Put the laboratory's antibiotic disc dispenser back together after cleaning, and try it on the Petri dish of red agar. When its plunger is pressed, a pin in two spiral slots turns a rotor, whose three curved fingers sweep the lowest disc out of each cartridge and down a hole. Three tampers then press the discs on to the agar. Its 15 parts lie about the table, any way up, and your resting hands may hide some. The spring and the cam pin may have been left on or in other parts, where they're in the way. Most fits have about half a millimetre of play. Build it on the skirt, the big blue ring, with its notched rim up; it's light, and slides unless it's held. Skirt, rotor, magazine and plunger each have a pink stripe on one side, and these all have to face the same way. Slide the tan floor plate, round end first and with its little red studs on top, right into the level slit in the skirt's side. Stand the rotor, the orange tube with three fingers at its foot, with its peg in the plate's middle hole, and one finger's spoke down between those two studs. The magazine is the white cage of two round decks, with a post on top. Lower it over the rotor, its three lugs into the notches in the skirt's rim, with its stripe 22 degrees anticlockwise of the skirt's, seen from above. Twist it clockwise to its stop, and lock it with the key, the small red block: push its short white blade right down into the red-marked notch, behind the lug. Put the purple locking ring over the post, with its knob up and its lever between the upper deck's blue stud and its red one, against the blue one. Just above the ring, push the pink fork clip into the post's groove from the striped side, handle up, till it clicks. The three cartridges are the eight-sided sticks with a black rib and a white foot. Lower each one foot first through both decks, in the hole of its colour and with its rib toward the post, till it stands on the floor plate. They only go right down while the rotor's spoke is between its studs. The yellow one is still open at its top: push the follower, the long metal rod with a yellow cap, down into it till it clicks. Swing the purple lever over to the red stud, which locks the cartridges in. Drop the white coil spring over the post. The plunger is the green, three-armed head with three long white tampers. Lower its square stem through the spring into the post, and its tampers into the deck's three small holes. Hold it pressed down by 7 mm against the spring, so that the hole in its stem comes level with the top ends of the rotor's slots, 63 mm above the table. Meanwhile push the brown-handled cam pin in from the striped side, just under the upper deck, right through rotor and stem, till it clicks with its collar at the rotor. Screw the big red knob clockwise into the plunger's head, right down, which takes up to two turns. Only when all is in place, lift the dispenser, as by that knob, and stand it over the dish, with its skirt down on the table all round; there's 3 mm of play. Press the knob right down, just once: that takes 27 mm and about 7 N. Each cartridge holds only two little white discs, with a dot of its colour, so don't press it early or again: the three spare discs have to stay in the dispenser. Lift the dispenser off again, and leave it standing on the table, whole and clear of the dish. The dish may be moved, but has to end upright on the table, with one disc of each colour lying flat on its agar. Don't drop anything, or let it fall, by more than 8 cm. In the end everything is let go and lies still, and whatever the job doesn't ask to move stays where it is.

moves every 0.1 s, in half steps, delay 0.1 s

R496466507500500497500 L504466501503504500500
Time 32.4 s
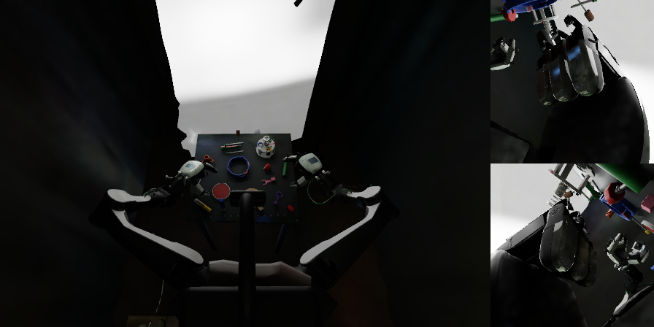C561 R545768391406533490522536409094 L455766379587545482525491596093

R490430513 L510432501504508499500
R487410530501504493500 L514422506510518499500
R491412542502508487500 L513432507514524500500
R497418540500510486500 L504450507516526504500
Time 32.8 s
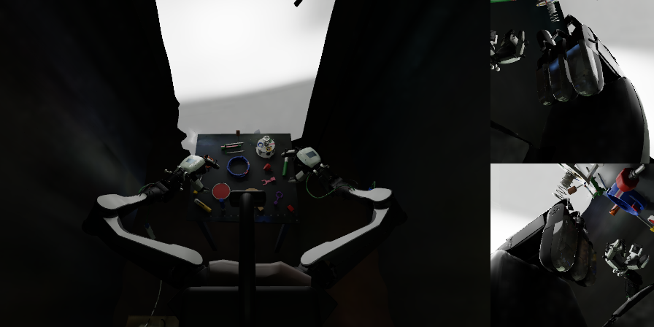C561 R542758394408537491523533408094 L457755379586544474534487593093

R500420534502508484500 L500458508516526507500
R510422524500510486500 L490466510514522511500
R517420520500512486500 L482470513515520513500
R525424509500512486500 L473478513513516516500
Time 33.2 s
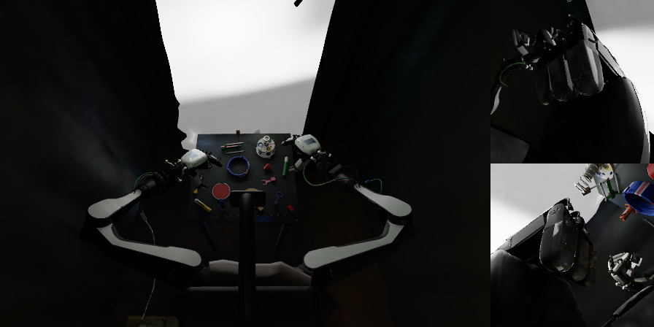C561 R542745399412548495521529407094 L458748378578551462552482583093

R531428503499514487500 L467480515511514517500
R540434495499516487500 L460484520510510518500
R544438488497516489500 L453486524511506520500
R547444476494516491500 L445490526510500521500
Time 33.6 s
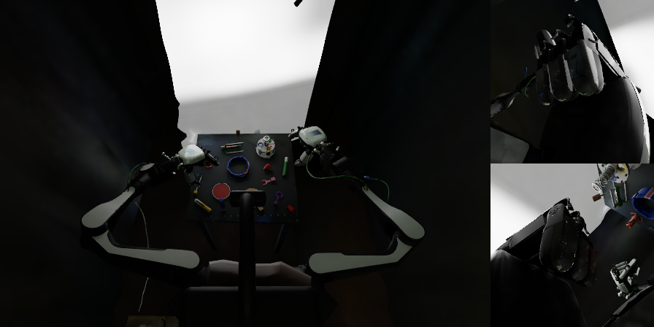C561 R548734399418558501516525404094 L452745380567561457563485576093

R551452472494516491500 L440490528510498521500
R553460465493518493500 L433492532508494523500
R554466461490518496500 L429492533507490521500
R551476455492516497500 L428492535508486520500
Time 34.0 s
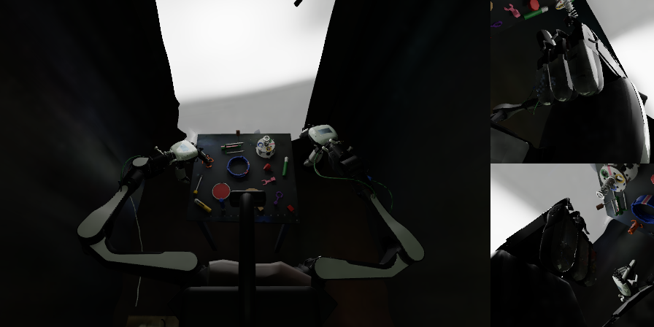C561 R557726393423564506508518402094 L440744384557572460564492577093

R546484452490516501500 L428492532507486518500
R531492463493512501500 L449492522506490514500
R526496463493510501500 L448492524506488511500
R524500459490510501500 L446494522504486513500
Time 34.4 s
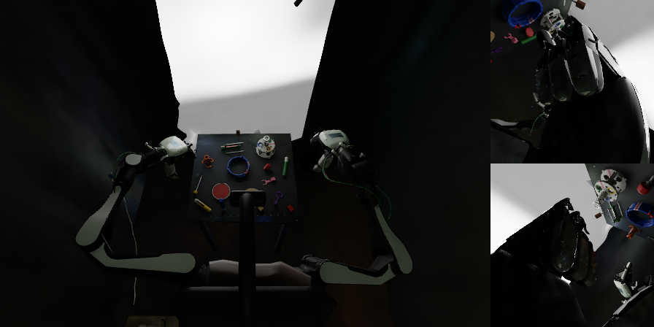C561 R565724385425566508499511401094 L428743389550580467557497582093

R520500461491510503500 L445494521504486513500
R517502466491508503500 L452492519506486509500
R510502473493506504500 L463494514504488504500
R504502479496504504500 L472496511501490504500
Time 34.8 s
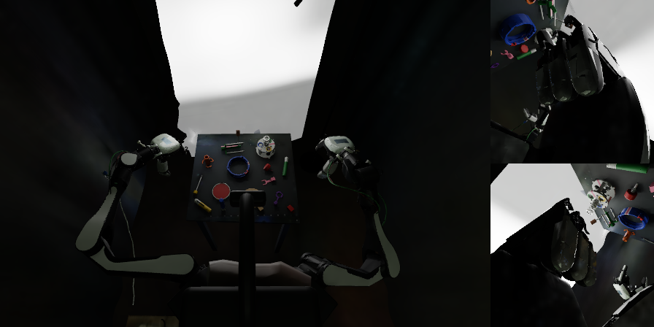C561 R569725378425566507494504400094 L418743392547584473550500587093

R503502483497502503500 L477496508501492504500
R504500487 L483496508504496504500
R504500490499502501500 L487496507503496503500
R503500489497504503500 L486496506
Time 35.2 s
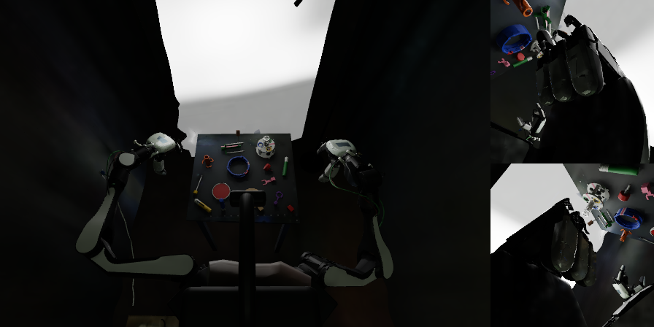C561 R570725375424565506493501400094 L413743394545586476546501589093

R503500489 L486496508501496501500
R501500490499502501500 L487498507501496501500
R500498494 L493498504
hold
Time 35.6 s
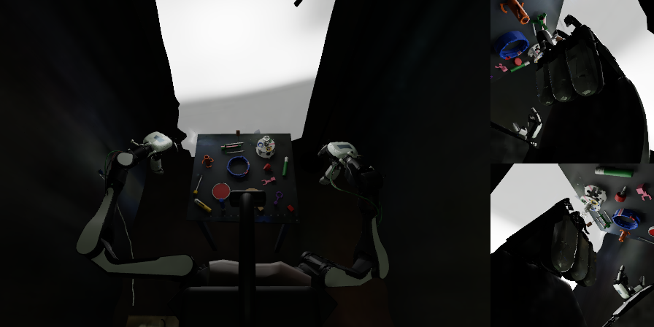C561 R570726373424565506491499400094 L410742395545587477543501590093

hold
hold
hold
hold
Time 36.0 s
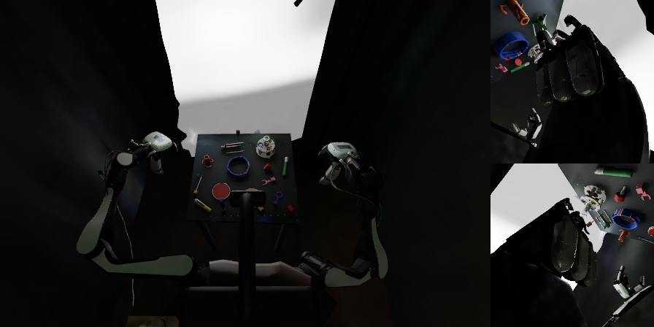C561 R570726372424565506491499400094 L410742395545587478543501590093

hold
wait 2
R513496516507500487500
R525494531511500475500
R527490538516498468500
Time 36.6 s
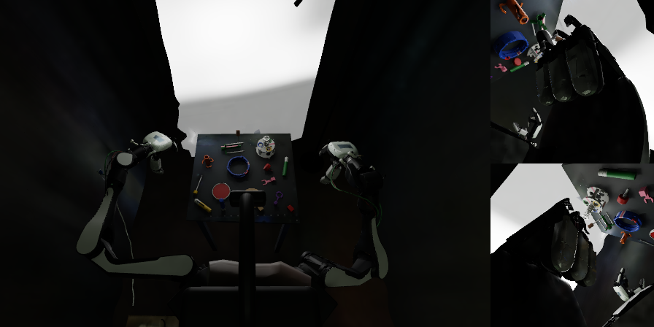C561 R572725374427568508491502400094 L410742395545587478543501590093

R522488540516496468500
R517486540516494468460
R515486538516492468460
R510486538516492468468
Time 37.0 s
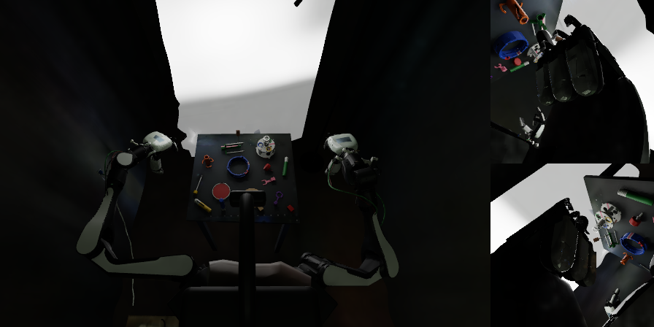C561 R577723381444581515495515401076 L410742395545587478543501590093

R507486538514492469483
R503486537513488468493
R500486537513486468500
R493486535514486469500
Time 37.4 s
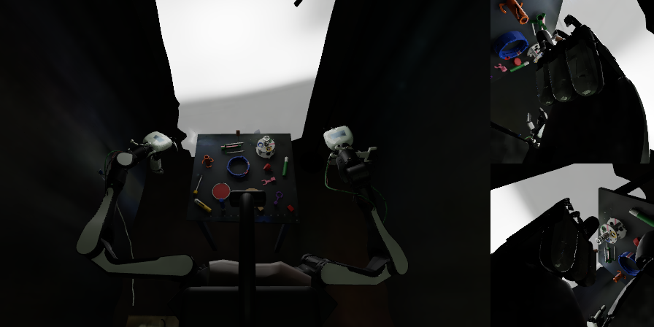C561 R578720389461590521506525403053 L410742395545587478543501590093

R490488535514486469500
R484490532513484470500
R480492531513482470500
R476494530513482470500
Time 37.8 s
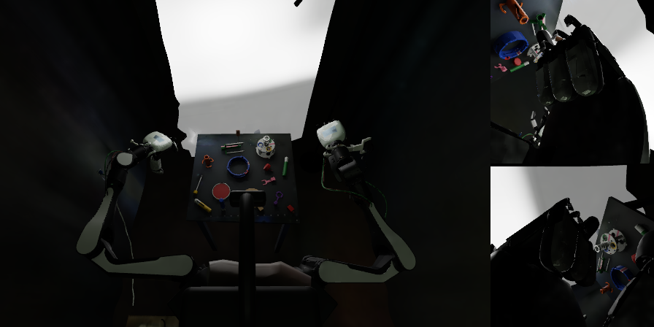C561 R577718395478594528521532408053 L410742395545587478543501590093

R473496530510480470500
R469498528510478470500
R462500527510478473500
R459504524510478473500
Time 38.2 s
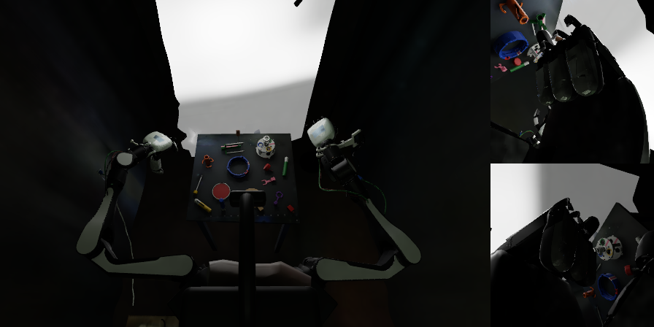C561 R572716400493594534540534415053 L410742395545587478543501590093

R456508521509476475500
R453512518509474475500
R450516515507474476500
R450520512507472476500
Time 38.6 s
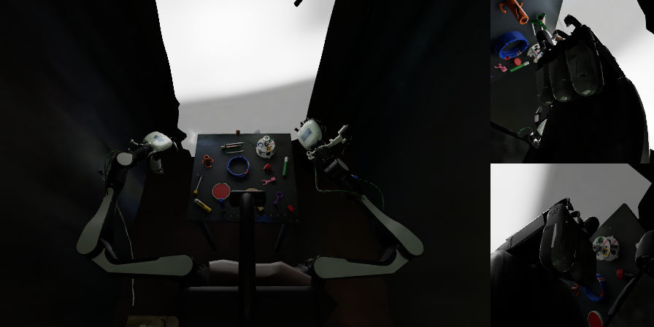C561 R565717404503592540559531425052 L410742395545587478543501590093

R448524510506472477500
R443528505506472477500
R441530502506470477500
R438536497504468479500
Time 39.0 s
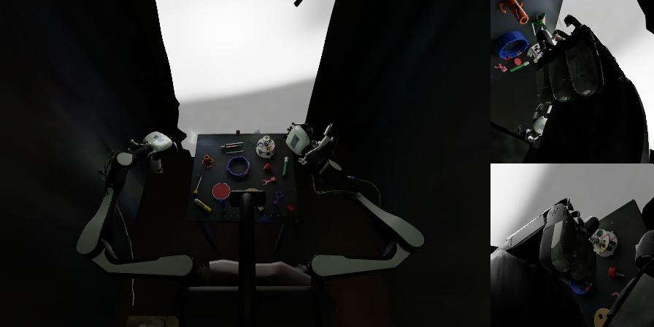C561 R555721406510588546576524439052 L410742395545587478543501590093

R439540492503468480500
R441544488502468482500
R439546484500468483500
R441550480500468483500
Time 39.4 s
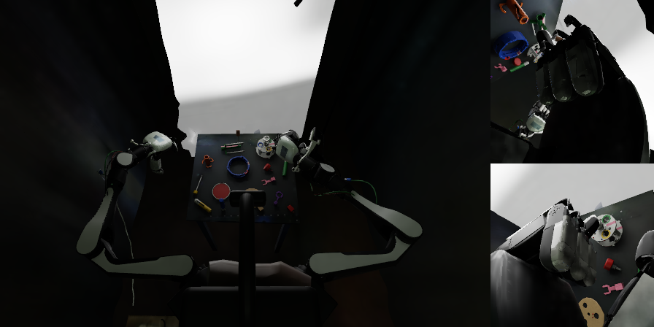C561 R544727404511585552589515458052 L410742395545587478543501590093

R442552476502468484500
R462538481499480493500
R463540477494480494500
R458544471497474489500
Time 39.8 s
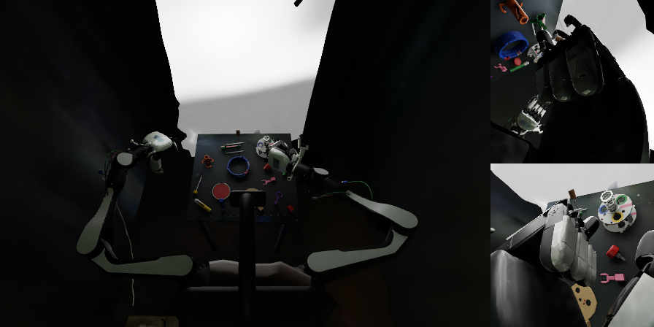C561 R534735400508584554596507475052 L410742395545587478543501590093

R466538477499478490500
R463540471497478494500
R462546464497474491500
R471544467496478493500
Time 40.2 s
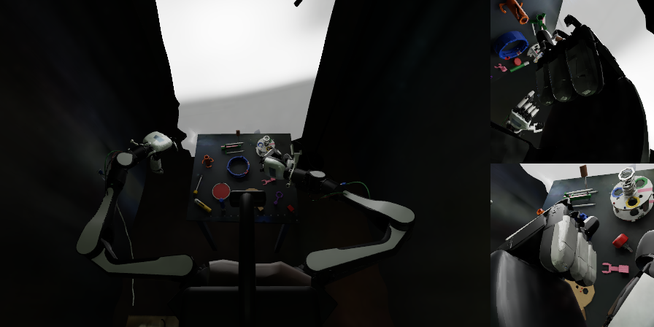C561 R528741395504583555600501490052 L410742395545587478543501590093

R469544463494478494500
R468548459494476494500
R471544462496478496500
R471544456494476497500
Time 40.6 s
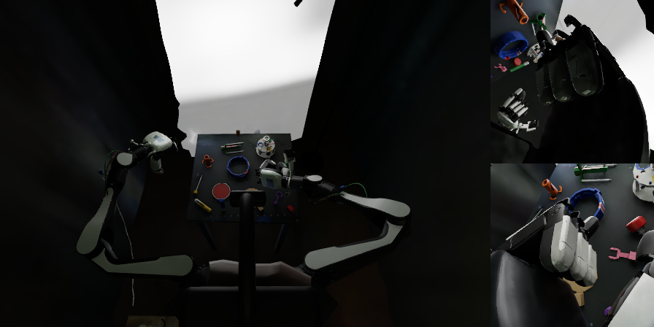C561 R522749388499584554600497506052 L410742395545587478543501590093

R472548449493474496500
R476546453493478496500
R478544449493478496500
R478546443492476497500
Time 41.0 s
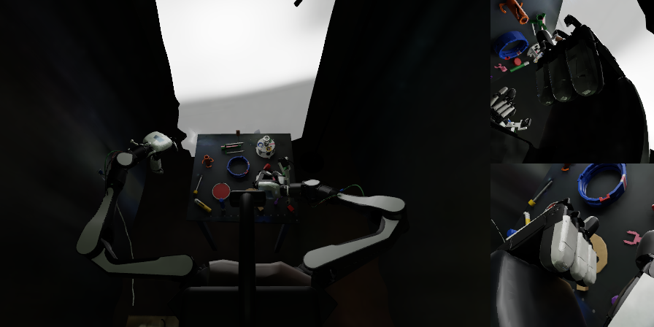C561 R517757379493586550598495522052 L410742395545587478543501590093

R481544446492476497500
R482542442490476499500
R485540442492478500500
R486538443492480500500
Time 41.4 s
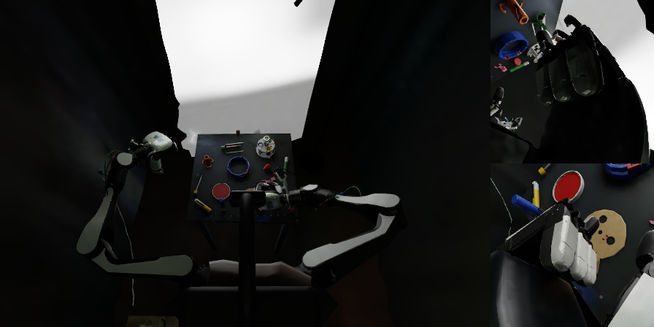C561 R513764369486588545593496537052 L410742395545587478543501590093

R492528460493486499500
R495522469493488499500
R496518470494490500500
R499518470494490500500
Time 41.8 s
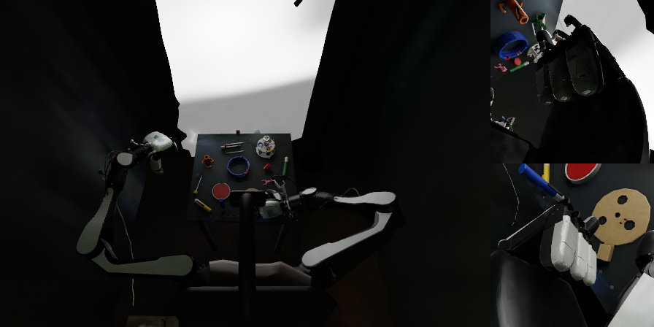C561 R511768361482590540589497546052 L410742395545587478543501590093

R499516473494492500500
R497514477497494500500
R499512482497494500500
R499512482496494499500
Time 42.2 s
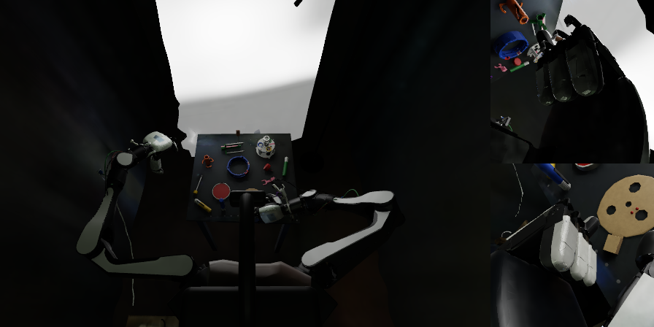C561 R511771357480590538586498551052 L410742395545587478543501590093

R497510483496494499500
R499512484
R500510486497496500500
R501508490
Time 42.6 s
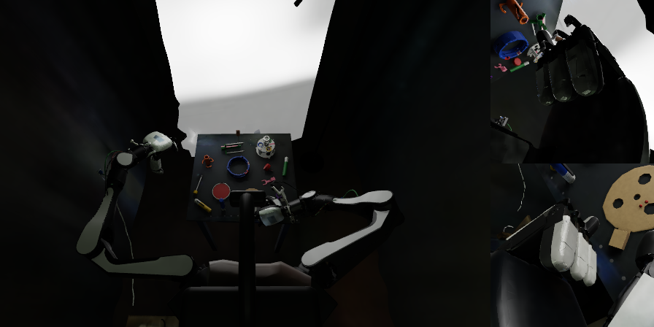C561 R511772354479591535584498554052 L410742395545587478543501590093

R500504494
R501504499
R501504499
R501504499
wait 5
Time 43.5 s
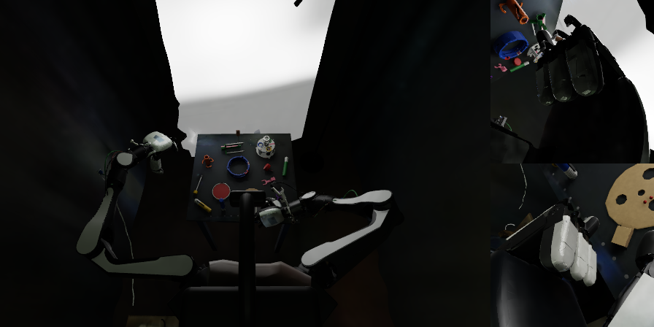C561 R510773353479591534584499554052 L410742395545587478543501590093

R499512499500500500480
R500522497500500500480
R499524496499500501486
R499522496499500501495
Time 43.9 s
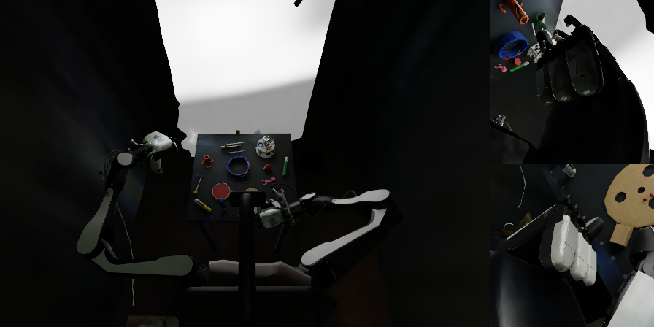C561 R511775353478591535584499555036 L410742395545587478543501590093

R500516497
R499514499
R499514499
R499516499
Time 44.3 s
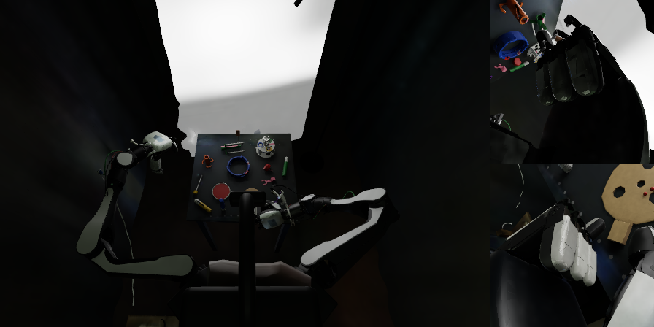C561 R511778353478591535584499555034 L410742395545587478543501590093

R499514499
R497508500
hold
hold
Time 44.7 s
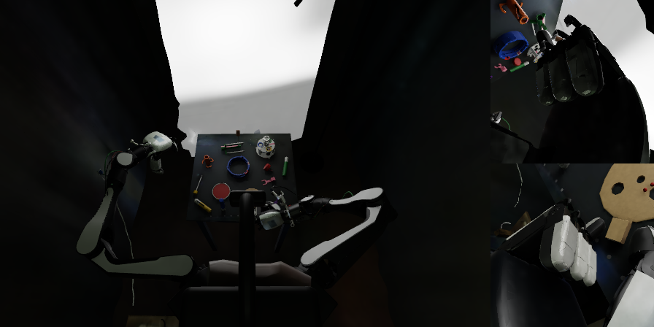C561 R511780353478591534584499555034 L410742395545587478543501590093

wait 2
R500504500
R500508500
R500508500
hold
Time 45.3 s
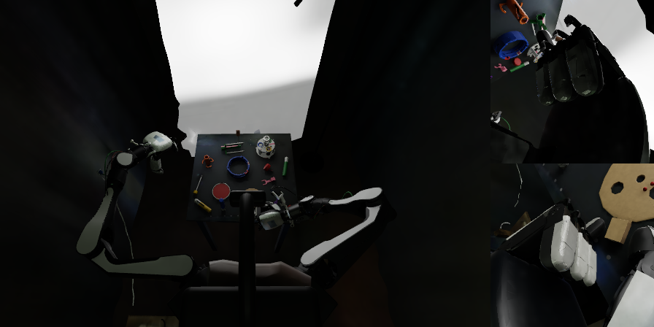C561 R511781353478591535584499555034 L410742395545587478543501590093

R500500500499500499468
R500500500499500499468
R500498500500498500483
R500498500500500500486
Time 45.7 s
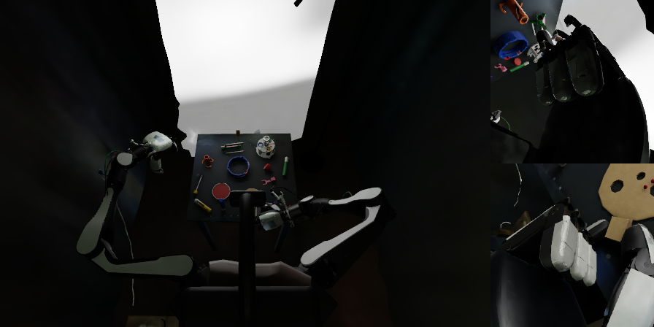C561 R511782353478592534584499555018 L410742395545587478543501590093

R500498500500500500486
R500500500500500500486
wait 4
R494480506501504501490
R487460510501506504490
R472456522506516509490
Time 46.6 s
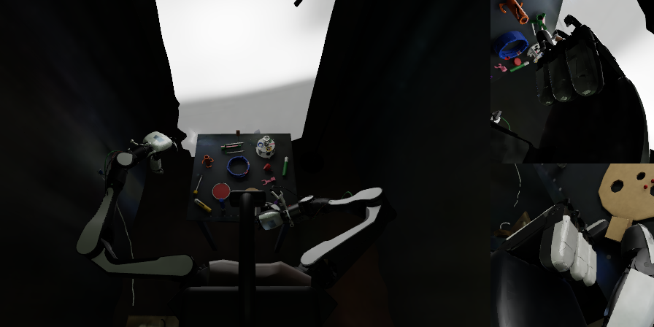C561 R510780353479592534584500554018 L410742395545587478543501590093

R462464535507526510490
R473484521503518506490
R469496514499518504490
R466500517499524501490
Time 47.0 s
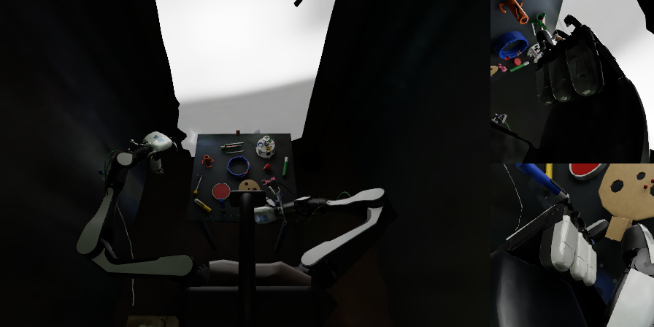C561 R505774359480589541591502542018 L410742395545587478543501590093

R470502510496518501490
R472508497493514499490
R475514497494514497490
R476514496493512496490
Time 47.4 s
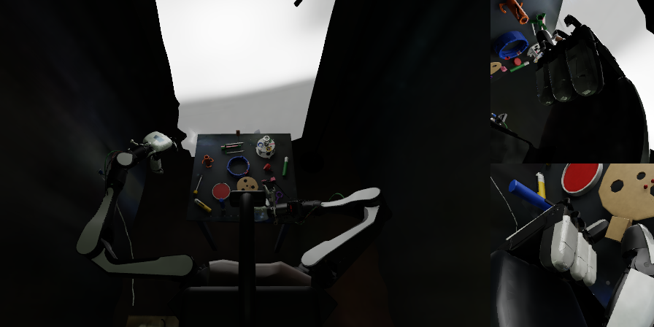C561 R501775362486590542596501529018 L410742395545587478543501590093

R479512496493506499490
R484510501
R489510506500502500490
R490510510
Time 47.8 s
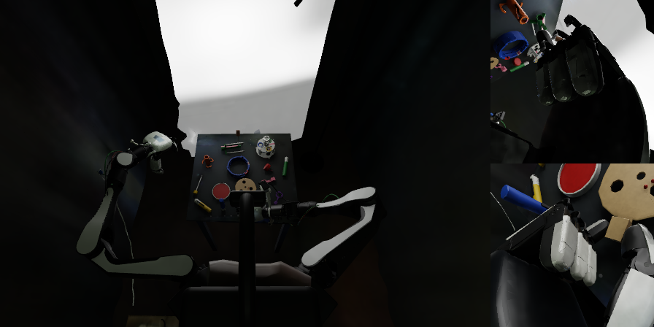C561 R498777362490591540597500524018 L410742395545587478543501590093

R490512507496502499490
R491508506
R494502506
R496498501
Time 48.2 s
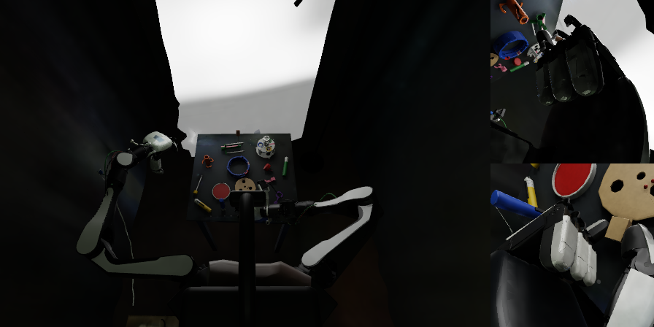C561 R497779363491592538597500523018 L410742395545587478543501590093

hold
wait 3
R496498499501500499490
hold
R497500500
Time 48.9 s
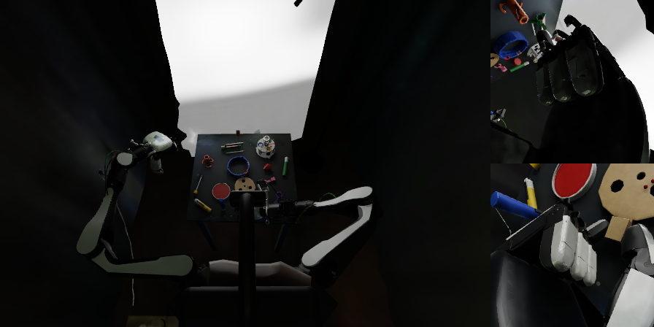C561 R497779363492592539597499523018 L410742395545587478543501590093

hold
hold
hold
hold
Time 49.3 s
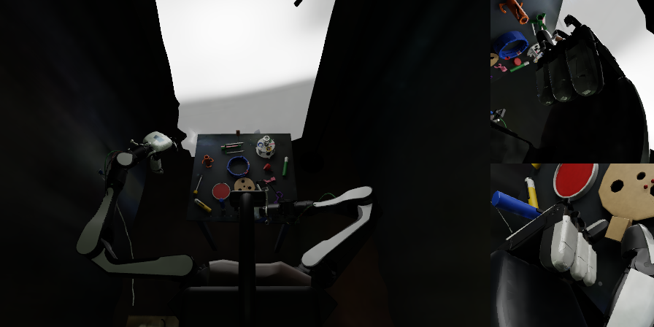C561 R496779363492592539597499523018 L410742395545587478543501590093

hold
hold
hold
R500498503
R499498501
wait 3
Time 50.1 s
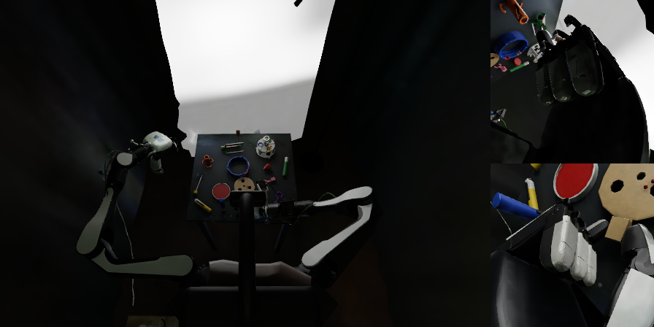C561 R496779363492592539597499523018 L410742395545587478543501590093

R501500501
R501500504503500500490
R499500507
R499502504
R499502504
R497500506
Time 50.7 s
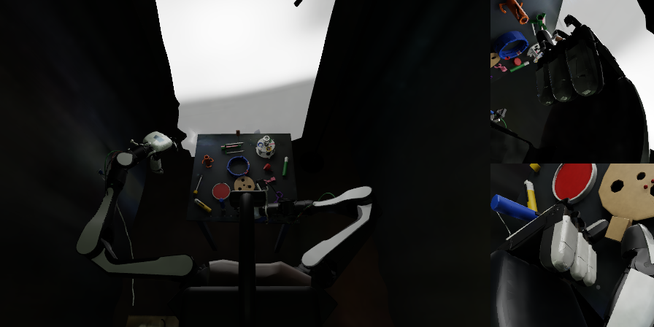C561 R496779364492591540597499523018 L410742395545587478543501590093

R497500506
R497500506
R499498504
R500498503
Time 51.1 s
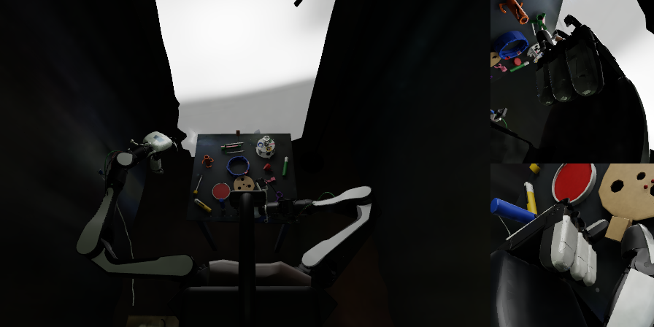C561 R496779365492591540597499523018 L410742395545587478543501590093

R499500504
R500504506
R500502506
hold
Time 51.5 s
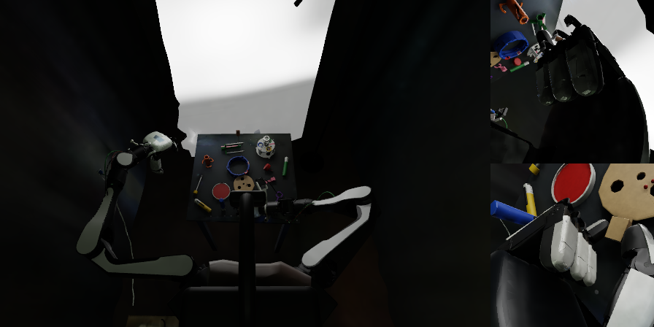C561 R496779366492591541597499523018 L410742395545587478543501590093

R499500504
R500500506
R499500504
hold
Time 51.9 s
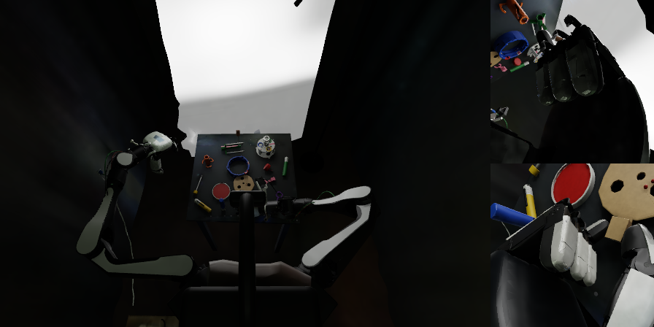C561 R496779367492591540597499523017 L410742395545587478543501590093

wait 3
L524502516504506504500
L551506529507514507500
L572510539510520507500
L562508526506516503500
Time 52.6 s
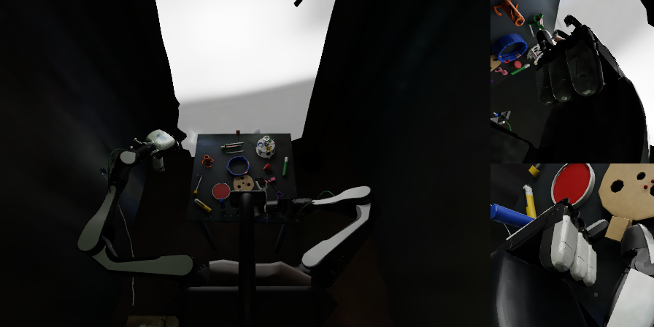C561 R495779367492591540597499523017 L413742399540589480547499588093

L562512520503514503500
L563516524506516506500
L572520527507516507500
L558516516503512503500
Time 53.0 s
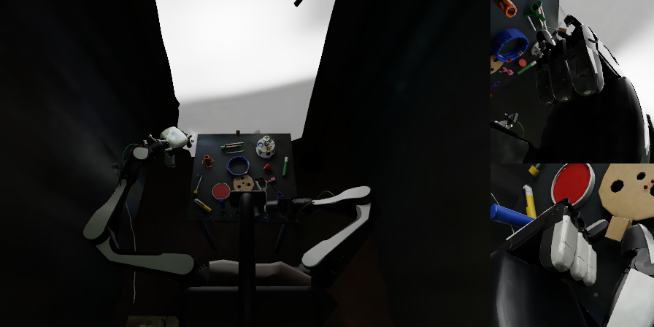C561 R495779367492591540597499523017 L425744404535592480556497583093

L559520512503512503500
L565524515504514504500
L572530516504516507500
L561522510501512504500
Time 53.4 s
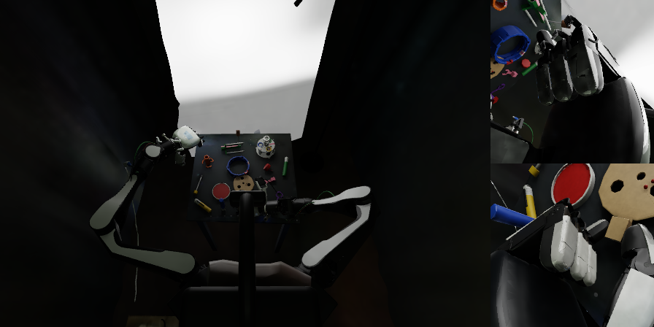C561 R495779367492591540597499523017 L435748407530594481563496578093

L561524505501512501500
L566530505503514503500
L571538503501512504500
L557528500500510503500
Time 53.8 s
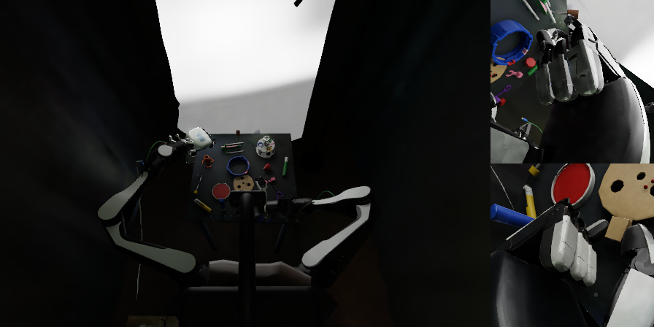C561 R495779367492591540597499523017 L446753409525595482569496572093

L559532495500512503500
L562538495501512504500
L565544492499510504500
L555532490497510503500
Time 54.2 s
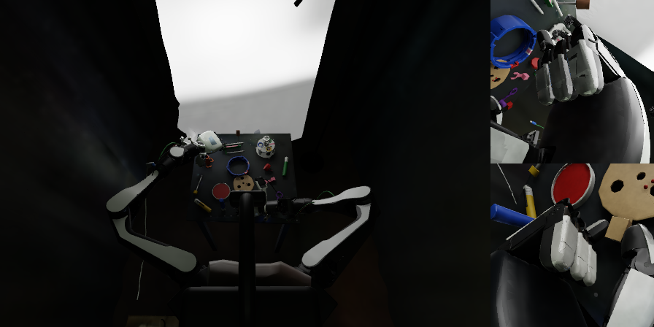C561 R495779367492591540597499523017 L455759410521596482574497568093

L548528489499510501500
L538526490500506503500
L531528489497504503500
L528522492
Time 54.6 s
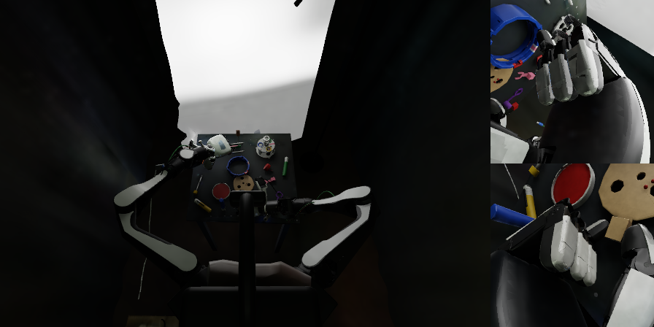C561 R495779367492591540597499523017 L464764408518596480577498564093

L526518492499504501500
L521516493
L517514494499504501500
L516512493
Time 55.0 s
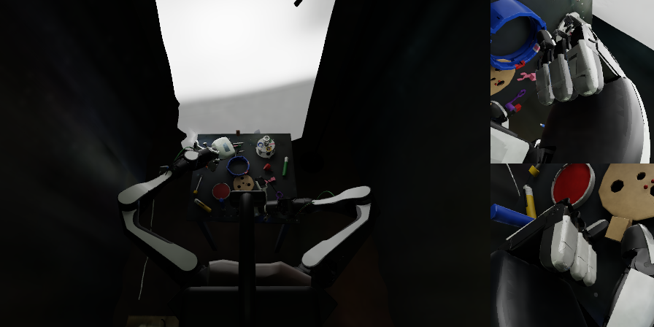C561 R495779367492591540597499523017 L467767407517596480578499562093

L516512493
L514512494500504500500
L510510496
L507506496
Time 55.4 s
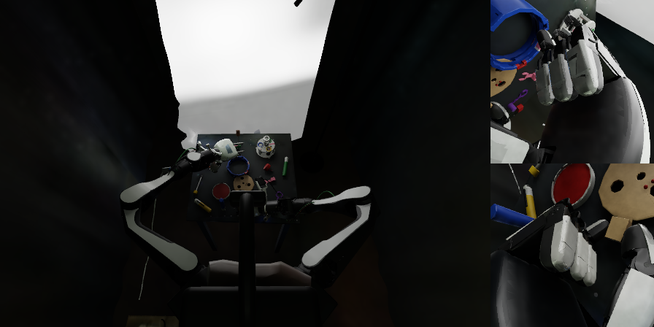C561 R495779367492591540597499523017 L470768407516597479580500561093

L501504499
hold
hold
L511510483487500493460
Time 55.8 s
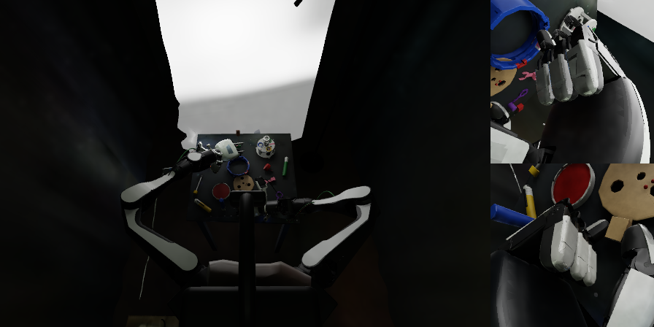C561 R495779367492591540597499523017 L470769406516596479580500560093

L521516470476500484460
L517514480483502489460
L513514485486502491460
L513516485485500490465
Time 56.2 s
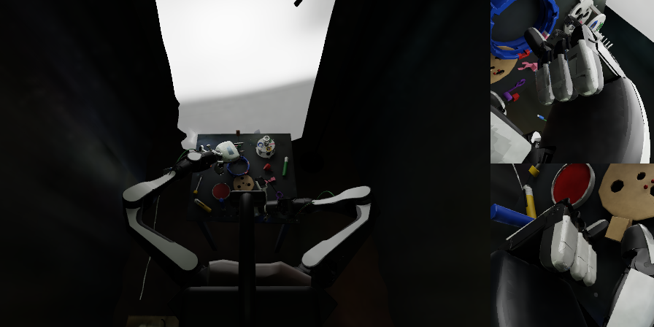C561 R495779367492591540597499523017 L474771402524592468580500560049

L513516485487500490478
L509512489490500493490
L504512493494502497500
L503514497
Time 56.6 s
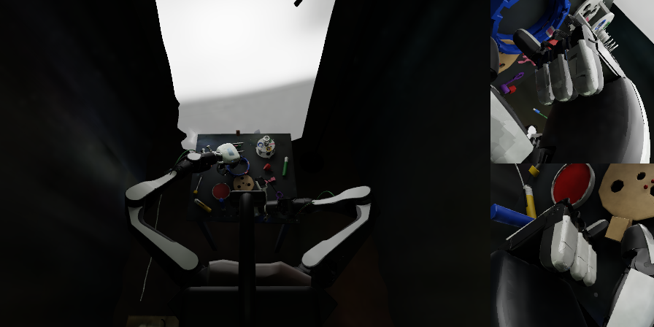C561 R495779367492591540597499523017 L476774400529587461580501560021

L501516499499500499500
L503516497
L501518496496500499500
L503512497
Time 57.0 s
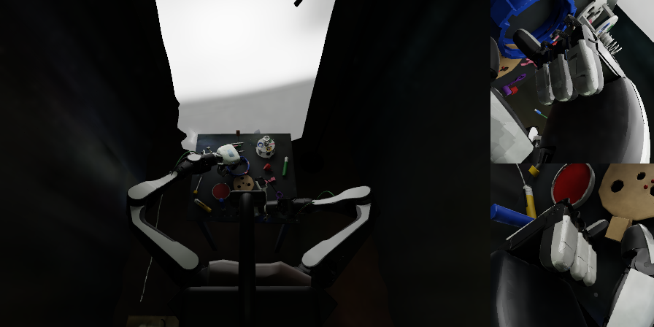C561 R495779367492591540597499523017 L476776399529587460580500560021

L501506499
hold
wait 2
L499506501
L500510500
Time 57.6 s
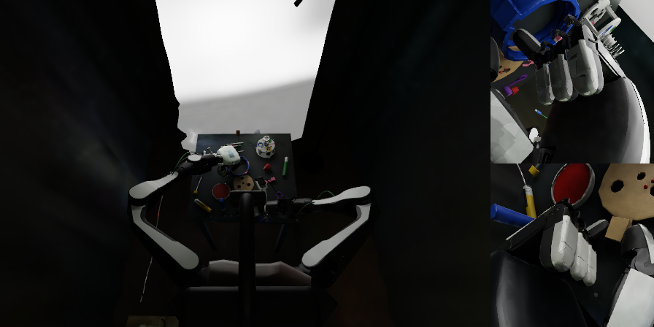C561 R495779367492591540597499523017 L476778399530586459580501560021

L500508500
hold
L501500501501500499482
L500500500501500499482
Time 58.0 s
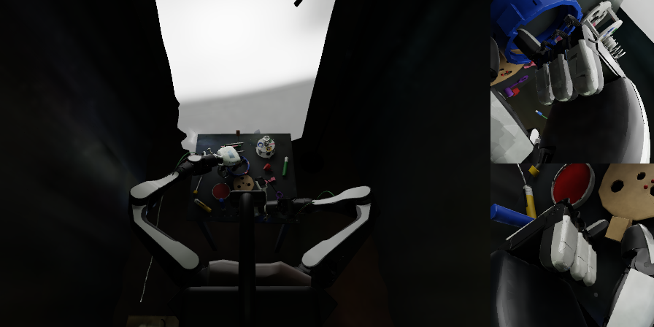C561 R495779367492591540597499523017 L476779399530586459580501560016

L499500499500498500491
hold
hold
hold
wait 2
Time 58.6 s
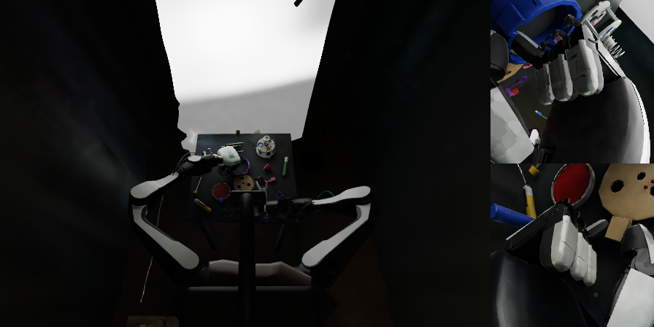C561 R495779367492591540597499523017 L476779399530586460580500560005

hold
hold
R501502504
R500502508503500500490
R498502513
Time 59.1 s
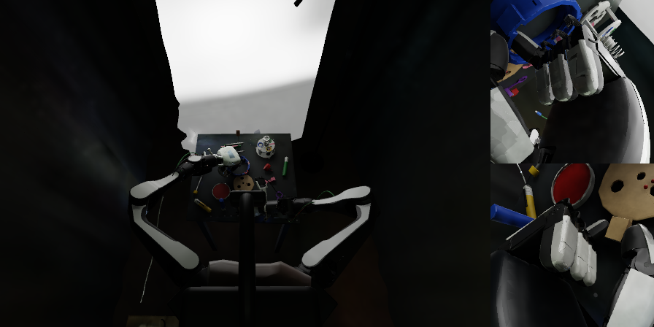C561 R495779368491591541597499523017 L476779399530586460580500560005

R496502513
R496500510
R496500513
R496500513
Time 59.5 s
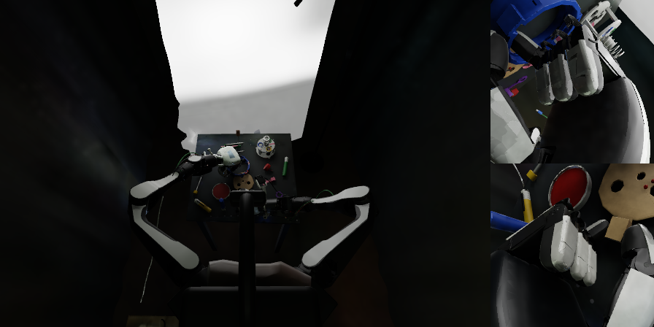C561 R495779370492591541597499523017 L476779399530586460580500560005

R496500513
R496500513
R496500516
R496500513
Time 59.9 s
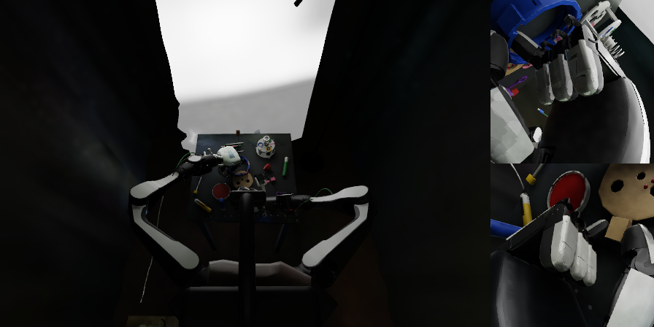C561 R494779372491591541597499523017 L476779399530586460580500560005

R496500513
R497500514
R497500514
R496498516
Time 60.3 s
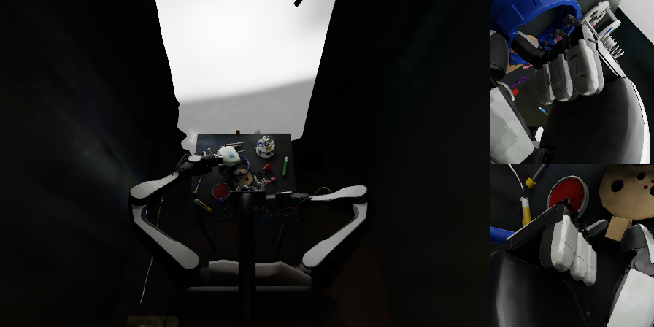C561 R493779374491591541597499524017 L476779399530587460580500560005

R497498517
R498500516
R498500516
R497500517
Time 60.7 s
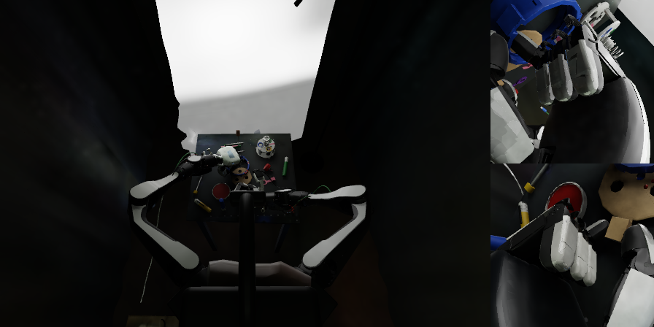C561 R493779377491591541597499524017 L476779400530587460580500561005

R497500517
R500500517
R498500518
R500500517
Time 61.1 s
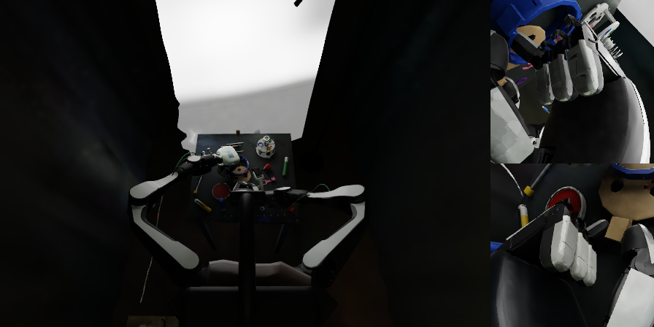C561 R492779379490591541597499524017 L475779400530587460579500561005

R498500518
R498500518
R500500517500500497490
R500500517
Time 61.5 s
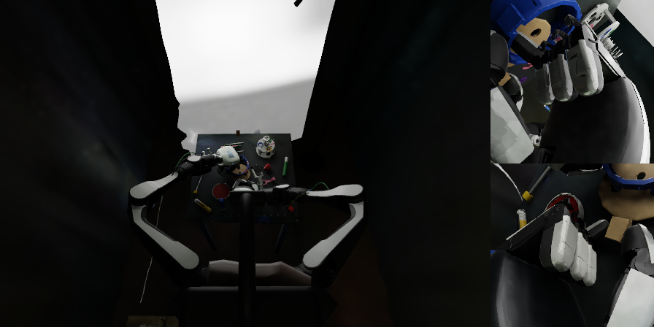C561 R491779381491591541597499524017 L475779400530587460579500561005

R498500518
R498502516
R498502516
R498502516
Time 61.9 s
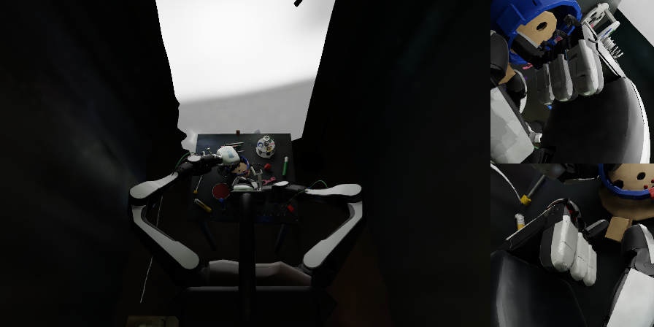C561 R491778384491591541597499524017 L475779400530587460579500561005

R498502516
R498502516
R498502516
R500502511
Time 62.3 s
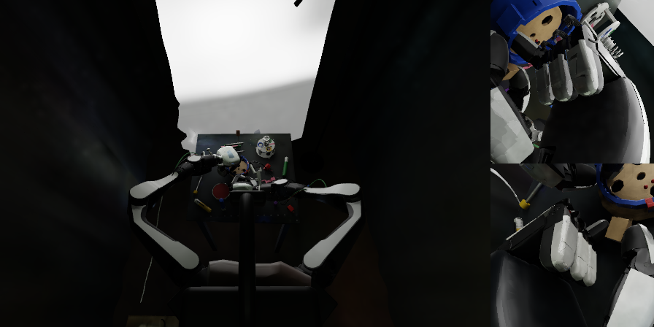C561 R490778386491591541597499524017 L476779400530587460580500561005

R501502510
R501502510
R500502511
R500502511
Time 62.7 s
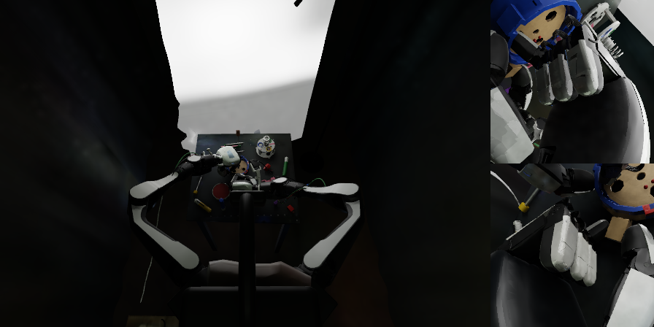C561 R490778388491591541597499524017 L476779399530587460580500561005

R501502513
R500502517
R501502513
R501502507
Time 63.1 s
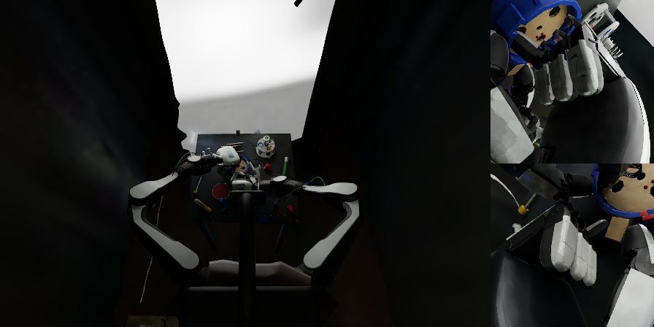C561 R489778390491591541597499525017 L475779400530587460579500561005

R503502506
R503502506
R503502506
R503502506
R504502504
R504502504
R504502504
R504502504
R503502503
R503502503
R504502504
R503502503
R503502503
R506502503
R506502503
R504502501
R506500500500502500527 L501500499499502499516
R506498497500502500527 L501500499499502499516
R504498496500502500517 L503486500500500500510
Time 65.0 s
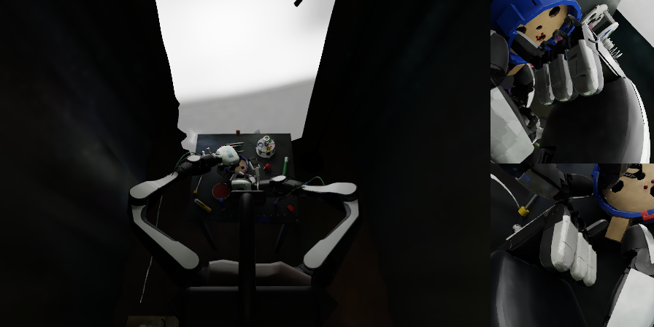C561 R489778390491591541597499524021 L476779399530586459580500560006

R500498494499498501512 L493476510503496503507
R496498490499496501509 L487474515504496504505
R496498490499496501507 L480476520504494504505
R496498490499496501506 L479480518504494504505
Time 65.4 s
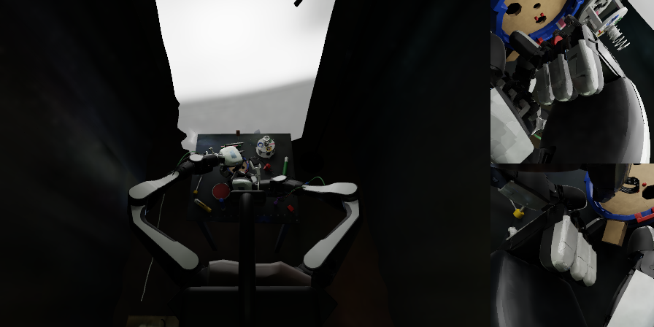C561 R490779391493591542597497522031 L479776397530585457582501558009

R496498493499498501505 L480480517504494504505
R497500494499498501505 L480480517504494504500
R499500499500500500505 L481480518506494503500
R499500499500500500505 L481480518504494501500
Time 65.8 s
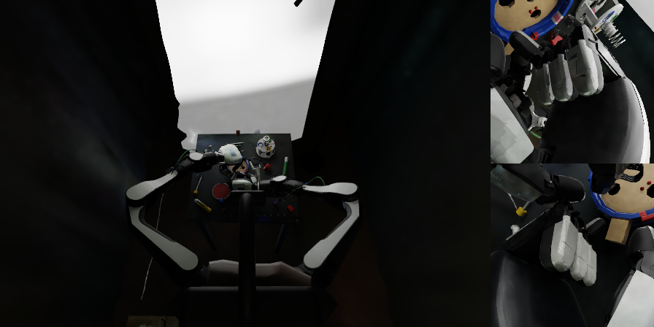C561 R490778390492591541597498524032 L478772397529585457582501558010

R499500499500500500505 L482486515503494503500
R500500500500500500505 L482492515504494504500
R500500500500500500505 L483496514503496503500
R500500500500500500505 L484496515504496501500
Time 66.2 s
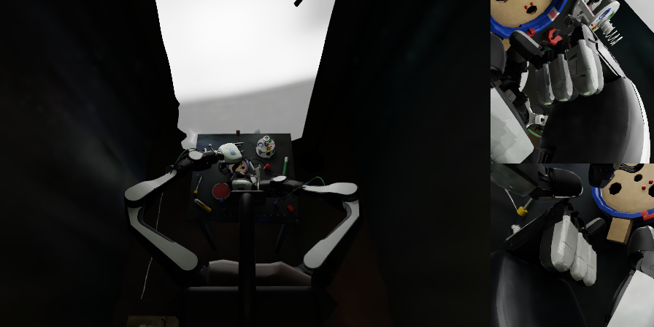C561 R489778390492591541597498524032 L478771397529585457581501558010

R501500501500500500505 L483496517504494501500
R500500500500500500505 L484496515503494503500
R500500500500500500505 L486498514
R501500501500500500505 L490498510
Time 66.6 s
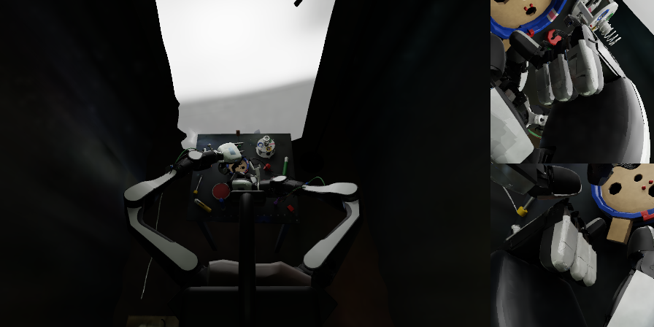C561 R489778390492591541597498524032 L477770398529586458581501559010

R500500500500500500505 L494500506
R500500500500500500505
R500500500500500500505
R500500500500500500505
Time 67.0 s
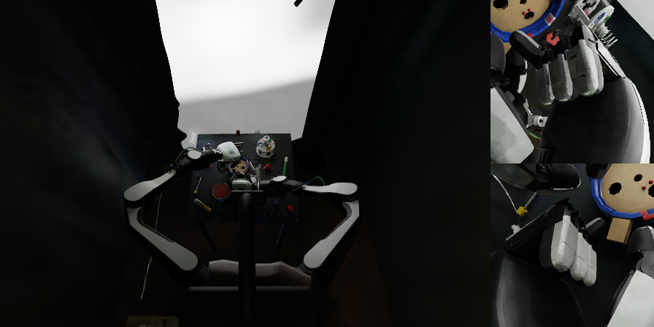C561 R489778390492591541597498524032 L476770399529586459581501559010

R500500500500500500505
R507492482499500501505 L503494523504486499500
R513484462499502501505 L504486547507474499500
R523472463493508501505 L502482557507468499500
R530466473487516501505 L505482554507468499500
R537460497484522501505 L501486550507468499540
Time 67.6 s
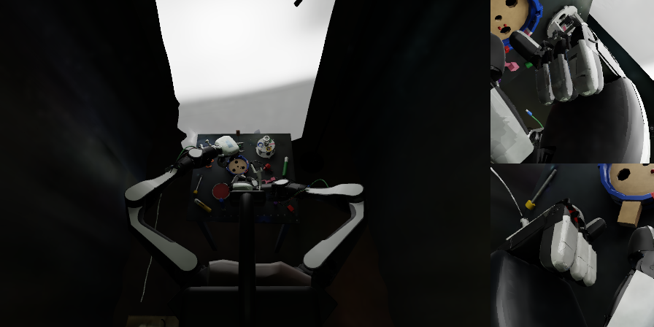C561 R491775384492592538598500521032 L475768408536588468569498573010

R539460514479528501505 L498486547507468499540
R538464519482528501540 L495488544504468499538
R537466517484528501540 L494488542503468500525
R534472512482528504540 L491490540503468500517
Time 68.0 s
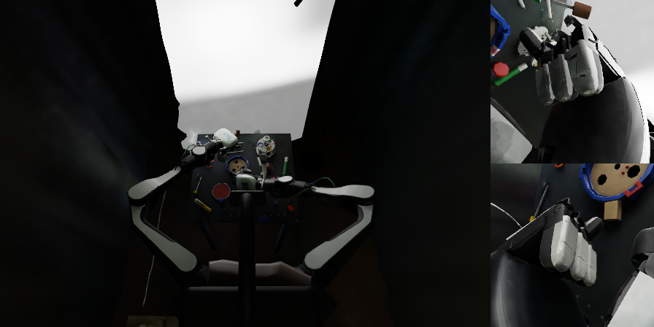C561 R498769385496597523600504502048 L474765417542589481551495586044

R532474510483526506535 L490490535503468500511
R531478509483528506525 L486492531503468500508
R530480507483528506516 L484492530501468501506
R525482503482528507510 L481494524500468503505
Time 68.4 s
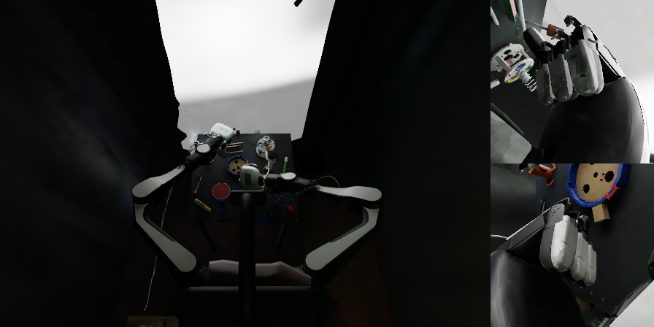C561 R504766385495599509598506482081 L470763424545589492530493595053

R524482504483526508507 L484496521500466500505
R523484503482526510505 L483498517499468501505
R523486503482528510505 L480498514499468504500
R520486503484528510500 L480498508499468501500
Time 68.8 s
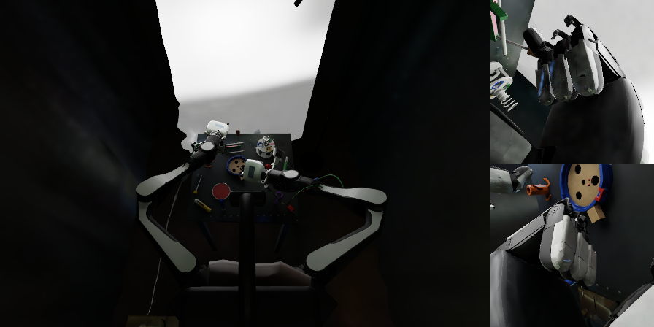C561 R508763385489599495592509462086 L465762428544590502507494600053

R518488502483526511500 L480500506497468503500
R516490499483526514500 L480502500496468504500
R514492500483528514500 L480502497496468504500
R513492502486528514500 L480504491496468504500
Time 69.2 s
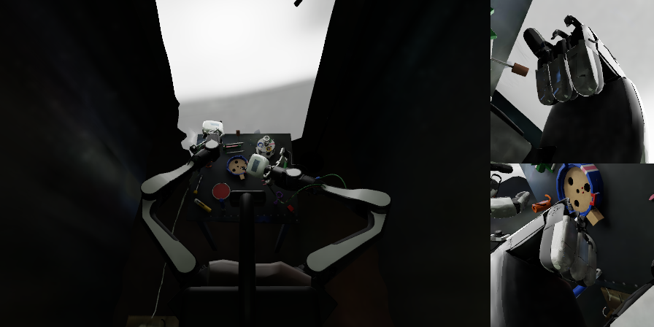C561 R511762385478596485582510444086 L460762429541591511485495599053

R513492504487526513500 L480506489496468504500
R513494507490524513500 L482506484494468506500
R511494506487528515500 L483506480494470506500
R511496509489526514500 L485504476494470506500
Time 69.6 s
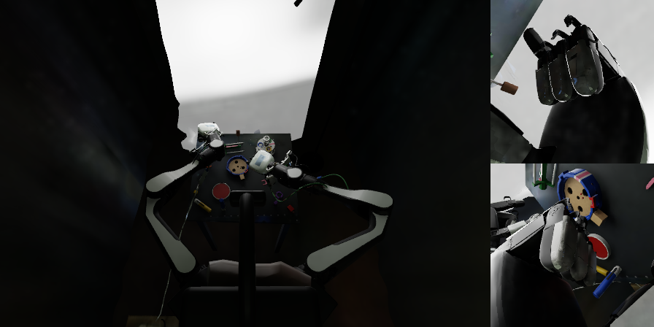C561 R513761385463591479568511427086 L455763426534593516463498593053

R507498507486526517500 L485506473493468507500
R507498510487526515500 L485504470493468507500
R507498510487526515500 L488506467491470506500
R508500511489526517500 L490504462490470507500
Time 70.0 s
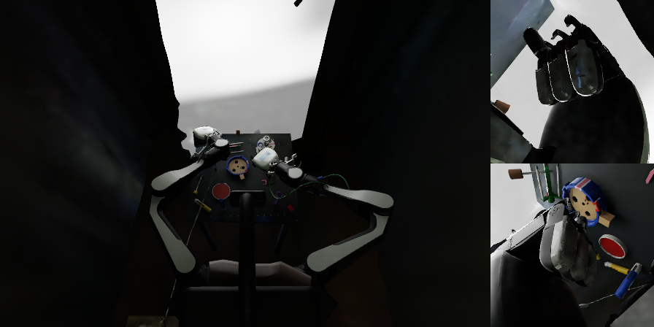C561 R513760386449583478552510415086 L450764421526595518444499583054

R506500511490526518500 L492504460491470508500
R508502514491526517500 L492504458491470508500
R507504516489526517500 L495506455490472510500
R508506511494516508500 L499504470493482507500
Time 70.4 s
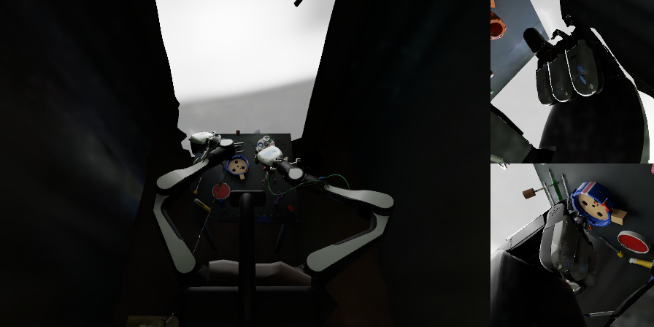C561 R513759388433572482534508406086 L447765413517597517428500569054

R504504513494518511500 L504502490497494503500
R501504513491522517500 L504502499
R503506517491524520500
R504508521493526521500
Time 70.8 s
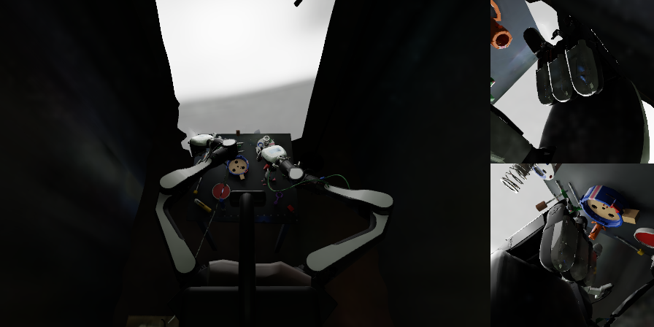C561 R514759390423563489519506402086 L447765410514598516424500565054

R507510521494524520500
R506510520496520516500
R506508514496514510500
R503510511497512508500
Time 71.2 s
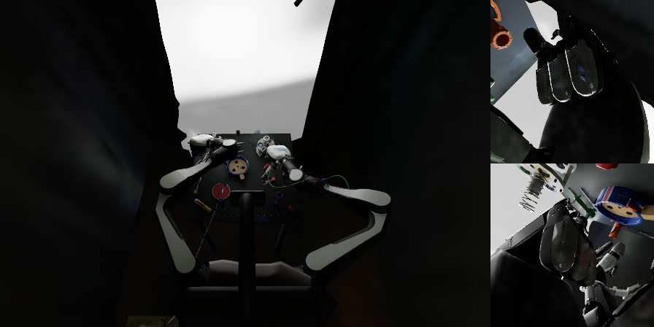C561 R515760394414551500502503400086 L447765410514598516424500565054

R501510510497512508500
R504514510497512508500
R503514511496512510500
R504512507497508506500
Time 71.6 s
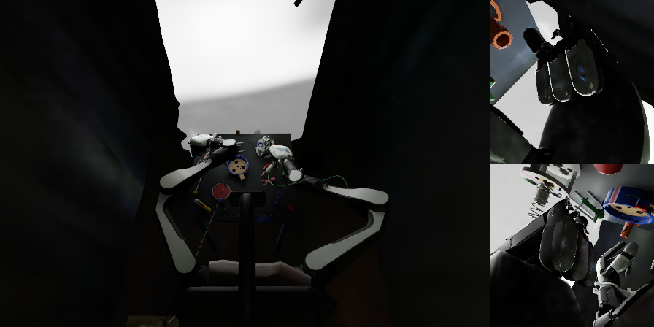C561 R516761397411544506493501400086 L447765410514598516424500565054

R500508503
R500504500
R499502499
R500502500
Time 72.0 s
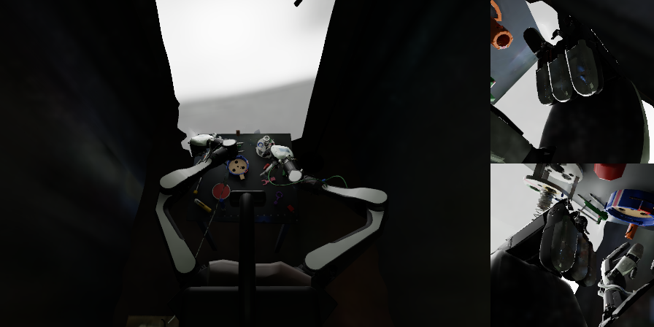C561 R516762397410543508490500400086 L447765410514598516424500565054

hold
L500510517500498500487
L500518528500496500487
L500516525501496499493
L501518518500498500490
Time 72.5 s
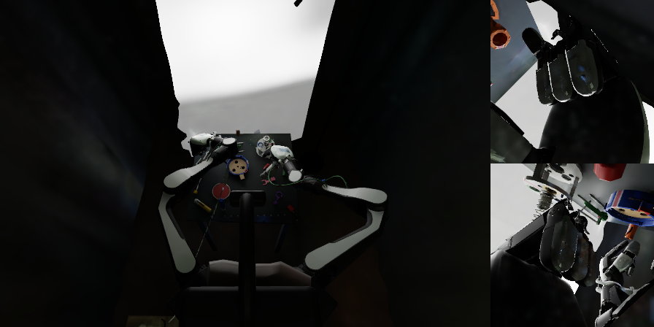C561 R516763397410543508490500400086 L447767413514598516423500564048

L501518516500498500493
L501518513500498500495
L501514510
L500512506
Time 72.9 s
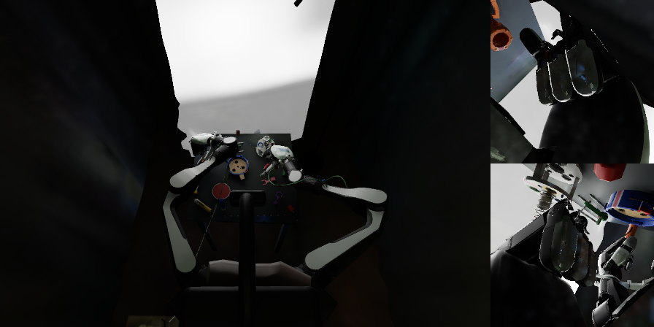C561 R516763397410543508490500400086 L447770416513598516422500563041

L500514503
L500516500
L500516500
L500508500
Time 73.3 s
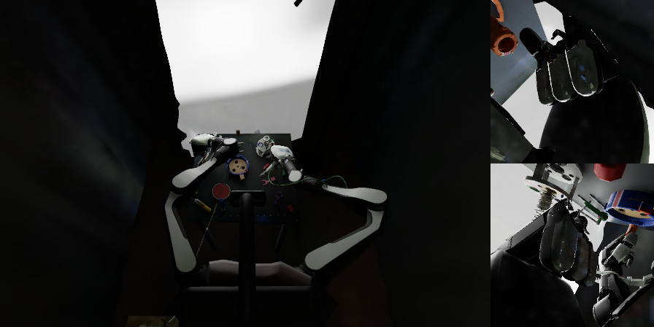C561 R516763397410543508490500400086 L447773416513598516422500563040

hold
hold
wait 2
L500504503
L499510504
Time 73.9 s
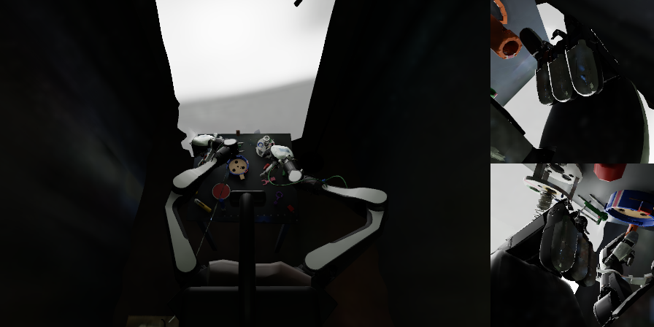C561 R516763397410543508490500400086 L447774416513598516422500562040

L500508503
L500504500
L500500500499502499462
L500500500499502499462
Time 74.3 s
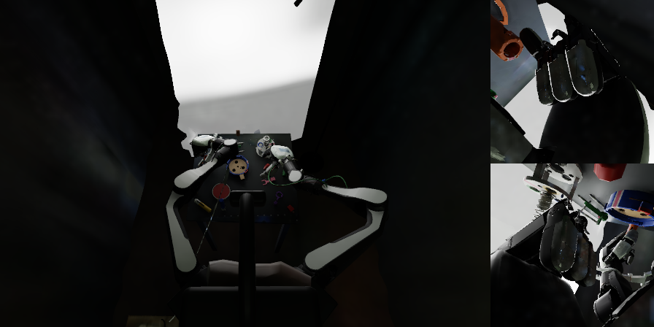C561 R516763397410543508490500400087 L447775416514598516422500563033

L500500500500500500477
L500502500500500500481
L501500499500500500481
L500500500500500500481
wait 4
L510474501501504499490
L518450504503506497490
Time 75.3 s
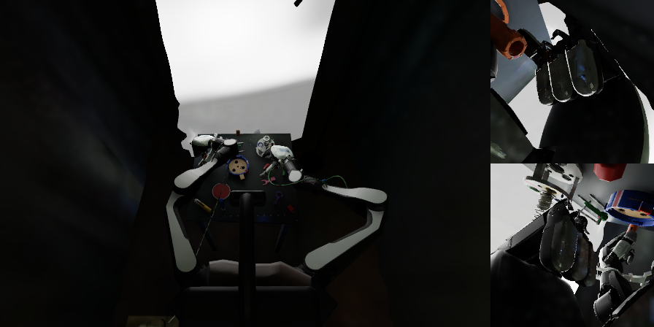C561 R516763397410543508490500400087 L448775416514598516423501563023

L548434509507518496490
L569430513511528494490
L578446505510532496490
L576460495509530497490
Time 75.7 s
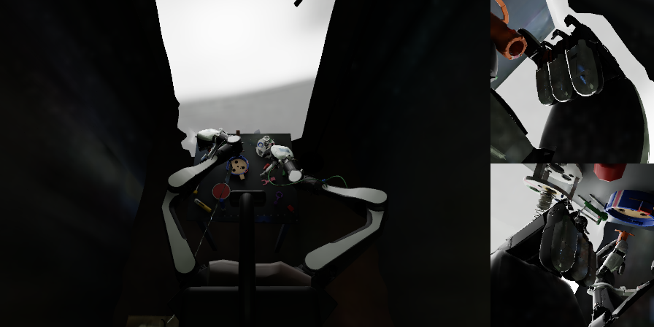C561 R516763397410543508490500400087 L457763418519596518431500572023

L567472493506526497490
L567486485504528501490
L567492479504530504490
L561498479503528503490
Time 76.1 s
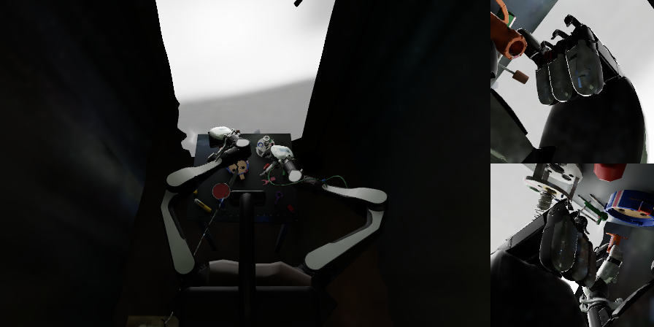C561 R516763397410543508490500400087 L470759416523596518445497584023

L554514475500526506490
L545524472500522508490
L541528471499520507490
L537524475497518506490
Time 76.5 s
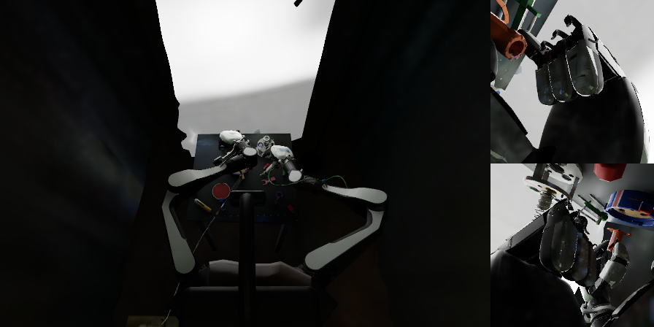C561 R516763397410543508490500400087 L479761412521597515459495591023

L526522483499512504490
L516520490500506503490
L510520493500504503490
L507516493
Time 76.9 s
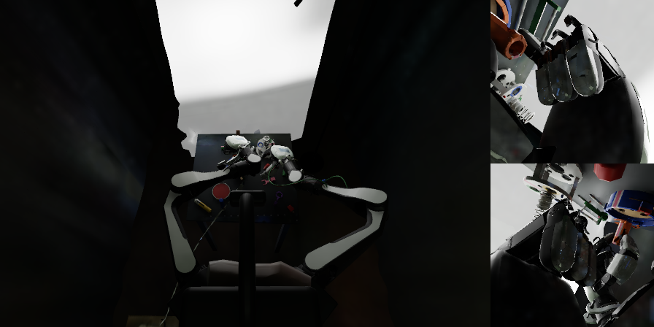C561 R516763397410543508490500400087 L483766409520597512465495594023

L509514494500504503490
L507512496
L507514496499504501490
L506514497
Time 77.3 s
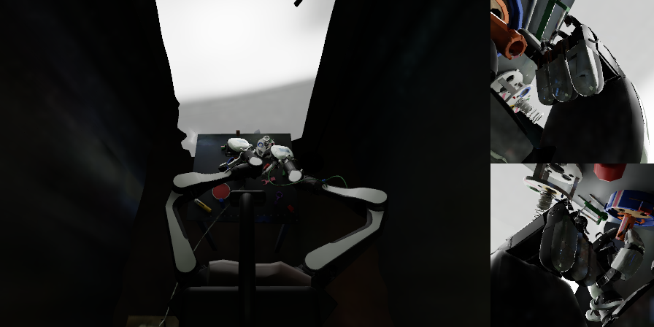C561 R516763397410543508490500400087 L485768408519597511467496594023

L501508499
hold
hold
hold
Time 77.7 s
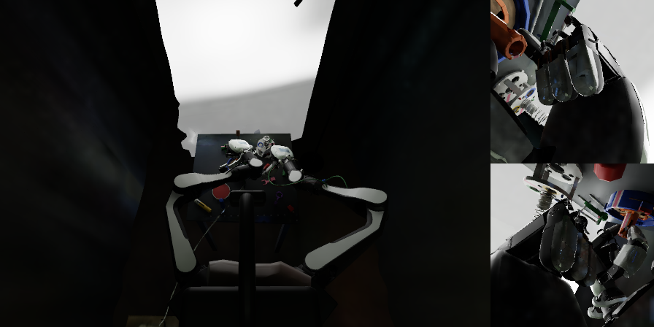C561 R516763397410543508490500400087 L485770407519598510468496595023

hold
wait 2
L501500501501498501490
L503500503501494501490
L504502501
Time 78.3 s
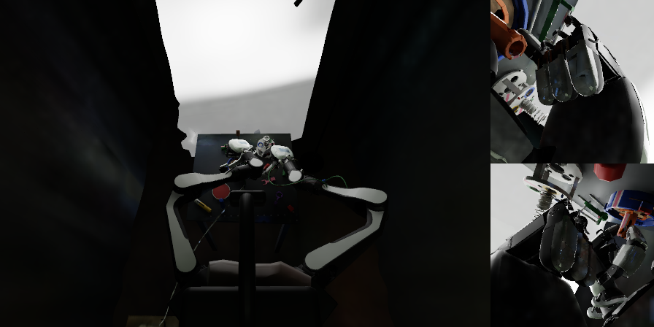C561 R516763397410543508490500400087 L485770407519598511468495595023

hold
hold
hold
hold
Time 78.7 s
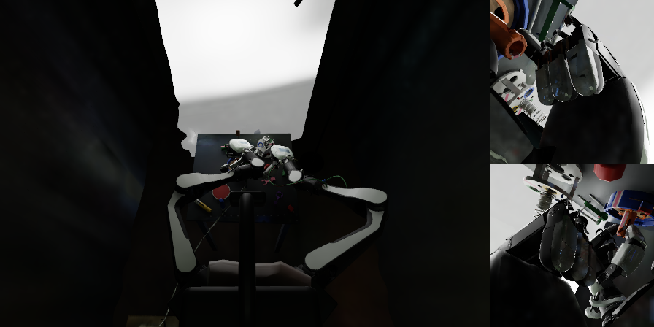C561 R516763397410543508490500400087 L486770408519598512467495594023

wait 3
L499502499
L499504499
L499506499
L500506500
L500506500
L500506500
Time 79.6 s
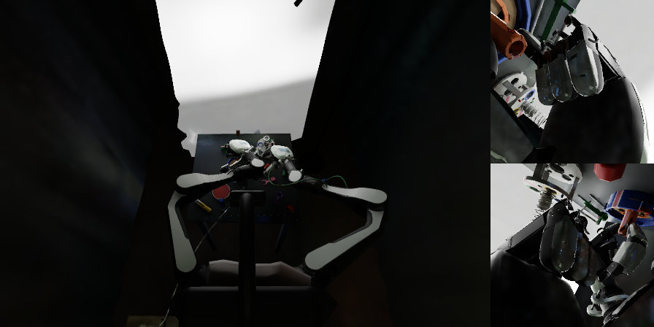C561 R516763397410543508490500400087 L485771407518598512466495594023

L500506500
L500506500
L500504500
L500504500
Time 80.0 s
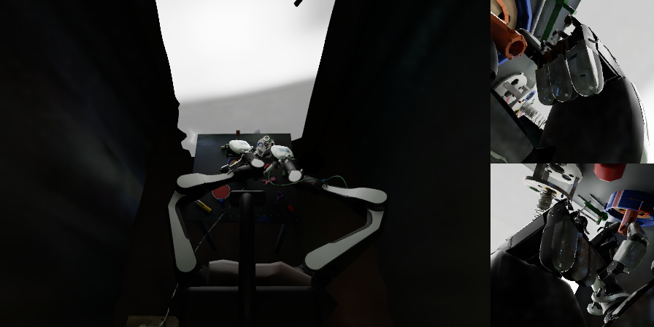C561 R516763397410543508490500400087 L485772408518598512466495594023

L500504500
L500504500
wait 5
L500500500
hold
hold
hold
R527492493 L500500500500500500528
R554482483 L500500500500500500528
R578476482503500500500 L500500500500500500519
R562484492 L500494503501500501513
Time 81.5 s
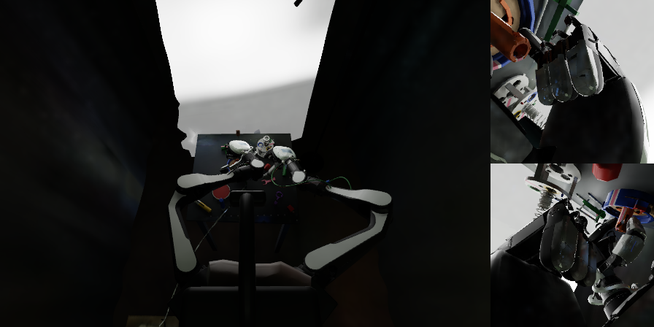C561 R520761395409541507492499400087 L485773407518598511466496594034

R567486488501502493500 L501478504503500500509
R564482476 L503464503503500500507
R571476467 L504456504501500499506
R557484483 L521456516500502494518
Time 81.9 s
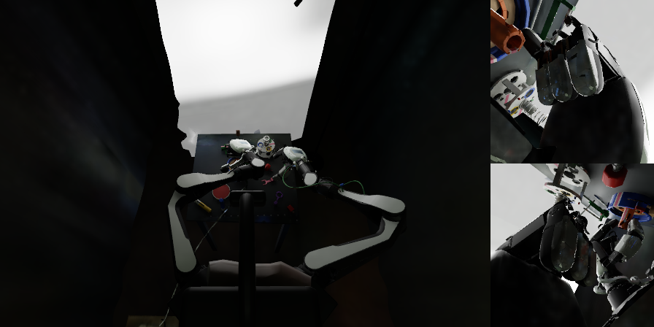C561 R530758391409541507492499400087 L486769408518598512467495594040

R535494496 L538456530499504490518
R511498500 L553464540502506487514
L565472543502508484509
L562482534500510486507
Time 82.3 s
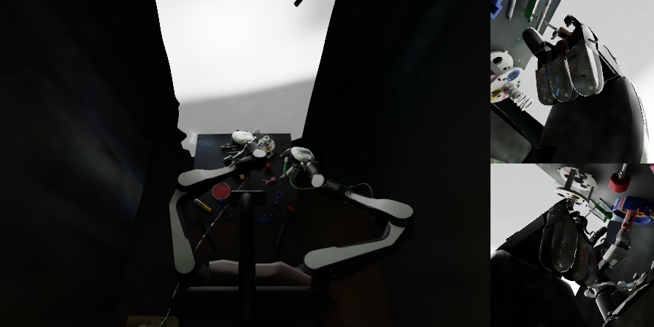C561 R536756390410543509491500400087 L492762414525596511468497595051

L562480534502508484506
L559476534503508486505
L556474534502508487505
L539482520501506493500
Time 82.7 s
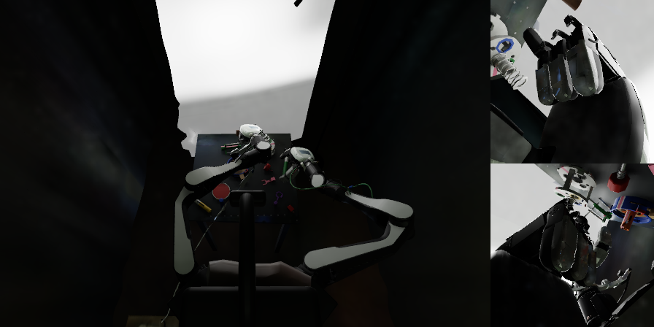C561 R536756390410543508491500400087 L503759420535593510473500596053

L531484514501504493500
L530484513501504493500
L525486514501504493500
L524484513503504494500
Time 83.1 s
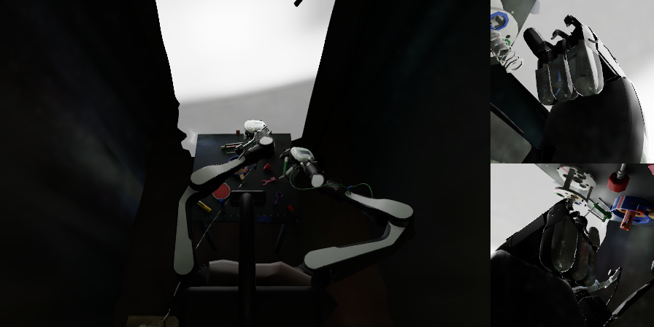C561 R536756390410543508491500400087 L509756423540591509476501597053

L521488510
L518490507501502496500
L517490506
L514490506501502496500
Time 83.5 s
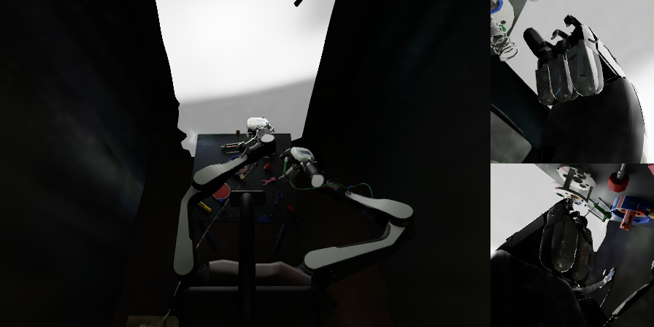C561 R536756390410543508491500400087 L512754425542590509478500598053

L514490509
L513492507500502497500
L508494503
L506494500
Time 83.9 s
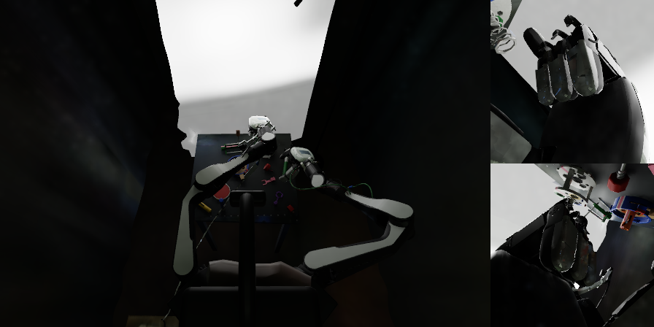C561 R536756390410543508491500400087 L514753427544589509479501598053

L503496500
hold
L504502510504504484488
L507506521510508470488
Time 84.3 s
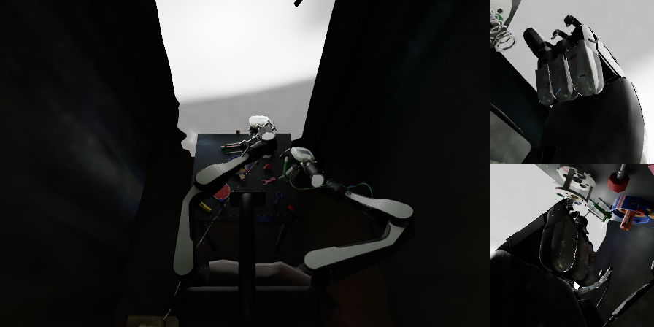C561 R536756390410543508491500400087 L515753427547588509479501598053

L501512524510508470488
L490518521507506476491
L490514515504504484495
L499512507503504494500
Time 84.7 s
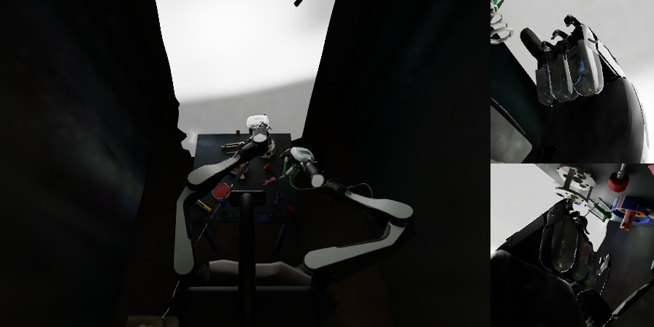C561 R536756390410543508491500400087 L517755431564576512483499599042

L506510506
L511510503501502499500
L513512502
L511514503501500499500
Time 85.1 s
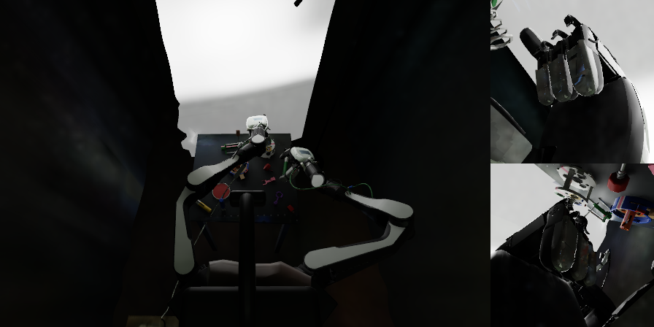C561 R536756390410543508491500400087 L518756432566574512484498599042

L507510501
L506504500
L503500500
hold
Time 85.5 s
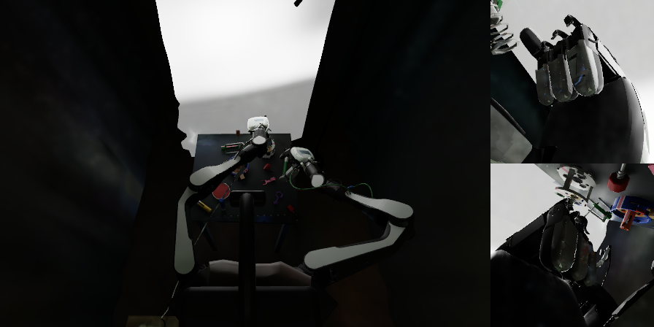C561 R536756390410543508491500400087 L519758432567574512484498599042

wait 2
L501504501499498499500
L504508499
L504506499
L503504497
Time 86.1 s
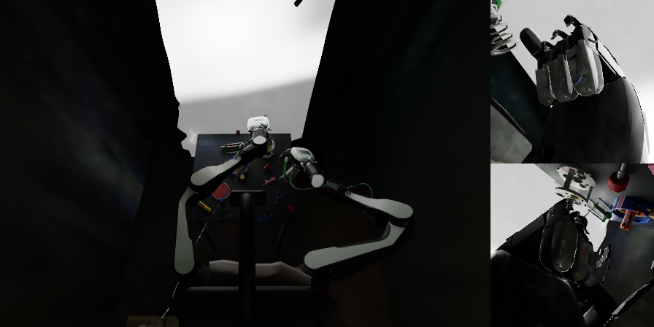C561 R536756390410543508491500400087 L519758432567573513483498599042

L501502499497498500461
L500502500497498500461
L500500500500500500476
L501500499500500500480
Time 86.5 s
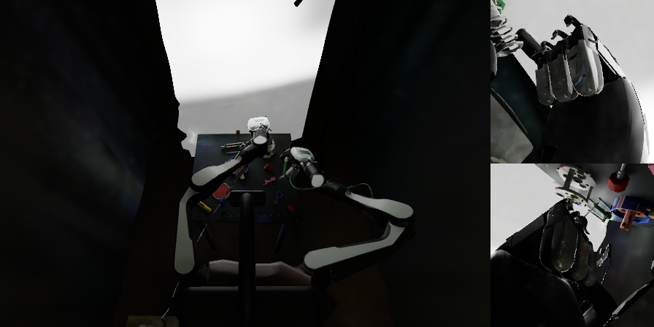C561 R536756390410543508491500400087 L520759432567573512483499598025

L500500500500500500480
L501500499500500500480
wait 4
L500492500
L500482500
L500474500
L499470501
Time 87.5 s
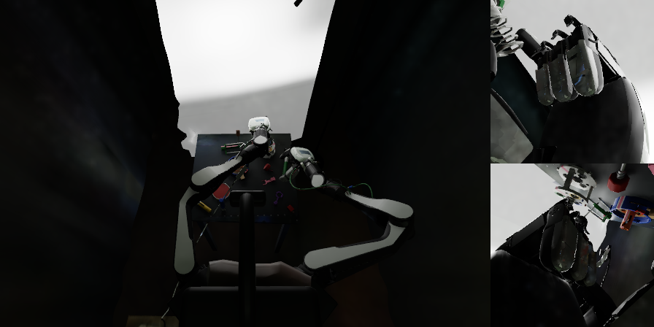C561 R536756390410543508491500400087 L520758432567574512483499599025

L497472503
L497472503
L497474503
L497474503
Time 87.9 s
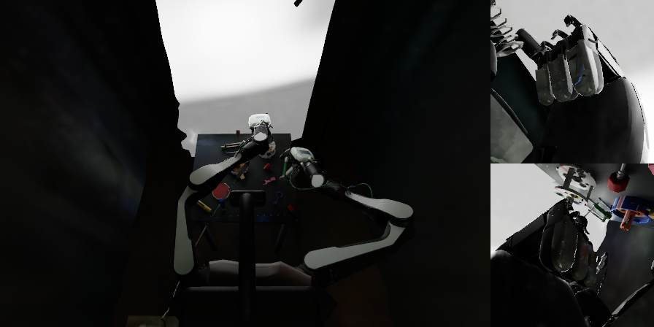C561 R536756390410543508491500400087 L521753432567574512484499599025

L497482503
L499492501
hold
hold
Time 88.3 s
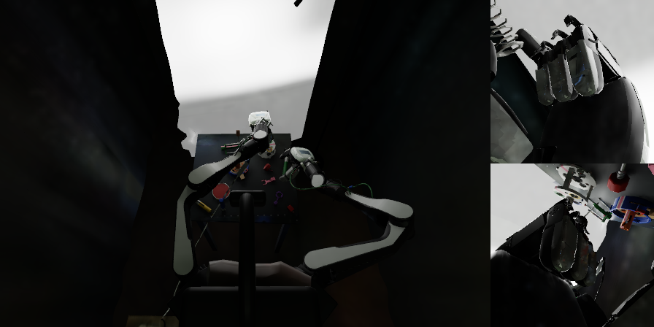C561 R536756390410543508491500400087 L521750432567573512483499599025

hold
L473484504501496496490
L446466508504492493490
L421472511504488493490
L405486512503484494490
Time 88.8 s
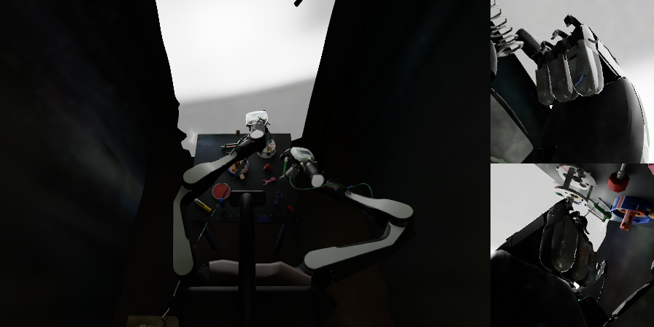C561 R536756390410543508491500400087 L517746432569571514481498598025

L407498508503486494490
L409510499503486497490
L412518494501488499490
L415522491500488500490
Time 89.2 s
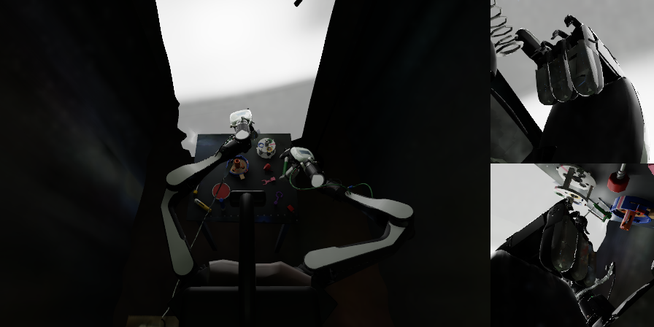C561 R536756390410543508491500400087 L501746433571567522472497596025

L417524490500488500490
L418526488499488501490
L418530485499488501490
L446518491499492501490
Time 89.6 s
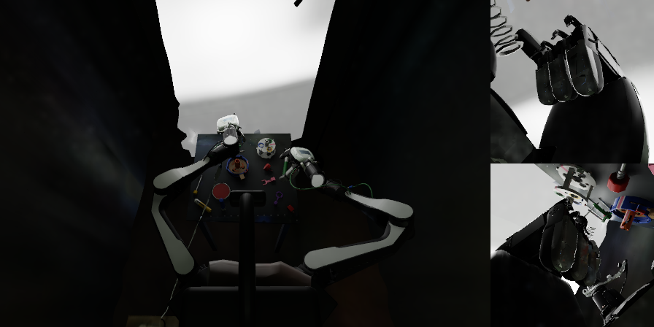C561 R536756390410543508491500400087 L487751430569567527465498594025

L449520488499492504490
L441524485500490503490
L434534478499490504490
L451524484499494504490
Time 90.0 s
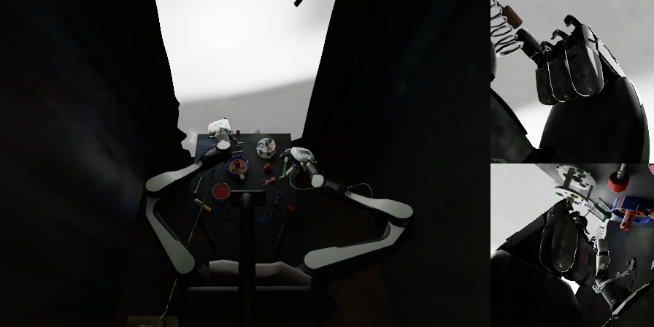C561 R536756390410543508491500400087 L477755427567568530460499592025

L446520488499492504490
L444524483499492504490
L434534475497492506490
L452524483499494504490
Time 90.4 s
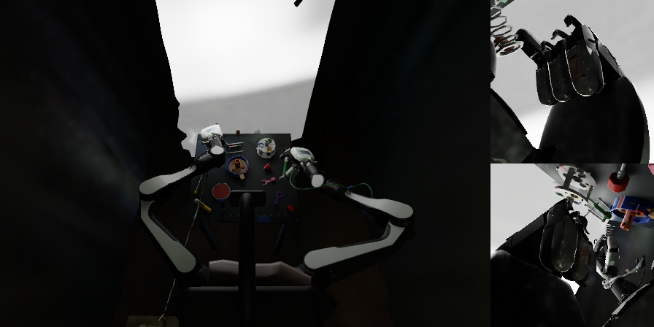C561 R536756390410543508491500400087 L468760424564569533456499590025

L452520486500492506490
L453522484500494506490
L455526480497496506490
L458522483497494506490
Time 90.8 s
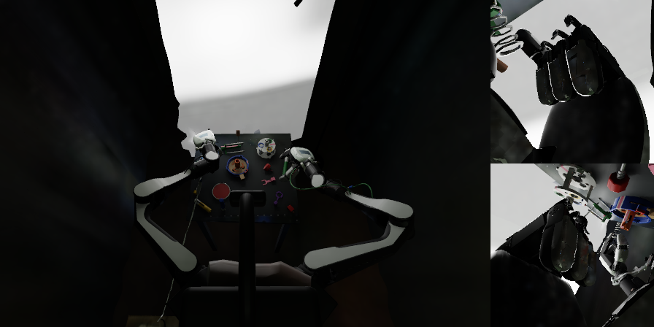C561 R536756390410543508491500400087 L459765421561572535452498588025

L469512491499496504490
L480514494
L487516496500498503490
L489518494
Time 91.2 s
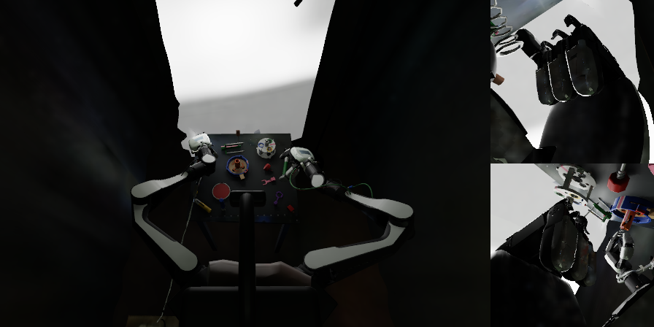C561 R536756390410543508491500400087 L453768419558573536449498586025

L490514496
L489512497
L489514497
L489514497499498501490
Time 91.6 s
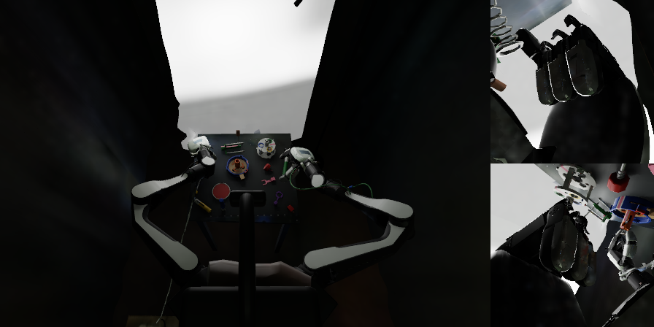C561 R536756390410543508491500400087 L452771418557574536449498586025

L492510497
L497504500
hold
hold
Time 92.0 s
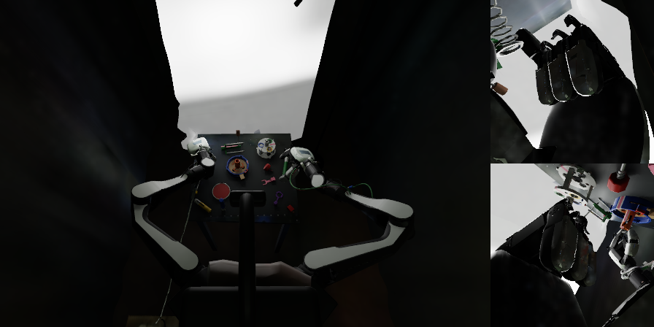C561 R536756390410543508491500400087 L451773417557574535449498586025

hold
hold
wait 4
L501504499
L503508500497500500490
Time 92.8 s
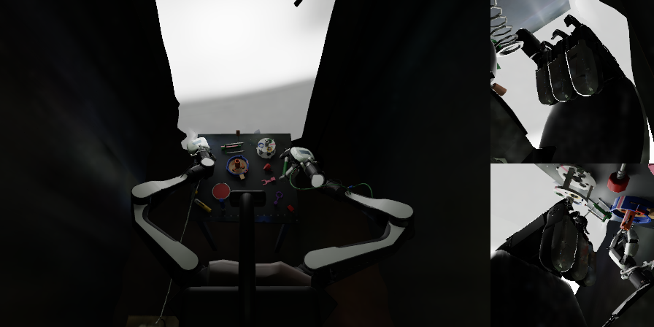C561 R536756390410543508491500400087 L450773417557574536448498586025

L501510499
L503510500
L504508499
L503508497
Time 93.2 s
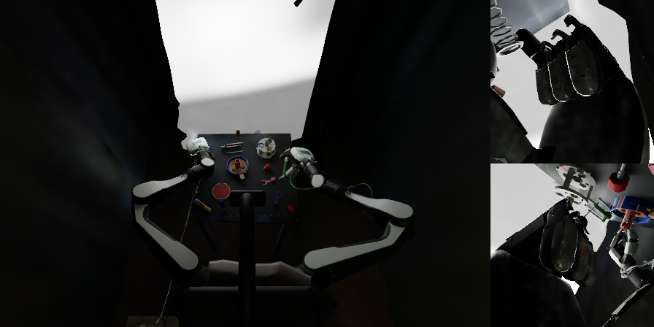C561 R536756390410543508491500400087 L450773418556574536447498585025

L500500500500500500490
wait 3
R503504528501504493500 L501502499500500500528
R505510559506506486500 L500502500500500500528
R495504561507506493500 L500502500500500500518
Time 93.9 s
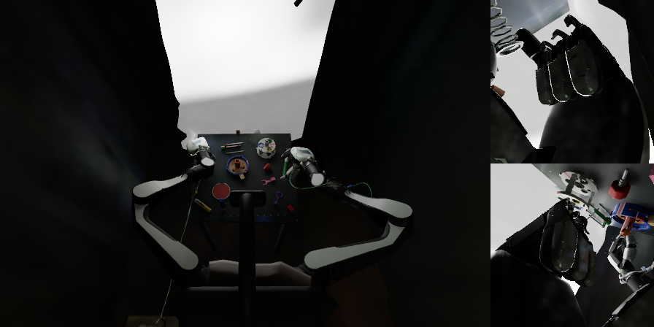C561 R538757393413548509490501400087 L450773418556574536447498585029

R488506562507506490460 L503480500500500500512
R488510568506506486460 L503458500500502500508
R483504554504506493472 L504460501501502499507
R480504554501504490488 L499466493500508503506
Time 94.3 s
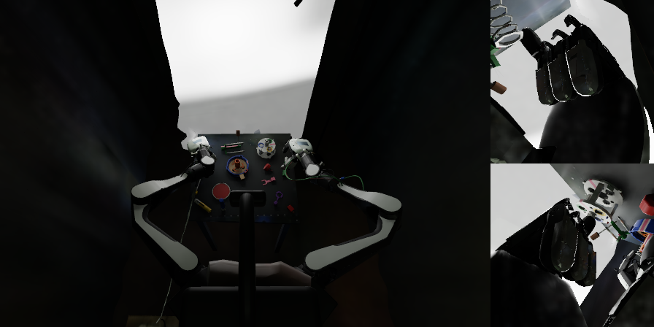C561 R539759405418556516486507401059 L451770418557575535449499586040

R480506562500504483500 L496472482497514506505
R473502569500506486500 L500478472496522507540
R464500566500506486500 L502486465496530510540
R457498556496504484500 L502494459494532511540
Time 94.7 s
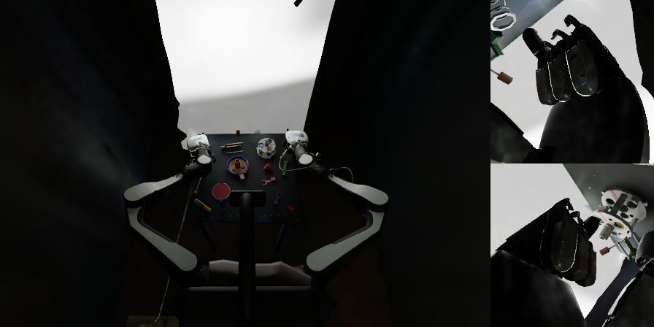C561 R539760416428567519483510402053 L451766414556579526459498591057

R452496551494502483500 L499496456496532513527
R446492545493500487500 L500496455496532513517
R442490541492500486500 L500496455496532513511
R440486531490498487500 L502494456497530511507
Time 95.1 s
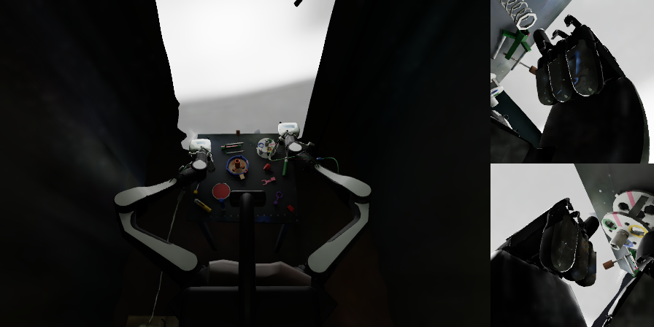C561 R535760426439578517483508402053 L451765406552585511481499598084

R440484522492496489500 L500494460499528510506
R449486517493496493500 L499494467499522507505
R457486511494496494500 L499496473500516506500
R466488508496496496500 L499496479500512506500
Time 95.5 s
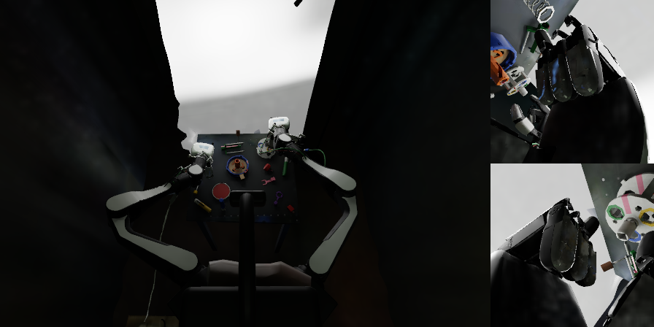C561 R527758429446584511486503401053 L452765399547588501498500600087

R473488507497498497500 L500498483500510506500
R477490505497498497500 L502498484500510503500
R479490504496498496500 L502498484500510503500
R477490503 L500496486499510504500
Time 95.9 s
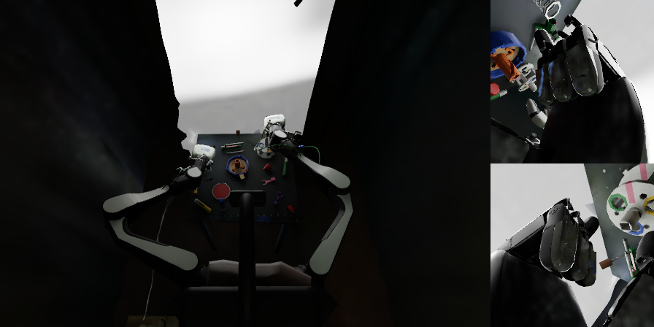C561 R524757430450586507488501401053 L452764396545589497505500600087

R479490504497498497500 L500496489500508503500
R486494503 L501498493
R491494503 L501498496
R496496501
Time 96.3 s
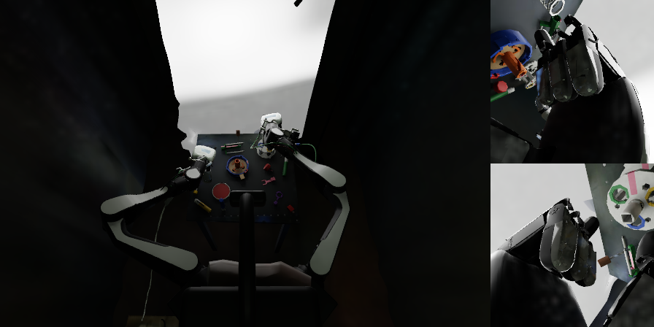C561 R521756431451587505489500401053 L452764394543590495509501600087

hold
hold
hold
hold
hold
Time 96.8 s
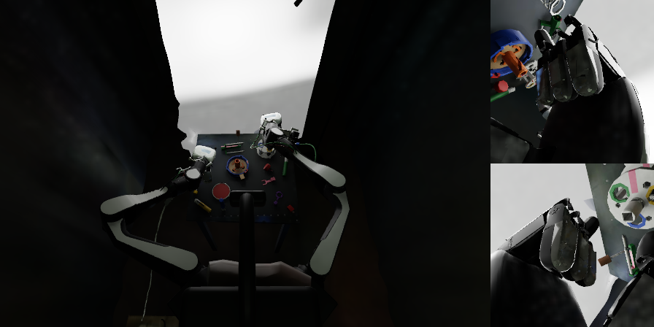C561 R521755431451587505489500401053 L452764394543590495509501600087

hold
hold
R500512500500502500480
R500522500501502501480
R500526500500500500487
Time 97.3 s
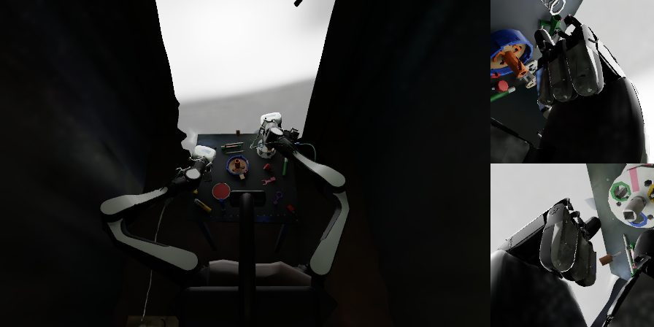C561 R521756431450587506488500401042 L452764394543590495509501600087

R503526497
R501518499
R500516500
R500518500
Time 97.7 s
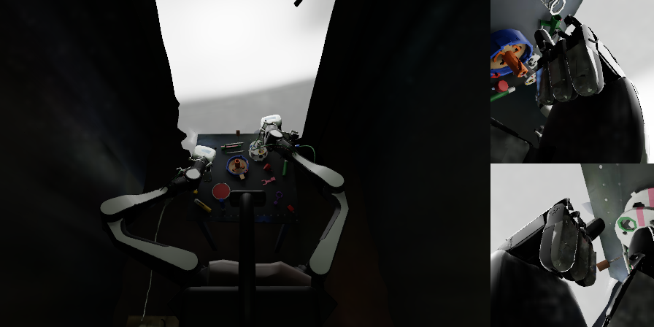C561 R521759431451587506487500401035 L452764394543590495509501600087

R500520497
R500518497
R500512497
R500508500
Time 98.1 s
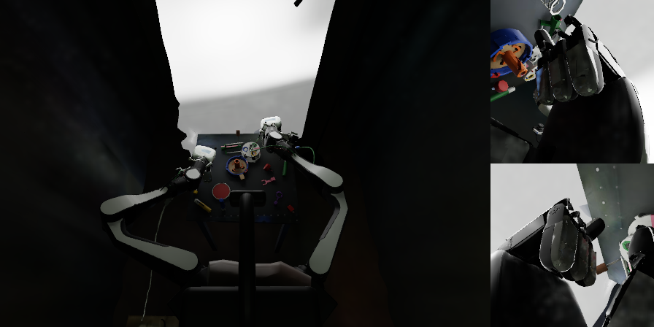C561 R521762431451587506487500401035 L452764394543590495509501600087

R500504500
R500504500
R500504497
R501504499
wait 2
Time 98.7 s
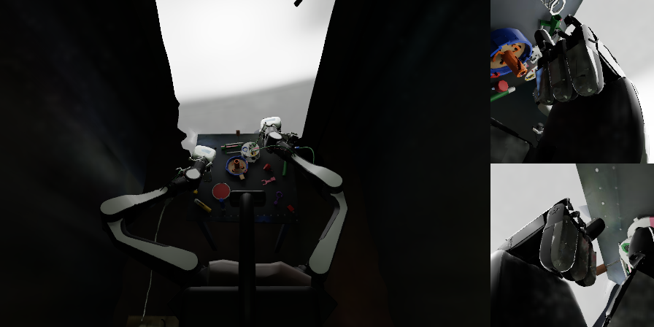C561 R521762431451587506488500401035 L452764394543590495509501600087

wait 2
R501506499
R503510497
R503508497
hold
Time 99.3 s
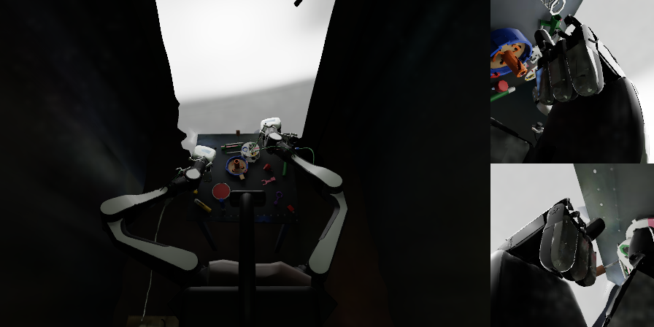C561 R521764431451587506488500401035 L452764394543590495509501600087

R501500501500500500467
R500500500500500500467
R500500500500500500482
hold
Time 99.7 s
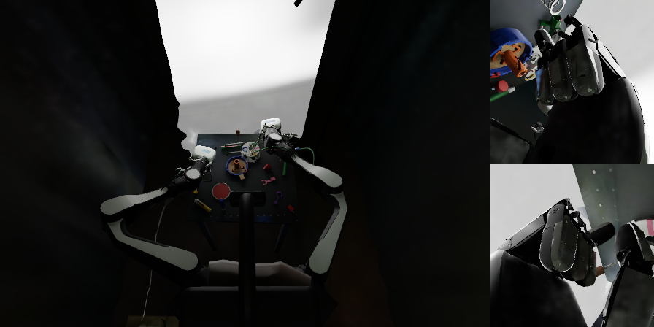C561 R521764431451587506488500401002 L452764394543590495509501600087

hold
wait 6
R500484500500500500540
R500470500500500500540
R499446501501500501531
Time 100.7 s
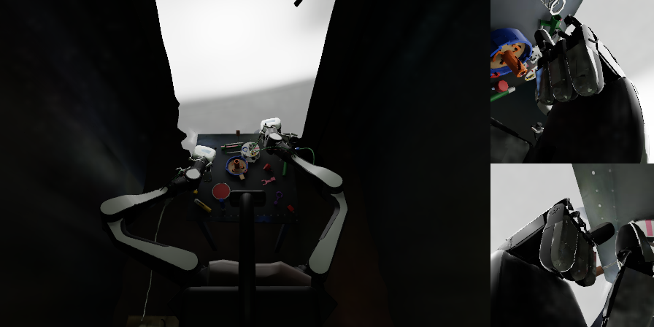C561 R521763430451587505488499401011 L452764394543590495509501600087

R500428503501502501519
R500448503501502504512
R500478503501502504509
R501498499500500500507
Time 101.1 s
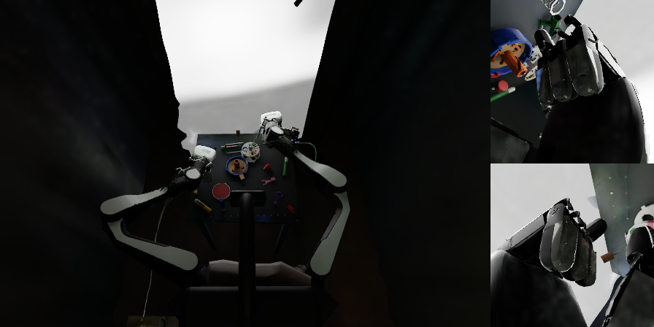C561 R521753431451587506488500401030 L452764394543590495509501600087

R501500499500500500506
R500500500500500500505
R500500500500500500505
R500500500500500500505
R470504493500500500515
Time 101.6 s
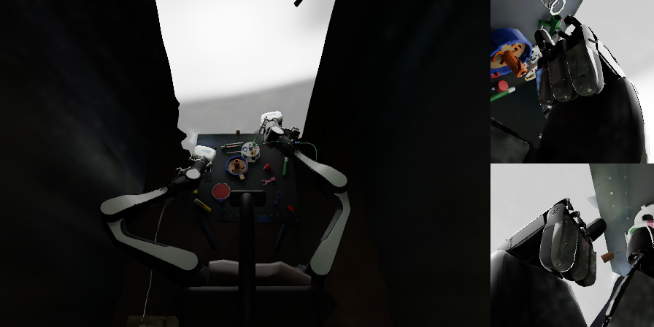C561 R521753431450587506488500401031 L452764394543590495509501600087

R445506487500498500515
R429506483499496499512
R439504487500494500509
R449502488500496500507
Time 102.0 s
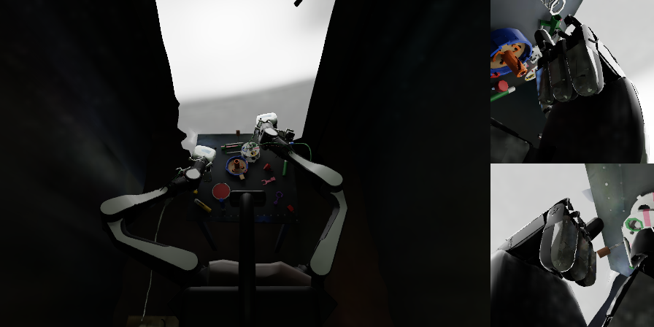C561 R514754429450587506488500401040 L452764394543590495509501600087

R460504488500498500506
R466504491500500500505
R469502491499498499505
R472502491500498500505
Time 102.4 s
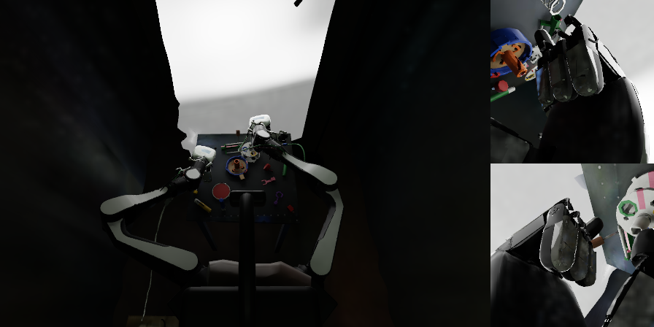C561 R507754427450587506488500401041 L452764394543590495509501600087

R476500493500498500505
R482500496501498499505
R482500496501500499505
R480502494500500500505
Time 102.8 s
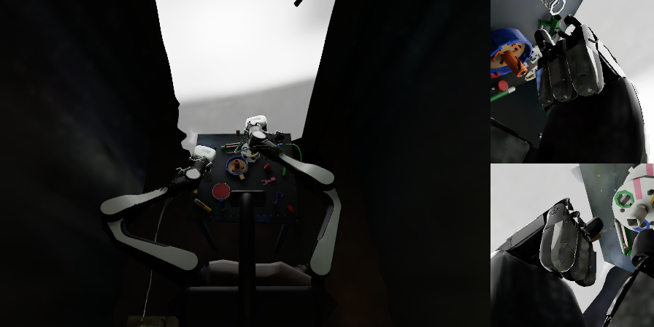C561 R504754426450587506489500401041 L452764394543590495509501600087

R483502494500498500505
R489502497500498500505
R496500499500500500505
R497500500500500500505
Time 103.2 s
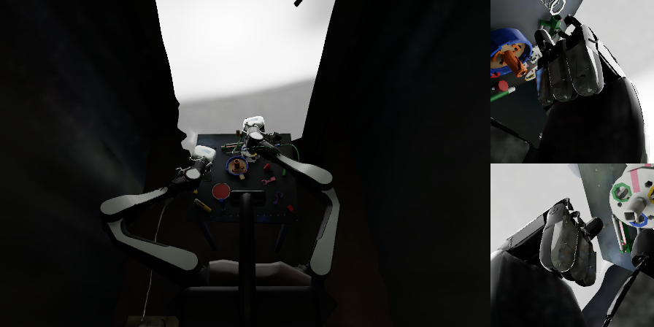C561 R501755426450587505489500401042 L452764394543590495509501600087

R497500500500500500505
R497500500500500500505
R497500500500500500505
R500500500500500500505
R500500500500500500505
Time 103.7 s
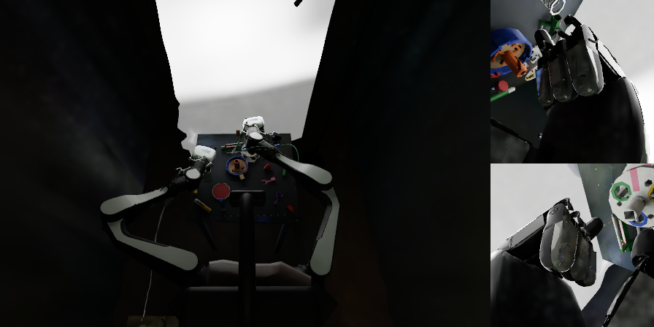C561 R501755426450587505490500401042 L452764394543590495509501600087

hold
R500514500500500500486
R500524500500500500486
R501528499499500499492
R499524499
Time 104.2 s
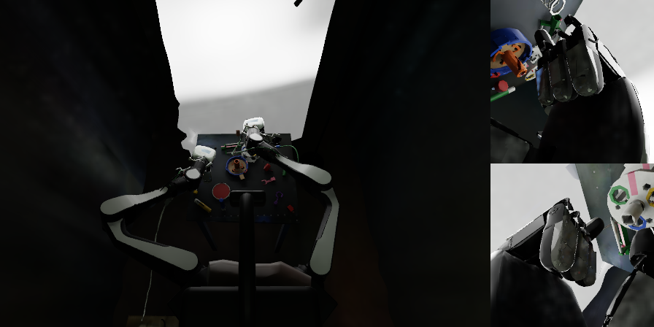C561 R501757426450587505489500401036 L452764394543590495509501600087

R496514499
R496514499
R497514500
R500518500
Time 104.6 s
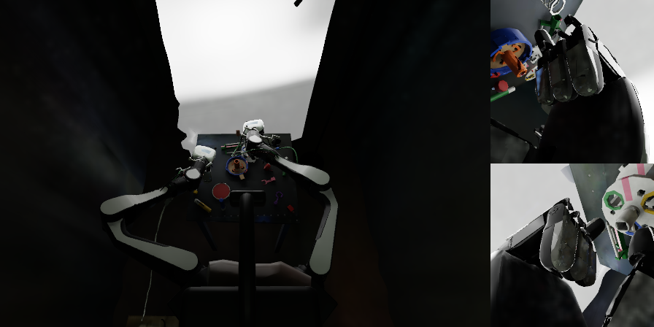C561 R501760425451587505489500401035 L452764394543590495509501600087

R500516500
R499510499
R497504500
hold
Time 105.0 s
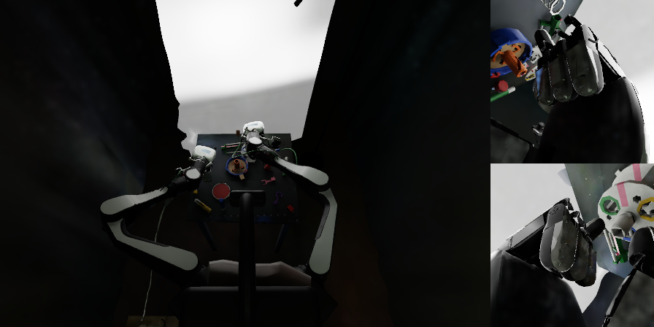C561 R501763425451587505489500401035 L452764394543590495509501600087

hold
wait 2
R500506500
R497510500
R499510499
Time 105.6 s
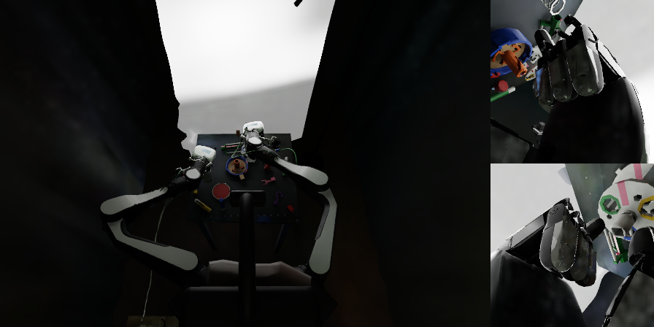C561 R501763426451587505489500401035 L452764394543590495509501600087

R499504499
R499500499500500500467
R500500500500500500467
R500500500500500500482
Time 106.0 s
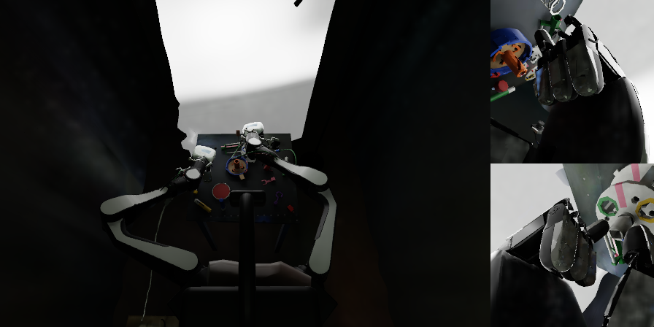C561 R501764426451587505489500401019 L452764394543590495509501600087

R500500500500500500485
R500500500500500500485
R500500500500500500485
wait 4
R510494501
R520490506
R523474506
R523456509
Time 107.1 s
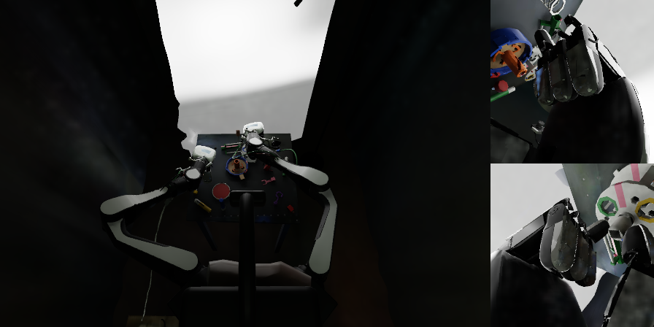C561 R502764425451587504490499401018 L452764394543590495509501600087

R510432507503498503490
R496416504503496503490
R475418491503486506490
R458424483503476506490
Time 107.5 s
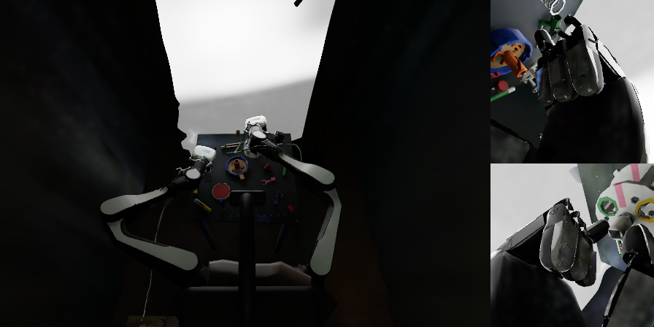C561 R503753426451587503492499400018 L452764394543590495509501600087

R448440470501468507490
R444452463501464507490
R465470476501478504490
R472482472501478501490
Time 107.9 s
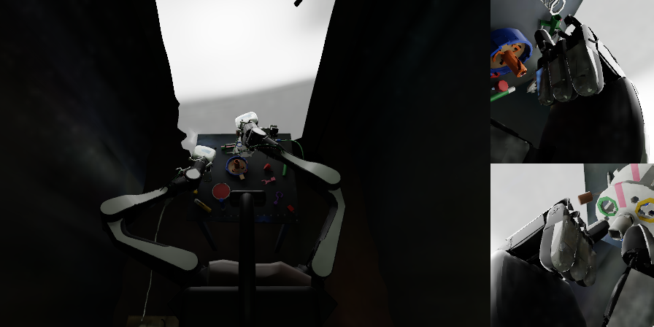C561 R493743419449586492514499401018 L452764394543590495509501600087

R471486464501472501490
R475488472500478503490
R478494474501480501490
R479498473500480500490
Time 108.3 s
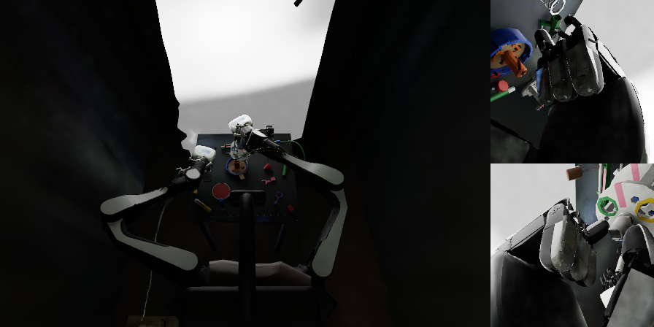C561 R488742414452586485529499404018 L452764394543590495509501600087

R482502473500482500490
R483502477500486500490
R490508484500490500490
R496512490
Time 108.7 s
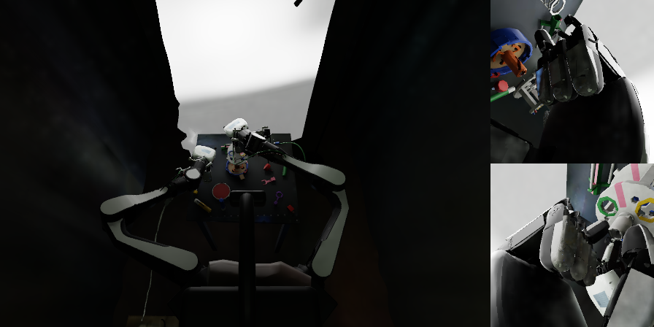C561 R485742409454587479540499408018 L452764394543590495509501600087

R500514494500496500490
R500514494
R497512494500496500490
R496510493500494500490
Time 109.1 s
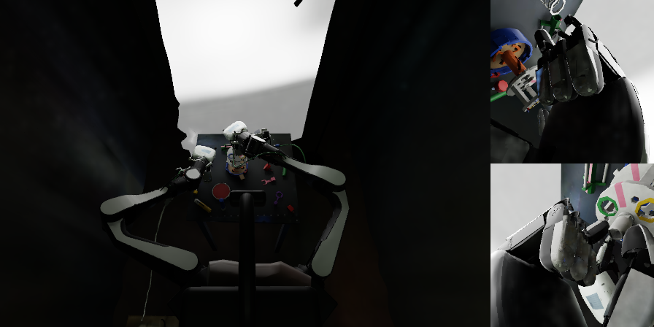C561 R484745407455587478542498409018 L452764394543590495509501600087

R496506496
hold
hold
hold
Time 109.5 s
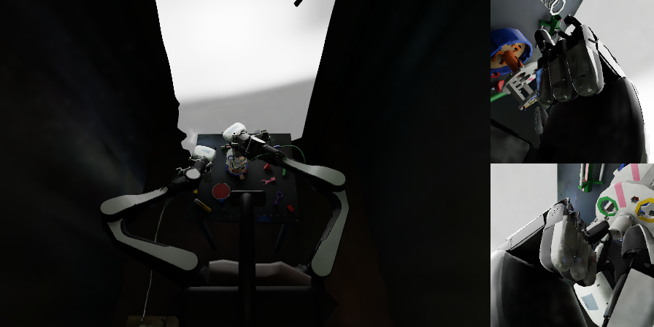C561 R484747406456586476544498410018 L452764394543590495509501600087

hold
R500500500
R500502500503500500490
hold
R500504500
R500504500
R500506500
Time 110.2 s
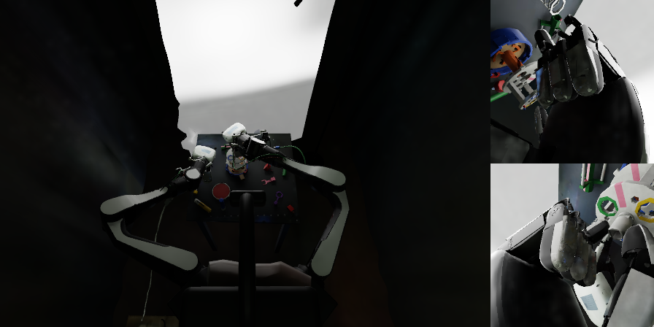C561 R484747406456587478544499410018 L452764394543590495509501600087

R500506500
R501504501
hold
hold
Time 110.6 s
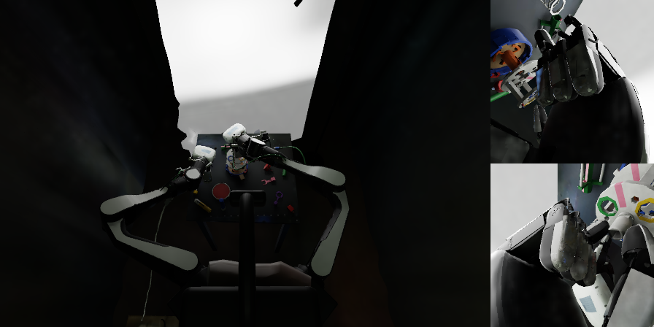C561 R484748406456587477544499410018 L452764394543590495509501600087

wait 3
R501502501
R501504501
R501506501
R500506500
R500508500
R500512500
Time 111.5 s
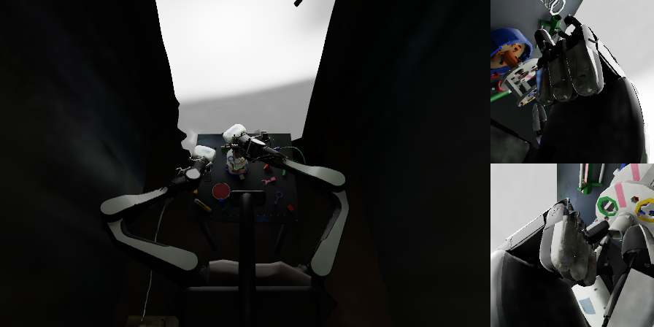C561 R484749407456587478544499410018 L452764394543590495509501600087

R500514500
R500510500
R500510500
R500512500
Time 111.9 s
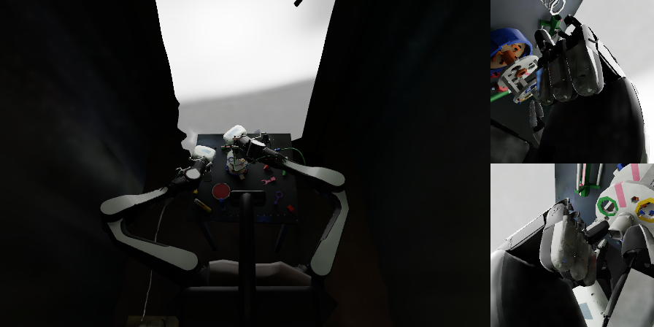C561 R484751407456587478544499410018 L452764394543590495509501600087

R500512500
R500514500
R500516500
R497514500
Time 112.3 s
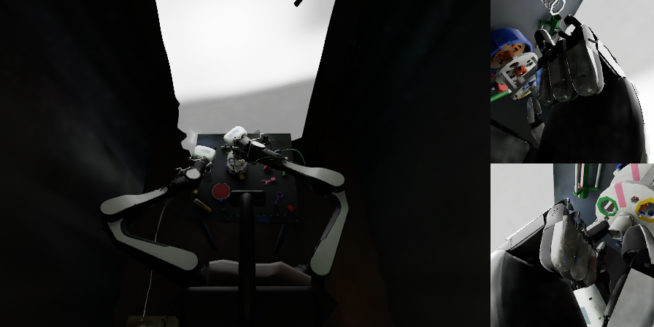C561 R484753407455587478544499410018 L452764394543590495509501600087

R497512500
R499514499
R499510499
R499508499
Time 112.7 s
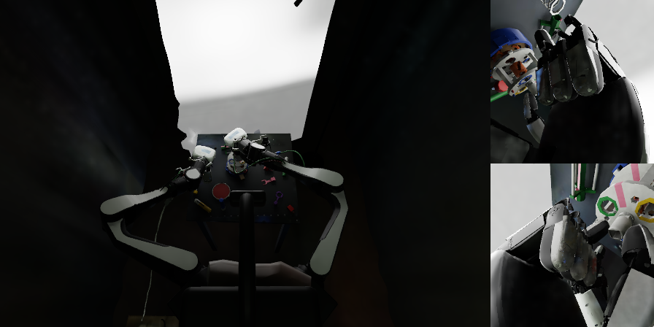C561 R484756407455587478544499410018 L452764394543590495509501600087

R499504499
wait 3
R497500500
R497500500
hold
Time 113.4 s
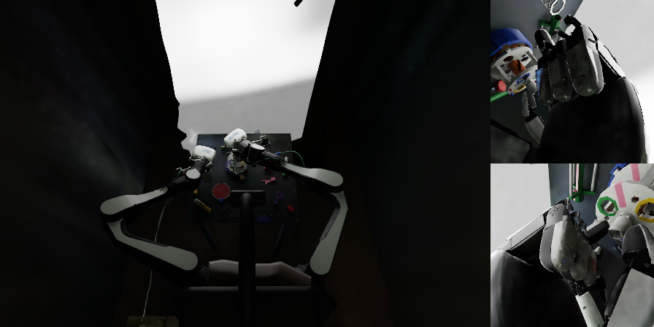C561 R484756407456587478544499410018 L452764394543590495509501600087

R497502500
hold
R500504500
hold
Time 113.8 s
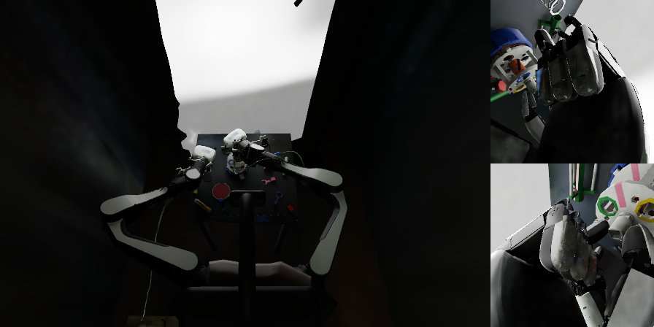C561 R484757407456587478544499410018 L452764394543590495509501600087

hold
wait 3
R500502500
R500504500
R500506500
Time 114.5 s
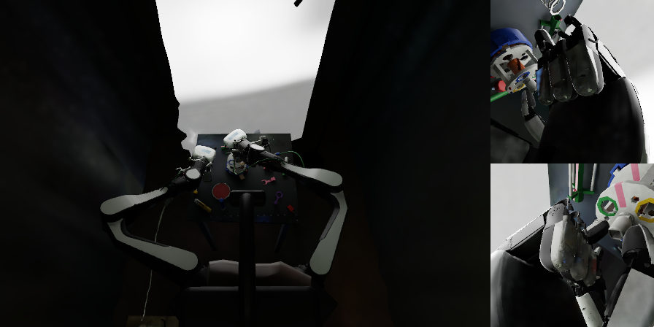C561 R484757407456587478544499410018 L452764394543590495509501600087

R500506500
R499506499
R499508499
R500508500
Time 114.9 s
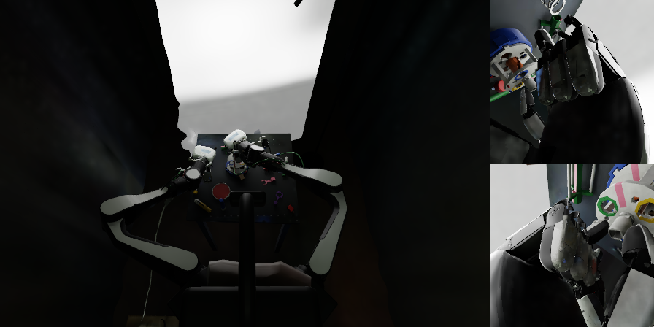C561 R484758407456587478544499410018 L452764394543590495509501600087

R500506500
R500506500
R500506500
R500506500
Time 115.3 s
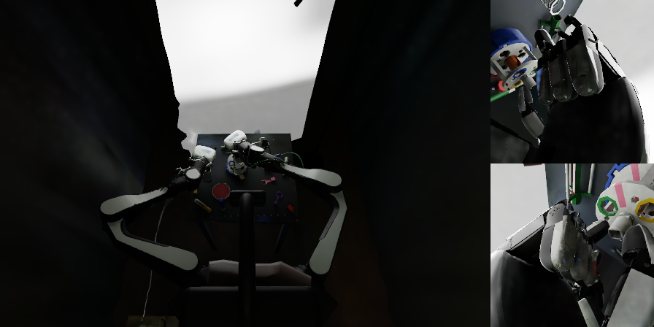C561 R484759407456587478544499410018 L452764394543590495509501600087

R500504500
hold
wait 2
R501502499500514500490
R501502499500528500490
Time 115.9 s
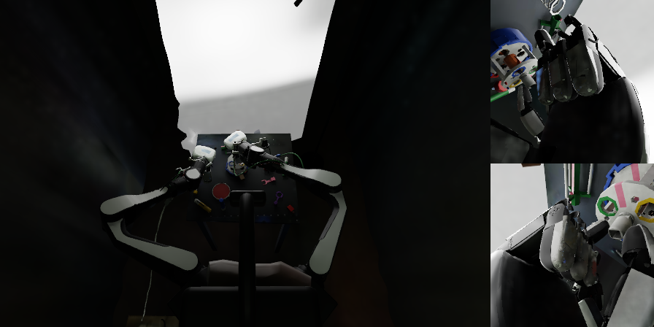C561 R484760407454586478542499409018 L452764394543590495509501600087

R500502497500532497490
R496502496500532497490
R496502496500534497490
R494502494500534497490
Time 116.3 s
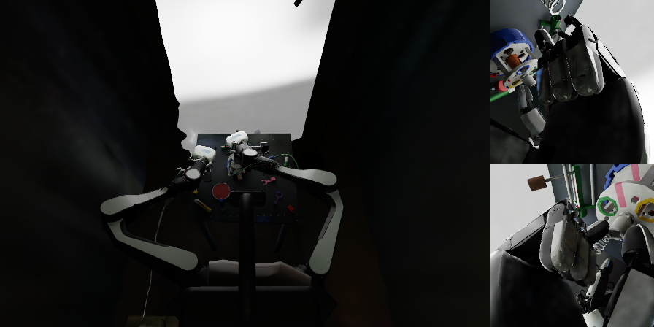C561 R485760407451586490520500402018 L452764394543590495509501600087

R492502494499534499490
R490502493499534499490
R492502494500534500490
R492502494499534499490
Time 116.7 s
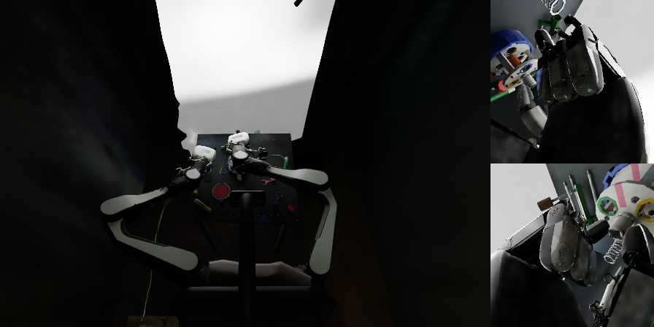C561 R485760407450587502495500400018 L452764394543590495509501600087

R492502494499520499490
R490502493
R494502494
R496502496
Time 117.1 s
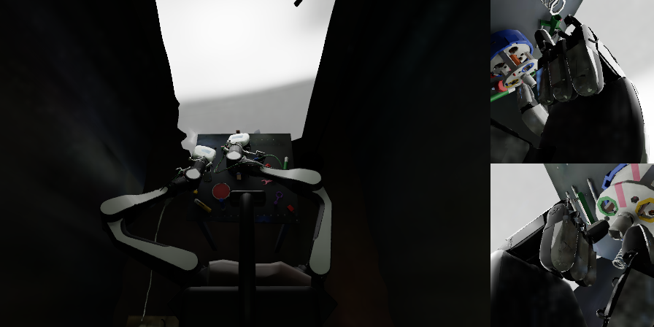C561 R485760407451587509482500402018 L452764394543590495509501600087

R496502496
R496502496
R496502496
R497500497
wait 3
R499502499499500501527
R499500499499500501527
R499500499500500500517
R503498503501500499512
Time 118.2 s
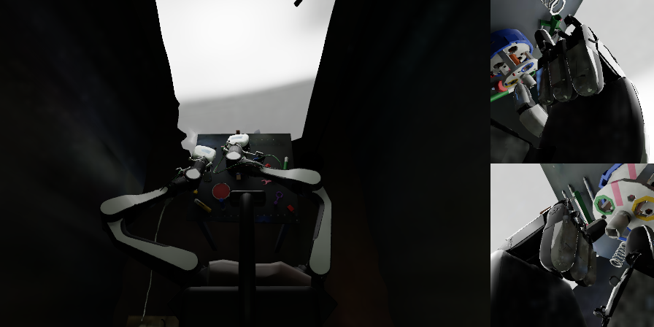C561 R484760406451587507483498402027 L452764394543590495509501600088

R504498504501500499509
R506500503500502500507
R506500503500502500506
R503500503500500500505
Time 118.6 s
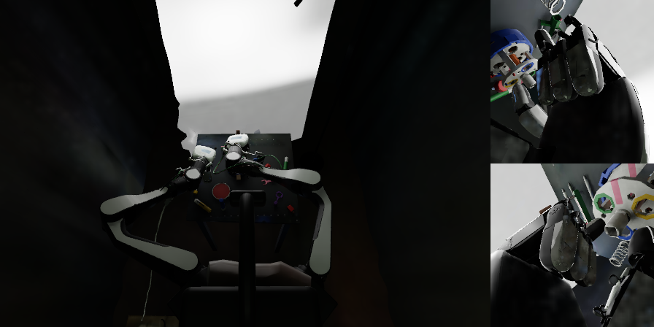C561 R484760406451587507483499401033 L452764394543590495509501600088

R501500501500500500505
R501478501500500500505
R501456504501500501505
R496440524508498509505
R493438541513496513505
R495450555518492516505
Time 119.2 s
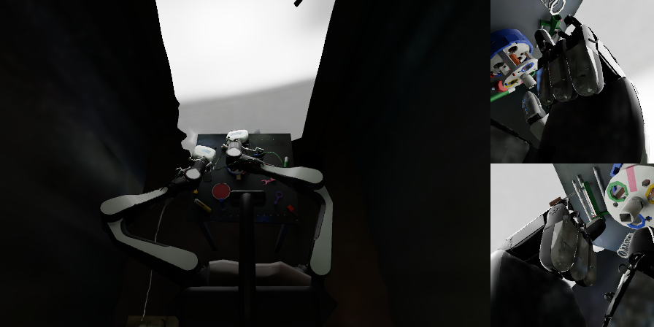C561 R483753409448585509484501401033 L452764394543590495509501600088

R497458565521490519505
R502474548515492513505
R507472547514490514540
R501464555517486517540
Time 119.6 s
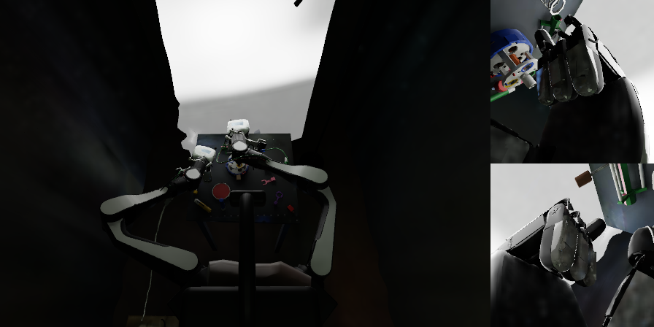C561 R481746419438577515490511401038 L452764394543590495509501600088

R505472542514490511540
R511474534513492507534 L525484503503506494500
R507474533513488510524 L549468505506510489500
R505470537513484510515 L566460505509514486500
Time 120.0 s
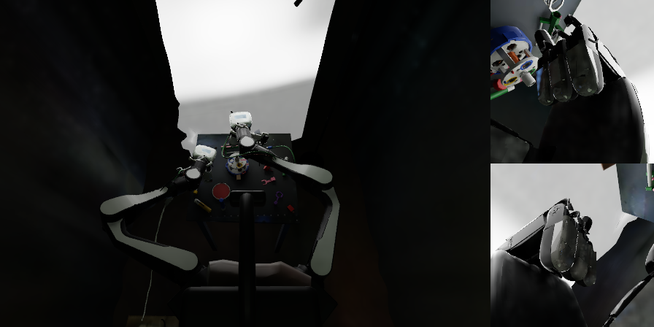C561 R481740426430570517497520402077 L454762394545589496511499599088

R511472534511484509509 L569462502507514487460
R517472531511484509507 L574466498507516487460
R518474530511482509505 L575466496506516486473
R522478523508482506505 L574468492506518489489
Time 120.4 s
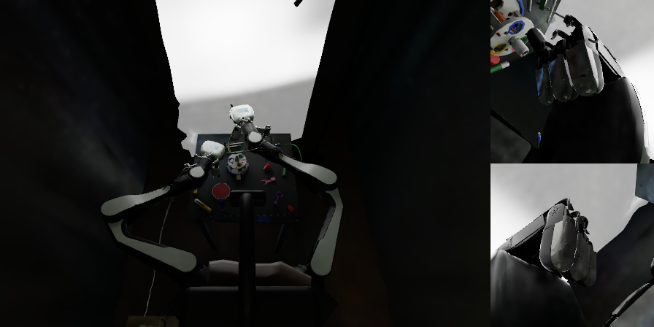C561 R481735432424563513507528404085 L466755395552586496519493598059

R525482517508482503500 L574466492506518489500
R525484514506480503500 L575468491506520489500
R531490509503480500500 L576470486506520489500
R535496504500480500500 L576474484504520490500
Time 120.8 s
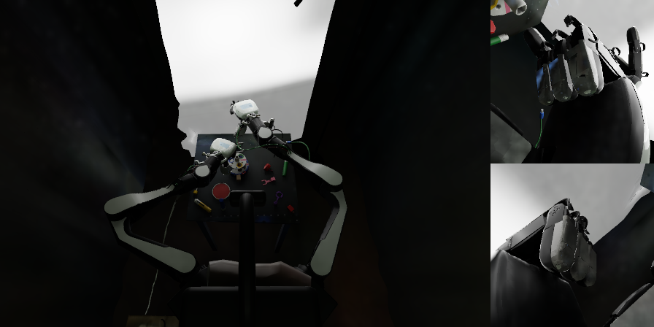C561 R484732434421561504520532407086 L479749394557582493529487595053

R535496502500482500500 L575476482504520493500
R541502496497482497500 L578482479504522493500
R545508492494482494500 L579486475501524493500
R545510489493482496500 L578490474500524494500
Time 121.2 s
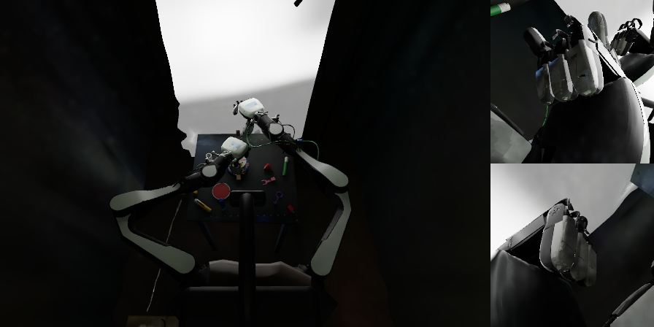C561 R490732433421561493533531411086 L493745391560579488540483590053

R552516485492484491500 L578498471500522494500
R558522482489484489500 L575508468500522497500
R560522481489484489500 L570512468499522499500
R562522478487486490500 L568522464496522501500
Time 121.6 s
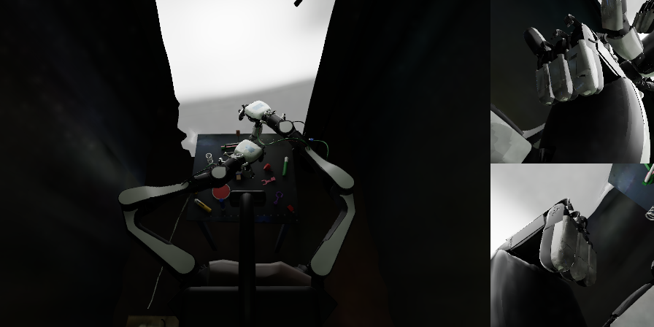C561 R498735429426563478545523414086 L507744385560577479553481583053

R562524472485488490500 L564528462494520503500
R562524472483490489500 L563532461493520501500
R564524471483492489500 L558538457493520501500
R564522471482492490500 L553544457493518504500
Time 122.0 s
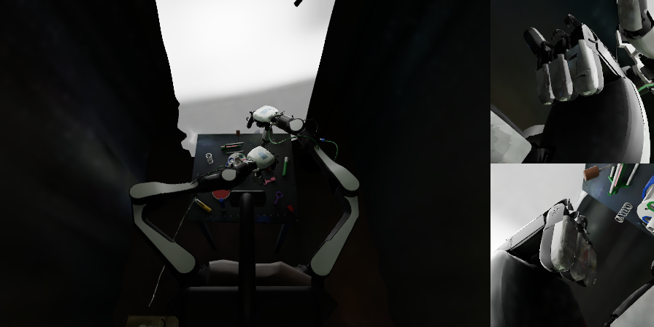C561 R509740424432565465553510416086 L518749378556577469563485576053

R562522469482492490500 L548546458491518506500
R540512483489496494500 L547548456490516504500
R518502496 L543552455490516504500
L536550456490514504500
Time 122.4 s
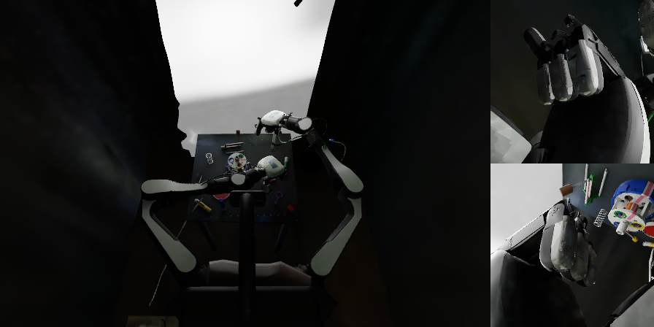C561 R518744419438565456557499418086 L527758371550576459571491569053

L526532469494510503500
R496498499 L519528476494508503500
R496498499 L514528480494506503500
L511528483494504503500
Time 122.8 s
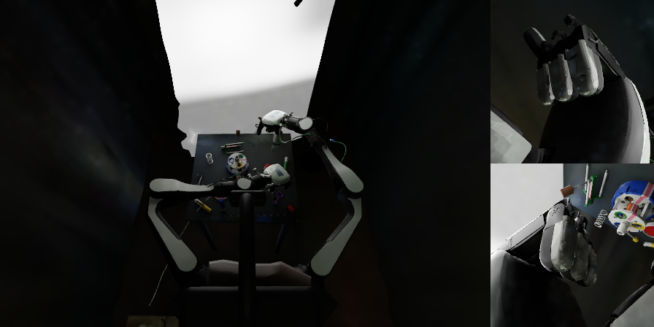C561 R519744419437564456557499418086 L531765364545575452576495565053

L510524482496504501500
L509518486497504503500
L506516489
L507514490497502500500
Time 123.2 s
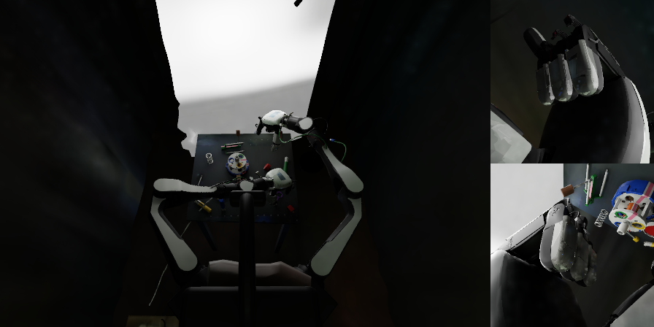C561 R519744419437564456557499418086 L533769361543575449578498563053

L506514492497502500500
L504514493497502503500
L504512493
L504508493
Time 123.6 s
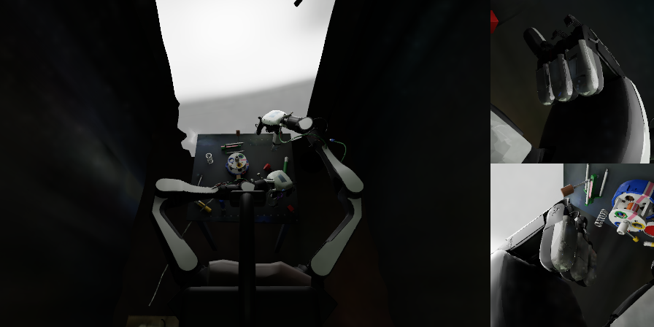C561 R519744419437564456557499418086 L533771360542574448578500562053

L503506497
hold
hold
hold
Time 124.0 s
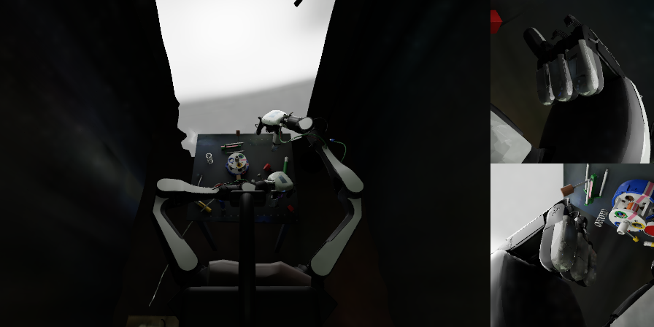C561 R518744419437564456557499418086 L534772359541574447579500562053

L520508492500502500486
L535514485500502500486
L541514479500502500491
L537516480500502500491
L528518486500500500493
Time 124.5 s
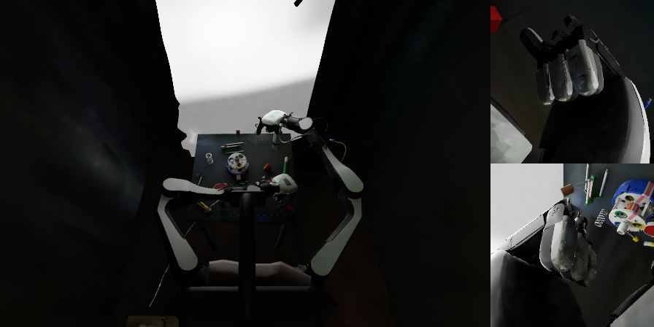C561 R518744419437564456557499418086 L539774357541574447579500561040

L520518492500500500495
L516514493
L510508496
L504510499
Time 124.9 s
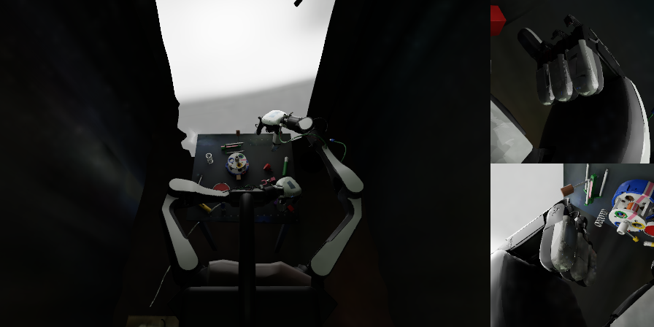C561 R518744419437564456557499418086 L543777355541574446579500561034

L501514501
L501516501
L500516500
L500510500
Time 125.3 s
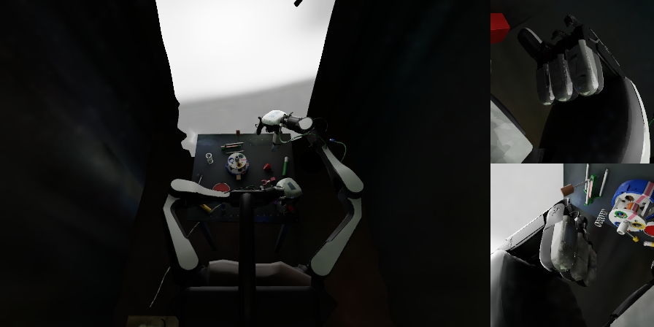C561 R518744419437564456557499418086 L543779355541574447579500561034

L500506500
hold
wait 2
L500506500
L501512501
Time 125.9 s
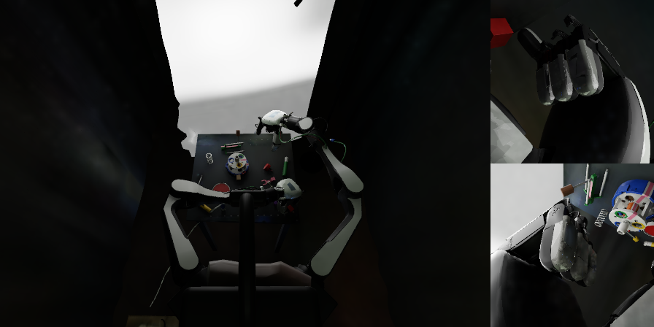C561 R518744419437564456557499418086 L543780355541574447579500561034

L500514500
L500508500
hold
L500500500500500500468
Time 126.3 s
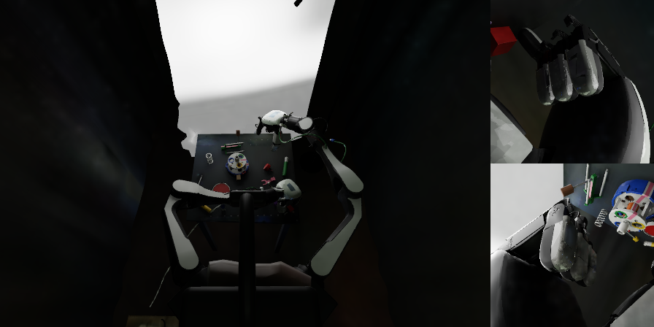C561 R518744419437564456557499418086 L543782355541574447579500561034

L500500500500500500468
L500500500500500500482
L500500500500500500487
L500500500500500500487
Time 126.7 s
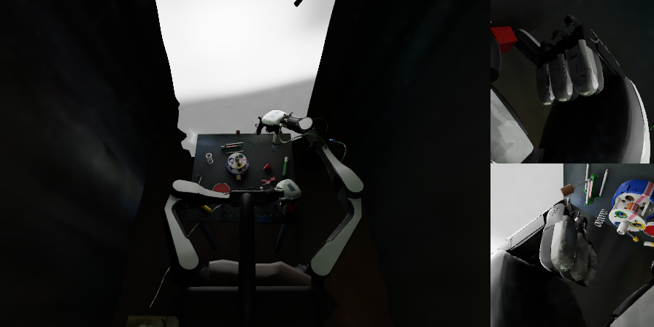C561 R518744419437564456557499418086 L543782355541574447579500561018

L500500500500500500487
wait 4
L500478500
L499456501
L503462497
L503480500
hold
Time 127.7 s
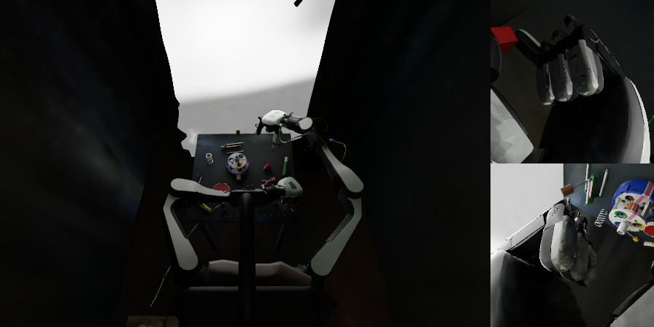C561 R518744419437564456557499418086 L544777355541574447580500561018

hold
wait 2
L486490517516502504490
L476480535531502509490
L470476546537500512490
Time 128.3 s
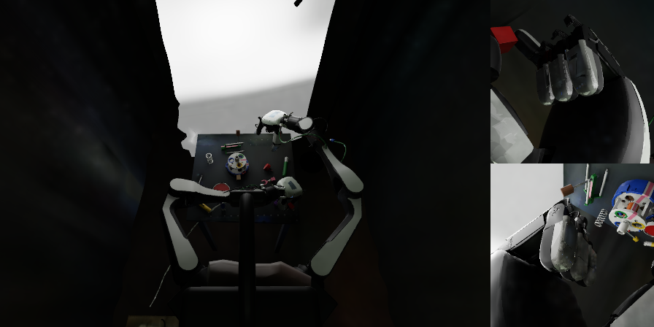C561 R518744419437564456557499418087 L542776357538578451580498560018

L469474551538498510490
L466476548537498512490
L463480548537498514490
L461480546535498516490
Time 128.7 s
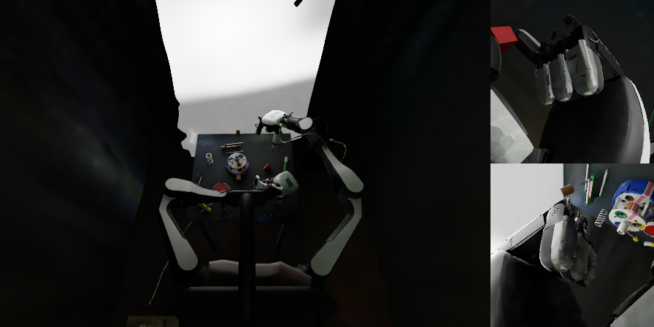C561 R518744419437564456557499418087 L535772366530592474581490558018

L461480546535498516490
L459482544535496516490
L457484542535496519490
L454488539532494519490
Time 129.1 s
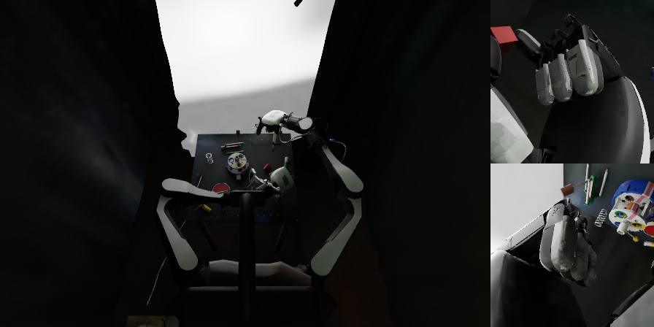C561 R518744419437564456557499418087 L528768376519598500582485555018

L456488538531494520490
L453490538532494521490
L452492534531494523490
L450494529530494524490
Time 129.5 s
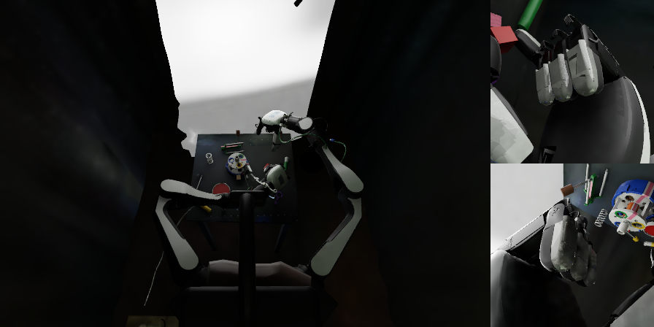C561 R518744419437564456557499418087 L519765384503597523582485554018

L452496528530494524490
L452498525528492526490
L450500524527492527490
L450502521525492528490
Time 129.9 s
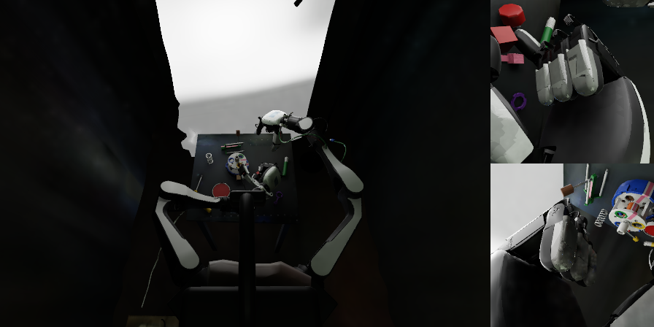C561 R518744419437564456557499418087 L509764389484589543583489555018

L450504518525492528490
L472506508515496516490
L476508507511496514490
L474506508514496517490
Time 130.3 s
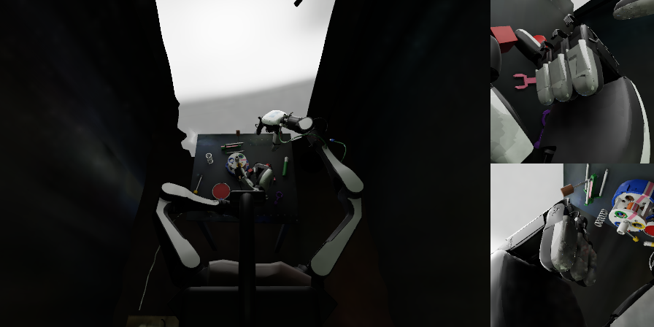C561 R518744419437564456557499418087 L500765392468578554582494557018

L473506510514496517490
L484508504507498510490
L490508507
L493506510503500503490
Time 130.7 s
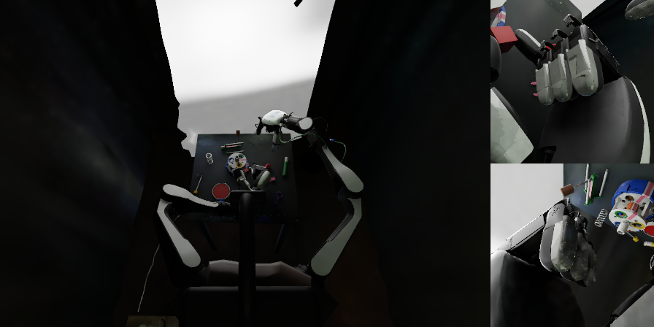C561 R518744419437564456557499418087 L496766393460571558581498558017

L490506513
L489508511501498504490
L489508511
L491508511503500503490
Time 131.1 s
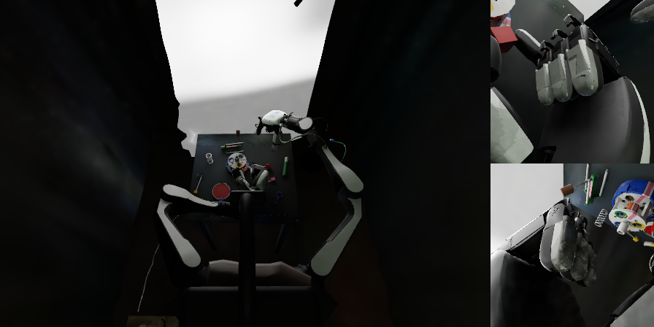C561 R518744419437564456557499418087 L494767394459570558581498559017

L493506510
L497504506
hold
hold
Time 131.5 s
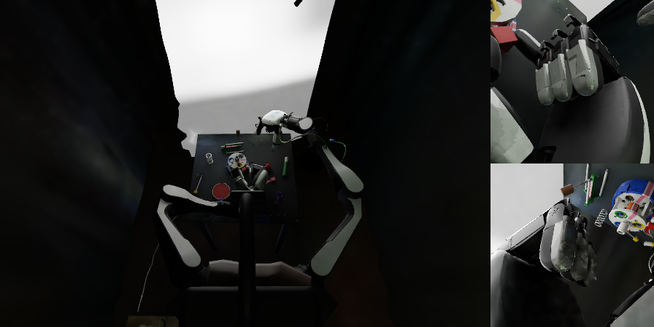C561 R518744419437564456557499418087 L493768395458569559581499559017

hold
hold
L500500503
L500502503
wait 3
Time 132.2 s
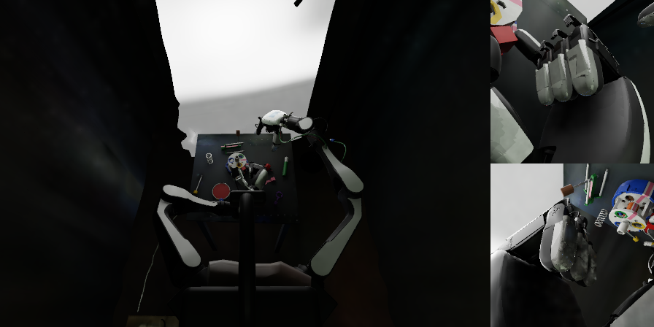C561 R518744419437564456557499418087 L493768396458568559581499559017

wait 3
L501500499501500501490
hold
L503502497
L503500500
hold
hold
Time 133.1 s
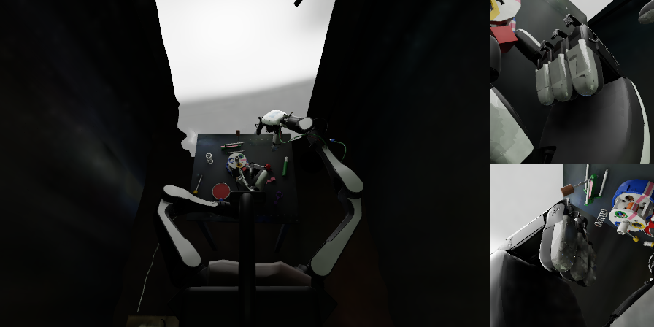C561 R518744419437564456557499418087 L494769396458568560581499558017

hold
L499502501
L497504500
L499504501
L500506500
L500508500
L500510500
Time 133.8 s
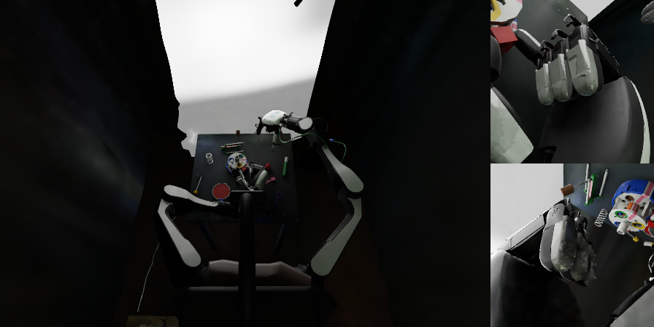C561 R518744419437564456557499418087 L493769396458568560581499558017

L499510499
L500508500
L500508500
L500506500
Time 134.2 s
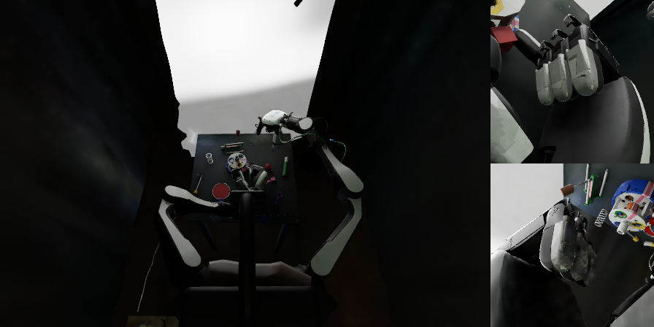C561 R518744419437564456557499418087 L493771396458568560581499558017

L499508499
L497510500
L500508500
L497506500
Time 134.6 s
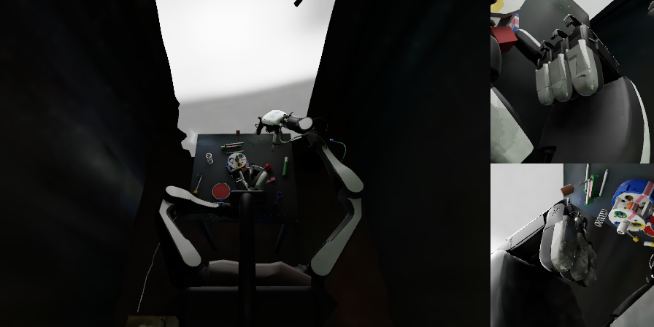C561 R518744419437564456557499418087 L494772396458567561581498558017

L497506500
L497506500
L497506500
L497506500
L497506500
L499504499
L499504499
L499504499
L499504499
L499504499
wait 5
L499506499
L499508496
L499512496
L497514494
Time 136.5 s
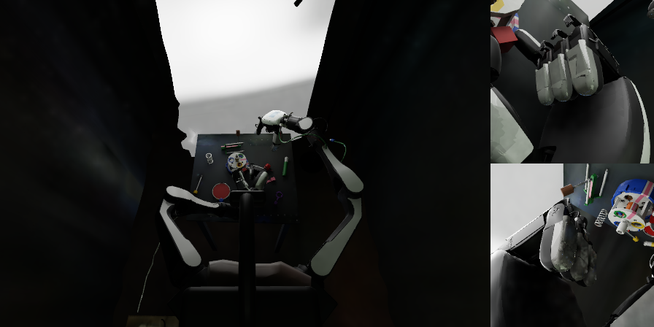C561 R518744419437564456557499418087 L494772396458566562581498558017

L499518493
L499520493
L499520493493498499490
L499518493493500499490
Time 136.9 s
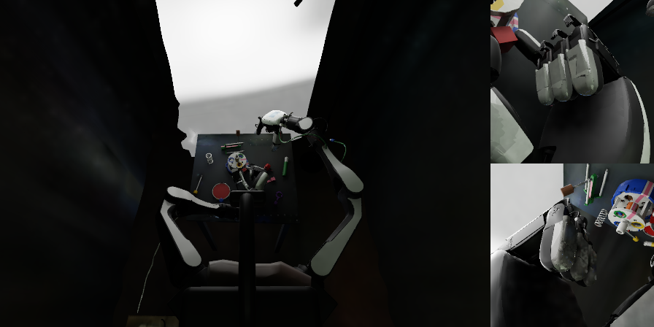C561 R518744419437564456557499418087 L494772396457565563581497558017

L497518494493500499490
L497518494493500499490
L499518493493500499490
L499518493493500499490
L499518493493500499490
L497518494493500499490
L497518494493500499517
L499518493493500499517
L499518493493500499513
L500506497499500501507
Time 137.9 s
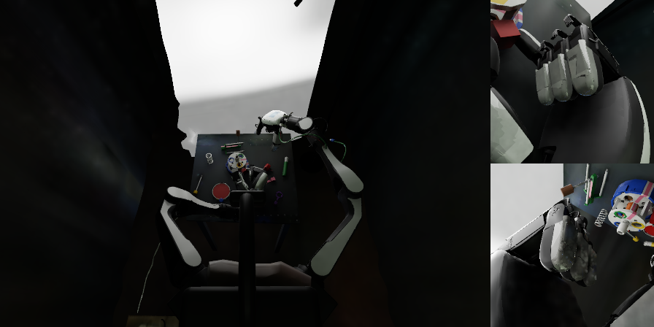C561 R518744419437564456557499418087 L493774396458567561581498559021

L500504497497500500506
L500504497497500500506
L499504499499500499505
L501478499499498499505
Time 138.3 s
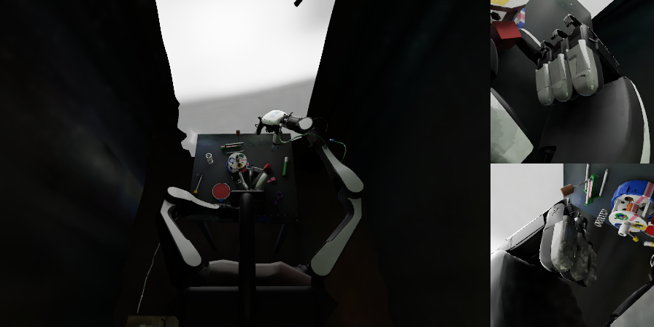C561 R518744419437564456557499418087 L493774395458567561581498558023

L501454499499498499505
L517452492494496489505
L530452490494492480505
L543464483495486475524
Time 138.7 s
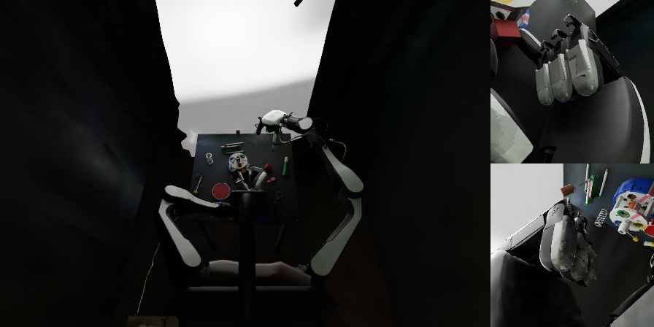C561 R518744419437564456557499418087 L493773393458574553579501562023

L551476478492484472524
L562486469490484470519
L565488467487486470512
L567484462489484472508
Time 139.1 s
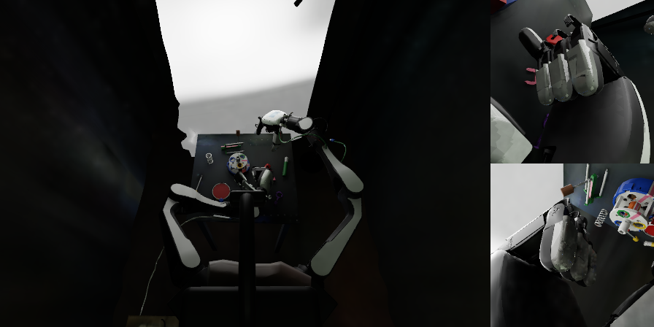C561 R518744419437564456557499418087 L501774387468587537569495572040

L565482461487482473506
L567480457487484473506
L565478455489484474505
L545476472496490484505
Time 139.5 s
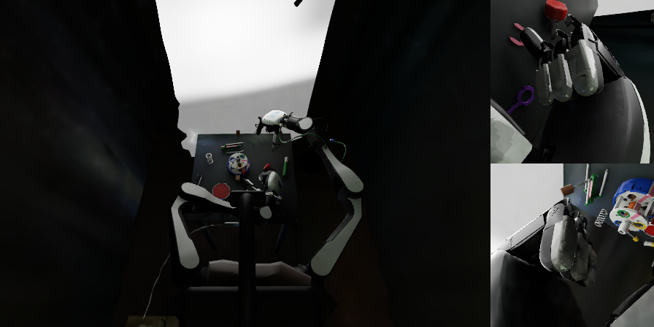C561 R518744419437564456557499418087 L511776377482596519558495582043

L544474471496490487505
L547476465493488484505
L543474469494488486500
L541472473497492489500
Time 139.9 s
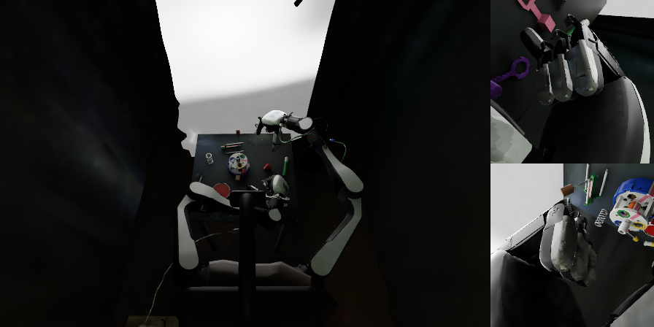C561 R518744419437564456557499418087 L518776369491599508549498587043

L533474479499494490500
L526474486501494493500
L520474492503494494500
L518474496504496496500
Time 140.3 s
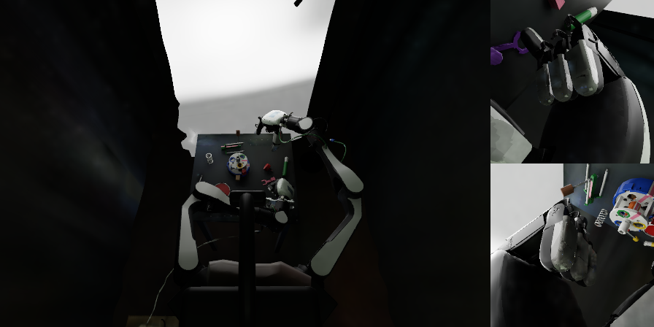C561 R518744419437564456557499418087 L524775362496600500545501589044

L514474500504498496500
L513476502504498496500
L511476503506496497500
L513476502506496497500
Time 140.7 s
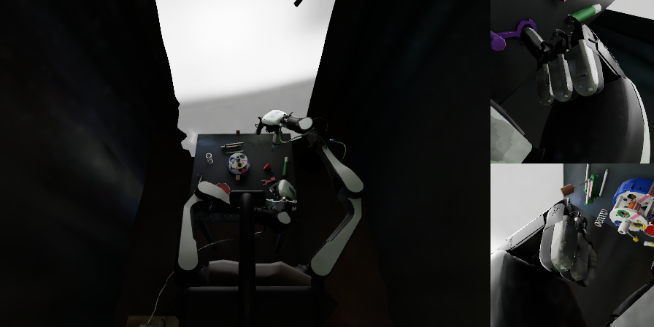C561 R518744419437564456557499418087 L526775359499600497543503590044

L514476503506498497500
L508478509507500499500
L506478514510500499500
L504478516510500499500
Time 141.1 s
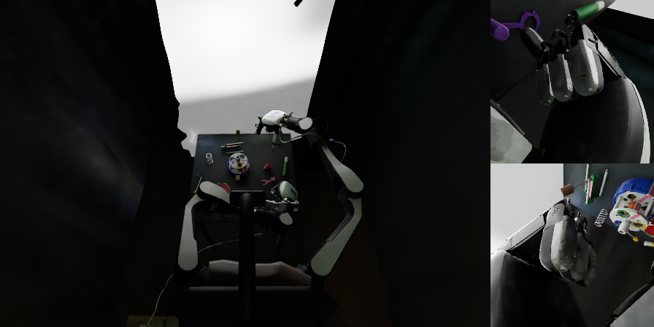C561 R518744419437564456557499418087 L527775357500600495542504591044

L504478516508500500500
L504478516508500500500
L503478514508500500500
L501482513507500499500
L501490507
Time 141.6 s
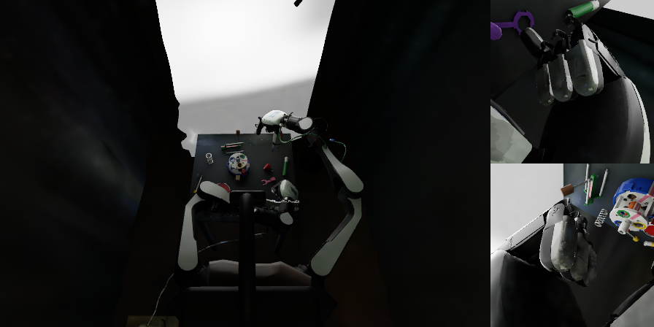C561 R518744419437564456557499418087 L527773359500600498542502591044

L500496503
hold
hold
L500512503500500500482
L501522501500500500482
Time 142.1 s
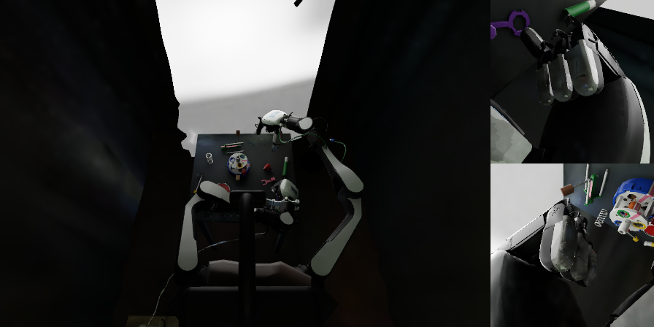C561 R518744419437564456557499418087 L528772359500600499542501591043

L501528501500500500489
L501528499500502500495
L503518500
L501516501
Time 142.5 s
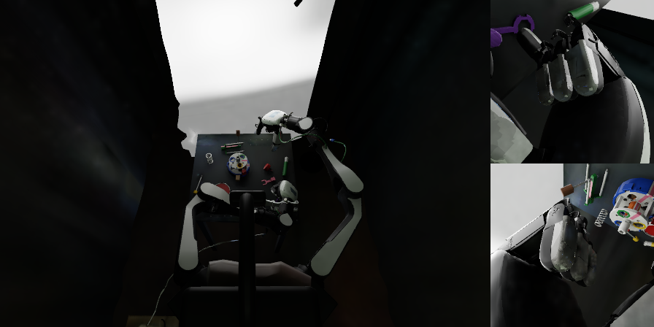C561 R518744419437564456557499418087 L527776360500600500542500591031

L501516501
L500520500
L500520497
L500512497
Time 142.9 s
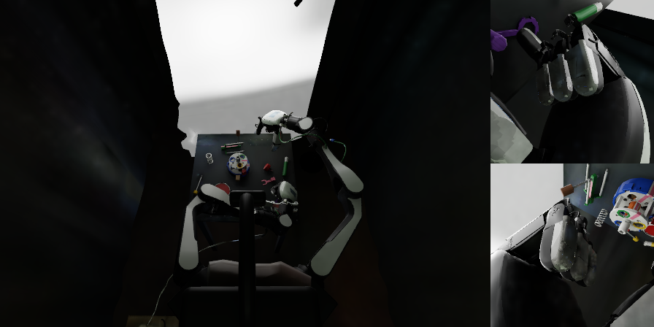C561 R518744419437564456557499418087 L527779360501600500542500591031

L501506499
hold
hold
L501506499
L503512497500498500500
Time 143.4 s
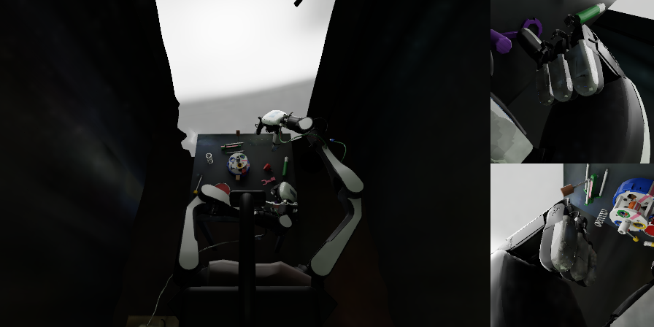C561 R518744419437564456557499418087 L527780360500600500542500591031

L501510496
L501506496
L501502499497500500472
L500502500499498501472
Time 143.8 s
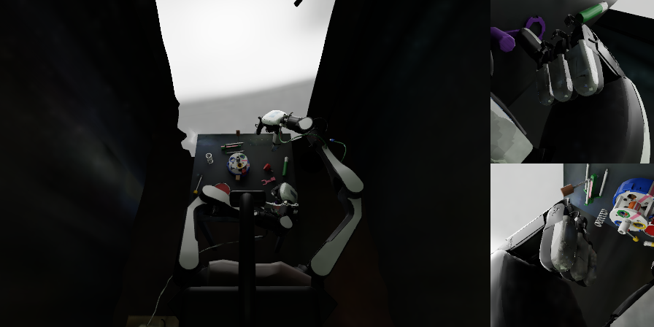C561 R518744419437564456557499418087 L528781359500600500542500591025

L497502500500498500484
L500502500500500500490
L500500500500500500490
L500500500500500500490
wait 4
L496474510
L489450520
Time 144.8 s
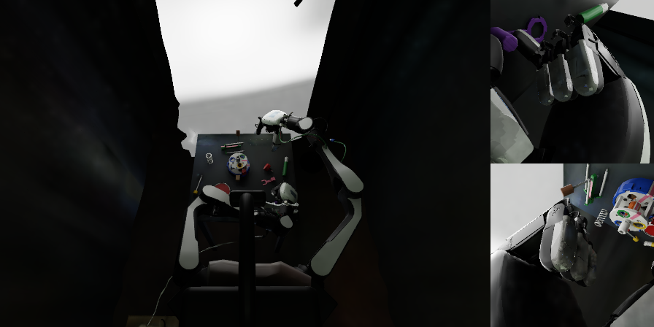C561 R518744419437564456557499418087 L528781359500600499542501591014

L474430551504498499490
L457426576507496499490
L446442576506496500490
L443454565
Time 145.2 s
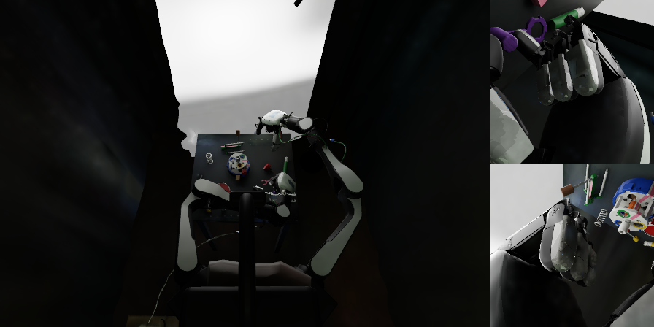C561 R518744419437564456557499418087 L524769368500600502542498591014

L446462556501496501490
L462474538
L460474536
L453472538500496500490
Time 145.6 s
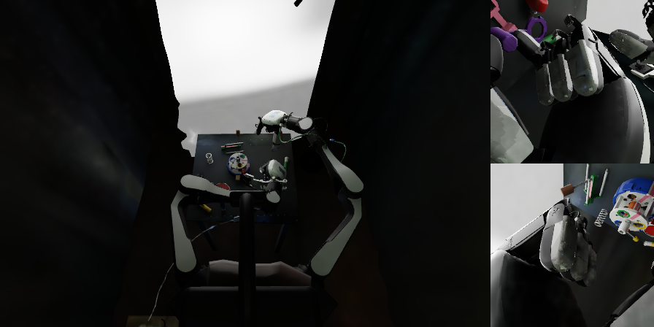C561 R518744419437564456557499418087 L515762378499600503540498592014

L447468543
L456474538
L450476535500494500490
L442478532
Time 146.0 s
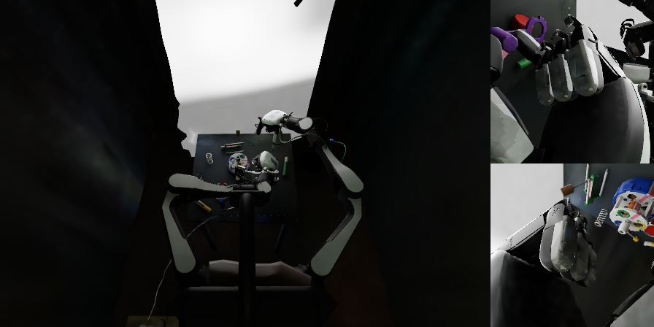C561 R518744419437564456557499418087 L507757385499600503538498593014

L436476535497496500490
L447480529
L447484526499494499490
L448490521
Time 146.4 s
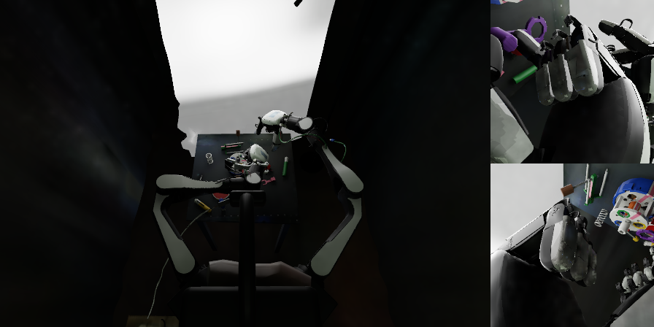C561 R518744419437564456557499418087 L496753390498600501535499593014

L449490519497498500490
L450490518
L459492515499494499490
L480496508
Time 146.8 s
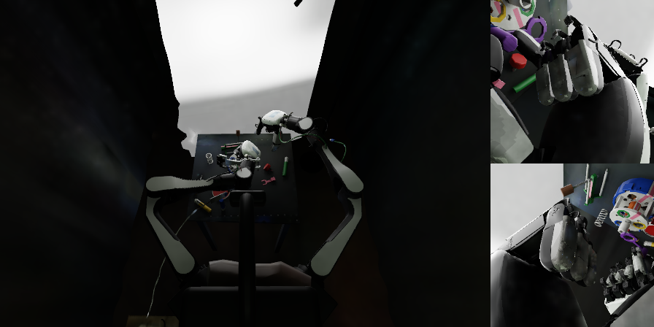C561 R518744419437564456557499418087 L488752394498600500534501594014

L486502506
L486506503
L484508504
L482510504499498501490
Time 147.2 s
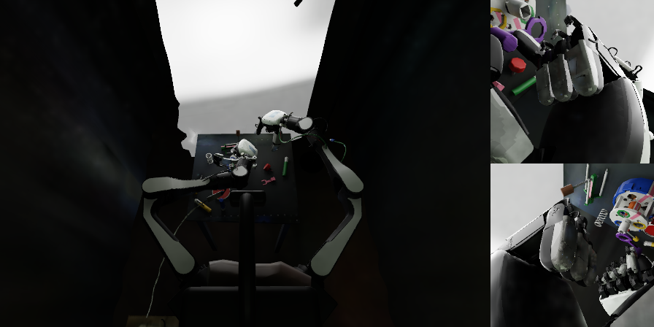C561 R518744419437564456557499418087 L486752395499600499534501594014

L483508506
L487508504
L487508504
L489506503
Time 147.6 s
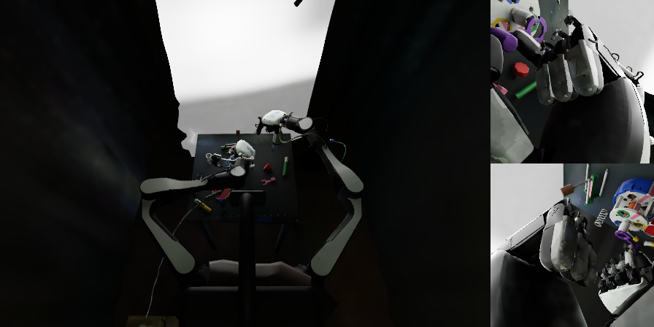C561 R518744419437564456557499418087 L483754395499600499534502594014

L494502503
L497500503
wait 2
L497500503500498497490
L494502503501498496490
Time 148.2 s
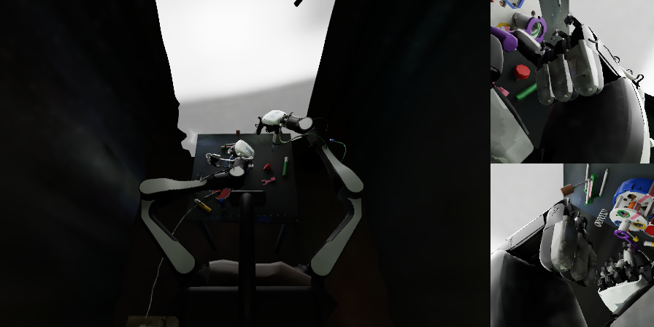C561 R518744419437564456557499418087 L483754395499600498533502594014

L494502503
L494504500
hold
hold
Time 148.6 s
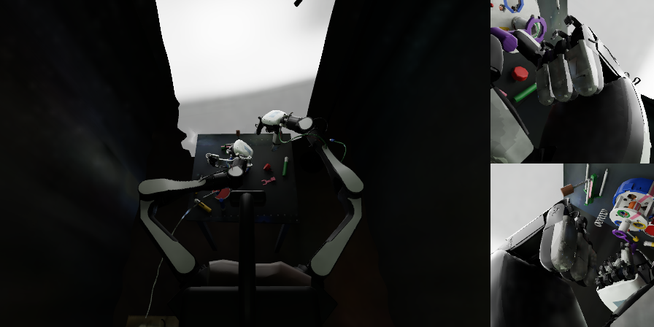C561 R518744419437564456557499418087 L481754396500600499532501595014

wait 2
L503500497
L504500496501500499490
L504500496
hold
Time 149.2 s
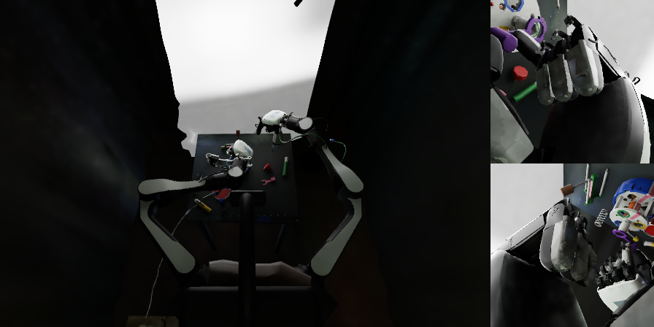C561 R518744419437564456557499418087 L482755396501600500532500595014

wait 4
L500502500
L500504500
L500506500
L500506500
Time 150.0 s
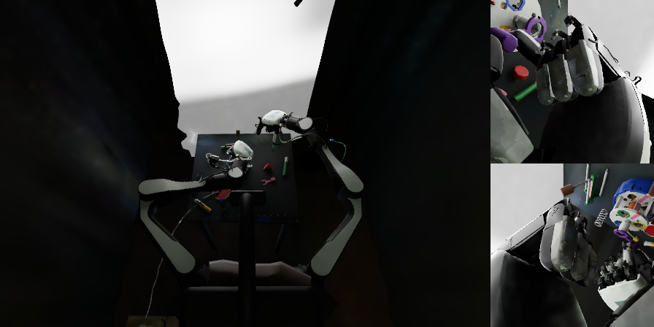C561 R518744419437564456557499418087 L482755395501600500532500595014

L499506501
L499508501
L499512501
L499514501
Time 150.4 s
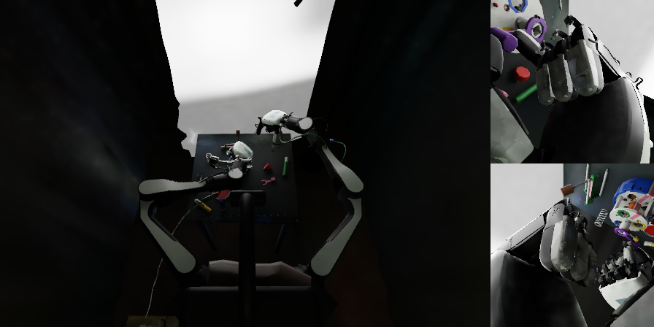C561 R518744419437564456557499418087 L482756395501600500532499595014

L499512501
L499512501
L501514501
L499514501
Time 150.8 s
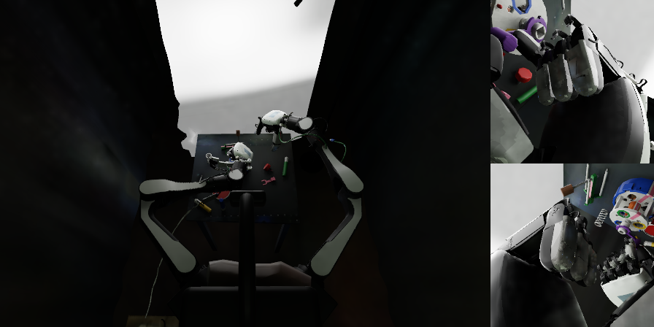C561 R518744419437564456557499418087 L482758395501600500533499595014

L499514501
L499514501
L499514501
L499512501
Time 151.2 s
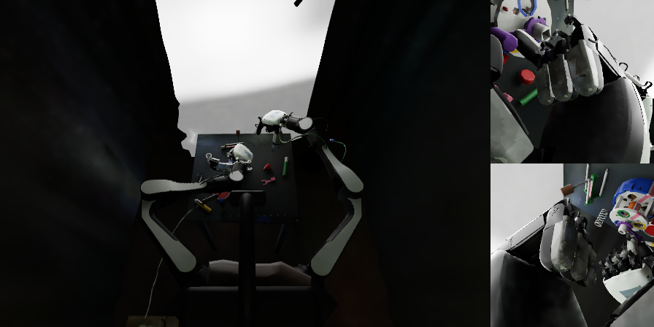C561 R518744419437564456557499418087 L482761395501600500533500595014

L499510501
L499508501
L499508501
L499506501
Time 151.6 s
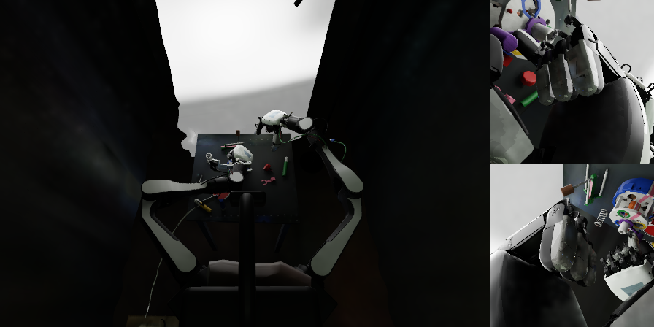C561 R518744419437564456557499418087 L482762395501600500533500595014

L499508501
L499508501
L499506501
hold
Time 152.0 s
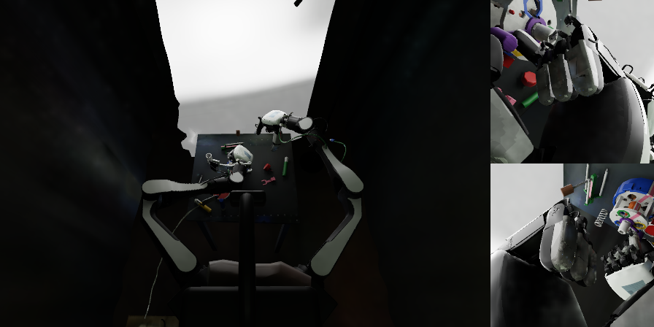C561 R518744419437564456557499418087 L482763395501600500533499594014

hold
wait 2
R496520493506506500460 L499502501500498500517
R490540484511510500460 L500502500500498500517
R496554470508512500472 L497478500500500500512
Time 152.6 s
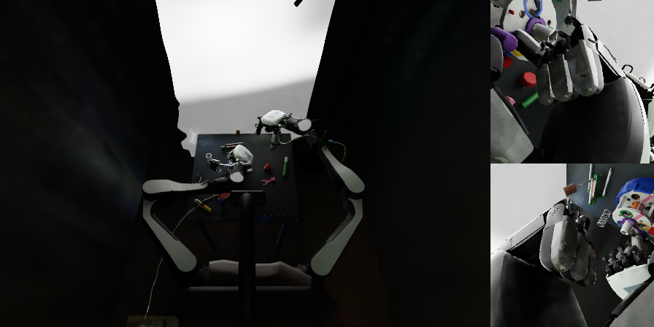C561 R517745419436565460555502416072 L482763396501600500532499595016

R506556463506514500488 L499450501500500497507
R517552461506518497500 L487436510503494486540
R523552455503520497500 L469436517504490476540
R527552448503520494500 L443458517502486470540
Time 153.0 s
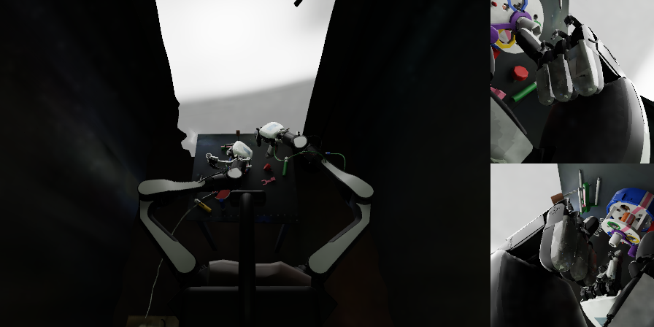C561 R515755412433567468548506412053 L481756396507600500531498595035

R530550442500522494500 L428476515499484467540
R526532461499514496500 L442488509499490482540
R529528461497514494500 L438498502497490483530
R531528458499518493500 L441506494493488476519
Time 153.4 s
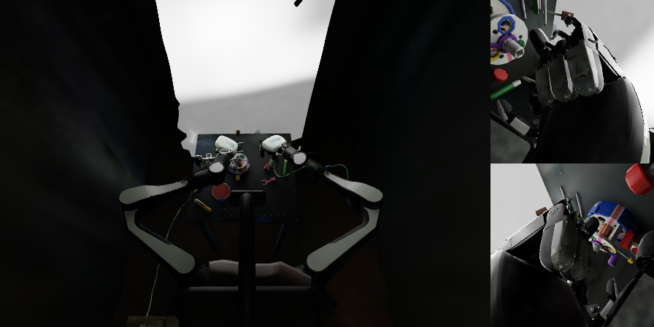C561 R519763403432570476538505408053 L470752399524597500521494598075

R527528454496516493500 L441508491494490480512
R523522461496510493500 L438508494494490489508
R520514472497510497500 L449510491496492493506
R520512478499508496500 L465508490496494493505
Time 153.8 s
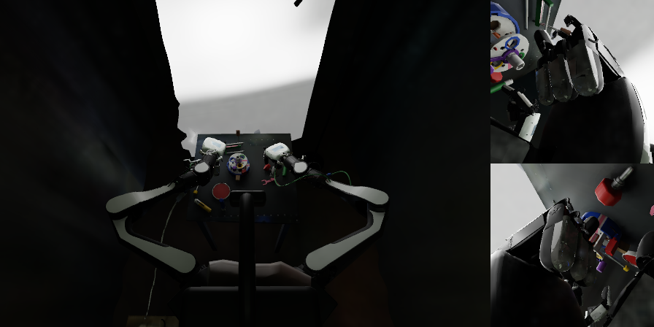C561 R522767395433572480531502405053 L460754397536593498514497599086

R520512483500506494500 L473508490496496496500
R513510485497506497500 L480504491499498496500
R510508487 L483504494499498496500
R509506489499504499500 L484504496497498497500
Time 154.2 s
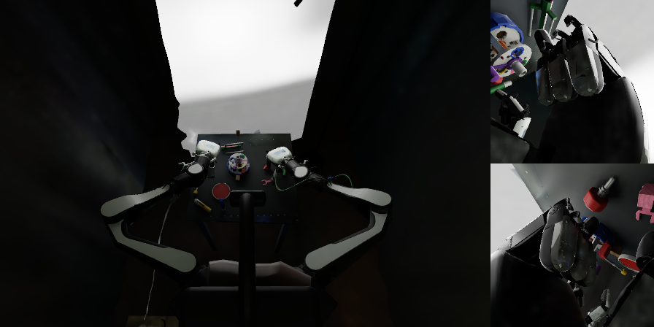C561 R525769392434573482527501404053 L456756395540591496511499599087

R510506490 L486502494
R511506489499504496500 L486502494499498496500
R511508492 L484502496
R506504494 L490500499
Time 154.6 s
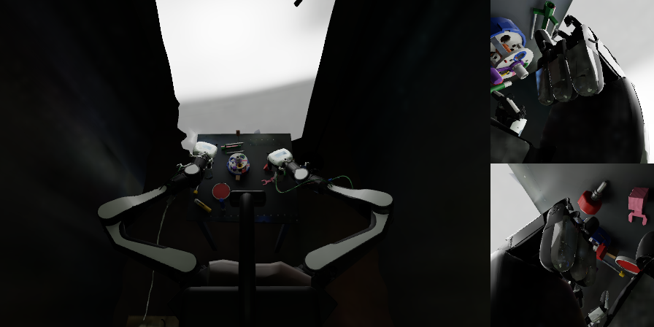C561 R526770390435574483526500403053 L454758394543590495510501599087

R506502497 L494498500
R504502499 L500498500
R506502500
R506502500
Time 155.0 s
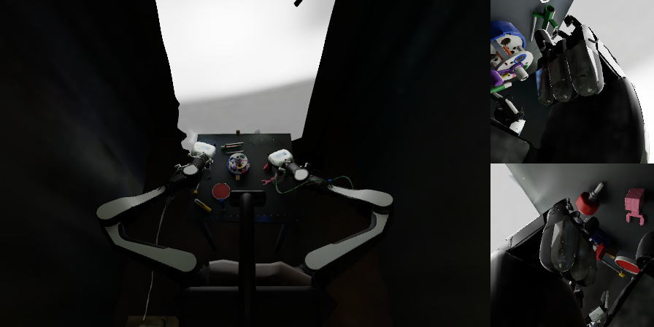C561 R526770389435574483525499403053 L452758394543590495510501600087

hold
hold
hold
hold
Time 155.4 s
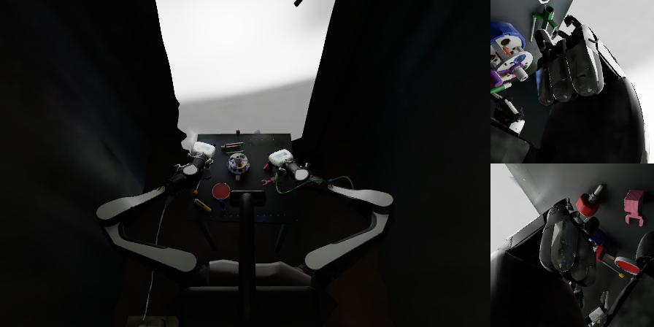C561 R526771389435574483525499403053 L452758394542590495510500600087

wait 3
R501514501500500500477
R501526501501502499477
R504530501501500496484
R500524500500498497494
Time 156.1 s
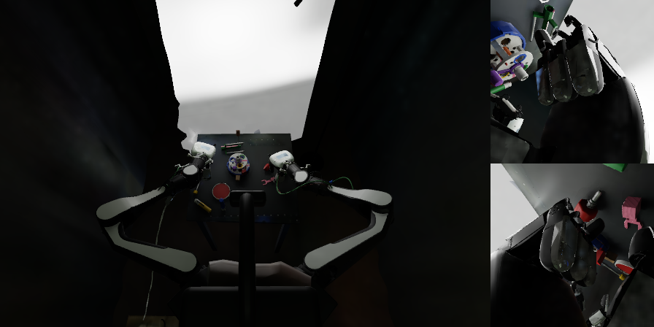C561 R527773390435574484523500403034 L452758394542590495510500600087

R497520500
R497518500
R497518500
R499518499
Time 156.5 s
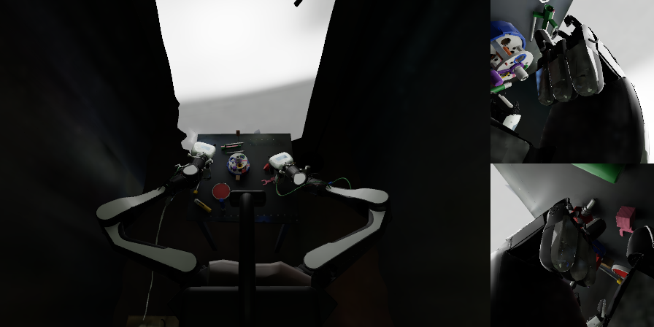C561 R527777390436575484524499403031 L452758394542590495510500600087

R500518500
R499512499
R497506500
hold
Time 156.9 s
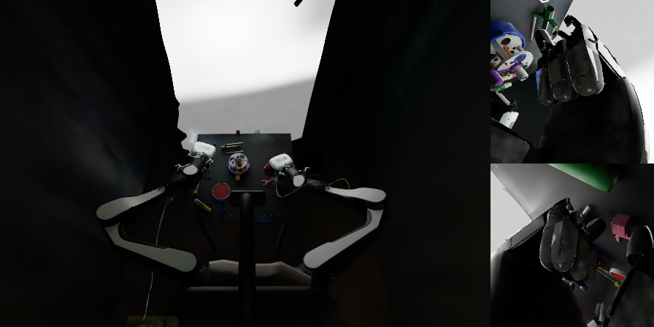C561 R527779389436575484524499403031 L452758394542590495510500600087

hold
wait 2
R499506501
R499512501
R500510500
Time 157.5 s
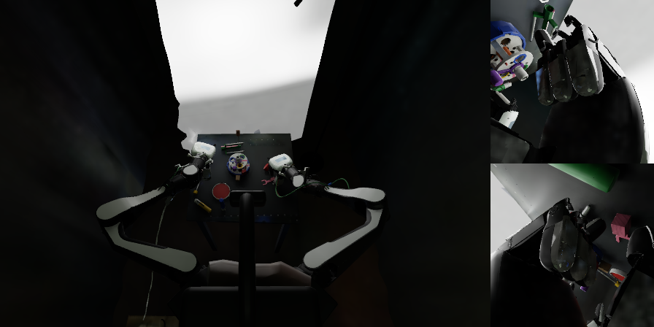C561 R527780390436575484524500403031 L452758394542590495510500600087

R500506500
hold
R500500500500500500471
R500500500500500500471
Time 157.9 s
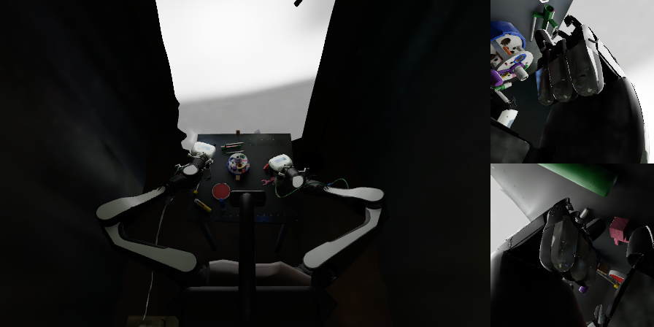C561 R527781390436575483524499403025 L452758394542590495510500600087

R500500500500500500484
R500500500500500500489
R500500500500500500489
R500500500500500500489
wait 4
R497480503
R493458507501502501490
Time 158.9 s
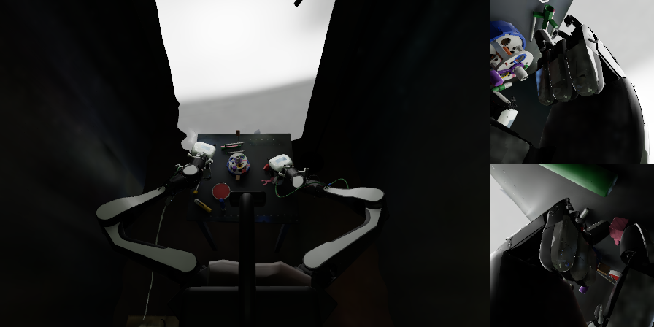C561 R527781390436575483525499403014 L452758394542590495510500600087

R476436527507508510490
R464424544513512513490
R456422558514518511490
R449422562513520513490
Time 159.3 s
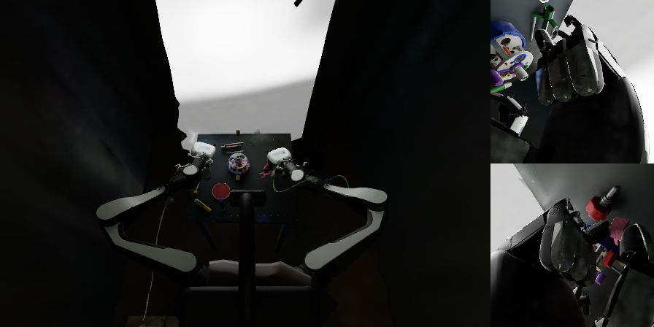C561 R524770396434574491519505402014 L452758394542590495510500600087

R437434553504522510490
R440444548499522507490
R438466528490518504490
R445486512487512498490
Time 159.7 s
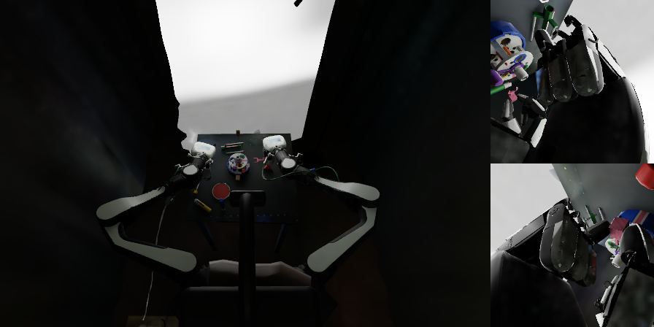C561 R517759406432573504503508400014 L452758394542590495510500600087

R452496502487508498490
R460502500493504499490
R470504498
R477506497497500500490
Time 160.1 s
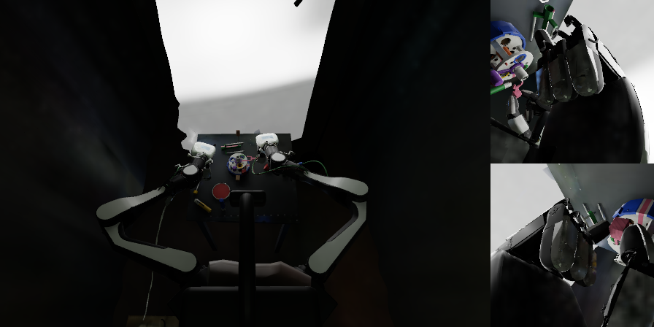C561 R510759407433574502498501400014 L452758394542590495510500600087

R482506498
R483506500499502499490
R483508500497502497490
R487506498
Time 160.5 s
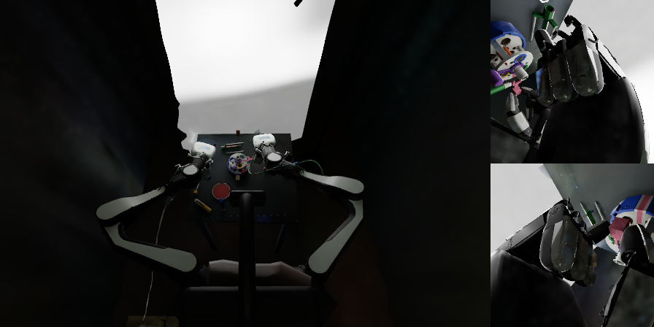C561 R507760407434575502497500400014 L452758394542590495510500600087

R490502499
R496500499
hold
hold
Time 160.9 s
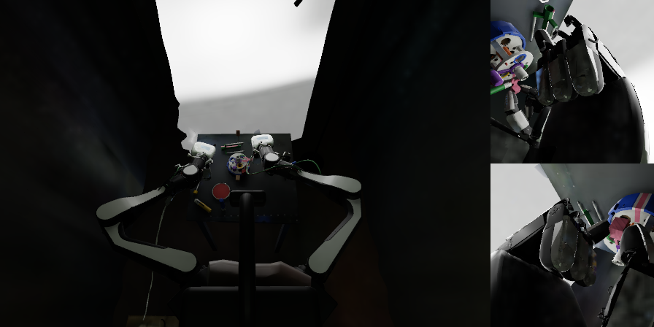C561 R505761406434575502496499400014 L452758394542590495510500600087

hold
R494498503501498499490
R489500503500498497490
R483500503
R482500501
R486500500
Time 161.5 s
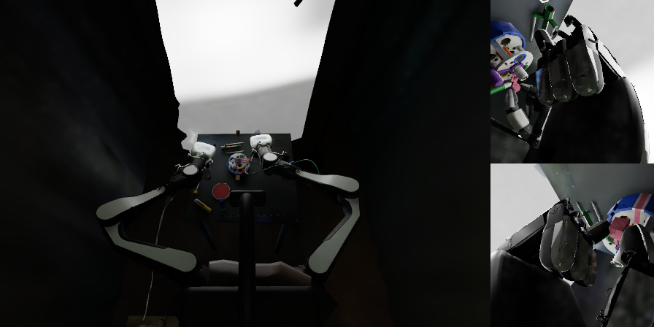C561 R504761407435576501497499400014 L452758394542590495510500600087

R490502501
R496500501
hold
hold
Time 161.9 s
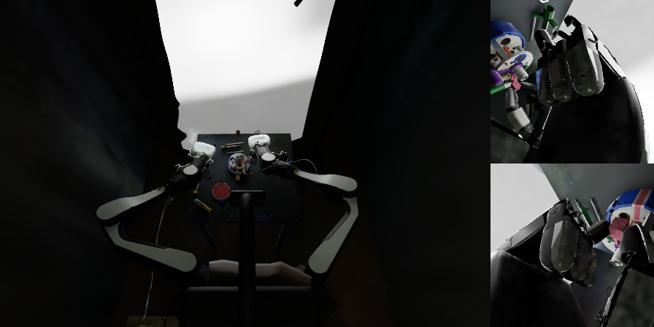C561 R503762407435576501497499400014 L452758394542590495510500600087

hold
R497500500
R494500500
R492500500
R492500500
R492500500
R493500501
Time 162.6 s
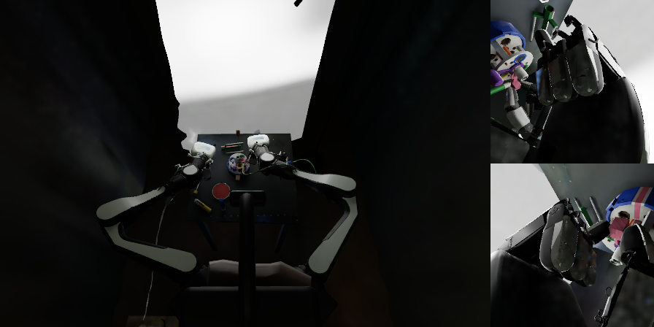C561 R501762407435576501497499400014 L452758394542590495510500600087

R494500500
hold
hold
hold
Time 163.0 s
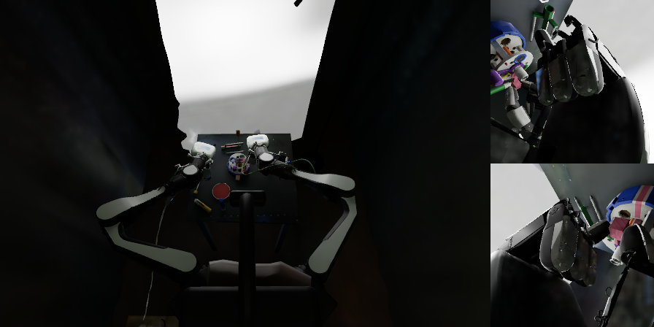C561 R501762407435576501497499400014 L452758394542590495510500600087

L527498513500496486461
L554496526500494472461
L565494534500496469473
L569494536500498469489
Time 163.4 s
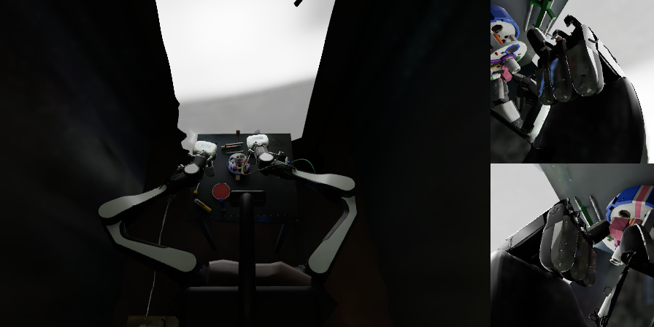C561 R501762407435576501497499400014 L458757397554584497506500600060

L570492534499498467500
L569492533499498467500
L542496520502500482500
L537496517500500486500
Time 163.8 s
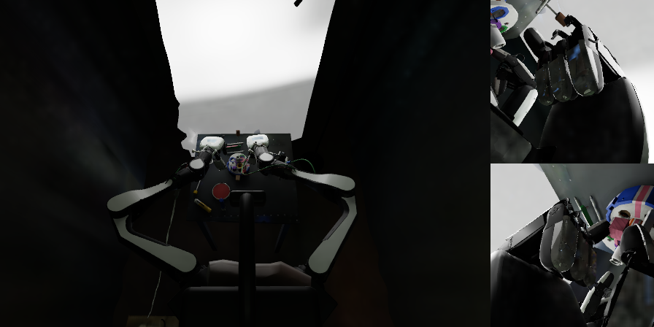C561 R501762407435576501497499400014 L471755403572569498504499600053

L541492516497498480500
L538492519499498482500
L525496511500500492500
L523496509499500493500
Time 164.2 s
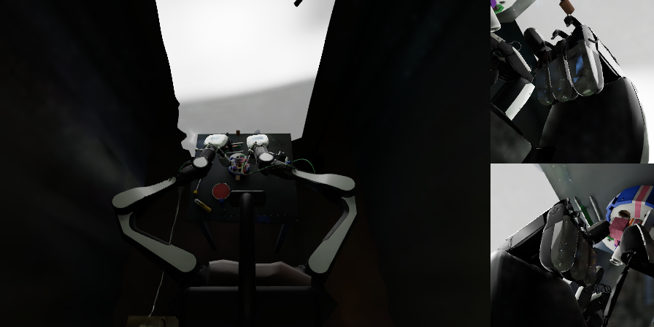C561 R501762407435576501497499400014 L478754405580560499502499600053

L523494509499500490500
L521494510500500489500
L517496509500500492500
L514498509499500493500
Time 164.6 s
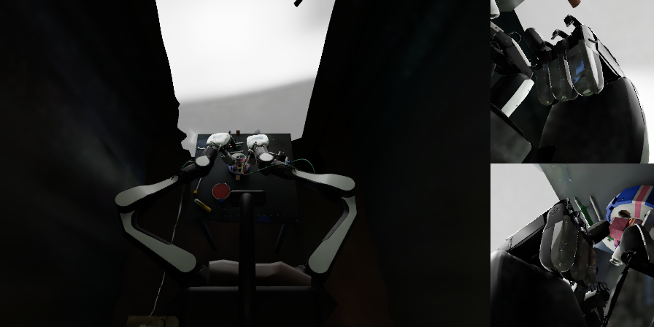C561 R501762407435576501497499400014 L482752406584554498502500600053

L516498507499500493500
L514498506500500494500
L514498506499500496500
L508500506
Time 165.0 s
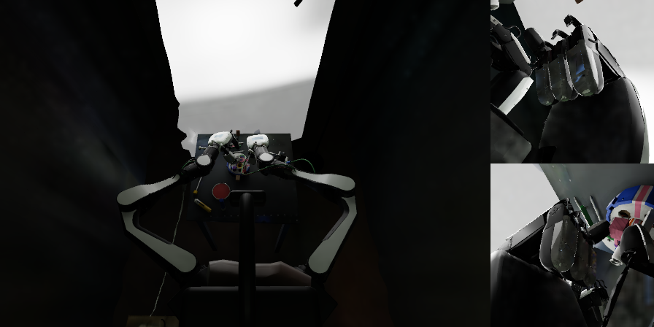C561 R501762407435576501497499400014 L485752407586550498502500600053

L504500504
hold
hold
hold
L500514503500500500481
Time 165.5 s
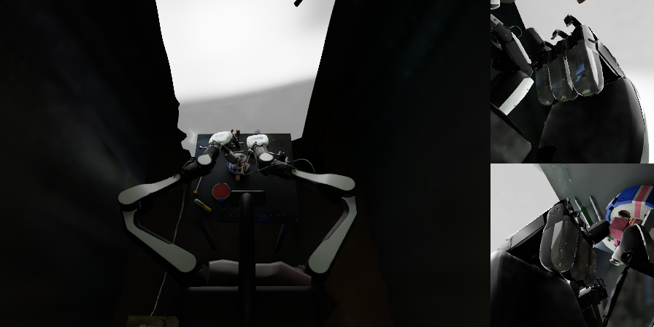C561 R501762407435576501497499400014 L485752408587550498502501600053

L500524503500502500481
L499530499500504500487
L499526499
L497518500
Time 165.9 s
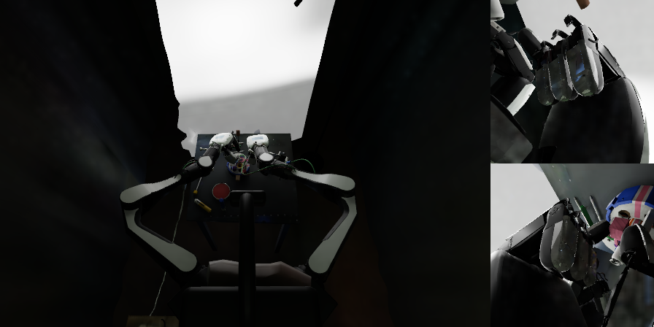C561 R501762407435576501497499400014 L486755408587548497503501600035

L499514501
L500514500
L500518500
L499520499
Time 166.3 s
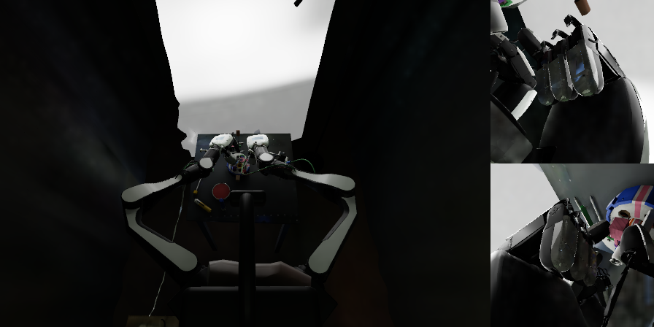C561 R501762407435576501497499400014 L486758408587549497504501600035

L499516499
L500508500
hold
hold
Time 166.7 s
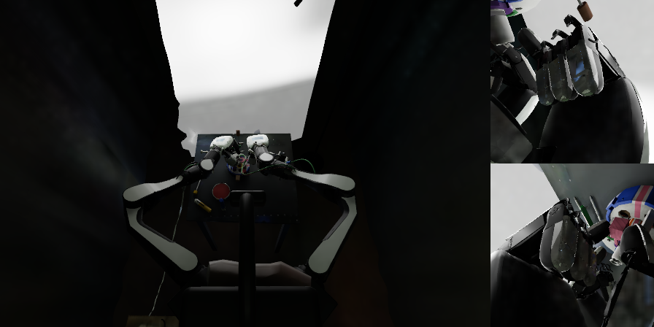C561 R501762407435576501497499400014 L486760408587549496504501600035

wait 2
L497506500500502503500
L496510501
L497508500
L499504499
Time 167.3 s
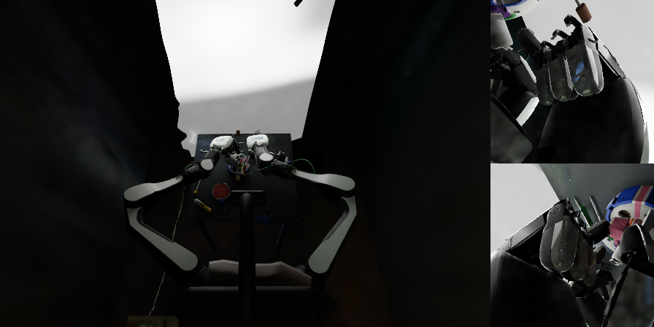C561 R501762407435576501497499400014 L485761408587550496504501600035

L501502499500502500467
L501502499500502500467
L500502500500500500481
L499502501500500500486
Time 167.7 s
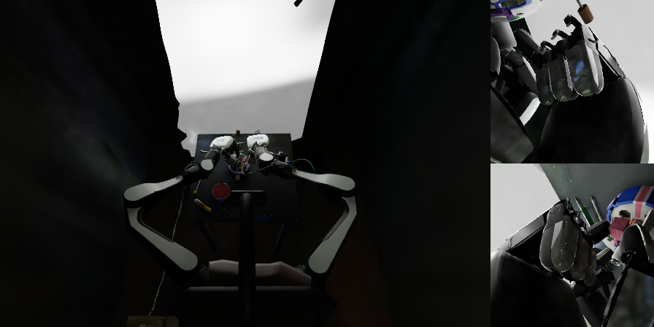C561 R501762407435576501497499400014 L486761408587550495506501600019

L500502500500500500486
L500502500500500500486
hold
hold
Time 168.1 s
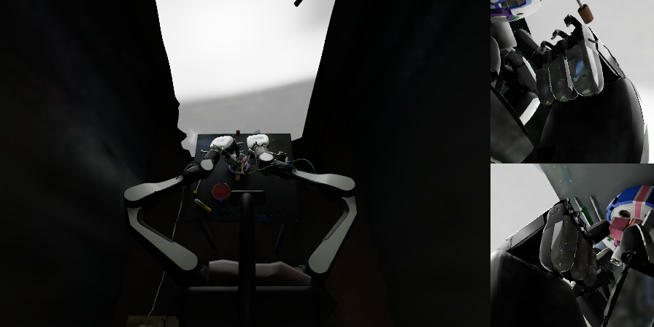C561 R501762407435576501497499400014 L486761408587550495506501600019

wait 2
R493500499 L501500499
R487500498 L503500497
R489500497
R484500496 L504500496
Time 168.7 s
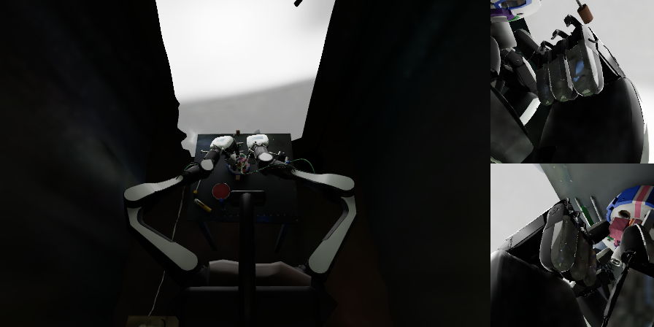C561 R501762407436577502496499400014 L486761408587550495505501600019

R479500496 L507500496
R480500494 L506500497
R476500493 L509500494
R472500491 L510500493
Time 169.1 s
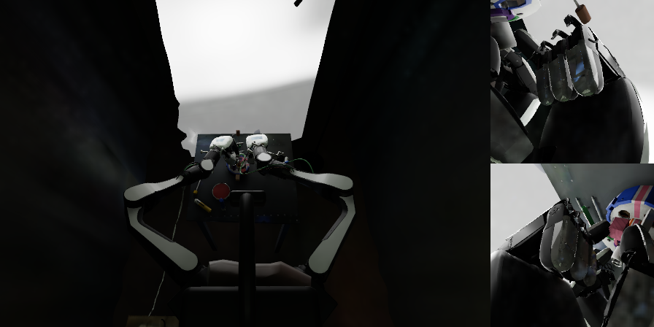C561 R500761407437577503495500400014 L485761408587550496504500600019

R475500491 L510498493
R476500493 L511500492
R473500490 L514500492
R475500491 L514500492
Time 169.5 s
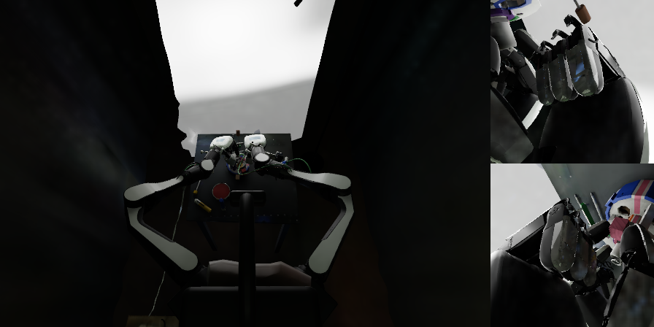C561 R498761407437577503495500400014 L485761408586550497504500600019

R473500490 L514498492
R469500488 L516498490
R469500488 L516498490
R465500487499494504490 L517500489
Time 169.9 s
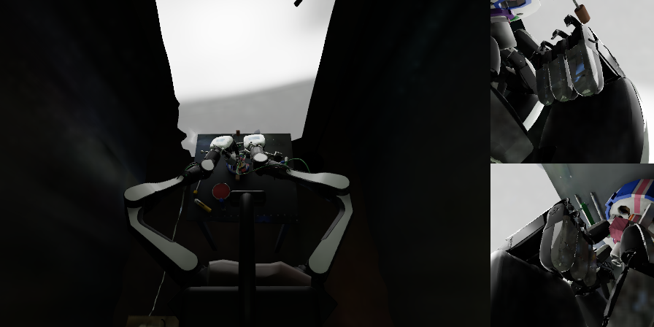C561 R498761407438578504494500400014 L485761409586551497503500600019

R459500487499494504490 L520498489
R461500486499494504490 L520498489
R463500486497492506490 L521498487
R463500486497492506490 L521498487
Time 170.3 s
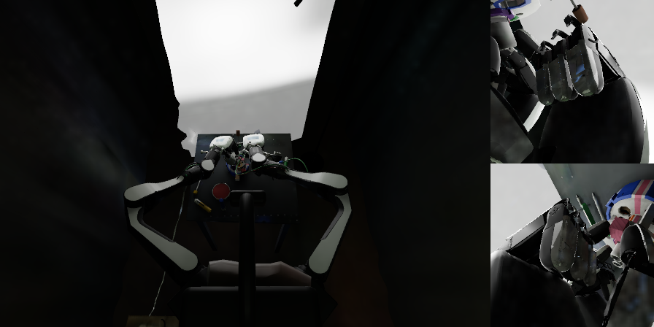C561 R497761408439579505493501400014 L485761409586551498502499600019

R463500486497492506490 L521498487497504497490
R465500484496492507490 L521498487497506497490
R465500484497492508490 L523498486499506496490
R468500484497494506490 L520500486499506496490
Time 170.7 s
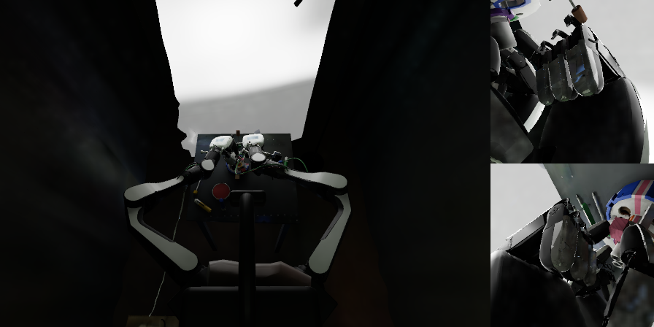C561 R497761408439579505493501400014 L485761409586551499502499600019

R468500484497494506490 L518500487497504497490
R468500484497492506490 L518500487
R476502487499492507490 L516500490497506497490
R485502490499492507490 L510500493497504497490
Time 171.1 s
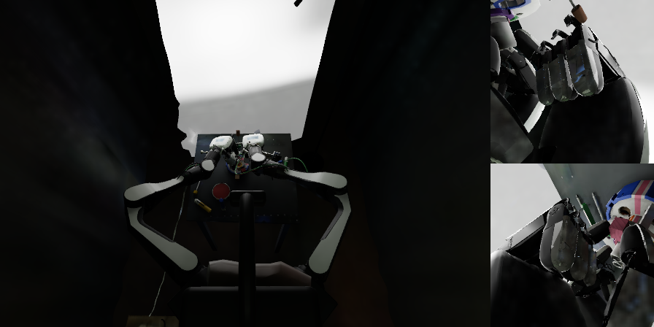C561 R497761408439579505493501400014 L485761409586551499502499600019

R489502491497492506490 L506500494
R489502491497494506490 L504500496
R494502494 L499500499
R500502497 L494500500
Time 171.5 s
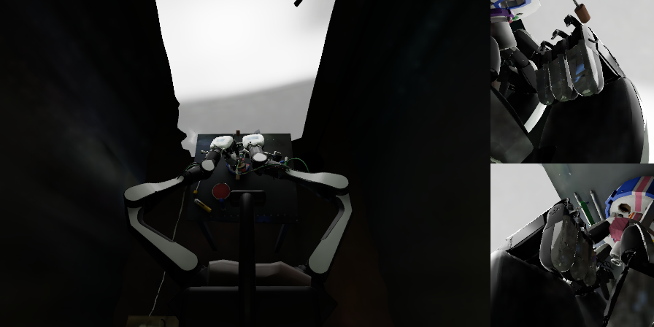C561 R497762407437578503495500400014 L485761408586551497503499600019

R504502499 L493500501
R507502499 L490500504
R506502500 L490500504
L490500504
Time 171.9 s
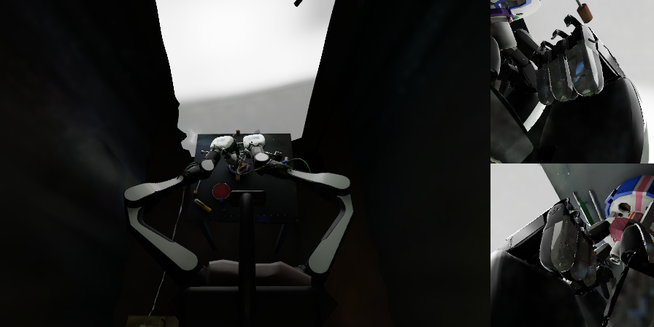C561 R497762407436577502497500400014 L486761408586550496505500600019

L489500506
L489500506
L490500504
L490500504
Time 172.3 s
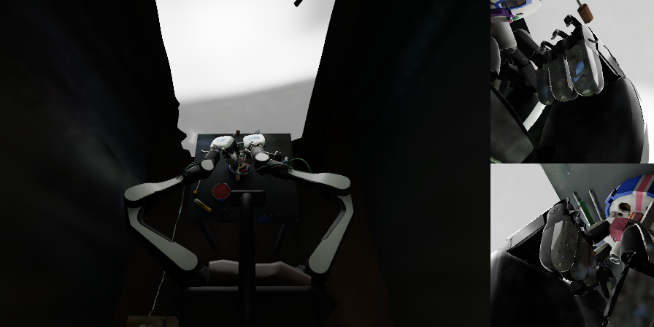C561 R497762407436577501497500400014 L486761408587550495505500600019

L490500504
L493500504
L493500504
L494500503
L496500501
hold
R501500501500500497528 L499500501501500501527
R501500501500500497528 L499500501501500501527
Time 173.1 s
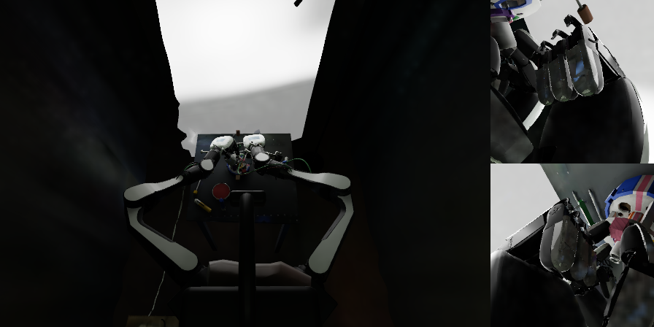C561 R497762407436577501497499400014 L486761408587549495505501600019

R501500501500500500519 L499500501500500500519
R503498503500502500513 L499498504501500501513
R507498504501502499509 L500498503501500501509
R506498503501502499507 L501498501501500499507
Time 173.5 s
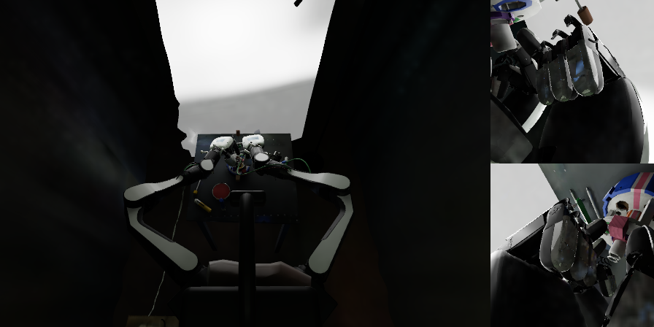C561 R496762407435576500498499400028 L485761408587550495505501600033

R504500501500500500506 L499498501501500499505
R501500501500500500505 L499500501501500501505
R501500501500502500505 L500500500500500500505
R500500500500500500505 L497486500500500500505
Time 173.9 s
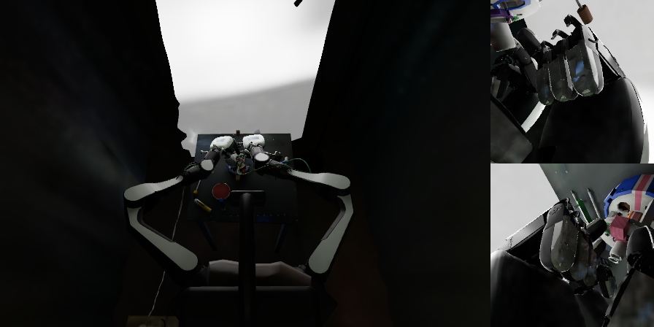C561 R497762407436577501498499400029 L485761408587550495505501600035

R500500500500500500505 L494476500
R500500500500500500505 L494474500
R500500500500500500505 L496478501
R500500500500500500505 L494480500
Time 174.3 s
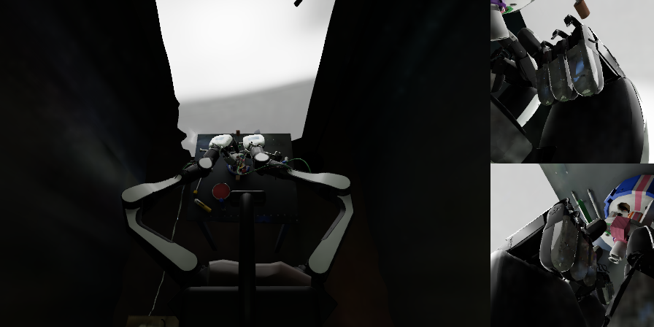C561 R497762407436577501498499400029 L484758408586550495505501600035

R500500500500500500505 L497480500
R500500500500500500505 L497480500
R500500500500500500505 L497482500
R500500500500500500505 L497482500
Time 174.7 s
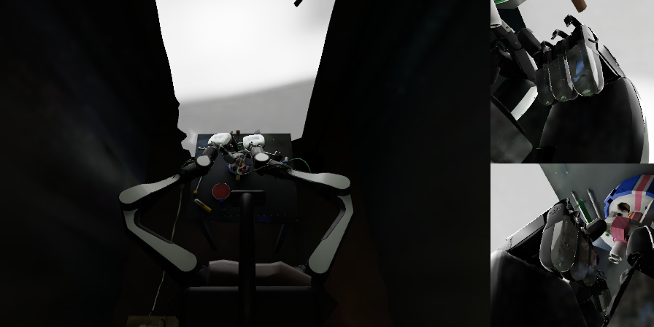C561 R497762407436577501498499400029 L484755408586550495505501600035

R500500500500500500505 L497486500
R500500500500500500505 L499492499
R500500500500500500505
R500500500500500500505
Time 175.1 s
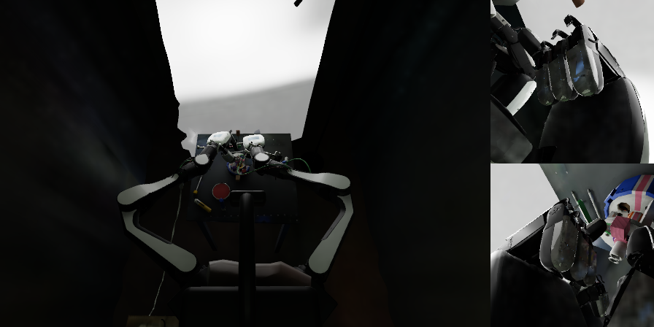C561 R497762407436577501498499400029 L483753408586550496505501600035

R500500500500500500505
R499476499500500500505 L479500501504508507540
R497452497500498500505 L458502505507514516540
R480436486501488501505 L441504508508514520540
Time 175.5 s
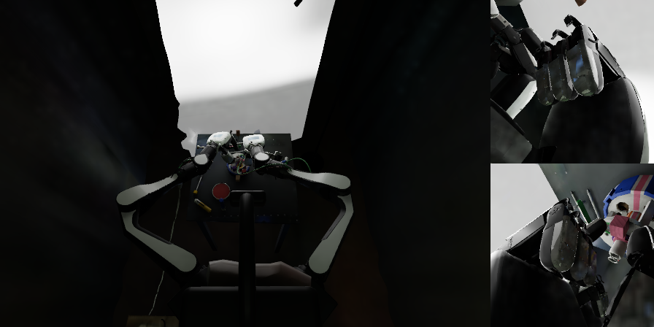C561 R497760406436577500498498400029 L482753407585553492510500600051

R465436473503480503505 L431502512507512518533
R473462479501486504505 L452502508506506511523
R469476469501482501517 L456500507504504510515
R462480456501474499517 L450504504506510517510
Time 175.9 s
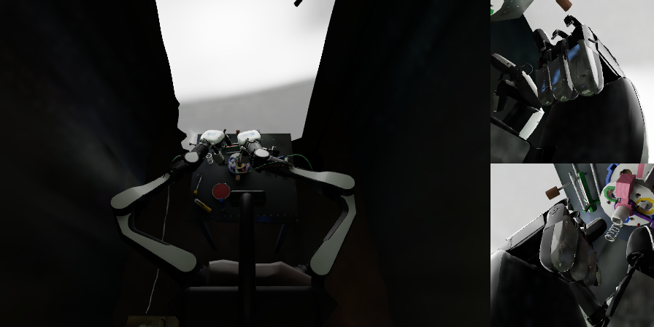C561 R492750402436577494509500400031 L472754409577562489517496598083

R466484460500478500513 L462502501504508510507
R462482456501474501509 L452502502503508511505
R461484446503470500507 L439506501504510518500
R471488456501478501506 L455502503503506511500
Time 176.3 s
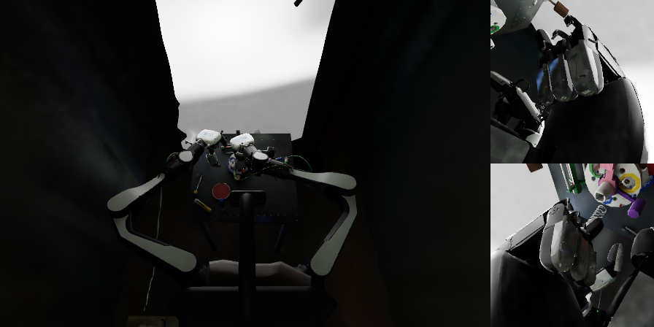C561 R486748394439578484526500403040 L465754409570570485526495596086

R471492450501476499506 L450502501503506511500
R469494443503470497505 L442504498503510517500
R475494455501478499505 L453504498503508514500
R475496449500476500505 L446504500503506514500
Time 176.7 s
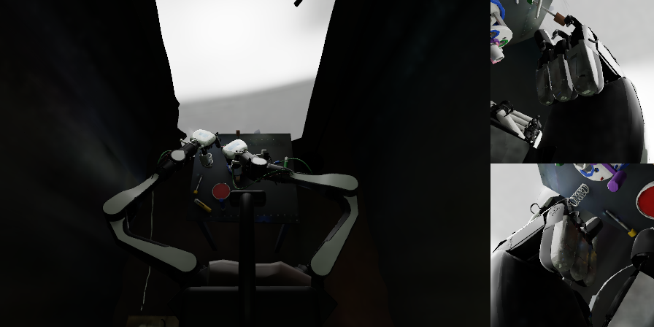C561 R480747384444579475542501409041 L456755408562576482533496594086

R475500440501470499505 L441504497503510517500
R479500450500476500505 L451504495500508514500
R481504446501478499505 L448502495501506516500
R483508443501476496505 L445502495503510517500
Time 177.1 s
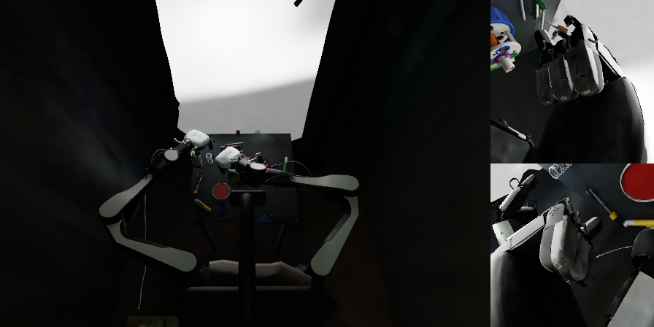C561 R475746375450580466557502418042 L447756407553582479539498592086

R485510445500476497505 L449500494501508513500
R486512452497480500505 L467500498
R493510462499484499505 L486500500
R496510470499488499500 L496500501
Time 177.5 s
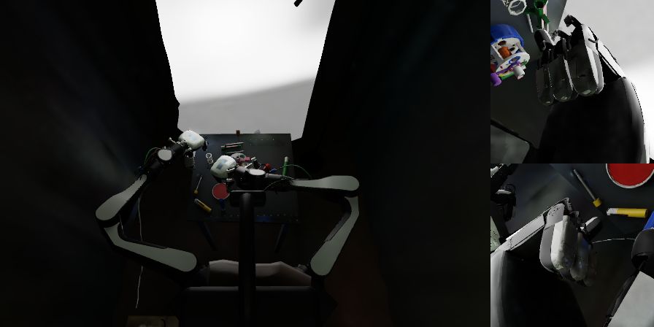C561 R472748365457581460569501428042 L440756406546586478543500590086

R496508476499492499500
R497508480500492500500
R499506482500492500500
R500506483499494499500
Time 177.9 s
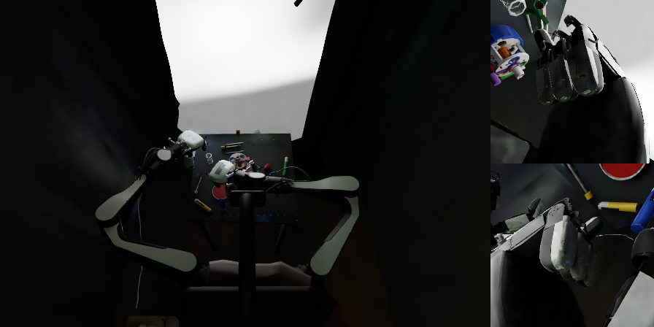C561 R471749361460581457573500432042 L439756406546586478543500590086

R499506484499494499500
R497506483500494500500
R499504487
R500502494
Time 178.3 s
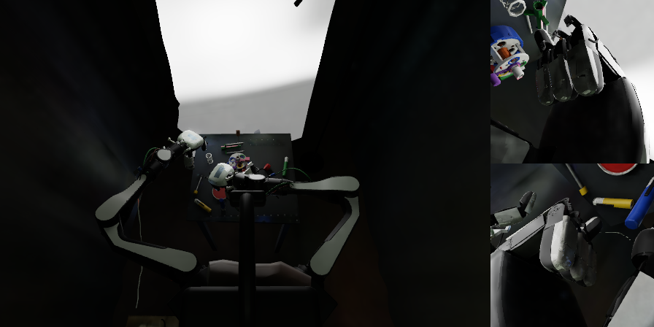C561 R471750358462581456576500435042 L439756406546586478542500591086

hold
hold
hold
R494514491499500499484
R490524484499500499484
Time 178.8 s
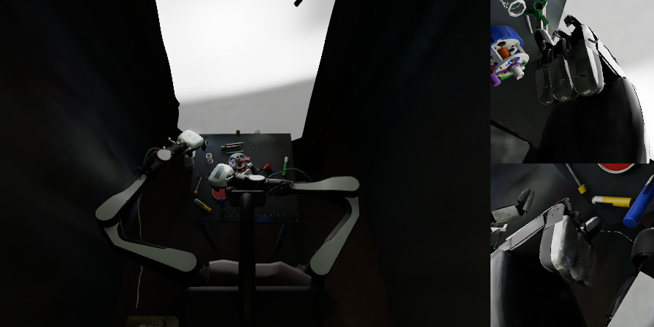C561 R471750358462581456576500435042 L439756406546586478542500591087

R487528482501500499491
R489524483
R493516487
R496514490
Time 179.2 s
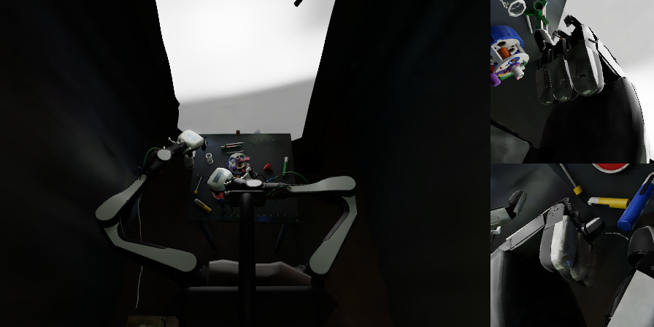C561 R469754355461581456575500434033 L439756406546586478542500591087

R497514494
R497516494
R497518494
R496518496
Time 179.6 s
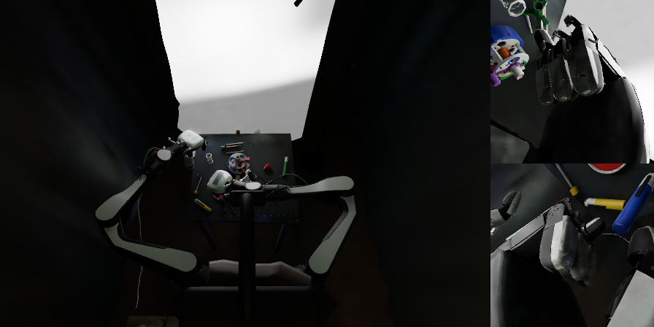C561 R469757354462581456575500434033 L439756406546586478542500591087

R499512499
R499506499
hold
hold
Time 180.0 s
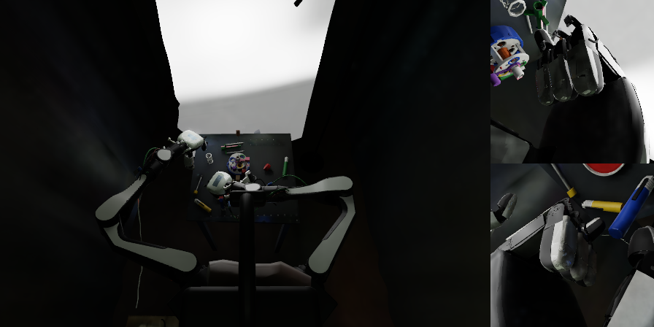C561 R469759354462582456576500434033 L439756406546586478542500591087

hold
R499504499
R500508500
R500506500
hold
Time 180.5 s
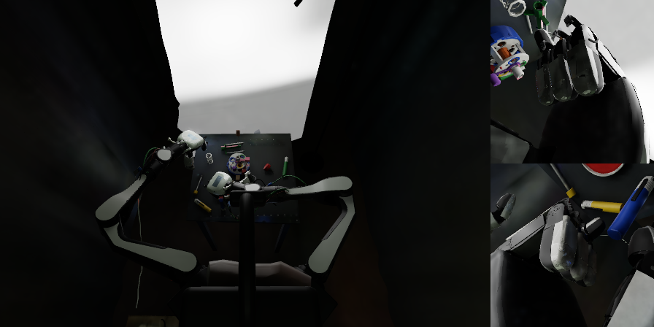C561 R469759354462581456576500435033 L439756406546586478542500591087

R500500500500500500469
R500500500500500500469
R500500500500500500483
R500500500500500500487
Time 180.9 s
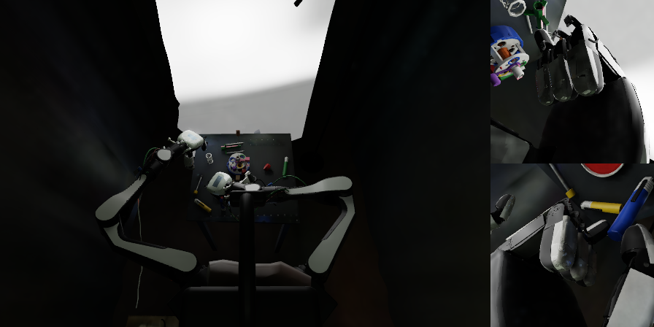C561 R469760354462581456576500435016 L439756406546586478542500591087

R499500501500500500487
R499500501500500500487
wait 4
R499478510500502500490
R498458518500506500490
R494450542501516501490
R492452561504522501490
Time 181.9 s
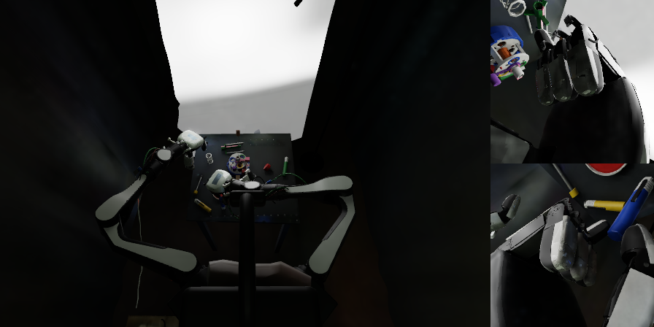C561 R469756356461581456574499433016 L439756406546586478542500591087

R494464559506522500490
R494468559506522500490
R495468564504524501490
R497468559504524501490
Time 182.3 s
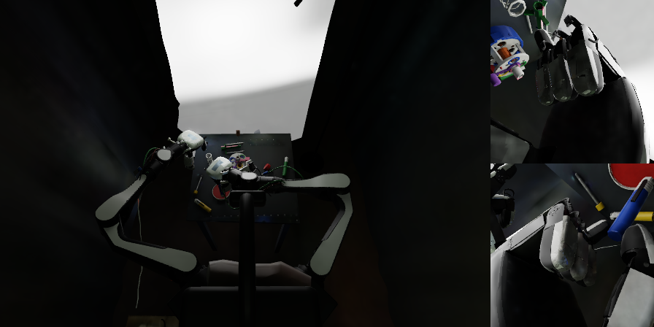C561 R468749368455583465562501422016 L439756406546586478542500591087

R500468562504526501490
R501466564501528501490
R500470554501524501490
R502468554501526501490
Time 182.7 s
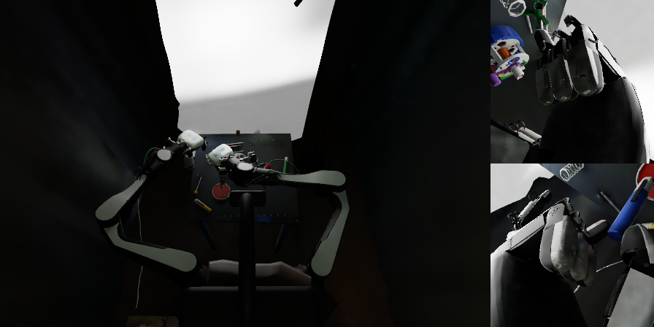C561 R469744380450583475547502412016 L439756406546586478542500591087

R504466558501530501490
R503472542501522501490
R505472542501524501490
R510472550500532503490
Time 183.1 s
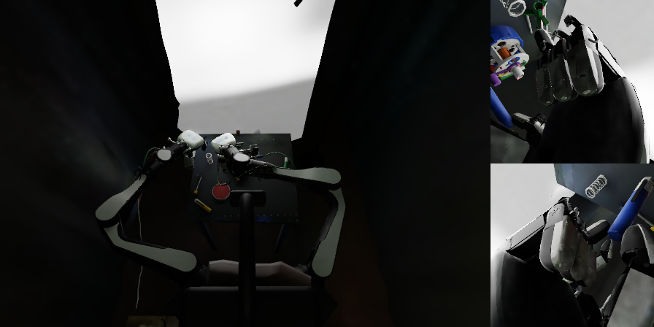C561 R471739390446583485530503405016 L439756406546586478542500591087

R514468557500536503490
R517468557499538501490
R518472550499538501490
R517474543499536501490
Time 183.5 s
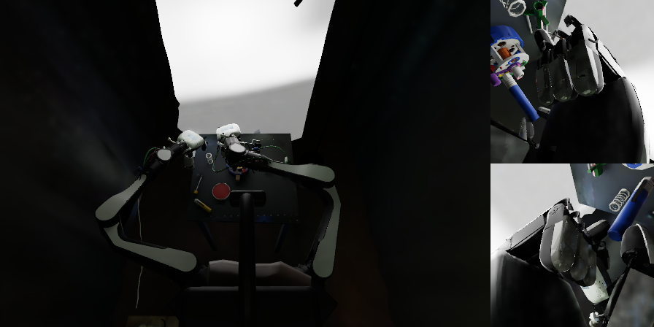C561 R475735401442582498505502400016 L439756406546586478542500591087

R517484534496534501490
R517490528496532501490
R511508517499522501490
R503520509500512500490
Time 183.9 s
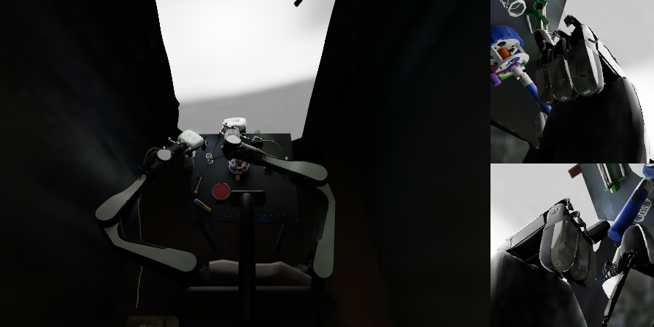C561 R479733408443581510482499402016 L439756406546586478542500591087

R500522503
R500522500
R500518500
R501516501
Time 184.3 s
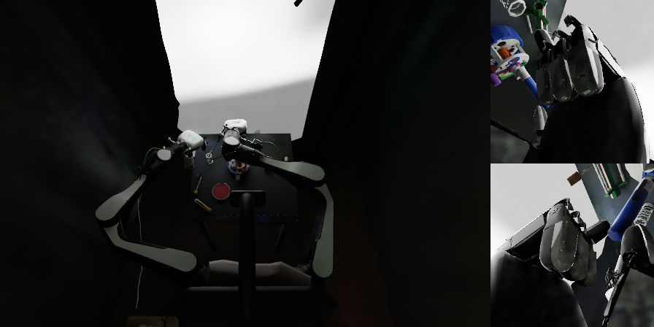C561 R479736408443581512478499402016 L439756406546586478542500591087

R500516500
R500514500
R500514500
R500512500
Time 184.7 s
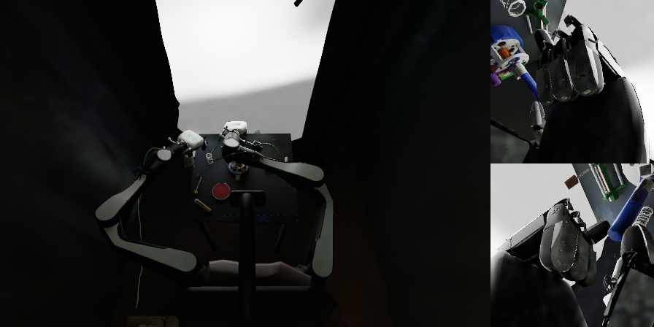C561 R479739408443581512478499402016 L439756406546586478542500591087

R501506501
hold
hold
hold
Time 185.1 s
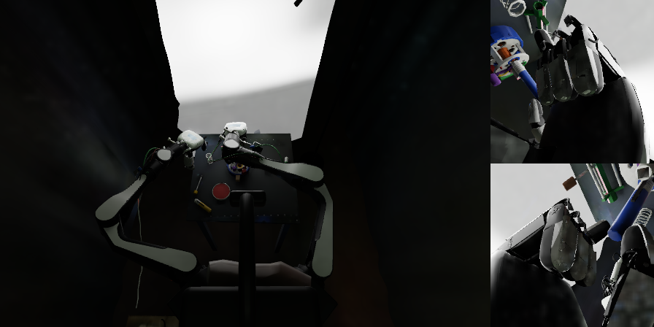C561 R479741408443582512478499402016 L439756406546586478542500591087

hold
R500500500
R500504500499500499490
R499506501
R499506501
R497508497
R497508497
R499508499
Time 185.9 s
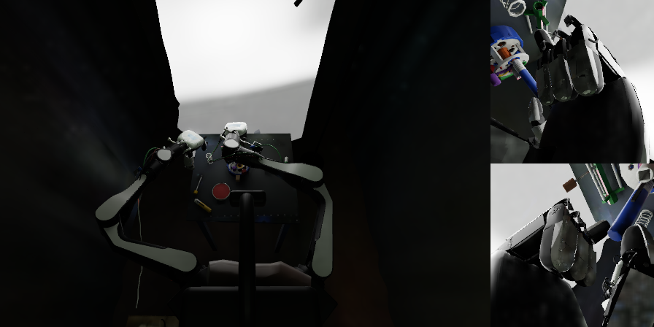C561 R480741409444582512478499402016 L439756406546586478542500591087

R499508499
R499510499
R499512496
R499514496
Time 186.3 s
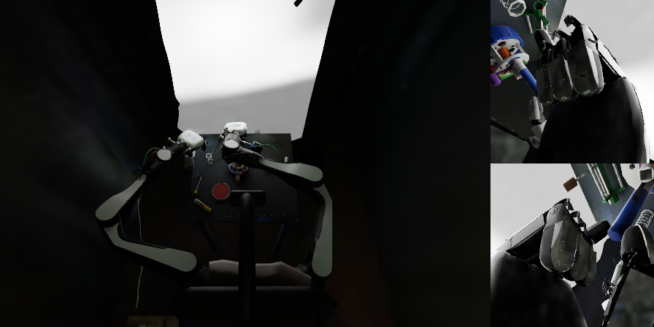C561 R479741409444582512478500402016 L439756406546586478542500591087

R500516497
R500522494
R500528494
R501532493
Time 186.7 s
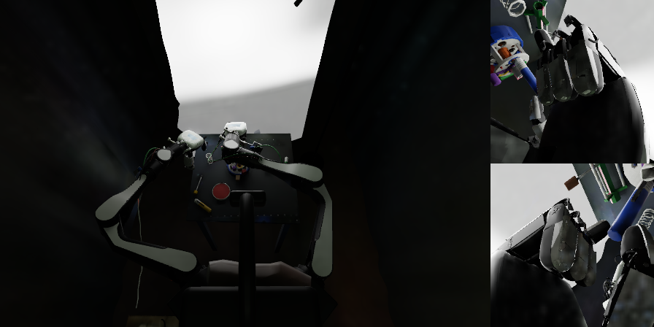C561 R479741410443581514478501402016 L439756406546586478542500591087

R500500500500500500490
R500500500
R500506497
R500504497
R500500497
R497496497
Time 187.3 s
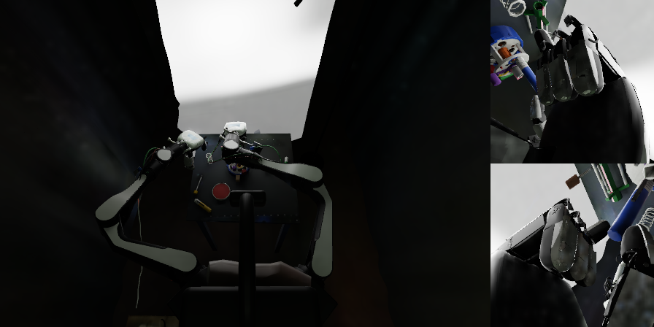C561 R479741410443581514478502402016 L439756406546586478542500591087

R499496493497500500490
R499496490494498500490
R500498492
R500500492497500500490
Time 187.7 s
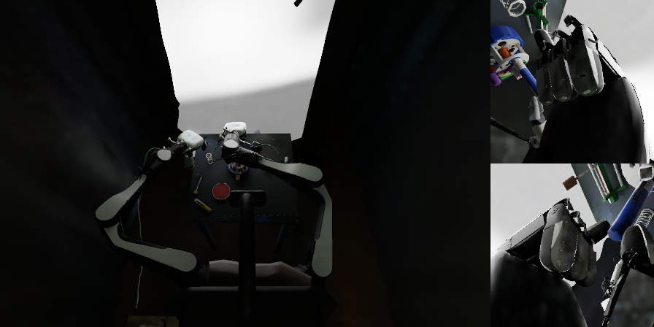C561 R479742409443582512479499402016 L439756406546586478542500591087

R501500496
R500502497
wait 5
R500502500
R500504500
R500504500
R500506500
R500508500
R500508500
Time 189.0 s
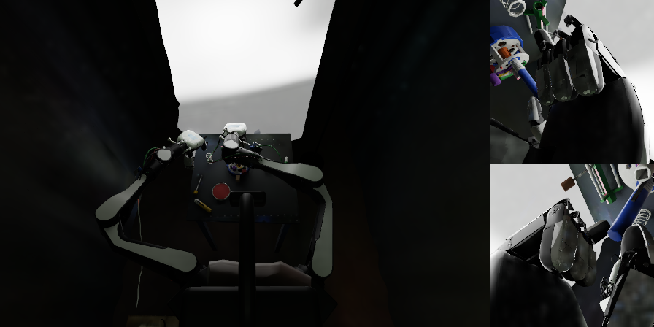C561 R479742408444582511479499402016 L439756406546586478542500591087

R500508500
R500508500
R500504500
hold
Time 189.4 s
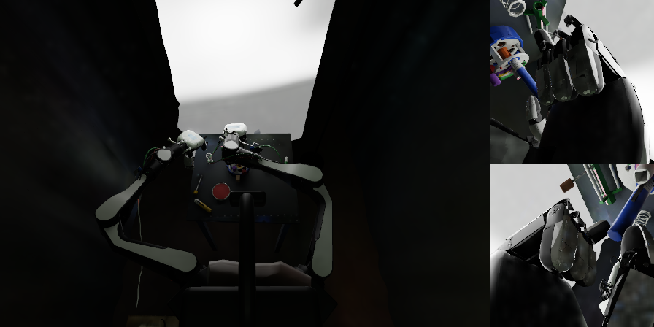C561 R479743408444582511479499402016 L439756406546586478542500591087

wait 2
R500506500
R500508500
R500512500
R500514500
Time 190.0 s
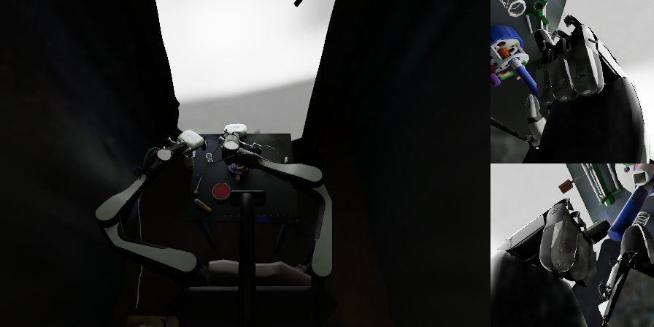C561 R479744408444582511479499402016 L439756406546586478542500591087

R501510501
R501510501
R501512501
R501512501
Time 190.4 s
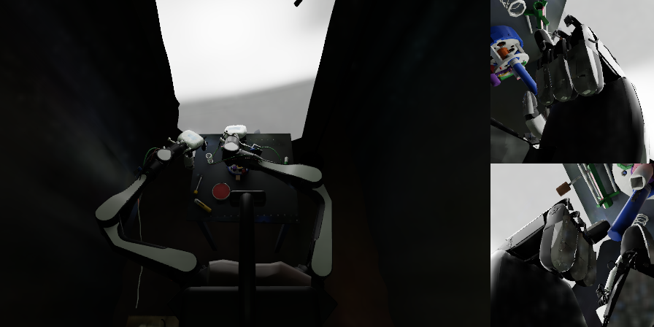C561 R479746408444582511479499402016 L439756406546586478542500591087

R501512501
R501514501
R501512501
R500512500
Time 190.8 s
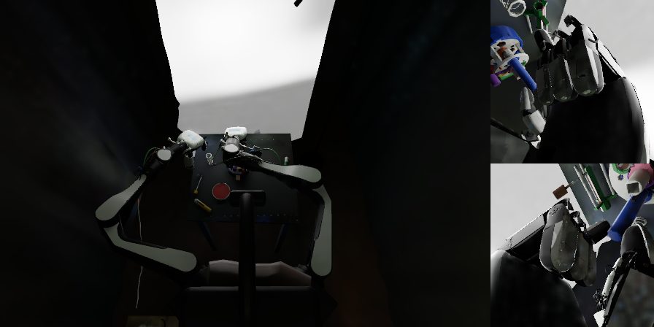C561 R479749408443582511479498402016 L439756406546586478542500591087

R499514501
R500512500
R500512500
R499512501
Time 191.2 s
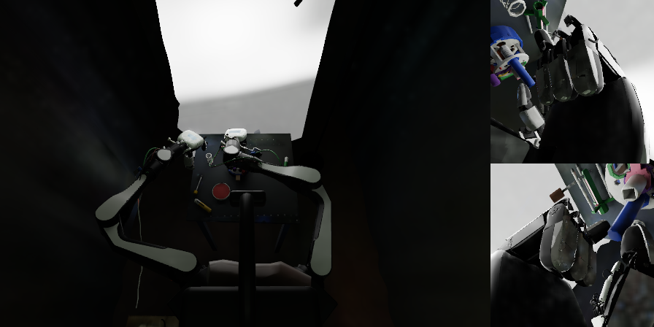C561 R479751408443582511479498402016 L439756406546586478542500591087

R500512503
R499508501
R500506500
R500506500
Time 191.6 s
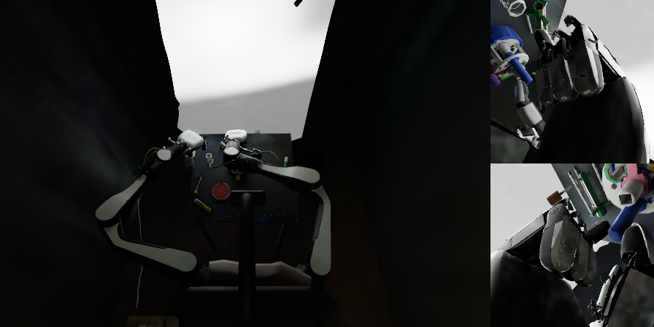C561 R479753408444582511479498402016 L439756406546586478542500591087

R500510500
R501512501
R500510503
R499508501
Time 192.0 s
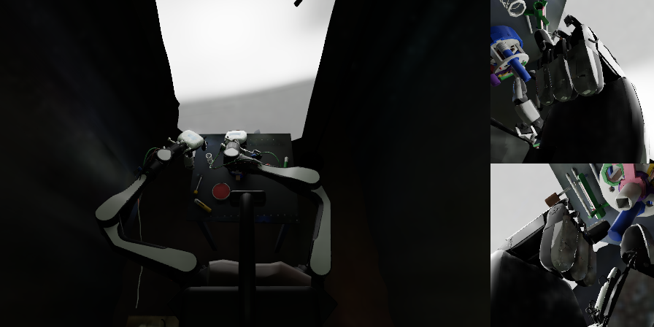C561 R479755408443582511479498402016 L439756406546586478542500591087

R499506501
R500506500
R500506500
R500506500
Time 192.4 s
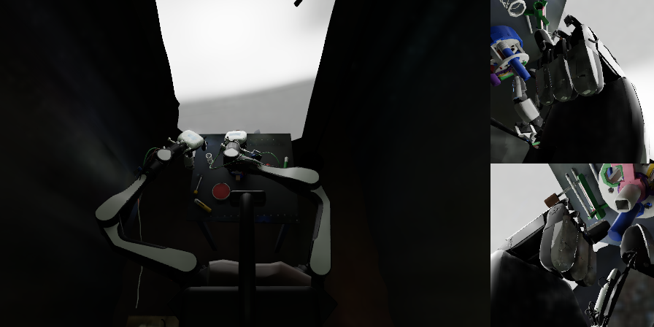C561 R479756408443582511479499402016 L439756406546586478542500591087

R500506500
R500500500
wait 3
R500500500500500500527 L506508497510502513500
R500500500500500500527 L511516497518504527500
R501478501501500501518 L524522487518504530500
R503456503501500501513 L528524486520506531500
R523458517507500510509 L528522483520506531500
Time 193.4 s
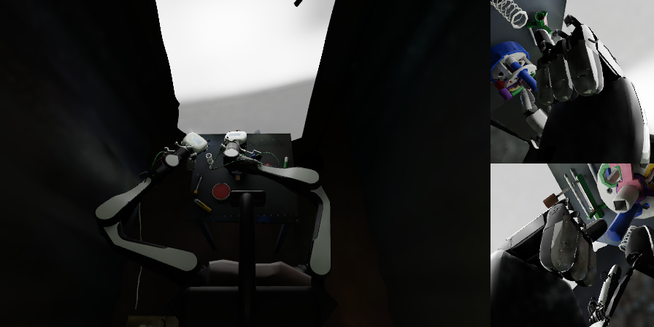C561 R479755408444582510479498402028 L440759406529595488544498590087

R542472531514502520507 L531520480518506530500
R572502533514504523540 L531518475517506526500
R593522529511502523540 L531518475517508523500
R588526520508502517540 L524514479513506518500
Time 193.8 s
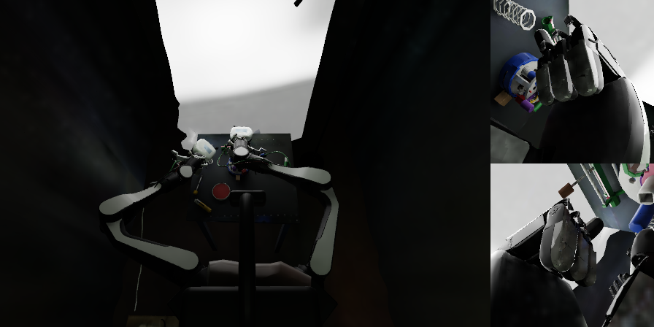C561 R483751412432571516480503402047 L444762404508600501549495587087

R590520509508500517536 L521512476513506518500
R589516496508496523527 L523510472515506521500
R578514491506494517517 L521510473513506518500
R586512479503496511510 L526512466513506516500
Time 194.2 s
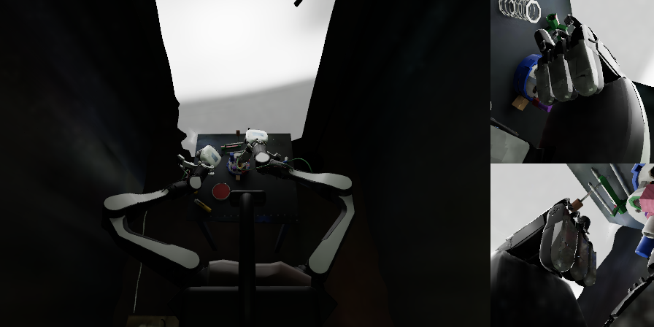C561 R496755412421559517482505402081 L446764400493599511553494585087

R582506469503494517507 L523512463515506518500
R575504462501492516505 L523514461513506518500
R575506457497494511505 L526514455511506517500
R571500450496494510500 L523514449511506517500
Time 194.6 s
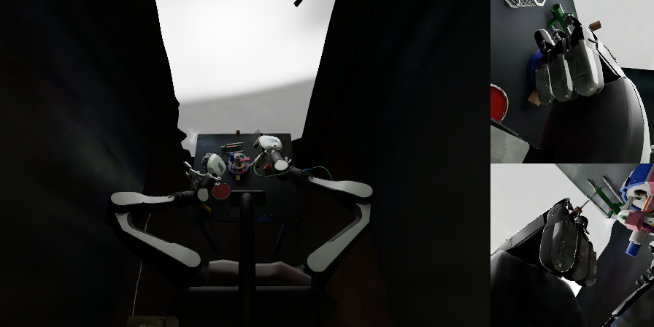C561 R507757406413548513487503401085 L449766394480596521556494582087

R565500444494492511500 L522516445511506517500
R547498465497496506500 L519518434513506518500
R533500490 L518518424513504518500
R513496502 L516518431508504514500
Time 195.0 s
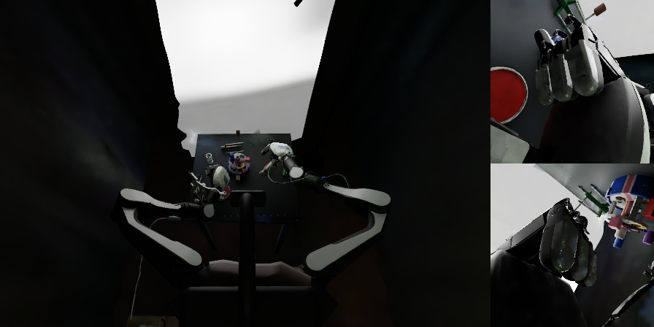C561 R516757397410543508491499400086 L451768384467589532560494580087

R500496500 L513516431506502511500
R499496499 L503514426506500511500
R497496500 L499516425504500510500
L503512449501500507500
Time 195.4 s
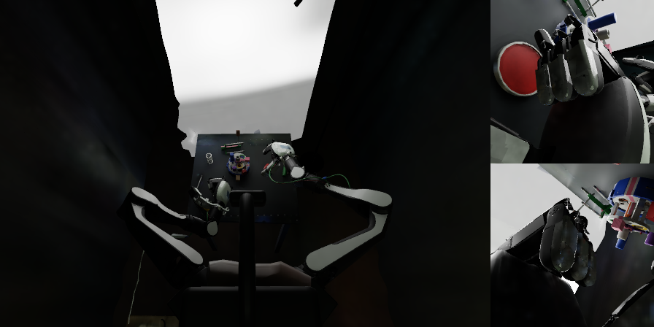C561 R517757397410543508490499400086 L451770371458583537561496579087

L500510460500498506500
L497506463501498504500
L493508462499498504500
L496506467499498504500
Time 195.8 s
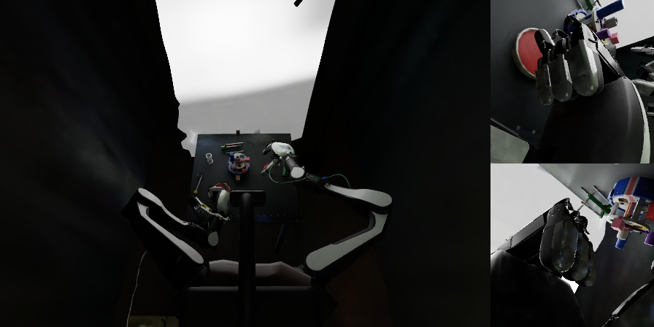C561 R517757397410543508491500400086 L450772363453580538561498580087

L497504475
L499504479500500503500
L499504482
L499502482
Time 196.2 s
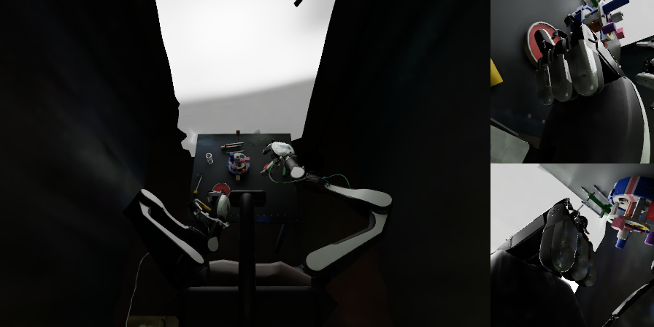C561 R517757398410543508491500400086 L449773359451579537560500580087

L499502482501500501500
L499502482
L500502489
L501500496
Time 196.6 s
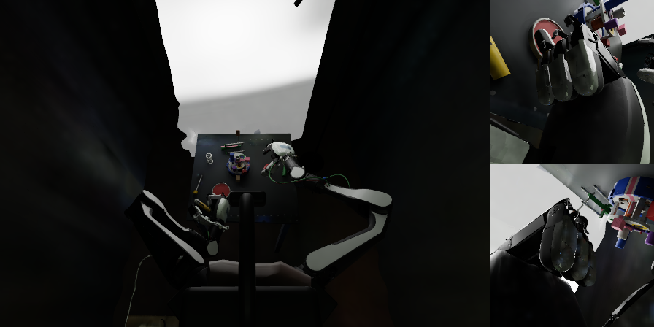C561 R517757398410543508491500400086 L449773356450578538560500580087

hold
hold
L510508490499498501460
L517518486499498501460
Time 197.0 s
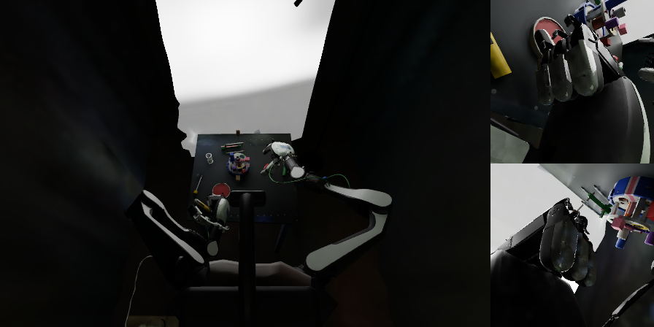C561 R517757398410543508491500400086 L449773356450578538560500580083

L523524483499500499460
L520522486499500499469
L514514492499500499481
L507514496500500500492
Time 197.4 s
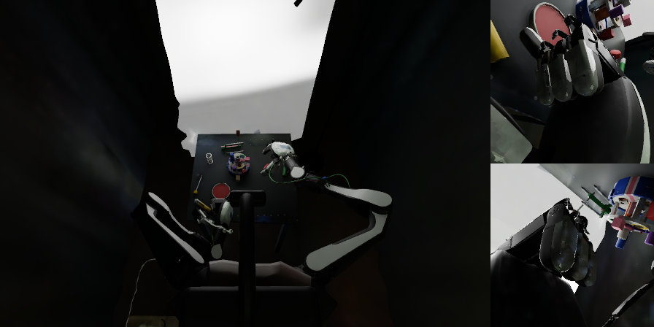C561 R517757398410543508491500400086 L453777353450578537560501580037

L501514499
L501516499
L501516499
L501514499
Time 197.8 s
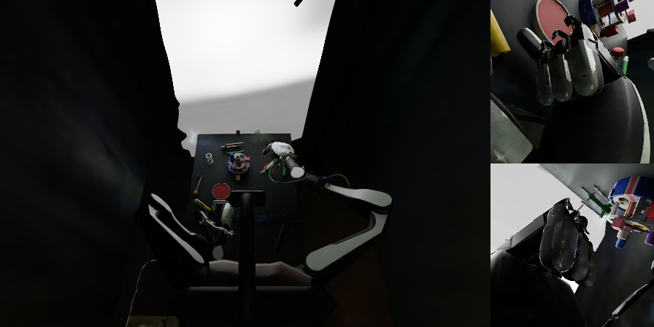C561 R517757398410543508491500400086 L453779353450578537560501580033

L500510500
L500504500
hold
hold
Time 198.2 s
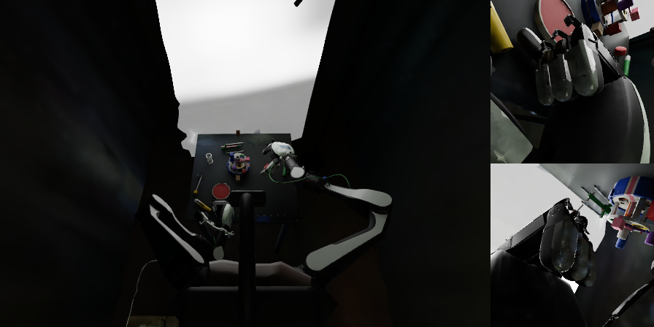C561 R517757398410543508491500400086 L454781353450578537560501580033

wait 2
L499506501
L497512500
L497512500
L500508500
L497508500
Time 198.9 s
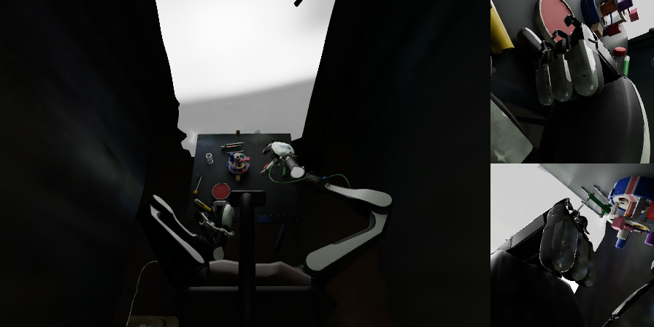C561 R517757398410543508491500400086 L453781353450578538560499580033

L497508500497500500469
L497508500497500500469
L500506500497500500482
L501504501497500500488
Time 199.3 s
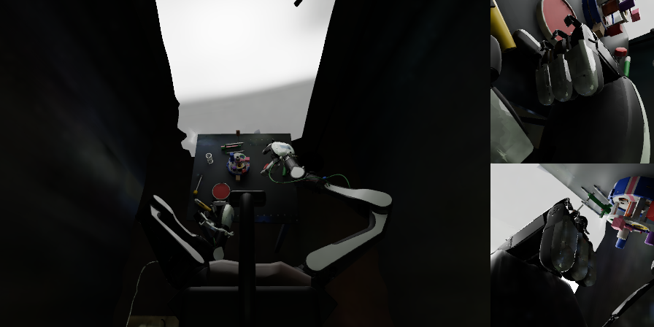C561 R517757398410543508491500400086 L453782353450578538559499580017

L501504501497500500488
L500504500497500500488
hold
hold
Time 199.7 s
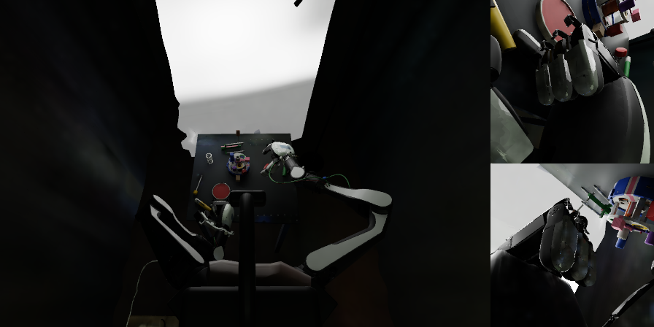C561 R517757398410543508491500400086 L453782353450578538560500580017

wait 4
L500492497
L500482497
L500466500
L501450504
L501458507507500499490
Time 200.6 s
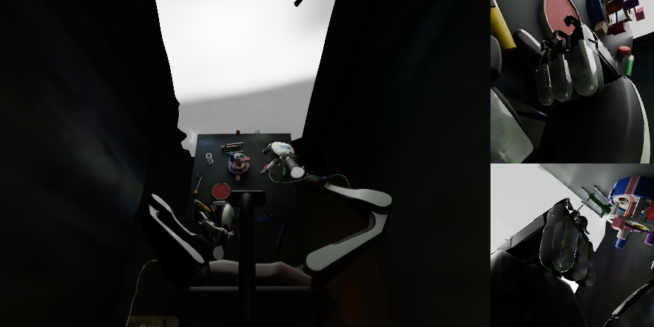C561 R517757398410543508491500400086 L453781352450579534559504580017

L500472508508500500490
L499482507507500501490
L500484506507500501490
L500486506506500500490
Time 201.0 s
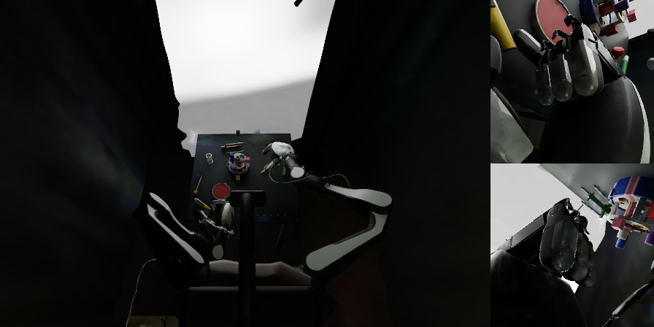C561 R517757398410543508491500400086 L454778352450579534560503580017

L500486506506500500490
L500490506
L500494503
L500496503
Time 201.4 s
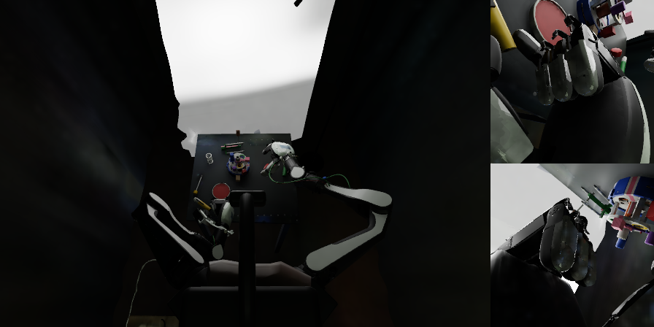C561 R517757398410543508491500400086 L453777352450579536559502580017

hold
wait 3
L511472537504506493490
L524444575506512486490
L525424599506514483490
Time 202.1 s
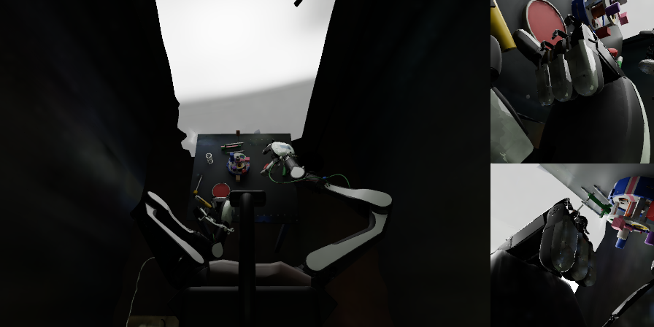C561 R517757398410543508491500400086 L456774356454580538562499579017

L519422602503514486490
L511428593499514487490
L508434588496512484490
L499442576490510484490
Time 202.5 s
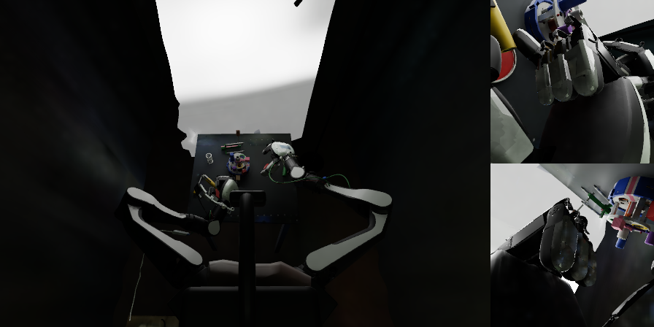C561 R517757398410543508491500400086 L462761374469586542569490572017

L494448571489510486490
L487458564485508484490
L484466558482506484490
L481474549479506484490
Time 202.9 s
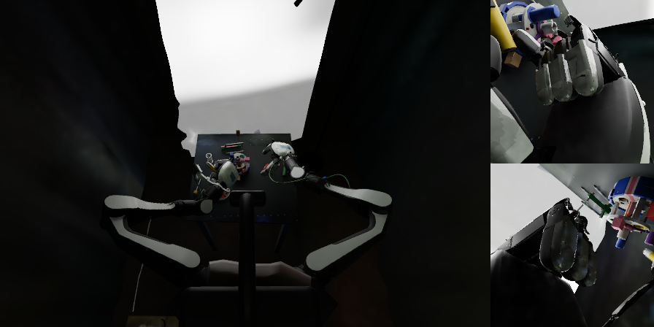C561 R517757398410543508491500400086 L464752386484593534573488567017

L483478545476506481490
L483484539473508481490
L486488537472508480490
L487492530469508480490
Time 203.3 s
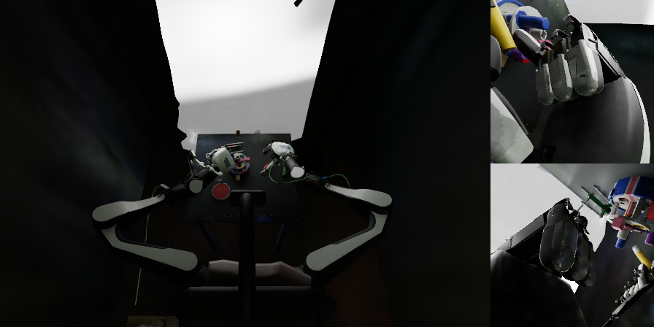C561 R517757398410543508491500400086 L463749394498598517576490564017

L493492527468510479490
L496492521466510480490
L496492521468512484490
L504490518469514486490
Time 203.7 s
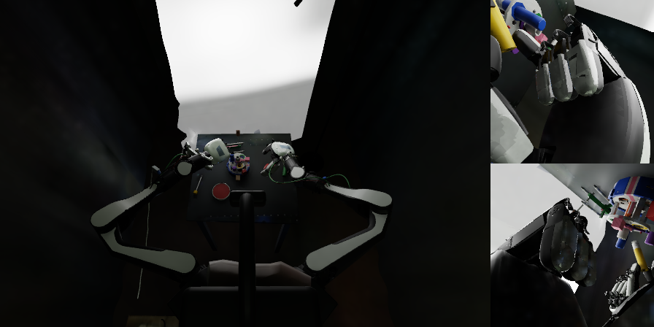C561 R517757398410543508491500400086 L461747397514599494579493561017

L511490511466516483490
L515486510466518483490
L518484507465516481490
L521480504466518483490
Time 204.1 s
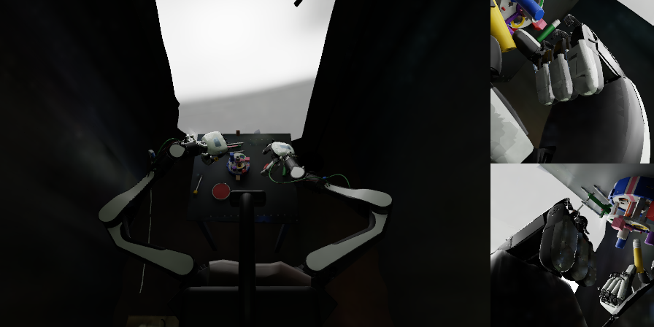C561 R517757398410543508491500400086 L463745398523592469584497554017

L524476502466520486490
L530472499466520486490
L534470497466520486490
L541470496466522488490
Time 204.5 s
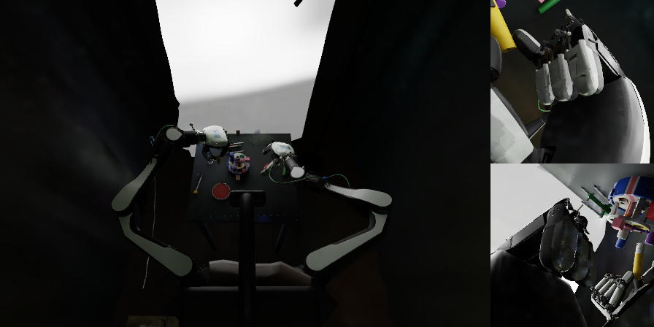C561 R517757398410543508491500400086 L467741398527579446590500544017

L548470495468524490490
L564478505475520491490
L575488513482516496490
L555496510490510499490
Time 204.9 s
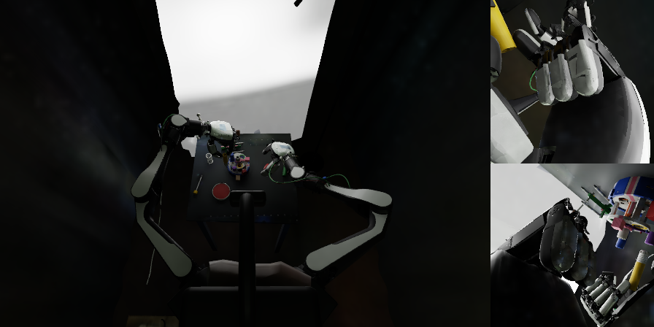C561 R517757398410543508491500400086 L474736398524565428595502532017

L549506510496506499490
L542514512
L535518516
L531514512
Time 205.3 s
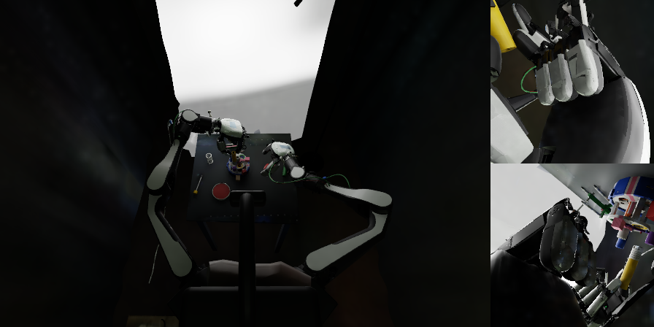C561 R517757398410543508491500400086 L483738400521563426596502529017

L524514507
L517516503
L508518503
L504516501
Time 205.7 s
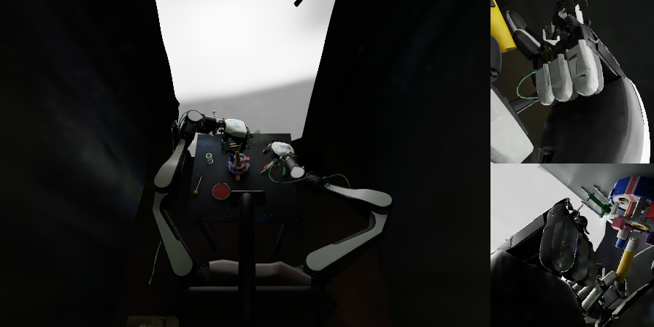C561 R517757398410543508491500400086 L486741402521563426596502529017

L506514500
L507514501
L507514501
L506508500
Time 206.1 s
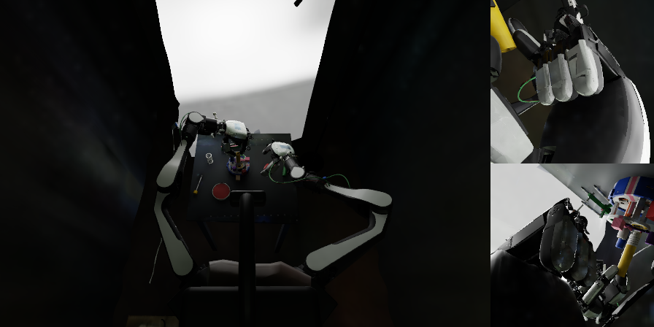C561 R517757398410543508491500400086 L487743402521563426596502529017

L504502499
hold
hold
hold
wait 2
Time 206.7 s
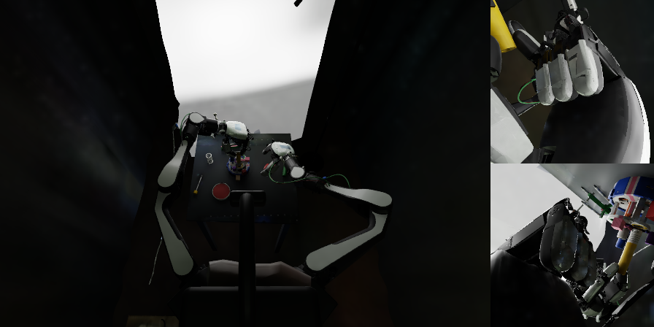C561 R517757398410543508491500400087 L487744402521563425596502529017

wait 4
L500502500499498499490
L503502500
L500504500
L500504500
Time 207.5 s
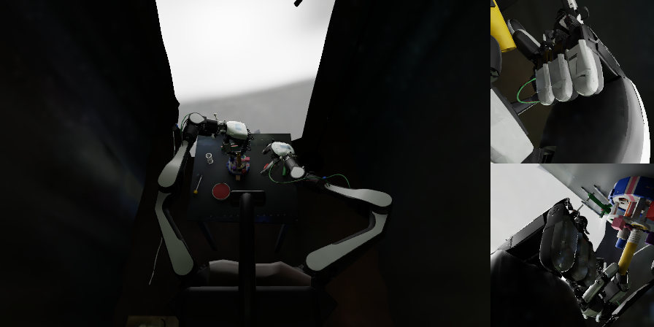C561 R517757398410543508491500400087 L487744402522562425596501529017

hold
L500504500
hold
hold
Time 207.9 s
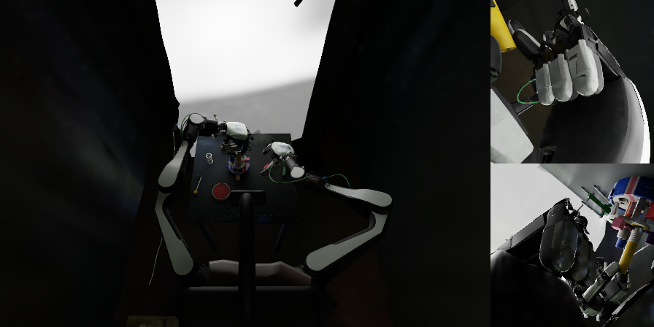C561 R517757398410543508491500400087 L487745402522562425596501529017

hold
hold
L501500501
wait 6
L500500500500500497490
hold
hold
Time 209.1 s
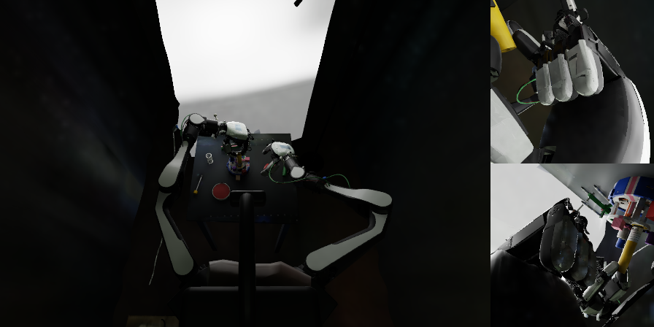C561 R517757398410543508491500400087 L488745402523562425596500530017

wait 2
L500502500
L500502500
L500504500
L500506500
L500506500
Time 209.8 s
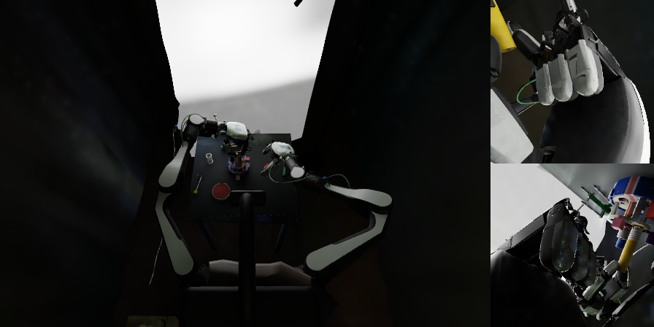C561 R517757398410543508491500400087 L488746402523562425595500530017

L501506499
L501504499
L501504499
L501504499
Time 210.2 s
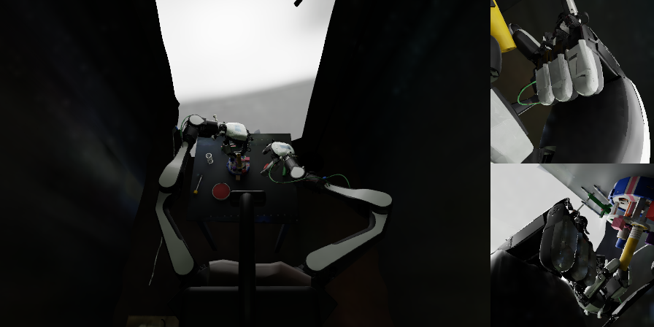C561 R517757398410543508491500400087 L487746402523562425595500530017

hold
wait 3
L503502500
L503504500
L503506500
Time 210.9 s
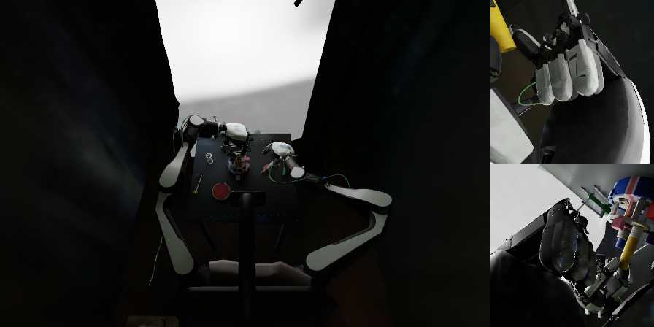C561 R517757398410543508491500400087 L487747402523562425595500530017

L500508500
L500512500
L500514500
L500510500
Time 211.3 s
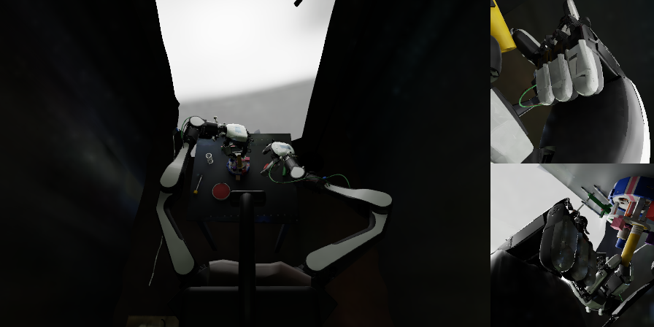C561 R517757398410543508491500400087 L488749402523562425595500530017

L500510500
L501512501
L500512500
L500512500
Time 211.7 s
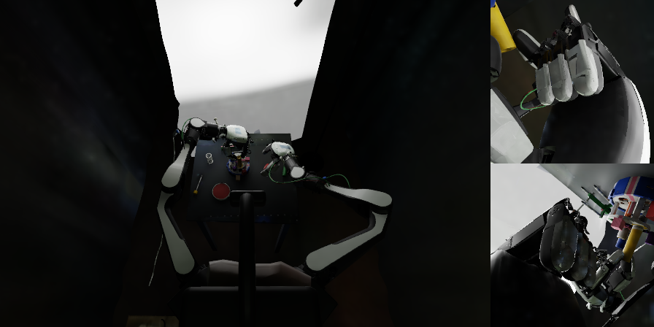C561 R517757398410543508491500400087 L488751402523562425595500530017

L500512500
L500512500
L500512500
L500514500
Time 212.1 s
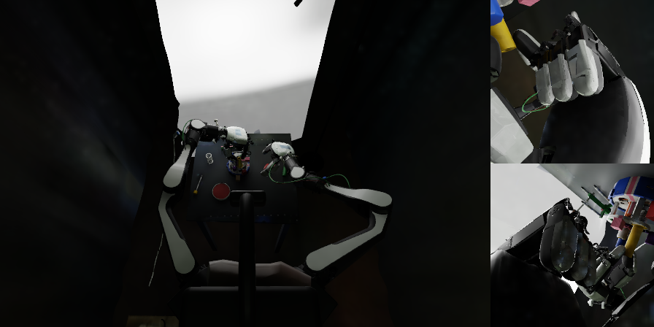C561 R517757398410543508491500400087 L488754402523562425595500530017

L500512500
L501512499
L500512500
L500510500
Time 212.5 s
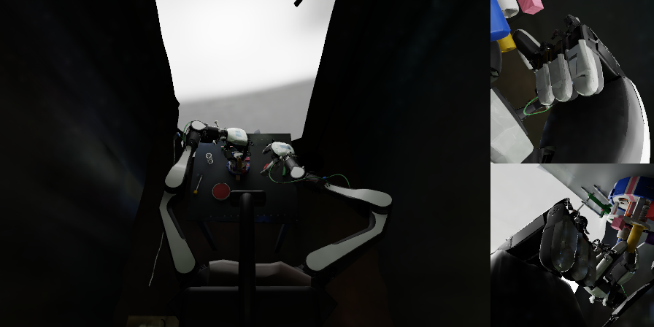C561 R517757398410543508491500400087 L488756402523562425595500530017

L500508500
L500506500
L500508500
L501510499
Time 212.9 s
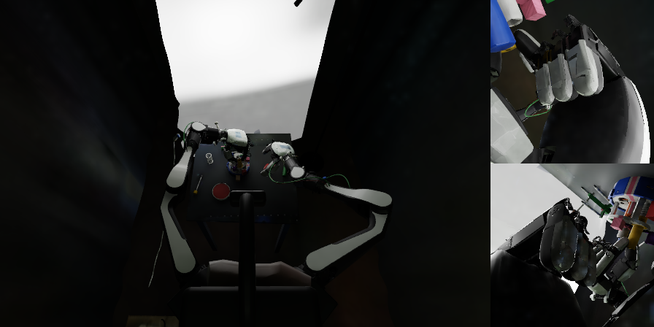C561 R517757398410543508491500400087 L488758402523562425595500530017

L500512500
L501514499
L501514499
L500500500500500500490
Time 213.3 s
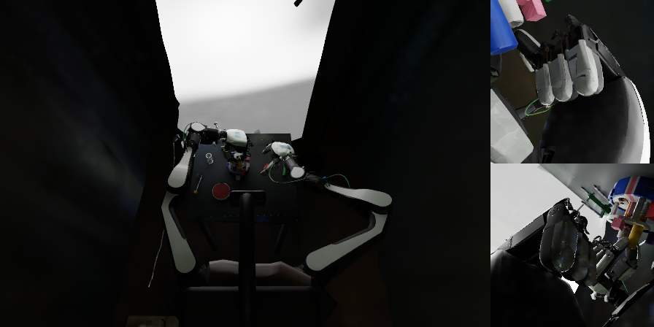C561 R517757398410543508491500400087 L487758402524561425595499530017

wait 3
L501502501
L503504500
L503506500
L503508500
L503510500
L503512500
L504512499
L504510499
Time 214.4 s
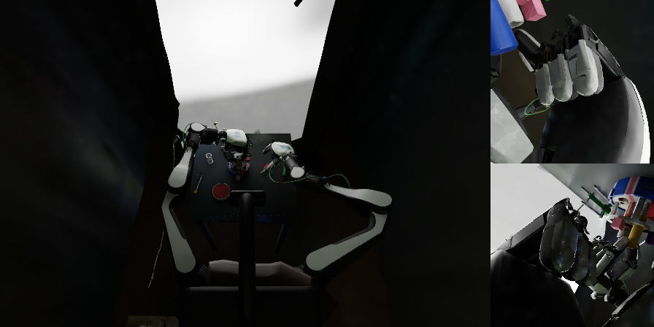C561 R517757398410543508491500400087 L487758402525561425595498530017

L504510499
L503510500
L503510500
L504510499
L504510499
L501510499
L501508499501500504490
L503506500499500507490
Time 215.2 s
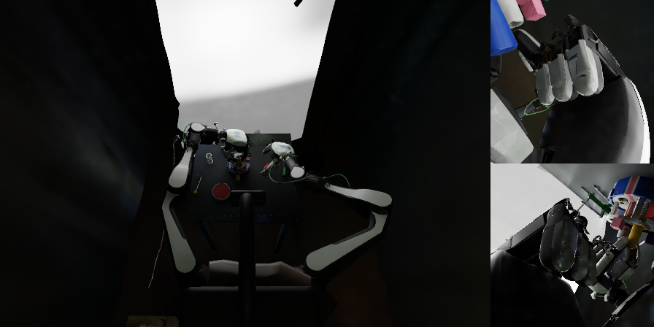C561 R517757398410543508491500400087 L488758402525561425595498531017

L501506501500500508490
L503500500500498506490
L499496501
L497498500
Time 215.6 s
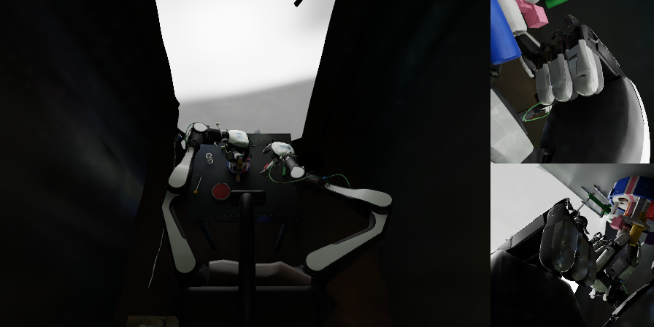C561 R517757398410543508491500400087 L488759402523562425595503531017

L496500501
L497502500
hold
hold
hold
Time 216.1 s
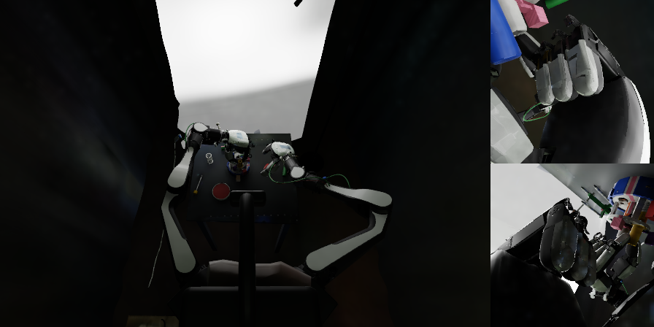C561 R517757398410543508491500400087 L488759402523562425595503531017

hold
L497500500500500500517
L499500501500500500517
L499500501500500500512
L500498500500500500507
L503496500500500500506
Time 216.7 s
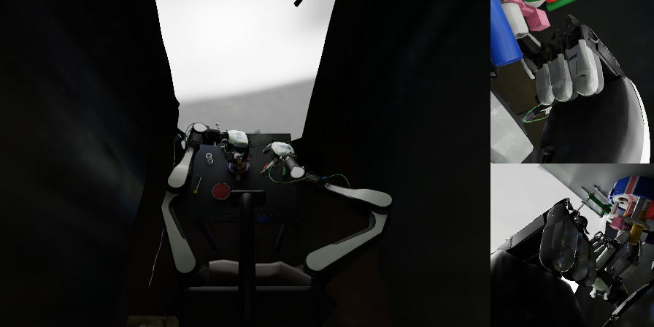C561 R517757398410543508491500400087 L488760402523562425595503531021

L503496500500500500506
L501498499499502499505
L500474500500500500505
L497452503500498500505
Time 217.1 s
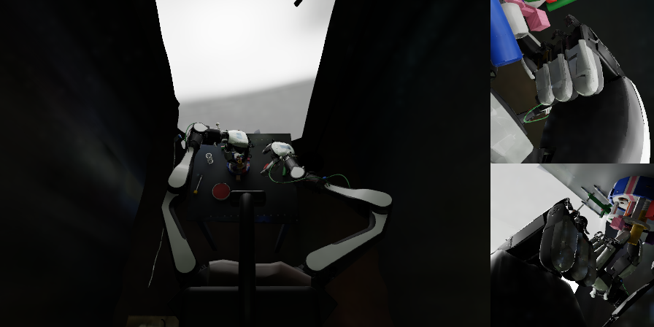C561 R517757398410543508491500400087 L488760402522562425595504531022

R483482489509488492500 L482440515507490499500
R468464479519478482500 L459446529513482499500
R458458477521476482460 L432466533513474502540
R459466478519478482460 L418482533514468503540
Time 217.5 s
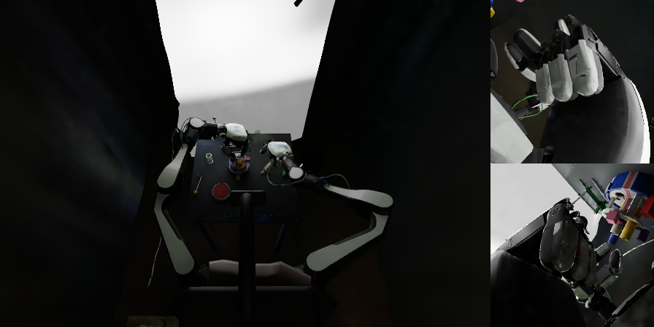C561 R514753395414551504500508400083 L485750405528565429593501538027

R472480486513486487472 L432492525510474504540
R470482490511486489488 L432496516508476503540
R469484491516482482500 L426496516510472504537
R470484493513486487500 L439496509508478503526
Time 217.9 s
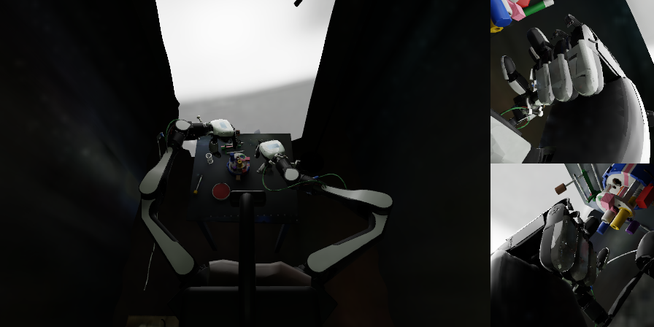C561 R509749393421561500514517402053 L473748410538571440584500554069

R469486491513486487500 L431498507507476504516
R469488491516484482500 L424502505508472506510
R472488494514486486500 L434504501507476507507
R468490496514486486500 L428506498507476507506
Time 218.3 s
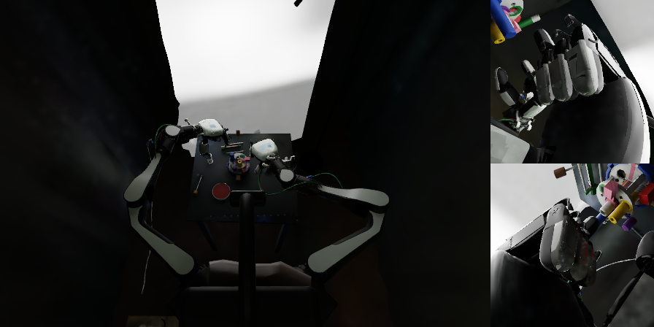C561 R504747392429570499526525407053 L461748412545575451574499567086

R469492497516486482500 L424508494508474509505
R469492497513488485500 L432508491506478509500
R465494496513486485500 L427506488506476509500
R465496498516486482500 L422506484507474510500
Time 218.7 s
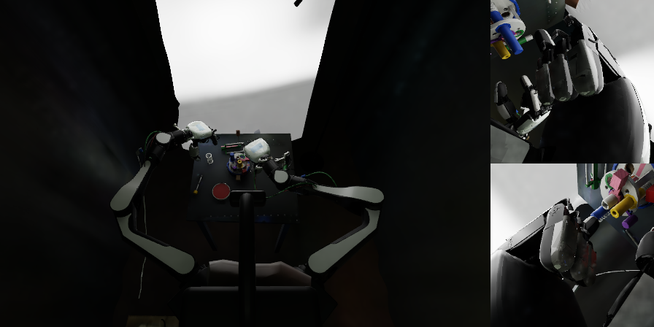C561 R500746392438579501537530412052 L449749411548579462563499578087

R465496498513486485500 L428508481506476509500
R463498500513488485500 L425508478504476510500
R465498504516488482500 L422508475504476513500
R465500501514488483500 L428506475504478513500
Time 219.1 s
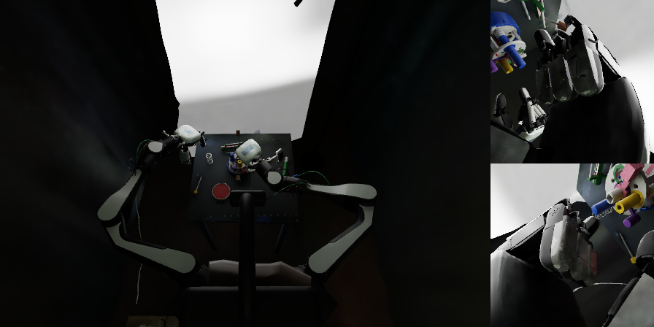C561 R494745392449586505549533419052 L436751408547584473550500587087

R455502500516484482500 L455502483503486509500
R449506502520482475500 L480500491501494504500
R439510501521482473500 L496500499
R429516497519482473500
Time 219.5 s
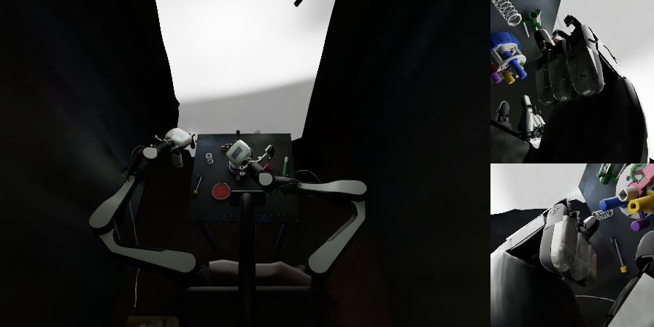C561 R488745394463592513562535429052 L428751406545587479542500591087

R424524491519480473500
R419528490519480473500
R417532484517480472500
R414534481517480472500
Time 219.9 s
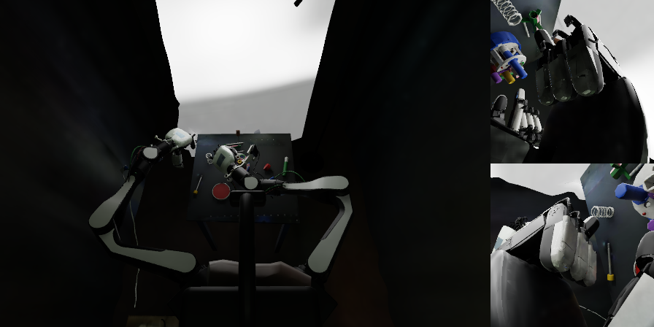C561 R476748395481595524576530442052 L428751406545587479542500591087

R436526481510486485500
R439530476507488487500
R437532478513486479500
R444532480510488482500
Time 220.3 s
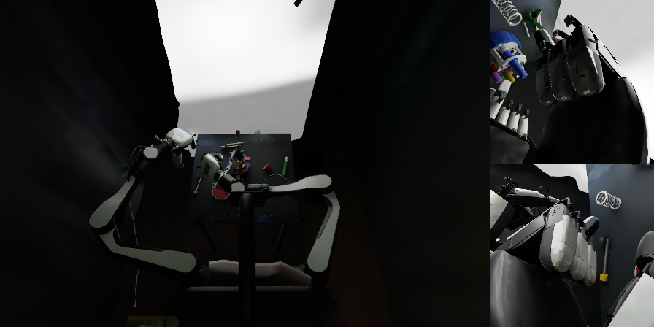C561 R465752393492594533585524452052 L428751406545587479542500591087

R434536467509486486500
R431538464511486483500
R432542463510486482500
R431544456509486483500
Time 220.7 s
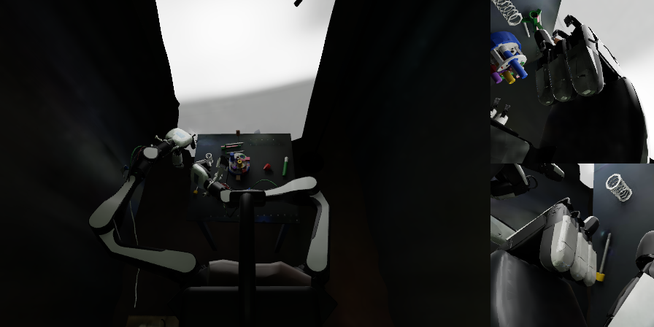C561 R455758389501591541591516461052 L428751406545587479542500591087

R431542453509486483500
R435542451507486484500
R451532461504490490500
R461528466503492492500
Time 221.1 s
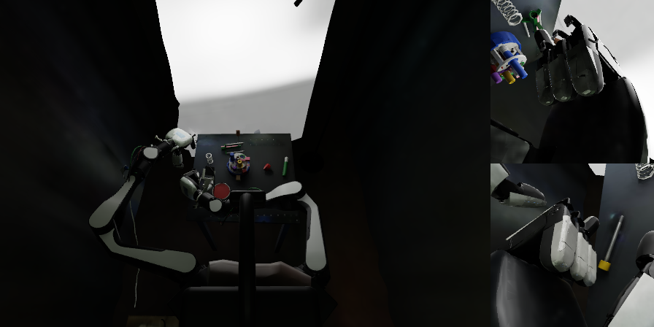C561 R444765382508588547595508470052 L428751406545587479542500591087

R468526470503494492500
R473526473501494493500
R478524474500496494500
R482520479501496496500
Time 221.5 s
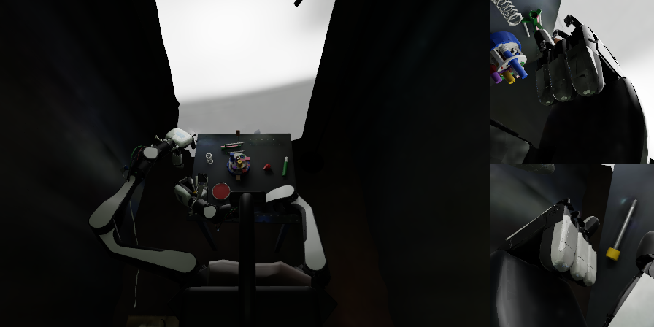C561 R439769378511586550596503474052 L428751406545587479542500591087

R485516484501496496500
R489514486
R490512487500498497500
R490512487501498496500
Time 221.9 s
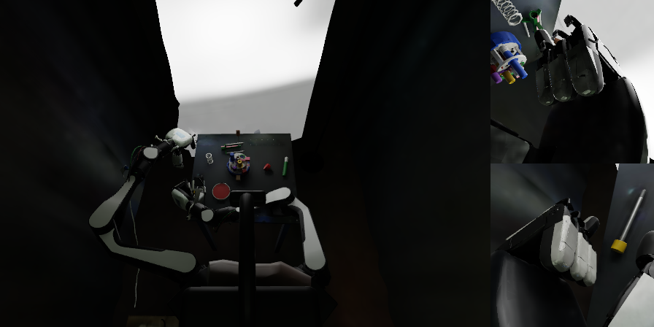C561 R437771375512585551597502476052 L428751406545587479542500591087

R490514487
R493512490
R497508494
R499504499
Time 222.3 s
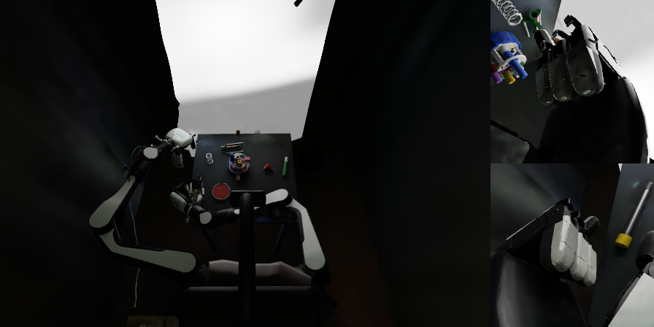C561 R435772374512585552597500477052 L428751406545587479542500591087

hold
hold
hold
hold
R501516499501500499479
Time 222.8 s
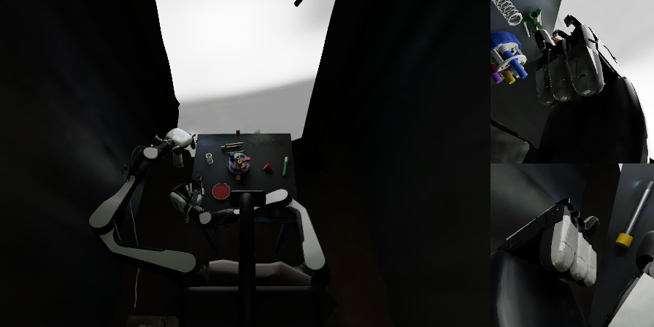C561 R435773374512585552597500477052 L428751406545587479542500591087

R501524499501500499479
R501528499499500499486
R501524499499500499495
R500514500
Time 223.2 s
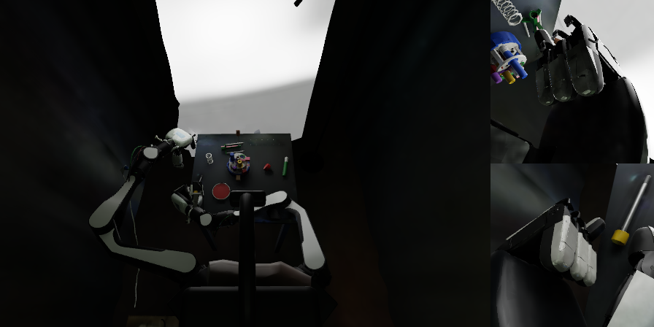C561 R436777374513584552597499476033 L428751406545587479542500591087

R499514499
R499514499
R499516499
R499516499
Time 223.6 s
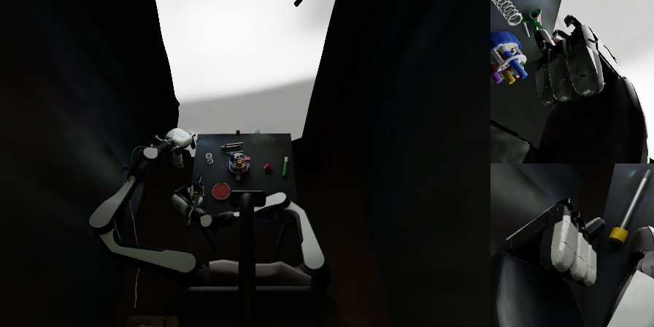C561 R436779374513584552597499476033 L428751406545587479542500591087

R499510499
R499504499
hold
hold
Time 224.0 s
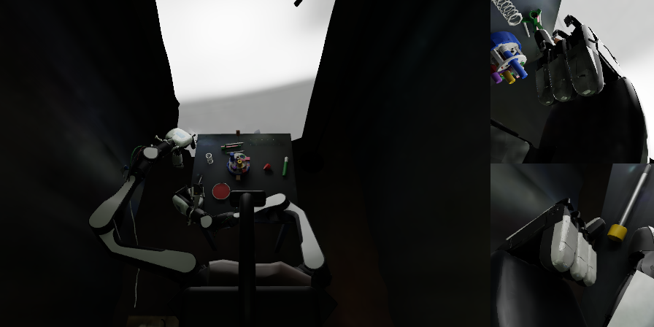C561 R436781374514584552597499476033 L428751406545587479542500591087

hold
R499506499
R497512500
R499510499
R500506497
R501504499
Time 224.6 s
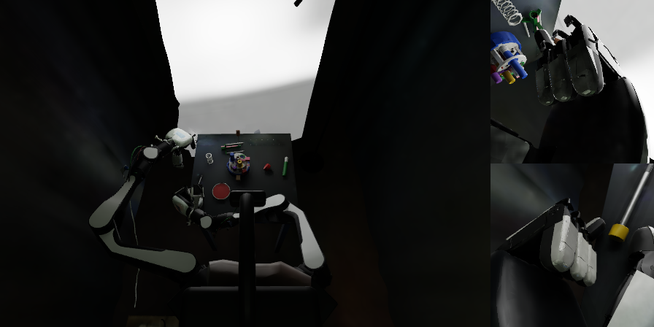C561 R435782374513584553597500476033 L428751406545587479542500591087

R501504499499498501469
R501504499499498501469
R501504499499500499483
R503502500499500499487
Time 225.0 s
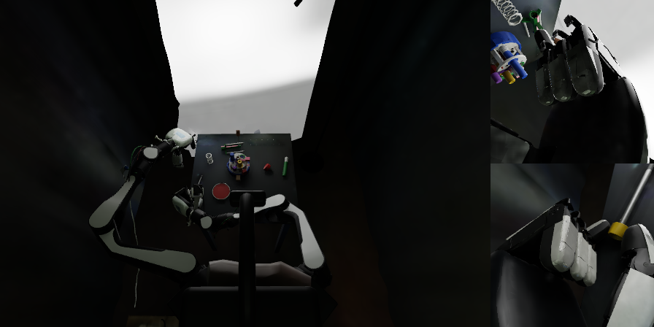C561 R435782373513584553597500477016 L428751406545587479542500591087

R501502499499500501487
R500502500500500500487
hold
hold
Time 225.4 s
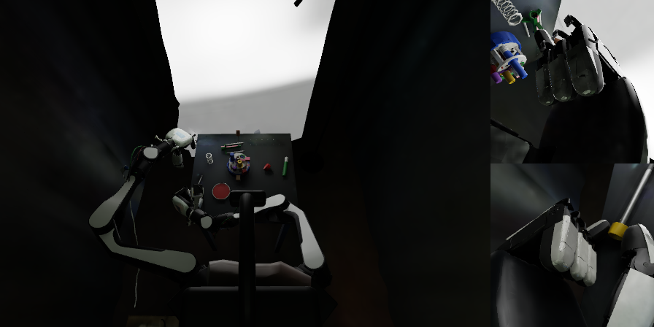C561 R435782374513584552597500477016 L428751406545587479542500591087

hold
hold
R501474499497502503490
R500446497496504507490
R501422496490508518490
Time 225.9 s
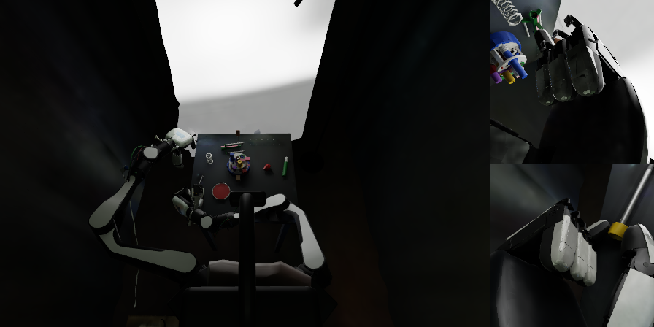C561 R435781372513586550597499476016 L428751406545587479542500591087

R503406500487512527490
R514408506484516530490
R523414509483518528490
R528422512483520528490
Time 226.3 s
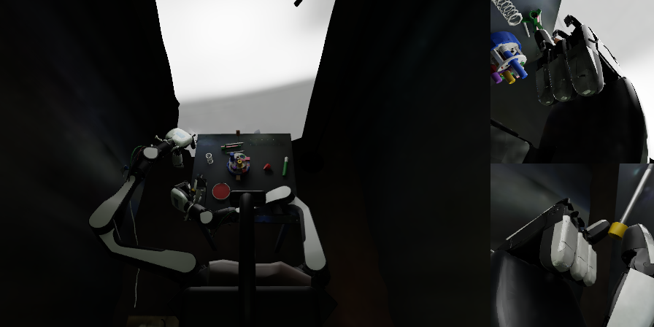C561 R436767370501593537594512467016 L428751406545587479542500591087

R531426512483520528490
R534430512483522525490
R535434513483524525490
R537438514483524525490
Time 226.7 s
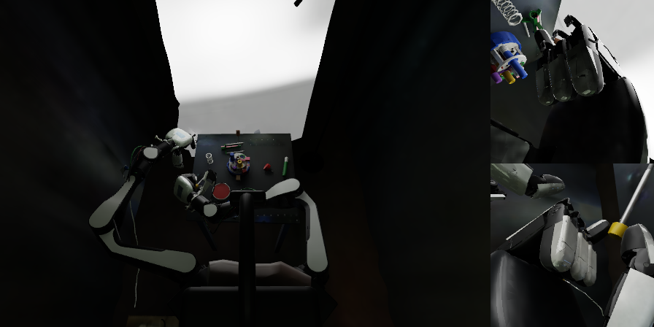C561 R441756370488597523584522451016 L428751406545587479542500591087

R538442516484524524490
R541446519484526524490
R541448519486526525490
R541452522486528525490
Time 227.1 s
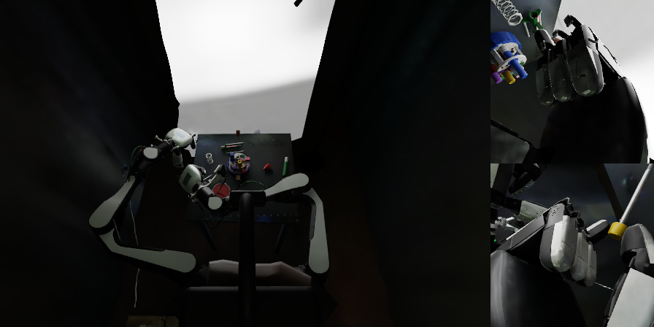C561 R448748371474596512570527434016 L428751406545587479542500591087

R542456523486528523490
R544458527486530523490
R542460529487530524490
R542462531489530523490
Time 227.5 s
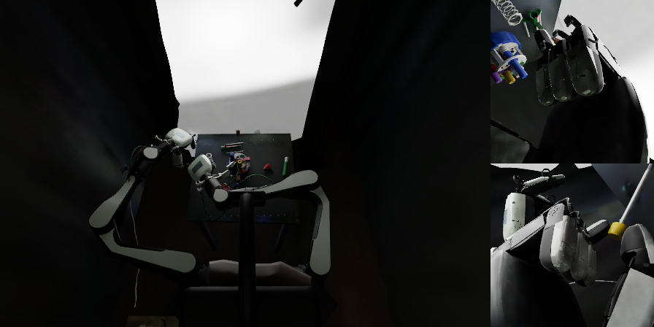C561 R455742374460592506551527419016 L428751406545587479542500591087

R542464531489530523490
R542466534489532523490
R544468536489532523490
R545470537490534521490
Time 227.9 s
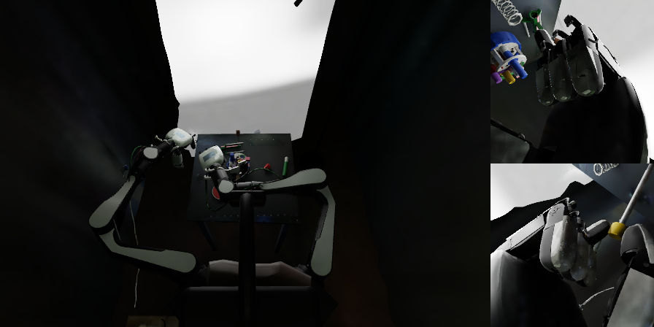C561 R462737379447585506529524407016 L428751406545587479542500591087

R546472539490534521490
R546472541490534521490
R546474541491534520490
R548474543493536521490
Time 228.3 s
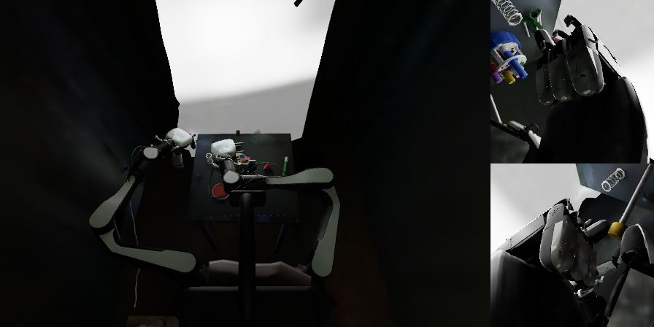C561 R469734385437577511504518402016 L428751406545587479542500591087

R548476543493536521490
R552478544494536520490
R551478543494534520490
R535482530497522511490
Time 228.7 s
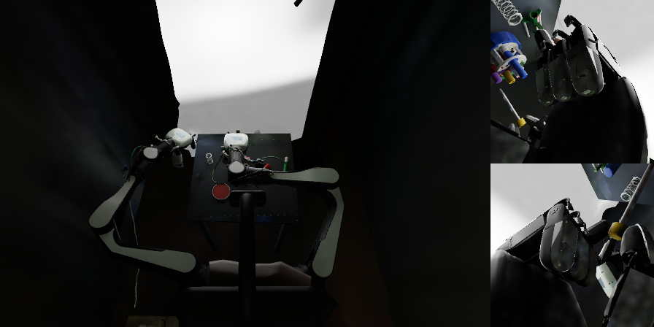C561 R478731392430568522479510403016 L428751406545587479542500591087

R530486527497518508490
R527488524499518510490
R527488524499518510490
R525488523499516507490
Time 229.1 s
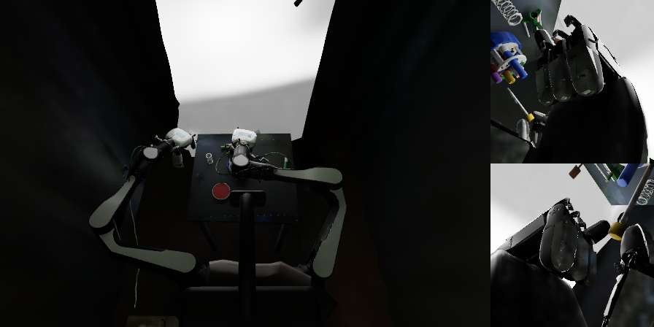C561 R483730396429564529466505406016 L428751406545587479542500591087

R518494519500512506490
R513498513501508504490
R510502510500506503490
R511506509500506503490
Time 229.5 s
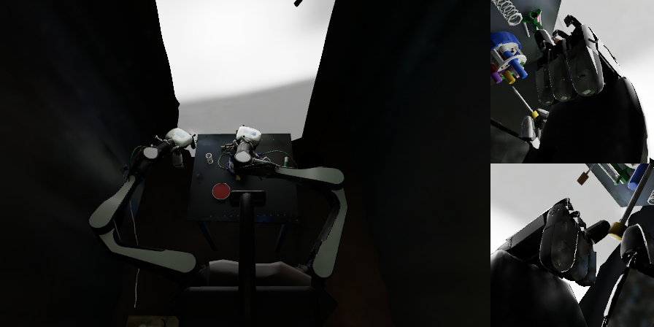C561 R486730399429562534459502409016 L428751406545587479542500591087

R511508509501506501490
R510506507500506500490
R506500506
R501494504
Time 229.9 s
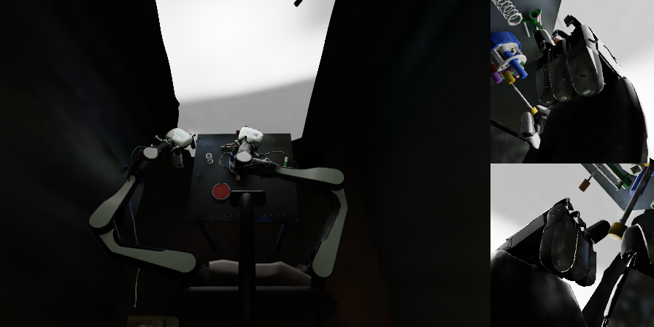C561 R488732400429561535456501410016 L428751406545587479542500591087

R500494503
R499494501
R499494501
R499496501
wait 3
R503500500503500503490
R504502499507500504490
R506504497
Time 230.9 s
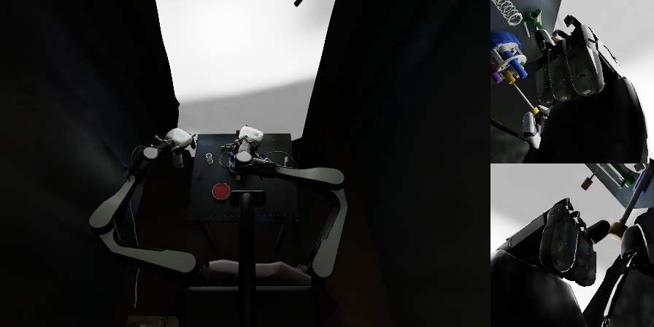C561 R488731401429559537455502411016 L428751406545587479542500591087

R507510496
R504508499
R503504500
R503504500
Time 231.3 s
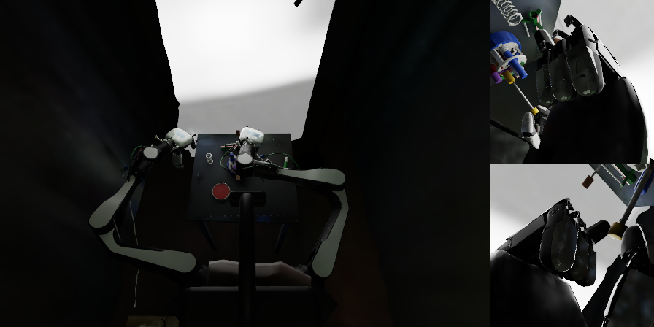C561 R488732400428559538455503411016 L428751406545587479542500591087

R503504500
R503504500
hold
hold
hold
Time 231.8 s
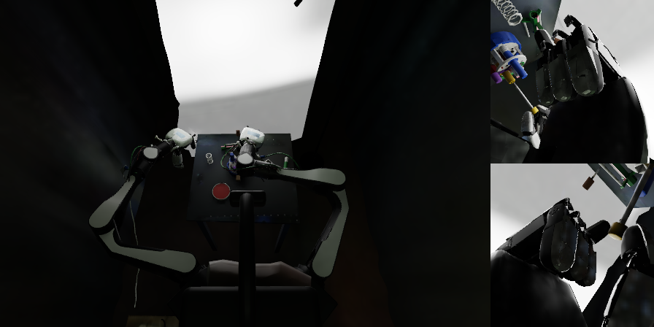C561 R489733400429559538455503411016 L428751406545587479542500591087

hold
R499502499
hold
R499504499
R499504499
R499506499
R499504499
R500504500
R500504500
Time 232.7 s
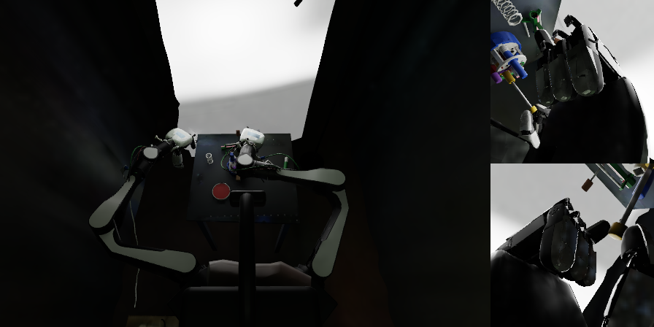C561 R489734400429559538455503411016 L428751406545587479542500591087

R500506500
R500506500
R500506500
R500504500
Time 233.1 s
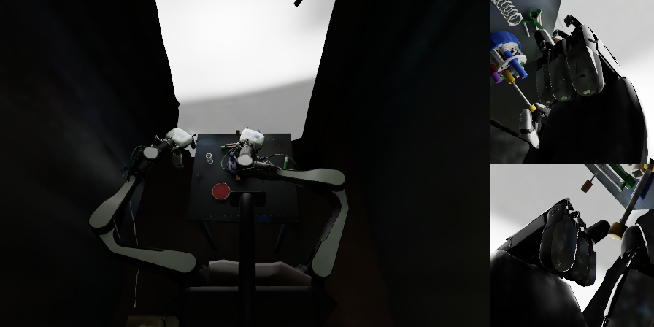C561 R489734400429559538455503411016 L428751406545587479542500591087

hold
hold
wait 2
R500506500
R500510500
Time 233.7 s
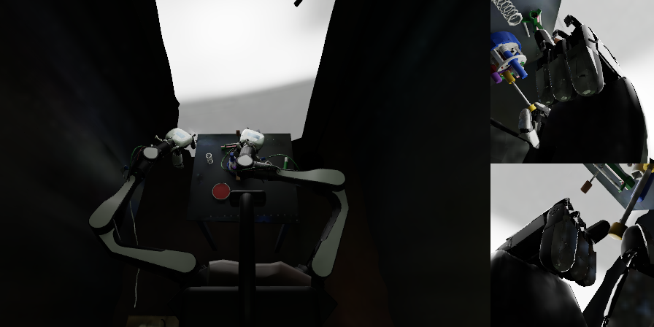C561 R489735400429559538455503411016 L428751406545587479542500591087

R500512500
R500508500
R500508500
R500508500
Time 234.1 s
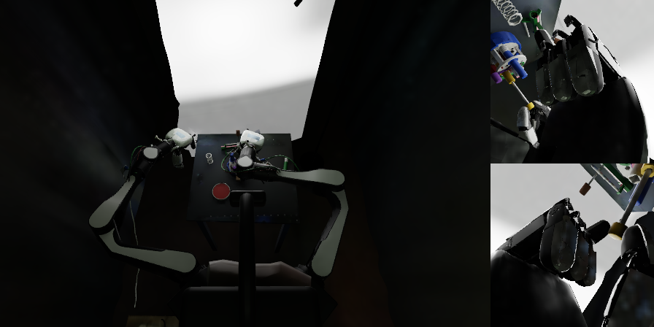C561 R489737400429559538455503411016 L428751406545587479542500591087

R500512500
R500514500
R500512500
R500512500
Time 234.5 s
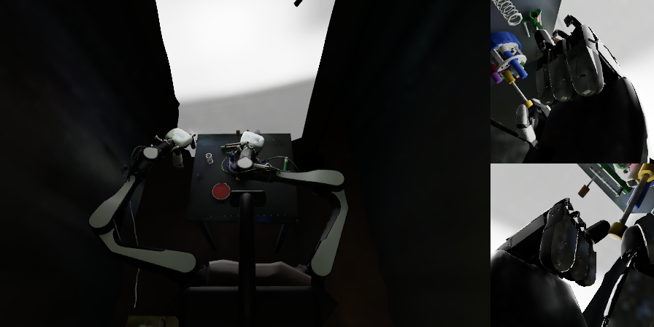C561 R489739400429559538455503411016 L428751406545587479542500591087

R499514501
R500514500
R500514500
R500514500
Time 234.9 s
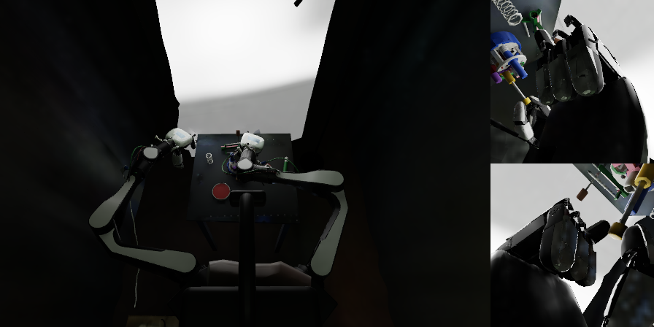C561 R489741400429559538455503411016 L428751406545587479542500591087

R500514500
R500514500
R500516500
R500514500
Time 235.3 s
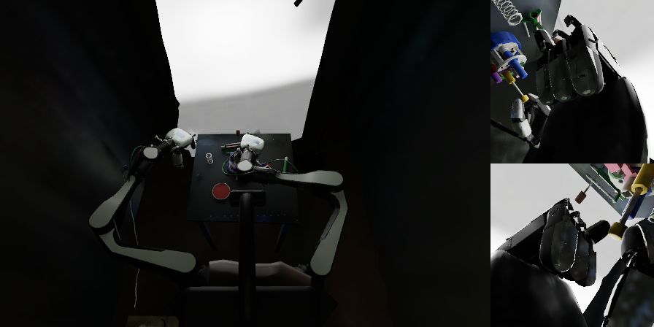C561 R489743400429558538455503411016 L428751406545587479542500591087

R500516500
R499516501
R500514500
R500514500
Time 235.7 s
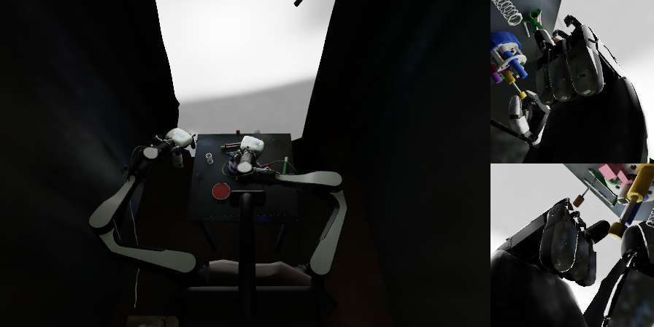C561 R489746400429559538455503411016 L428751406545587479542500591087

R500516500
R500514500
R500514500
R499514501
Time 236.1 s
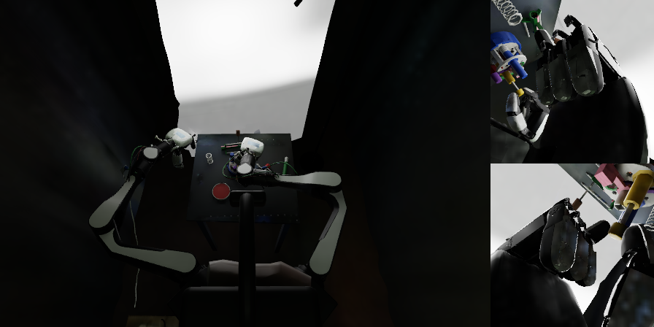C561 R489749400429559538455503411016 L428751406545587479542500591087

R500514500
R500516500
R500516500
R500514500
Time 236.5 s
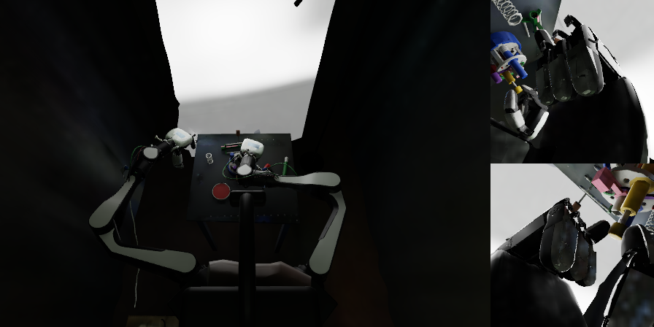C561 R489751400429558538455503411016 L428751406545587479542500591087

R500514500
R500516500
R500514500
R500512500
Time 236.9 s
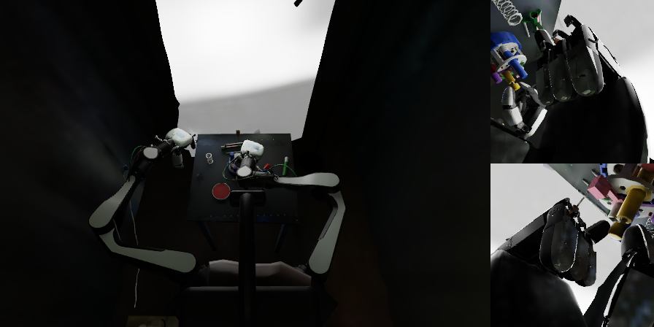C561 R489754400429558539455503411016 L428751406545587479542500591087

R500512500
R500514500
R501516499
R501520499
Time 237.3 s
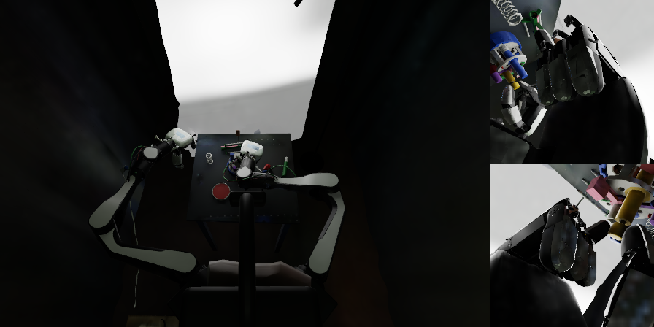C561 R488754400428558539455504411016 L428751406545587479542500591087

R501520499
R501514499
R501512499
R503512497
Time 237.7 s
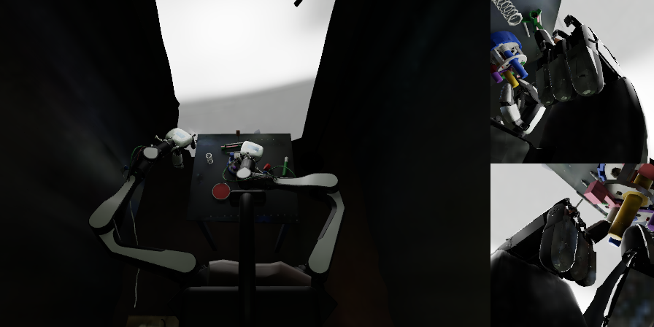C561 R488756401428558539455504411016 L428751406545587479542500591087

R503512497
R503512497
R503512497
R503512497
R500500500500500500490
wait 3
R500502500500500500522
R500502500500500500522
R501502499500500500517
R499496501500500500510
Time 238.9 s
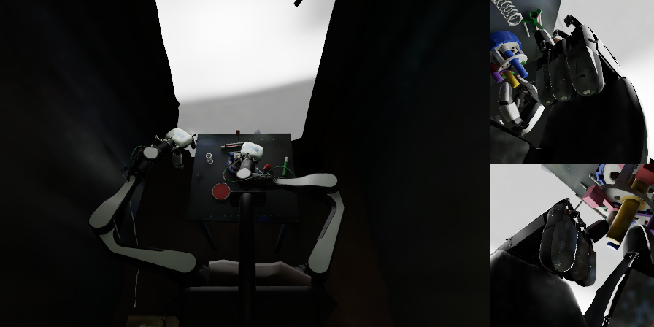C561 R489757400429558539455504411022 L428751406545587479542500591087

R497490503501500501507
R497492503501500501506
R499494501503500500506
R499496501500500500505
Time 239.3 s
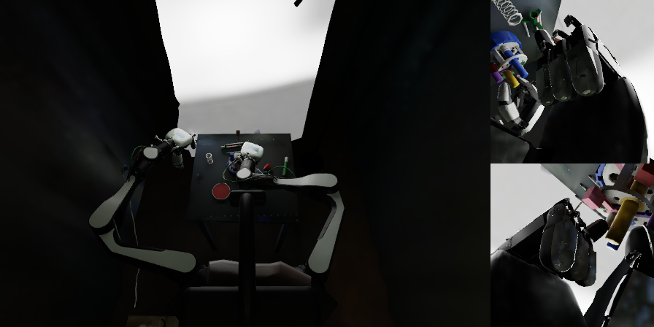C561 R489757400429558539455504411025 L428751406545587479542500591087

R500474500500498500505
R501450499499498499505
R507454493496490493505
R517470489492484489505
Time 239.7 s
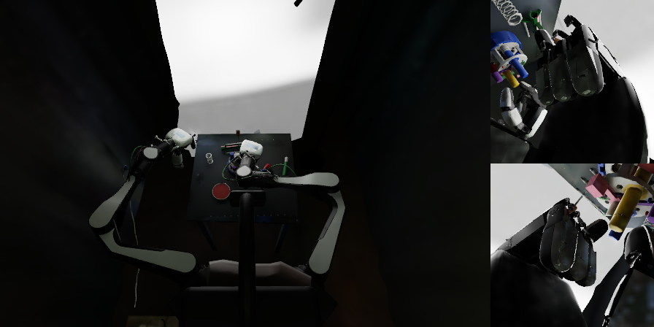C561 R488752400429560536457504410025 L428751406545587479542500591087

R526498480489478483505
R531516478487474482505
R533524476487470482505
R536526476486470480505
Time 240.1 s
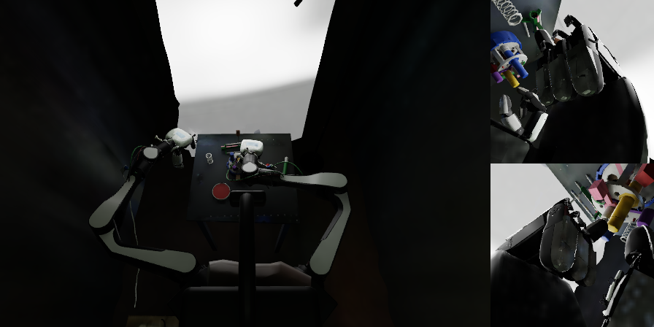C561 R492751395433572519474501403025 L428751406545587479542500591087

R537526478489470480521
R536528476490470482521
R534528475490470482517
R536528476490468482511
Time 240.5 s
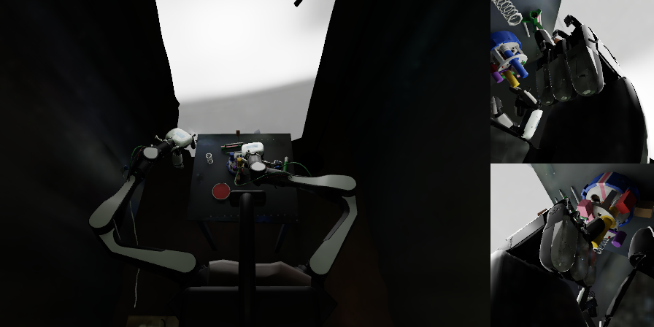C561 R498756391442582498497496400037 L428751406545587479542500591088

R536526479493468482508
R536526479494468483506
R536526479494466483505
R534524480496466484505
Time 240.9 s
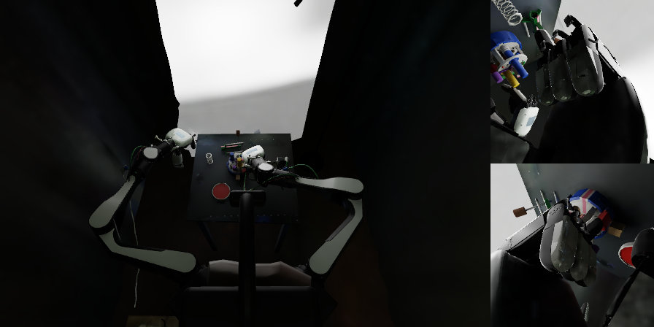C561 R503761386457588482521490403041 L428751406545587479542500591088

R531524483497466486505
R533524485499466487505
R531524486502466487505
R530524487503466489505
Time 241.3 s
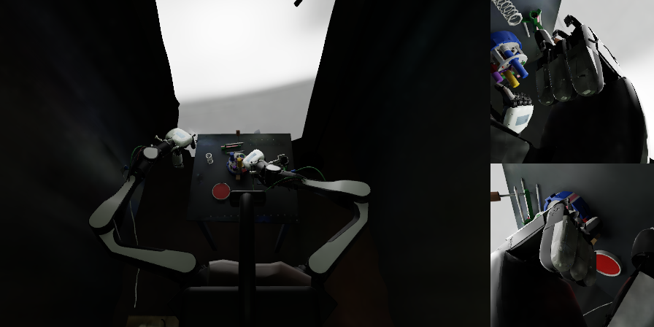C561 R509765383473592473544487411041 L428751406545587479542500591088

R530524490504464490505
R528522492506464492505
R528522495509466492505
R527522496510466493505
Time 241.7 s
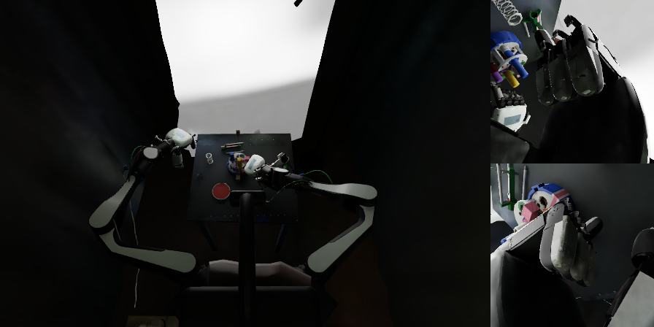C561 R513769382489595472566486426042 L428751406545587479542500591088

R527522499513466493505
R525522500514468494505
R527520504517470497505
R527518507520470497505
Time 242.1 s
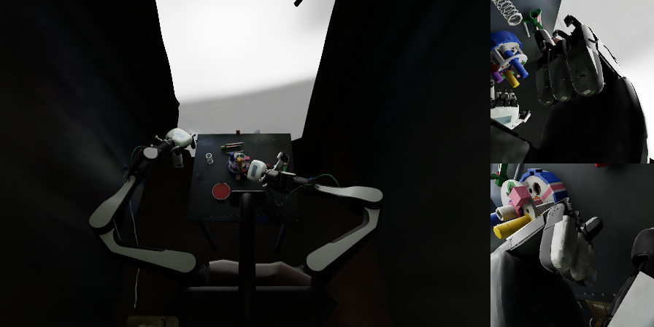C561 R517772382499598482582490444042 L428751406545587479542500591088

R530514513524472496500
R532514516525474495500
R538510521530476496500
R541510519530482499500
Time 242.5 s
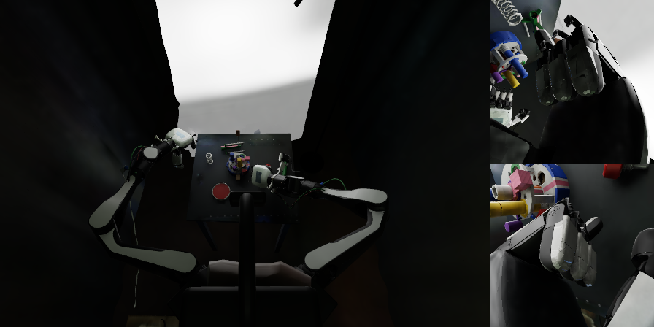C561 R520774386505600502593496463042 L428751406545587479542500591088

R545510514525490500500
R548504520530488496500
R552500522531490495500
R551498520528494495500
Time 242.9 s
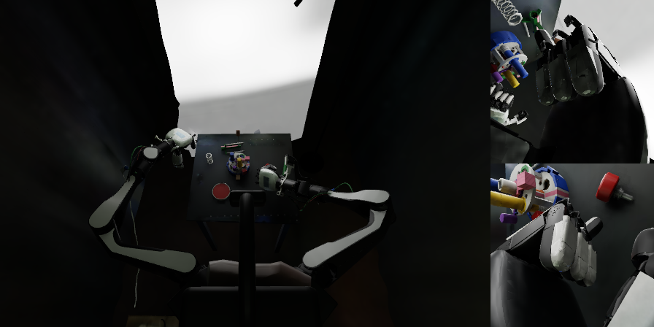C561 R527774390506596526597501474042 L428751406545587479542500591088

R544500513520498494500
R535500510516498496500
R528502506513498496500
R525502506511500494500
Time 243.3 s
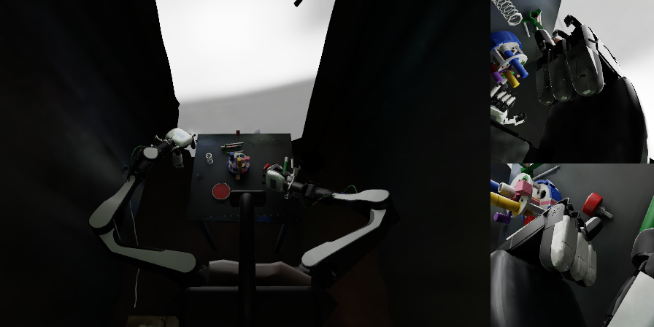C561 R534773393507591540598502478042 L428751406545587479542500591088

R523502503507500496500
R520502503506500497500
R521502504509500494500
R521502504509500494500
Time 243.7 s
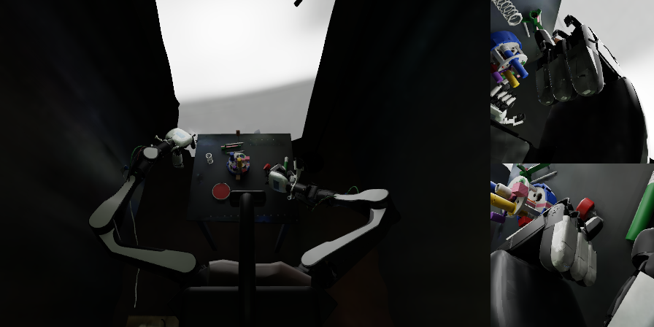C561 R537772394509588546598501479042 L428751406545587479542500591088

R517502503506500497500
R510502501
R507502501
R506502500
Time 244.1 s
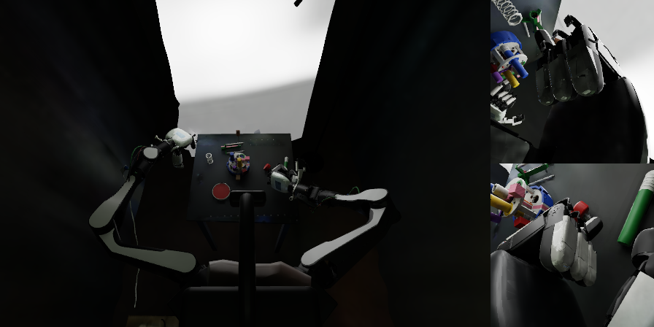C561 R539772395510586549598500479042 L428751406545587479542500591088

R504502499
R503502500
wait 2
R503516500500500500484
R503526500500500500484
R500530500500500500491
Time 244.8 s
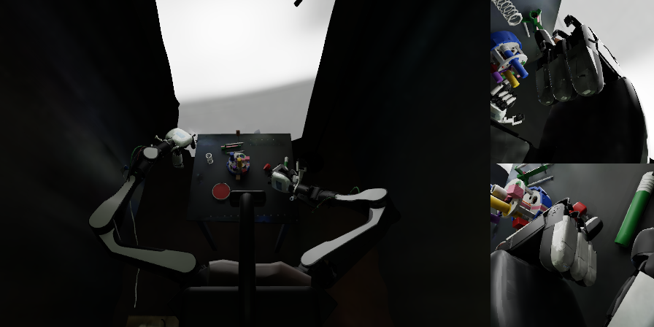C561 R541773395511586550598500479039 L428751406545587479542500591088

R496528499
R494520497
R494516497
R496516499
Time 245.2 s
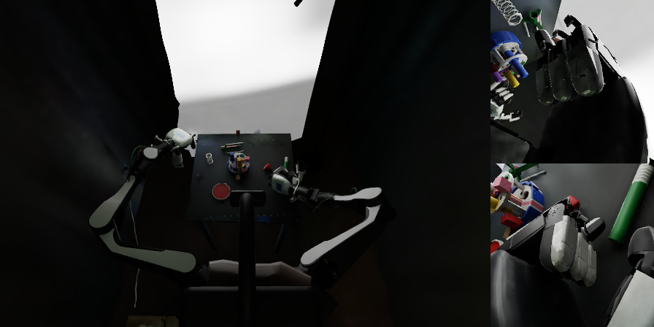C561 R541778395511586550598500479033 L428751406545587479542500591088

R497518500
R496518499
R496512499
R496506499
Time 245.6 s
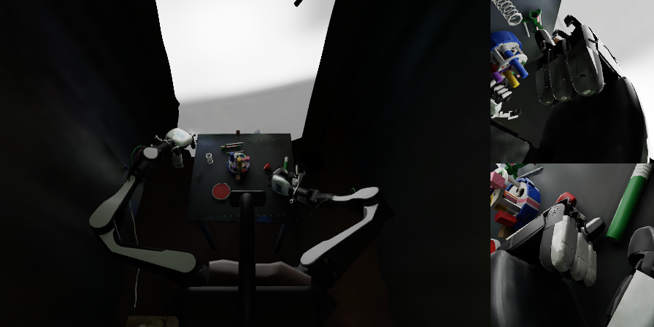C561 R541781395511586550598500479033 L428751406545587479542500591088

R496502499
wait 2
R496508499
R496512499
R496510499
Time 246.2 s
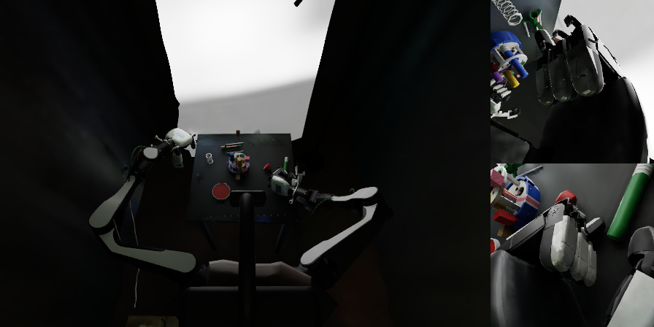C561 R541781395511586550598500479033 L428751406545587479542500591088

R497506500
R499506499497500500469
R499506499497500500469
R497504497499500499483
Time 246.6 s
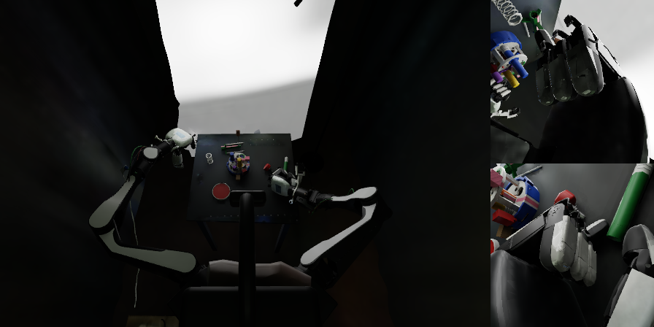C561 R541782395511586550598500479018 L428751406545587479542500591088

R497502497500500500487
R499502499499500501487
R499502499499500501487
hold
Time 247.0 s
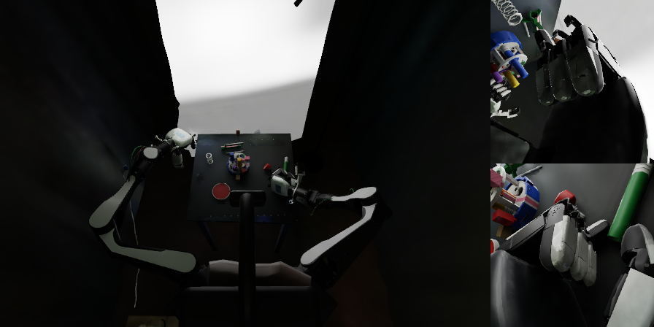C561 R541782395511586550598500479017 L428751406545587479542500591088

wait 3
R491476503499500501490
R486452506497500506490
R465428515493504516490
R452410528493508521490
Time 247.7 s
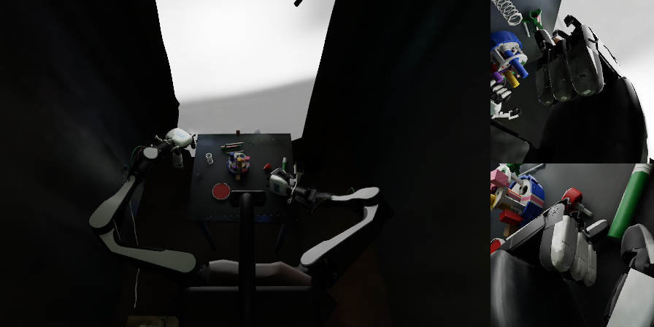C561 R537779394508589545598502478017 L428751406545587479542500591088

R446404534490510527490
R442410529486508528490
R447416526483510525490
R452418522483510525490
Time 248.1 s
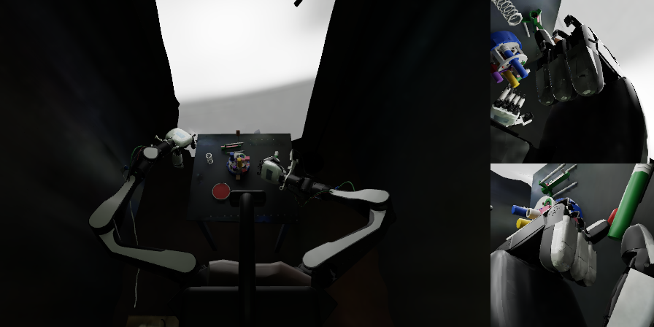C561 R526765398494594532594516470017 L428751406545587479542500591088

R456422518481512524490
R462424515483512523490
R466430514481514521490
R469436511479514521490
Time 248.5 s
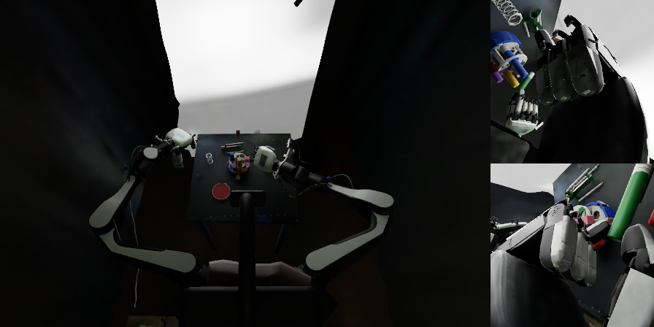C561 R517753400480597516587525458017 L428751406545587479542500591088

R470440510479516521490
R474442511481516518490
R474450508479518521490
R476454507479518521490
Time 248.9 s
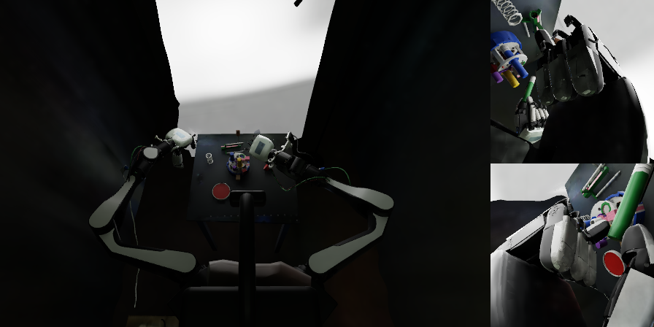C561 R511744400467594502578528444017 L428751406545587479542500591088

R479458510477520520490
R480460511480520520490
R482462515484520515490
R484466515483520514490
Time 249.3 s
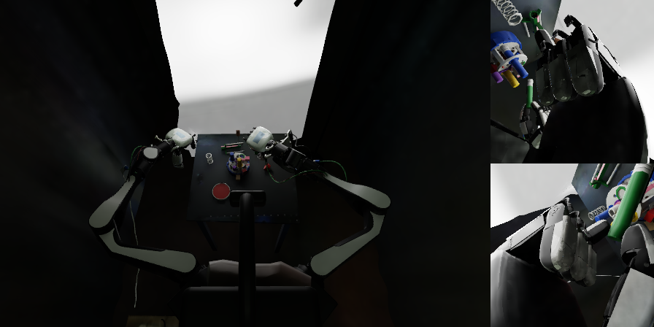C561 R506737400453587489564526428017 L428751406545587479542500591088

R482468515480522517490
R480472514479522518490
R480474517483522517490
R479476518483524517490
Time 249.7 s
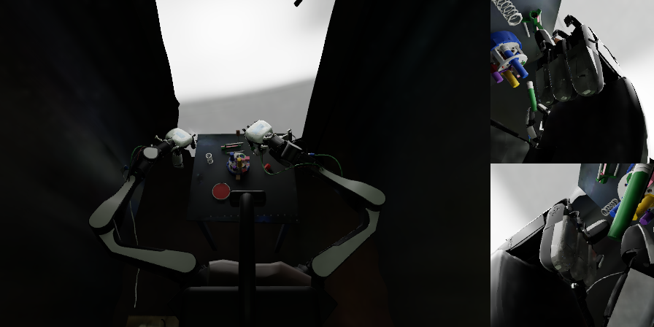C561 R503733402440579484549520415017 L428751406545587479542500591088

R477478520483524514490
R477480520483524517490
R476482521483524517490
R477486522483524517490
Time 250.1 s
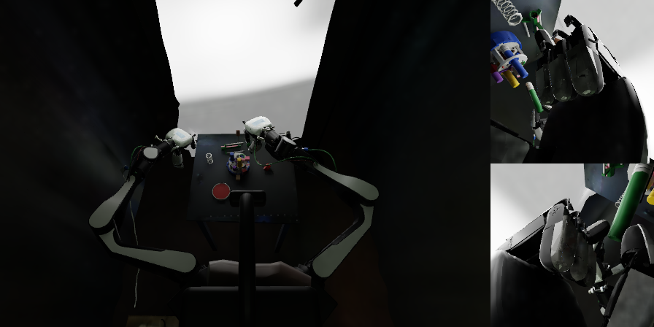C561 R498730405428568485530512405016 L428751406545587479542500591088

R474488525483526517490
R474492525484526515490
R474502525487526513490
R476510524487524513490
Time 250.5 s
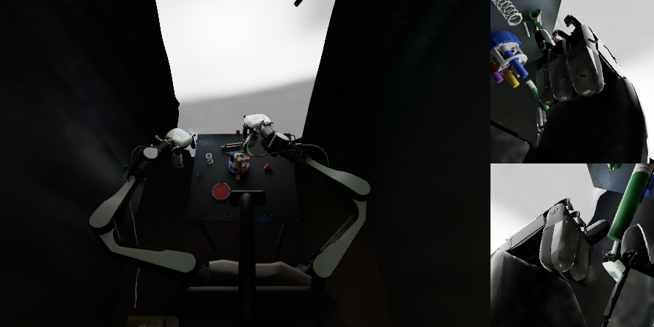C561 R494729409418557492510501401016 L428751406545587479542500591088

R483526517491516506490
R491534511496508501490
R496532507497504500490
R501524504
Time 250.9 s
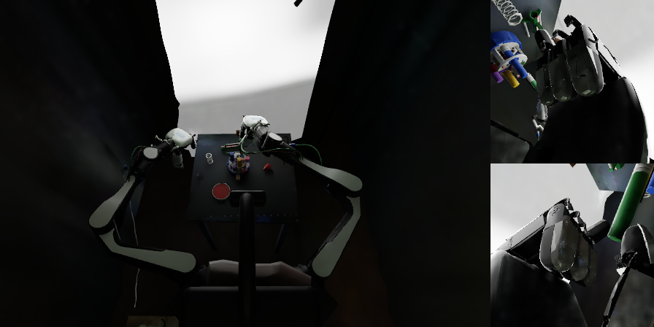C561 R490734412415552498500496400016 L428751406545587479542500591088

R504518504
R504514504
R504514504
R503512503
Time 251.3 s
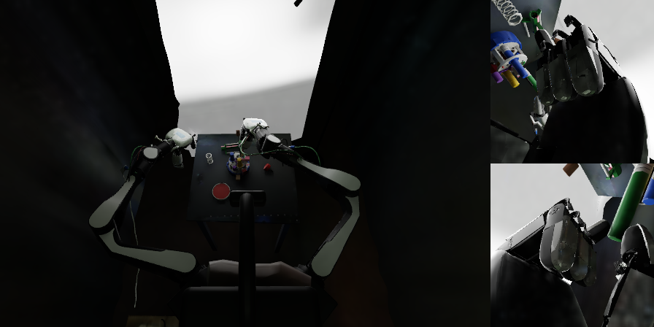C561 R490738412415553498499495400016 L428751406545587479542500591088

R503514503
R504510504
R506504503
R506498503
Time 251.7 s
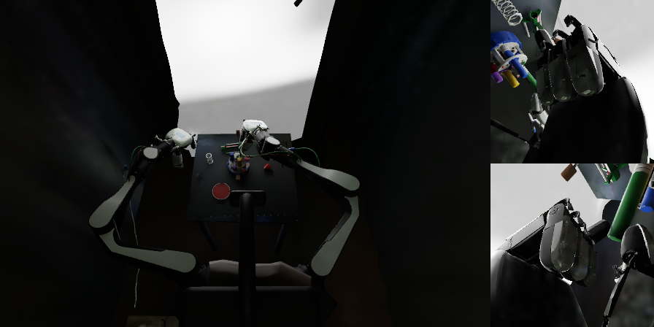C561 R490741412415553498499495400016 L428751406545587479542500591088

R503496503
R503496503
R504496504
R503496503
hold
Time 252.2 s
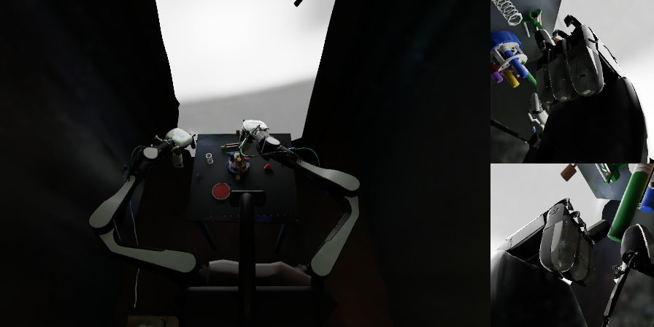C561 R490741412415553498499495400016 L428751406545587479542500591088

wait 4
R501502501501502504490
R501504501503502506490
R506508500
R503510497
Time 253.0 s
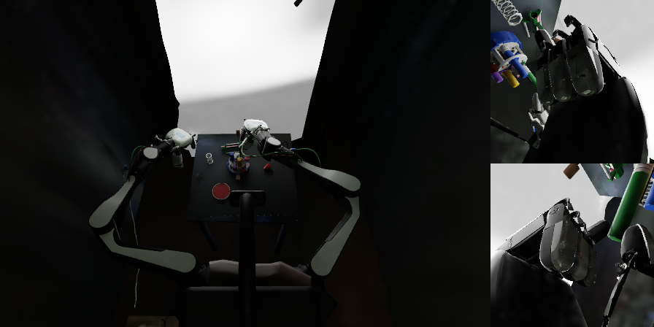C561 R491740413414551500498497400016 L428751406545587479542500591088

R499506499
R499502499
hold
hold
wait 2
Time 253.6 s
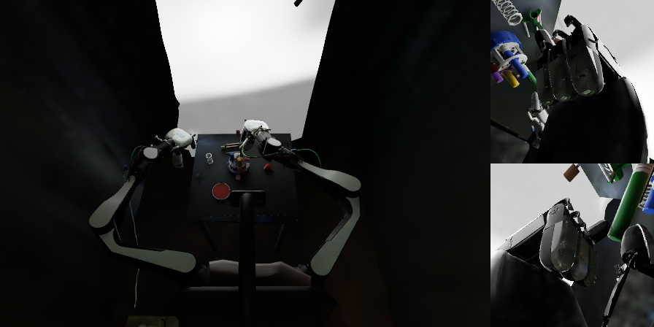C561 R491741413414551500498497400016 L428751406545587479542500591088

hold
hold
R499502499
R497504500499502499490
hold
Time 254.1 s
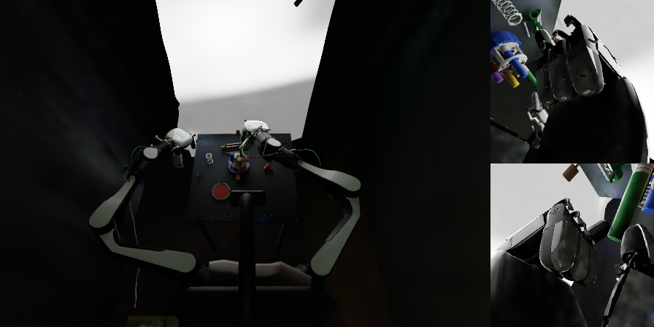C561 R491741413414550500498497400016 L428751406545587479542500591088

hold
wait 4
R500502500
R500504500
R500504500
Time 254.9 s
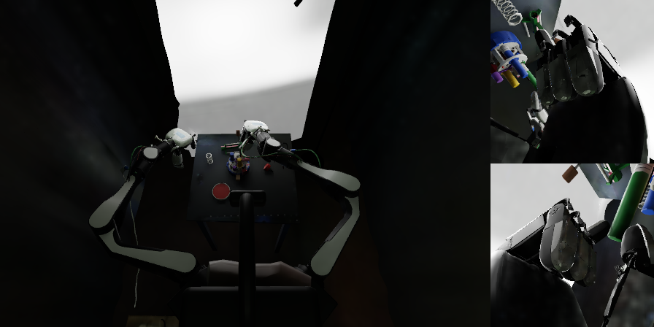C561 R491742413414551500498496400016 L428751406545587479542500591088

R500506500
R500506500
R500504500
hold
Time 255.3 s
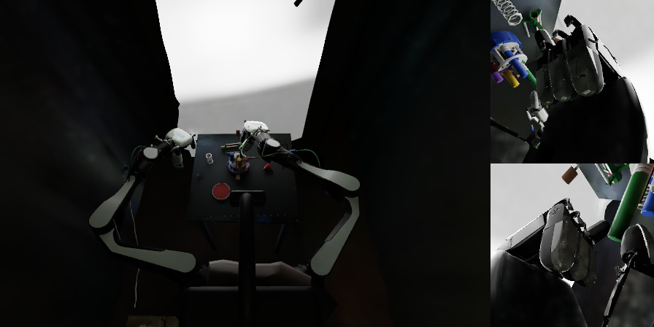C561 R491742413414551500498496400016 L428751406545587479542500591088

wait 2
R500504500
R501506499
R501506499
R500506500
R500506500
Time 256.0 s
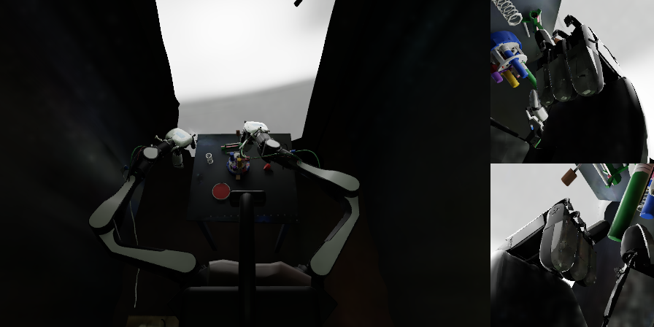C561 R491743413414551500497496400016 L428751406545587479542500591088

R500506500
hold
hold
hold
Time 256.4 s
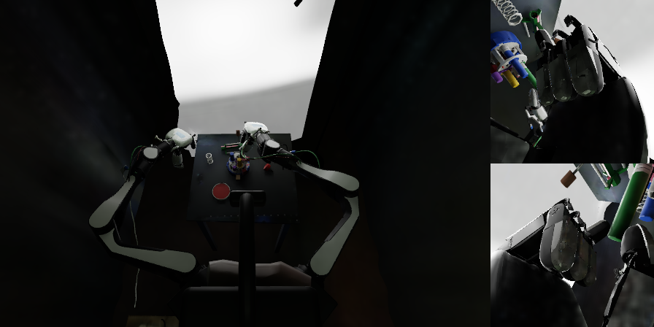C561 R491744413414551500497496400016 L428751406545587479542500591088

hold
R500506500
R500512500
R500512500
R500512500
R500514500
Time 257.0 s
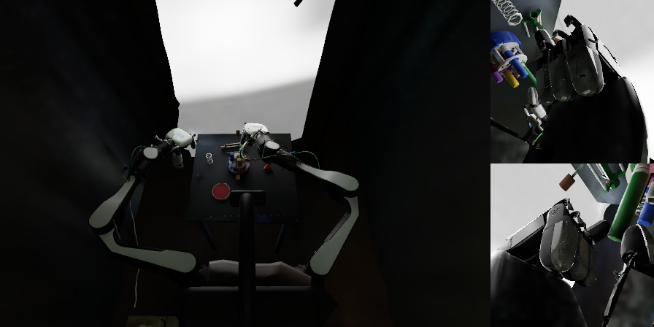C561 R491746413414551500497496400016 L428751406545587479542500591088

R500512500
R500512500
R500514500
R500512500
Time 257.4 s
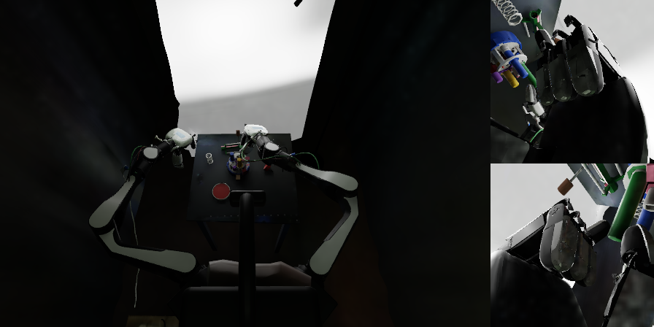C561 R491749413414551500497496400016 L428751406545587479542500591088

R500512500
R500514500
R500512500
R500510500
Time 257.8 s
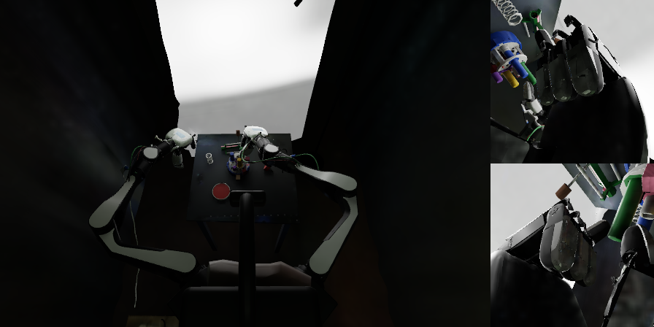C561 R491751413414551500497496400016 L428751406545587479542500591088

R499510501
R499508501
R500506500
R500506500
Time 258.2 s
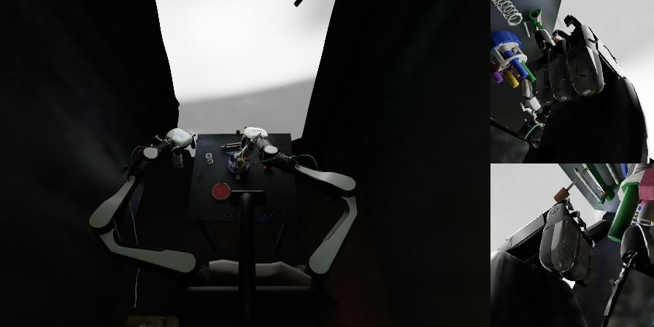C561 R491753413414551500497496400016 L428751406545587479542500591088

R500508500
R500510500
R500510500
R500510500
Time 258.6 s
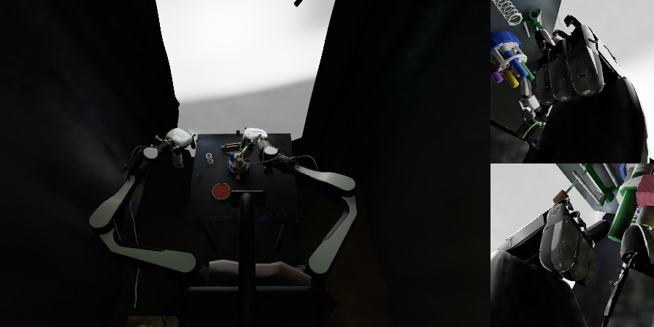C561 R491755413414551500497496400016 L428751406545587479542500591088

R500508500
R500508500
R500506500
R499504501
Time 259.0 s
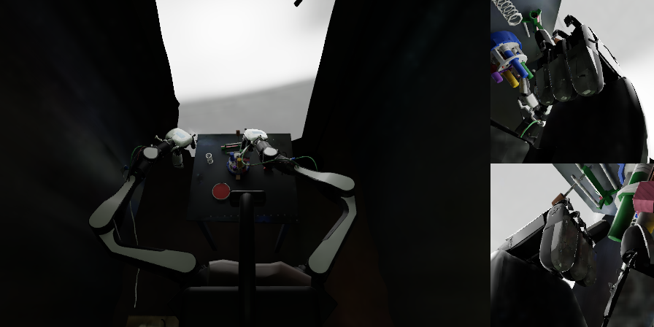C561 R491756413414551500497496400016 L428751406545587479542500591088

hold
hold
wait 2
R503502497500516500490
R506502494500532500490
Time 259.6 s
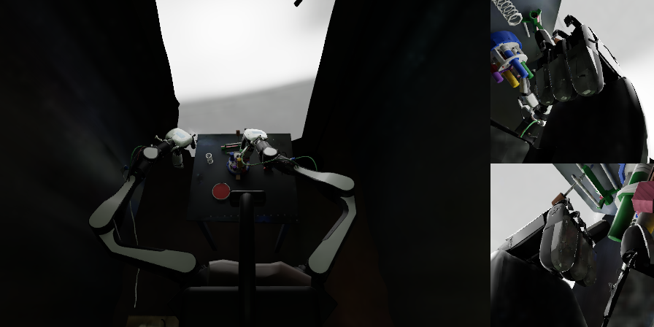C561 R491756413414550502495496400016 L428751406545587479542500591088

R506502489500538497490
R504502487500540497490
R502502487500540497490
R499502484499538499490
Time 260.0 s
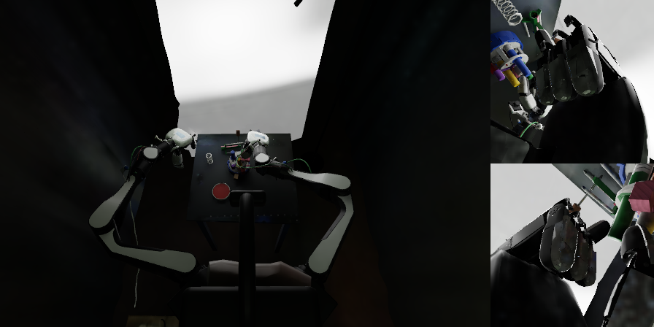C561 R493756412417550525469497405016 L428751406545587479542500591088

R496502484499538499490
R494502483500540500490
R492502480499538501490
R490502482497538500490
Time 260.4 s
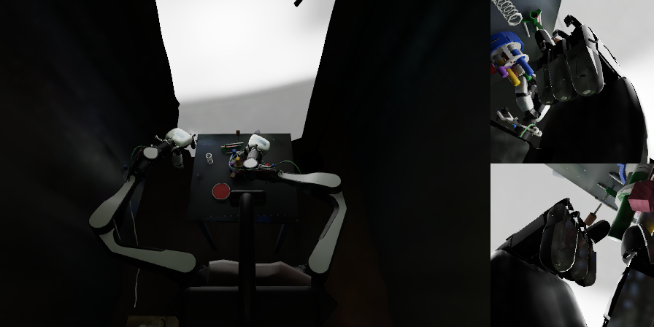C561 R494756411428550548444498417016 L428751406545587479542500591088

R489502486497522500490
R486502489
R490502493
R492502494
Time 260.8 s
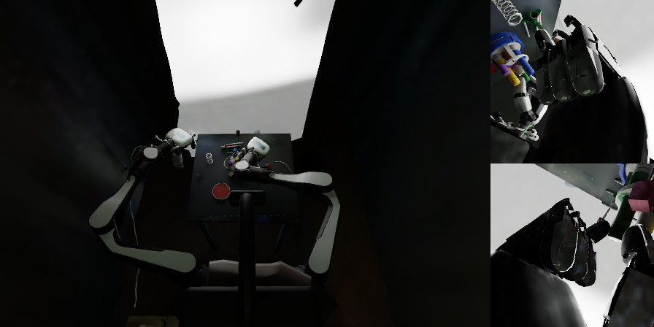C561 R494756409436550558432498426016 L428751406545587479542500591088

R492502494
R493502496
R493502496
R494502497
R494502497
R497502497
R497502497
hold
R499500499500498500516 L517486520506496494500
R499500499500498500516 L535472538514490489500
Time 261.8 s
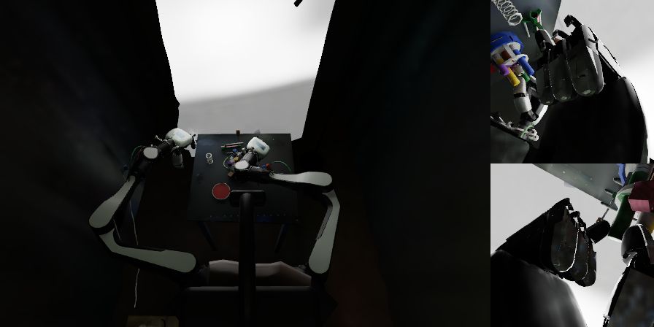C561 R494756409436551557432498426016 L428751406546587479542500591088

R499500499500500500512 L545468546517490489500
R517496492499500499507 L548468546516488487500
R533490485500500497506 L552466547516486487500
R540486483501502499506 L551466543514486489500
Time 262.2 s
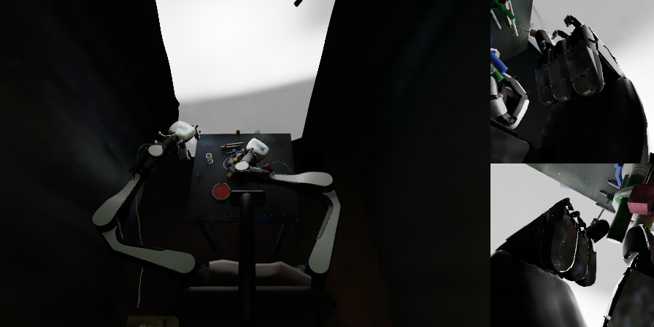C561 R493757407434551555434496425020 L435745415553585492534487593088

R547492488496500496505 L552464544514486489500
R550498490490496493505 L553462546514482489500
R548498498492496494505 L546468539513484490500
R542500503489492491540 L553468534510482487500
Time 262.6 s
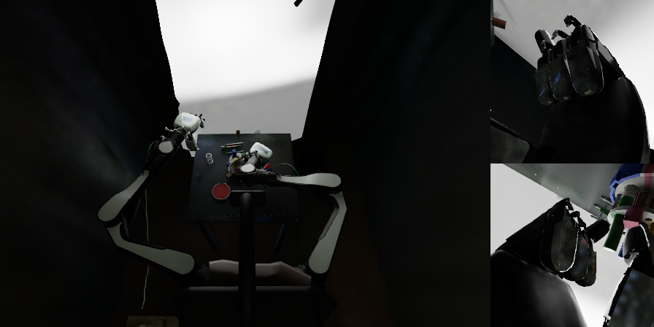C561 R498758401433557547439492422020 L443738424559581508521476595088

R540508500482486490540 L556464537509476486500
R530502507489492494540 L545474526507482490500
R534500509490490496540 L547480519504482490500
R537504503484482493537 L548480520501476490500
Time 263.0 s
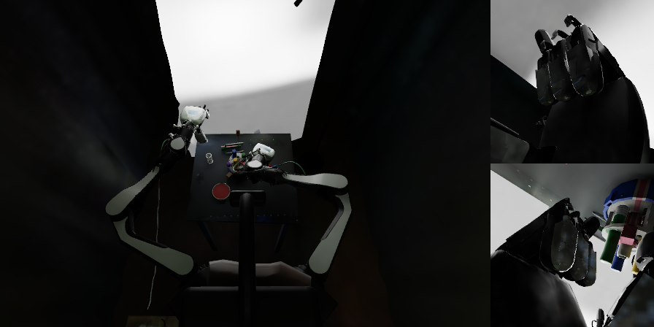C561 R501761398431566531448485416057 L451732430563575521505469595088

R540504500482478496527 L552484516499470490500
R542500503483478497517 L558492507496470493500
R542492509486476500510 L561506493490472496500
R541488510490474501507 L557516483489472497500
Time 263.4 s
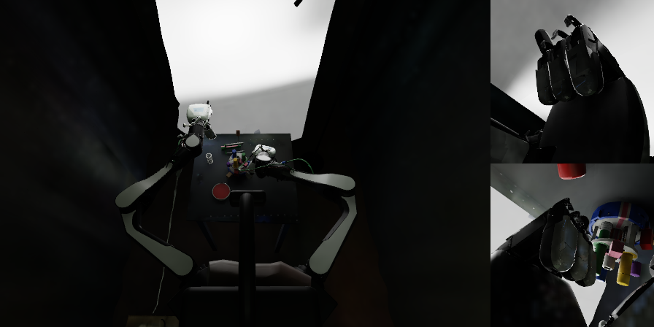C561 R504764394430571505466473410084 L457731432560573533483471594088

R542480514496472504505 L551526472484472501500
R542478514499472507505 L547534462482474504500
R544470524504474510500 L546540452477474505500
R546466530507474510500 L543544447477476508500
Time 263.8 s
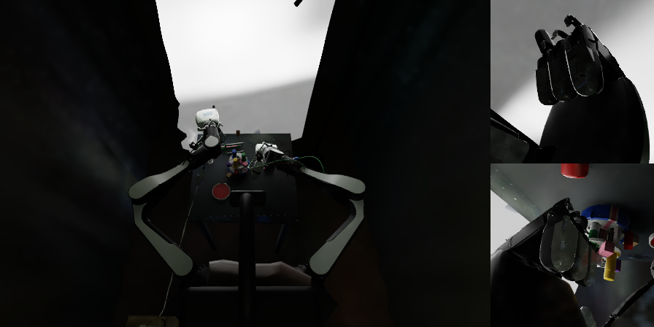C561 R508762393429569482491467406086 L464736427552577536464481591088

R546460536514476511500 L537544441477480511500
R545458540518480513500 L532544438476482513500
R539470534514490509500 L522530456483488508500
R541468536516496507500 L519528456486490508500
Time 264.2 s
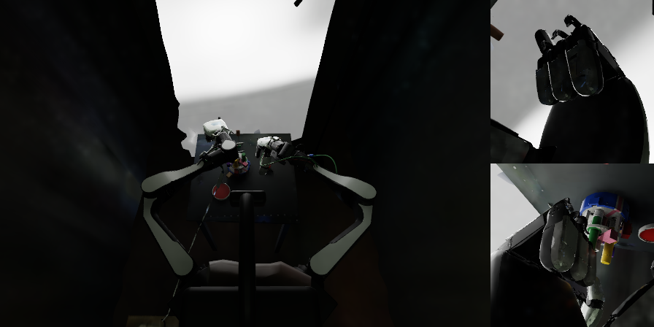C561 R512756397429565472514474404086 L470744416542586530452492587088

R542466537520492506500 L514528452486488511500
R537464537520492506500 L510530451484488513500
R532478527511500503500 L510518470490494507500
R532480524510502501500 L511514477491498506500
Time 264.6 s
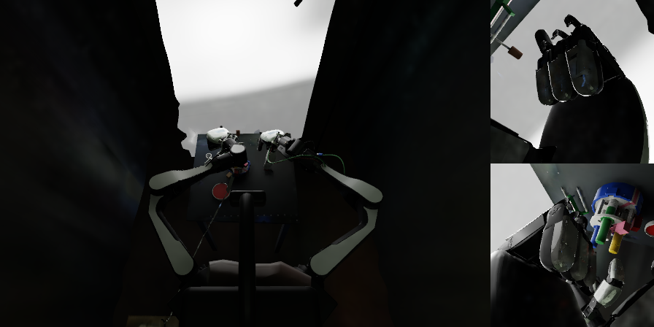C561 R515751402428564473523486404086 L471749408534591525446497584088

R531480523513500502500 L504514476491496506500
R530478524511502503500 L503514475491494506500
R531482523510502501500 L503512477493496504500
R528486520508502500500 L503510483496498504500
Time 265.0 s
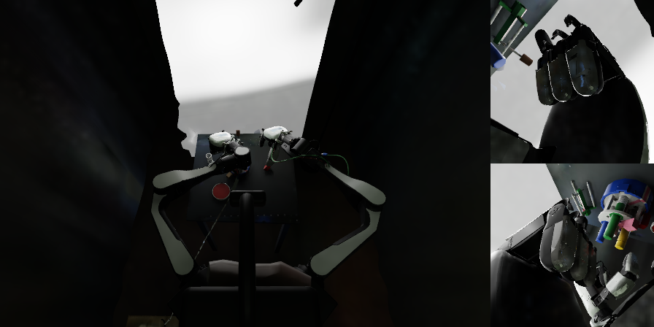C561 R518748404427564476526492404086 L472751404530593521444499583088

R527486519507504499500 L500508486496498504500
R525488517507504499500 L502510484496498504500
R525488517507502499500 L504508484496498504500
R527488516507502499500 L504508484494498503500
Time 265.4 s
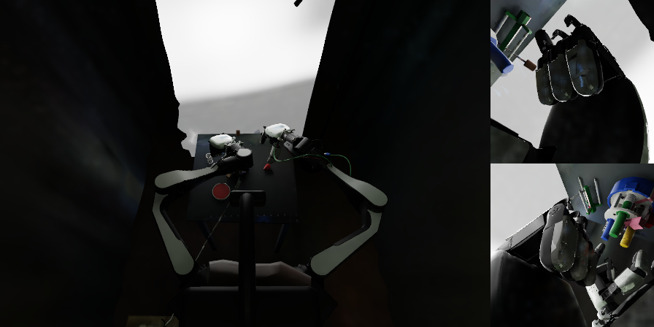C561 R519746406426564477527497404086 L472753401527594520442500582088

R524492513 L504506490
R521496510 L501502496
R520498509
R518498507
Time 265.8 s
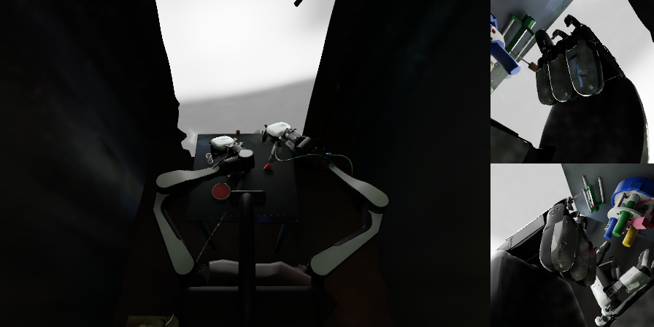C561 R520745407426564478527499404086 L473754400526595518442501581088

R518498507
R518498507
R514498506
R508500503
R504500501
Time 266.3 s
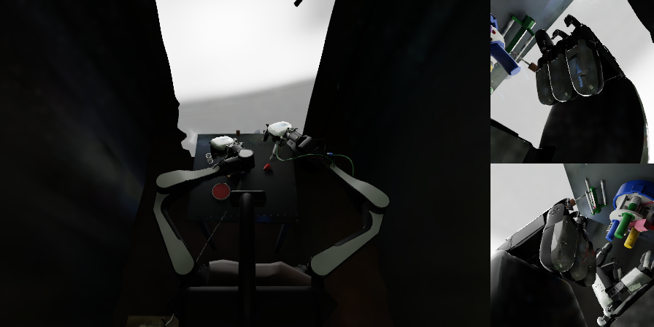C561 R522744408426564480526500403086 L473754400526595518442501581088

hold
hold
hold
L503504503509502489460
L504508504517502475460
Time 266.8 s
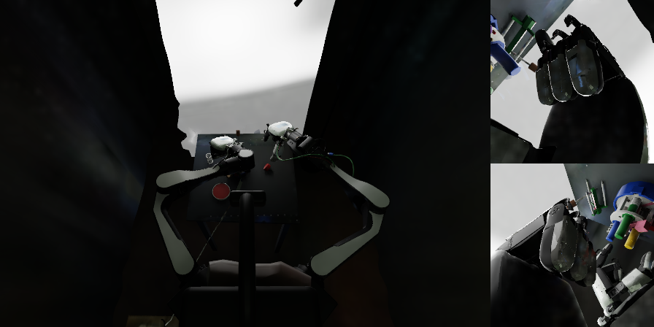C561 R522744408426565480526500403086 L473754400528594519442501581084

L500512503519504470460
L491510503520504472472
L493508504520506472484
L494510503520506472494
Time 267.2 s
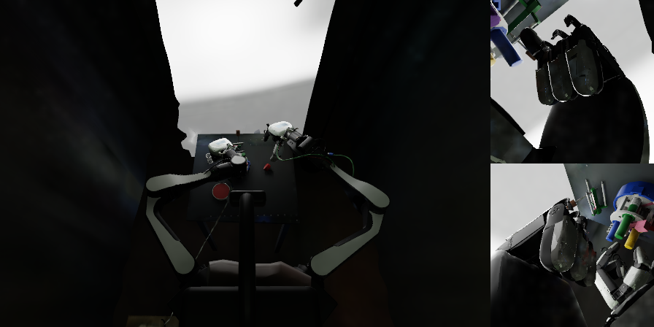C561 R522744408426565480526499403086 L475756401547583531443502582040

L494514500519504473493
L493518499516504479493
L494512497509504489495
L494510497
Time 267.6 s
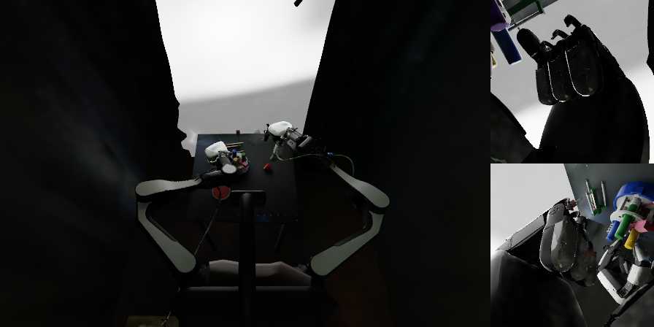C561 R522744408426565480526499403086 L475759401561569539445501584032

L499510501
L501514501
L500516500501502499500
L499514501
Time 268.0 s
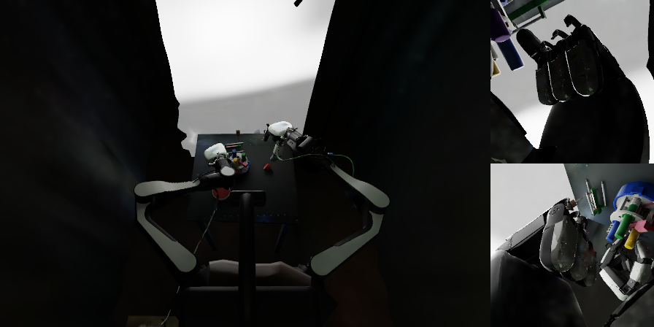C561 R522744408426565480526499403086 L475761401562568539446501584031

L500510500
L499504501
hold
hold
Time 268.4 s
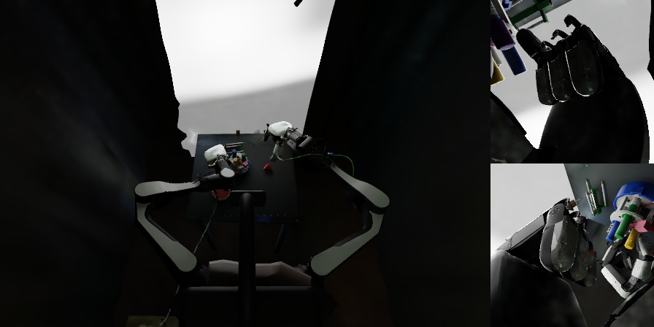C561 R522744408426565480526499403086 L475762401563568539447501585031

hold
L500504503
L500508503501498499500
L500508500
L501504499
L503500500501500501472
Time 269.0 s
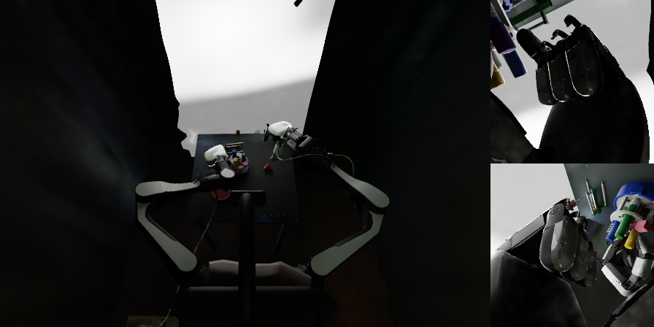C561 R522744408426565480526499403086 L475763401563567539446501584031

L503500500501500501472
L501500499500500500484
L500500500500500500491
L500500500500500500491
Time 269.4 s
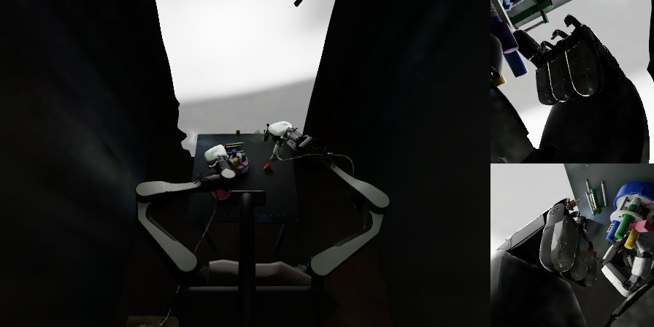C561 R522744408426565480526499403086 L475763401563567540446500584014

L500500500500500500491
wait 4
L497500506500514500491
L494500511500528500491
L494502514499536499491
L491502514499536499491
L490500515500534500491
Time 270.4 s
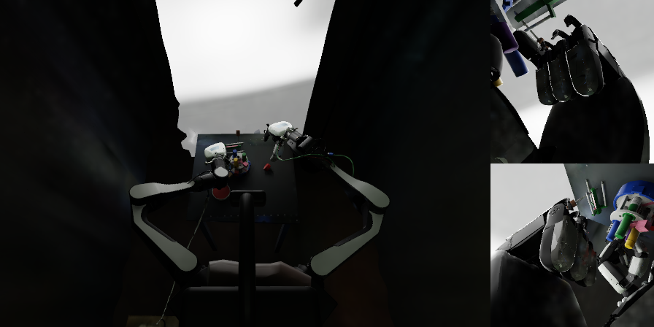C561 R522744408426565480526499403086 L475763403569567528462500593014

L490500515501534499491
L491500514501536499491
L491502514500536500491
L493500516500534500491
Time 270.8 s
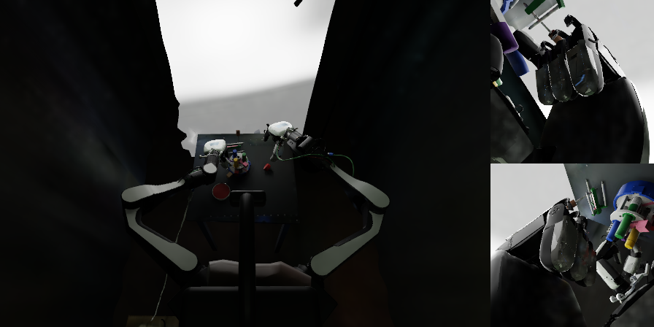C561 R522744408426565480526499403086 L474763406574567511486500599014

L493500516500534500491
L496500510500522500491
L496502504499508501491
L496502501
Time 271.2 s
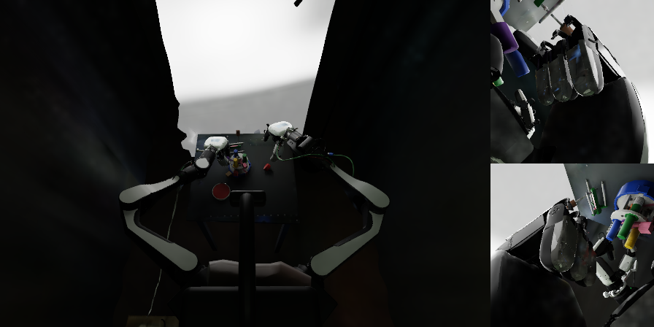C561 R522744408426565480526499403086 L474763408575566496505500600014

L496500501
L496500501
hold
hold
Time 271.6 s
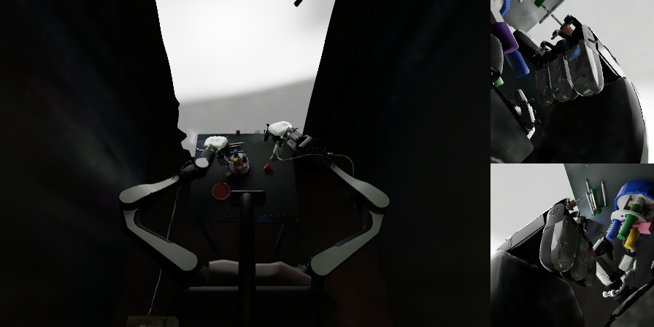C561 R522744408426565480526499403086 L474763408575567496505500600014

hold
L499502501500500500528
L497502500500500500528
L500500500500500500520
L501498499500500500513
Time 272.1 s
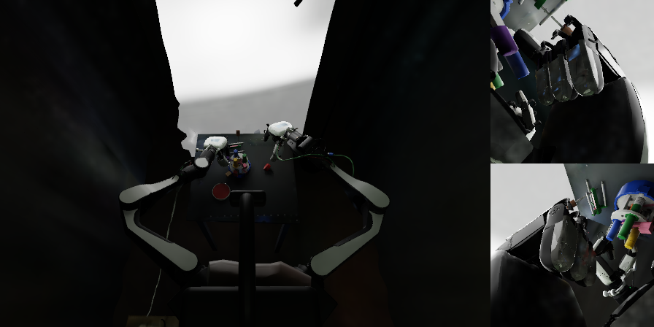C561 R522744408426565480526499403086 L473764408574567496505501600025

L503498500500500497508
L503498500500500497506
L501500499500500500505
L500500500500500500505
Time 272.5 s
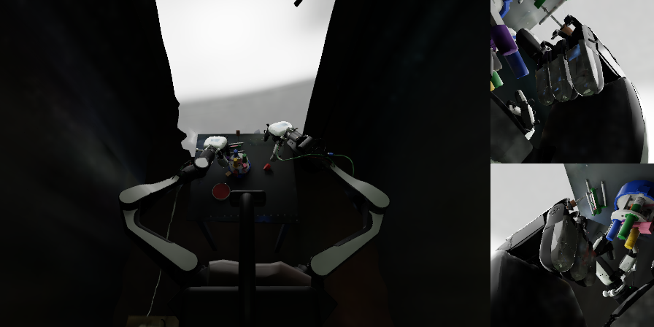C561 R522744408426565480526499403086 L474764408575567496505501600030

L501500499500500500505
L500478500500500500505
L500456500500500500505
L496456507503498506500
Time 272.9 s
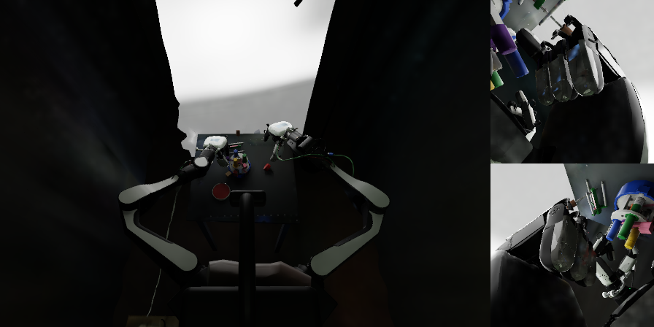C561 R522744408426565480526499403086 L473762408573568495506501600031

L487474510504498516500
L479502513504496527526
L476520515504496533526
L474526514504498535521
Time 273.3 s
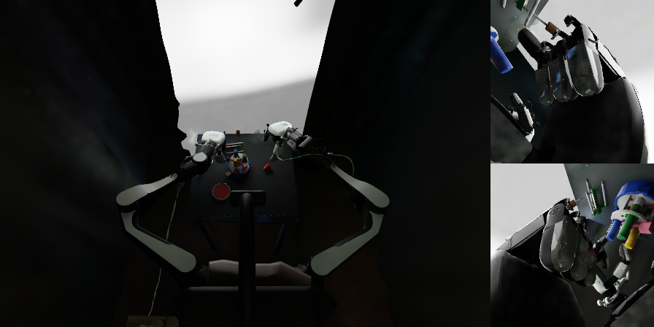C561 R522744408426565480526499403086 L468758411562579499504498600041

L474526514503498537513
L472524511501498538509
L472520511501498538507
L473516507501498538505
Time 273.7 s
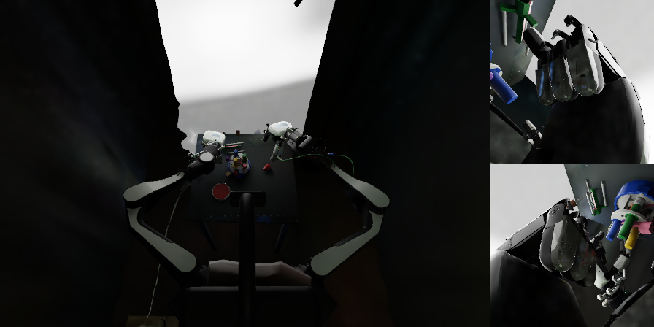C561 R522744408426565480526499403086 L461762414538592502504497600052

L473514504500498537505
L487510501500498523505
L490506501500498520505
L484504501498500524500
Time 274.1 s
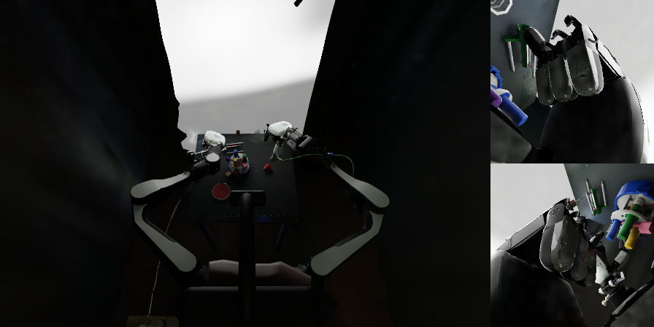C561 R522744408426565480526499403086 L456764414517599502503497600053

L484504501498500521500
L492506500498500513500
L493504499498500513500
L490502499500498517500
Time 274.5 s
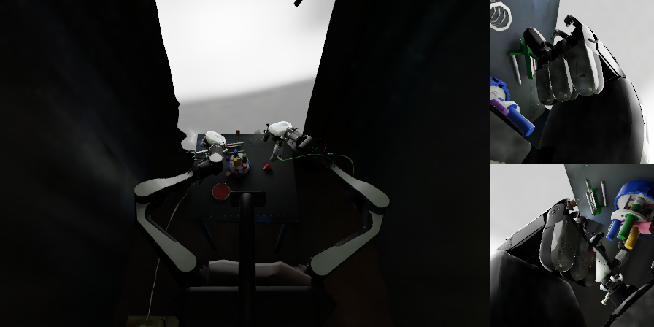C561 R522744408426565480526499403086 L453765415504600501504499600054

L489500500498498518500
L490500499498500518500
L496502499498500513500
L499504499
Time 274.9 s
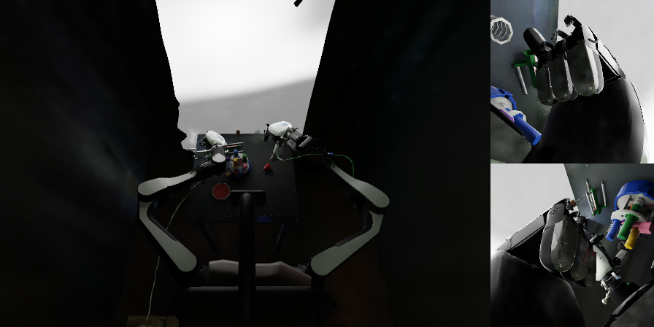C561 R522744408426565480526499403086 L450764414492600501504500600054

hold
hold
hold
L500512508500498500482
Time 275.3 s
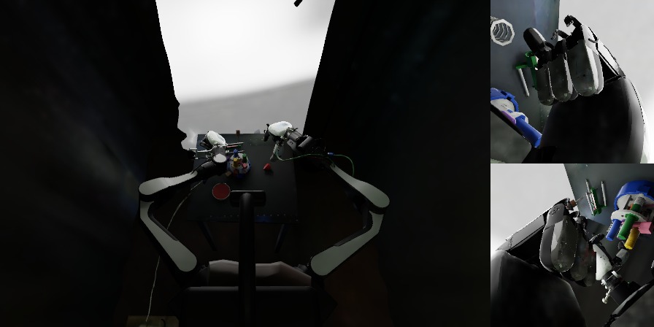C561 R522744408426565480526499403086 L450764414490600500504500600054

L500522517500498500482
L501524518500498500489
L503520517
L504514513
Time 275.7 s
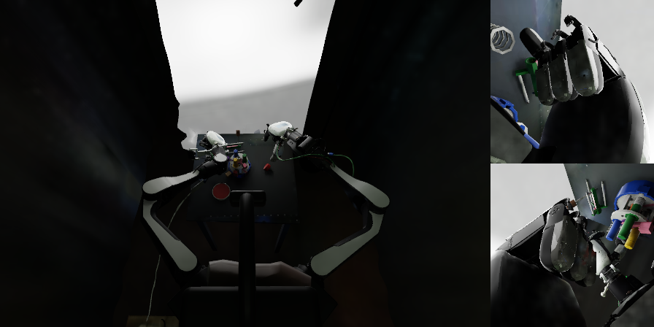C561 R522744408426565480526499403086 L449768417490599500501500600042

L504512507
L504514504
L503516503
L504518501
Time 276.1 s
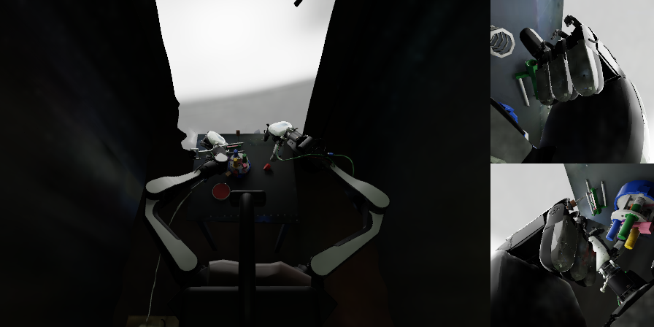C561 R522744408426565480526499403087 L449770418490600500501500600041

L503514500
L503508500
hold
hold
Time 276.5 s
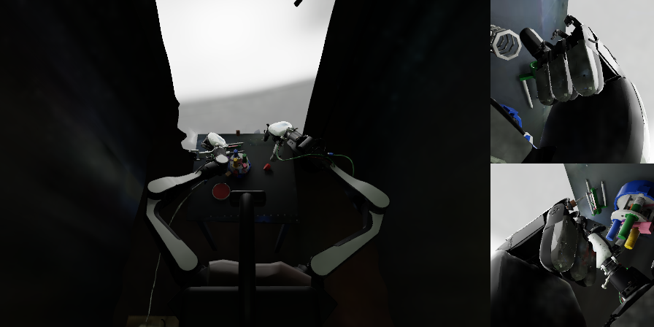C561 R522744408426565480526499403087 L450773418490599500501500600041

hold
L501504501500494500500
L503506500500490500500
L503506500500494500500
L504504499
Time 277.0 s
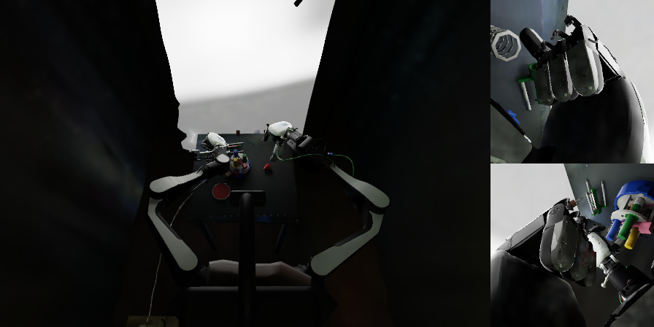C561 R522744408426565480526499403087 L450773419490599500499500600041

L501502499500498500461
L500500500500498500461
L500500500500500500477
L500500500500500500482
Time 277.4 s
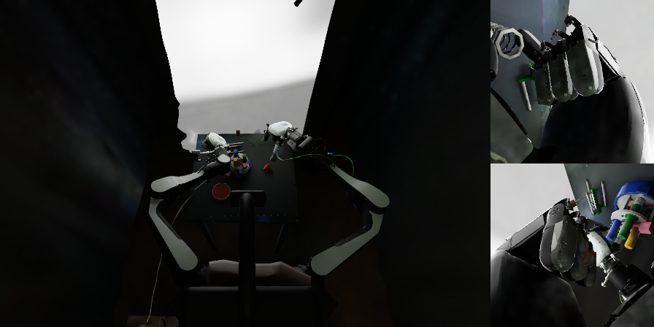C561 R522744408426565480526499403087 L450773418490599500498500600023

L500500500500500500482
L500500500500500500482
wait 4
L501472501
L504446501
L524420504500510494490
L537410506499520490490
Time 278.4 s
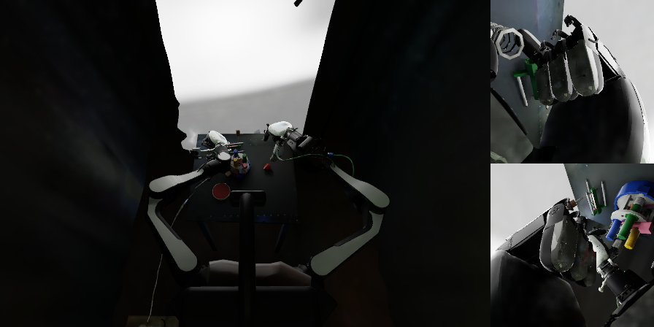C561 R522744408426565480526499403087 L451768418489599499499501600023

L552412502499530487490
L561418499499536487490
L564428493500540492490
L561434491501540493490
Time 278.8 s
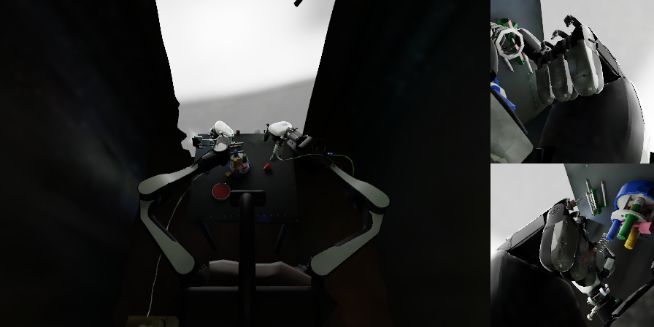C561 R522744408426565480526499403087 L461751419494600499520502598023

L558444485503540494490
L555450482503538494490
L552460476503538497490
L551464475506540497490
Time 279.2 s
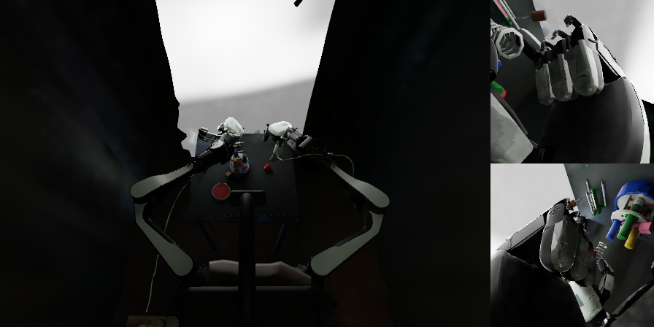C561 R522744408426565480526499403087 L472741417495600501546501589023

L551476472507540499490
L550484471506538500490
L531492480503524500490
L527500482501518499490
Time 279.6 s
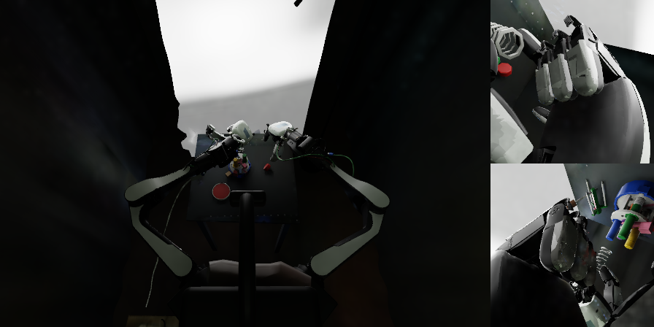C561 R522744408426565480526499403087 L482737412495600506568499574023

L524506482504520501490
L524508479503520500490
L516508485500512500490
L507510493500506500490
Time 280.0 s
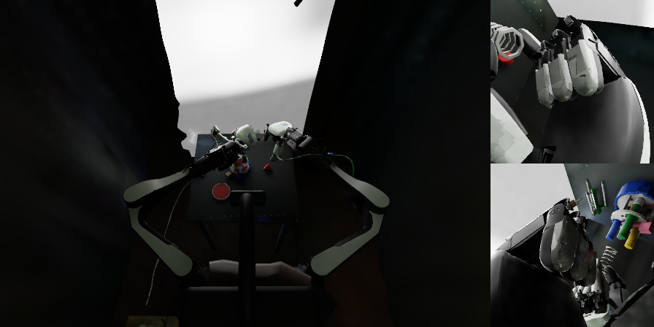C561 R522744408426565480526499403087 L486737409495599509576498565023

L504514496
L503516494
L504516496501504501490
L504514496
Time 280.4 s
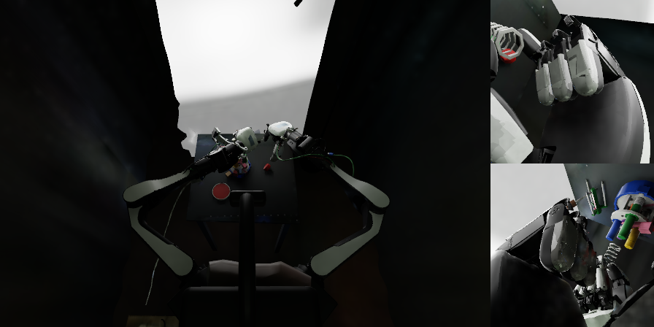C561 R522744408426565480526499403087 L487740408495599509577498564023

L504516496
L503510497500504500490
L503504497
hold
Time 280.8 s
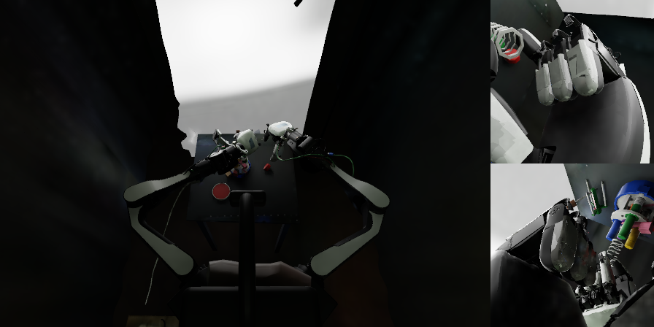C561 R522744408426565480526499403087 L487742408495599510579498562023

hold
hold
L499506499
L499512499501500501490
L499512499
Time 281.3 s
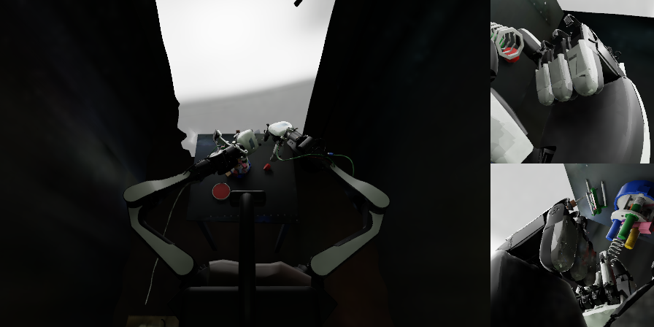C561 R522744408426565480526499403087 L487743408495599510579498562023

L500512497
L503512497
L503516497
L501516499
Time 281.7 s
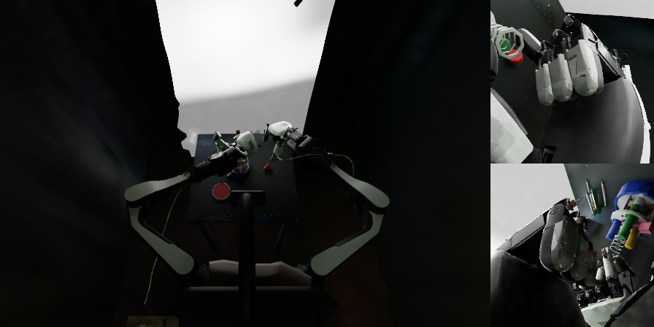C561 R522744408426565480526499403087 L487745407495599510578498562023

L501510499
L503504500
hold
hold
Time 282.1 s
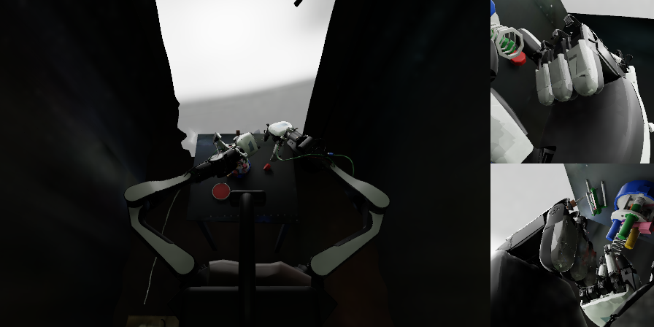C561 R522744408426565480526499403087 L487747407494599510578498562023

hold
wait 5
L500502500
L500504500499498499490
L500506500
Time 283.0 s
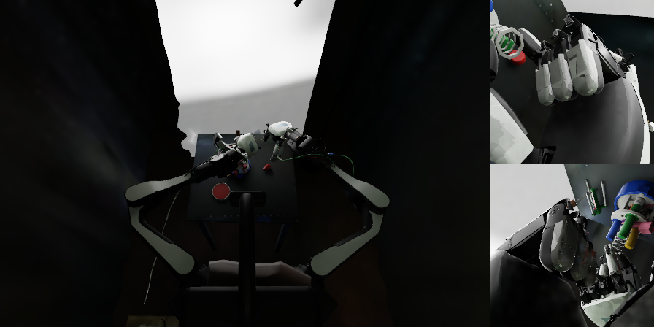C561 R522744408426565480526499403087 L487747407495599510579498562023

L499506501
L499508501
L499510501
L499514501
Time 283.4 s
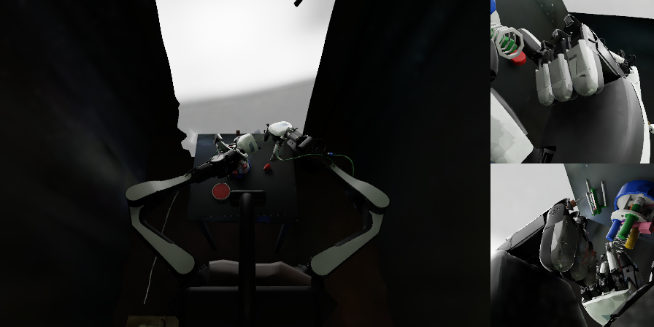C561 R522744408426565480526499403087 L487748407495599510578498562023

L497516500
L500514500
L500510500
L500506500
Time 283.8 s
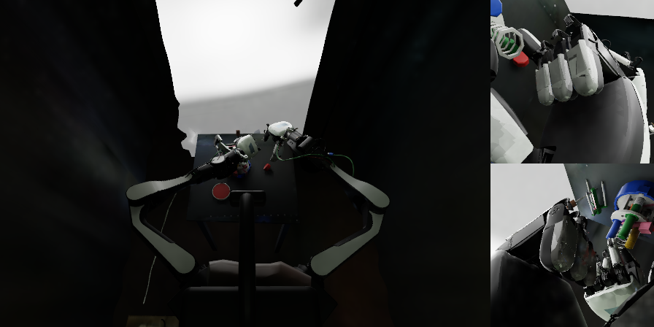C561 R522744408426565480526499403087 L487751407495599510578498562023

hold
hold
hold
L499500501500500500519
L500500500500500500519
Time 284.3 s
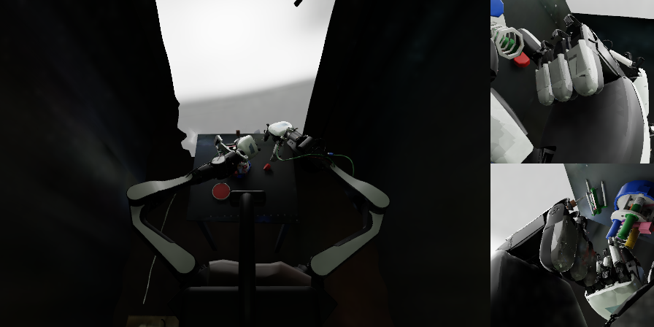C561 R522744408426565480526499403087 L487751407495599510578498562023

L500500500500500500514
L499500499500500500508
L499500499500500500506
L499500499500500500506
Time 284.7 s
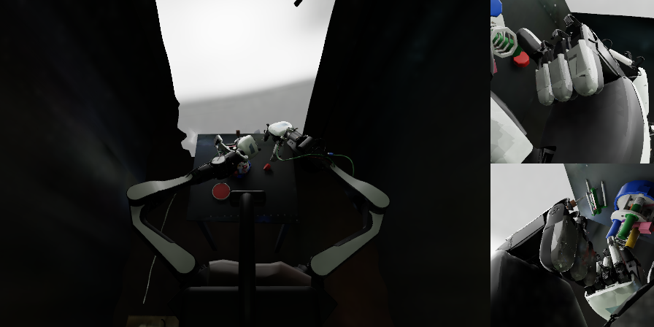C561 R522744408426565480526499403087 L487751407495599510579498562029

L500500500499500499505
L499478501499500499505
L500456500499500499505
L496442507500492492505
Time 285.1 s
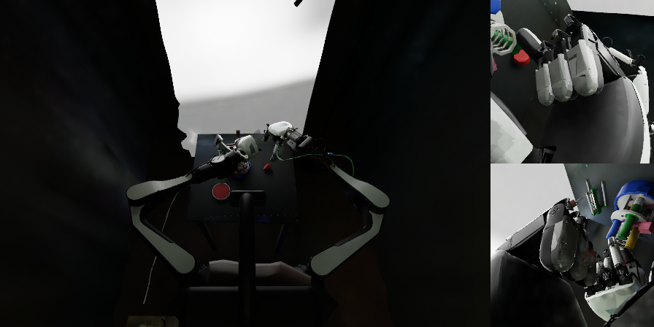C561 R522744408426565480526500403087 L488749407495599509579499561030

L489444511497484486505
L479458515496478482500
L472470520496472476500
L469480525497472477540
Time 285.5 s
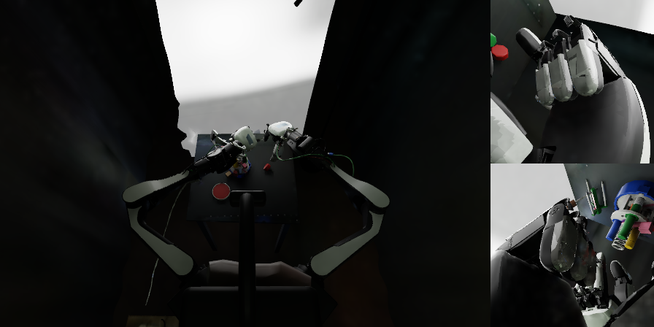C561 R522744408426565480526500403087 L487740408507600505571491570031

L463486528496470479540
L464490529497470477540
L467492532497470477535
L467500532499472479525
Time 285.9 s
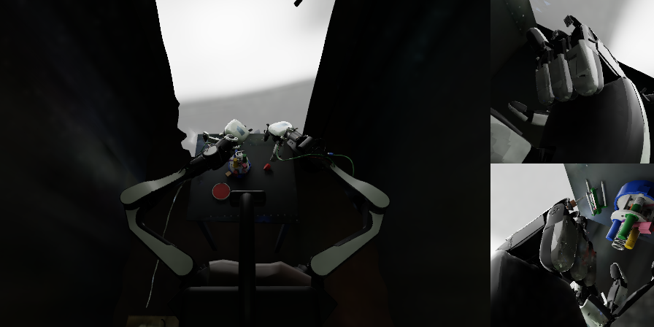C561 R522744408426565480526500403087 L482738413524597504553483583067

L469504531497472477516
L467510532496474479510
L467514535497474477507
L469520537499474479506
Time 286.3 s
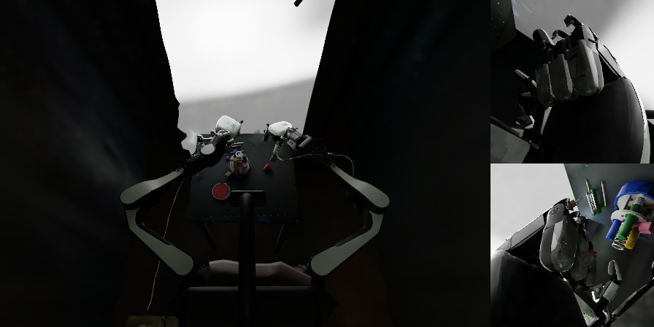C561 R522744408426565480526500403087 L478739418542591507533478592082

L469526537499474482505
L470532535500476483500
L473536532502478482500
L471544531502482484500
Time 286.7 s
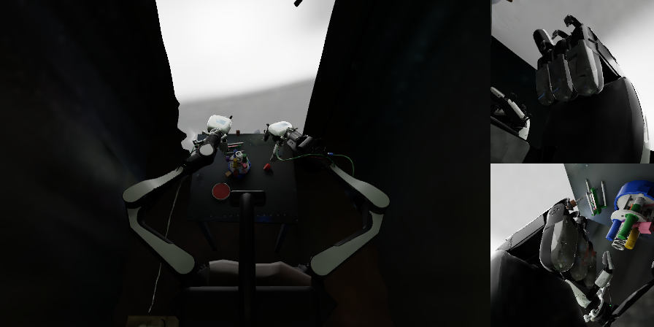C561 R522744408426565480526500403087 L472744424555582514512476596084

L469548531500482486500
L467556529502484487500
L467560527502484487500
L469566520500488492500
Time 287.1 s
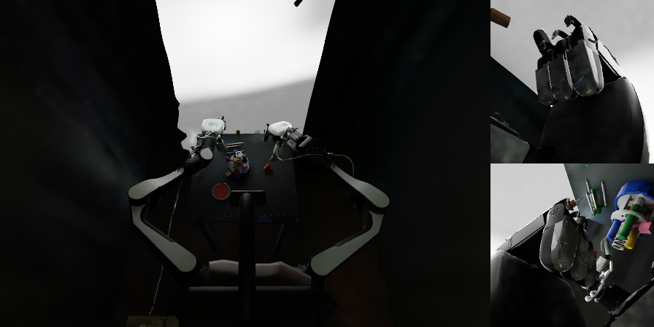C561 R522744408426565480526500403087 L468754430564573521496475597084

L470562515501490493500
L477550511500494497500
L482542504500496500500
L487534501
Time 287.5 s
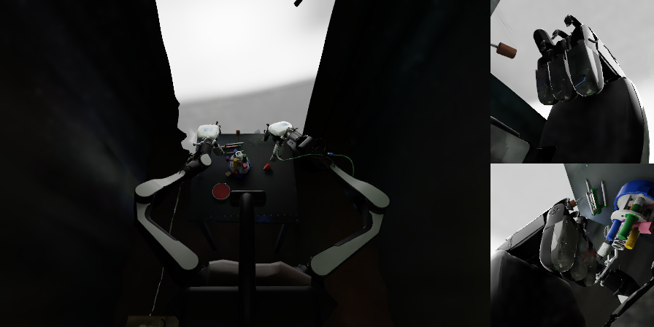C561 R522744408426565480526500403087 L463765432567569525489476596084

L487530501500498500500
L489524500
L490518501
L493516501
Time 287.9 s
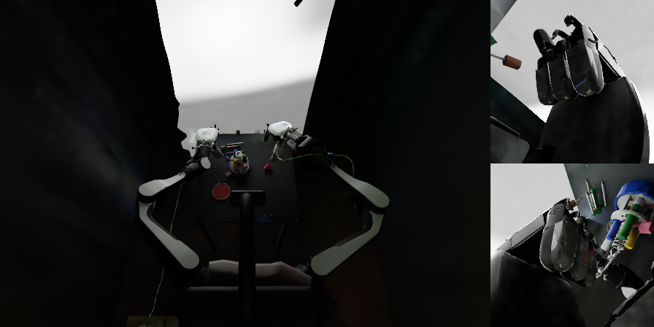C561 R522744408426565480526500403087 L461770432568568526487476596084

L493516501500500500500
L494514500
L493514501500498500500
L496510501
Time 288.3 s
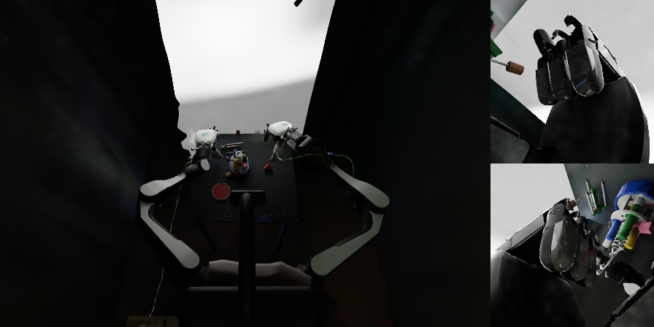C561 R522744408426565480526500403087 L460773432569568526487477596084

L497506500
hold
hold
hold
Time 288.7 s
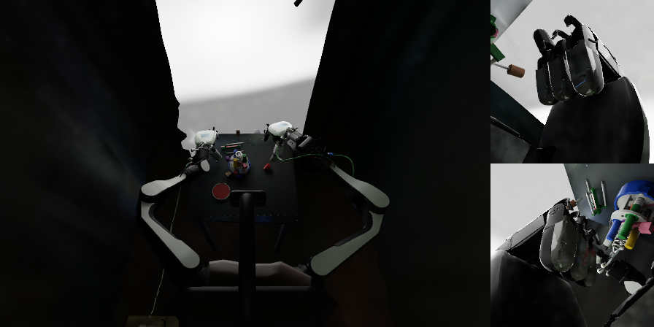C561 R522744408426565480526500403087 L459774431569568526486477596084

L508508506500500500460
L517514509500500500460
L521518507500500500460
L523516506500502500476
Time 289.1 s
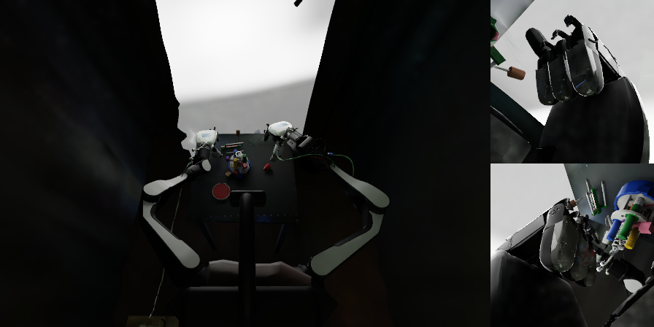C561 R522744408426565480526500403087 L460775433568568527486476596054

L516512504500502500488
L510510504
L510512504
L510512504
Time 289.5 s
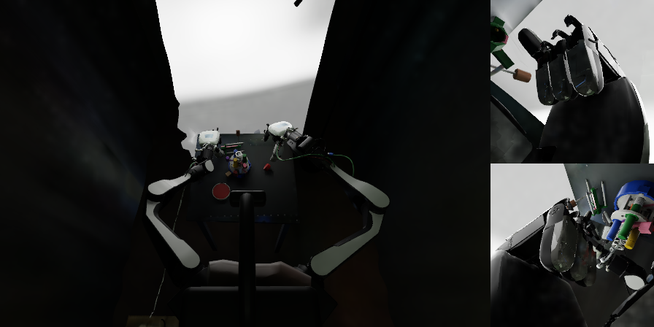C561 R522744408426565480526500403087 L463778434569568527486476596036

L513512504
L508508503
L504504501
hold
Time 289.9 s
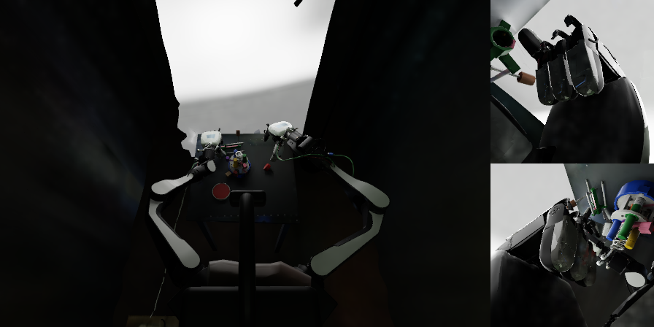C561 R522744408426565480526500403087 L465779434569568526486476596036

hold
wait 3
L503504500
L506506500
L506506500
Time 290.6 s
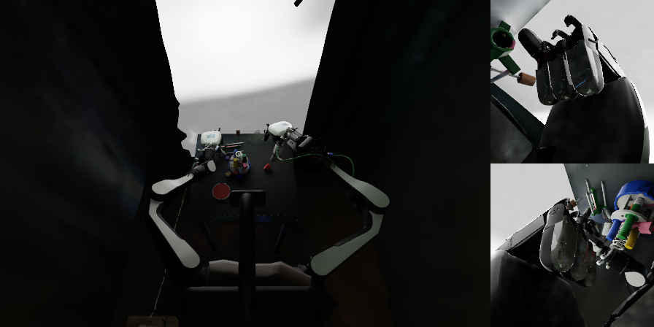C561 R522744408426565480526500403087 L465780434569568527486476596036

L504504499
L504502499500500500466
L501500499500500500466
L501500499500500500480
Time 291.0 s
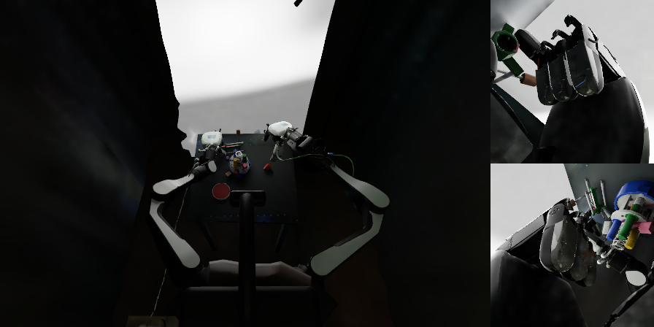C561 R522744408426565480526500403087 L466780434569568526486476596022

L500500500500500500484
L500500500500500500484
L500500500500500500484
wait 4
R509514489507492490460 L500472500
R519526479516484482460 L500446500
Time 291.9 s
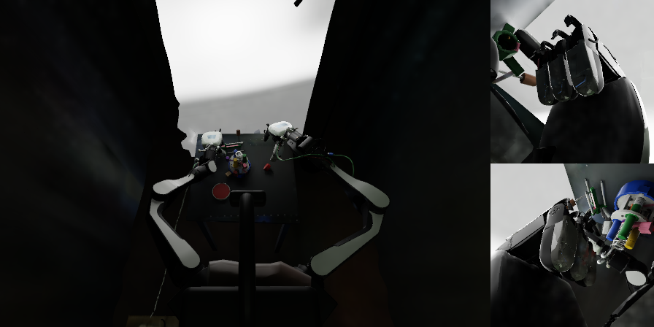C561 R522744408427566480526500404083 L466780434568568526487477596021

R520528475516482482472 L503424497503504500490
R520526475513484482488 L497414497504506499490
R519520479511488486500 L494420494504506499490
R516518479511486486500 L493424487504508501490
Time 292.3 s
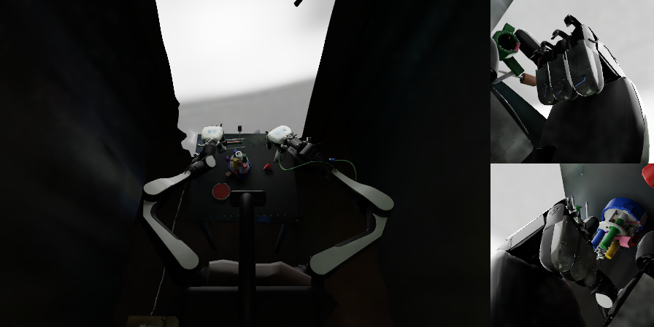C561 R525749404438576480538506408053 L467768433568569525490475596021

R516518479511486486500 L494424483504510501490
R514518477510488487500 L497420480506510500490
R514516477511486486500 L495420475507512501490
R514514477511484486500 L495422469506512503490
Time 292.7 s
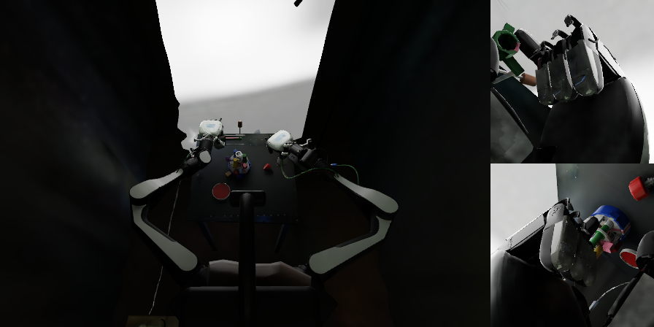C561 R528752401448584481547510412053 L467754430568570522498472596021

R511514477511486489500 L492426466507512504490
R510514476510486490500 L495428463508514503490
R510514476511486486500 L495430458508514506490
R510512476511486486500 L495432455508514506490
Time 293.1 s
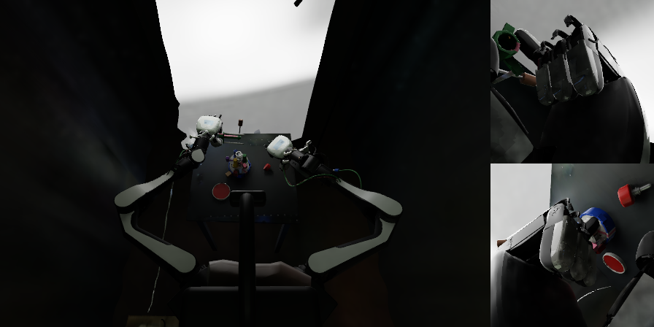C561 R530754397458589484557512419053 L466740424566573520508467594021

R509510477514484486500 L498436449510516507490
R507510476514484486500 L496440445513518510490
R509510477511486489500 L498446446511516509490
R506508475514482489500 L499452442513518513490
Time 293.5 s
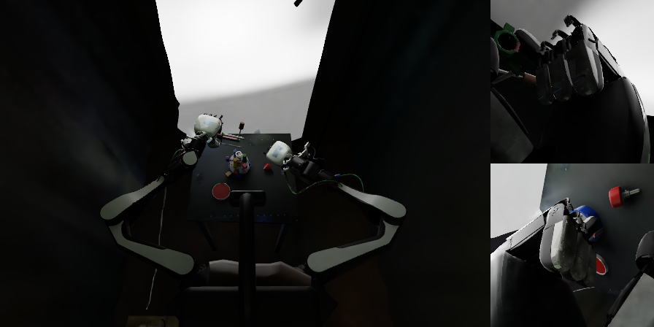C561 R531756393468594488567514427053 L466729415562576518521461590021

R506508472517480486500 L503454438515522516490
R503508477511486489500 L503468455510516510490
R502508476510486490500 L505478456510516513490
R499506473516480487500 L506478452514518520490
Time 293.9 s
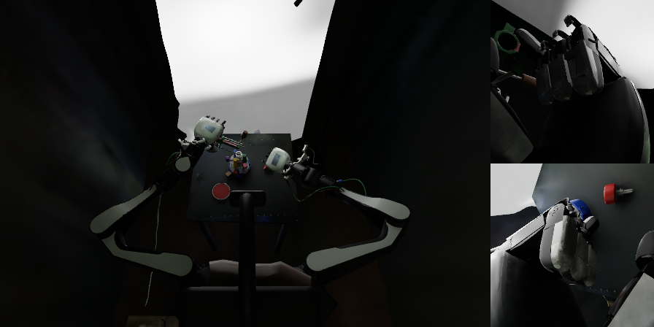C561 R531757389478597495577514437053 L467721405555581517537457583021

R497506466518476485500 L512480449517522523490
R495506466518476487500 L519486451515524521490
R493506467518476487500 L516496459515524524490
R493508467518476487500 L514500466514522526490
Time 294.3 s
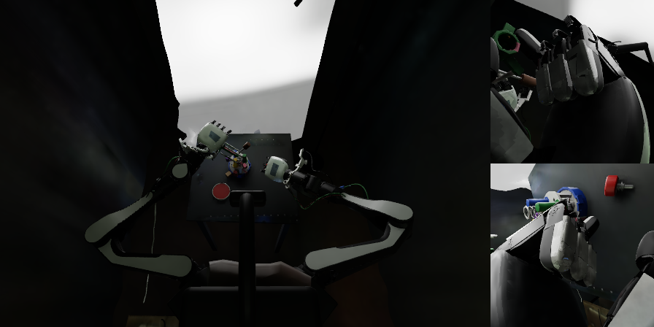C561 R530757384488599506587514453053 L468719397543588520555456571021

R490506470518474487500 L516506473515522527490
R489508469517474489500 L520510475513522524490
R486506472520474489500 L520516478514524526490
R485508470518474490500 L521518482515524527490
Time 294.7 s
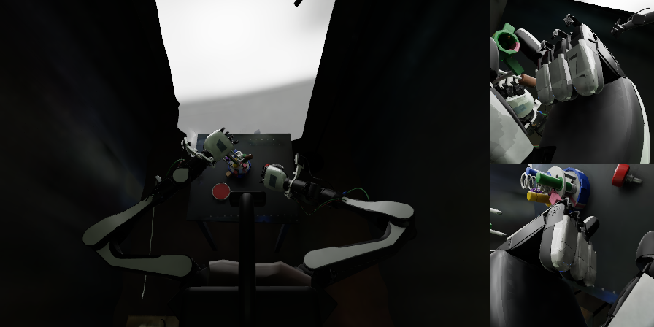C561 R528758379494598519595511471053 L471720393530592525573461557021

R482510470517472492500 L523520486515526527490
R482512473518472490500 L526522486515526524490
R482514473520472492500 L531526486514526520490
R478518472518472493500 L533530488513526518490
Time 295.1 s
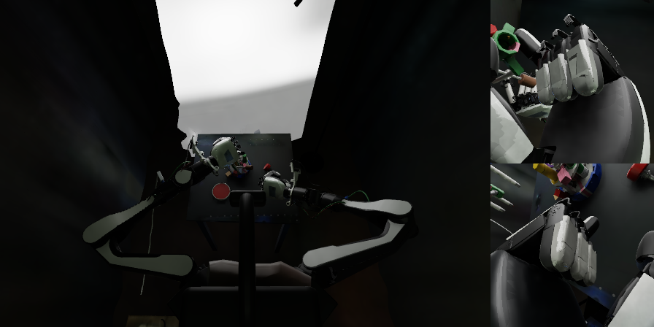C561 R526759375496594533599507491053 L475723391515593533588472539021

R476522470518472496500 L534534486511528517490
R476522470517472497500 L534536489511528517490
R478526466516472499500 L535536490513528516490
R478528466517470497500 L538536490514530517490
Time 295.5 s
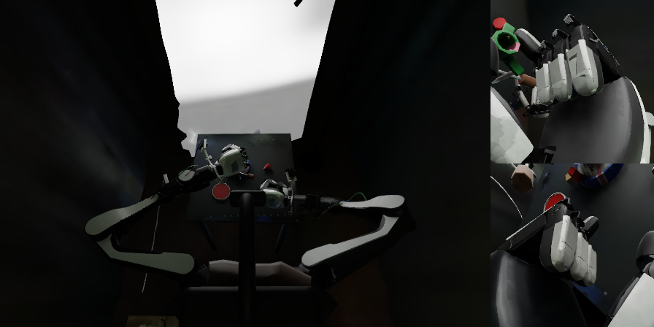C561 R521761370492588546599503511053 L481729389508591541596482519021

R478532463516470499500 L541542488514530514490
R478532460517470500500 L543542489518532513490
R481534455516470504500 L543548483514532511490
R481536449514470506500 L544548482517532509490
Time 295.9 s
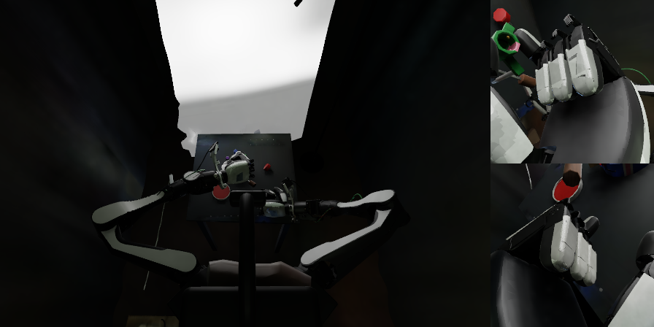C561 R518766364482581556595499532052 L488736387508585551600493497021

R483538443516472507500 L547550479518532504490
R486536443514472509500 L544552476514530503490
R490528456504482504500 L530536482507520501490
R494516480499492501500 L523530486504514499490
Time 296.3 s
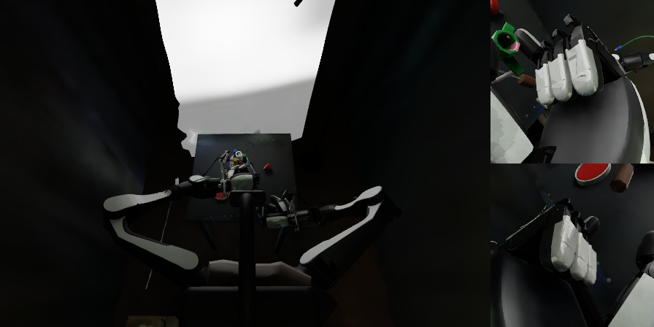C561 R515771355468573561587498549052 L495745383515579560597499477021

R497504494 L520526489509512497490
L516532487507512499490
L513524490503508497490
L509518494
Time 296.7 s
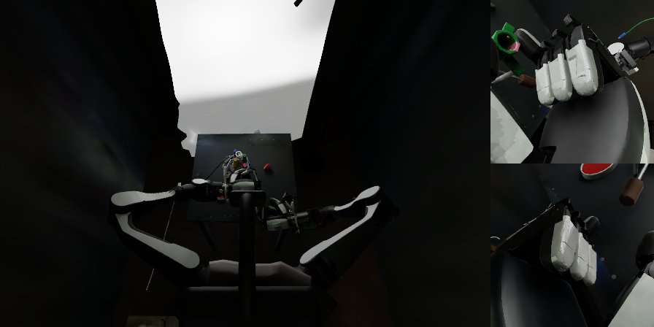C561 R515772353466573560586499551052 L498750381520575563595501469021

L504516499
L501516499
L503516497
L504514499
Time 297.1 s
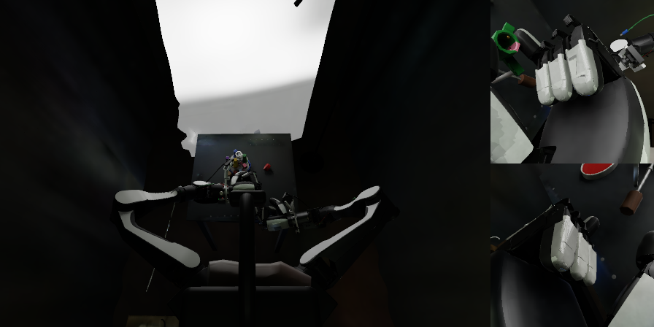C561 R515772353466573559586499551052 L499753381521575563595500468021

L504514499500502500490
L503510500
L501504501
hold
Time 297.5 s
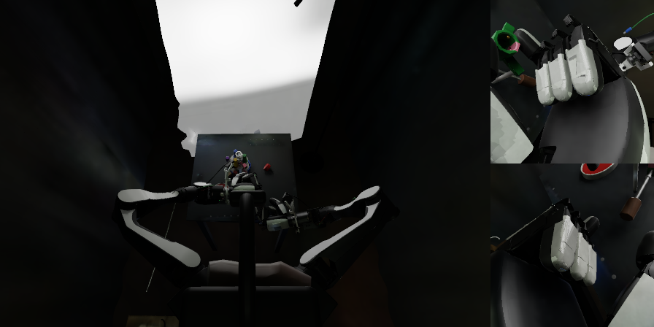C561 R515772353466573559586499551052 L499756381521575563595500468021

hold
hold
R493504507500502500485 L500504500
R486510514501504499485 L500508500
R480512517500506497489 L499512499
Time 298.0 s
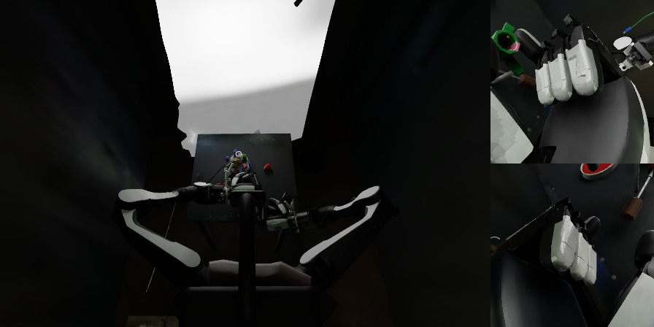C561 R514773354467573560586498550045 L499756381522574563595500468021

R479512518500506497500 L497512500497500500490
R477510520501506499500 L497512500
R479510518501504499500 L494514500496498501490
R486508511 L496512499
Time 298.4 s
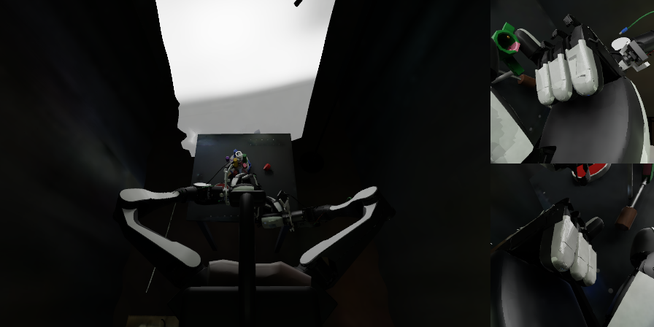C561 R511775358471573561588496547039 L499758381522575563594499467021

R487506510501502499500 L496512499
R489506511500504497500 L496514499496498504490
R487504510 L496514499496498504490
R489504508 L494512500
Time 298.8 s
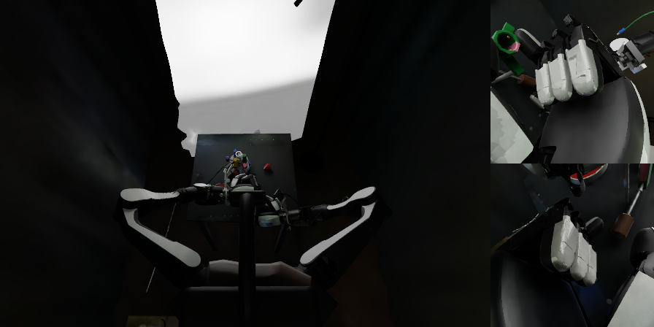C561 R509776360473574562589495545039 L499759381522576562595499468021

R493502504 L492518497497496506490
R497500503 L489524497496496507490
L490522499494496506490
L490520499494496506490
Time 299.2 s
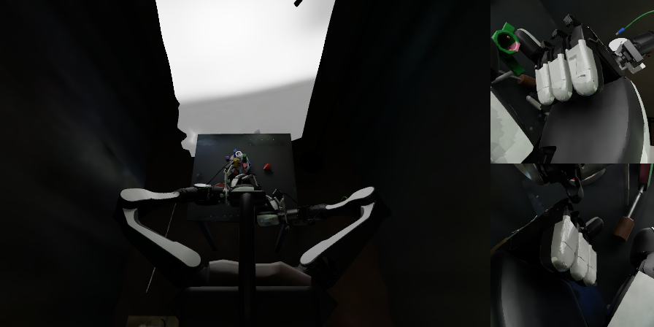C561 R508777360473574562589495545039 L499759380522575562595500468021

L490522499494496506490
L490522499494496506490
L490522499494498506490
L490520499494498506490
L490520499494496506490
L490520499494496506490
L490520499494496506490
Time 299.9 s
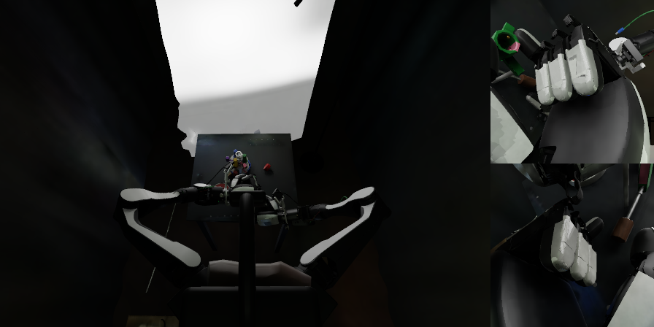C561 R508777360473574562589495545039 L499759380522575562595499467021

R499510501499502504500 L490522499494496506490
R497516503497502506500 L490526499494496506490
R497518500496502504500 L490526499494496506490
R497516500496500504500 L490528499493496507490
R496516501496500507500 L490530499493496507490
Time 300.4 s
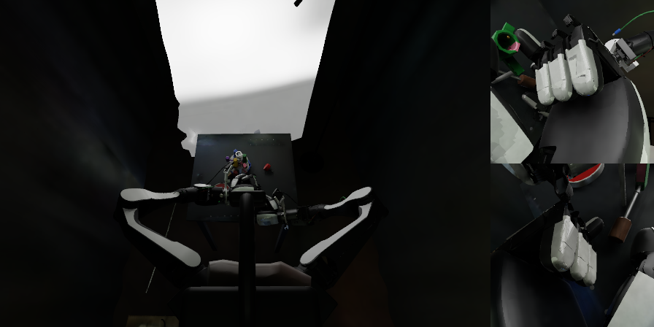C561 R507779362472574562590498544039 L499759380522575562595499468021

R499516501 L490532499493496507490
R496514501 L489530497493496507490
R494512503 L489530497494496508490
R497508503 L489530497494496508490
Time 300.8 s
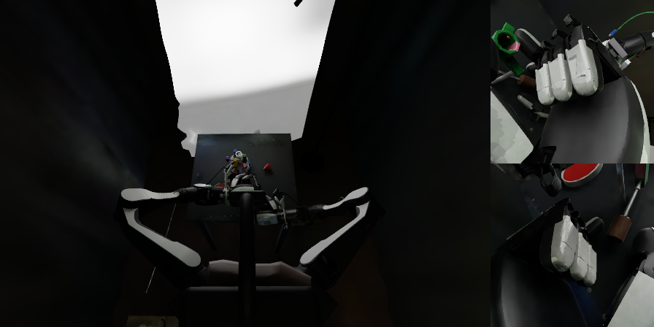C561 R507781363470574561590501544039 L499759381522575563595499467021

R497504500 L489530497493496507490
R499504499 L489530497491496508490
R499504499 L489530497491496508490
R499504499 L489530497493496507490
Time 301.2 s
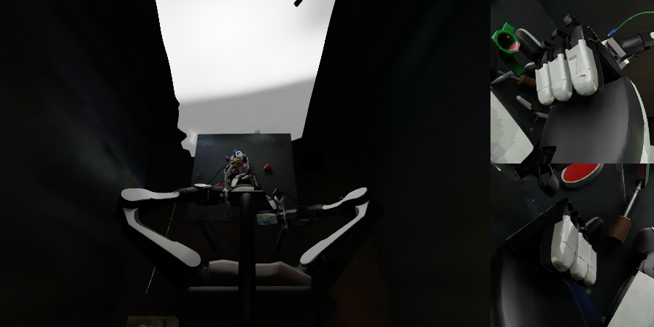C561 R507781363469573561590501544039 L499759381522575562595499467021

R499504499 L489530497493496507490
R499504499 L489530497494496508490
L489530497494496508490
L489530497491496508490
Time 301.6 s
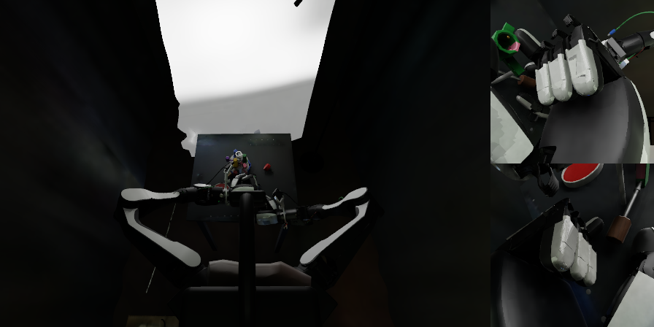C561 R507781363469573561590501544039 L499759381523575563594499467021

L489530497491496508490
R499502499 L489530497493496507490
R500500500501500496500 L489530497494496508490
R499500499501500496463 L489530497493496510490
R501500499500500497463 L489530497491496508490
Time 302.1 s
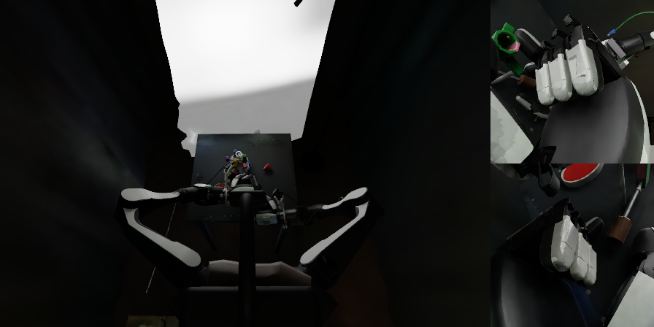C561 R507781363471573561590500544031 L499759381523575563594499467021

R500498497500500500479 L487530498493496507490
R500496497500500500487 L489530497494496508490
R500496497501500501487 L489530497494496508490
R499496499501498501487 L489530497491496508490
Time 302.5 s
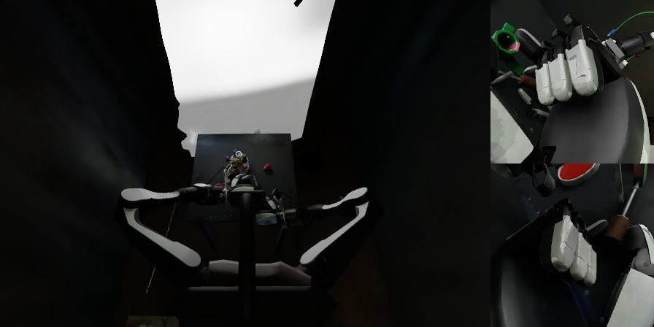C561 R507782363472574561590499543017 L499759381523575562594499467021

L489530497491496508490
L489530497494496508490
L489530497494496508490
L487530496494496508490
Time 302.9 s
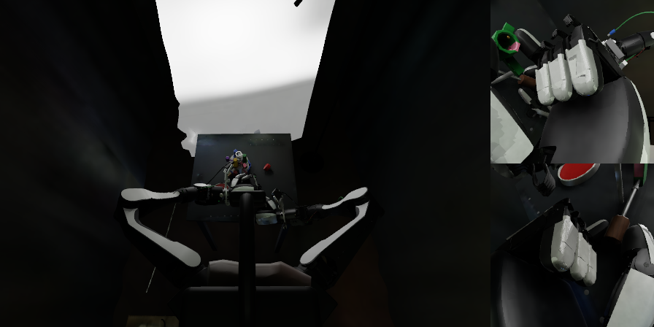C561 R507782363472574561590499543017 L499759381523575562594499467021

L489530497491494508490
L489530497491494508490
L489530497494496508490
L489530497494496508490
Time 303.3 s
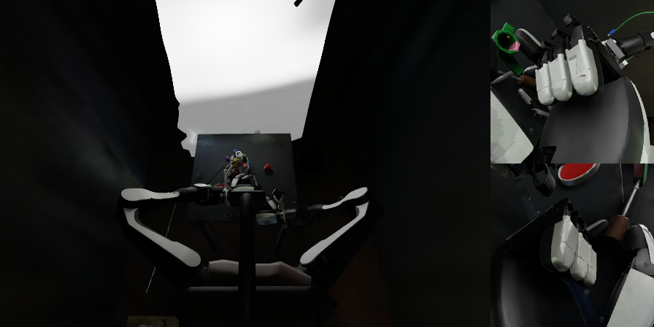C561 R507782363472574561590499543017 L499759381523575562594499467021

R501498496496500499490 L489530497493496510490
R501496493493500496490 L489530497491496508490
R501496490496500496490 L489530497493496507490
R503498489 L486530497494496508490
R503500486 L486530497494496508490
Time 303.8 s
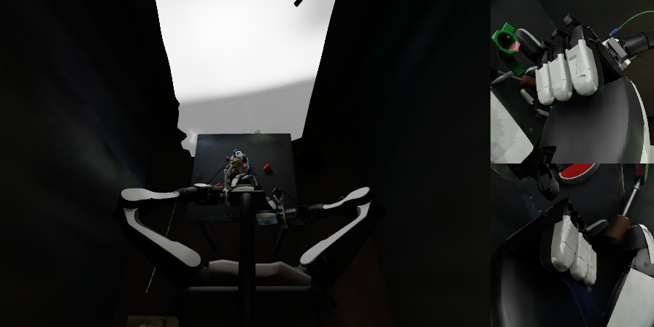C561 R507781362473576559590498543017 L499759381523575562594499467021

R504500484 L487530498493496510490
R504500484 L487530498493496510490
R506500486 L487530498493494507490
R504500490 L487530498494494508490
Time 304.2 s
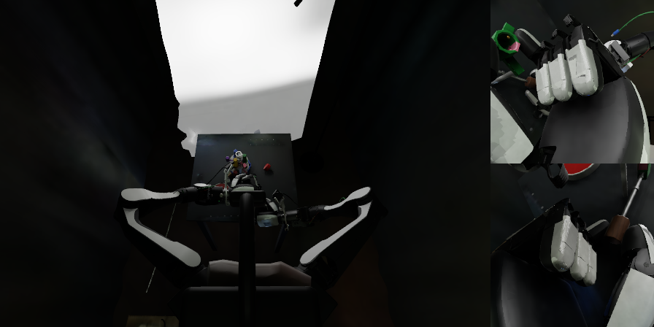C561 R508781360473576559590498543017 L499759381523575562594499467021

R501500493 L487532496493496510490
L489530497493496510490
L487530498493496510490
L487530498494496508490
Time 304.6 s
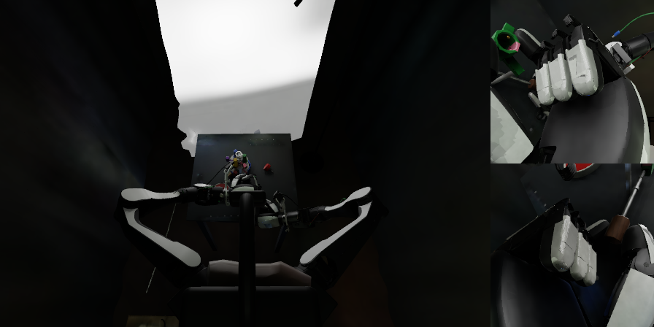C561 R508781359473576559590498544017 L499759381523575562594499467021

L487530498494496508490
L486530497493496510490
L486530497493496510490
L487530498493494507490
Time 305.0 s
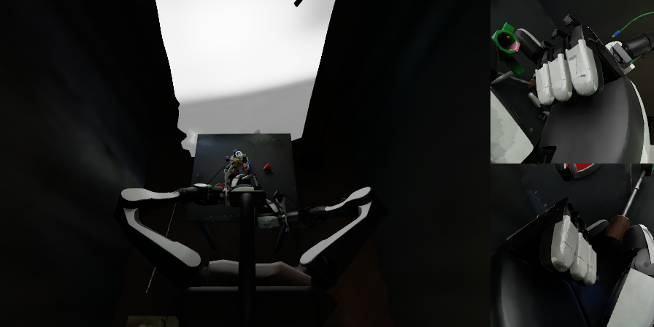C561 R508781359473576559590499544017 L499759381523575562594499467021

L487530498493494507490
L489530497493496510490
L489530497493496510490
L486530497494496508490
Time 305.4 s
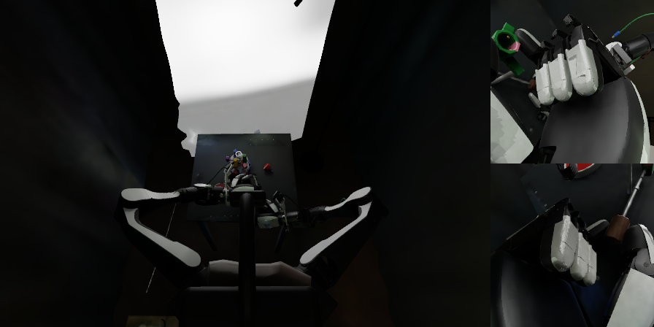C561 R508781359473576559590499544017 L499759381523575562594499467021

L486530497494496508490
L487530496493496510490
L487530498493496510490
L487530498494496508490
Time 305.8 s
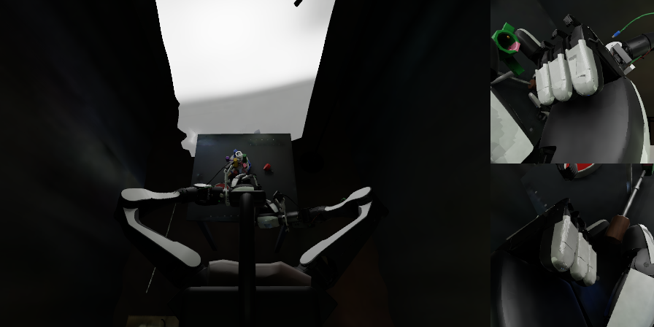C561 R508781359473576559590499544017 L499759381523575562594499467021

L486530497494496508490
L486530497493496507490
L487530498491496508490
L487530498493496510490
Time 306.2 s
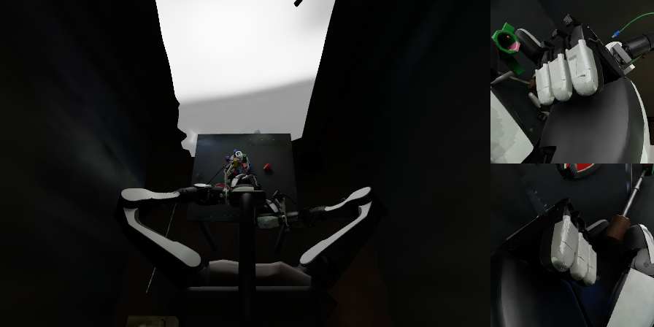C561 R508781359473576559590499544017 L499759381523575562594499467021

L487530498494494508490
L487530496494494508490
L487530496493496510490
L489530497493496510490
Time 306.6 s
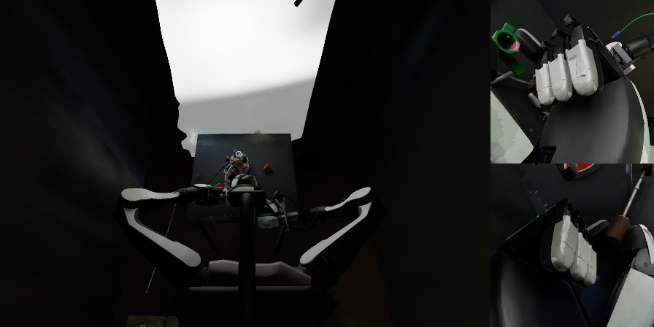C561 R508781359473576559590499544017 L499759381523575563595499467021

L487530498493496510490
L486530497494496508490
L486530497494496508490
R504500490 L493518499496498504490
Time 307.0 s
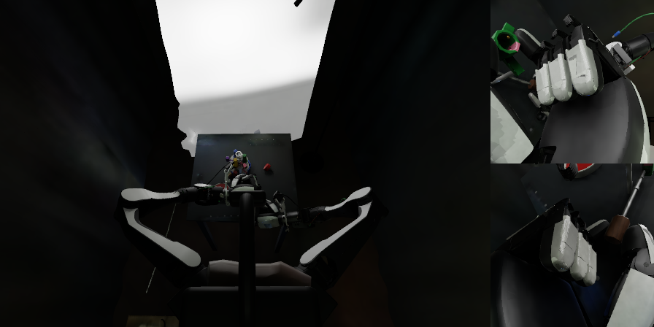C561 R508781359473576559590499544017 L499759381523575562594499467021

R510500482 L499506501500500500490
R519498470 L500488503
R526494466 L501470501501500499490
R528486480503498497490 L499444507
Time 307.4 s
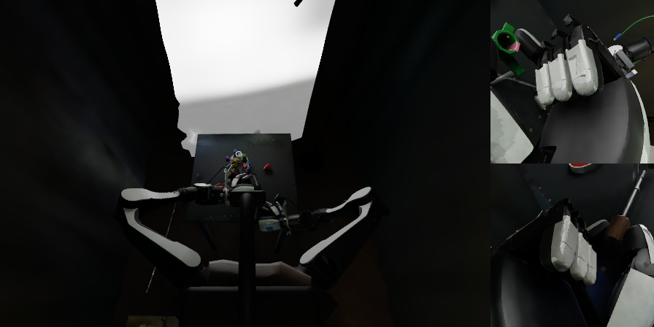C561 R510780355472576559590499544017 L499758381522575562595499467021

R530480496506496497490 L499424507506500497490
R528480506509496497490 L499424510510500496490
R528478514510494496490 L494424511511500494490
R528476517510492496490 L491422514510498493490
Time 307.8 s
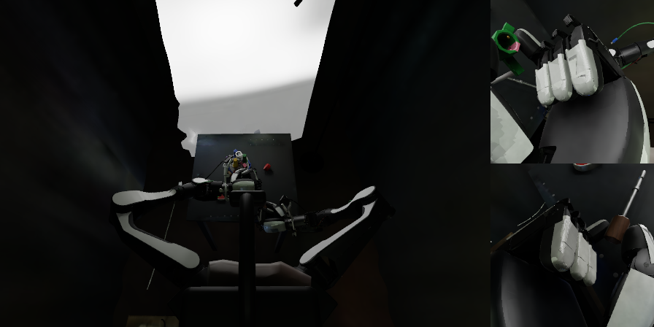C561 R514777353471574561588496547017 L499748382522575563595498468021

R528472523513492496490 L490414518514496492490
R521480521509496497490 L491438514511498494490
R520480520509496497490 L490442513509498494490
R518474521511494497490 L487430515510498493490
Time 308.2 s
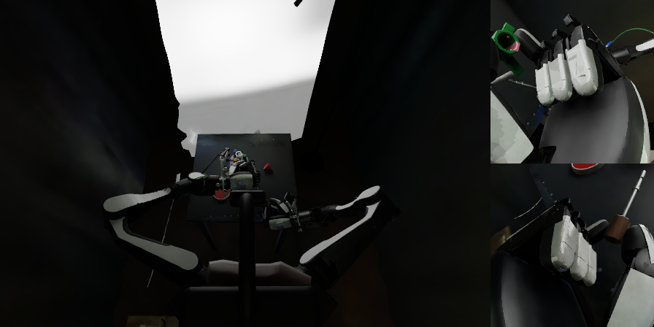C561 R518774356470571563586492550017 L497736385523571567595497470021

R521470524514492497490 L483416520513496493490
R517478520511496497490 L487440513510498493490
R515474524511494497490 L483446523507496496490
R514466531516488499490 L479442532503492497490
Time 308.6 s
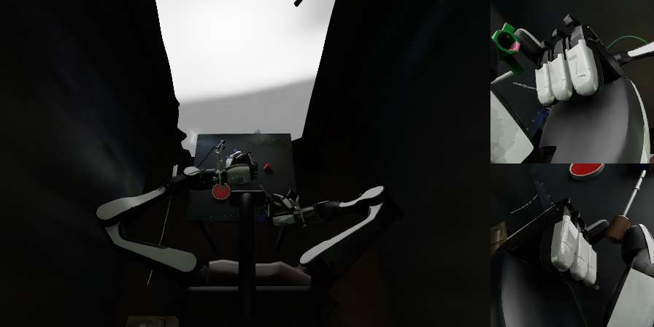C561 R521770359468568566583487554017 L495726388523568570596495473021

R513468530514490500490 L481440532509494497490
R511466537516492499490 L477462545501490501490
R505460540520488500490 L476482558493488507490
R498454547523488503490 L478490569493486510490
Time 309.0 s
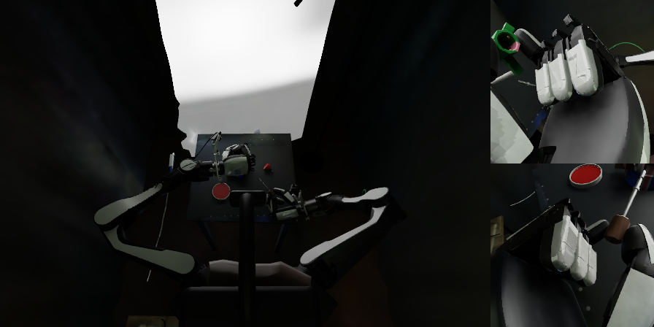C561 R522764364463561570579481559017 L490719395519570569598495478021

R497456548520490503490 L485496568491486508490
R497472531513492502490 L495496544496492504490
R493474527513492502490 L503502525500498503490
R491474525511492503490 L501512516500500503490
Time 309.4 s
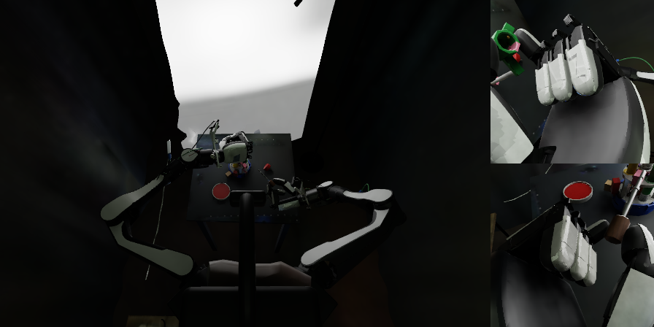C561 R522757372458553573575475561017 L487720406509575565599499488021

R491472528511494503490 L501516513499498501490
R496482518507496501490 L499510507
R494486514507498501490
R494486514507496501490 L503496500
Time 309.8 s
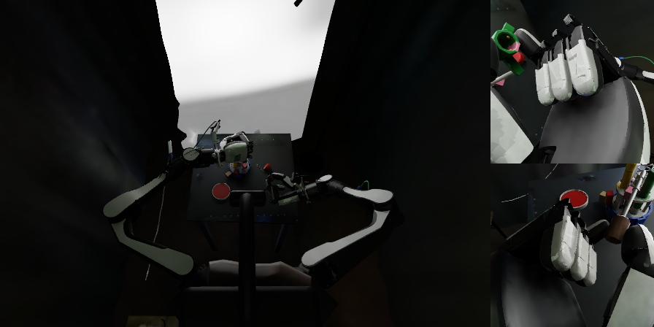C561 R521753376454548575573472562017 L487723407507577564599500489021

R494486514507496501490 L503494500
R496488513 L501494501
R496488513504498501490 L500496500
R496488513 L500496500
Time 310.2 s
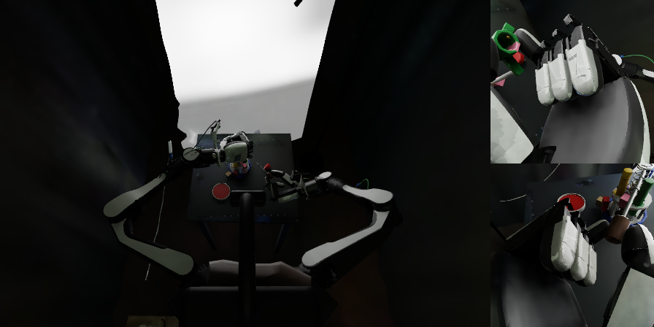C561 R520751378453545576572470563017 L487723407507576564599500489021

R496488513504498501490
R497492508
R499496504
hold
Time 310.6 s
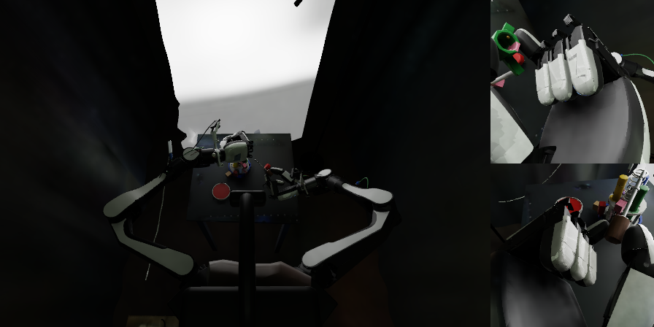C561 R520749380452543576572469563017 L487723408507576565599500489021

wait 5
L501508499
L501516499503502497490
L501526499
L499536499
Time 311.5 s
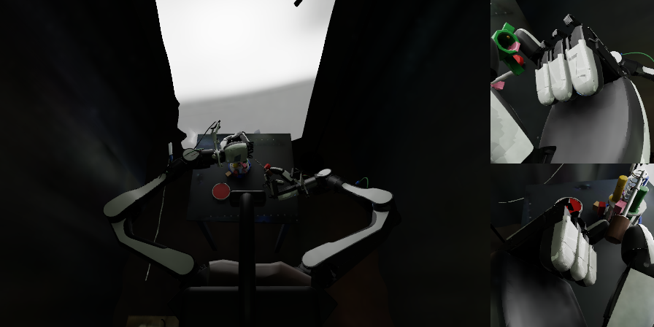C561 R520749380451543576572470563017 L487724407509574566599499488021

L497536500
L500532500
L499528501
L499516501
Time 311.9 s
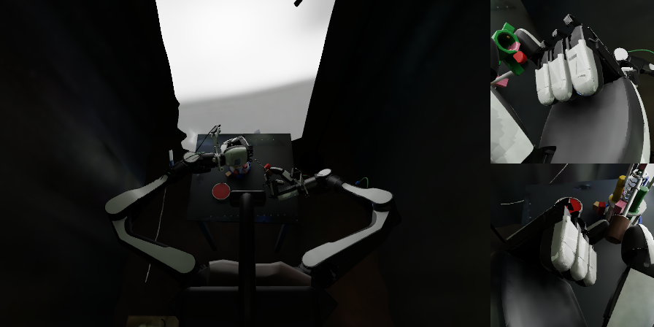C561 R520749380451543576572470563017 L487729407510575566599499487021

L499514501
L500514500
L500520500
L500520500
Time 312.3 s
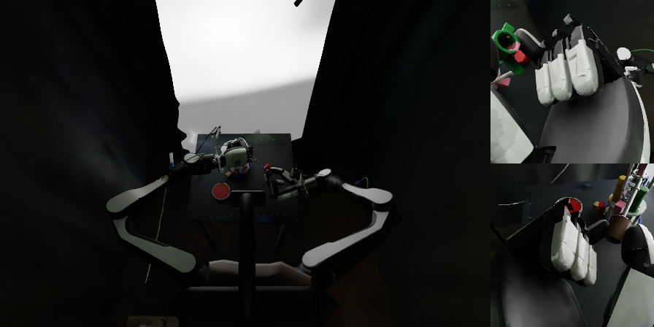C561 R520749380451543576572470563017 L487732407510575566599499487021

L499518501
L499510501
L499506501
hold
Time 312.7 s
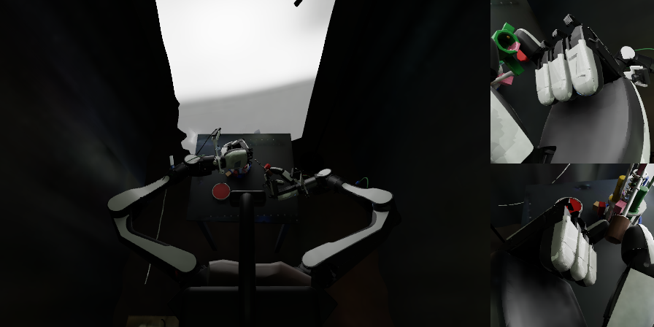C561 R520749380451543576572470563017 L487734407509575566599499487021

hold
L500504503499498499490
L500504503
L500508500
L500508500
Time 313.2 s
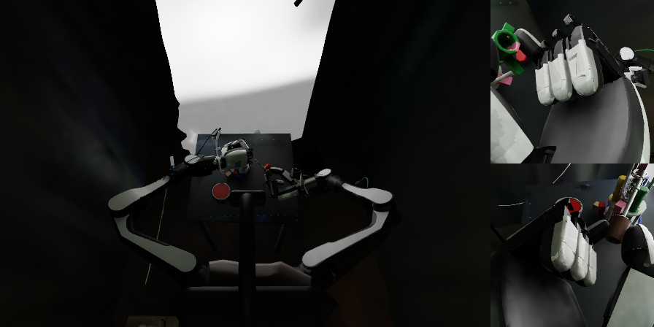C561 R520749380451543576572470563017 L487734407510575565599498488021

L500508500
L500508500
L500510500
L500512500
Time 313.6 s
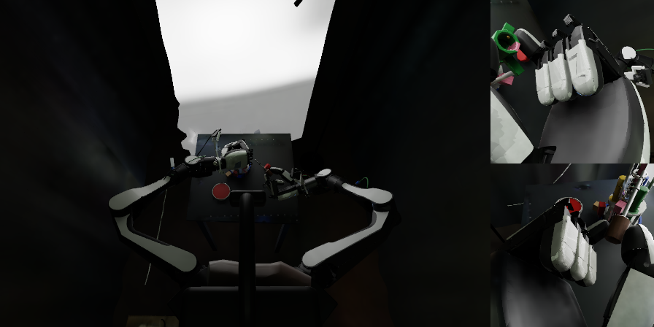C561 R520749380451543576572470563017 L487736407509575566599498488021

L500514500
L501514501
L501512501
L500510500
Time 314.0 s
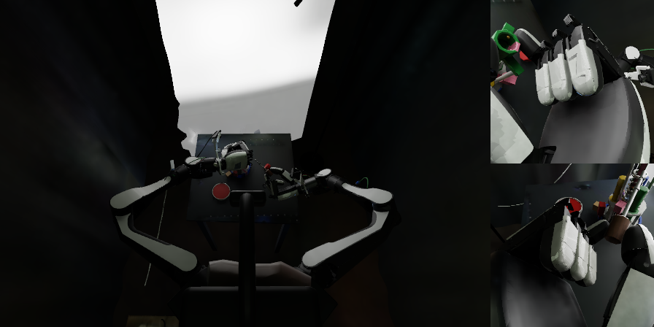C561 R520749380451543576572470563017 L487738408509575566599498488021

L500508500
L500510500
L500512500
L500516500
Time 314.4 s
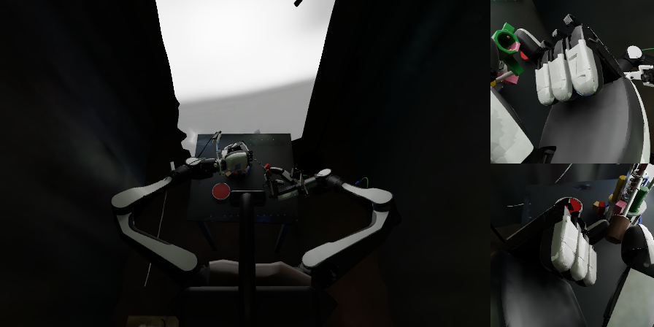C561 R520749380451543576572470563017 L487740408509575566599498488021

L500512500
L500512500
L500514500
L500514500
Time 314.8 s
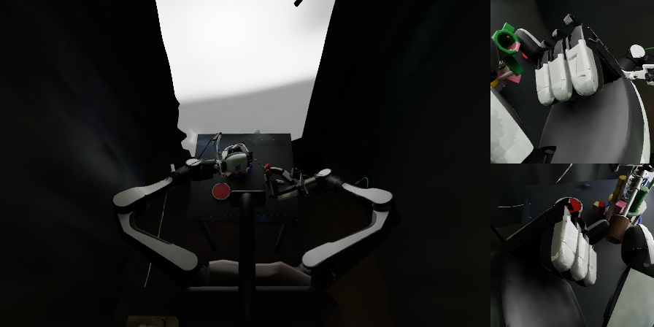C561 R520749380451543576572470563017 L487742408509575566599498488021

L500516500
L500516500
L500512500
L500508500
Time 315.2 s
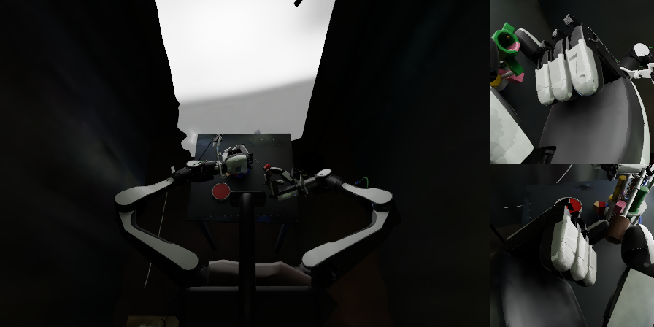C561 R520749380451543576572470563017 L487745408509575566599498488021

L500506500
L500506500
hold
hold
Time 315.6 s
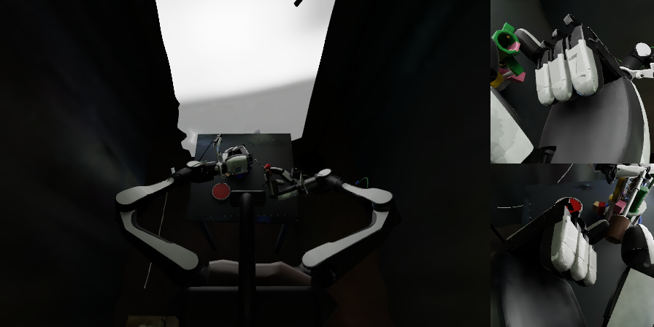C561 R520749380451543576572470563017 L487746408509575565599498488021

hold
hold
R489526494492508489490 L500502500
R476554490482514479490 L500506500
R477540489489508486490 L500506500
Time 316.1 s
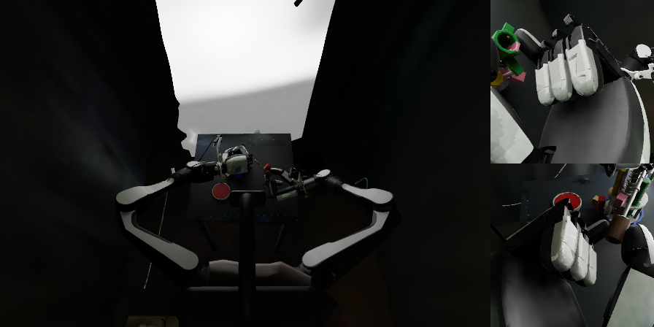C561 R519753380457549576573469561017 L487746408509575565599498488021

R476538487487510487490 L500508500
R475550489482514481490 L501510499
R477538489489510486490 L501510499
R476528490492506489490 L500512497
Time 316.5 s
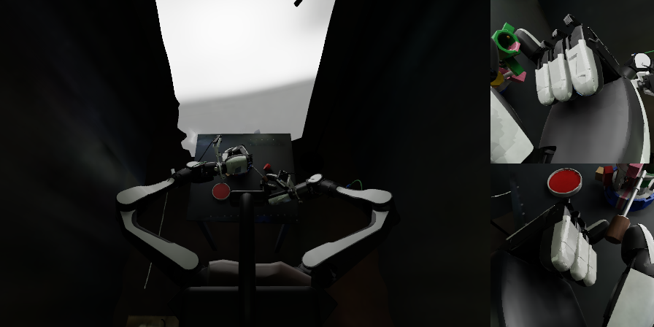C561 R515762378470562573574467558017 L487746408510574566599497488021

R477530494489508489490 L500514497
R479526498493506490490 L500514497
R479520496496504493490 L500514497
R480512500496502496490 L500514497
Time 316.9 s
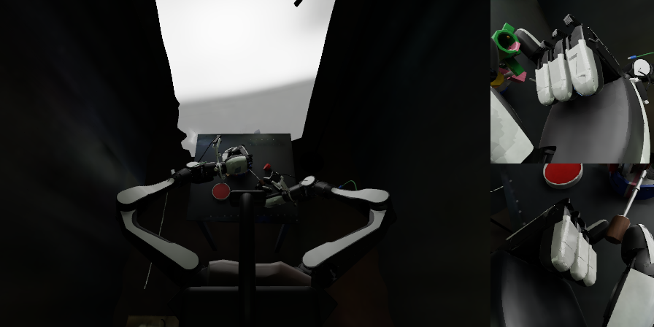C561 R512768377479569569575465557017 L487746408510574566599497488021

R483506506 L501512499
R484502510 L500512497
R486504511500502500490 L500512497
R486504511 L500510497
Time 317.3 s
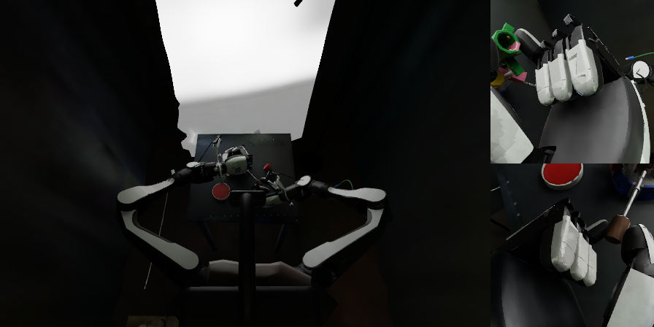C561 R510769378481571568575466557017 L487747408510574566599497488021

R487502510500500497490 L500508497
R491502506 L500506497
R494498503 L500504497
hold
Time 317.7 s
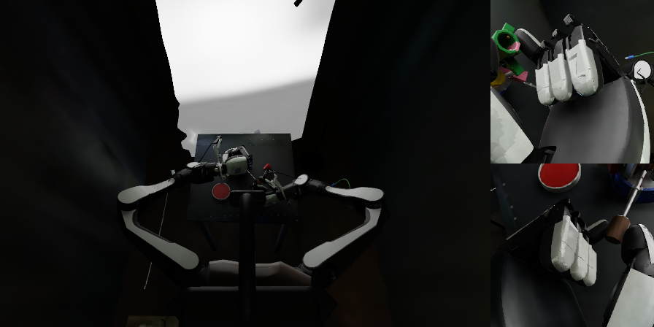C561 R508770380482571568574465557017 L487747408510574566599498488021

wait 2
R494498508 L500504500
R489498517 L500504500
R484498521
R483498520
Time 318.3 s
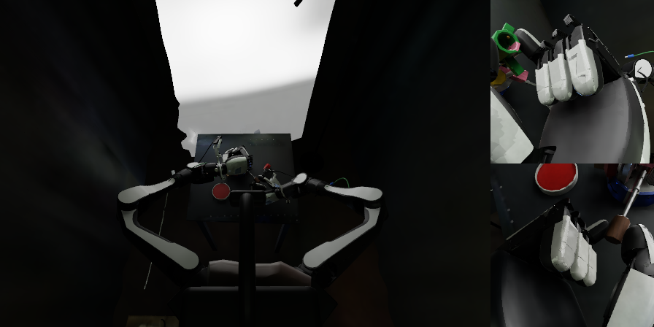C561 R507770382483571568575464556017 L487748408510575566599498488021

R484500513
R489500506
R491500506
R490500510
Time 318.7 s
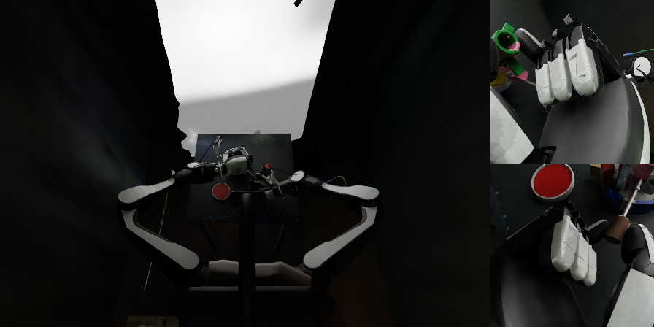C561 R505770384483571568575464556017 L487748408510575566599498488021

R490500513
R489500511
R491500506
R496500501
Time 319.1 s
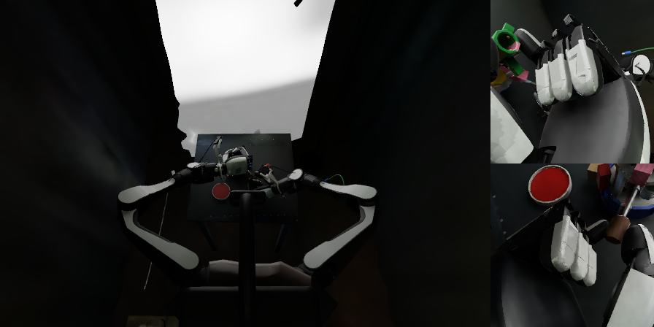C561 R503770386483571568575464556017 L487748408510575566599498488021

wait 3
R499500501
R496500504
R494500506
R494500506
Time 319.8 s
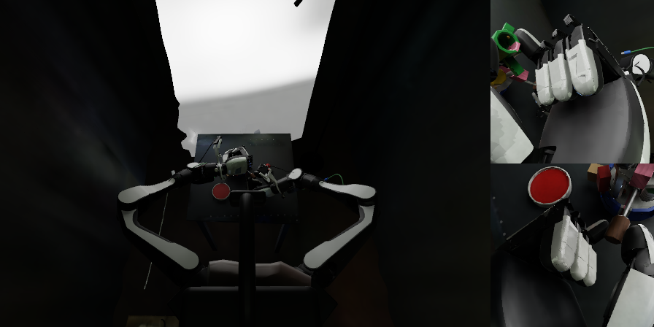C561 R503770387482571568575464556017 L487748408510575566599498488021

R493500504
R494500506
R494498506
R494500506
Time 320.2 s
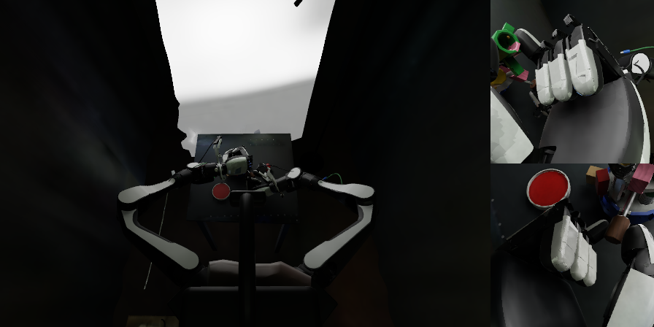C561 R502770388482571568575464556017 L487748408510575566599498488021

R494500506
R494500506
R493500507
R491500508
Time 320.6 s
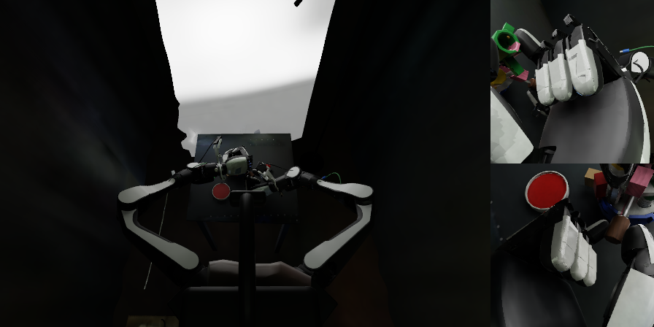C561 R501770389482571568575464556017 L487748408510575566599498488021

R491498508
R493498507
R496498504
hold
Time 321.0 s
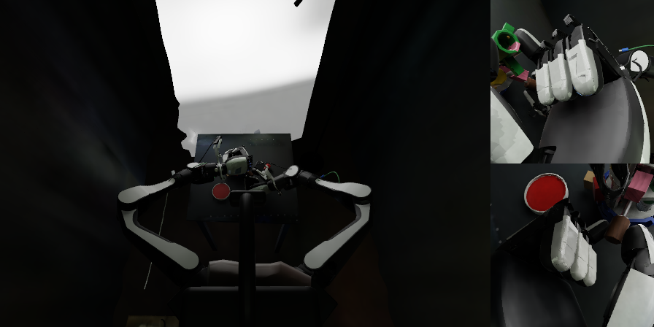C561 R500770390482571568574465557017 L487748408510575566599498488021

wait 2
R494498506 L503500500
R493496510 L504500499
R491496511 L506500497
R491494514 L507500496
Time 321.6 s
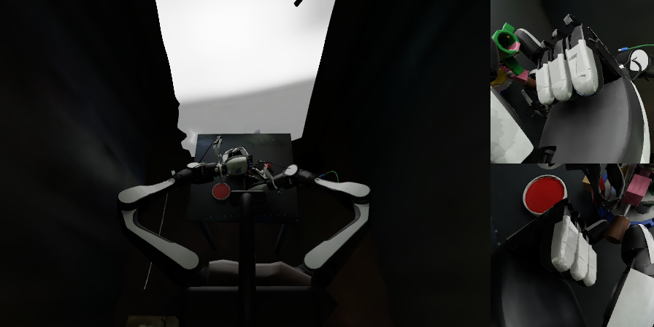C561 R499770391482572568574465557017 L487748408510575566599498488021

R491494514 L509500494
R491494514 L510500493
R491492514 L511500492
R490492515 L513500490
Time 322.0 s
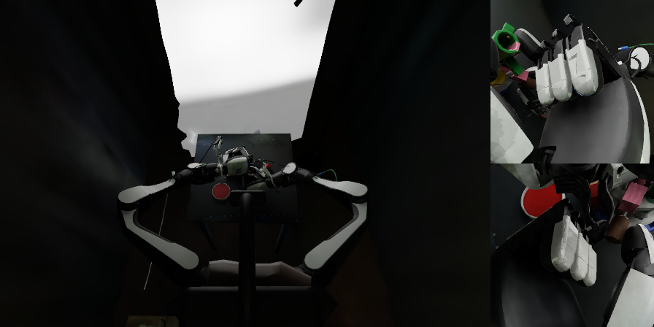C561 R498770393482572567574465558017 L487748408508574566599498489021

R491492514 L513500490
R493492510 L514500489
R494492508 L516500487499504496490
R496492510 L516500487499506496490
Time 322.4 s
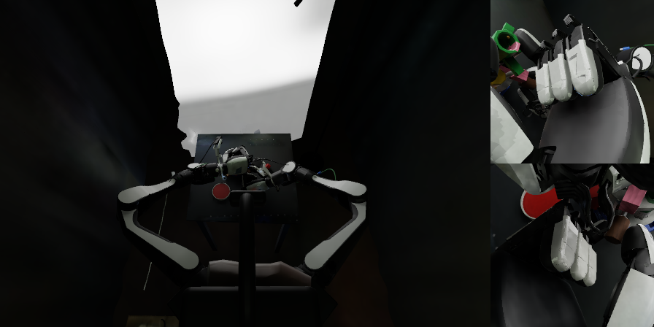C561 R497770393482572567573465558017 L487748408507574567600499491021

R496492510 L514502489
R494492508 L514500489
R496494507 L514500489
R496494507 L513500490
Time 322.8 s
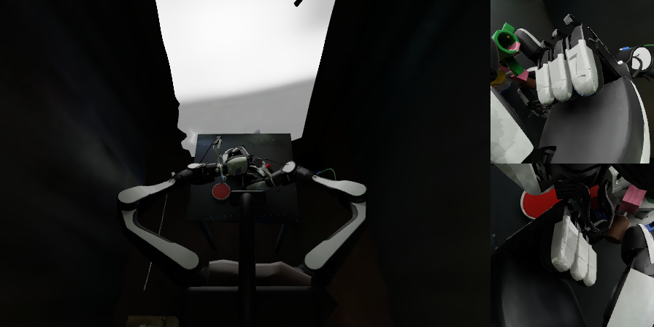C561 R497770393482572567573465558017 L486748408507574567600499491021

R499496504 L510500493
R500498500 L507502496
R501498496 L501500499
R503500494 L499500501
R504500496
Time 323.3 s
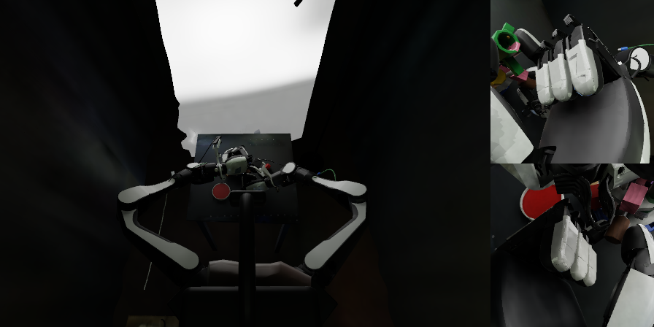C561 R497770393482572567574465557017 L486748408509574566599498489021

R503500497
R503500497
R503500497
R503500497
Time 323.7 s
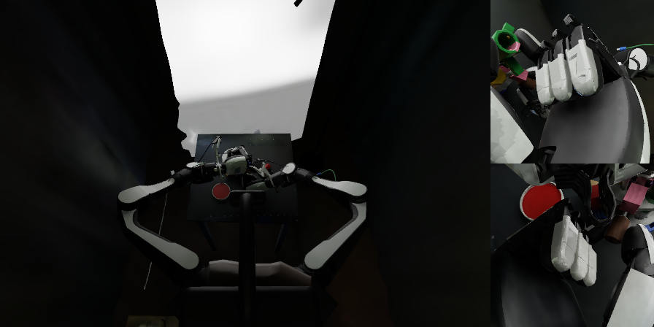C561 R497770393482571568575465556017 L486748408510574566599497488021

R503500497
R503500497
hold
hold
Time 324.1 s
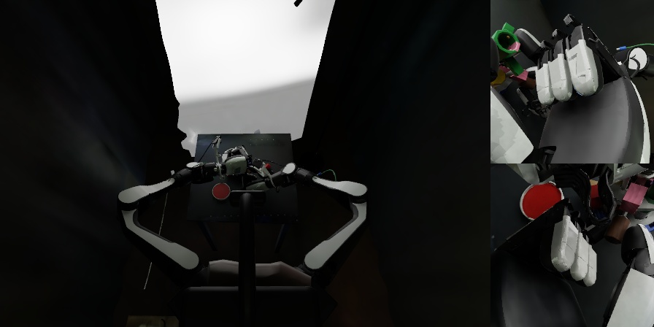C561 R497770393482571568575465556017 L486748408510574566599497488021

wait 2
R500502500501500501529 L500498500
R500502500501500501529 L500494500
R500502500500500500519 L500490500500498500520
R500504500499500499513 L499488501500498500520
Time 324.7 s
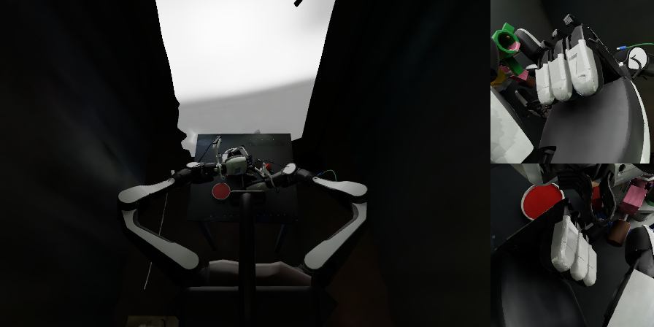C561 R497769393481570569575465557027 L487748408510575566599497488021

R500502500500500500509 L499488501501500499515
R500500500500500500507 L497486503503500500509
R500502500500500500506 L496488504503500500507
R500500500500500500506 L494488506503498500506
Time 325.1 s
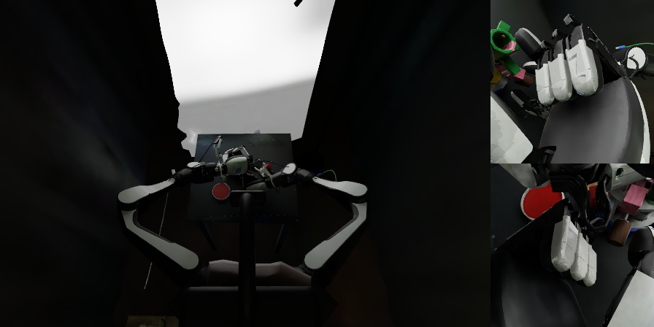C561 R497769393482571568575465557033 L487748407510575565599498487028

R500500500500500500505 L494488506501498499505
R500500500500500500505 L494488506501498499505
R500502500500500500505 L494490506503498500505
R500500500500500500505 L494492506503498500505
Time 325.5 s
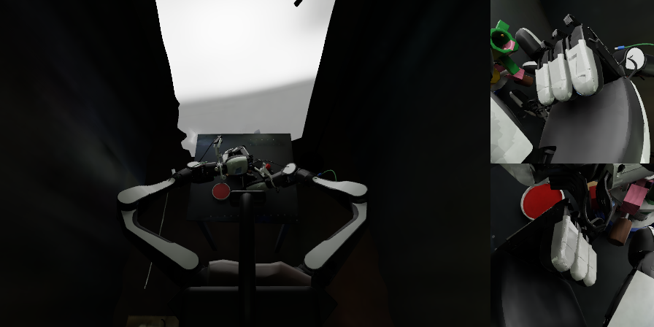C561 R497769393482571568575465557033 L488747407510576564599497488029

R500500500500500500505 L496494504
R500500500500500500505 L497494503
R500500500500500500505 L497494503
R500500500500500500505 L497496503
R500500500500500500505
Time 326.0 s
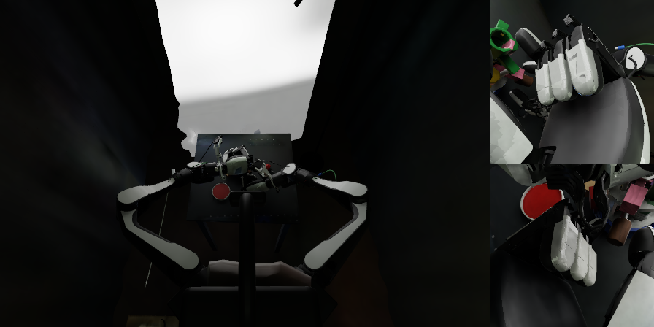C561 R497769393482570568575465556033 L487747407510575565599497488030

R500500500500500500505
R500500500500500500505
R516500482500502500505 L497476503499498499500
R530500465499504499505 L494452503497496497500
R544496459493514499523 L482448510493488496500
R550490468490524499523 L469462514486480494500
R548482478487534501518 L457478514482476493540
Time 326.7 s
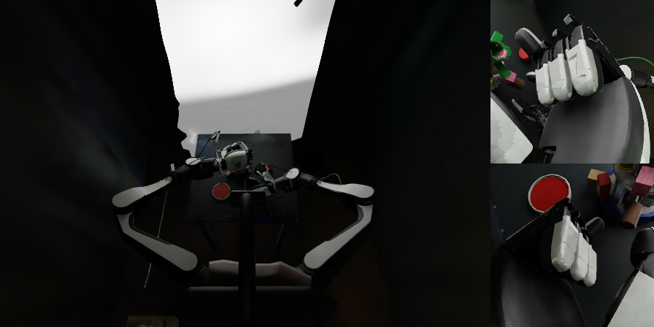C561 R501769387485572567578466553042 L486740408509579560600494494030

R544480482487538501511 L455486511480474491540
R541480482486538503508 L456492507477472489540
R538482482486538503506 L458494505477472489539
R534484483486538503506 L460498503479474487529
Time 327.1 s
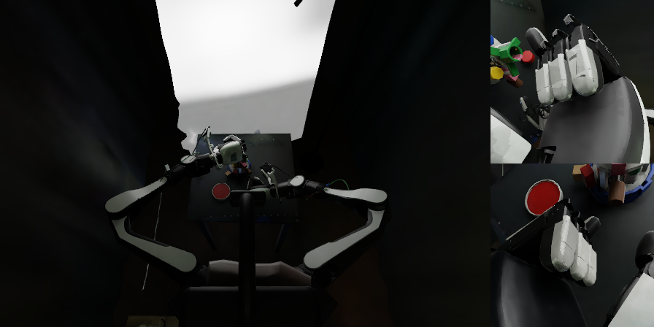C561 R508766383500579561590473535051 L477738410505588548598487514066

R533484485486538503505 L462498501479474487519
R527484487486538506505 L462502495475474486512
R523482492489538506505 L463500494477474486508
R520486494487538507505 L465502493479476487506
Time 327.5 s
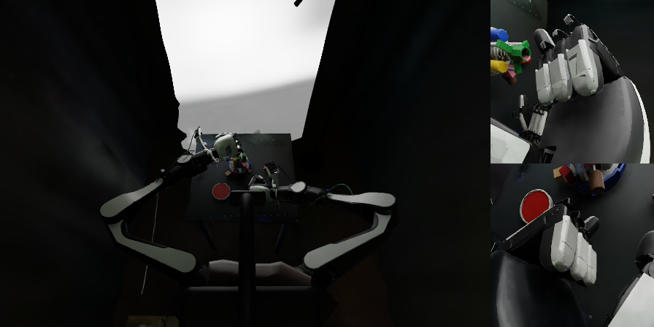C561 R514764380513586549597478513051 L470738410507594533592482534085

R517486497489536508505 L466504491477476486505
R514488500489536511505 L469504491480476486500
R511490503489536511505 L469504488479474484500
R508492506489536511505 L472506486477474483500
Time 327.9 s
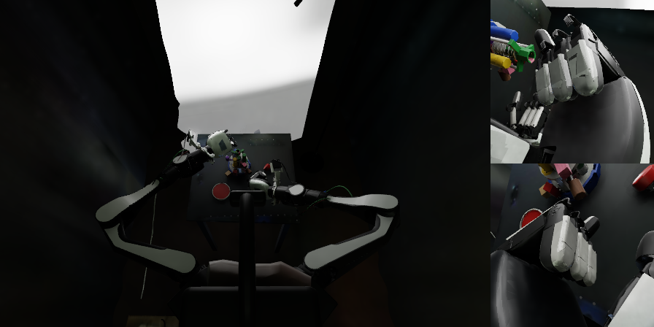C561 R518762380519591536598484489052 L464739408513597519583479552087

R506492509489536511500 L472506486479476484500
R499494510490536513500 L473508484477474483500
R497496511489536514500 L473508484477474483500
R494494514493534513500 L477508483479474481500
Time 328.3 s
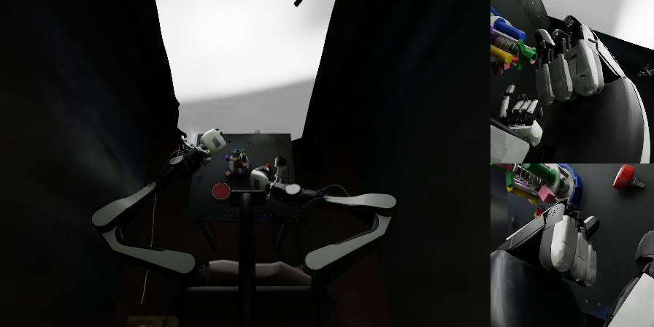C561 R521762382519596522593490464052 L459741405523597507569479569087

R494496514491534514500 L477510483480476483500
R496498518493534513500 L479510481480476483500
R494500520491536514500 L479510481482474481500
R493500521491536514500 L479508481482474481500
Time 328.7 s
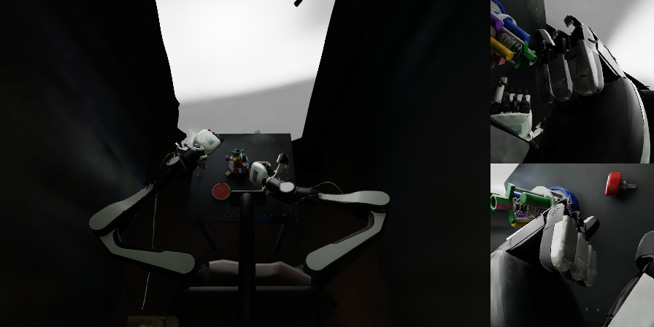C561 R521761384514598512581495442052 L456743401536593496553483583087

R491500523491536514500 L476510484483474486500
R490502524493536513500 L477510483483474486500
R490504524493536513500 L480510483483472483500
R490506524494536511500 L482510481482472481500
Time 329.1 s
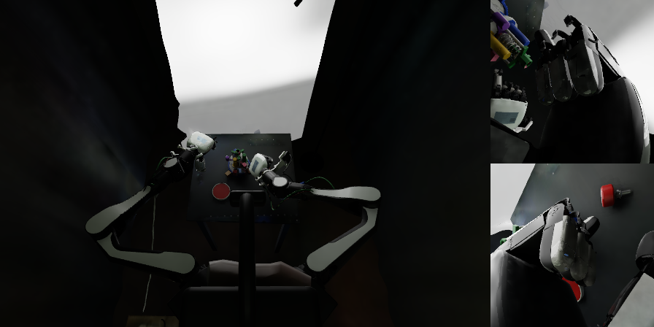C561 R521762389507600503563498422052 L453745398550586493534488593087

R491506525496536513500 L479512481483474486500
R491506525496536513500 L480514483483472483500
R493506527496538510500 L480514483482472484500
R493508527496538510500 L485510490490484493500
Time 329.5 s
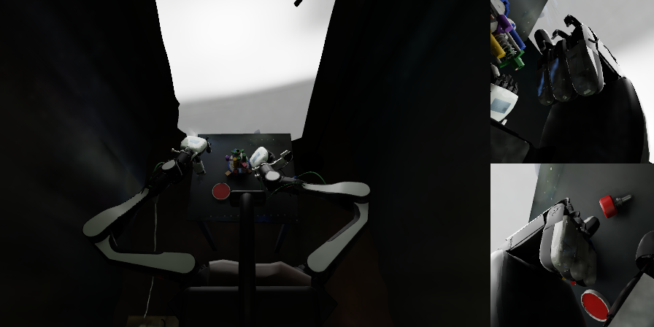C561 R522764394498600498540499408052 L450747395562578493514497599087

R490510527496538510500 L493504496497494497500
R490510524497538508500
R490510524500538508500
R489510523500538508500
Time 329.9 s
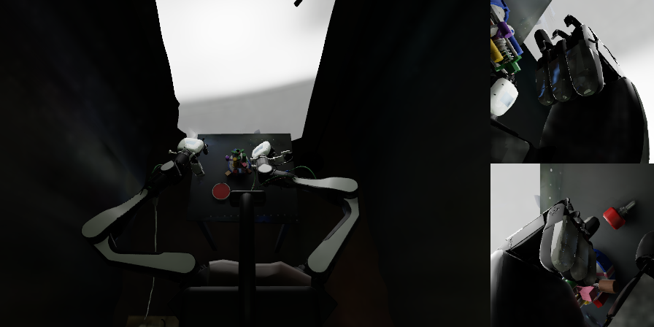C561 R522766399491600498513499401052 L448748394564576495509500600087

R489510520499538507500
R489506511499522504500
R487506510500520503500
R490506510501528504500
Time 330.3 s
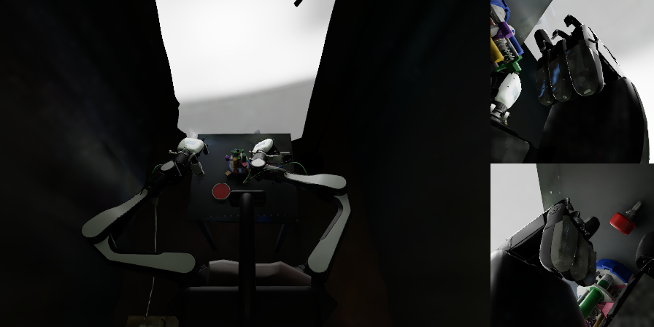C561 R522768402486599500491499400052 L448748394564576494509500600087

R493504510501524504500
R490506510501526504500
R490508510503534506500
R490508507503538506500
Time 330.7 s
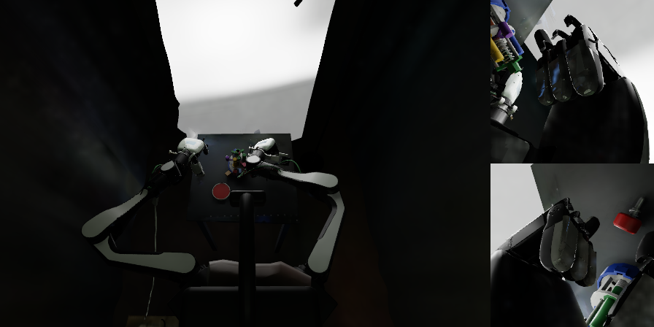C561 R522769404483598504471499404052 L448748394564576494509500600087

R486506506501538504500
R484504501501522501500
R486500500501506501500
R490500499
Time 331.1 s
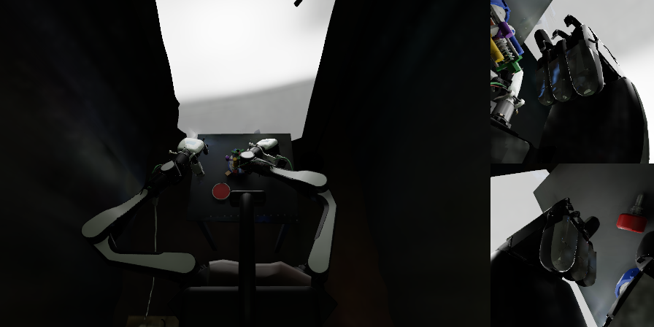C561 R521770405482598509452500412052 L448748394564576494509500600087

R496500499
hold
hold
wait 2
R500512500500500500490
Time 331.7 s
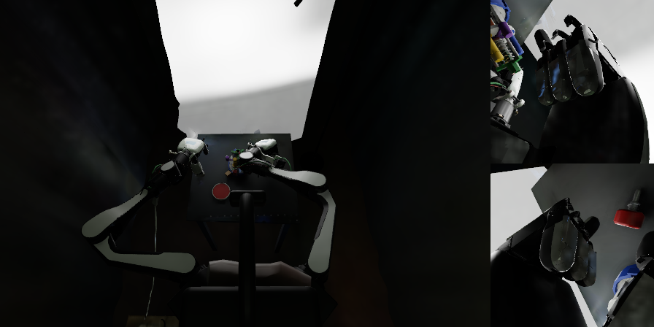C561 R520770405482598509453500412052 L448748394564576494509500600087

R501522501500500500490
R503526500
R501526499
R500518500
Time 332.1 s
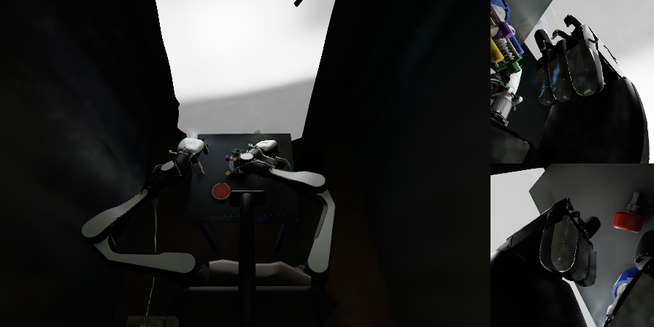C561 R520773405482598510452500412049 L448748394564576494509500600087

R500516500
R500518500
R499520499
R499518499
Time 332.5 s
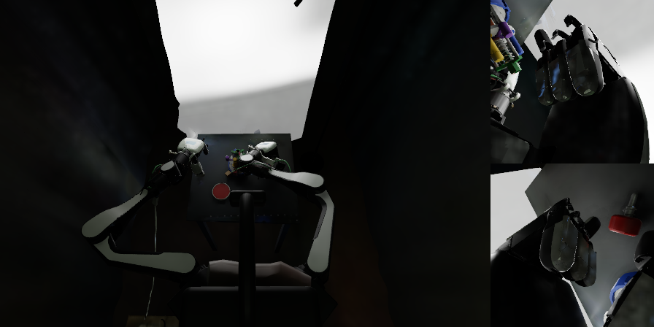C561 R520776405482598510452500412049 L448748394564576494509500600087

R499512499
R500506500
hold
hold
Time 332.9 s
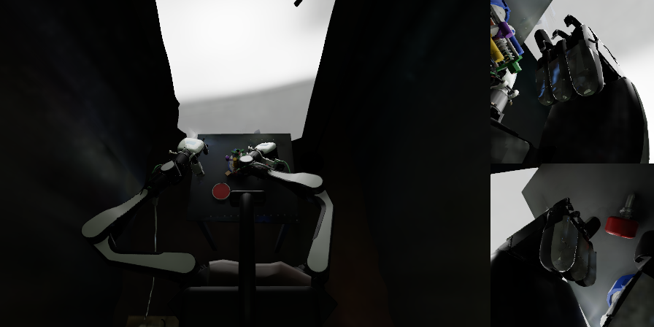C561 R520778405482598510452500412049 L448748394564576494509500600087

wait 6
R499506499
R499512499
R500512497
R499506499
hold
R499500501500500500460
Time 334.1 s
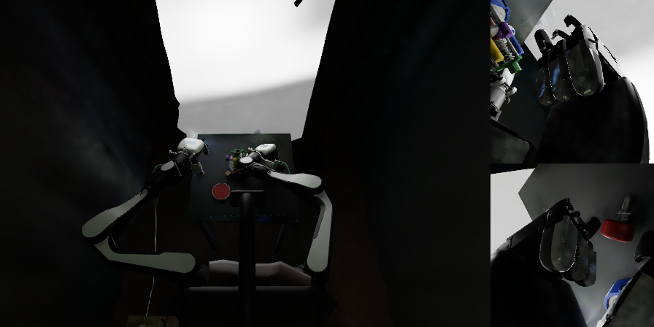C561 R520779405482598509452500412049 L448748394564576494509500600087

R500500500500500500460
R500500500500500500467
R500500500500500500472
R500498500500500500472
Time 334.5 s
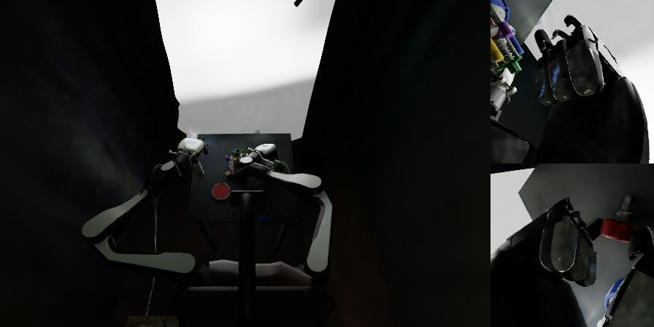C561 R520780405482598510452500412033 L448748394564576494509500600087

R500500500500500500472
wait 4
R500474500
R499448501
R493428510508498509490
R491420517515496518490
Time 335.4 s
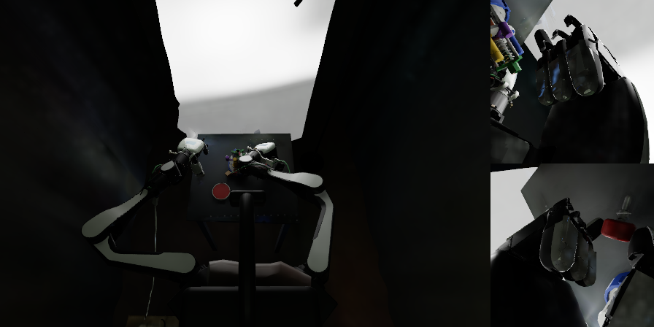C561 R519775405481598509453499411033 L448748394564576494509500600087

R491422514520494526490
R493426513521496530490
R493428510521494530490
R491430506521494530490
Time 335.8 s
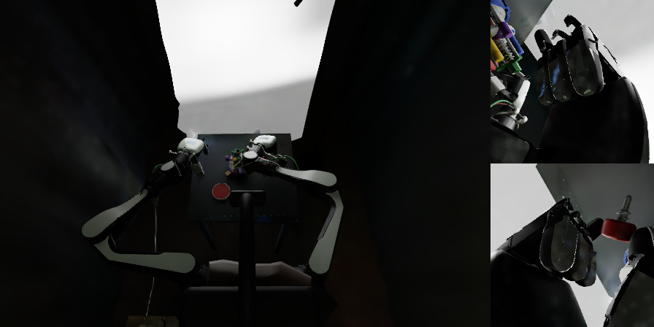C561 R515761407463591520457502410033 L448748394564576494509500600087

R487432501521494530490
R486434497520494531490
R482438496518494533490
R479440496517494531490
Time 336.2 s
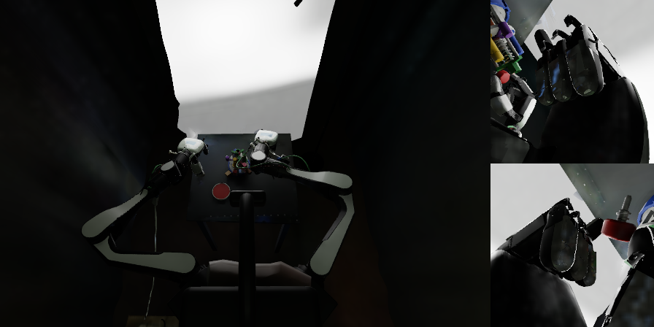C561 R509749407443577530460506409033 L448748394564576494509500600087

R473446496517494531490
R468450496515494533490
R460458497514494534490
R458462500512496535490
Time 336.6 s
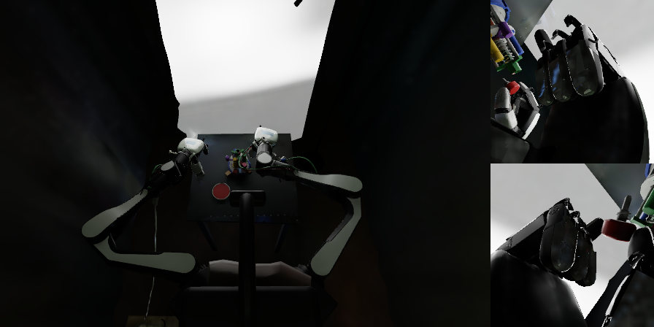C561 R502739406426558535462506408033 L448748394564576494509500600087

R456470501510496533490
R458476503508496528490
R469484503506496520490
R473492501504496516490
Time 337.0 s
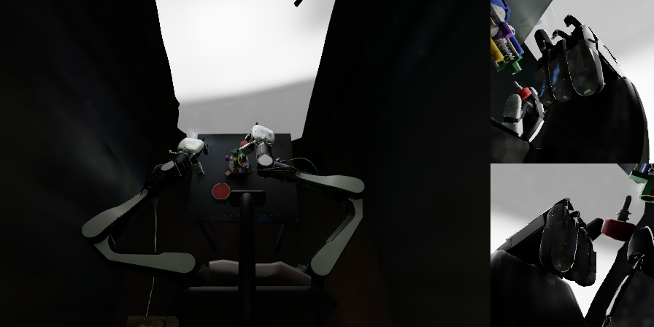C561 R494733407414537536462504408033 L448748394564576494509500600087

R473494501501496516490
R475496500501496513490
R479496501503498511490
R489500500501498507490
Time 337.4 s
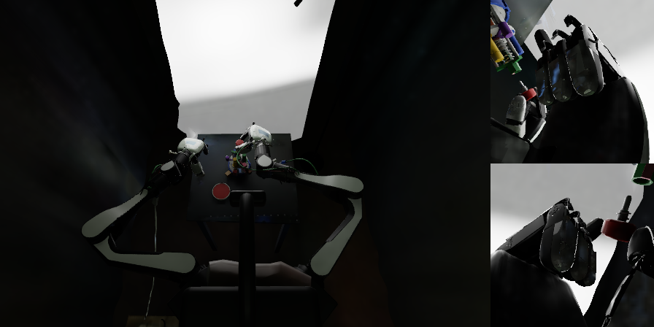C561 R489731407410527535464501407033 L448748394564576494509500600087

R494508500
R496512501500500503490
R496514501
R494516500500500503490
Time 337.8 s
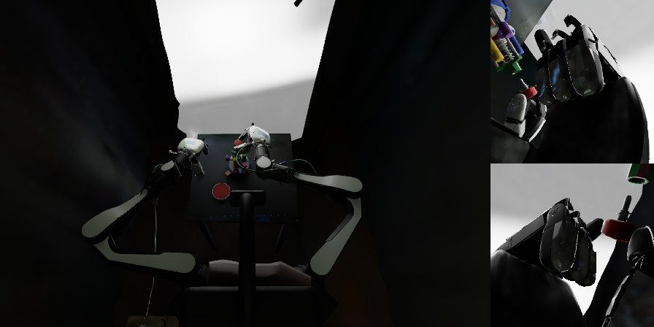C561 R488732407409524535464500407033 L448748394564576494509500600087

R494512500
R497506500
hold
hold
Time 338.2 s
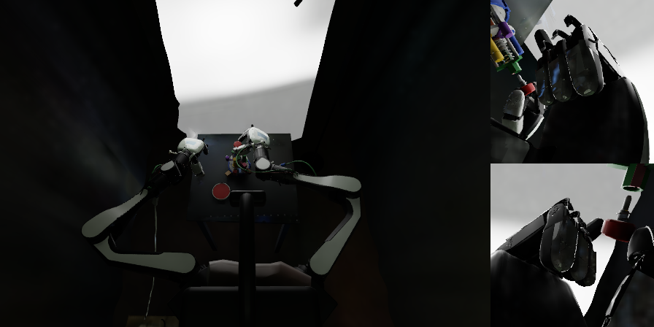C561 R487734407409523535464500407033 L448748394564576494509500600087

hold
R499502501501500493490
R496504501503500486490
R494508500501500490490
R493510499
R497510500
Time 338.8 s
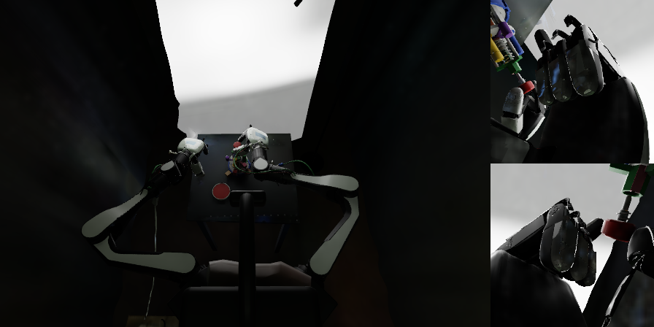C561 R487735407411528535465503407033 L448748394564576494509500600087

R500514500
R500516500
R500514500
R500512500
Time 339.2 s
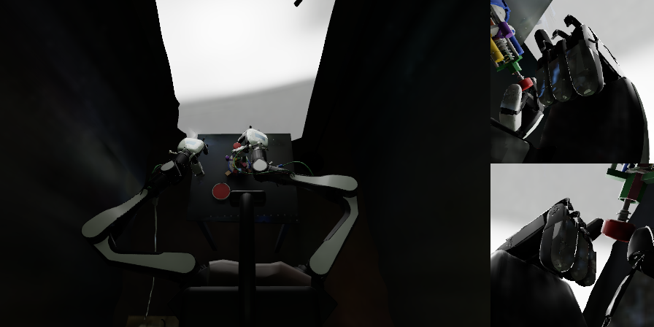C561 R486738407411528535464503407033 L448748394564576494509500600087

R500512500
R500510500
R500510500
R500508500
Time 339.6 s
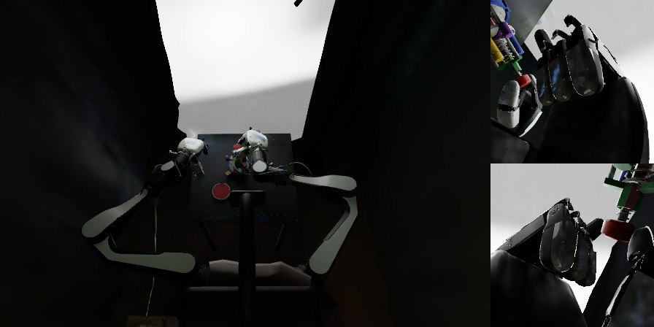C561 R487740407411528535464503407032 L448748394564576494509500600087

R500506500
R500504500
hold
hold
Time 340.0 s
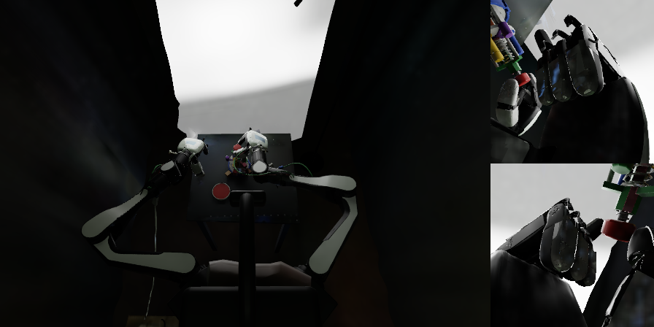C561 R486741407411528535464503407032 L448748394564576494509500600087

hold
R500502500
R500504500
R500504500
R500504500
R500504500500500500528
R500502500500500500528
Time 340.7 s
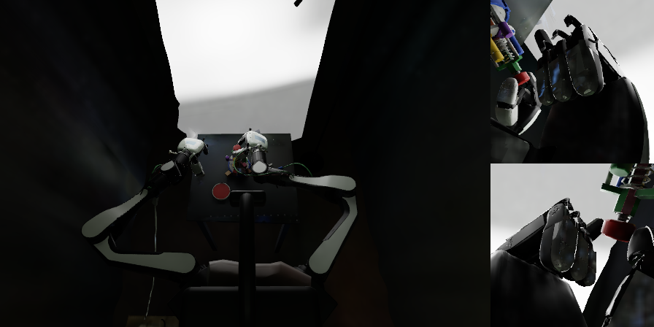C561 R486741407411528535465503407033 L448748394564576494509500600087

R500500500500500500522
R500500500500500500513
R500500500500500500509
R500500500500500500507
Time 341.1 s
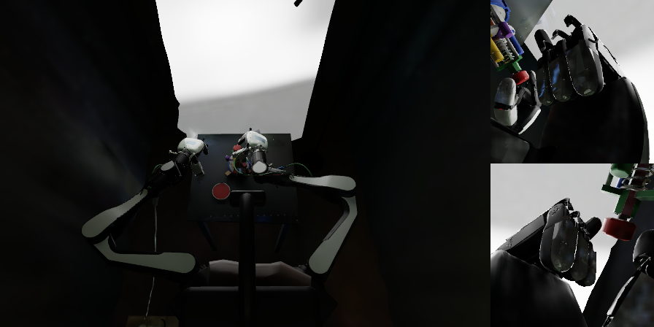C561 R486741407411528535465503407046 L448748394564576494509500600087

R500500500500500500506
R500500500500500500505
R500500500500500500505
R499500499500500500505
R500500500500500500505
R499500499500500500505
R500500500500500500505
R500500500497486491505
R499500499494472483505
R501494504494466483500
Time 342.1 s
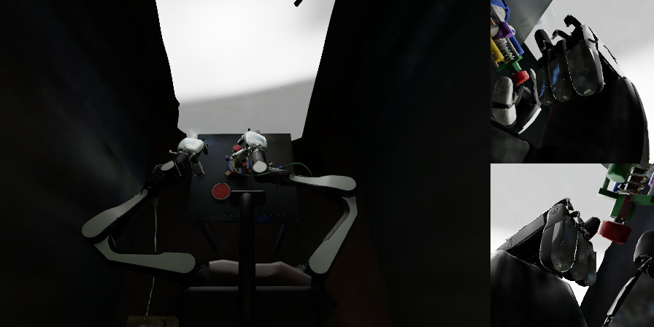C561 R486743406410534528472503404048 L448748394564576494509500600087

R506488509496468484500
R506490509496468484500
R504490507499468484500
R500488506500468486500
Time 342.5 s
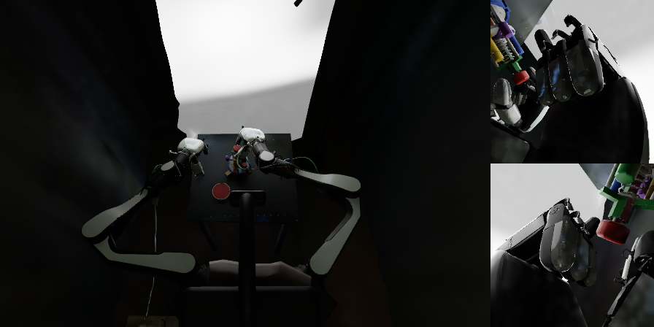C561 R486743406412548504496503400048 L448748394564576494509500600087

R500488506500470486500
R499488504500472489500
R496490504500474492500
R494490503500476492500
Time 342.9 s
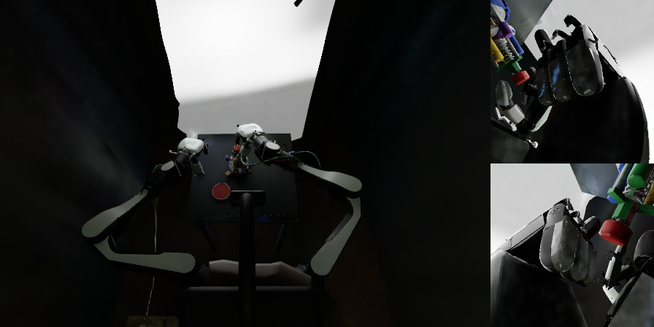C561 R487742407420559486519502402048 L448748394564576494509500600087

R491490503501478493500
R491490503503480494500
R492492500501482493500
R493492501501482493500
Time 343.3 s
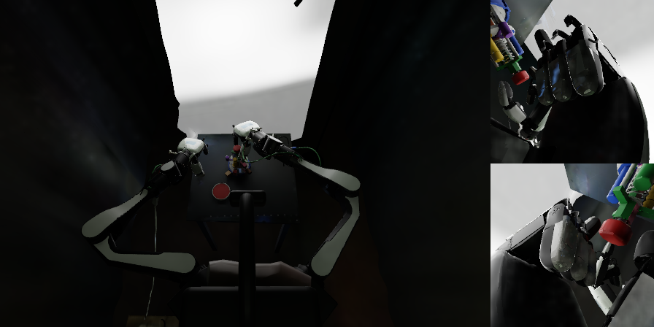C561 R487742407429566475535502406048 L448748394564576494509500600087

R493492501501482496500
R492492500503484497500
R493492501503484494500
R493492501503482494500
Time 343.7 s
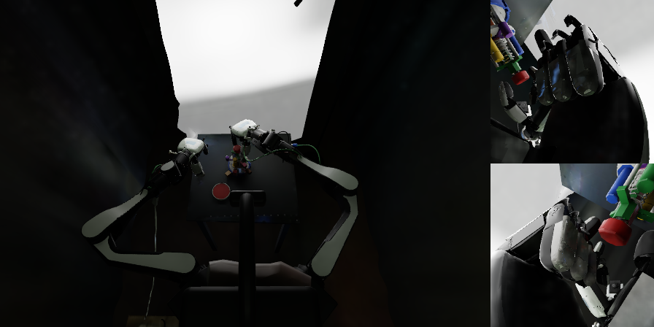C561 R487742407438572468547501412048 L448748394564576494509500600087

R492492500501484496500
R493494499503484494500
R494494500504482493500
R493494499503480494500
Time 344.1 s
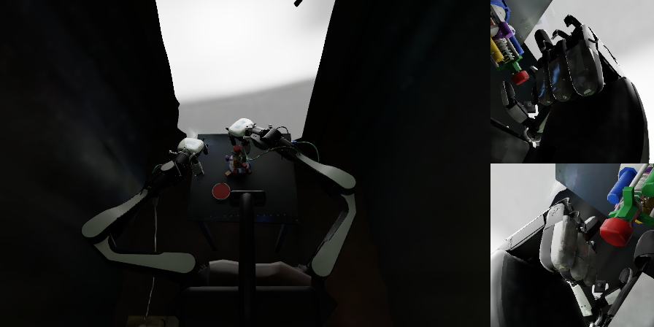C561 R487742407448577463559501419048 L448748394564576494509500600087

R493494499503480494500
R493494499506480494500
R493496499507478493500
R494496497507474493500
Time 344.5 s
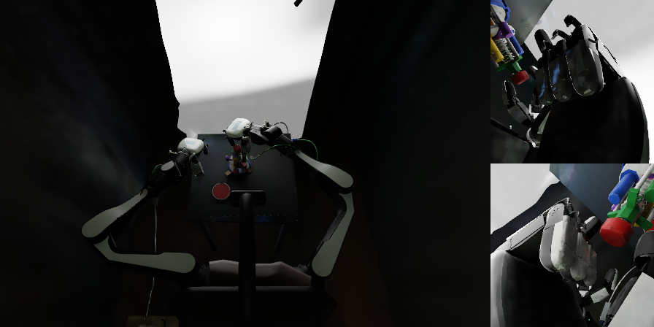C561 R487742408460583460571501430048 L448748394564576494509500600087

R494496497507472493500
R494496497504472496500
R494496497501472496500
R494496497499470499500
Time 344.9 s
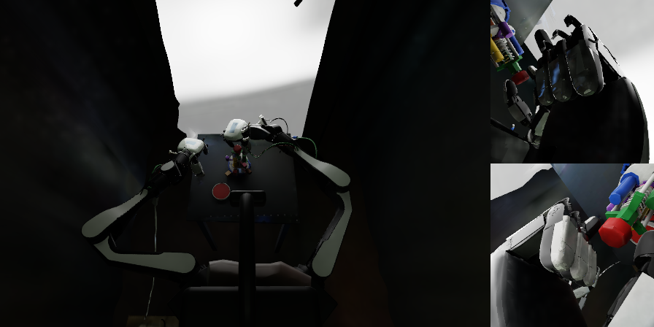C561 R487742408474587459584500446048 L448748394564576494509500600087

R493494499499466501500
R492496497497480503500
R493496496496496501500
R494496497
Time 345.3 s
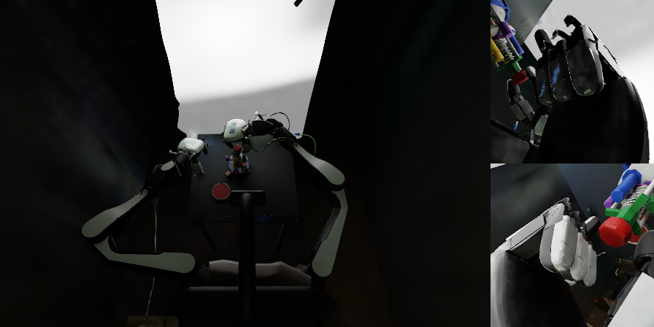C561 R487742408481587455592500461048 L448748394564576494509500600087

R497496500
R499496501
hold
hold
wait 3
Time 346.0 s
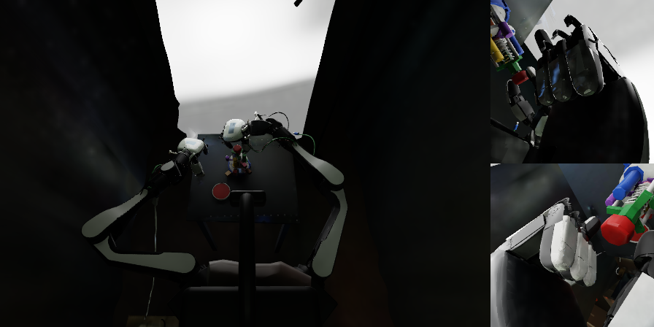C561 R486741407481587454592500461048 L448748394564576494509500600087

hold
R500500500500500500470
R500500500500500500470
R500500500500500500481
R500500500500500500493
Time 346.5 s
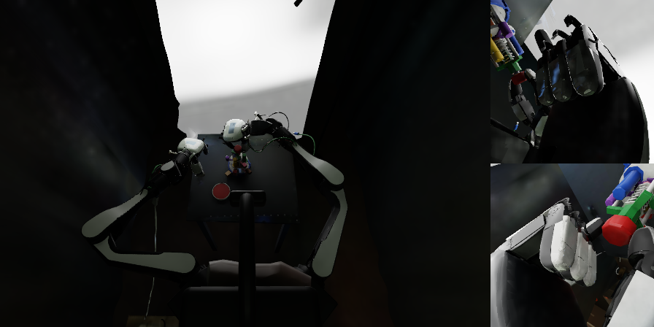C561 R486741407481587454592500461033 L448748394564576494509500600087

R500500500500500500493
R500500500500500500493
R499500499500516500504
R499498499501532501500
R499498499504536501500
R503500500506536500500
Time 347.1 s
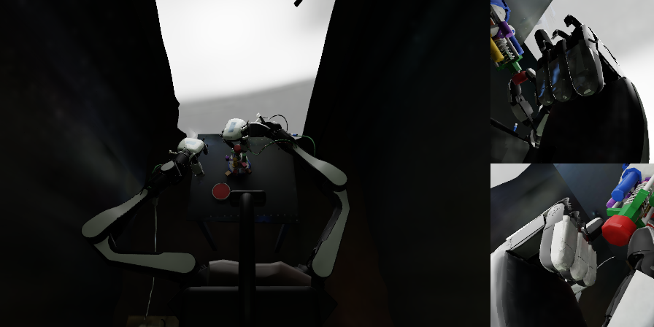C561 R486741407474586457585499447033 L448748394564576494509500600087

R503500500504536499500
R501500499506534497500
R500500500506534497500
R500502500507532496500
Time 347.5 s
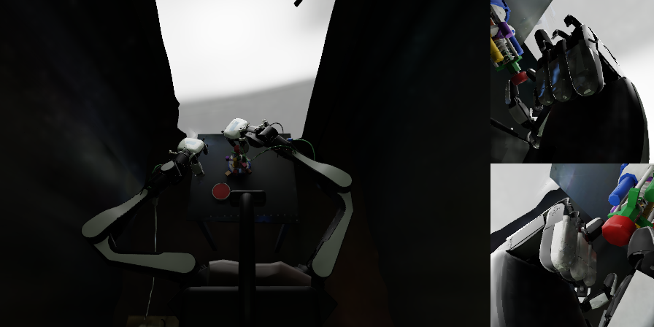C561 R487741407461585465565499424033 L448748394564576494509500600087

R500502500506532494500
R499502499506534494500
R497502497504534493500
R497504497504534493500
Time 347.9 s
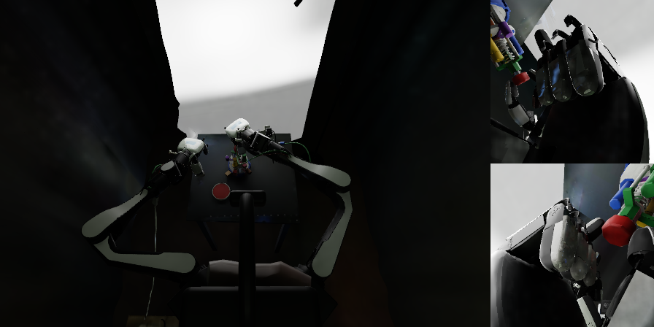C561 R487741408453586478542499409033 L448748394564576494509500600087

R497504497501536496500
R497502497501536496500
R497502497501536496500
R496502496501536496500
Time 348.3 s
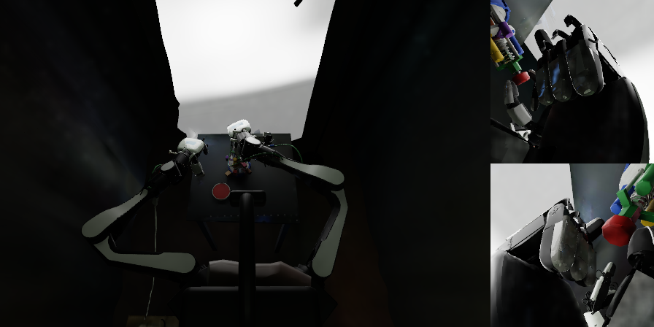C561 R487741407450586491516499401033 L448748394564576494509500600087

R496504496501538496500
R494504497500538497500
R494504497500538497500
R494504497500538497500
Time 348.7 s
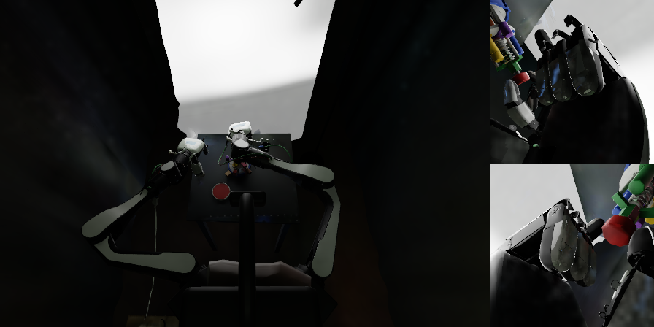C561 R487741407450586505488499401033 L448748394564576494509500600087

R494504497500538497500
R493502496500538497500
R493502496500522497500
R493502499500506497500
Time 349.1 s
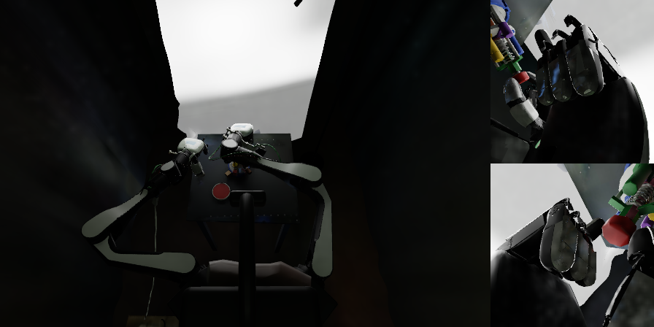C561 R487741407453587518463499407033 L448748394564576494509500600087

R496502499
hold
hold
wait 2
R500502500500500500525
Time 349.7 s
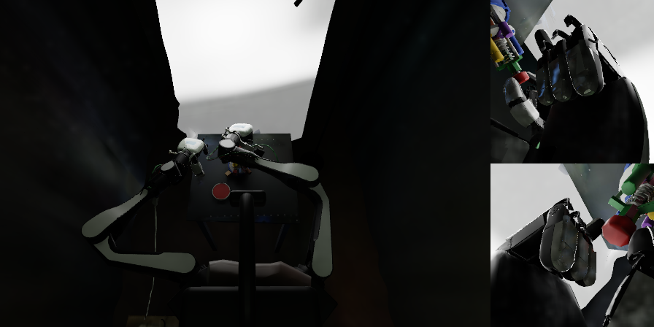C561 R487741407455587519462500408033 L448748394564576494509500600088

R500502500500500500525
R500502500500500500516
R500502500500500500511
R500502500500500500508
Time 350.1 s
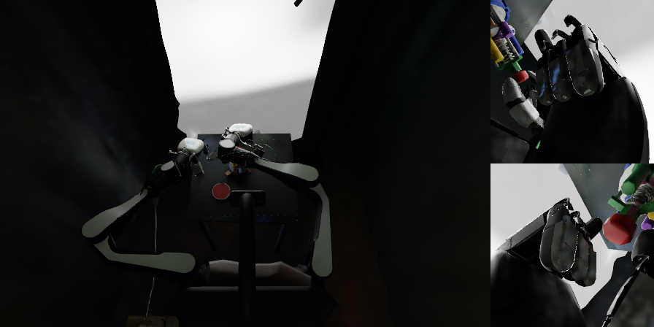C561 R487741407455587519462500408043 L448748394564576494509500600088

R500500500500500500506
R500500500500500500506
R500500500500500500505
R500498500500484500505
R499498501501468499505
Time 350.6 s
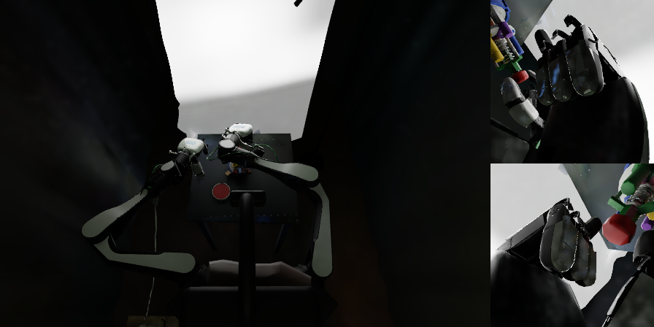C561 R486742407454587518464500407045 L448748394564576494509500600088

R503498503500462500505
R510498504500462500505
R514498506500462503505
R513498504500462503505
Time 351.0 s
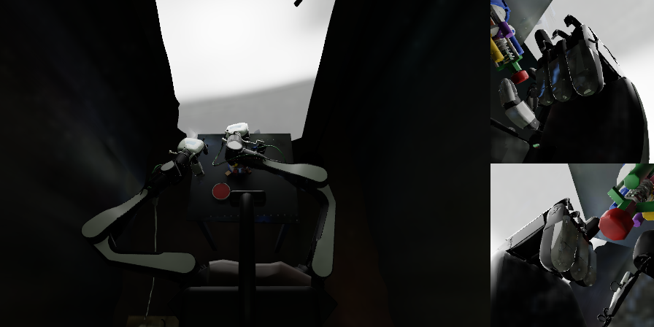C561 R485742406452588505491500400046 L448748394564576494509500600088

R513498504500464503505
R511496506500464503505
R511496506500462503505
R508494506500462503500
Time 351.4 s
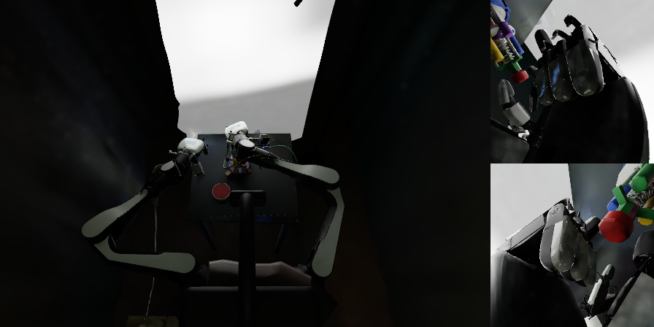C561 R485742406453588491519500402046 L448748394564576494509500600088

R508494506499464504500
R507494504499464504500
R506494506500464506500
R506494506499466507500
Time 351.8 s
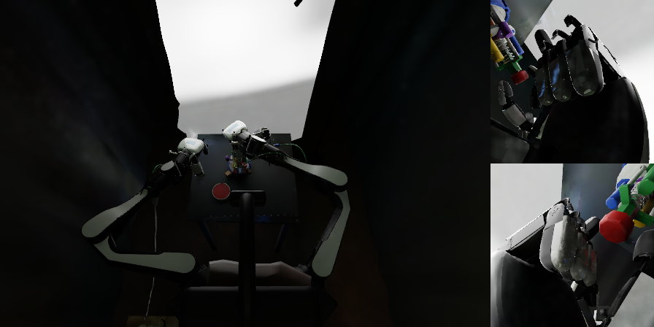C561 R485742406459588477547499412046 L448748394564576494509500600088

R504494507497466506500
R503494506497466506500
R500494503494468508500
R497494500493468507500
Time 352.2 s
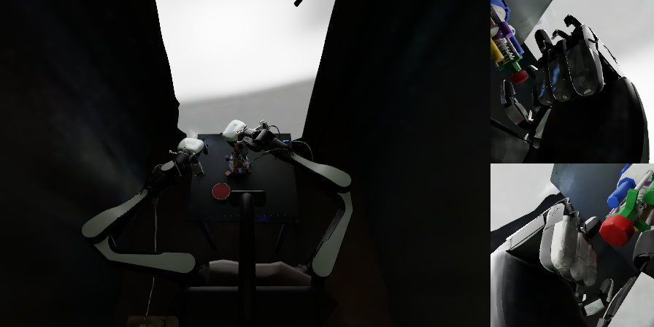C561 R486742407468589468571499429046 L448748394564576494509500600088

R497494500493468507500
R497496497491466506500
R494496494491464506500
R493496496493462504500
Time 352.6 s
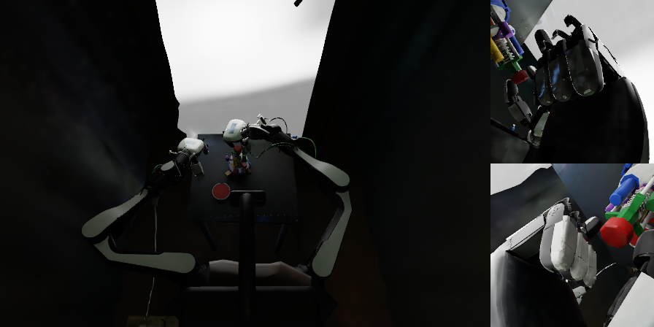C561 R487742408477589460587500450046 L448748394564576494509500600088

R493496496494478503473
R493498496496494501473
R494498497499498499482
R497498497500500500493
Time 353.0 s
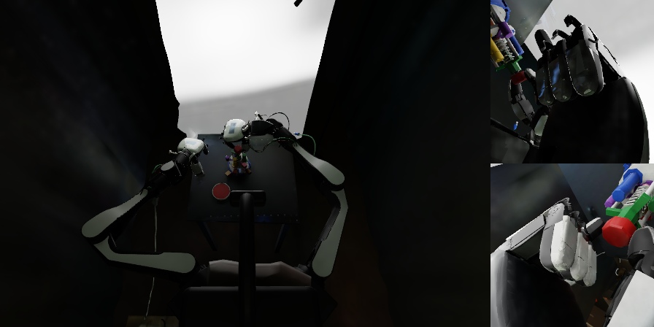C561 R486742408481587455592500461033 L448748394564576494509500600088

R497498497499500501494
R499498499499500501494
R499498499499516501504
R499498499500532500500
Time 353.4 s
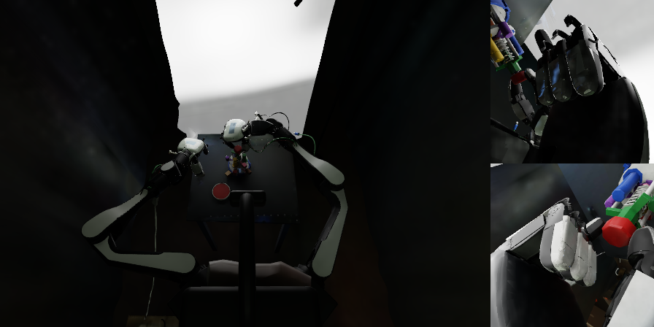C561 R487742408480587455591500459033 L448748394564576494509500600088

R499498499503536500500
R499498499506536500500
R499498499506536500500
R499498499507534499500
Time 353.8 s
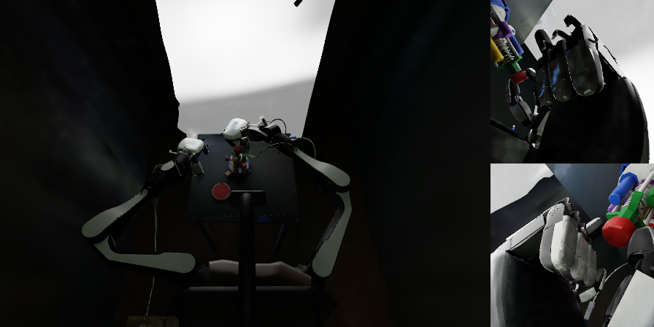C561 R487742408467586461576499435033 L448748394564576494509500600088

R500498500506532497500
R499498501507532496500
R499498501506534494500
R499498501506534494500
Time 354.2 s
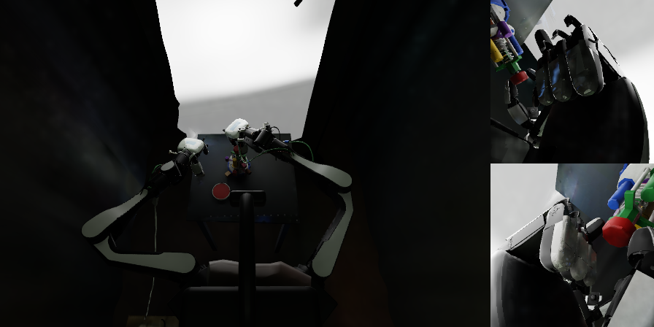C561 R487742407457585471554499416033 L448748394564576494509500600088

R497500500506534494500
R499500499506534494500
R497500500504534496500
R497500500503536494500
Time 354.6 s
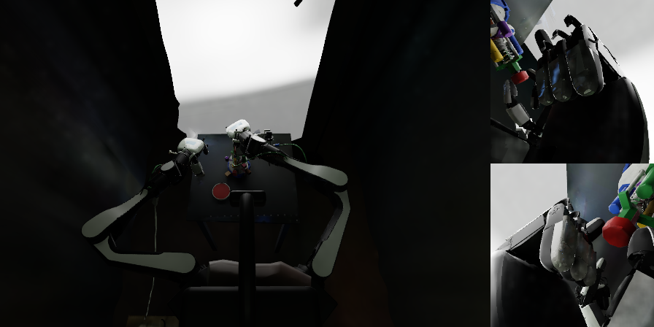C561 R487742407452586484530499404033 L448748394564576494509500600088

R497500500503536494500
R496500499503538497500
R496500501503538497500
R496500501501538496500
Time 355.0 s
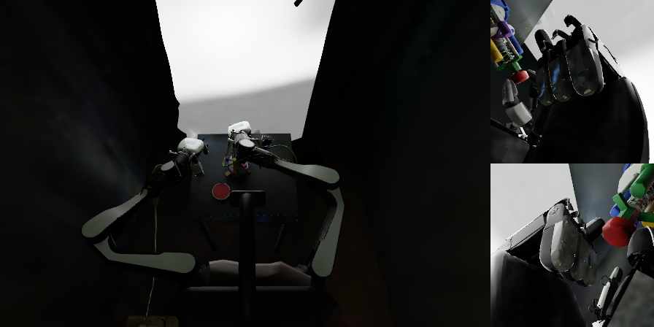C561 R487742407450586498502499400033 L448748394564576494509500600088

R494498500501538496500
R494498500503538497500
R493498501501538499500
R494500500501538499500
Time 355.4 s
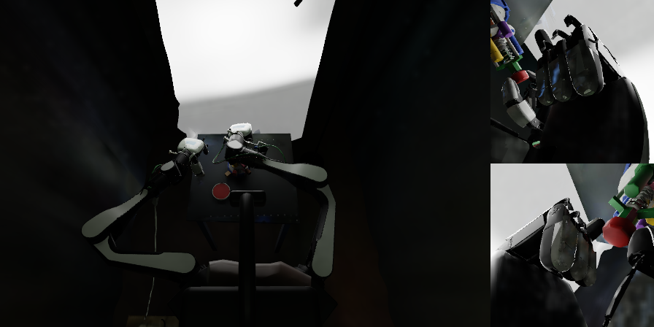C561 R487742407452587512475499403033 L448748394564576494509500600088

R493498501503522497500
R493498501503506497500
R497498503
hold
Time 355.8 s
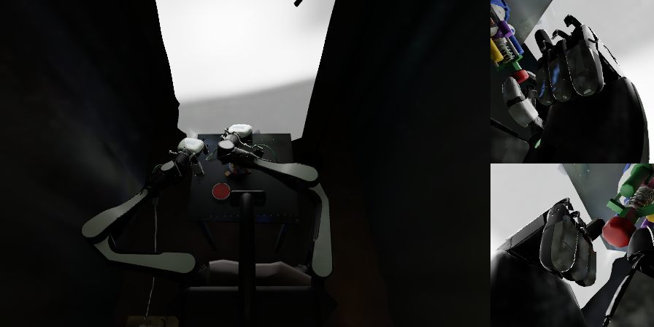C561 R486742406455587519462500408033 L448748394564576494509500600088

R500498503
R500498503
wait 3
R500500503500500500525
R499500501500500500525
R499500501500500500516
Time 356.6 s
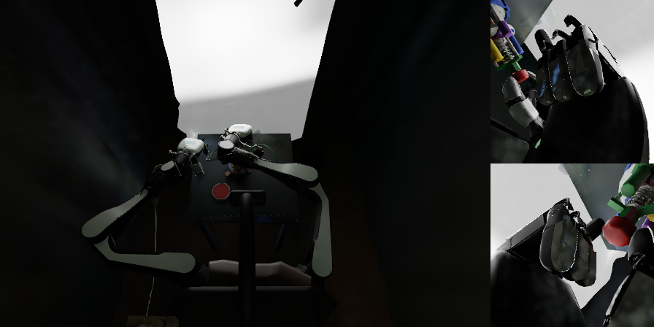C561 R486742407455587519462501408037 L448748394564576494509500600088

R501502499497500500511
R501502499497500500508
R501502499500500500506
R501500499500500500506
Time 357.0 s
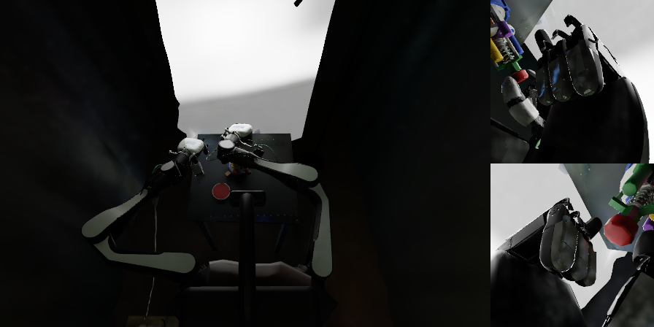C561 R486742407455587519462500408045 L448748394564576494509500600088

R501500499500500500505
R497500500500484500505
R494502500500468500505
R499502501500460500505
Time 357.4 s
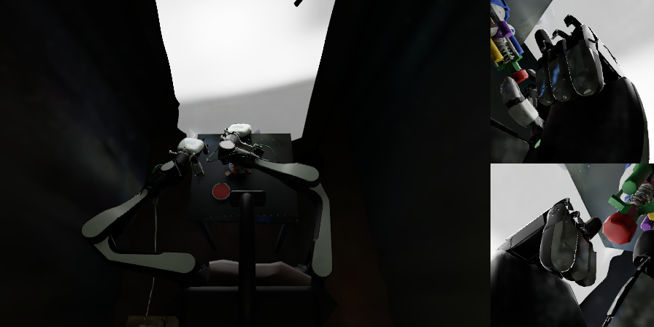C561 R485742407454587516469501405045 L448748394564576494509500600088

R507502504500462500505
R510500504500462503505
R511500503500462503505
R511500503500462503505
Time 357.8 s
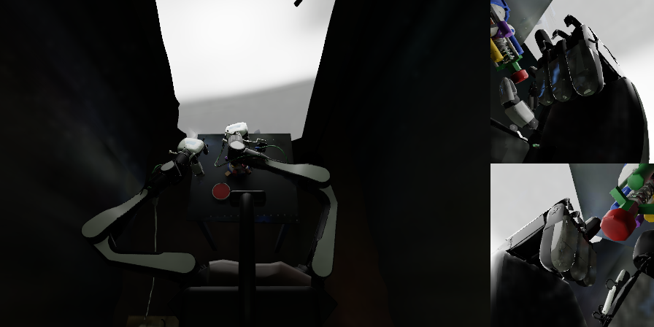C561 R484742407452588501498500400046 L448748394564576494509500600088

R511500503499462501505
R510498504500462503505
R507496504499464504505
R507496504500464503500
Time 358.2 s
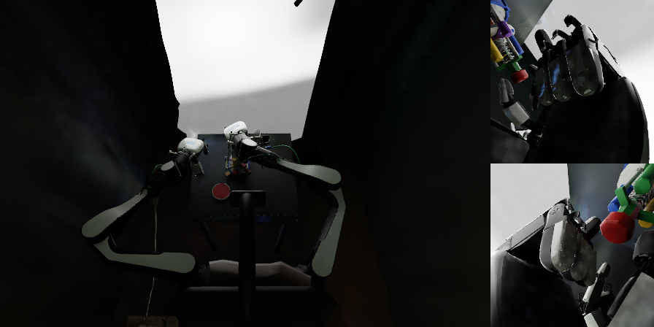C561 R485743407454588487526499404046 L448748394564576494509500600088

R506496503499464504500
R506496503499464504500
R504496504499464507500
R501496504497464506500
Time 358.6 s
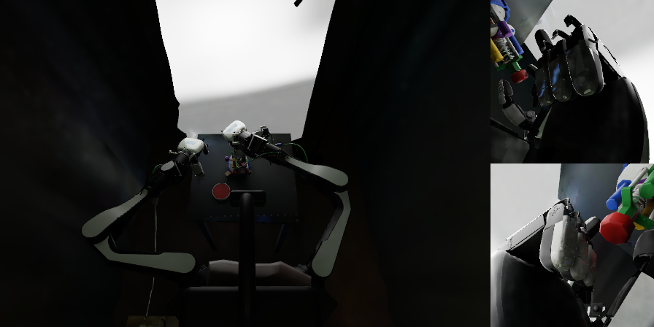C561 R485743406461589475553499415046 L448748394564576494509500600088

R501496504496466507500
R499496501494468508500
R497496500493468507500
R497496497491468506500
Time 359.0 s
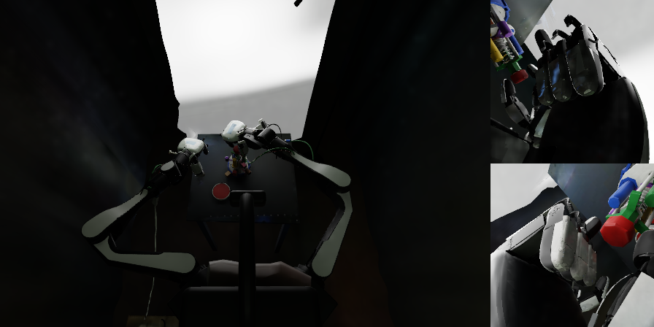C561 R486743407470589466575500434046 L448748394564576494509500600088

R496498496491466506500
R492498494493464504500
R492498494493464504500
R493500493493478501473
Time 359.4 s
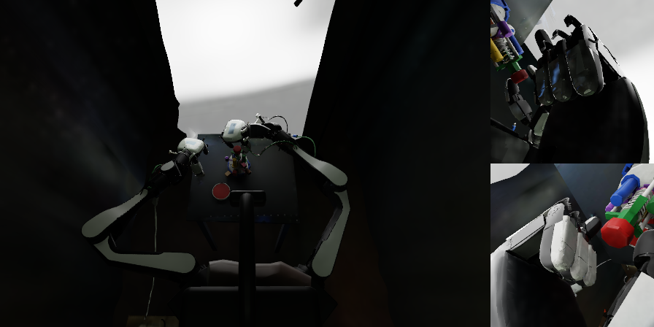C561 R486742408479588458590500456046 L448748394564576494509500600088

R493500493493494501473
R494500497499498501482
R496500496500498500493
R496500496500500500494
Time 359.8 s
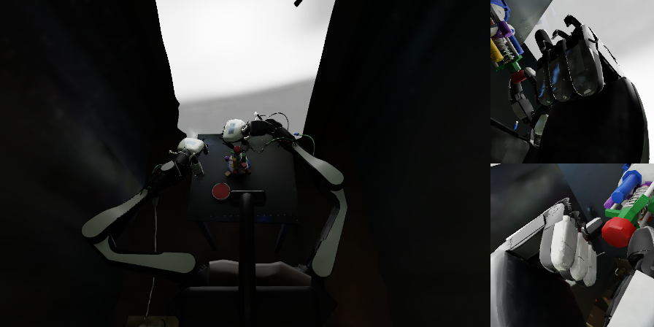C561 R486742408481587455592500461033 L448748394564576494509500600088

R496500496499500501494
R497500497500516500504
R497498497500532500500
R499498499503536500500
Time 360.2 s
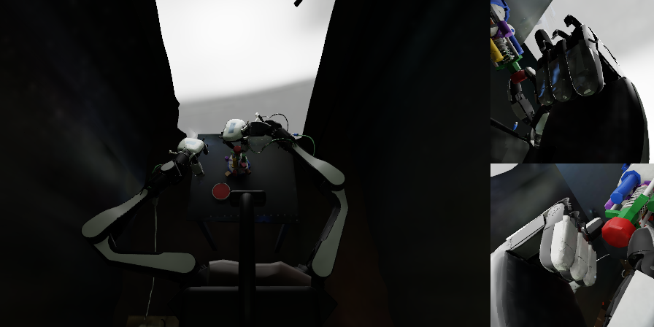C561 R486742408477587456588499453032 L448748394564576494509500600088

R499498499504536501500
R499498499506536500500
R500498500506534497500
R499498501507532496500
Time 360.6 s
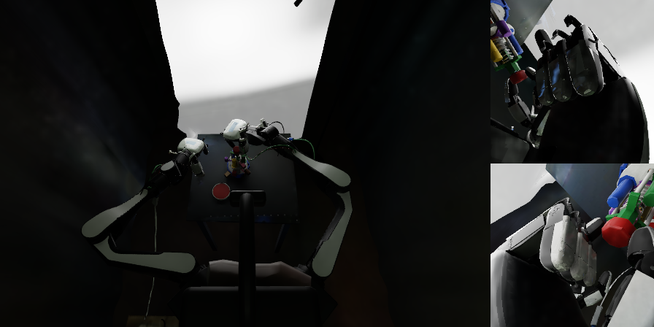C561 R486742407464585462571499429032 L448748394564576494509500600088

R499500501507534496500
R500500500507534496500
R499500501509532494500
R499500501506532494500
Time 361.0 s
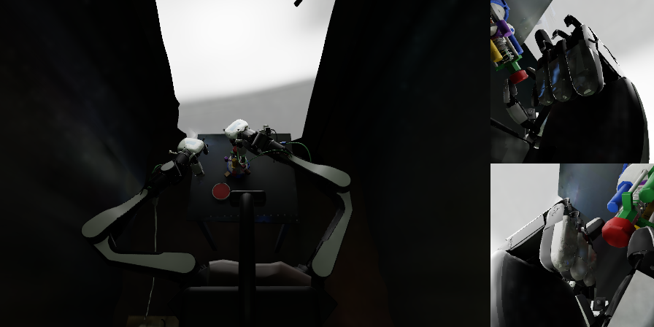C561 R486742407455585474548499412032 L448748394564576494509500600088

R497500500506534494500
R497500500503536494500
R497500500503536494500
R496498501504536496500
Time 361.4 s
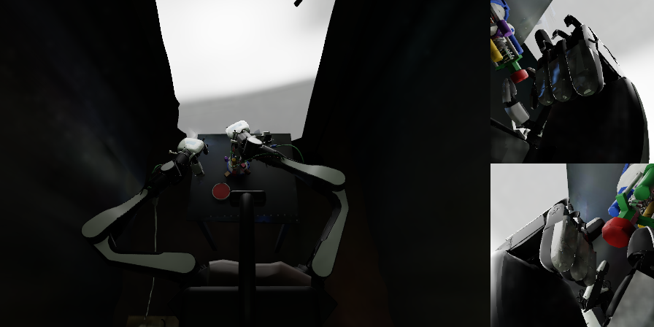C561 R486742407451586487523499403032 L448748394564576494509500600088

R497498503504536496500
R497500503501538496500
R497500503501538496500
R494498503503538497500
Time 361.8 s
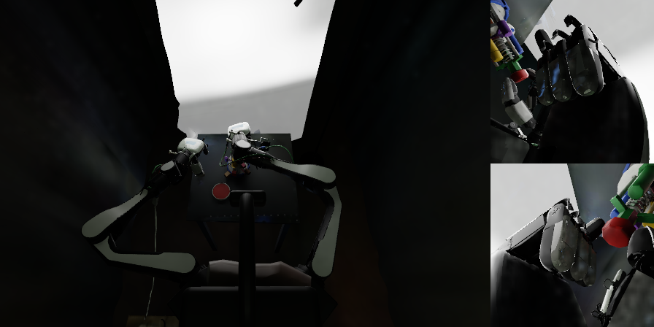C561 R486742407450587501496499400032 L448748394564576494509500600088

R494498503503538497500
R496500501503538497500
R496498501503540497500
R494498503503522497500
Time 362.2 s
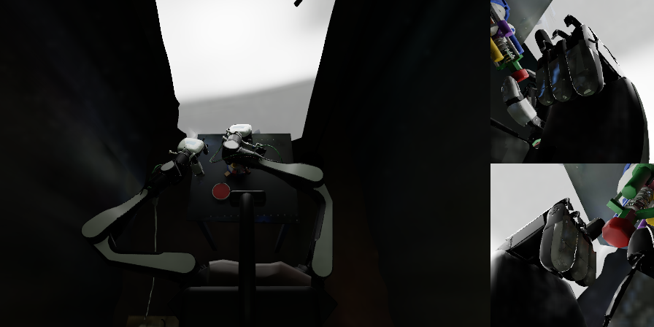C561 R486743407453587515468499405032 L448748394564576494509500600088

R494498503503506497500
R497498503
R500498506
R500498506
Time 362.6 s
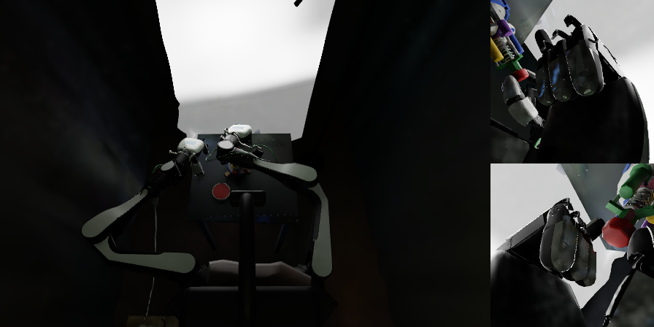C561 R486743407455587518462500408032 L448748394564576494509500600088

R500498506
R501498504
hold
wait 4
R500500500500500500526
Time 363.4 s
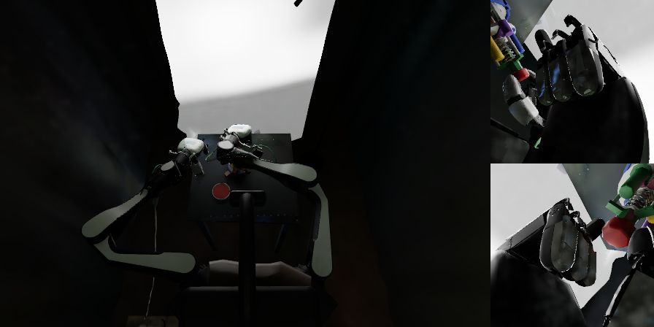C561 R486743407455587519462500407032 L448748394564576494509500600088

R500500500500500500526
R500500500500500500516
R500502497497500500510
R500502497497500500508
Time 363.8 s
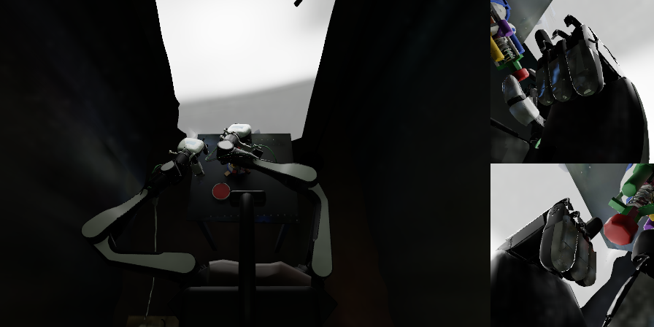C561 R485742407455587519462501407043 L448748394564576494509500600088

R501502499499502499506
R501502499500500500506
R500500500500500500505
R497500500499484499505
R494500503500468500505
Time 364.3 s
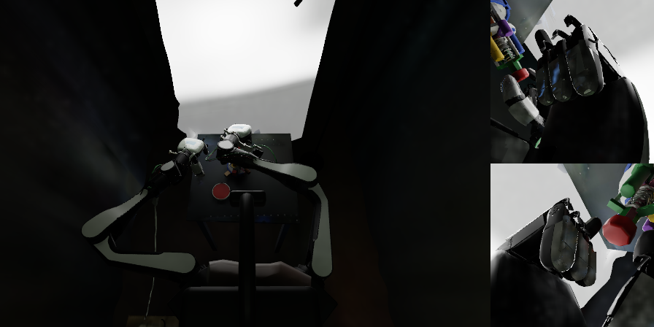C561 R485742407455588518464501407045 L448748394564576494509500600088

R497500503500460503505
R506500503499460501505
R513500504500462500505
R511498506500464503505
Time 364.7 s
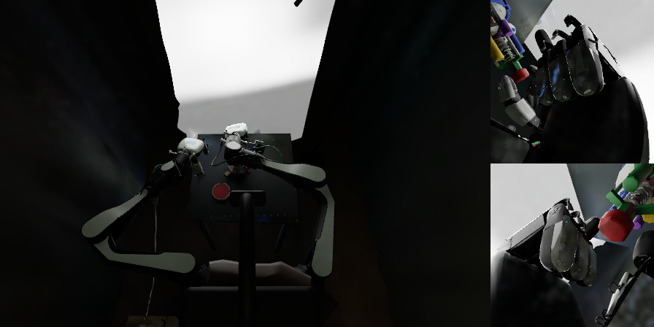C561 R484743407453588504491500400046 L448748394564576494509500600088

R508500503500464503505
R508498503500462503505
R508498503500462503500
R507498504500462506500
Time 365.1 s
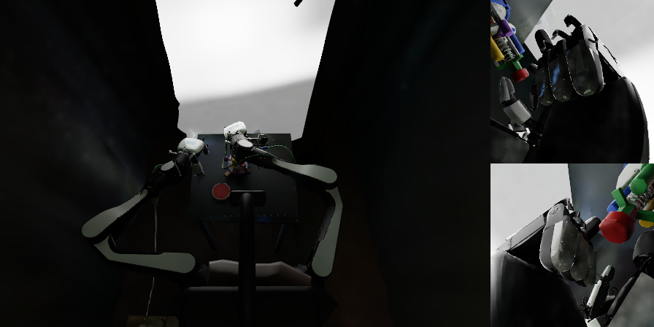C561 R484743407454588491519500402046 L448748394564576494509500600088

R507498504499464504500
R507498504499464504500
R504498504499464504500
R504496504499464504500
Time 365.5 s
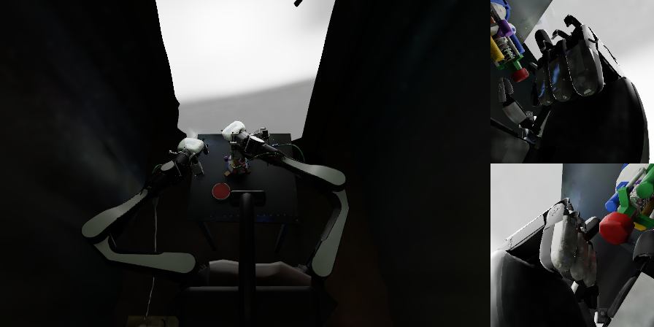C561 R484743407459588477547499412046 L448748394564576494509500600088

R501496504497466506500
R500496503496466507500
R499496501494466508500
R497496500493468507500
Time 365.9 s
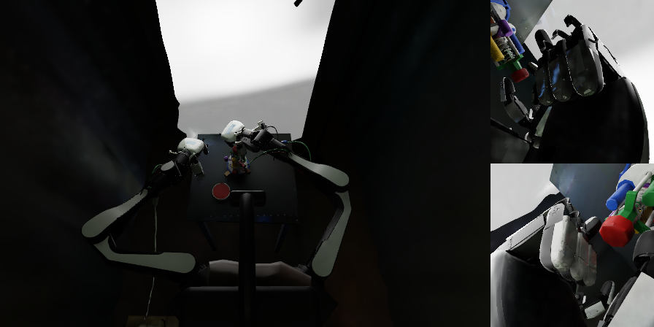C561 R485743407469589468571499429046 L448748394564576494509500600088

R497496500493468507500
R497498497491466506500
R493498493490466504500
R493498493491464503500
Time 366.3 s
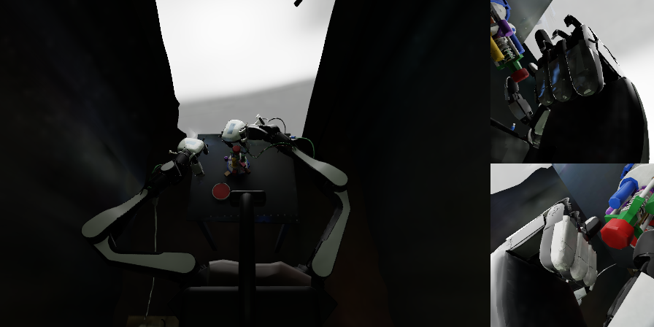C561 R486743408477589460587500450046 L448748394564576494509500600088

R492498494494478503472
R492498494494494503472
R493500496499498501482
R496500496500498500493
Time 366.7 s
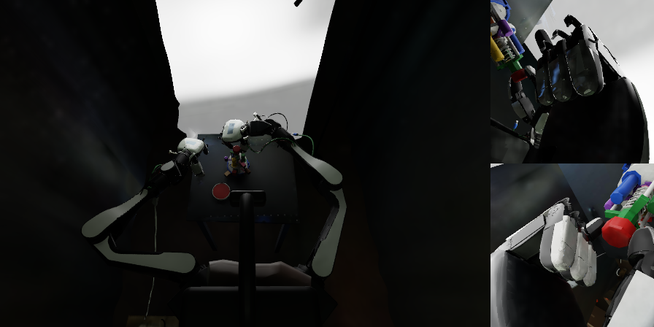C561 R485743408481587455592500461033 L448748394564576494509500600088

R497500497500500500494
R497500497500500500494
R497500497500516500504
R499500499499532501500
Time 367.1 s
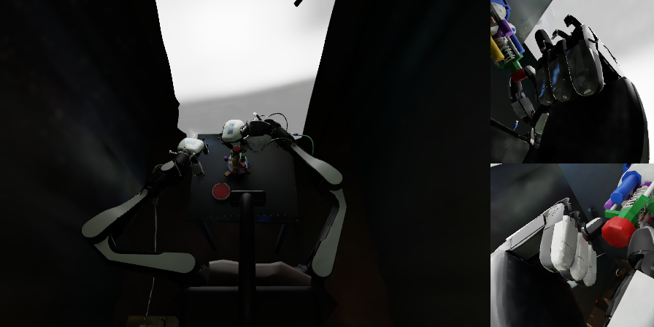C561 R485743408480587455591500459033 L448748394564576494509500600088

R500500500503536500500
R499498499504536499500
R499498499506536500500
R497498500507534499500
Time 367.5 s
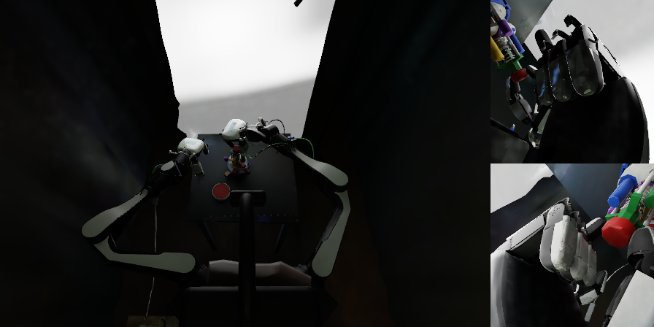C561 R485743408467586461576499435033 L448748394564576494509500600088

R499498499507532496500
R497500500507532496500
R497500500507534496500
R497500500506534494500
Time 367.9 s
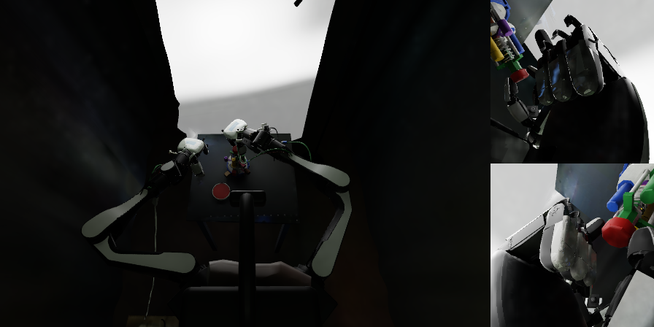C561 R485743408457586471554499416033 L448748394564576494509500600088

R497498500506532494500
R496498499504534496500
R497500500504534496500
R497500500503534494500
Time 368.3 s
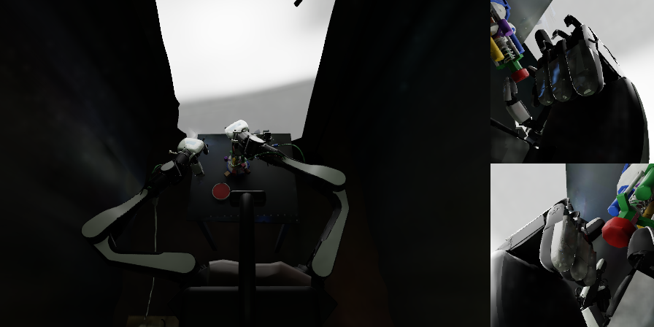C561 R485743408451586484529499404033 L448748394564576494509500600088

R497500500503536494500
R494498500503538497500
R494498500503538497500
R496498501501538496500
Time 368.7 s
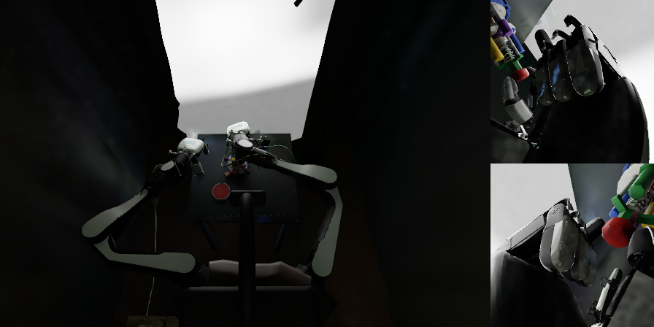C561 R486743407450587498502499400033 L448748394564576494509500600088

R494498503501538496500
R493498501503538497500
R493498501503538497500
R493498501503538497500
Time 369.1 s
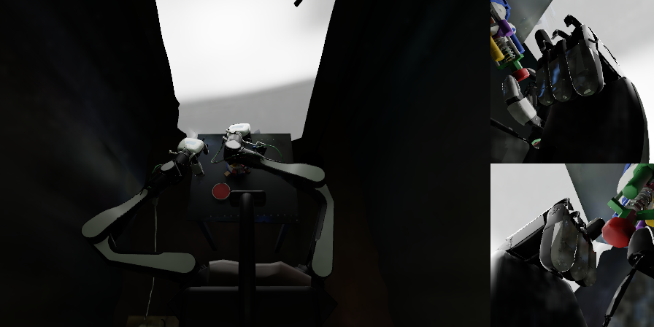C561 R486743407452587512474499403033 L448748394564576494509500600088

R493498501503522497500
R493498501501506499500
R494498503
R499498504
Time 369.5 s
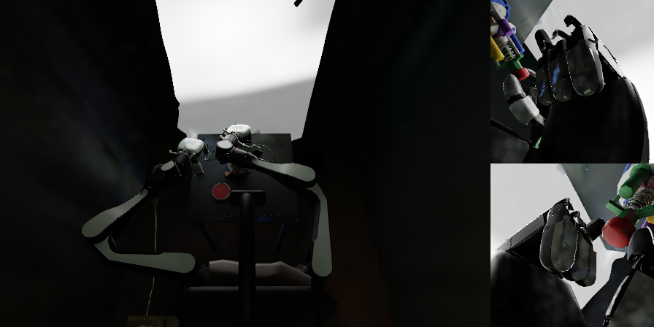C561 R485743407456588518462500408033 L448748394564576494509500600088

hold
hold
hold
R500500503503500500526
R500500503503500500526
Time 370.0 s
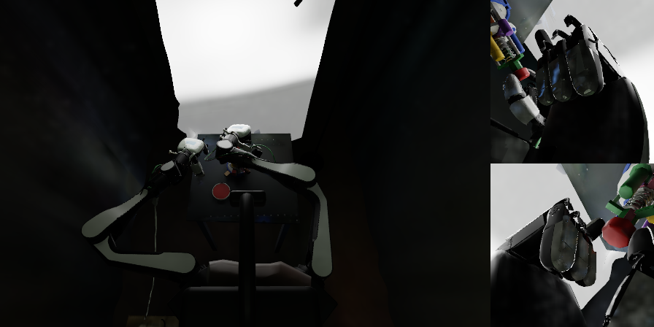C561 R485743407455588519462500408033 L448748394564576494509500600088

R500500500500500500516
R501502496499500499510
R501500499500500500507
R501500499500500500506
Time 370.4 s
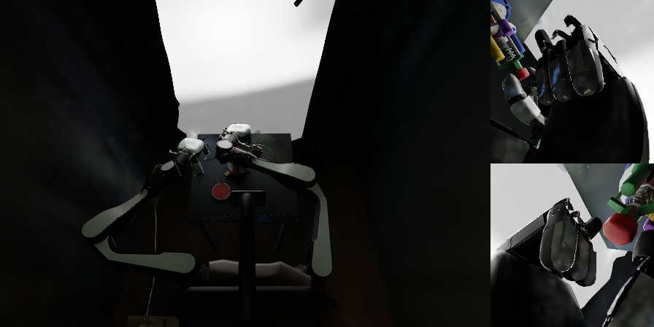C561 R485743408455587519462501408044 L448748394564576494509500600088

R501500499500500500506
R501500501500500500505
R499500501500484500505
R496500499500468500505
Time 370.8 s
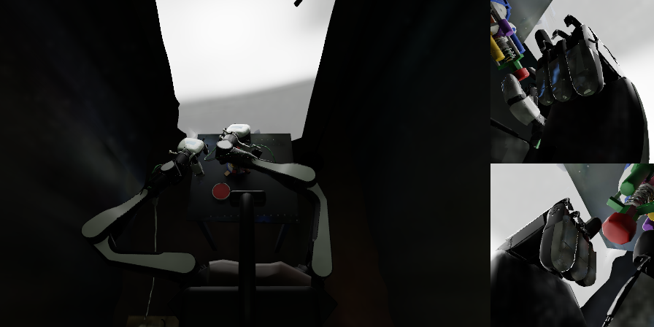C561 R484742408455587518464501407045 L448748394564576494509500600088

R500500500500460500505
R507500501499462501505
R511500503499462501505
R513500504500462503505
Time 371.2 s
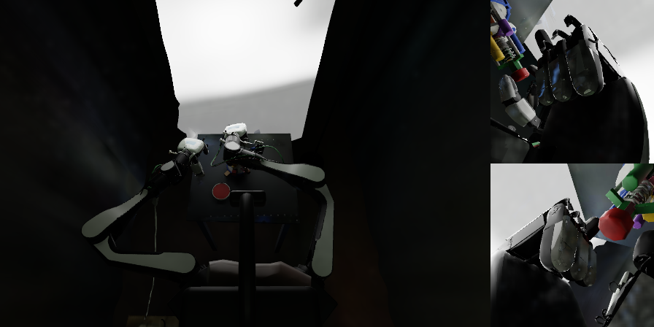C561 R483743407453588505491500400045 L448748394564576494509500600088

R510498504500462503505
R510498504500462503505
R507498504499464504505
R507498504499462504505
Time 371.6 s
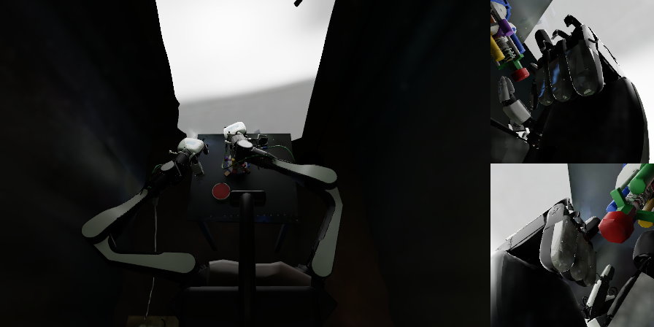C561 R483743407453588491519500402046 L448748394564576494509500600088

R507496504500462503505
R504496504500464506500
R504496504500464506500
R504496504499464504500
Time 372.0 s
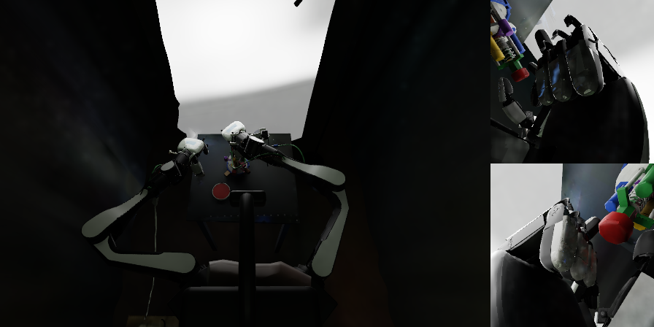C561 R484744407459588478547499412046 L448748394564576494509500600088

R503496506497466506500
R499496504496466507500
R497494503494466508500
R496494499493468507500
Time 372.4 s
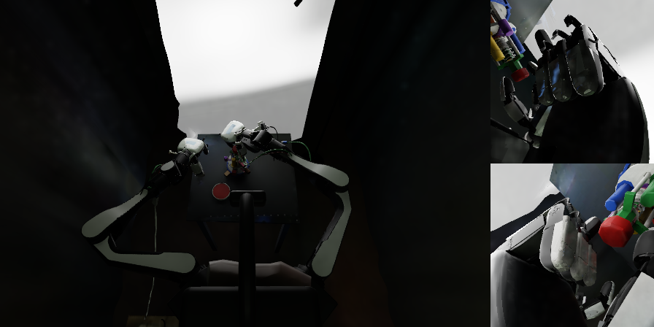C561 R485744407469589468571499429046 L448748394564576494509500600088

R496496499493468507500
R494498497491466506500
R492498494490466504500
R492498494491464503500
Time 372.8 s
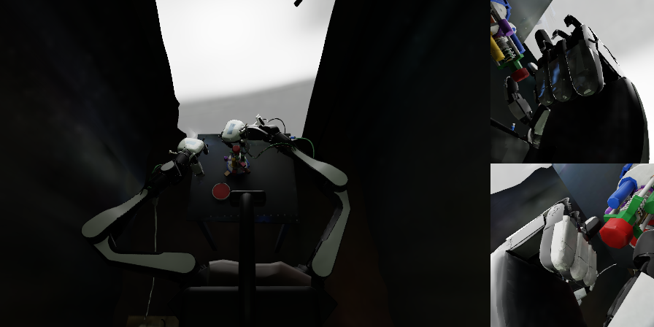C561 R485743408477589460586500450046 L448748394564576494509500600088

R492498494494478503473
R490498496494494503473
R494498497499498501482
R496500499500498500493
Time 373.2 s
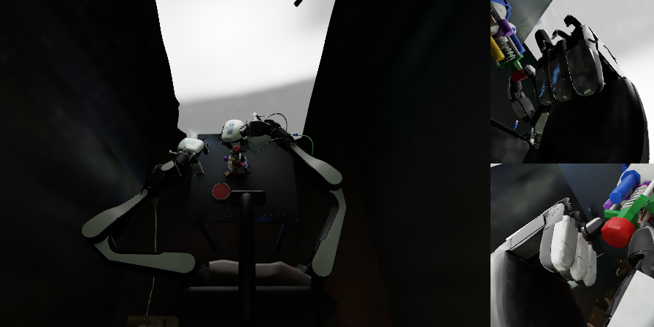C561 R485743408481587455592500461033 L448748394564576494509500600088

R497498497500500500493
R497498497500500500493
R497498500500516500490
R499498499500532500490
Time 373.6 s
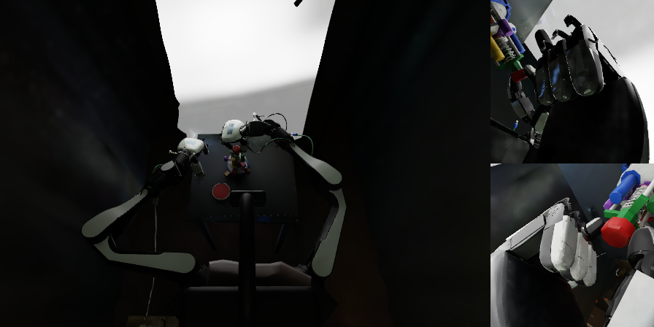C561 R485743408480587455591499459033 L448748394564576494509500600088

R500498500503536500490
R500498500506536500490
R500498500506536500490
R497498500507534499490
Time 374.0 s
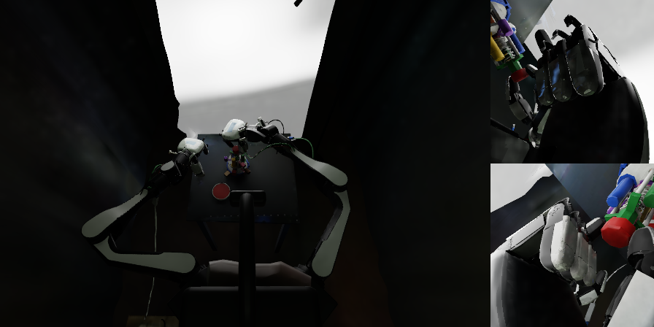C561 R485743408467586460576498435033 L448748394564576494509500600088

R497498500507534496490
R497498500507532496490
R497498500507532496490
R497500500507534496490
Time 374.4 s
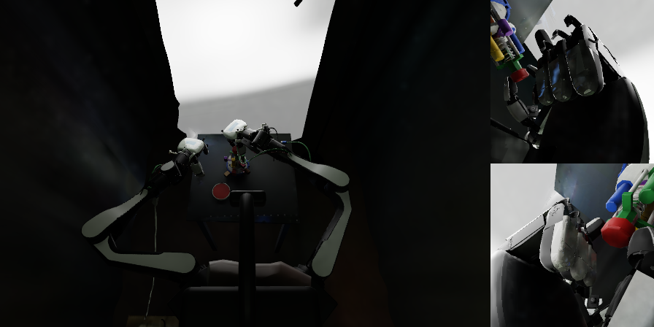C561 R485743407457586471554498416033 L448748394564576494509500600088

R497498500506534494490
R496498499504532496490
R496500499504534496490
R496500499504536496490
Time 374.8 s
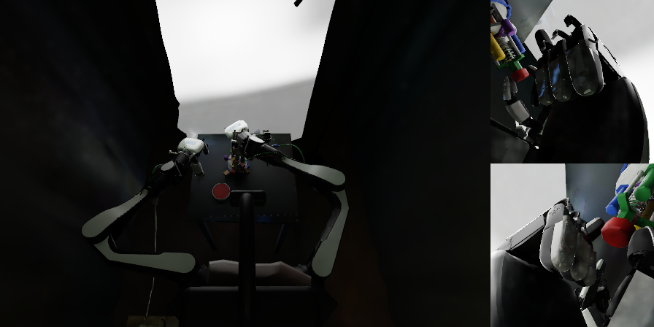C561 R485743408452586484529499404033 L448748394564576494509500600088

R493498499503536494490
R490498499501536496490
R490498499503536497490
R492498500503538497490
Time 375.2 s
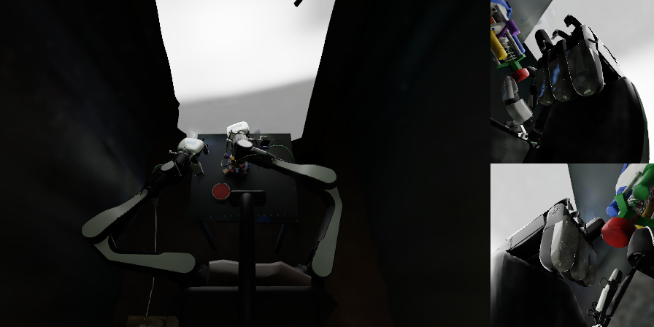C561 R485743407451587498502499400033 L448748394564576494509500600088

R490496501503538497490
R490496501503538497490
R490496501503538497490
R490496501503538497490
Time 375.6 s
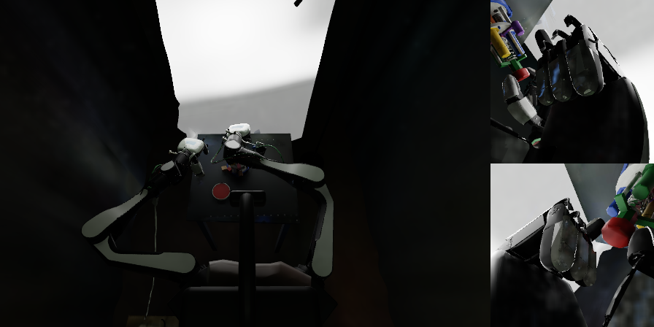C561 R485743407452587512474499403033 L448748394564576494509500600088

R490496501503522497490
R492496500503506497490
R494498503
R499498504
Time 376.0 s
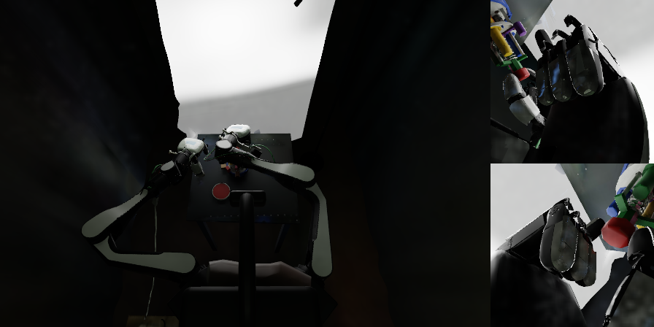C561 R484743407456588518461499408033 L448748394564576494509500600088

R499498504
R499498504
R500498503
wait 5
R500500500500500500527
R500500500501500501527
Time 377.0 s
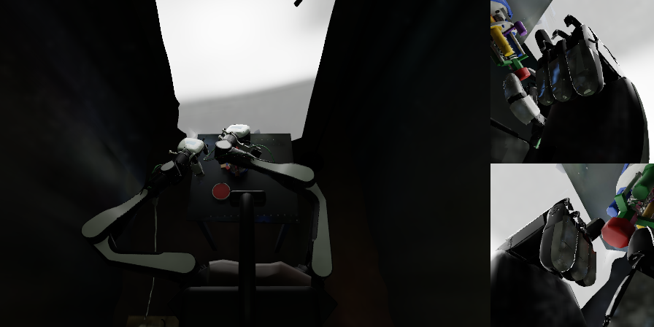C561 R484743407456588519462500408033 L448748394564576494509500600088

R500500500500500500518
R500502494497500500512
R499502496497500500508
R501502499499500501506
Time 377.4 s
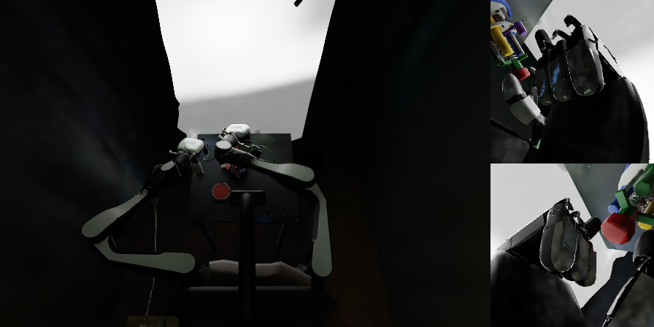C561 R484743408456588519462501408046 L448748394564576494509500600088

R500500500499500501506
R500500500500500500505
R501474501501500501505
R503448503501500501505
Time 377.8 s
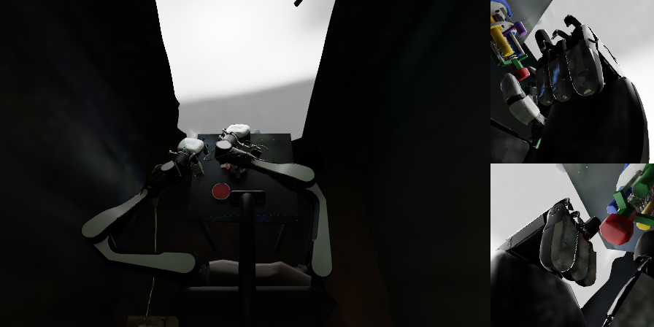C561 R484743407455588519462500407047 L448748394564576494509500600088

R514446514511500509505 L525496517503504509470
R528458523517500514505 L549492533504508516470
R537478520514500511505 L565488534504510513480
R552494519514500514540 L575484530503514511492
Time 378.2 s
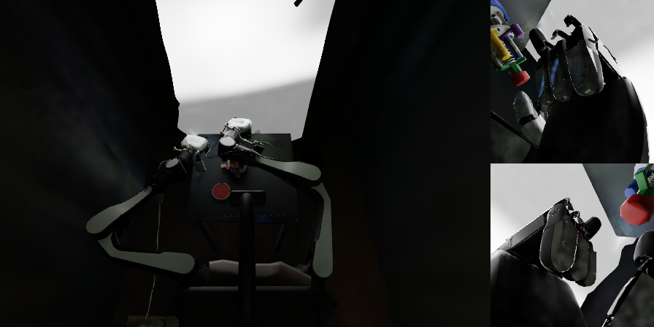C561 R485734409450583524463505407047 L451747397558582494512498599067

R559502517520498520540 L573480532503514517500
R559508515517498517531 L563480527503510514500
R571520501515496516518 L569474522503512514500
R571522489518494519511 L571468517504514518500
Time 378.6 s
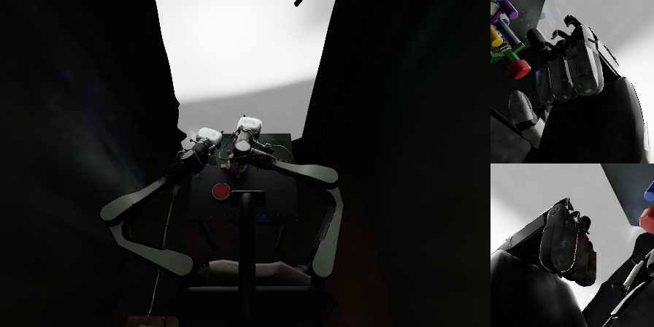C561 R492733412438571533464512407080 L463743402547588492521498598063

R565520486514494514508 L562470515503510514500
R567526471508494511506 L562468509503512514500
R563526455510490516505 L558464507503512517500
R558530448507490516500 L554462509504510516500
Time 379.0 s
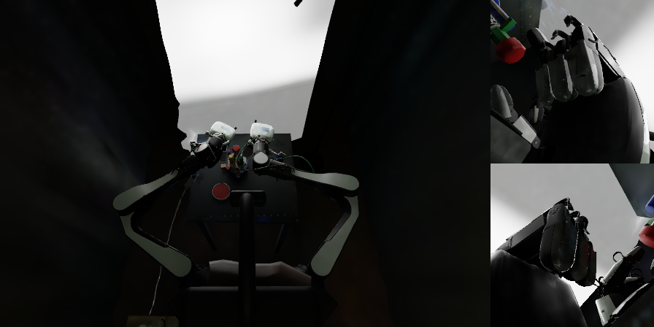C561 R501736408427559536468517407086 L473737405535593491529499596063

R557532444503492511500 L540478503501508507500
R553528440501492507500 L520492500
R546528432500488508500
R534520452500492506500 L494500503
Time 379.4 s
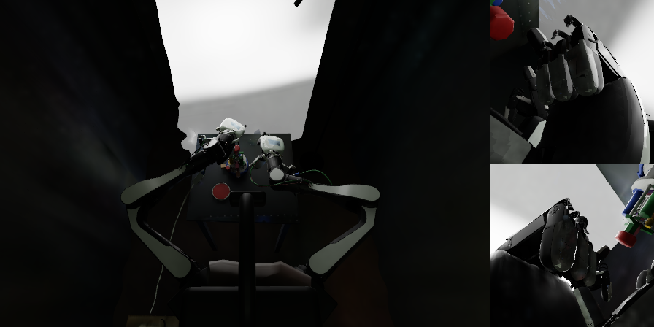C561 R507740396419550531474516405086 L480734405530595490534499594063

R534520452499494501500 L496500501
R527520442496492504500
R525524428494490506500
R523518449496494501500
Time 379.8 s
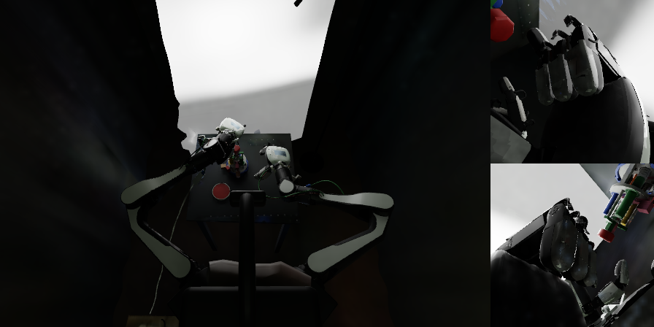C561 R511744385414546525479514403086 L479734405530595490533499594063

R524516451494494500500
R519516439493492504500
R517520429491492503500
R519518448493494499500
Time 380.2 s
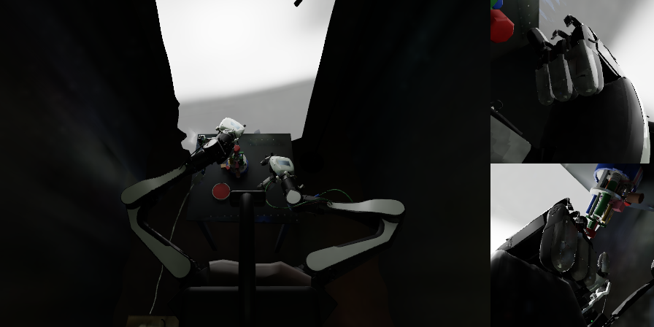C561 R513747374412543518484509402086 L479734405530595490533499594063

R516514459494496500500
R513510462493496501500
R512512463493496499500
R509510469494496500500
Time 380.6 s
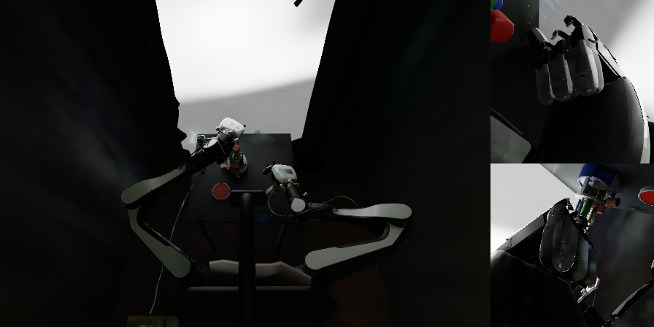C561 R515749366411543513488505401086 L479734405530595490533499594063

R507508476
R507506479496498499500
R504506482
R506506483
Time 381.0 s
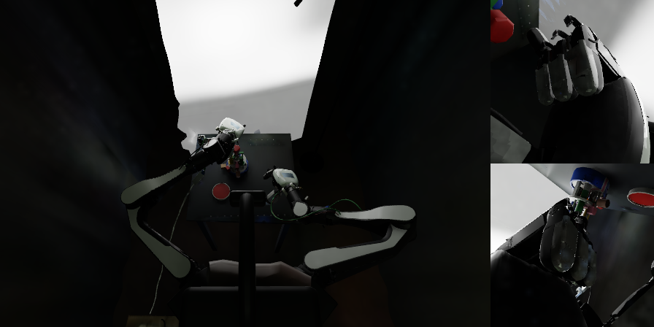C561 R515750361410543510490502401086 L479734405530595490533499594063

R504506482497498500500
R506506483
R504504490
R503504494
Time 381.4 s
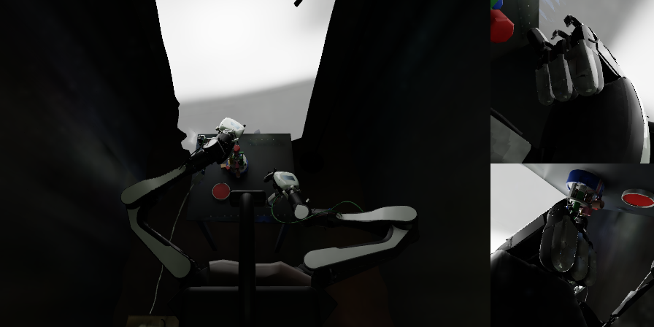C561 R516751359410543509491501400086 L479734405530595490533499594063

hold
hold
hold
L513512507500498500485
L521522513500496500485
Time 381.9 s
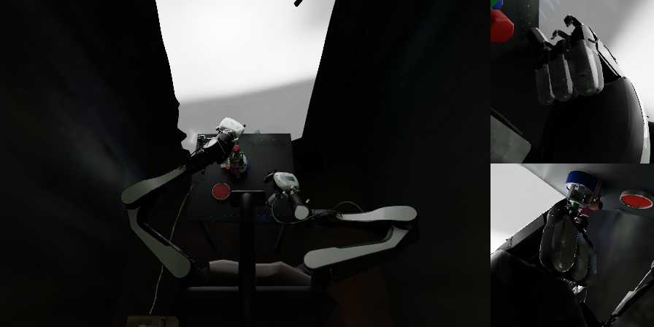C561 R516751358410543509491501400086 L479734406530595491532499595061

L525526514500498503490
L527520510
L521514507500500500500
L513514504
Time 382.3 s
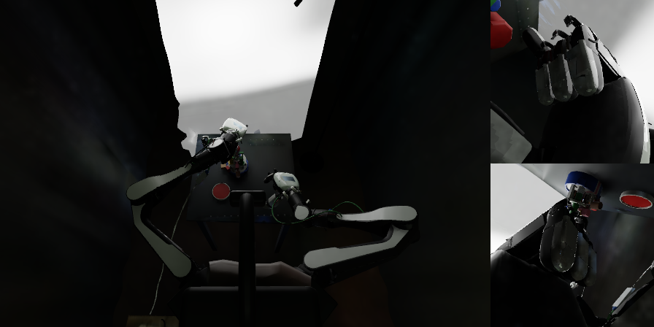C561 R516751358410543509491501400086 L482737408530595491530500595049

L507516501
L506516500
L507516501
L507516501
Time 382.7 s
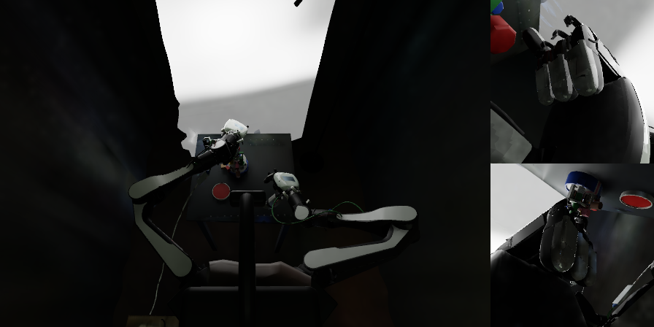C561 R516751358410543509491501400086 L483740409531595491529500596049

L506512500
L506506500
L504502501
L503502500
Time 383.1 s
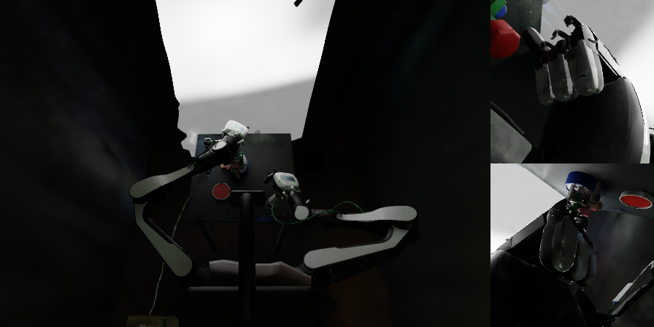C561 R516751358410543509491501400086 L483742409530595491529500596049

hold
L503502500
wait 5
L503504500
L504508499499502501500
L503506497
hold
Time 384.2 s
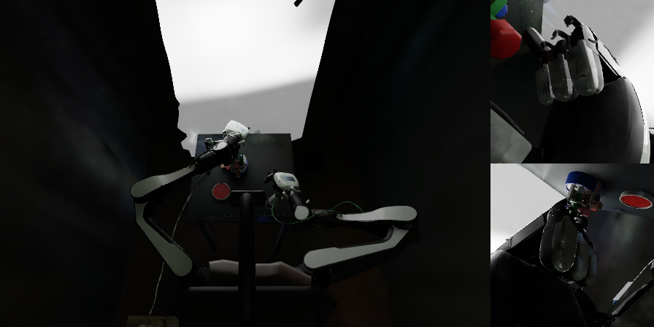C561 R516751358410543509491501400086 L484743409530595491530500595049

L500500500500500500460
L500500500500500500460
L500502500500500500467
L500500500500500500472
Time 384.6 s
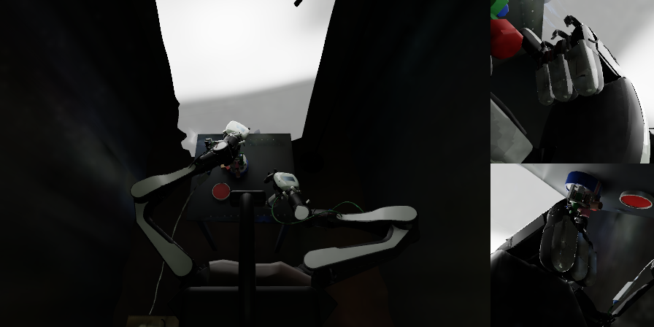C561 R516751358410543509491501400086 L484743409530595491530500595033

L500500500500500500472
L500500500500500500472
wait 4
L501490501
L504478504
L504460504
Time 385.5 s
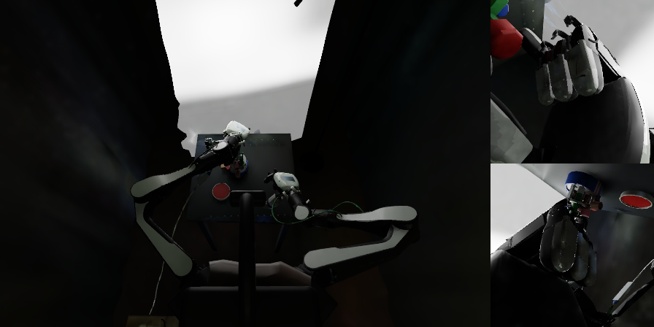C561 R516751358410543509491501400086 L484743408529595490531501595033

L503442506
L494438494506500497490
L486444480507500496490
L473464456
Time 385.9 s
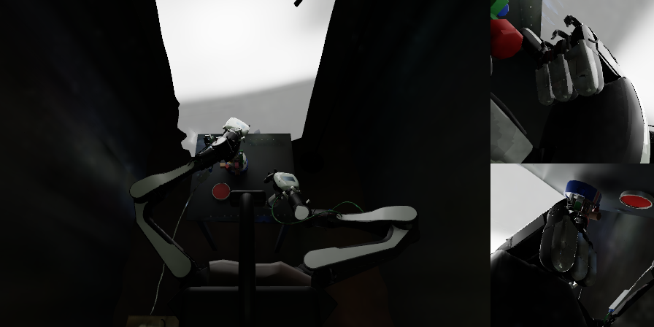C561 R516751358410543509491501400086 L484736407529595488530502595033

L461480443
L465486456
L462486456
L461486449
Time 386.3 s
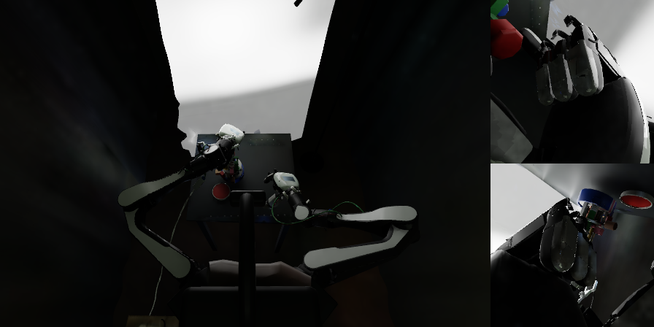C561 R516751358410543509491501400086 L478734397530595488530503595033

L469486455
L466488455
L465486453506500500490
L468488456506500500490
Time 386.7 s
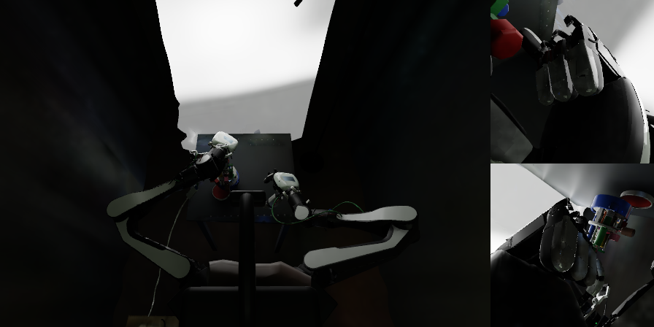C561 R516751358410543509491501400086 L472734387530595488530503595033

L472492463
L479494470
L482494476
L487494482
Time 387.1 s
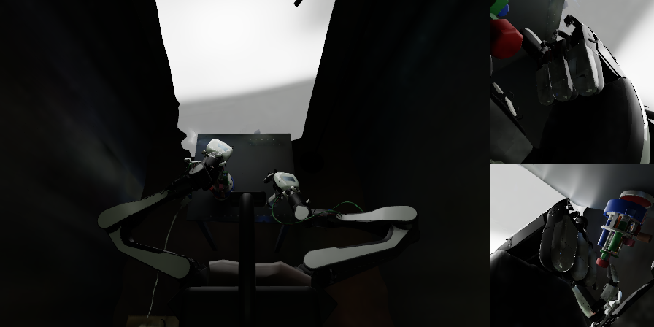C561 R516751358410543509491501400086 L467734379529595488530503595032

L490492490
L496498496
L497502500
L499506501
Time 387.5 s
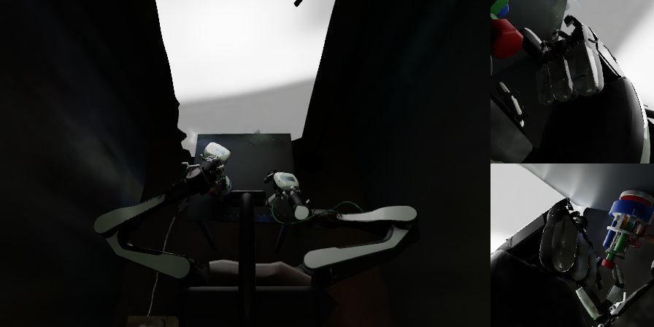C561 R516751358410543509491501400086 L466735376530595488530502595032

L500506503
L500504503506502500490
L501498504
L501492504
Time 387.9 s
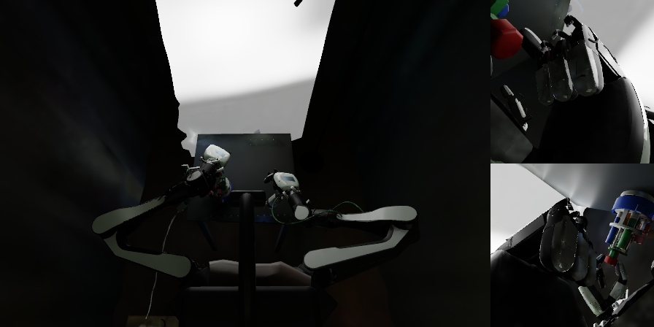C561 R516751358410543509491501400086 L465738376530595488530503595032

L501490507
L501490507
L501490507
L501490507
L501492504
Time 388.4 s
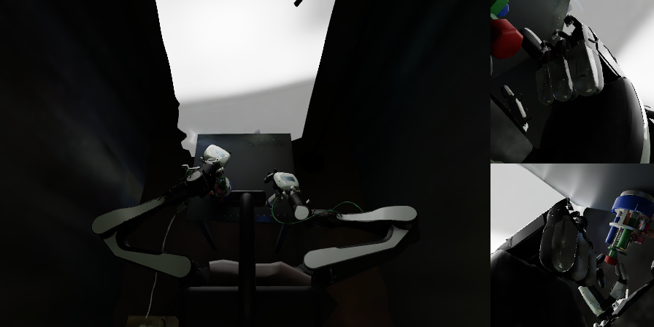C561 R516751358410543509491501400086 L465738376530595489530502595032

L501494501
hold
hold
hold
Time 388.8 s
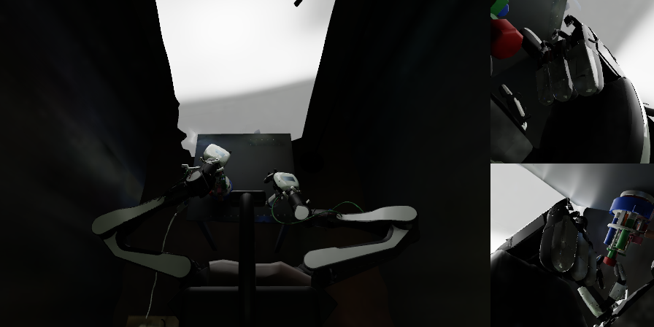C561 R516751358410543509491501400086 L465737376530595490530500595032

hold
L500502500
L499506501
L499508501
L499510499
L499508499
L497508500
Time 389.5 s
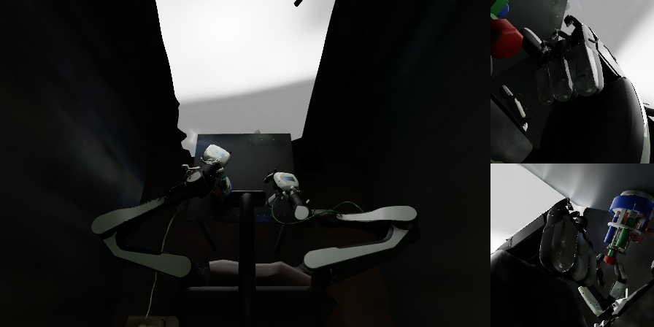C561 R516751358410543509491501400086 L465738376530595490530500595032

L497506500
hold
hold
hold
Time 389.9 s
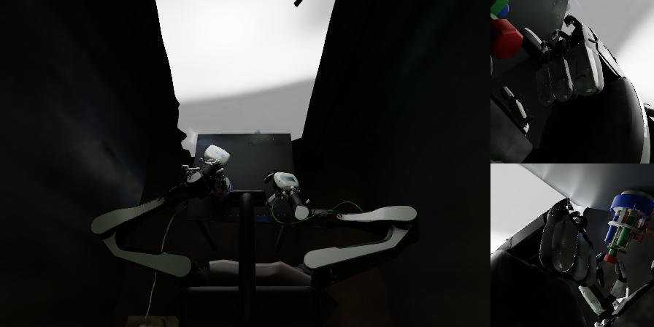C561 R516751358410543509491501400086 L465739376530595490531500595032

L499502499
L496502499
L496502499
L497504497
L499506499
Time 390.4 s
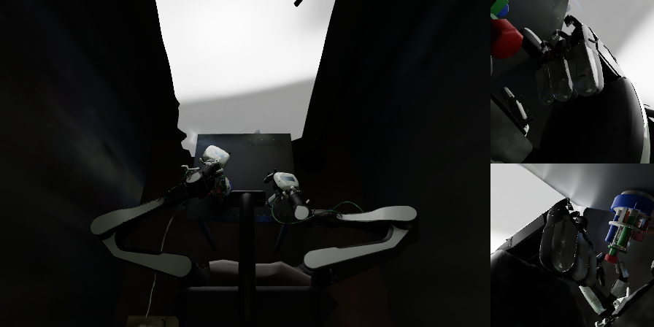C561 R516751358410543509491501400086 L465739376530595490530500595032

L499508499
L499508499
L500508500
L500510500
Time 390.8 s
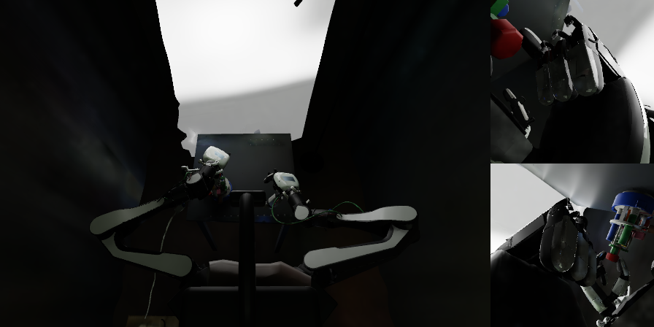C561 R516751358410543509491501400086 L464741376530595490530500595032

L500512500
L500512497
L500510497
L500508497
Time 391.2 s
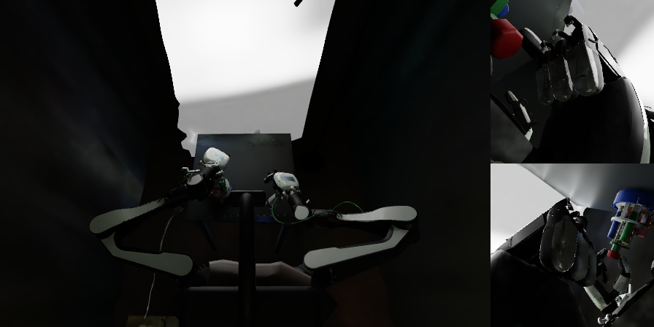C561 R516751358410543509491501400086 L465743376530595491530500595032

L499508496
L497506497
L496506496
L496506496
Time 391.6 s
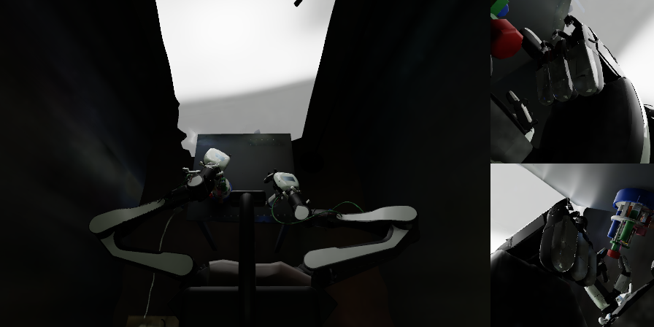C561 R516751358410543509491501400086 L465743376530595491531499595032

L497506497
L497506497
L497506497
L497504497
L497504497
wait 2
L499508496
L499512496
L499516496
L497520494
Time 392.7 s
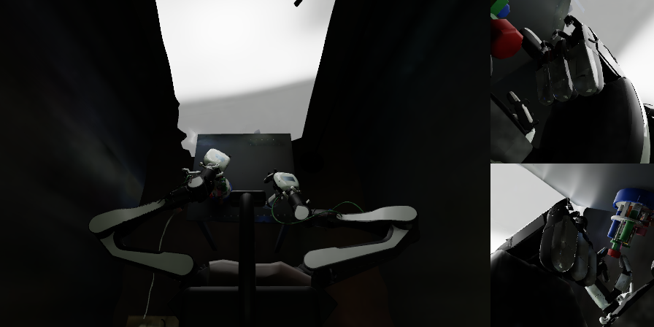C561 R516751358410543509491501400086 L465744376530595492531498595032

L497520494
L497522494
L496524493
L494524494
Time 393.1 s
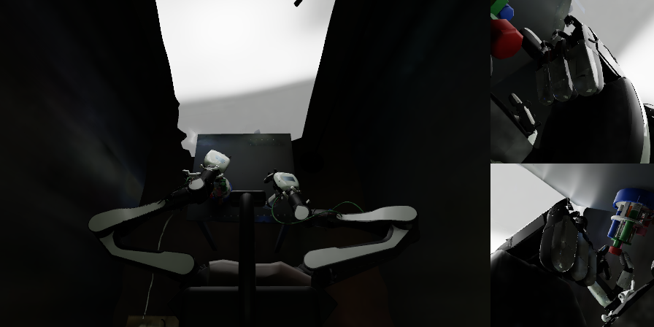C561 R516751358410543509491501400086 L465746376531595493531497595032

L496526493
L496528493
L494528491496498504490
L496528490494498503490
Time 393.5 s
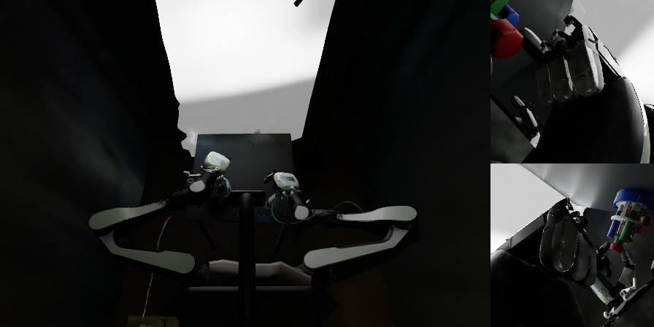C561 R516751358410543509491501400086 L465748376531595494531496595032

L493528487494498503490
L493528484494498503490
L493524484491500503490
L493520487491500503490
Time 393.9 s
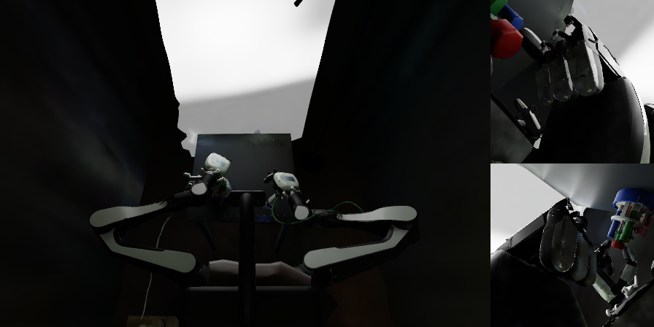C561 R516751358410543509491501400086 L465750376530595495531495595032

L494520486490498501490
L493520487490496501490
L493520487490498501490
L494520486492498500490
L493520487492496500490
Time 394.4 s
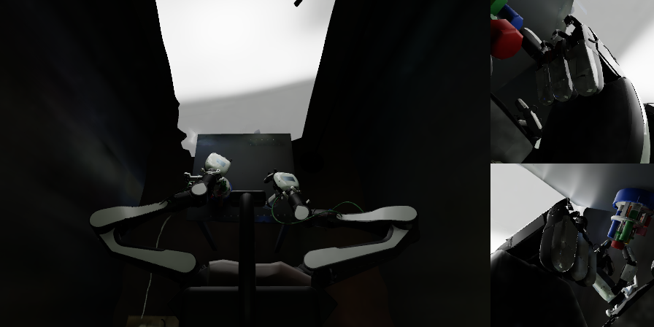C561 R516751358410543509491501400086 L465750376530595495532495595032

L493520487490498501490
L493520487490498501490
L494520486490496501490
L496514490490496501490
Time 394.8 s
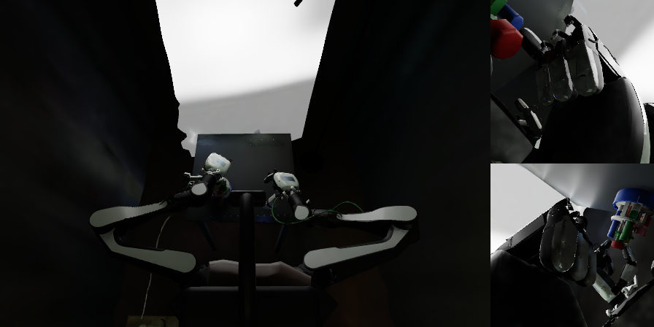C561 R516751358410543509491501400086 L465750376530595496532494595032

L499506493490498501490
L499498496492496500490
L499492496493496499490
L499490496494496497490
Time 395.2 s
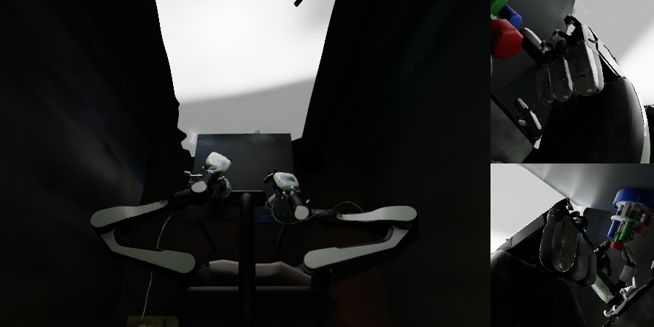C561 R516751358410543509491501400086 L465749376528596494532497595032

L499488496494496497490
L499486496
L501484496
L501484499
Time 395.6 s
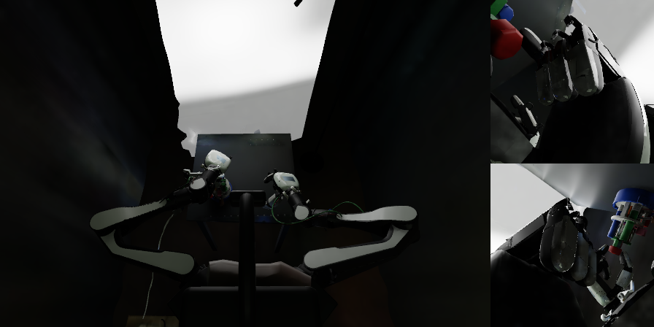C561 R516751358410543509491501400086 L465745376528596493532498595032

L503484500
L504486504
L503486506
L504480507
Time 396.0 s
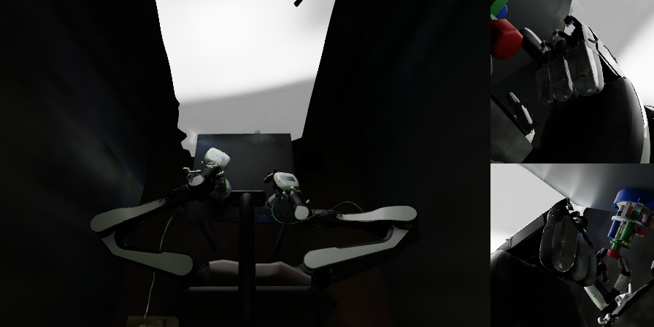C561 R516751358410543509491501400086 L465743376529595491530500595032

L504472507
L504466507
L506460509
L506452514
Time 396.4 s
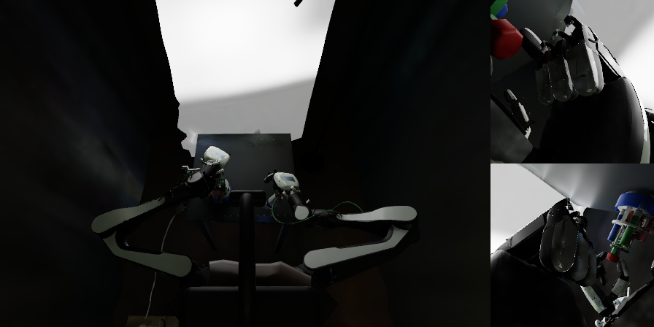C561 R516751358410543509491501400086 L464740376529595489529502596032

L506448517
L511454543506502497490
L517466562506502497490
L518478578506500497490
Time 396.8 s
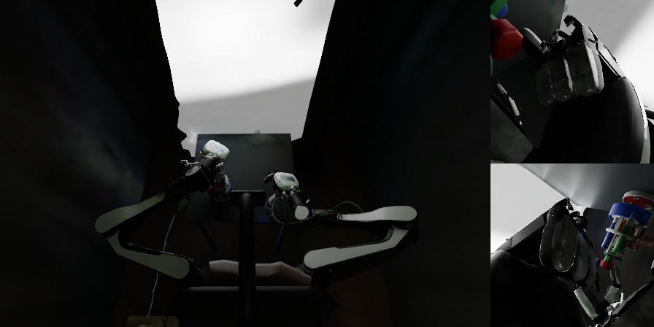C561 R516751358410543509491501400086 L465733379528595488530503595032

L523486584506502497490
L521490569504502499490
L522490568
L524490575
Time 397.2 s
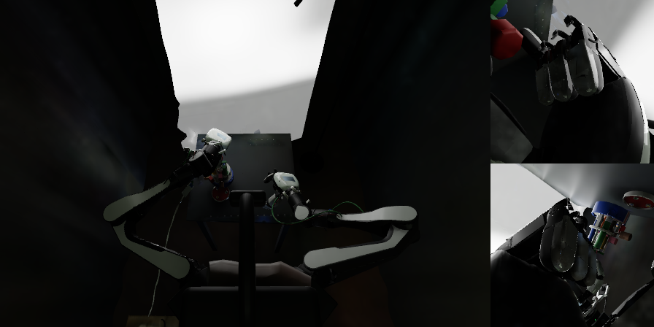C561 R516751358410543509491501400086 L467733392529595489529502596032

L522490568506504497490
L521488569506504497490
L521490575
L521490567
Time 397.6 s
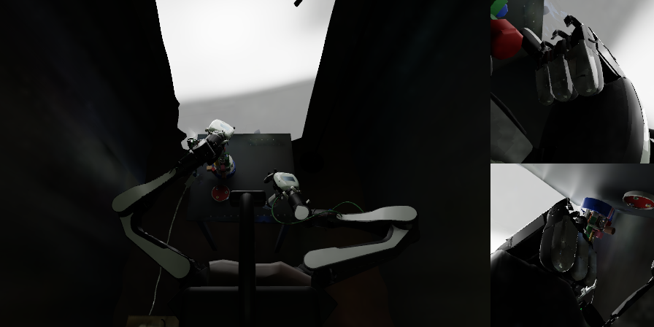C561 R516751358410543509491501400086 L469734404528595488530503595032

L522490565507502499490
L524492561
L524492555
L518500541
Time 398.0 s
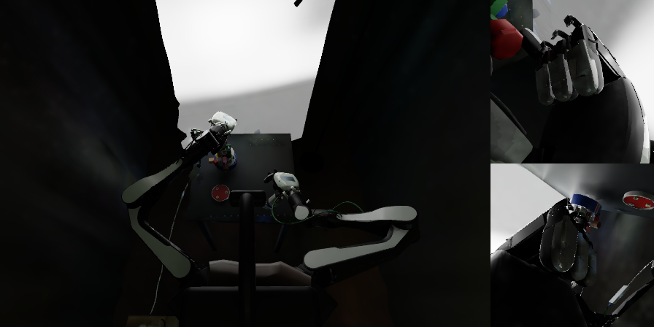C561 R516751358410543509491501400086 L471735415528595489530502596032

L514508528
L511508520
L508504514
L508500511
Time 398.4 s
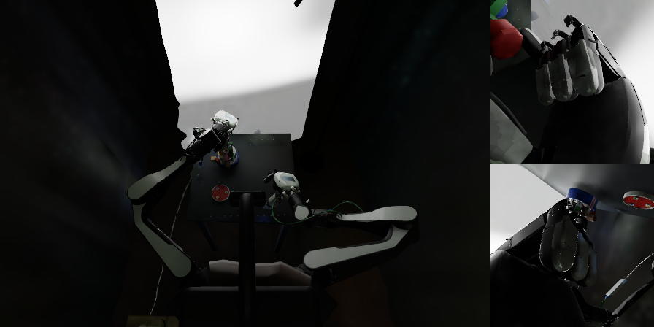C561 R516751358410543509491501400086 L472739419528595489530502596032

L507500510
L506500509
L506500509
L506498509
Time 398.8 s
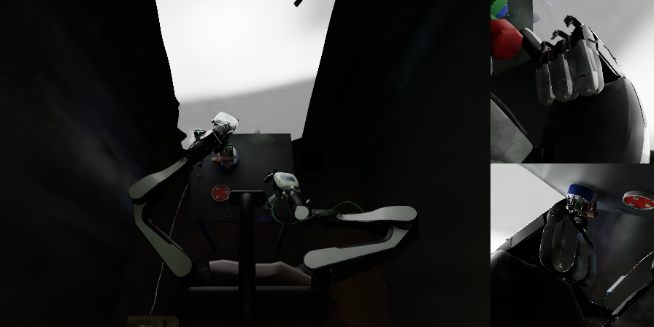C561 R516751358410543509491501400086 L472742419528595489530502595032

L506492509
L506486509
L507486507
L506486506
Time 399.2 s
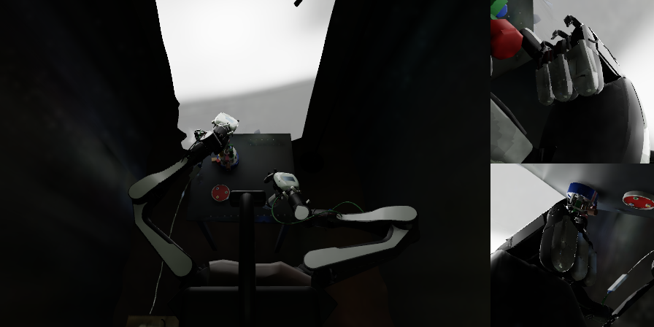C561 R516751358410543509491501400086 L472743419528595489530502595032

L506488506
L504490504
L503494503
hold
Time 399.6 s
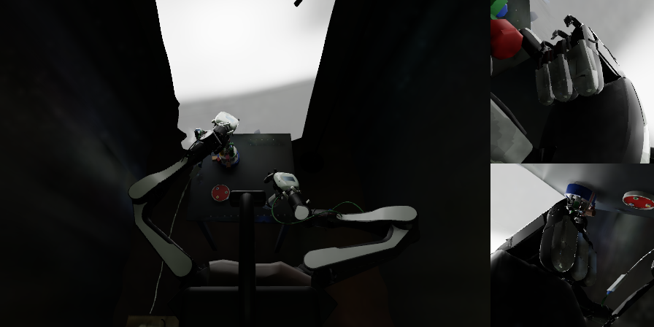C561 R516751358410543509491501400087 L473741420529595491531500595032

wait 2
L500504500
L500508500
L499512499501500501490
L497514497
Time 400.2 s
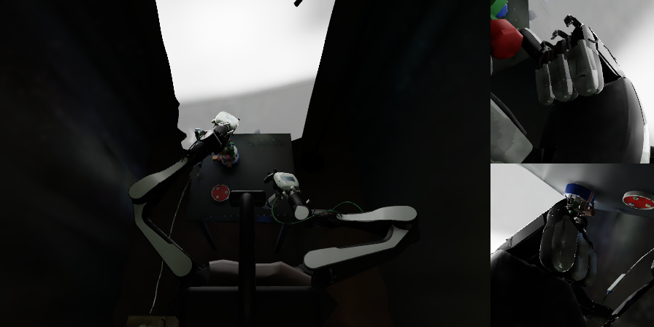C561 R516751358410543509491501400087 L473741420529595492530499595032

L497512497
L499510496
L500506497
L500506497
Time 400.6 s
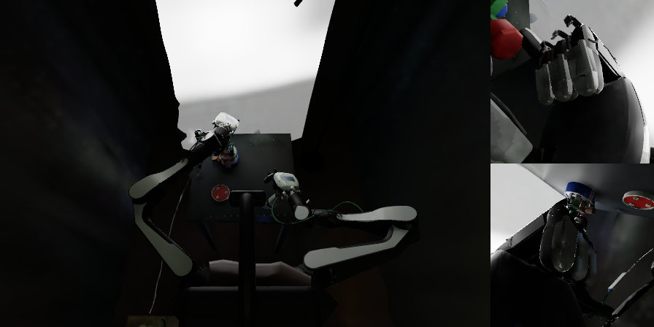C561 R516751358410543509491501400087 L473743420528596492530499595032

L500506497
L499506496
L497504497
L499504496
L500504497
L500504497
L500504497
L500504497
hold
L499504499
L499506499
L499506499500498500528
L499504499500500500528
L499504499500500500521
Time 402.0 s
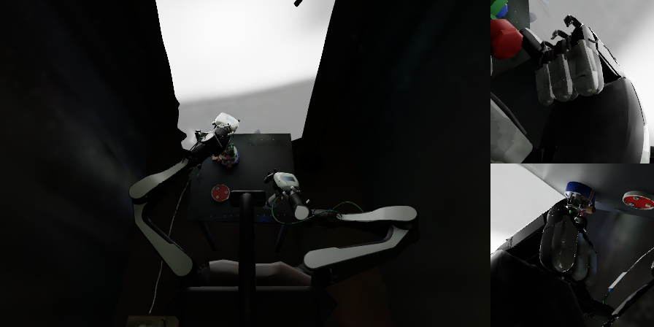C561 R516751358410543509491501400087 L473743420529595493531498595036

L497504497499500501513
L494506497499498501509
L496504499499498501507
L497502500499500501506
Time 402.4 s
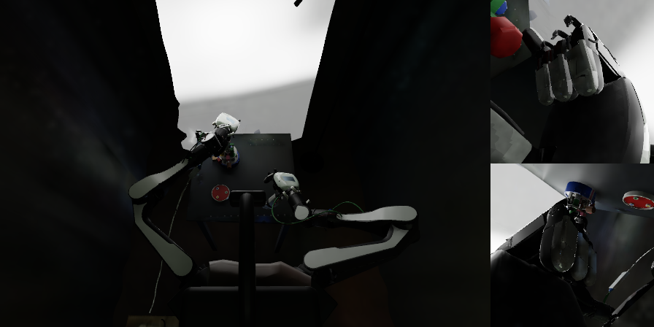C561 R516751358410543509491501400087 L474743420529595493531498595048

L500500500500500500505
L500500500500500500505
L496476501500500500505
L492452500500500500505
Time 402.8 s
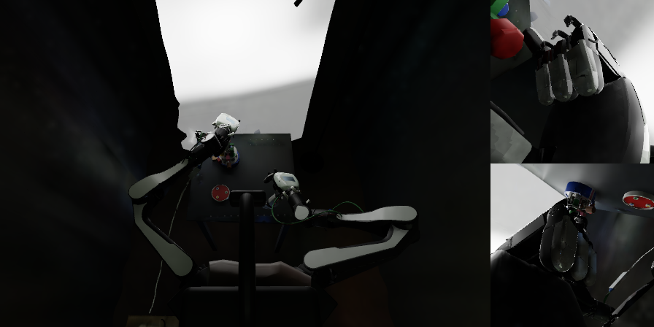C561 R516751358410543509491501400087 L473743420528596492531499595049

L467450498500502503540
L442464495499504504540
L448484493497500503531
L438494494497500503518
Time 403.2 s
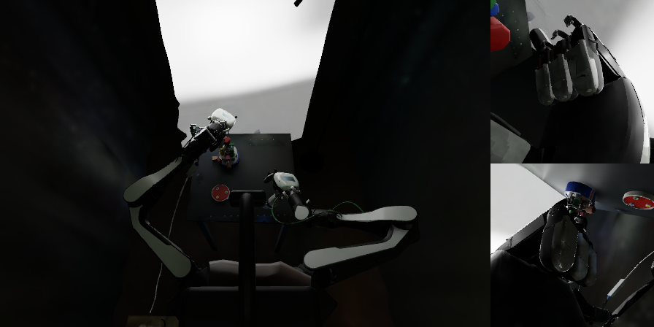C561 R516751358410543509491501400087 L467735420525597491534500594076

L432498491499504504511
L431498490499504501508
L422496490501504504506
L425496490503504503505
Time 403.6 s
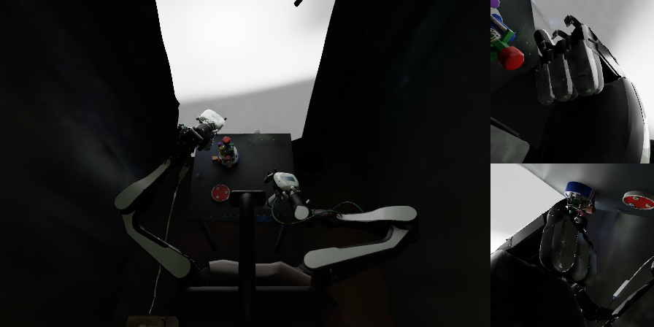C561 R516751358410543509491501400087 L455735418519598489538503592086

L436496490
L459496493501500499500
L466496494501502499500
L469496494504502499500
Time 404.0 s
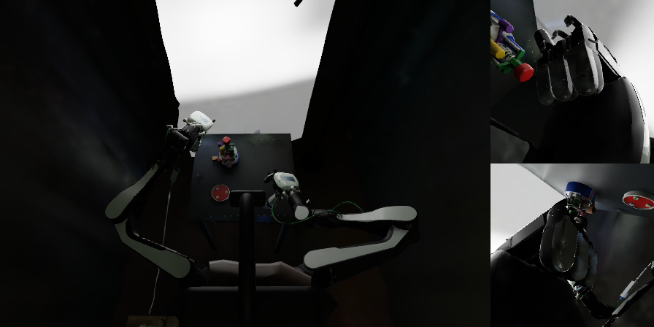C561 R516751358410543509491501400087 L443735416517598490540503592087

L473496496504502499500
L473496496
L479496496
L483496497
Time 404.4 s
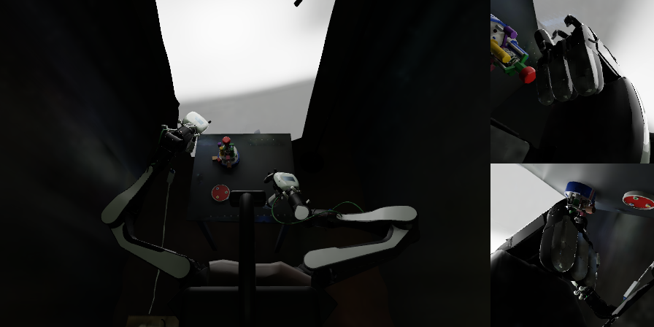C561 R516751358410543509491501400087 L439734415516598492542501591087

L486498497503502500500
L483498497
L484498496
L490498499
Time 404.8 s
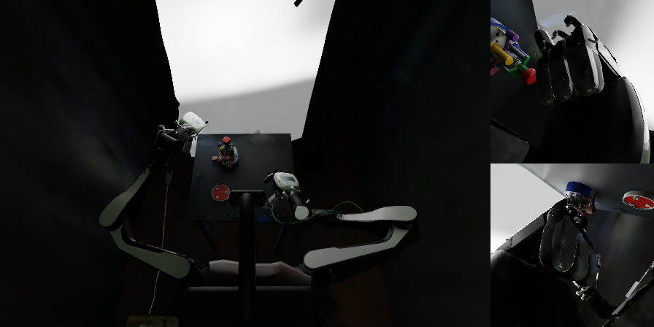C561 R516751358410543509491501400087 L436734415516598492543500590087

L496498499
hold
hold
hold
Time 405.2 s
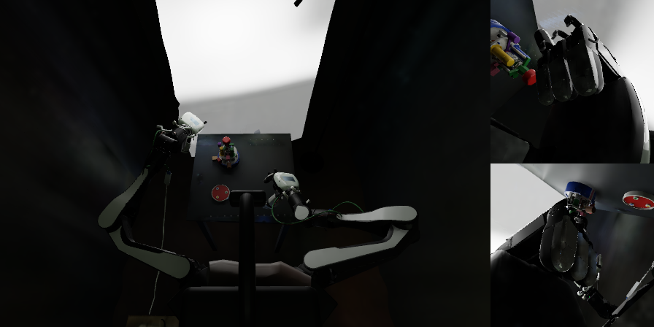C561 R516751358410543509491501400087 L435734415516598493542500591087

hold
hold
hold
hold
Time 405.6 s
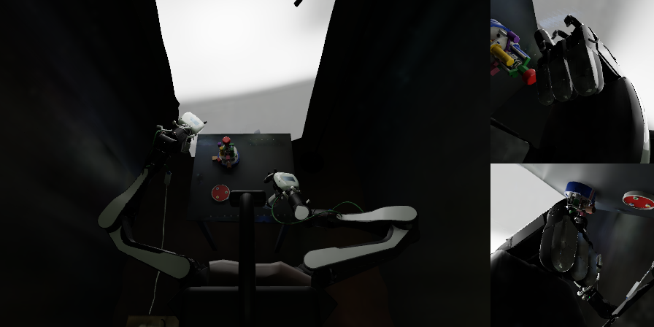C561 R516751358410543509491501400087 L435734415516598493542500591087

hold
hold
hold
hold
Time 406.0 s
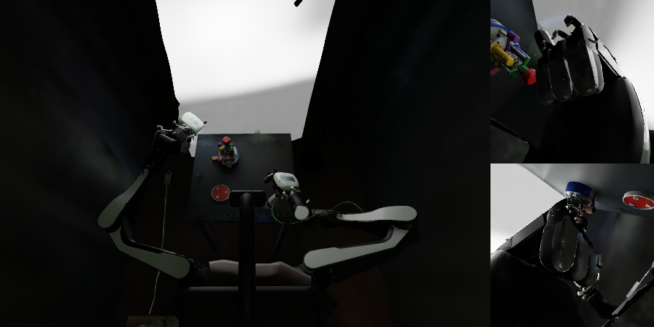C561 R516751358410543509491501400087 L435734415516598493542500591087

hold
hold
hold
hold
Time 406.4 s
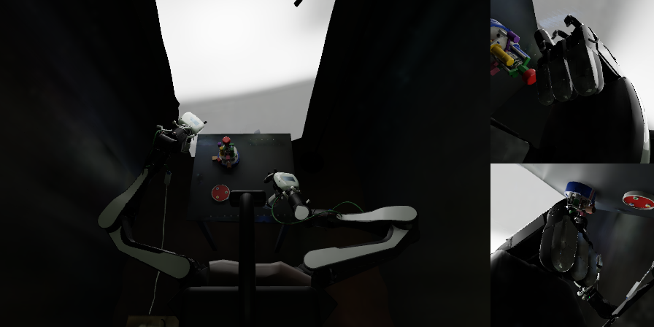C561 R516751358410543509491501400087 L435734415516598493542500591087

done
